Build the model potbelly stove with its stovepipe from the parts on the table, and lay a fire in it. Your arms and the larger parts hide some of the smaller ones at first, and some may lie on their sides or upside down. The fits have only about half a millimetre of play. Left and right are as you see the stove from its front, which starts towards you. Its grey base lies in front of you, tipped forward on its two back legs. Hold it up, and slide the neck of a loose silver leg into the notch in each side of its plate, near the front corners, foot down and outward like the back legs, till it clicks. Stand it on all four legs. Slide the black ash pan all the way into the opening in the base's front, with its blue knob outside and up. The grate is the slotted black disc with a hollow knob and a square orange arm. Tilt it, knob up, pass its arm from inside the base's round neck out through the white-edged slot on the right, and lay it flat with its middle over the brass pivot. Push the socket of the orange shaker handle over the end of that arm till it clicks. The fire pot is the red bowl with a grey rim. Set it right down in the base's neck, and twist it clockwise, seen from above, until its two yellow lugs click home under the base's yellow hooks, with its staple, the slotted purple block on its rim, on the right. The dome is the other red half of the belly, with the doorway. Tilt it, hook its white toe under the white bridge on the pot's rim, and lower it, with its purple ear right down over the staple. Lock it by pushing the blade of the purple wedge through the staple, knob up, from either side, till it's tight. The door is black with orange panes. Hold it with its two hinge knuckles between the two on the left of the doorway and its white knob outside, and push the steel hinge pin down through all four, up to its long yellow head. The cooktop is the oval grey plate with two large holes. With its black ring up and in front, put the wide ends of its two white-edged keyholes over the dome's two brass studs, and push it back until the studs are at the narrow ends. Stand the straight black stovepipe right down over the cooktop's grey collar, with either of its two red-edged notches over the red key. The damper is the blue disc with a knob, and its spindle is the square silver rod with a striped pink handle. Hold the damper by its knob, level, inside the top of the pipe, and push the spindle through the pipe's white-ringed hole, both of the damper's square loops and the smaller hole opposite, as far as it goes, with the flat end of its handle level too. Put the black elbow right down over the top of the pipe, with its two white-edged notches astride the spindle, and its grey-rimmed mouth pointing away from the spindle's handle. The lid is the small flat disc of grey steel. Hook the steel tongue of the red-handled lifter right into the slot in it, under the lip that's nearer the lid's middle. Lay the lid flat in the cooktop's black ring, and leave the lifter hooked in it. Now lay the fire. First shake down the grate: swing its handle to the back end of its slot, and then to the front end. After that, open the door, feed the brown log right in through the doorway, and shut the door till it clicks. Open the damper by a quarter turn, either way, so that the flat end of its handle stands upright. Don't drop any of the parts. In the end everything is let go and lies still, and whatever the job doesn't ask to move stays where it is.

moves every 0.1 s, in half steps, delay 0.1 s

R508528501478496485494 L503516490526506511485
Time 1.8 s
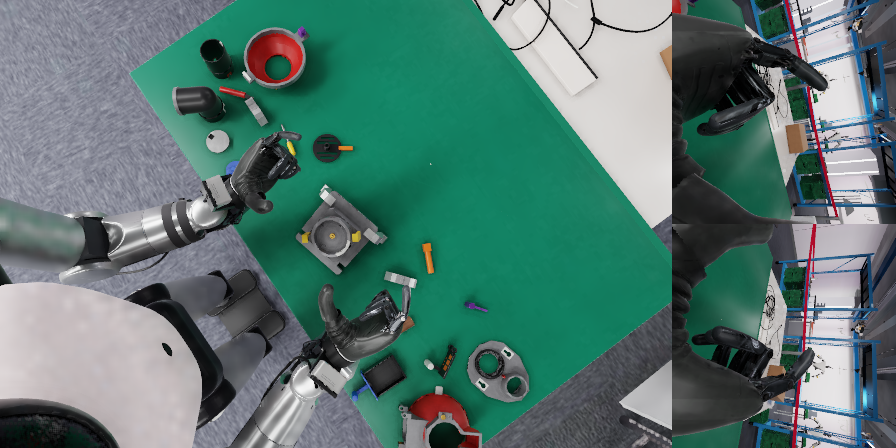C585 R513644234490464593597476501102e461675147 L481649281584464459460510409101e387676256

R516554502456492469494 L504532481553510521485
R524568499447492462492 L504542481564512526480
R522566499449492460495 L504540481562514526487
R522566501449492460493 L504540481562514526480e475492588
R522566501447490462495e577486458 L503538479564514524486e479486589
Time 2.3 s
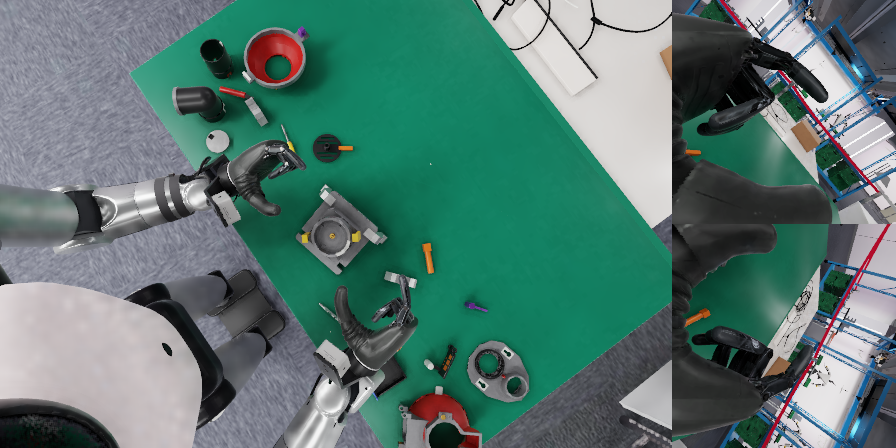C585 R517660235479511597585453524089e475675138 L482659275581509443445543429064e382676270

R522564501447490462493e576482462 L503538479564514524480
R522564501449490460500 L503538479564514524486
R520564501449490462493 L503544479564514524487
R520564501449490462495 L503548479562514524494
R520562501449490462493 L505554479562514524500e508476560
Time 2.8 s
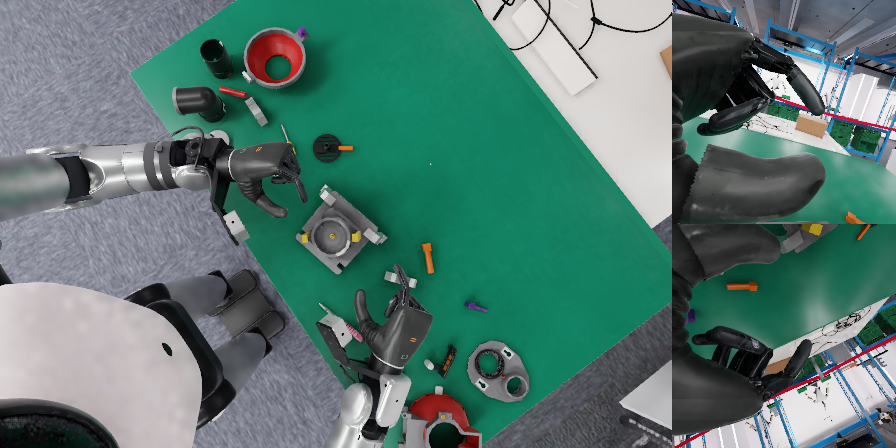C585 R522677235483561577563446556076e491670132 L483671269566558453426558468037e380672287

R523562503449492462495 L505560479564514524500e515476555
R523562503449492462493 L503564479564516524500
R521562503449490462500 L505564477561514522500
R521562503449490462493 L507564477561514522500
R521562505449490462495 L505564475562514524500
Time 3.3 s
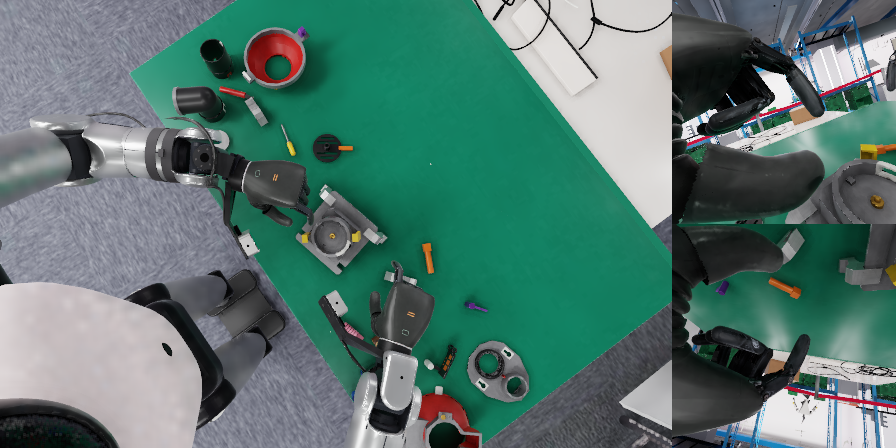C585 R527695236505592539542462583062e503666136 L484690264545589490411546509037e386667297

R521560505449490462493 L507562475562514524500e562474530
R519558508451490462500 L509562473561516522500e574470527
R517560510451490462493 L508532487538510511500
R515562510449490464495 L505504493508504503500
R509534509471494479500
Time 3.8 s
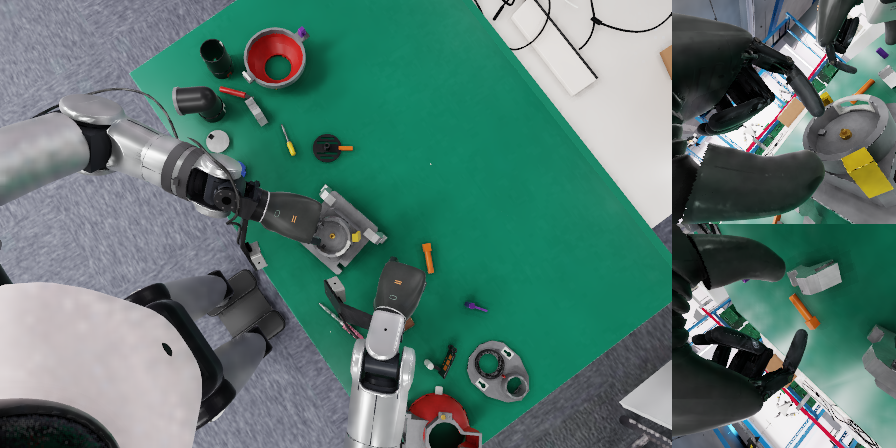C585 R532712236536593495526495596049e509662147 L485701260531592522408524531037e397663301

R503504508493498493500 Le506490513
Le506490513
L501500504
hold
hold
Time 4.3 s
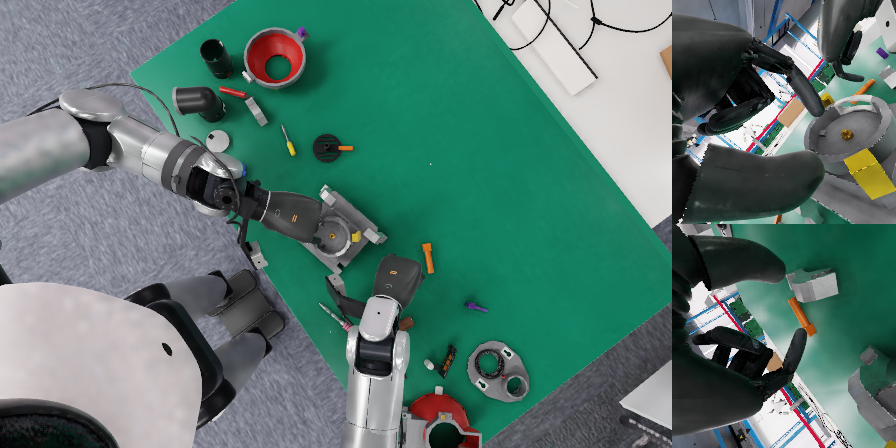C585 R532713237539592493526497597049e509661151 L485701260532592522408524531037e398662303

hold
hold
hold
hold
R504512499500500500485
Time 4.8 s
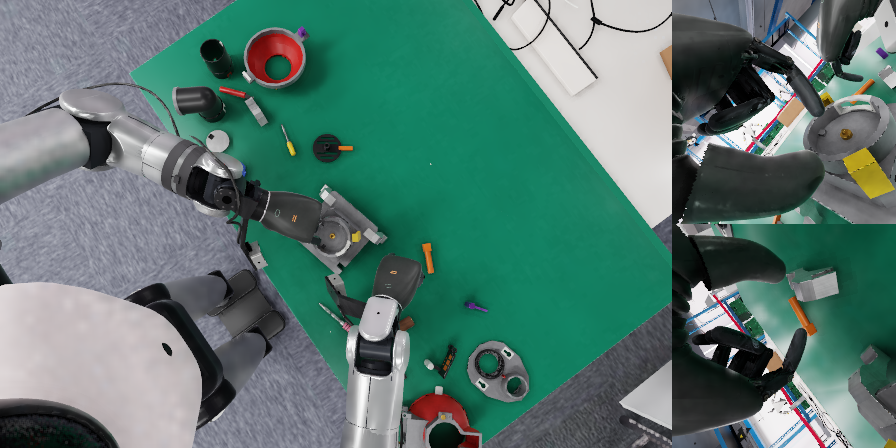C585 R532713237539592493525497597049e509661152 L485701260531592522408524531036e398662303

R510522497500500500485
R513526494500502502494
R513526494
R511526495e509492507
R511526495e511490507
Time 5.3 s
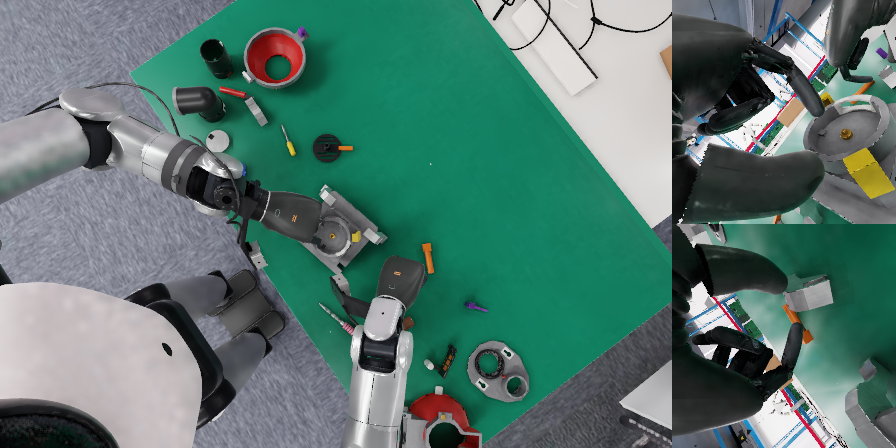C585 R535718236538592494526496596033e509661152 L485701260531592522408524531036e398662303

R515522494
R515520494
R506512497
R502504500
R500502500500502500469
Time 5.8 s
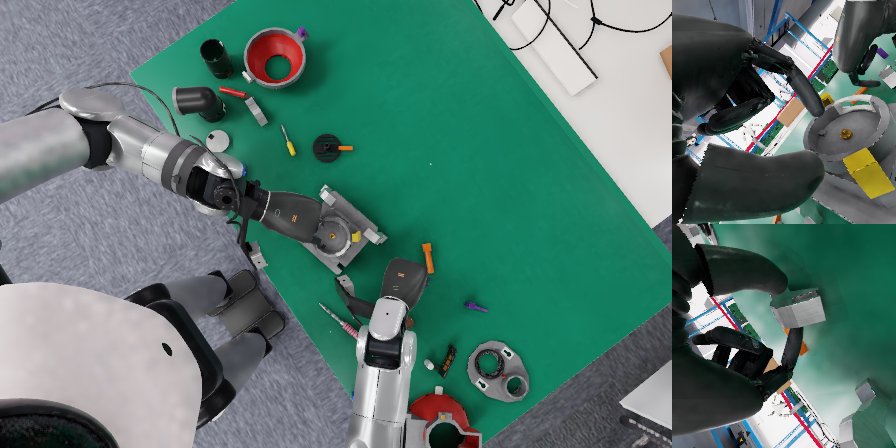C585 R537722235539592493526496596033e510660154 L485701260531592522408524531036e398662303

R500502500500502500469
R500502498500500500486
R500502498498500500487
R500502498498500500487
R500476498
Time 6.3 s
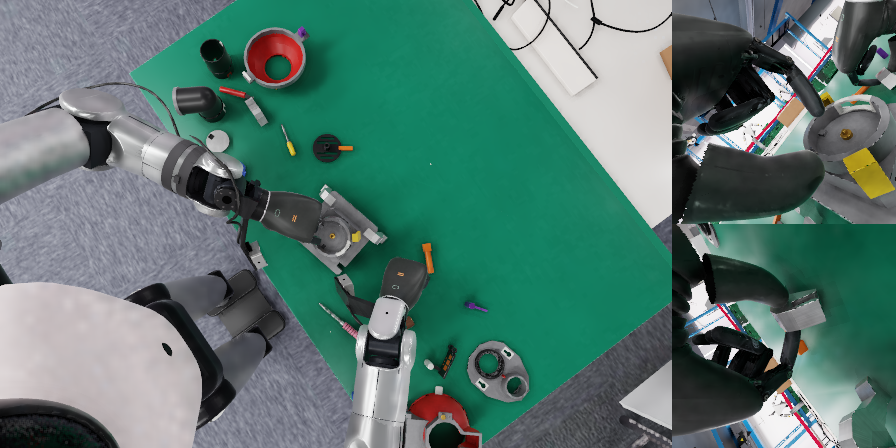C585 R537722236539592493527496596016e511659153 L485701260531592522408524531036e398662303

R500452498
R504434503
R506432503
R504458503
R504484503
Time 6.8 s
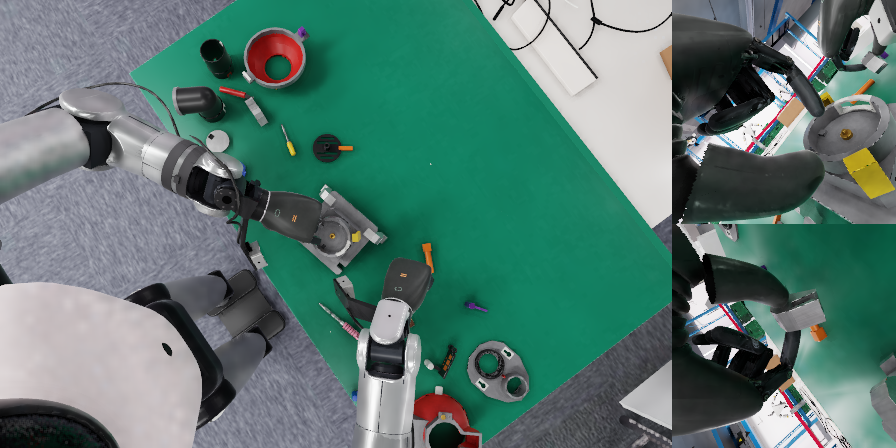C585 R537710235539592492526497596016e513658149 L485701260531592522408524531036e398662303

hold
hold
R493488477521510520490 L508512501
R486478453539520537490 L514522502
R490480435544526543490 L510514501
R486480435544524545490 L504502499e517480520
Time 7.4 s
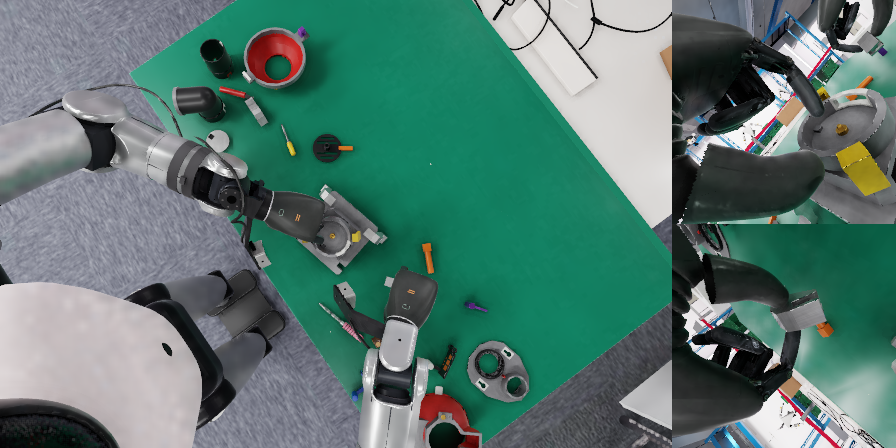C585 R535706229518598511539482590016e510660138 L487704260531593522408524531036e399661303

R484480436544524545490 Le517474526
R484482436542524545490 L501500506
R482482438542524545490 L500500500
R484482438544524545490
R489492461525514525490
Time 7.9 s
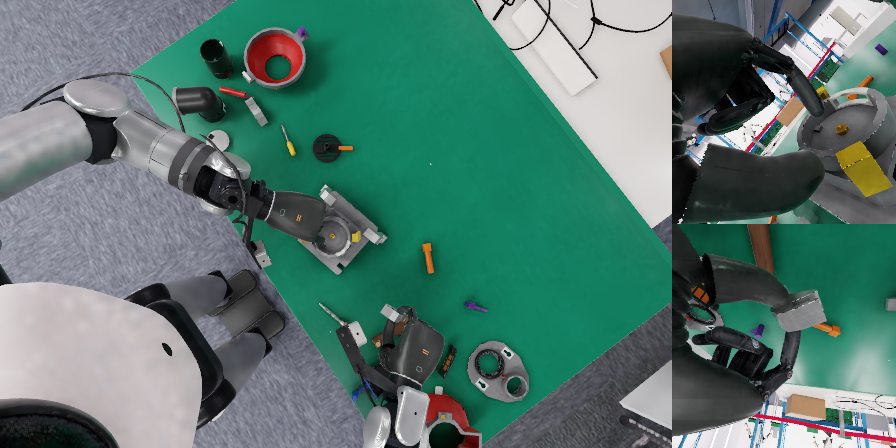C585 R530699214485585550567471569016e500663119 L487704260531592522408524531036e401659305

R496504482505504505490 Le505490509
Le505490509
L502498504
hold
hold
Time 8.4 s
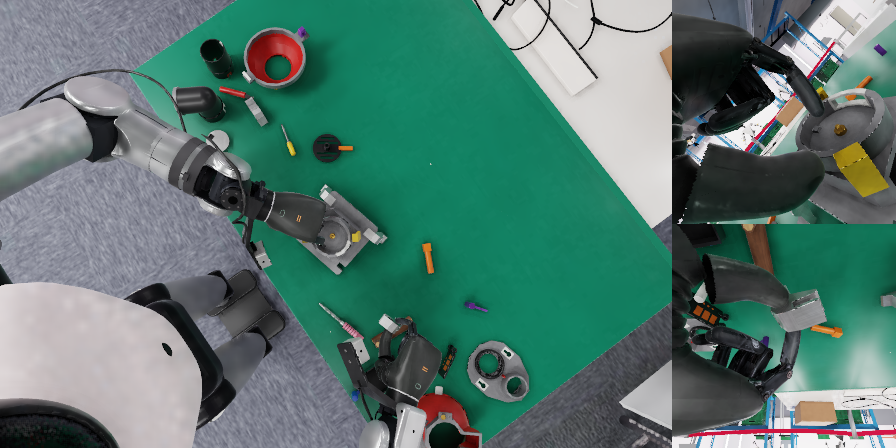C585 R530700212484584552569471567016e497663115 L487703260531592522408524531036e402658306

hold
hold
hold
hold
L502512504502500500483
L507522505502500500483
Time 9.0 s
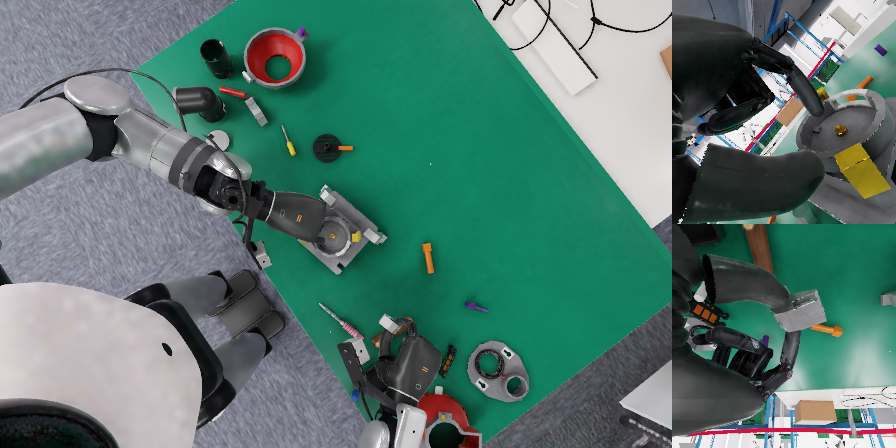C585 R530700212484584552569471567016e497663115 L487704260531592522408524531027e402658306

L506524503500500500493
L506520501
L504520499
L504520499
L504518499
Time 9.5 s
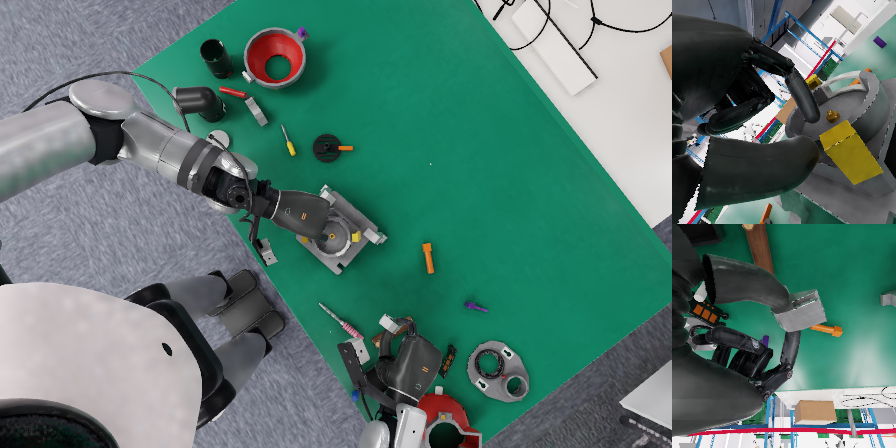C585 R530700212484584553569471567016e497663115 L489709262532592522408524531019e403659304

L502512498500502500500
L502512498
L502512500
L502512500
L500512498
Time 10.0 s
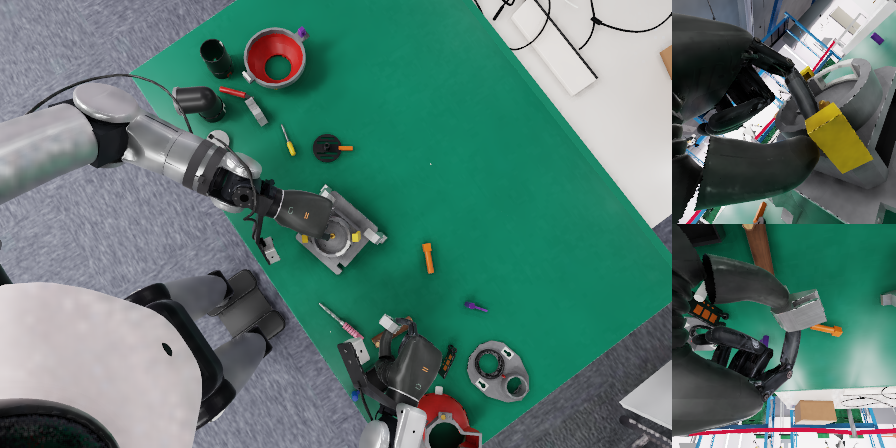C585 R530700212484584553569471567016e497663115 L490712263532592522408525531019e404659303

L499508496
L498504496
L499502496500500500481
L498502496500500500481
L498500496
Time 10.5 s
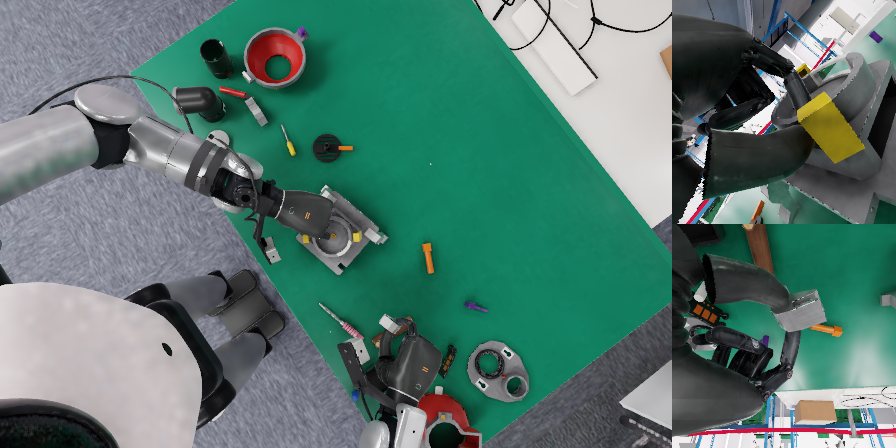C585 R530700212484584553569471567016e497663115 L490713263532592522408525531006e404659303

L498500496
hold
L500482498
L500464498
L504470501
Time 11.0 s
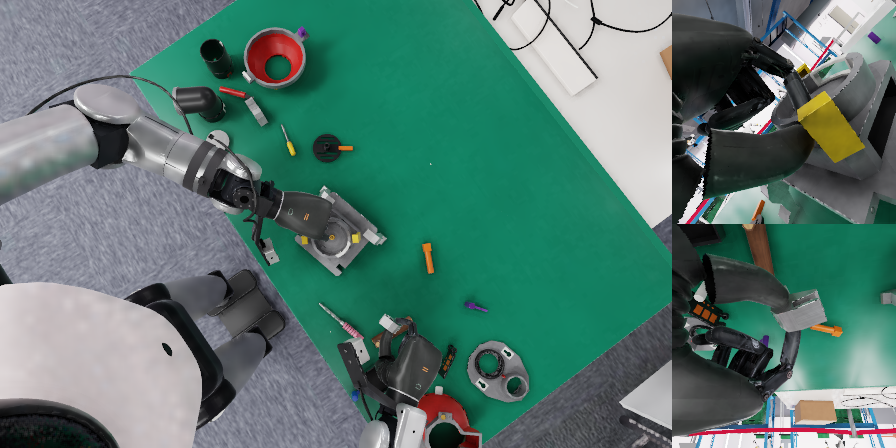C585 R530700212484584553569471567016e497663115 L489711262531593522408523531005e404659303

L508482503
L506490501
L506492501
L506492503
L506492503
L506494503
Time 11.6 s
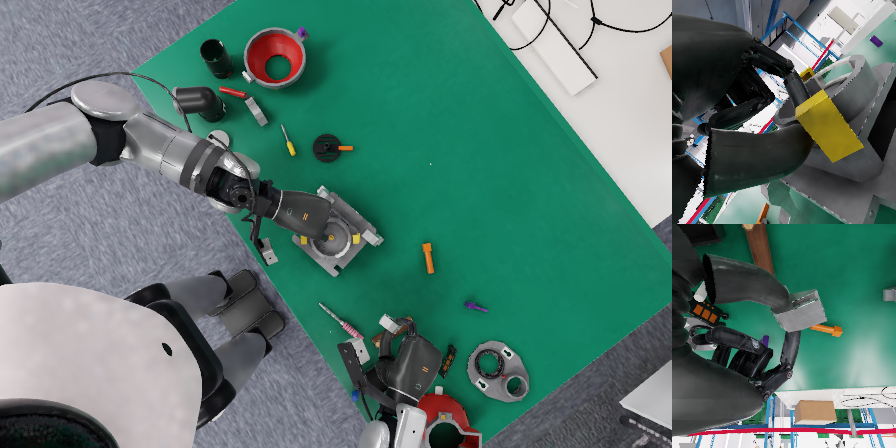C585 R530700212484584553569471567016e497663115 L490709262531592522408524531005e404659304

L504496501
hold
hold
hold
hold
L499474508492500497498
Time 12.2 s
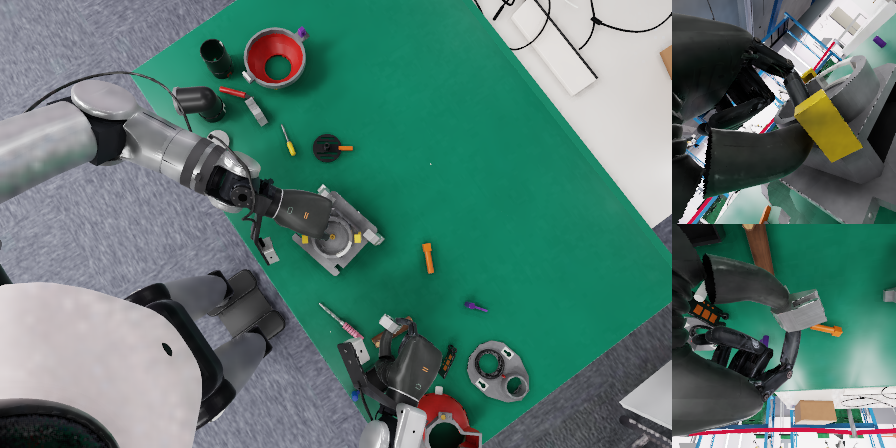C585 R530700212484584553569471567016e497663115 L490709262532592522408524531005e403658305

L498450516481498494498
L499440524477498493498
L499442524477498493498
L498466516487498496498
L499490506
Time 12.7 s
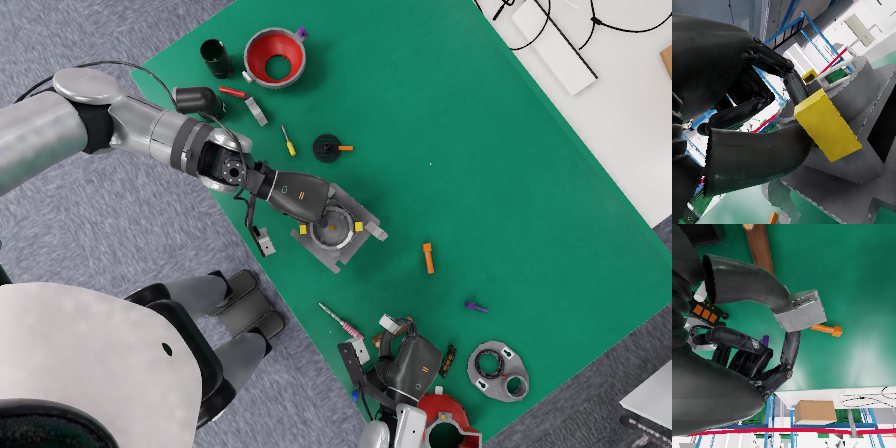C585 R530700212484584553569471567016e497663115 L490696267537593508409534525005e400656309

L498502496
L498502496
L498502496
L498502496
L498500496
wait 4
R493502511
R488506520
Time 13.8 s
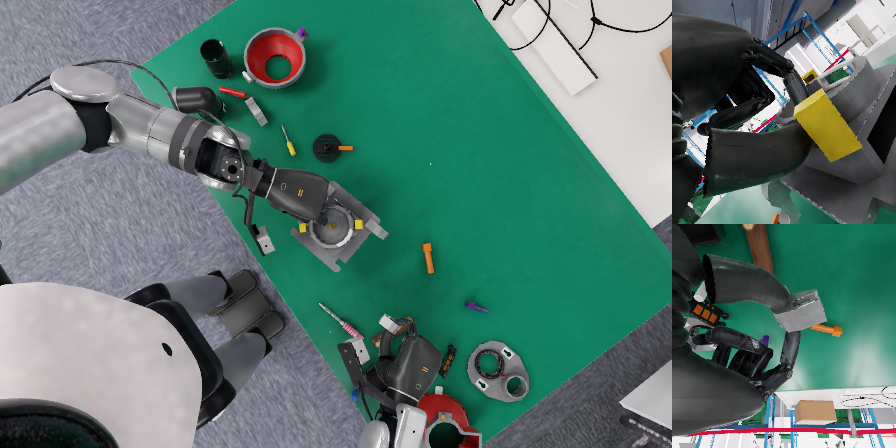C585 R530700212484584552569471567016e497663116 L490696266536593507409534525005e399656309

R483508526
R483510526
R483508526
R483508526
R488506520
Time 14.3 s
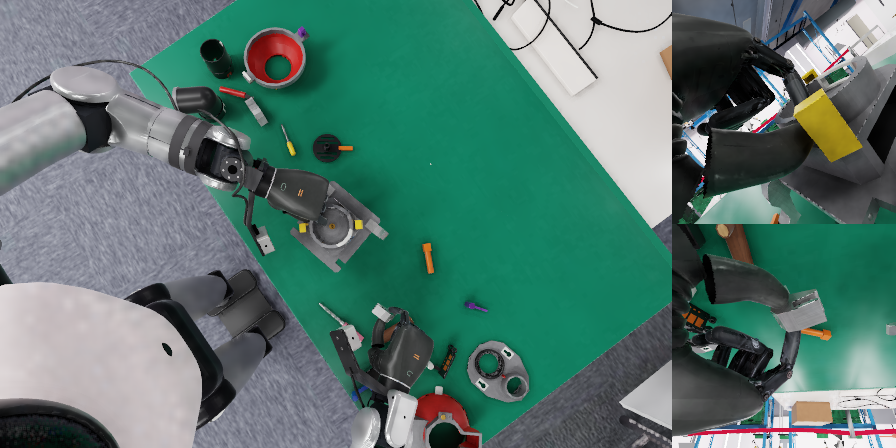C585 R526702219484584552568471567016e495666120 L490696266536593507409534525005e399656309

R486508520
R487508524
R481508529
R483508526
R483510526
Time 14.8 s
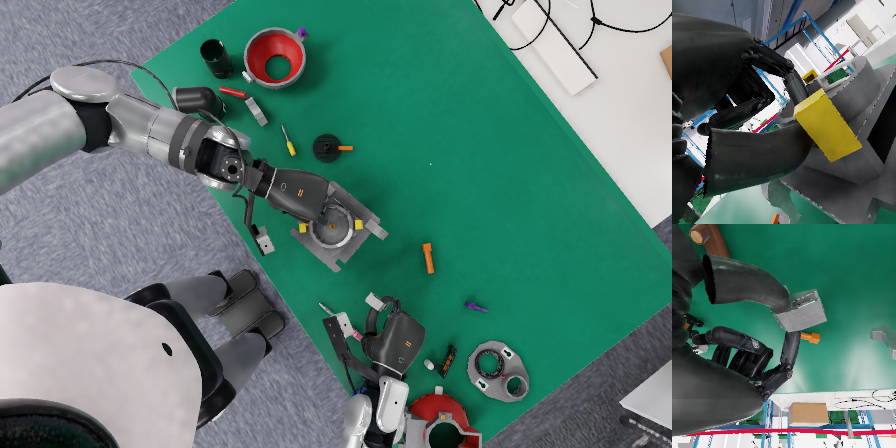C585 R522704224484584553568471567016e494668124 L490696266536593507409534525005e399656309

R485510526
R486506520
R488504518
R488506520
R486506520
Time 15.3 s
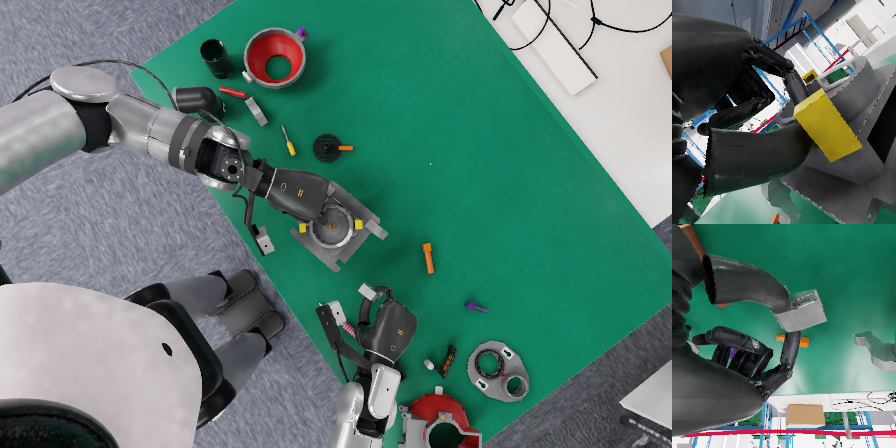C585 R519706229484584553569471567016e492669128 L490696266536593507409534525005e399656309

R488504518
R490504515
R490504515
R490504513
R492504513
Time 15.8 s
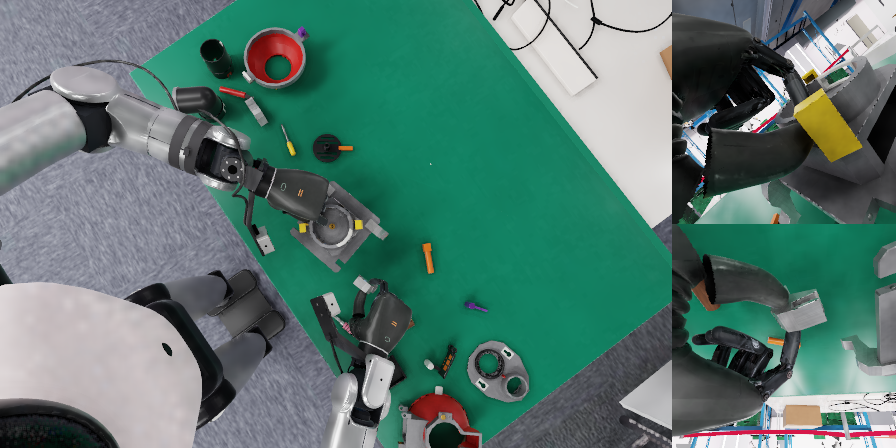C585 R517707232484584553569471567016e491670131 L490696266536593507409534525005e399656309

R493504511
R493504511
R491502509
R491502509
R491500509
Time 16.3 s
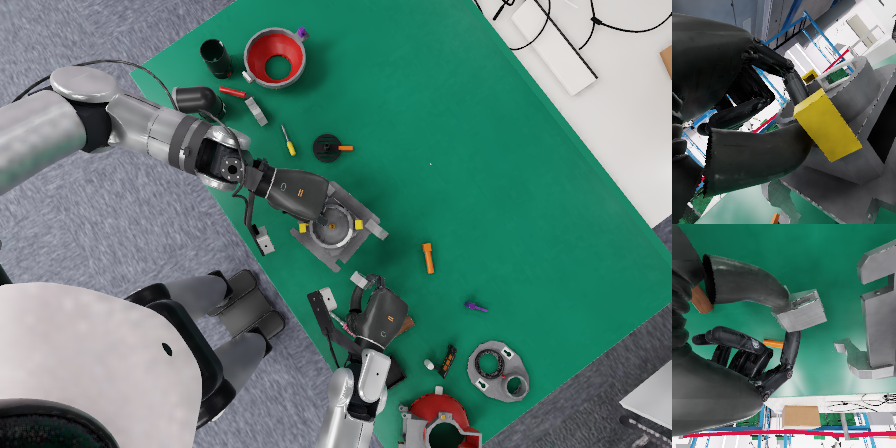C585 R516707234484584553569471567016e491671133 L490696266536593507409534525005e399656309

R491502509
R491502509
R491502509
R491500509
R491500509
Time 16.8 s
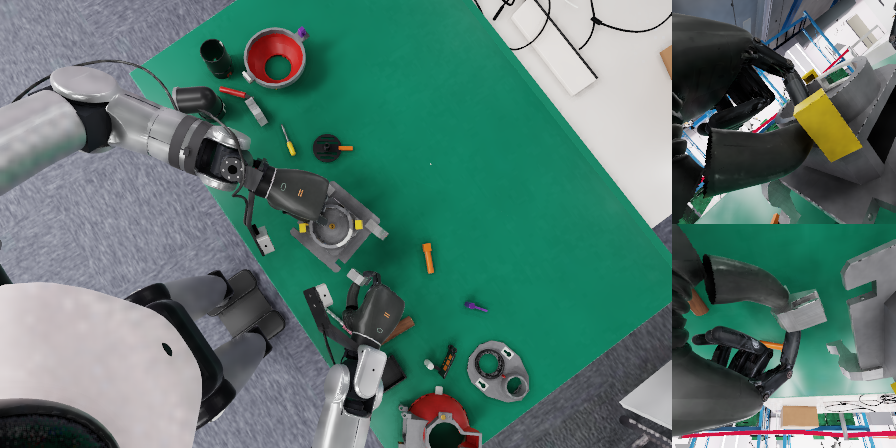C585 R514707236484584553569471567016e490671134 L490696266536593507409534525005e399656309

R491502507
R495502505
R496502502
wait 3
R495500505498502502490
R493502505499504504490
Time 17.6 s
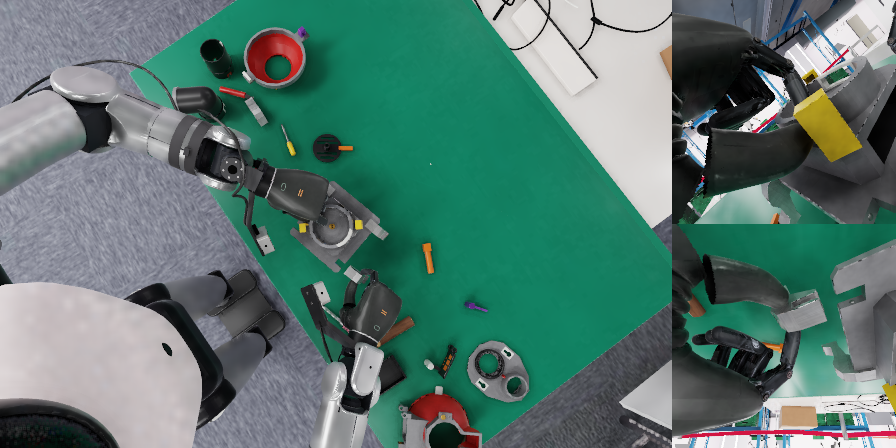C585 R513708237484584552569472566016e489672135 L490696266536593507409534525005e399656309

R491500505499504506490
R491502505
R491500507
R493500505
R493502505
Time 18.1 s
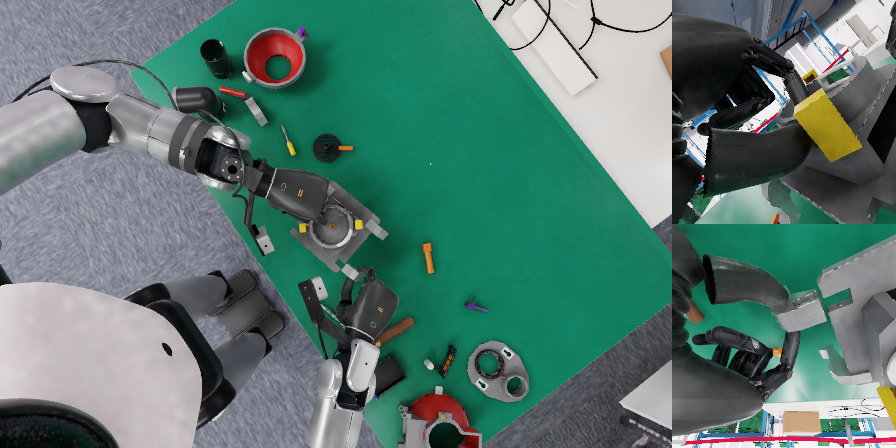C585 R511708238483584552571474565016e488672136 L490696266536593507409534525005e399656309

R493502507
R491500507
R493500507
R491500507
R491500507
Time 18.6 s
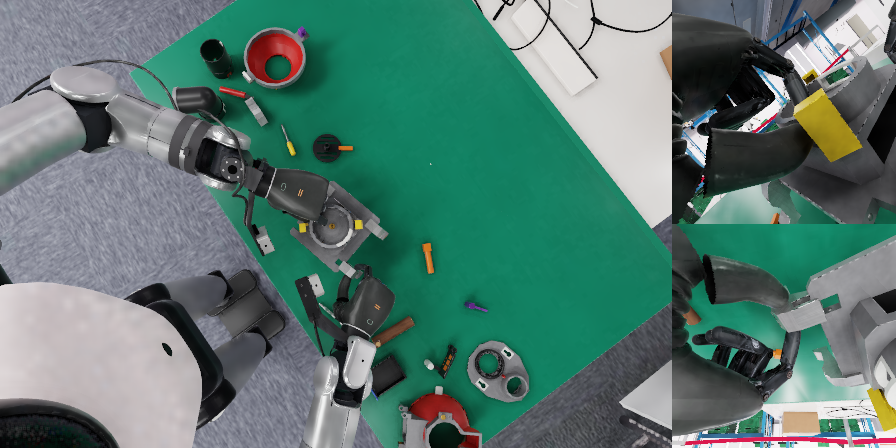C585 R509708240483584552571474565016e487673137 L490696266536593507409534525005e399656309

R493500505
R493500507
R493500507
R491500507
R491500507
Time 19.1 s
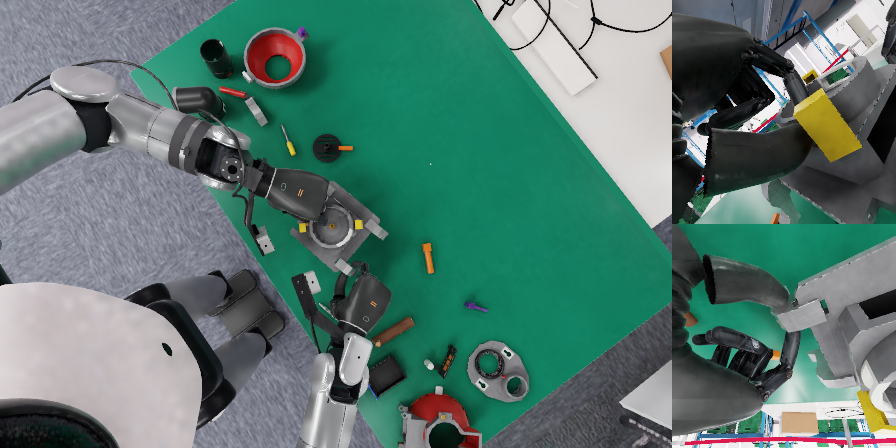C585 R508708241483584552571474565016e486673138 L490696266536593507409534525005e399656309

R493500507
R493500507
R491500507
R491500507
R491498507
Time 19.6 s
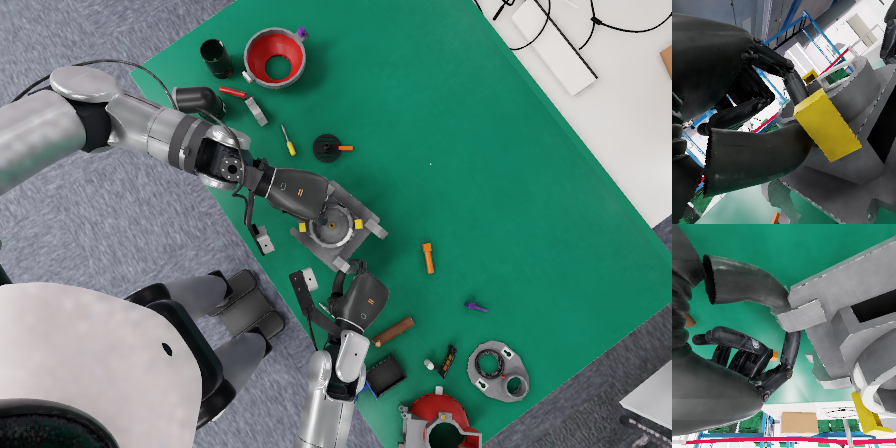C585 R507708242484584552572474565016e486673139 L490696267536593508409533525005e399656309

R491498505
R491498505
R491498505
R491498505
R491498505
R493498505
R500500500500500500490
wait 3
R500500500500500500521
R498500500500500500521
R498500500500500500516
L499504504
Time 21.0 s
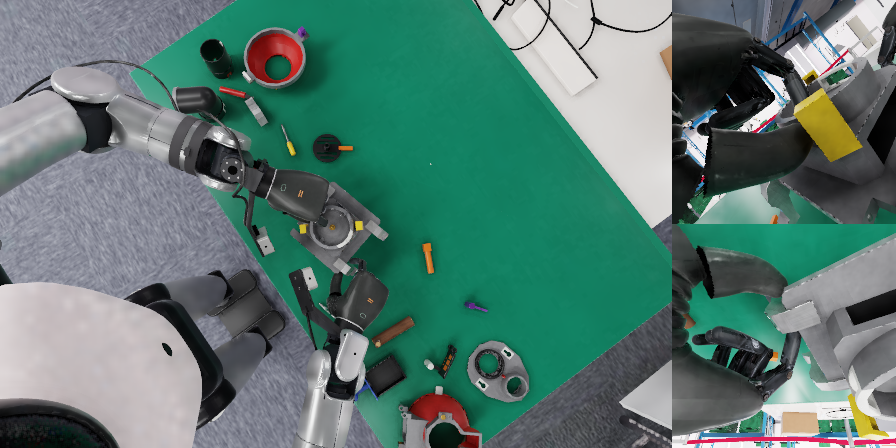C585 R507709242484584552572474565029e485673140 L490696266537593507409534525005e399656309

L499504506
L499502504
L499502504
R507474489
R511448476
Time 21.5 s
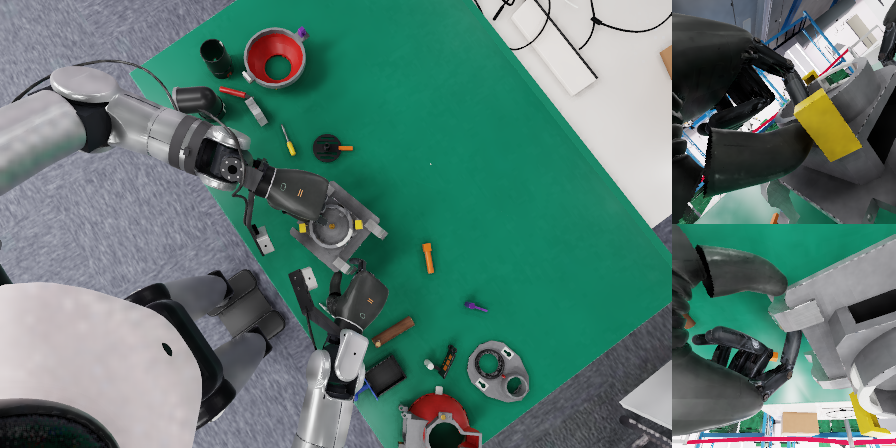C585 R506707242483584551572474565029e486673138 L490696266536593507409534525005e399656309

R532446464
R541456458
R538476467
R526492481
R519500488
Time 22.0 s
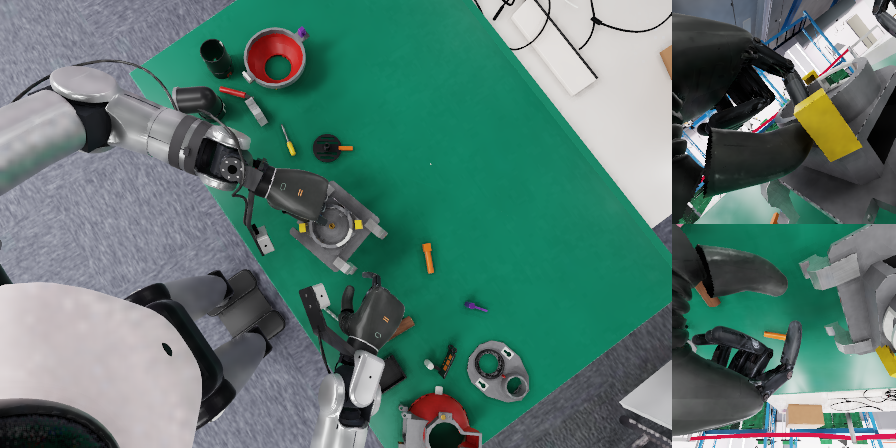C585 R513698234484584552572474565029e490671131 L490696267536593507409534525005e399656309

R519500490
R519500490
R517500490
R515500492
R515502492
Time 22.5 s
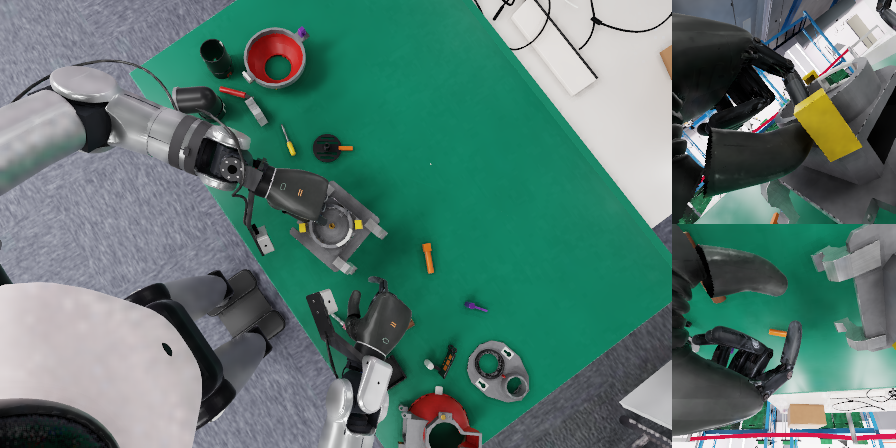C585 R516698232484584552572474565029e491670130 L490696267536593507409534525004e399656309

R513500492
R513500492
R513500494
R513500494
R513500492
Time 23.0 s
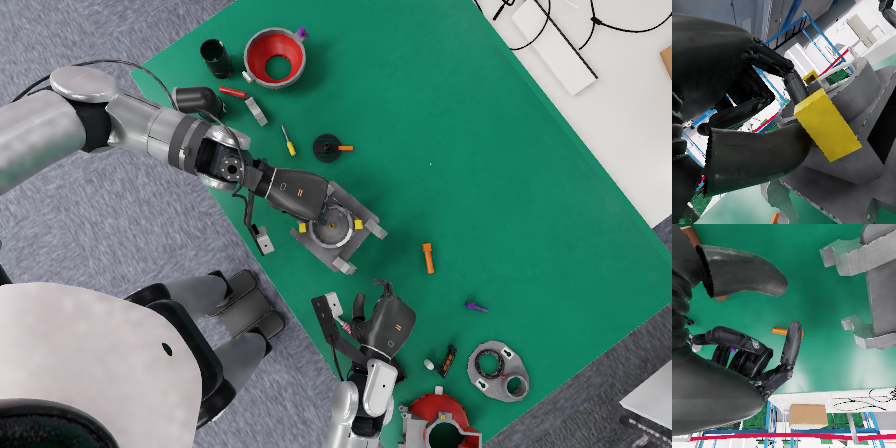C585 R518698231484584552572474565029e492670129 L490696267536593507409534525004e399656309

R513500492
R513500492
R513500494
R513500494
R513500494
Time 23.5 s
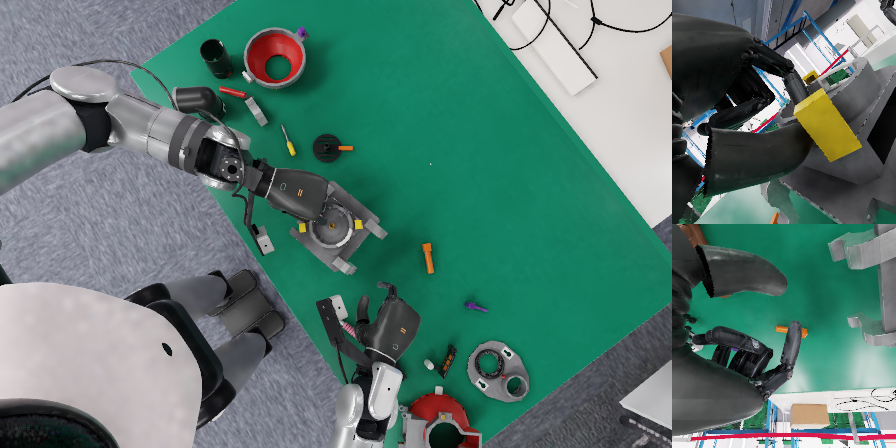C585 R521698230484584552572474565029e493669128 L490696267536593507409534525004e399656309

R509500495
R506500497
R504500498
R504498498
R504498498
hold
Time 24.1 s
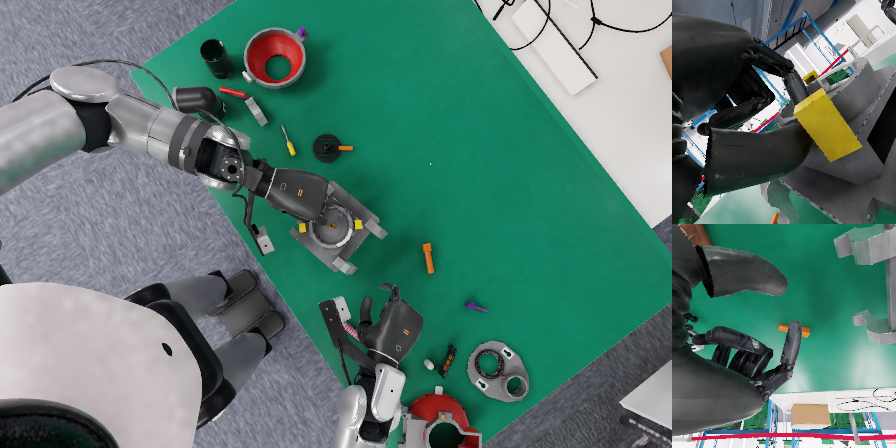C585 R522698229484584552572474565030e494669128 L490696267536593507409534525004e399656309

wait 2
L506506497499504504498
L510514497495506509498
L511512495495504507498
L512510497495504507498
L509510495495506507498
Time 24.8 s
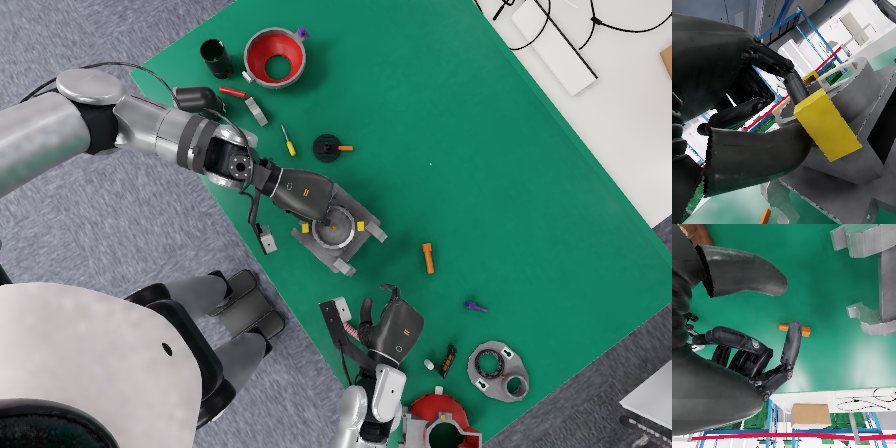C585 R522698229484584552572474565030e494669128 L491700266531595503408529527004e402656308

L509508495497504504498
L507508495497504504498
L507508495497504504498
L508506497499502504498
L506502497
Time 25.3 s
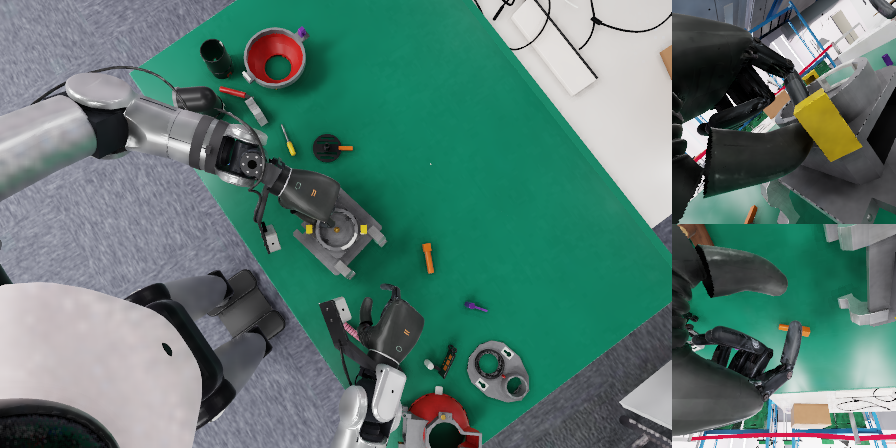C585 R522698229484584552572474565030e494669128 L493702266527596500408526528004e405656306

L504502498498502502498
L504506498
L505506495498502502498
L503506496
L503504496498504502498
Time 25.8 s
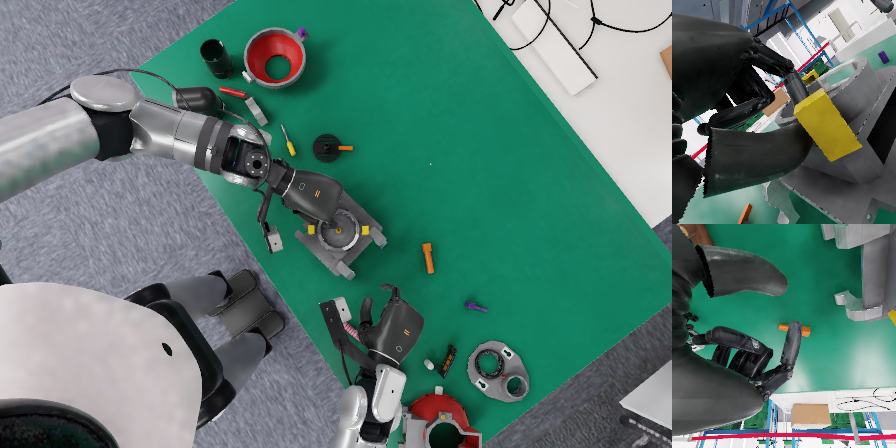C585 R522698229484584552572474565030e494669128 L494704265525597498407525529004e407656305

L504506498
L506504497498502502498e507506489
L504506498
L503506496496500502498
L501506496
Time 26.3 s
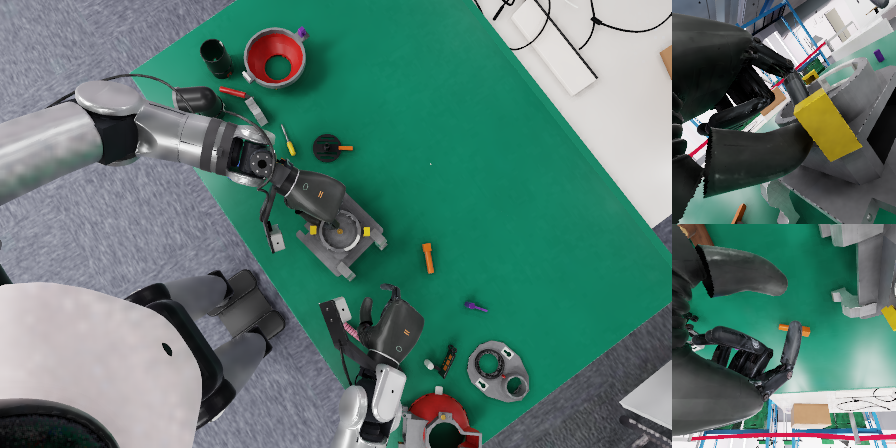C585 R522698229484584552572474565030e494669128 L494706265523597497407523530004e408657303

L501500496
L502498498
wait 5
L500504500
L500506500
L500508500
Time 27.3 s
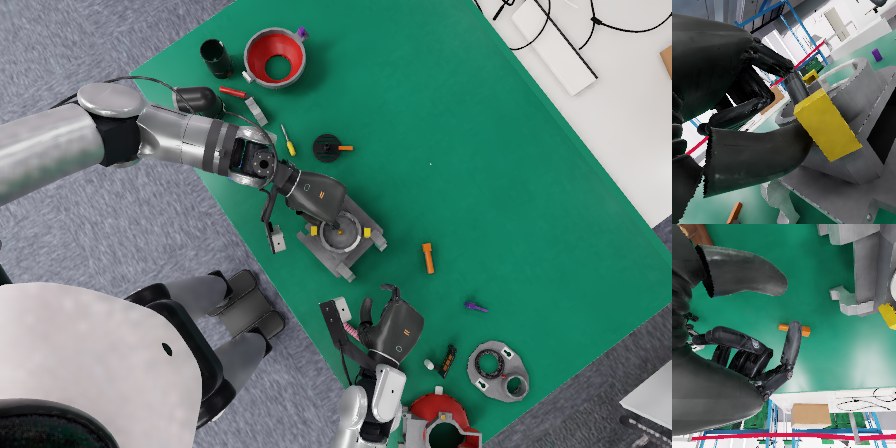C585 R522698229484584552572474565030e494669128 L495706265523597496407523530004e409657303

L498510500
L498512500498502500498
L496512501
L496510501
L500500500500500500498
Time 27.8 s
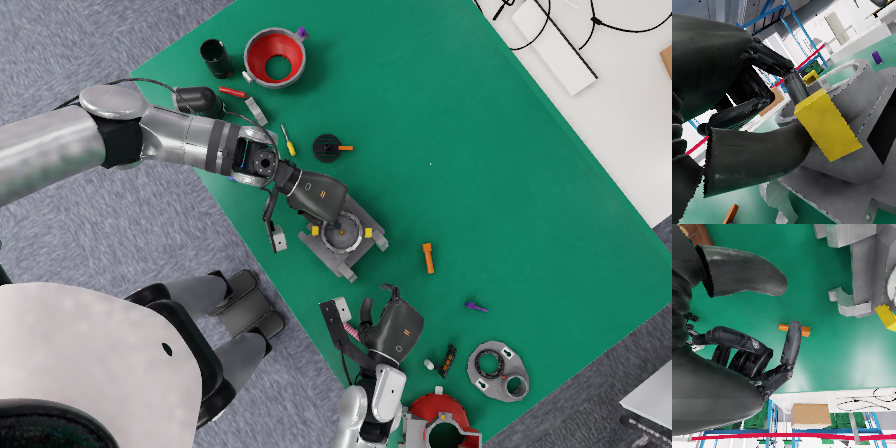C585 R522698229484584552572474565030e494669128 L495707265525597495408525530004e410658302

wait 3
L500502500500500500519
L500502500500500500519
L498502500500500500512
L496504502
L498504502
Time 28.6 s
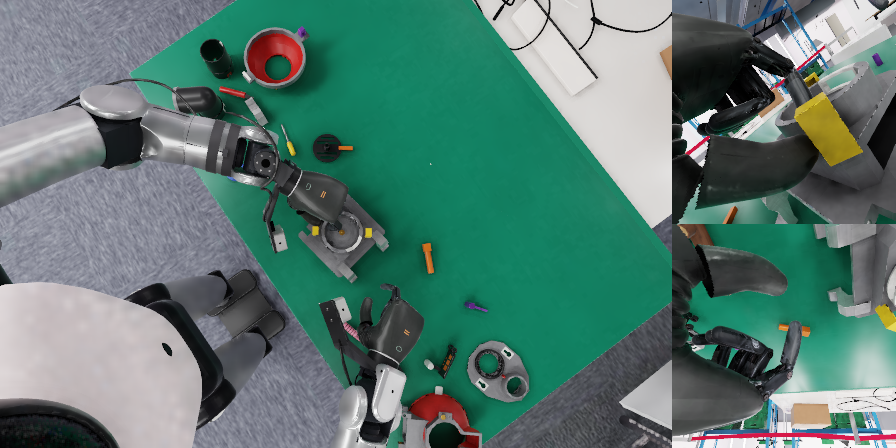C585 R522698229484584552572474565030e494669128 L496707265525597494408526530016e410657302

hold
hold
L502482500
L506462499
L510448503
L513446504
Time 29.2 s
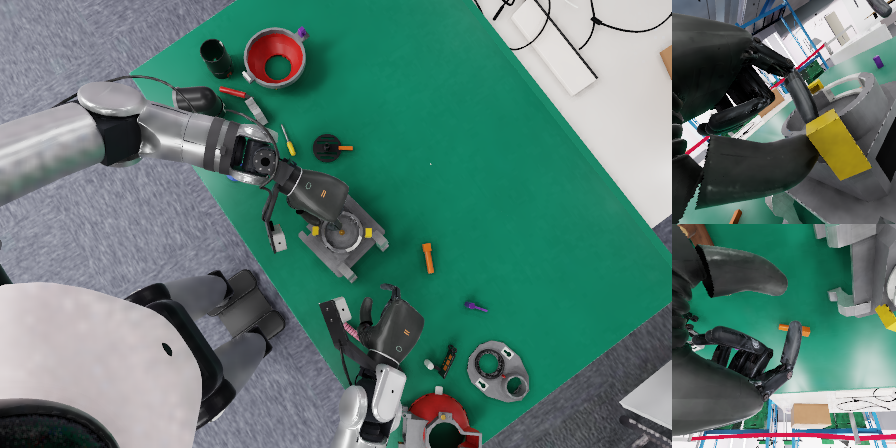C585 R522698229484584552572474565030e494669128 L496701265524597494408525530016e410656303

L509466505
L504486503
hold
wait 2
R487496522493478495500 L479508539509484509506
R471494542485458492500 L459520576520466518506
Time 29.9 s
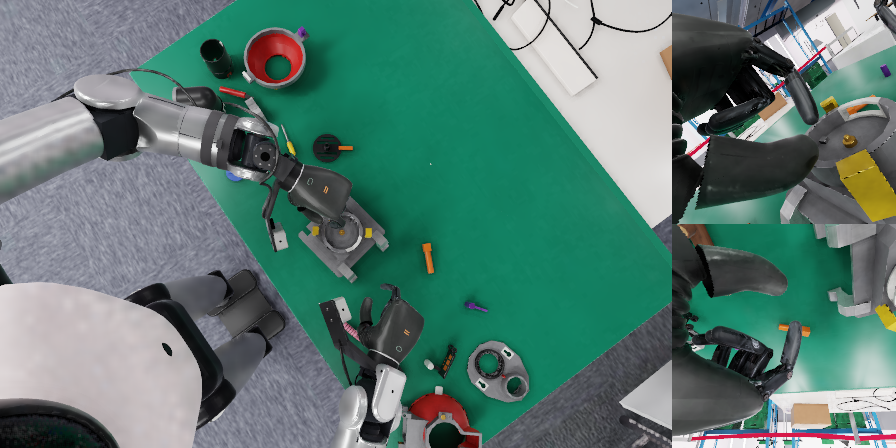C585 R520698230481585549568475569030e496668130 L496697268523597498406523527018e408655307

R470488552482450488500 L445528594523460521508
R471486554484450488500 L445526588523462519507
R471484554484450488500 L447526589523462519508
R469486554482448488500 L447526587523462521506
R469486556482448488500 L447526589523460521508
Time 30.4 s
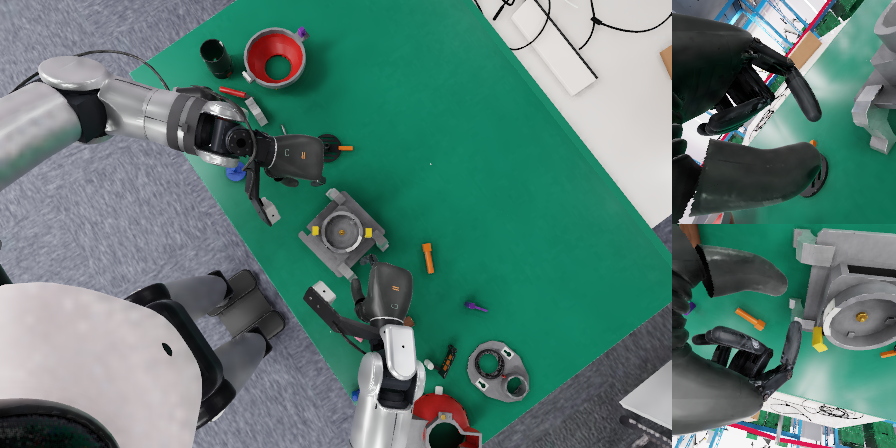C585 R512696242473593523527484595030e509662145 L483704292500597524400502494027e396653312

R469486556484450488500 L447526587523460519507
R482490535491472491500 L447528587523460519509
R496494515498492496500 L448528585521462522507
L449528587521462522508
L447528589523460521506
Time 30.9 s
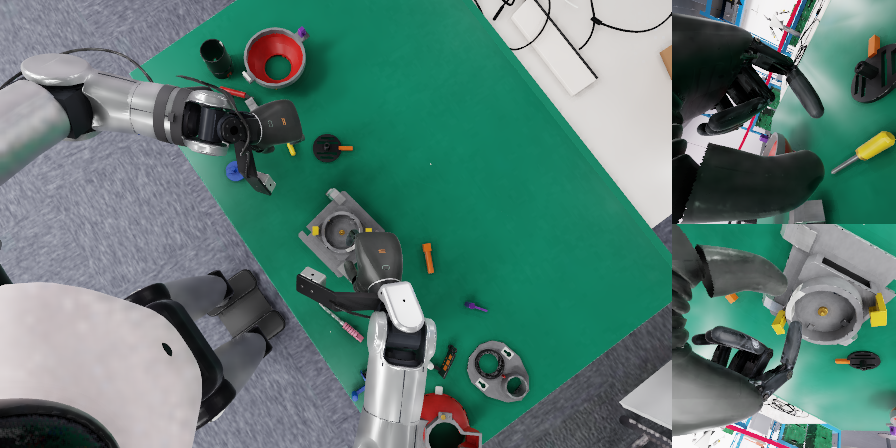C585 R508694249474596510505490599030e515655159 L470710315471588538410489458037e391654313

L447528589523460521508
L448528585523460519506
L470518548513476510500
L489510511502494504500
L500504498
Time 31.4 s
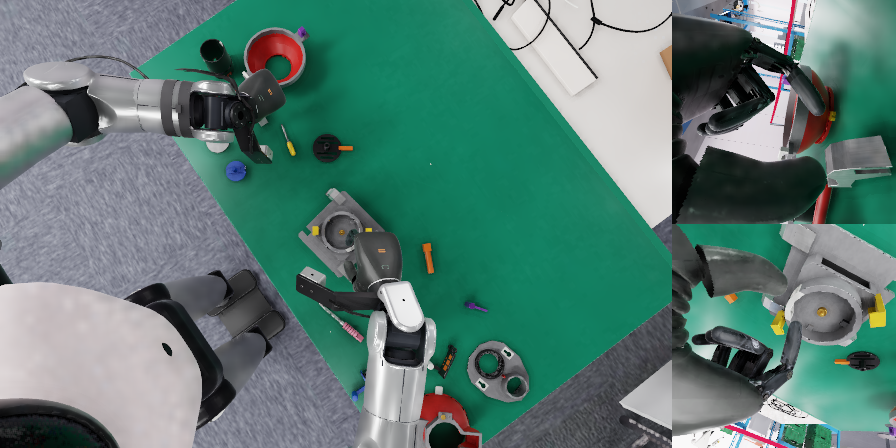C585 R508694250474596510505491599030e515655159 L461715331451577541425487435043e391655312

hold
hold
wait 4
L495508505500500500487
L489518509500500500487
L483522510500500502493
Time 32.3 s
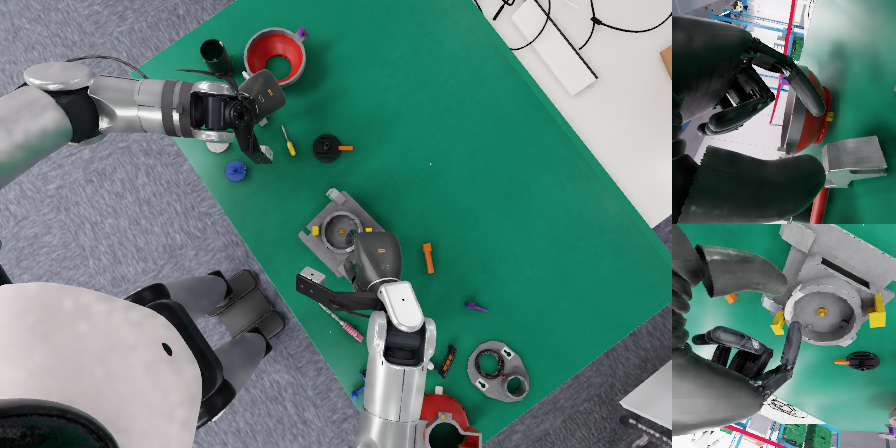C585 R508694250474596510505491599030e515655159 L460716332452577541425487435033e391655311

L481524510
L481524510
L481522510
L483520510
L483518510
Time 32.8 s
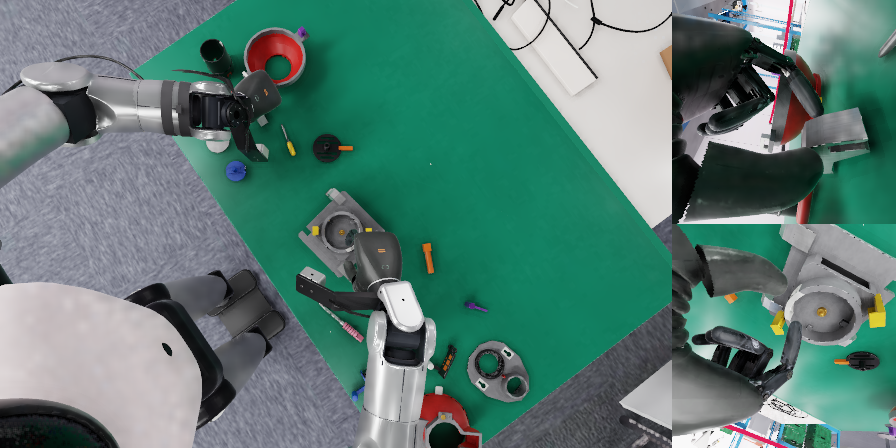C585 R508694250474596510505491599030e515655159 L457721335451577541425487436033e389656312

L487512506
L492506501
L498502500498500502468
L498502500498500502468
L498502500500500500484
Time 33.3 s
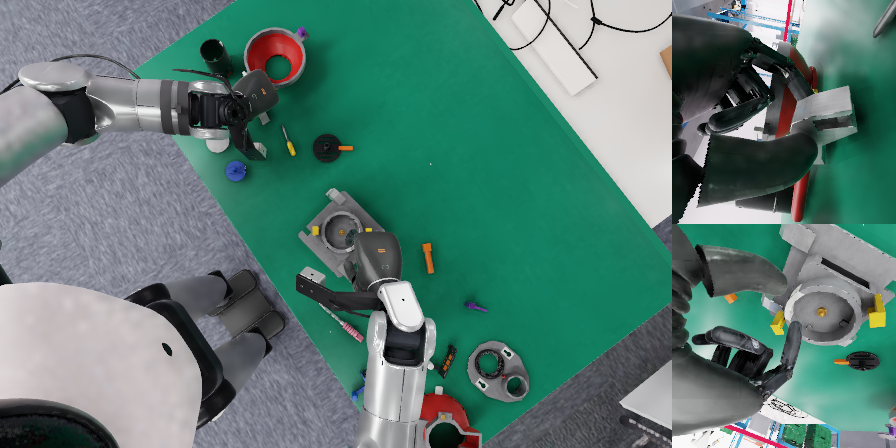C585 R508694250474596510505491599030e515655159 L455722336451577541425486436016e389656312

L498502498500500500486
L498502498498500500487
L498502498498500502487
L498478498
L498452498
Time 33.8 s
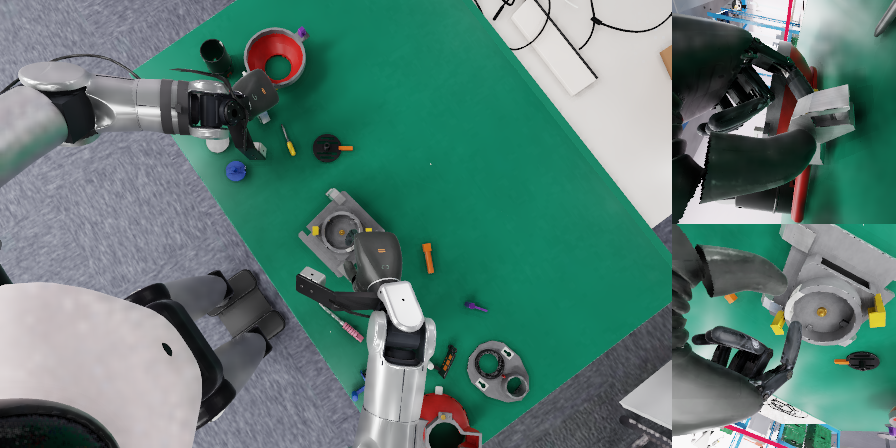C585 R508694250474596510505491599030e515655159 L454722335450576540425485436016e388655312

L504434503
L507432505
L506458503
L506482503
L504494501
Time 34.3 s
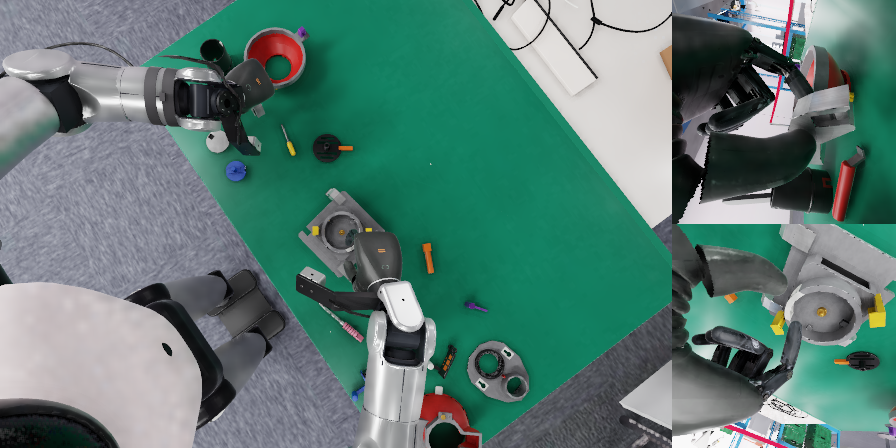C585 R508694250474596510505491599030e515655159 L455711335450577540425485436016e386652315

L504494501
L504494501
L502496502
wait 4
R496510501 L508498465477502481490
R494520501 L515496431453502464490
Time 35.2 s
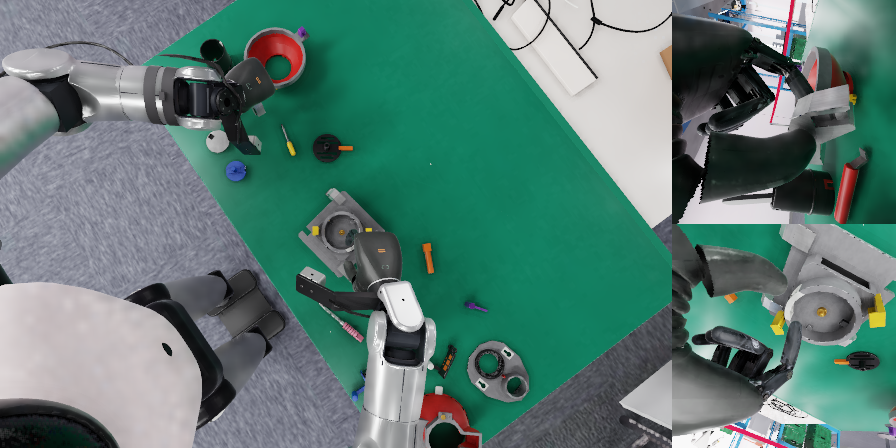C585 R508694250474596511505490599030e514655159 L457710333456582536423486437016e384653315

R494516499 L508502420447504462490
R496506499 L508502422447504462490
L508502420445504461490
L508504420445504463490
L506506421445504463490
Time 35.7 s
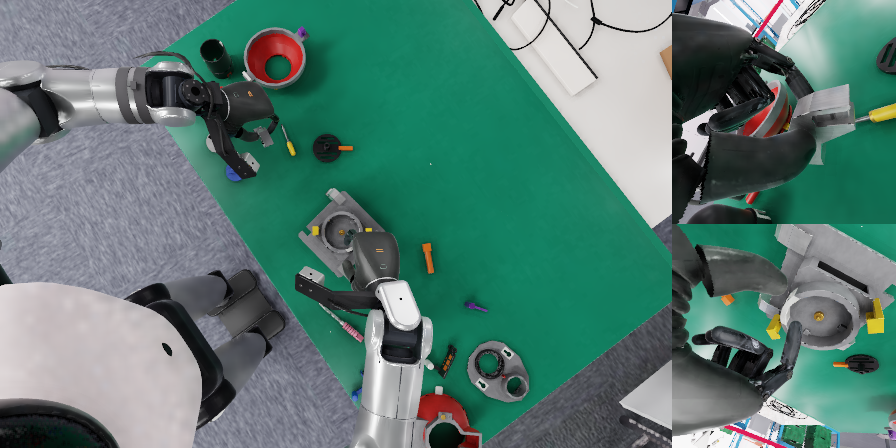C585 R507696250474596510505490599030e514656159 L461708312491599490415487448016e373656311

L508506418445502463490
L502510451469500480490
L496510484492500497490
L498504500
hold
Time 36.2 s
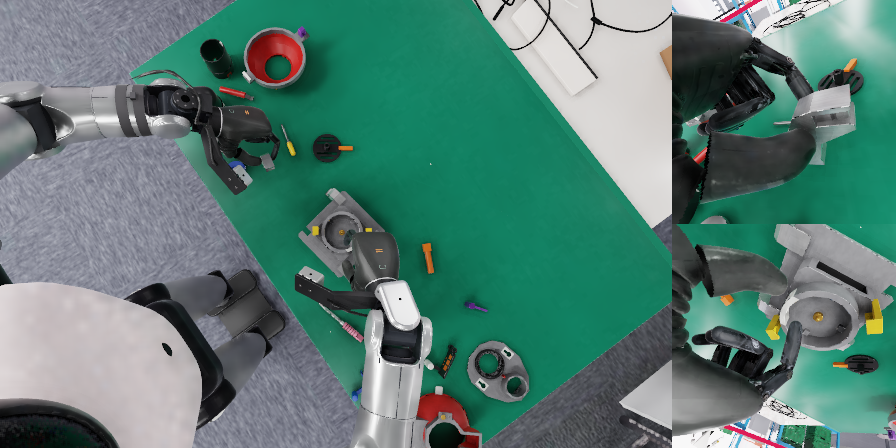C585 R507696250474596510504491599030e514656159 L462708301507594467413490452016e369659306

hold
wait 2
R498510502500500500487
R494520503500500498487
R492524503500500498493
R492522503
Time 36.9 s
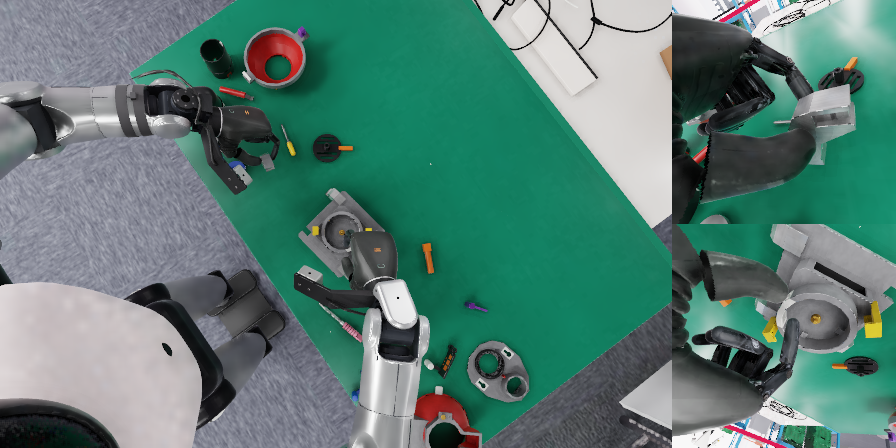C585 R506699250475596511505490599020e513656160 L462709302507594467413490452016e369659306

R494520503
R494520501
R494518501
R496512501
R496510501
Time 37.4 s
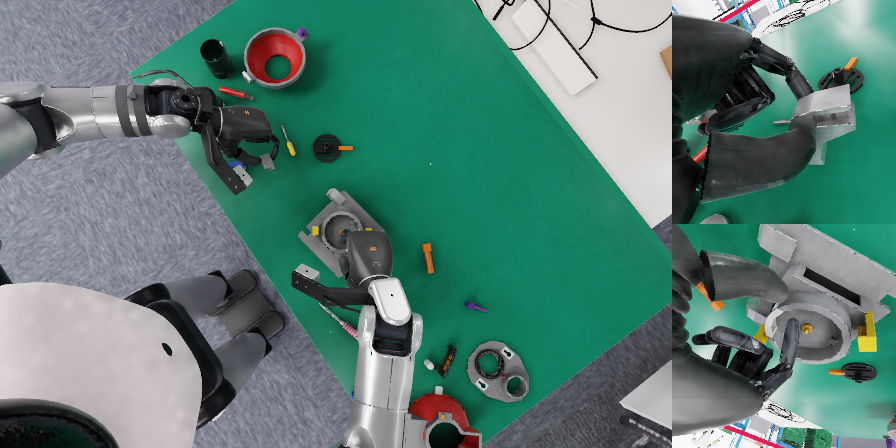C585 R505703251475596511505490599020e511657161 L462709302507594467413490452016e369659306

R496512501
R496514501
R496512501e505494505
R498506500e506494503
R506502497
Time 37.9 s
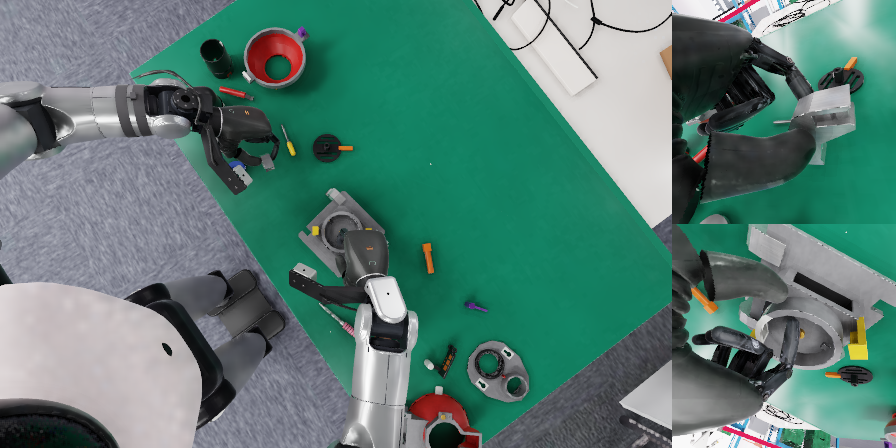C585 R503705251474596511504490599020e511657162 L462709301507594467413490452016e369659306

R506500497498498500482
R504500499498498500482
R504500499
hold
hold
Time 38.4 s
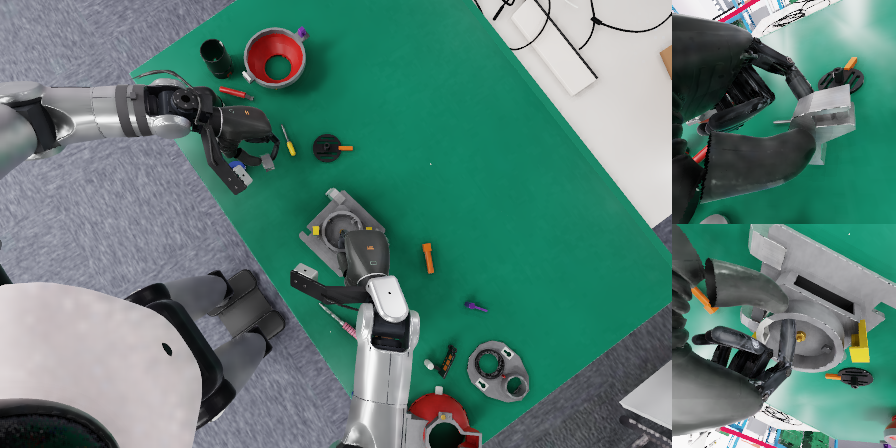C585 R504705251474596510504491600006e512657162 L462709301507594467413490452016e369659306

R500482500
R500464500
R502468504
R503482506
R501494504
R501494504
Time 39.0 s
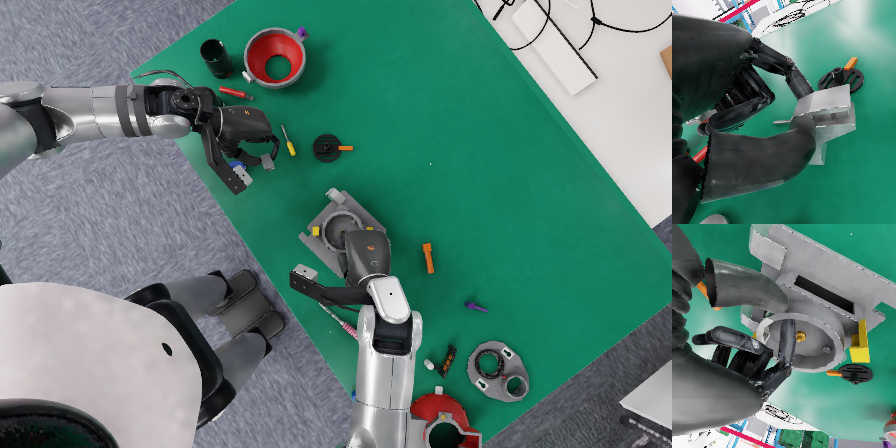C585 R504702251475596509504492600006e513656161 L462709301507594467413490452016e369659306

R501494504
R499494504
R501494504
R501494504
R500496502
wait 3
R496502501502508500497
R492504501502514500497
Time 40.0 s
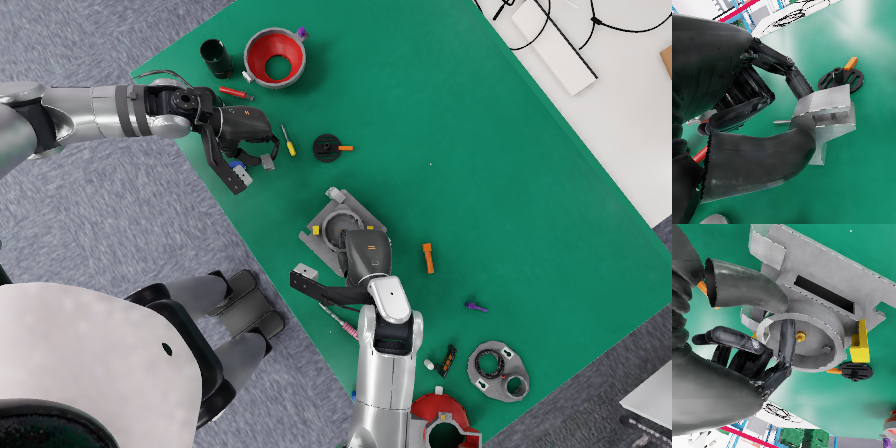C585 R504701251475596511506490599006e512657160 L462709301507594467413490452015e369659306

R490506497500516502497
R489506495498516502497
R489508495498516500497
R489508495500516500497
R490508497500516502497
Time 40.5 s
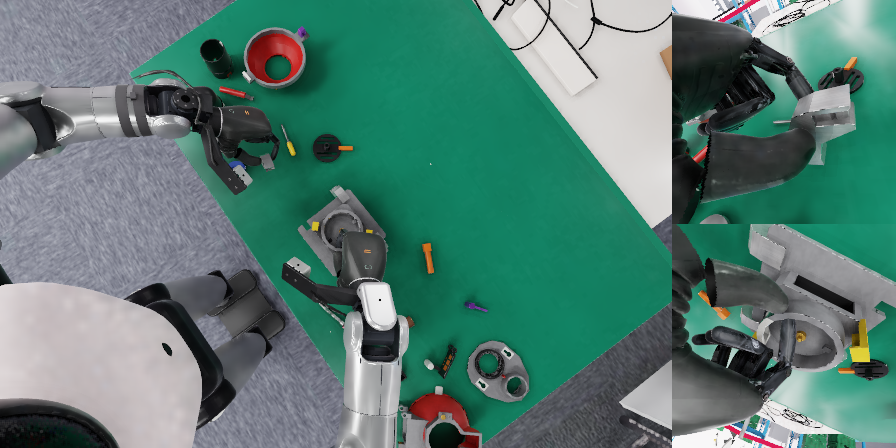C585 R502702251477596515520490597006e508660157 L462709301507594467413490452015e369659306

R492506497500514502497
R494504499500508500497
R494502499
hold
hold
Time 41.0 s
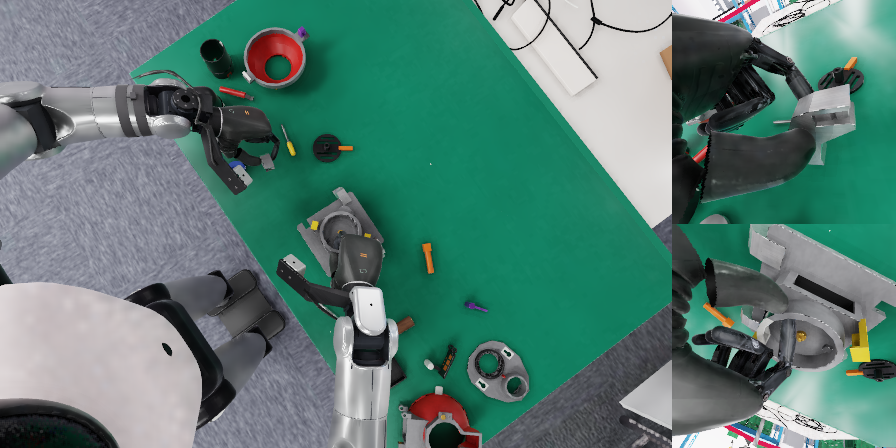C585 R501703251477596516527490596006e506663156 L462709301507594467413490452015e370660306

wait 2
L505502491
L512506480
L515508474
L517506474
L517506476
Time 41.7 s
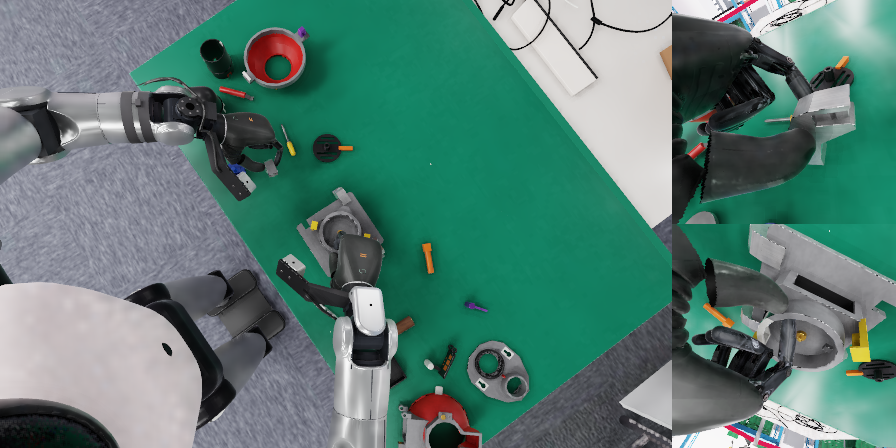C585 R501703251477596516527490596006e506663155 L465711297507594466413489452015e371661304

L517504476
L512502482
L512504482
L516504480
L517506476
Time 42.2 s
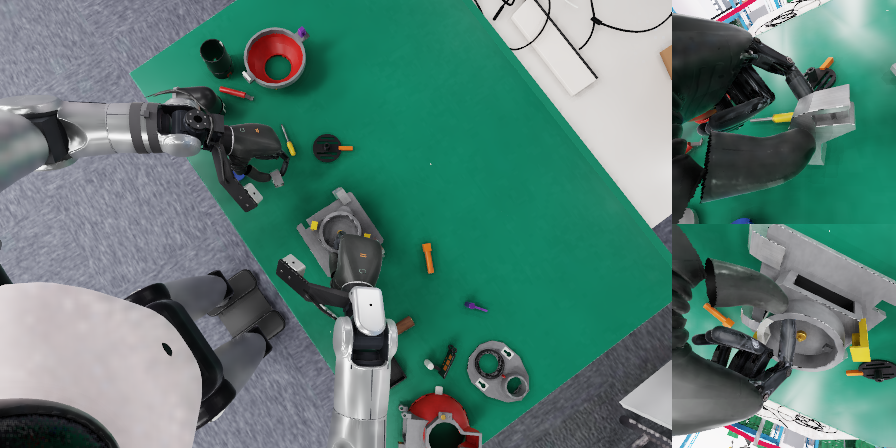C585 R501703251477596516527490596006e506663155 L468712292507594466413489452015e374664302

L517506478
L517506478
L517506478
L512504484
L512504484
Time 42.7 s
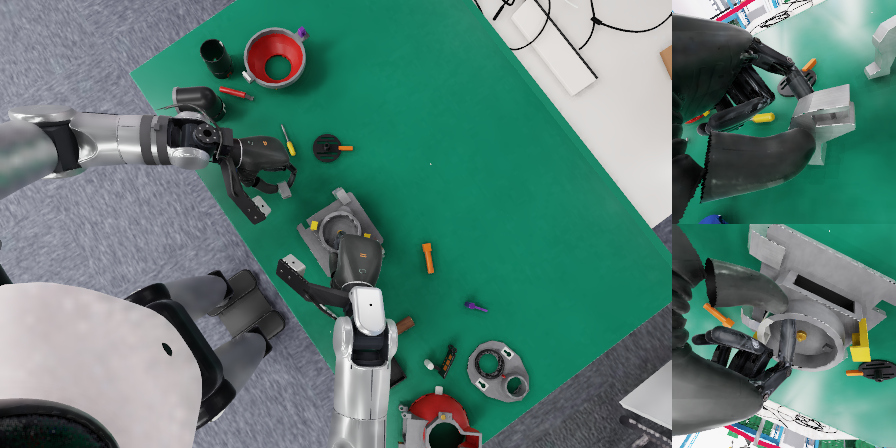C585 R501703251477596516527490596006e506663155 L471714286507594466413489452015e377666299

L512504484
L514502482
L512502486
L511502489
L509502489
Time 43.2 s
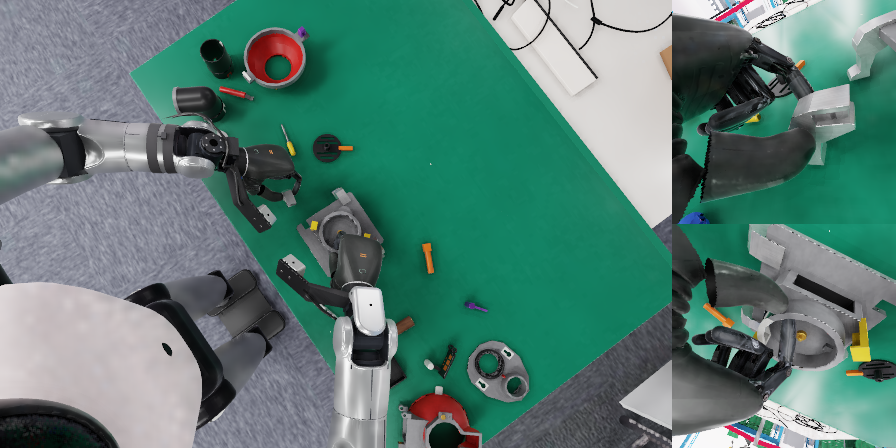C585 R501703251477596516527490596006e506663155 L474715282507594466413489452015e379667297

L509502491
L509502491
L509500493
L507500493
L507500495
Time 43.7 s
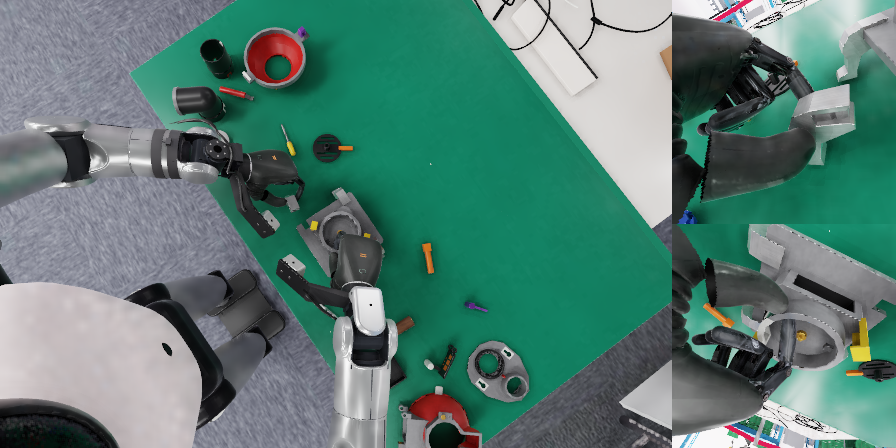C585 R501703251477596516527490596006e506663155 L475716279507594466413489452015e381668295

L507500495
L507498495
L505498493
L505500493
L505498493
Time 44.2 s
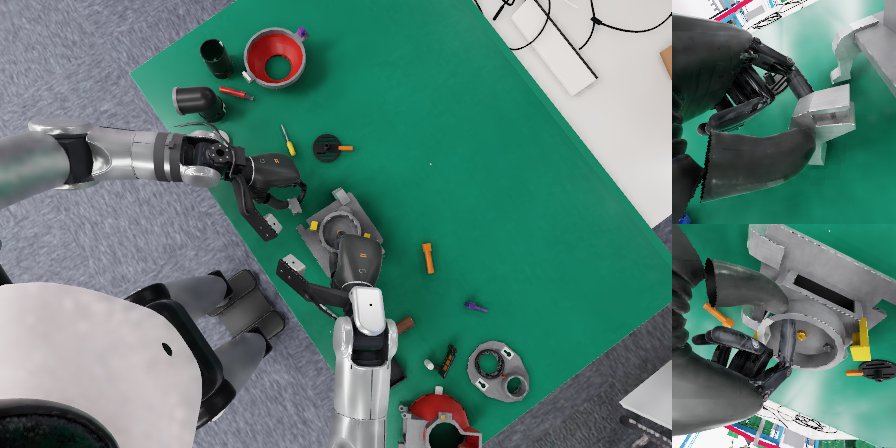C585 R501703251477596516527490596006e506663155 L477716278507594466413489452015e382669294

L507498493
L507498495
L507498493
L505500495
L504500498
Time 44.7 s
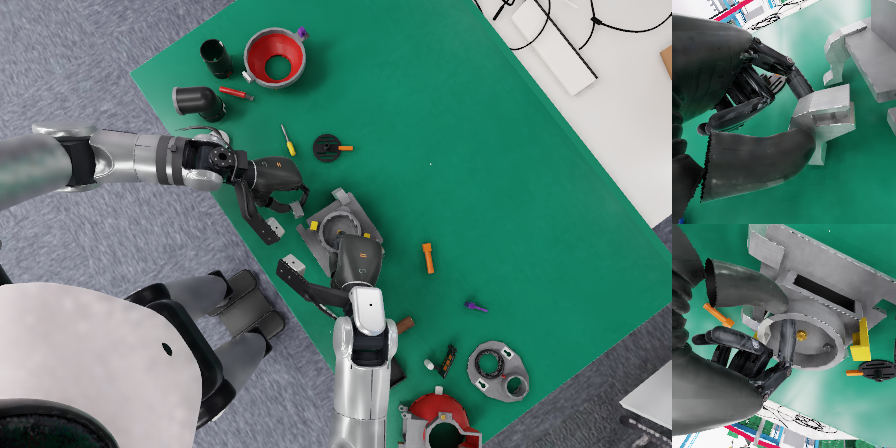C585 R501703251477596516527490596006e506663155 L478716276507594466413489452015e383669293

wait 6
L499502496
L501504494498498500490
L501504492
L499504492
L499504492
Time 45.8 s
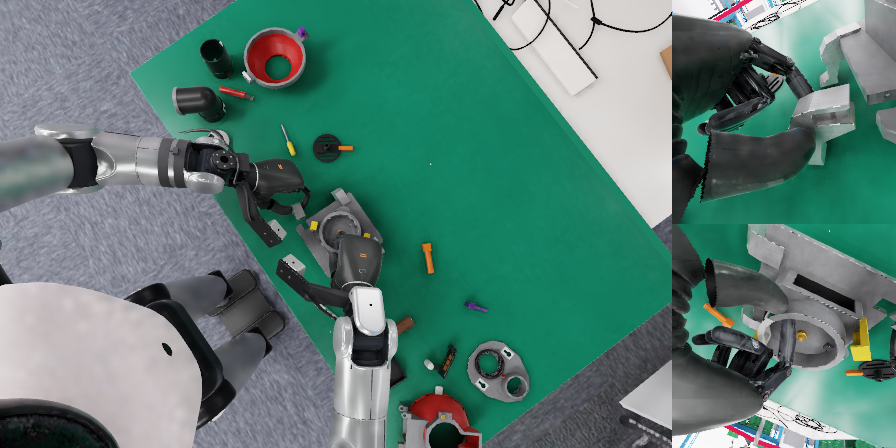C585 R501703251477596516527490596006e506663155 L479716275507594466413489452015e384670293

L499504492498498500490
L501506490
L499504492
L501502494
L501502494
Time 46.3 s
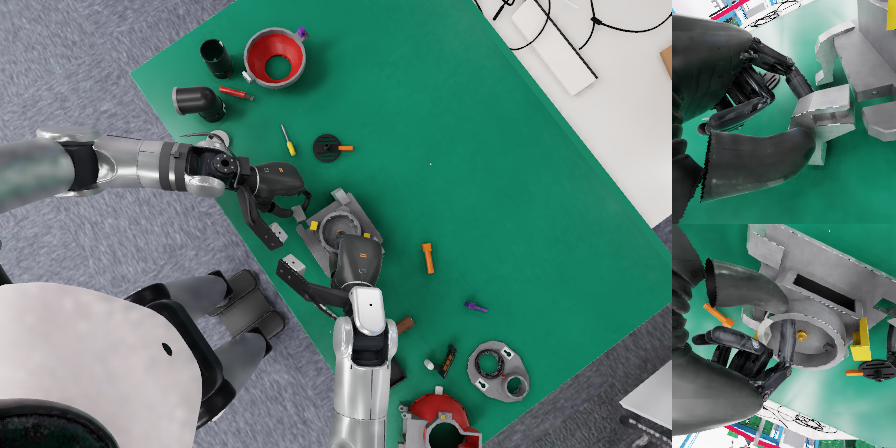C585 R501703251477596516527490596006e506663155 L479717273508594465414489451015e384670291

L503500492
L503500494
L503500492
L505500491
L505498489
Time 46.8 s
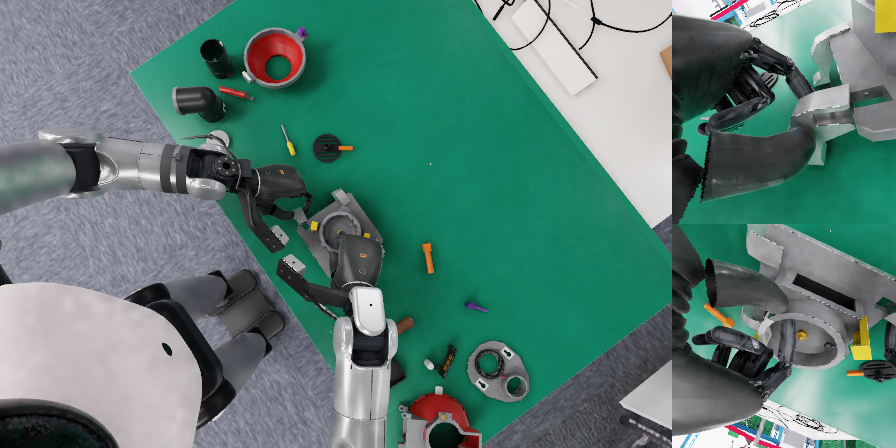C585 R501703251478596516527490596006e506663155 L479718272507594466414489451015e384671291

L505498489
L507496489
L508496487
L500500500500500500490
R496498502 L500500500
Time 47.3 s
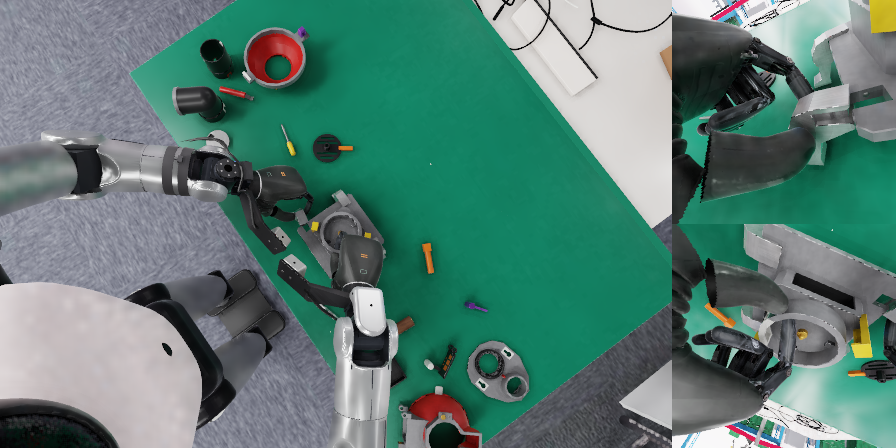C585 R501703251478596516527490596006e506663155 L480718272507594466414488450015e385671290

R496498502
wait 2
L498500498494500497490
L494500497487500494490
L497500492489500493490
L501498490494500497490
L503498490
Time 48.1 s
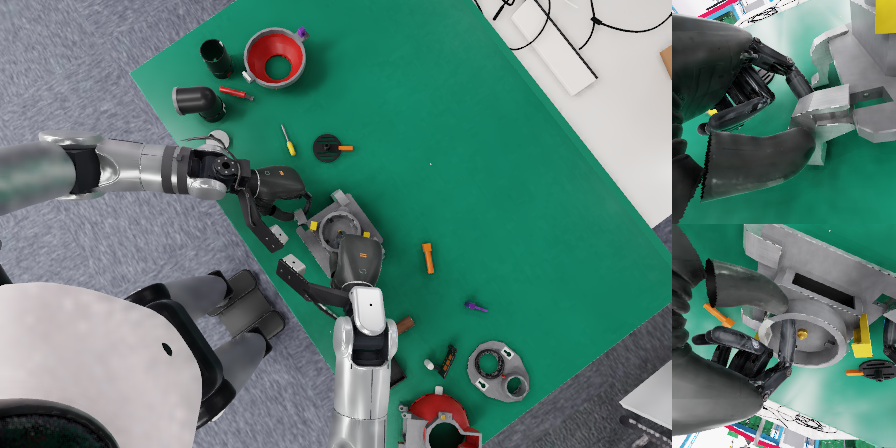C585 R501703251477596516527490596006e506663156 L479718272510592462414489451015e384671290

L502498488
L504498485
L500500500500500500490
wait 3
L498498496496498501490
L496498497494498501490
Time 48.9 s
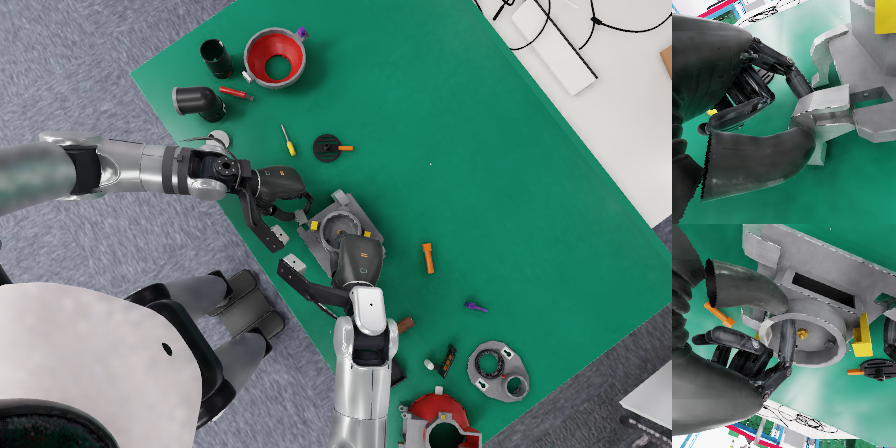C585 R501702251477596516527490596006e506663156 L480718272510592461414488450015e384671290

L493498495494498499490
L497498492
L501498490
L503498490
L504496487
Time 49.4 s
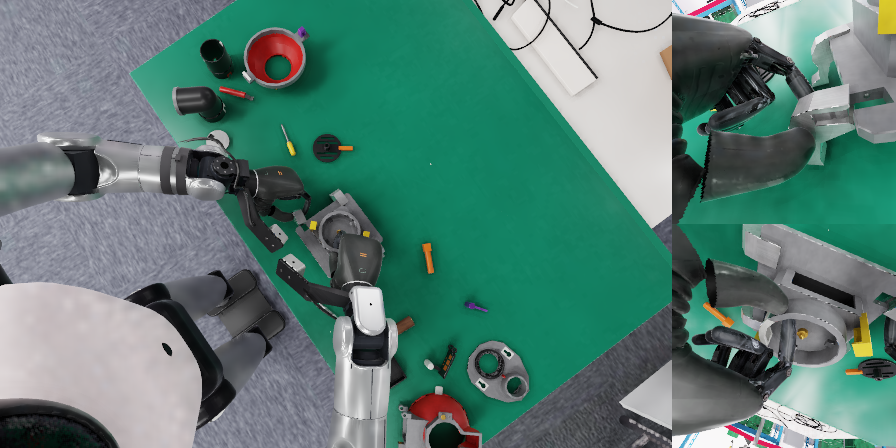C585 R501702251477596516527490596006e506663156 L479718272511591460415487449015e383671290

L500500500500500500490
hold
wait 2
L498500502
L497500504502498500490
L495500507
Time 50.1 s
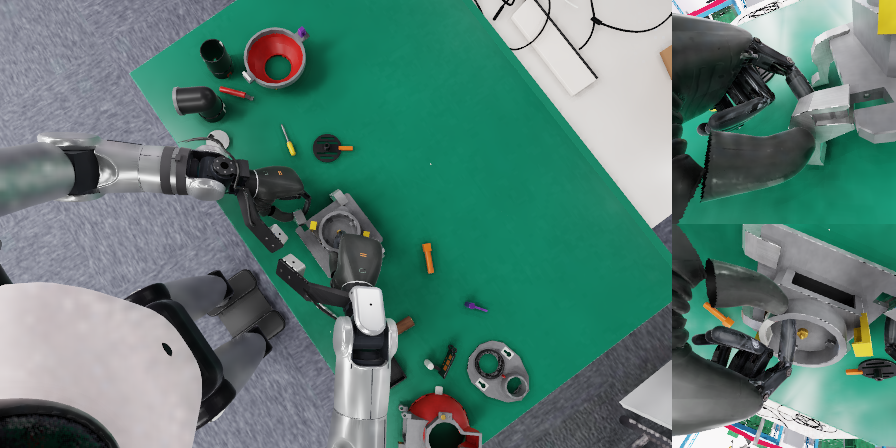C585 R501702251477596516527490596006e506663156 L479718272511591460415487449015e383671289

L495500507
L497500504506490497490
L496500501512484497490
L496498497512484497490
L496498497512486497490
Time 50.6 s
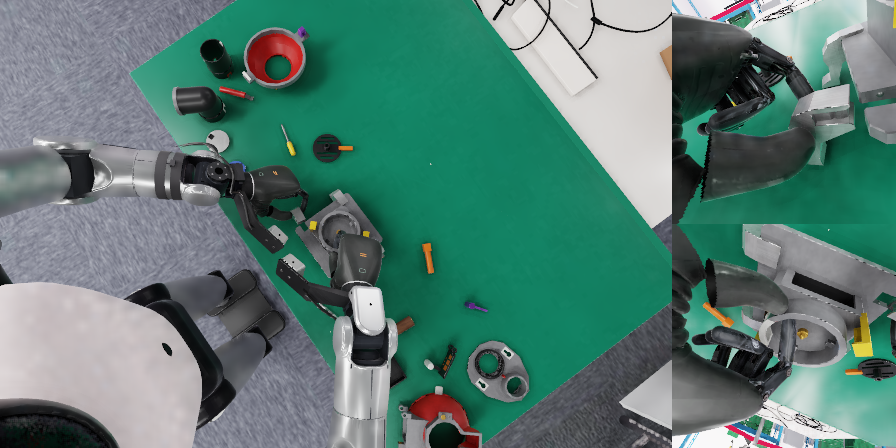C585 R501702251477596516527490596006e506663156 L478718273516593468420493441015e380672287

L496498497512484497490
L495500495512484497490
L495500493506492497490
L497500494
hold
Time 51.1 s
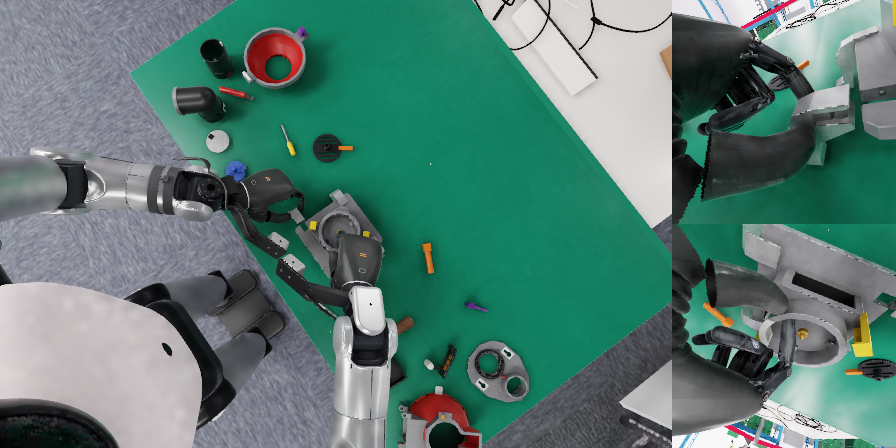C585 R501702251477596516527490596006e506663156 L477718272520595476425499433015e378673283

hold
L502498498
L503498494
L503498492
L501500494
L503500496e499506480
L503500494e501508476
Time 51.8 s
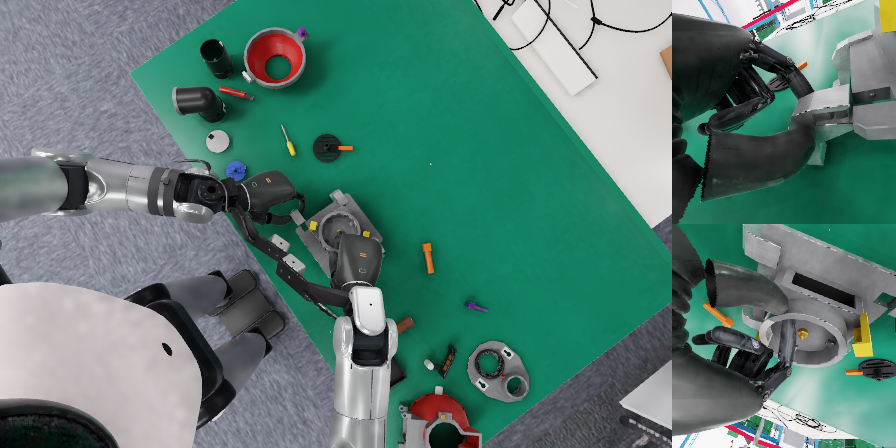C585 R501702251477596516527490596006e506663156 L478718271520595477425500434015e378674282

L505500493
L503500496
L503500496
L505498493
L507498491
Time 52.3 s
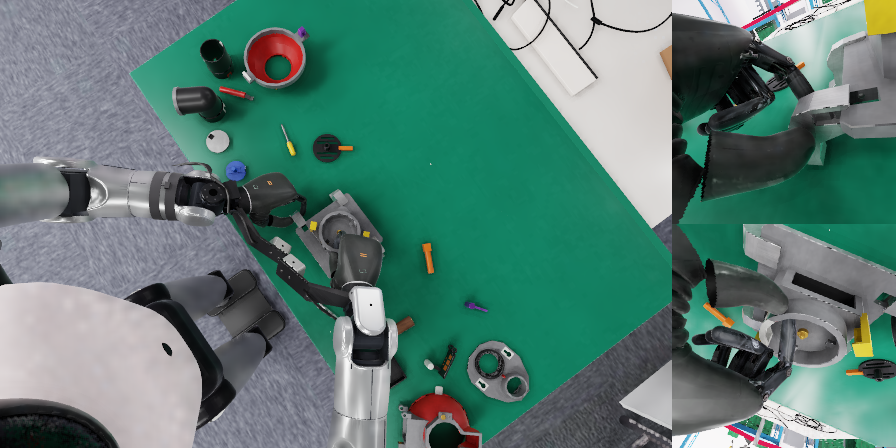C585 R501703251477596516527490596006e506663156 L479718270521595477426500433015e379675279

L505500491e504506481
L505500493e503506479
L503500494
L505500493
L503500496
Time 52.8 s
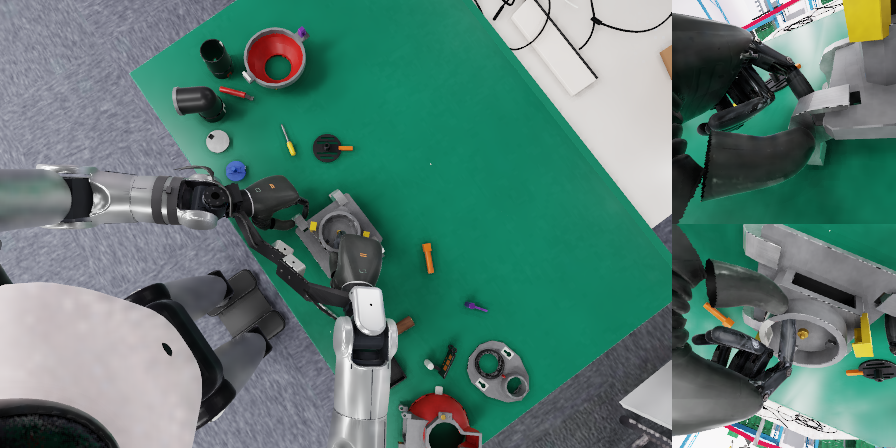C585 R501703251477596516527490596006e506663156 L480718268521595477425500433015e380675276

L503500496
L505500493
L507498491e506504481
L505498491e504504481
L505498491
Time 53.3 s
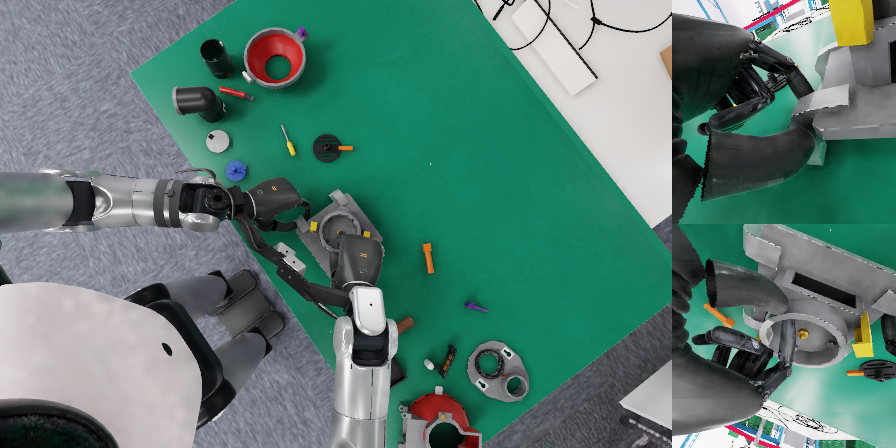C585 R501703251477596516527490596006e506663156 L481718267520595477426500433015e380676275

L505498491
L507498489
L500500500
L500500500500500500490
hold
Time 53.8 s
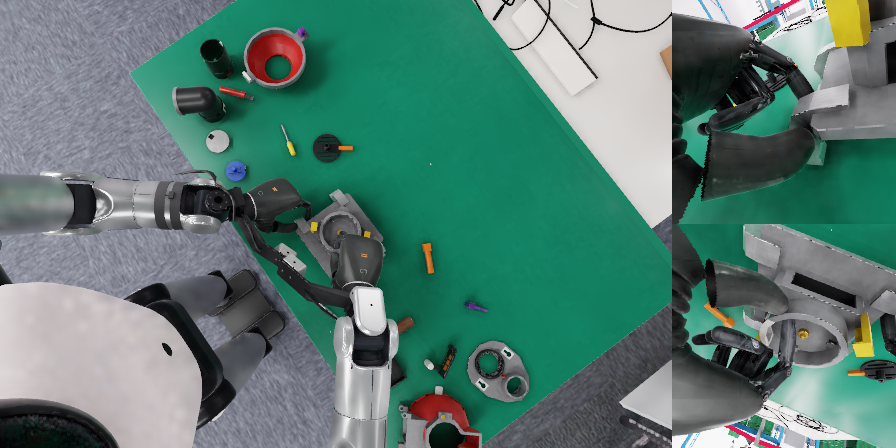C585 R501703251478596516527490596005e506663155 L481718267520595477426500433015e381676273

hold
hold
hold
L500500500500500500522
L500500500500500500522
L500500500500500500516
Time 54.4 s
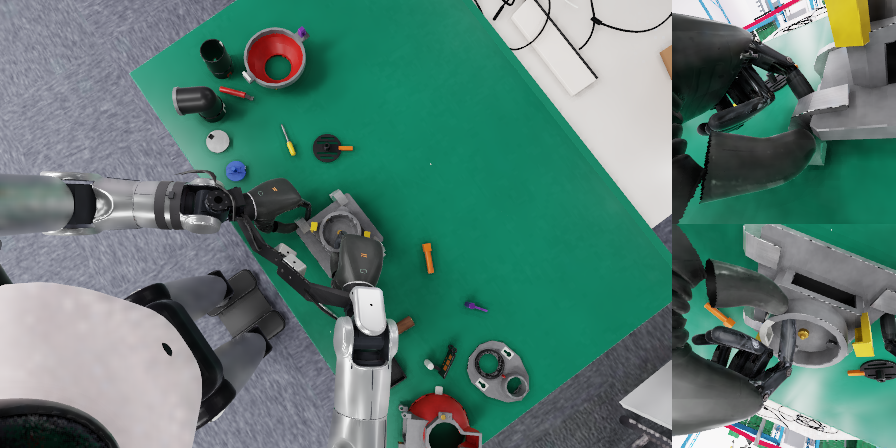C585 R500703251477596516526490596005e506663156 L481718267520595477426500433028e381676274

R504500499
R504500499
R504500499
R504500499
L494480517
L486462534
L478458549
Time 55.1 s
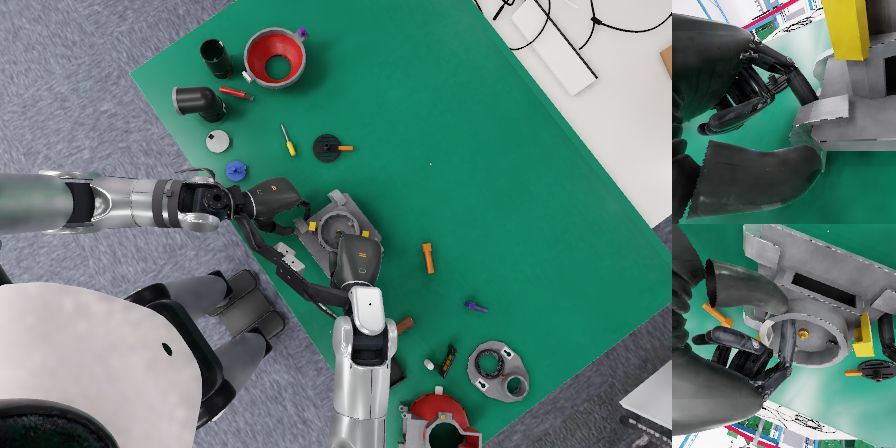C585 R500703251477596516527490596005e506663156 L480714269520595477426500433030e379675275

L472462552
L477478537
L483494522e484498500
L485502512e487500494
L488500514
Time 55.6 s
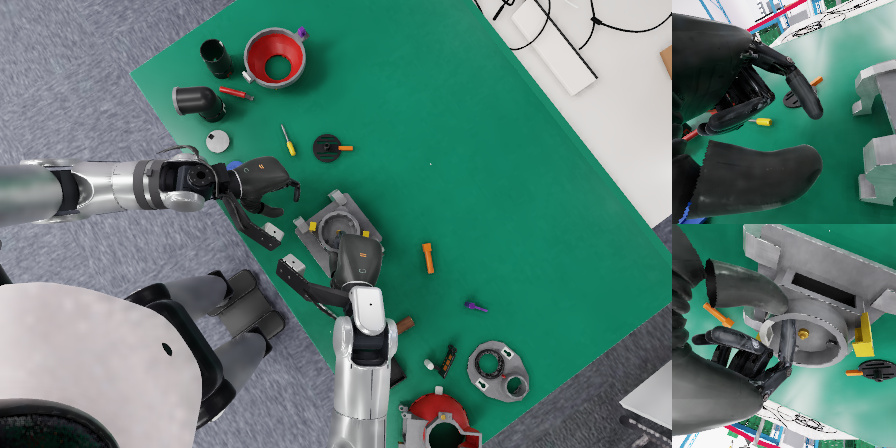C585 R501703251477596516527490596005e506663156 L475709277520595477426500433030e374674279

L488500514
L487500512
L489500509
L491500509
L493500509
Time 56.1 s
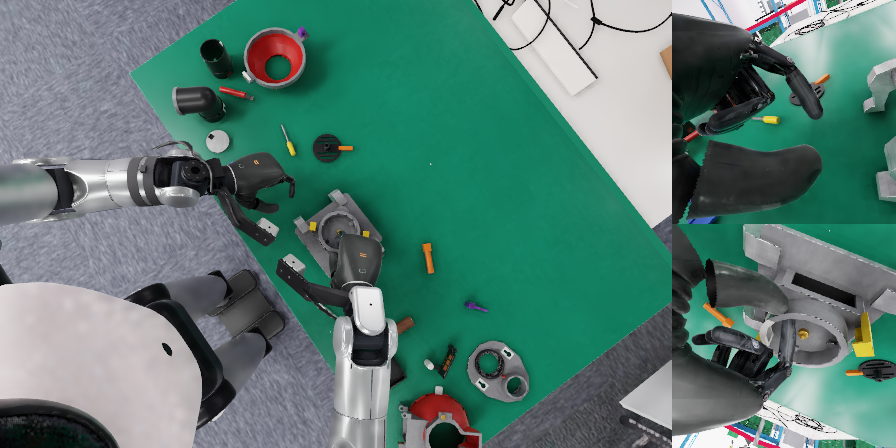C585 R501703251477596516527490596005e506663156 L473709279520595477426500433030e372674280

L493500509
L493500509
L491500509
L493500509
L493500509
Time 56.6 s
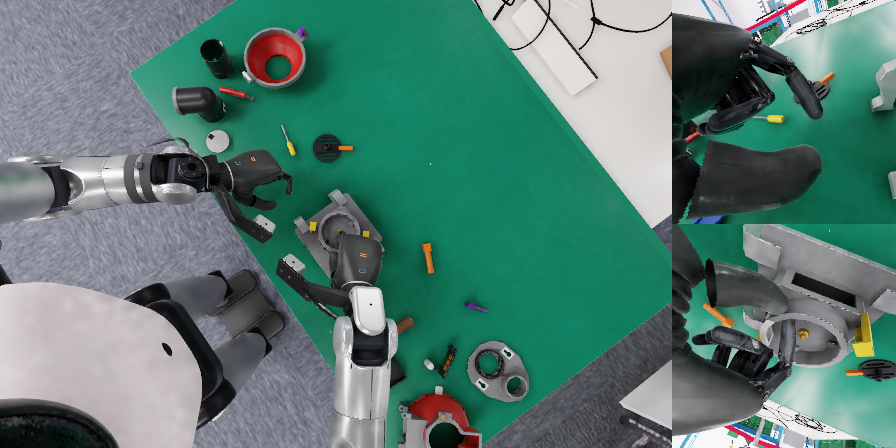C585 R501703251477596516527490596005e506663156 L471709281520595477426500433030e370673281

L493500509
L491500509
L493500509
L493500509
L495498507
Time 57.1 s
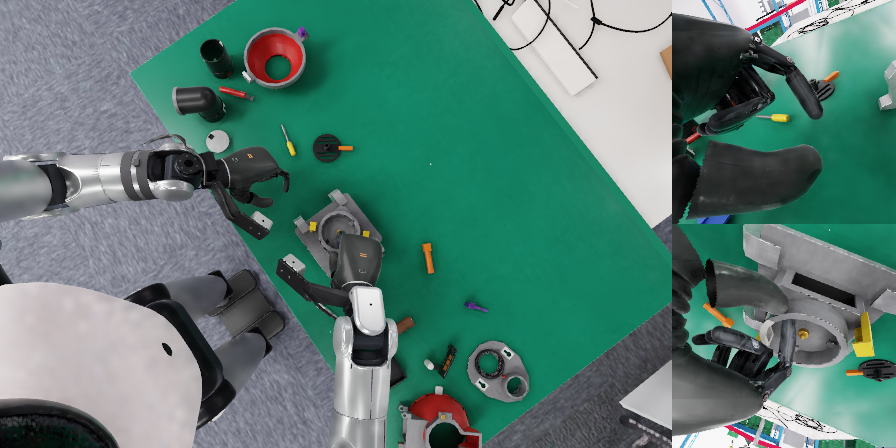C585 R501703251477596516527490596005e506663156 L470709282520595477426500433030e369673281

L497500504
hold
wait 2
R504500499504492499498
R508502499508484499498
R510502497510480497498
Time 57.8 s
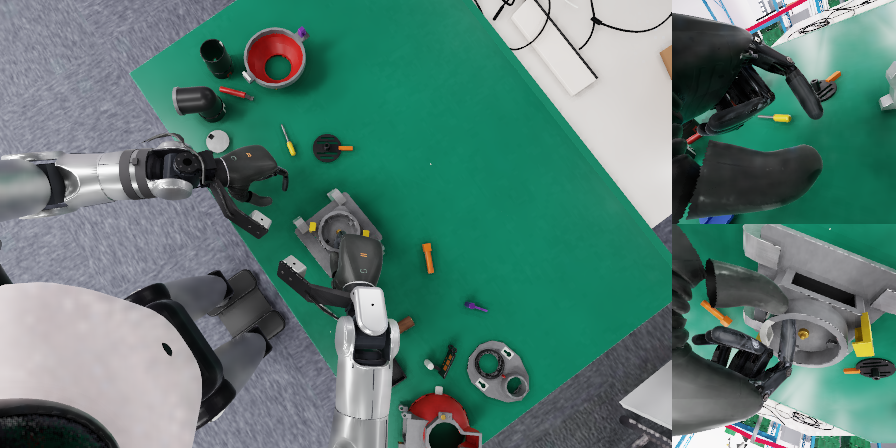C585 R501703251476595518521487597005e507662156 L470709283520595477426500433030e369672282

R506506497508486497498
R504508499504492499498
R500510498
R500508500502496500498
R496504501
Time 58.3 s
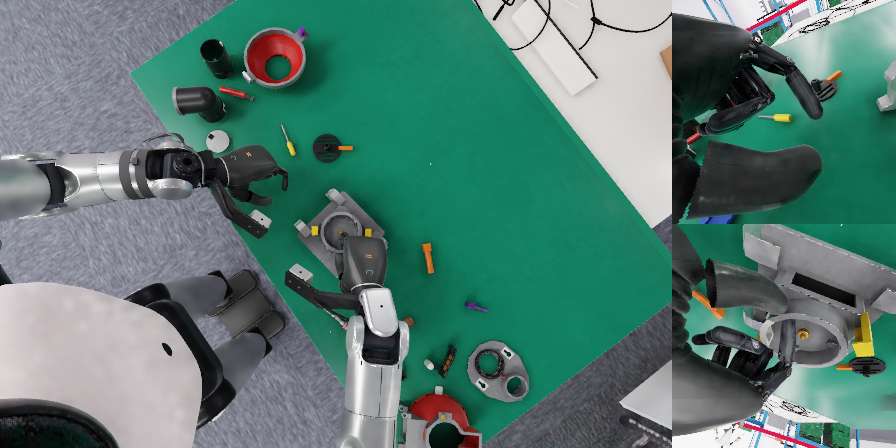C585 R503705251476595520514483598005e509661156 L469709283520595478426500433030e369672282

R496500501
R496498502
R496498502
R494498503
R496500501
hold
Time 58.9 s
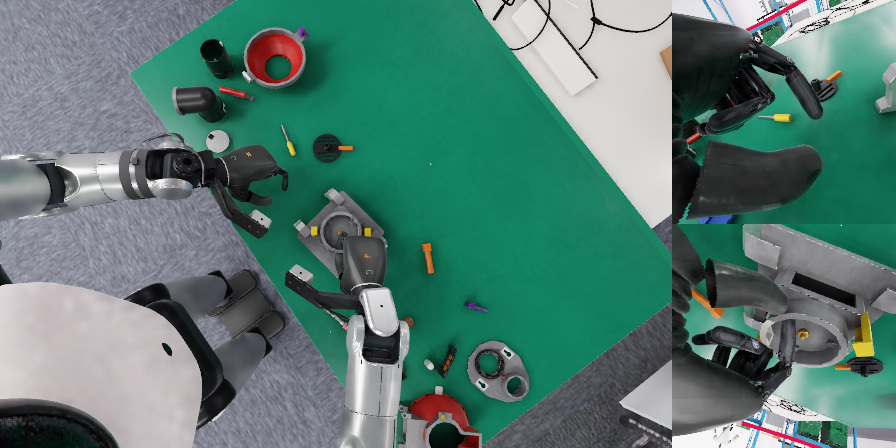C585 R503705251476595520513483598005e509661156 L469709283520595478426500433030e369672282

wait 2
R498502500
R500506500
R500510498
R502512498
R502512498
R501516496500502500498
R501514496
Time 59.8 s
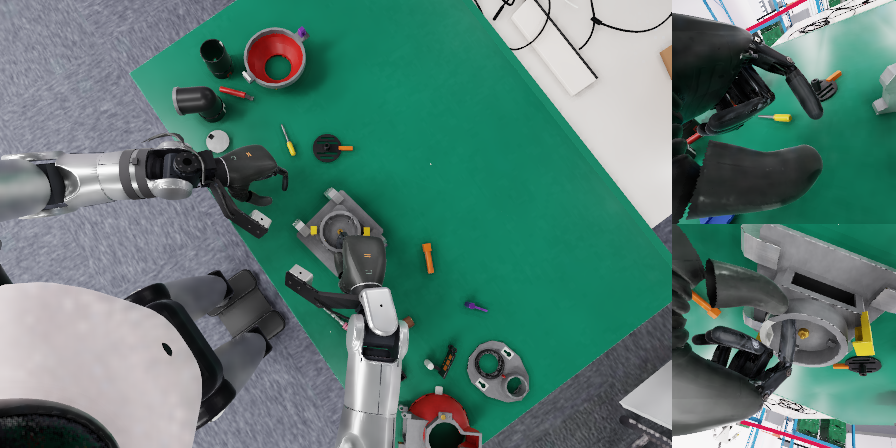C585 R503705251476594522513480597005e508661157 L469709283520595478426500433030e369672282

R501514494
R500500500500500500498
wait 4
R500502500500500500519
R500502500500500500519
R500502500500500500511
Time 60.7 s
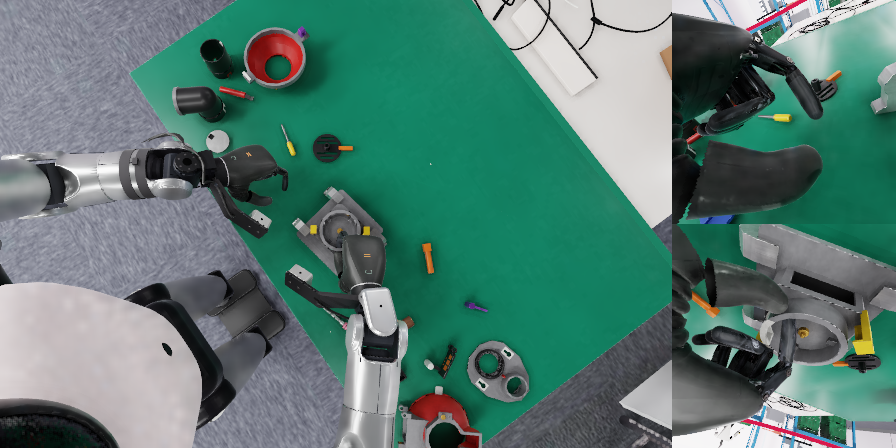C585 R502705252475594524513479597016e508661157 L469709283520595478426500433030e369672282

R502504498
R502504498
R502504498
R506484499
R512462500
R516448502
R518450502
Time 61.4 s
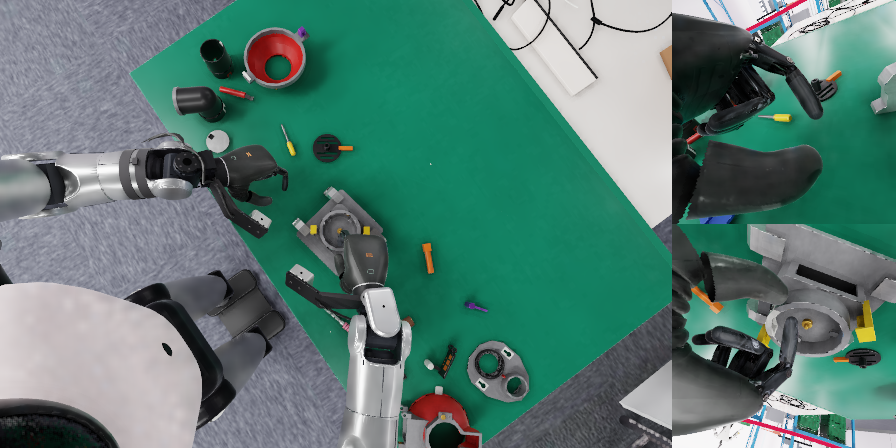C585 R504700252475594523513480597016e509660156 L469709283520595477426500433030e369672282

R510470503
R506488501
hold
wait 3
R500502488498504502505
R503504477498508502505
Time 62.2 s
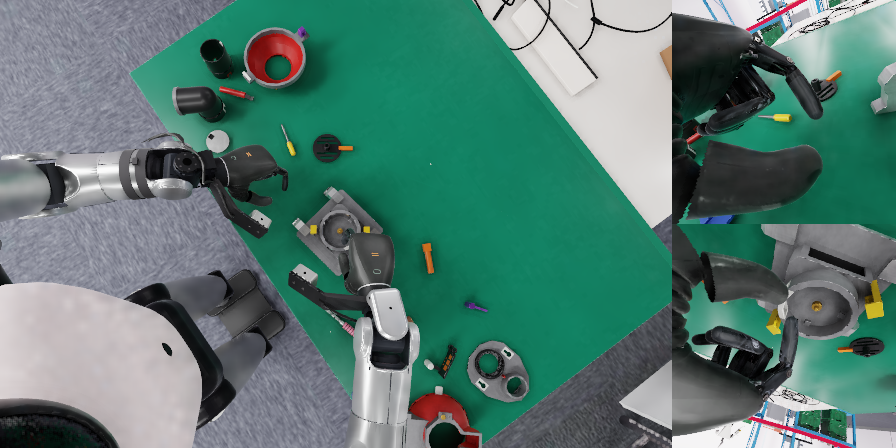C585 R505696251475594523514480597017e511659154 L469709283520595477426500433030e369672282

R502508469500508502500
R502508469501508504500
R502510469501510504500
R502508469500510502500
R500508470501508504500
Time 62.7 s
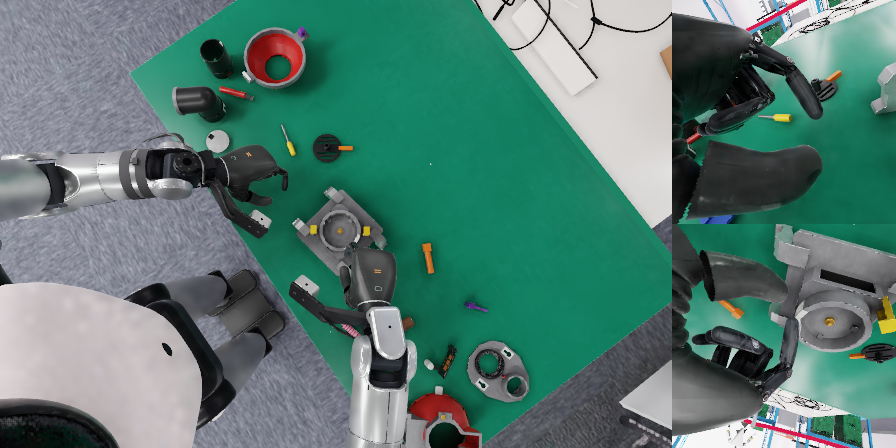C585 R506698244476594525522480595019e510661147 L469709283520595477426500433030e369672282

R501504480
R501506480498506502505
R501504476500508502505
R500508470500508502500
R502508469501508504500
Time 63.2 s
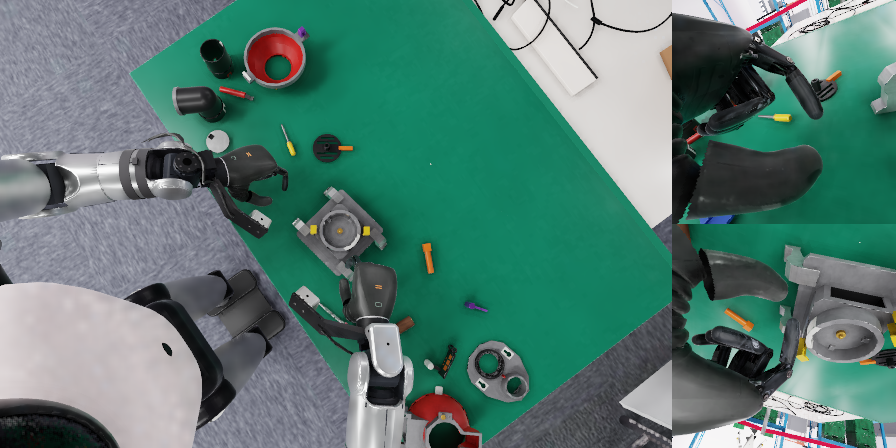C585 R507699238475593527529480594021e508662139 L469709283520595477426500433030e369672282

R502508469501510504500
R502508469498510502500
R500508470499508504500
R501504480
R501506480500506502505
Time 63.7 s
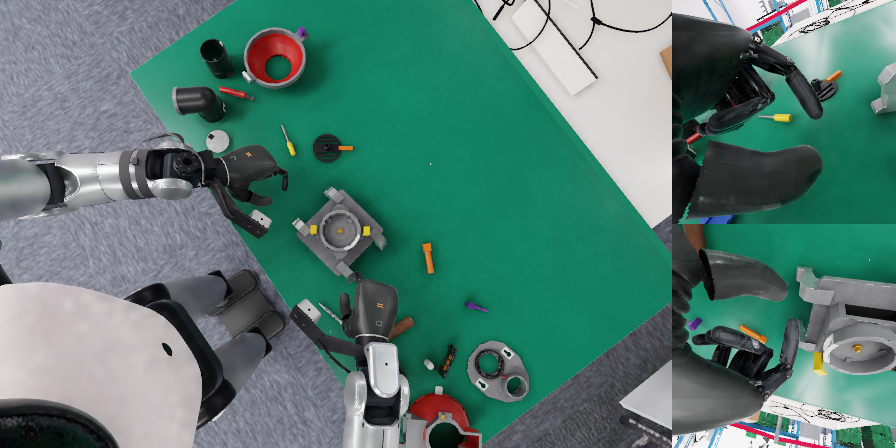C585 R507700231474592528536482592021e506663132 L469709283520595477426500433030e369672282

R503504475500508502505
R502508469500508502500
R502508469500508502500
R500508470501510504500
R502508469501510504500
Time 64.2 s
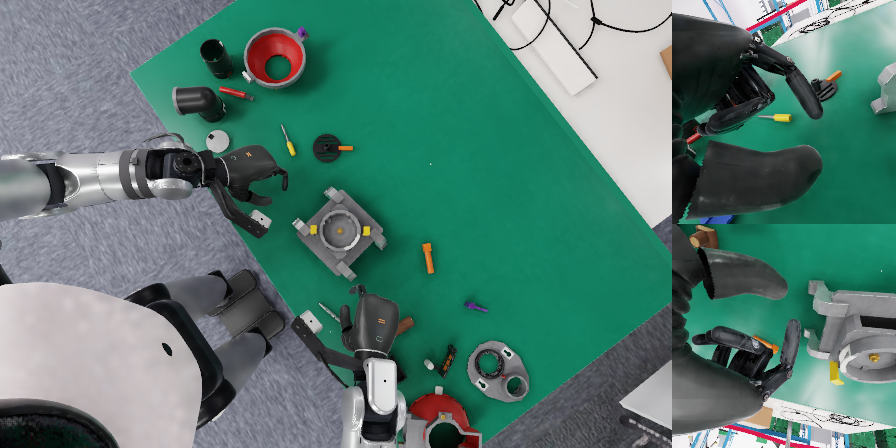C585 R508701224475592531543482589024e504663125 L469709283520595477426500433030e369672282

R502508469499508504500
R501506480
R501504480500506502500
R501504476502508502500
R500508470500510502500
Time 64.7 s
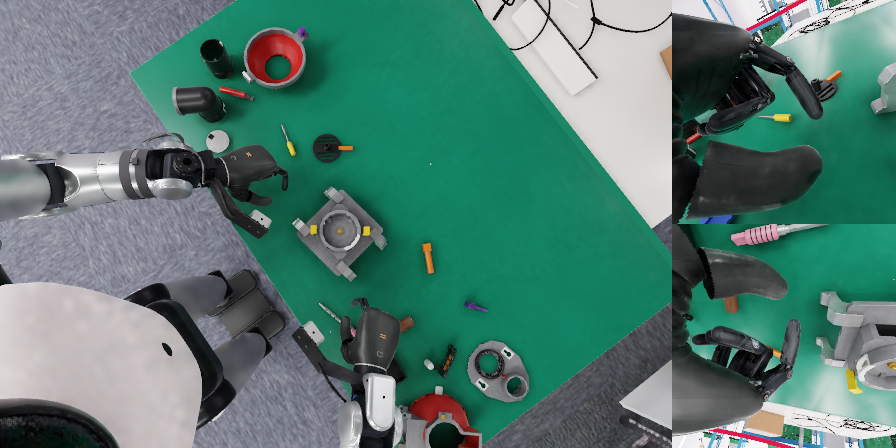C585 R509703218475591533549483586024e502662119 L469709283520595477426500433030e369672282

R500508470499508504500
R502508469499508504500
R502506469500510502500
R500506470500510502500
R499506478
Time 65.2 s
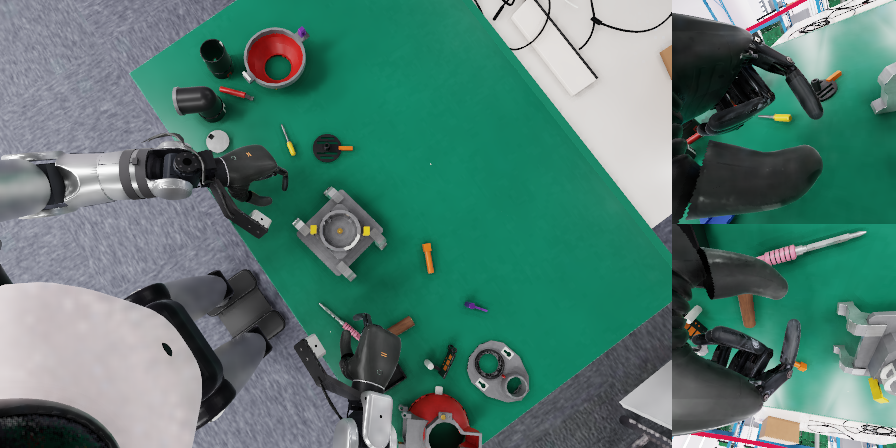C585 R509704211475590535556484581024e499660112 L469709283520595477426500433030e369672282

R501506480500504502507
R503506475501506504507
R502508469501508504505
R500506470500510502500
R500506470499510504500
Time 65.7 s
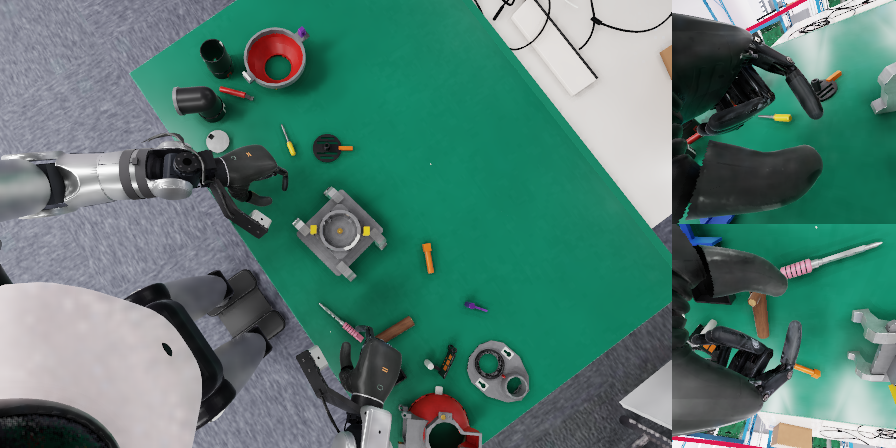C585 R510706205476590537561485578029e497658107 L469709283520595477426500433030e369672282

R500508470499508504500
R502508469500508502500
R499506480
R499504480500506502500
R501504476501508504500
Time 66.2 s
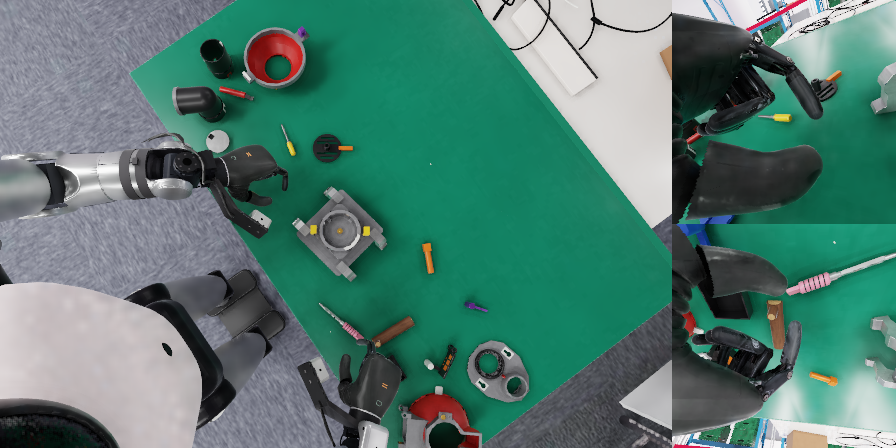C585 R510707199476589538566486573029e494656102 L469709283520595477426500433030e369672282

R502508467499508504500
R502508469498508502500
R502506469500508502500
R500506470501508504500
R500508470501508504500
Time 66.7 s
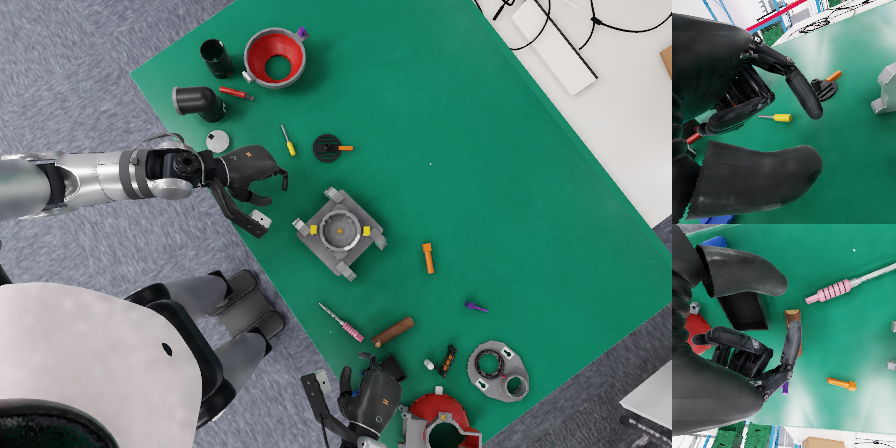C585 R511708191476589540572488568029e493653097 L469709283520595477426500433030e369672282

R499506480500506502500
R501506478498506502507
R503506473498508502507
R502506469500508502505
R500506470501508504500
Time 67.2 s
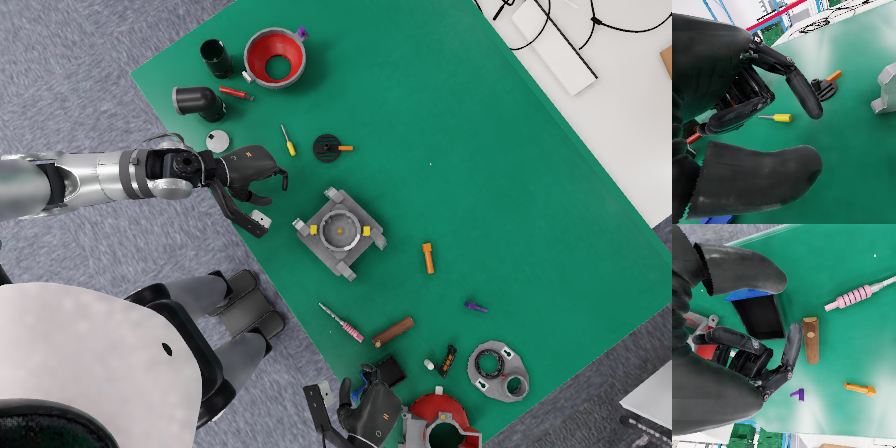C585 R511709185477588542577489563034e491650094 L469709283520595477426500433030e369672282

R502508469499508504500
R502510469498508502500
R500508472500508502500
R499506478500506502500
R501506480498506502500
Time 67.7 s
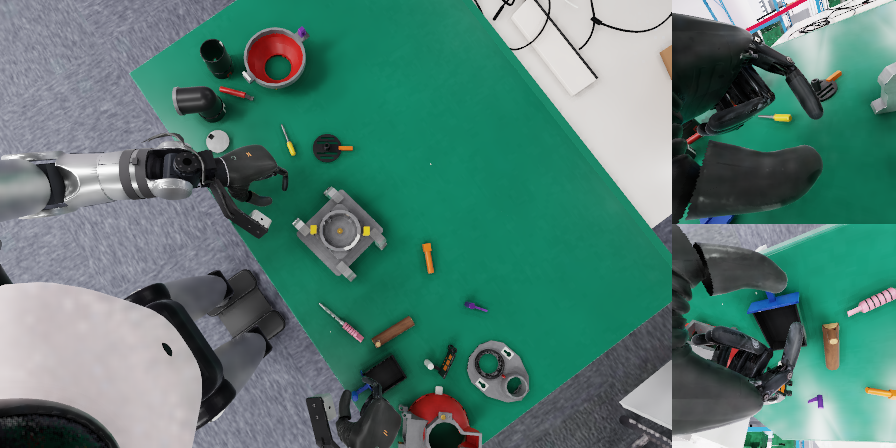C585 R512711179478587543581491558034e489647090 L469709283520595477426500433030e369672282

R501506480498506502500
R501506480500506502500
R502506482
R502504484500504502500
R502504484498506502500
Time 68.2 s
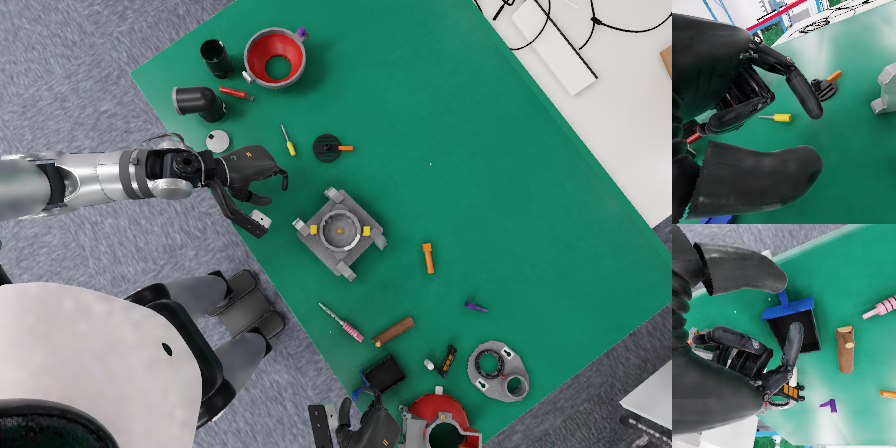C585 R512712175479587545584493554034e488646089 L469709283520595477426500433030e369672282

R500504486
R498504488
R501502490500504500500
R500502488
R500502488500504502500
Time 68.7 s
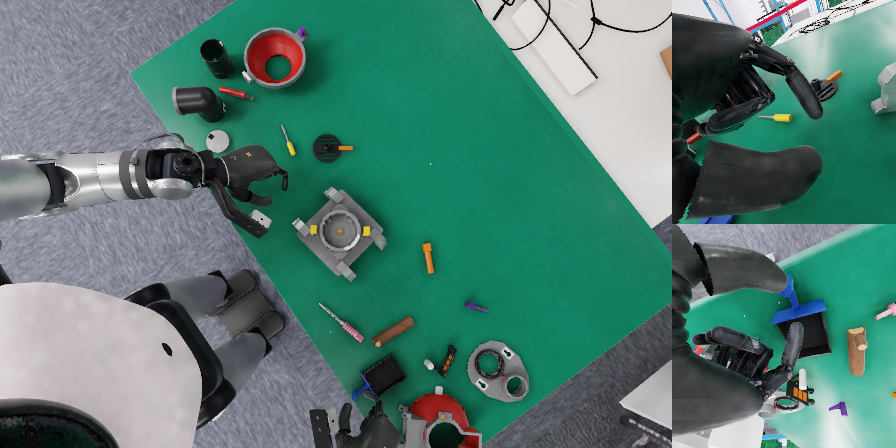C585 R512712172480587545585494552034e488644087 L469709283520595477426500433030e369672282

R501502490
R501504490
R501504490500502500500e487500496
R502504488500504502500e485500496
R500504488
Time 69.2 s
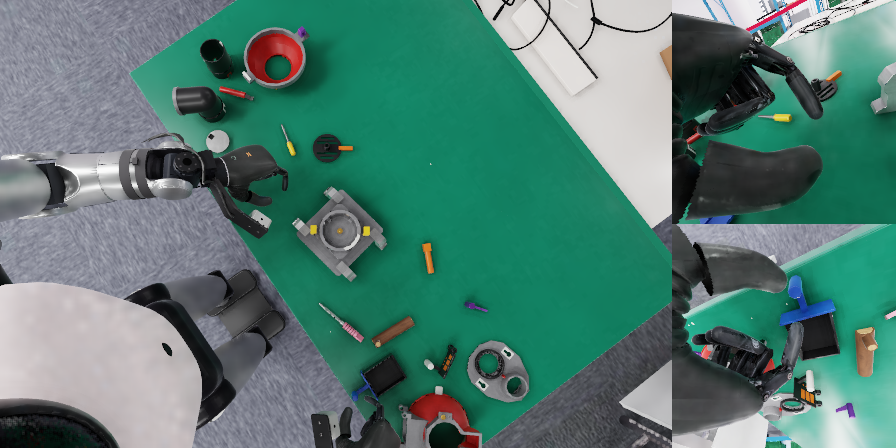C585 R513713169480587546587494550034e487644087 L469709283520595477426500433030e369672282

R499504490500504502500
R499502492
R499502496
hold
hold
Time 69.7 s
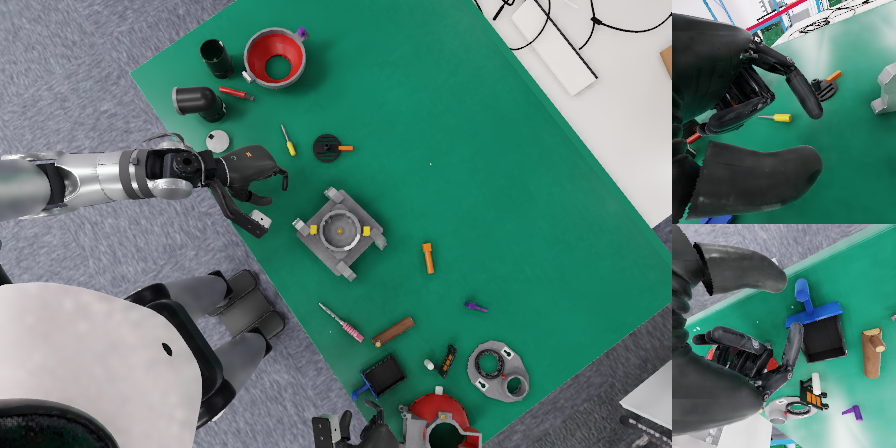C585 R513713168479586546587495548034e485644086 L469709283520595477426500433030e369672282

hold
R499512504500500500488
R497522508500498500488
R495520509500498500494
R497520510
R496524513
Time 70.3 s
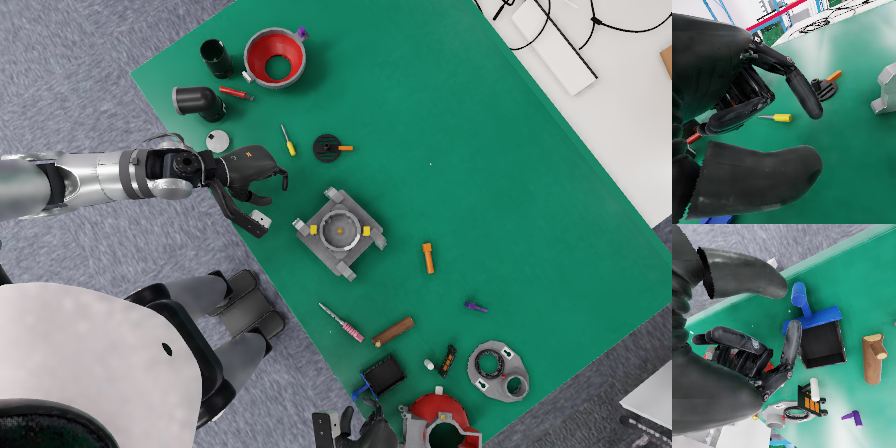C585 R513717169480587546587495549026e484647088 L469709283520595477426500433030e369672282

R495518511
R495516509500498500500
R495518509
R495512507
R497504504
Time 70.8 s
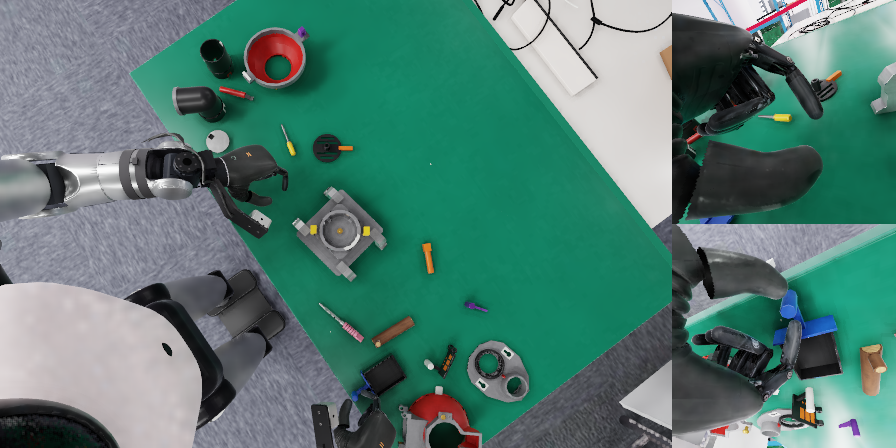C585 R512721171479587546587495549026e483650091 L469709283520595477426500433030e369672282

R498502502500498502476
R498502500500498502476
R498500500500498500492
R498500500498500500492
R498500500498500500492
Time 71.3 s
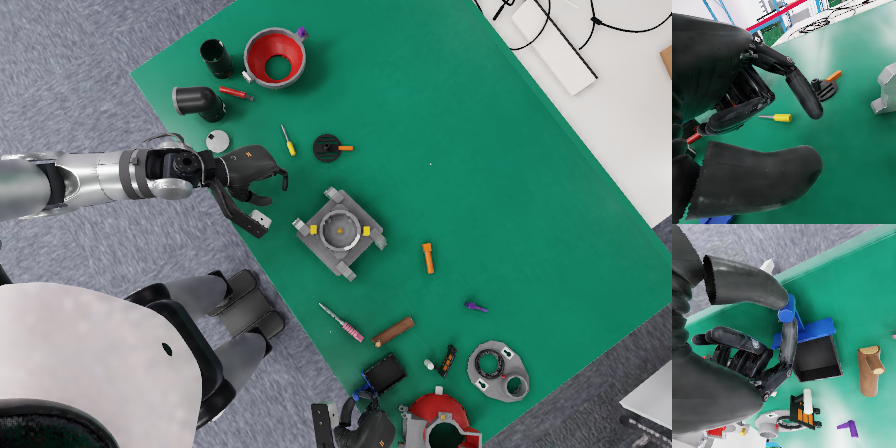C585 R512721171479587545587495550011e484650090 L469709283520595477426500433031e369672282

R498476500
R498452500
R502438500
R502438498
R500462500
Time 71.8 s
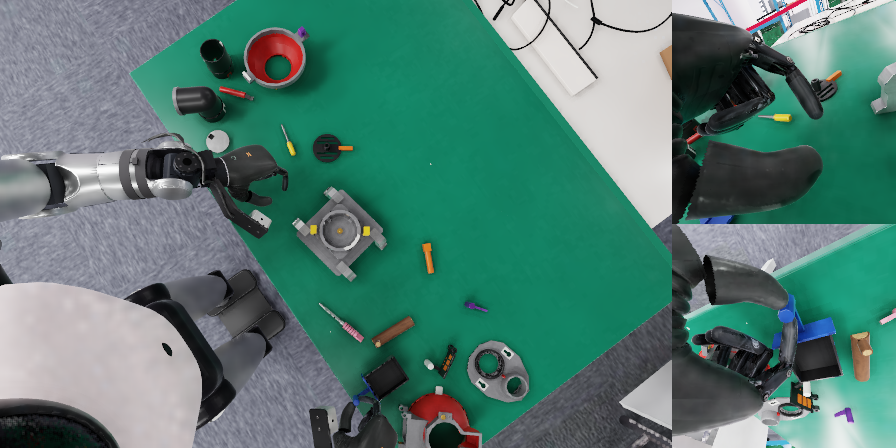C585 R511711171479587545587496550011e486645087 L469709283520595477426500433031e369672282

R500486500
hold
hold
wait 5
R473498538502496500492 L510474485515522494520
R443496576502492500492 L522450469529544490520
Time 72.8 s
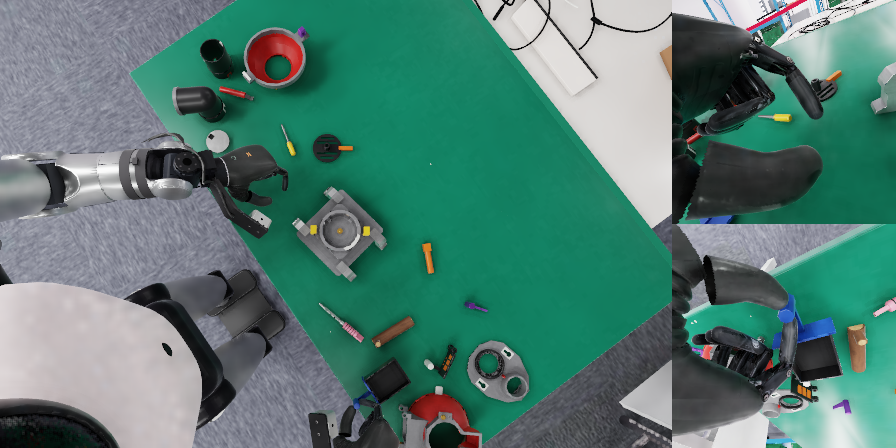C585 R510709173479587544586495551011e485645088 L470708282520596480422503437039e370672284

R428492600504490501492 L530446464537552487515
R430490600504492499492 L530456466536550485507
R430490602504492499492 L530468464534552486500
R428490602504490501492 L530474466536552485500
R430490602504490499492 L530482468537552487500
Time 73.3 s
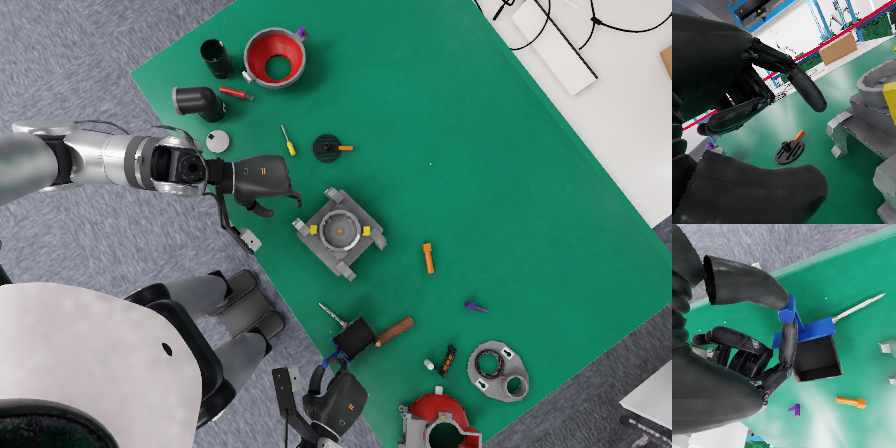C585 R492708197475587542581495558011e478659099 L476698272527596500405527484051e378667296

R430490600504492499492e449558575 L530484466537550487500
R430490600504492501492e440554582 L530492466537550487500e567462554
R430490600502492502492 L530498464535552488500e573456551
R437494595502492500492 L531512472539552487500
R441496590504492501492 L532522468536552485500
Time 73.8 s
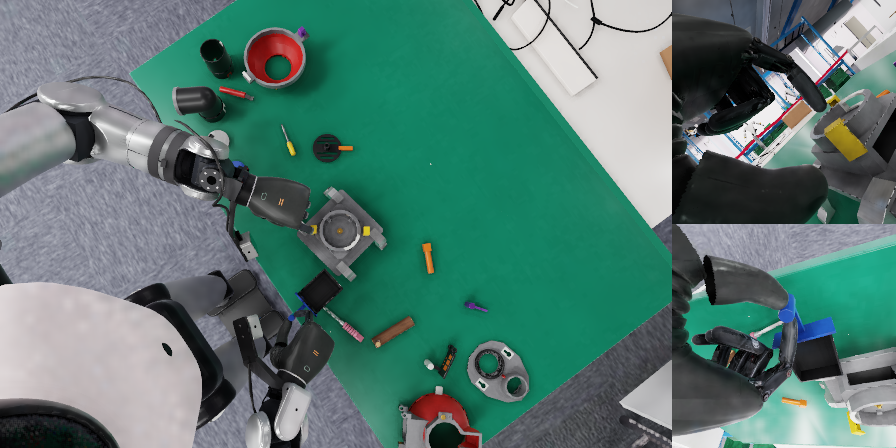C585 R475707221473587541577494564011e468671117 L483698263541590515414533538051e392660306

R474508568e458518566 L520514479521530493500
R504518548e466512553 L509502495506508499500e527474519
R513514523 Le515478520
R503504508 L503498506
hold
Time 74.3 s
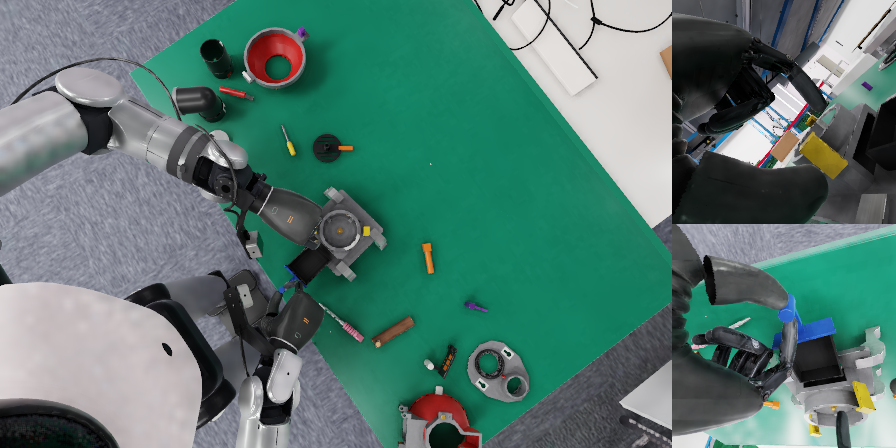C585 R473709231471586542576494565011e463674129 L485700260546587517421532552051e400656308

hold
hold
hold
R502500504500498498492
R507500505
R509500507
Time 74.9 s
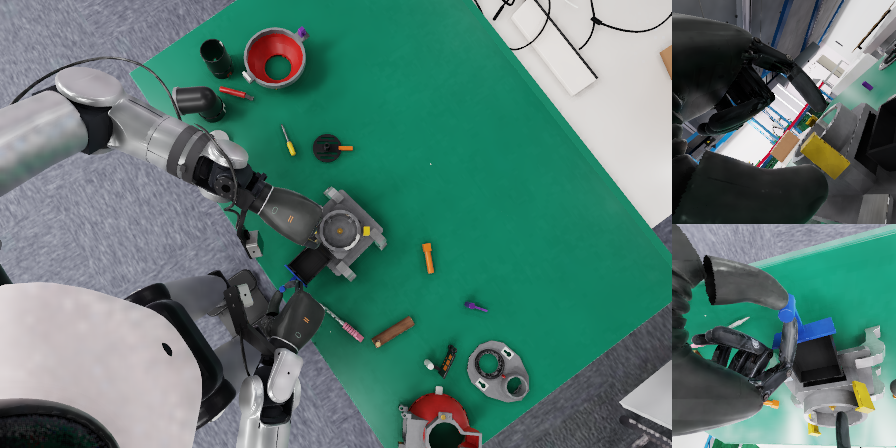C585 R473709231471586542575493566011e462674129 L486700260546587517421532552051e400656309

R507500505e485500510
R507500505e481500510
R505500505
R507500507
R507500507
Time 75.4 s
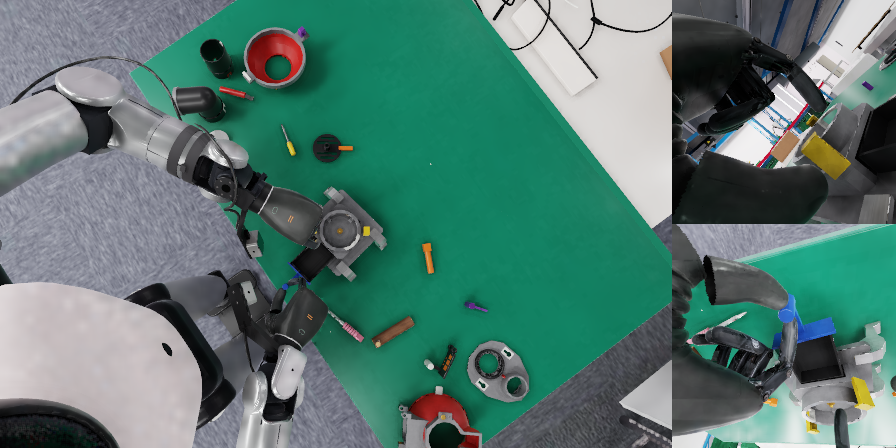C585 R475709233471586542575493566011e461674131 L486700260546587517421532552051e400656309

R507500507
R507500507e489500511
R509500507e488500514
R507500505
R504500501
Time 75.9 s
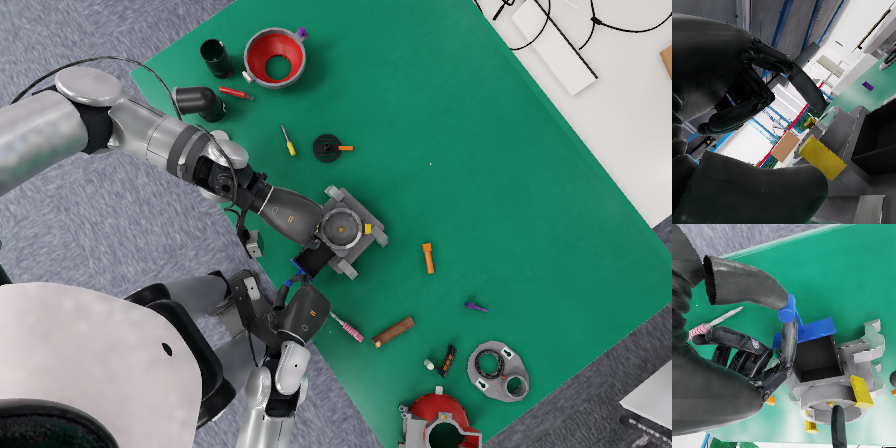C585 R476709234471586542575493566011e460675133 L486700260546587517421532552051e400656309

hold
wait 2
R504500503
R509500505
R509500507498500500492
R509500507
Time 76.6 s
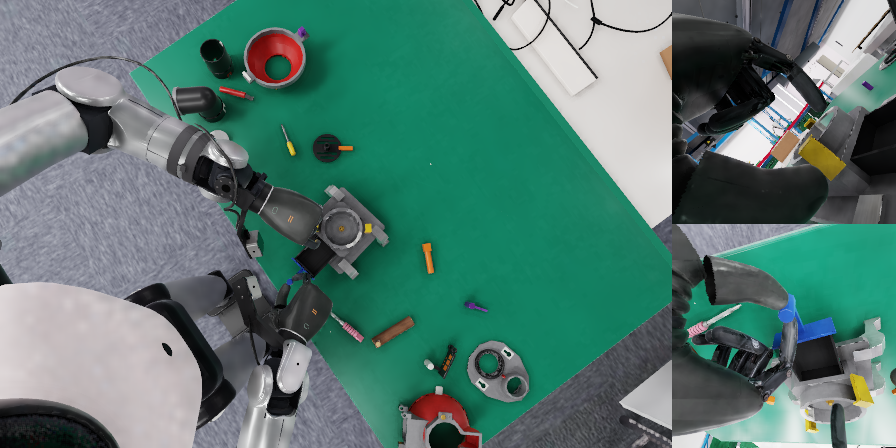C585 R477709235471586541575494566011e461675134 L486700260546587517421532552051e400656309

R509500507
R509500507
R509500507
R509500507
R509500507e494500513
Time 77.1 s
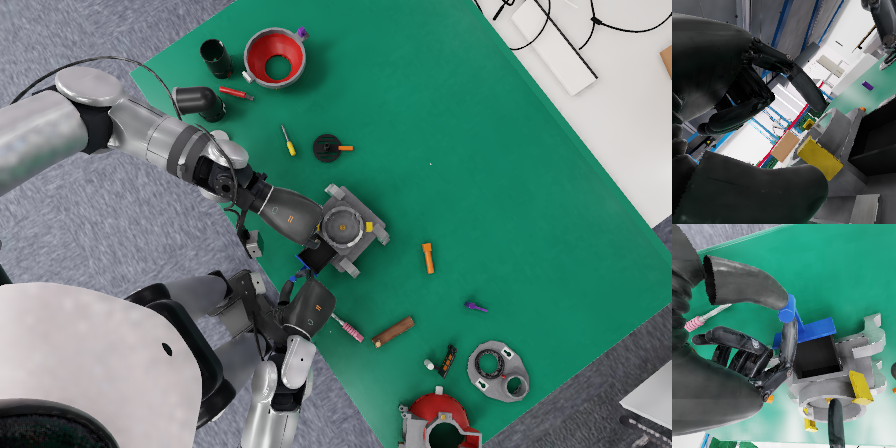C585 R479709237471587541575494566011e462675136 L486700260546587517421532552051e400656309

R509500507e494500513
R507500507500500500492
R507500507
R507500507
R507500507
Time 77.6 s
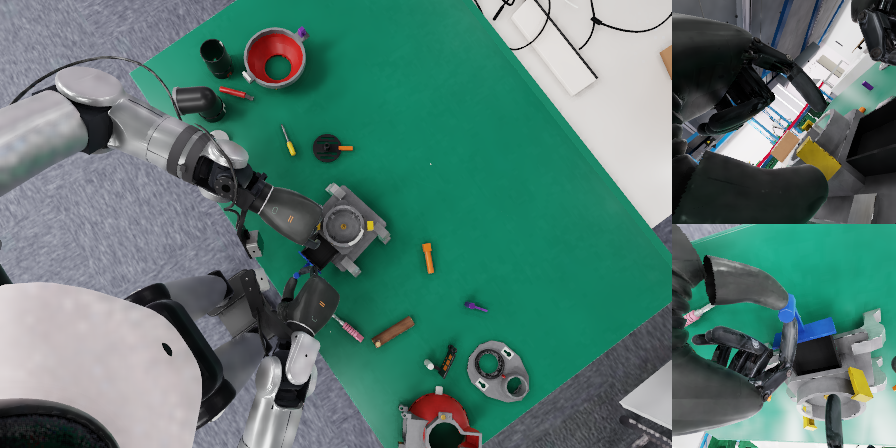C585 R481709239471587541574494566011e462675138 L486700260546587517421532552051e400656309

R507500507498498500492
R509500507
R509500507
R507500507
R507500507
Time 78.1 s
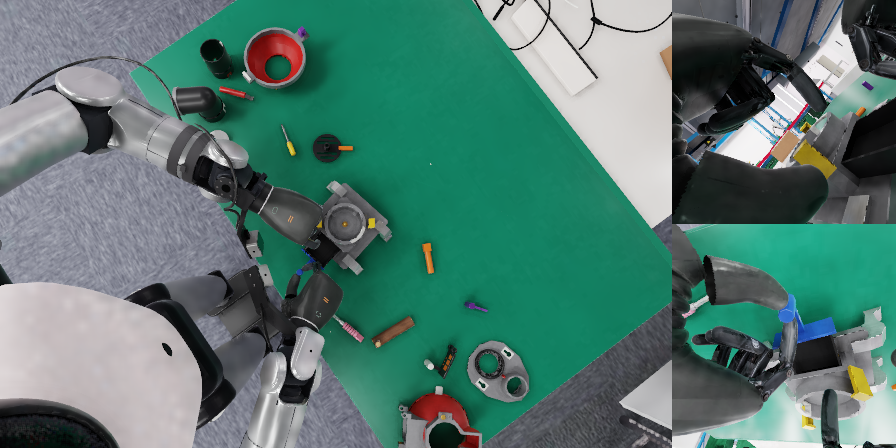C585 R482709240471587540574494567011e463675140 L486700260546587517421532552051e400656309

R507500505
R509500505
R509500507
R509500509
R509500507
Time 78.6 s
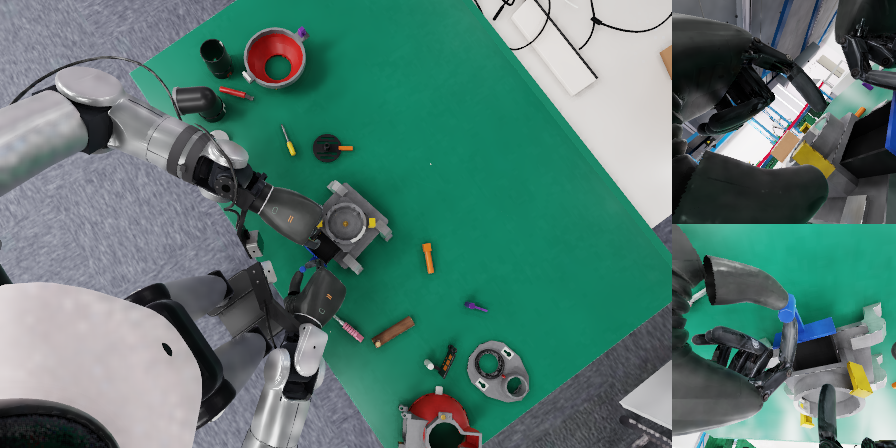C585 R484709242471587540574494567011e464676142 L486700260546587517421532552051e400656309

R507500507
R507500507
R509500507
R509500507
R507502507
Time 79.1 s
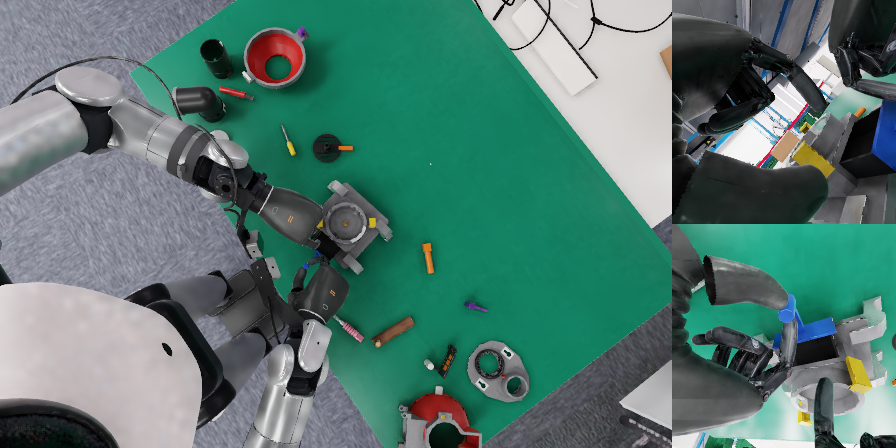C585 R486709244471587540574494567011e466676144 L486700260546587517421532552051e400656309

R507502507
R507500505
R507500505
R507502507
R509502507
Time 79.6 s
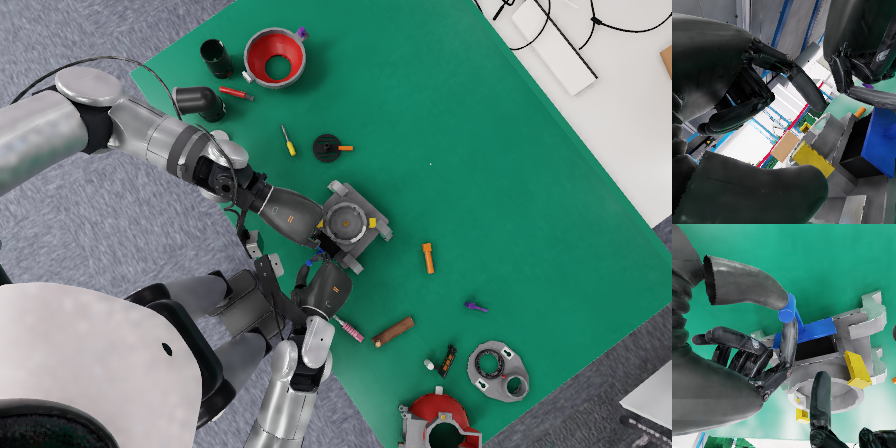C585 R487709245471587540574494567011e467676146 L486700260546587517421532552051e400656309

R507502507
R507500507
R507500505
R507502505
R509502507
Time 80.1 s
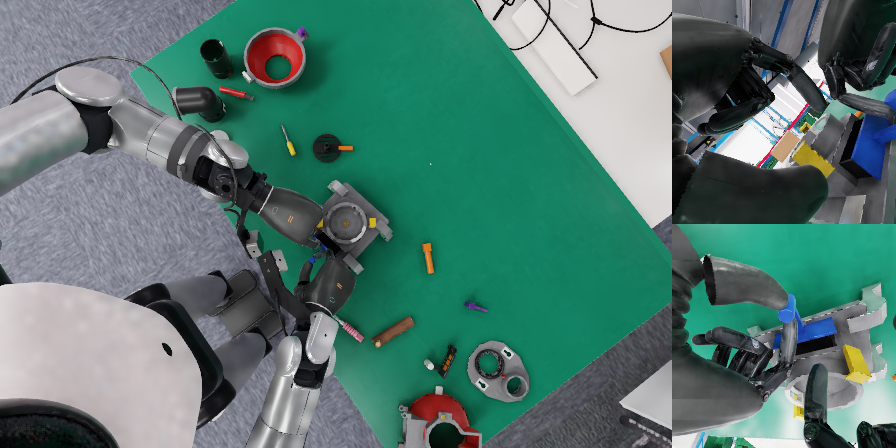C585 R489709247471587540574494567011e468675148 L486700260546587517421532552051e400656309

R507502507
R504502503
Re510500497
hold
hold
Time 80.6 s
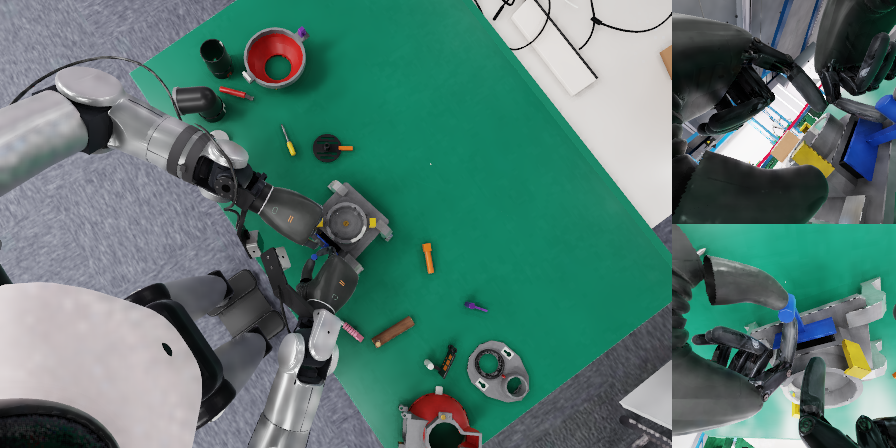C585 R490709248471587540574494567011e470675149 L486700260546587517421532552051e400656309

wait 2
R502500502
R504500503
R507500507
R507502507
R507500505
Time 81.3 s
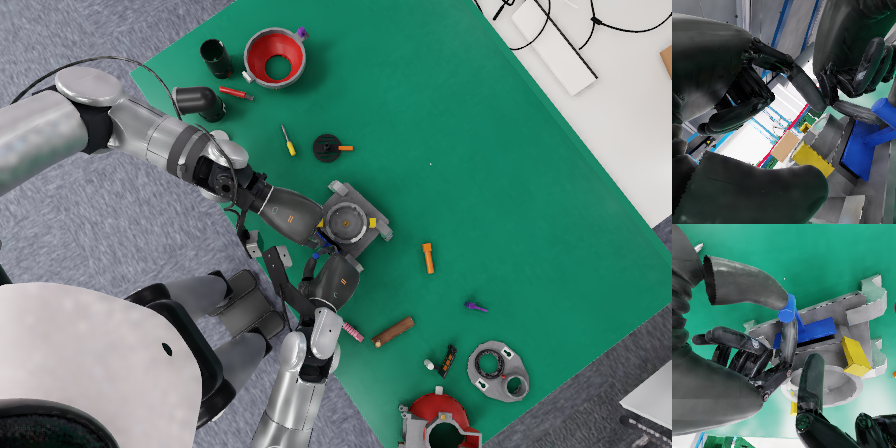C585 R491709249471587540574494567011e471675149 L486700260546587517421532552051e400656309

R500500500
R500500500
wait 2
R502500504
R505500505
R507500507
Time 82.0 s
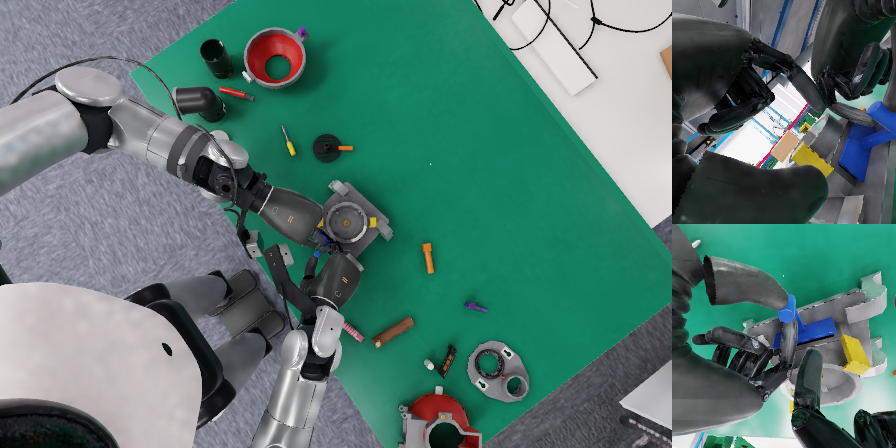C585 R492709250471587540574494567011e471675150 L486700260546587517421532552052e400656309

R507500507
R507498509
R507498509
R505498505
hold
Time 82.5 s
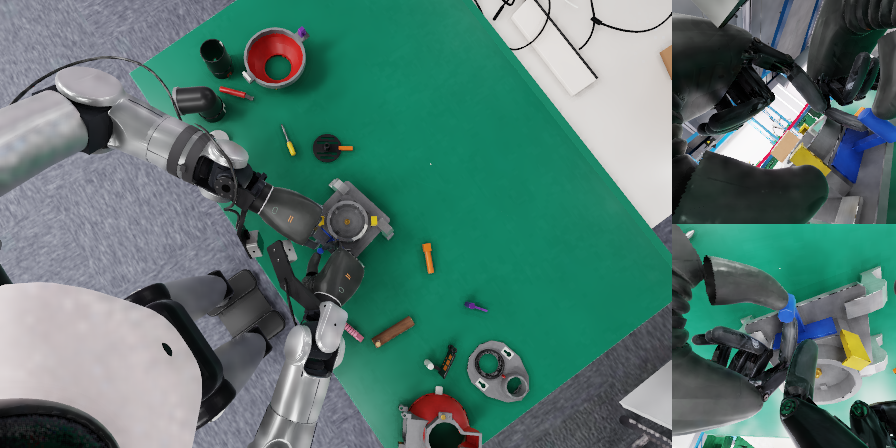C585 R493709251471587539574494567011e472675152 L486700260546587517421532552052e400656309

hold
hold
R500500502500500502519
R500500500500500500519
R500500500500500500514
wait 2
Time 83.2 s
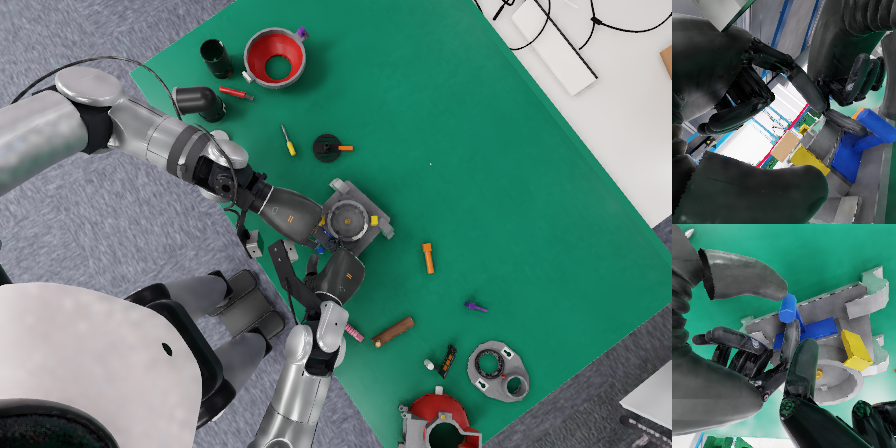C585 R493709251470587539574495567022e473675152 L486700260546587517421532552052e400656309

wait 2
R505480495
R511462489
R516454484
R516458482
R511476489
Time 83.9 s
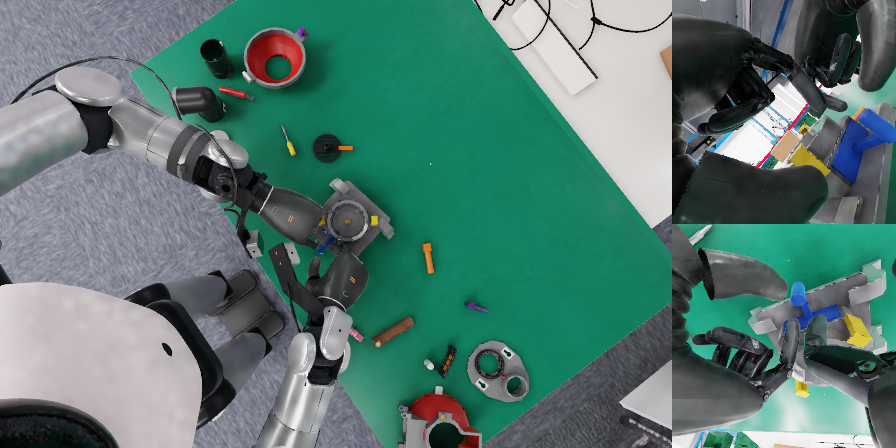C585 R495701249470587539574495567022e473675150 L486700260546587517421532552052e400656309

R505494495
hold
hold
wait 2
L522484533486476504489
L545466567471454508489
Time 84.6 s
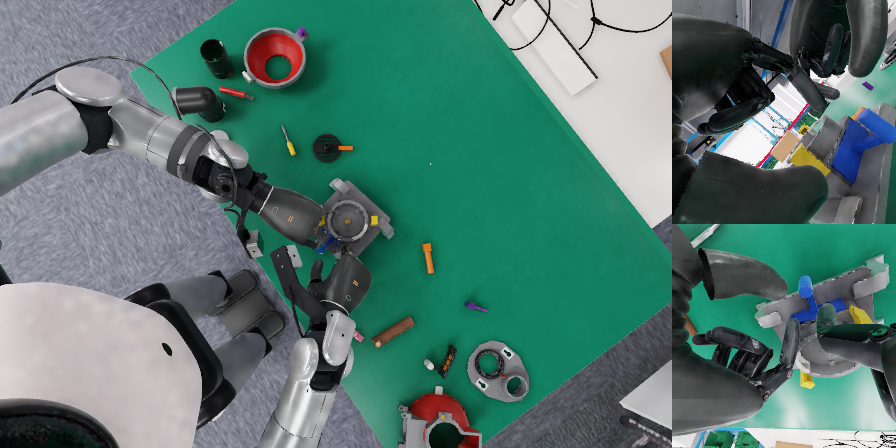C585 R496700248470587539574495567022e473675150 L487698262544588516417533546050e400656309

L550474590467444508493
L542490593467442508500e496502501
L532508597465442510500e493506495
L527514599467442510500
L517528599465442510500
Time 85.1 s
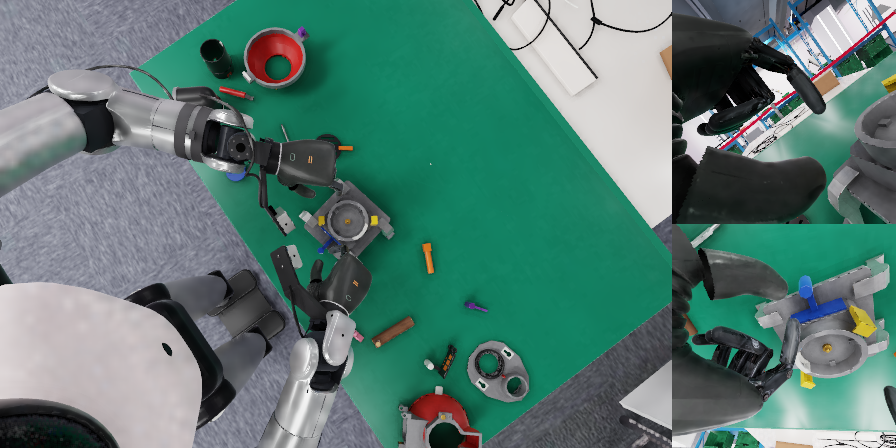C585 R496700248470587539574495567022e473675150 L498696286530595506406531488044e399657307

L508536596465442510500
L500548595467444510500
L493556588467446510500
L484568581467448510500
L479576575469450510500
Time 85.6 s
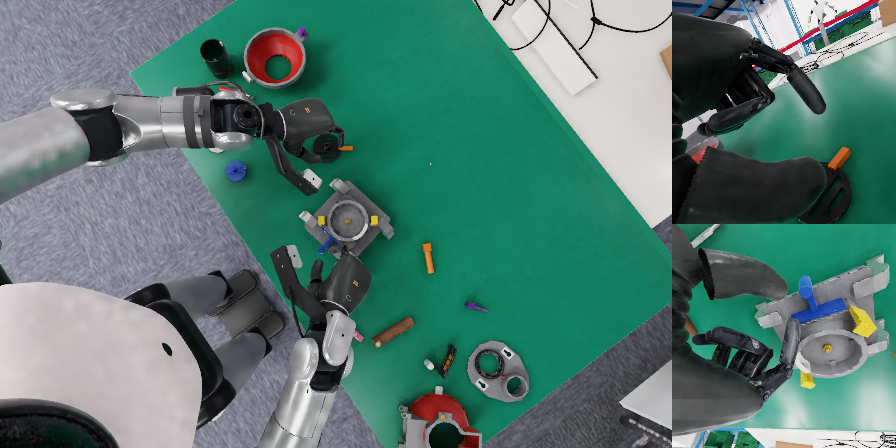C585 R496700248470587539574495567023e473675150 L498708310523597490423511438044e398661303

L485550542483472506500
L495516511496492501500
hold
hold
hold
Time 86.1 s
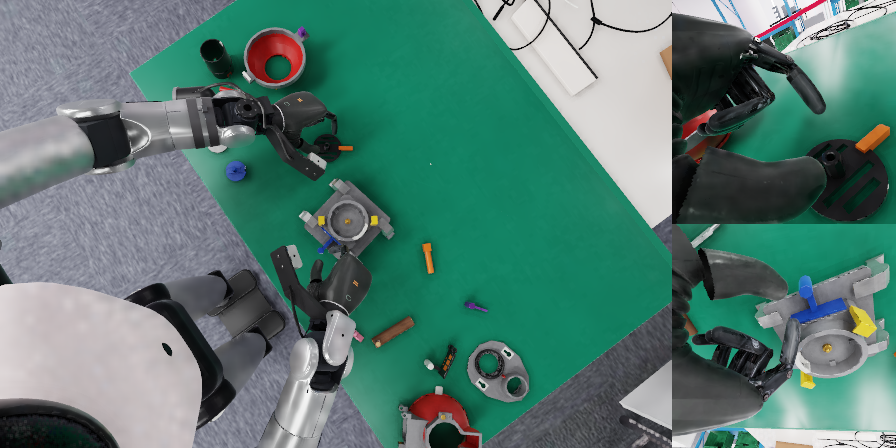C585 R496700248470587539574495567023e473675150 L496714315522596485431505428044e400663300

hold
L502514500500500500484
L506524497500502502484
L505522495500502502494
L508520497
L506526497
L507522495
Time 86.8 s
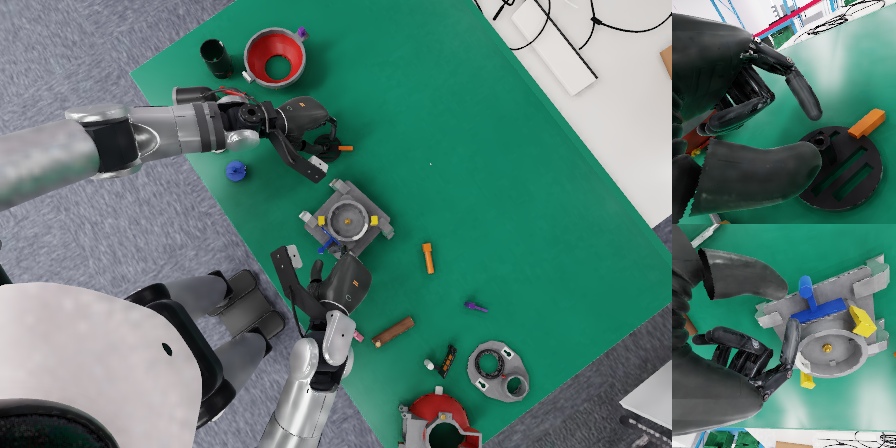C585 R496700248470587539574495567023e473675150 L497720314522597485430505428026e404663298

L507518495500502500500
L506518497
L504510498
hold
L502498500500502500474
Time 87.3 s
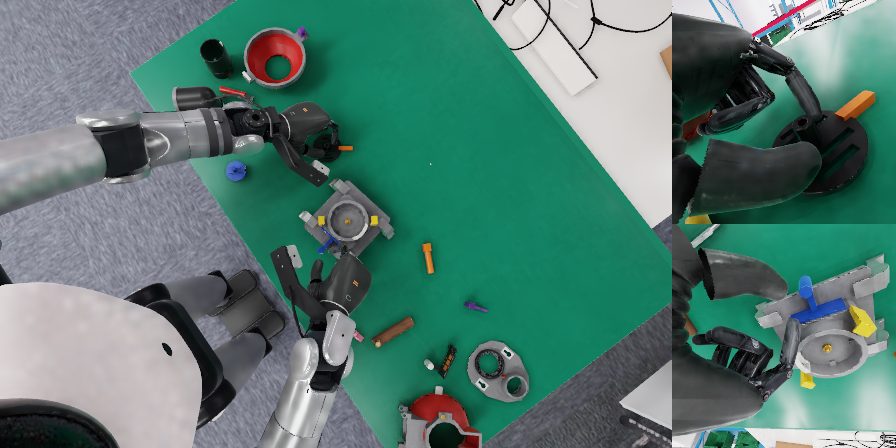C585 R496700248470587539574495567023e473675150 L497724314521597485430504429026e407663296

L502498500500502500474
L500500502500502502490
L500502500500500502491
L500502500500500500491
L500476500
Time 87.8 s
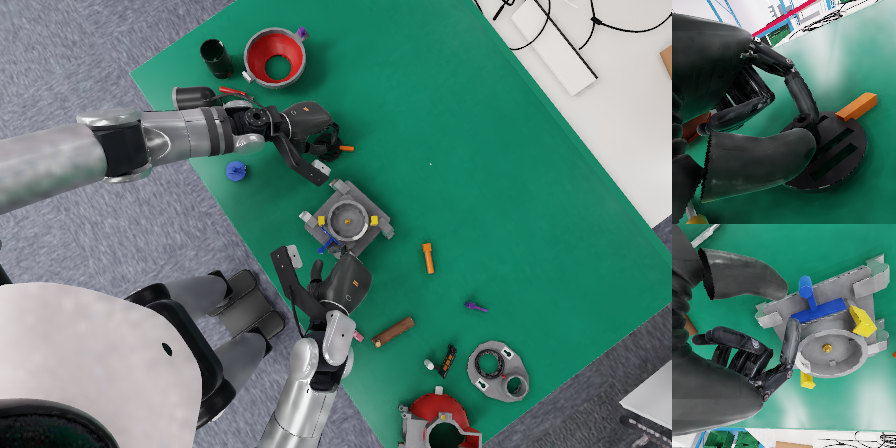C585 R496700248470587539574495567023e473675150 L498723314521597485429505429011e406663297

L498452500
L500436502
L500436502
L500460502
L501486504
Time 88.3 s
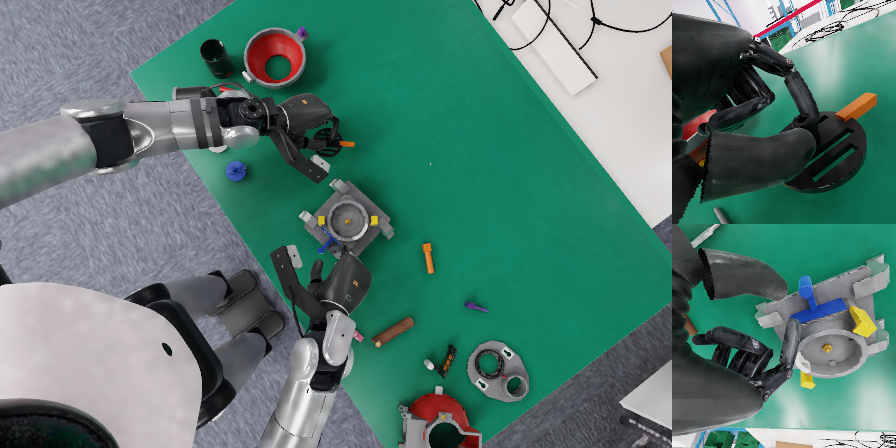C585 R496700248470587539574495567023e473675150 L498711313521597485429505430011e401662300

hold
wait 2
L493494493
L484488486500502500491
L480488482
L480488482502504500491
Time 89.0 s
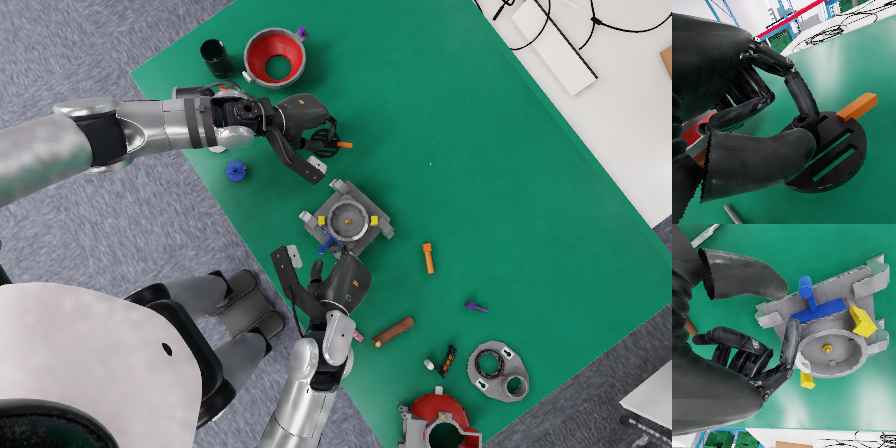C585 R496700248470587539574495567023e473675150 L495709311521597485429504430011e397663301

L479488480
L479488480500504502491
L479490480
L487492490
L486492488500502500491
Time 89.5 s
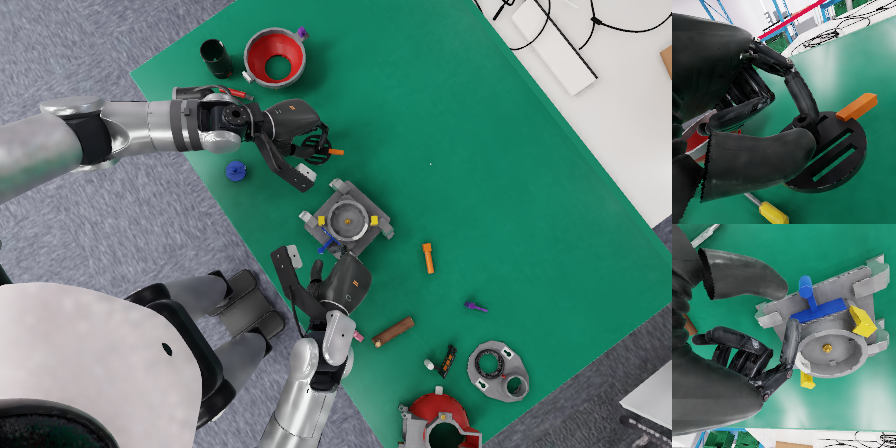C585 R496700248470587539574495567023e473675150 L491707307520597485427504432011e391663302

L484488484502504500491
L480486482
L480488482500504500491
L479488480
L480488482502504500491
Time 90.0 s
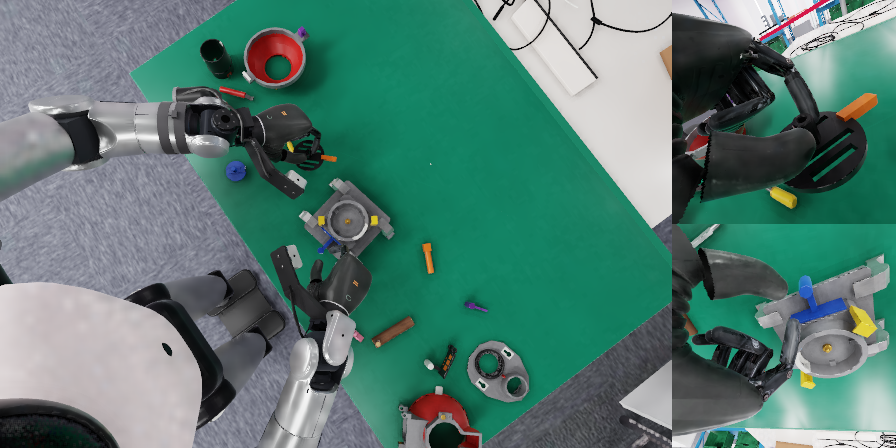C585 R496700248470587539574495567023e473675150 L486704302519597485425505434011e386664303

L480488482
L486492488
L488494483500504502491
L485492480
L483494476502504500491
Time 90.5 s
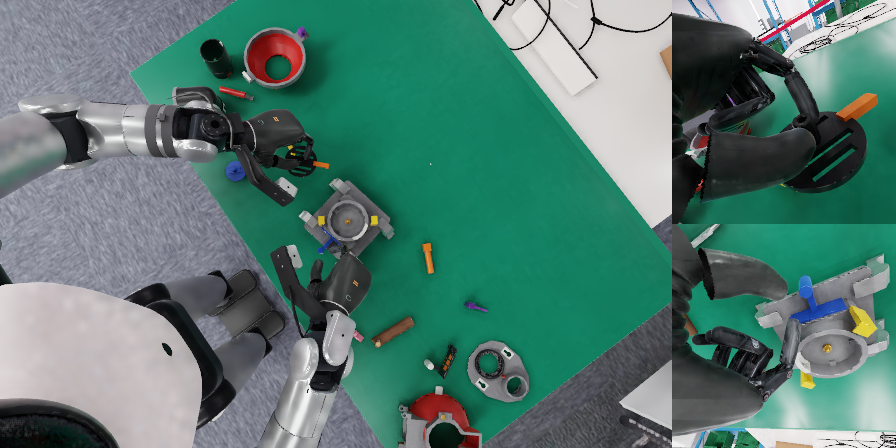C585 R496700248470587539574495567023e473675150 L483701298518597485423505437011e382664302

L483496474500506500491
L483496474e482510486
L483494474500504500491e482510482
L485494474500504498491
L489496475500506498491
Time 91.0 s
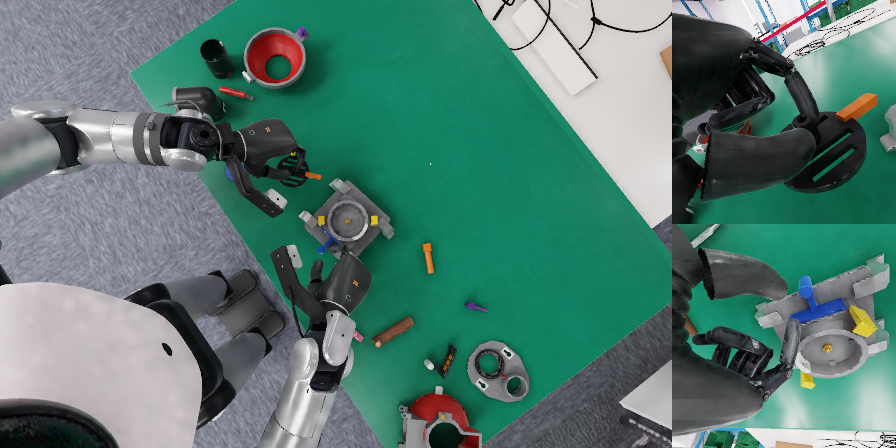C585 R496700248470587539574495567023e473675150 L479700292518597485420505440011e378665301

L489500473
L490502469502506500491
L490502469
L490502471500506500491e489512479
L488502469e489512477
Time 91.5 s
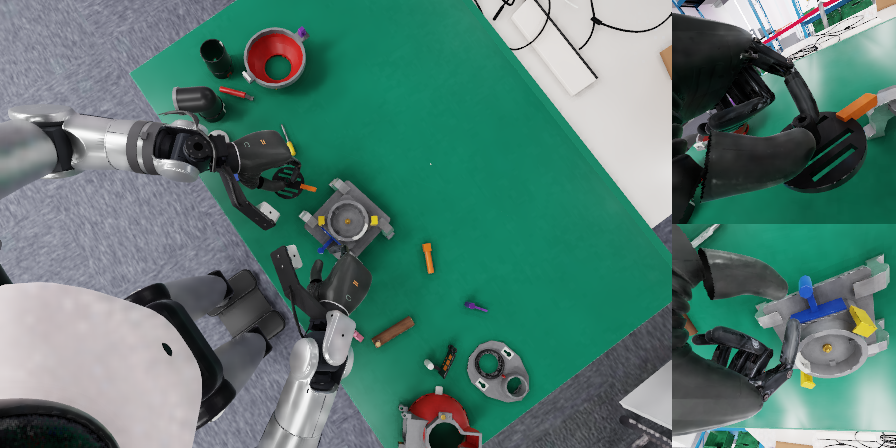C585 R496700248470587539574495567023e473675150 L476700285517597485418506444011e376666299

L490500469498504498491
L493500479
L493502477500504500491
L492502473500504500491
L490502469500506498491
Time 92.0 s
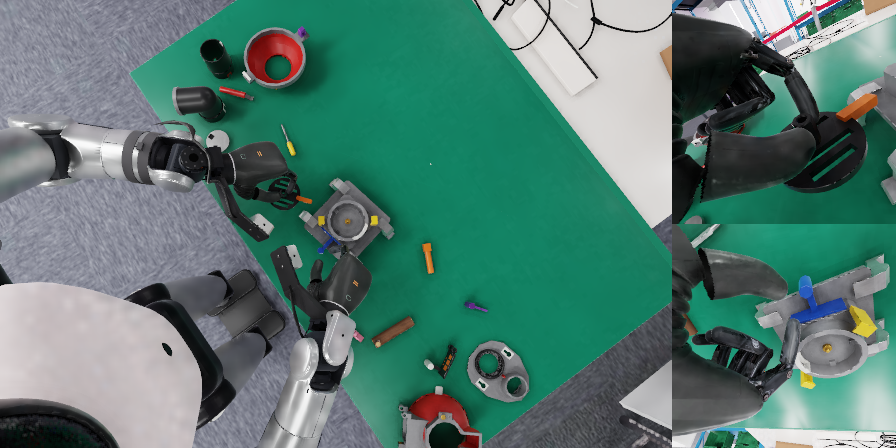C585 R496700248470587539574495567023e473675150 L474701279517597484416506446011e374668295

L490502469500506498491e491510477
L490502469e491512475
L492502469498504500491
L490502471500506500491
L493500477
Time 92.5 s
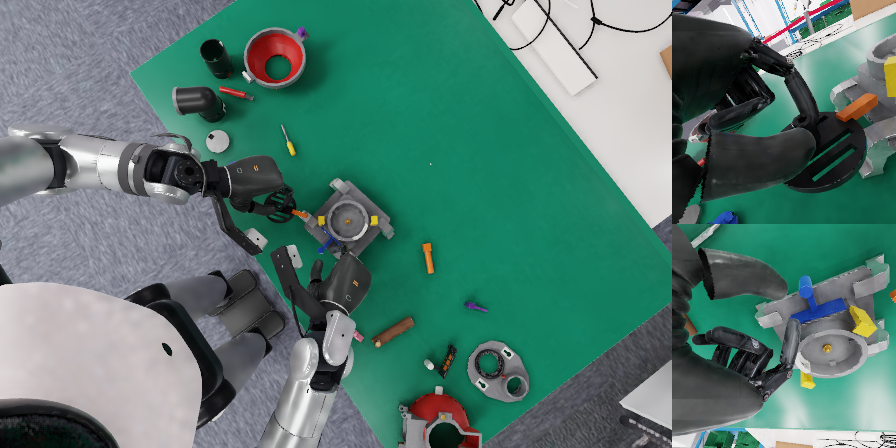C585 R496700248470587539574495567023e473675150 L472701273517597484414507450011e372669292

L495504476500504498491
L497508474
L496512470498504498491e497510476
L496512470498506498491e497510476
L496512470
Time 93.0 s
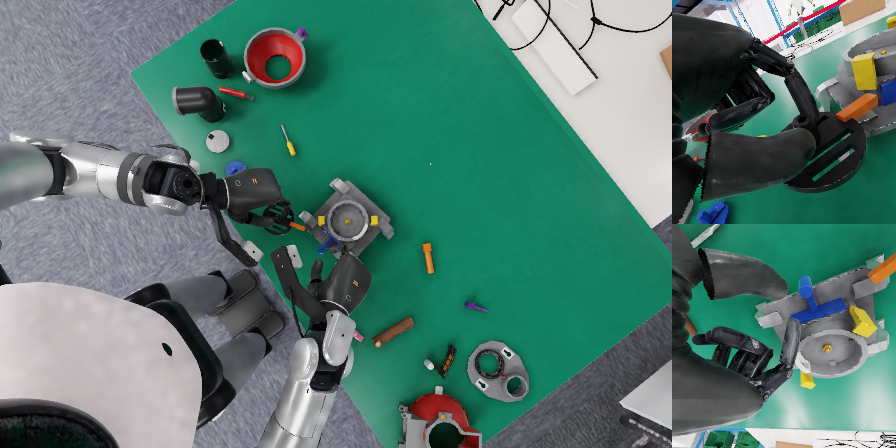C585 R496700248470587539574495567023e473675150 L471703266518597483412508453011e372670289

L496512472500504500491
L497510474
L501512476500504498491
L503516475
L503520473498504500491
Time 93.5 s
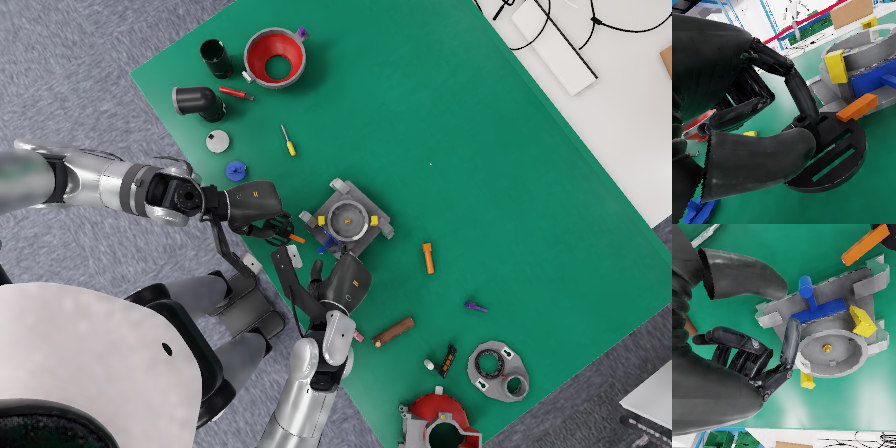C585 R496700248470587539574495567023e473675150 L471706260518597483411509455011e372672286

L505518473
L505518475498504498491
L505518475
L503518475500504498491
L502510482
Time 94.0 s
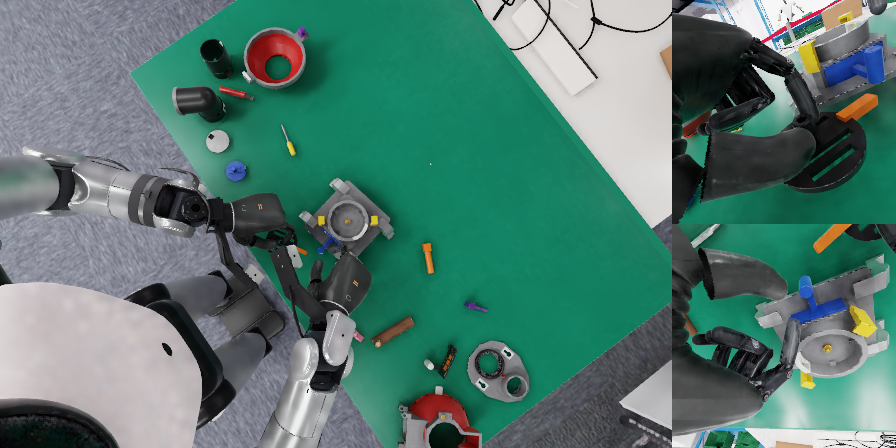C585 R496700248470587539574495567023e473675150 L472711255519596481410509458011e374673283

L502512486
L504516483500502498492
L504518481
L502516484498504500492
L502512486
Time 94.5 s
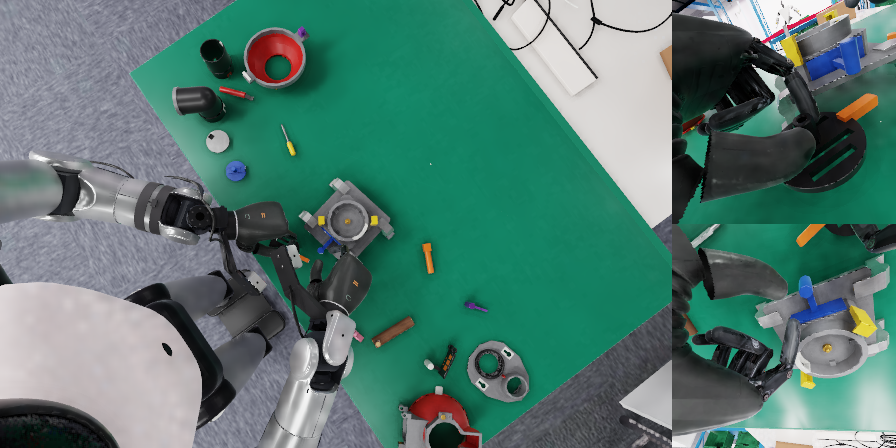C585 R496700248470587539574495567023e473675150 L472715251519596480409509459011e375674281

L503510490
L505508489
L503508490
L503508492500502498492
L503506494
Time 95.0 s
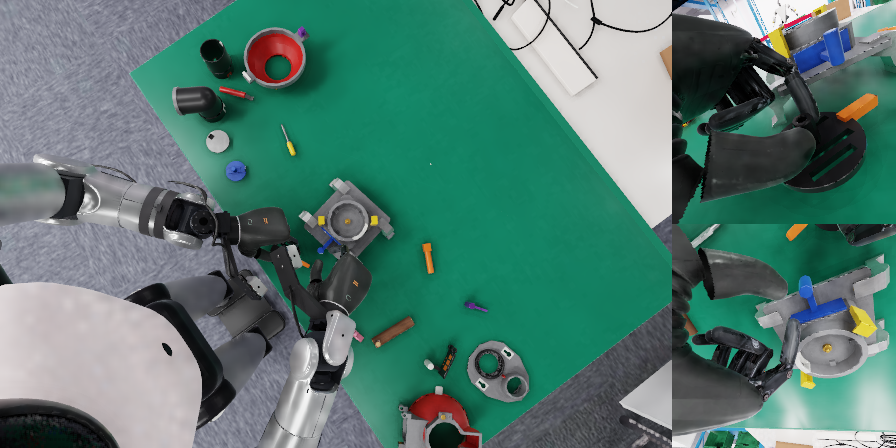C585 R496700248470587539574495567023e473675150 L473717249519596479409510460011e376674279

L503506496
L504506498
L502508498
L502506498
L502506498
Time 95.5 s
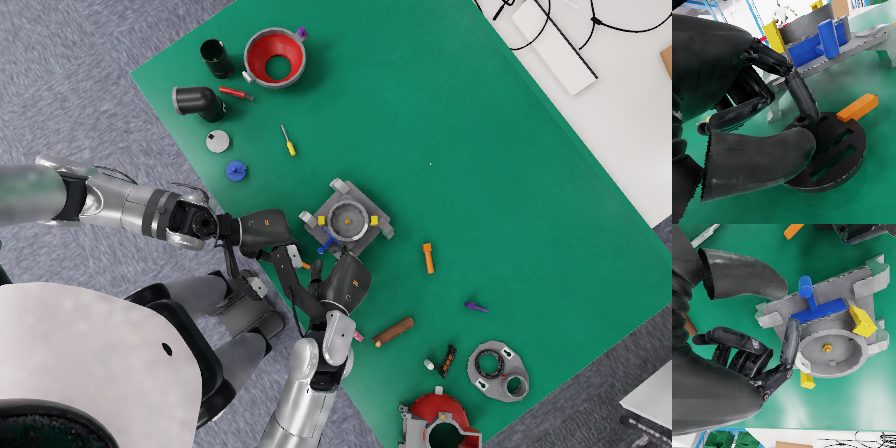C585 R496700248470587539574495567023e473675150 L473719248519596479409510460011e377675279

L502506498
L502508498
L502508498
L502506498
L502506498
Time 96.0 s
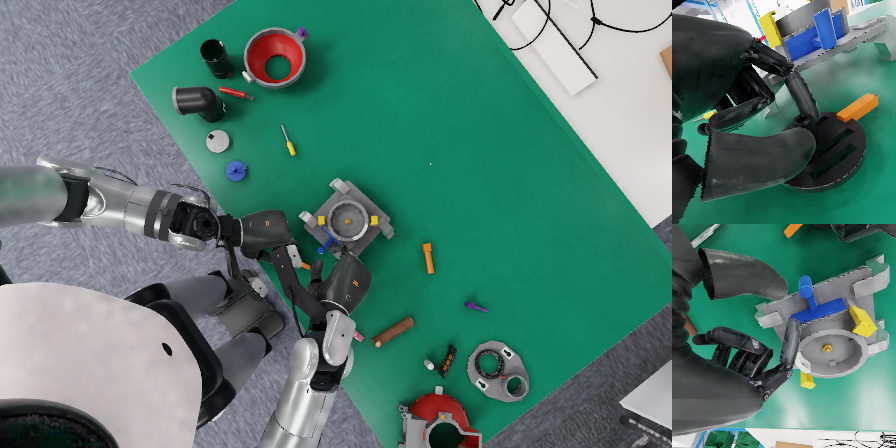C585 R496700248470587539574495567023e473675150 L473722248519596479409510460011e377675278

L502506498
L502502500
hold
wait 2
L502502500
L502506498
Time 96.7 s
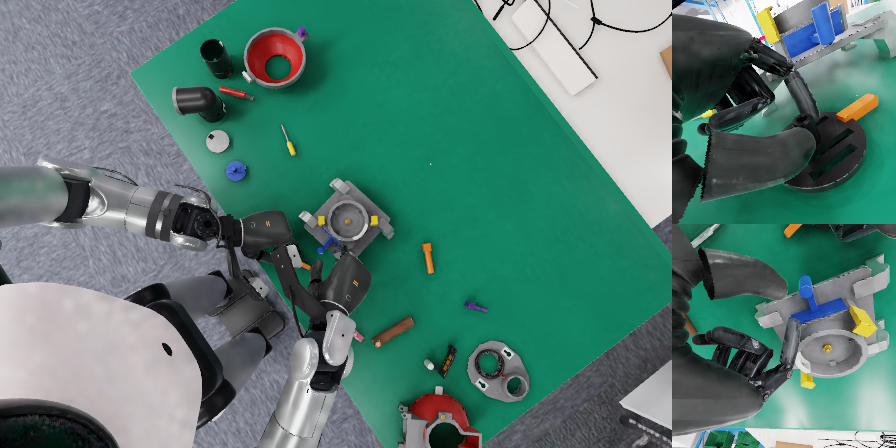C585 R496700248470587539574495567023e473675150 L473723248519596479409510460011e378675278

L502508498
L502508498
L500508500
L498510500
L500500500
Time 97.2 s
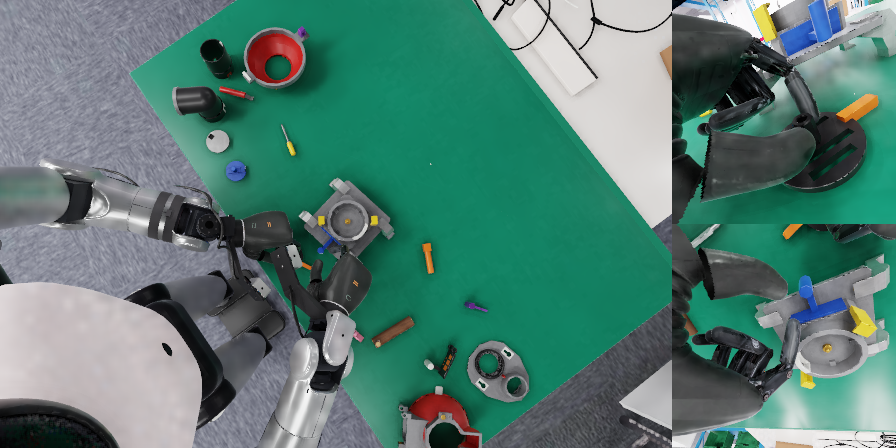C585 R496700248470587539574495567023e473675150 L474724248521596479409511460011e378675277

L500500500500500500492
hold
hold
hold
hold
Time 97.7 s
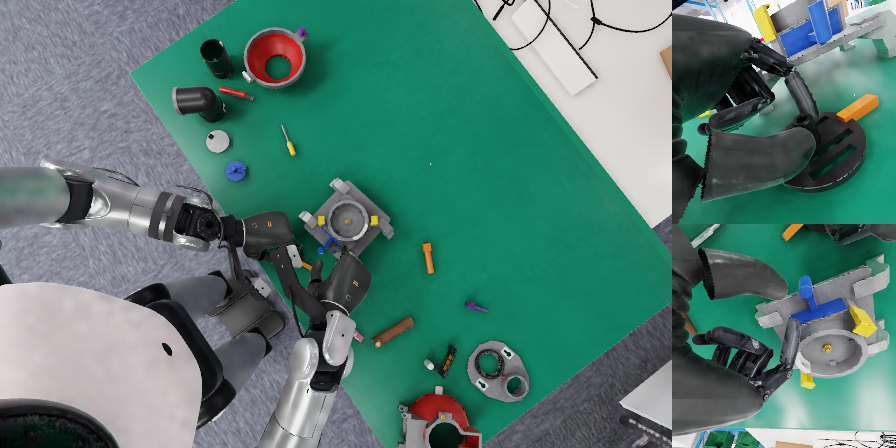C585 R496700248470587539574495567023e473675150 L474724248521596479409511460011e378675277

L498502500500500500520
L498502500500500500520
L500500500500500500514
L500500500
hold
hold
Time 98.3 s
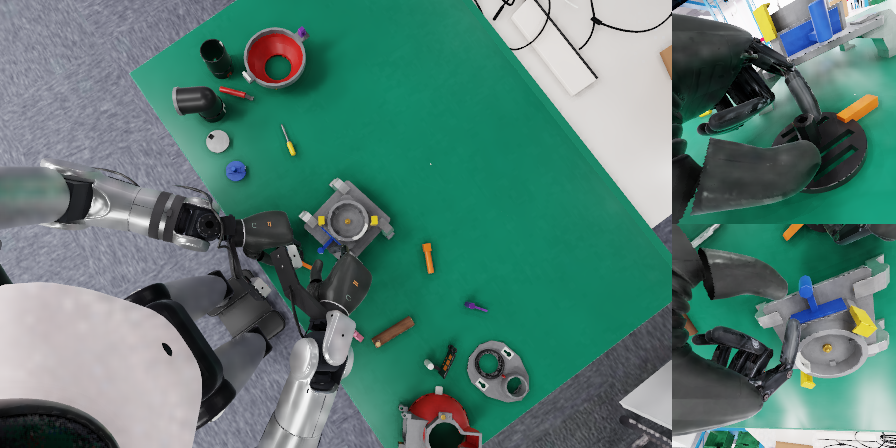C585 R496700248470587539574495567023e473675150 L474724248521596479409511460023e378675278

hold
L496480502
L495462507
L495450511
L496450513
L497470508
L501490504
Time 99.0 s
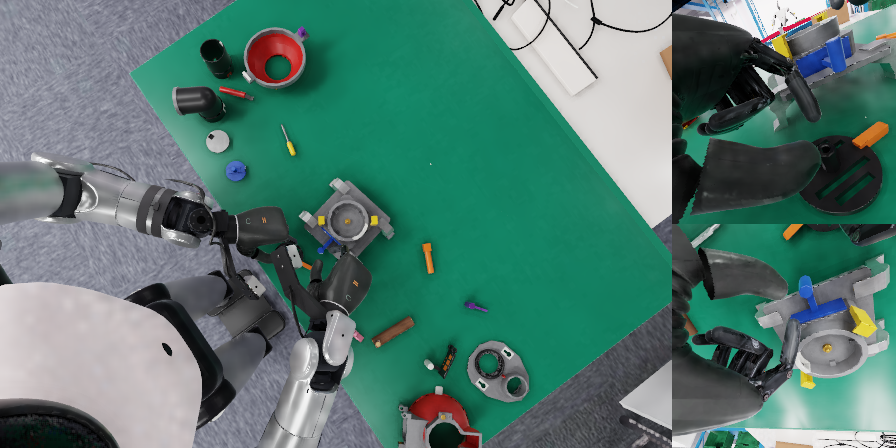C585 R496700248470587539574495567023e473675150 L472714250521596479409511461023e375674281

hold
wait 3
L495476537502500504500
L489456572507500507500
R484500500496480484507 L490444592511500505500
R466498500492460471507 L489444588511500505500
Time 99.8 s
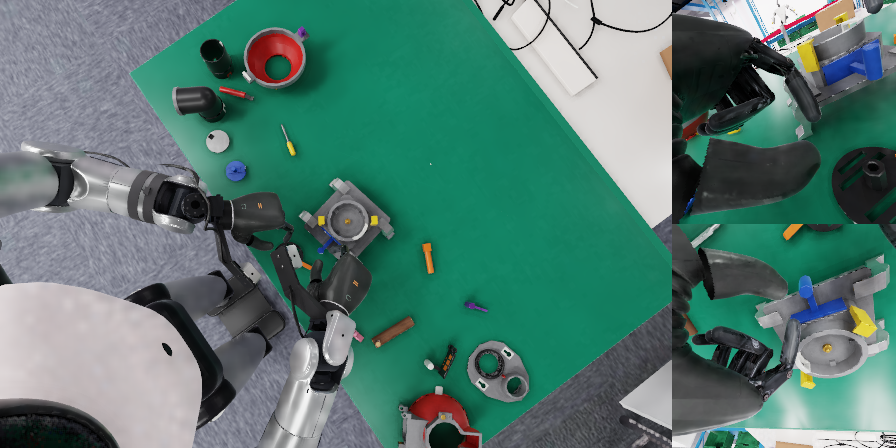C585 R495700248472589537570493571025e476675150 L470708260516597482408508461023e373671288

R460496501491452463510 L489444590511500507500
R462496501491452463507 L489442590511500507500
R462504501491452463510 L489442590511500505500
R462508501491452463508 L487442590511500505500
R462520499491450463505 L487444590511500507500
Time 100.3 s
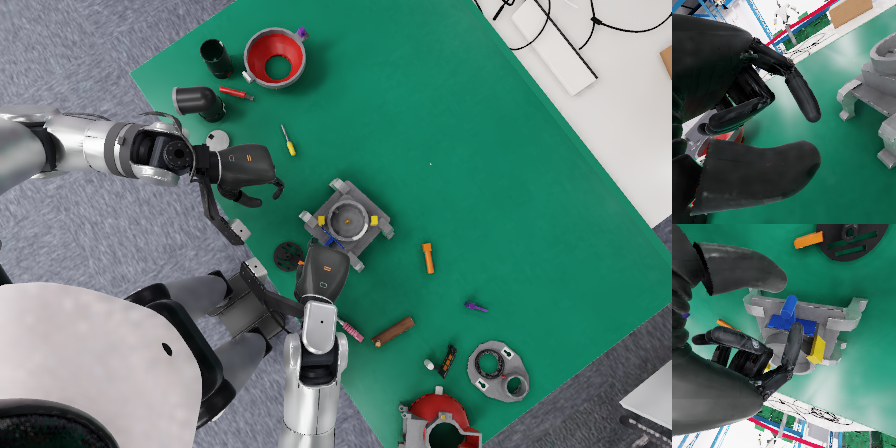C585 R484701248490597520530484594038e487672151 L466694282509599489408504462023e370663302

R462526501491450463500 L489442590511500507500
R464536501491452463500 L489442590511500507500
R462540501491452463500 L490442592511500507500
R460544501489452463500 L490442592511500507500
R458542501491452463500 L490442592511498507500
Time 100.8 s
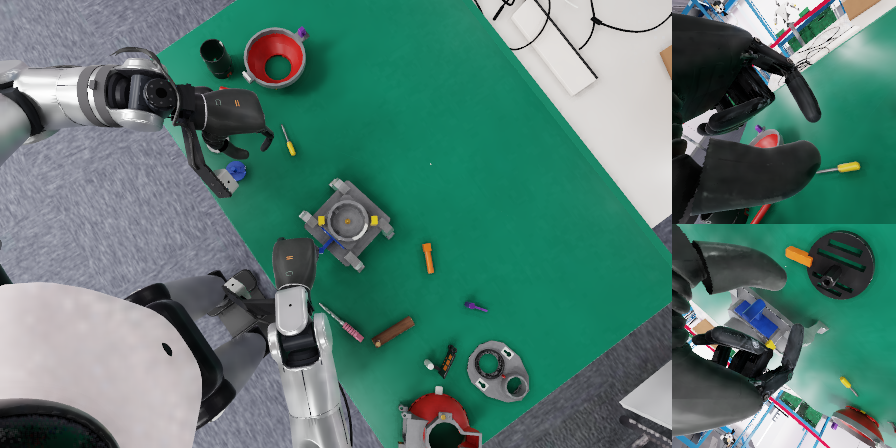C585 R474711247516598513482490598038e496668157 L462681304501600497407500463024e370653313

R476524503495472478500 L495464557506498503500
R492506503499492494500 L501486522
hold
hold
hold
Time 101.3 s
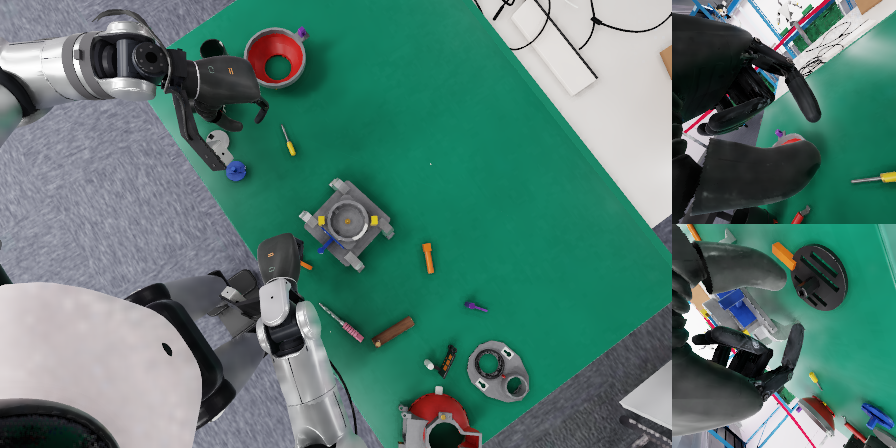C585 R471714247523596513469494595038e498666162 L462676311500600500408500462024e370648317

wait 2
R502510502500498500486
R506522503500498500486
R506522503500500500493
R506522503
R506526503
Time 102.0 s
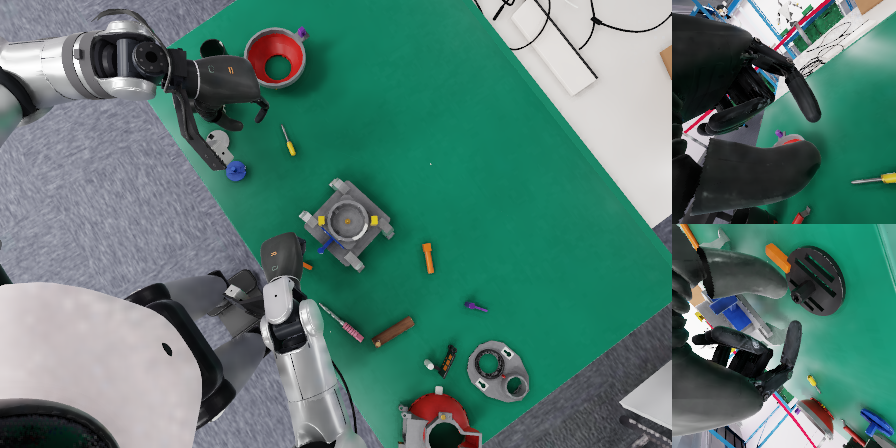C585 R472718249523596514469493595027e497666162 L461676311500600500408500462024e370648317

R504522501
R502518502
R502520502
R502514500
R500506498
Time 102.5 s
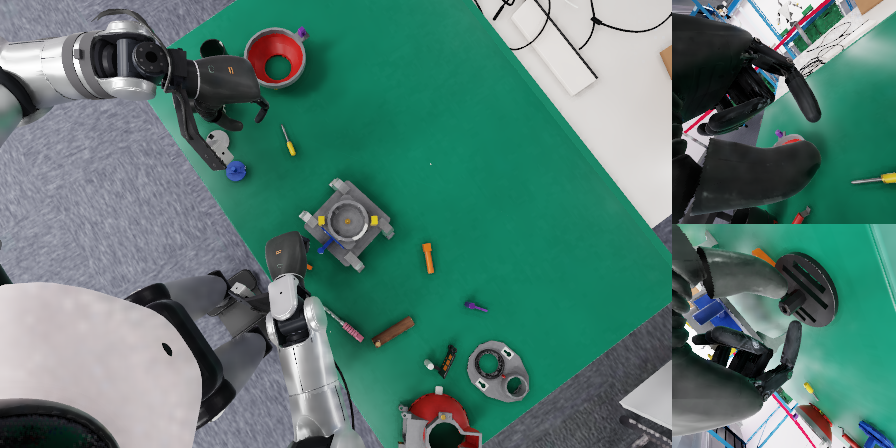C585 R474723249523596514469494595027e497666163 L461676311500600500408500462024e370648317

R498502498498498500474
R500502498498498500474
R500500498500500498491
R500502498500500498491
R500502498500500500491
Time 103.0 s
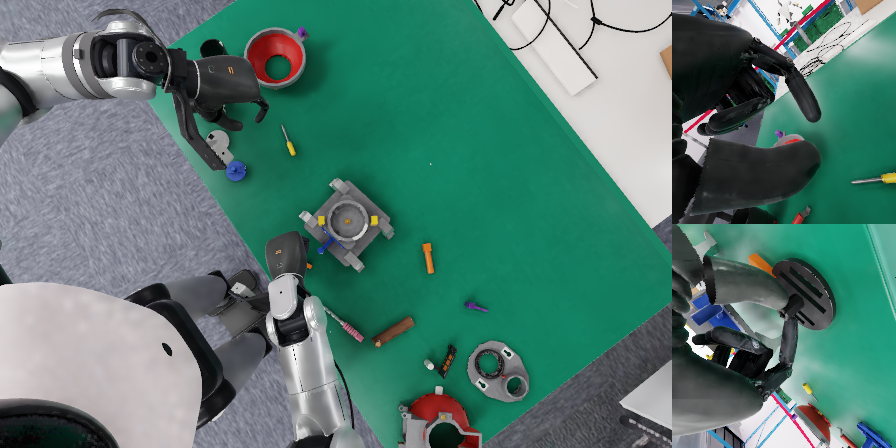C585 R473723249524596514469494595012e497666164 L461676311500600500408500462024e370648317

R500476498
R500450498
R503434506
R505434505
R502460504
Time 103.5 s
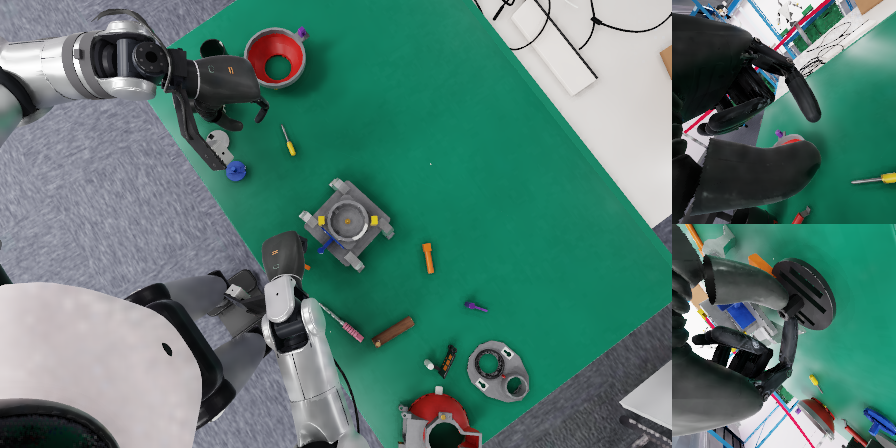C585 R473712249523596513469495595012e499665163 L461676311500600500408500462024e370648317

R502484504
hold
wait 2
R522460515505506507491
R544424531510512515491
R560406541516514514491
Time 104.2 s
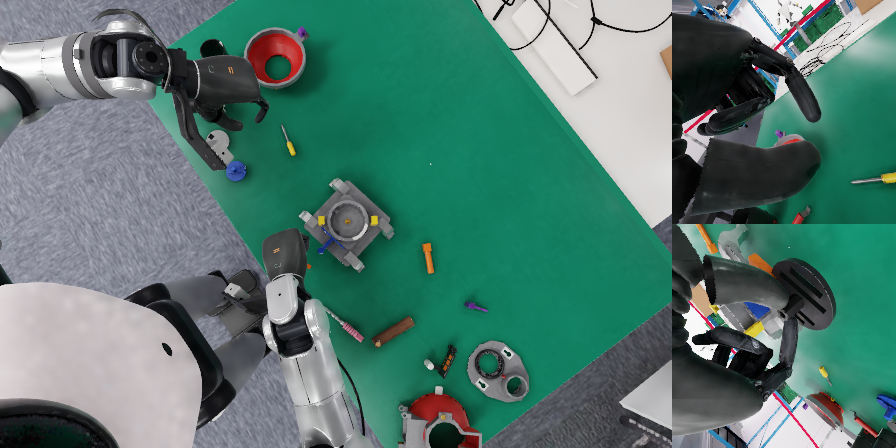C585 R477703252518597515473490596012e502663163 L461676311500600500408500462024e370648317

R557408539516514514491
R562422541516516516491
R566436544516516518491
R551468534512514515491
R533488524507510509491
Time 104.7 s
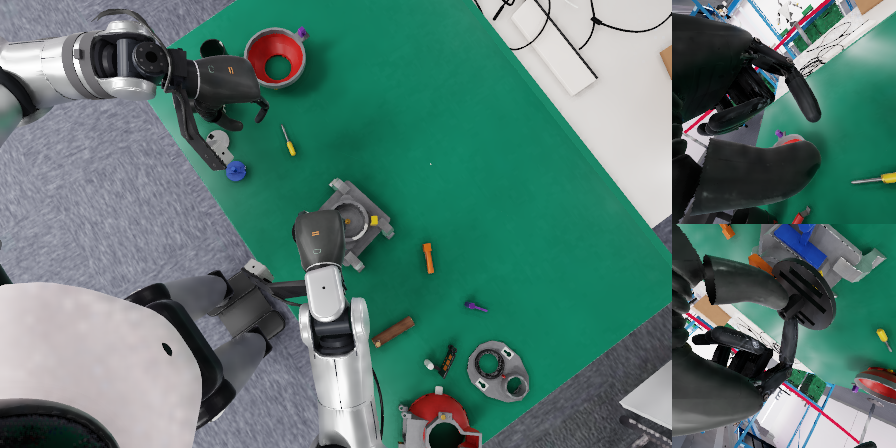C585 R492686261507596527488474596012e506660165 L461676311500600500408500462024e370648317

R522502517505506509491
R523502519507506507491
R525500519507506507491
R522500517507506507491
R524500517505506507491
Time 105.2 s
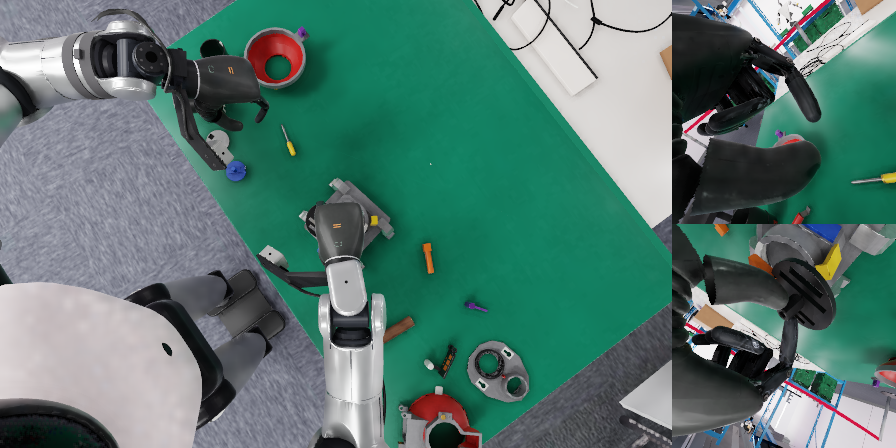C585 R498687265502595531495469595012e506659166 L461676311500600500408500462024e370648317

R513500510503504506491
R511502511504504503491
R511506511504504503491
R513510510503504506491
R511508511503504506491
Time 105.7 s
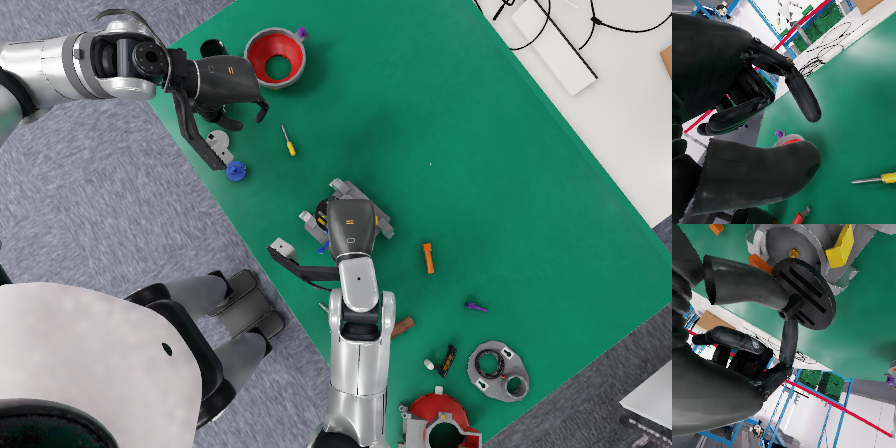C585 R501688268499594534499466594012e505659168 L461676311500600500408500462024e370648317

R511508509
R509506509502502504491
R509504509
R507504507504502501491
R507502507504502501491
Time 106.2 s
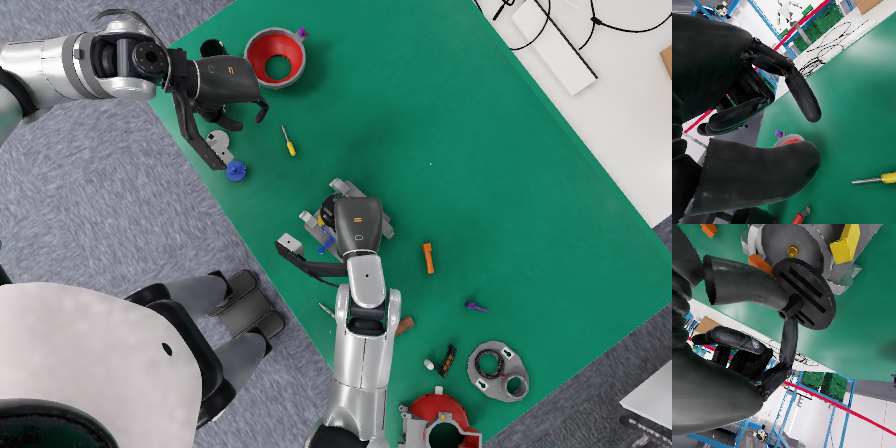C585 R504690270498593536502464593012e505659169 L461676311500600500408500462024e370648317

R502506504
R500508502
R500508500
R498510500
R498512500
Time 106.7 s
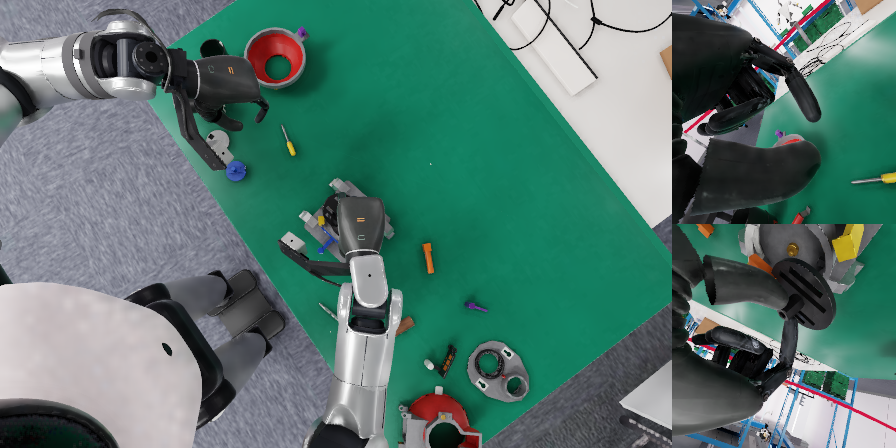C585 R505692270497593537503463593012e504659170 L461676311500600500408500462024e370648317

R498512500
R498512500
R496512502
R496512502
R496508501
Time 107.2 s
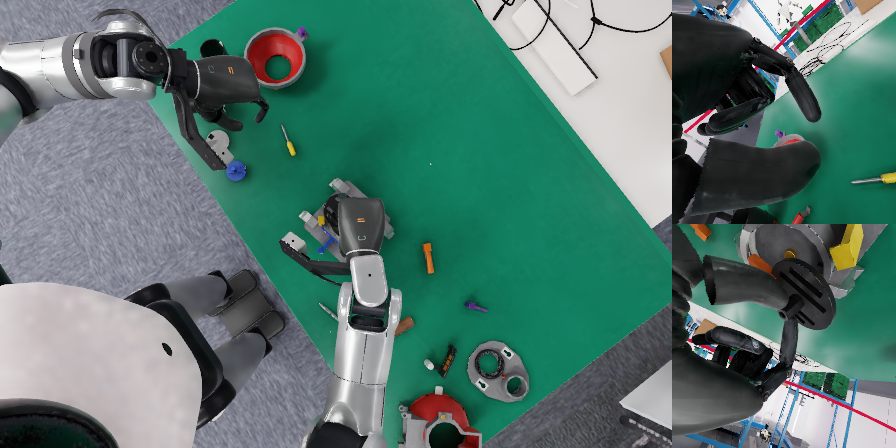C585 R505694270497593537503463593012e504659170 L461676311500600500408500462024e370648317

R498504500
hold
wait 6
R500504498
R500508498500502500491
R500512498
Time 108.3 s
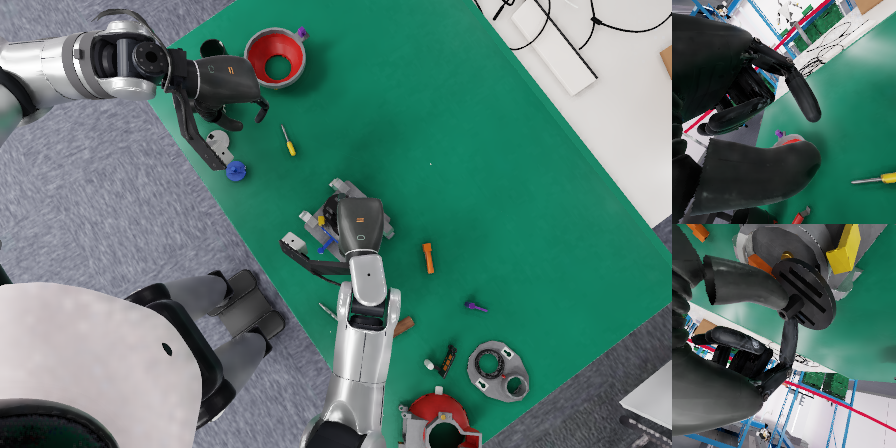C585 R505695270498593537503463593012e503659170 L461676311500600500408500462024e370648317

R501510496498502498491
R503508496
R505506495498500498491
R507506493496500497491
R507506493495500495491
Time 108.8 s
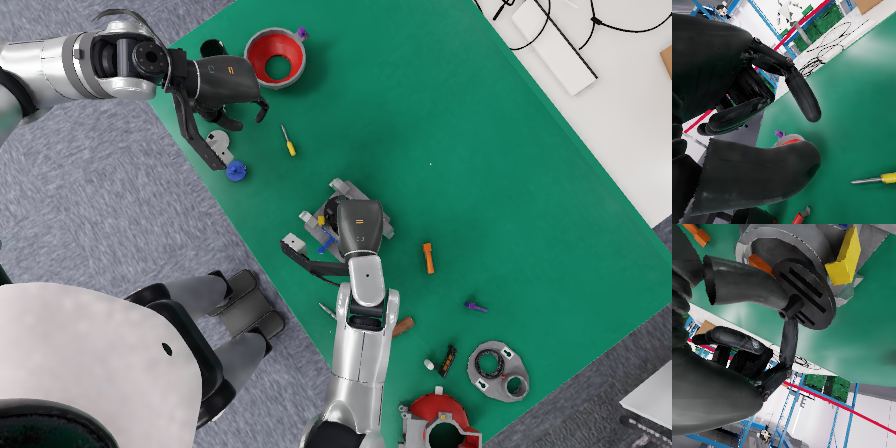C585 R505697269499594535503465594012e503659170 L461676311500600500408500462024e370648317

R507504495
R509504493498502496491
R511504493495502495491
R509506493496500497491
R509506493
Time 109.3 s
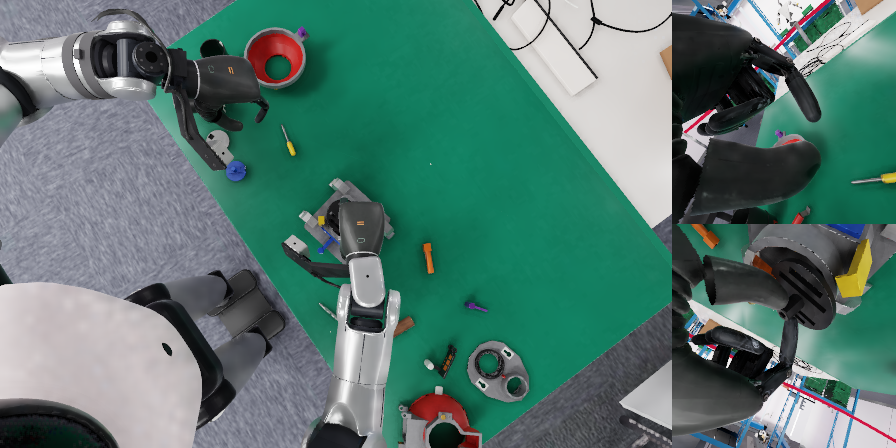C585 R506698268502594533502467594012e504659169 L461676311500600500408500462024e370648317

R509506491498500498491
R511506491
R500500500500500500491
R500500500
hold
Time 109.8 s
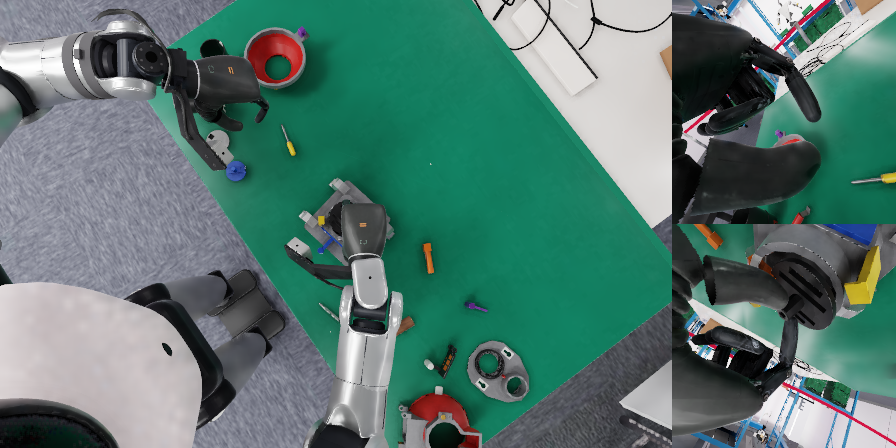C585 R507698268503594533501467594012e504659169 L461676311500600500408500462024e370648317

hold
hold
R505504495
R507504493498502500491
R507506493
R507506493496504499491
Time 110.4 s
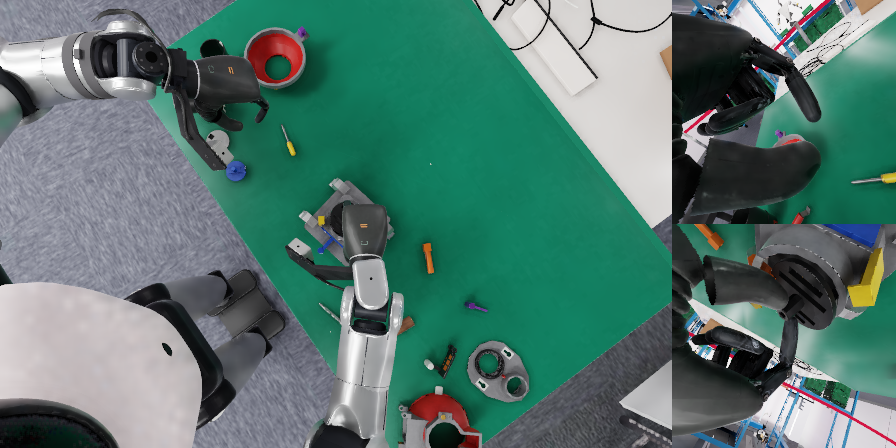C585 R508699267503595532502468595012e505659168 L461676311500600500408500462024e370648317

R507506493496502497491
R507506493495502495491
R503504496
hold
hold
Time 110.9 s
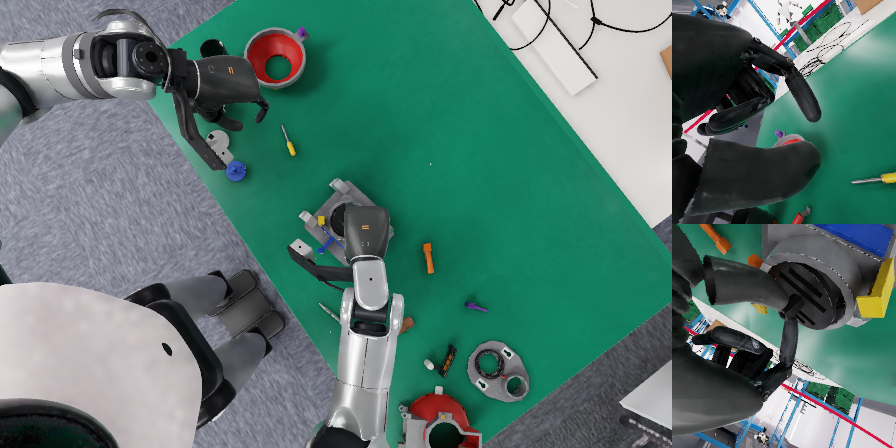C585 R509700266506595530502470595012e505659168 L461676311500600500408500462024e370648317

hold
R500504500495500495491
R498508502491500489491
R496508502486500488491
R500500500500500500492
R500500500500500500492
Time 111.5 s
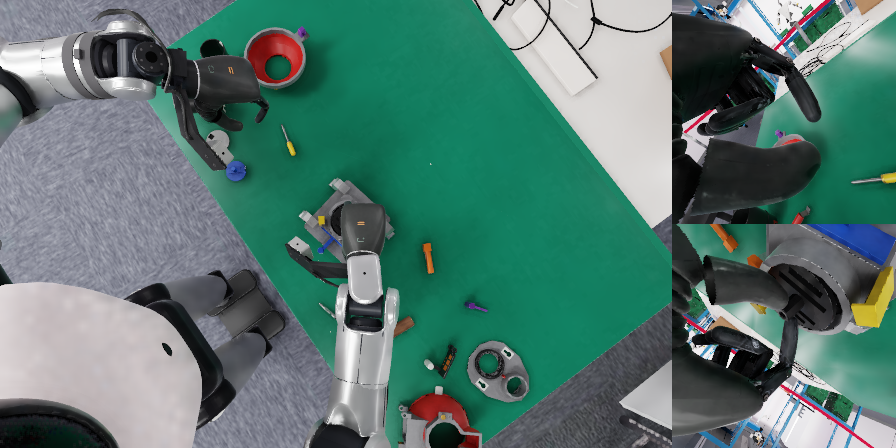C585 R509700266511596526500474597012e505658170 L461676311500600500408500462024e370648317

R504504498
hold
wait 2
R498500502
R496500502
R496504502496498497492
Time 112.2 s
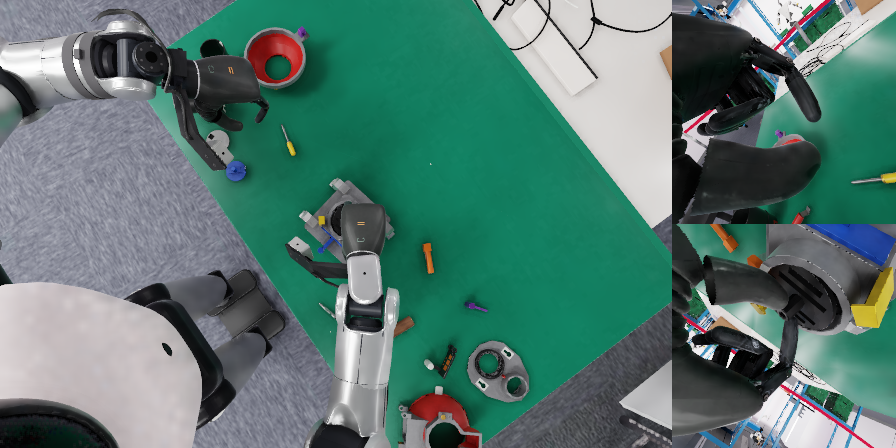C585 R509701266512596524501475597012e505658170 L461676311500600500408500462024e370648317

R496506502491498491492
R496506502488500487492
R496508502488500487492
R496508502491500489492
R498508502489500489492
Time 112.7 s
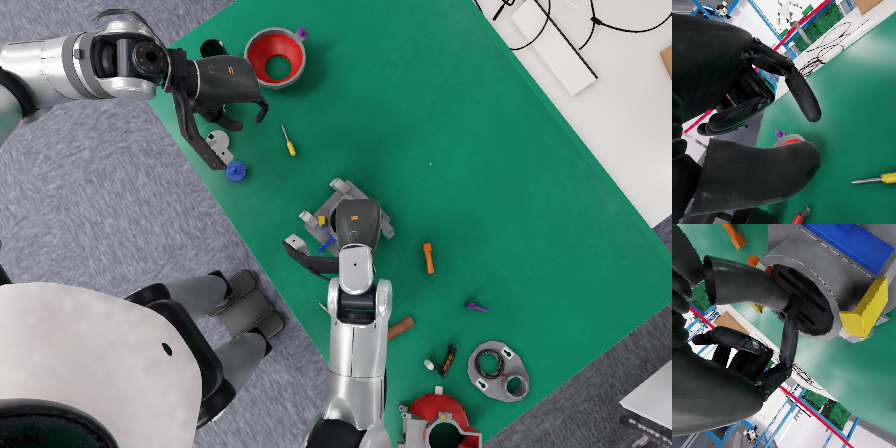C585 R508702267521596516499484599011e505657173 L461676311500600500408500462024e370648317

R500500500500500500492
R500500500500500500492
hold
hold
hold
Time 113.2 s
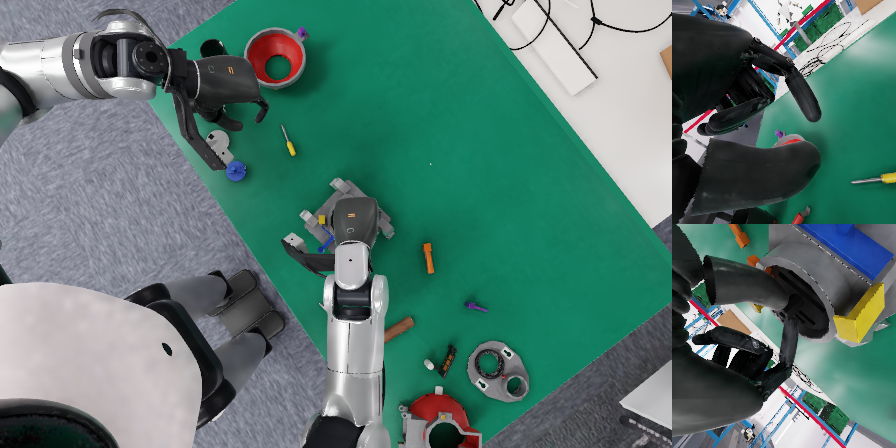C585 R508702267523596514498486599011e504656174 L461676311500600500408500462024e370648317

hold
R500500500500500500514
R500500500500500500514
R500500500500500500511
hold
hold
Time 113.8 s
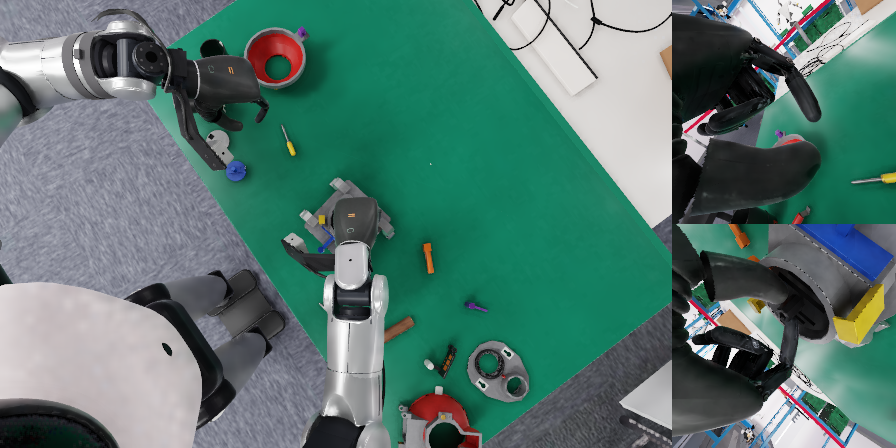C585 R508702267523596514498486599018e505656174 L461676311500600500408500462024e370648317

hold
R498480498
R493460495
R495448495
R495448495
R500468498
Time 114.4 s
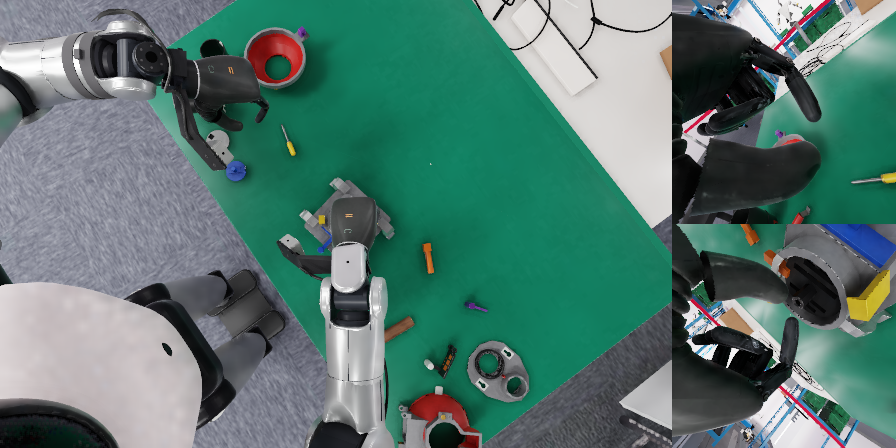C585 R507694266523596513498487599018e506656172 L461676311500600500408500462024e370648317

R502488502
hold
hold
hold
R534496482507528509519
R568494463512556519519
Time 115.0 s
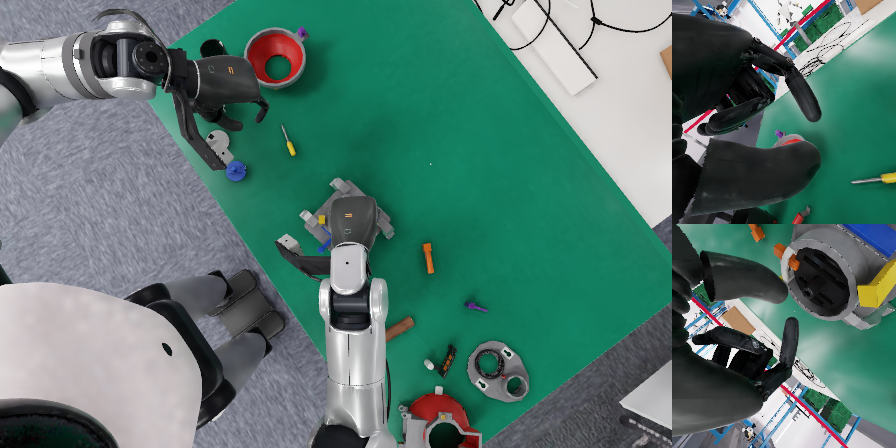C585 R509692265522596515506484598026e505658170 L461676311500600500408500462024e370648317

R582512447513566525513
R578524450515564524506
R578536450513566525500
R578540450513566525500
R577546452515564526500
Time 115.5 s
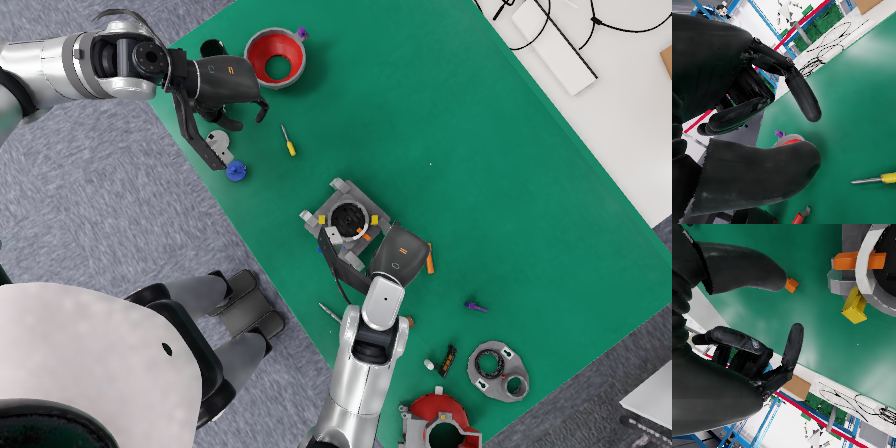C585 R531697253512598517564479574037e498666162 L461676311500600500408500462024e370648317

R577552454515564526500
R575558454513564525500
R571562457513564523500
R569572457513560523500
R567580459513558523500
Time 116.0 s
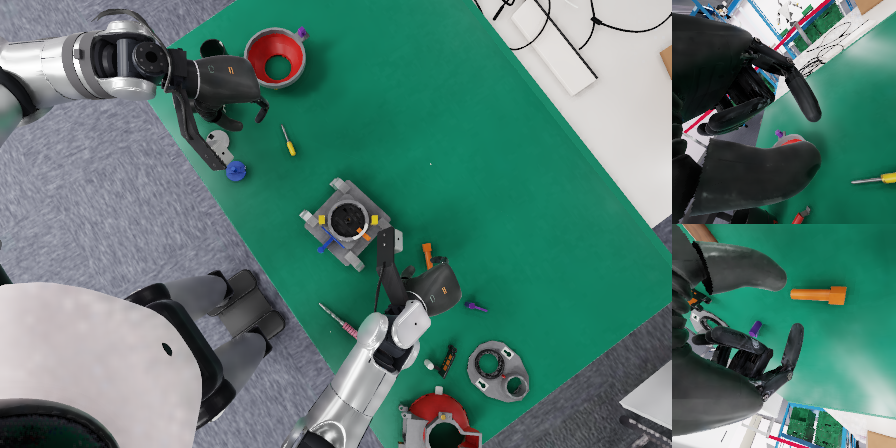C585 R551712241504596526596489525037e491668164 L461676311500600500408500462024e370648317

R539546477508534513500
R510512497502508504500
R501498504
R500500502
hold
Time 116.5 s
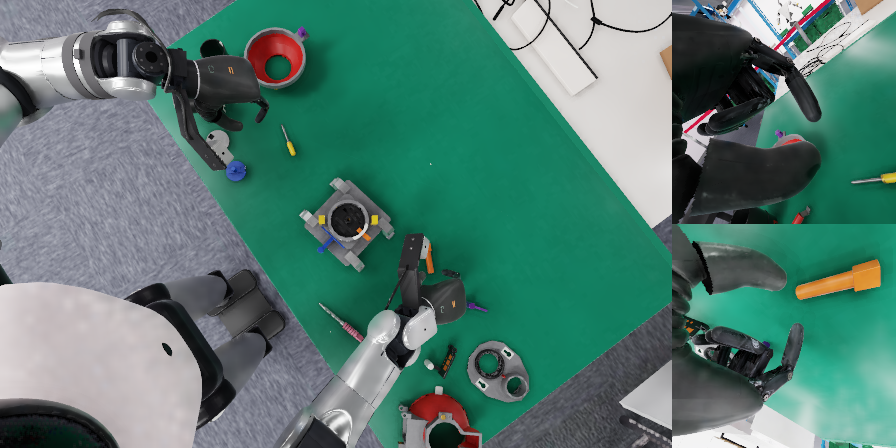C585 R556718238503596529599494510037e492666168 L461676311500600500408500462024e370648317

hold
R499510504500500500486
R501520508500498500486
R499526510498498500493
R502524512
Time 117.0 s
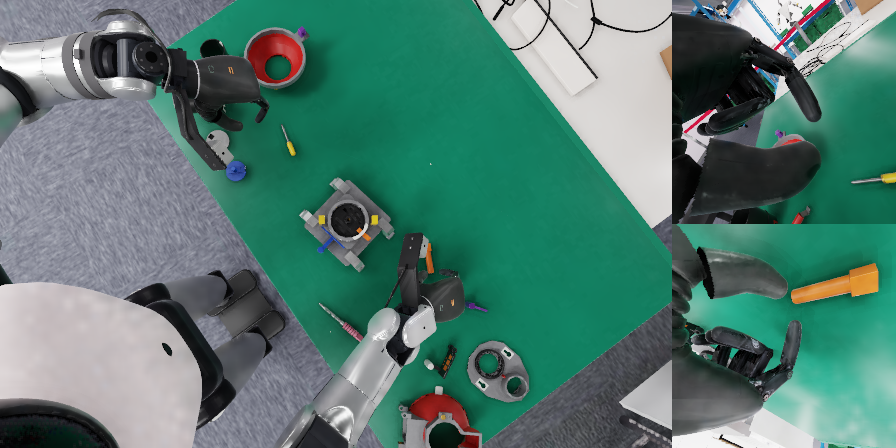C585 R557721239503596529599494510026e493665170 L461676311500600500408500462024e370648317

R499518510500498500500
R501510508
R501510506
R501510506
R501506504500498500488
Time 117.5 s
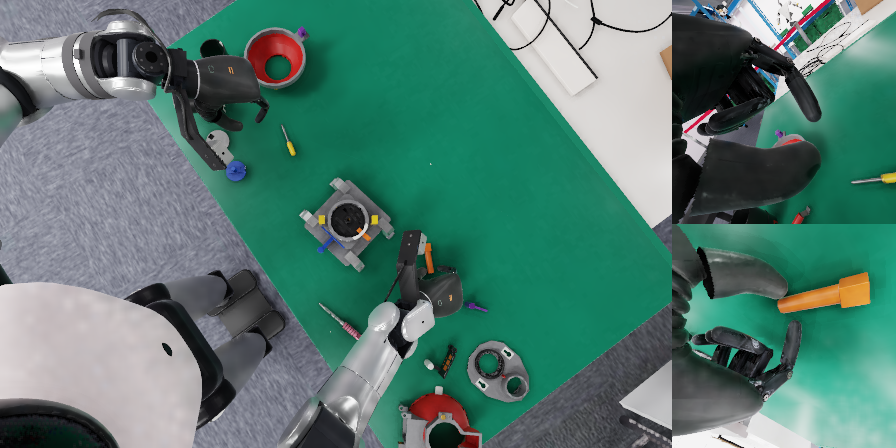C585 R557725241503596529599494511026e495662173 L461676311500600500408500462024e370648317

R500500502500498500488
hold
hold
hold
hold
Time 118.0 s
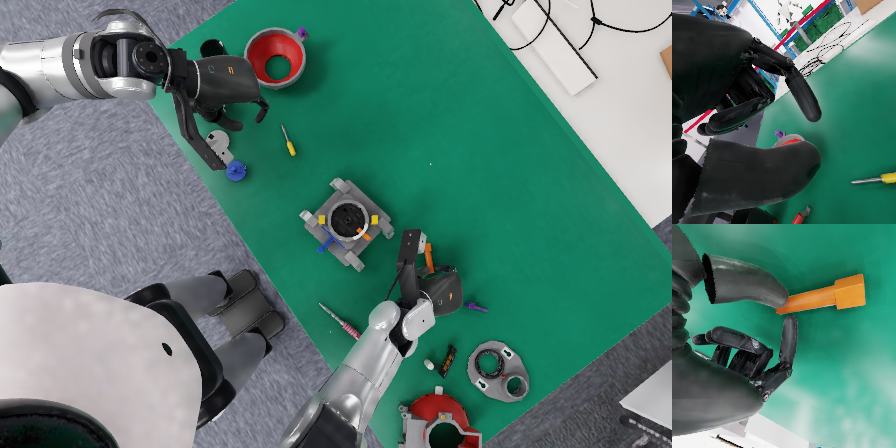C585 R557725241502596529599494512013e496661174 L461676311500600500408500462024e370648317

R500506498
R500508498
R500504500500500500487
R501500504500500500487
R499498504500500500492
R498498502500500500492
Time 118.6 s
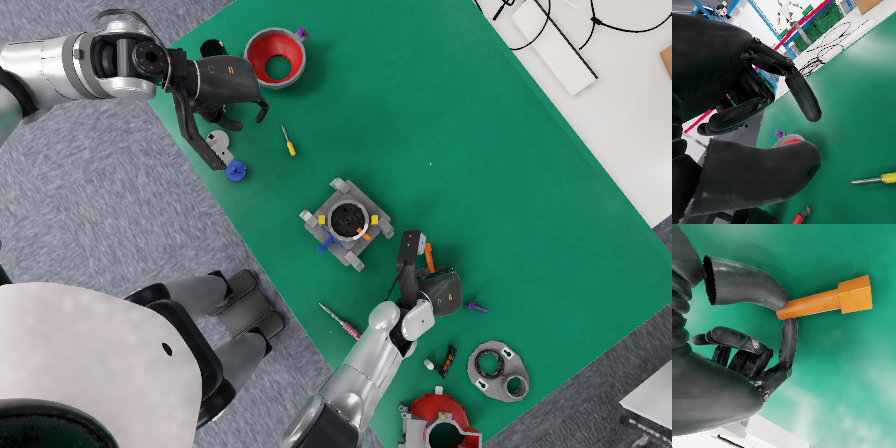C585 R557726241502596529599494512011e496662174 L461676311500600500408500462024e370648317

R498500502500500500492
R498476500
R500448502
R502438498
R500442498
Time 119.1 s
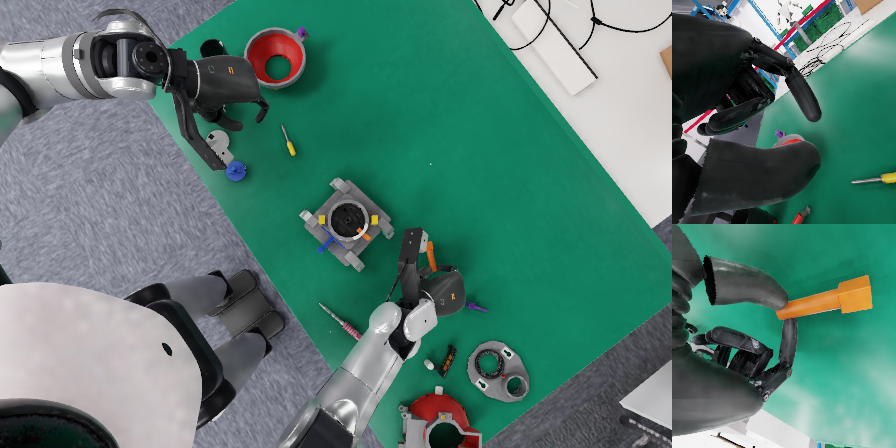C585 R557718241502596528599494512011e494664171 L461676311500600500408500462025e370648317

R500466498
R500488498
R499502496
hold
hold
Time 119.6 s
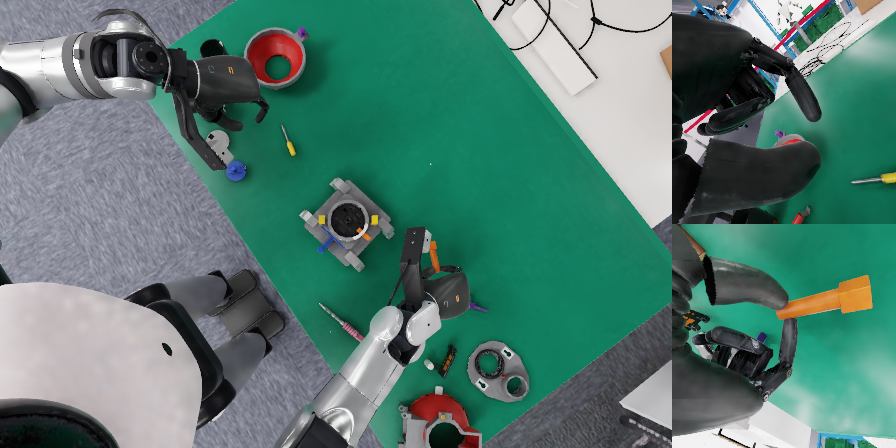C585 R557713241502596529599494512011e492666167 L461676311500600500408500462025e372648317

R470486500500474498492 L531510472507512495506
R438472502497448494492 L563522444515524490506
R423468500497440490492 L579526423515530488509
R423468500497440490492 L579524425517530488507
R432474503497448492492 L579524425517530488509
R438478506497456492492 L577524426517528488507
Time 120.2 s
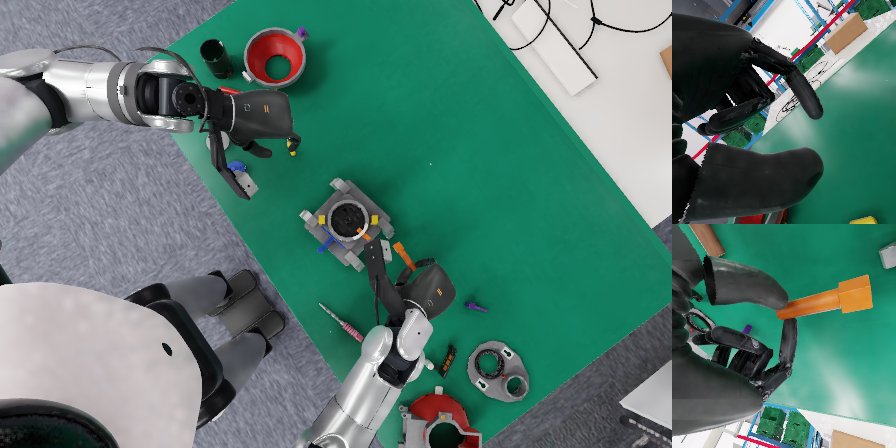C585 R539706242495597526581489558011e493669157 L479683295511598514402513486034e386653314

R451496514497474494492 L577524428517528490509
R466510520498490498492 L577524426517530490507
R482510514 L579524427517530488510
R493502507 L579526427517528488508
L579524427517528490509
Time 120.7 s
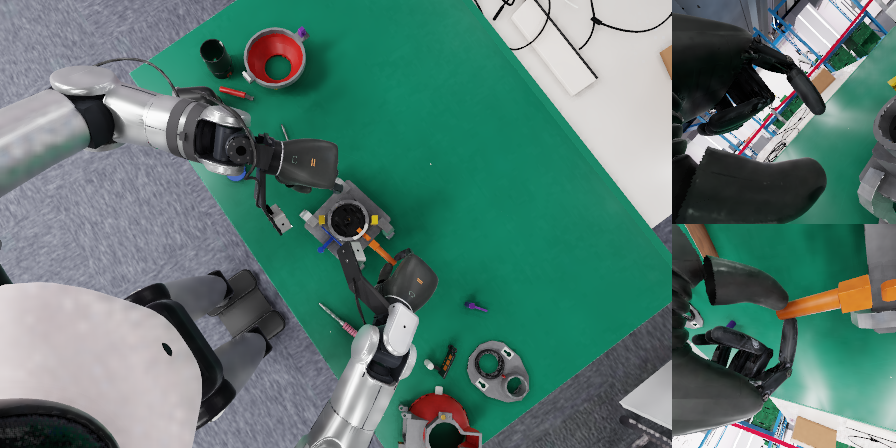C585 R531706245493597523573489567011e493669156 L499690278527593525404524513046e405654308

L577524426517530490507e593474468
L547512456511518495505e559476486
L517502488506504499500
L502500502
hold
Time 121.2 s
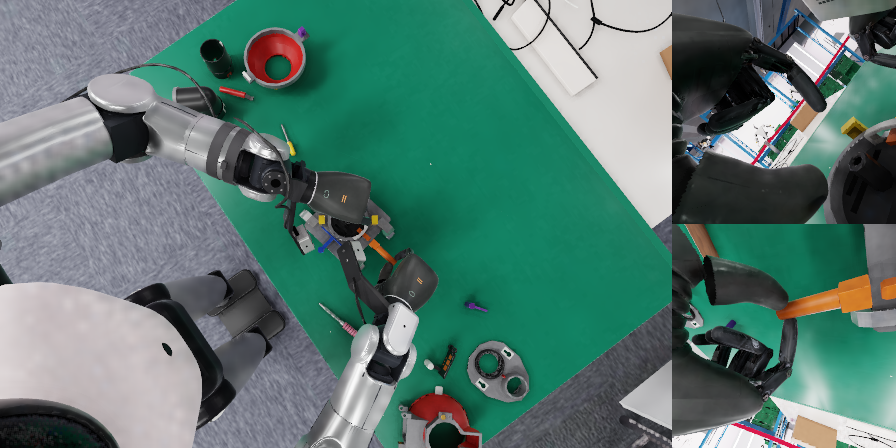C585 R532706245493597524573489567011e493669156 L509693268534590528407526527051e417652303

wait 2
R498502500503500506492
R498504502504500514492
R499502504503500510492
R497500506
R493500505
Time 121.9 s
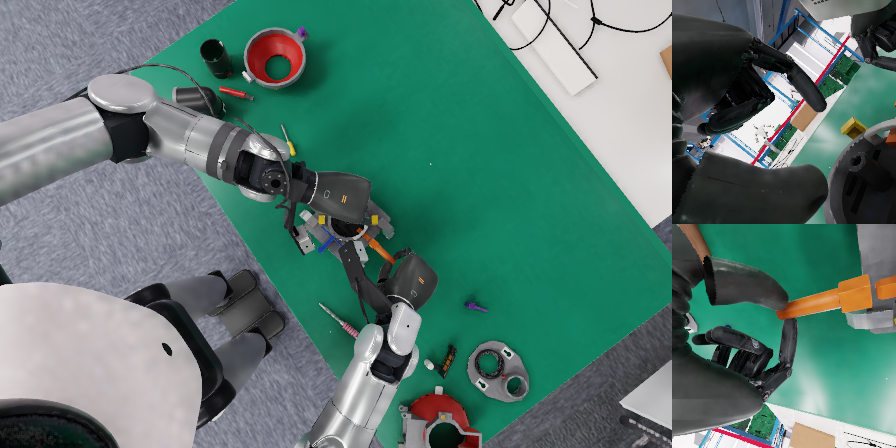C585 R531706246488596525574491567011e493669157 L509693268534590528407526527051e417652303

R493500505
R493500505
R493500507
R493500505
R491500505
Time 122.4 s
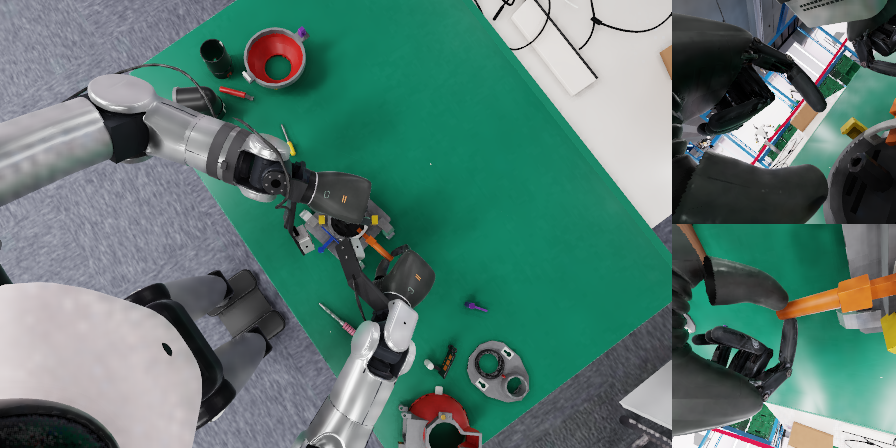C585 R529706247488596525574491567011e492669158 L509693268534590528407526527051e417652303

R491500505
R489500507
R491500507
R493500507
R494502503
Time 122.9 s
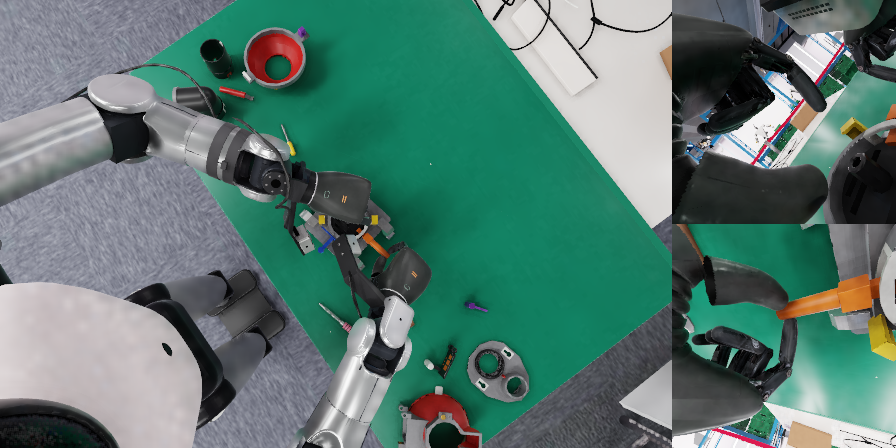C585 R528706249488596525574491567011e492669158 L509693268534590528407526527051e417652303

hold
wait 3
R498500502500500502520
R498500500500500502520
R500500500500500502514
hold
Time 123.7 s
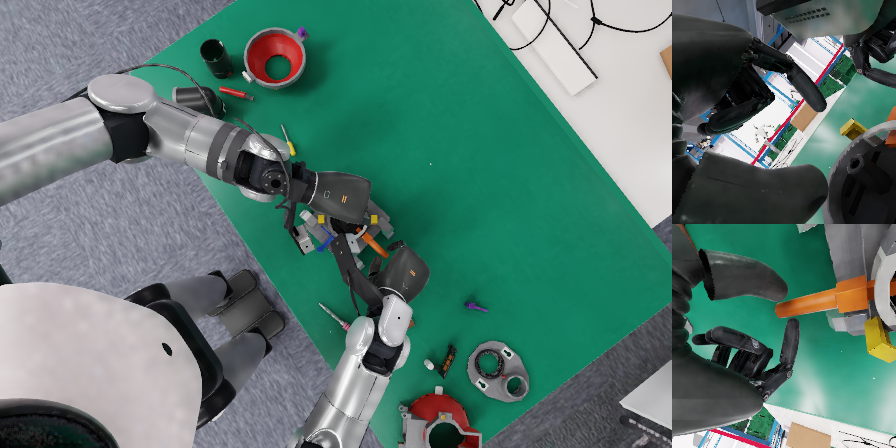C585 R527706249488596526574492567022e491669159 L509693268534590528407526527051e417652303

hold
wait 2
R505480495
R507462491
R511450491
R509452491
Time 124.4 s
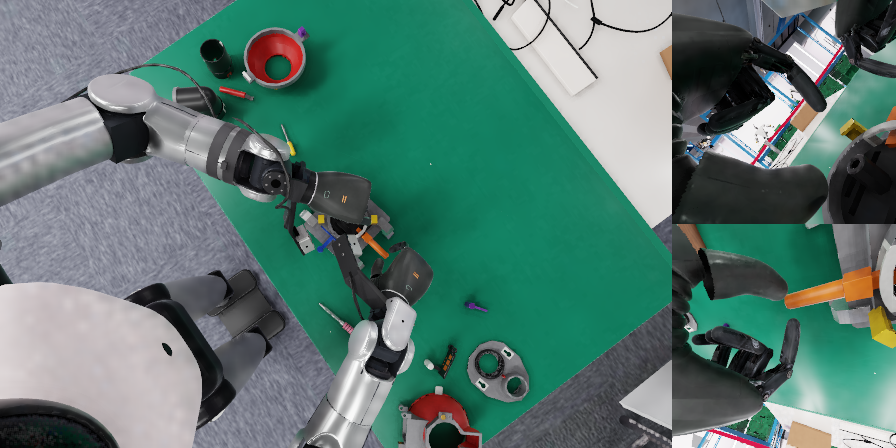C585 R528700248487596525574493567022e492669158 L509693268534590528407526527051e417652303

R507470495
R504488498
hold
hold
hold
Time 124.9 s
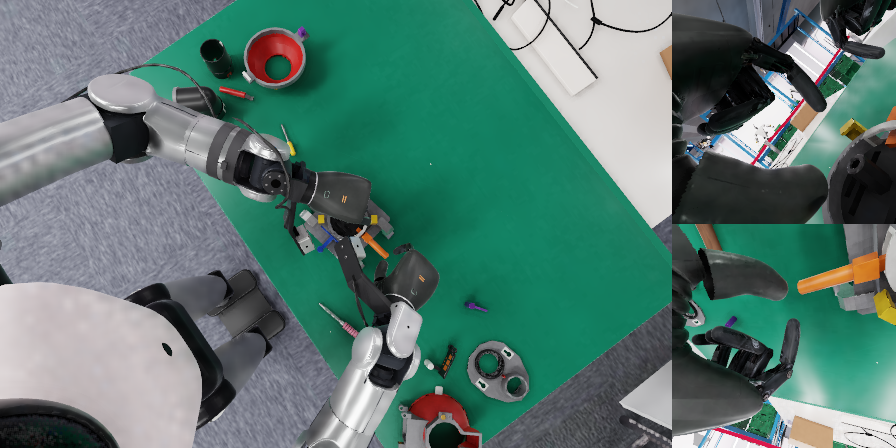C585 R529697247487596526574492567022e493669157 L509693268534590528407526527051e415652304

hold
L475508539498480500500
L452516579494460503500
L438522601493454505496
L440518596492454503500e427506531
L438518597494452503500e431504525
L438518599495454505500
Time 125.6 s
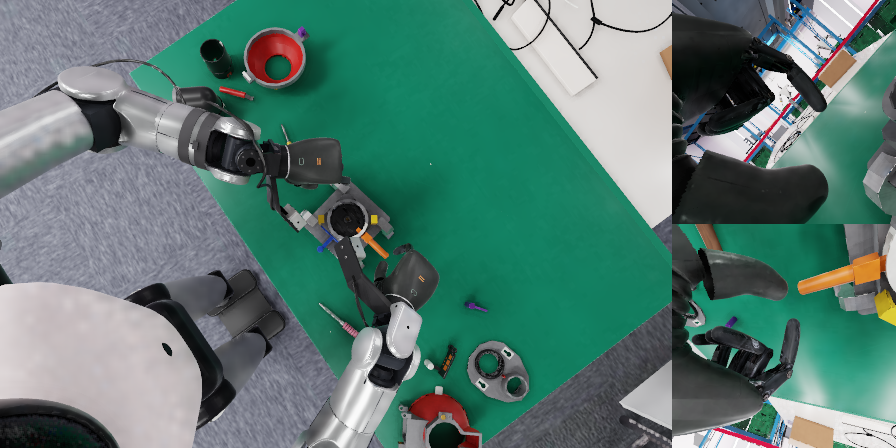C585 R529697247487596526574492567023e493669157 L496697291519592534404524487051e401655309

L440520596492454503495
L440518598494452503495
L437520595495454505495
L439518594494454503500
L440518596494452503500
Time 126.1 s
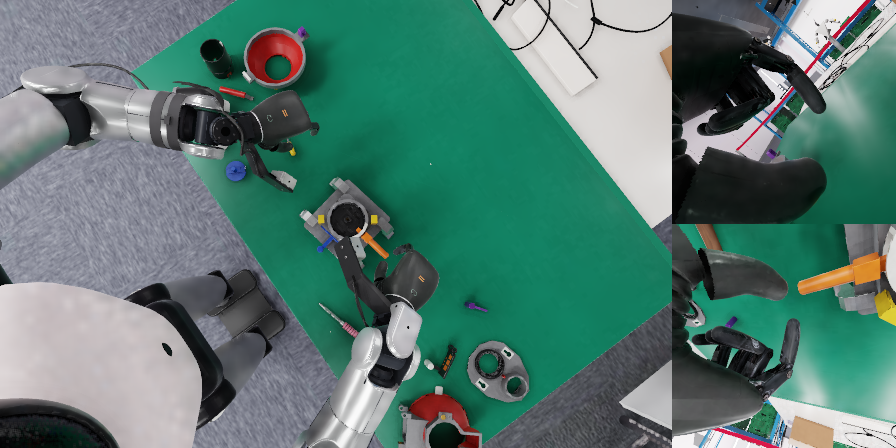C585 R529697247487596526574492567023e493669157 L481701316502594533417520448044e387657310

L440520598493452505500e465520478
L440520598493452505495e474524473
L439520594492452503495
L440520596492452503495
L442518598494452503500
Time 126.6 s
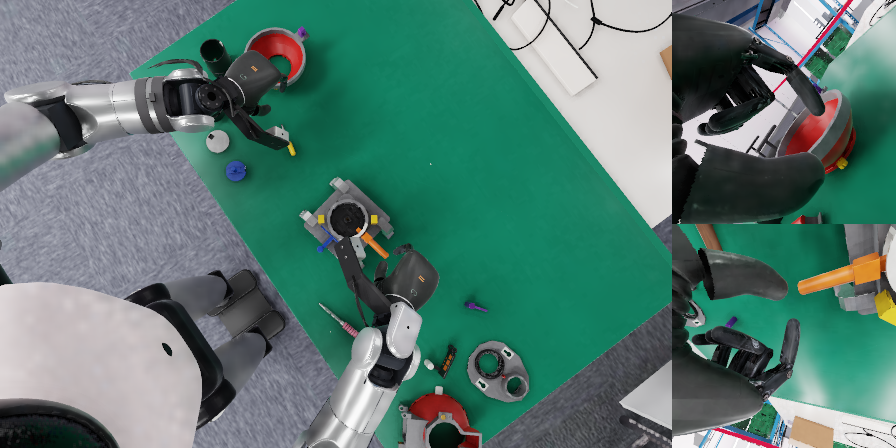C585 R529697247487596526574492567023e493669157 L465706341485596524446513417038e381661306

L467510557496472501500e506514481
L490502515498492500500e504514483
L501502496
hold
L502496502
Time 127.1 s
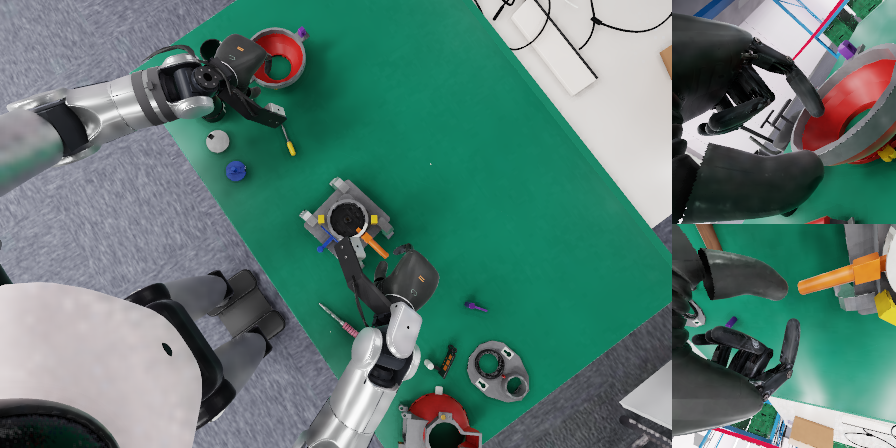C585 R529697247487596526574492567023e493669157 L461708348482596521457511410036e382663304

L502496502
hold
L498510502500500500484
L497520506500500500484
L495524505500500502494
L494526503e507516479
L497528504e511518474
L494528501
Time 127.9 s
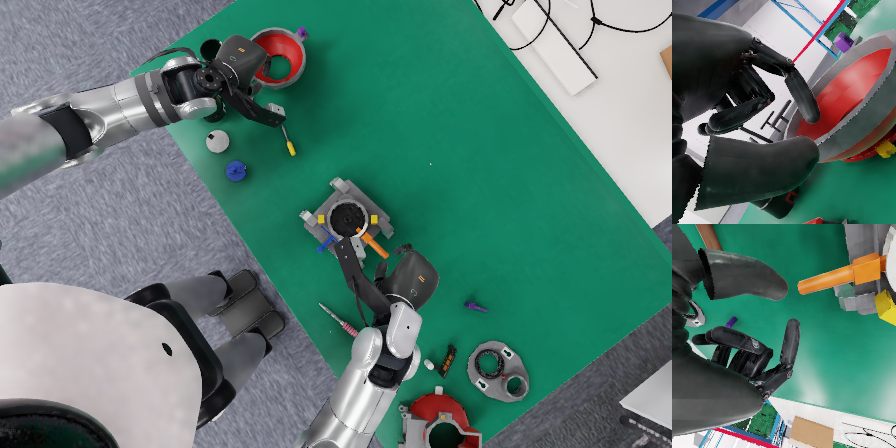C585 R529697247487596526574492567023e493669157 L460713349482596522457512411019e383664302

L494524503
L494522503
L496516501
L498506498
L500502498500500502481
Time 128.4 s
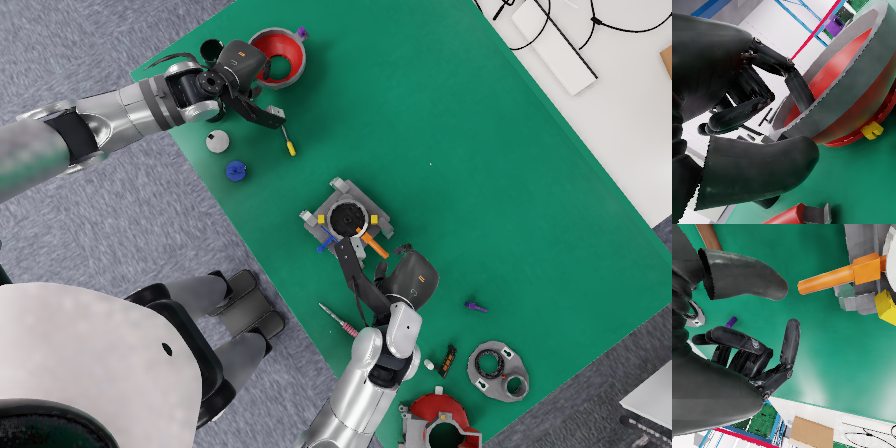C585 R529697247487596526574492567023e493669157 L459717350481596521457511410019e383665301

L500502498500500502481
hold
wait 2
L500476500
L500450500
L501434506e492500499
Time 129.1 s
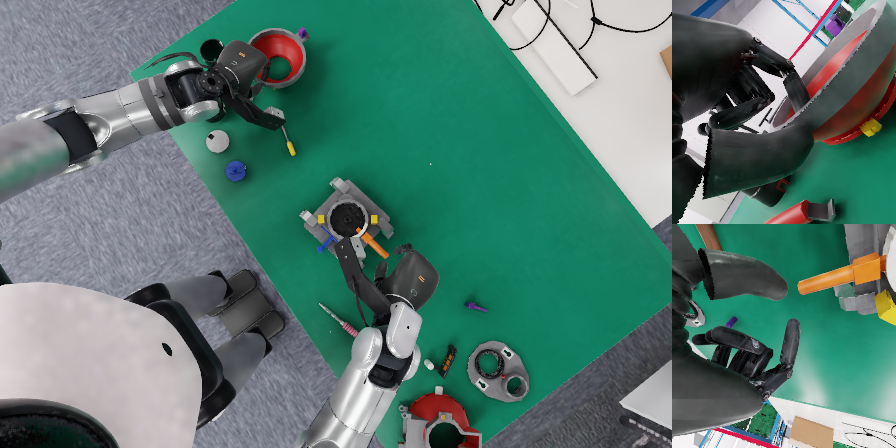C585 R529697247487596526574492567023e493669157 L459713349480596520457510410004e383665301

L499434506e494502497
L500462500
L502486502
hold
L498498502
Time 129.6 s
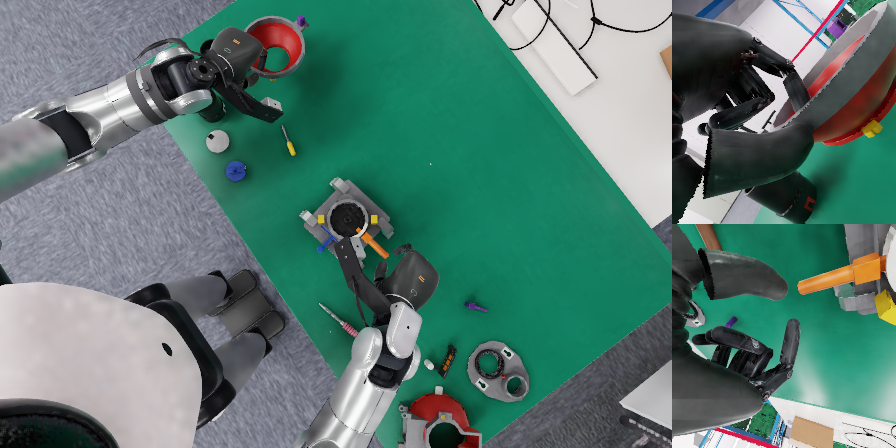C585 R529697247487596526574492567023e492670155 L459705350480596521457511410004e382665301

L498498502
L499498504
L501498504
L500498502
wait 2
R473502491514488480524 L515488458500514498498
R443504483525478461524 L532478415502530498498
R424536475525474459520 L539480392500538498498
R429556477523474461510 L537480394500536498498
R436580476520476463506 L537478394502536498498
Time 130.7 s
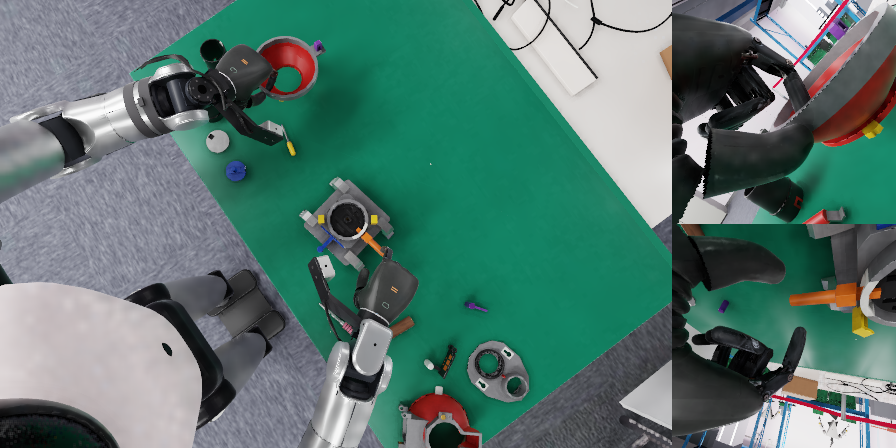C585 R518700244510589545555458572050e488672145 L466700332488596525438513422004e381666300

R439592478520478465500 L539478392500538498498
R462562485510488483500 L539478392500538498498
R483526494 L541474396502536498498
R498498502e518496498 L543474394502536498498
Re520494497 L543472394500538498498
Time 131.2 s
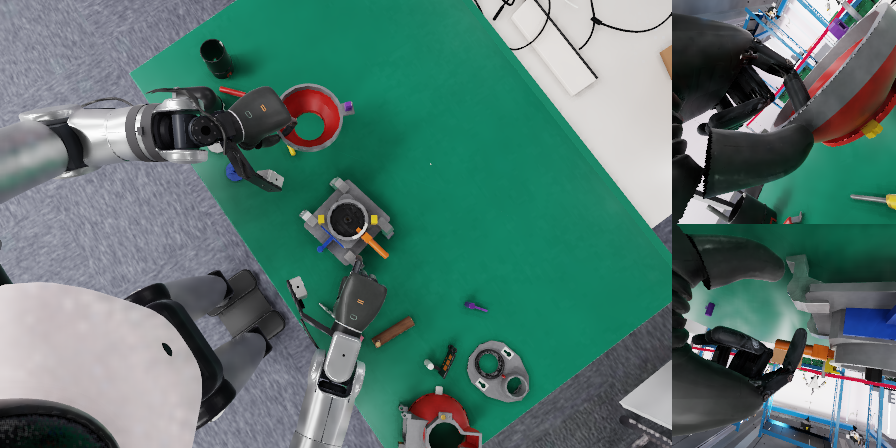C585 R510712241518583553542444572051e484674140 L476694305497596529417514446004e384665300

L543472394499538496498e544486515
L543472394501536496498e550484516
L541472396502536498498
L543470394502538498498
L540476402501534496498
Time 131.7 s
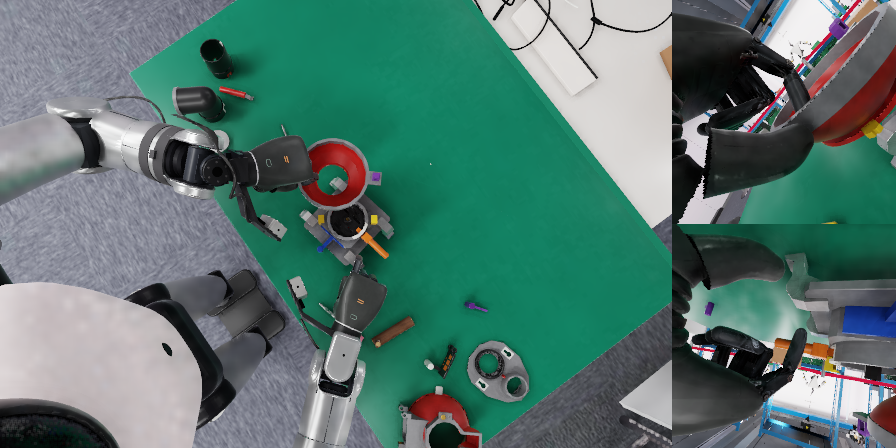C585 R510712241518583553541444572051e486673140 L486688278509596528404515476004e395663301

Re518494498 L536486415501530496498
Re518494498 L521510447500518498498
L509530477500508500498
L501528494e503494508
L497512494e503492508
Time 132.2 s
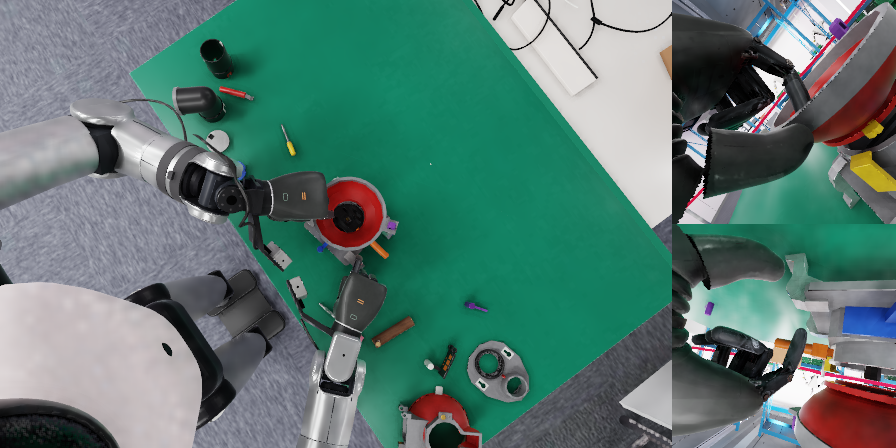C585 R510711241518583553541444572051e488672139 L491691266514596526402517489004e403662300

hold
hold
hold
hold
L500504500
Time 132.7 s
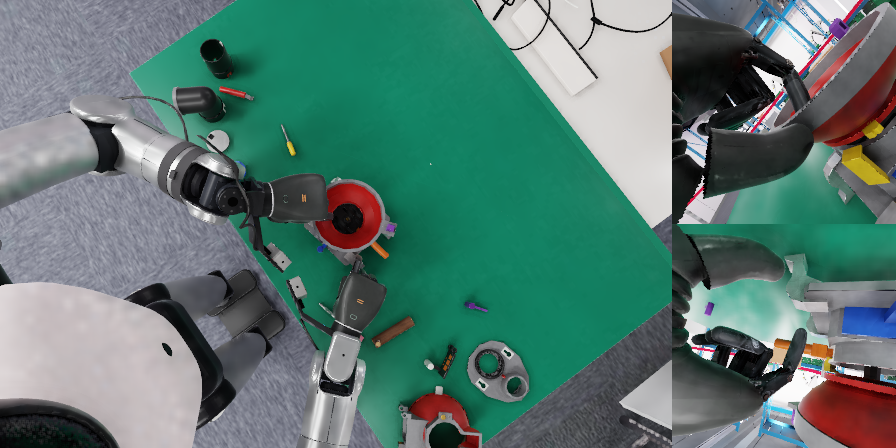C585 R510712241518583553541444572051e488672139 L491690267514595527402517490004e403662300

L500508500
L500508500502500500498
L498508500
L498510500
L498510500
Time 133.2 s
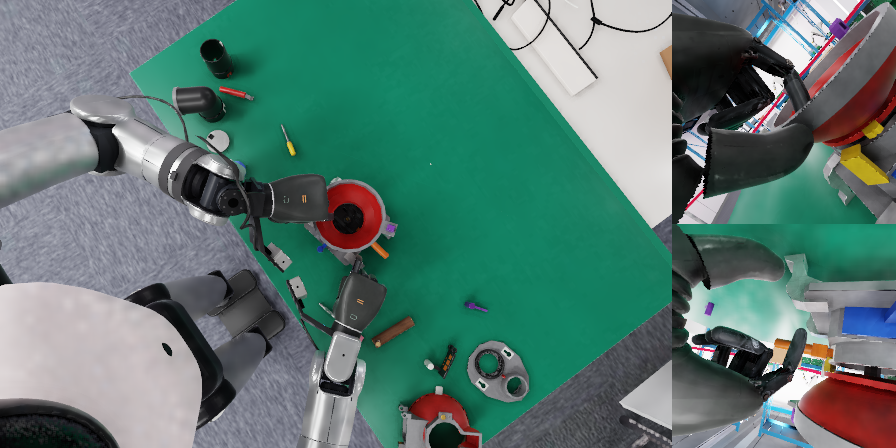C585 R510712241518583553541444572051e488672139 L491691267515595527402518490004e403662301

L498512500
L500512500e501494508
L498510498e501492510
L500506502
L500508500
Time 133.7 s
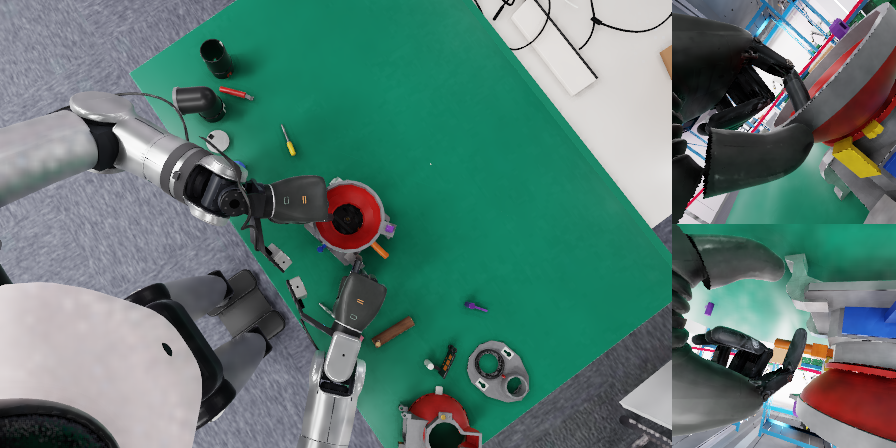C585 R510712241518583553541444572051e488672139 L491693267514595527402518490004e403661301

L500508502
L498506500
L500500500
hold
hold
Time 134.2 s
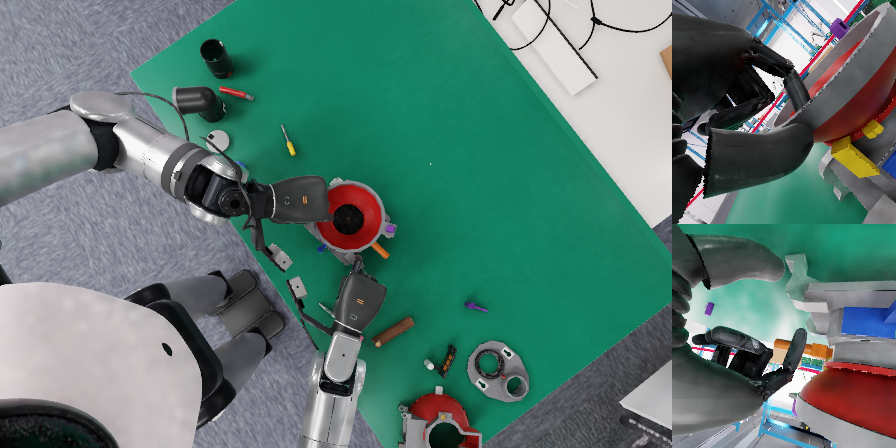C585 R510712241518583553541444572051e488672139 L491694267514595527402518490004e403661302

hold
hold
L501502504500506498498
L499502506500510498498
L499502510500512500498
L499502510500510500498
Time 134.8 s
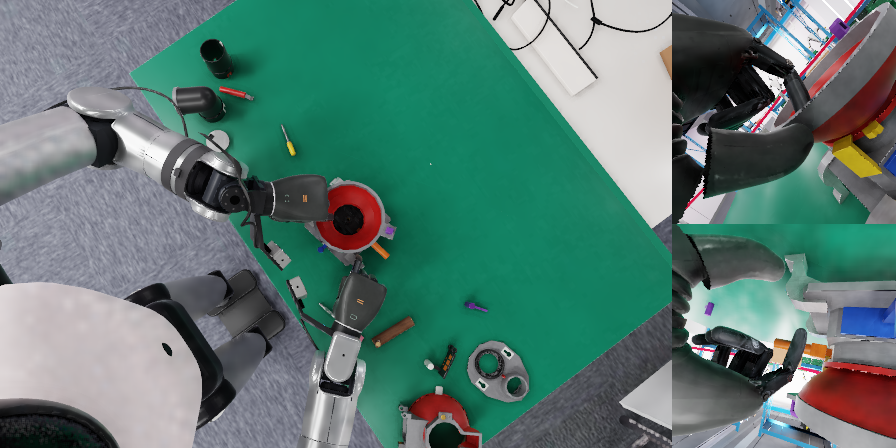C585 R510712241518583553541444572051e488672139 L491694267517595526402518496004e403659304

L501502510500510500498
L501502510500512500498
L499502510502514500498
L499502510502514500498
L501502510500512500498
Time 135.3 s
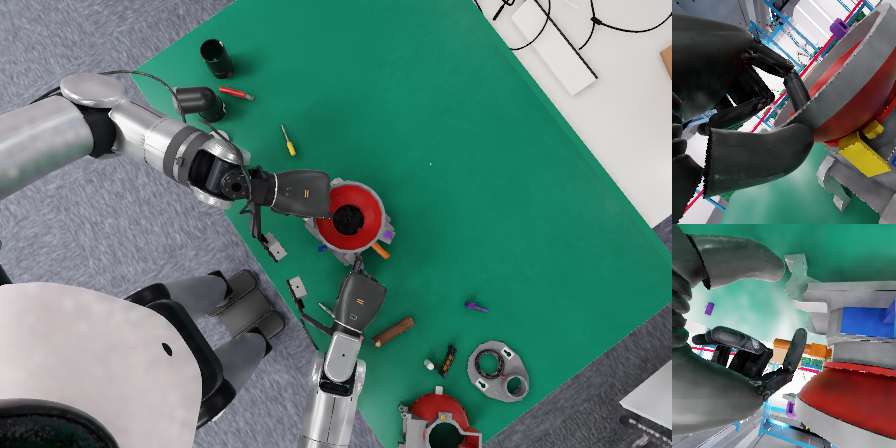C585 R510712241518583553541444572051e488672139 L491694269520595524402519507004e403656307

L501502510500512500498
L501502510502514500498
L501502510502514502498
L501502510500512502498
L501502510500512500498
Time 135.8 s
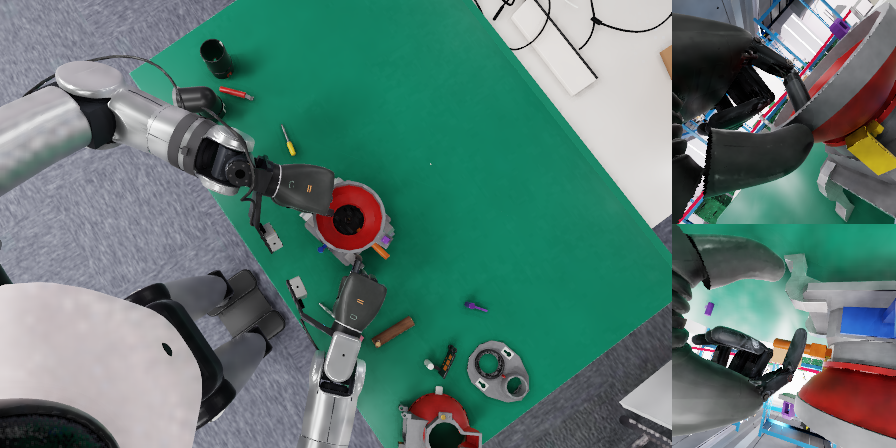C585 R510712241518583553541444572051e488672139 L492694271522595521403518518004e404653310

L501502510500514500498
L501502510500514500498
L501502510502512500498
L501502510502512500498
L503502510500514500498
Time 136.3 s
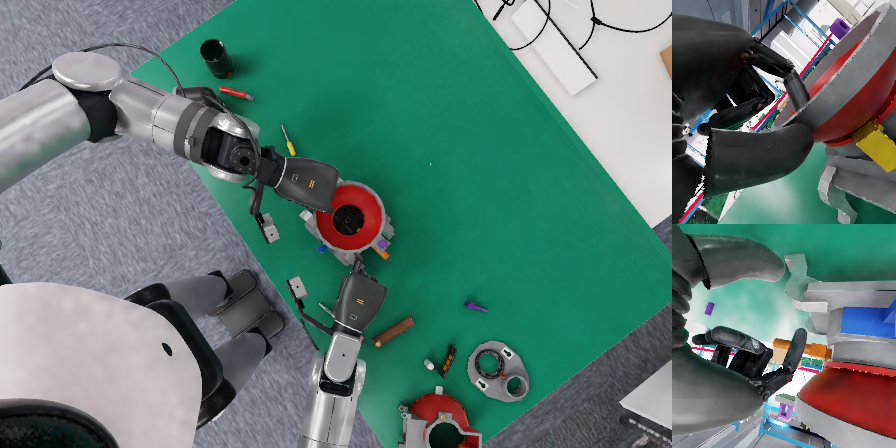C585 R510712241518583553541444572052e488672139 L492694273525595519406519530004e405650312

L503502510500514502498
L501502508502508502498
hold
hold
hold
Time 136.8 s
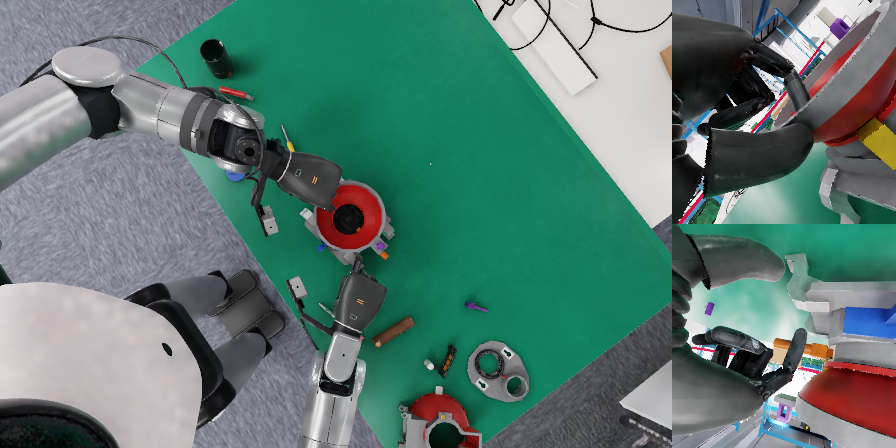C585 R510712241518583553541444572052e488672139 L493694275526595518408518535004e406649313

L500502500500500500519
L500502500500500500519
L498502500500500500512
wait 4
L497480494
L493460493
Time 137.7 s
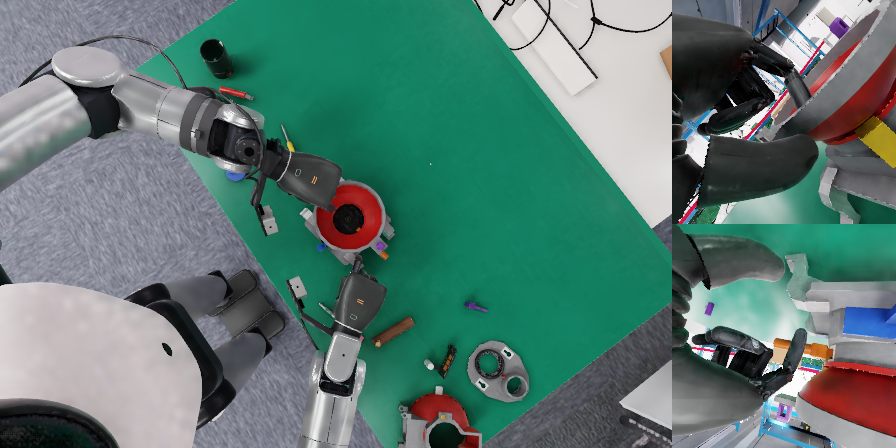C585 R510712241518583553541444572052e488672139 L492693274525595518408517536016e406648313

L495448495
L496448497
L500468498
L502486502
L502496502
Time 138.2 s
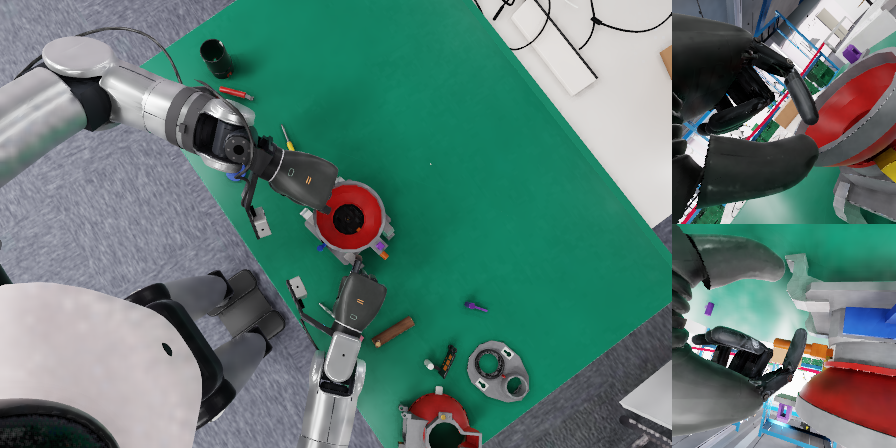C585 R510712241518583553541444572052e488672139 L490685273525595517408518536016e405646315

L502496502
L502496502
L502496502
L502496502
hold
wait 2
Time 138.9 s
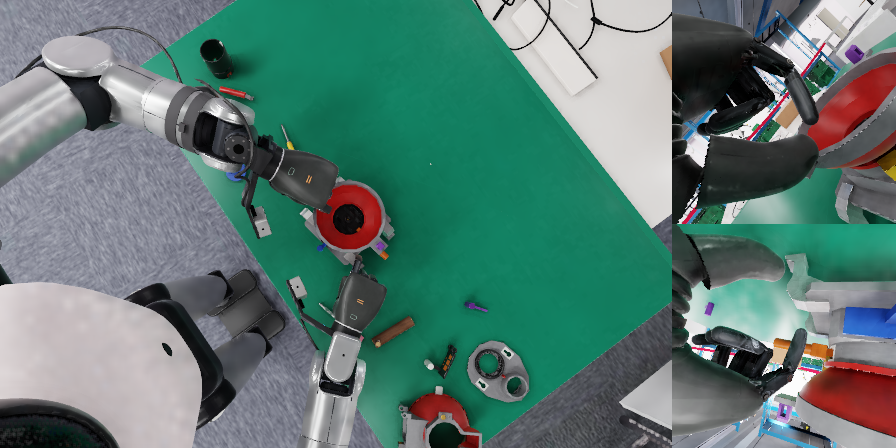C585 R510712241518583553541444572052e488672138 L491684273526595518408518535016e405646316

hold
R503498490498502500500
R507496479496502502500
R511496472497502504500
R513496472497504504500
R510496470497504504500
R510496470
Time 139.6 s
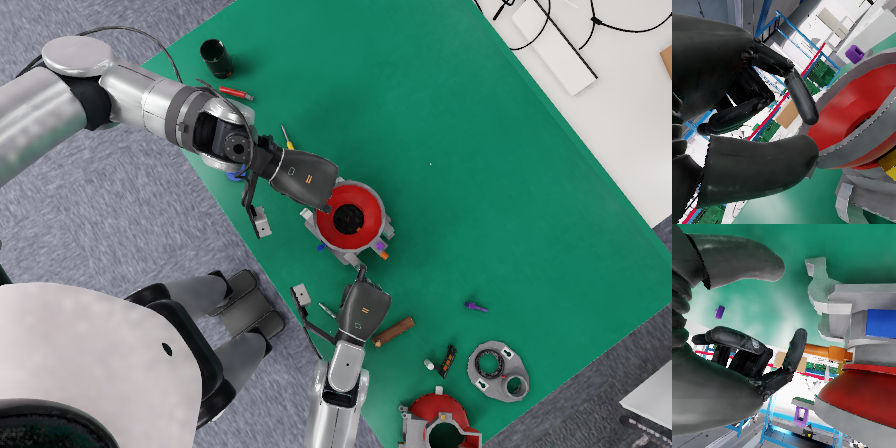C585 R513710235517585550544448573052e489672134 L491684273526595518408518535016e405646316

R510496470499504504500
R509496473497504504500
R509496475497504504494
R511496472497502504494
R510496470496502502500
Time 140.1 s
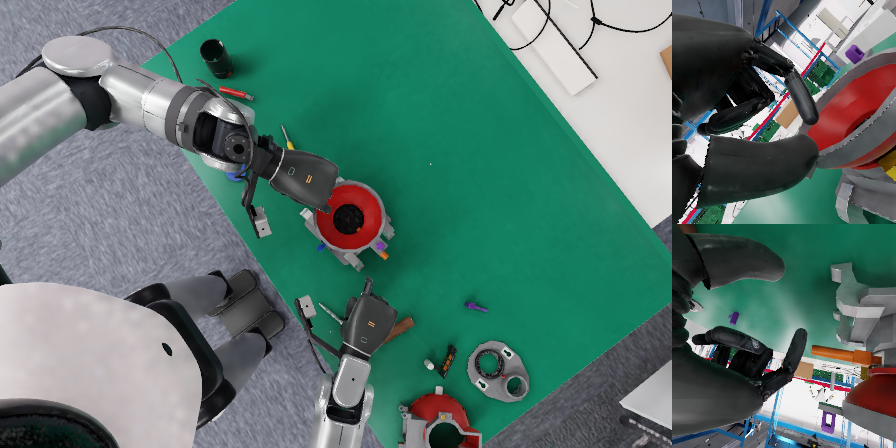C585 R515709229515587548548451573050e490670128 L491684273526595518408518535016e405646316

R512494470498504502500
R511496472499504504500
R511496472497504504500
R511496472497504504500
R511496472
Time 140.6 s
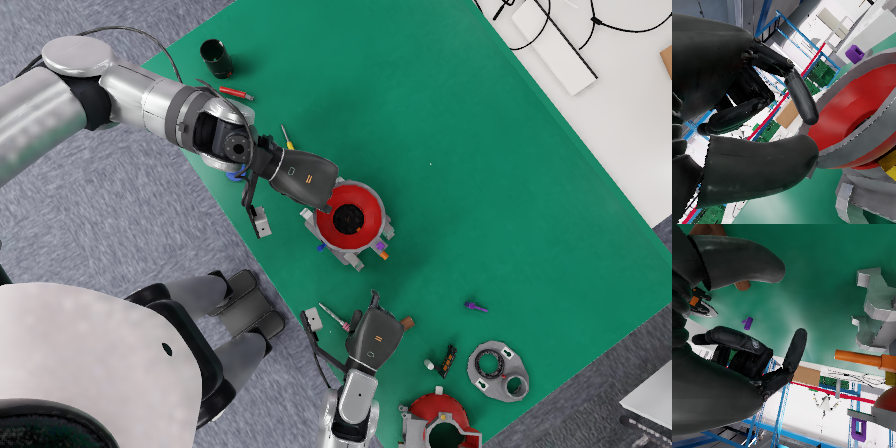C585 R518708222514588546552455572050e491668122 L491684273526595518408518535016e405646316

R511496472496502502500
R509494473497502504500
R511494472497504504500
R510496470497504504500
R510496470497504504500
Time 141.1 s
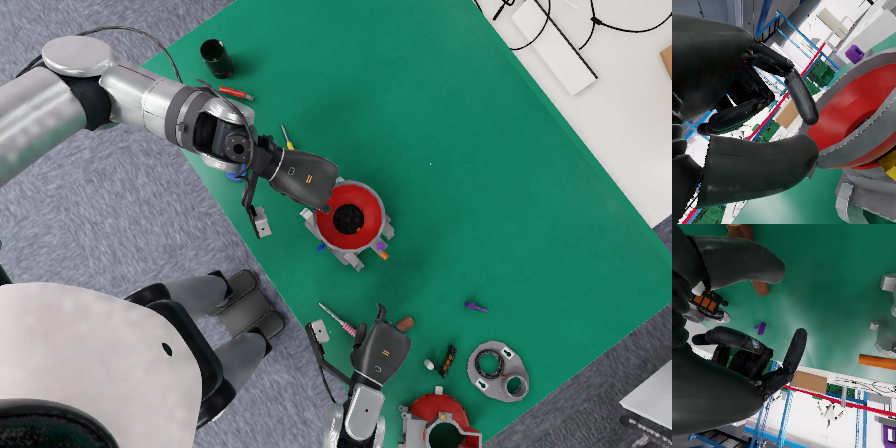C585 R520707215511590543555458572050e491666116 L491684273526595518408518535016e405646316

R510496470
R511496472498504502500
R511496474497504504500
R511496472497502504493
R511494472498502502493
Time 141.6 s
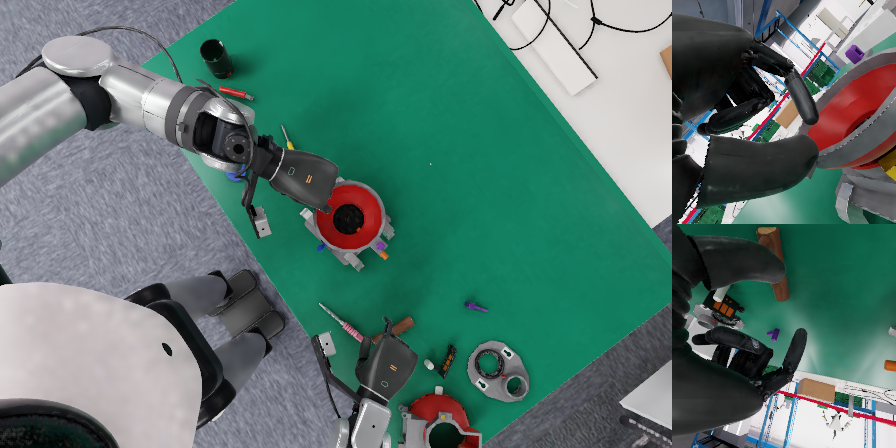C585 R523706208510591540559462572045e492663111 L491684273526595518408518535016e405646316

R509494473496504502500
R509494473497504504500
R510496470
R510496470497502504500
R511496472497504504500
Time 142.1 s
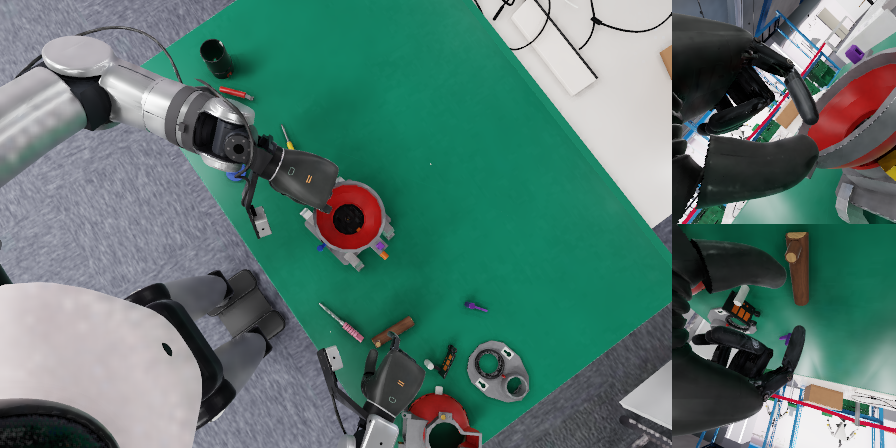C585 R525705201507592538562466571042e493659106 L491684273526595518408518535016e405646316

R511494474
R509496473496502502500
R509494473497504504500
R511494472497504504500
R510496470497502504500
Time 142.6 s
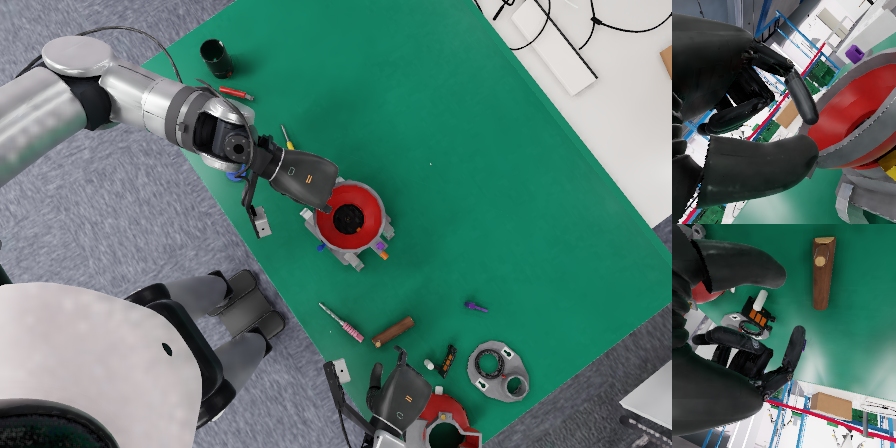C585 R528704194505594535565470570042e494656101 L491684273526595518408518535016e405646316

R510496470497502504500
R511496472
R509496473498504502500
R509496475497504504500
R509496475497502504494
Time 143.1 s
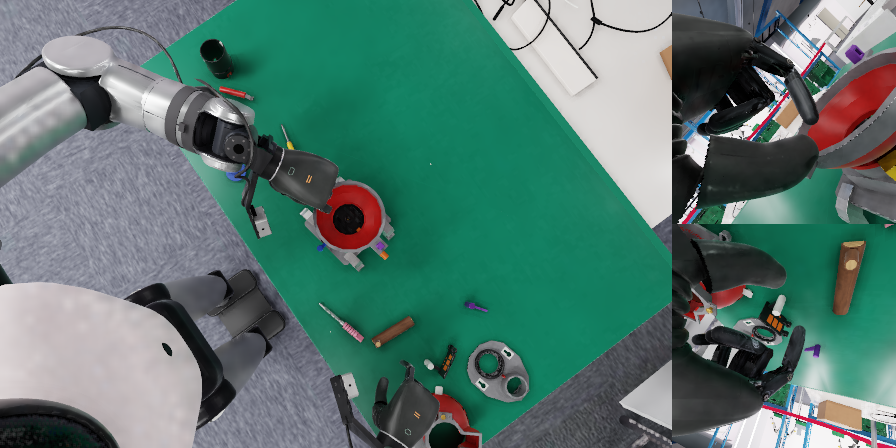C585 R531703188503595533568474568042e495651097 L491684273526595518408518535016e405646316

R513496472498502502494
R511498472498502502500
R510498470498502502500
R512498470498502502500
R512500470497504504500
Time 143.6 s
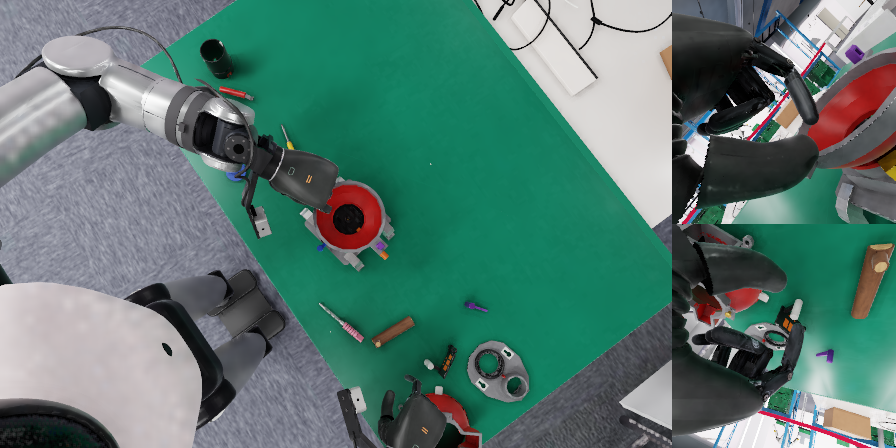C585 R533702181501595531570477568036e496647093 L491684273526595518408518535016e405646316

R513500472497504504500
R511500474
R511500474498502502500
R513500472
R515502472498502502500
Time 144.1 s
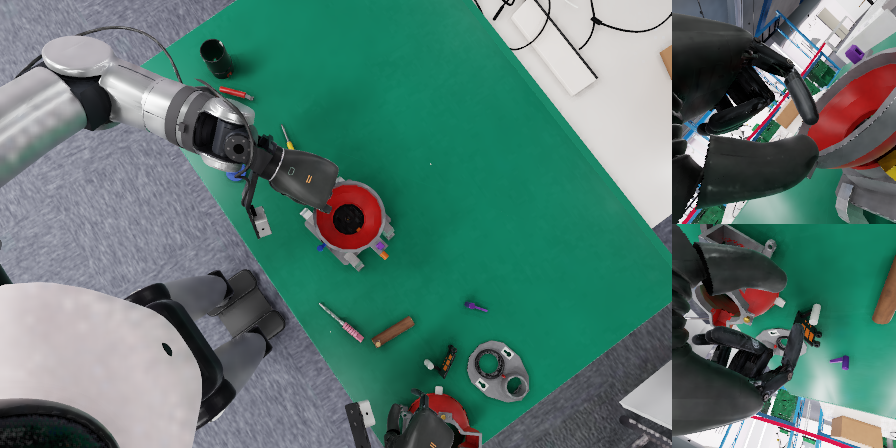C585 R536702174499595530572480566036e497643090 L491684273526595518408518535016e405646316

R515502472
R513502472498502502500
R513502472
R513502472498502502500
R513502474
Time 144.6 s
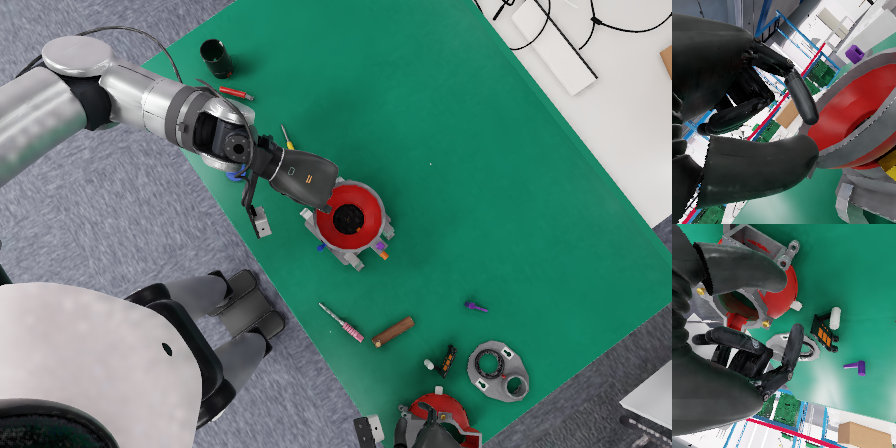C585 R540703168498596529574482565036e497639088 L491684273526595518408518535016e405646316

R513502474498502502500
R513502472
R515502472499502504500
R513502472
R513502472
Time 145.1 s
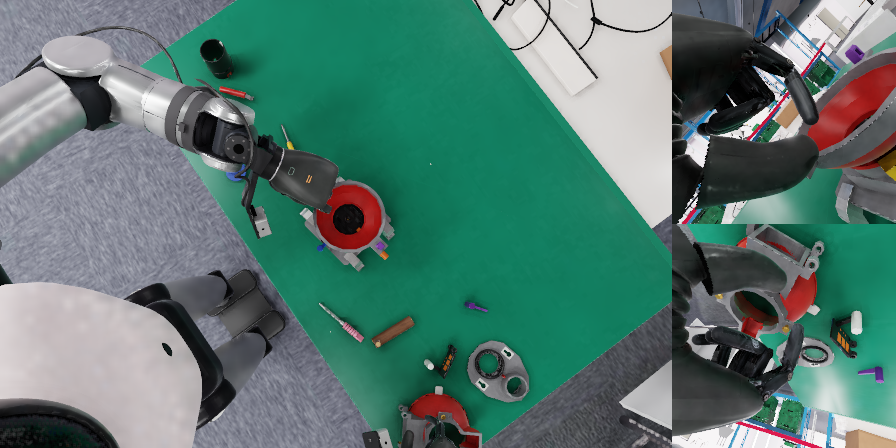C585 R543703161495596528575485564036e498636087 L491684273526595518408518535016e405646316

R513502472498502502500
R515502472
R513502474498502502500
R511502476
R509500479498502502500
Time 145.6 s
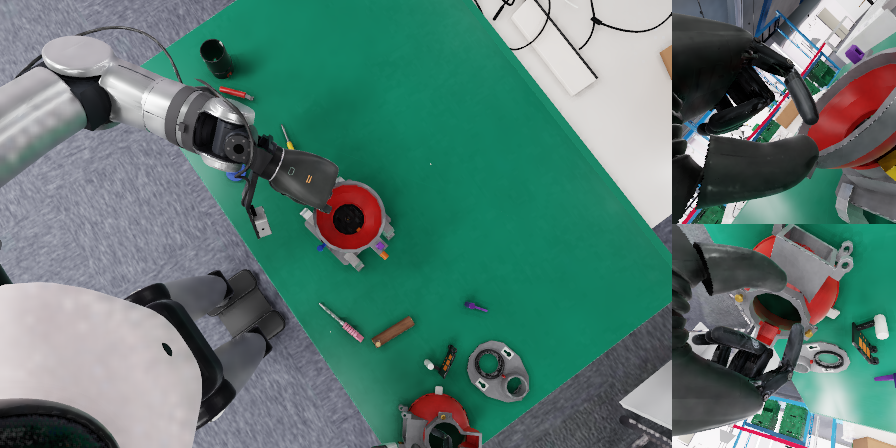C585 R546703155494596527576487563036e499633086 L491684273526595518408518535016e405646316

R510500481
R508502483
R508502485
R508500487500502502500
R506500487
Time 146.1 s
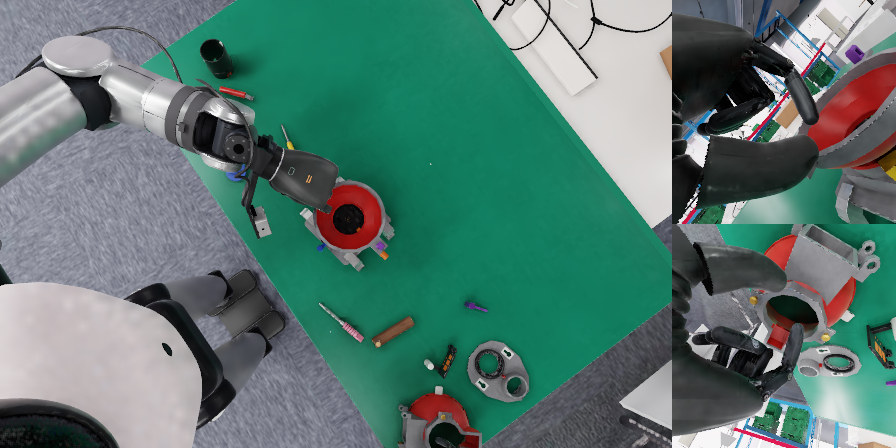C585 R548704151493596527577488562036e499632085 L491684273526595518408518535016e405646316

R504500487
R505500489
R505500491
R505500491498500502500
R505500489
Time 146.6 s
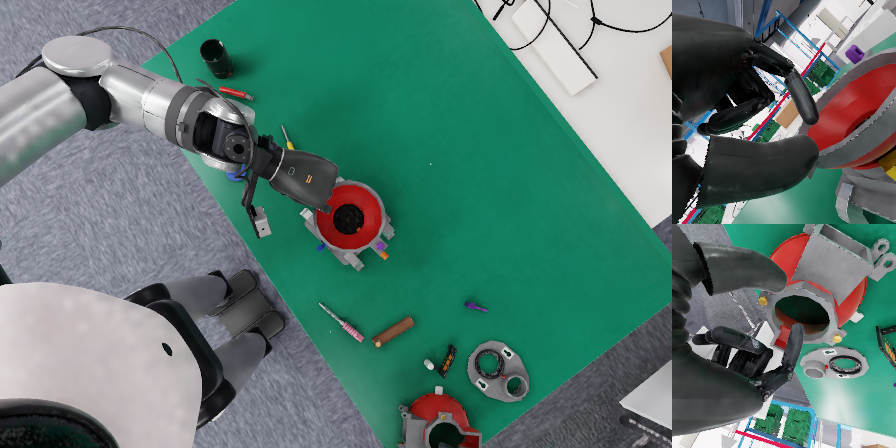C585 R549704148492596526577489562036e500631085 L491684273526595518408518535016e405646316

R507500491
R505500491
R505500491500502500500
R505500491
R505500491
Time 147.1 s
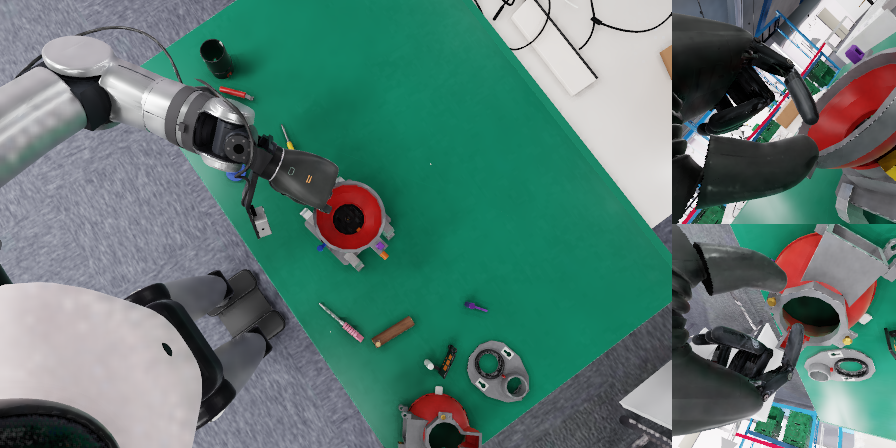C585 R550704146492596526578490562036e500631085 L491684273526595518408518535016e405646316

R505500491500500502500
R503500494
hold
hold
hold
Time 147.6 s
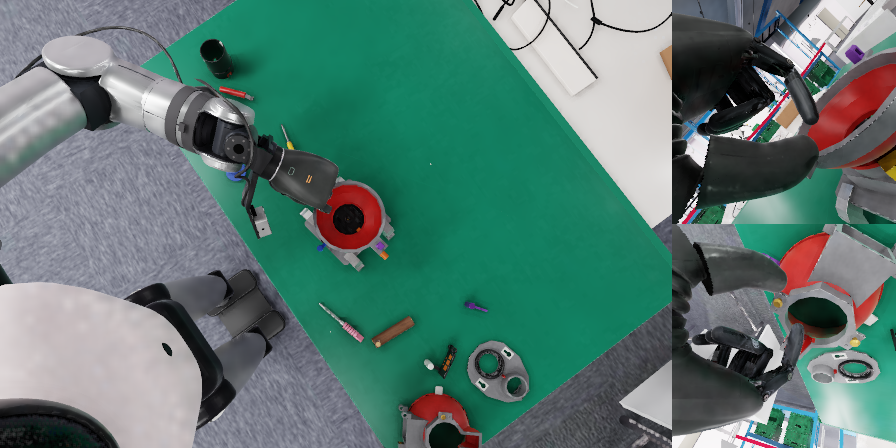C585 R551704145491596526578491562036e500632086 L491684273526595518408518535016e405646316

hold
R500510502500500500484
R499522506500500500484
R495524509500500500494
R495524509
R497526508
R495524507
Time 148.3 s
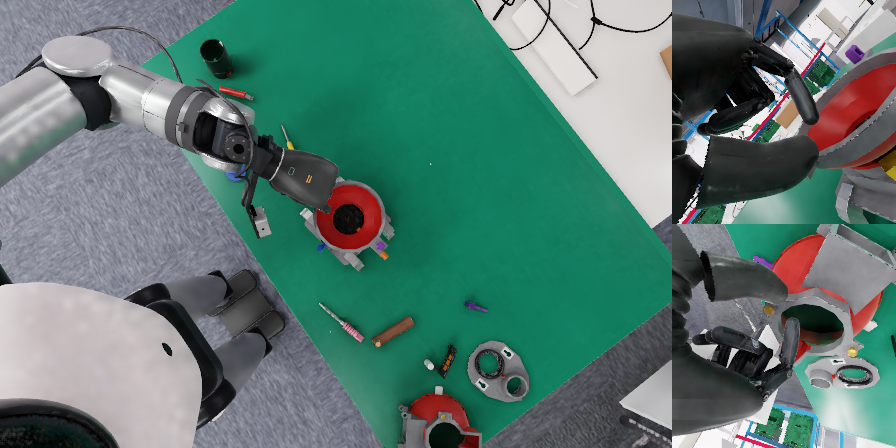C585 R551710146492596525578490562018e499636087 L491684273526595518408518535016e405646316

R495520507
R497520506
R497514506
R499506504
R498502502500498502482
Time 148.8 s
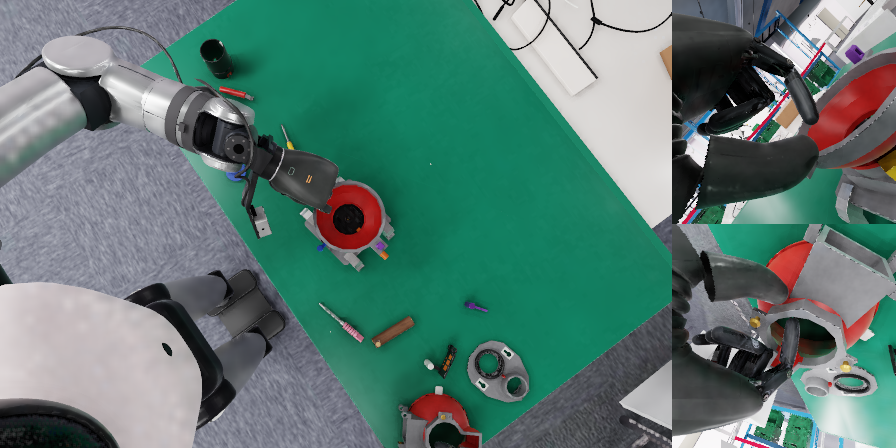C585 R551713147492596526578490562018e498640089 L491684273526595518408518535016e405646316

R496502501500498502482
hold
hold
hold
R498476500
R498452500
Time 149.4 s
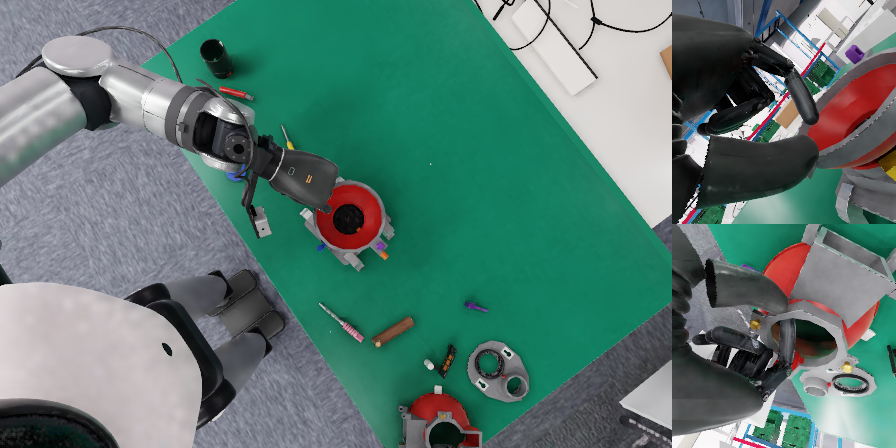C585 R550712147490596526578492562005e499637088 L491684273526595518408518535016e405646316

R504434499
R502436500
R502462500
R502486498
hold
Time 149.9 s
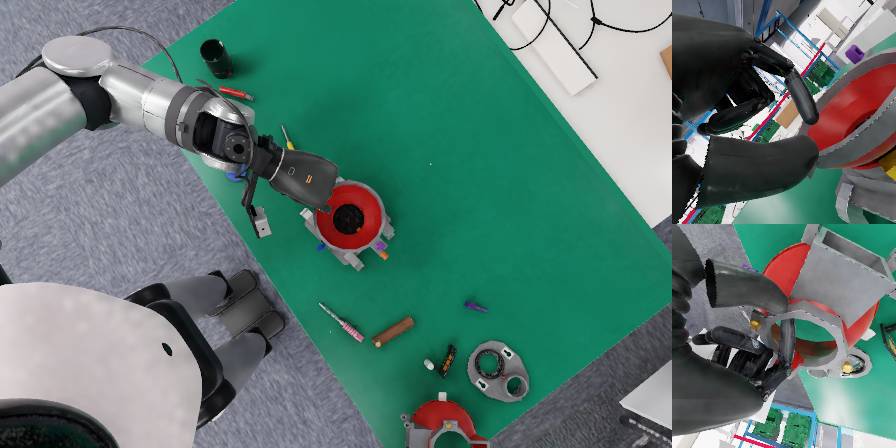C585 R550701147490596525578492562005e501628085 L491684273526595518408518535016e405646316

R504496501
R504496501
R504496501
R504496501
R502498502
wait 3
R488470532498494498498 L497460508477488509522
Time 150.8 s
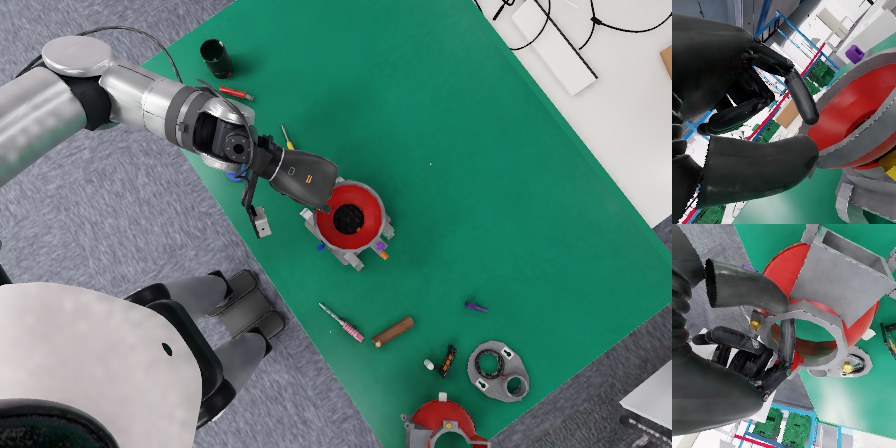C585 R550701147491596526578491562005e502627085 L491684273526595518408518535016e405646316

R476442564498486498498 L496420515454476518522
R470428578498482498498 L497414523448472517527
R472432578496482499498 L497430521448472517519
R470432582498482498498 L495458521446472519510
R471434586500482498498 L495480521446472521500
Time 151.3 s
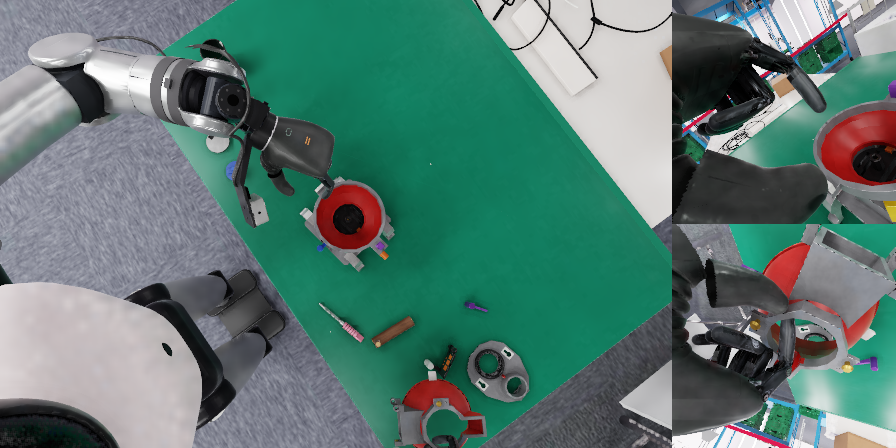C585 R543685165488597521569493572005e506624087 L490666277510597476401512506050e402647316

R467444591500480498498 L495498523446472521500
R470448597499480496498 L495504521446472521500
R468450601501480496498 L494514519444472521500
R467450603501480496498 L494520517444472521500
R467454603500480498498 L494528517444472523500
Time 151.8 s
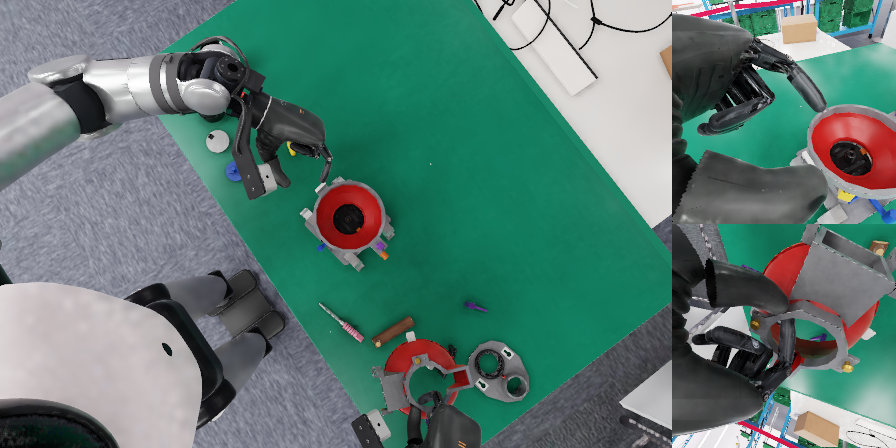C585 R535674188486598515555495583005e511636098 L488666282505575434403489481051e396654311

R465452605502478498498 L492534517444472521500
R463456606502478498498 L492546517446472521500
R463462606500478498498 L494556517448472521500
R463466606500478498498 L494574515450474520500
R461468606500478498498 L494590515450476520500
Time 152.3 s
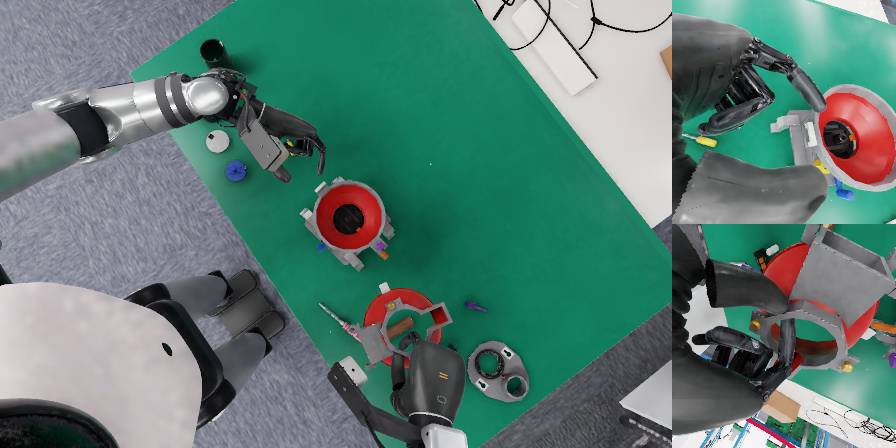C585 R526665213485598510539496592005e520646124 L487678287514538409413460470051e392663302

R461472606498478498498 L494602513452476520500
R459474606498478498498 L496606513454476518500
R459482606498478498498e526466606 L497566504471486512500
R461492604498478498498e521456600 L500522498491496505500
R462504600496478497498
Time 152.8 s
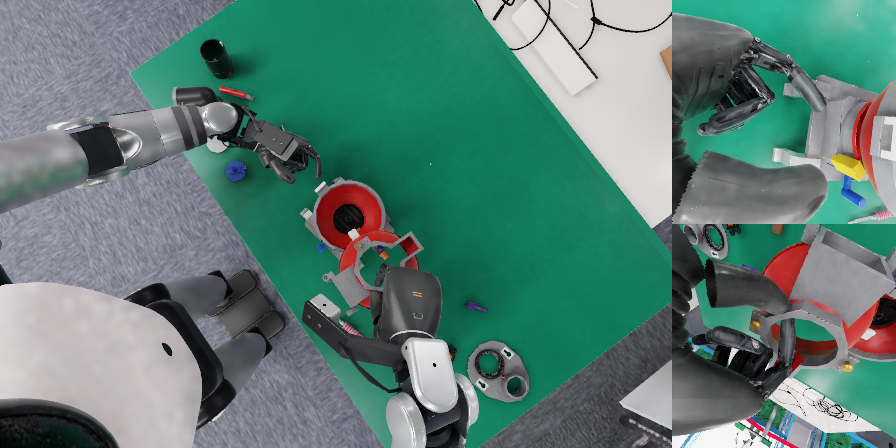C585 R516660239484599505521499598005e525644151 L486696290525512404423442473051e394667295

R461512602496478499498
R464522585498480498498
R472526568498486498498
R482538537498492498498
R490542515
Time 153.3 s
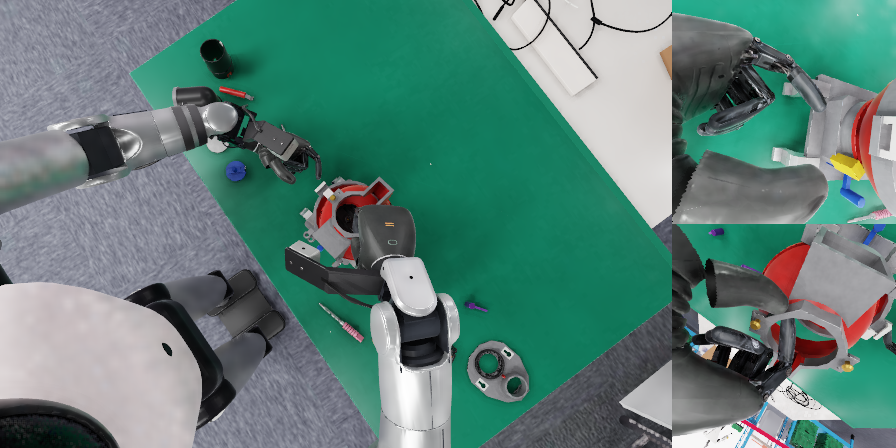C585 R509666258485599501507500600005e524638169 L486696289525512404423442473051e394667295

R496530502
R496512501
hold
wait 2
R498506502
R496508502
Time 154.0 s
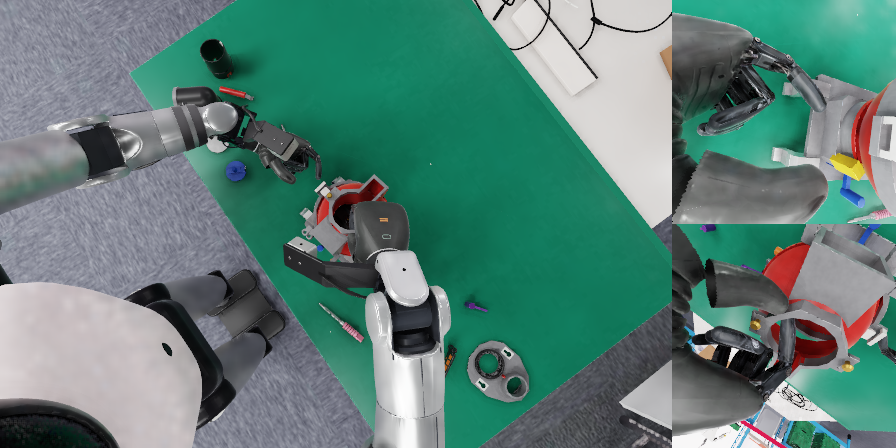C585 R509670258486599501507500600005e523639170 L486696289525512404423442473051e394667295

R496508502
R495506505
R493504505
R493502505
R495500507
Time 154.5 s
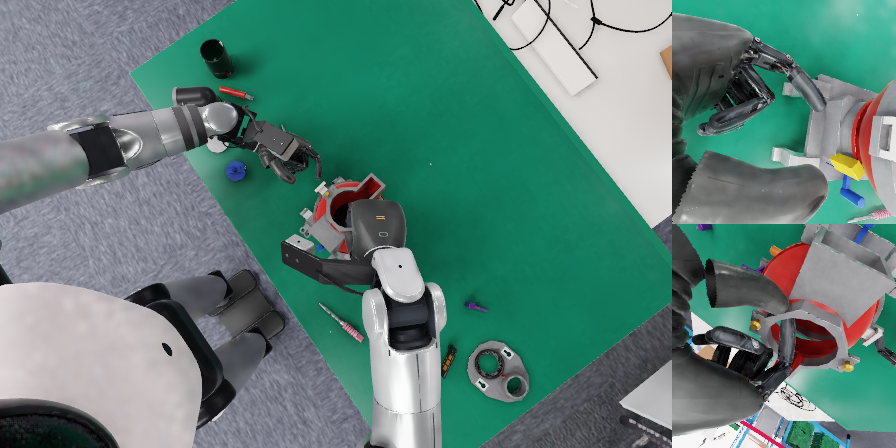C585 R507671259485599500506501600005e522640171 L486696289525512404423442473051e394667295

R493500507
R493500507
R496500502
hold
hold
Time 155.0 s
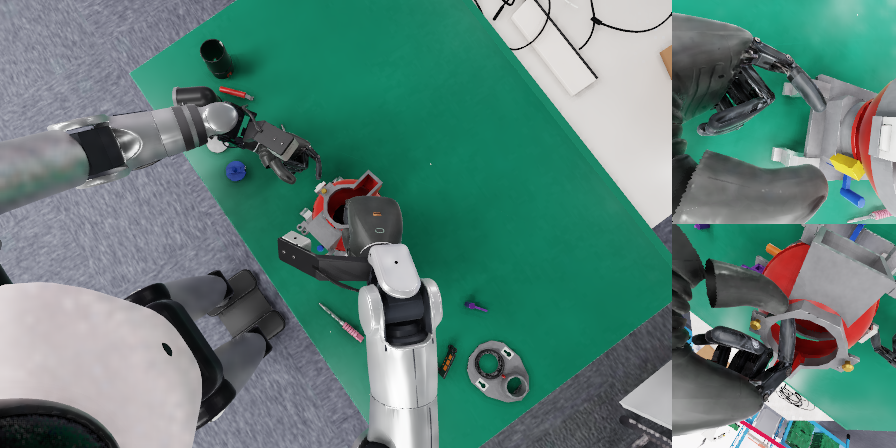C585 R506671260486599500507501600005e521640172 L486696289525512404423442473051e394667295

hold
R502504498502500504498
R503506496505500505498
R505508495505500505498
R505508495507500505498
R505510495507502507498
R505510495505502507498
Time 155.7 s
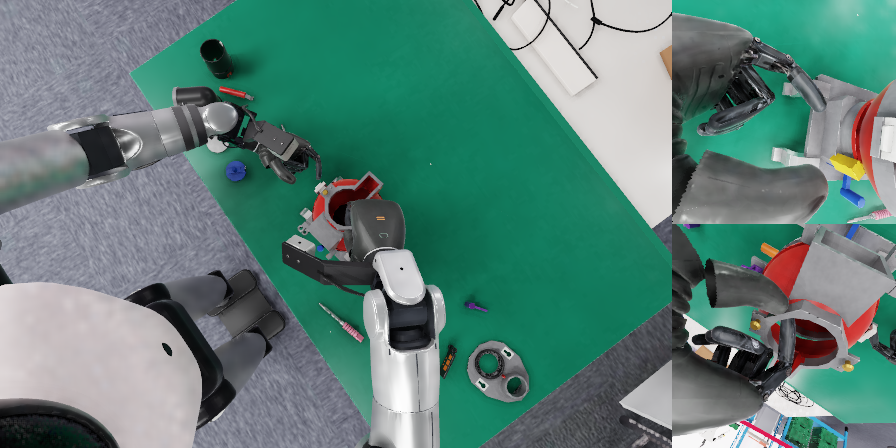C585 R507672260481598506507495600005e522641170 L486696289525512404423442473051e394667295

R500500500500500500499
R500500500500500500499
hold
hold
hold
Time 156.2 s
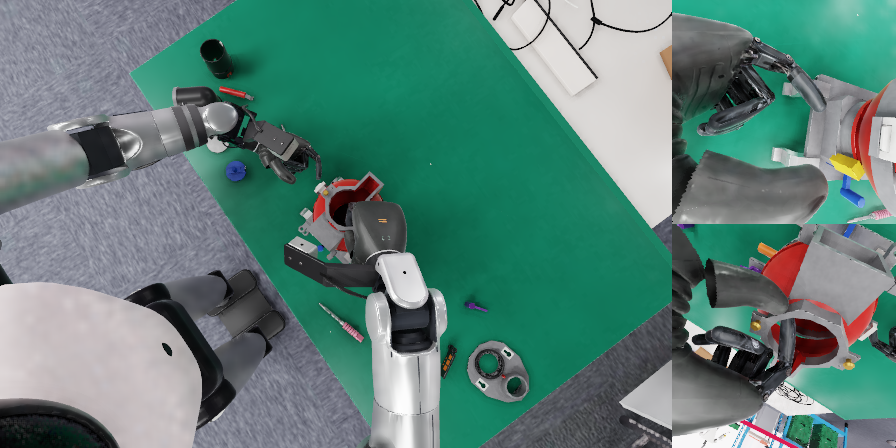C585 R507672260480598507507494600005e522642169 L486696289525512404423442473051e394667295

hold
R498498500498500498499
R498494500496500497499
R498494502495500495499
R500500500500500500499
R502504498505500505499
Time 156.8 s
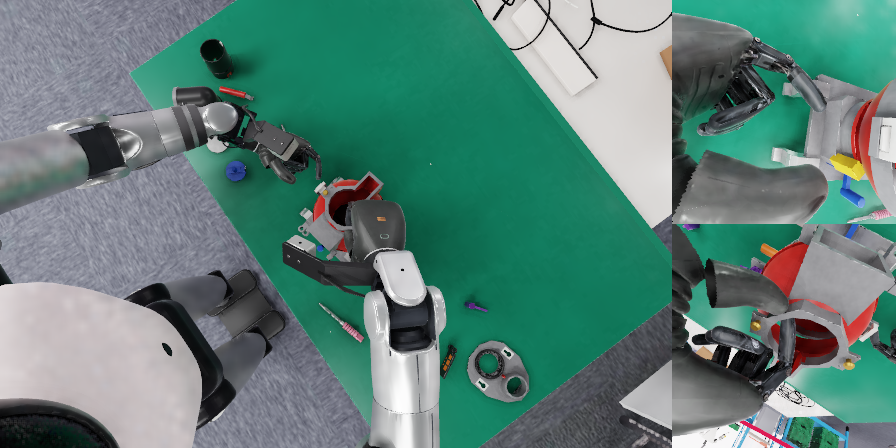C585 R507672260481598505507496600004e522641169 L486696289525512404423442473051e394667295

R503506496
R503506496502502504499
R504506498505500505499
R504506498505500505499
R503506496505500505499
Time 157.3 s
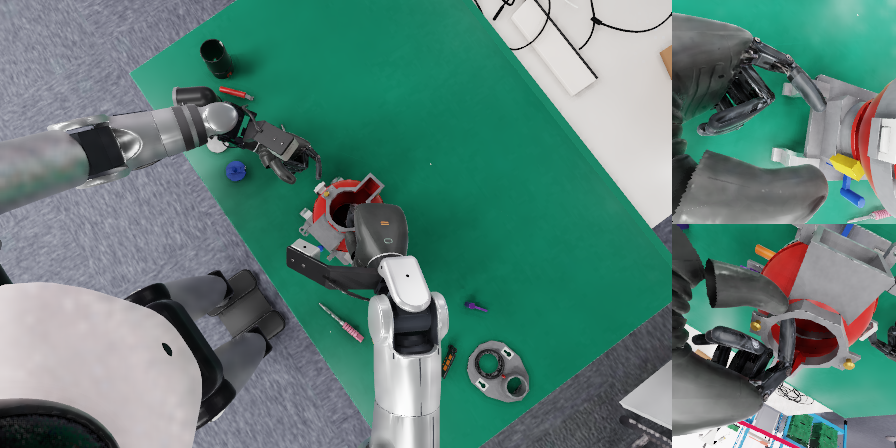C585 R508673259476597509507492599004e522643167 L486696289525512404423442473051e394667295

R503508496507500505499
R504508498507500505499
R504508498505500505499
R503508496505502505499
R503506496505502505499
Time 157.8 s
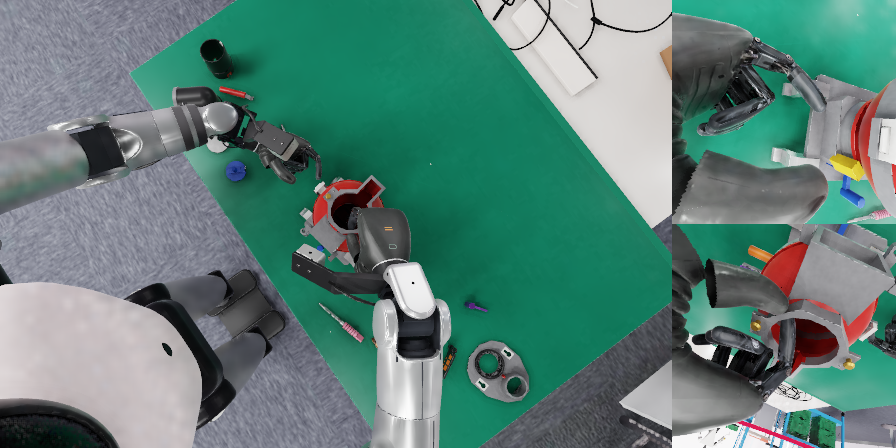C585 R508675258472595515508487599004e521645165 L486696289525512404423442473051e394667295

R502506498
R502506498
R502504498
R502504498
R502504498
R502504498
R502504498
R502504498
R502504498498500498519
R502504498498500498519
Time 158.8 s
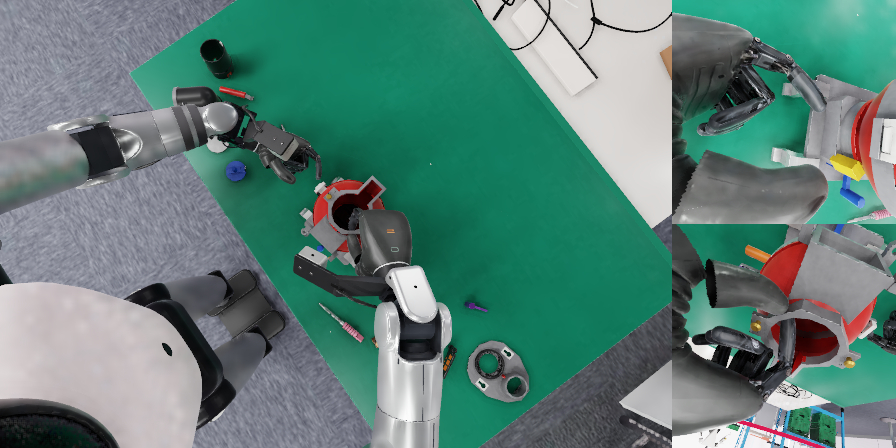C585 R508675258470594516508486599006e521645164 L486696289525512404423442473051e394667295

R502504500498500498512
hold
hold
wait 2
R498480496
R499460492
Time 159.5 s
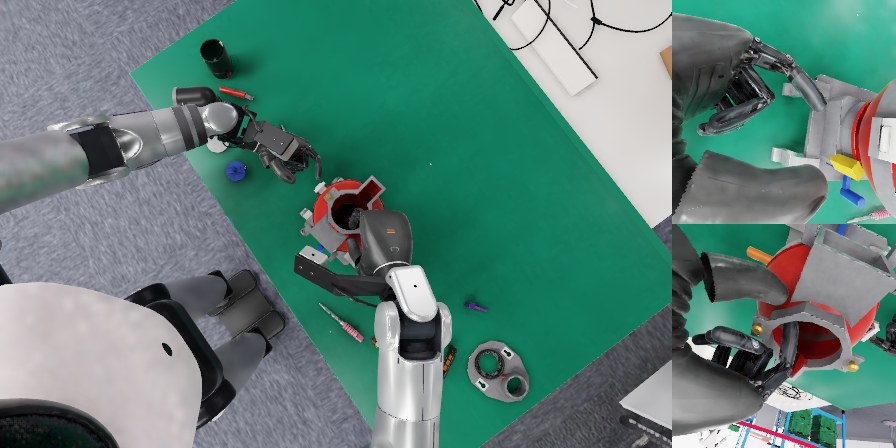C585 R508675258471595514508488599016e522645164 L486696289525512404423442473051e394667295

R503446494
R503448494
R501468496
R504488498
hold
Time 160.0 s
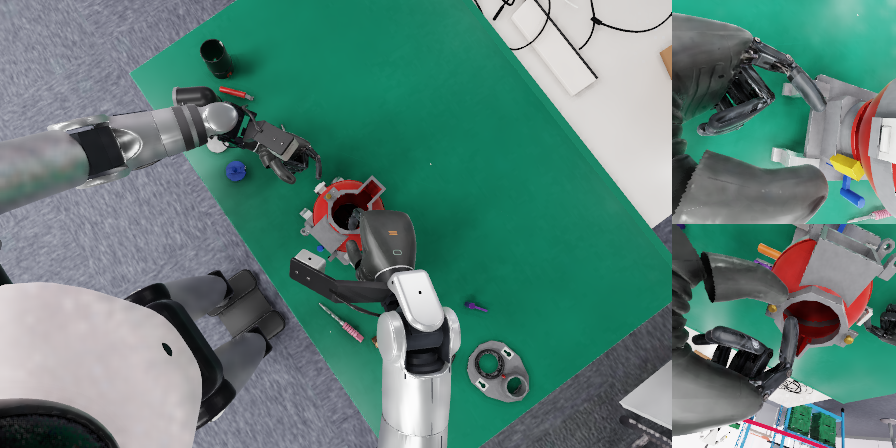C585 R508666256471595515508487599016e523643163 L486696289525512404423442473051e394667295

hold
hold
hold
R545488502500518500517
R589480503498534496517
R610492496495542495517
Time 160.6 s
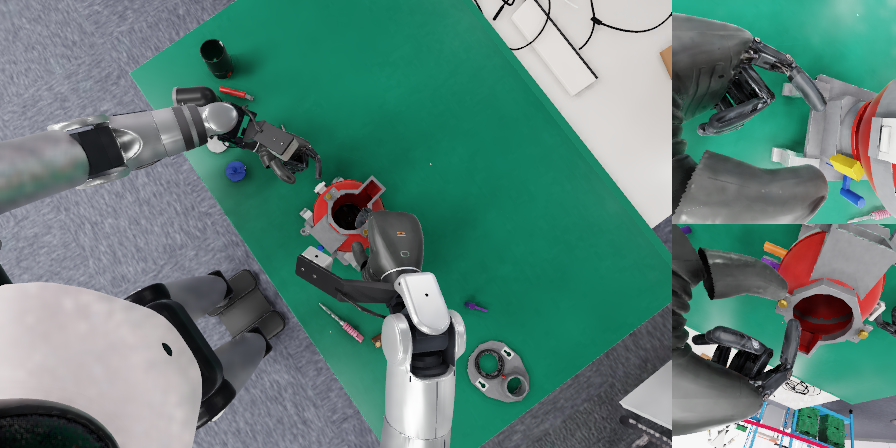C585 R517664257474595517520488597030e524643162 L486696289525512404423442473051e394667295

R604504491495540495510
R600526479495540495506
R597540473493538495500
R594554466491538495500
R592554462493536495500
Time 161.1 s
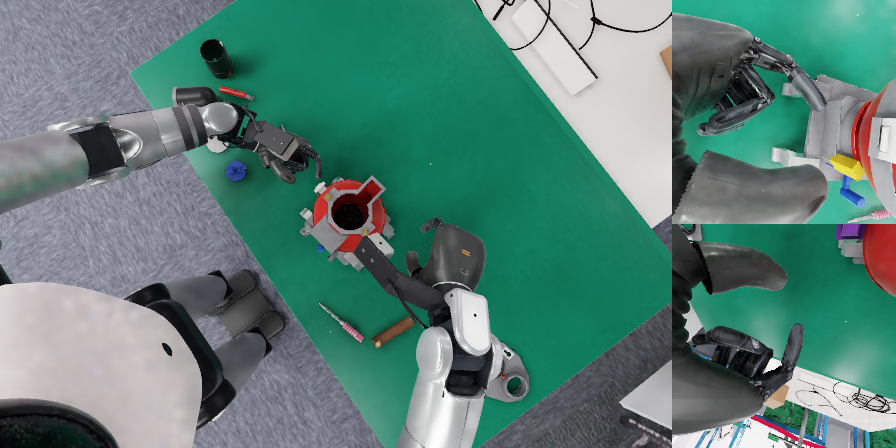C585 R542670252486597520551490585038e525643158 L486696289525512404423442473051e394667295

R583560453491534495500
R578564448489532493500
R572568445489532493500
R569570441489532495500
R563576440489528495500
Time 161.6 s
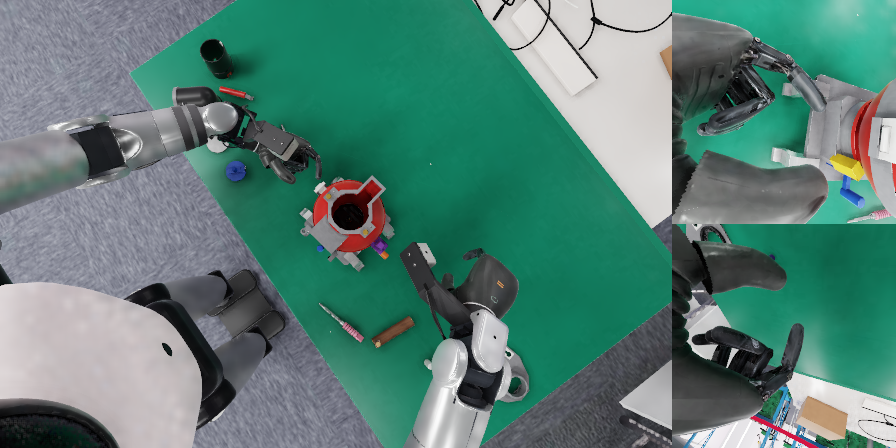C585 R562686239497599514573493568038e524646153 L486696289525512404423442473051e394667295

R557580440489526495500
R547586440489524495500
R539590441487522496500
R535592441488520498500
R533592443490520497500
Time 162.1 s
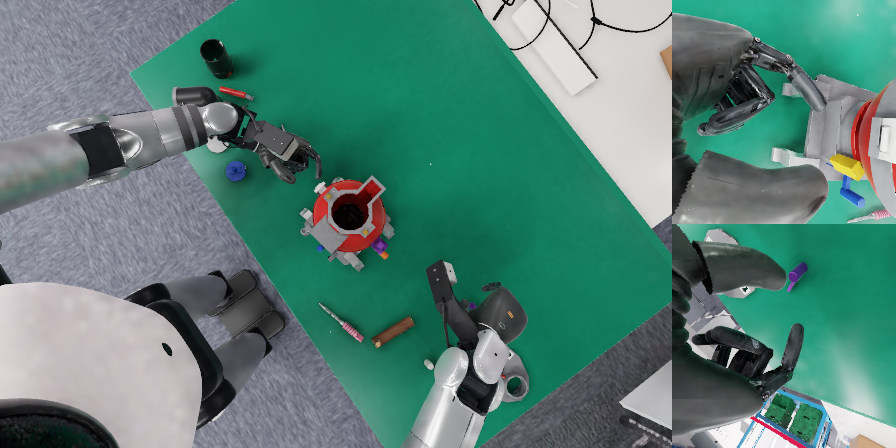C585 R575706224504600506586494551038e521650152 L486696289525512404423442473051e394667295

R518558465494512499500
R499522490
R499500504
hold
hold
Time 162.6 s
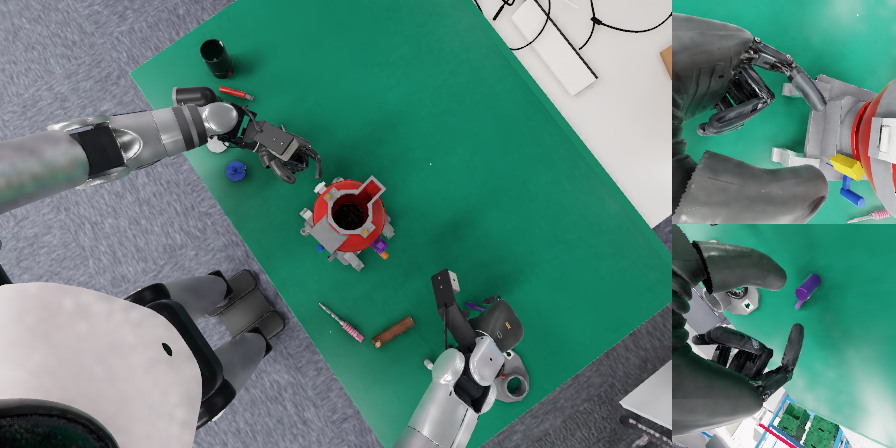C585 R578713220504600503588495547038e519651154 L486696289525512404423442473051e394667295

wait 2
R500512500500500500486
R502524500500502500486
R500526498498504500493
R500524500
R502526500500502500500
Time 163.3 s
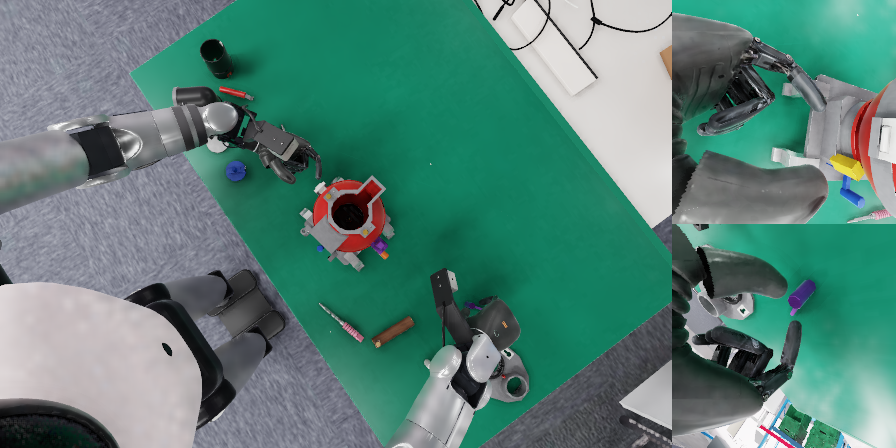C585 R578718220504600502589495545027e518651158 L486696289525512404423442473051e394667295

R500524500
R500522500500502500500
R502520502
R500512502
hold
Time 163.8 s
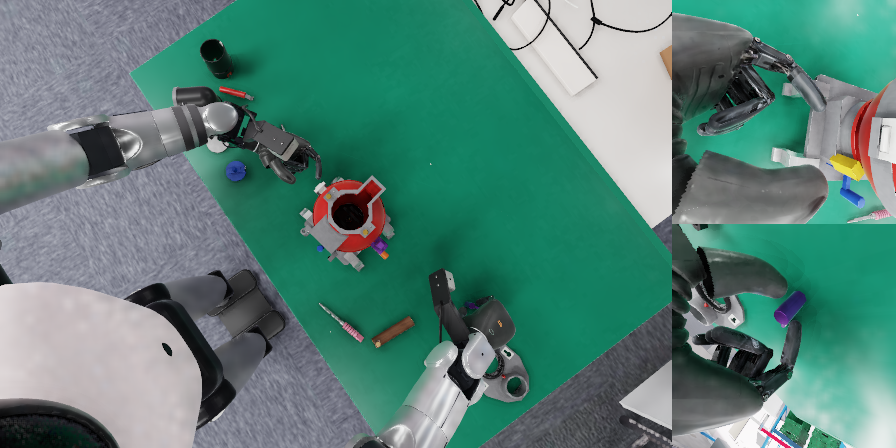C585 R578723220504600502590495544027e517650165 L486696289525512404423442473051e394667295

R500500500500502500474
R500500500500502500474
R500500500500500500492
R500500498500500500492
R500500498500502500492
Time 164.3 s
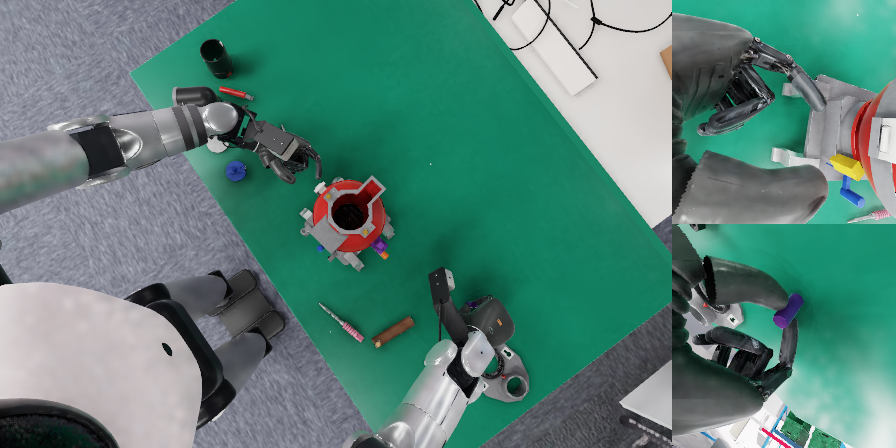C585 R578723220505600503590495544011e517651164 L486696289525512404423442473051e394667295

R500476498
R500450500
R504438498
R503438496
R502462498
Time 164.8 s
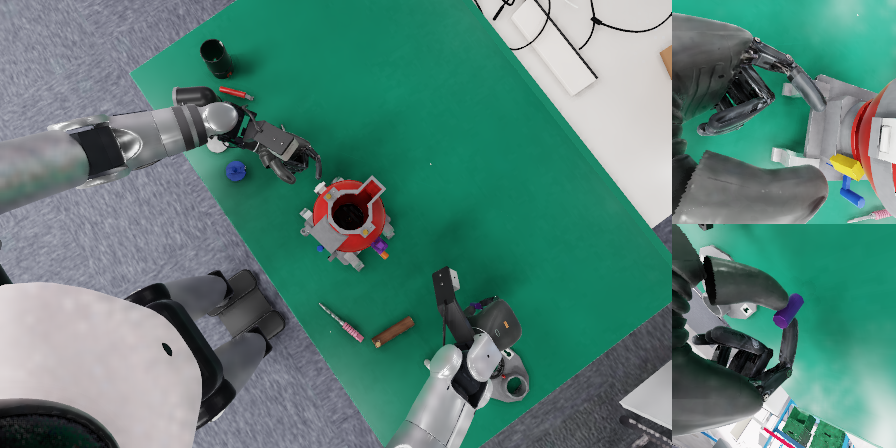C585 R578712220504600502590495543011e519652155 L486696289525512404423442473051e394667295

R502486498
hold
hold
hold
R470494468500508500492
R441488435502514498492
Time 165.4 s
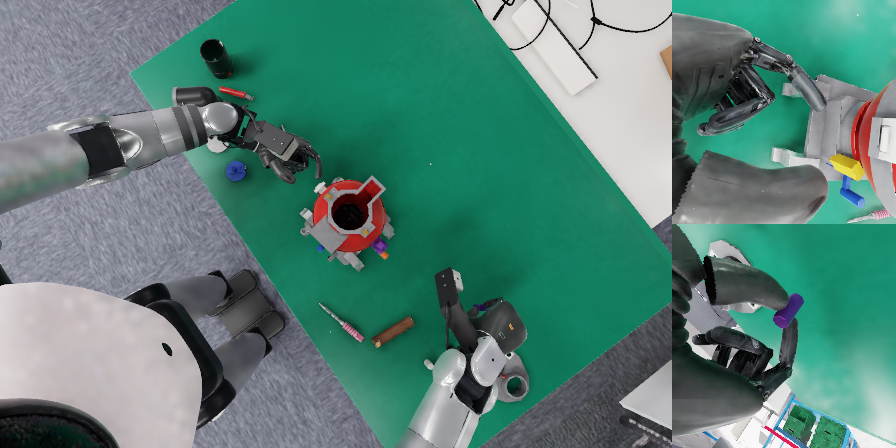C585 R576709218505600503591494541011e517654148 L486696289525512404423442473051e394667295

R426494413502516498492
R422494413502518500492
R423494417502518500492e370582444
R419500418502520502492
R415512420504520503492
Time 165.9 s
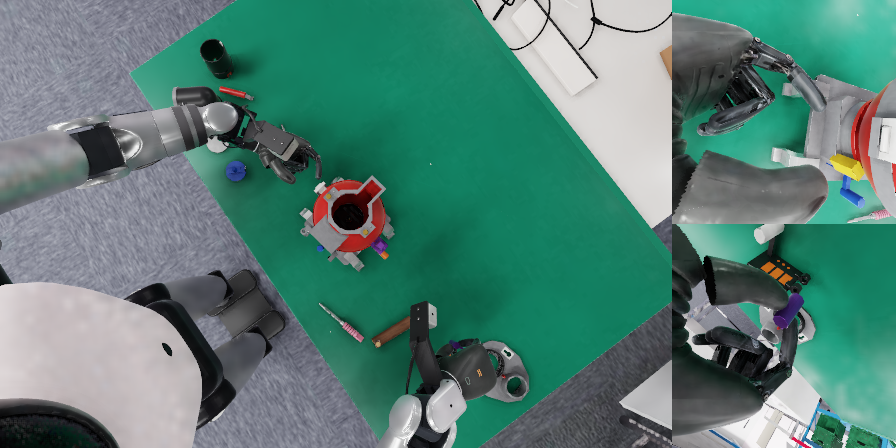C585 R558706197508600503596491526011e498666128 L486696289525512404423442473051e394667295

R421516421504520501492
R421526419502518500492
R421532421502518500492
R421536419500518502492e385496464
R423534421500518502492e382490473
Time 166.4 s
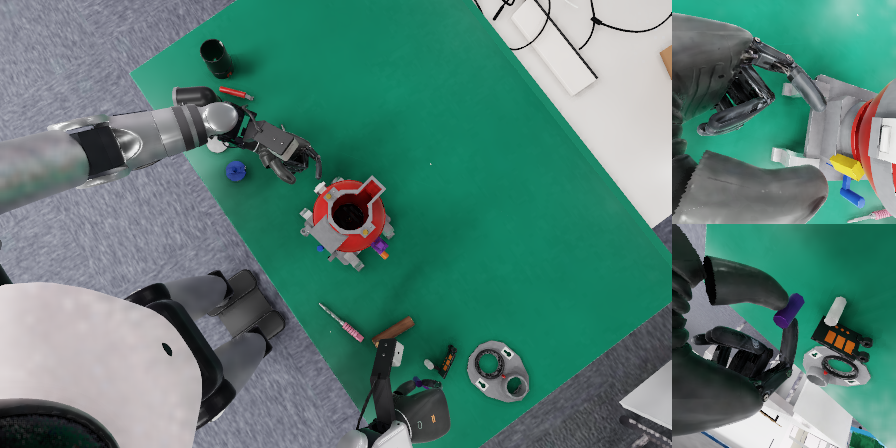C585 R540712177510599503599489510011e470671118 L486696289525512404423442473051e394667295

R433536434502516502492
R445538445502514500492
R468542468500508500492e445494511
R484548486e464506533
R494528499
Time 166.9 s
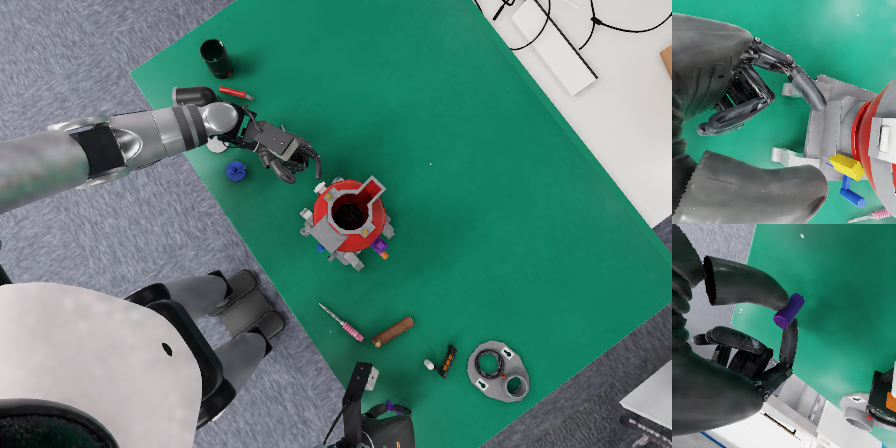C585 R529722166510599504599490501011e452669115 L486696289525512404423442473051e394667295

R500508502
hold
hold
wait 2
R500502500
R500506500
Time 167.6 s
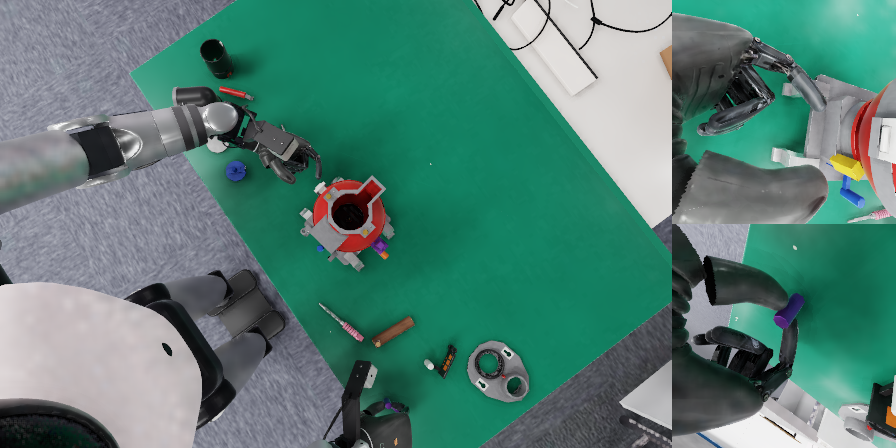C585 R529723166510599504599490501011e450669119 L486696289525512404423442473051e394667295

R500506500e483504524
R500506500e480506531
R498510500
R500500500
R500500500500500500492
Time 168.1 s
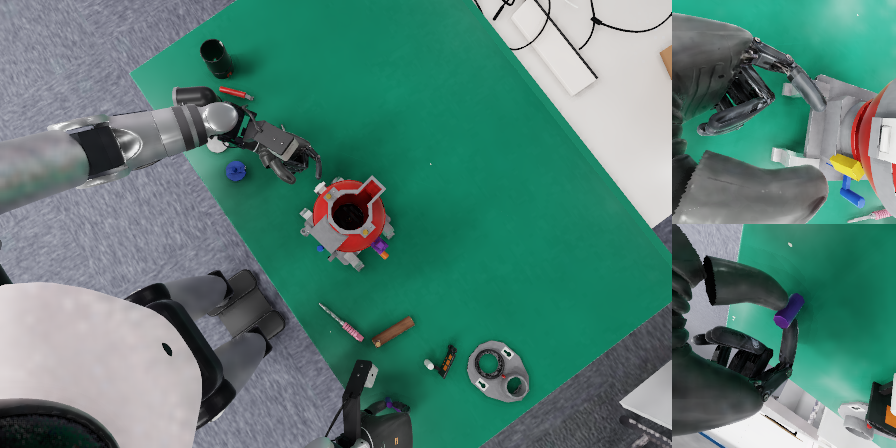C585 R530724167511599504599489501011e449670122 L486696289525512404423442473051e394667295

hold
hold
hold
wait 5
R500500500500500500521
R500500500500500500521
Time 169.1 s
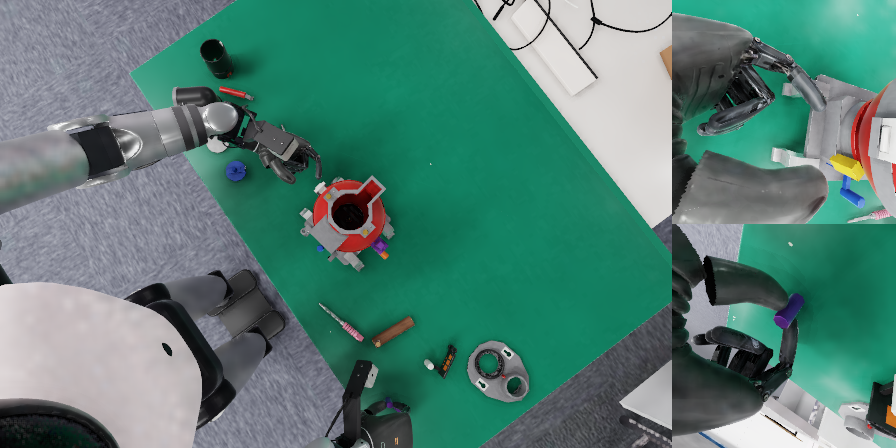C585 R530724167512599504599488500012e449670122 L486696289525512404423442473051e394667295

R500500500500500500516
hold
hold
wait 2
R500498500500470500500
R500496498500440500500
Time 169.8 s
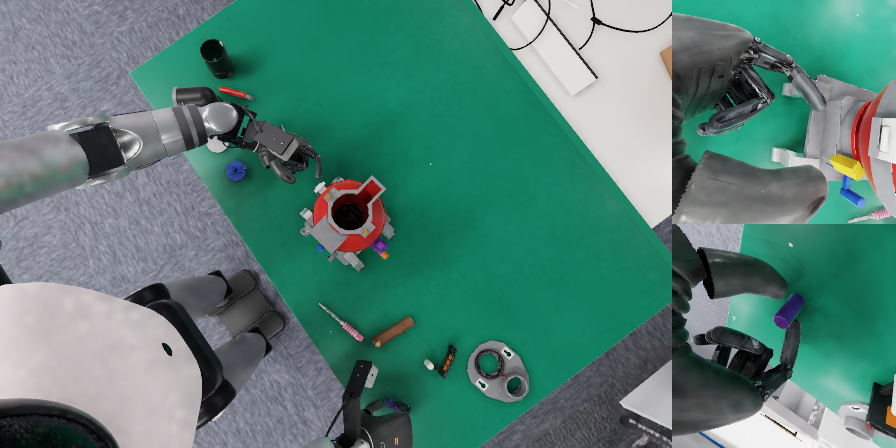C585 R529723168511599506599489509025e452669118 L486696289525512404423442473051e394667295

R504496487498430498500
R505496489498430498500
R505496491498428498500
R507494491498428498500
R509496493498430498500
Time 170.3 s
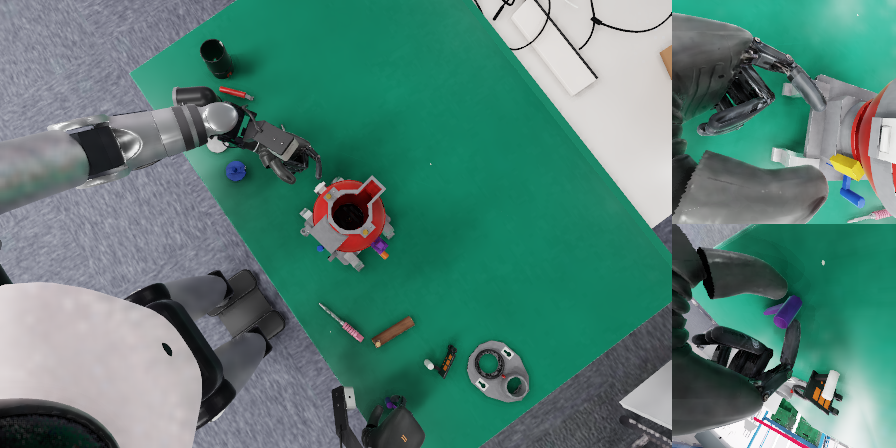C585 R529723167505599512573488567025e470662103 L486696289525512404423442473051e394667295

R511496495498430498500
R513498494498430496500
R513498494498430496500e605464501
R514498496500430498500e636438505
R515496494498428496500
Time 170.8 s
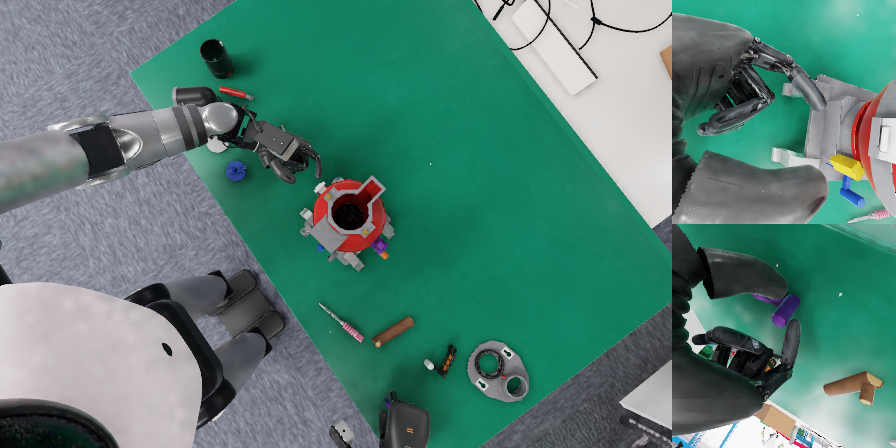C585 R528723167496599514518487597025e493654100 L486696289525512404423442473052e394667295

R519496490495458495500
R517496490496480497500e552466512
R511496495
R504498501
R504498501
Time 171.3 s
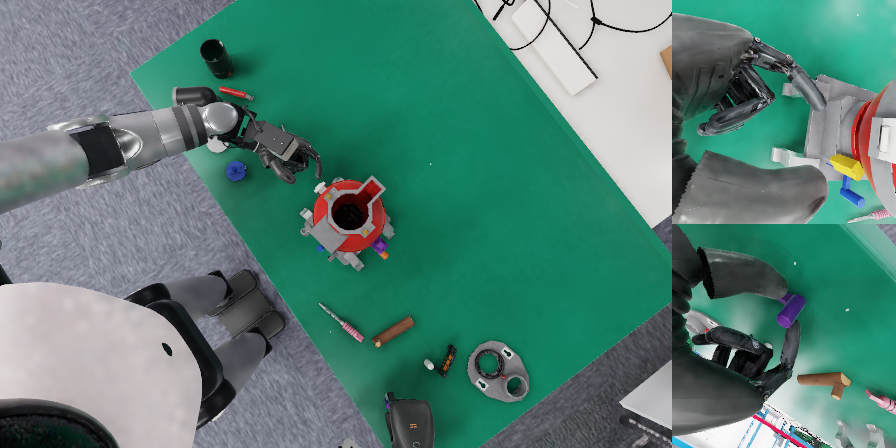C585 R530723166495599511499489599025e509646102 L486696289525512404423442473052e394667295

hold
hold
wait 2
R499500506
R498502512
R496502513502500500473
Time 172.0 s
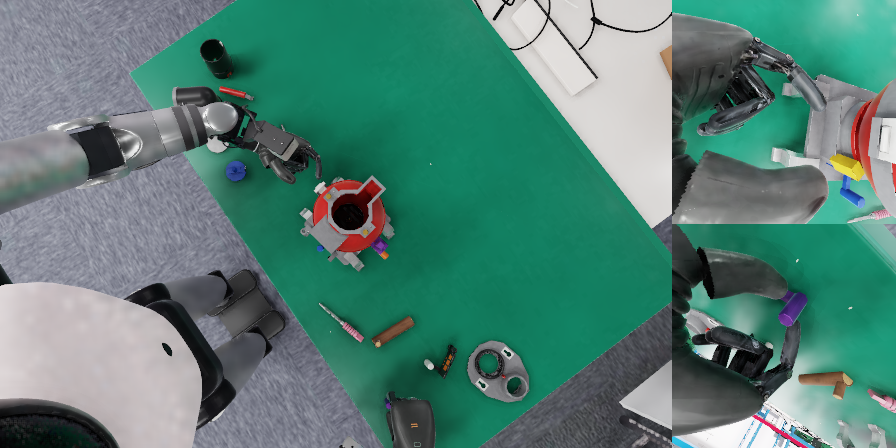C585 R530723167495599511499489599025e509645103 L486696289525512404423442473052e394667295

R497500506502500500473e506494503
R498500500500500500491e508492501
R502500498498500498491
R502500500500500498491
R500498500500526500492
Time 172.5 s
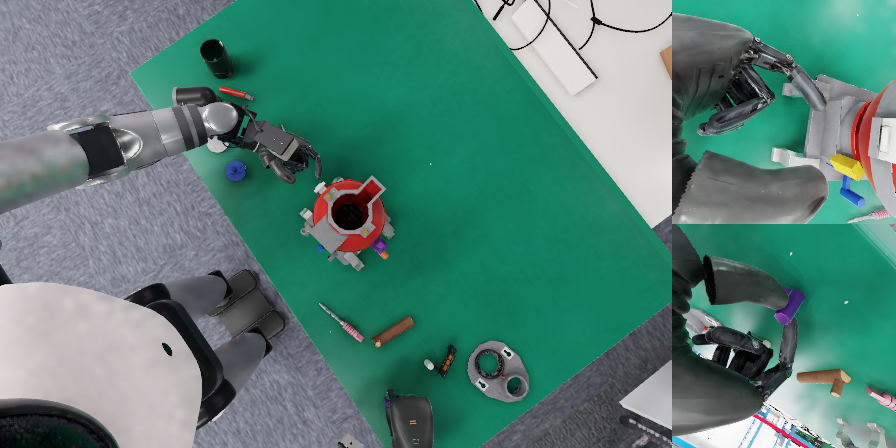C585 R530723167496599512499488599012e509645102 L486696289525512404423442473052e394667295

R500496500500552500492
R495496495498560500492
R493496495498560502492
R494498497500562502492
R492500497500560500492
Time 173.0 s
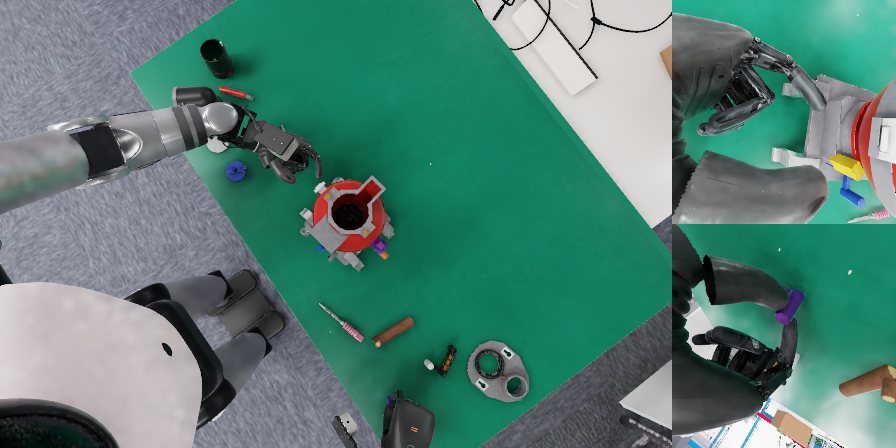C585 R531721168503599512550488585012e504643096 L486696289525512404423442473052e394667295

R492500497500560502492
R492500501500560502492
R492500503500562502492
R490500503502562502492
R492500503502562502492
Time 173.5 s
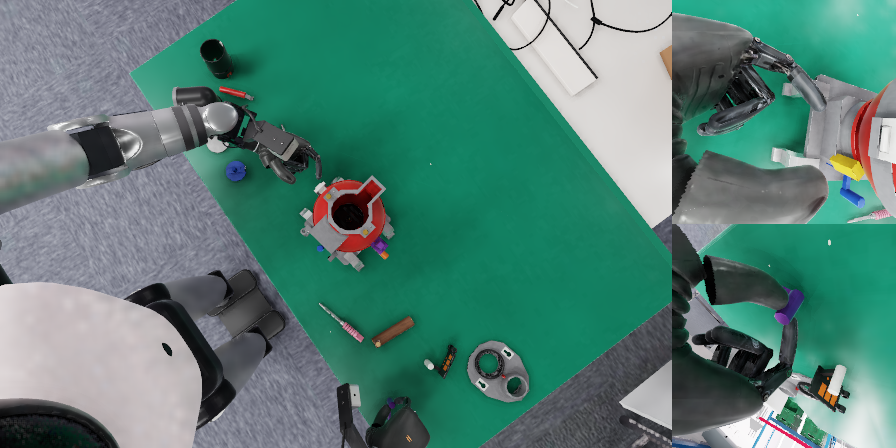C585 R531721167509599508589488545012e491650097 L486696289525512404423442473052e394667295

R493500505502562502492
R492502501502564502492
R489506495503570506492
R492502501504542503492e385546593
R493500505506514503492
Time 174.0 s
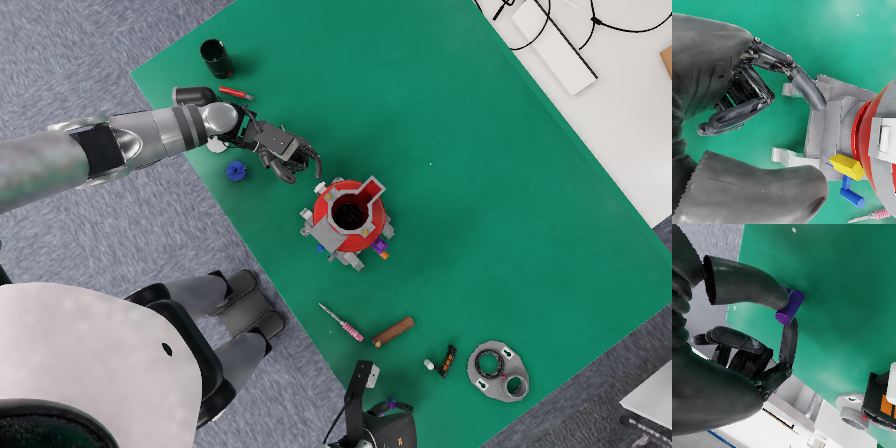C585 R530722168512599504599488498012e460667110 L486696289525512404423442473052e394667295

hold
hold
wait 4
R498504500500500498492
R498506500499500496492
R496510501499500494492e473506524
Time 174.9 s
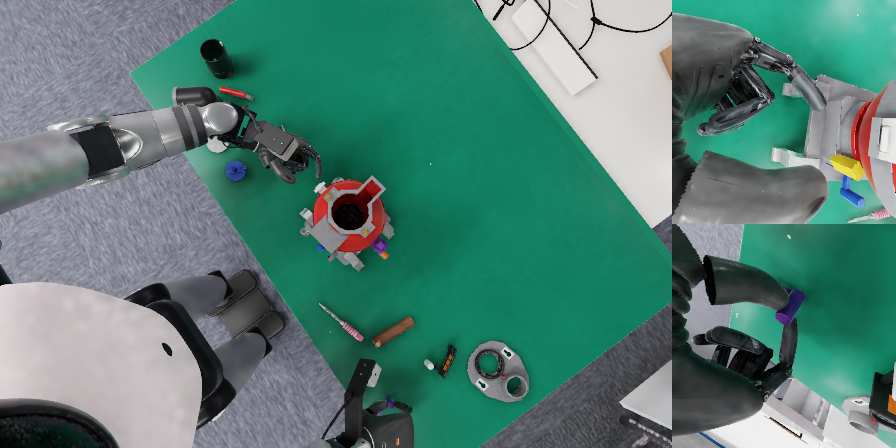C585 R531722167513599504599487497011e455669114 L486696289525512404423442473052e394667295

R496510501e466506531
R496512497499502496492
R497512494
R496510497e482502516
R500500500500500500492
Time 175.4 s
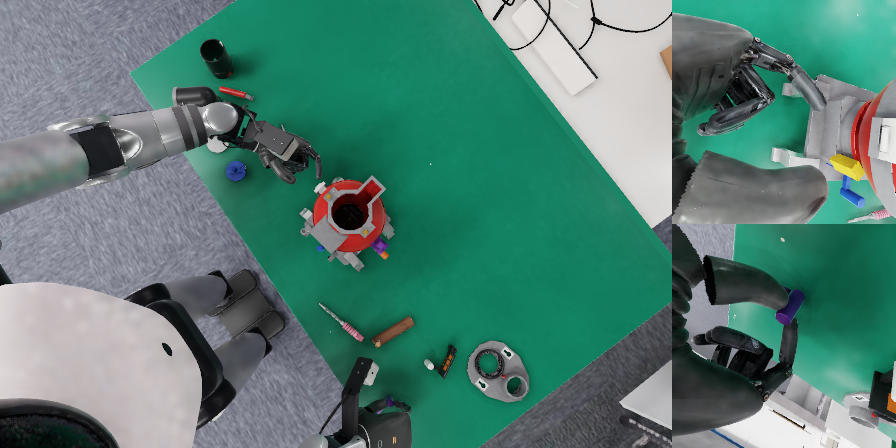C585 R531723168518598504598482498011e451669118 L486696289525512404423442473052e394667295

R500500500500500500492
R500498500
hold
hold
hold
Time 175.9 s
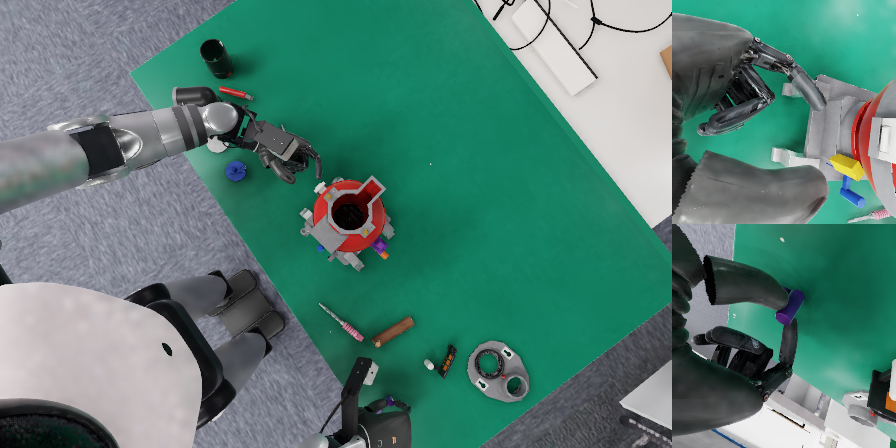C585 R531723168518598504598482498011e450670119 L486696289525512404423442473052e394667295

hold
hold
hold
R500500500500500500521
R500500500500500500521
R500500500500500500515
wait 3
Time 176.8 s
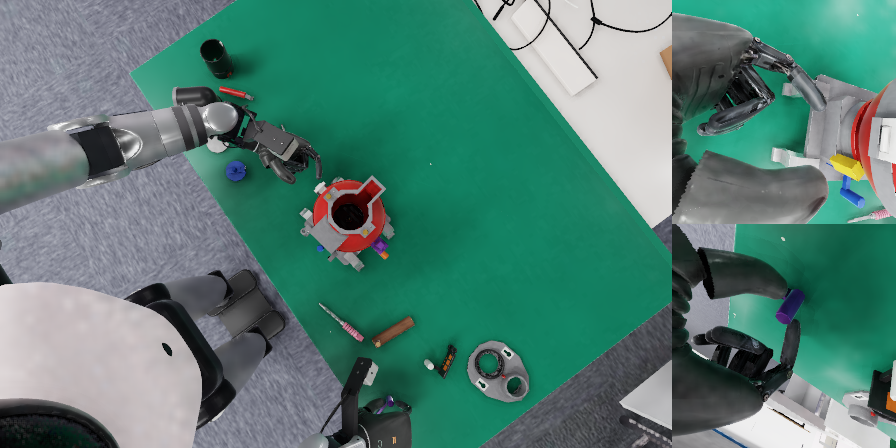C585 R531723168518598504598482498024e452668116 L486696289525512404423442473052e394667295

hold
R500498500500470500500
R500496500500442500500
R503496490498432498500
R503498492498430500500
R505498491496430501500
R507496493498432498500
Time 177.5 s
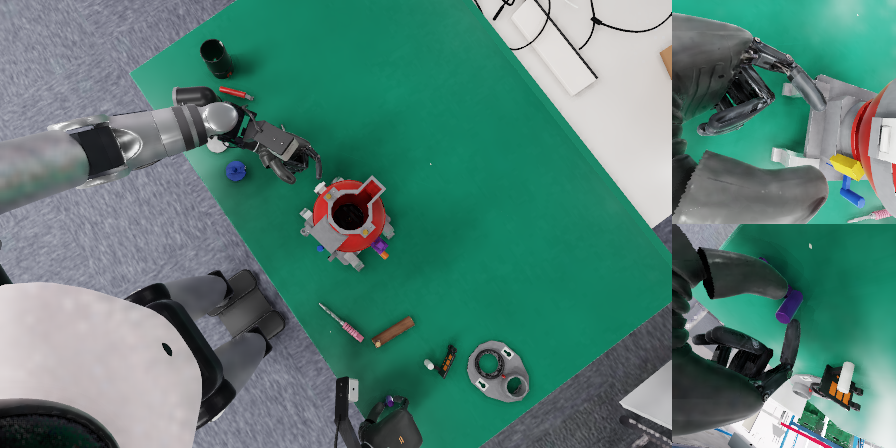C585 R530722168512598514582483554024e466663103 L486696289525512404423442473052e394667295

R507496493498432498500
R509498493498432498500
R512498497500432498500
R512500497500432498500
R512498498498432498500e611464514
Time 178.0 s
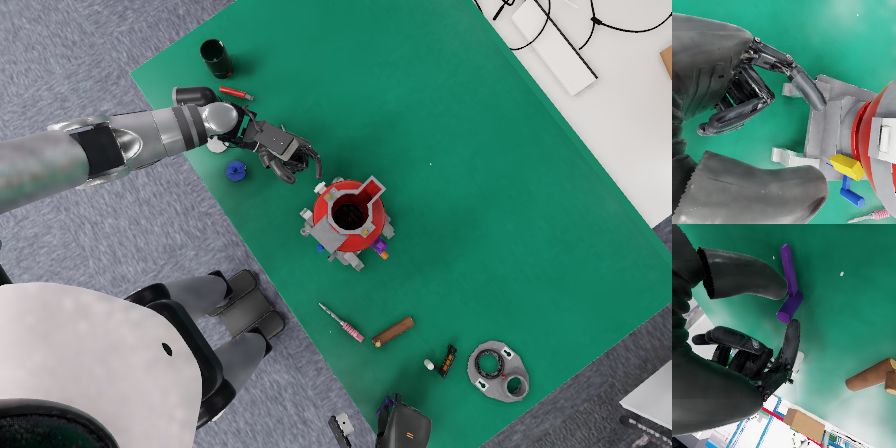C585 R529721167501598519534482592024e488655098 L486696289525512404423442473052e394667295

R514498500498432498500e650428521
R515498494498460496500
R517498490498484496500e547470508
R509498495
hold
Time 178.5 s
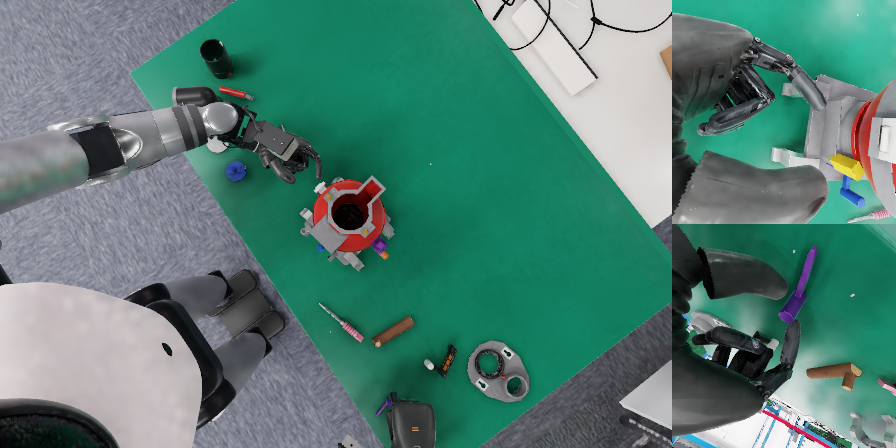C585 R531721167496598518505483598024e506648101 L486696289525512404423442473052e394667295

hold
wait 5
R501502506
R501506510
R499504508500498500473
R499502504500498500473e508494503
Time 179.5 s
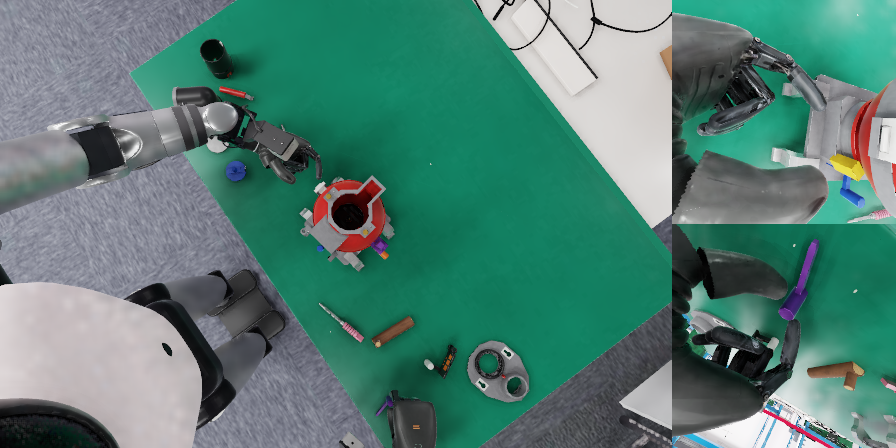C585 R531722168497598518506482598012e506648102 L486696289525512404423442473052e394667295

R498502500500500500491e508492501
R500500498498500500492
R500500498498500500492
R501476508
R502450516
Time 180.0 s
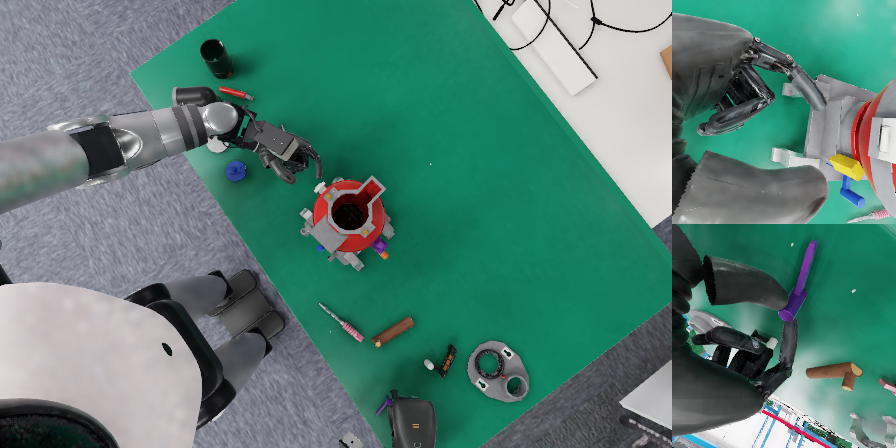C585 R531720169496598517505483598011e508646101 L486696289525512404423442473052e394667295

R506436517
R506436515
R505462509e519468492
R504486503e514480498
hold
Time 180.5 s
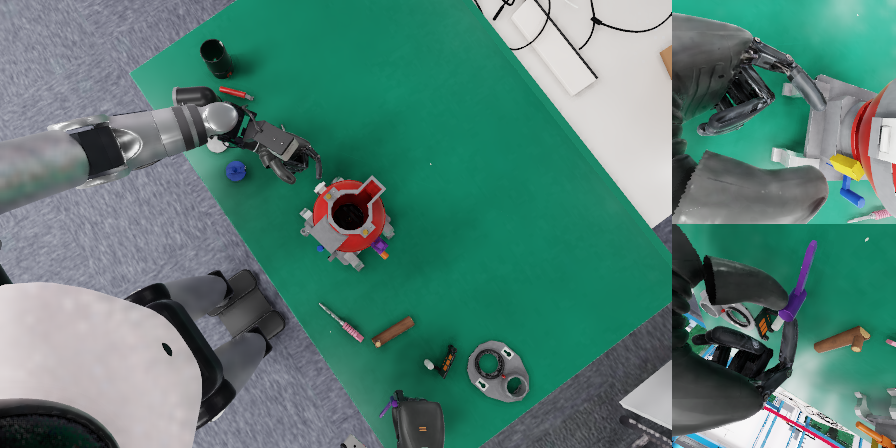C585 R532709172497598517505483598011e510640098 L486696289525512404423442473052e393667295

hold
hold
hold
R507484539502504502492 L474472473526514501500
R516468581504506501492 L449444446553528501500
R519454604506506501492 L438436439562530498500
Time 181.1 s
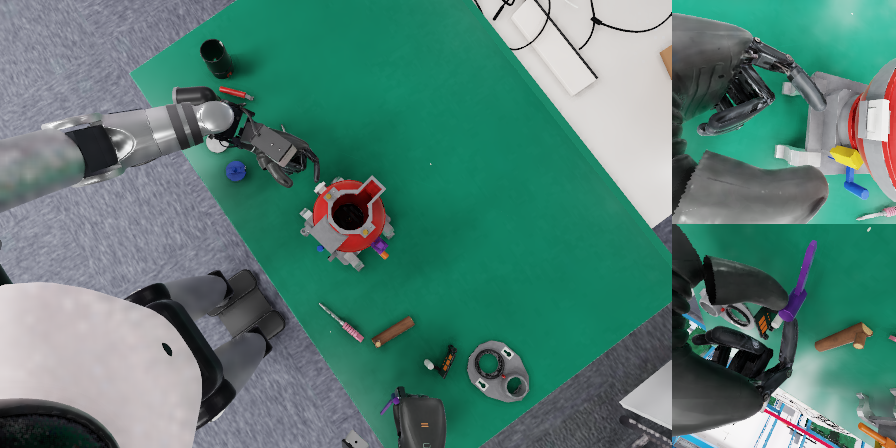C585 R533707178496598517508483598011e512641102 L482690284516530406421447470052e389667297

R521452604506508503492 L442442441564526494500
R521454604506508503492 L469450445565520488500
R521454604506506501492e534510564 L494456450566518481500
R523454604506506501492e535506568 L504446453563514476500
R523456602504506501492 L505436459563510472500
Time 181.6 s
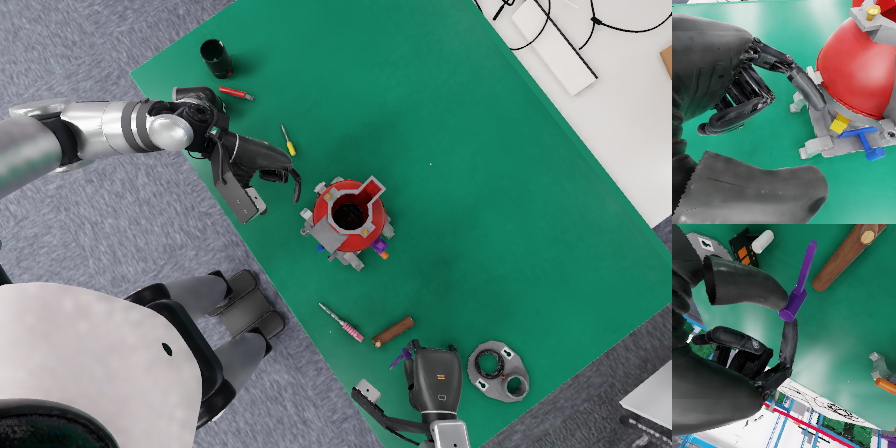C585 R539696204495598521515480597011e518646116 L476677271509578438411478460052e381664302

R515458605504506501492 L506428465560506468500
R509460604 L506424469558502464500
R499464605 L528448466550500461500
R492468608500500498492 L550474461541500460500e538524463
R486472609498498496492 L575506456533500461500e548532446
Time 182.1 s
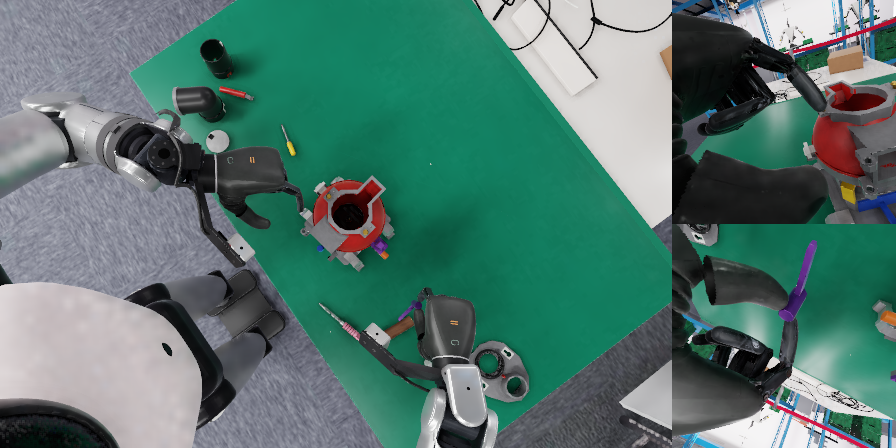C585 R541688229495597522519479596011e523647137 L482663264538591483412529462052e386664302

R484472609498496496492 L591530452528498464500
R484472609499496496492 L554528467516500482500
R482472609499496496492 L514510486
R481474605498496496492 Le495512478
R481474601498496496492 Le494514472
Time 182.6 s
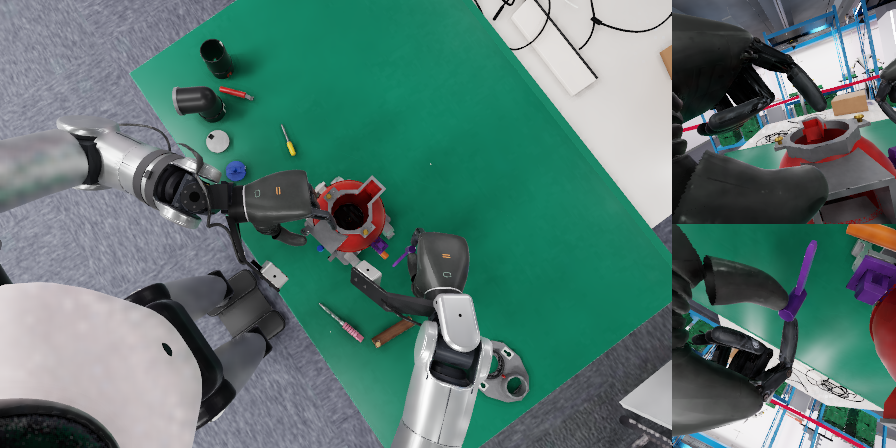C585 R537682256498598520516481597011e523645160 L494666259552585494419547466052e393668294

R478492561
R477510523
R488518500
R494508499
hold
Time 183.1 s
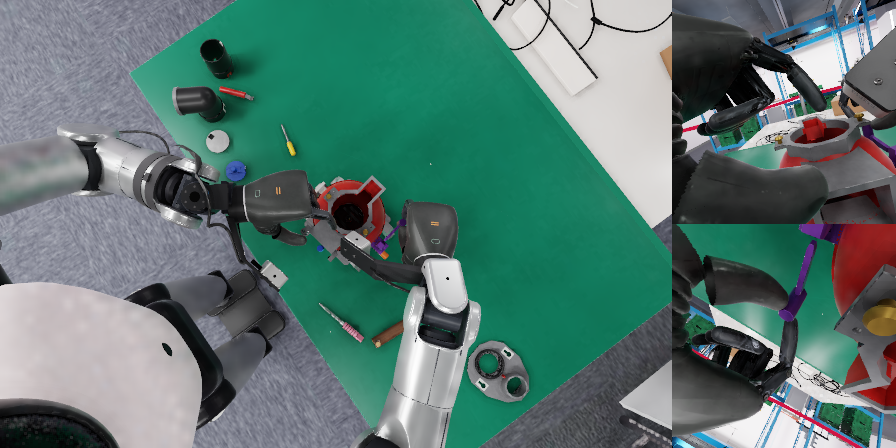C585 R534682263498598519515481597011e520643170 L494667258552585494419547466052e393669292

hold
hold
hold
hold
R498502498
R496506497498498502492
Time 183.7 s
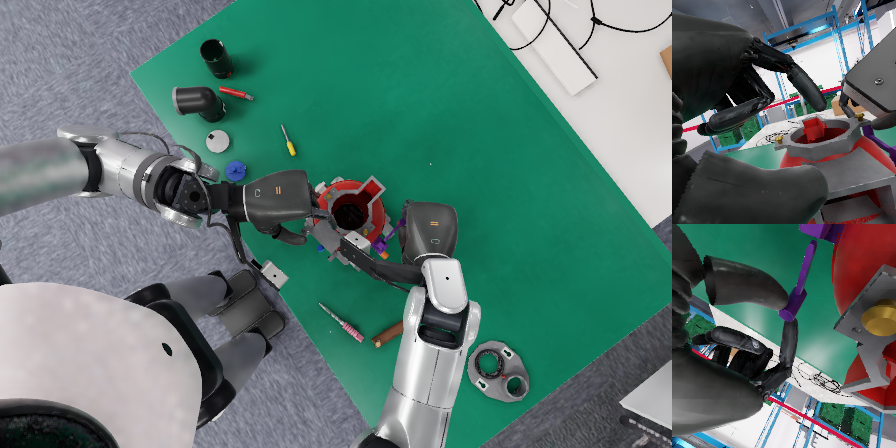C585 R533682263498598519514481597011e520643170 L494667258552585494418547466052e392670291

R498506496
hold
hold
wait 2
R500500500502500502492
hold
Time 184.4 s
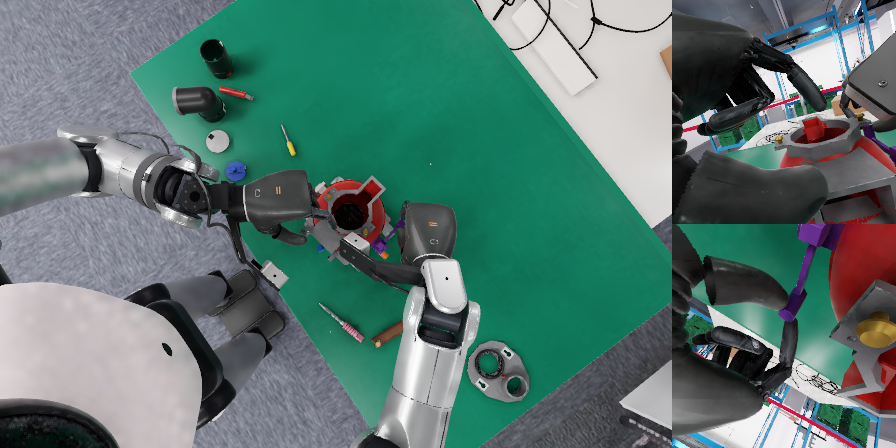C585 R533682263497598519514482597011e520643170 L494667258552585494418547466052e392670291

hold
hold
hold
R502500500
R502500500
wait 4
R498500496
R495500495502500500492
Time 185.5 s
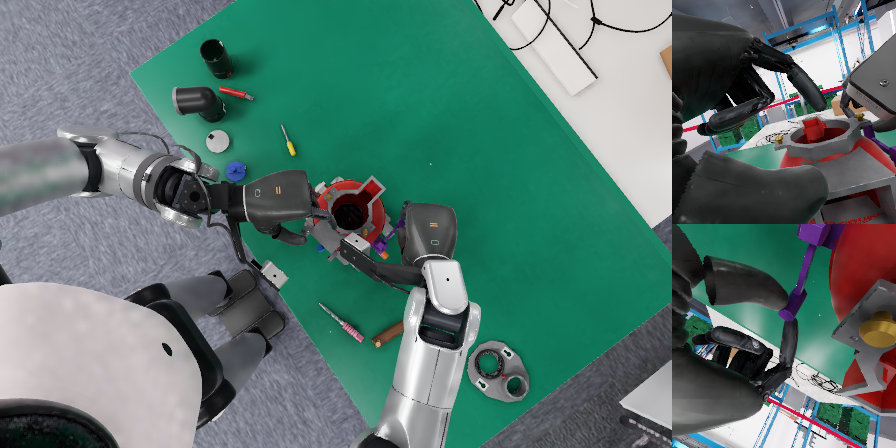C585 R533682262497598520514481597011e520643169 L494667258552585494418547466052e392670291

R495500495
R493500495
R493500495
R493500493
R496500497
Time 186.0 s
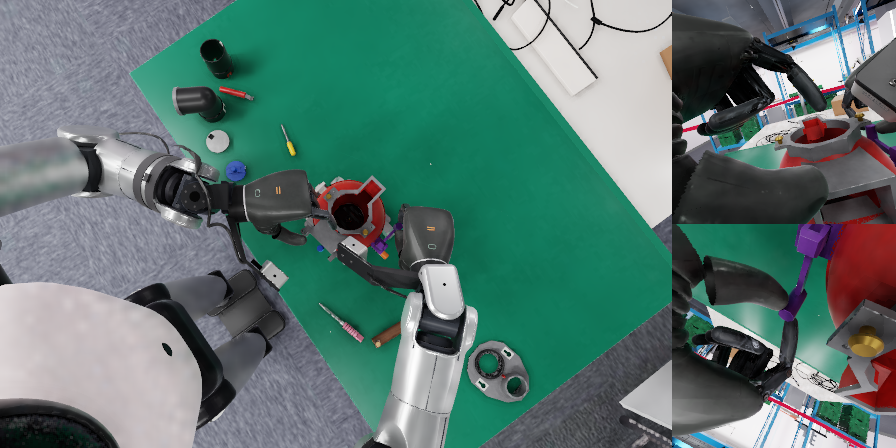C585 R532682261497598520514480597011e521644167 L494667258552585494418547466052e392670291

hold
hold
hold
R498500496
R493502495
R493502493
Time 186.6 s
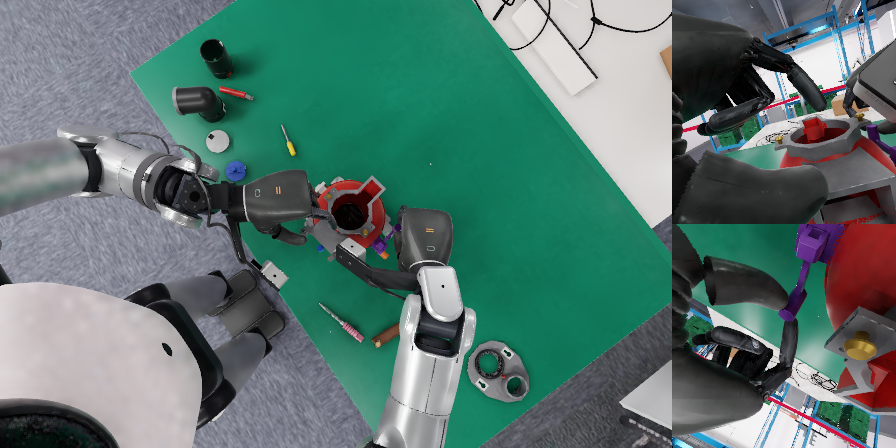C585 R531682260497598520514480597011e521645166 L494667258552585494418547466052e392670291

R493500493
R493500493
R493500493
R493502493
R493502493
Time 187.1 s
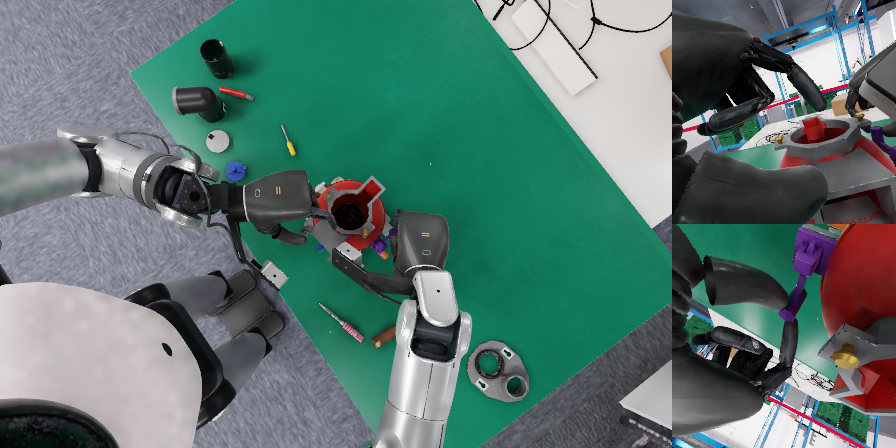C585 R529683259497598520514480597011e521646164 L494667258552585494418547466052e392670291

R493500493
R493500493
R493502493
R493502493
R494502497
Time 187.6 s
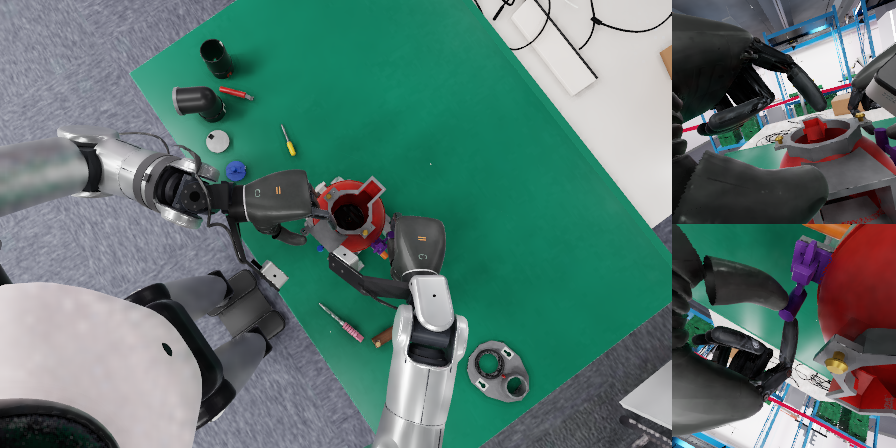C585 R528683257497598521514480597011e521647162 L494667258552585494418547466052e392670291

R496502499
hold
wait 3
R498502498500500500515
R498500498500500500515
R498500500500500500511
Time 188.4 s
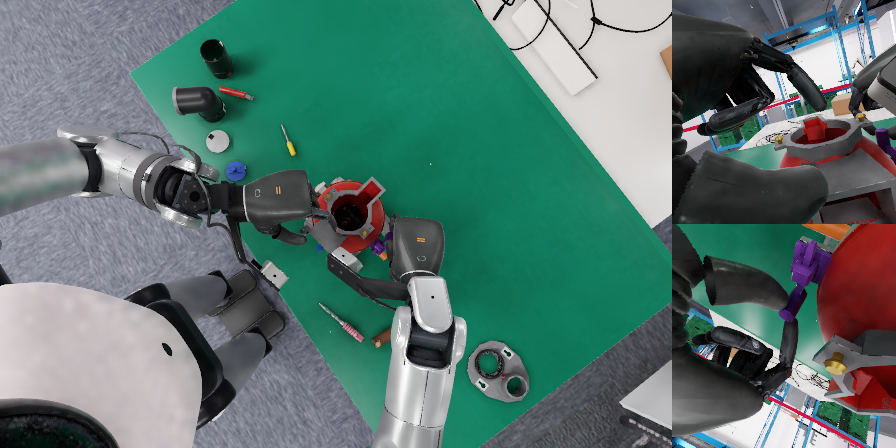C585 R527683257497598520514480597017e521647162 L494667258552585494418547466052e392670291

hold
hold
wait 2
R510486503
R519474504
R512480502
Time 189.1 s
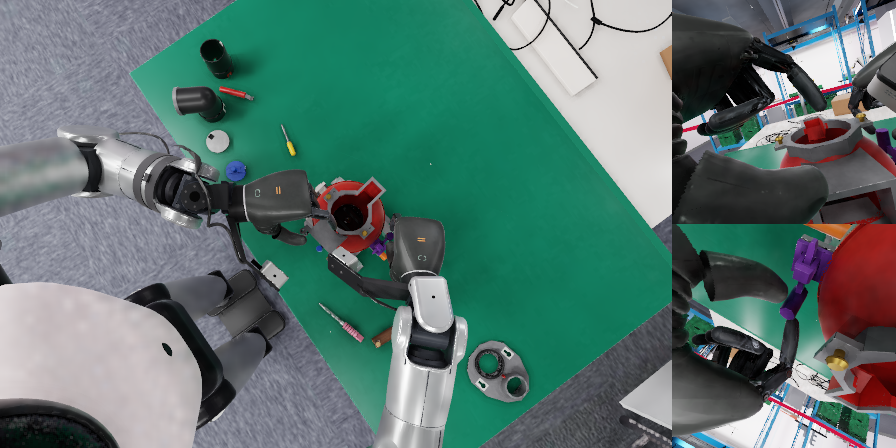C585 R529681257497598520514480597019e521647162 L494667258552585494418547466052e392670291

R506492501
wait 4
R500502498
R500508498
R500510498
R500512498
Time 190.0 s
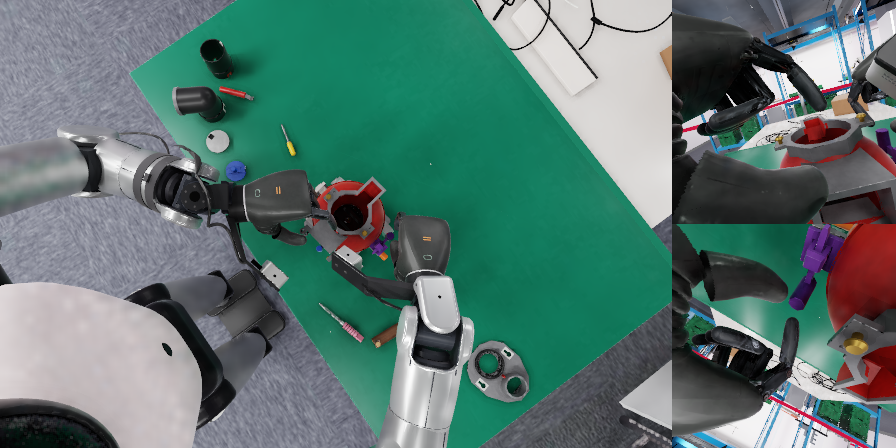C585 R530680257497598521514480597019e521646162 L494667258552585494418547466052e392670291

R500512498
R498514498
R498512498
R496512499
R496512499
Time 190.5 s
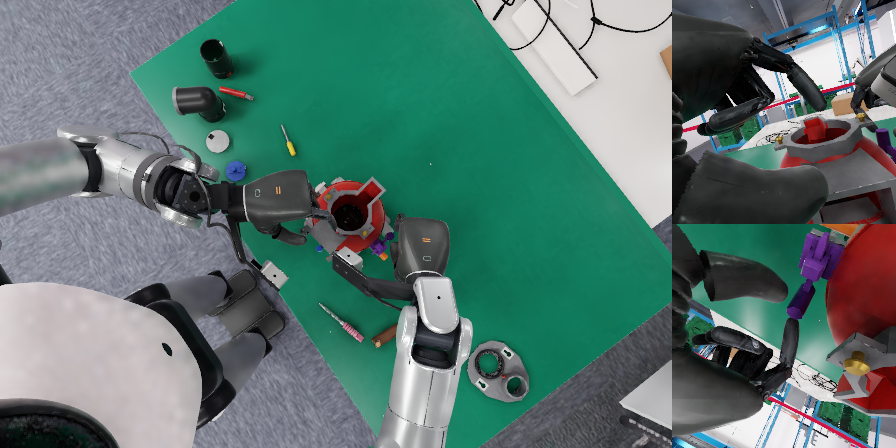C585 R530683257497598521514480597019e521647162 L494667258552585494418547466052e392670291

R496512497
R496512497
R496512497
R495510495
R495508493
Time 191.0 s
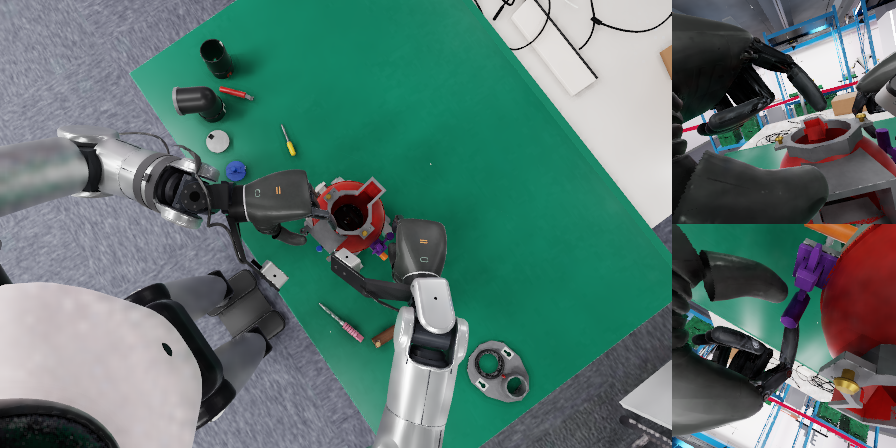C585 R529685256497598521514480597019e520648161 L494667258552585494418547466052e392670291

R493506493
R493504493
R493504495
R496504497
R498502498
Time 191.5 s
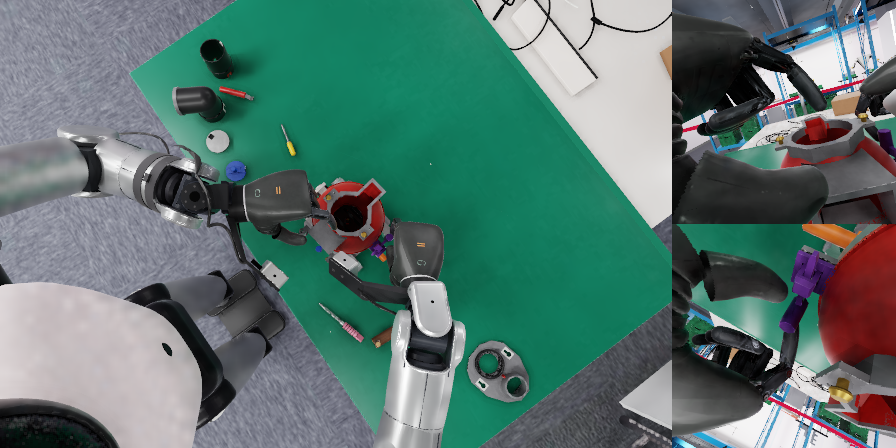C585 R528685255497598521514480597019e521648160 L494667258552585494418547466052e392670291

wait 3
R506488501
R517474506
R525450503
R526434497
R516454498
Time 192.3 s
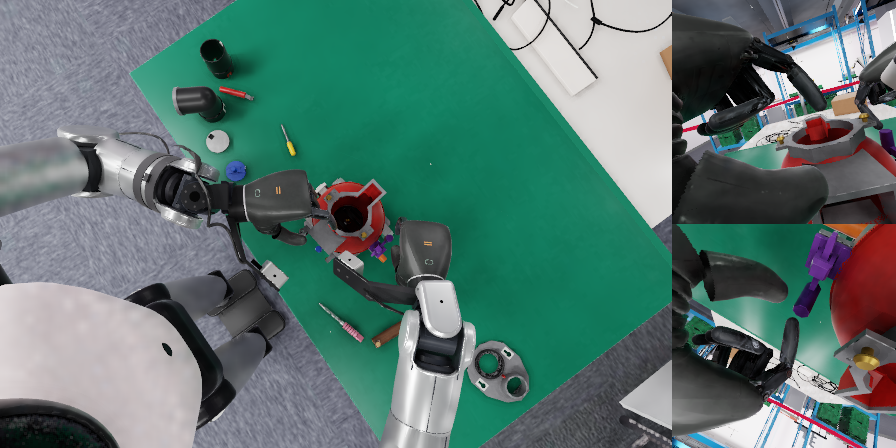C585 R531678255496598520514481597019e522646160 L494667258552585494418547466052e393669292

R508482501
hold
hold
R513520462504520501500 L493484541506496515494
R524540422506538503500 L487470584514494530494
R527558396507546505507 L487460606518494530490
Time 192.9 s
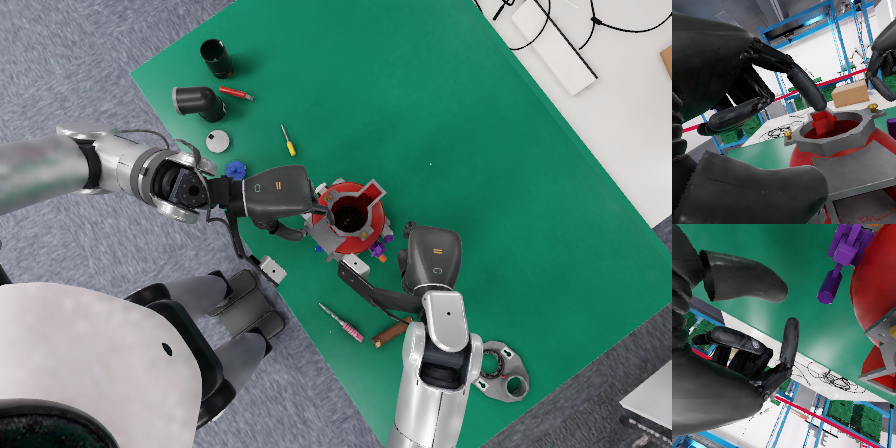C585 R535679248499597523527478594019e521648152 L492665266540592498414537466050e393667295

R525556398509546505507 L487470602518494528492
R523558398507544507507 L485508589515494522500
R523558398507544507505 L485542574512494517500
R525556398507546505506 L480578563508494517500e462494517
R523558396507546505505 L477592555506494515500
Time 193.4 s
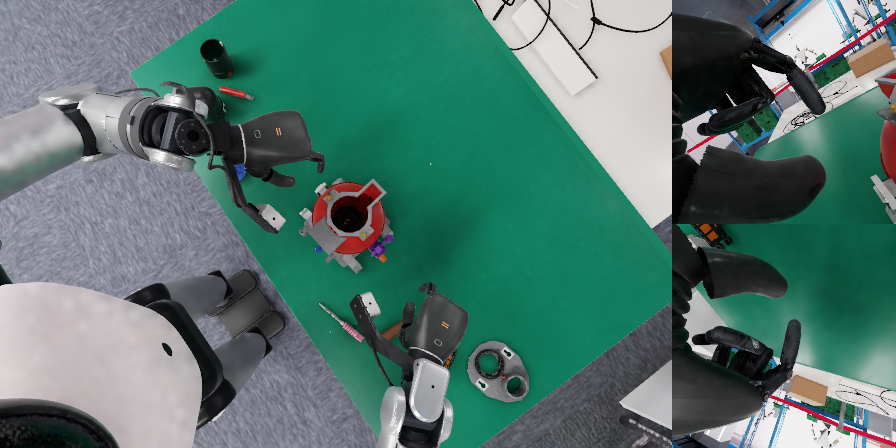C585 R542692223507595530563472573027e510658127 L488670287522597510409524466042e393660306

R523558398507544505506 L472604552504494516500
R523558398505544505505 L472604552506494513500
R523556398507546505506 L472604552506494513500
R523556398507546505505e432516460 L472604552504494516500
R523558398505546505507e432518470 L472602552504494516500
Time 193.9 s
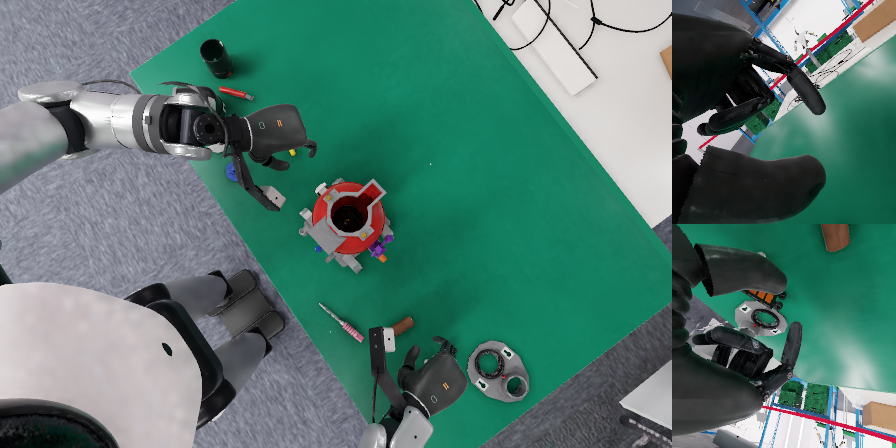C585 R549705198516593532587471540033e497661113 L482695300510598515409515462042e386661307

R522556400507546505505 L474600552506494513500
R511536440504526503500 L474602552506494513500
R501516480501508504500 L474602550506494515500
L483560528503496510500
Re489508507 L495516509
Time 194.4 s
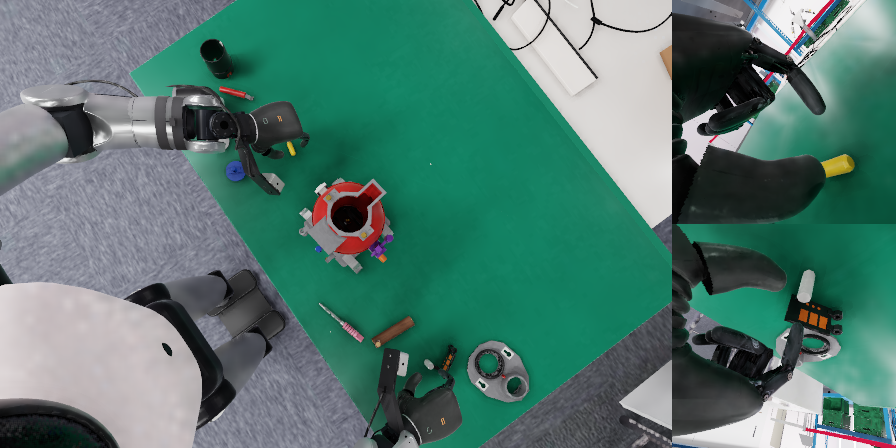C585 R551712185520593531594473521036e488663109 L476718311499598519410507458042e385661306

Re489508505
hold
hold
hold
hold
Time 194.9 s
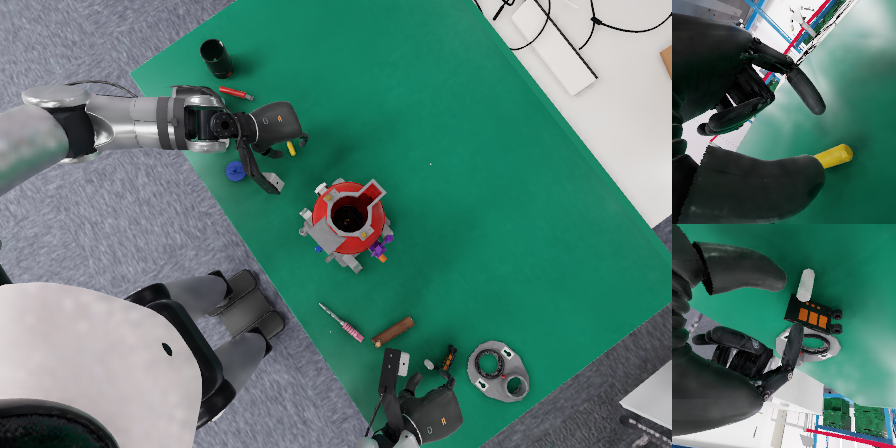C585 R551712185520593532594473521036e487664110 L476718311499598519410507458042e385662305

R504510503500500500487
R505522507500500500487
R505520507500500500493
R503522510
R505524509e491514525
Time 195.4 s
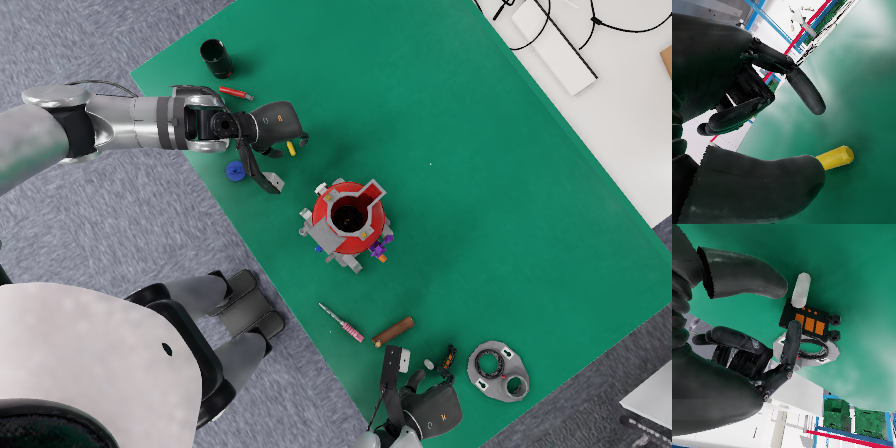C585 R553716186520593531594473521027e487666113 L476718311499598520410508458042e386662305

R503520510e491514523
R505518507
R505518507
R503512506
R499504504
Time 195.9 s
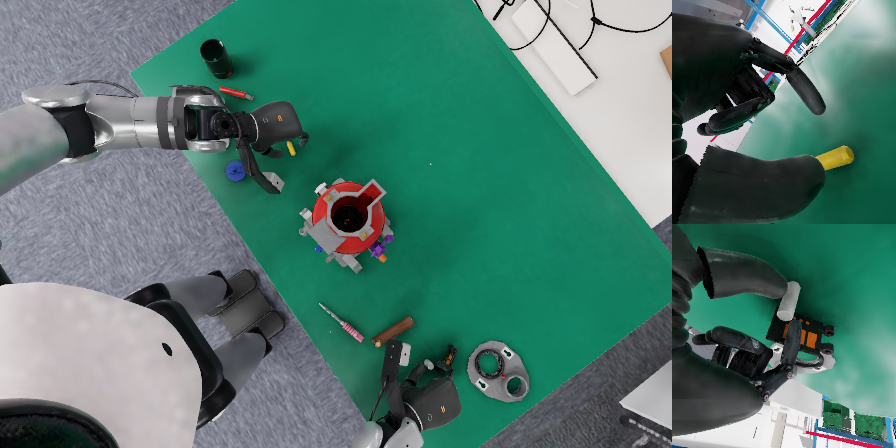C585 R553721188520593531594473521026e486668117 L476718311499598520410508458042e386661305

R500500500500498500475
R498500500500498500475
R500500500500500500492
R498500500500500500492
R498500500500500500492
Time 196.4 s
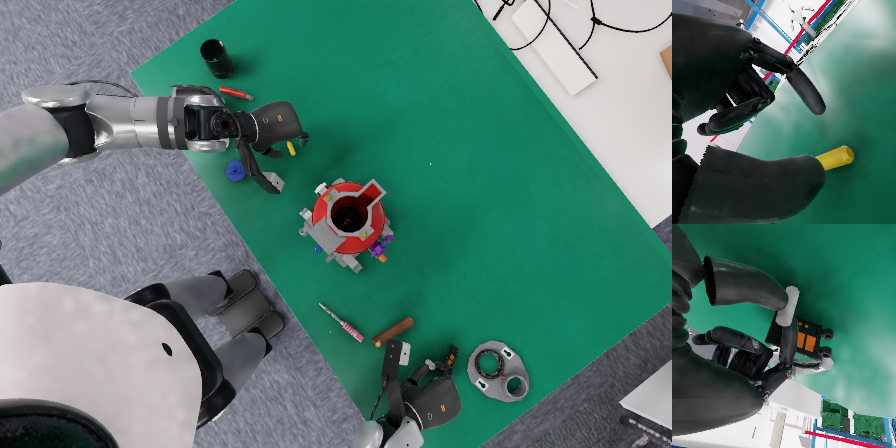C585 R553721188520593532594473521011e487667116 L476718311499598520410508458042e386661305

R498476500
R500450502
R504436499
R502436498
R501462496
R502486498e490504499
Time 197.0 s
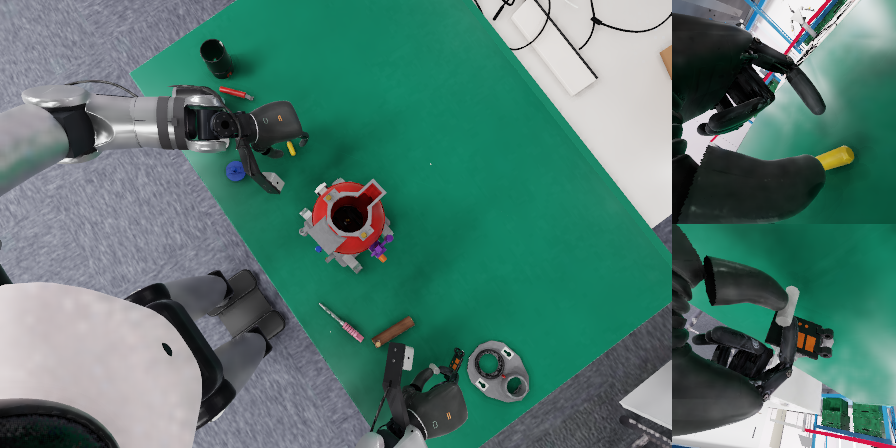C585 R553708188520593532594473521011e487666112 L476718311499598520410508458042e386661305

Re489506505
hold
hold
hold
L500512502500502500483
L499524506500504500483
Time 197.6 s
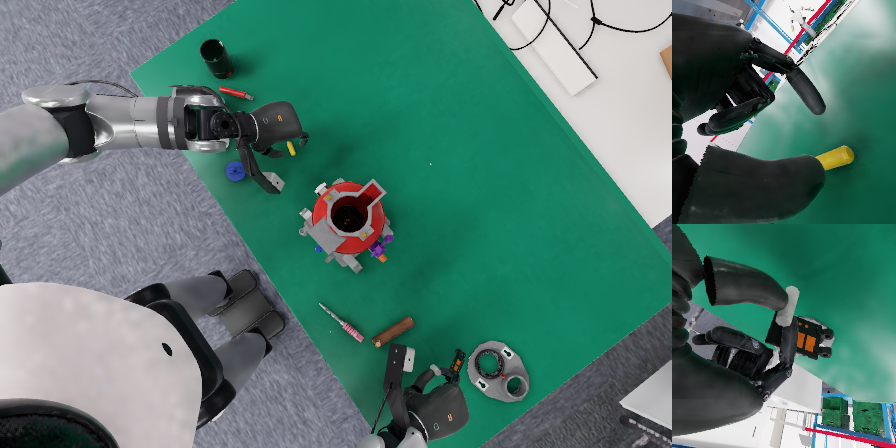C585 R553709188520593532594473521011e486666112 L476719311500598520409508458031e386662305

L497530508500504502494
L499528508500504500500
L501520504
L498516502500502502500
L500512502
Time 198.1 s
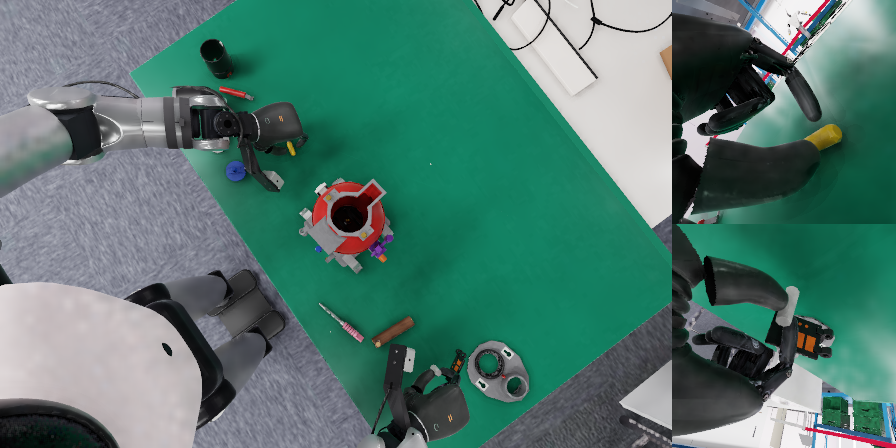C585 R553708188520593532594473521011e486666112 L476724313500598520408508461024e388662305

L500512502500502500500
L500506500500502500488
L500504500500502500488
L500500500500502500495
hold
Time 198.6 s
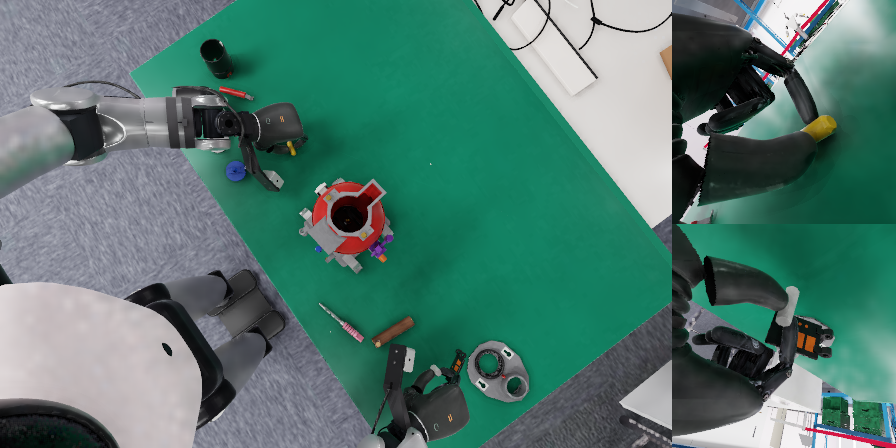C585 R553708188520593532594473521011e486666112 L476726314500598520408508462013e388662305

hold
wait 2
L502504498
L502510500
L500508500500500500487
L500504500500498500487
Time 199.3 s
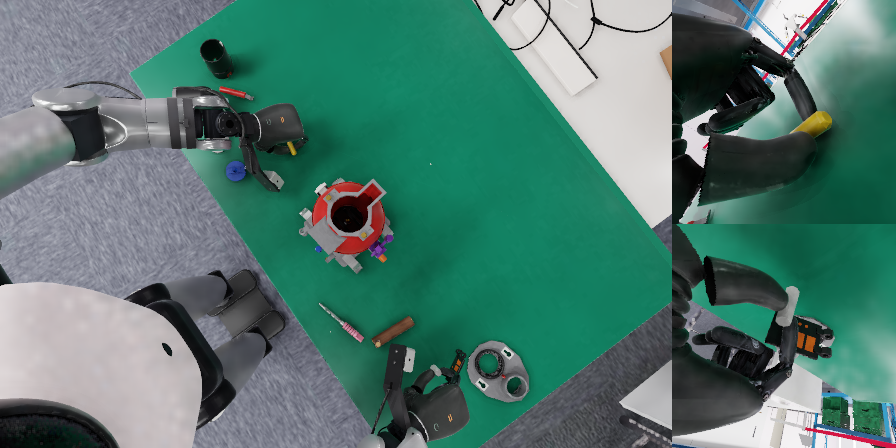C585 R553708188520593532594473521011e486666112 L476727314500598520408508463010e389662304

L498502498498498500492
L498502498498500500492
L498502498500500500492
L498478500
L498452500
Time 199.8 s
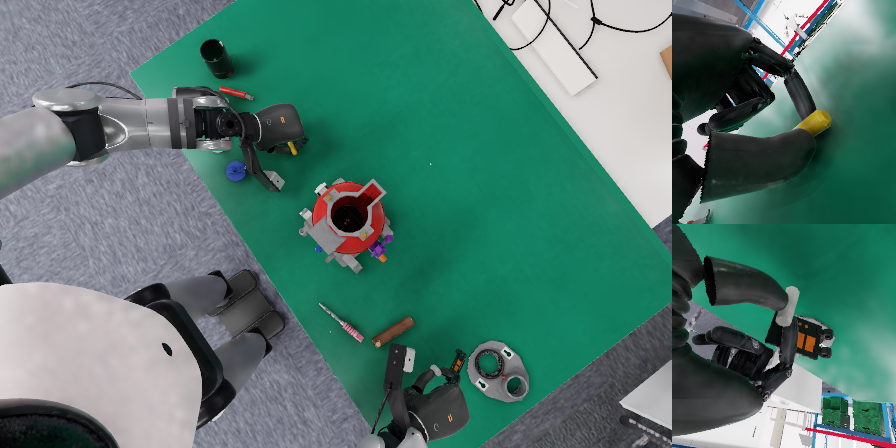C585 R553708188520593532594473521011e486666112 L476725313500598520408507462010e388661305

L501436504e481478529
L500436502e483478528
L502460502
L504486501
hold
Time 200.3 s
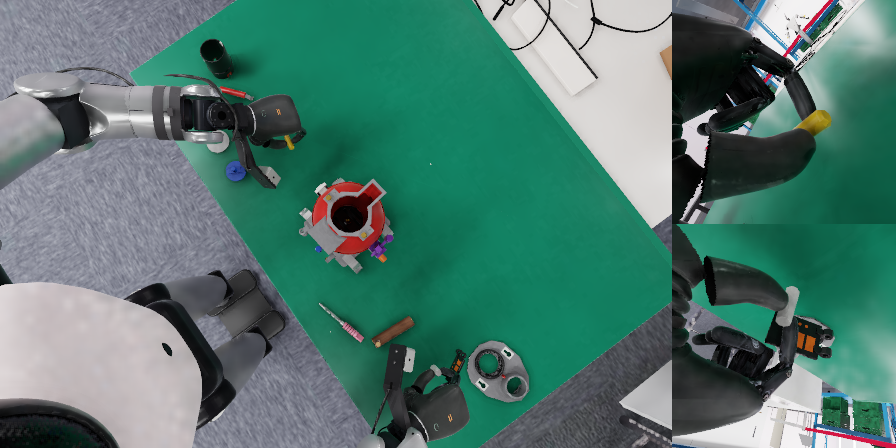C585 R553708188520593532594473521011e486665111 L476715313500598520408508462010e384659309

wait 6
R462482519500478498493 L506464469479498491493
R424462536500456498493 L510430438457494479493
R407454542500448498493 L509418428451492476493
R409454542500448498493 L507422429449492478493
R409454542500448498493 L509420426449494476493
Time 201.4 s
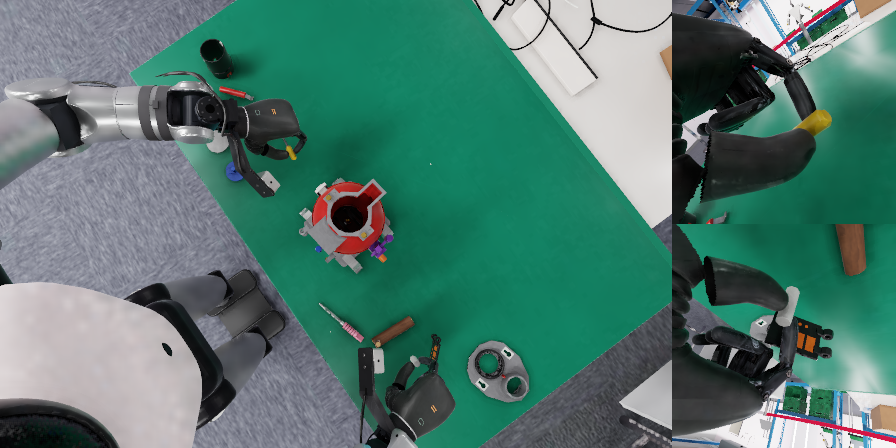C585 R536700197509592537581471551010e488662107 L479698300516598486411508455010e380661306

R409454542498450498493 L511420424451494476493
R409452544500450498493 L511422424451492476493
R409450546500448498493 L510420422449492476493
R411450546499448496493 L508420422449494476493
R413450547501450496493 L511420424448494474493
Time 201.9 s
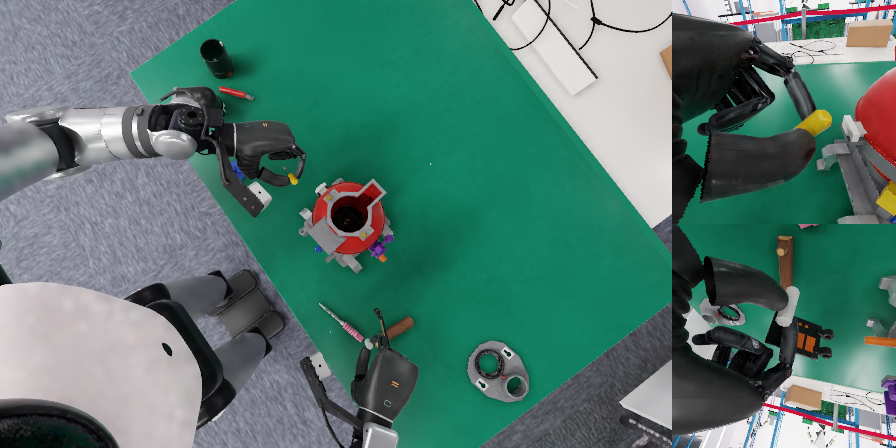C585 R512688208493593536549471582010e495660108 L482677281538576447416504446010e377667296

R419458559502462498493 L511420424449492476493
R422464568502472498493 L510420422449492476493
R426472582502484500493 L511422424451494476493
R431480589502494500493 L511428426451494478493
R438488586 L506470449468496486493
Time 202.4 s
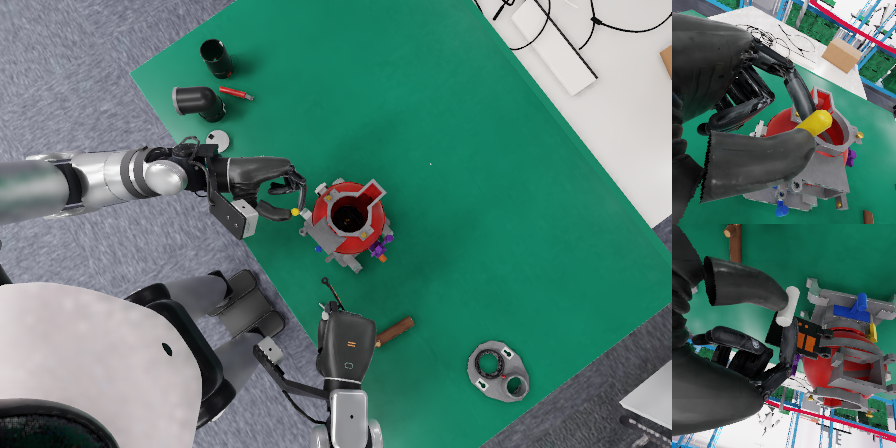C585 R493681225487593534530471591010e498665123 L486656263555536425420497440010e379674280

R449496577 L502512471485498494493
R467508561 L501522492
R478516549 L499508494
R491512527 L498502496
R495502511 L498502496
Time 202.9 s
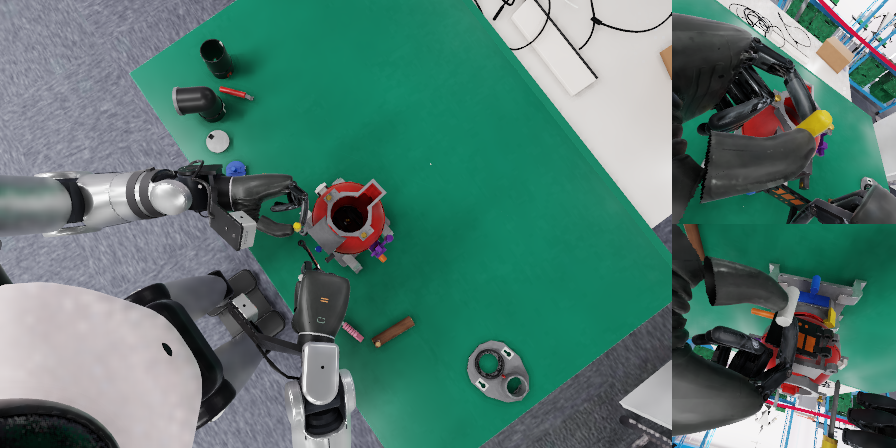C585 R485682239486593535529471591010e494670138 L486657260557529423421495439010e379676273

hold
hold
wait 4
R501500504
R503500508
R503500506498500498493
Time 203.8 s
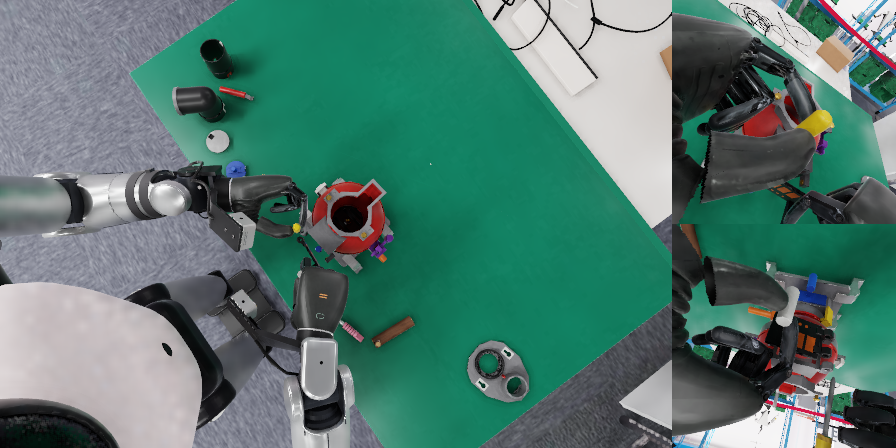C585 R485682240487593535530470591010e494670140 L486658259557529423420495440010e379676273

R501500506
R501498510
R501500510
R501500504
hold
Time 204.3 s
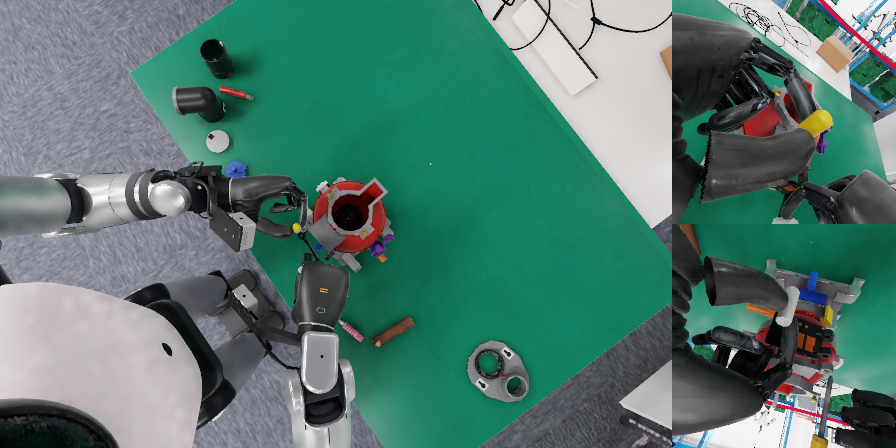C585 R486682241487593533529471591010e494670141 L486658259557529423420495440010e379676273

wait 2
R498500498500502502493
R496502497
R495502495498504502493
R498502496
hold
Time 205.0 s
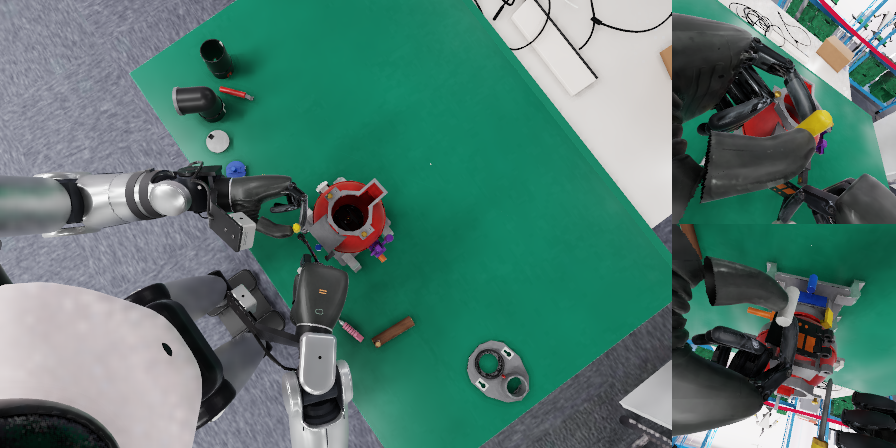C585 R485683241487593533531472591010e493671141 L486658259557529423420495440010e379676273

hold
hold
R500498500
R500494502
R501494504
R503496508
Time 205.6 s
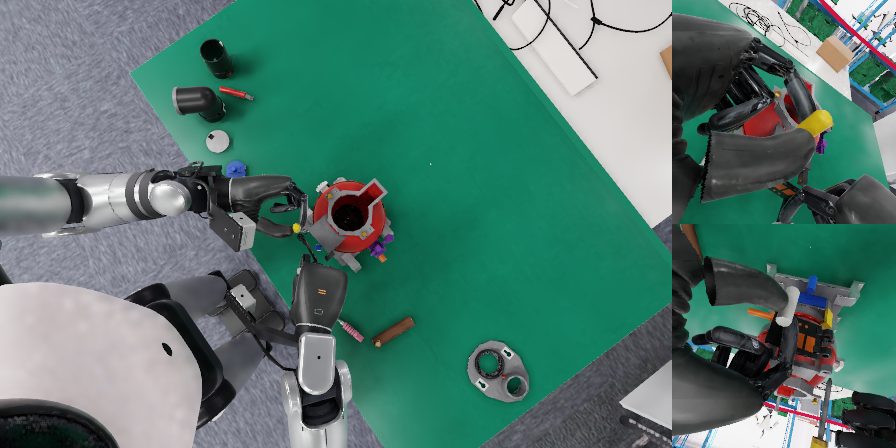C585 R485682241487593533532473591010e493671142 L486658259557529423420495440010e379676273

R503498510
R503500510
R503500506
hold
hold
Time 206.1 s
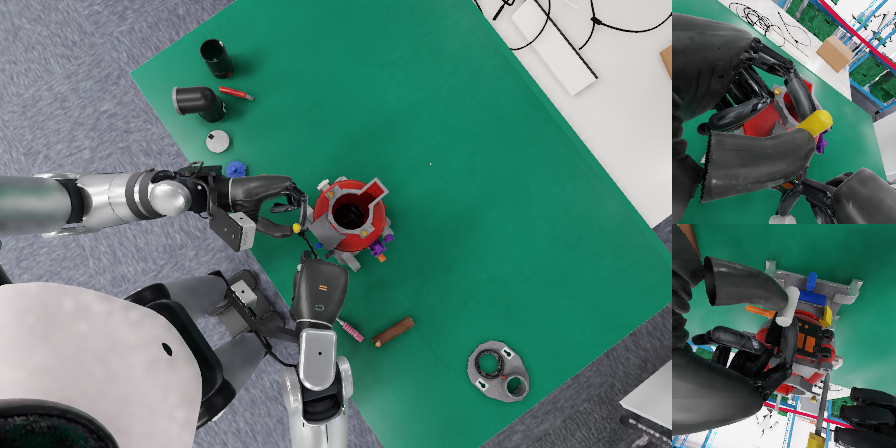C585 R485682242487593533532472591010e493671143 L486658259557529423420495440010e379676273

hold
R498502498500502500493
R496504497500504500493
R493502495
R494500497
R496500499
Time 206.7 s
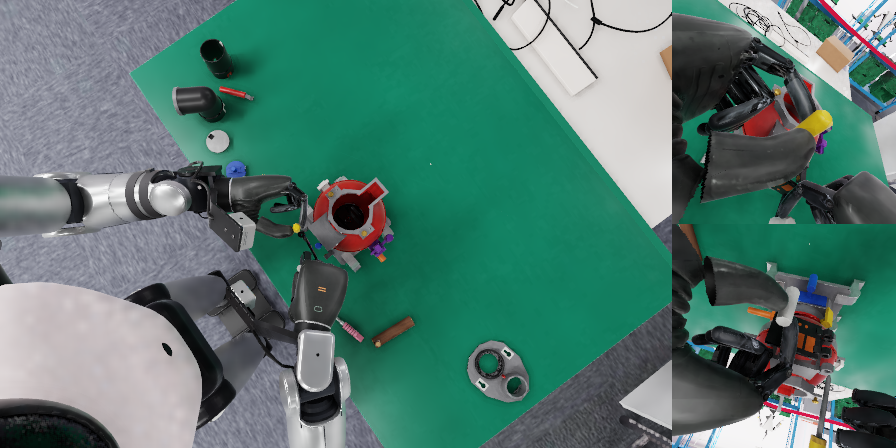C585 R485682242487593533533472590010e492671142 L486658259557529423420495440010e379676273

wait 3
R500498500
R500494500
R501494504
R503496508
R505498509
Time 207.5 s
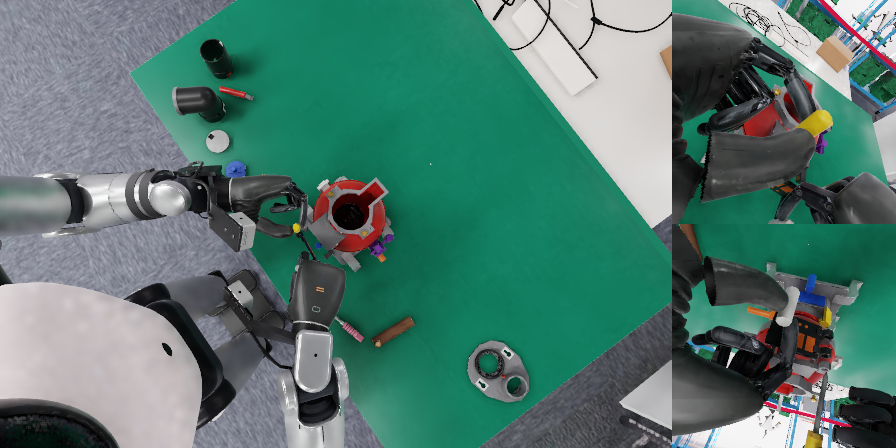C585 R484682242487593533533472590010e492671143 L486658259557529423420495440010e379676273

R505500509
R505500507
R502500504
Re492504501
hold
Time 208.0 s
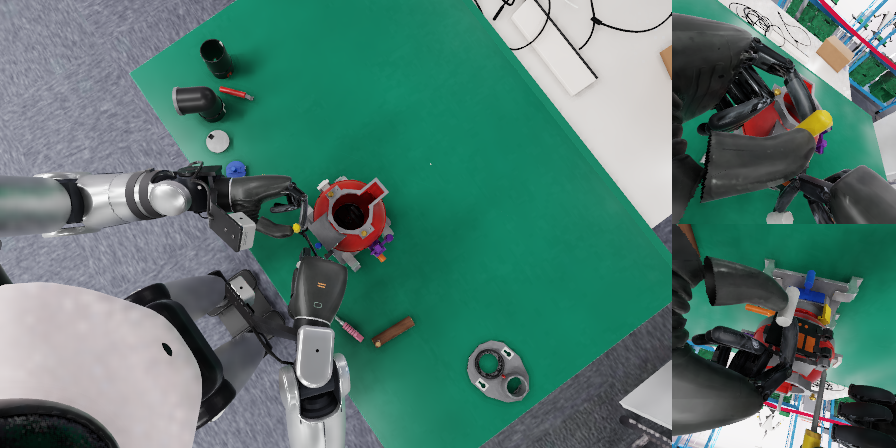C585 R485682244487593533533472590010e492671144 L486658259557529423420495440010e379676273

hold
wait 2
R502500502
R503502506502502500493
R503502508
R501504506
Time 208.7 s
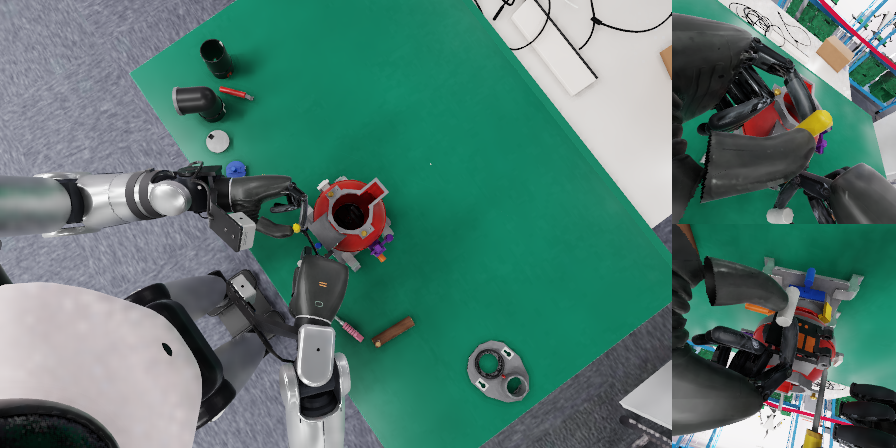C585 R485682245487593534534472590010e491671145 L486658259557529423420495440010e379676273

R499502504
hold
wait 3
R500502500
R500502500500500498493
hold
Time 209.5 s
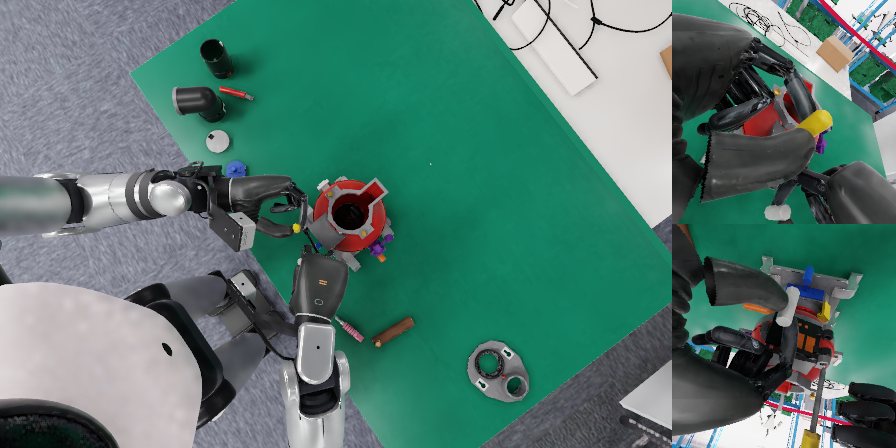C585 R485682245488593534534471590010e491671145 L486658259557529423420495440010e379676273

hold
hold
hold
hold
hold
R502500500
R504500499
R502500500
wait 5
L501500504499502496493
L501502508501504494493
L503504512501502494493
L505502511501502492493
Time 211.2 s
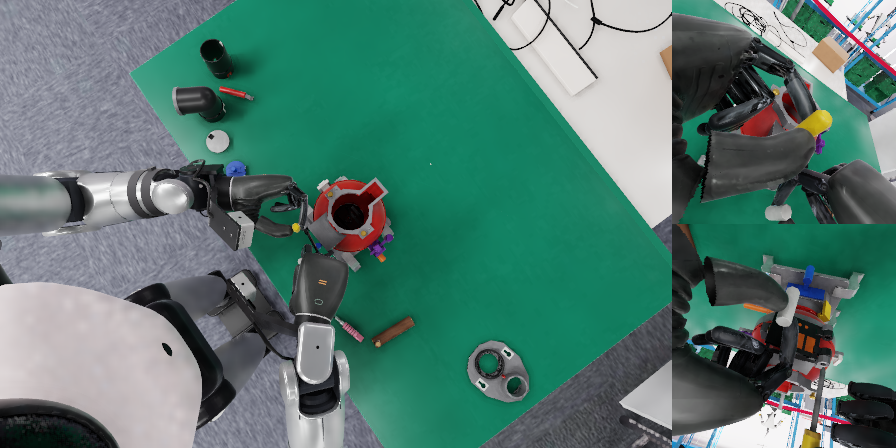C585 R485682245488593534534471590010e491671145 L486658260556527422419498441010e379676274

L503502510501502492493
L503502512503502492493
L503502510501502494493
L503502508
L503500506
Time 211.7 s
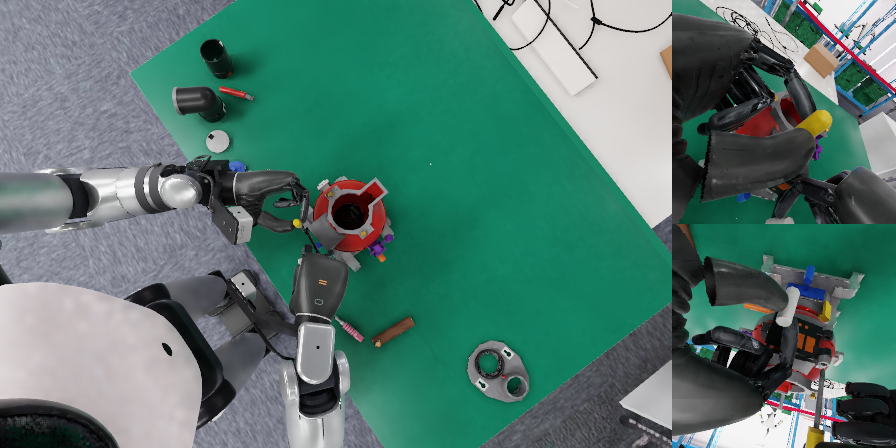C585 R485682245488593534534471590010e491671145 L486659261556525421418503443009e380676275

L502498504
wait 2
L500502502
L500506502
L500510500
L500510500
L500508500
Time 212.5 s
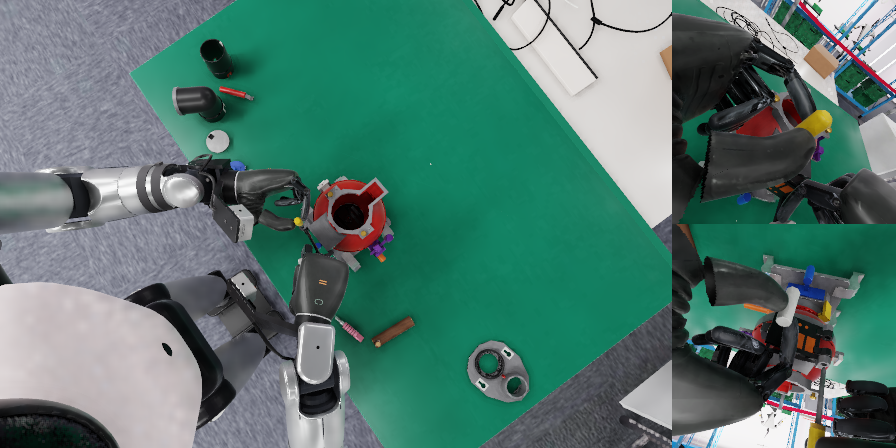C585 R485682245488593534534471590010e491671145 L486660262556525421418504443009e380676275

L500508498
L500510498
L500512498
L500516498
L500500500500500500493
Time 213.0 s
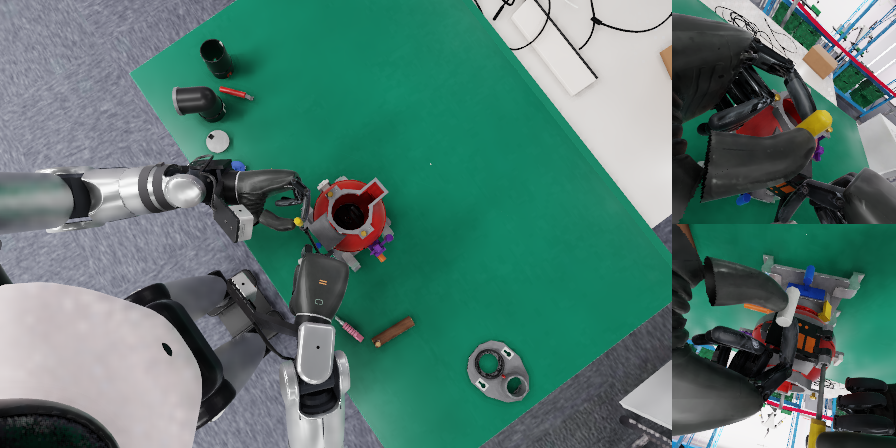C585 R486682245488593534534471590010e491671145 L486661262556524421418504443009e380676275

L500500500
hold
hold
hold
hold
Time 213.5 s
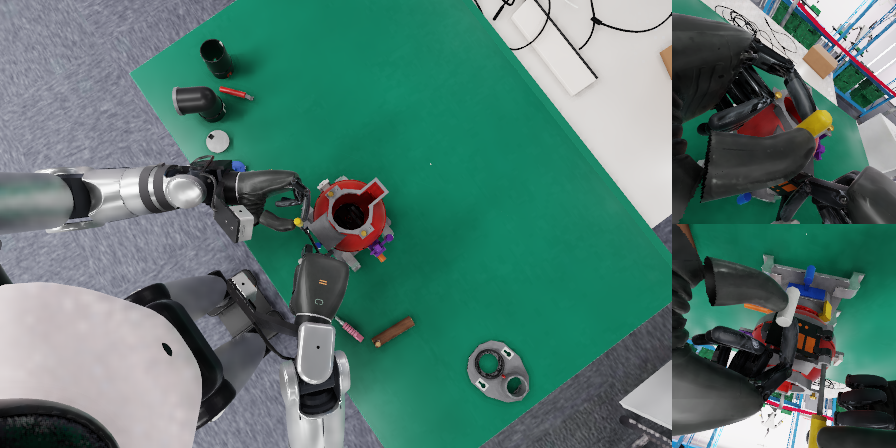C585 R486682245488593534534471590010e491671145 L486661262556524421418505443009e380676275

L502498500501500504493
L502496500
L500492500
L500490500500502502493
L502488500
L500490500
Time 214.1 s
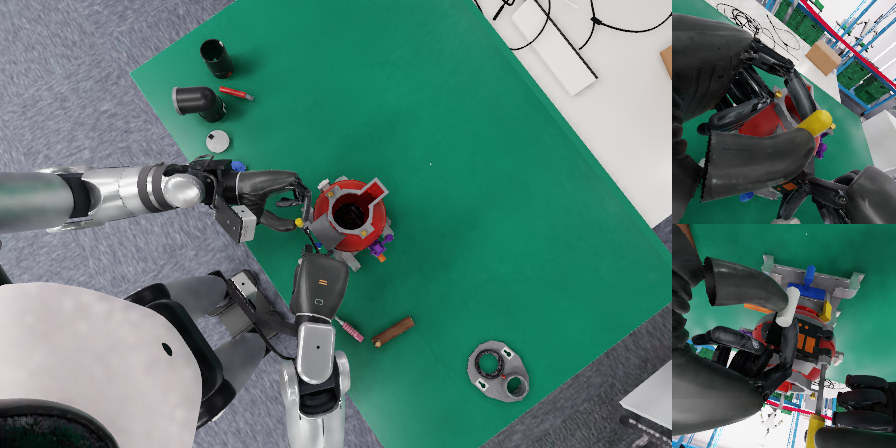C585 R486682245488593534534471590010e491671145 L487660262555526421418502443009e380676275

L500494500
L500496500
hold
hold
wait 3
L500502502
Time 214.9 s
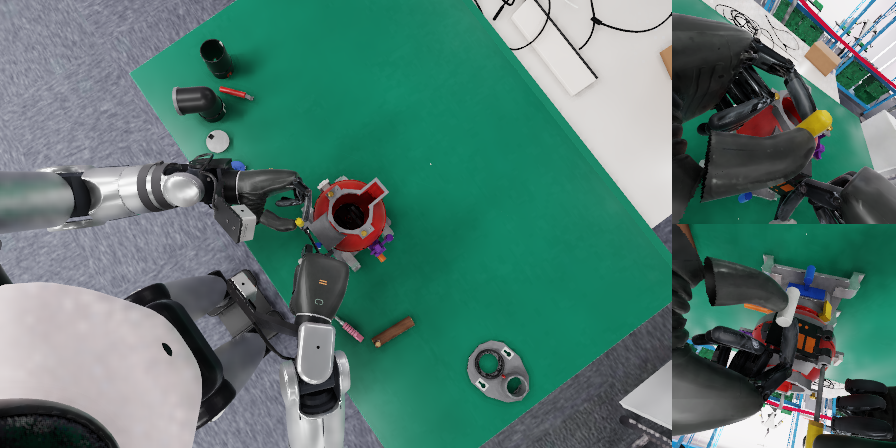C585 R486682245488593534534471590010e491671145 L487659262555526420417502444009e381675276

L500506502
L502508502
L502510504
L500510502
L500512502
L500514500
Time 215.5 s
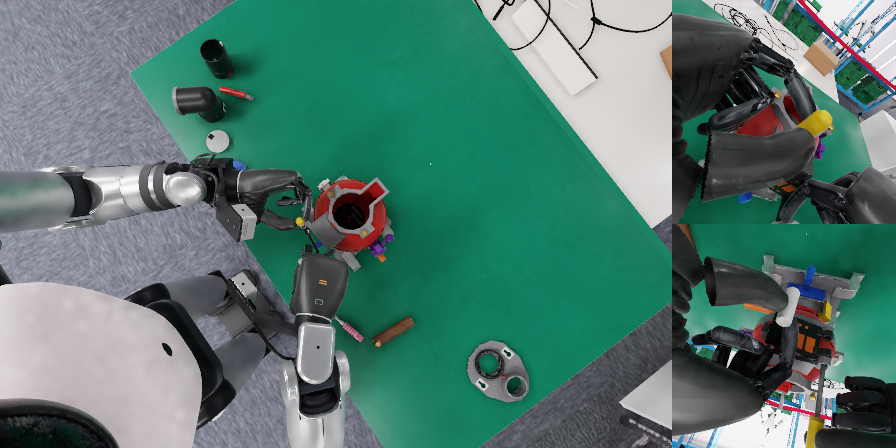C585 R486682245488593534534471590010e491671145 L487661262555525420417503444009e381675276

L500516500
L500512498
L500510498
L500514498
L500518498
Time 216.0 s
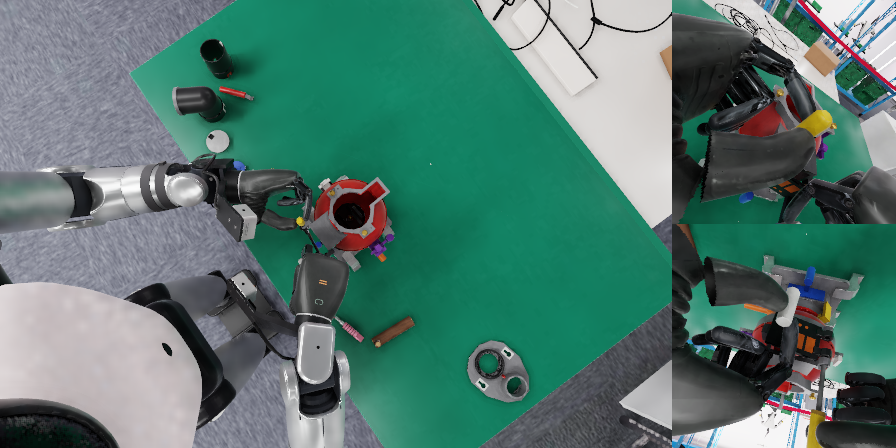C585 R486682245488593534534471590010e491671145 L487662262555525420417503444009e381675276

L500500500500500500493
hold
hold
hold
hold
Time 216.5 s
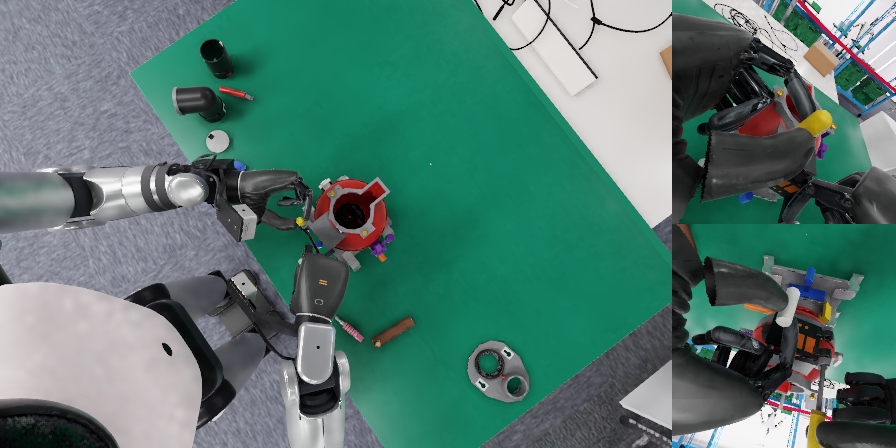C585 R486682245488593534534471590010e491671145 L487662262555525420417503444009e381676276

L500506500
L500508500
L500512500
L500514500
L502516500
L500500500500500500493
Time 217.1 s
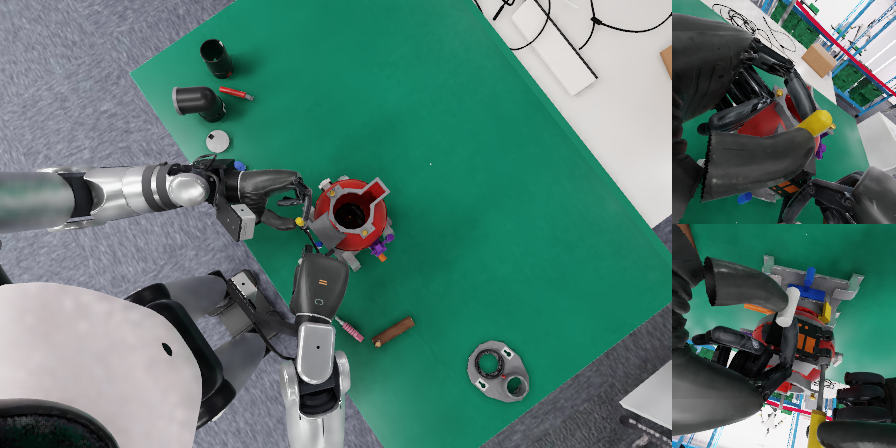C585 R486682245488593534534471590010e491671145 L487662262555523420417505444009e381676276

hold
hold
hold
hold
L502498500500504502493
L504496501499506506493
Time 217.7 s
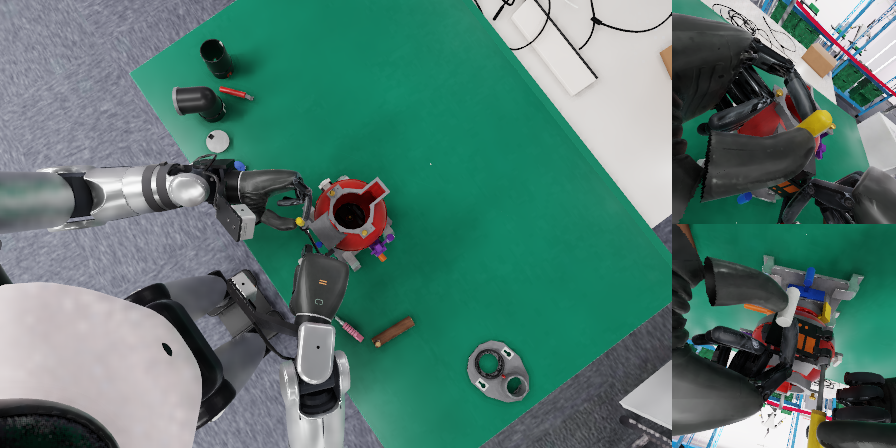C585 R485682245488593534534471590010e491671145 L487662262554524419417504445009e381675276

L502496502
L500496500
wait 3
R502500504
R505500505
R505500505
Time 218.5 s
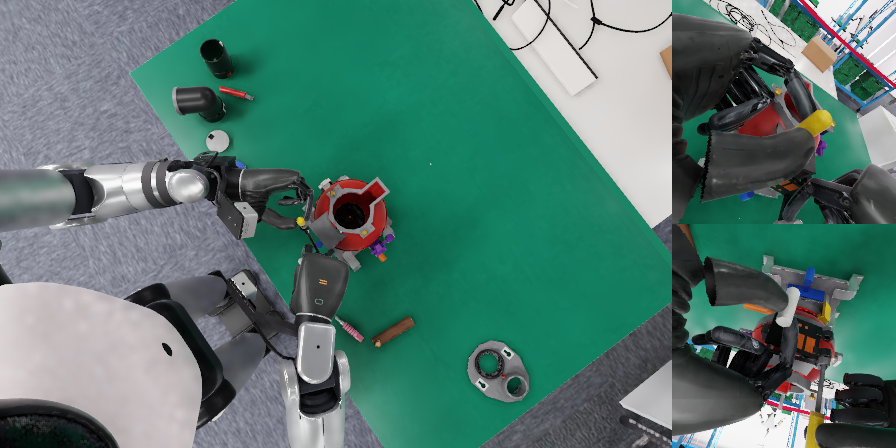C585 R486682246488593534534471590010e491671146 L487661262552525419416502446009e382675277

R504500501
hold
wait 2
L500504500
L500506500
L500510500
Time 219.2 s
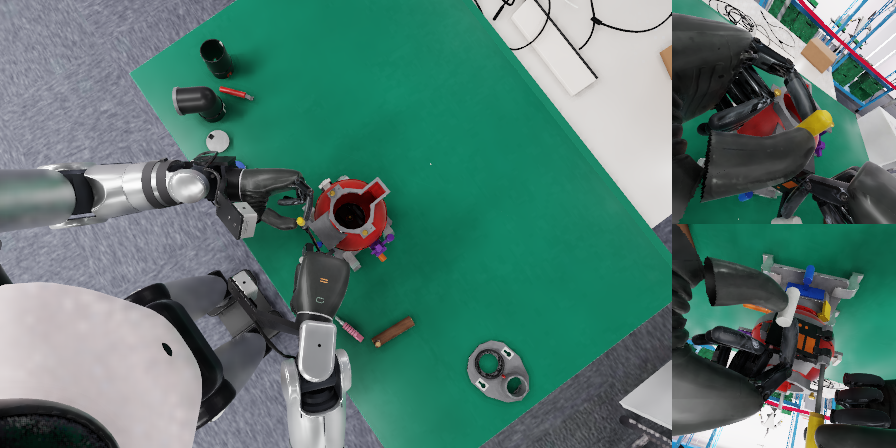C585 R486682246488593534534471590010e491671146 L487661262553524419416503446009e382675277

L500512500
L500512500
L500512500
L500512500
L502514500
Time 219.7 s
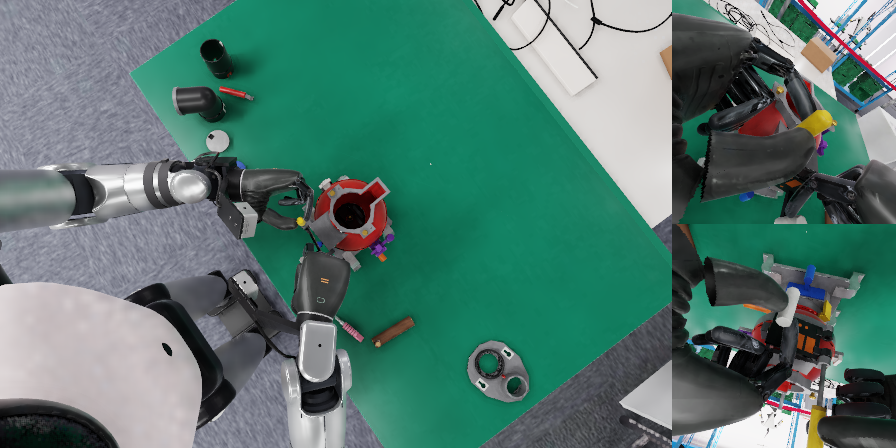C585 R486682246488593534534471590010e491671146 L487663262553524418416503446009e382675277

L502514500
L500510500
L500510500
L500514500
L500514500
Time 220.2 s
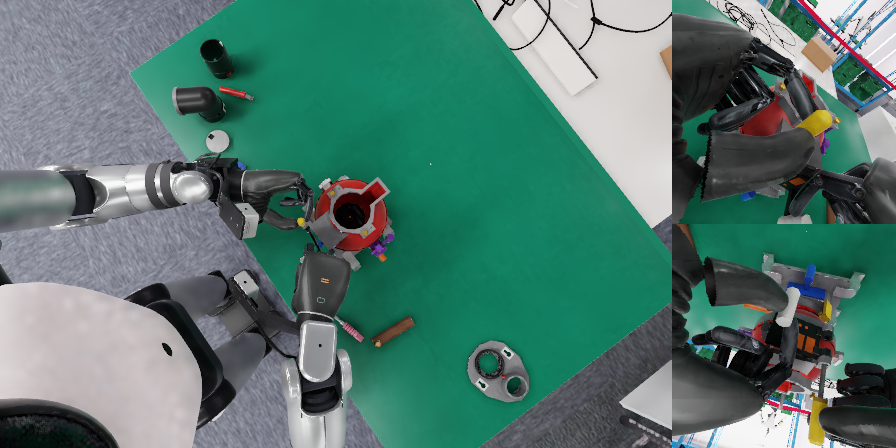C585 R486682246488593534534471590010e491671146 L487665262553524418416503446009e382675277

L500514500
L500510500
L500512500
L500512500
L500514500
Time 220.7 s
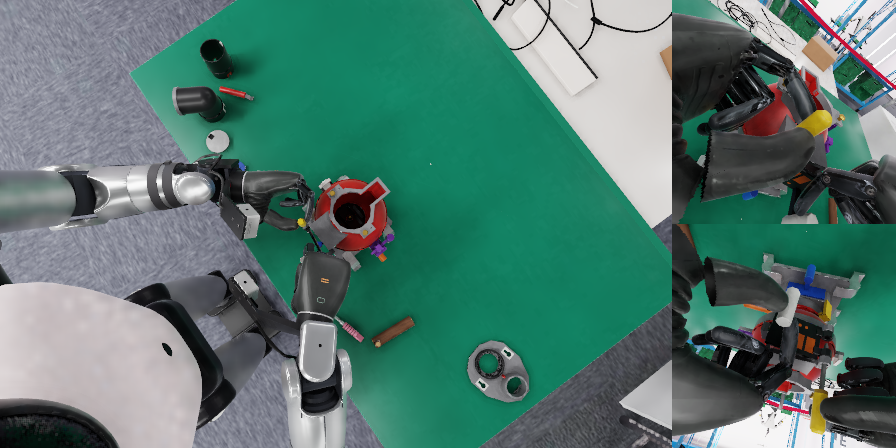C585 R486682246488593534534471590010e491671146 L487666262553524418416503446009e382675276

L500514500
L500512500
L500510500
L500512500
L500514502
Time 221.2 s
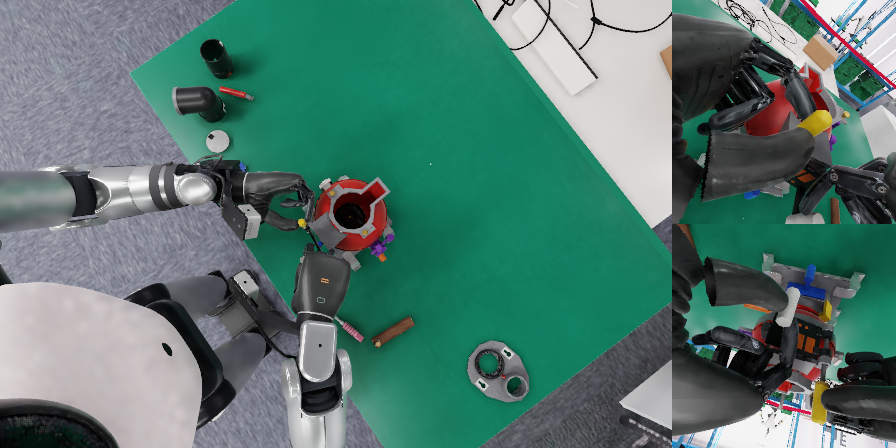C585 R486682246488593534534471590010e491671146 L487668262553524418416503446009e382675276

L500514502
L502510500
L502512500
L502514500
L500516502
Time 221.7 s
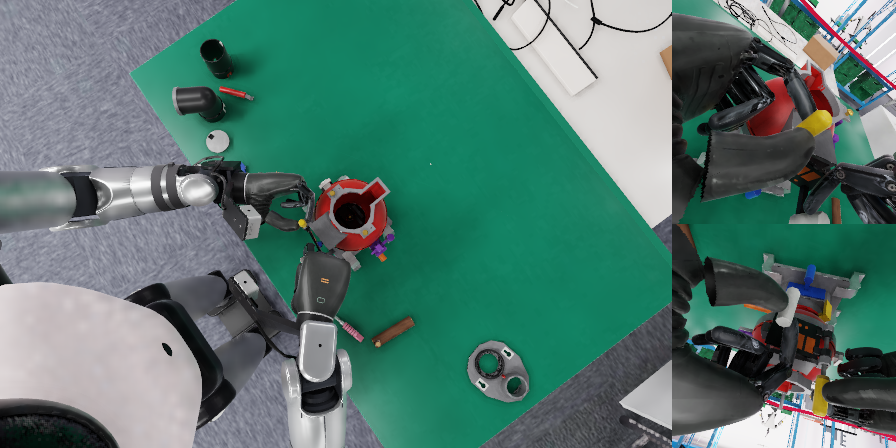C585 R486682246488593534534471590010e491671146 L487670262553524418416503446009e382675276

L500500500500500500493
L500500500
hold
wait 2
L500504500
L500508500
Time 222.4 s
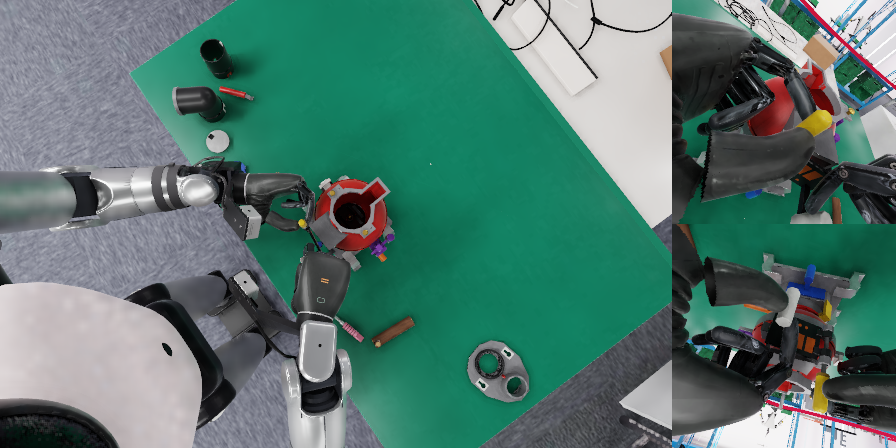C585 R486682246488593534534471590010e491671146 L487670262553524418416503447009e382675276

L500512500
L502512500
L502514502501500504493
L502514502
L502512502500500502493
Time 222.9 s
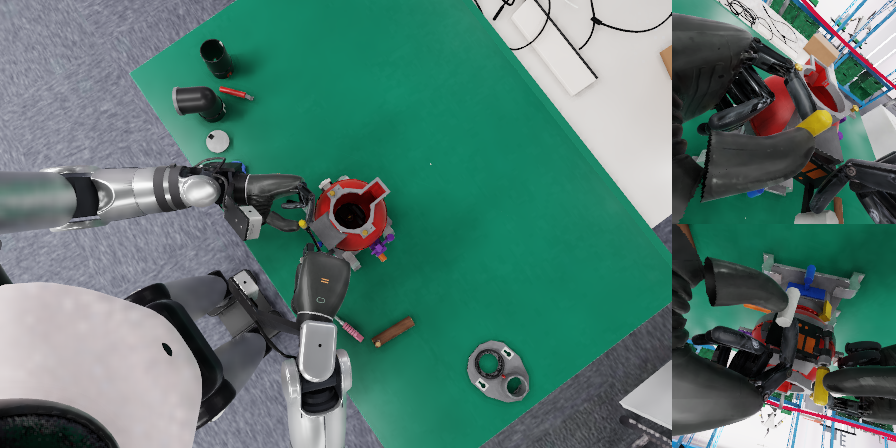C585 R486682246488593534534471590010e491671146 L487672262552524418415503447009e382676276

L500510502
L500506502
L502506502
L502506502
L502506502
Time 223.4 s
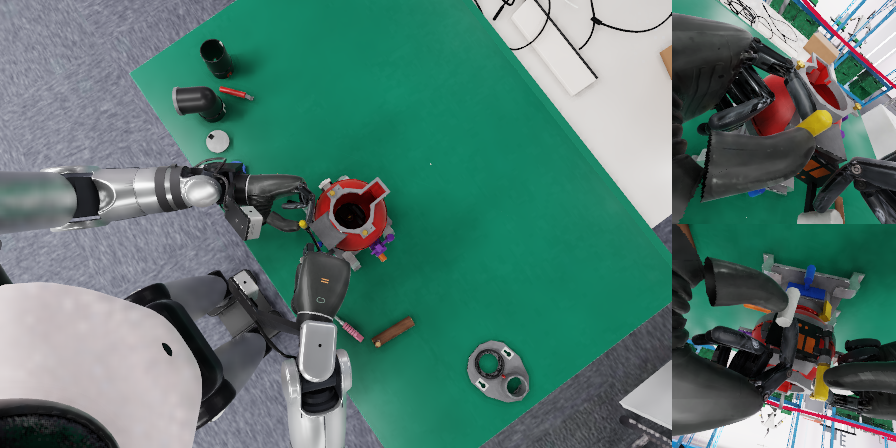C585 R486682246488593534534471590010e491671146 L487672262552523418415503447009e382676276

L500506502
L500506502
L500506502
L502506502
R500500500498500500520 L500504500
R500500500498500500520 L500502500500500500493
R498488502500500500515 L500502500500500500519
R499476504 L500502500500500500519
R497470504 L500502500500500500513
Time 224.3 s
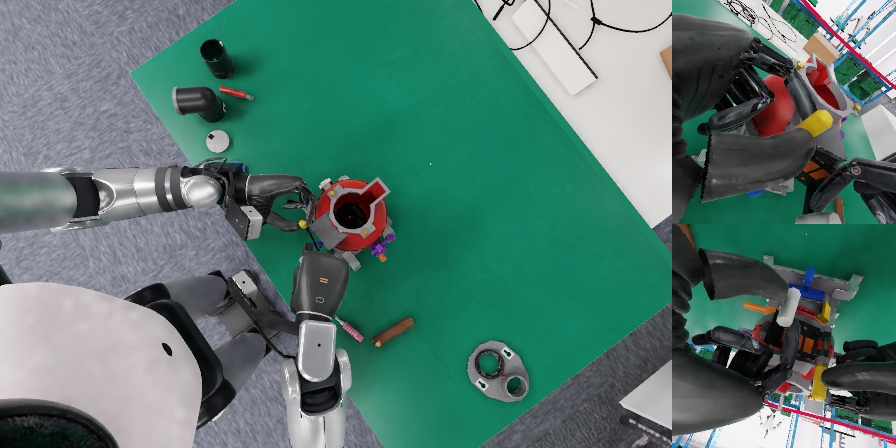C585 R485680246488593533533472590023e491671147 L487672262552523418415503447019e382675276

R499474504
R497464504 L492492515
R495454507 L484480530
R497466506 L485484528
R501486504e483504512 L492494513
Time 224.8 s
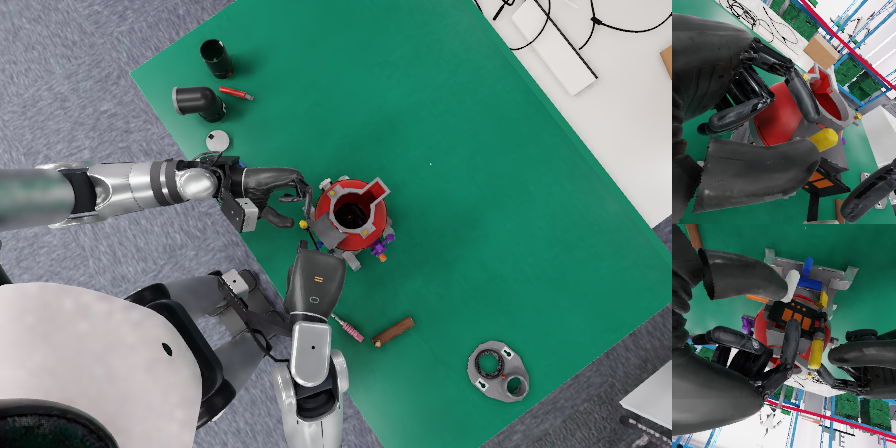C585 R484673247488593534533472590023e490671150 L485670266553523418415504447021e381675278

R504496499e481506506 L495496507
L495496507
L495496507
L495496507
L495496509
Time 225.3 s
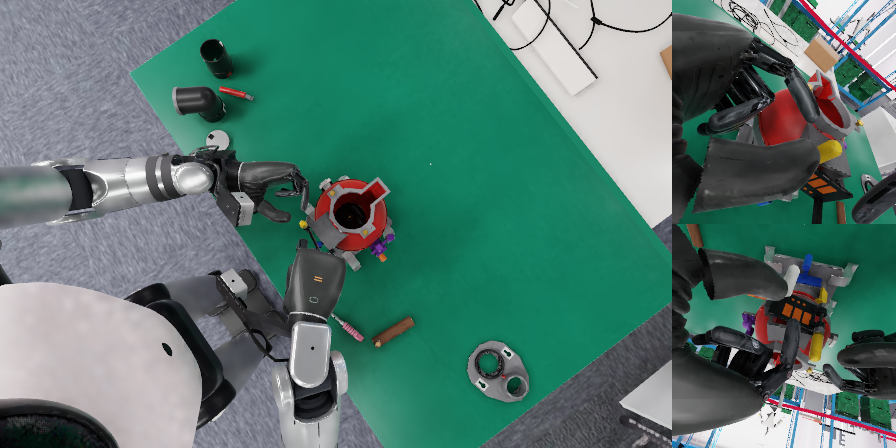C585 R484672247488593534534472590023e488672151 L484669268552523418415504447021e380675279

L495496507
L495496507
L495498507
Re488504503 L497498508
Re486504504 L497496506
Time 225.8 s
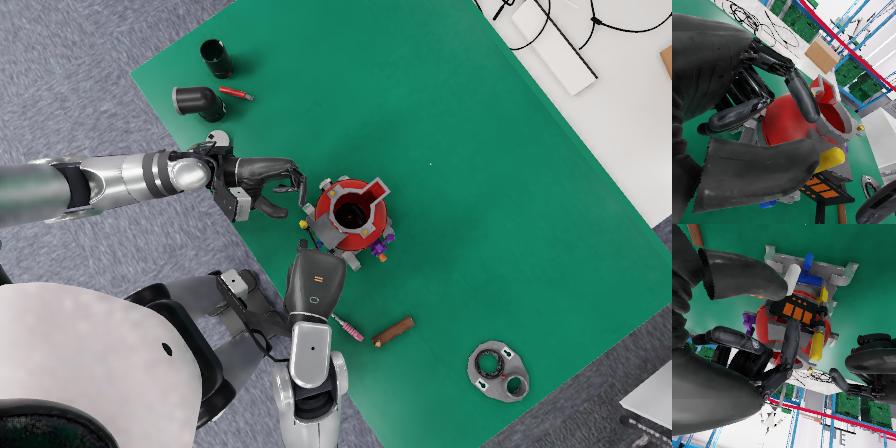C585 R484672247489593534534472590023e488672152 L483668269552523418415503447021e379674280

L496496502
hold
hold
hold
hold
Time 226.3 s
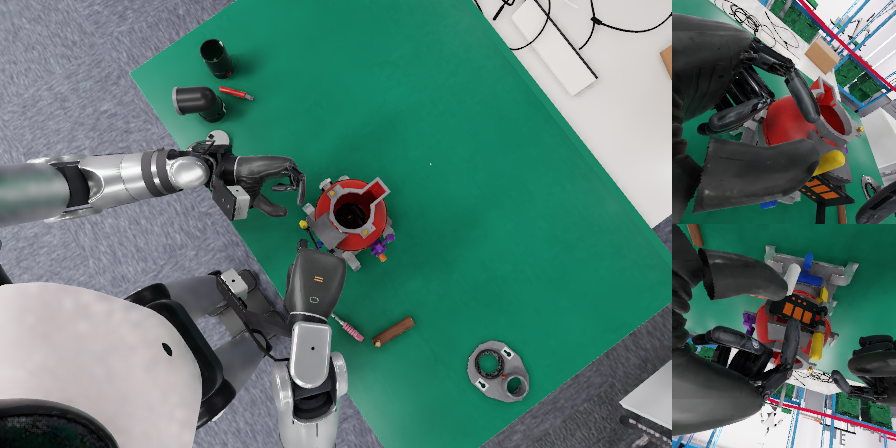C585 R484672247488593534534472590023e486672151 L483667270552523418415503447021e379674280

R537504477498512502523
R575508454496526502523
R595512441494534503533
R591512440496532502524
R591516440496532502523
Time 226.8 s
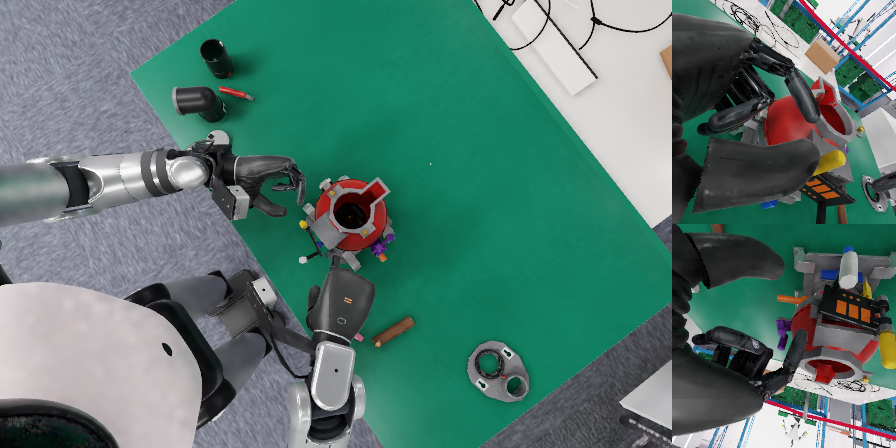C585 R501673237493594534552474582063e485673144 L483667270552523418415503447021e378674280

R591520442495532505514
R589522442495532505507e485502474
R589526442496532502500e483502478
R587532443497530504500
R589532442495530505500
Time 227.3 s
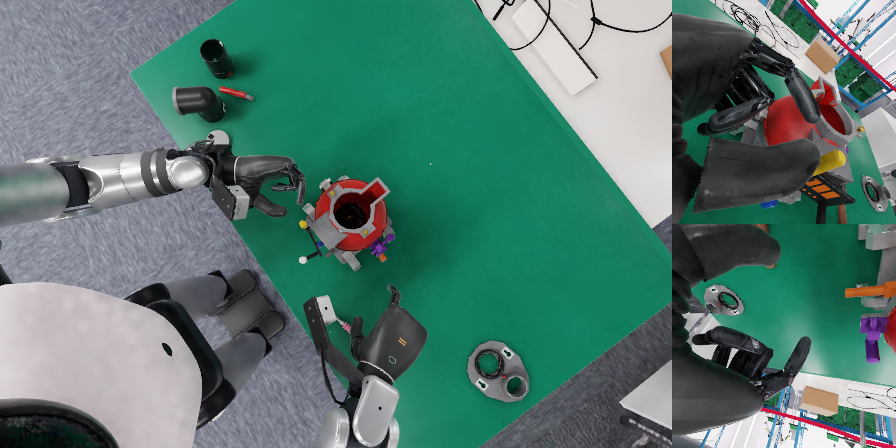C585 R524679222499595532573479565074e484673137 L483667270552523418415503447021e378674280

R589530442494532503500
R589530442496532502500
R589532442496532502500
R589534442495530505500e503500506
R588534444495530505500e506500513
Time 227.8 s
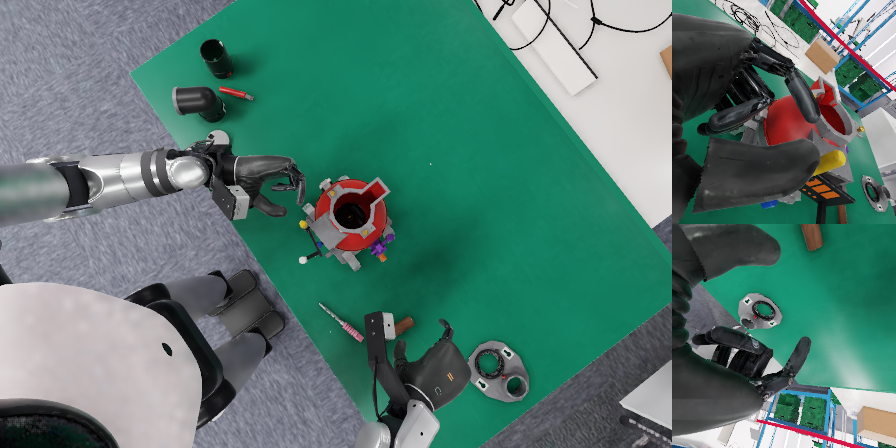C585 R546687208505596527589483543074e485673134 L483667270552523418415503447021e378674280

R588532446497532504500
R588532446496532502500
R588532444496530502500
R590534444496530502500
R590534444496530502500
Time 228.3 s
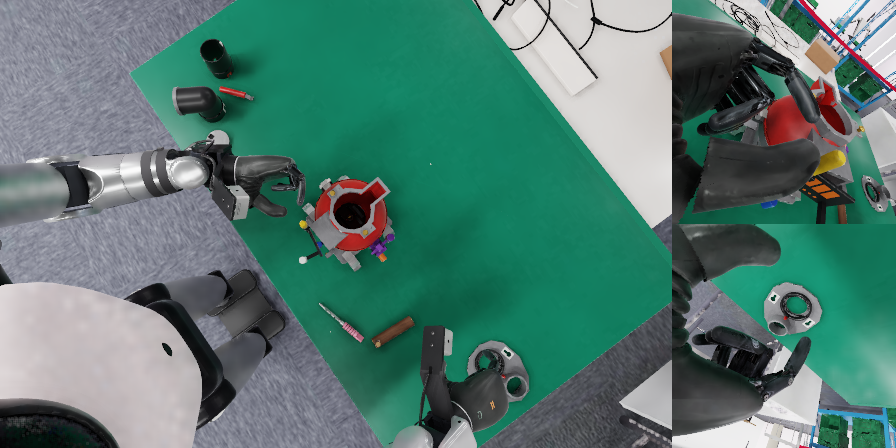C585 R568696194509597523598487518074e490671137 L483667270552523418415503447021e378674280

R588538446496530502500
R588540446496530502500
R584544447496530502500
R584544447496528502500
R584546449496528502500
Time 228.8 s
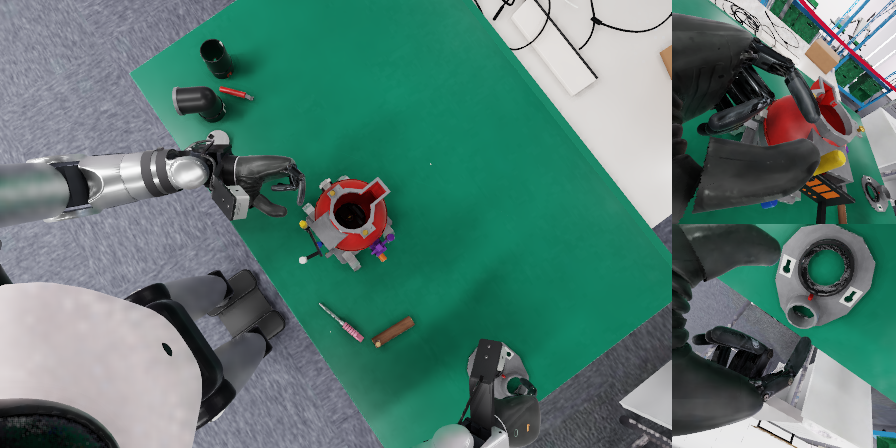C585 R590707181512598517599489492074e501667142 L483667270552523418415503447021e378674280

R586544449496528502500e572454539
R551524471498516502500
R515502494
hold
hold
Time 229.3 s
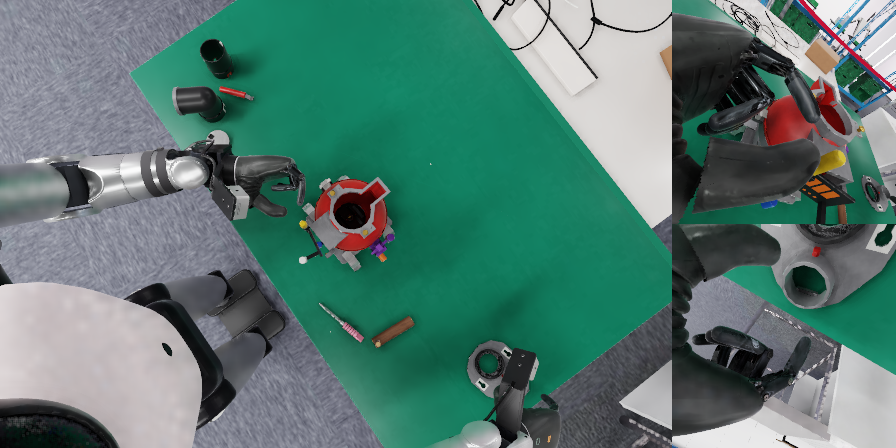C585 R600712174513598514598490480074e510661147 L483667270552523418415503447021e378674280

hold
hold
R500514502500502500487
R502524502500502500487
R502522504500500502493
R503520506
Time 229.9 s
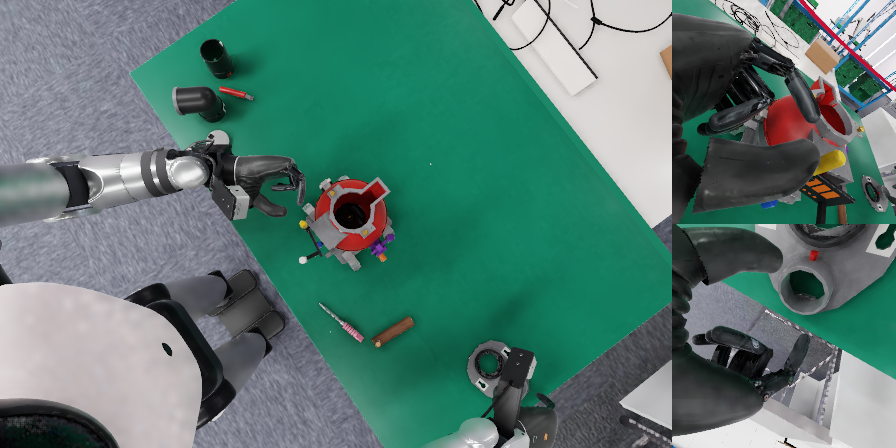C585 R600716174512598514597491479064e511660148 L483667270552523418415503447021e378674280

R504524503500502500500
R502522504
R503518506
R503518506
R502510504
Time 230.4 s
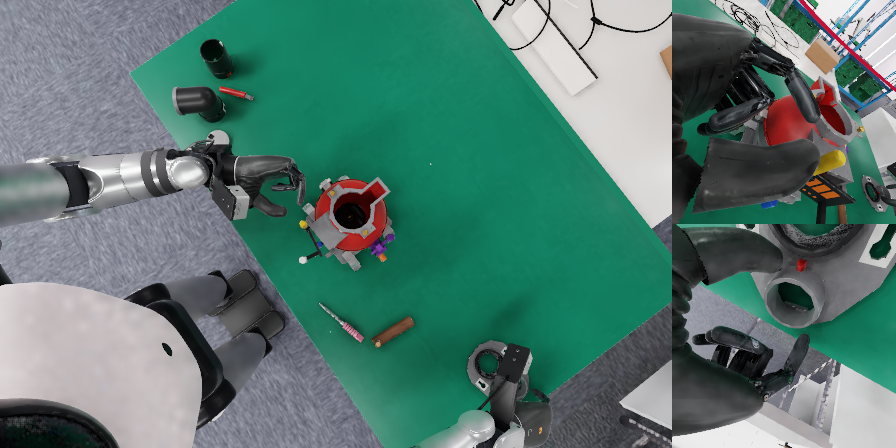C585 R601722175512598514597491478064e515656151 L483667270552523418415503447021e378674280

hold
R502498500500500500460
R502498498500500500460
R502498498500500500460
R502498500500500500460
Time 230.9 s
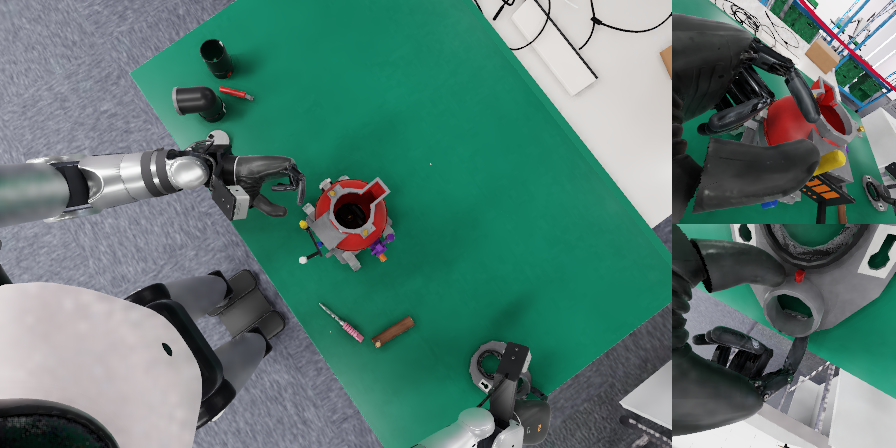C585 R601722175512598514597491478048e516655151 L483667270552523418415503447021e378674280

R500500500500500500460
hold
R500474500
R500450500
R500440500
R498442500
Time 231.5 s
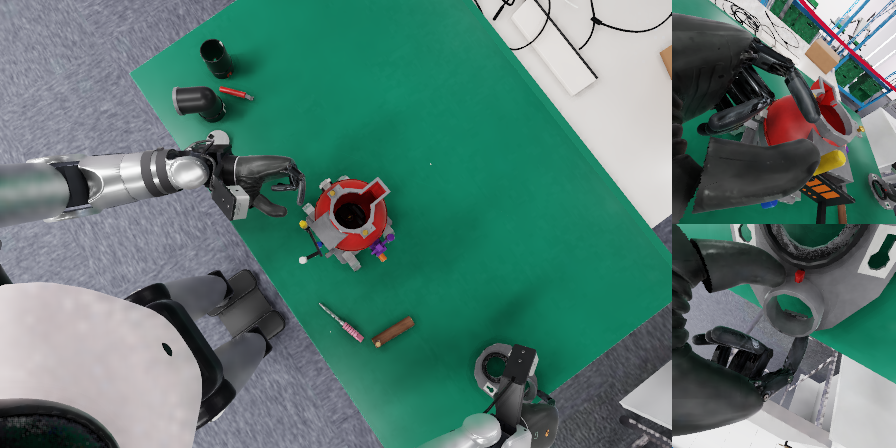C585 R602714175512598514597491478048e513659149 L483667270552523418415503447021e378674280

R498466500
R498490498
R498504498
hold
hold
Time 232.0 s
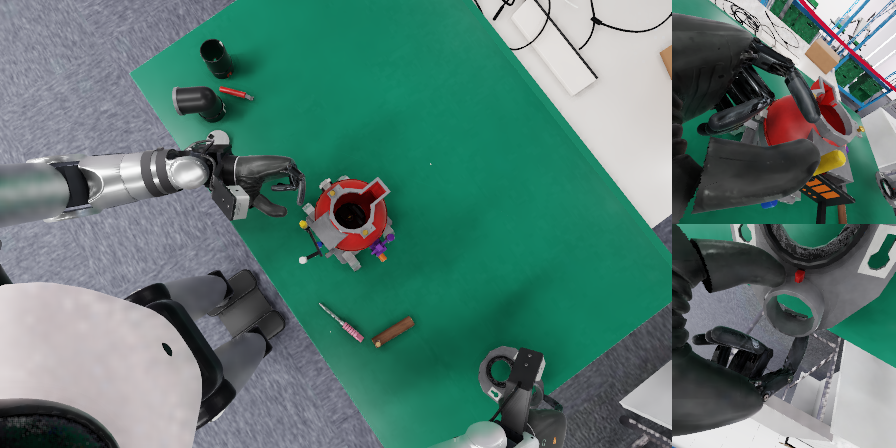C585 R601710175512598514597491478048e510661147 L483667270552523418415503447021e378674280

hold
hold
R476476529500490500490 L508520519484494518517
R449452559500478500490 L515542536470490536517
R437442575500470498490 L517550542467488542525
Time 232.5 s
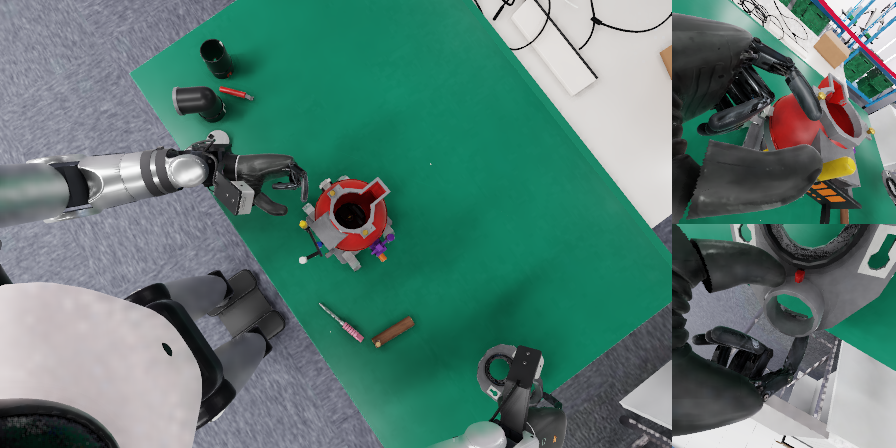C585 R597704181511598515599491485048e508663147 L484672273552521417418486444035e378674280

R434444571500470500490 L517548542467486542518
R436444571500472500490 L511526525481492523510
R438444570502472498490 L503506508495498505500
R437442573502472498490
R437442573500472500490e482506535
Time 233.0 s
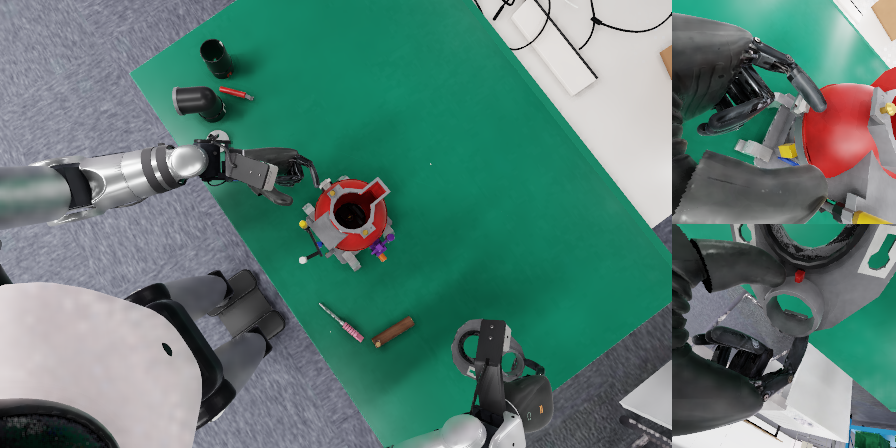C585 R581689198507598518599491510048e501667149 L486678279553519418426464444051e379675279

R437440575500470500490e487502540
R439436574502472500490
R441438572502472498490
R439438574502470498490
R437444577502470498490
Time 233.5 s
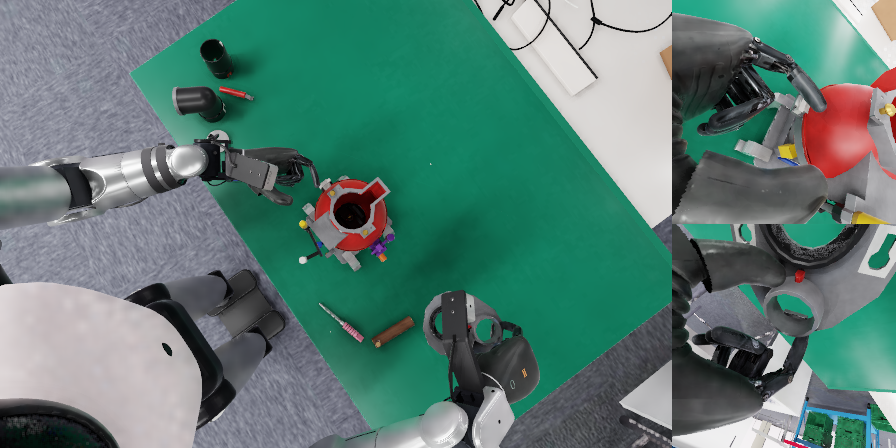C585 R565675216502598519593491536048e499666158 L486678279553519418426464444051e379675279

R435448579502470500490
R432462581502468500490
R430468584502466498490
R428478584500466498490
R428480586500466500490
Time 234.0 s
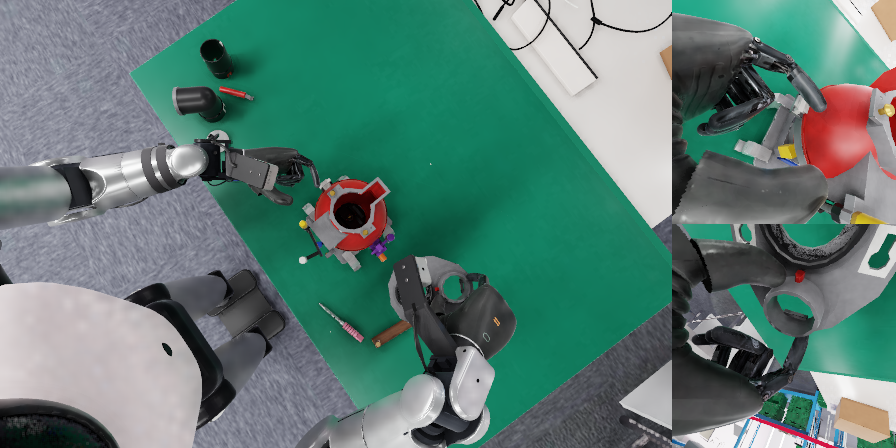C585 R548665237497598520579490560048e500662167 L486678279553519418426464444051e379675279

R426480584500466500490
R426478584500466500490
R428480584500466500490
R428480584500466498490e524464533
R428480584500468498490e528458533
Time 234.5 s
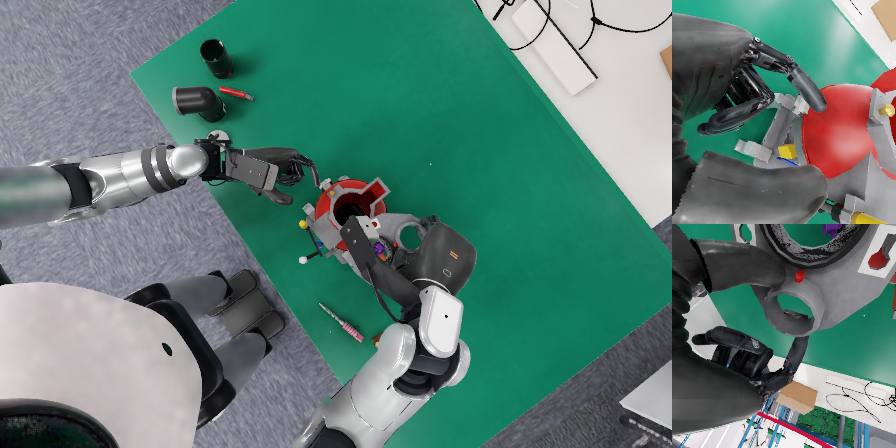C585 R529660259490598519558490581048e502656177 L486678279553519418426464444051e379675279

R433482579500468498490
R448494565500474498490
R458506550500480498490
R479526525498490498490
R491540509e513498490
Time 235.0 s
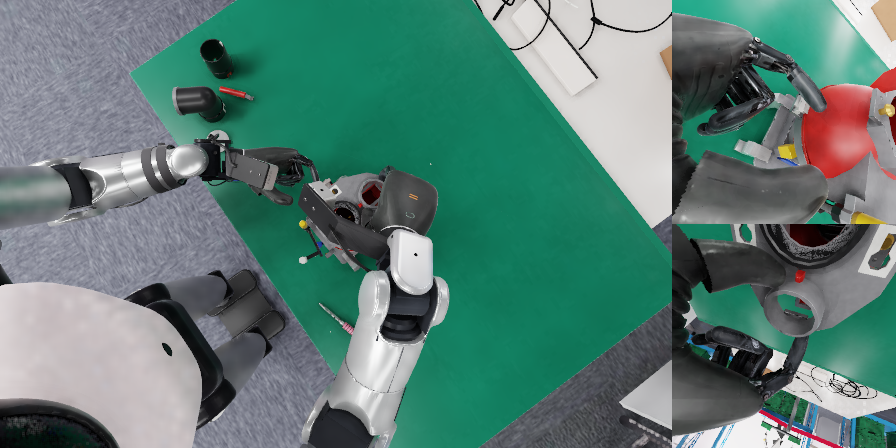C585 R517660273488598517540489591048e506648183 L486678279553519418426464444051e379675279

R500530500e512500486
R505514495
hold
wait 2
R502506500
R502510500
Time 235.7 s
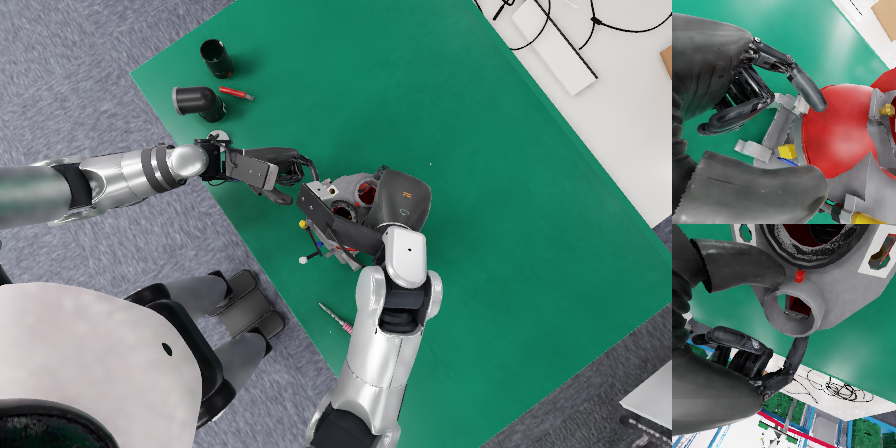C585 R517664273488598517540489591048e507648182 L486678279553519418426464444051e379675279

R500510498
R500510498
R500512500
R500510500
R500510498e511498493
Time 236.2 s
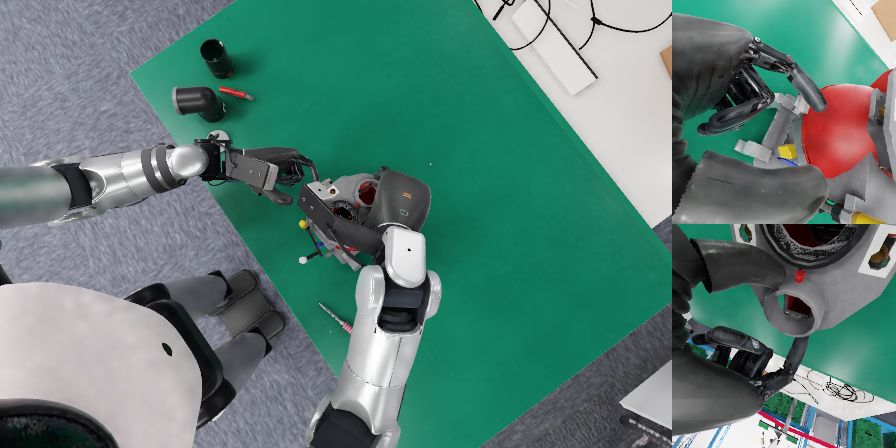C585 R517666273488598517540489591048e507649181 L486678279553519418426464444051e379675279

R500512498e511496491
R502510498
R500510498
R500510500
R500510500
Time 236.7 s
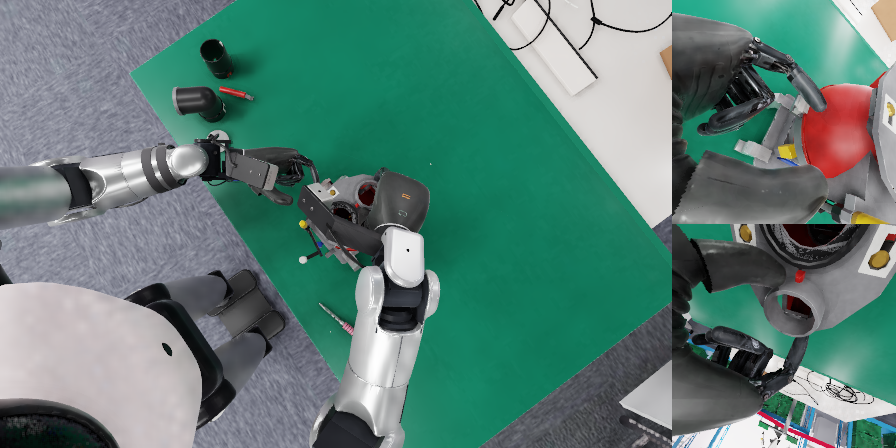C585 R517667273488598517540489591048e508648180 L486678279553519418426464444051e379675279

R500508498
R500504498
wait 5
R502502502
R507502505
R507502505
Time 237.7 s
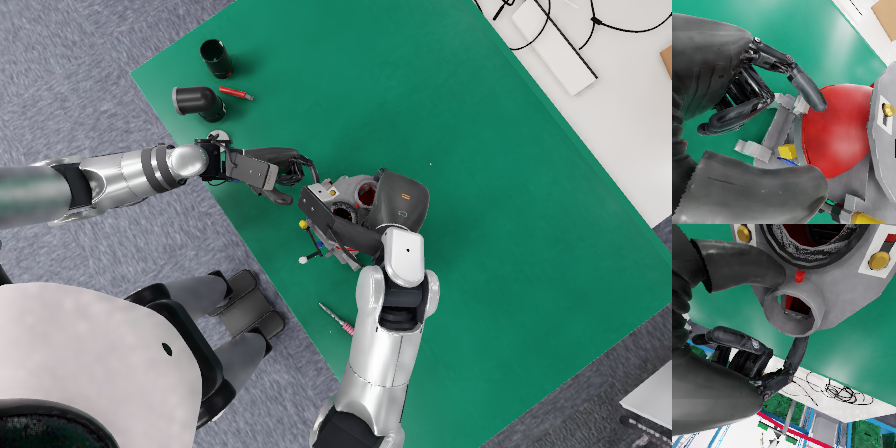C585 R517668274488598517540489591048e509648180 L486678279553519418426464444051e379675279

R507500505
R507500505
R507500505
R507500505
R507500507
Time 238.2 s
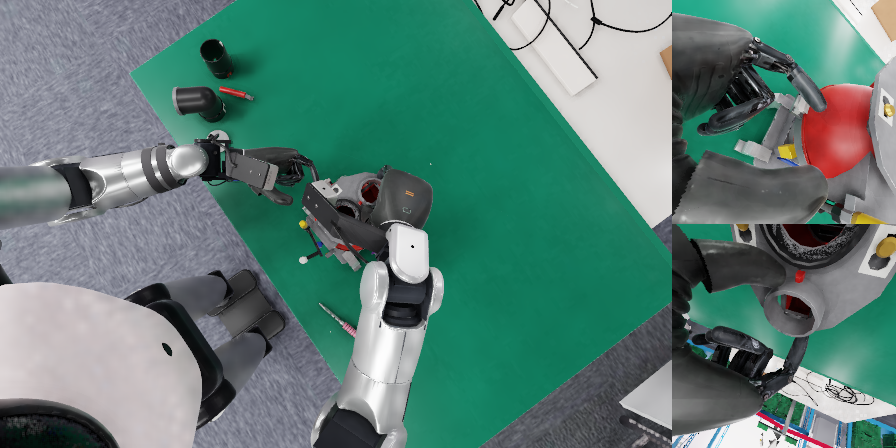C585 R519668275488598517540490591047e509647181 L486678279553519418426464444051e379675279

R507500505
R502500502e510490499
R502500502e510492497
hold
hold
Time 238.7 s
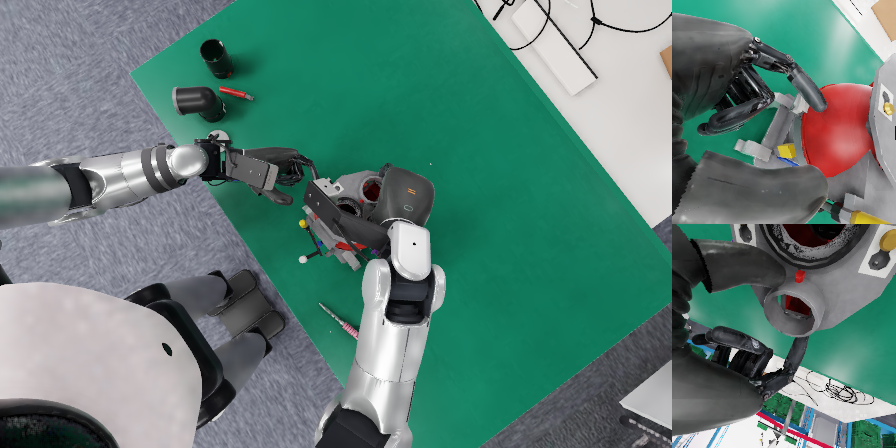C585 R519668275488598517540490591047e511645181 L486678279553519418426464444051e379675279

hold
R502500500500500500521
R502500500500500500521
R504500499500502500519
R502500500500500500505
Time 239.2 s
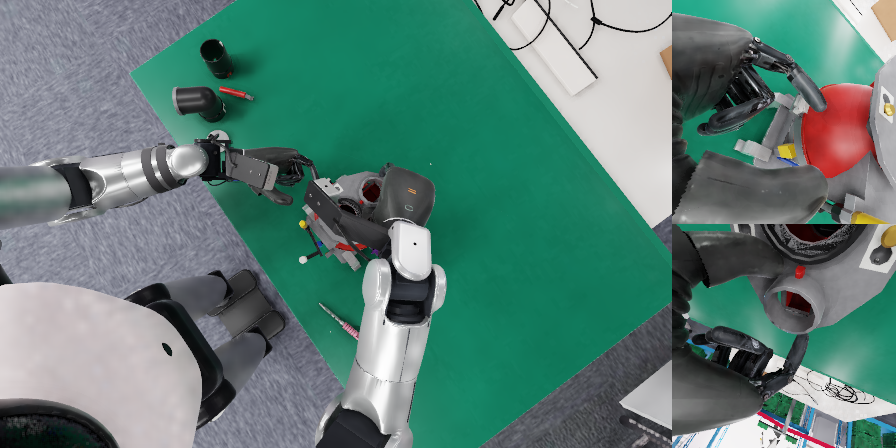C585 R520668275488598517540489591060e511645181 L486678279553519418426464444051e379675279

hold
hold
hold
R501482496
R503462494
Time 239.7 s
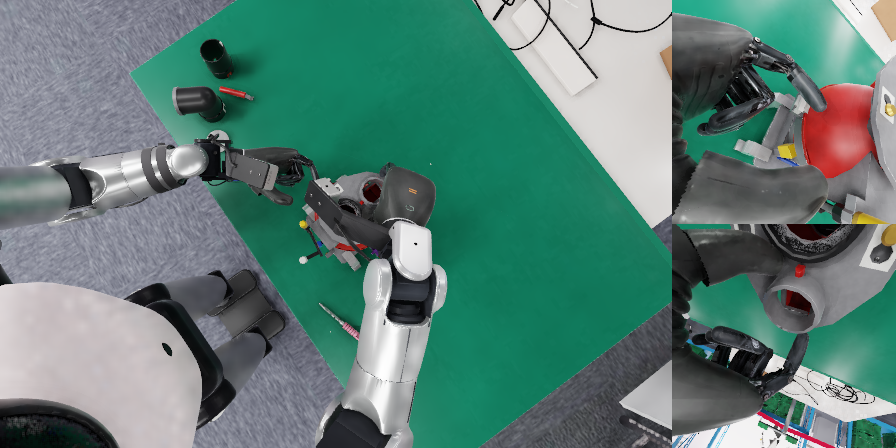C585 R519668275488598516540490591060e511645182 L486678279553519418426464444051e379675279

R507444495
R508440497
R506462499
R502482502
R500492502
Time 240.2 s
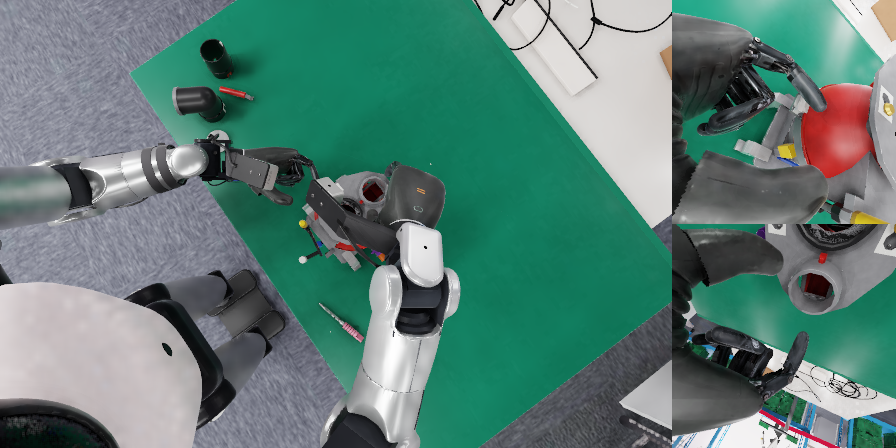C585 R521659273488598516540490591060e513643182 L486678279553519418426464444051e379675279

R500492502
R500494502
R500494502
R500494502
R500496502
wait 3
L478512537514492514505
L455522574528484529505
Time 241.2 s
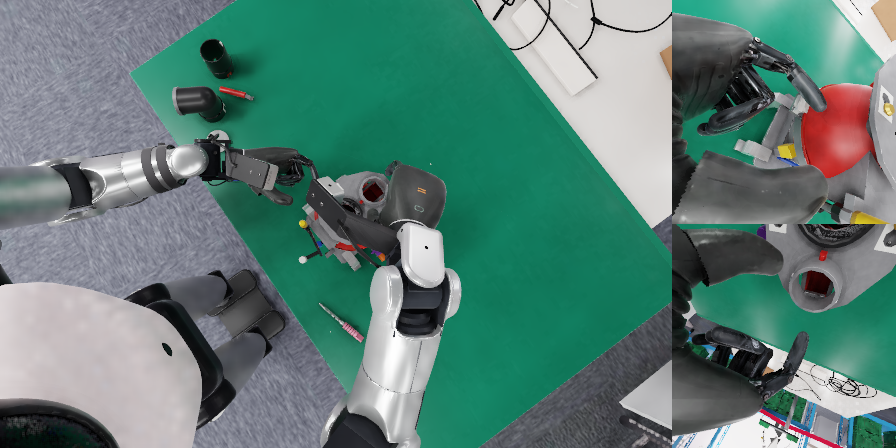C585 R521658274488598517540489591060e513642182 L485678281554524419428463441053e377674281

L439526594533480534507
L439524592533480536506
L439524590533482536507
L441524590533482534506
L441526590535482534508
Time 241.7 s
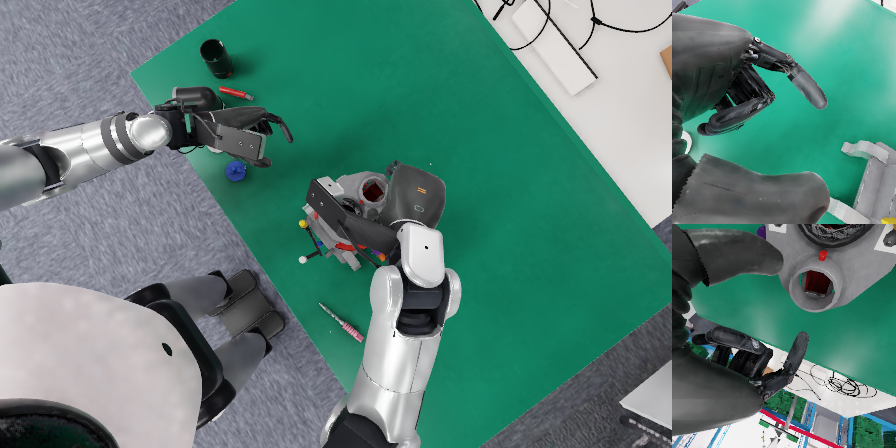C585 R521658274488598517540489591060e513642182 L471685305553562442453464419060e366669290

L441524590535482534506
L441524590533482534507
L443524590533482534506
L443524590533480536508e527538444
L445524588530478532506e537540443
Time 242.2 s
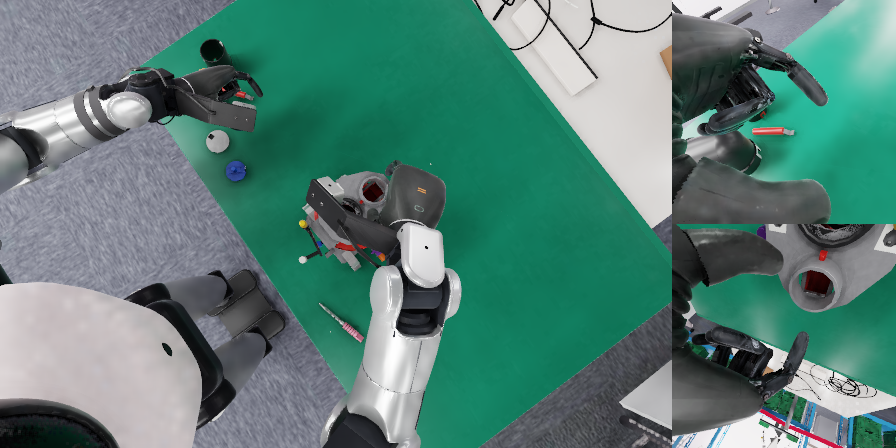C585 R521658274488598517540489591060e513642182 L456692329534591475477482404068e362666294

L446524585528478531507
L445524588530480532506
L445522590531480534508
L445522590531480534506e521502507
L449522589532482532508
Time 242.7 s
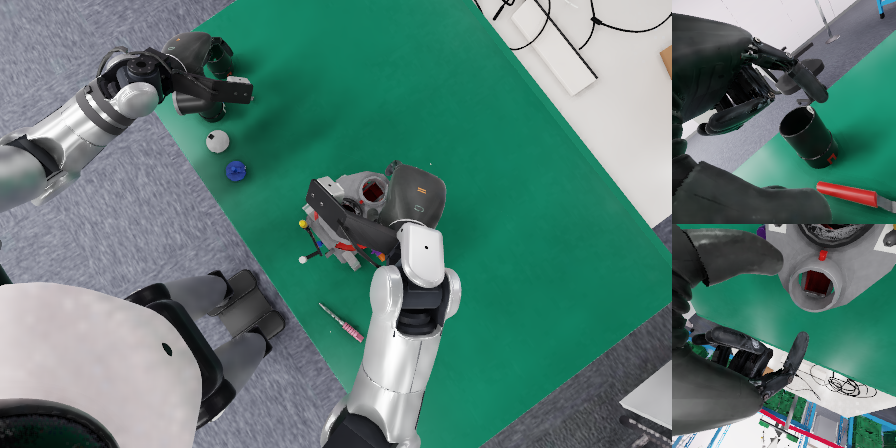C585 R521658274488598517540489591060e513642182 L441698352506600506498506400076e368669289

L449524589530482532506
L468514552519490520500e517500508
L494504513505498505500
hold
hold
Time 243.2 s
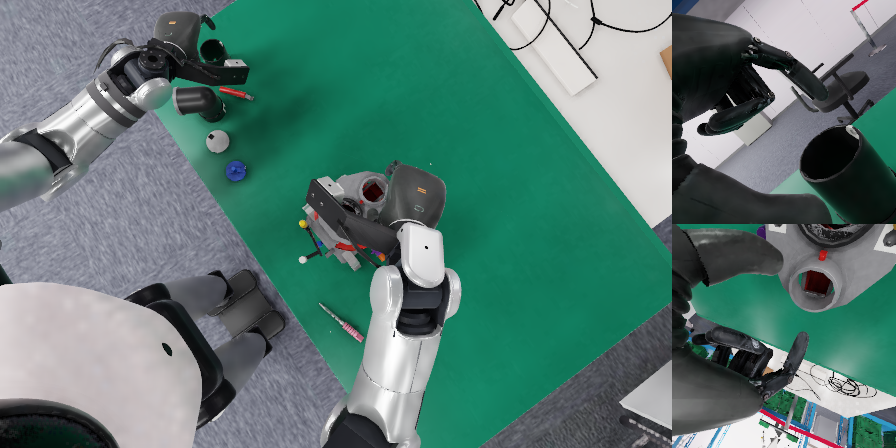C585 R521658274488598517540489591060e513642182 L434701363491598520503520402080e371669291

hold
L497510504500498500486
L495522507500498500486
L495526507500500500493
L497526504e522512479
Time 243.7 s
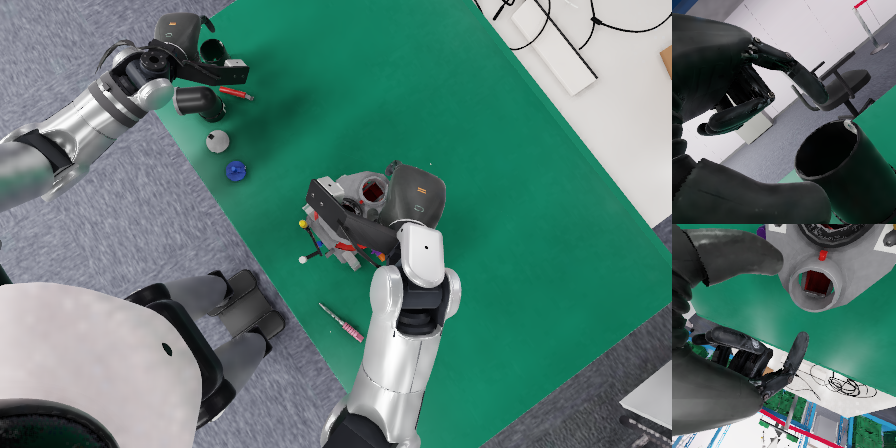C585 R521658274488598517540489591060e513642182 L434705365491598520504520402069e372670290

L495526507e527516474
L498528502498496498500
L497522506
L497520504
L496512502
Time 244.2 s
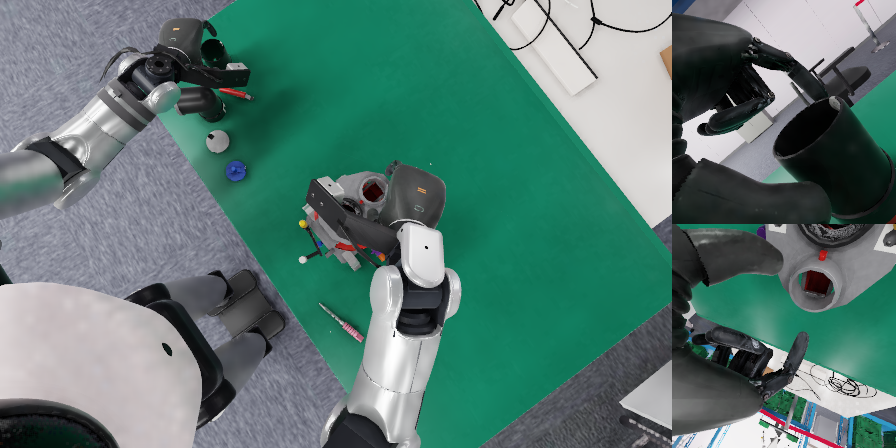C585 R521658274488598517540489591060e513642182 L432711366490598520505520402069e375672287

hold
L502500500500500500460
L502500500500500502460
L500500500500500502460
L500500500500500500460
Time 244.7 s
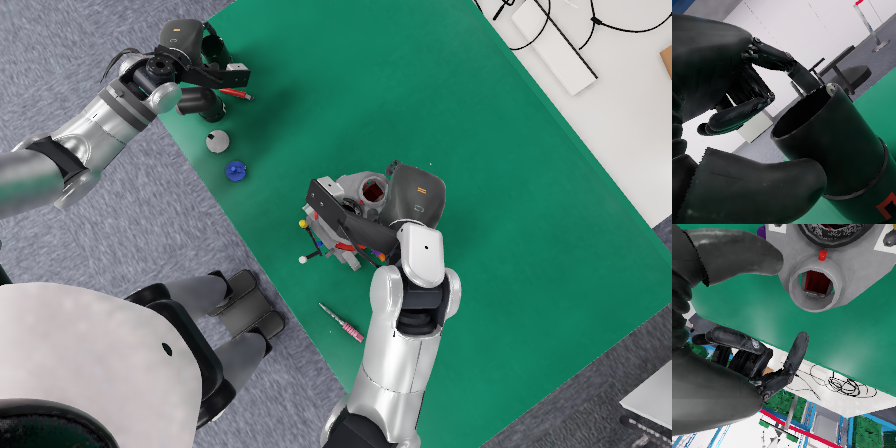C585 R521658274488598517540489591060e513642182 L432711366490598520505520402053e375671287

L500500500500500500460
L500500500500500500460
L500476500
L500450500
L498434502
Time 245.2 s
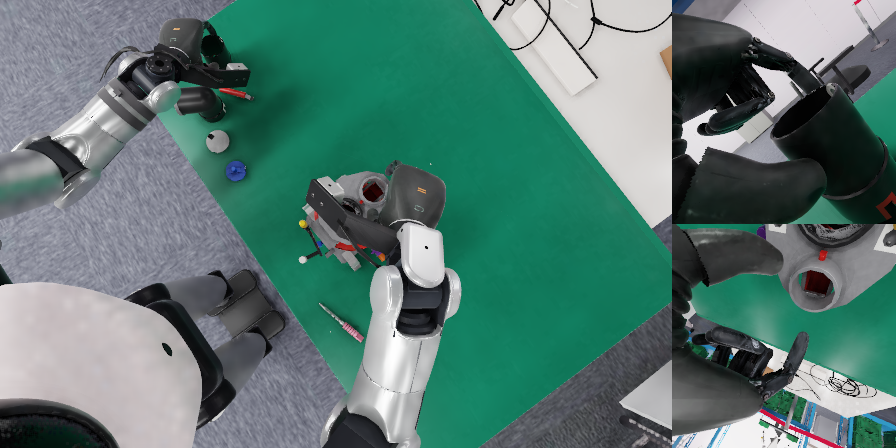C585 R521658274488598517540489591060e513642182 L433707366490598519505520402053e375671288

L498436502e506502497
L498462502e509504495
L502486502
hold
hold
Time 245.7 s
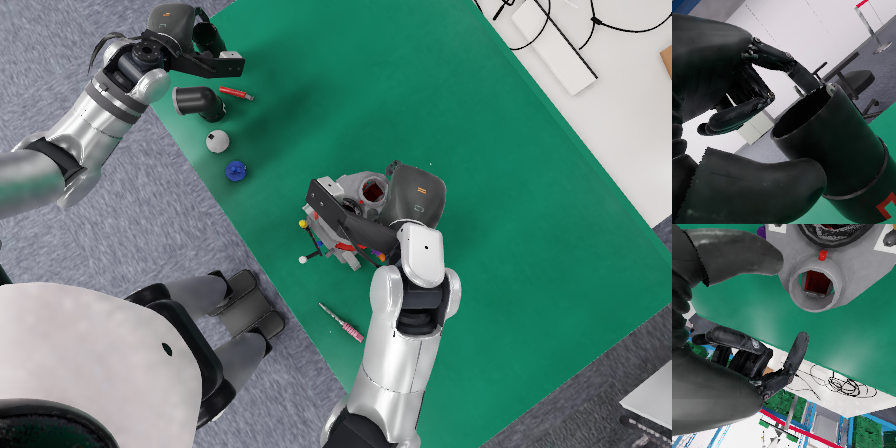C585 R521658274488598517540489591061e513644179 L432699366490598519505520402053e375671288

R507494479509498479496 L527476472500516500490
R515488458521496457500 L553452445500530500490
R519514443524496449495 L566444431502536498490
R519536441524494449500 L566446431502536498490
R515566442522494451500 L566446431500536500490
R515584442520494451500 L566442433502536500490
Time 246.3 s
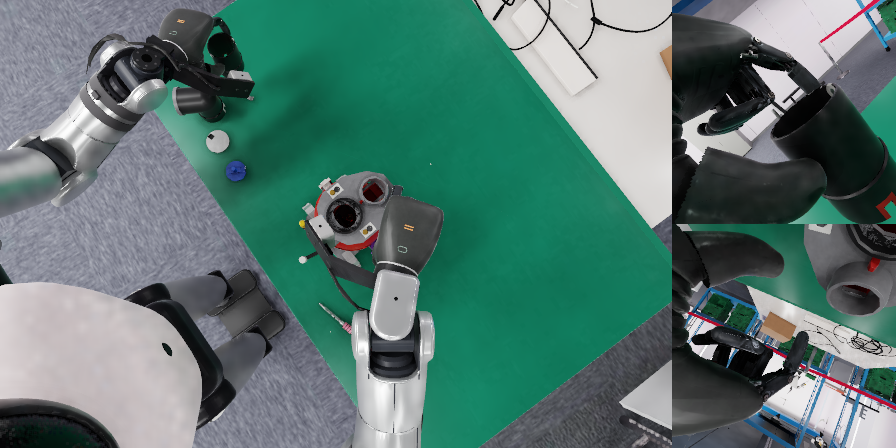C585 R526661263529587539524453585057e516651163 L447687350496598521476519405053e375670290

R505564461509496475500 L568440435502536498490
R500528484 L566442433502536498490
L568440433502536498490
L568440433502538498490
L568440435502538498490
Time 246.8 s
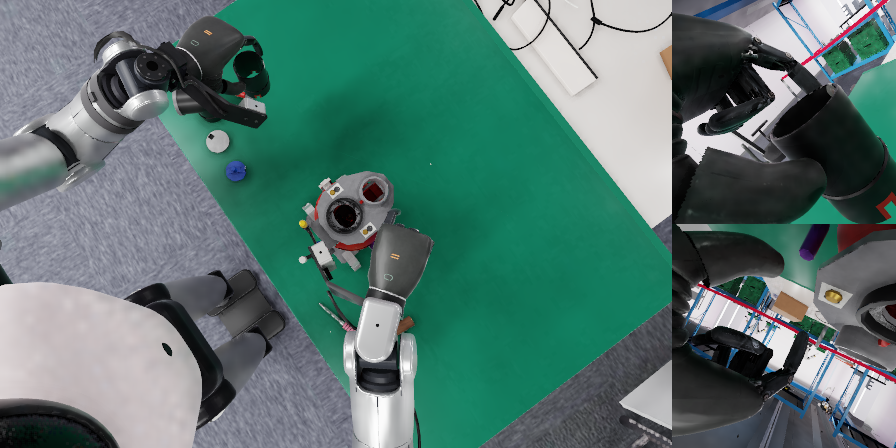C585 R526668258538582543517448584057e516655153 L464673332504598521447520417053e382667296

L568440435502536498490
L570446431502536498490
L572450428502538498490e553466540
L573456426502540498490e554460542
L572458432504538499490
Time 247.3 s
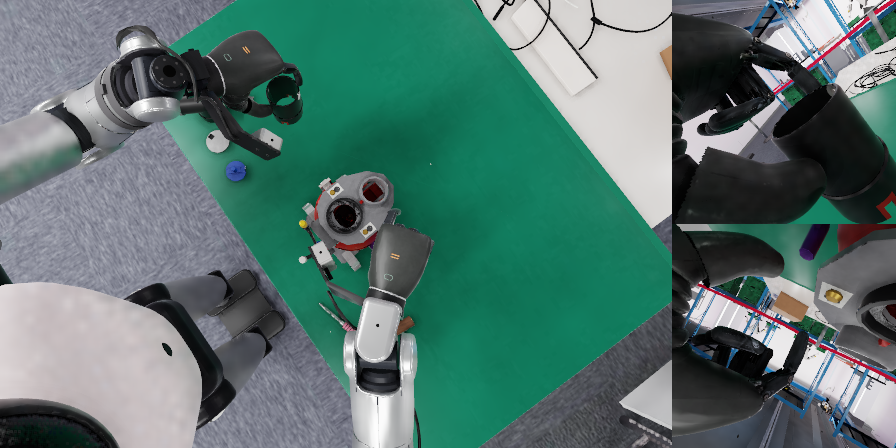C585 R526668258538582543517448584057e516655153 L482661314512598518423521440053e395660305

L574462428502538500490
L576460428502540498490
L573460426502540498490
L574460428502538498490
L575462426500538498490
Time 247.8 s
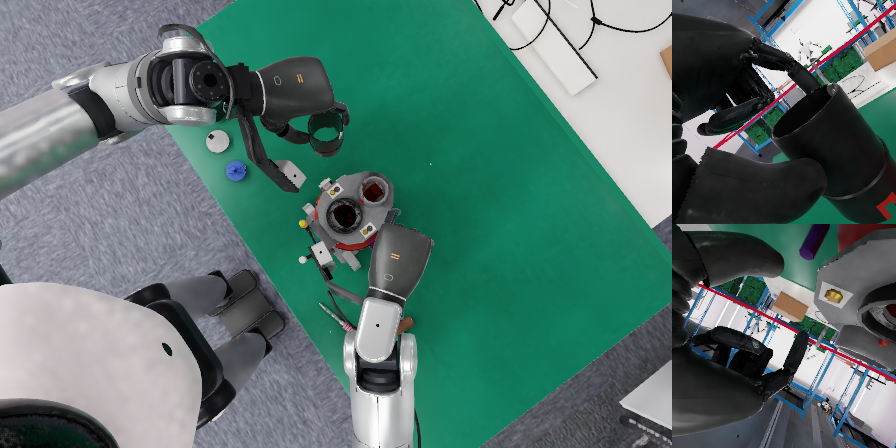C585 R526668258538582543517448584057e516655153 L500652295518597514407521470053e411649309

L573462426500540500490e573432507
L568466431502536500490e568434499
L563472440504530498490
L544498452502520500490
L526520468500508500490
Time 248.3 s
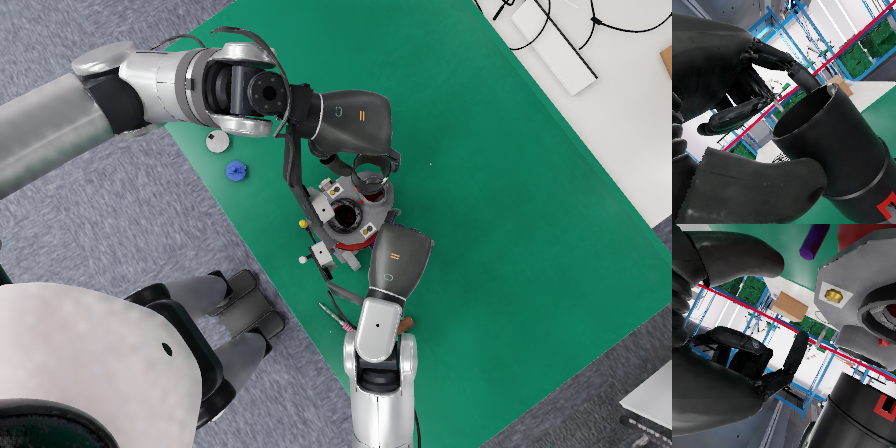C585 R526668258538582543517448584057e516655153 L516646279522597508402522498053e425638309

L510520485
L503510494
hold
hold
hold
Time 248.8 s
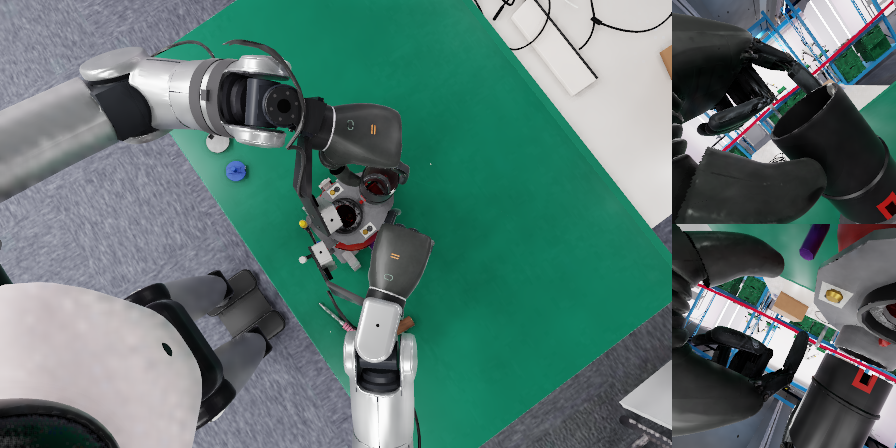C585 R526668258538582543517448584057e516655153 L517648277522597508402522499053e427638307

hold
L500504498
L498508500
L498510500
L498510500
L498508500
L498510500
L498510500
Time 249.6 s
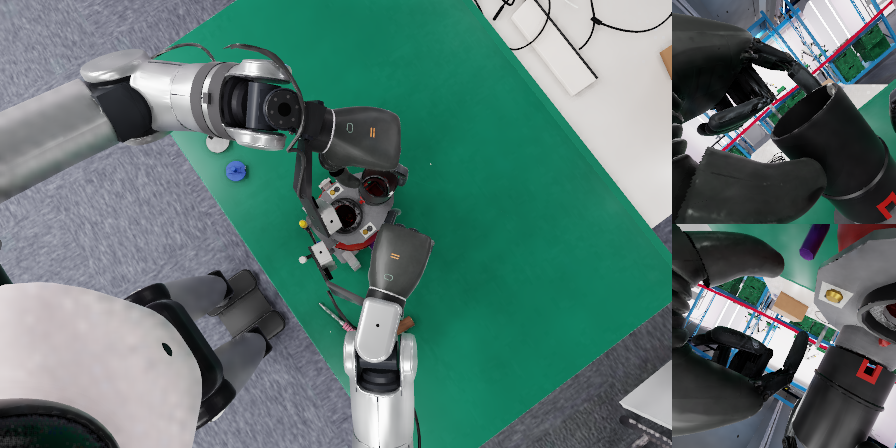C585 R526668258538582543517448584057e516655153 L517650277522597508402522499053e427639307

L498510500
L500508502
L500508502
L498510502
L498512500
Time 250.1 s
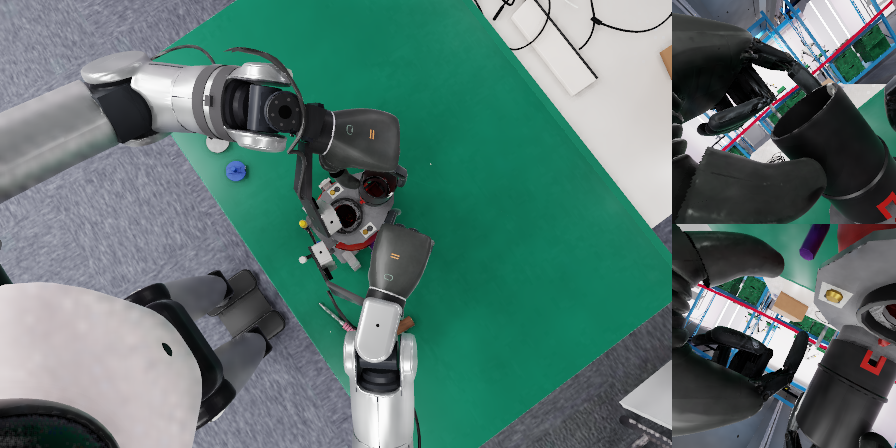C585 R526668258538582543517448584057e516655153 L517652277522597508403522499053e426640306

L498510502
L500510502
L500510502
L498510500
L498510500
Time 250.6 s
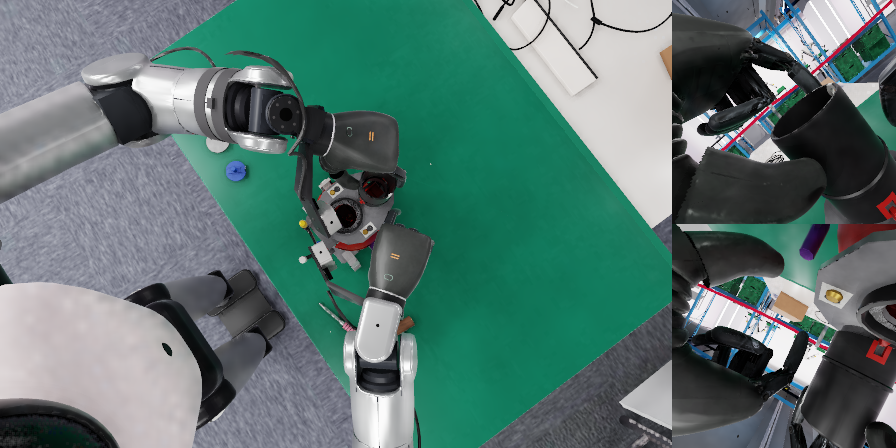C585 R526668258538582543517448584057e516655153 L517654277522597508402522499053e426640306

L498510502
L500512502
L500512502
L498506500
L500500500
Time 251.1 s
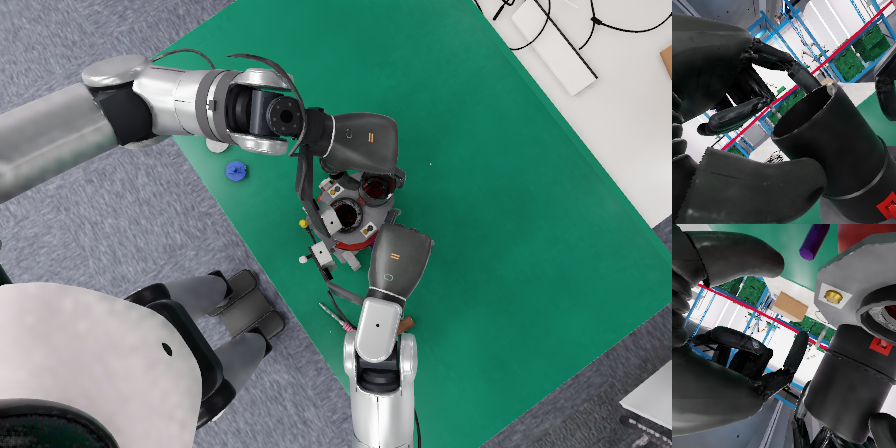C585 R526668258538582543517448584057e516655153 L517656277523597508403523499053e426641306

hold
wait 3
L500500502
L502500502
hold
hold
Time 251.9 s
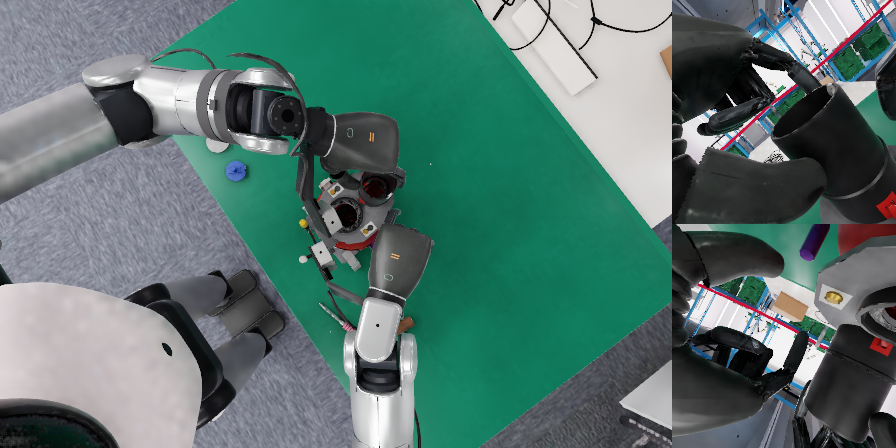C585 R526668258538582543517448584057e516655153 L517656277522597508402522499053e426641306

L500500500500500498521
L500500500500500498521
L500500502500500498517
hold
hold
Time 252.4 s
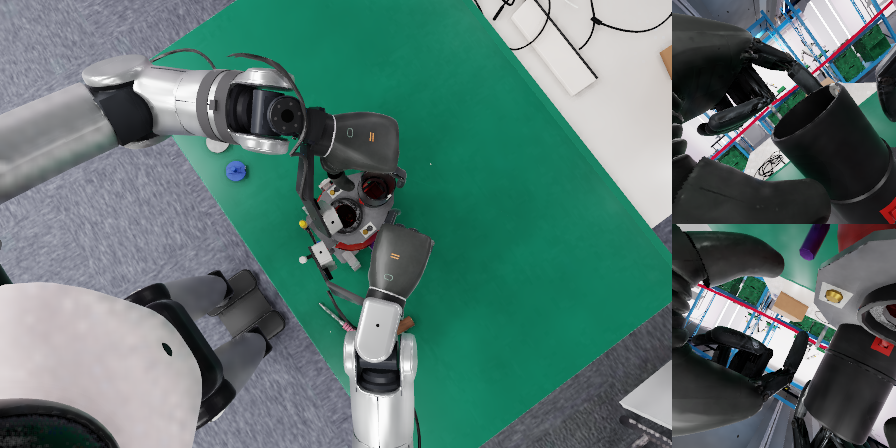C585 R526668258538582543517448584057e516655153 L518656277523597508403523499067e426641306

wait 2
L498480502
L495460507
L495446509
L497446508
L499466506
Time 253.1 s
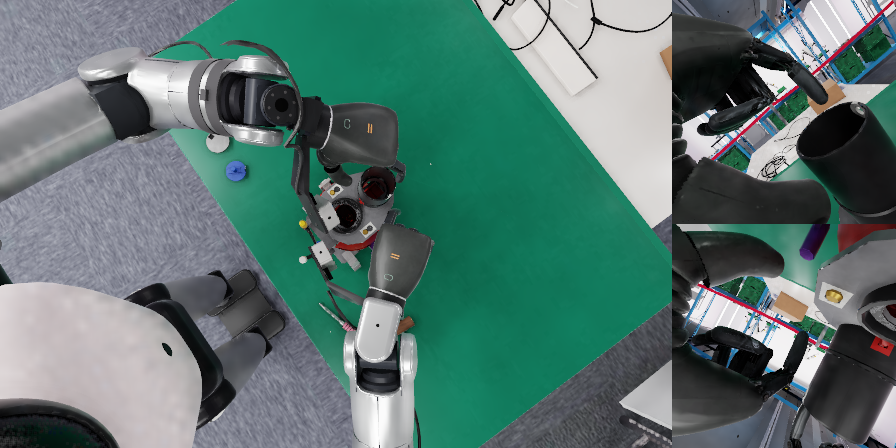C585 R526668258538582543517448584057e516655153 L516648278522597507403522499067e426638307

L500486502
hold
hold
hold
R491504461490512513487 L459502513494486499479
R482508420481524527487 L418508524485472496479
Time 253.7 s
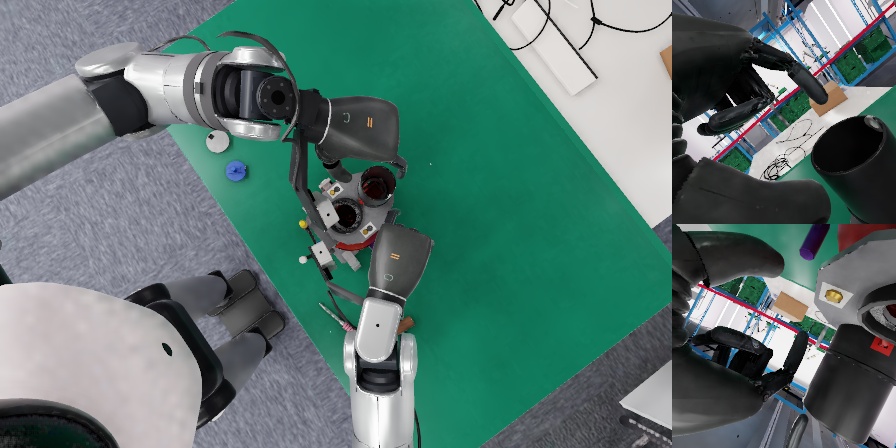C585 R526669255536585539522451585049e515656151 L514645279523597507403524495060e422641308

R476534410481524525495 L401530531483468496480
R477558418482522520500 L403542527483468496491
R476574420480520519500 L408556524484470498500
R476574422482518516500e435542452 L412568523484472498500
R474574423482516516500e427542453 L414574521484474498500
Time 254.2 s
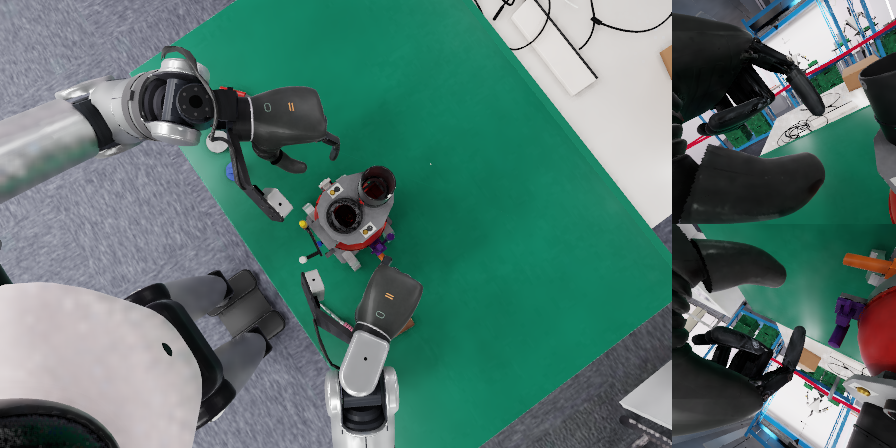C585 R521681234526595518546472584043e507663139 L490655287527596501410526465039e399658305

R468576423484516516500 L412574521484472498500e375542470
R471578427483516512500 L414576521486472500500e375528468
R475580427483514512500 L416580521488474502500
R475582433483512510500e434518460 L420582518486476500500
R478588434483512510500e429518467 L420584520486476500500
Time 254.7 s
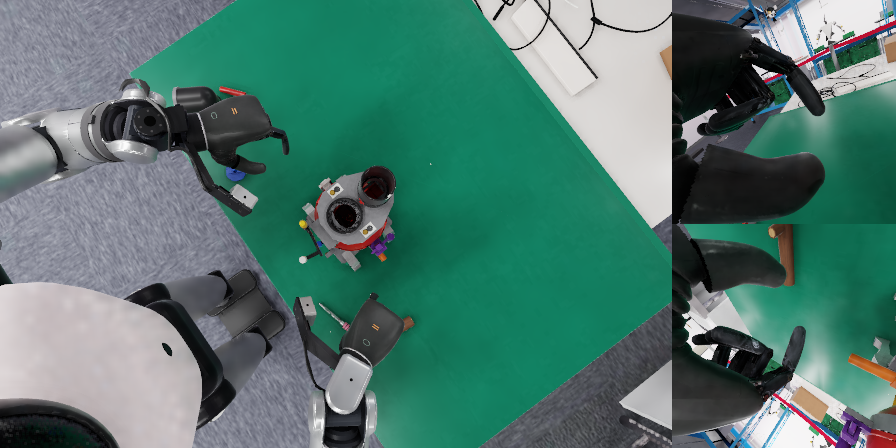C585 R515701216517598501558489580043e493669128 L471672292532595495422523442039e371666295

R470592439485512512500 L420586520486476502500
R474590441485510510500 L422588520486474502500
R483554462491506505500 L426592518488476502500e425492437
R492520485e471506498 L429596515488478502500
Re472508506 L435598512488480500500
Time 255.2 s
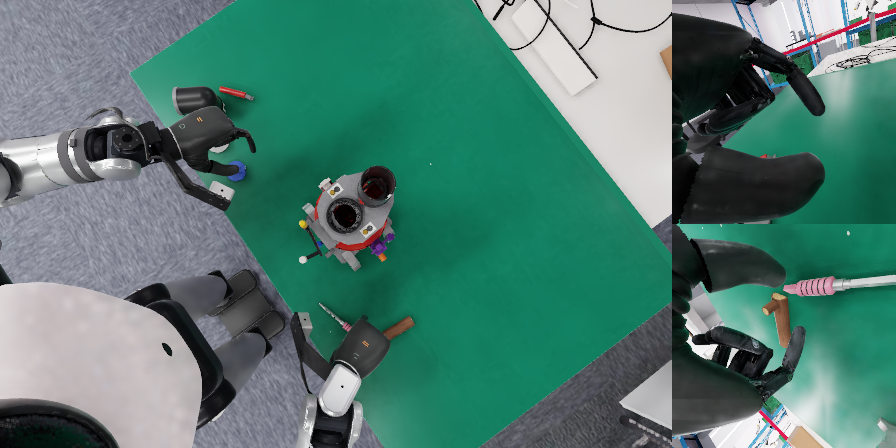C585 R511716206511599492564499577043e483671123 L453692298535593493437518425039e350665282

R496502501 L437598512488482500500
L439598512488482502500
L441598514490480501500
L465560507494488501500
L486522500
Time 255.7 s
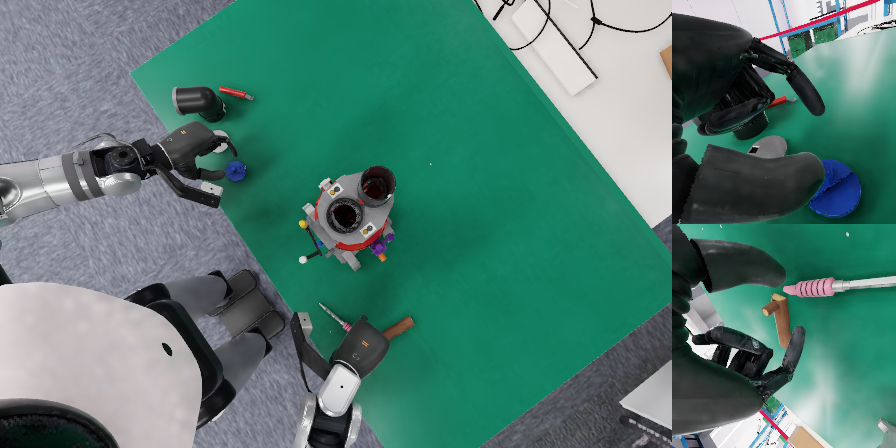C585 R511717206510599492564500576043e480672123 L440714301537592490449512415039e344664273

hold
hold
hold
R502512498500500500484
R503522496500500500484
R501518496500500500494
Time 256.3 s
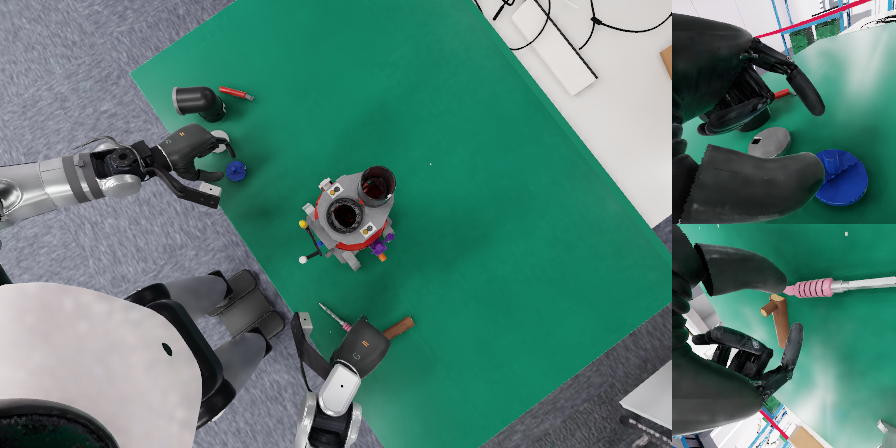C585 R511719206511599492564499576026e480672123 L440714301538592491449512415039e344665272

R501520496
R501526496
R501520496
R500512498 L504512499500500500484
R500508500 L510522497500502500484
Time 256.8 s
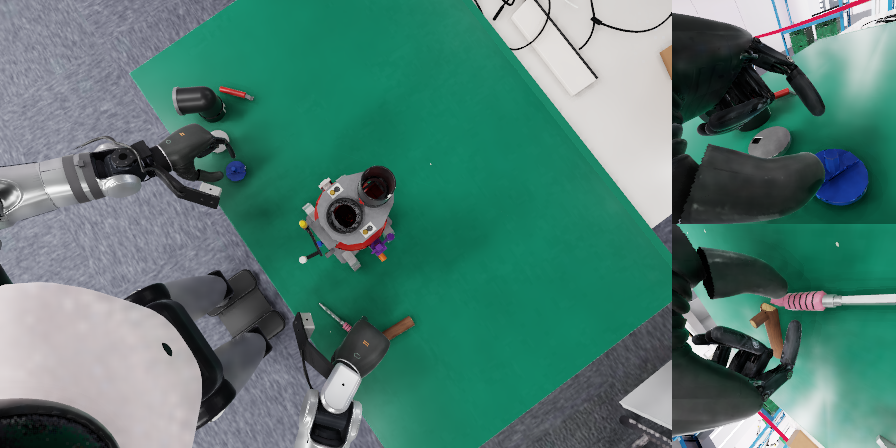C585 R511723205510599492565499576026e480672123 L440715301537592491449512415030e345665272

R500508500 L512520497500502500494
R502506500 L512520498
R502508500 L514522496
R502506500 L514520496500502500500
R500504500500498500489 L512516497
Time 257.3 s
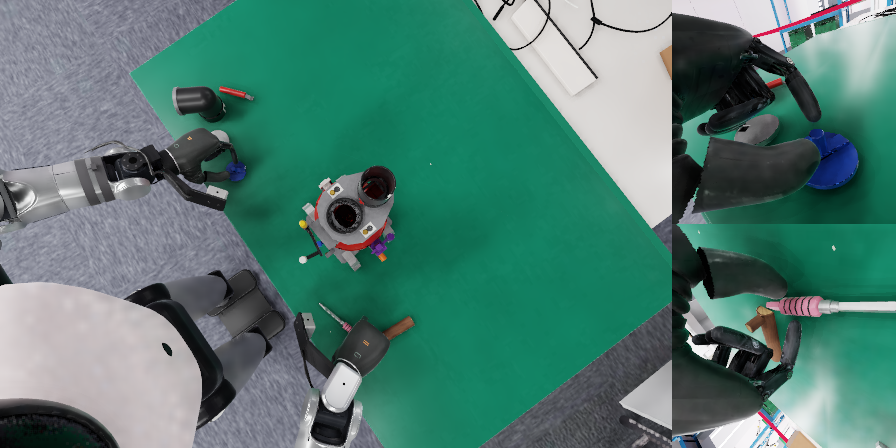C585 R512725205510599492565499576026e480672123 L442721300537592490448512415022e348667271

R500500502500498500489 L512516498
R500504500500500500491 L508510497
R500506500 L506502499
R500506500500500500490 L504500499500502500477
R498504498498500500491 L504500499500502500477
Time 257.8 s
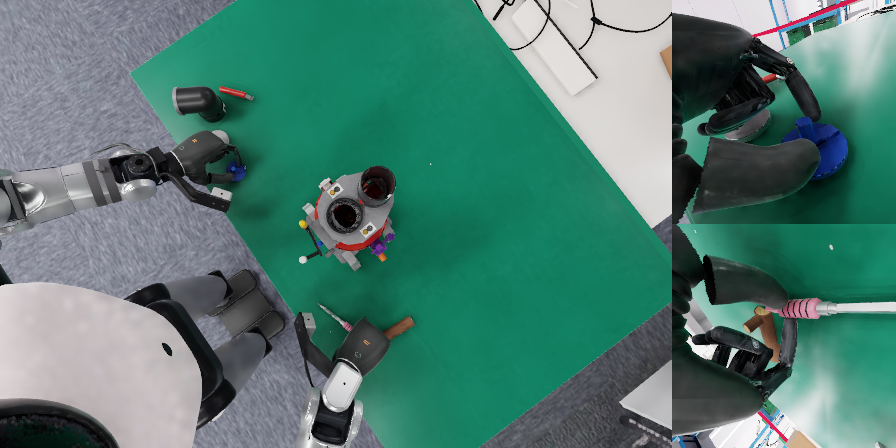C585 R512725205510599493564499577012e480672123 L443723300537592490448512416008e350668272

R498504498498500500491 L502500500500502500495
R498504498498500500491
R498504498
R498488498 L502474500
R498474498 L500450500
R500478500 L498456500
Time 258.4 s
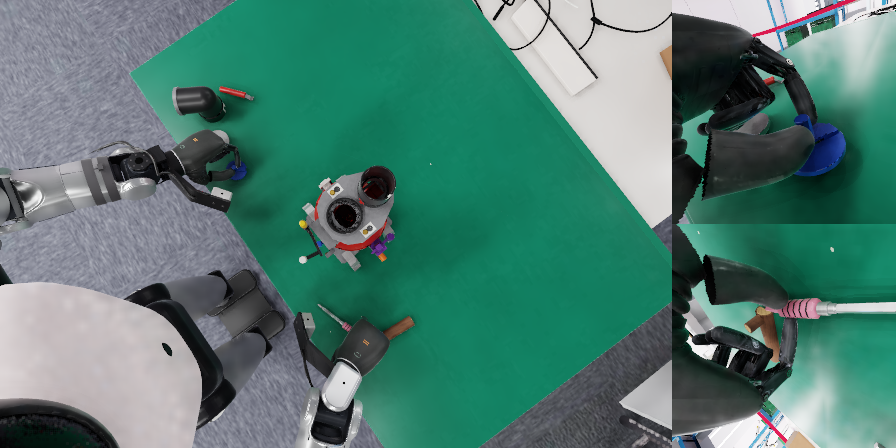C585 R511723205510599492564500577012e480672123 L444718300537592489447512416007e349668272

R502492498 L496478501
L498488500
L498490502
L498490502
L498490502
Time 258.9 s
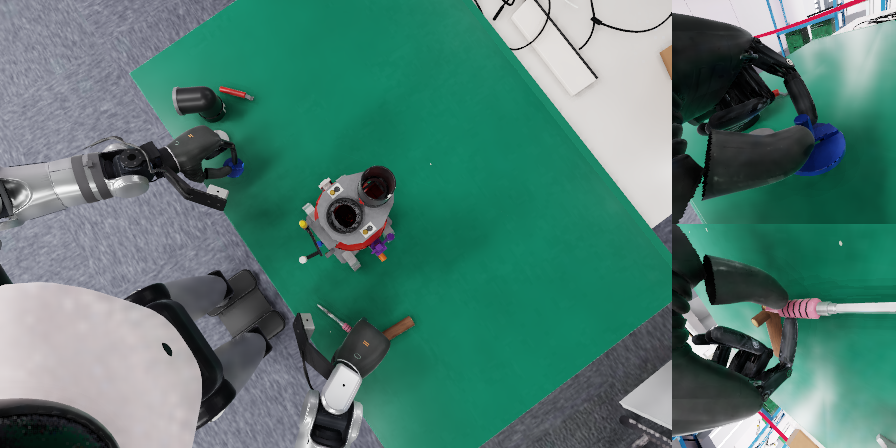C585 R511722205510599492564499577012e480671123 L443714300537592489447512416007e347666273

L498490500
L498490500
L498492500
L498492502
L498490502
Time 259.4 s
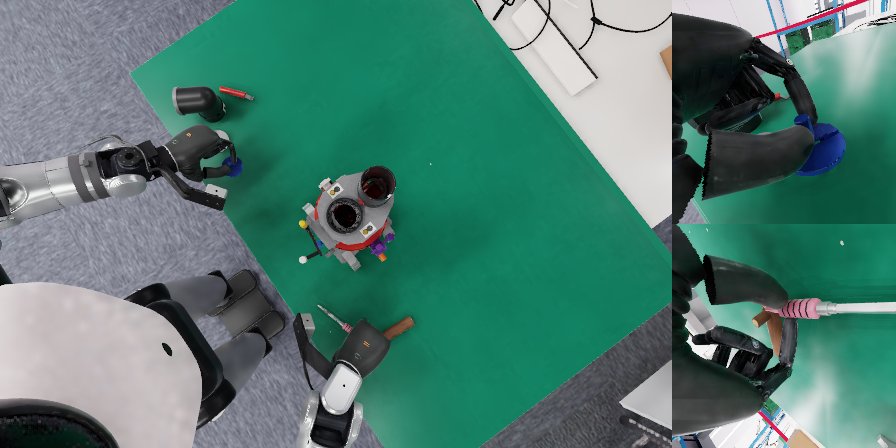C585 R512722205510599492564499577012e480671123 L443712300537592489447512416007e346666273

L498490502
L498490500
L498492500
L498494502
hold
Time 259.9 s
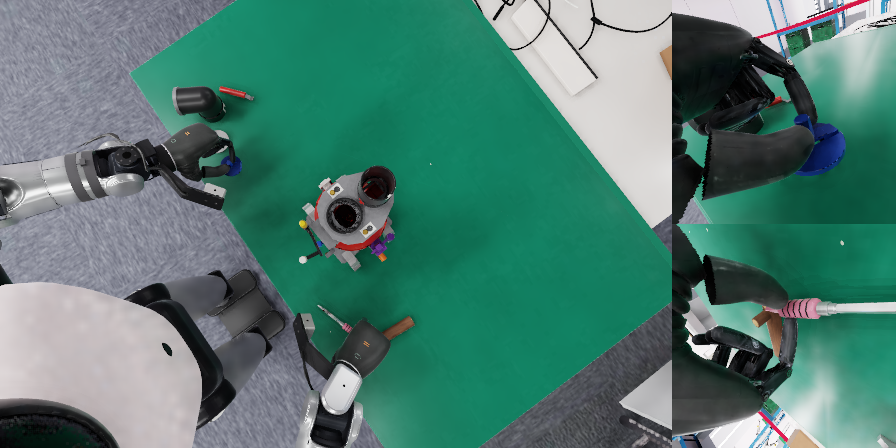C585 R512722205510599492564499577012e480671122 L443710300537592489447512416007e345665273

hold
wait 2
R493498495500506500492
R487496492500510500492
R481496490498512502492
R485496492498512502492
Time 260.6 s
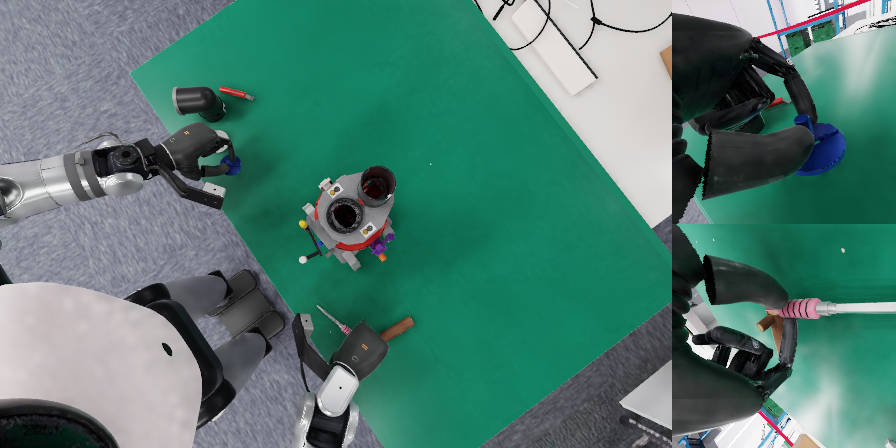C585 R510721203510599490569500572012e477672122 L443710300537592490447512416007e345665273

R487498496500508502492
R489502495500506502492e464504505
R489504495500508502492e463506507
R485504496500508502492
R489502495500506500492
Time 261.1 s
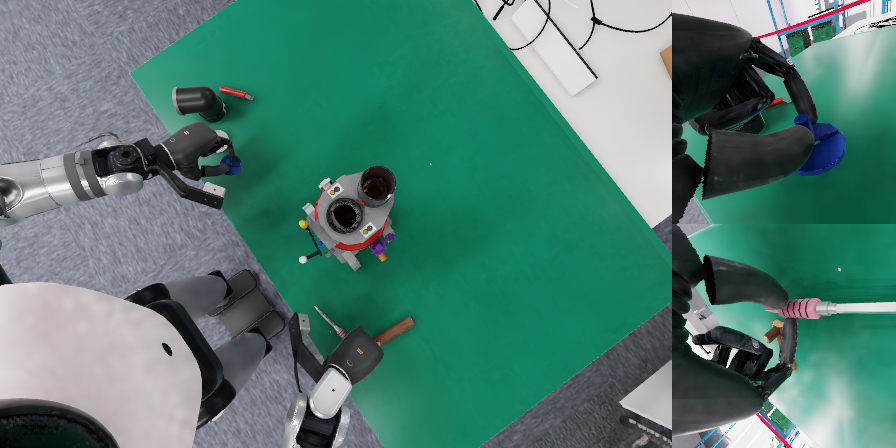C585 R507722201508599489574502567012e471673122 L443710300537592490447512416007e345665273

R491502495500506500492
R492502497500506502492
R494502499
R496502499500504500492e479502507
R496504499500506500492e475502507
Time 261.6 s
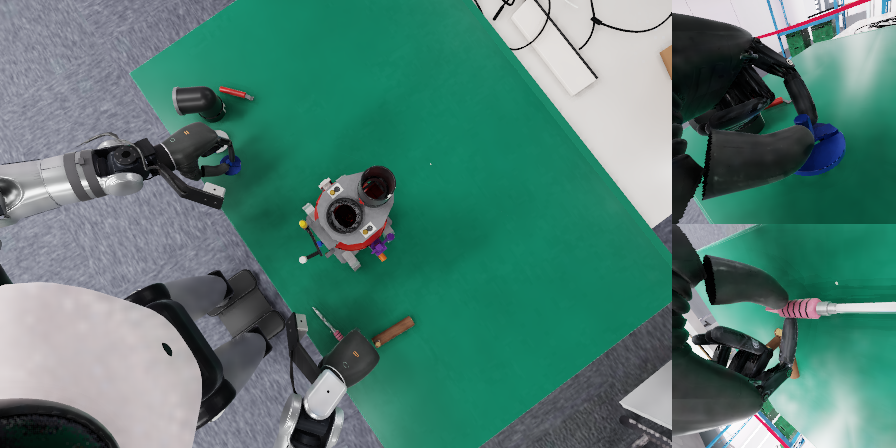C585 R506722200508599488577502564012e467673122 L443710300537592490447512416007e345665273

R490506497500506502492
R492506497500506500492
R493506495500506500492
R494506497500506502492
R493508495
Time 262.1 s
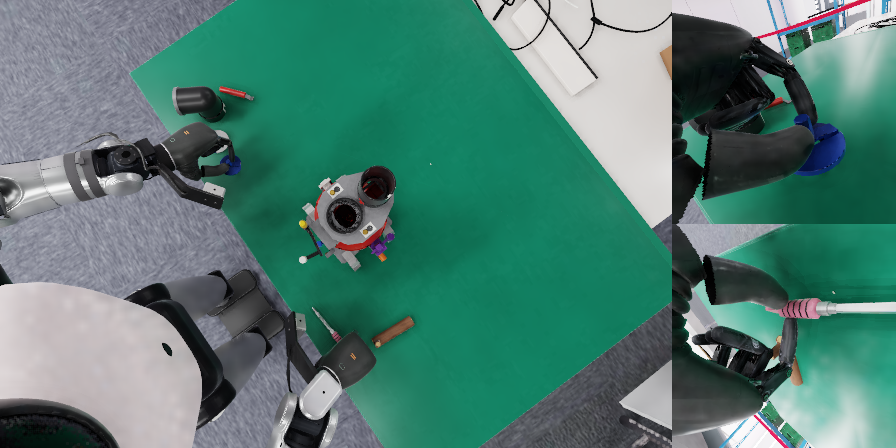C585 R504724199506599488580503560012e463673123 L443710300537592490447512416007e345665273

R494504499500504500492
R496502499
hold
hold
hold
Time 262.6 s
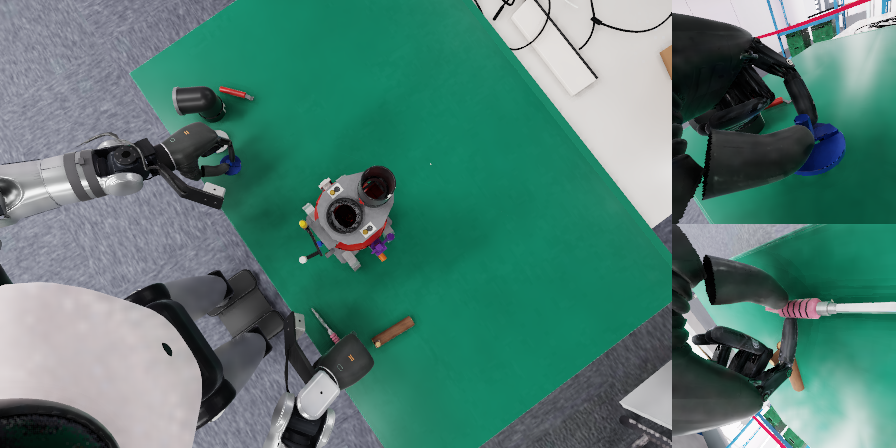C585 R504724198506599488581503559011e462673123 L443710300537592490447512416007e345665273

hold
R500504502
R500508502
R500508500
R500506502
R500508502
R500500500
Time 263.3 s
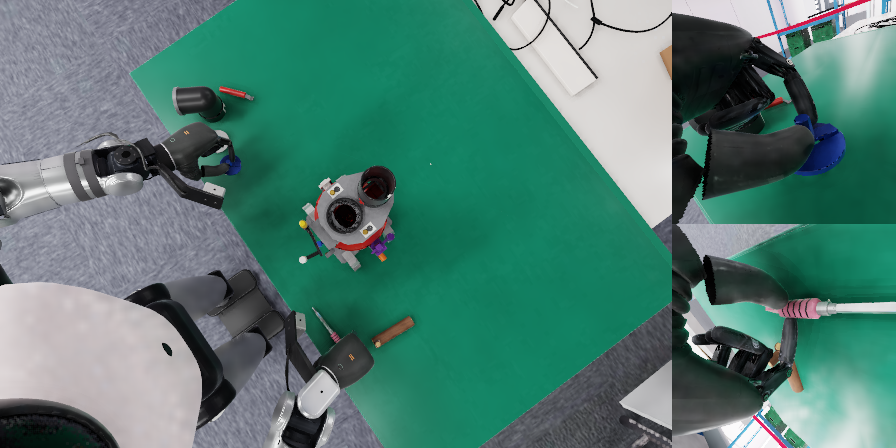C585 R504725199506599489581502558011e462673123 L443710300537592490447512416007e345665273

R500500500500500500492
hold
hold
hold
hold
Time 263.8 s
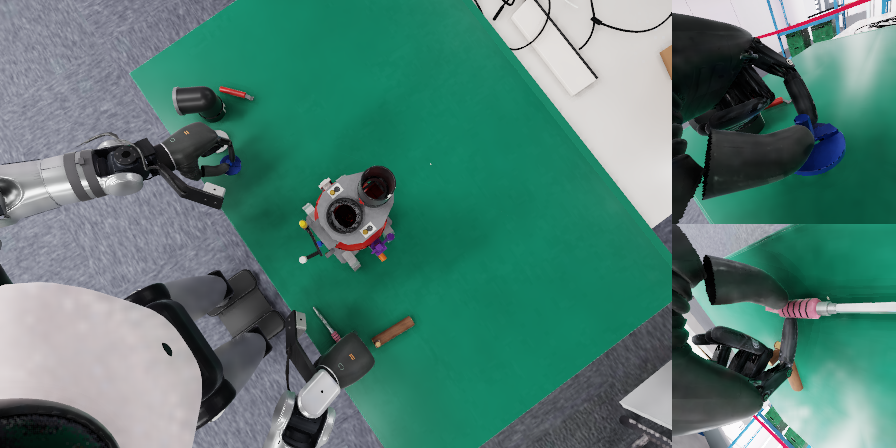C585 R504725199506599489581502558011e462673124 L443710300537592490447512416007e345665273

hold
R500502500
R500502500500500500519
R500502500500500500519
R500502500500500500513
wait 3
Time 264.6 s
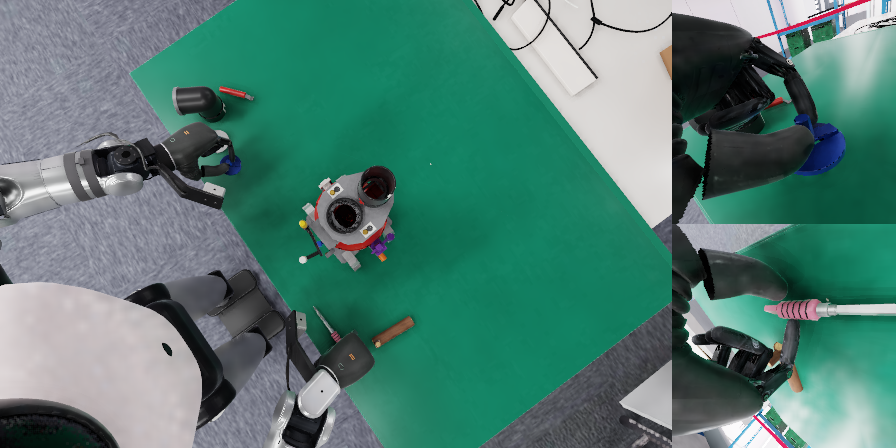C585 R504726199506599489581502558022e462673123 L443710300537592490447512416007e345665273

hold
R500496500518498512500
R500494500535498524500
R507498491538498527500
R507502491538498527500
R507502493538498527500
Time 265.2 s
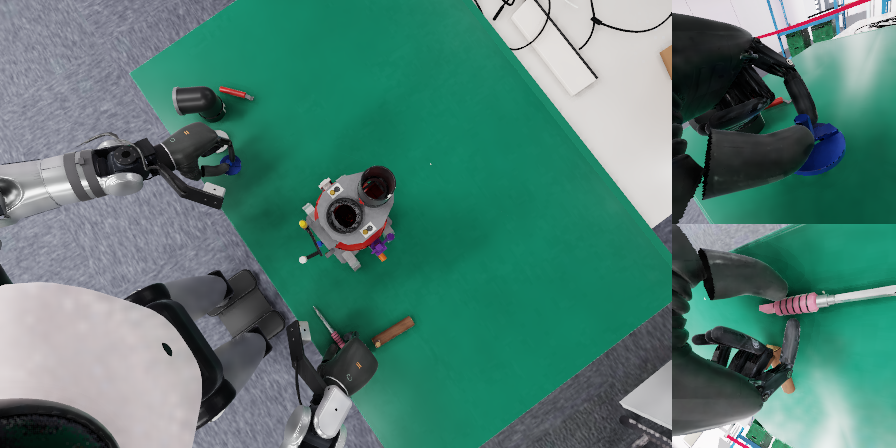C585 R504724200487598517580500561022e463671118 L443710300537592490447512416007e345665273

R507500493538498527500
R507500493522500515500
R505502493
R500500498
hold
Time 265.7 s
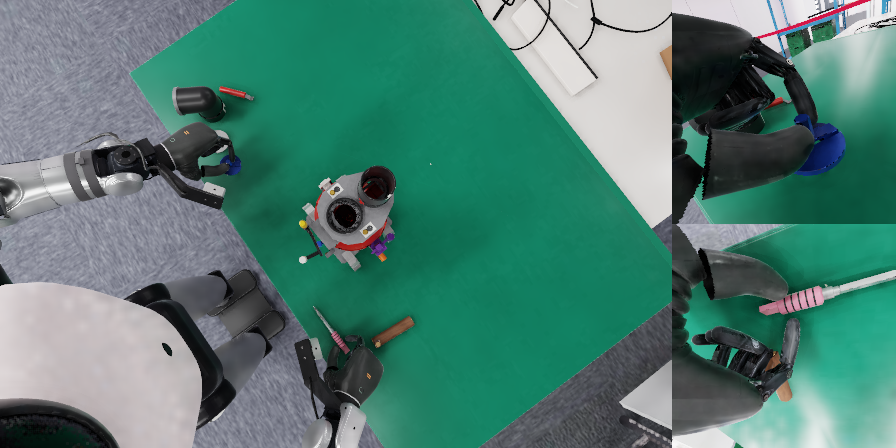C585 R505724199475591533579500561022e465670116 L443710300537592490447512416007e345665273

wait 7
R498504502
R498506502
R496508502
R495508505
R495506505500500500490
R497502504500500500490
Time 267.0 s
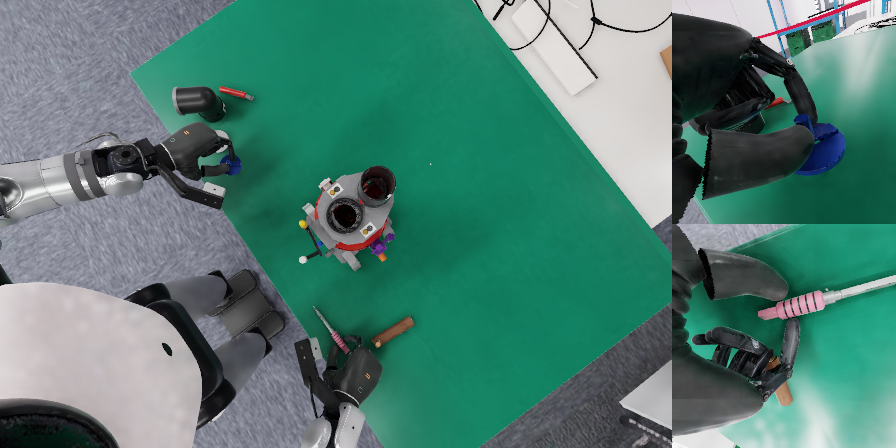C585 R504726199475591533579500561022e465670116 L443710300537592490447512416007e345665273

R499500504500500500495
R498502502
hold
hold
R500502502500500500496
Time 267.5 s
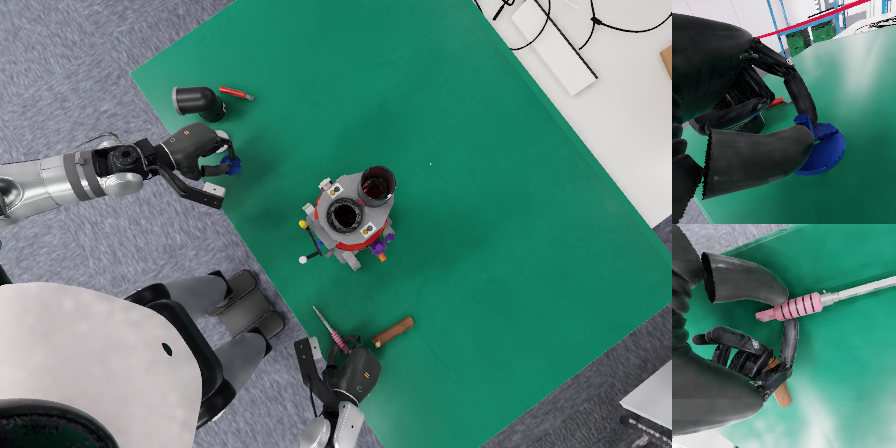C585 R504726199475591533579500561016e465671116 L443710300537592490447512416007e345665273

R500506502
R500504500500500500489
R498504498500500500490
R498504498500500500491
R498504498498500500491
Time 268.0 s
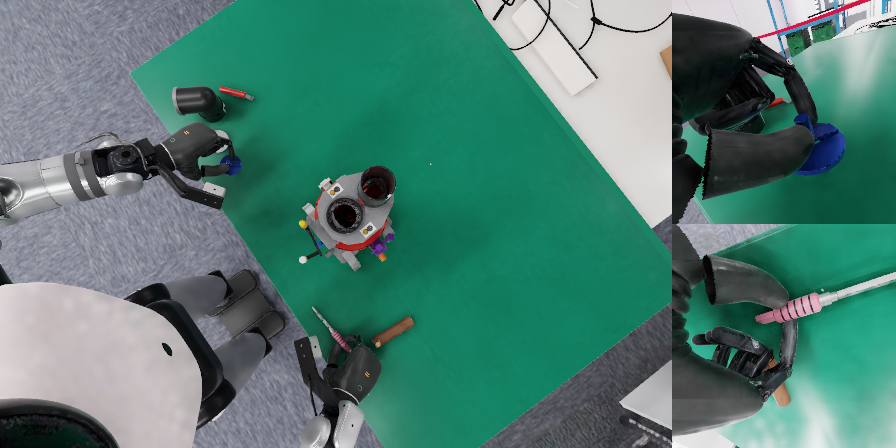C585 R504726200476591534580499561012e464671116 L443710300537592490447512416007e345665273

R498502498
R498478498
R498454498
R504438498
R504438498
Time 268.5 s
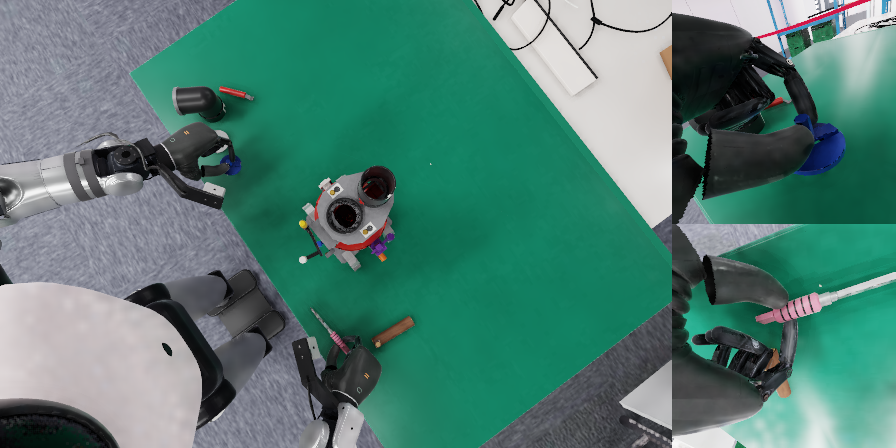C585 R504719200475591533579500561012e464670115 L443710300537592490447512416007e345665273

R502462498
R502486498
hold
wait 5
R521470524509500491491 L523460493500508500496
R542440547518500484491 L547418486500518500496
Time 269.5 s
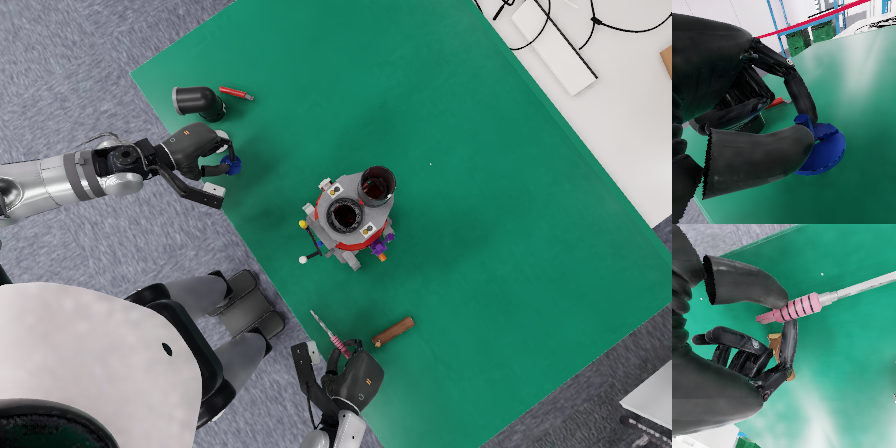C585 R505713201477591534579497561012e465670115 L444708299535593488445510417007e347665275

R554422562522500479491 L563394486503522496496
R554422560521500477491 L563394486503522496496
R552420560521502477491 L566398483501522496496
R550422562521500477491 L570400483501524496496
R550422562521500477491 L578402482503526496496
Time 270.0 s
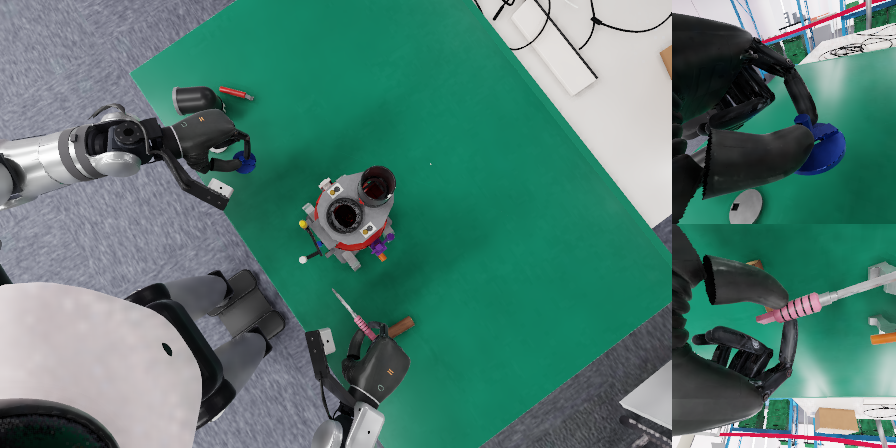C585 R518693215494586551577471557012e471672122 L459684294533592481430510430007e357666286

R550422560520500479491 L583404483503528494496
R550422560520500479491 L586406481501528494496
R550422562521500477491 L586408481501528496496
R550422562521500477491 L588410479503530496496
R550422562522500479491 L590412478503530494496
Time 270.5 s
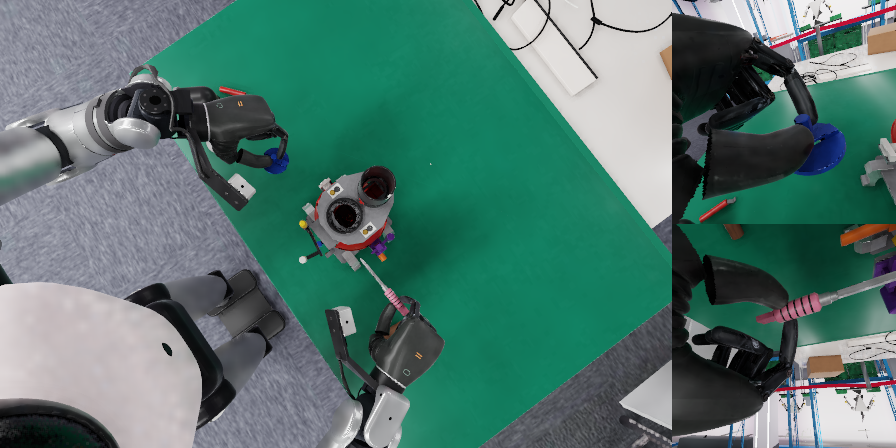C585 R531674230511575565569448549012e481673135 L479663289528592474414512450006e383665299

R550422560522500479491 L592416478501530496496
R550422560519500477491 L594418476501532496496
R540430559518500480491 L597426473501534496496
R531438556516500484491 L599434473501534496496
R504464550509500491491 L601454473502534498496
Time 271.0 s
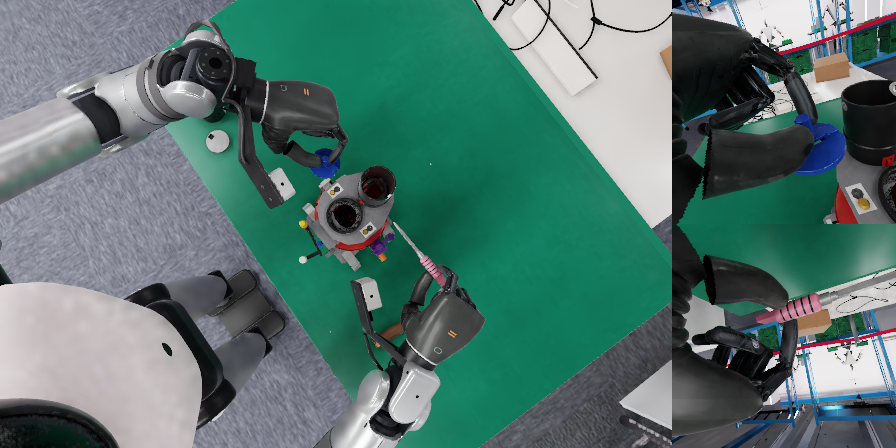C585 R543657244523561576559429539012e490672147 L503645282521592466404514477006e411652306

R485482542 L603472471502534498496
R483496526 L573500473502522500496
R493498511 L543518474502510500496
L518518486
L505504493
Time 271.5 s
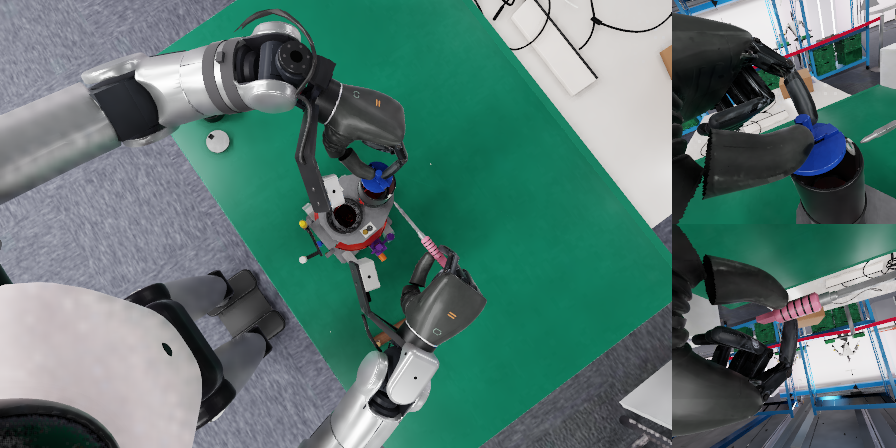C585 R541655249524559577558428538012e491671153 L518645276516592463401515494006e427639306

hold
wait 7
R498500500 L502504498
R496500502502500498491 L501506496502500500496
R496498502 L501508496
R496502502 L500508498
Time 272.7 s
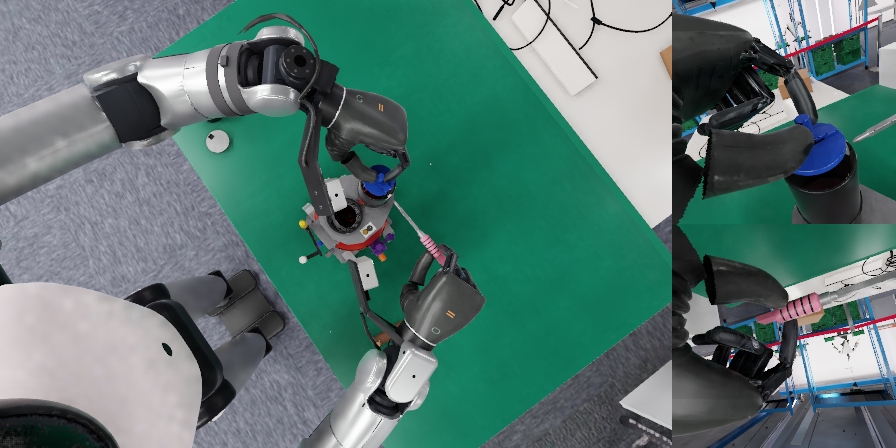C585 R541654250525558577557427537012e491671153 L519646276516592464401515494006e428639305

R496502502 L500510498
R495500505500498500491 L500510500
R495500505 L500512500
R496500502 L500510498
L500510498
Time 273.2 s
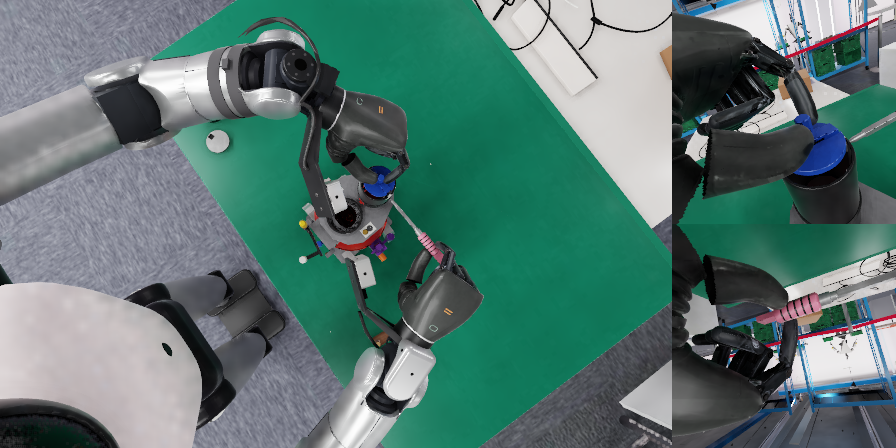C585 R540654250524558578557427537012e491671154 L519647276517592464401515494006e428640305

L500510500
L498514500
L498512500
L498510500
L500510502
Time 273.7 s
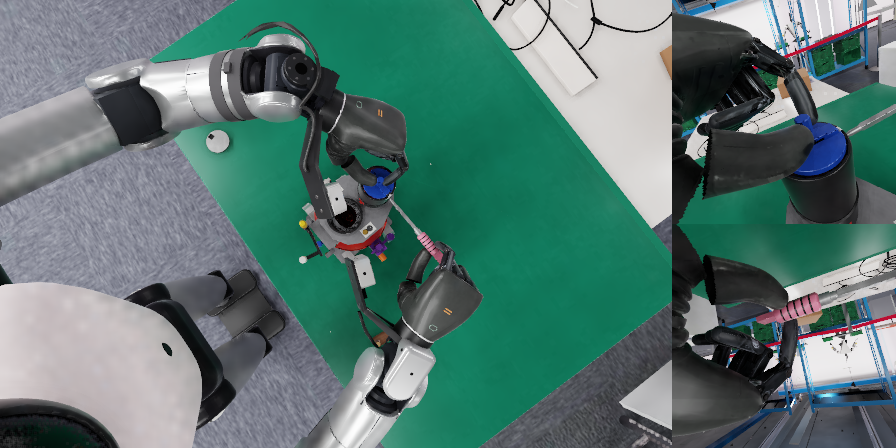C585 R540654250524558578557427538012e491671154 L519649275517592464401516494006e427641304

L500514502
L500512500
L498506500e497496506
Le497494508
L501502504
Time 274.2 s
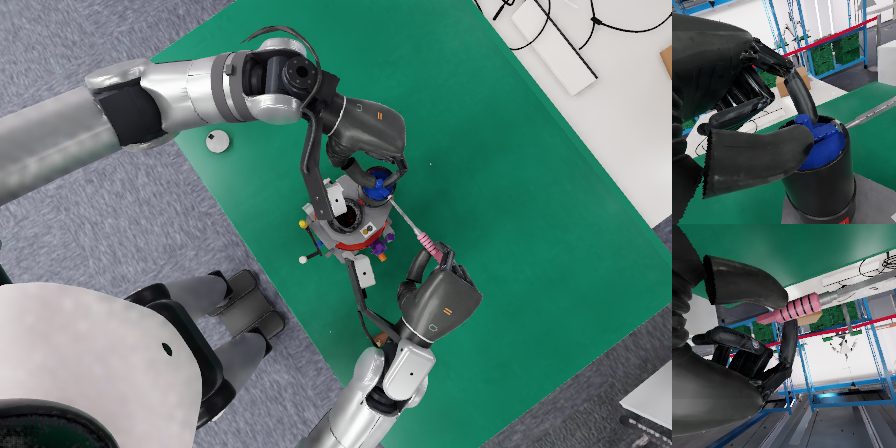C585 R540655250524558578557427538012e491671154 L519650275516592464401515494006e427641305

hold
hold
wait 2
R498498500504502499491
R494496501506504501491
R492500503
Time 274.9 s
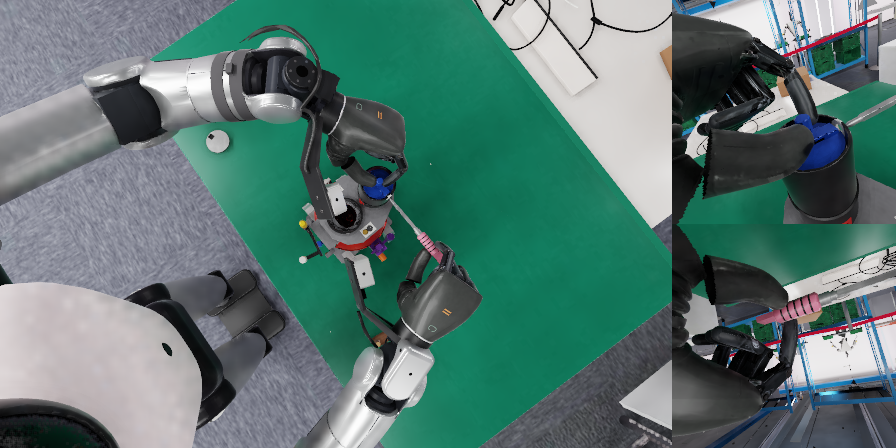C585 R539654250525557578557426535012e490671154 L519651276516592464401515494006e427640305

R493498507
R497498504
R497498504
R497500506
R497500506
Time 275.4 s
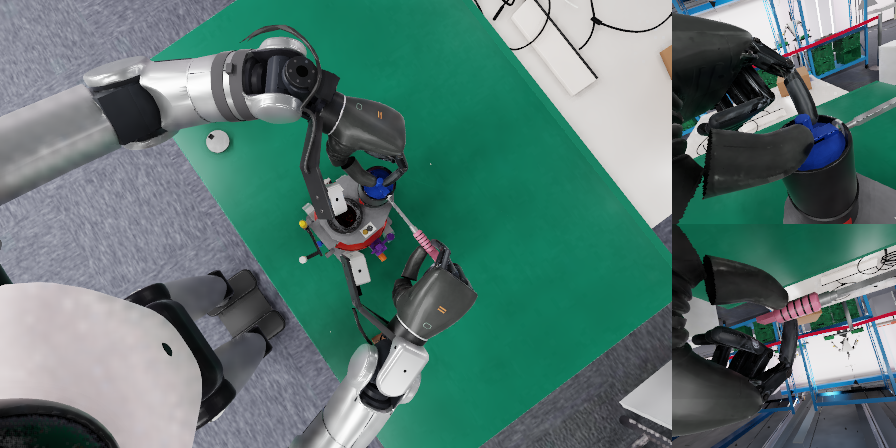C585 R538654252525557579558426535012e489671155 L519651276516592464401515494006e427640305

R499498504
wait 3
R498498502
R495500505 L498498500
R493500507
R495500507
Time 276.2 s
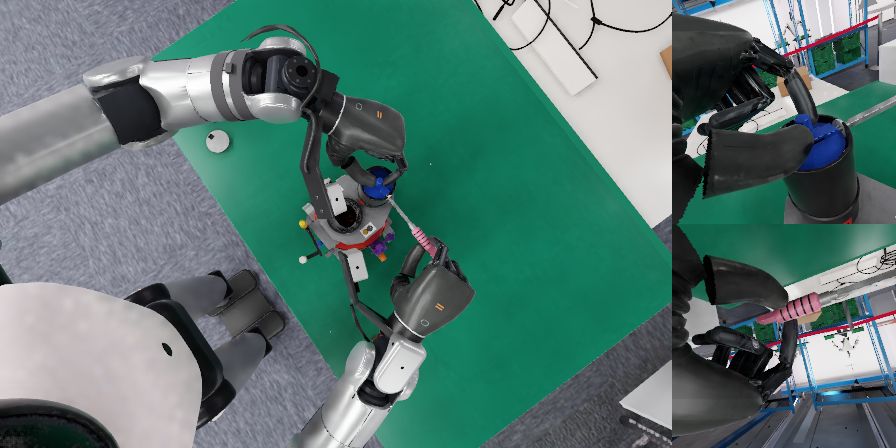C585 R537654253525556578558426534012e488671156 L519650276516592464401515494006e427640305

R495500507
R495500507
R493500507
R495500505
R495500505
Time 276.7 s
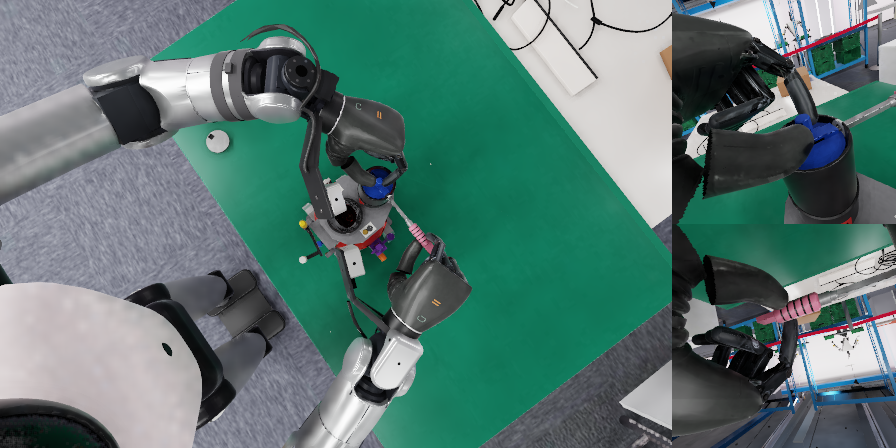C585 R536654254525556579558426534012e488671157 L518650276516592464401515494006e427640305

R495500507
R493500509
R495500507
R495500505
R495502505
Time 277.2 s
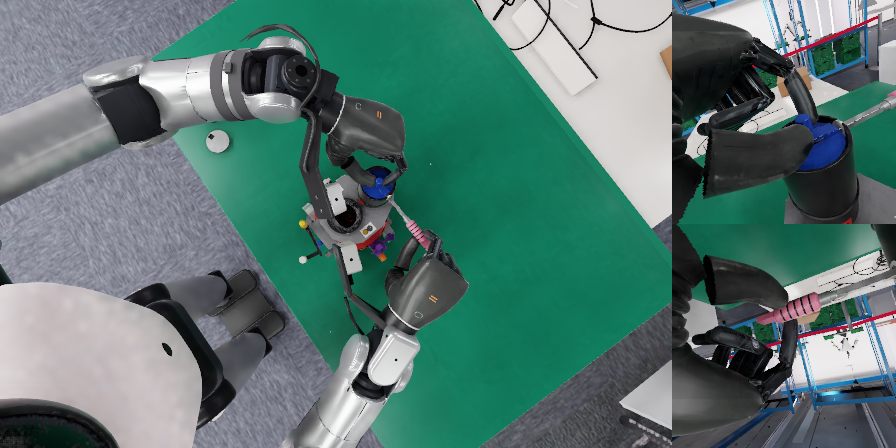C585 R535654255525556579558426534012e487671158 L518650276516592464401515494006e427640305

R493502507
R493500507
R495500507
R493500507
R493500507
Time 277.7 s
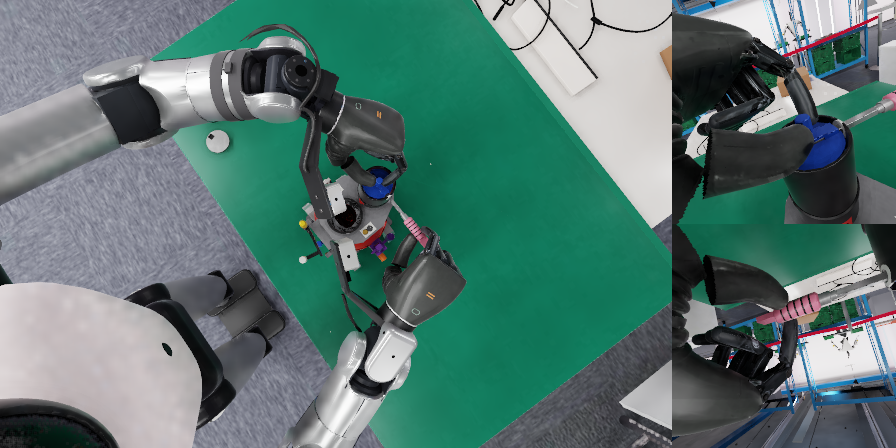C585 R534654257525556579558426534012e487671158 L518650276516592464401515494006e427640305

R495502505e510498497
R495502507e510498497
R495500507
R493500507
R495500505
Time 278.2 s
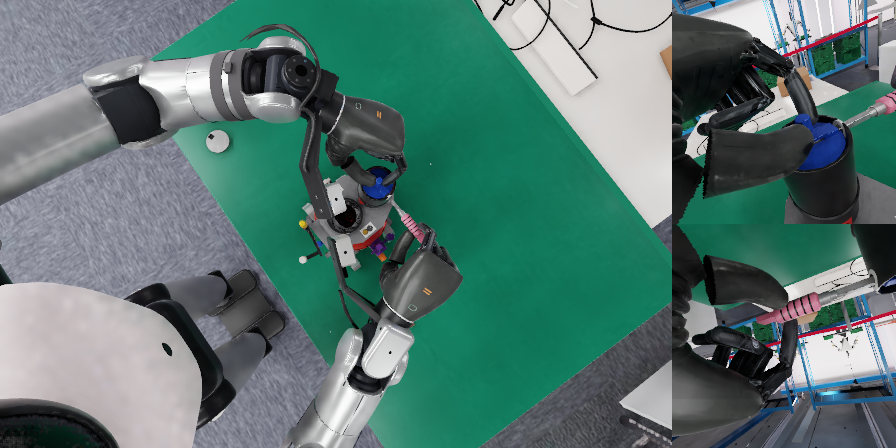C585 R533654258525556579558426534012e488671159 L518650276516592464401515494006e427640305

R495502505
R493502507
R493502509
R495500507
R496500502
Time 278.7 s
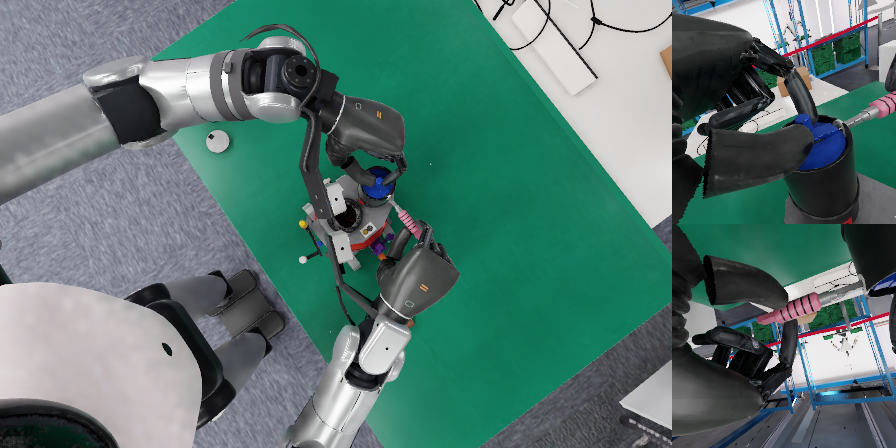C585 R532654259525556579558426534012e488671159 L518650276516592464401515494006e427640305

hold
Re507498495
Re507498495
hold
hold
hold
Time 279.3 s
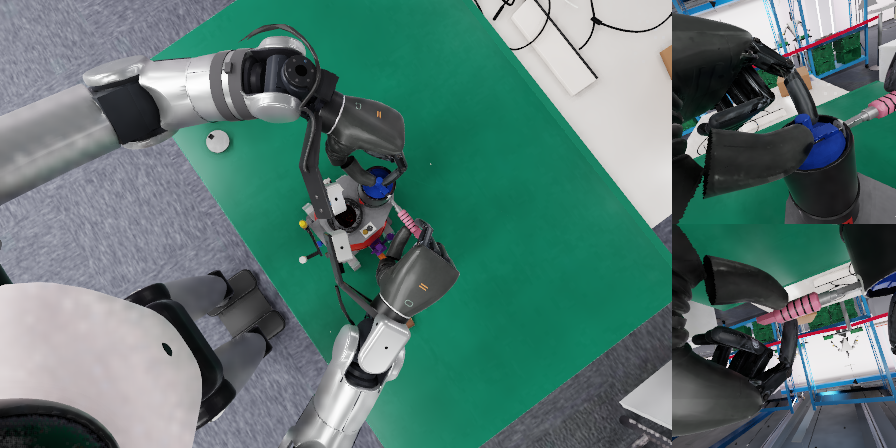C585 R532654259526556579558426534011e488670159 L518650276516592464401515494006e427640305

R496500502
R493500505 L500500498
R493500507
R491500509
R500500500 L500500500
R500500500
hold
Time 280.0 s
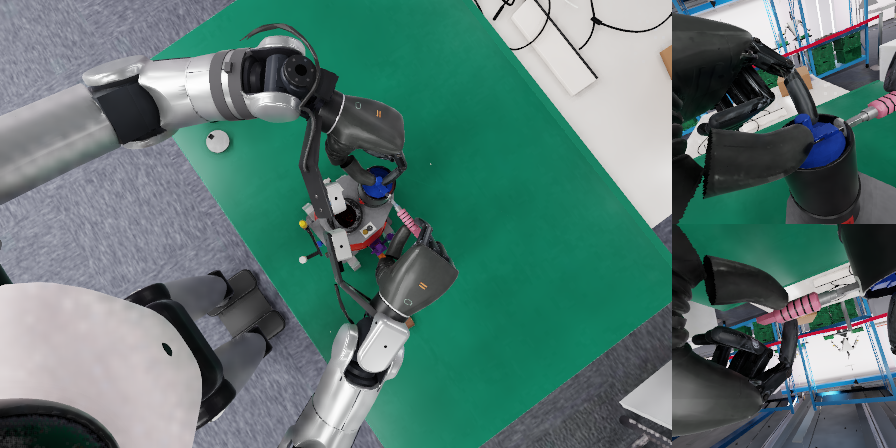C585 R532654260525556579558426534011e488670159 L518650276516592464401515494006e427640305

hold
hold
R498500502500504500492
R497498504500506500492
R495500507
R493498509
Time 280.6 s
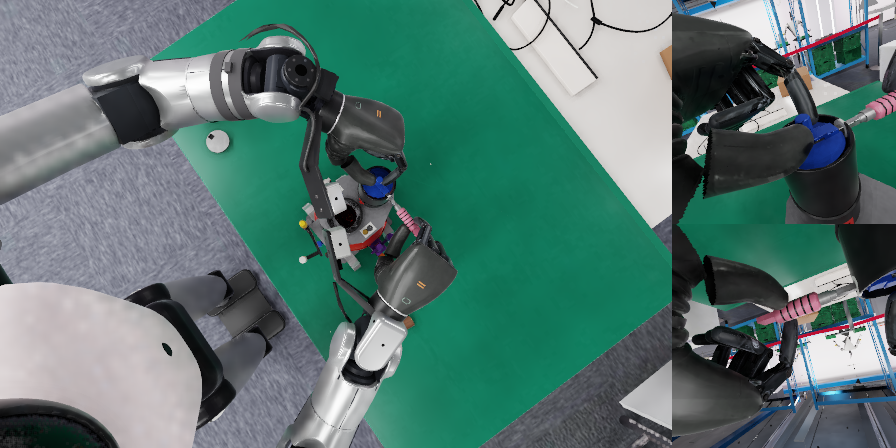C585 R532654260527556578559426533011e488670160 L518650276516592464401515494006e427640305

R491498509
R500500500
R500500500
hold
hold
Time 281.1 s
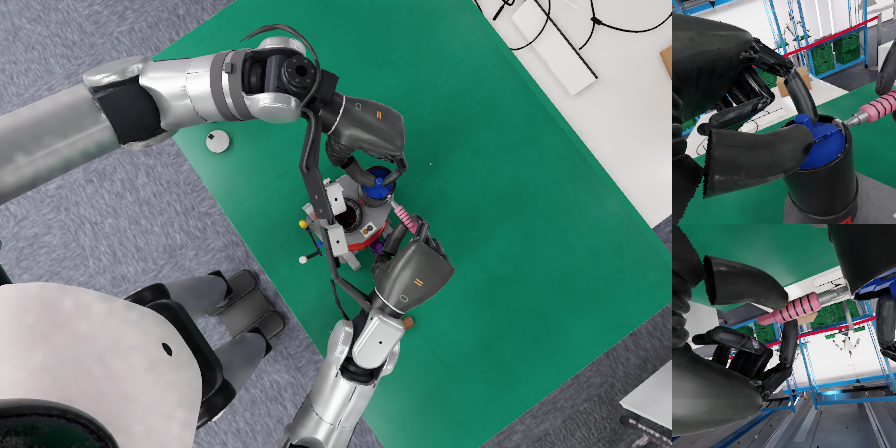C585 R531654261527556578558426533011e487670161 L518650276516592464401515494006e427640305

hold
R502498502
R502498502
R501498504
R497498506
R497498508
R497498508
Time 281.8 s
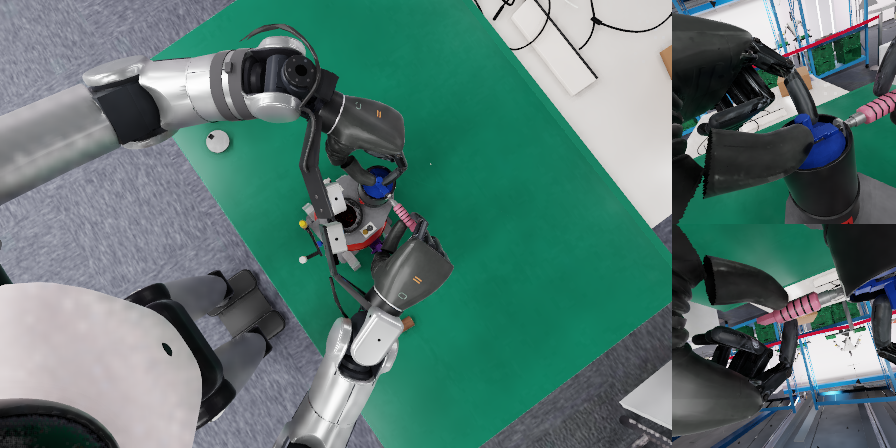C585 R530654262527556578559426533011e487670161 L518650276516592464401515494006e427640305

R495498507e512496500
R495498507e514496498
R495498509
R493498509
R500500500
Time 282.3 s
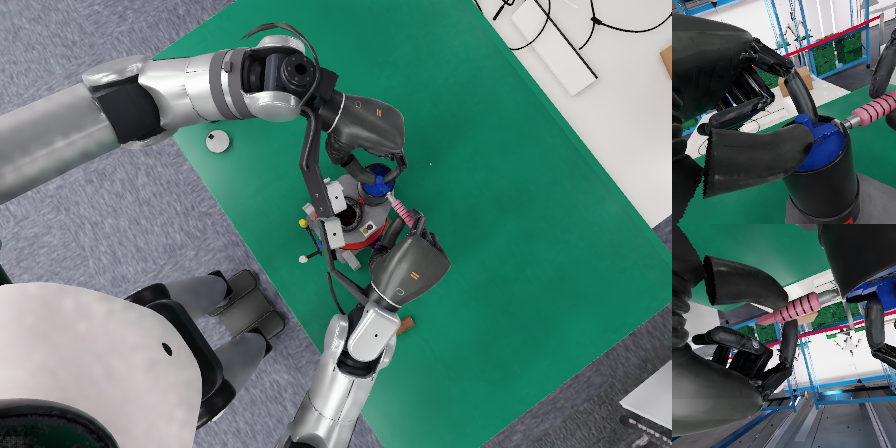C585 R530654264528556578559426533011e488670162 L519650276517592464401515493006e427640306

R500500500
hold
hold
hold
R500498502502502498492
R500498502503502496492
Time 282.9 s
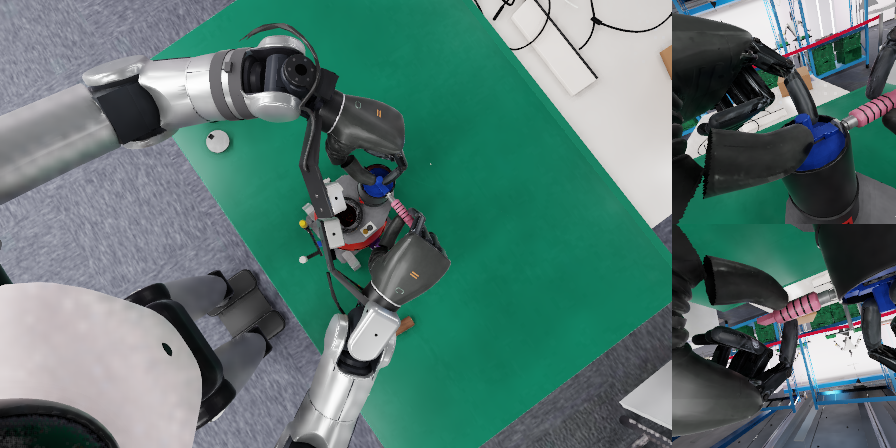C585 R529654264528556578558426532011e489670162 L519650276516592464401515494006e427640306

R498498502503500496492
R497498504503500496492
R495498505 L500500498
R495498505502500498492 L502500498
R493496507e510496499
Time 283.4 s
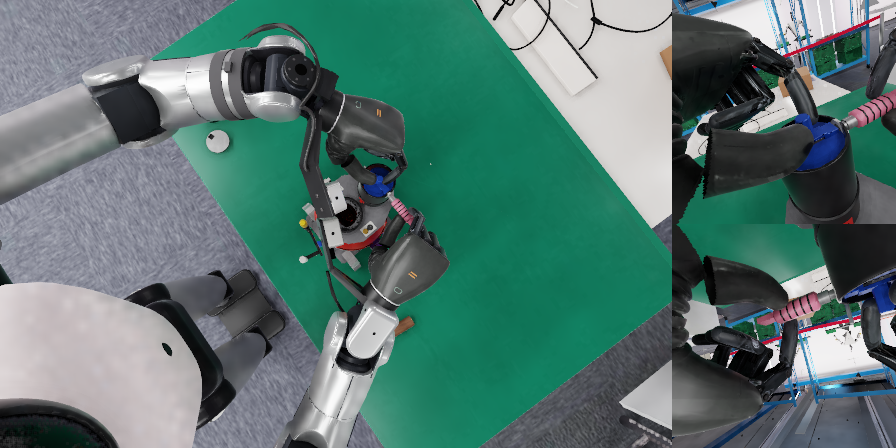C585 R530654264530554579557423530011e489669162 L519650276517592464401515493006e427640305

R493498505e512496498 L499500496
R496498502
R496498502
R496498502
R496498502
R496498502
R496498502
R496498501
R496498501502498498518
R496498502502498498518
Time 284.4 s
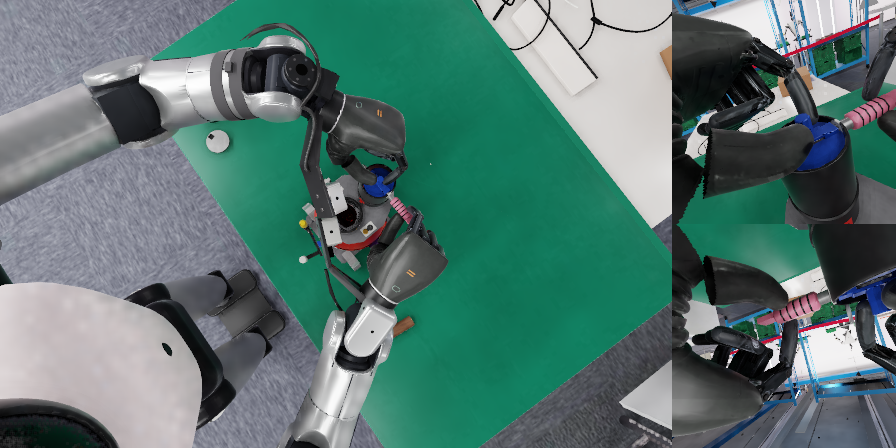C585 R529654264530553579556423530011e490669162 L519650276516592464401515494006e427640305

R496498502500498500513
hold
hold
R504498498
R504498498
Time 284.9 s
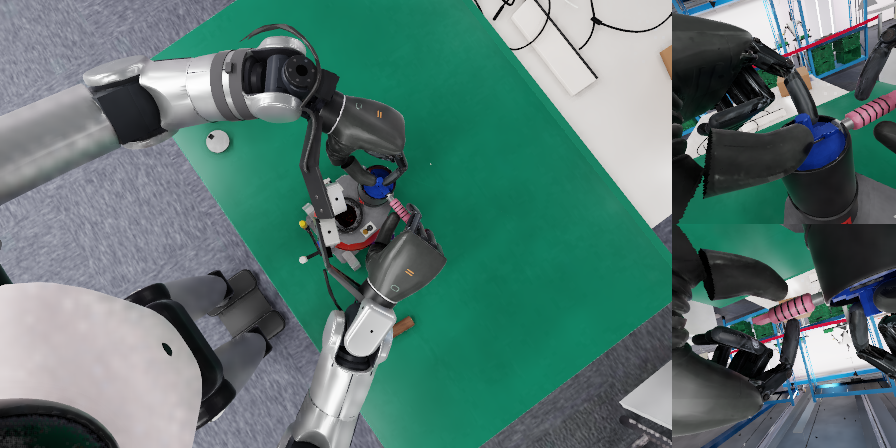C585 R528654265529553579556423531021e490669161 L519650276516592464401515494006e427640305

R501492490 L500500500500498500515
R498488484 L500500500500498500515
R496486482 L500500502500500500510
R498494482
R500496482 L502500504
R500496486 L501494504
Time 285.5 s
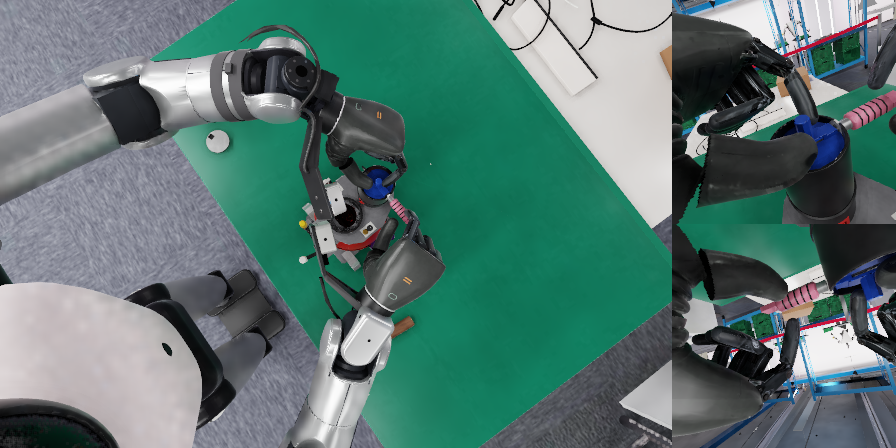C585 R527651261529553580556423531021e490670159 L519650276516592464401515494014e427640305

R500498488 L499490506
R501498490 L499486506
R503500490 L499484506
R503498492 L499484504
R501500492 L499486504
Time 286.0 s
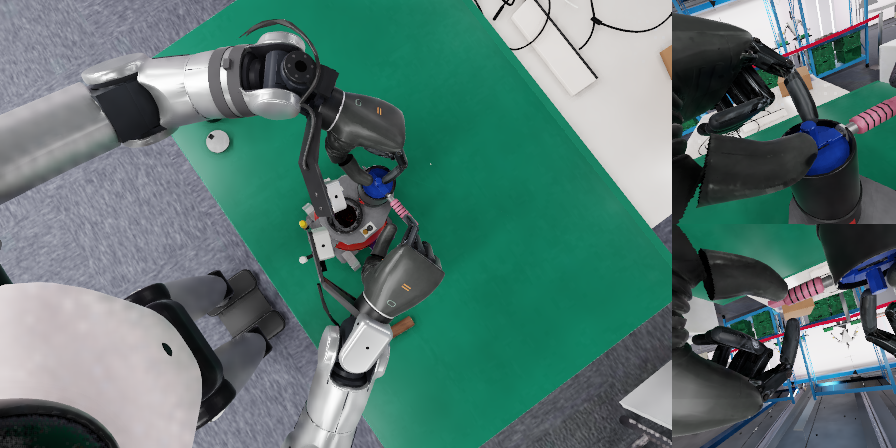C585 R526649260529553580556423531021e489670157 L518648277516592464401515494014e427639306

R501500492 L499486504
R501500492 L499486504
R503500492 L499486504
R503500494 L499488504
R503500494 L499488506
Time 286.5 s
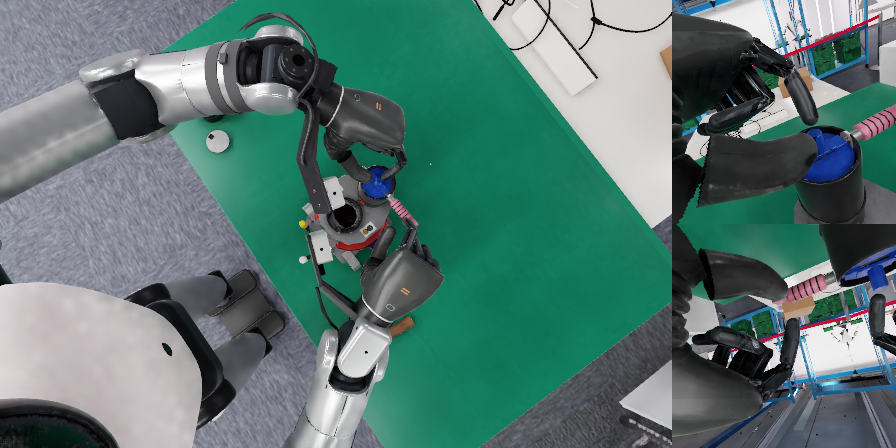C585 R526649259529553580556423531022e489671156 L518646277516592464401515494014e427639307

R501500492 L499488506
R501500492 L499486504
R503500492 L498486502
R503500492 L501488504
R503502494 L501490504
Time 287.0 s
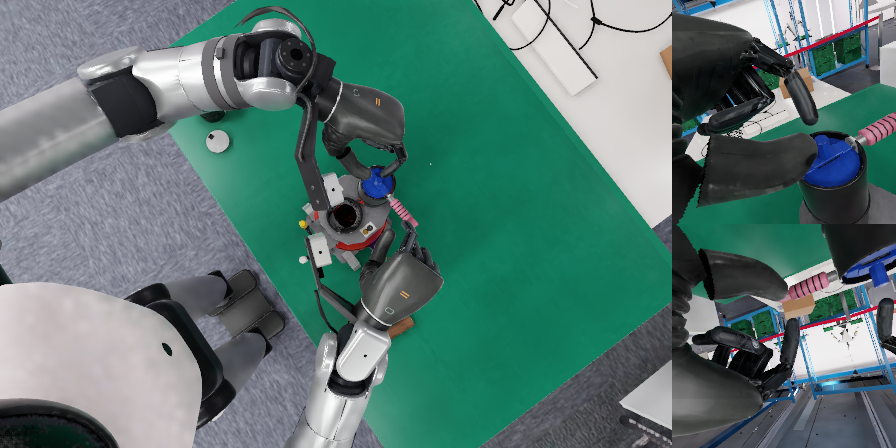C585 R525648257529553580556423531022e489671155 L517644278516592464401515494014e427638307

R503502496 L501492504
R504502498 L500494502
R504502498 L500496502
hold
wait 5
L460486521496484497532
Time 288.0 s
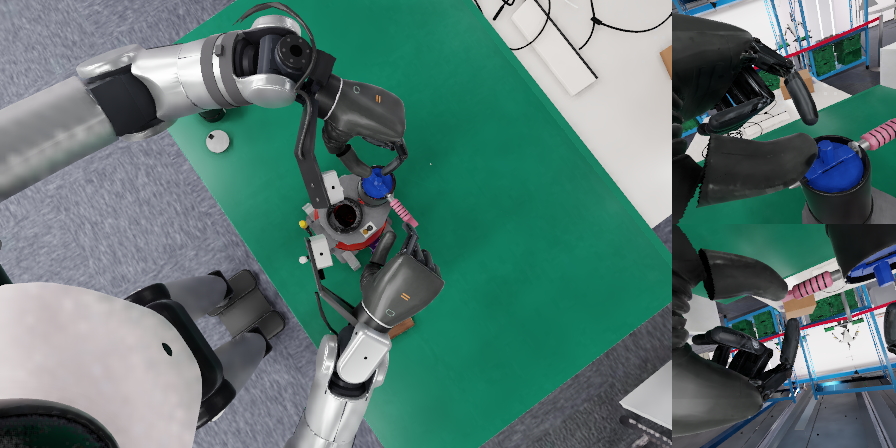C585 R526648257529553580556423531022e489671155 L517644278516592464401515494014e423640308

L423472542491470493532
L402480555489466491540
L402486551487466492535
L404504551487466494529
L403518549489466493514
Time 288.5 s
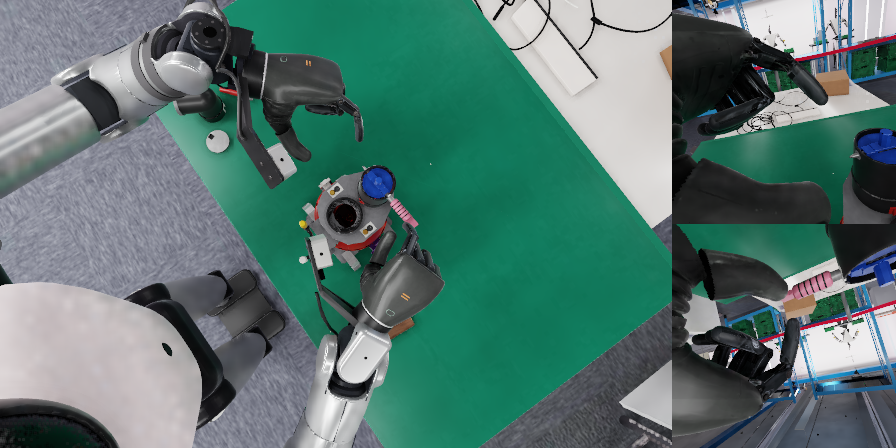C585 R526648257529553580556423531022e489671155 L496637291534586463409521464077e403652309

L403536549489466493506
L405546548487466494500
L403552547487466496500
L403552547487466496500
L405556546487466496500
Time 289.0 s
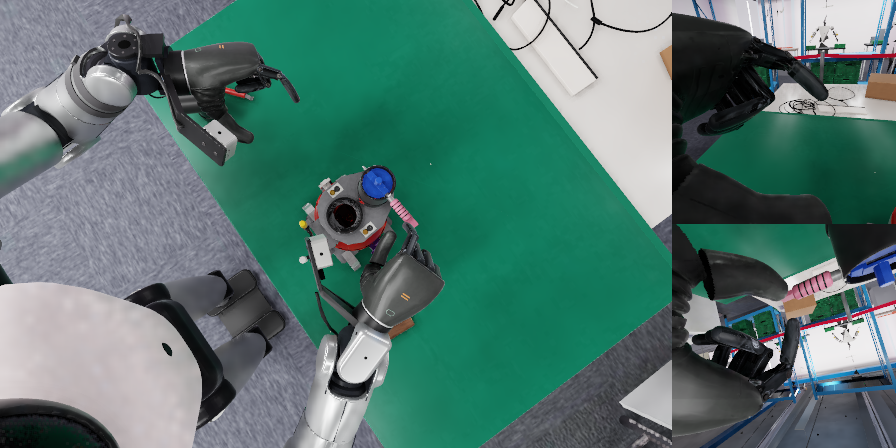C585 R526648257529553580556423531022e489671155 L473645304552579467426522436080e375663300

L407560544487466496500
L409566542487468496500
L410568540487470496500
L412572539487470496500
L415572541487468496500
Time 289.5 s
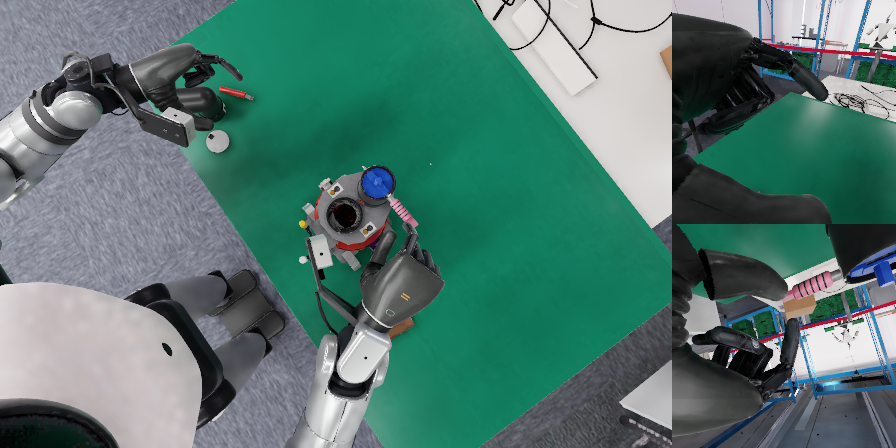C585 R526648257529553580556423531022e489671155 L451659316566572477449520416080e351665283

L415574541487468496500
L415572541487470496500
L418578539487472496500
L424582536489472495500
L432588533490474497500
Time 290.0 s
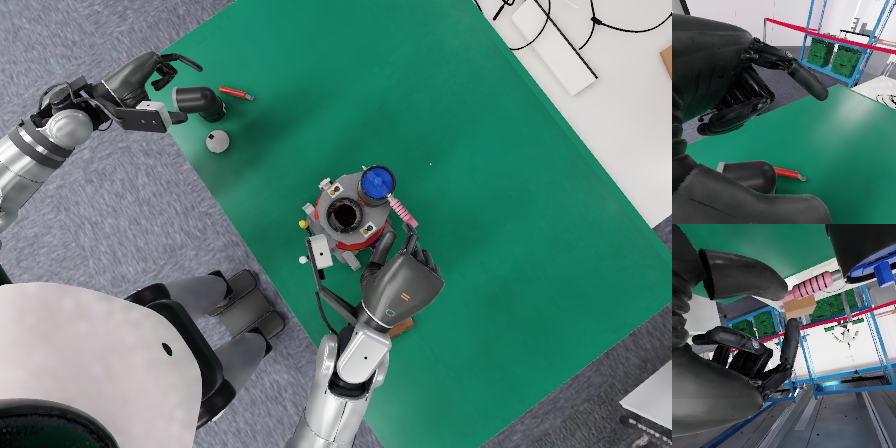C585 R526648257529553580556423531022e489671155 L430676327575565489474514405080e343665266

L435592530490476497500e505504473
L437594530489478495500
L441596528489478495500
L443592529491476495500
L444590531491478495500
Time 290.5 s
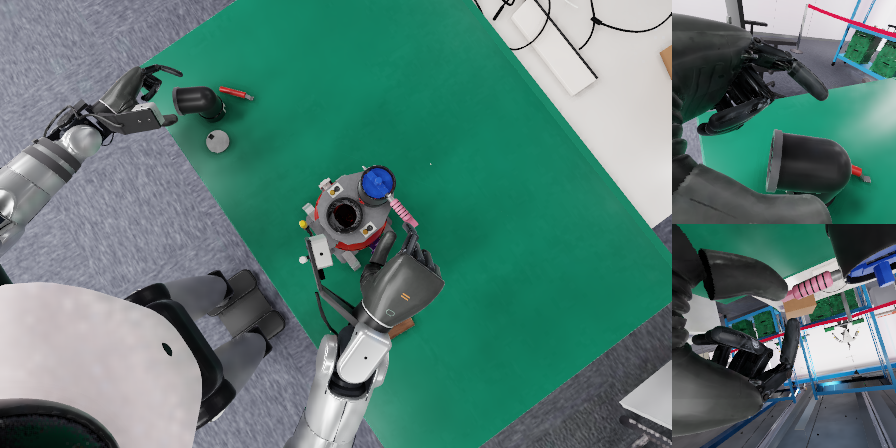C585 R526648257529553580556423531022e489671155 L414700335579562501495508400080e346667261

L466554518494488497500
L491516507
hold
hold
hold
L510508499500500500486
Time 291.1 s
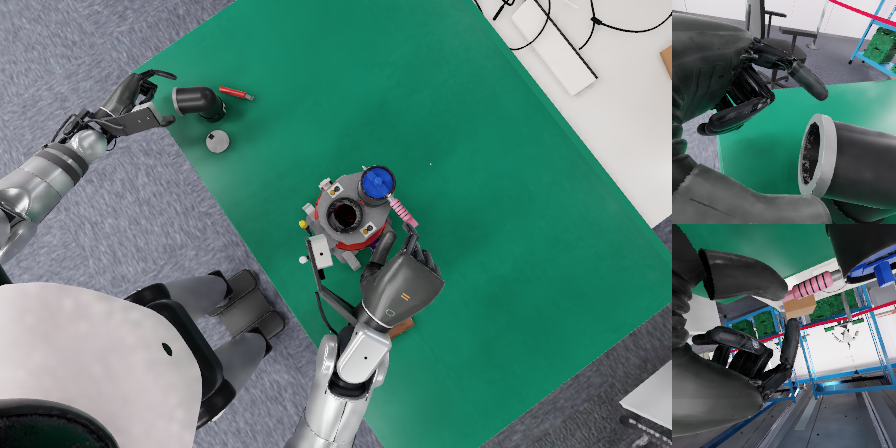C585 R526648257529553580556423531022e489671155 L410706337580561503500505400080e350669262

L518516502500500502486
L520514499500500500493
L520514499
L522518499
L518514500
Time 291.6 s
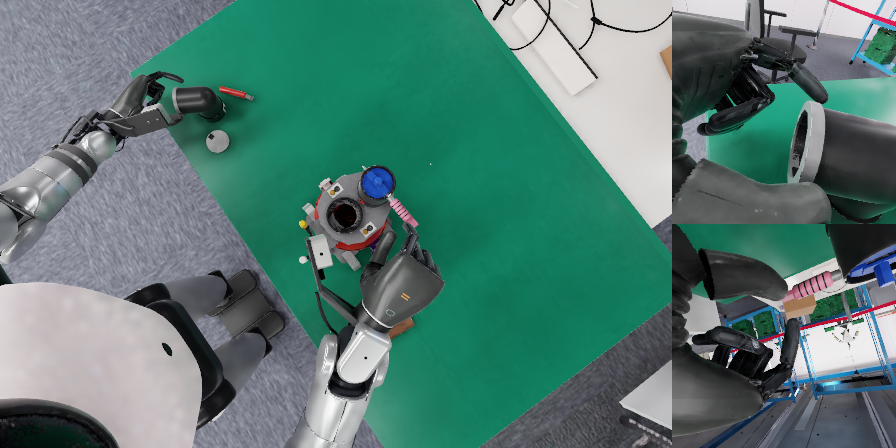C585 R526648257529553580556423531022e489671155 L414710338579561504501505400070e353670263

L516512500e502500514
L518514498500502502500e502500516
L512510498
L506504499
L502502500500500500460
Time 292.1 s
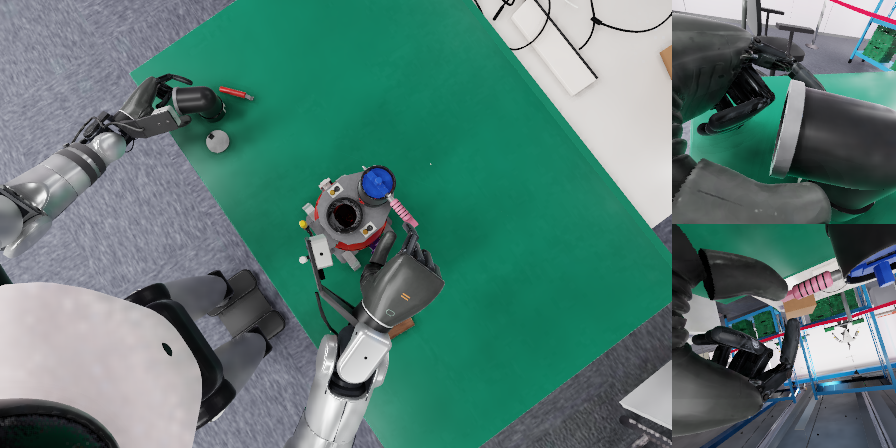C585 R526648257529553580556423531022e489671155 L417712338579561503500505400070e354671265

L502500498500500500460
L502500498500500500460
L502500498500502500460
L502500498500502500460
L500500498500500500460
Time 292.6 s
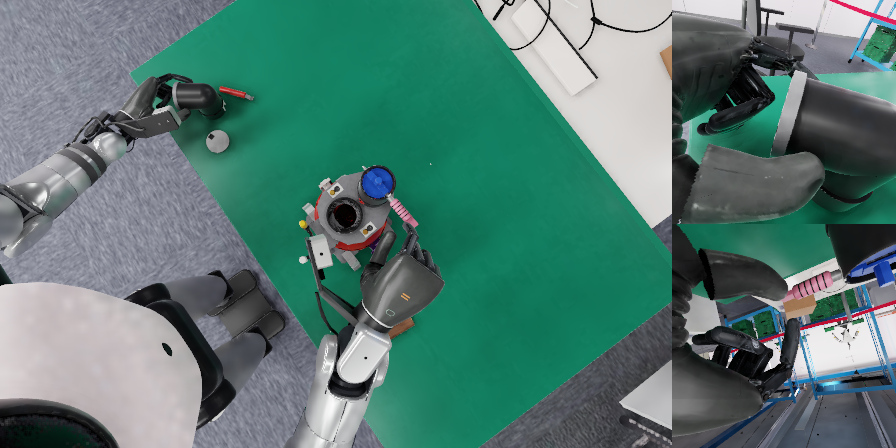C585 R526648257529553580556423531022e489671155 L417712338579561503500505400050e354670265

L500476500
L500450500
L498438500
L496438501
L496462501
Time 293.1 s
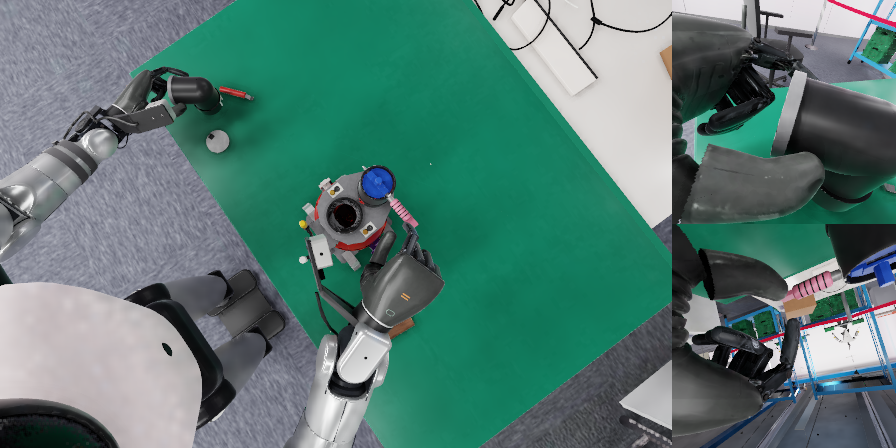C585 R526648257529553580556423531022e489671155 L418701338579561503500505400050e350669263

L496488501
hold
hold
hold
R513510506488484483512 L540478495497506494490
R524520515474466469512 L582456492494512487490
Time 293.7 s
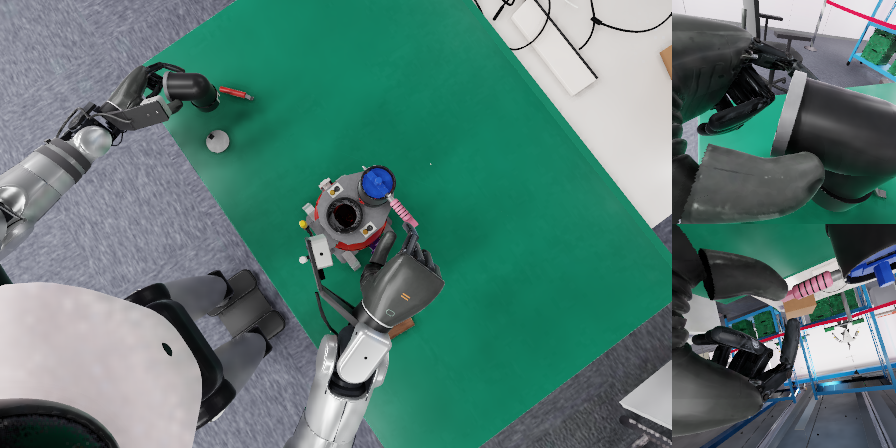C585 R526649258527554579551422536027e493669155 L419699338579561502499504400050e350669264

R536522516467460464517 L610440490495514480490
R537518518469460462513 L608442490497514480490
R537518518469460462517 L607442488495514480490
R535518518469460464512 L608442490495514480490
R524508511481478478507 L607440488495516480490
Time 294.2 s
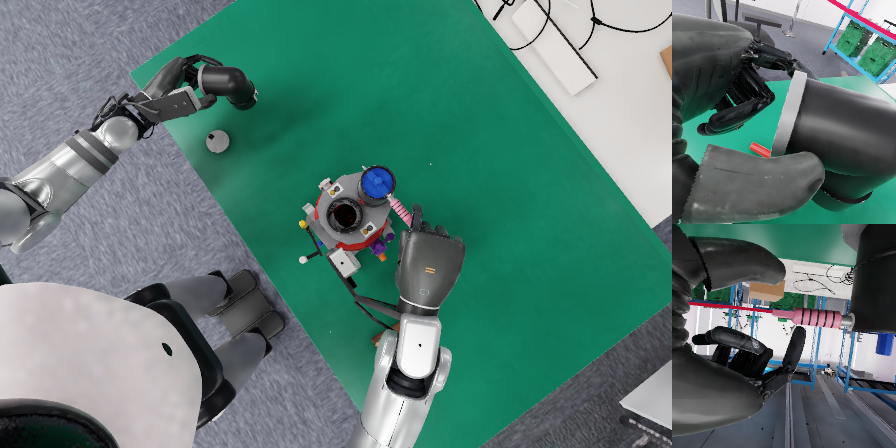C585 R533656262519569570506428569050e511659155 L446686335587547489487500401050e360673269

R511498505495494493500 L607440486496516482490
L600436479496516484490
L595432472496518486490
L590426462498520488490
L587422459501520490490
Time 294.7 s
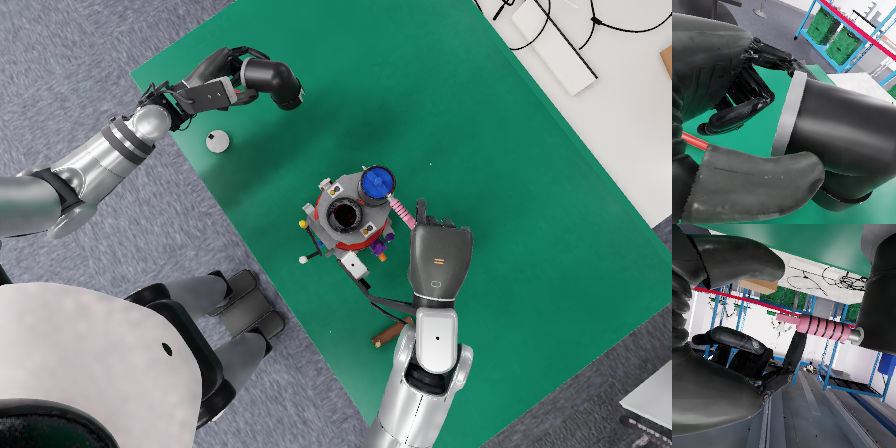C585 R535656262519570569502429571051e515655157 L470671329589536473472498404050e375675275

L585422457501522490490
L585422457499522490490
L581422453501522492490
L578420446501522494490
L571422437504524498490
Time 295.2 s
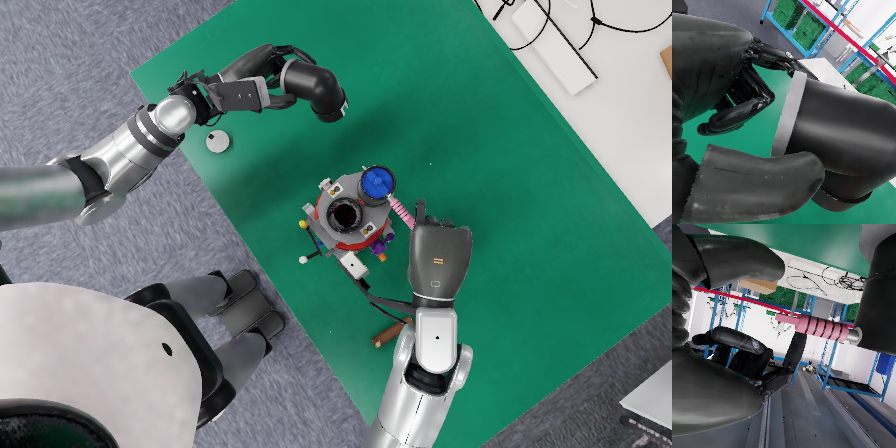C585 R535656262519570569502429571051e515655157 L490653317584531456454500411050e390674281

L566422429508526501490
L559424426510526503490
L557422424511526505490
L552430415516528512490
L547434409522528517490
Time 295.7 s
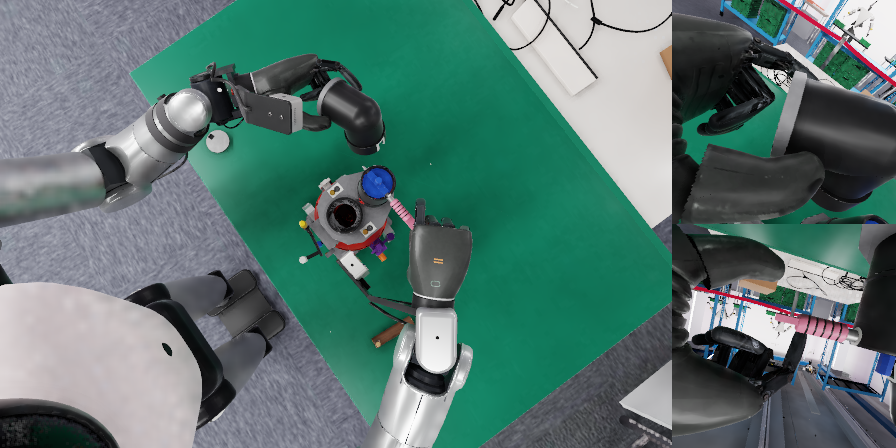C585 R535656262519570569502429571051e515655157 L505637298569542441435502424050e404669286

L535450413527526519490
Re506494497 L516470452517514510490e531476522
L512480454516512512490
R504500499 L510510466514510512490
L507520477506508503490
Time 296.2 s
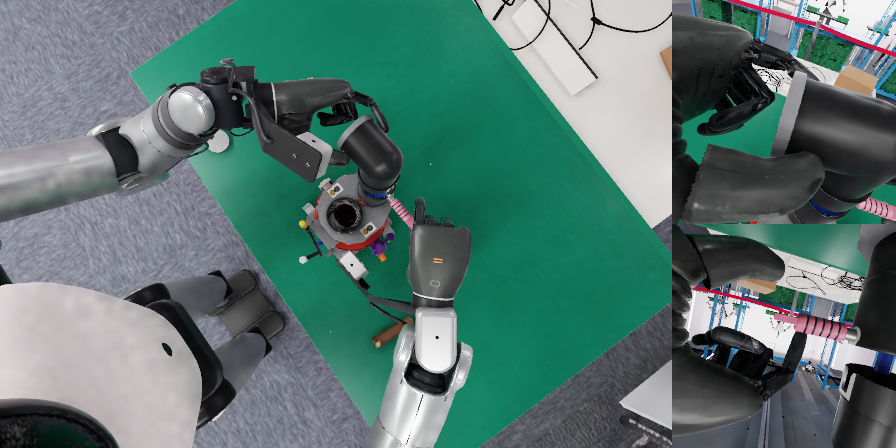C585 R535656262519570569502429571051e516655157 L510631283553560440423504436050e413663291

L502524498
L500512498
hold
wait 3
L502504500502500498490
L502506502503498496490
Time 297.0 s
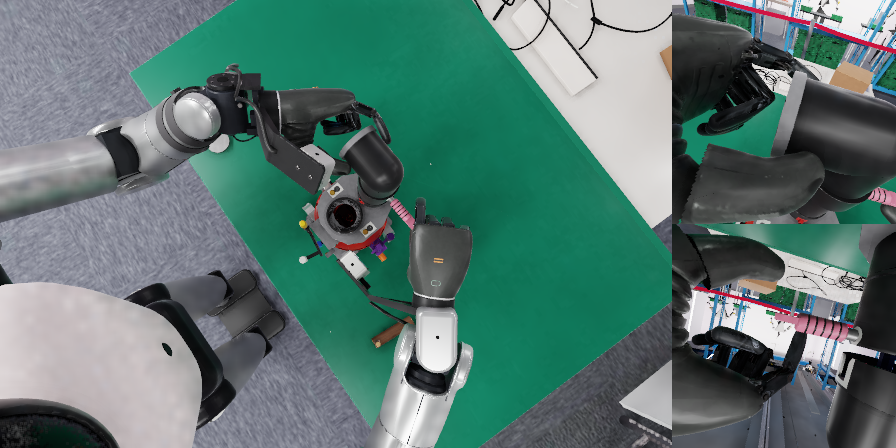C585 R535656262519570569502429571051e516654157 L511634282553560440423504436050e413663291

L500510502
L500508500
L500506500e502506488
L500508502e502506484
L500508500
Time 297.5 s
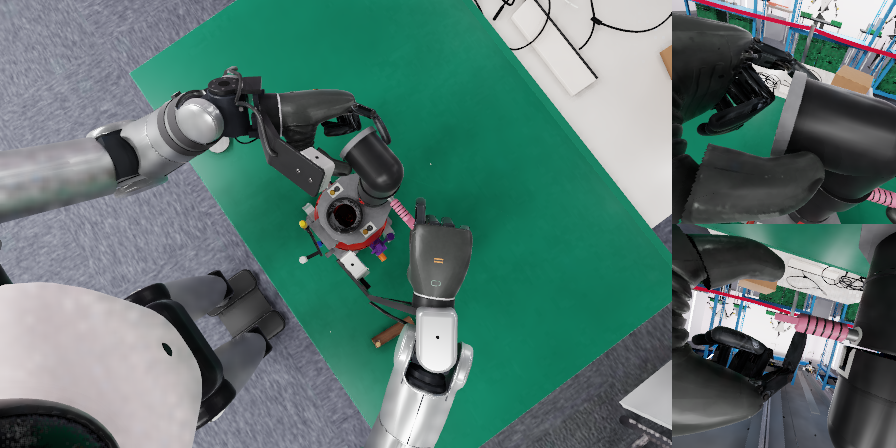C585 R535656262519570569502429571051e516654157 L511636283554561441423506436050e412664290

L500506502
L500504502
L500506502
L500508502
L500508500
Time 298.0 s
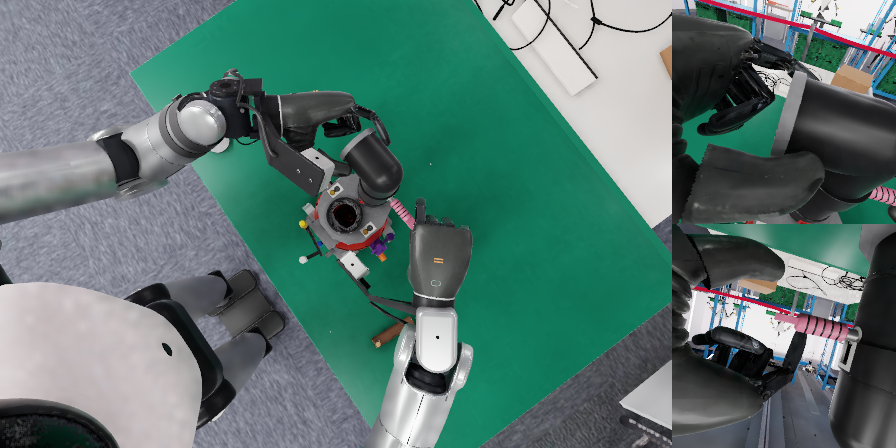C585 R535656262519570569502429571051e516654157 L511637283554560441424506436050e412665289

L500508500
L500508500
L500510500
L500506500
L500506502
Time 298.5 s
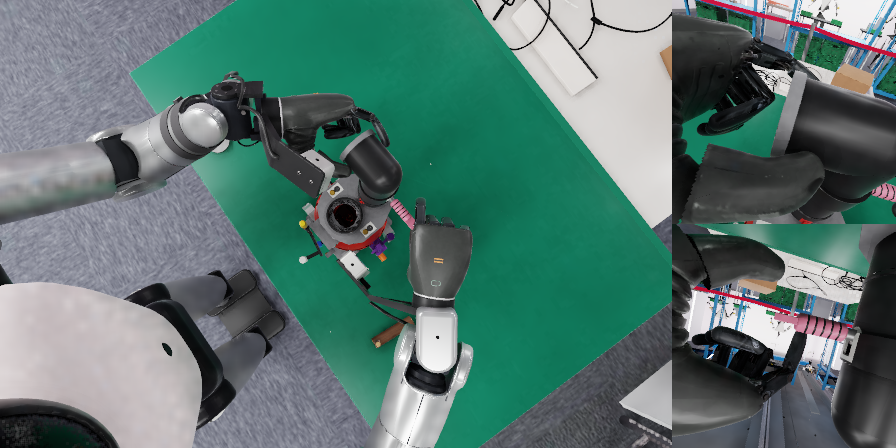C585 R535656262519570569502429571051e516654157 L511639283554560441424506436050e411665289

L500508502
L500510500
L500508500
L500508500
L500508500
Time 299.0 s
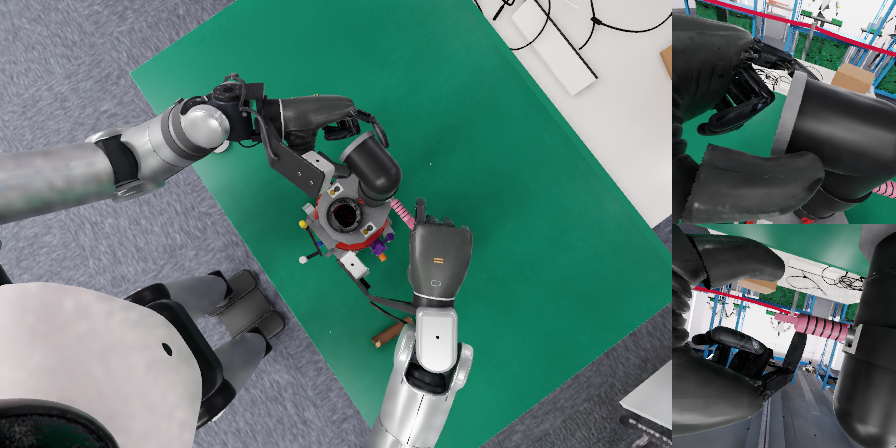C585 R535656262519570569502429571051e516654157 L511641283554560441424506436050e411665288

L500510500
L500506502
Le503504490
Le503504490
hold
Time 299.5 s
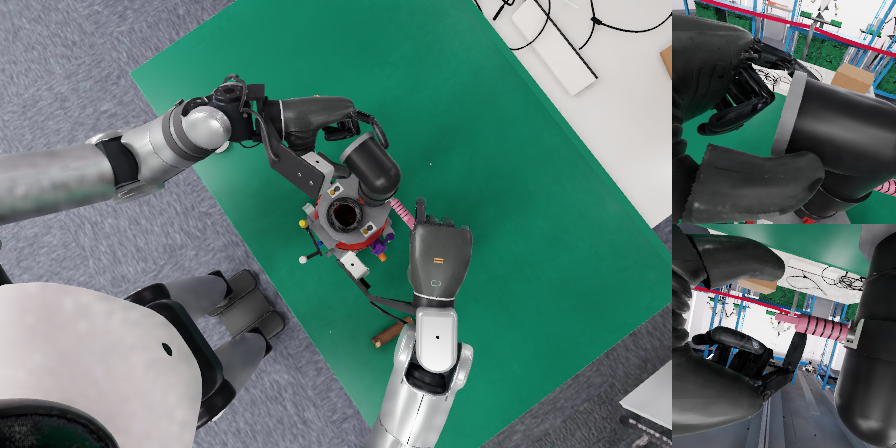C585 R535656262519570569502429571051e516654157 L511641283554560441423506436050e411666288

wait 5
L500500500
hold
hold
hold
L500500500500500500524
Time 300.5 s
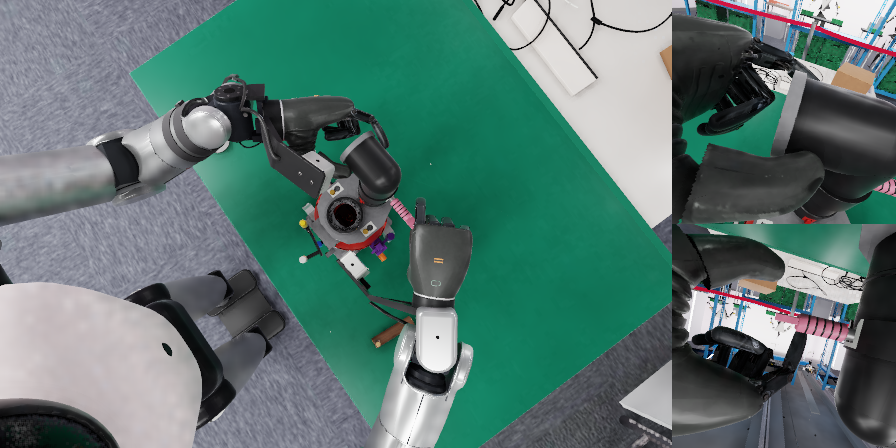C585 R535656262519570569502429571051e516654157 L511641283554560441424506436050e411666287

L500500500500500500524
L500500500500500500520
hold
hold
hold
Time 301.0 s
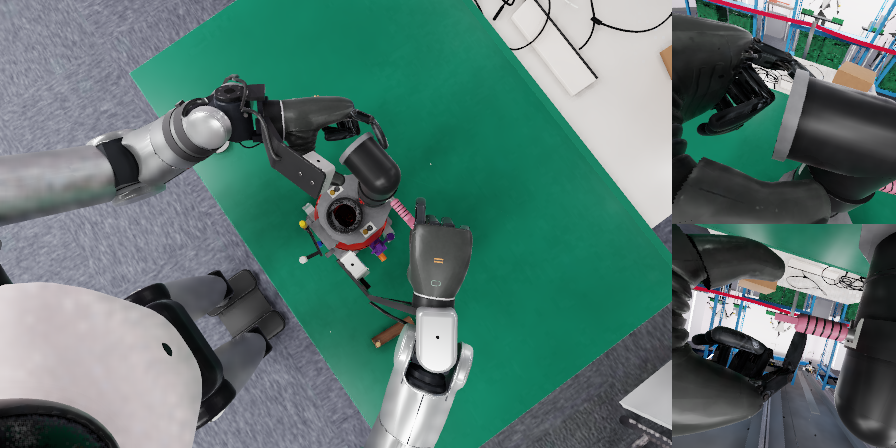C585 R535656262519570569502429571051e516654157 L511642283554560441424505436069e411666288

hold
L494484513
L489470526
L488462536
L488462536
L493476523
L497490508
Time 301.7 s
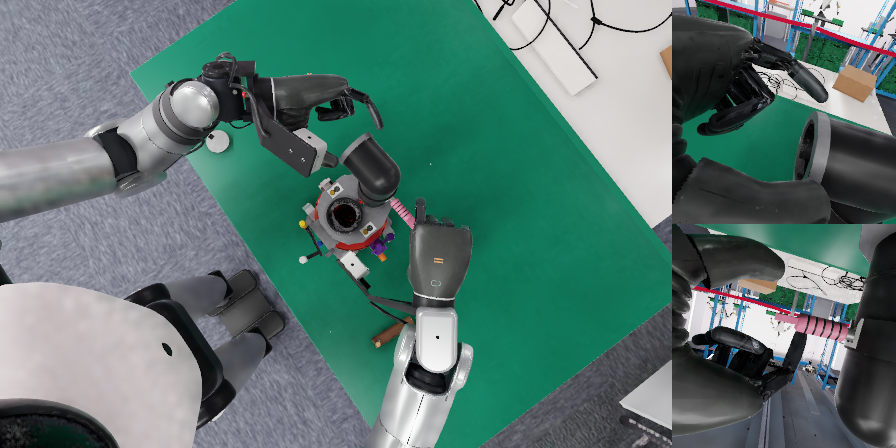C585 R535656262519570569502429571051e516654157 L508635290554560441424505436069e410664291

hold
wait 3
L475528523503494506500
L449560545507488511500
L437580556508484515495
L434578555506484515495
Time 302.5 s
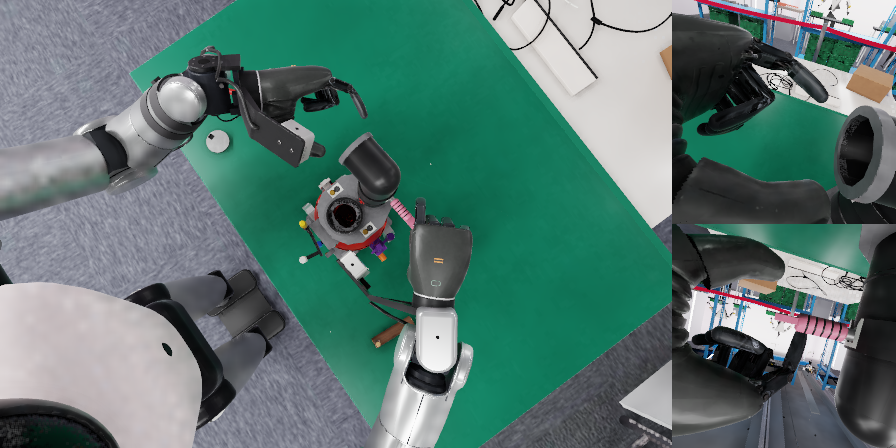C585 R535656262519570569502429571051e516654157 L500644297554565447428504431069e403666292

L434578555506484515494
L436578554508486515500
L436578552508486517500e434512490
L434578553508484517500e436510488
L434576551506484515494
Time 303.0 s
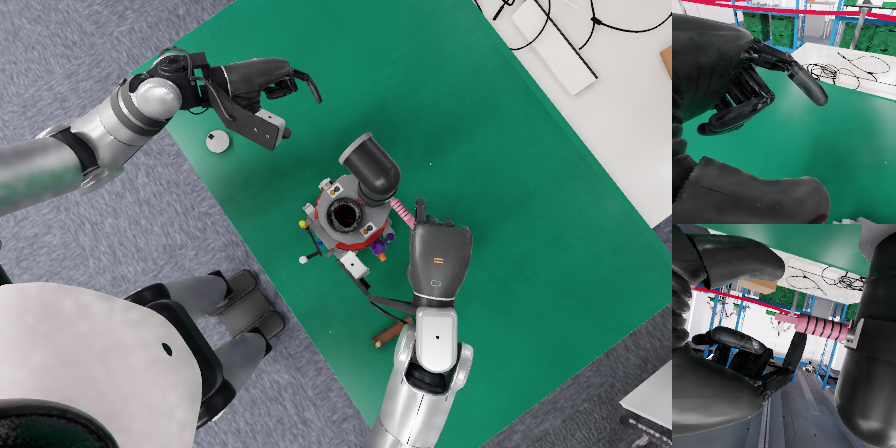C585 R535656262519570569502429571051e516654157 L484662310551576459438500422065e385669293

L434578553506486515494
L434578555506486515495
L434580555506484515500
L434580553508484515500
L434580553506484517500
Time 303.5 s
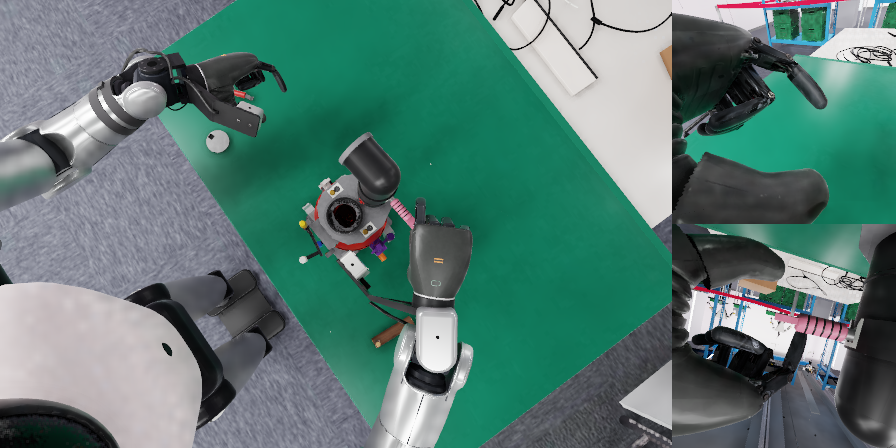C585 R535656262519570569502429571051e516654157 L468681324546584472449499414056e371669292

L434580553506484517494
L434578553506486515494
L434578553506486515495
L434578555508484517500
L434578553506484517500
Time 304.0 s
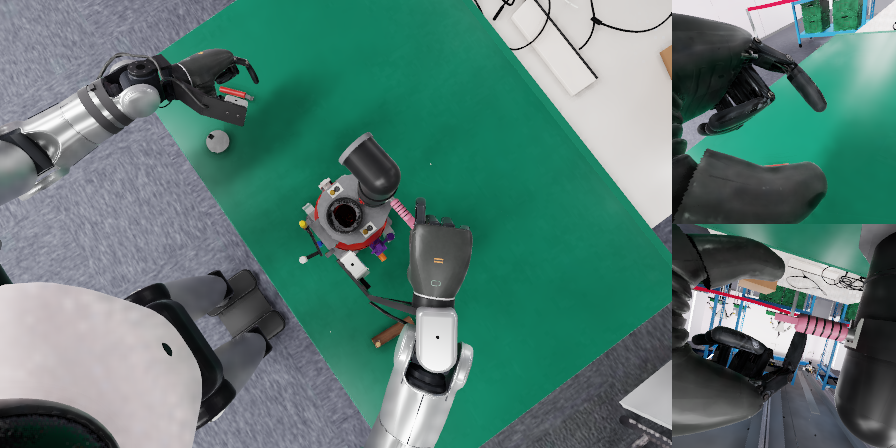C585 R535656262519570569502429571051e516654157 L452700338537591483462499408048e363667291

L434576551506486515500
L434576553508486515494
L434578553506484515494
L461546529503490510500
L489512507
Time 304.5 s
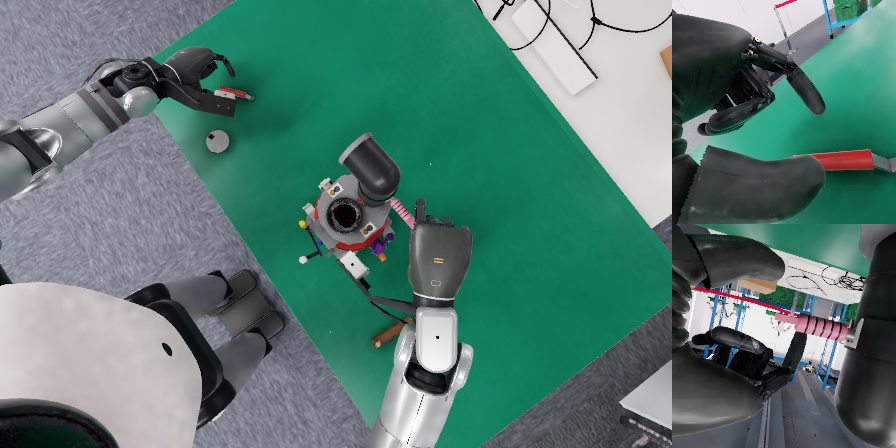C585 R535656262519570569502429571051e516654157 L438717350527596492473500404042e361667291

hold
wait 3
L504512499500500500484
L508524499500502500484
L509522495498502500494
L512520497
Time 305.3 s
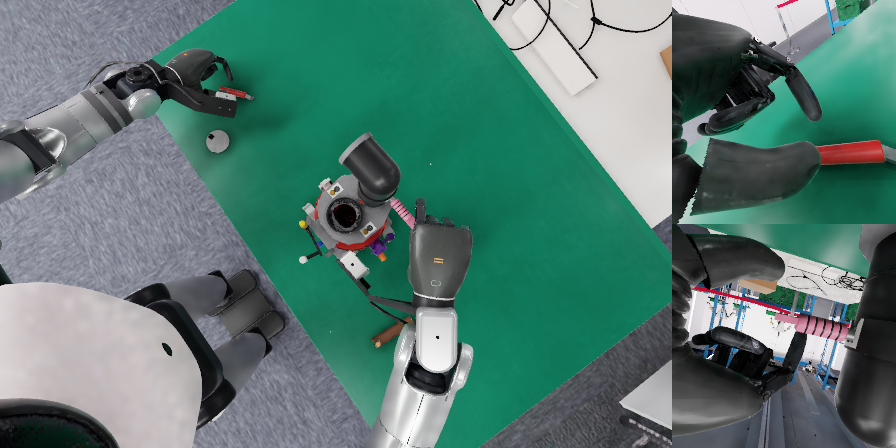C585 R535656262519570569502429571052e516654157 L439720350527596492472500404025e363667291

L512524497
L510522497
L508516497
L508512497
L506510497
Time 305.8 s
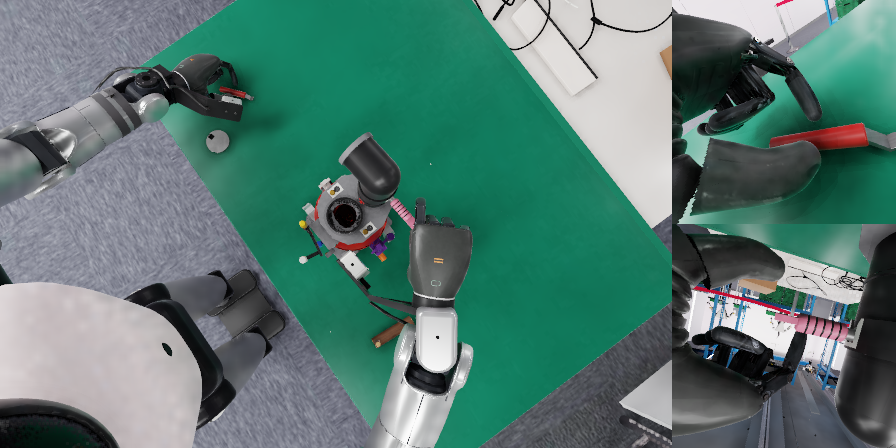C585 R535656262519570569502429571052e516654157 L440724350527596492473500404025e366668292

L506510497
L504508498500502500488
L504504498500502500488
L502502500500500500495
hold
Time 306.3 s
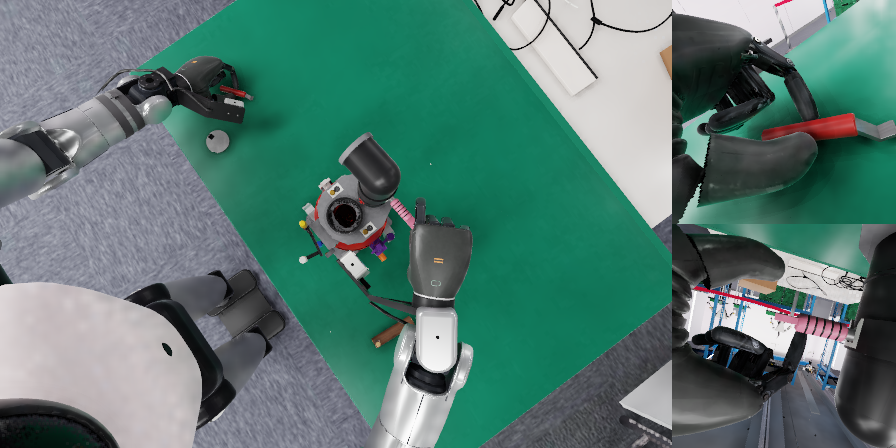C585 R535656262519570569502429571052e516654157 L441726349527596492472500404014e368668292

hold
hold
L500504498
L500506500
L500504500500500500487
L502502500500500500487
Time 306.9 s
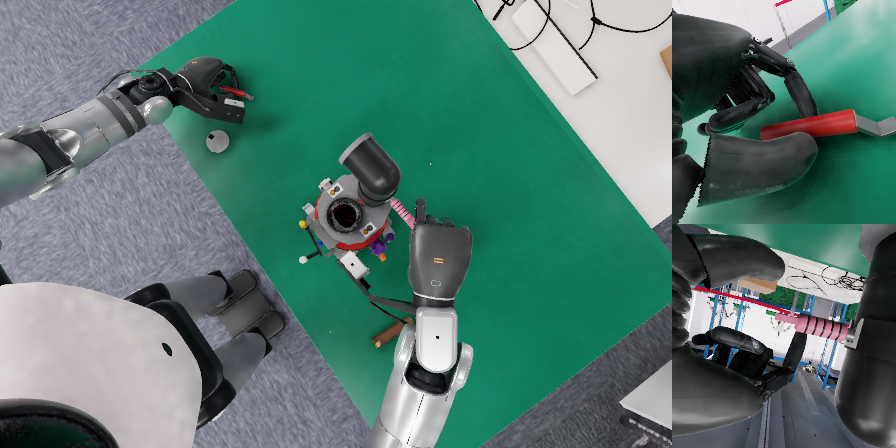C585 R535656262519570569502429571052e516654157 L441726349527596492472500404011e368668291

L502502498500500500491
L500500498500500500491
L500500498498500500491
L500476498
L498450500
L497436504
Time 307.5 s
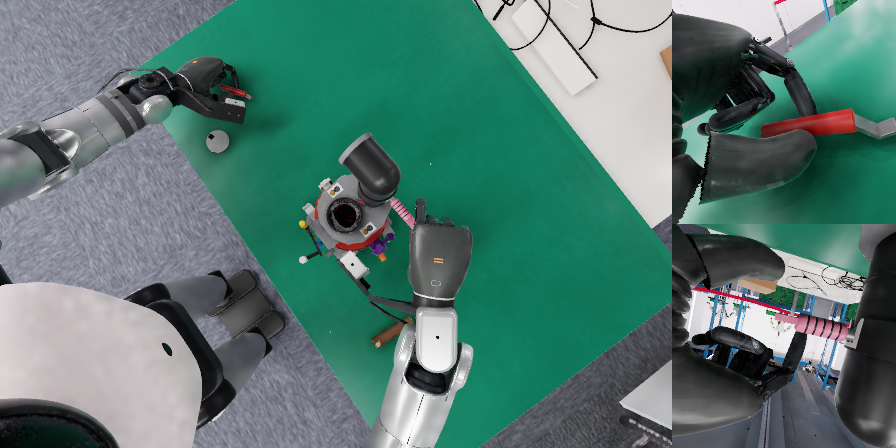C585 R535656262519570569502429571052e516654157 L442722349527596491472499404011e366668292

L496438502
L498464500
L496488501
hold
hold
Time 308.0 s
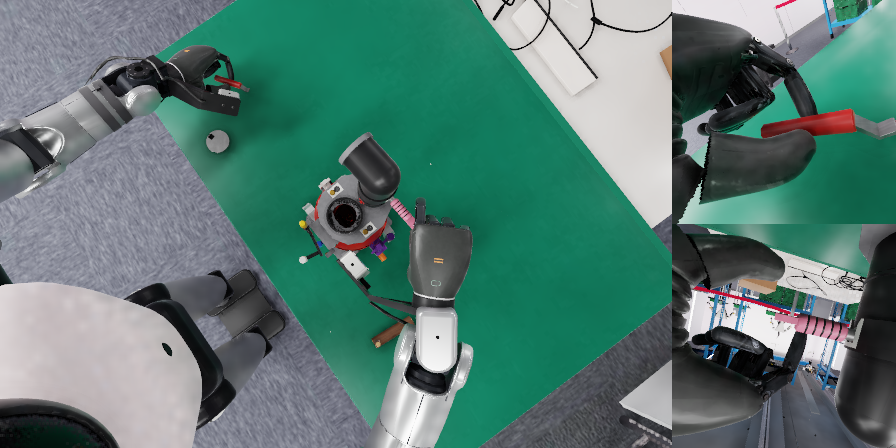C585 R535656262519570569502429571052e516654157 L441714349527596492472500404011e361666292

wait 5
L483496478515508520491
L466494456530514543491
L458494441533518550491
L458494439533520550491
L458492441533520550491
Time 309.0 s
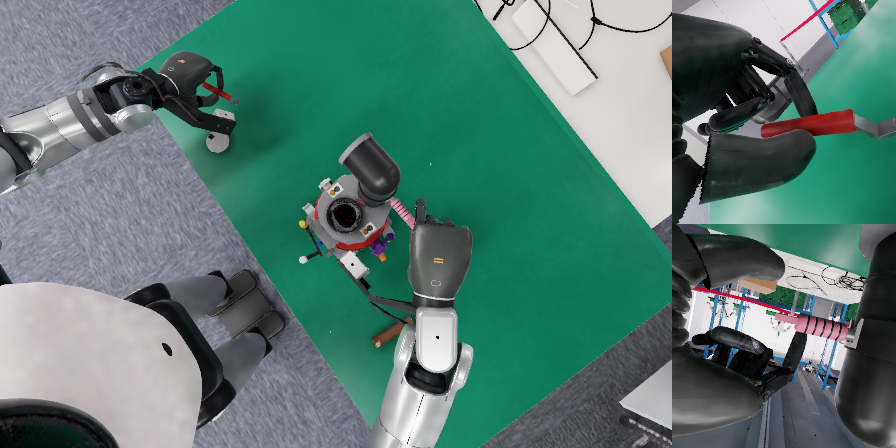C585 R535656262519570569502429571052e516654157 L433712340494599513461510409011e354664291

L460494439533520550491e479498480
L462494440532518548491e489506477
L464496436528516547491
L476510457520512532491
L491526475510508515492
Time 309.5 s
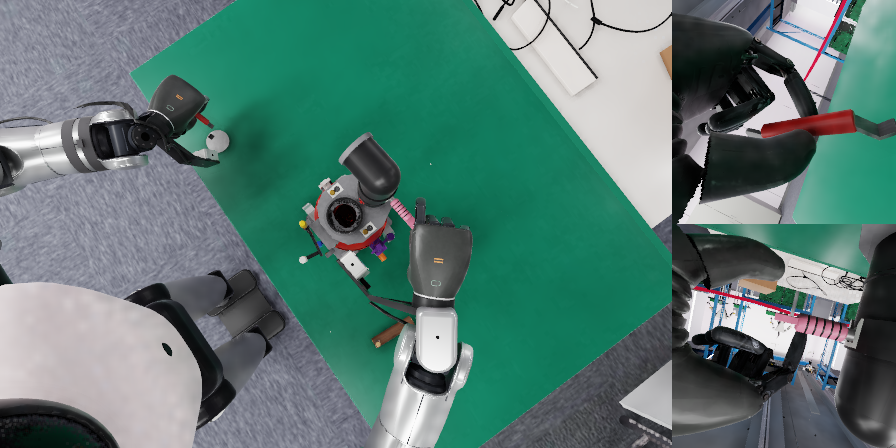C585 R535656262519570569502429571052e516654157 L423711327460581542443514419011e350662289

L495520489503504508492
L499508496
hold
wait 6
L500502498
L498506498
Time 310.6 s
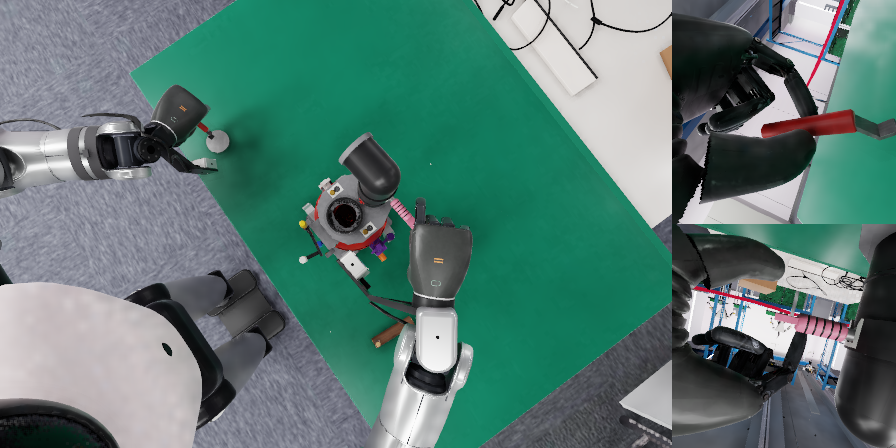C585 R535656262519570569502429571052e516654157 L423714326458579544441513420011e350663288

L498508496500498500492
L496510497
L495510495500498500492
L496510497
L497510494
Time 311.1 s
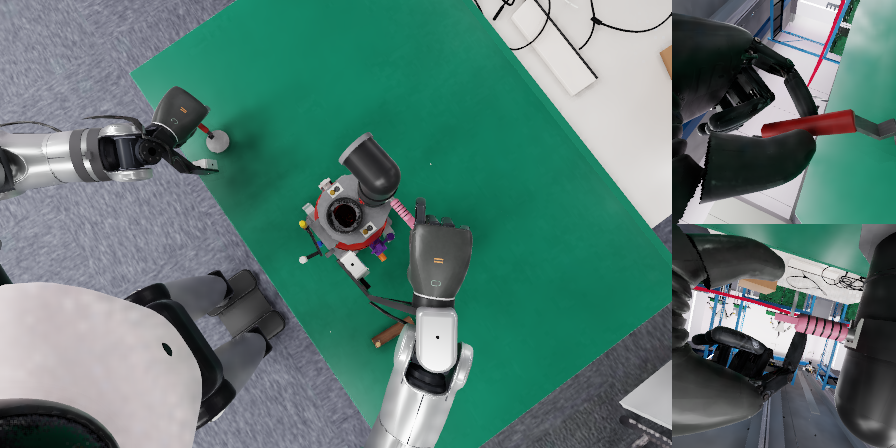C585 R535656262519570569502429571052e516654157 L422716325458579544442514419011e350663288

L498510496
L498510496
L498510498
L500500500
L500500500500500500492
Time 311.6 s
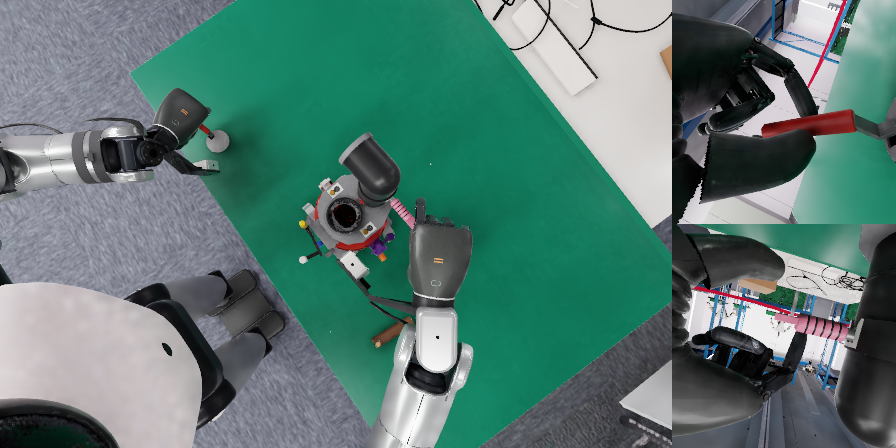C585 R535656262519570569502429571052e516654157 L422717326458579544442514419011e350663287

L500498500
hold
hold
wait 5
L500498498
L498496498500498500492
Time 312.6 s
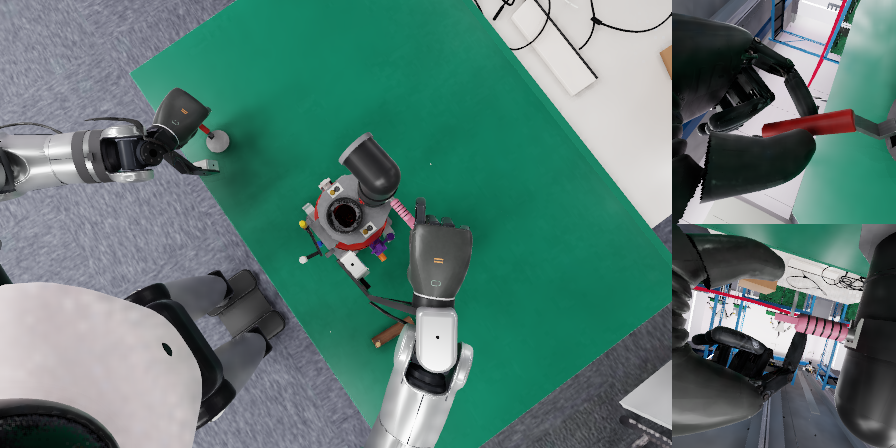C585 R535656262519570569502429571052e516654157 L422717325458579544442514420011e350664287

L496496497498496502492
L495500495498494502492
L499500496
hold
hold
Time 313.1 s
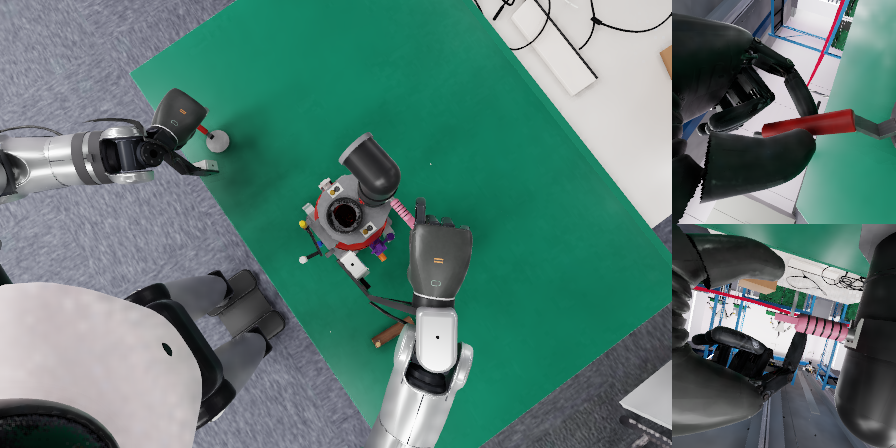C585 R535656262519570569502429571052e516654157 L421716325456579543445513418011e351664286

hold
L502504498
L501506496500502500492
L500508498
L500508498
L500508498
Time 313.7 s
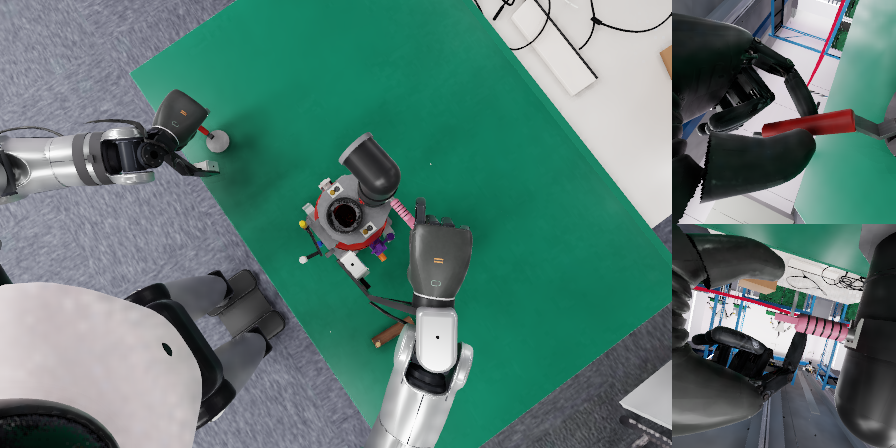C585 R535656262519570569502429571052e516654157 L422717325456579543444514418011e351664286

L500508498
L502508498
L502508498
L500500500
L500500500
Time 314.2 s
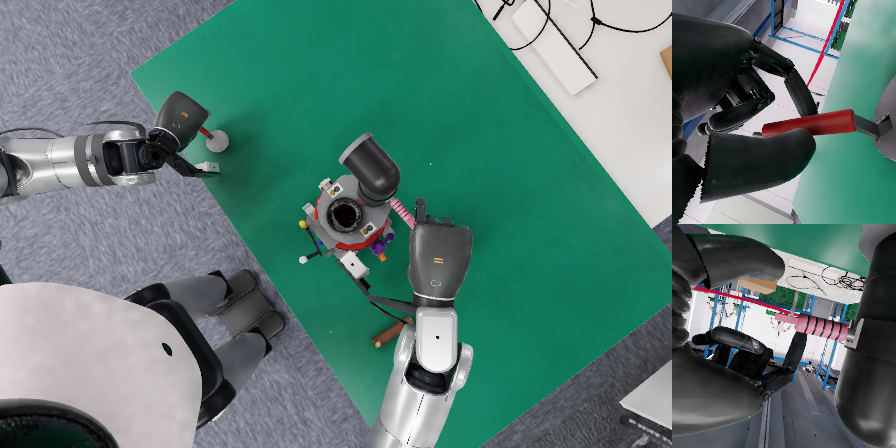C585 R535656262519570569502429571052e516654157 L422718324456579543444513418011e351664286

hold
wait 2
L498504502497500492492
L496506502492500485492
L490506503493500491492
L490506503493500491492
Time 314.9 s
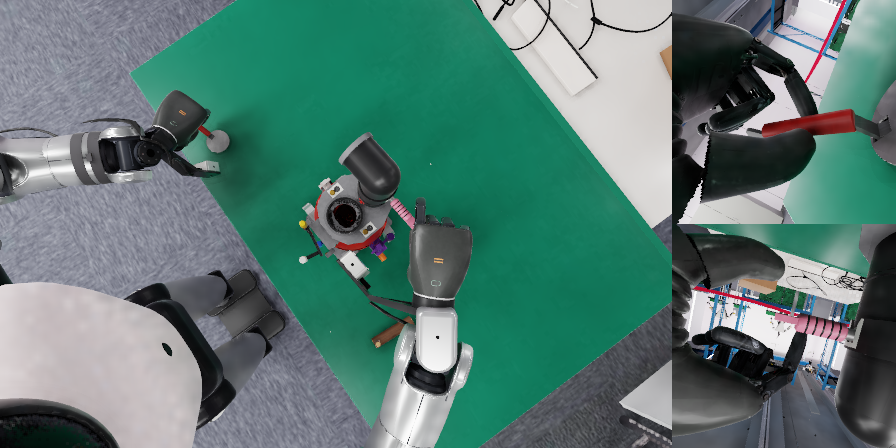C585 R535656262519570569502429571052e516654157 L422719325462583540445514418011e349663285

L492506503490500487492
L491506505493500491492
L491506505493500489492e488498485
L492508503490500485492e486498484
L492508501493498491492
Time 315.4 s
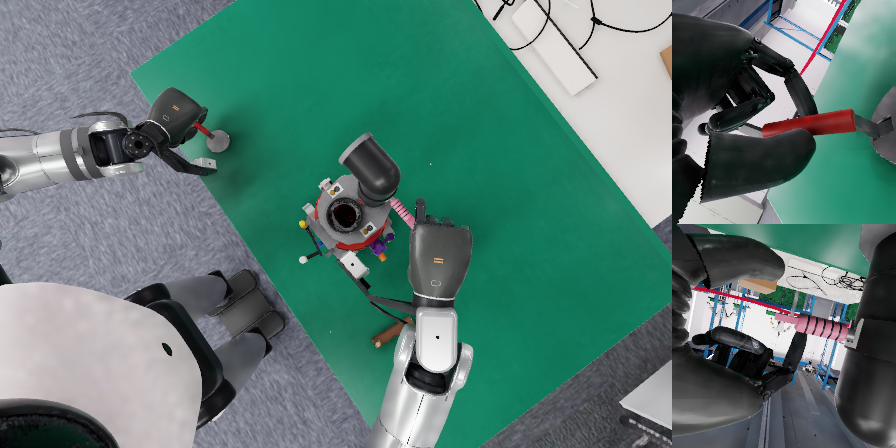C585 R535656262519570569502429571052e516654157 L421720326473590533446515417011e345662284

L496506499495498495492
L499504496493500495492
L503504494496500497492
L503504496
L503504496498500498492
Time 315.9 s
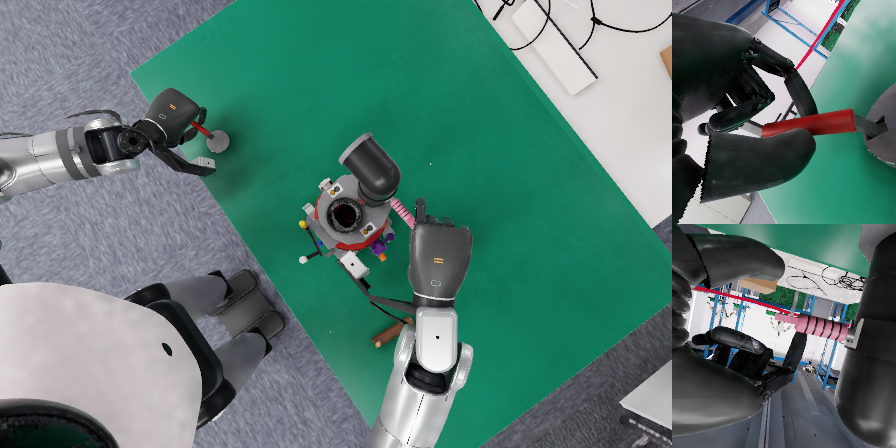C585 R535656262519570569502429571052e516654157 L421720325477592530447514416011e344662283

L503504496
L501504496
L499502496
L499502496
L499502496
L500502498
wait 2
L498504500493500491492
L497506504486502482492
L491508511485500480492
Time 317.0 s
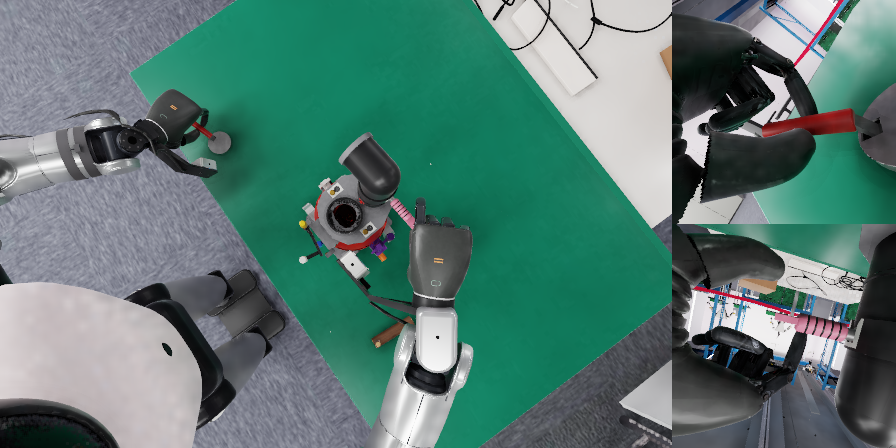C585 R535656262519570569502429571052e516654157 L422721324485596524447513416010e344661282

L489508511488498481492
L491504507493498489520
L493500505500498498520
L497500504502500502514
L501498504
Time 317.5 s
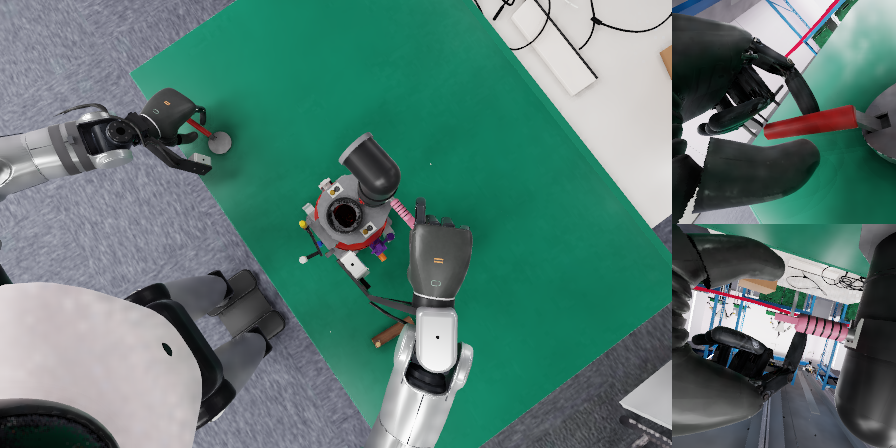C585 R535656262519570569502429571052e516654157 L421723325492598518449512415023e342660282

L501498504
L501496504
L501496504
L497496506490502483500
L493494509478504467500
L481498512473502465500
L481498512476502467500
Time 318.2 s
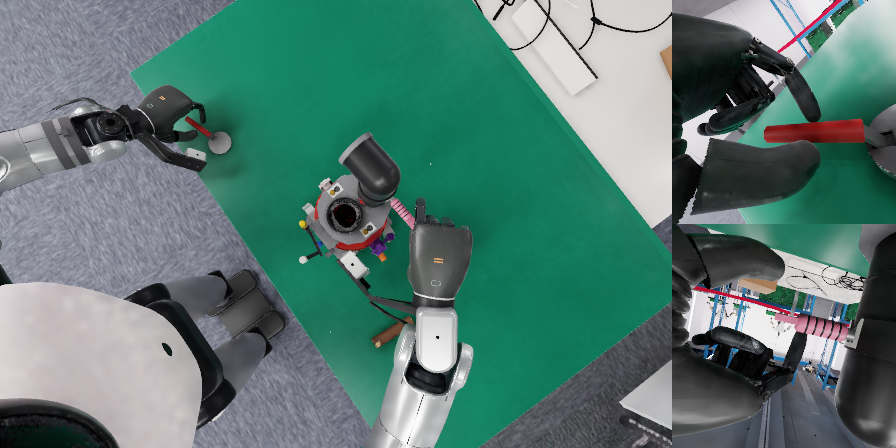C585 R535656262519570569502429571052e516654157 L421721326512599505449511415023e341659283

L482498514476504467500
L484498514475504465500
L486496516475502465500
L488496514473502465500
L493498511485500480500
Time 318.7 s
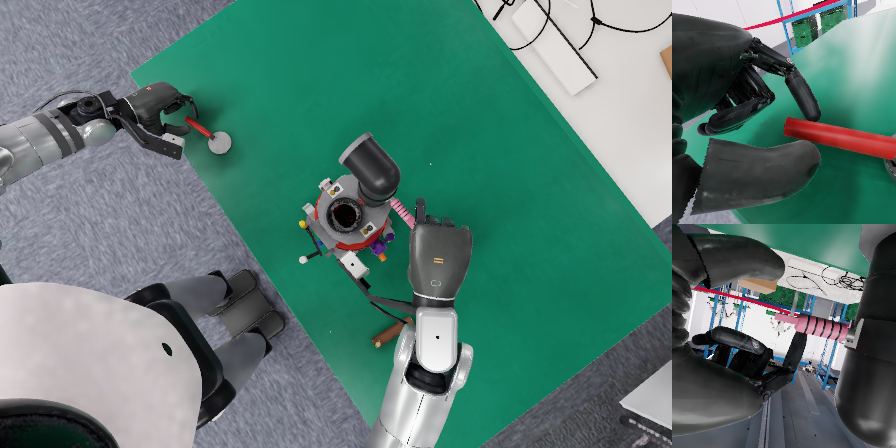C585 R535656262519570569502429571052e516654157 L417720329543588481448507415023e342660283

L499500508497498494500
hold
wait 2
L504500498502500498496
L505502495
L505506493502498498500
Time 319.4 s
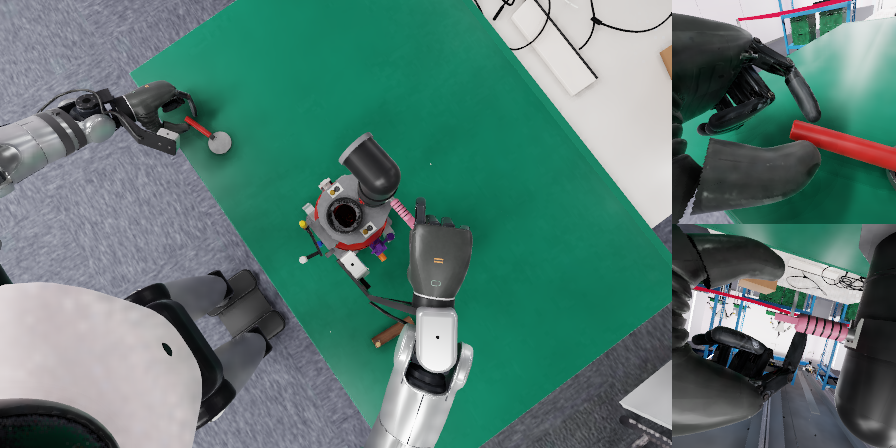C585 R535656262519570569502429571052e516654157 L417720329546587481449508415023e344661284

L505506493
L505506493e499498506
L504502498500500500478e497494508
L500502500500500500478
L500502500500500500492
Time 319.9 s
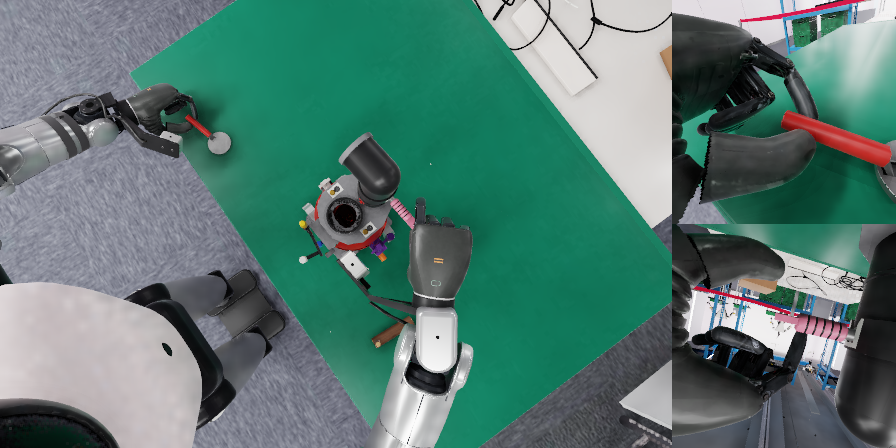C585 R535656262519570569502429571052e516654157 L418721329547586482450510414011e344661284

L500502498500500500492
L500502498500500500492
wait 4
L500498498501498508492
L502496498502496516492
L501494496504496518492
L501494494504496518492
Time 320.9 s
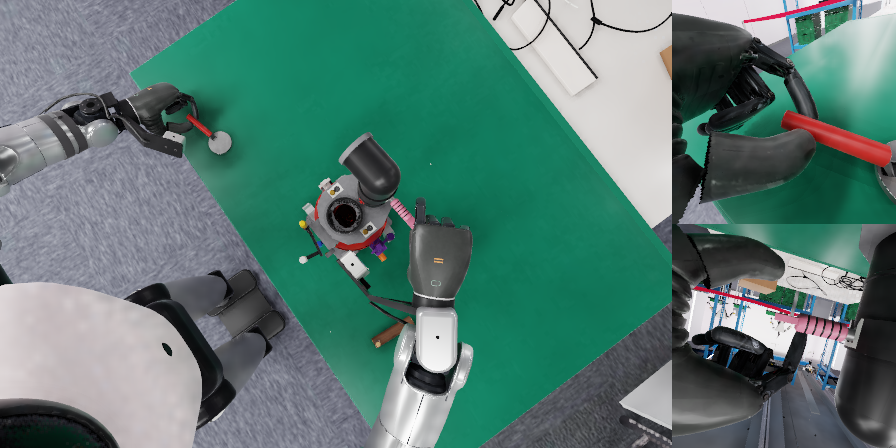C585 R535656262519570569502429571052e516654157 L419720329541590485451507413011e343660284

L503494494504496516492
L503494494504498514492
L503498494503500508492
L505500491
L503500494
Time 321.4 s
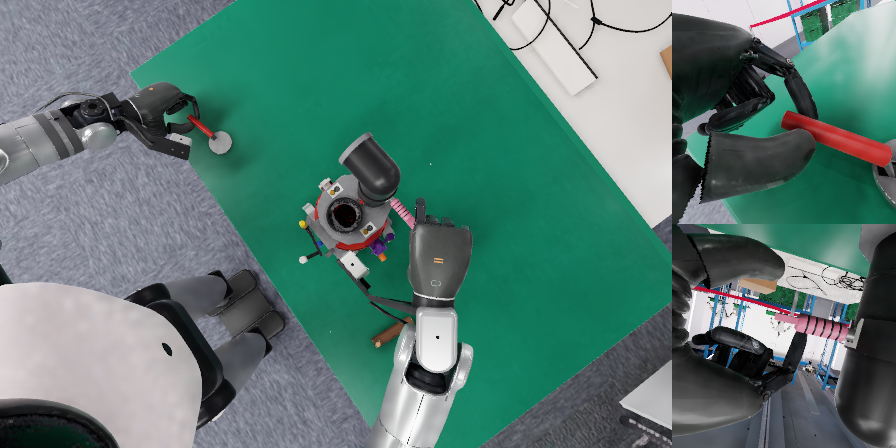C585 R535656262519570569502429571052e516654157 L420719328533594489453506412011e340658284

L501500494
hold
hold
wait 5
L498502502495496495492
L496502502488494487492
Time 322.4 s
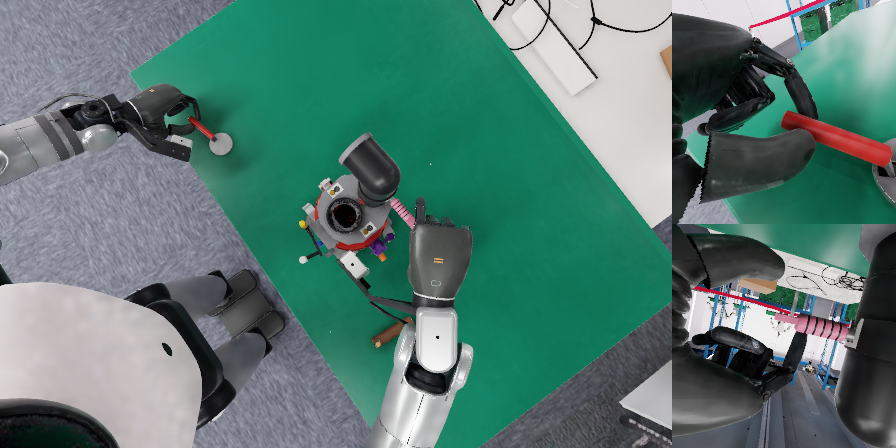C585 R535656262519570569502429571052e516654157 L420719326534593487453505412011e340658283

L495494505488494483492
L497484508488496481492
L497472510488498481492
L495466511490498481492
L497476508495498489492
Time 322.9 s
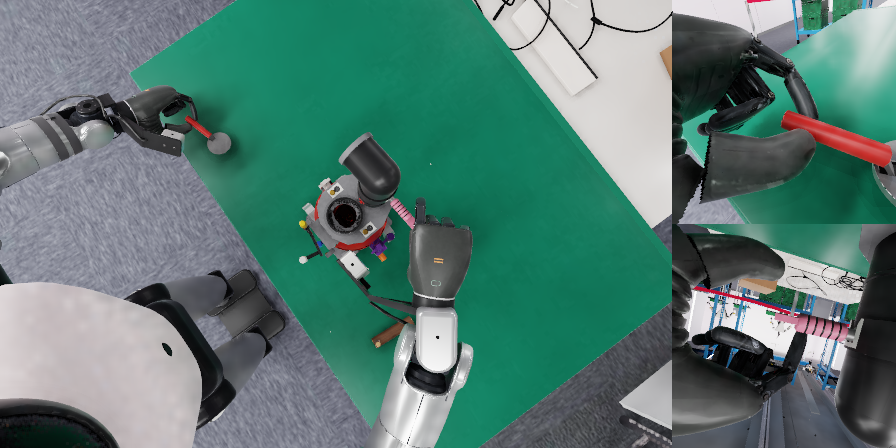C585 R535656262519570569502429571052e516654157 L419715327548584476456500410011e340659282

L499490506
L501494506
L501494506
L501496506
L501496504
L501498504
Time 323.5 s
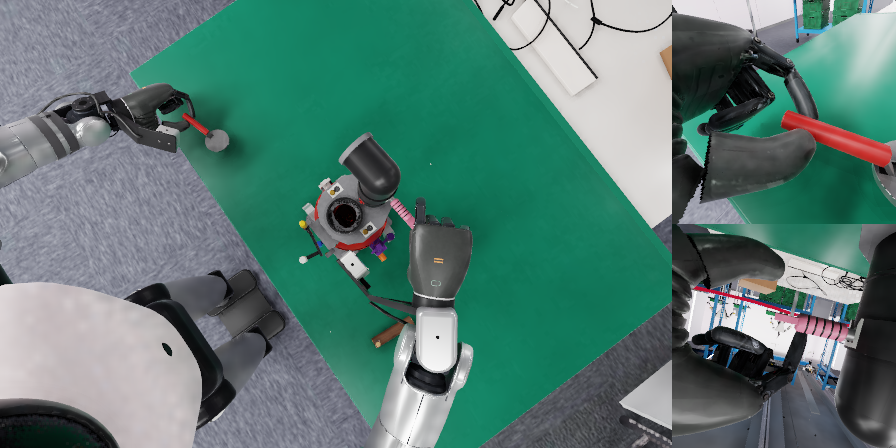C585 R535656262519570569502429571052e517654155 L419714327550584476456500410011e339658282

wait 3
R499474480492500481500 L521470489502504500492
R497448460485498462500 L540440479502508500492
R481454460486498455500 L549426472502512498492
R462482469487500459500 L547428470502512498492
R437520480488498465500 L549430470502512498492
R426540489490498469500 L551430469500512498492
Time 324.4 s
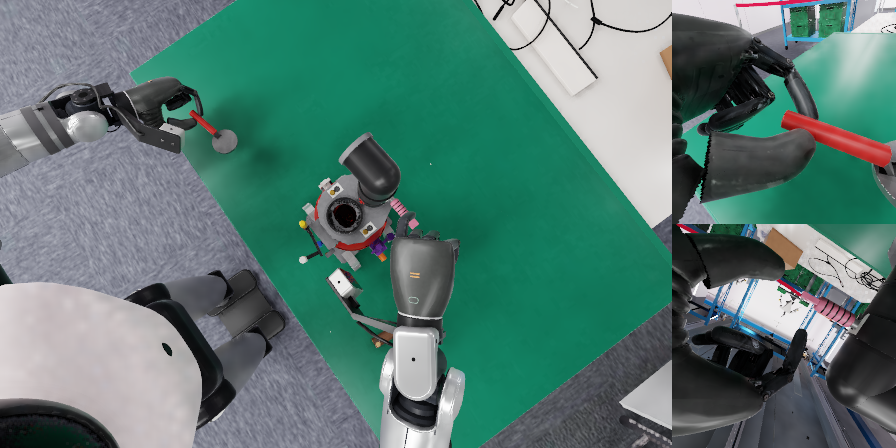C585 R528649254544567561479442579052e521651149 L431697321548583473449502414010e338656285

R439568498492498481500e498504488 L555434469502512498492
R462580505497498490500e501500494 L558434468504512498492
R488552503 L564440464502514498492
R496518501 L566442463501514496492
L568442465501514496492
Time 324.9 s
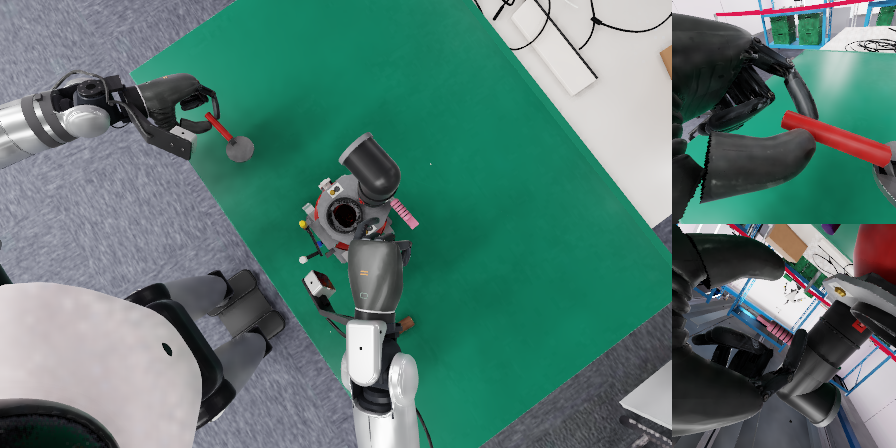C585 R520662255549564559473447581052e520651147 L445682313546583469440503420010e343656291

Re520478499 L568442463501514496492
Re522472499 L570442463501514496492
L570444463501516496492
L572446463503516496492
L574448460503514496492
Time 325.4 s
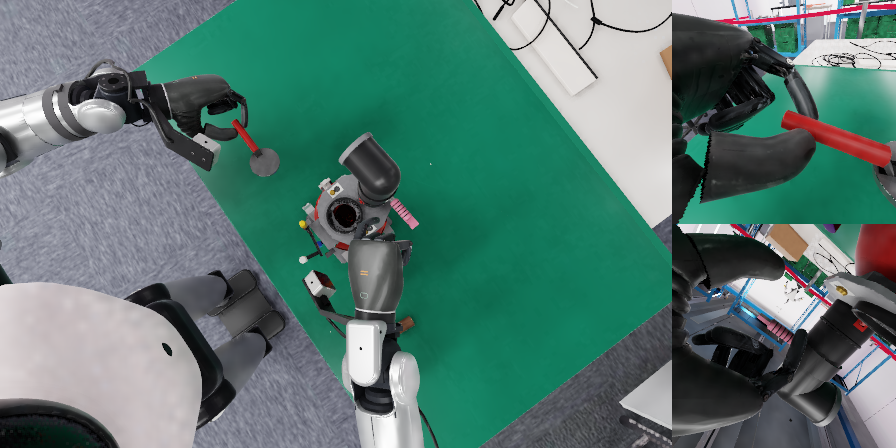C585 R520662255549564559473447580052e523649147 L462669304543583464431505428010e357660298

L575450458501516496492
Re512484500 L575450458501516496492
Re512484500 L576456460501514496492
L577460458501516494492
L579472458501516496492
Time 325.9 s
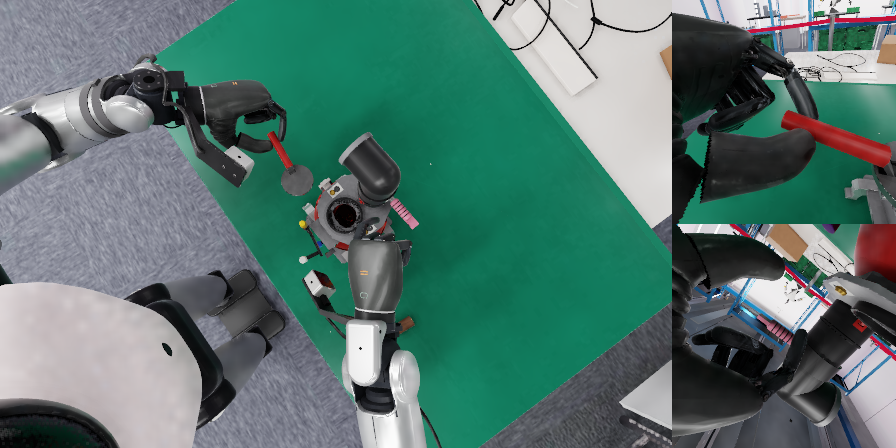C585 R520662255549564559473447580052e524647147 L480659294540582459422507438010e378663302

L581482457501516496492
L577494456502516498492e587502487
L573502456502516498492e579498484
L550516461504510499492
L528528470508504501492
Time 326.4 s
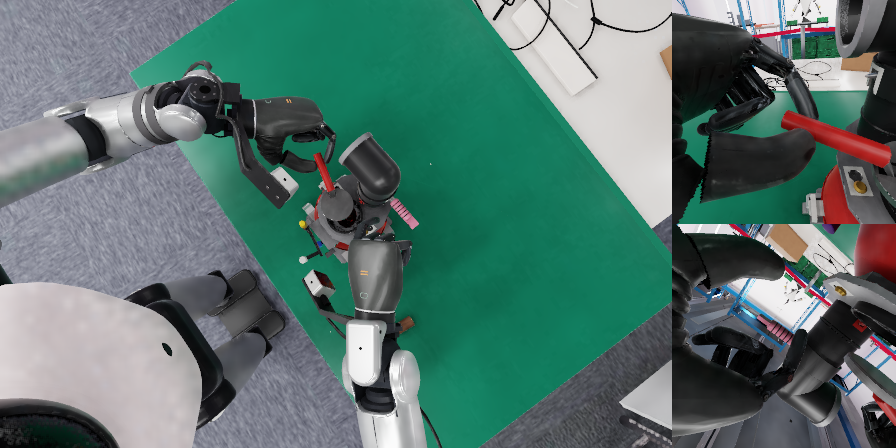C585 R520662255549564559473447580052e524647147 L498659284536583457415510448010e396664301

L512520482
L503506492
hold
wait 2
L502502498502500502492
L503502496
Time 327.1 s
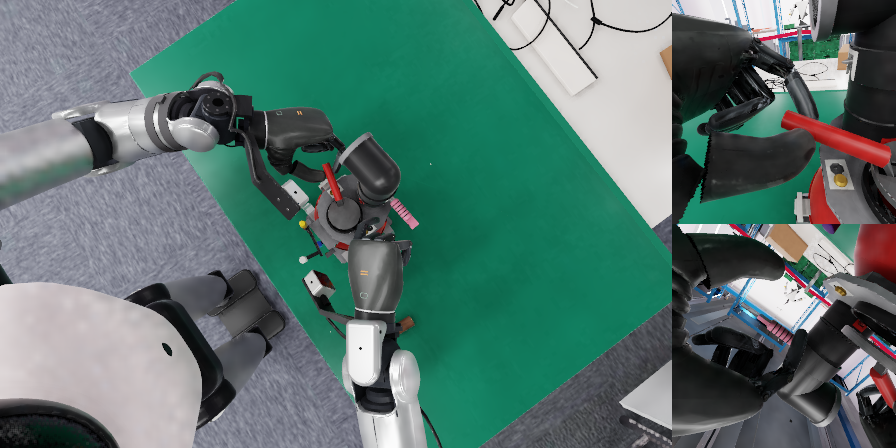C585 R520662255549564559473447580053e524647147 L499661282535584459415511449010e398664300

L503502496504500503492
L504504498506500503492
L502504498
L502506498502500502492
L500506498
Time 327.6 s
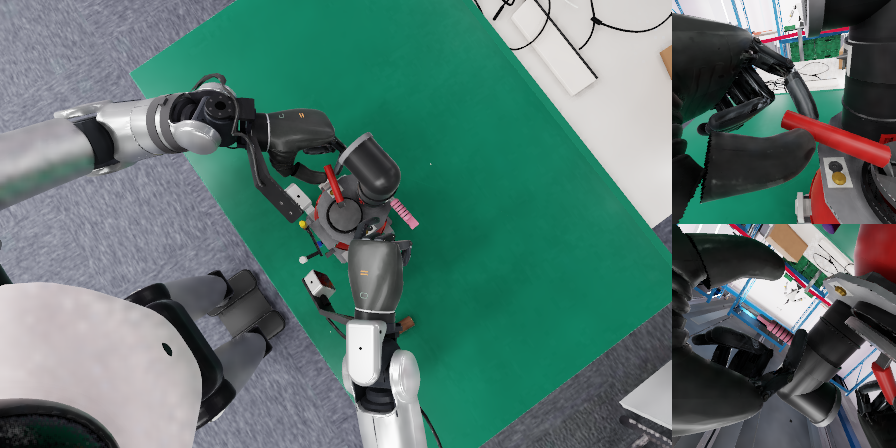C585 R520662255549564559473447580053e524647147 L500662282534586462415511449010e399663300

L500508498
L500510498
L500510498
L500512498
L500512498
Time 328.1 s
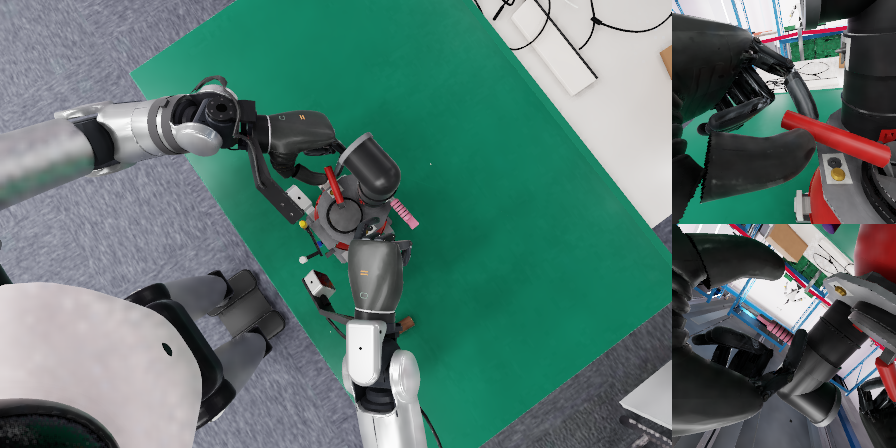C585 R520662255549564559473447580053e524647147 L500663281534586462415511449010e399664300

L500512498
L500508500
L500508500
L500500500
L500500500500500500492
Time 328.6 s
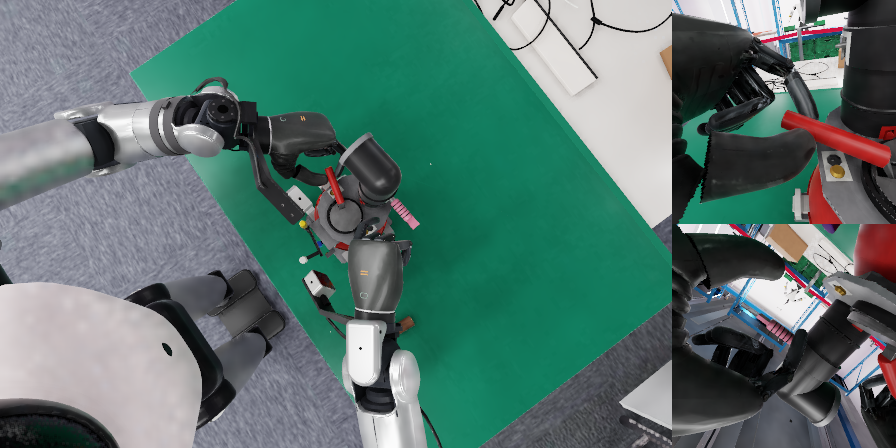C585 R520662255549564559473447580053e524647147 L500664281534586462415511449010e399664299

hold
hold
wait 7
L498498500
L498496502
L498494502
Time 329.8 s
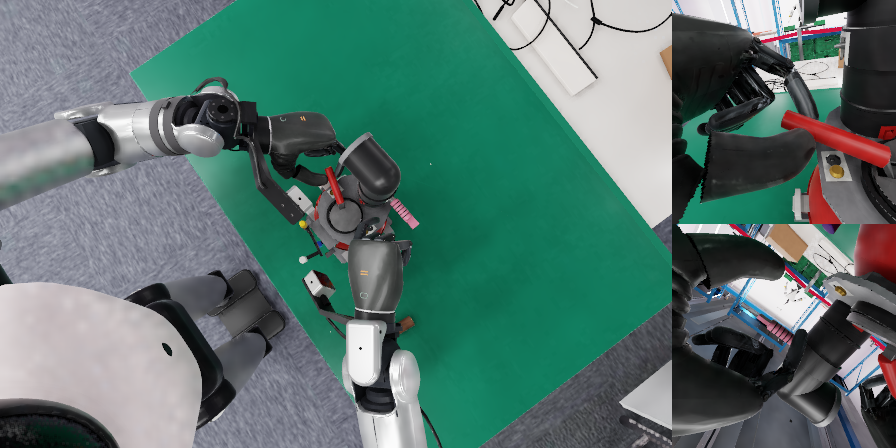C585 R520662255549564559473447580053e524647147 L500664281534586462414511449010e399664299

L497494504
L498498502
L500502500
L500504500
L500506500
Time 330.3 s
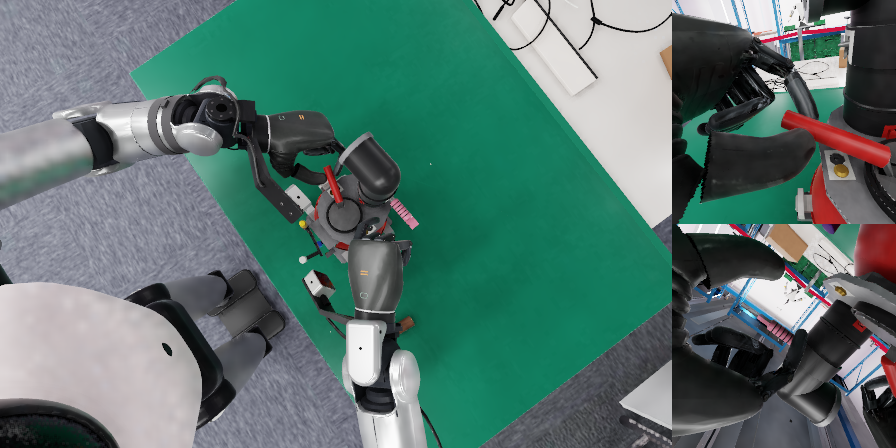C585 R520662255549564559473447580053e524647147 L499664282534586462415511449010e398664300

L500506500
L500506500
L500506500
L500500500
hold
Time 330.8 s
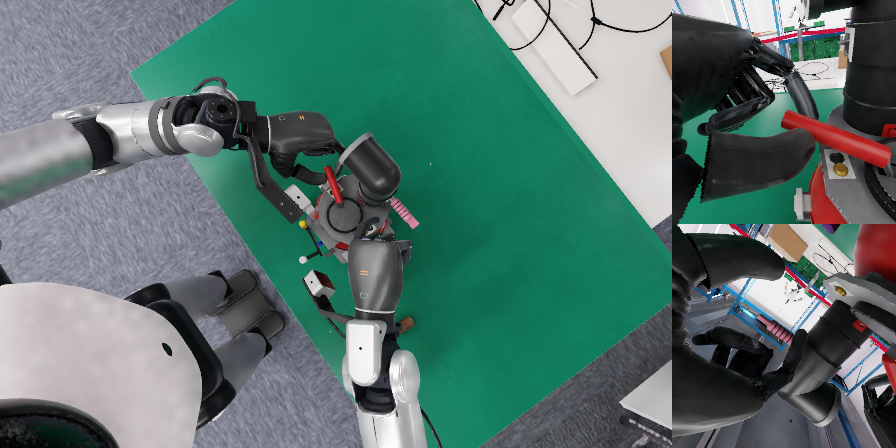C585 R520662255549564559473447580053e524647147 L500665282535585461415512449010e398664299

L500498500
hold
hold
hold
L500500500500500498519
L500500500500500498519
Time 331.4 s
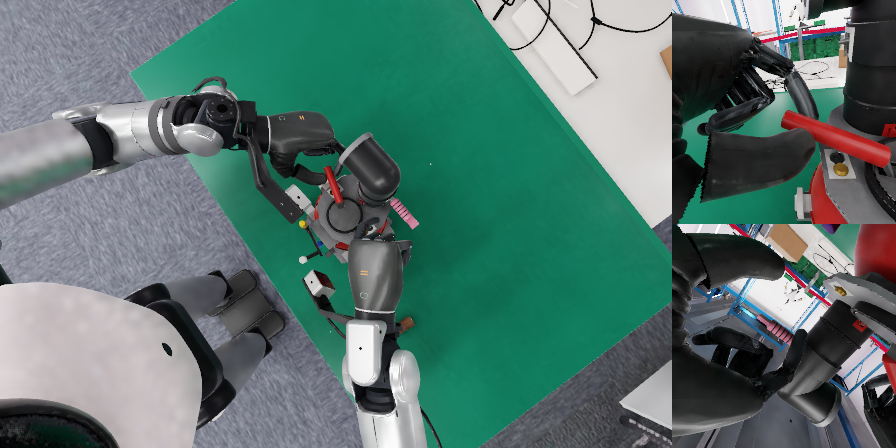C585 R520662255549564559473447580053e524647147 L500665282534586462415512449011e398664300

L500500500500500500513
hold
hold
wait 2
L495480507
L490462515
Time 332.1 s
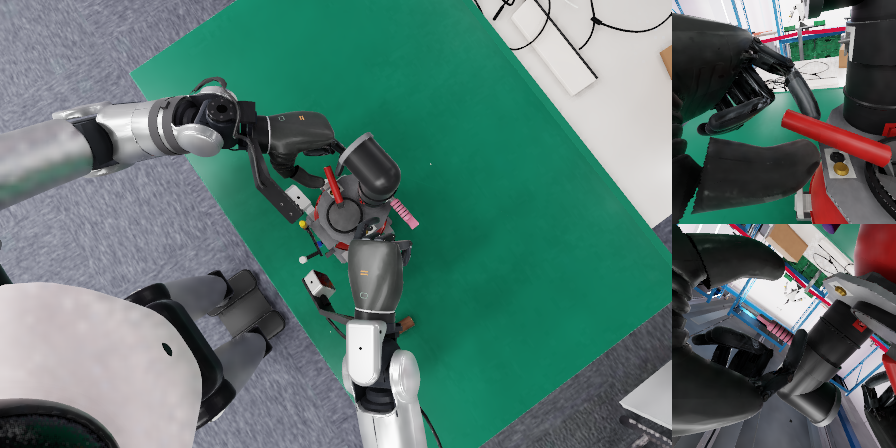C585 R520662255549564559473447580053e524647147 L499664282534586461414511450022e398663300

L489452522
L488454520
L493472511
L499488504
hold
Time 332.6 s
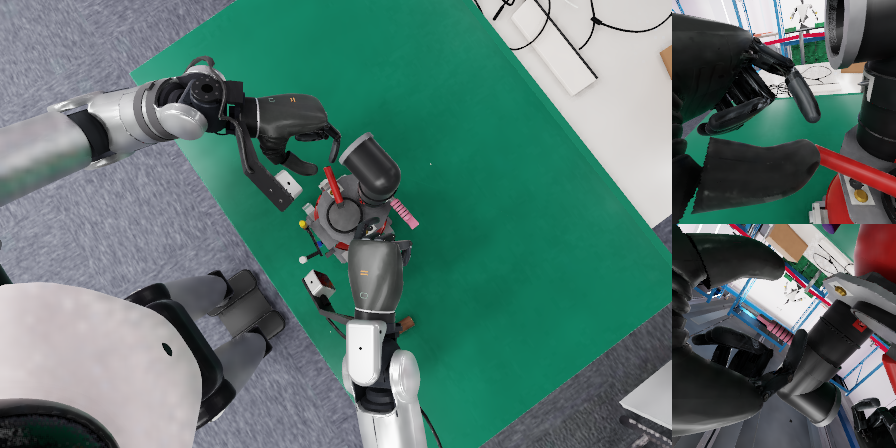C585 R520662255549564559473447580053e523648147 L497656285534586461415511449022e398662303

hold
R505506493504508528496
R510512487509516557500
R516518482511520567492
R516520480510520565493
R516522480510522565492
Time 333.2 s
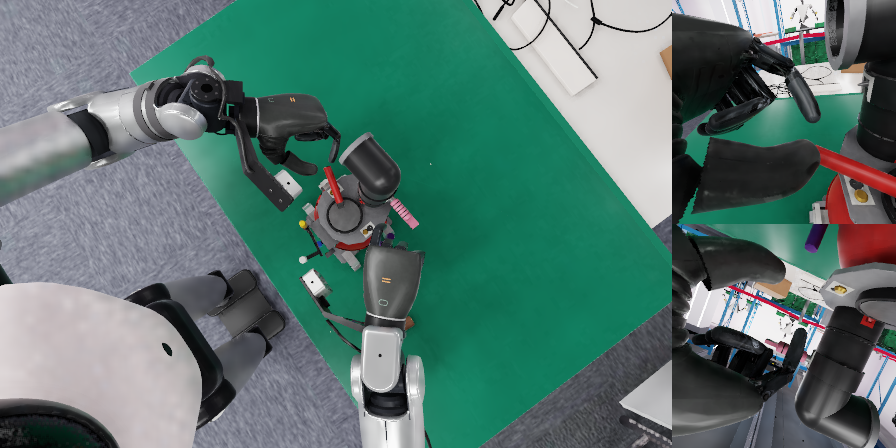C585 R522664252525577559509437577045e519653143 L497656285534586462415512449022e398662303

R516524480509522567495
R514540482509520567495
R514552484510520565500
R510578483511520567500
R510592483511520567500
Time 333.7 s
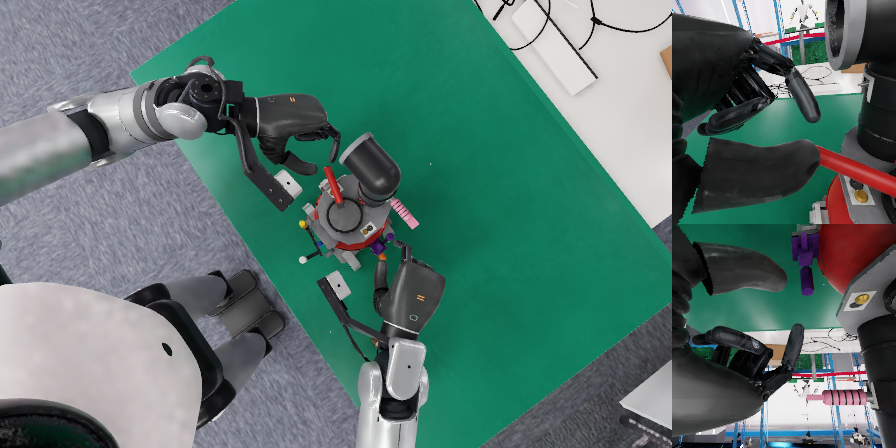C585 R526675247489574566558451565037e509661140 L497656285534586462415512449022e398662303

R510602483509520567500
R512602482509520567500
R512602482509522567500
R512602484509522567500
R505560491507512539500
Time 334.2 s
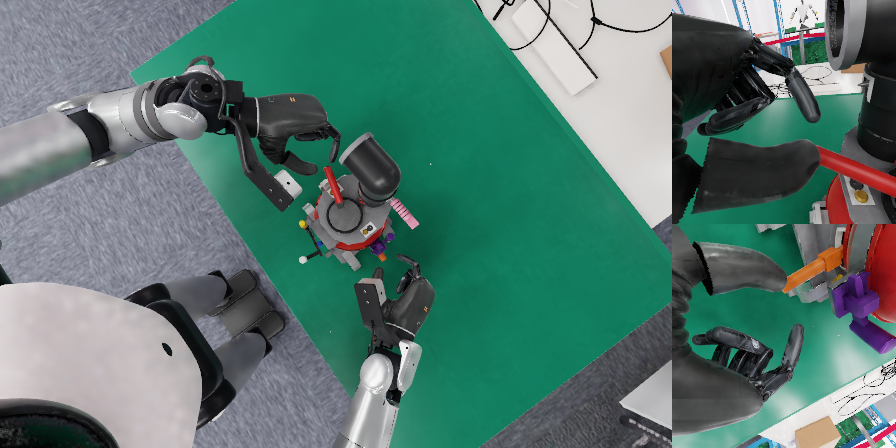C585 R529701243461552576587492549037e499668142 L497656285534586462415512449022e398662303

R500518498501504510500
hold
hold
hold
hold
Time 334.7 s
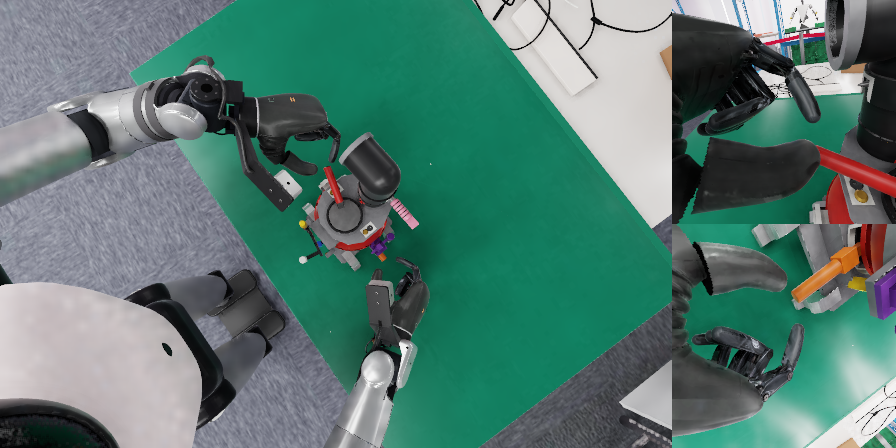C585 R529703242460550577588496548037e496669146 L497656285534586462415512449022e398662303

R493506509500500500489
R486512518500500500489
R483512522
R485512522500498502493
R486512520500498502492
R492506513
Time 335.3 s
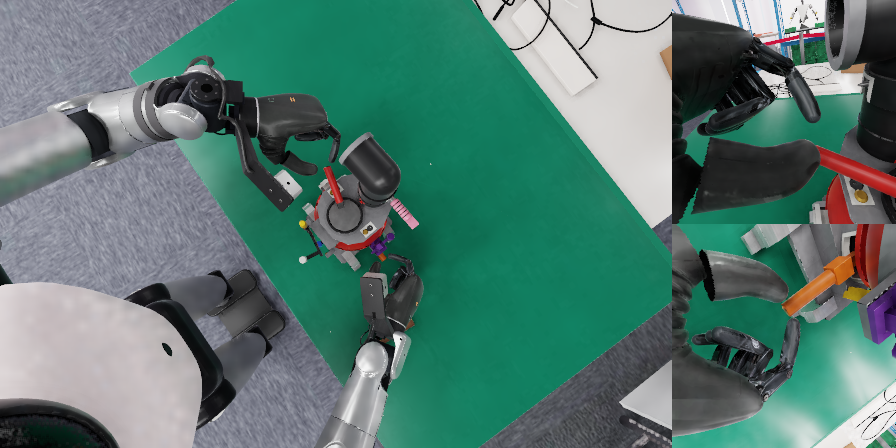C585 R526707247460550577588497548016e495669150 L497656285534586462415512449022e398662303

R500502514
R508502515500498498500
R508500517
R508500515500496500500
R508500515
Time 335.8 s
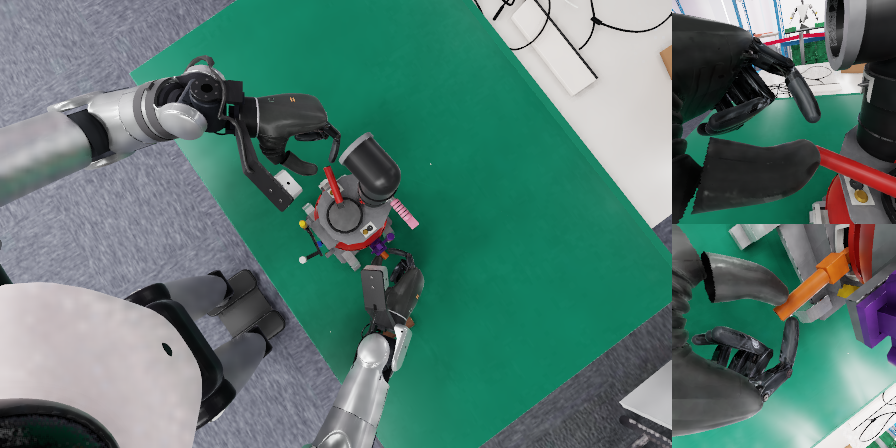C585 R528707250459550576587496549016e496668154 L497656285534586462415512449022e398662303

R510498513500496500500
R508498513
R507498511
R503498512
R501500508
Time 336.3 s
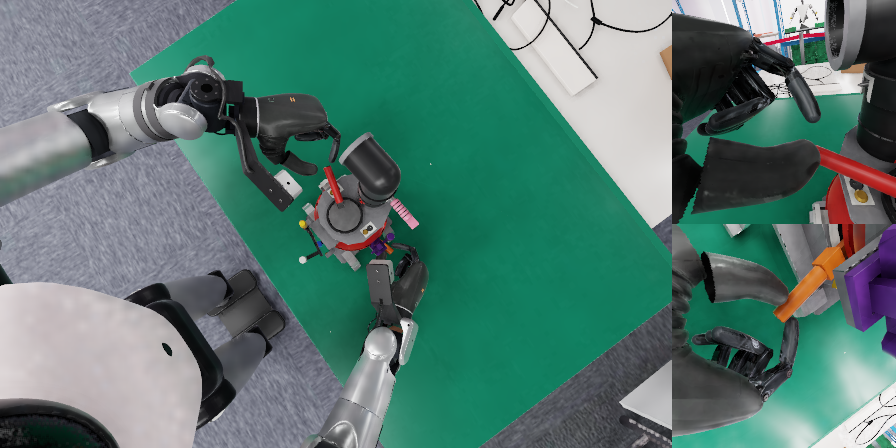C585 R530707252458550576586496550016e498666158 L497656285534586462415512449022e398662303

R501500508500496500500
R503500508
R505498509
R503498510
R503498510500496500500
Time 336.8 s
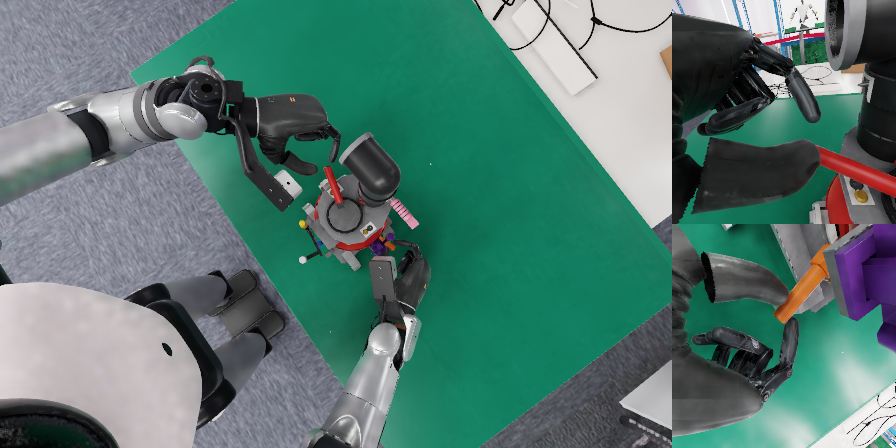C585 R531707254457550575586496551016e499665162 L497656285534586462415512449022e398662303

R503498512
R503500508
R501500508
R503500508
R503498510
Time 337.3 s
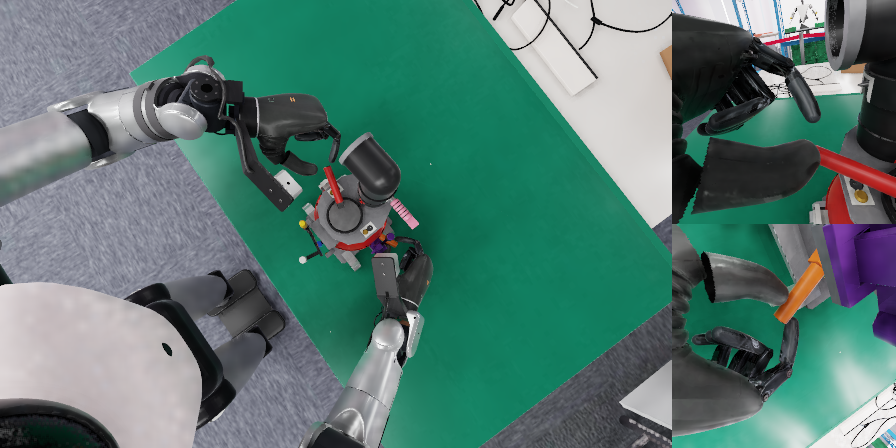C585 R532707256456550575585496553016e500663165 L497656285534586462415512449022e398662303

R501498506
R499498504
R499498504
R499498504
R498498502
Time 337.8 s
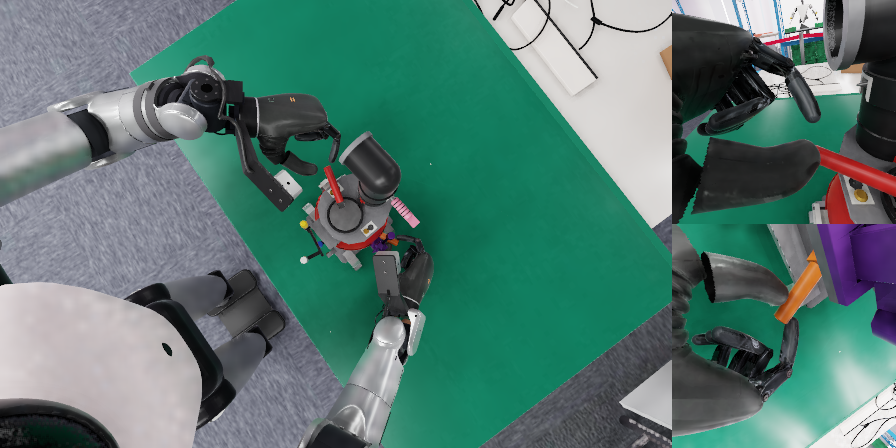C585 R533707256456550574585497553016e501663165 L497656285534586462415512449022e398662303

hold
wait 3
R493498491
R487498479
R487504473
R487508473498504502500
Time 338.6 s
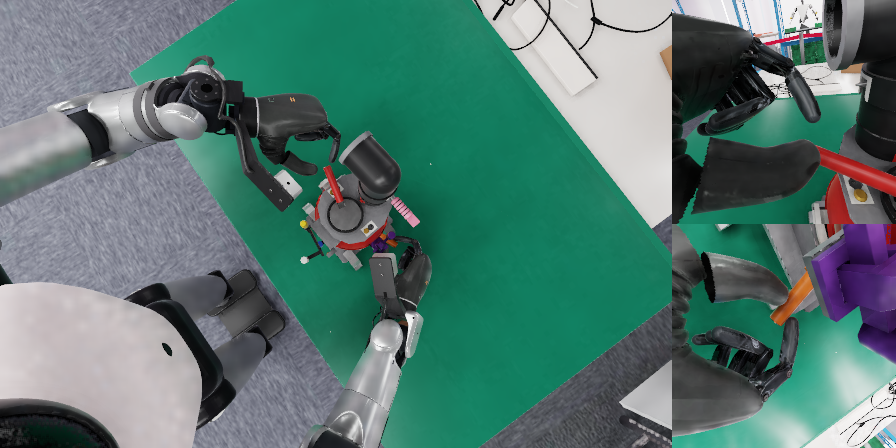C585 R530706254456550574585496553016e499665161 L497656285534586462415512449022e398662303

R485504474500506502500
R485504476
R487506477500504500500
R487504479498506500500
R487506479498506500500
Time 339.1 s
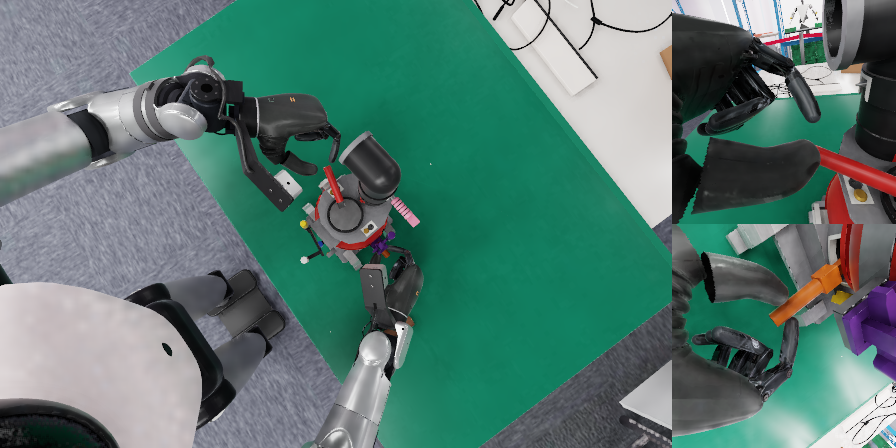C585 R526706250458550576586496550016e496669153 L497656285534586462415512449022e398662303

R490504483
R490504487
R490504487498504500500
R490504487
R491504489500504500500
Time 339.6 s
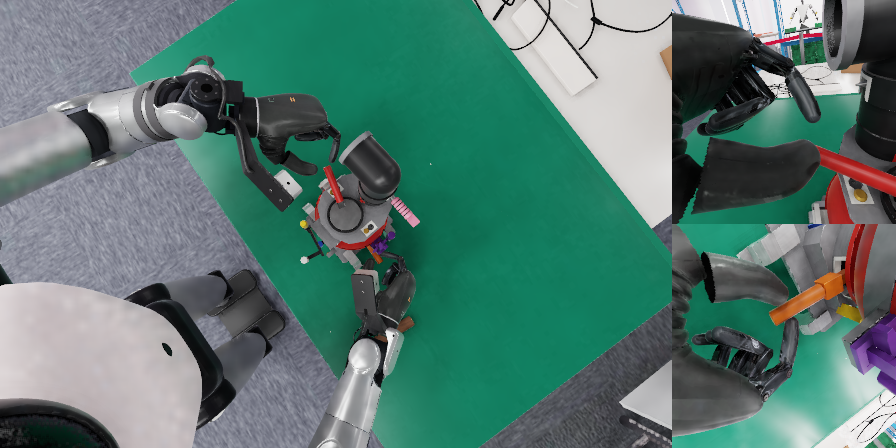C585 R522706247460550577587496549016e493670149 L497656285534586462415512449022e398662303

R495504491
R493504491
R499504492
R499504492498504500500
R497504492
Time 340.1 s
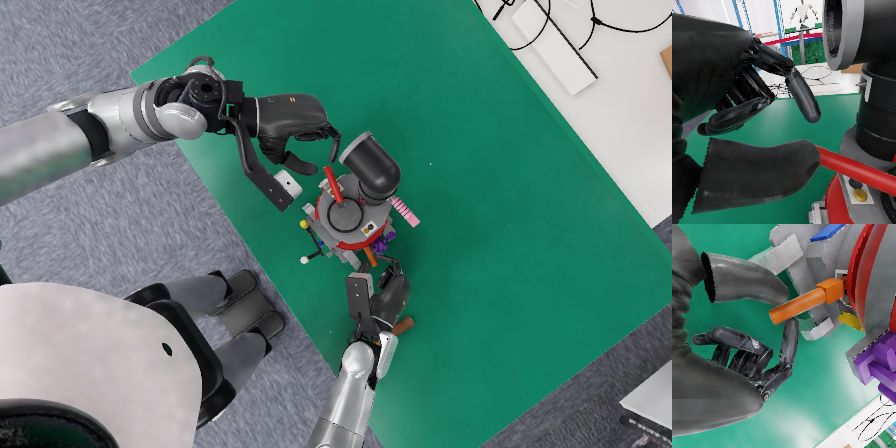C585 R521706246461550578588496547016e491671147 L497656285534586462415512449022e398662303

R493504491
R495504491
R495504493498504500500
R493504493
R493504493
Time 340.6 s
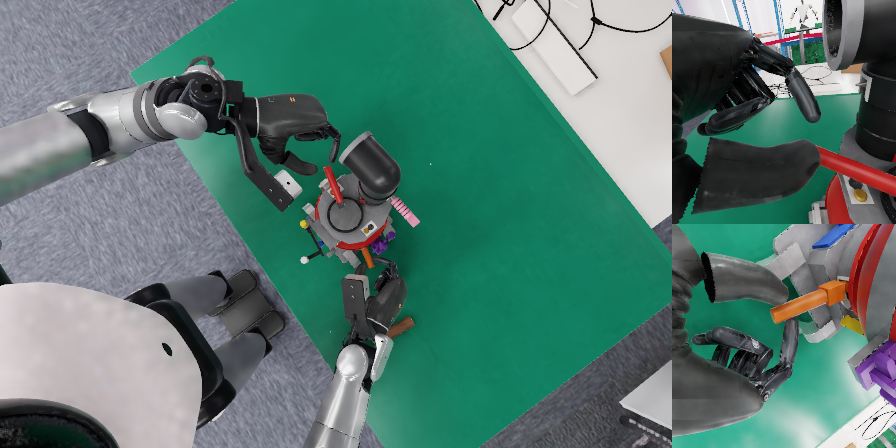C585 R518706245462550578589496545016e489672145 L497656285534586462415512449022e398662303

R495504493
R495504493
R493504495500502500500
R498504496
R498504496
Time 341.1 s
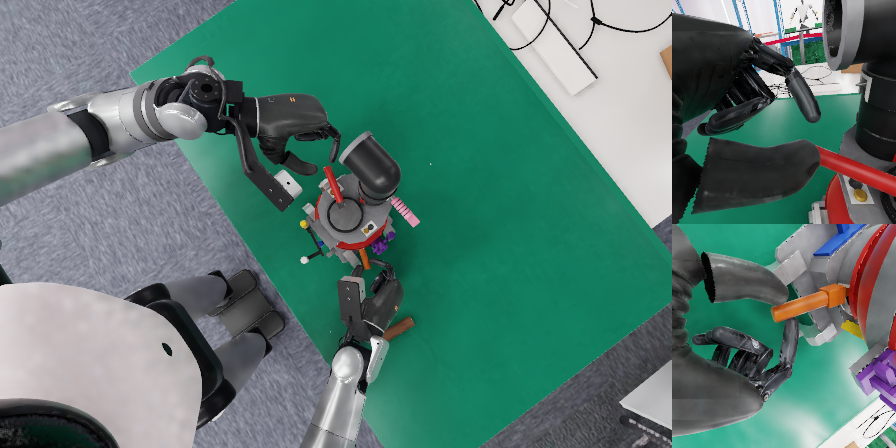C585 R517706244463550579589496545016e488672144 L497656285534586462415512449022e398662303

R498504498
R500504498
R500504498
R500504498
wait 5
R500500502
R501498504502498498500
R501498504502498498512
R501496504502500500512
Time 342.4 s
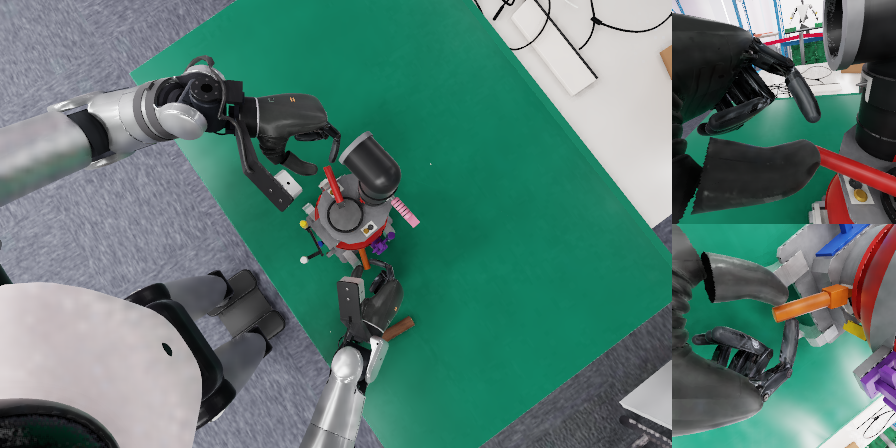C585 R517707244463550579589495545018e488672144 L497656285534586462415512449022e398662303

R500496502502500500507
R502496502
hold
hold
R509484489
R515472474
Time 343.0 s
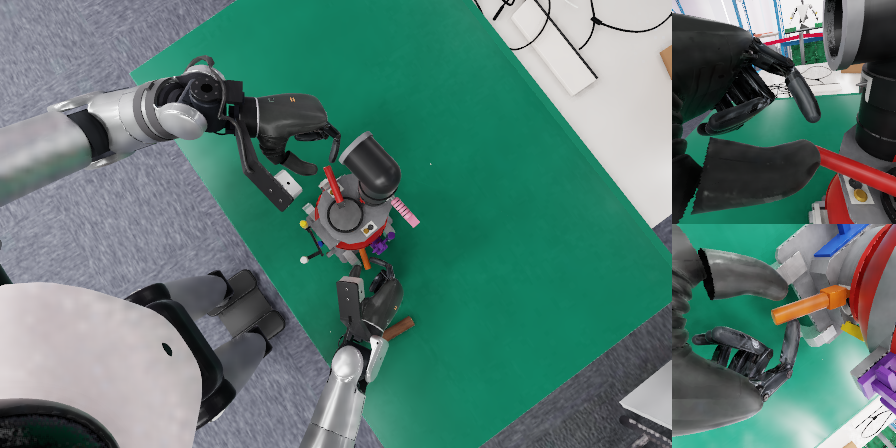C585 R517706244463549579589495545023e489672143 L497656285534586462415512449022e398662303

R522468465
R522470463
R513482478
R505496491
hold
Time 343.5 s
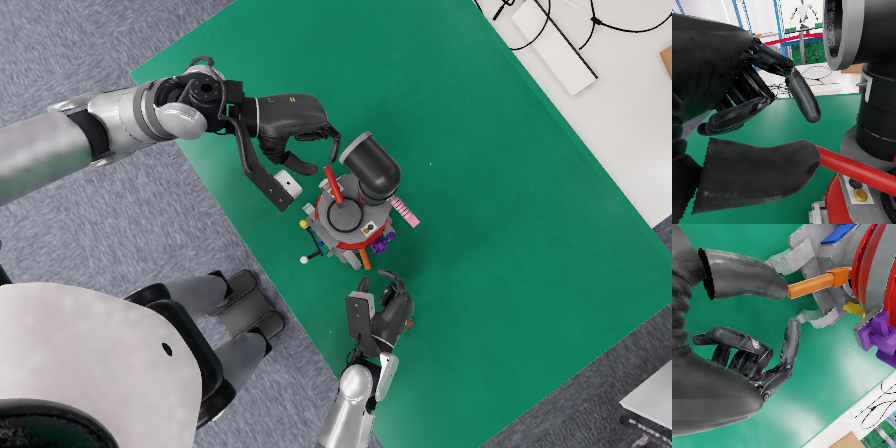C585 R521700238463549579589494545023e491671135 L497656285534586462415512449022e397661304

hold
R490454501496494486512 L471518522509502507500
R481408506494488472512 L443534542520506516500
R475384509496484466517 L428544555525506519500
R475388509495484464513 L430542553525506519500
R471394510494482456511 L428546552523504519500
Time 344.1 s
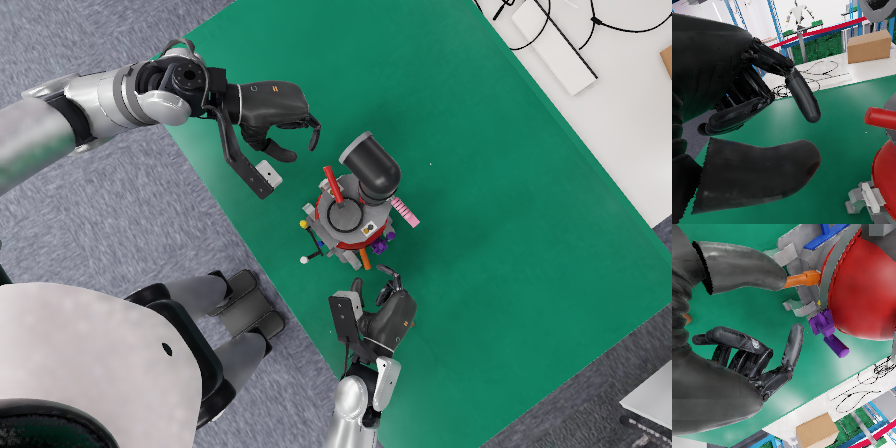C585 R516680239468560573582479554042e497668132 L485662295523594474411509455022e388657310

R465402512493478448506 L428544550523504519500
R462414515493474442500 L428546550525506521500
R460424517490472437500 L428544550525506521500
R458440519490472435500 L428544550523506521500
R456450520492472437500 L428544550523506519500
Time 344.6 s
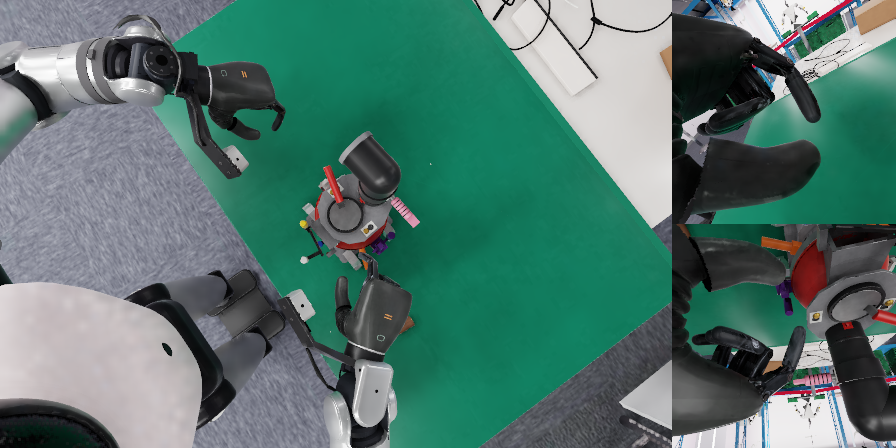C585 R506661243490578561548450572046e508662135 L467673307506600494408503461022e374649317

R456482520490472439500e531478538 L455528530514504512500
R458504519490472437500e525482537 L483512508505502505500
R456548518490472441500 L498504498
R456580518491472443500
R473562509492484469500
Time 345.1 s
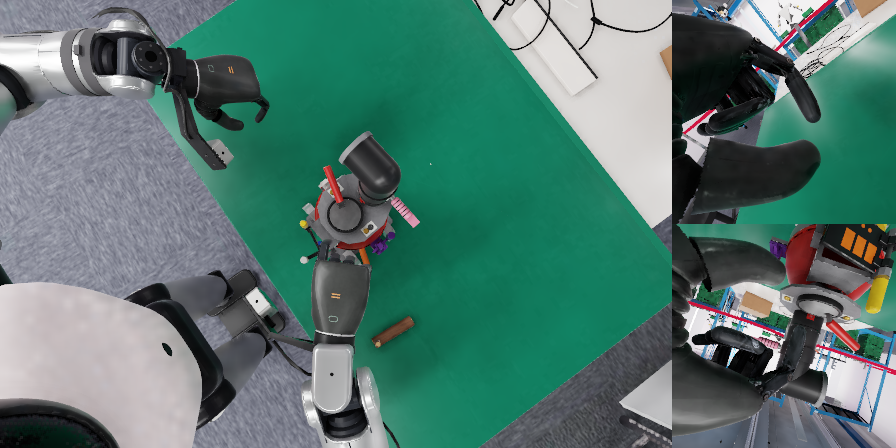C585 R496667247521581555498444583046e515657142 L462676311501600500407501462022e369645319

R490518503497496492500
hold
hold
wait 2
R491510507
R481522510
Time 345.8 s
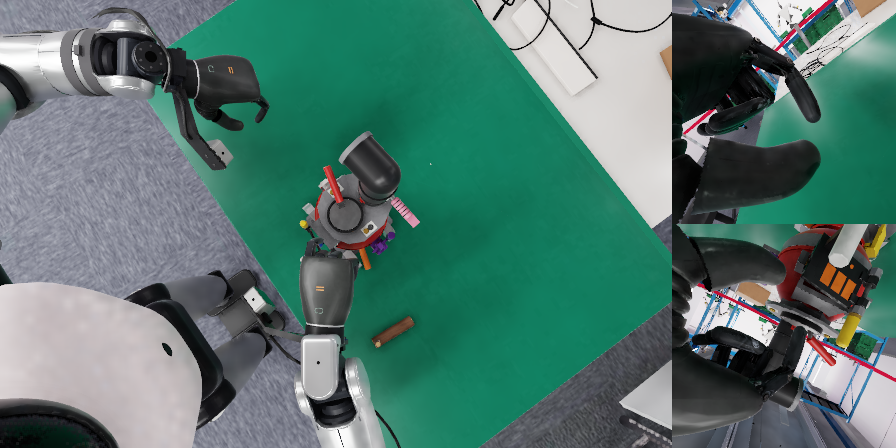C585 R495670248523580555494445583046e514658144 L462676311501600500407501463023e369645319

R475532511
R475532511
R473524511
R469516510498500500500e468524514
R465508510e466524514
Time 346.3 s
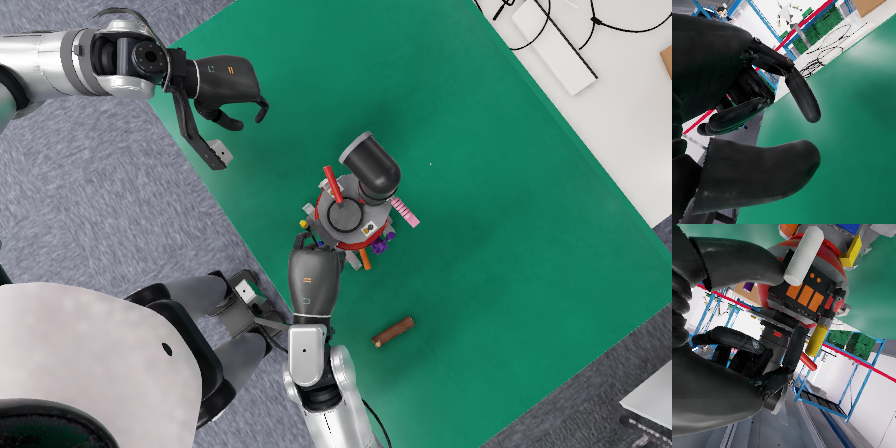C585 R488676251524580555493445583046e510661148 L462676311501600500407501463023e369645319

R461504511
R463502511
R461502511
R462502515
R464502517
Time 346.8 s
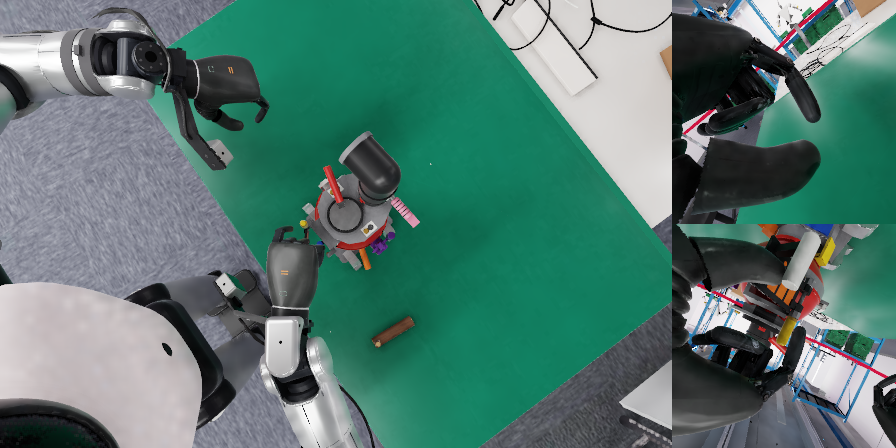C585 R479676254523581554494445583046e504664152 L462676311501600500407501463023e369645319

R466504518
R469504522
R469504524
R469502524e469510526
R475502523e471508524
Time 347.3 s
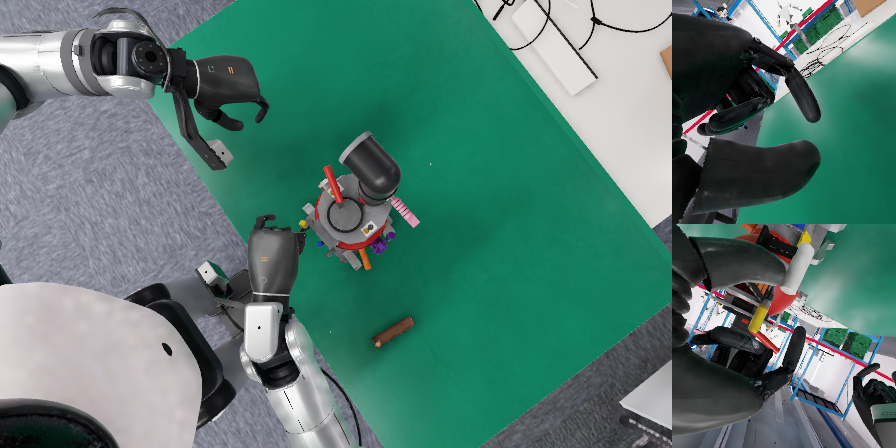C585 R472676260524580554494445583046e499666159 L462676311501600500407501463023e369645319

R481502523
R489502524
R493500523
R495500523
R495500523
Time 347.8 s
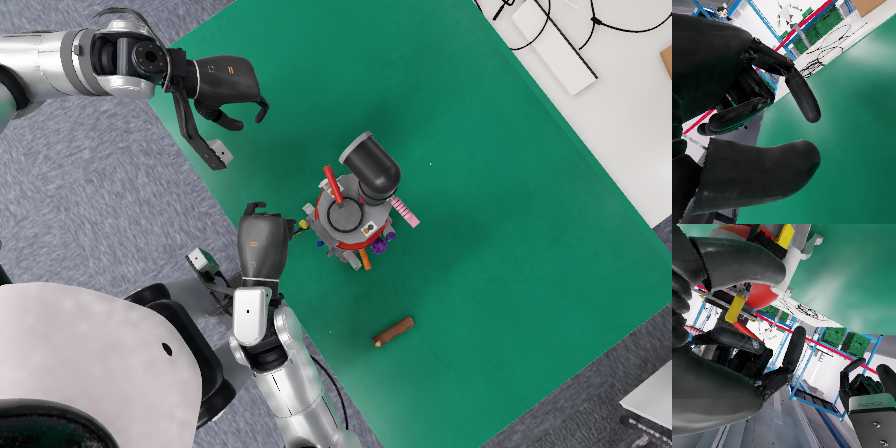C585 R469676266523581554494446584046e495666164 L462676311501600500407501463023e369645319

R496500515
R499500506
hold
hold
hold
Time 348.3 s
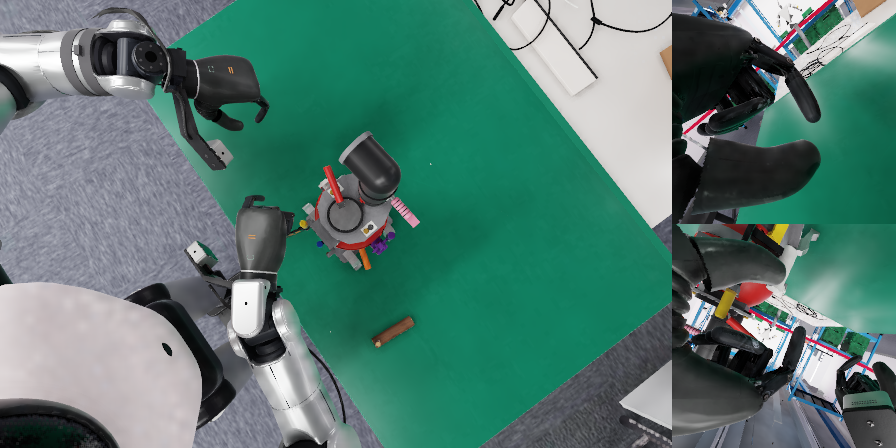C585 R468676268523581554494446584046e495666165 L462676311501600500407501463023e369645319

R487488479
R473476461
R491462445498502498500
R518454439493504495500
R546450434493508493493
R558450430493508493493
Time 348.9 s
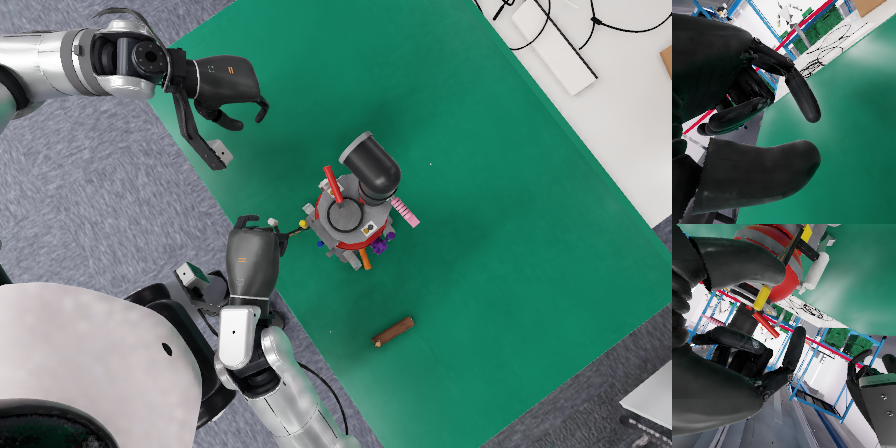C585 R469667254527582550495449586046e498666158 L462676311501600500407501463023e369645319

R567474427491510493500
R571494424491510491500
R573520420487510492500
R573532420487510492500
R571544420487510492500
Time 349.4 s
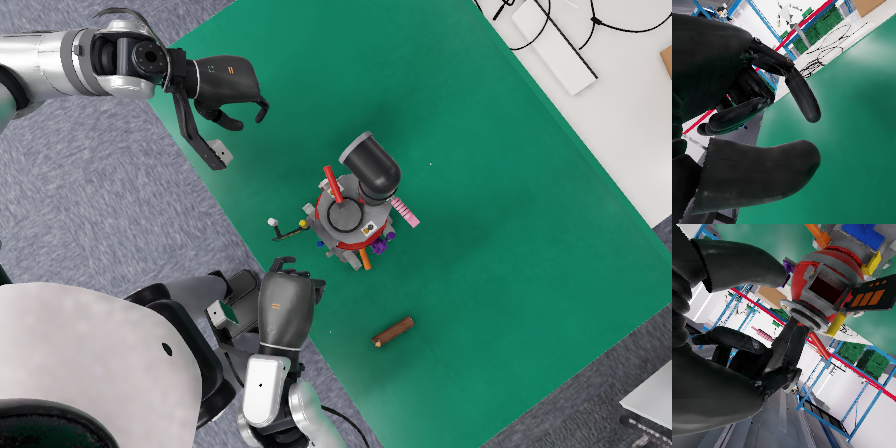C585 R487666235537584540499457590043e506663142 L462676311501600500407501463023e369645319

R569550423489510491500
R567560425489510491500
R563566425487510492500
R561572428487510492500
R560574430489508493500
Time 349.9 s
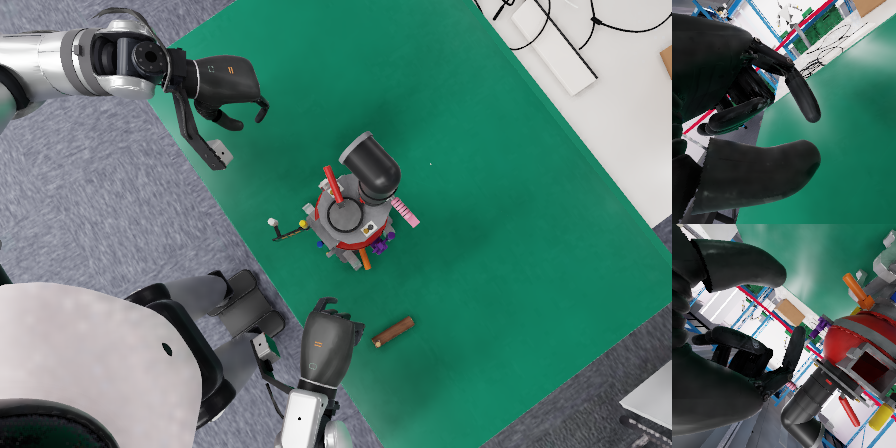C585 R503680218546583530503464593043e510657121 L462676311501600500407501463023e369645319

R552584435487508496500
R547592440487508494500
R540596449491506495500
R538600451492506497500
R538602451491506495500
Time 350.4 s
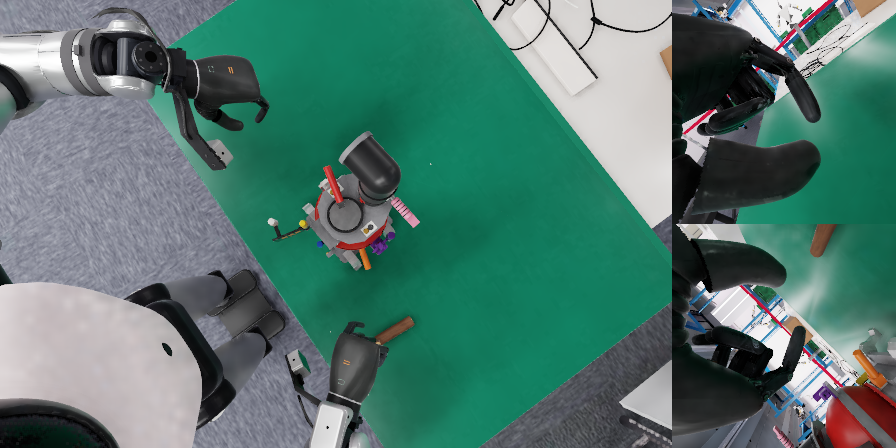C585 R515702205552583522507471595043e509652110 L462676311501600500407501463023e369645319

R538602451491506495500
R520562469494504499500
R503522490
hold
hold
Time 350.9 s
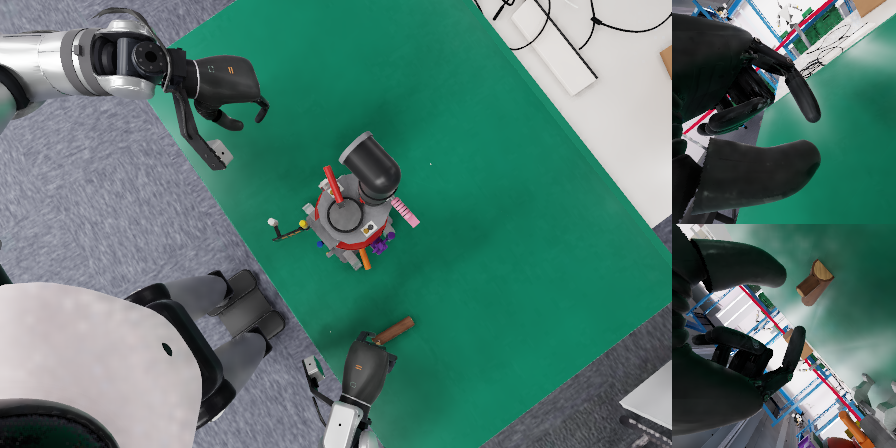C585 R520714199554582517509474596043e507653109 L462676311501600500407501463023e369645319

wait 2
R506510501498500500483
R515518504500502500483
R517518506500502500494
R517518506
R519520506
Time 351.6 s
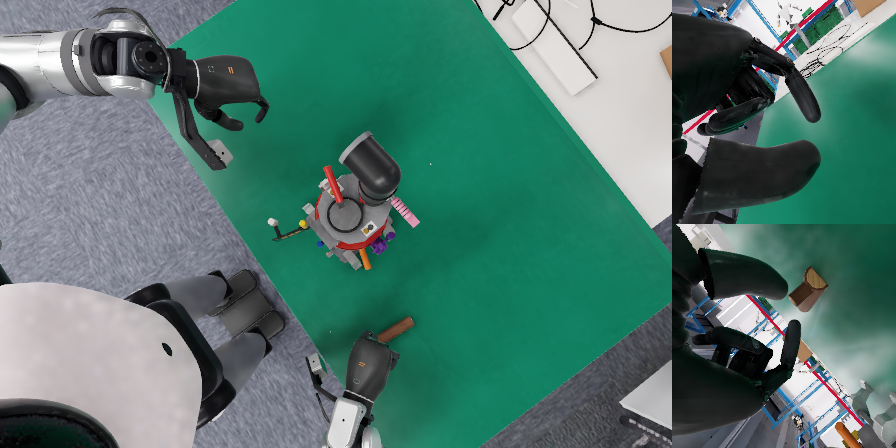C585 R523718199554583516510475596024e507655111 L462676311501600500407501463023e369645319

R517518506
R515516506
R513514506500502500500
R508508503
R504502501e509496505
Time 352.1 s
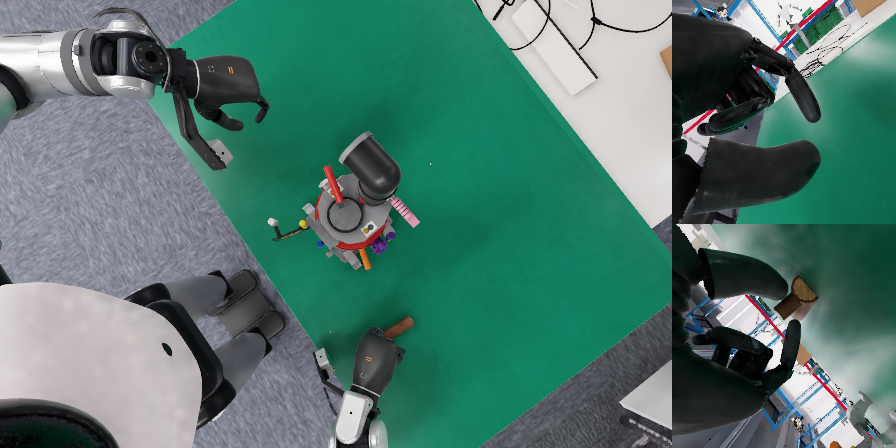C585 R526722200554583516510475596024e507656114 L462676311501600500407501463023e369645319

R502500502502500500477e508496503
R504500499500500500477
R504500499500500500493
R502500500500500500493
R502500498500500500494
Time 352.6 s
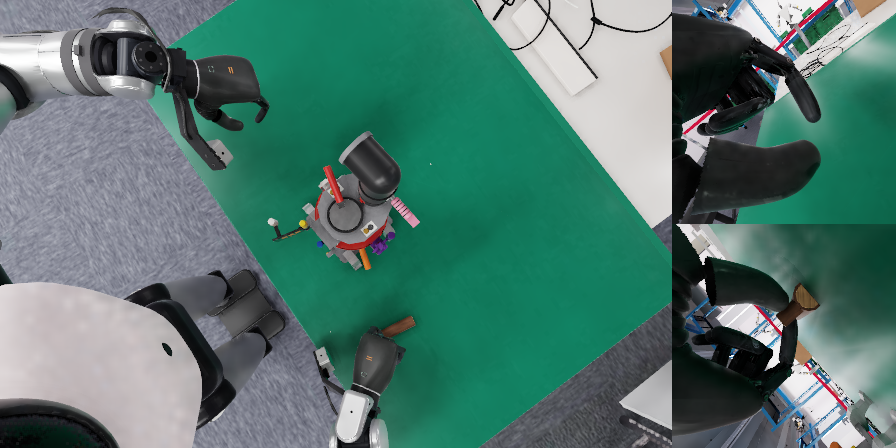C585 R526722201554583516510474596010e508655114 L462676311501600500407501463023e369645319

R502474498
R502450500
R502434504
R500436502
R500460502
R500486502
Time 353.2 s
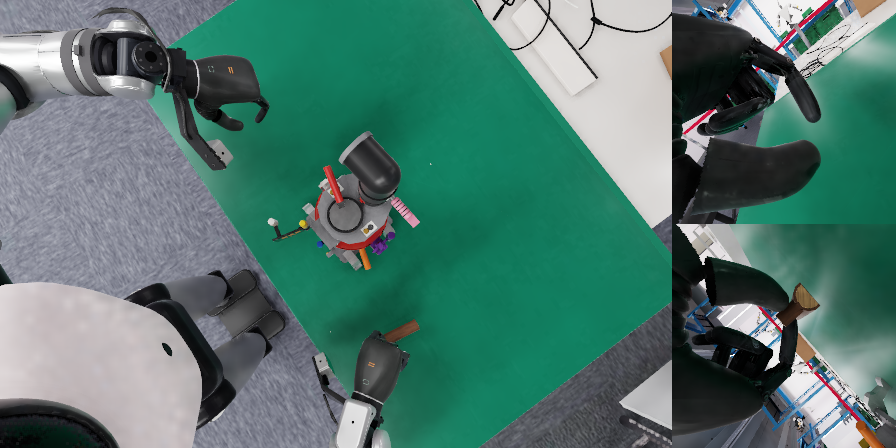C585 R526710200554583516510474596010e510652111 L462676311501600500407501463023e369645319

hold
hold
R472490530500498500494
R443484560502494502494
R423476578504490503494
R427476574504490503494
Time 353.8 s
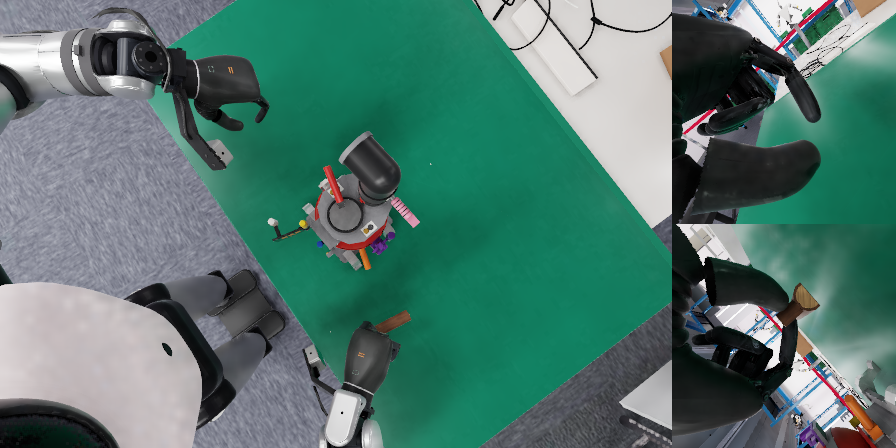C585 R517708209553583517508475597009e509655116 L462676311501600500407501463023e369645319

R426468572504490503494
R426464568504490501494
R424456566506488499494
R423454562504488499494
R423448558504488499494
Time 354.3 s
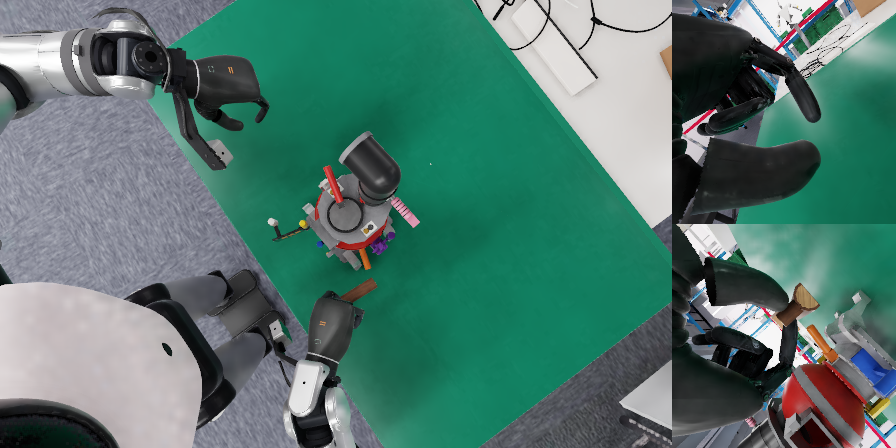C585 R499700225551583523500474596009e506662130 L462676311501600500407501463023e369645319

R422444554506488497494
R423440548506488497494
R423436544506488497494
R425432542507488495494
R424430538507488495494
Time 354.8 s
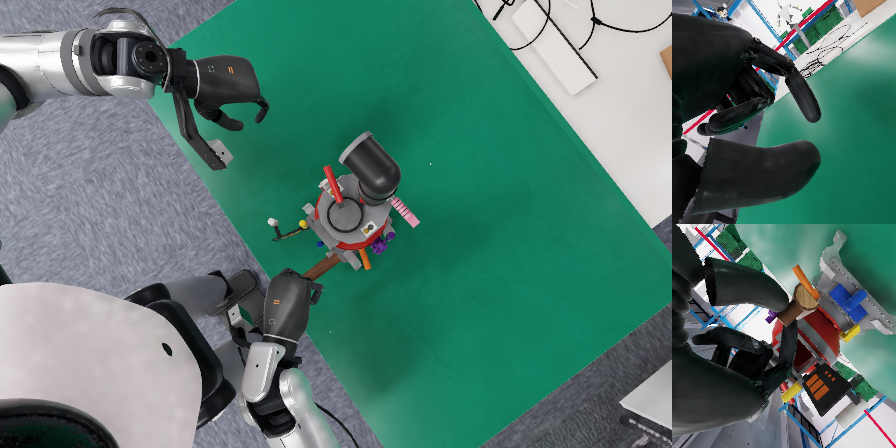C585 R481685236551581530489471595009e503666144 L462676311501600500407501463023e369645319

R455456524506492497494
R483482510504496499494e505494520
Re509494505
hold
hold
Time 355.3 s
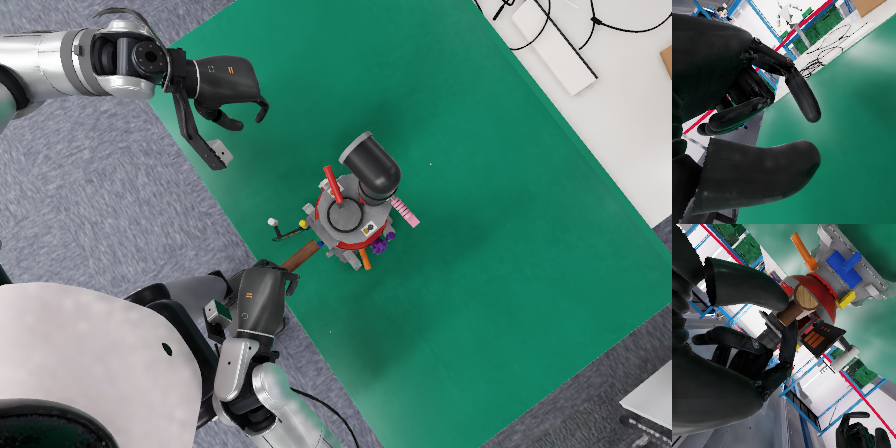C585 R475680239551579533486469594009e502666151 L462676311501600500407501463023e369645319

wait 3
R509502509
R518504516
R525502519
R524500517
R520500516
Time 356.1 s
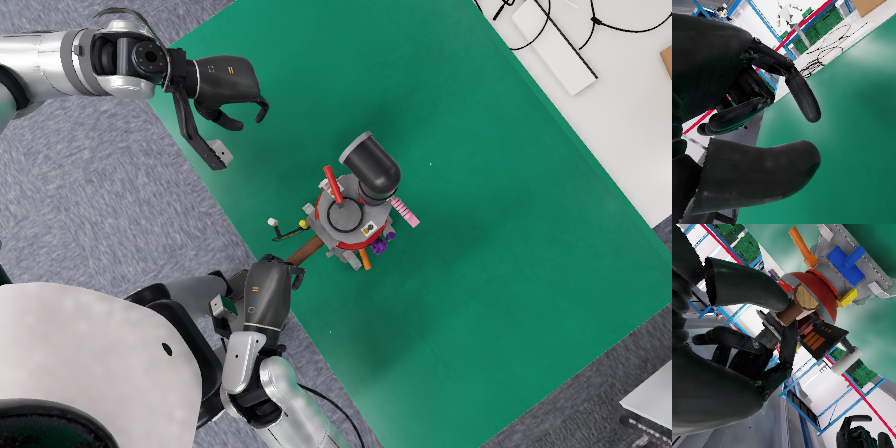C585 R479680242551579534485469594009e503665153 L462676311501600500407501463023e369645319

R518500514
R516500514
R516500514
R514500512
R511498511
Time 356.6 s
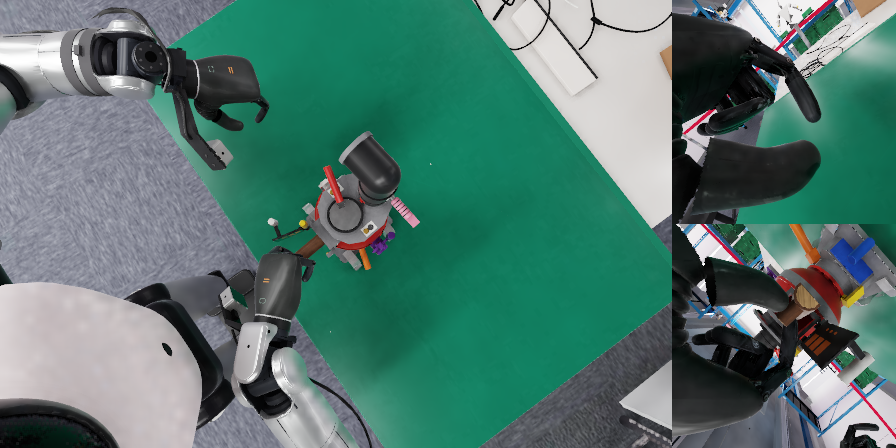C585 R483681245551579534485469594009e506663154 L462676311501600500407501463023e369645319

R511498509
R509498509e513490508
R509500509e513490508
R511500509
R509500507
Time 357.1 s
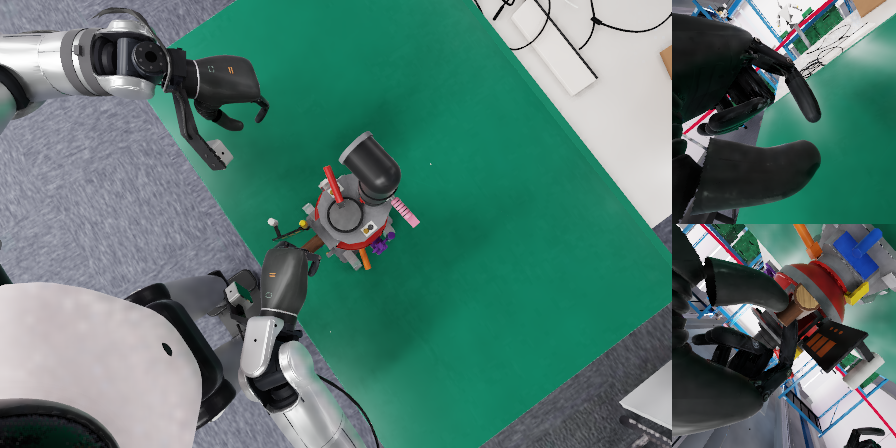C585 R485681247551579534486469594009e507662155 L462676311501600500407501463023e369645319

R507500505
R507500505
R507500505
R509500507
R509498509
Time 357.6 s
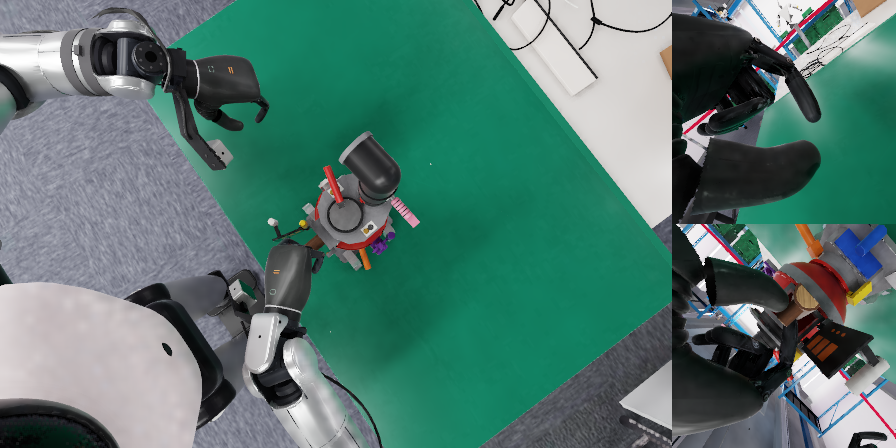C585 R486681248551579534485469594009e508661156 L462676311501600500407501463023e369645319

R509498509
R507498507
R507500507
R505500505
R502498504
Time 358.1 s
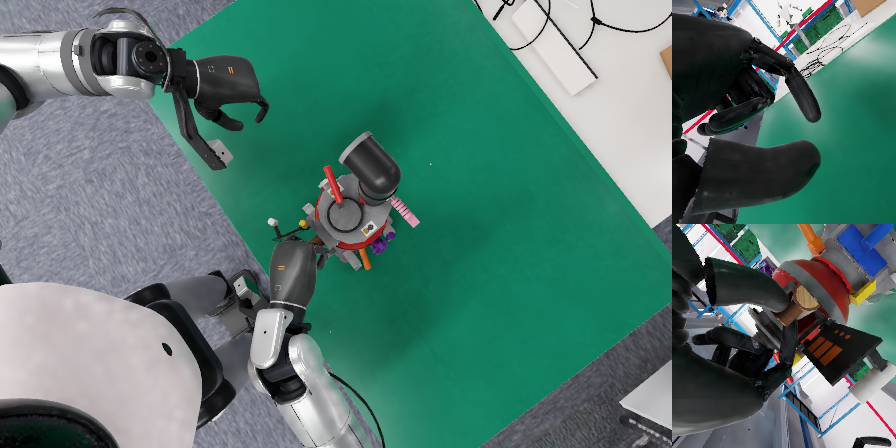C585 R488681249551579534486469594009e509660157 L462676311501600500407501463023e369645319

hold
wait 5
R504500503
R507502505
R504500503
R504500503
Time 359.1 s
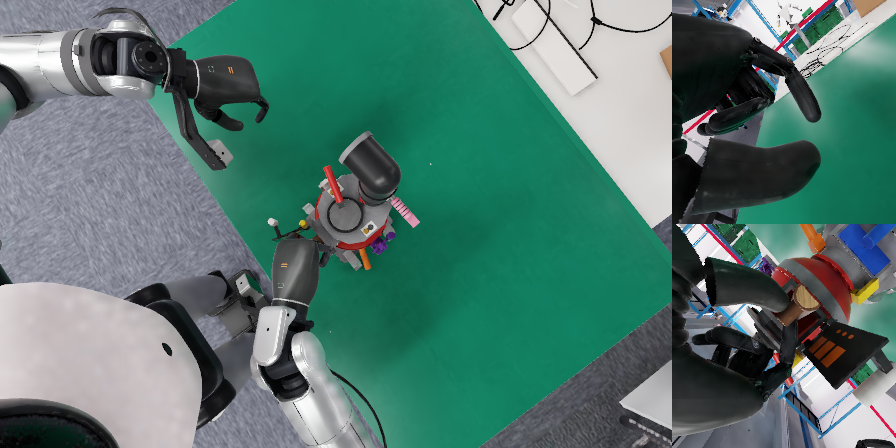C585 R489681250551579534486469594009e509660157 L462676311501600500407501463023e369645319

R505502505
R505502505
R502504502
R502506502
R500506500
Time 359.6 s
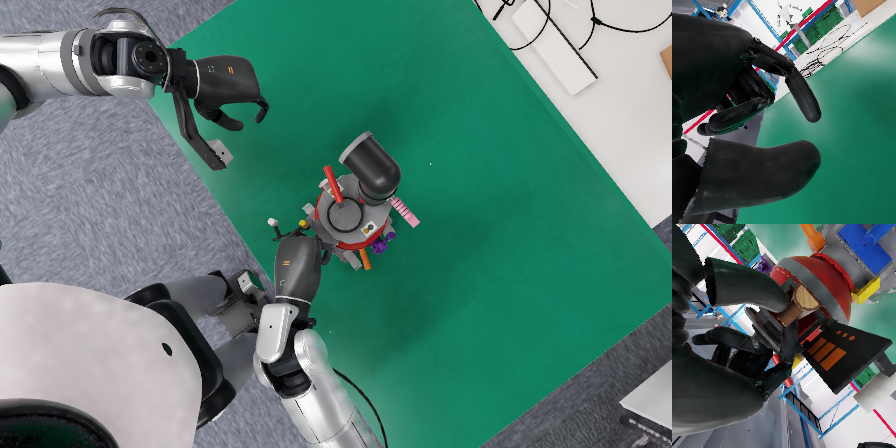C585 R490682251551579534486469594009e509660157 L462676311501600500407501463023e369645319

hold
hold
hold
R500502498500500500515
R500500500500500500515
R500500500500500500510
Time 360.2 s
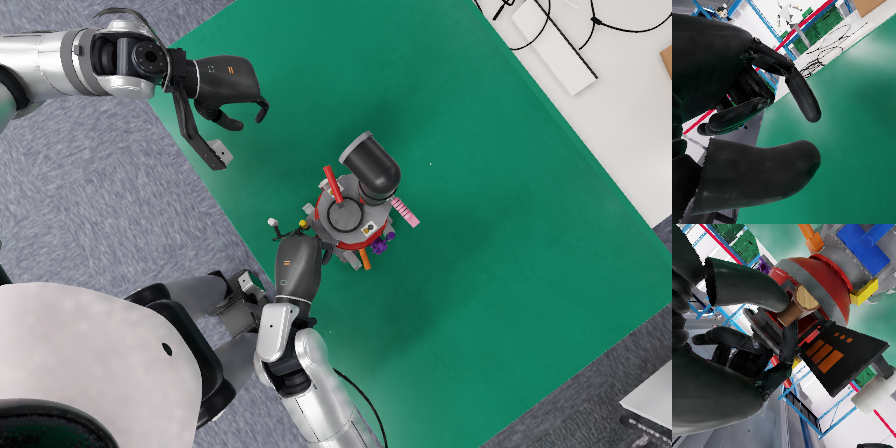C585 R490682251551579534486469594016e509660157 L462676311501600500407501463023e369645319

hold
hold
hold
R496498499500500500509
R490496497500500500509
R485496496500500500512
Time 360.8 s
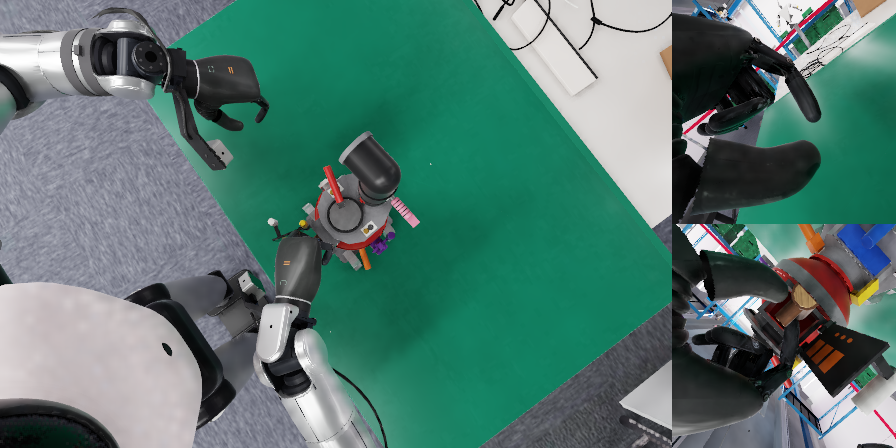C585 R489682251551579534486469594023e509660157 L462676311501600500407501463023e369645319

R486496498500500500509
R485500490500498502516
R482500482501496504513
R481504476499498504507
R488504483
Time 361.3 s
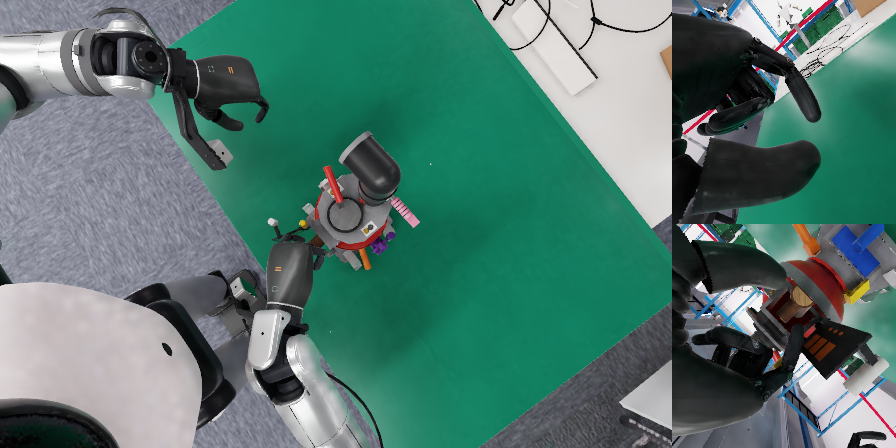C585 R486681248549580534485469594039e508661155 L462676311501600500407501463023e369645319

R492506481499496504515
R495508476501494506515
R494512472499494508509
R496508482
R498506484499498504516
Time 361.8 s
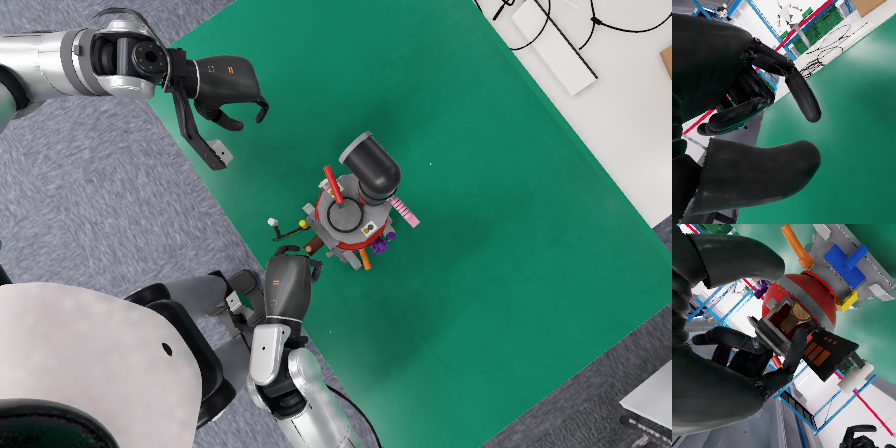C585 R484683243545582535483469593052e509661150 L462676311501600500407501463023e369645319

R496506482501496504515
R497508480501496506509
R496506482499496506500
R496506486
R503504490501498504517
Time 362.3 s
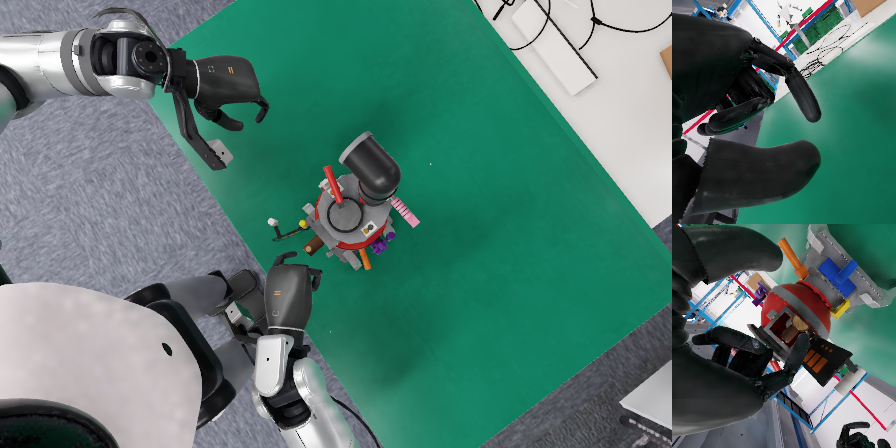C585 R483685239540584537482468593065e510661146 L462676311501600500407501463023e369645319

R505506489501498504517
R507508489499498504510
R505506491
R507506493501498504500
R507506493e494504483
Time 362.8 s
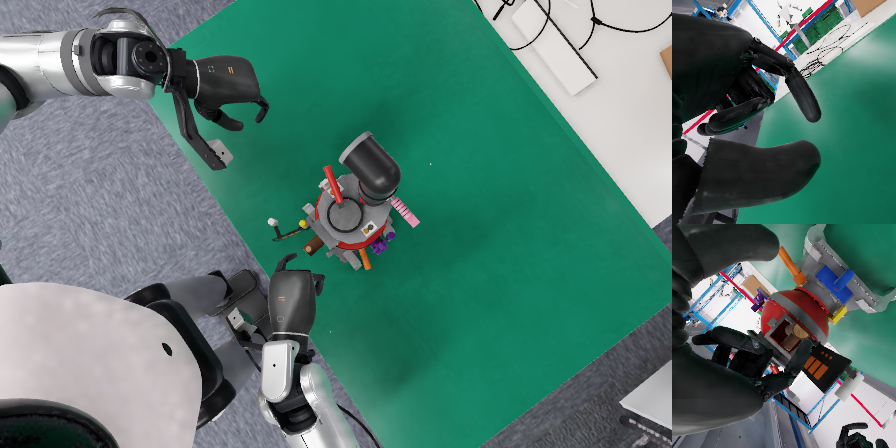C585 R484686237537585538481467592081e511661142 L462676311501600500407501463023e369645319

R507506493e492506487
R505504493499500504517
R505504493499498504517
R507504493500498502510
R507506493500498502500
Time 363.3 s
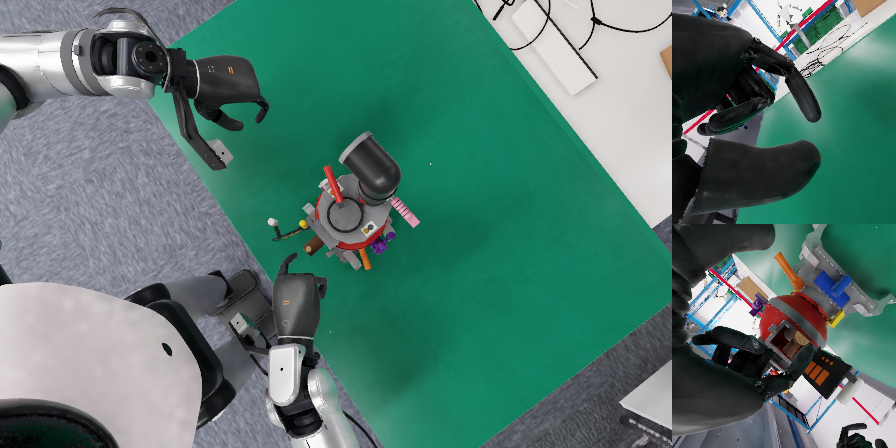C585 R485687235534586538480467592096e511661139 L462676311501600500407501463023e369645319

R507508493499498504500
R507508493
R507506493500498502500
R505504493
R503504496e493504493
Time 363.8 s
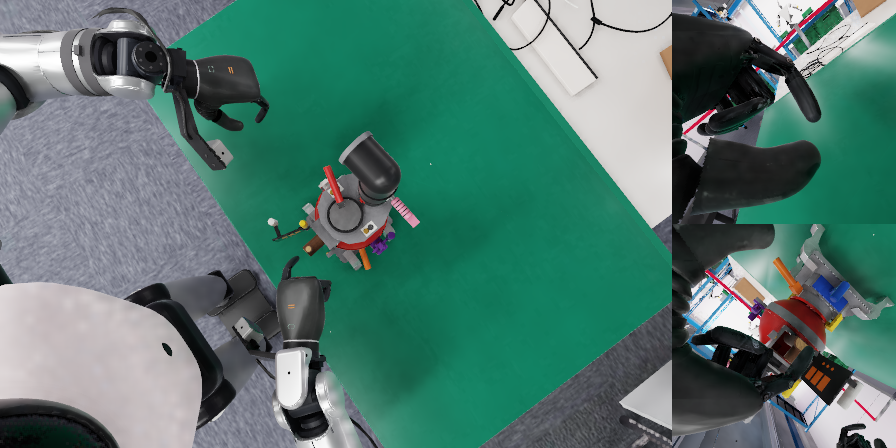C585 R486688234532587539479466592096e511660137 L462676311501600500407501463023e369645319

Re491506495
hold
hold
hold
R504498503
R509498505
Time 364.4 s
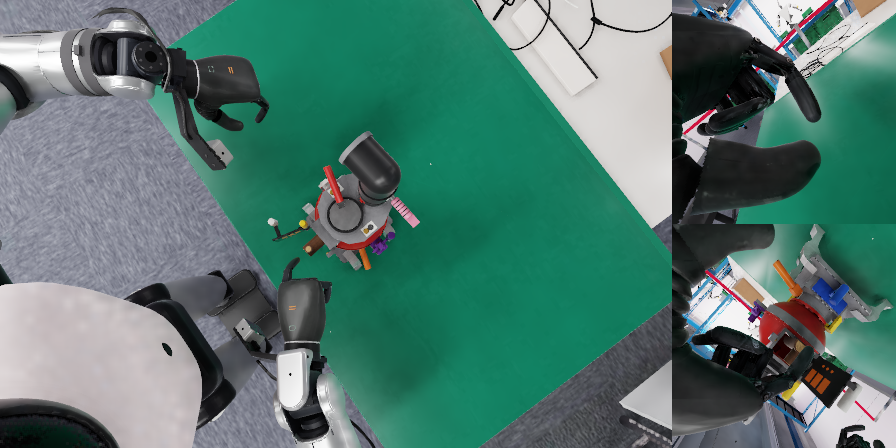C585 R486689233532587539479467592096e511660136 L462676311501600500407501463023e369645319

R509498507
R509498507
R507498507
R509498507
R507498507
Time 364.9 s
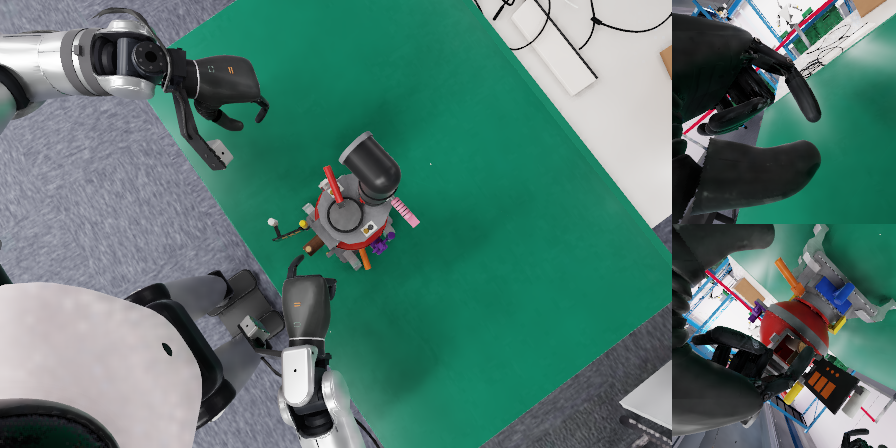C585 R488689235532587538479467592096e511660137 L462676311501600500407501463023e369645319

R509496505
R507498505
R509498507
R507500507
R507498507
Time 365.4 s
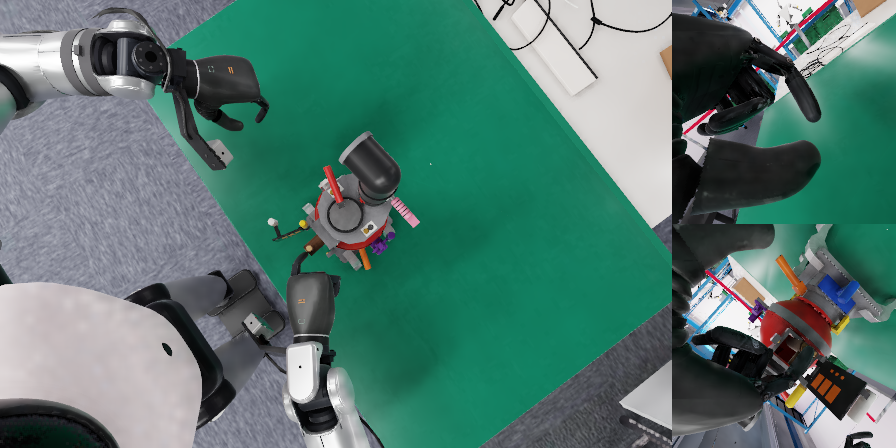C585 R490688236532587538479467592096e512659138 L462676311501600500407501463023e369645319

R507498507
R509498507
R507498507
R507498507
R507498507
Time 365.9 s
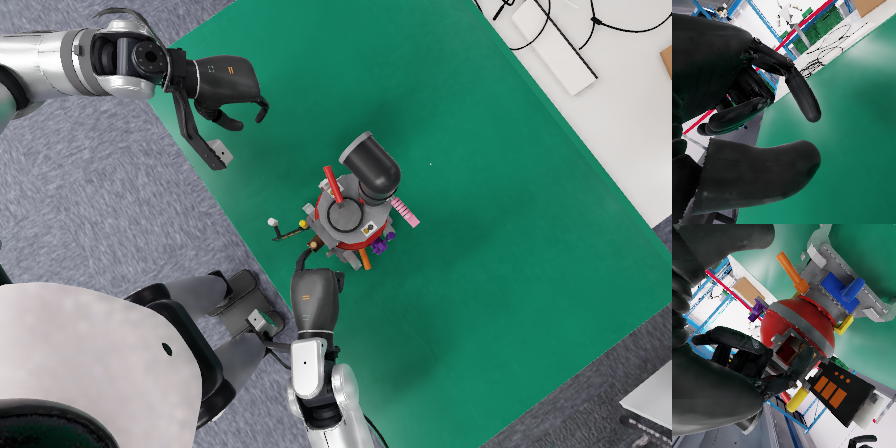C585 R492688238532587538479467592096e513659139 L462676311501600500407501463023e369645319

R509498507
R507498507
R507498507
R507498507
R507496507
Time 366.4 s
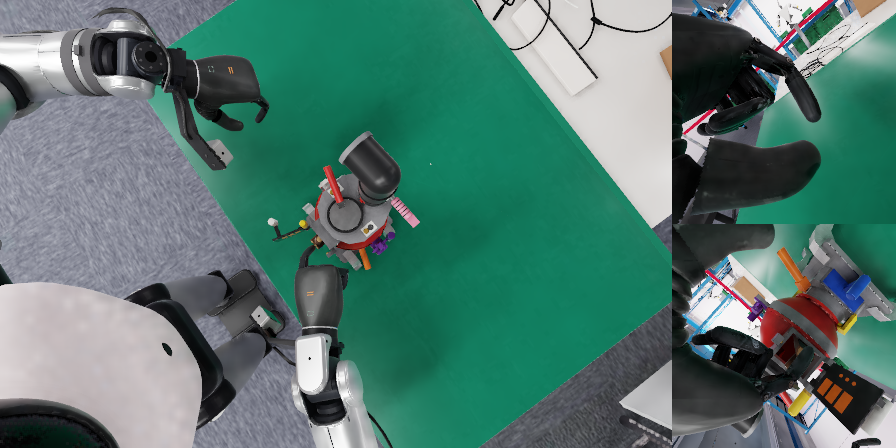C585 R494688239532587538479467592096e513659141 L462676311501600500407501463023e369645319

R507496507
R507496507
R507498507
R507496507
R507496507
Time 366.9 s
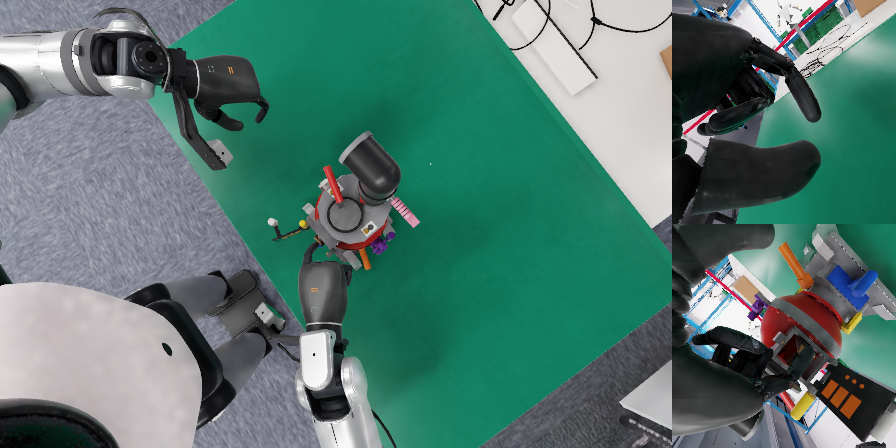C585 R496688241532587538479467592096e514658142 L462676311501600500407501463023e369645319

R507496507
R507498507501502496500
R509498507503504492500
R507498507503504490500
R504500503501504494500
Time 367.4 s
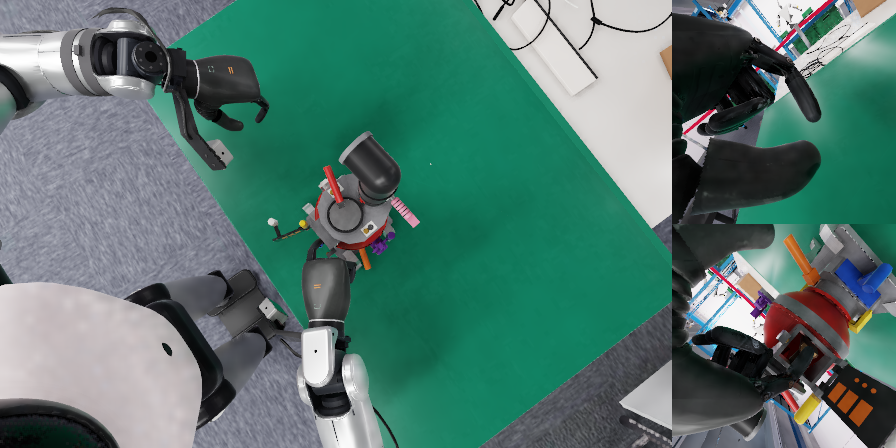C585 R498687243537584539480466592096e514658143 L462676311501600500407501463023e369645319

R503500506503504492500
R505500505504506487500
R502500504504506485500
R500500502503504490500
R501500504503504492500
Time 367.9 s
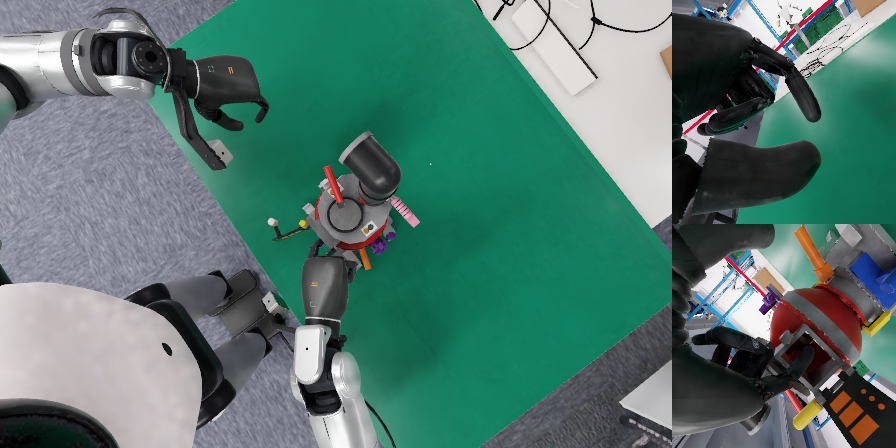C585 R499687244547579539481466592096e513659144 L462676311501600500407501463023e369645319

R505500505504506487500
R505500505504508485500e505494511
R504500503503506490500e509492511
R502498504
hold
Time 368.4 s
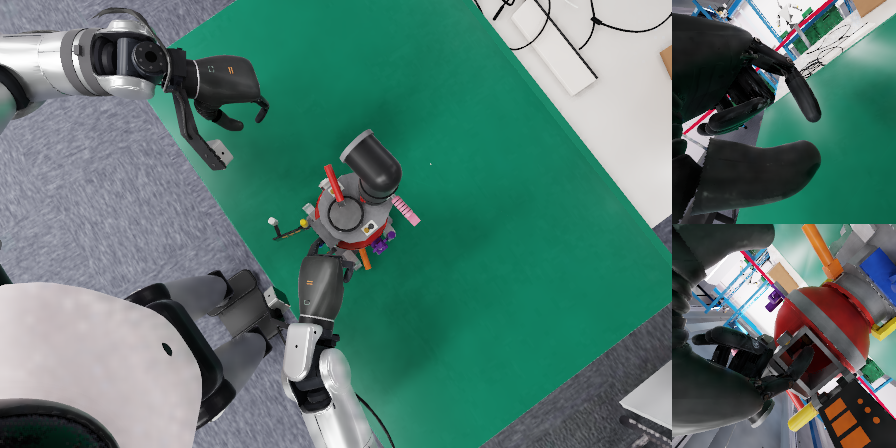C585 R500687245555574539482465592096e514658146 L462676311501600500407501463024e369645319

hold
R502496502
R502496502
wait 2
R496500497498494512500
R489500491495488523500
R493500491495490521500
R493502491494492517500
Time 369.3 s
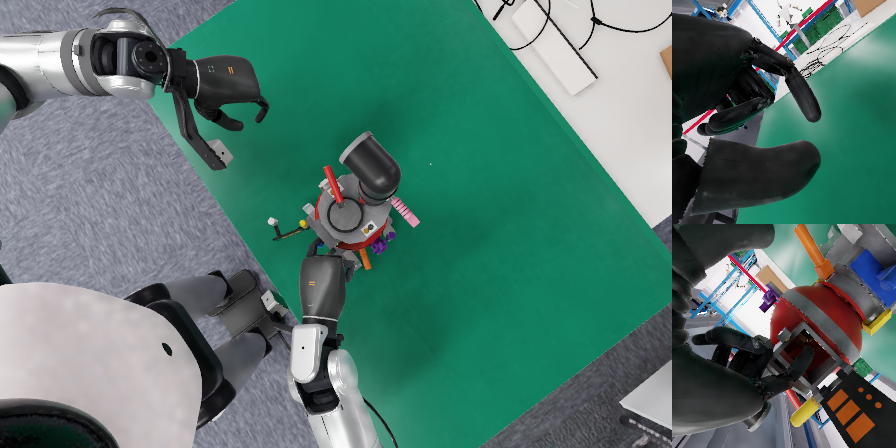C585 R499687244544580540481465592096e515657145 L462676311501600500407501463024e369645319

R491504489494492517500
R493504489494492517500
R493506491494492515500
R495506493497496508500e491510491
R495504493e487512492
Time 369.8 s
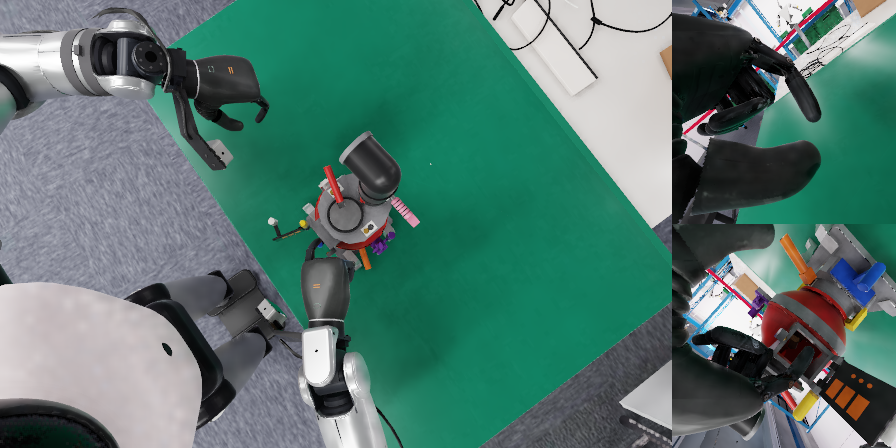C585 R497687242532586539479466592096e515657143 L462676311501600500407501463024e369645319

R489506489
R487504492
R491506491
R489508489
R488508487
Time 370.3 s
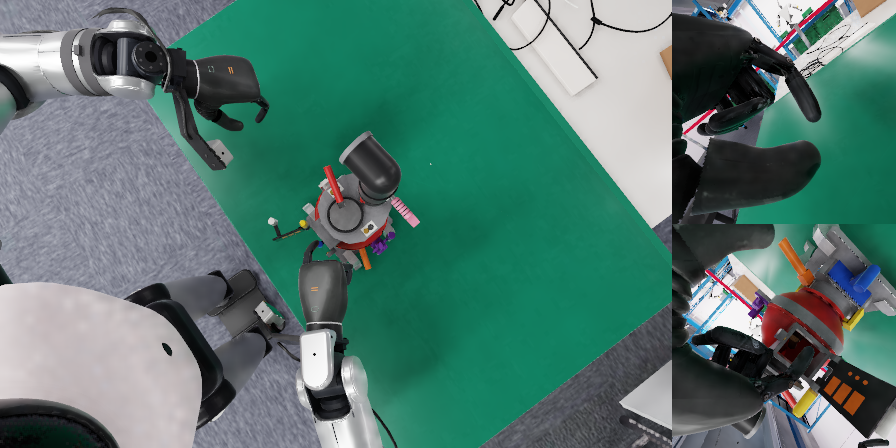C585 R495687241532586540479465592097e514658142 L462676311501600500407501463024e369645319

R489508489
R491506489
R489506489
R493506493
R495506495
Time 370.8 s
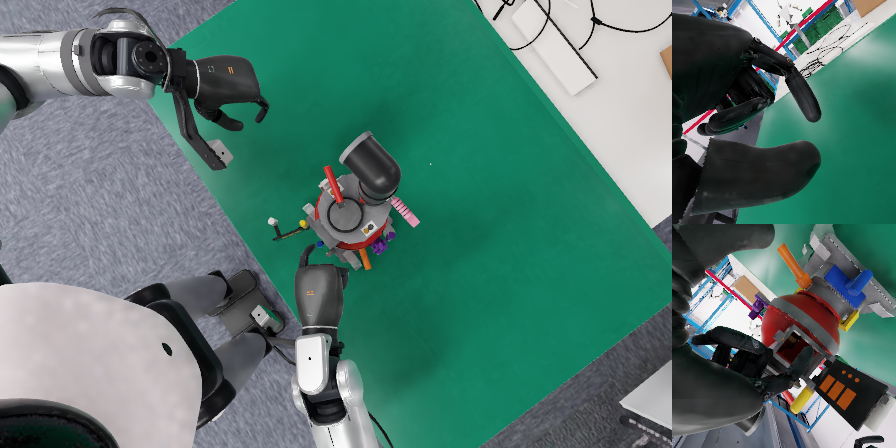C585 R493688240532586540479466592097e513658141 L462676311501600500407501463024e369645319

R498506496
R498506496
R496506497
R498504496
hold
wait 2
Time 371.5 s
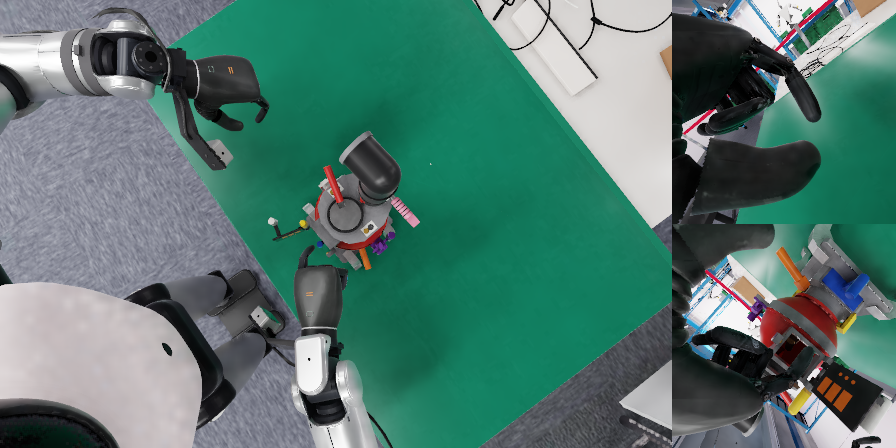C585 R493688239531587539479466592097e513659139 L462676311501600500407501463024e369646318

hold
R486466484507500525460 L505500479475492493500
R472432469515500553460 L509498457450484488500
R508422503522502560461 L510502448442482487494
R544430543526506559482 L510502448442482485494
R572432559529512555492 L510504448442480485493
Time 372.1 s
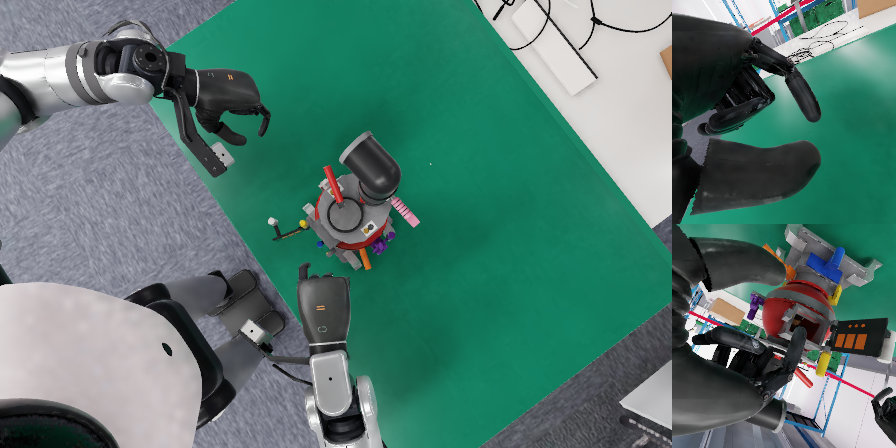C585 R493674240495586551497449586036e512659136 L464675301513592463412494453021e367653312

R576432555531512553500 L510506448442480487500
R584432544532514546500 L510504448442482487495
R589430535535516540500 L510504448442482485500
R590430529535516538500 L511504446440482485495
R588430529535516538500 L511504444440482487500
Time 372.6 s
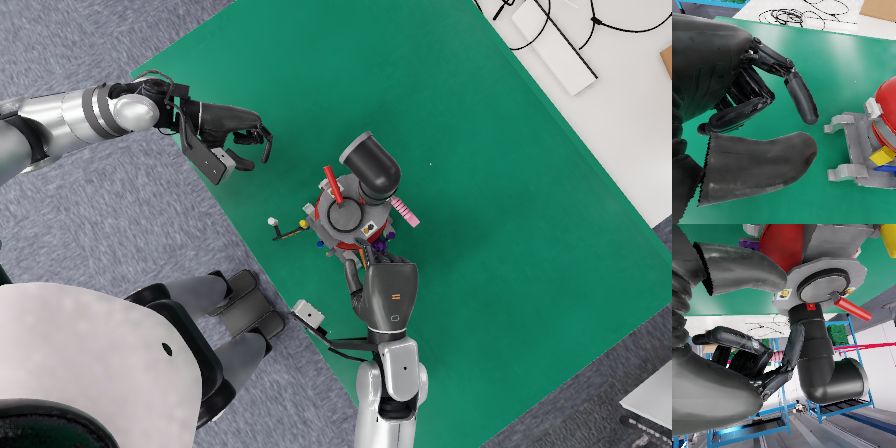C585 R513657250470559575532432566036e510661144 L467675288533559426418478447011e364664296

R579442552535520536500 L511502446442482487500
R570456576535522534500 L509502446440482485500
R535476552521512520500 L509502446440480485493
R508490519507502505500 L511504446440480487493
R502498502 L506504465465490492500
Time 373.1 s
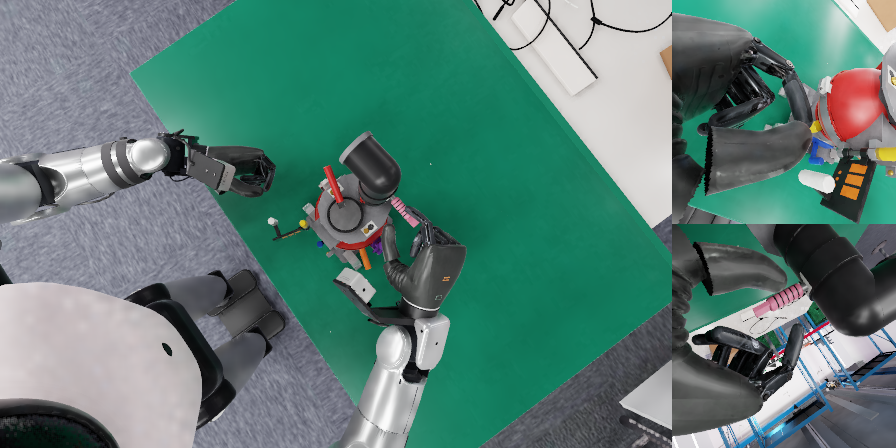C585 R526649261470535589553429546036e507662156 L470674275551510415423461449000e364672278

R502496502 L500504486490498497500
R502496500
R502496500
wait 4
L502512488
L505526473
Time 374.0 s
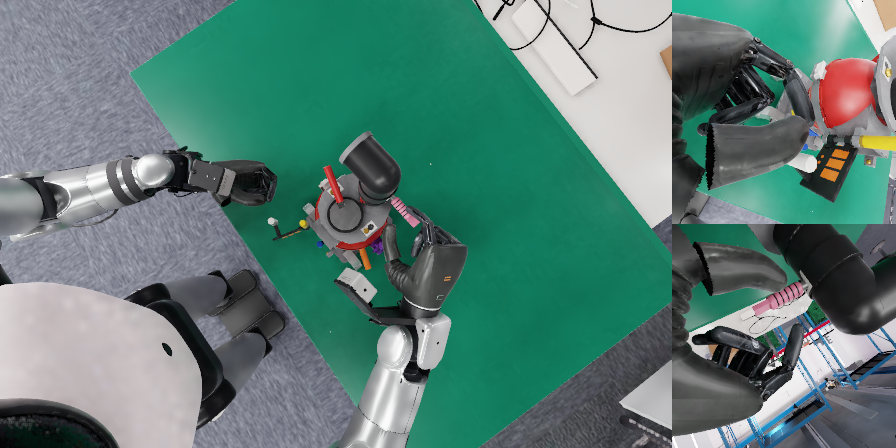C585 R526648261470534589553429545036e507661157 L470675273552505415423460450000e364674271

L505530463500502502500
L503528463502502502500
L499516460506500503500
L496506454511500505500
L498498450512502502500
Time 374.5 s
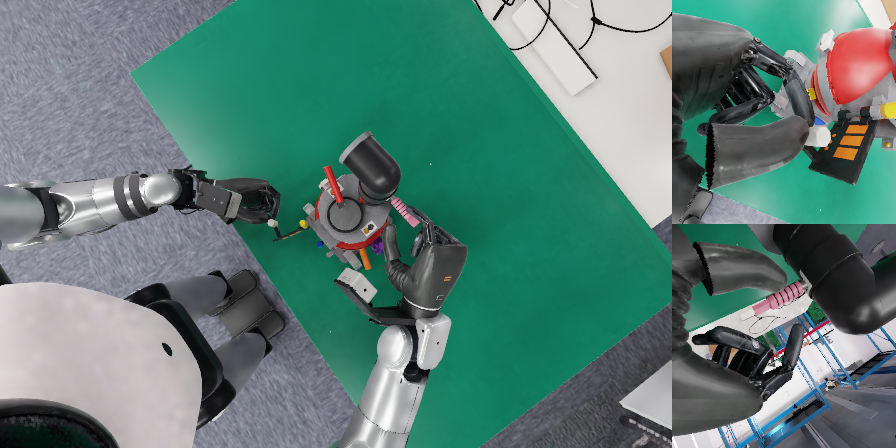C585 R526648261470534589553429545036e507661157 L471681263552512415424461448000e365674267

L502498451512502502500
L508498453513502504500
L512498454513502504500
L521498457514502502500
L527496460514500502500
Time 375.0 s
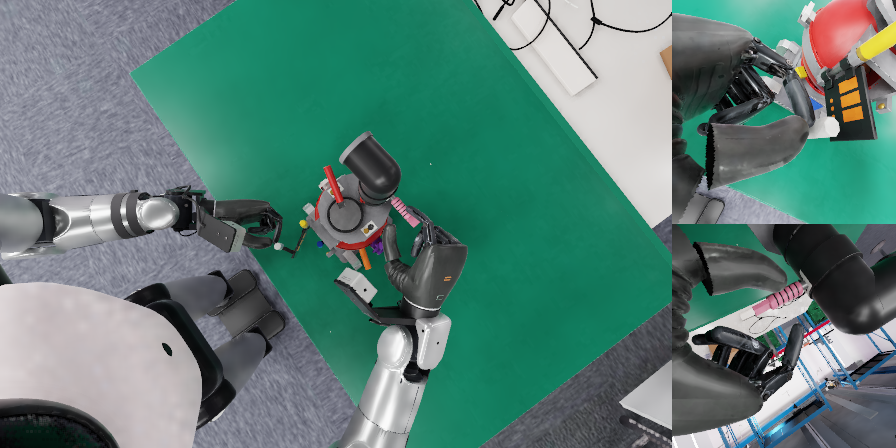C585 R526648261470534589553429545036e507661157 L473682252550525417425465444000e365675262

L528494468514498502500
L527494474514496500500
L524494481514490498500
L522496485514488498500
L520498485514488498500
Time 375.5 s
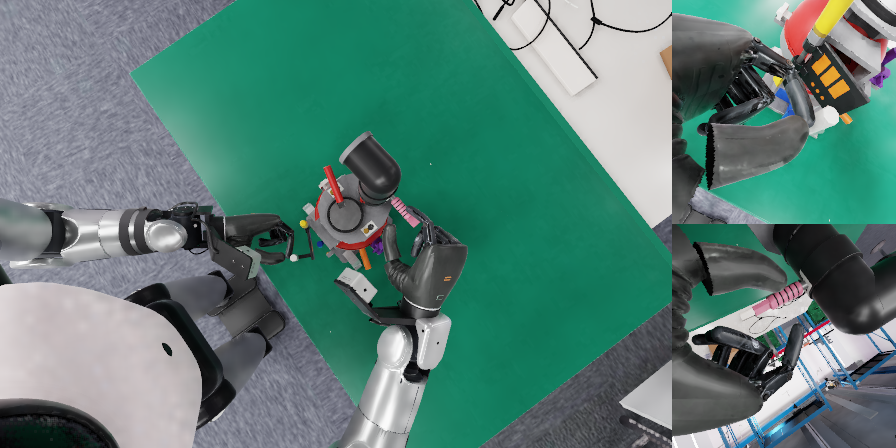C585 R526648261470534589553429545036e507661157 L479681246556536425429473435000e370676257

L520500485514486498500
L520500485514486498500
L520500485514488498500
L513500490508492499500
L505500493
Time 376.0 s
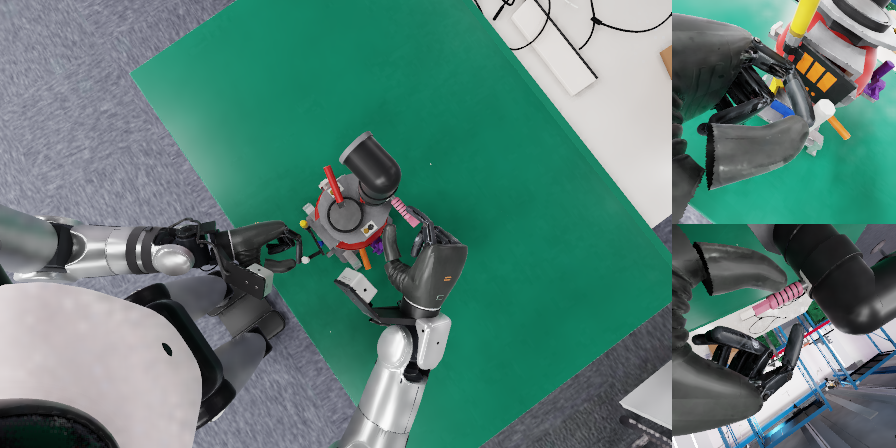C585 R526648261470534589553429545036e507661157 L484681244564543437437483424000e373676252

hold
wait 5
L502500502
L504500503
L507498505
L507498505
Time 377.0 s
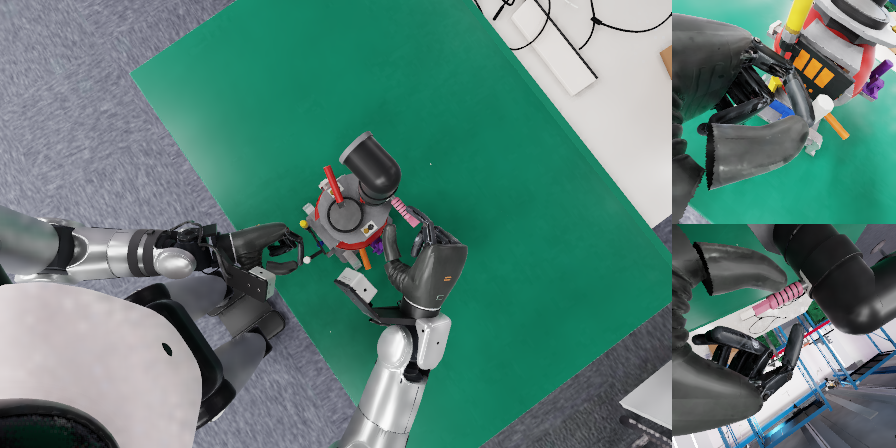C585 R526648261470534589553429545036e507661157 L485682243564544437437482424000e373676251

L509498507e508504519
L507498507e509504521
L507498505
L509500505
L507500505
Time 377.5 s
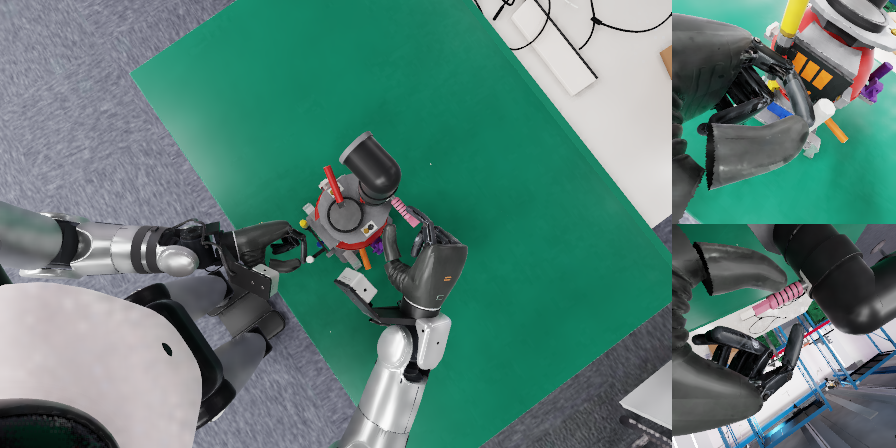C585 R526648261470534589553429545036e507661157 L486682244564544437437482424000e375676254

L504498503
L502498504
L502498504
hold
hold
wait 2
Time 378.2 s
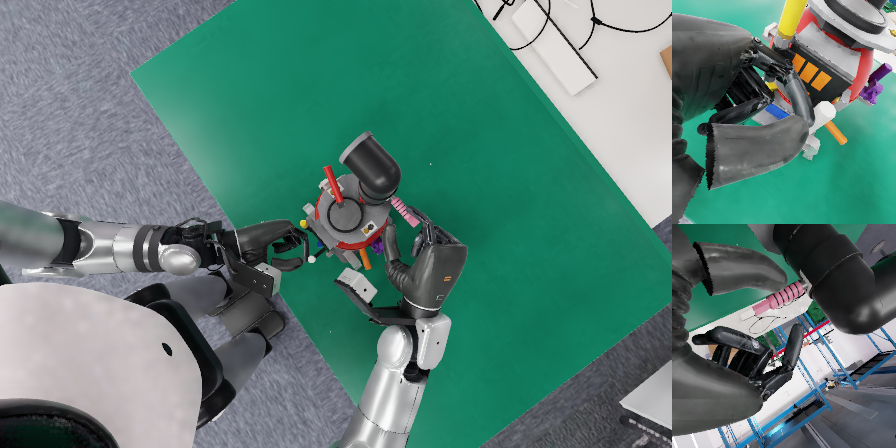C585 R526648261470534589553429545036e507661157 L487682245564543437437482424000e374676255

hold
R502504504 L481494496
R503510508500502502500 L461488493
R505514509 L449490514492504499514
R505514509 L450492537486508498508
R505514509502500500494 L453492560484506498510
R503514510502502500494 L454492568482508498507
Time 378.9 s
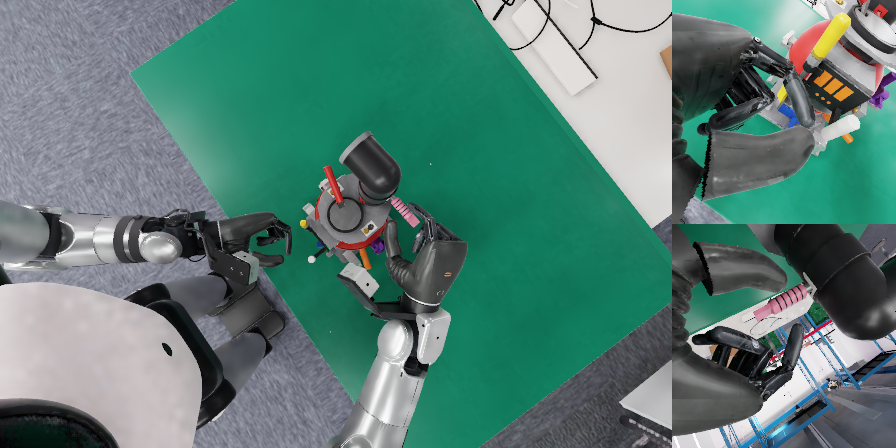C585 R528651263470533590554429544035e507661159 L476678251562536430434476429006e366675260

R503516510500502500495 L455490572479510497521
R503514510 L455490572477510497519
R503508506 L455488572475510497531
R500504502 L455488572475510497524
Re512494497 L455490572475510497533
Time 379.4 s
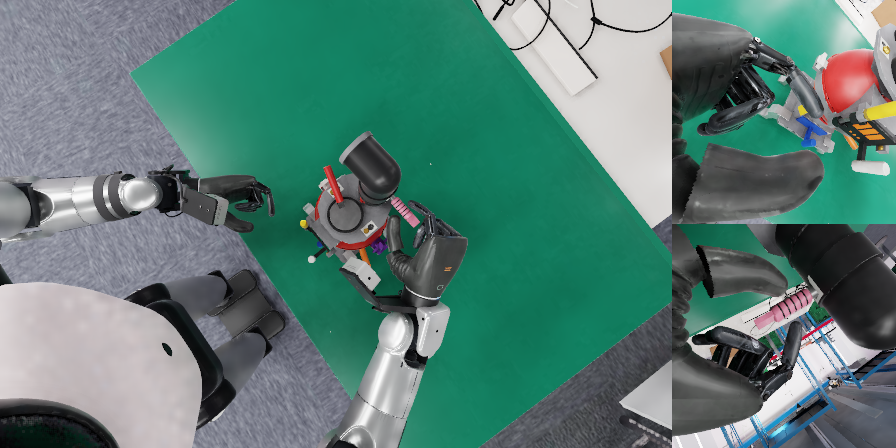C585 R529653264471533590555429544029e506661162 L465674269555515418426464443044e358671272

Re513492494 L455492572473510497524
R500504500 L473498544486506500513
L492502515
hold
hold
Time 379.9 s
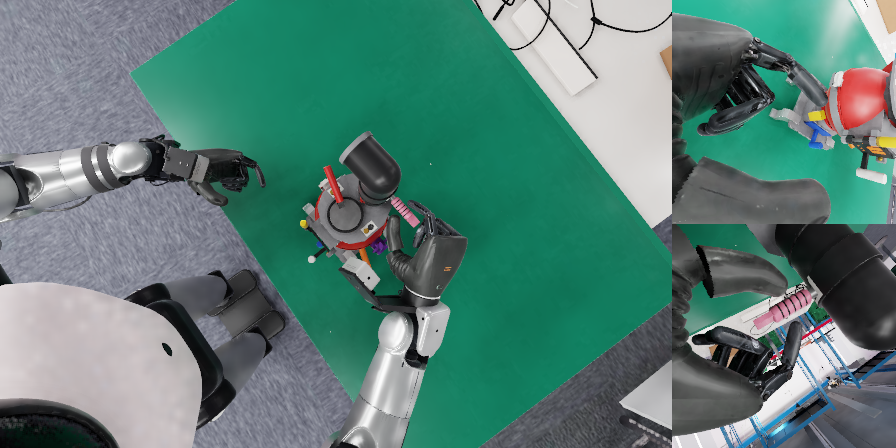C585 R528653265471533590555429544029e508660161 L460673278552505415423459451065e354668279

hold
hold
hold
hold
R502500500500500500489
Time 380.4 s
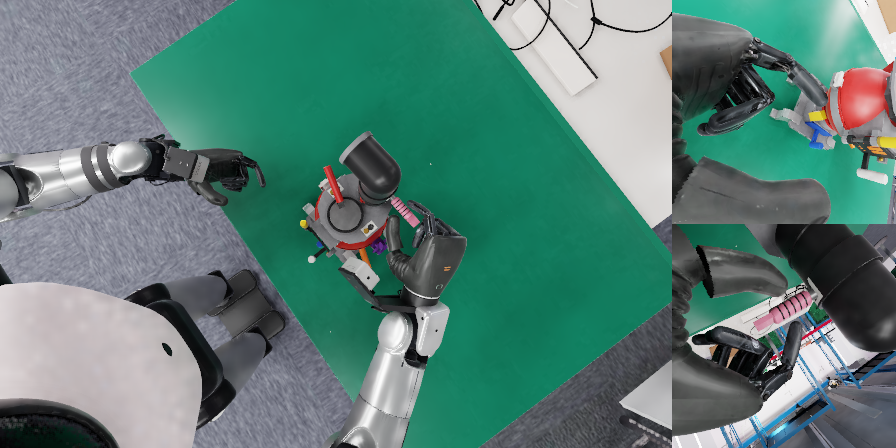C585 R528653265471533590555429544029e508660161 L460673278552505415423459451065e354668279

R502500500500500500489
R502500502502500500489
R500502502502500500493
R500500502491500511500
R500500502481500523500
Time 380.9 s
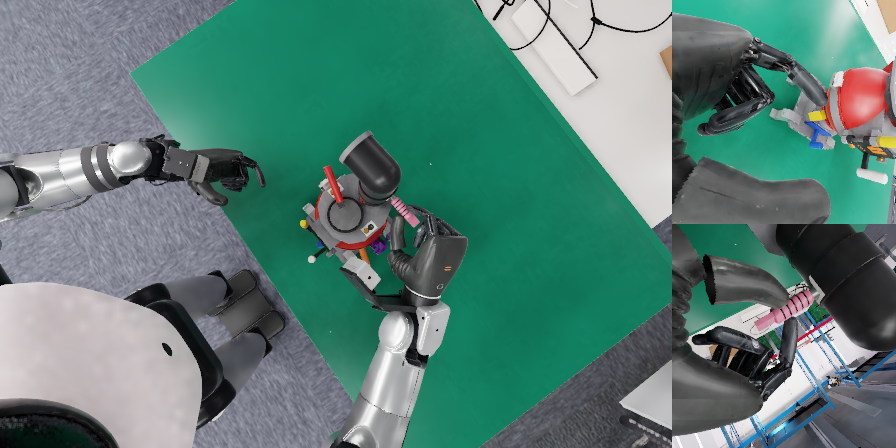C585 R529653265470534589557431545012e508660161 L460673278552505415423459451065e354668279

R498500498477500527500
R498500498477500527500
R498500498479500527500
R498500500479500527500
R498502500479500527500
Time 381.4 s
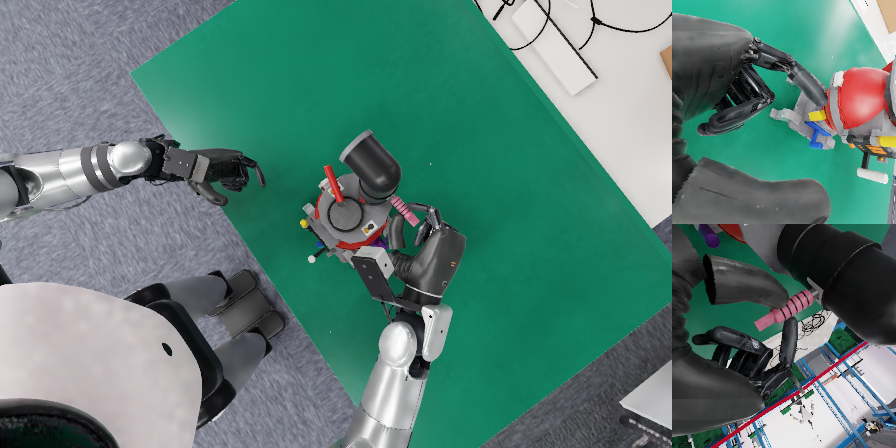C585 R529653265461543582572458556012e509660158 L460673278552505415423459451065e354668279

R498500500477498527500
R498500500479498527500
R498500500479500525500
R498500500481500523500
R496500501482498520500
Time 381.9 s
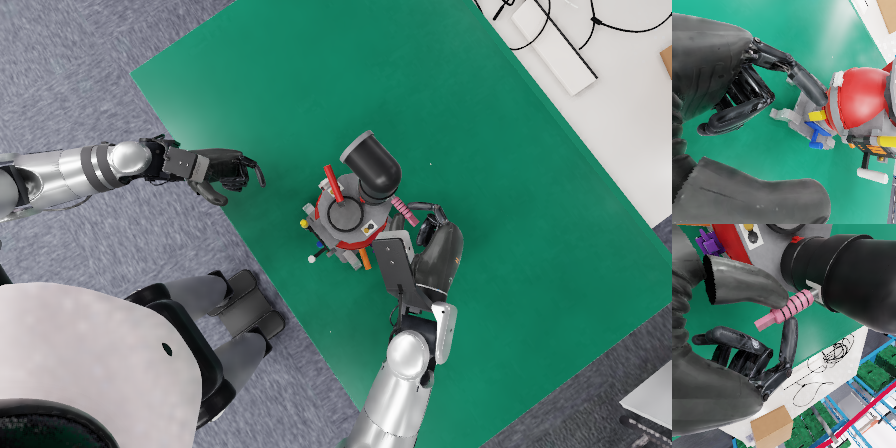C585 R529653265450547573578487561012e510658159 L460673278552505415423459451065e354668279

R498502500482500520500
R496502502482500520500
R496500502491498511507
R496500501499498504507
hold
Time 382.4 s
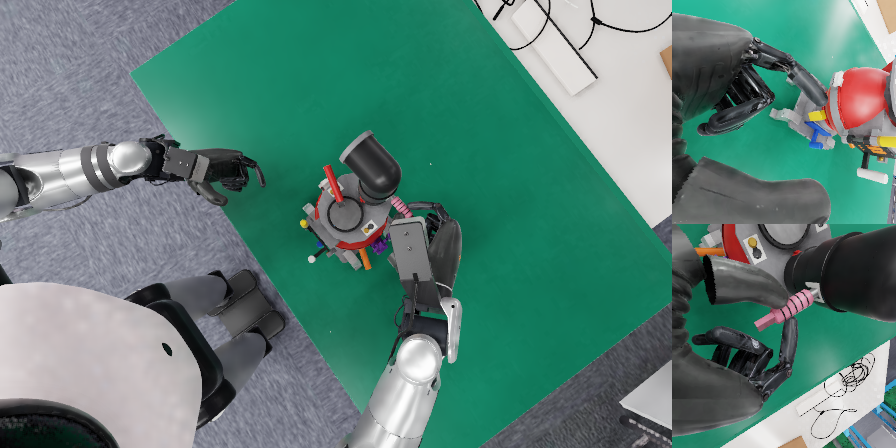C585 R529653265444547568578503562013e511657161 L460673278552505415423459451065e354668279

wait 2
R498502500
R498502500498500500511
R498502500500500500511
R498500500500500500506
R500500502
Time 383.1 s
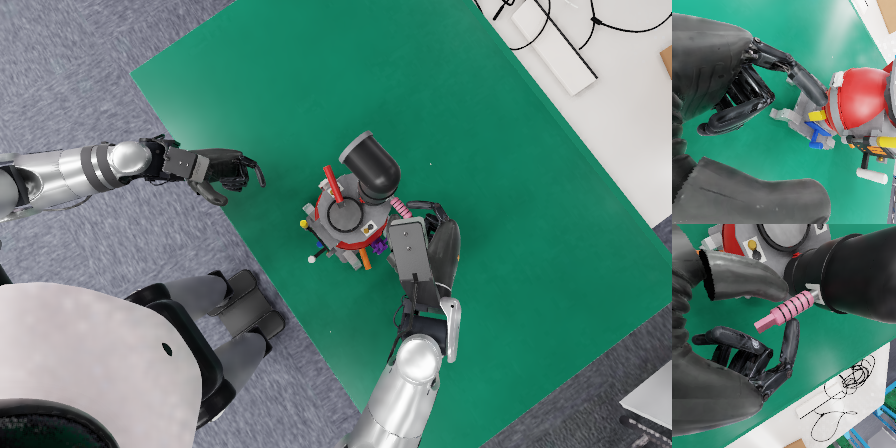C585 R528654265444547568578504562021e511657161 L460673278552505415423459451065e354668279

hold
hold
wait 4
R500500498516500482500
R500500498530500464500
R499508496529500460500
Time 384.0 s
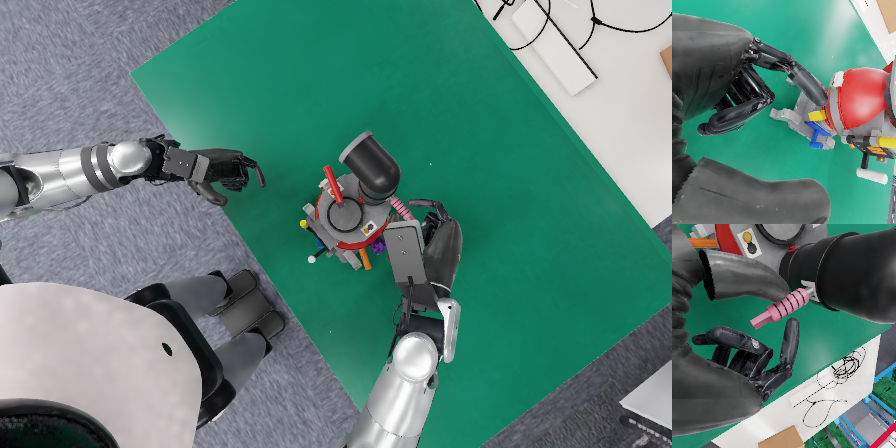C585 R529652265450546573578486561021e510658160 L460673278552505415423459451065e354668279

R499508496529500460500
R499506496531500460500
R499508496531500460500
R500508498531500460500
R500508500531498462500
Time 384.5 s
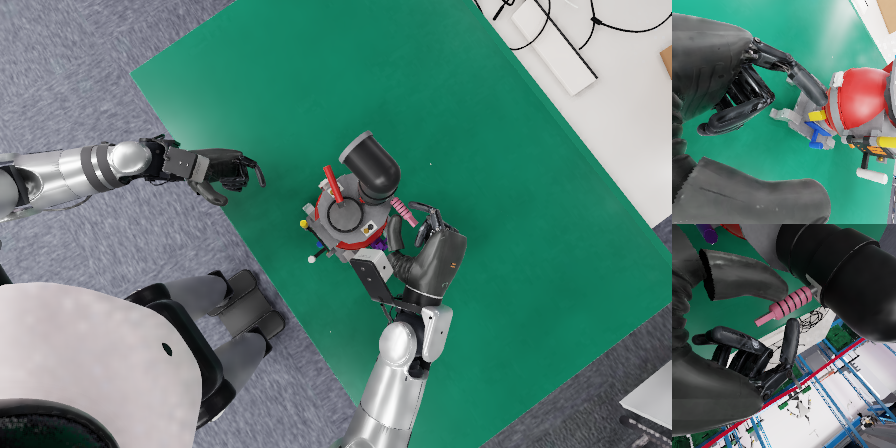C585 R529653265467538586564441550021e508660159 L460673278552505415423459451065e354668279

R500506500517498478493
R500502502503500496493
R498498500500500500489
R498500500500500500492
R500500500489500511500
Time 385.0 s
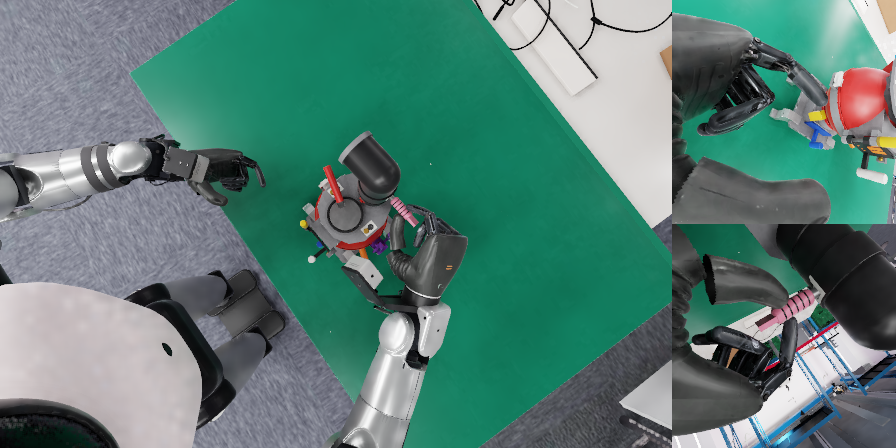C585 R529653265470534589557432546012e508660160 L460673278552505415423459451065e354668279

R500502500479500525500
R500502498475500527500
R498500498475500527500
R498500498476500529500
R498502498476500529500
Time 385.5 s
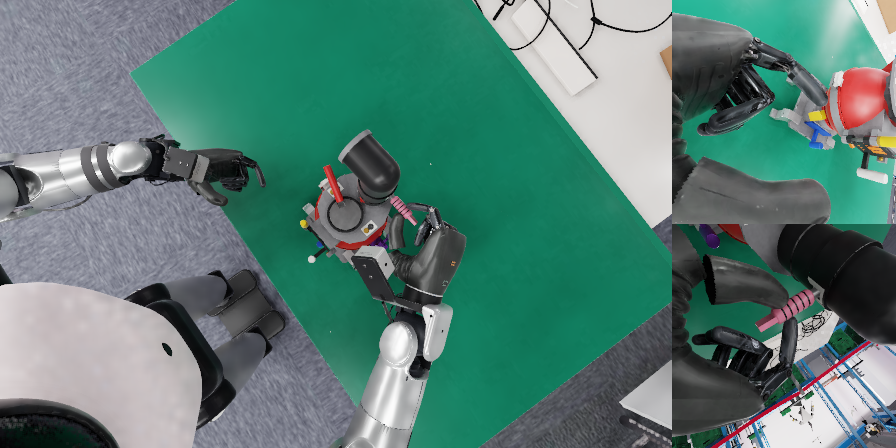C585 R529653265460544581572460557012e509660159 L460673278552505415423459451065e354668279

R498502500477500527500
R498500500477500527500
R498500500477498525500
R498500500479498523500
R498500500480500521500
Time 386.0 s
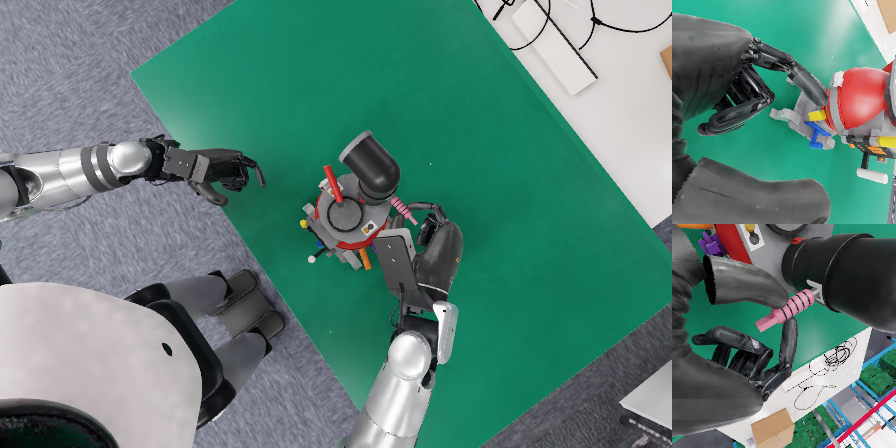C585 R529653265449548571578490562012e510658160 L460673278552505415423459451065e354668279

R496500501482500520500
R496502501490498513507
R496500501497498504507
hold
hold
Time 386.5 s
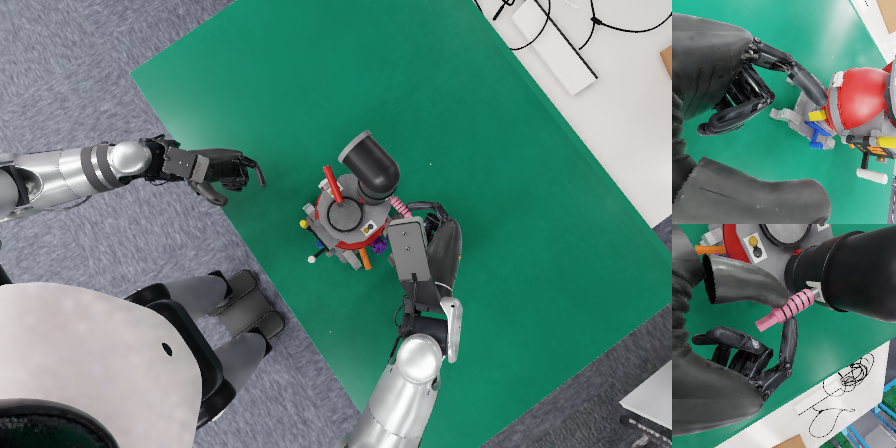C585 R529653265445549568578502562013e511657161 L460673278552505415423459451066e354668279

hold
hold
R498502500500500500511
R500502500500500500511
R500500500500500500507
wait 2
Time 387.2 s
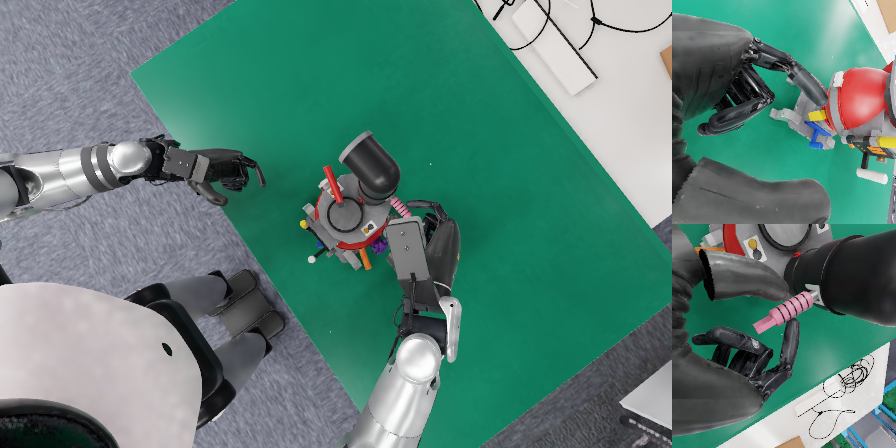C585 R528654265444549567578503563021e511657160 L460673278552505415423459451066e354668279

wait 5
R509490491500500500509
R518480482500500500509
R528470466500500498511
R529470456500498498508
R518494435500490500513
R504522419500482500511
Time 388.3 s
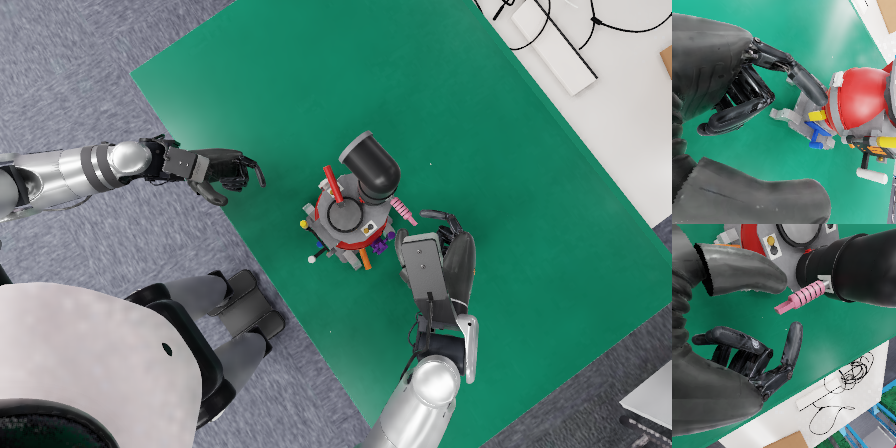C585 R532648256441548565575502566037e514656154 L460673278552505415423459451066e354668279

R498540407498480500515
R496542406498478500511
R496540406500478500514
R496540406498480500511
R496542406498480500515
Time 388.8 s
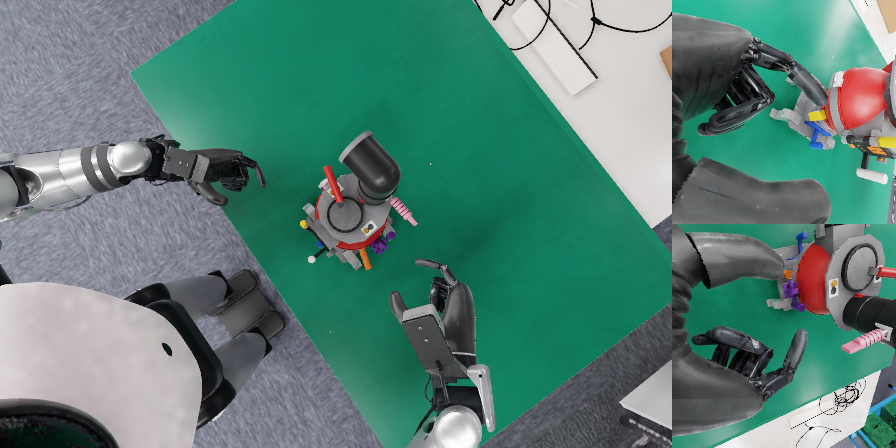C585 R530658233429549551560502580057e516655137 L460673278552505415423459451066e354668279

R496540406498478500511
R501528443498488500507
R502512482
hold
hold
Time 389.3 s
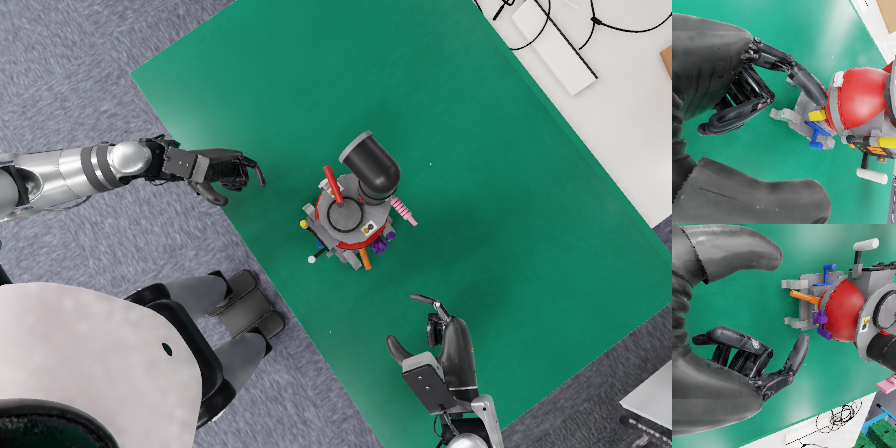C585 R530662221425549544552502586066e516654127 L460673278552505415423459451066e354669278

hold
hold
L520508465514494502472
L542514430529488504472
L551512411531488502460
L549514413529488502471
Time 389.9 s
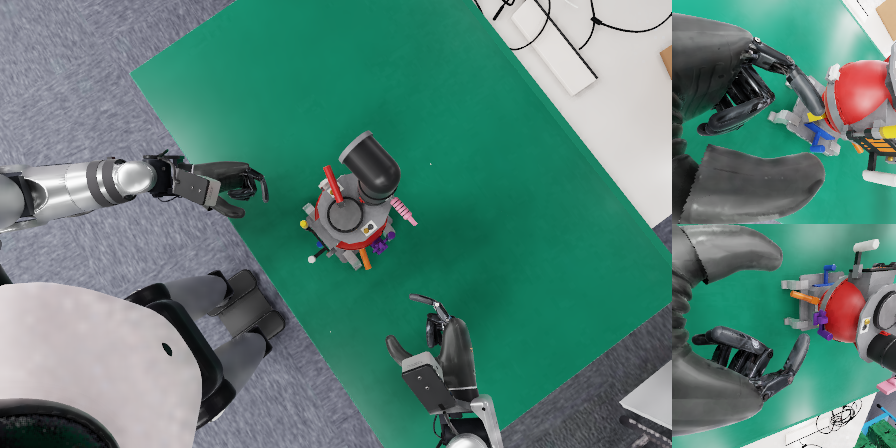C585 R530663221425549544552502586066e516654127 L466676268557522421428467439024e358671271

L550514415527488503478
L552512417523490503493
L550514421521490503500
L551514423518492502500
L547510444512494502500
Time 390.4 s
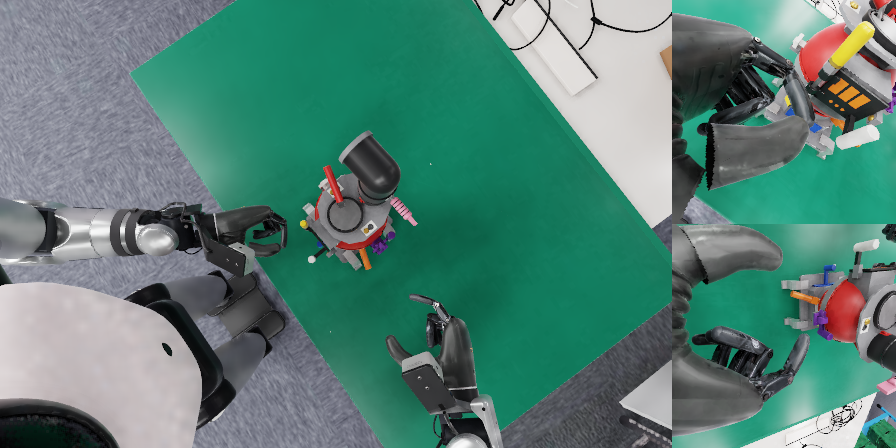C585 R530663221425549544552502586066e516654127 L479681247563541434436480426000e367675258

L544506466506496501500
L533502490
L524500501
L517500506
L513500508
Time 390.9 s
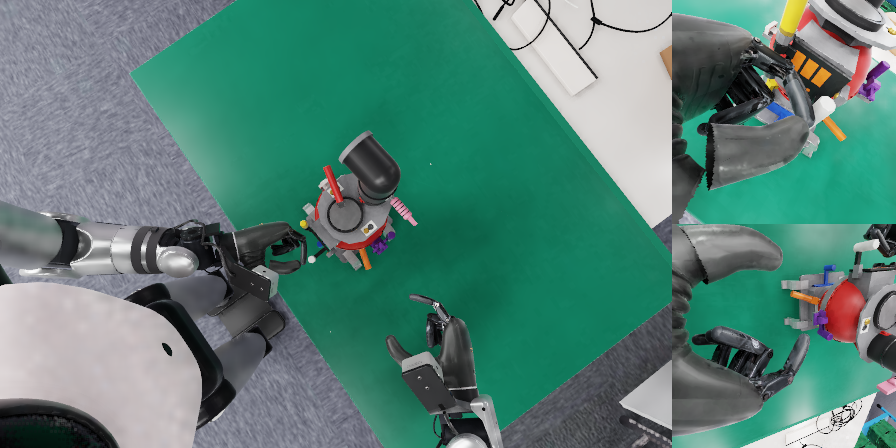C585 R530663221425549544552502586066e516654127 L487681244564543436437482425000e375676254

L507502507
L502502504e503502510
hold
hold
hold
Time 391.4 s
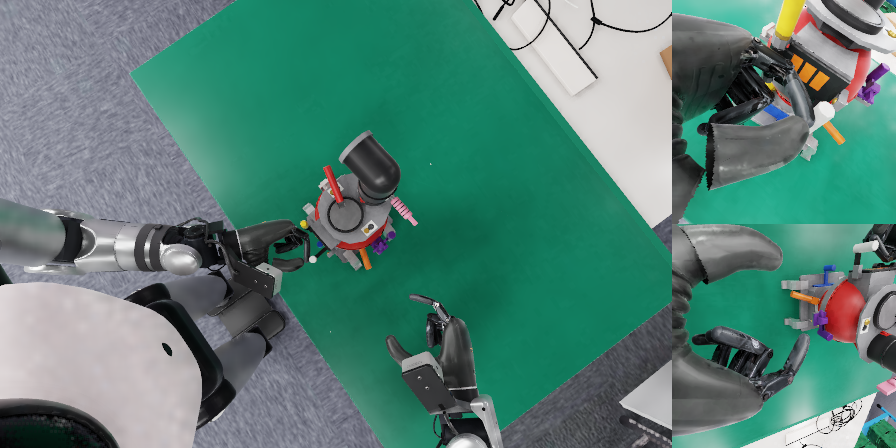C585 R530663221425549544552502586066e516654127 L487681245564543436437482424000e375676255

hold
L490500497
L477498495
L459492507496502501514
L448486523492504499507
L446486551486506498508
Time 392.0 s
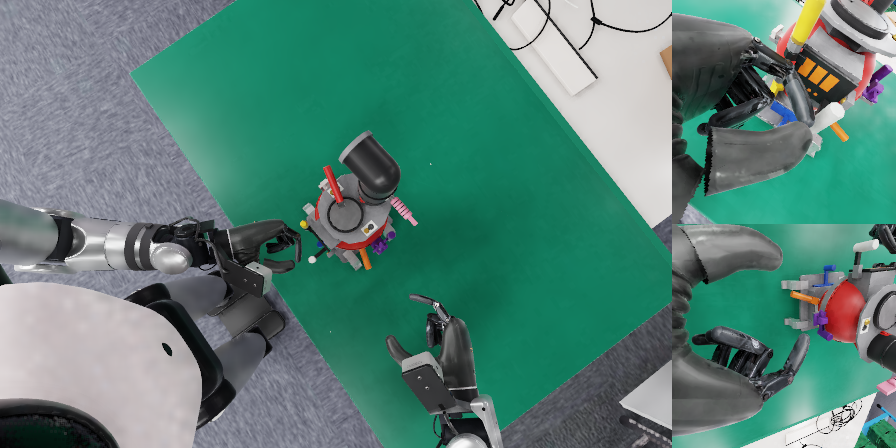C585 R530663221425549544552502586066e516654127 L481679246563541434436480426005e370675258

L446490567479508497506
L449490577477510497519
L449488577477510497518
L452486579475510495532
L452488579473512495525
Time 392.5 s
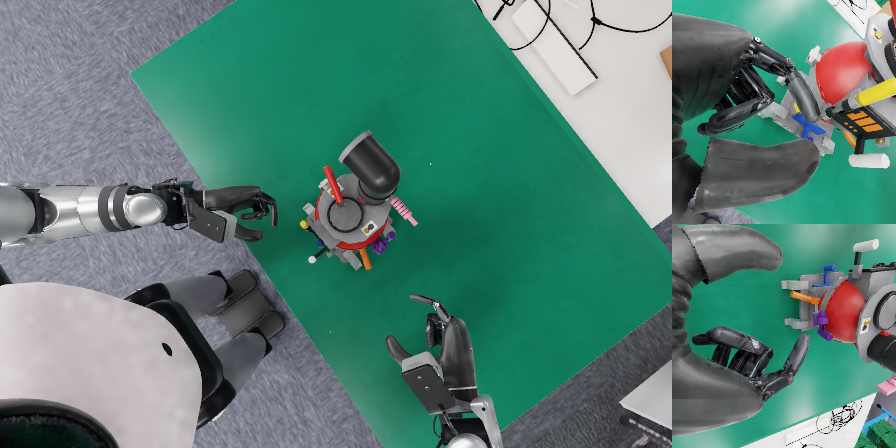C585 R530663221425549544552502586066e516654127 L468676264558521421428467439033e359672270

L452490579473512497535
L452488579473512497526
L472494548486506498514
L492502517
hold
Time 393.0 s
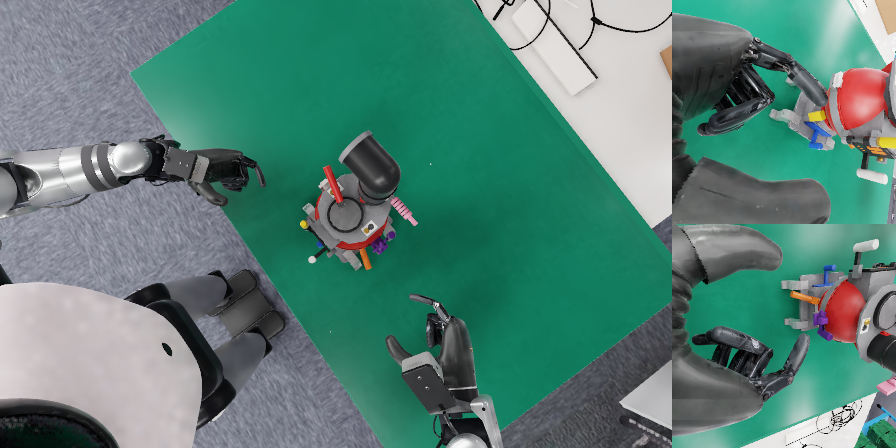C585 R530663221425549544552502586067e516654127 L460673278552505415423459451065e354668280

hold
hold
hold
hold
hold
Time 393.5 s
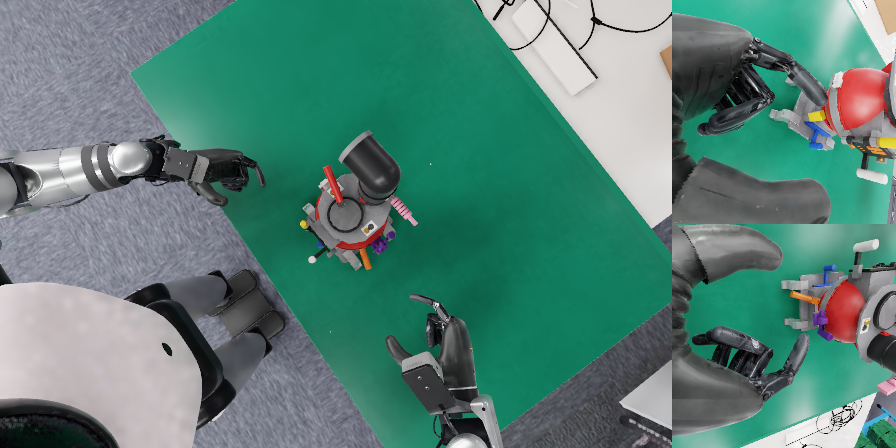C585 R530663221425549544552502586067e516654127 L460673278552505415423460451065e354668280

hold
hold
hold
hold
hold
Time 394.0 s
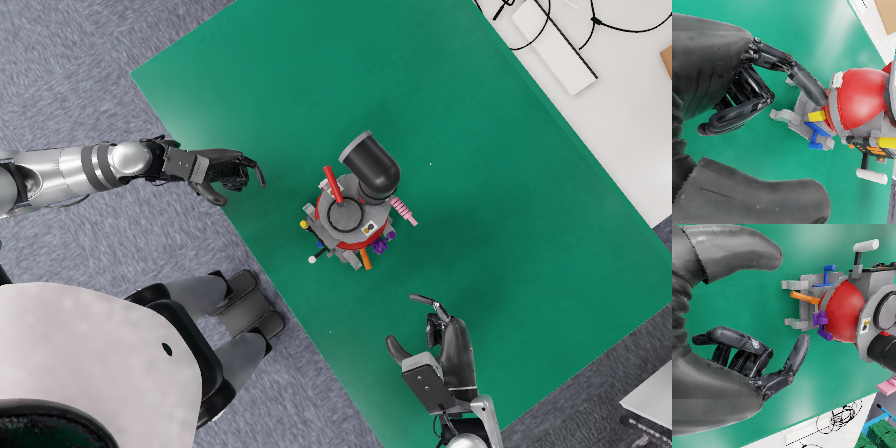C585 R530663221425549544552502586067e516654127 L460673278552505415423460451065e354668280

hold
hold
hold
hold
hold
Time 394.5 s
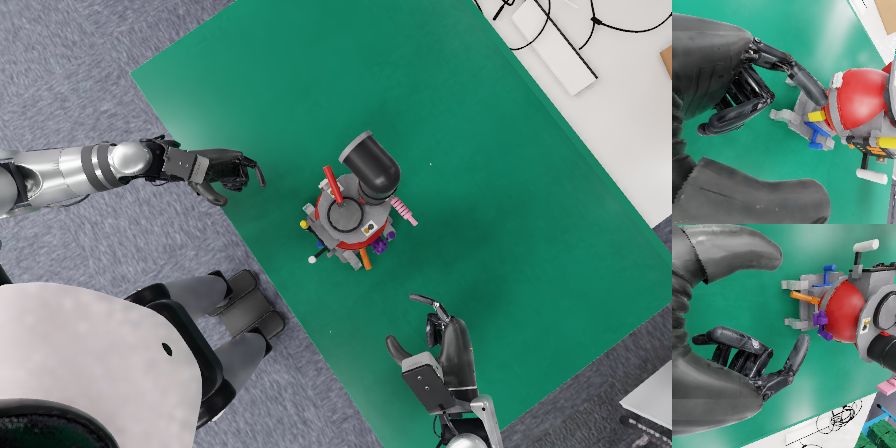C585 R530663221425549544552502586067e516654127 L460673278552505415423460451065e354668280

done
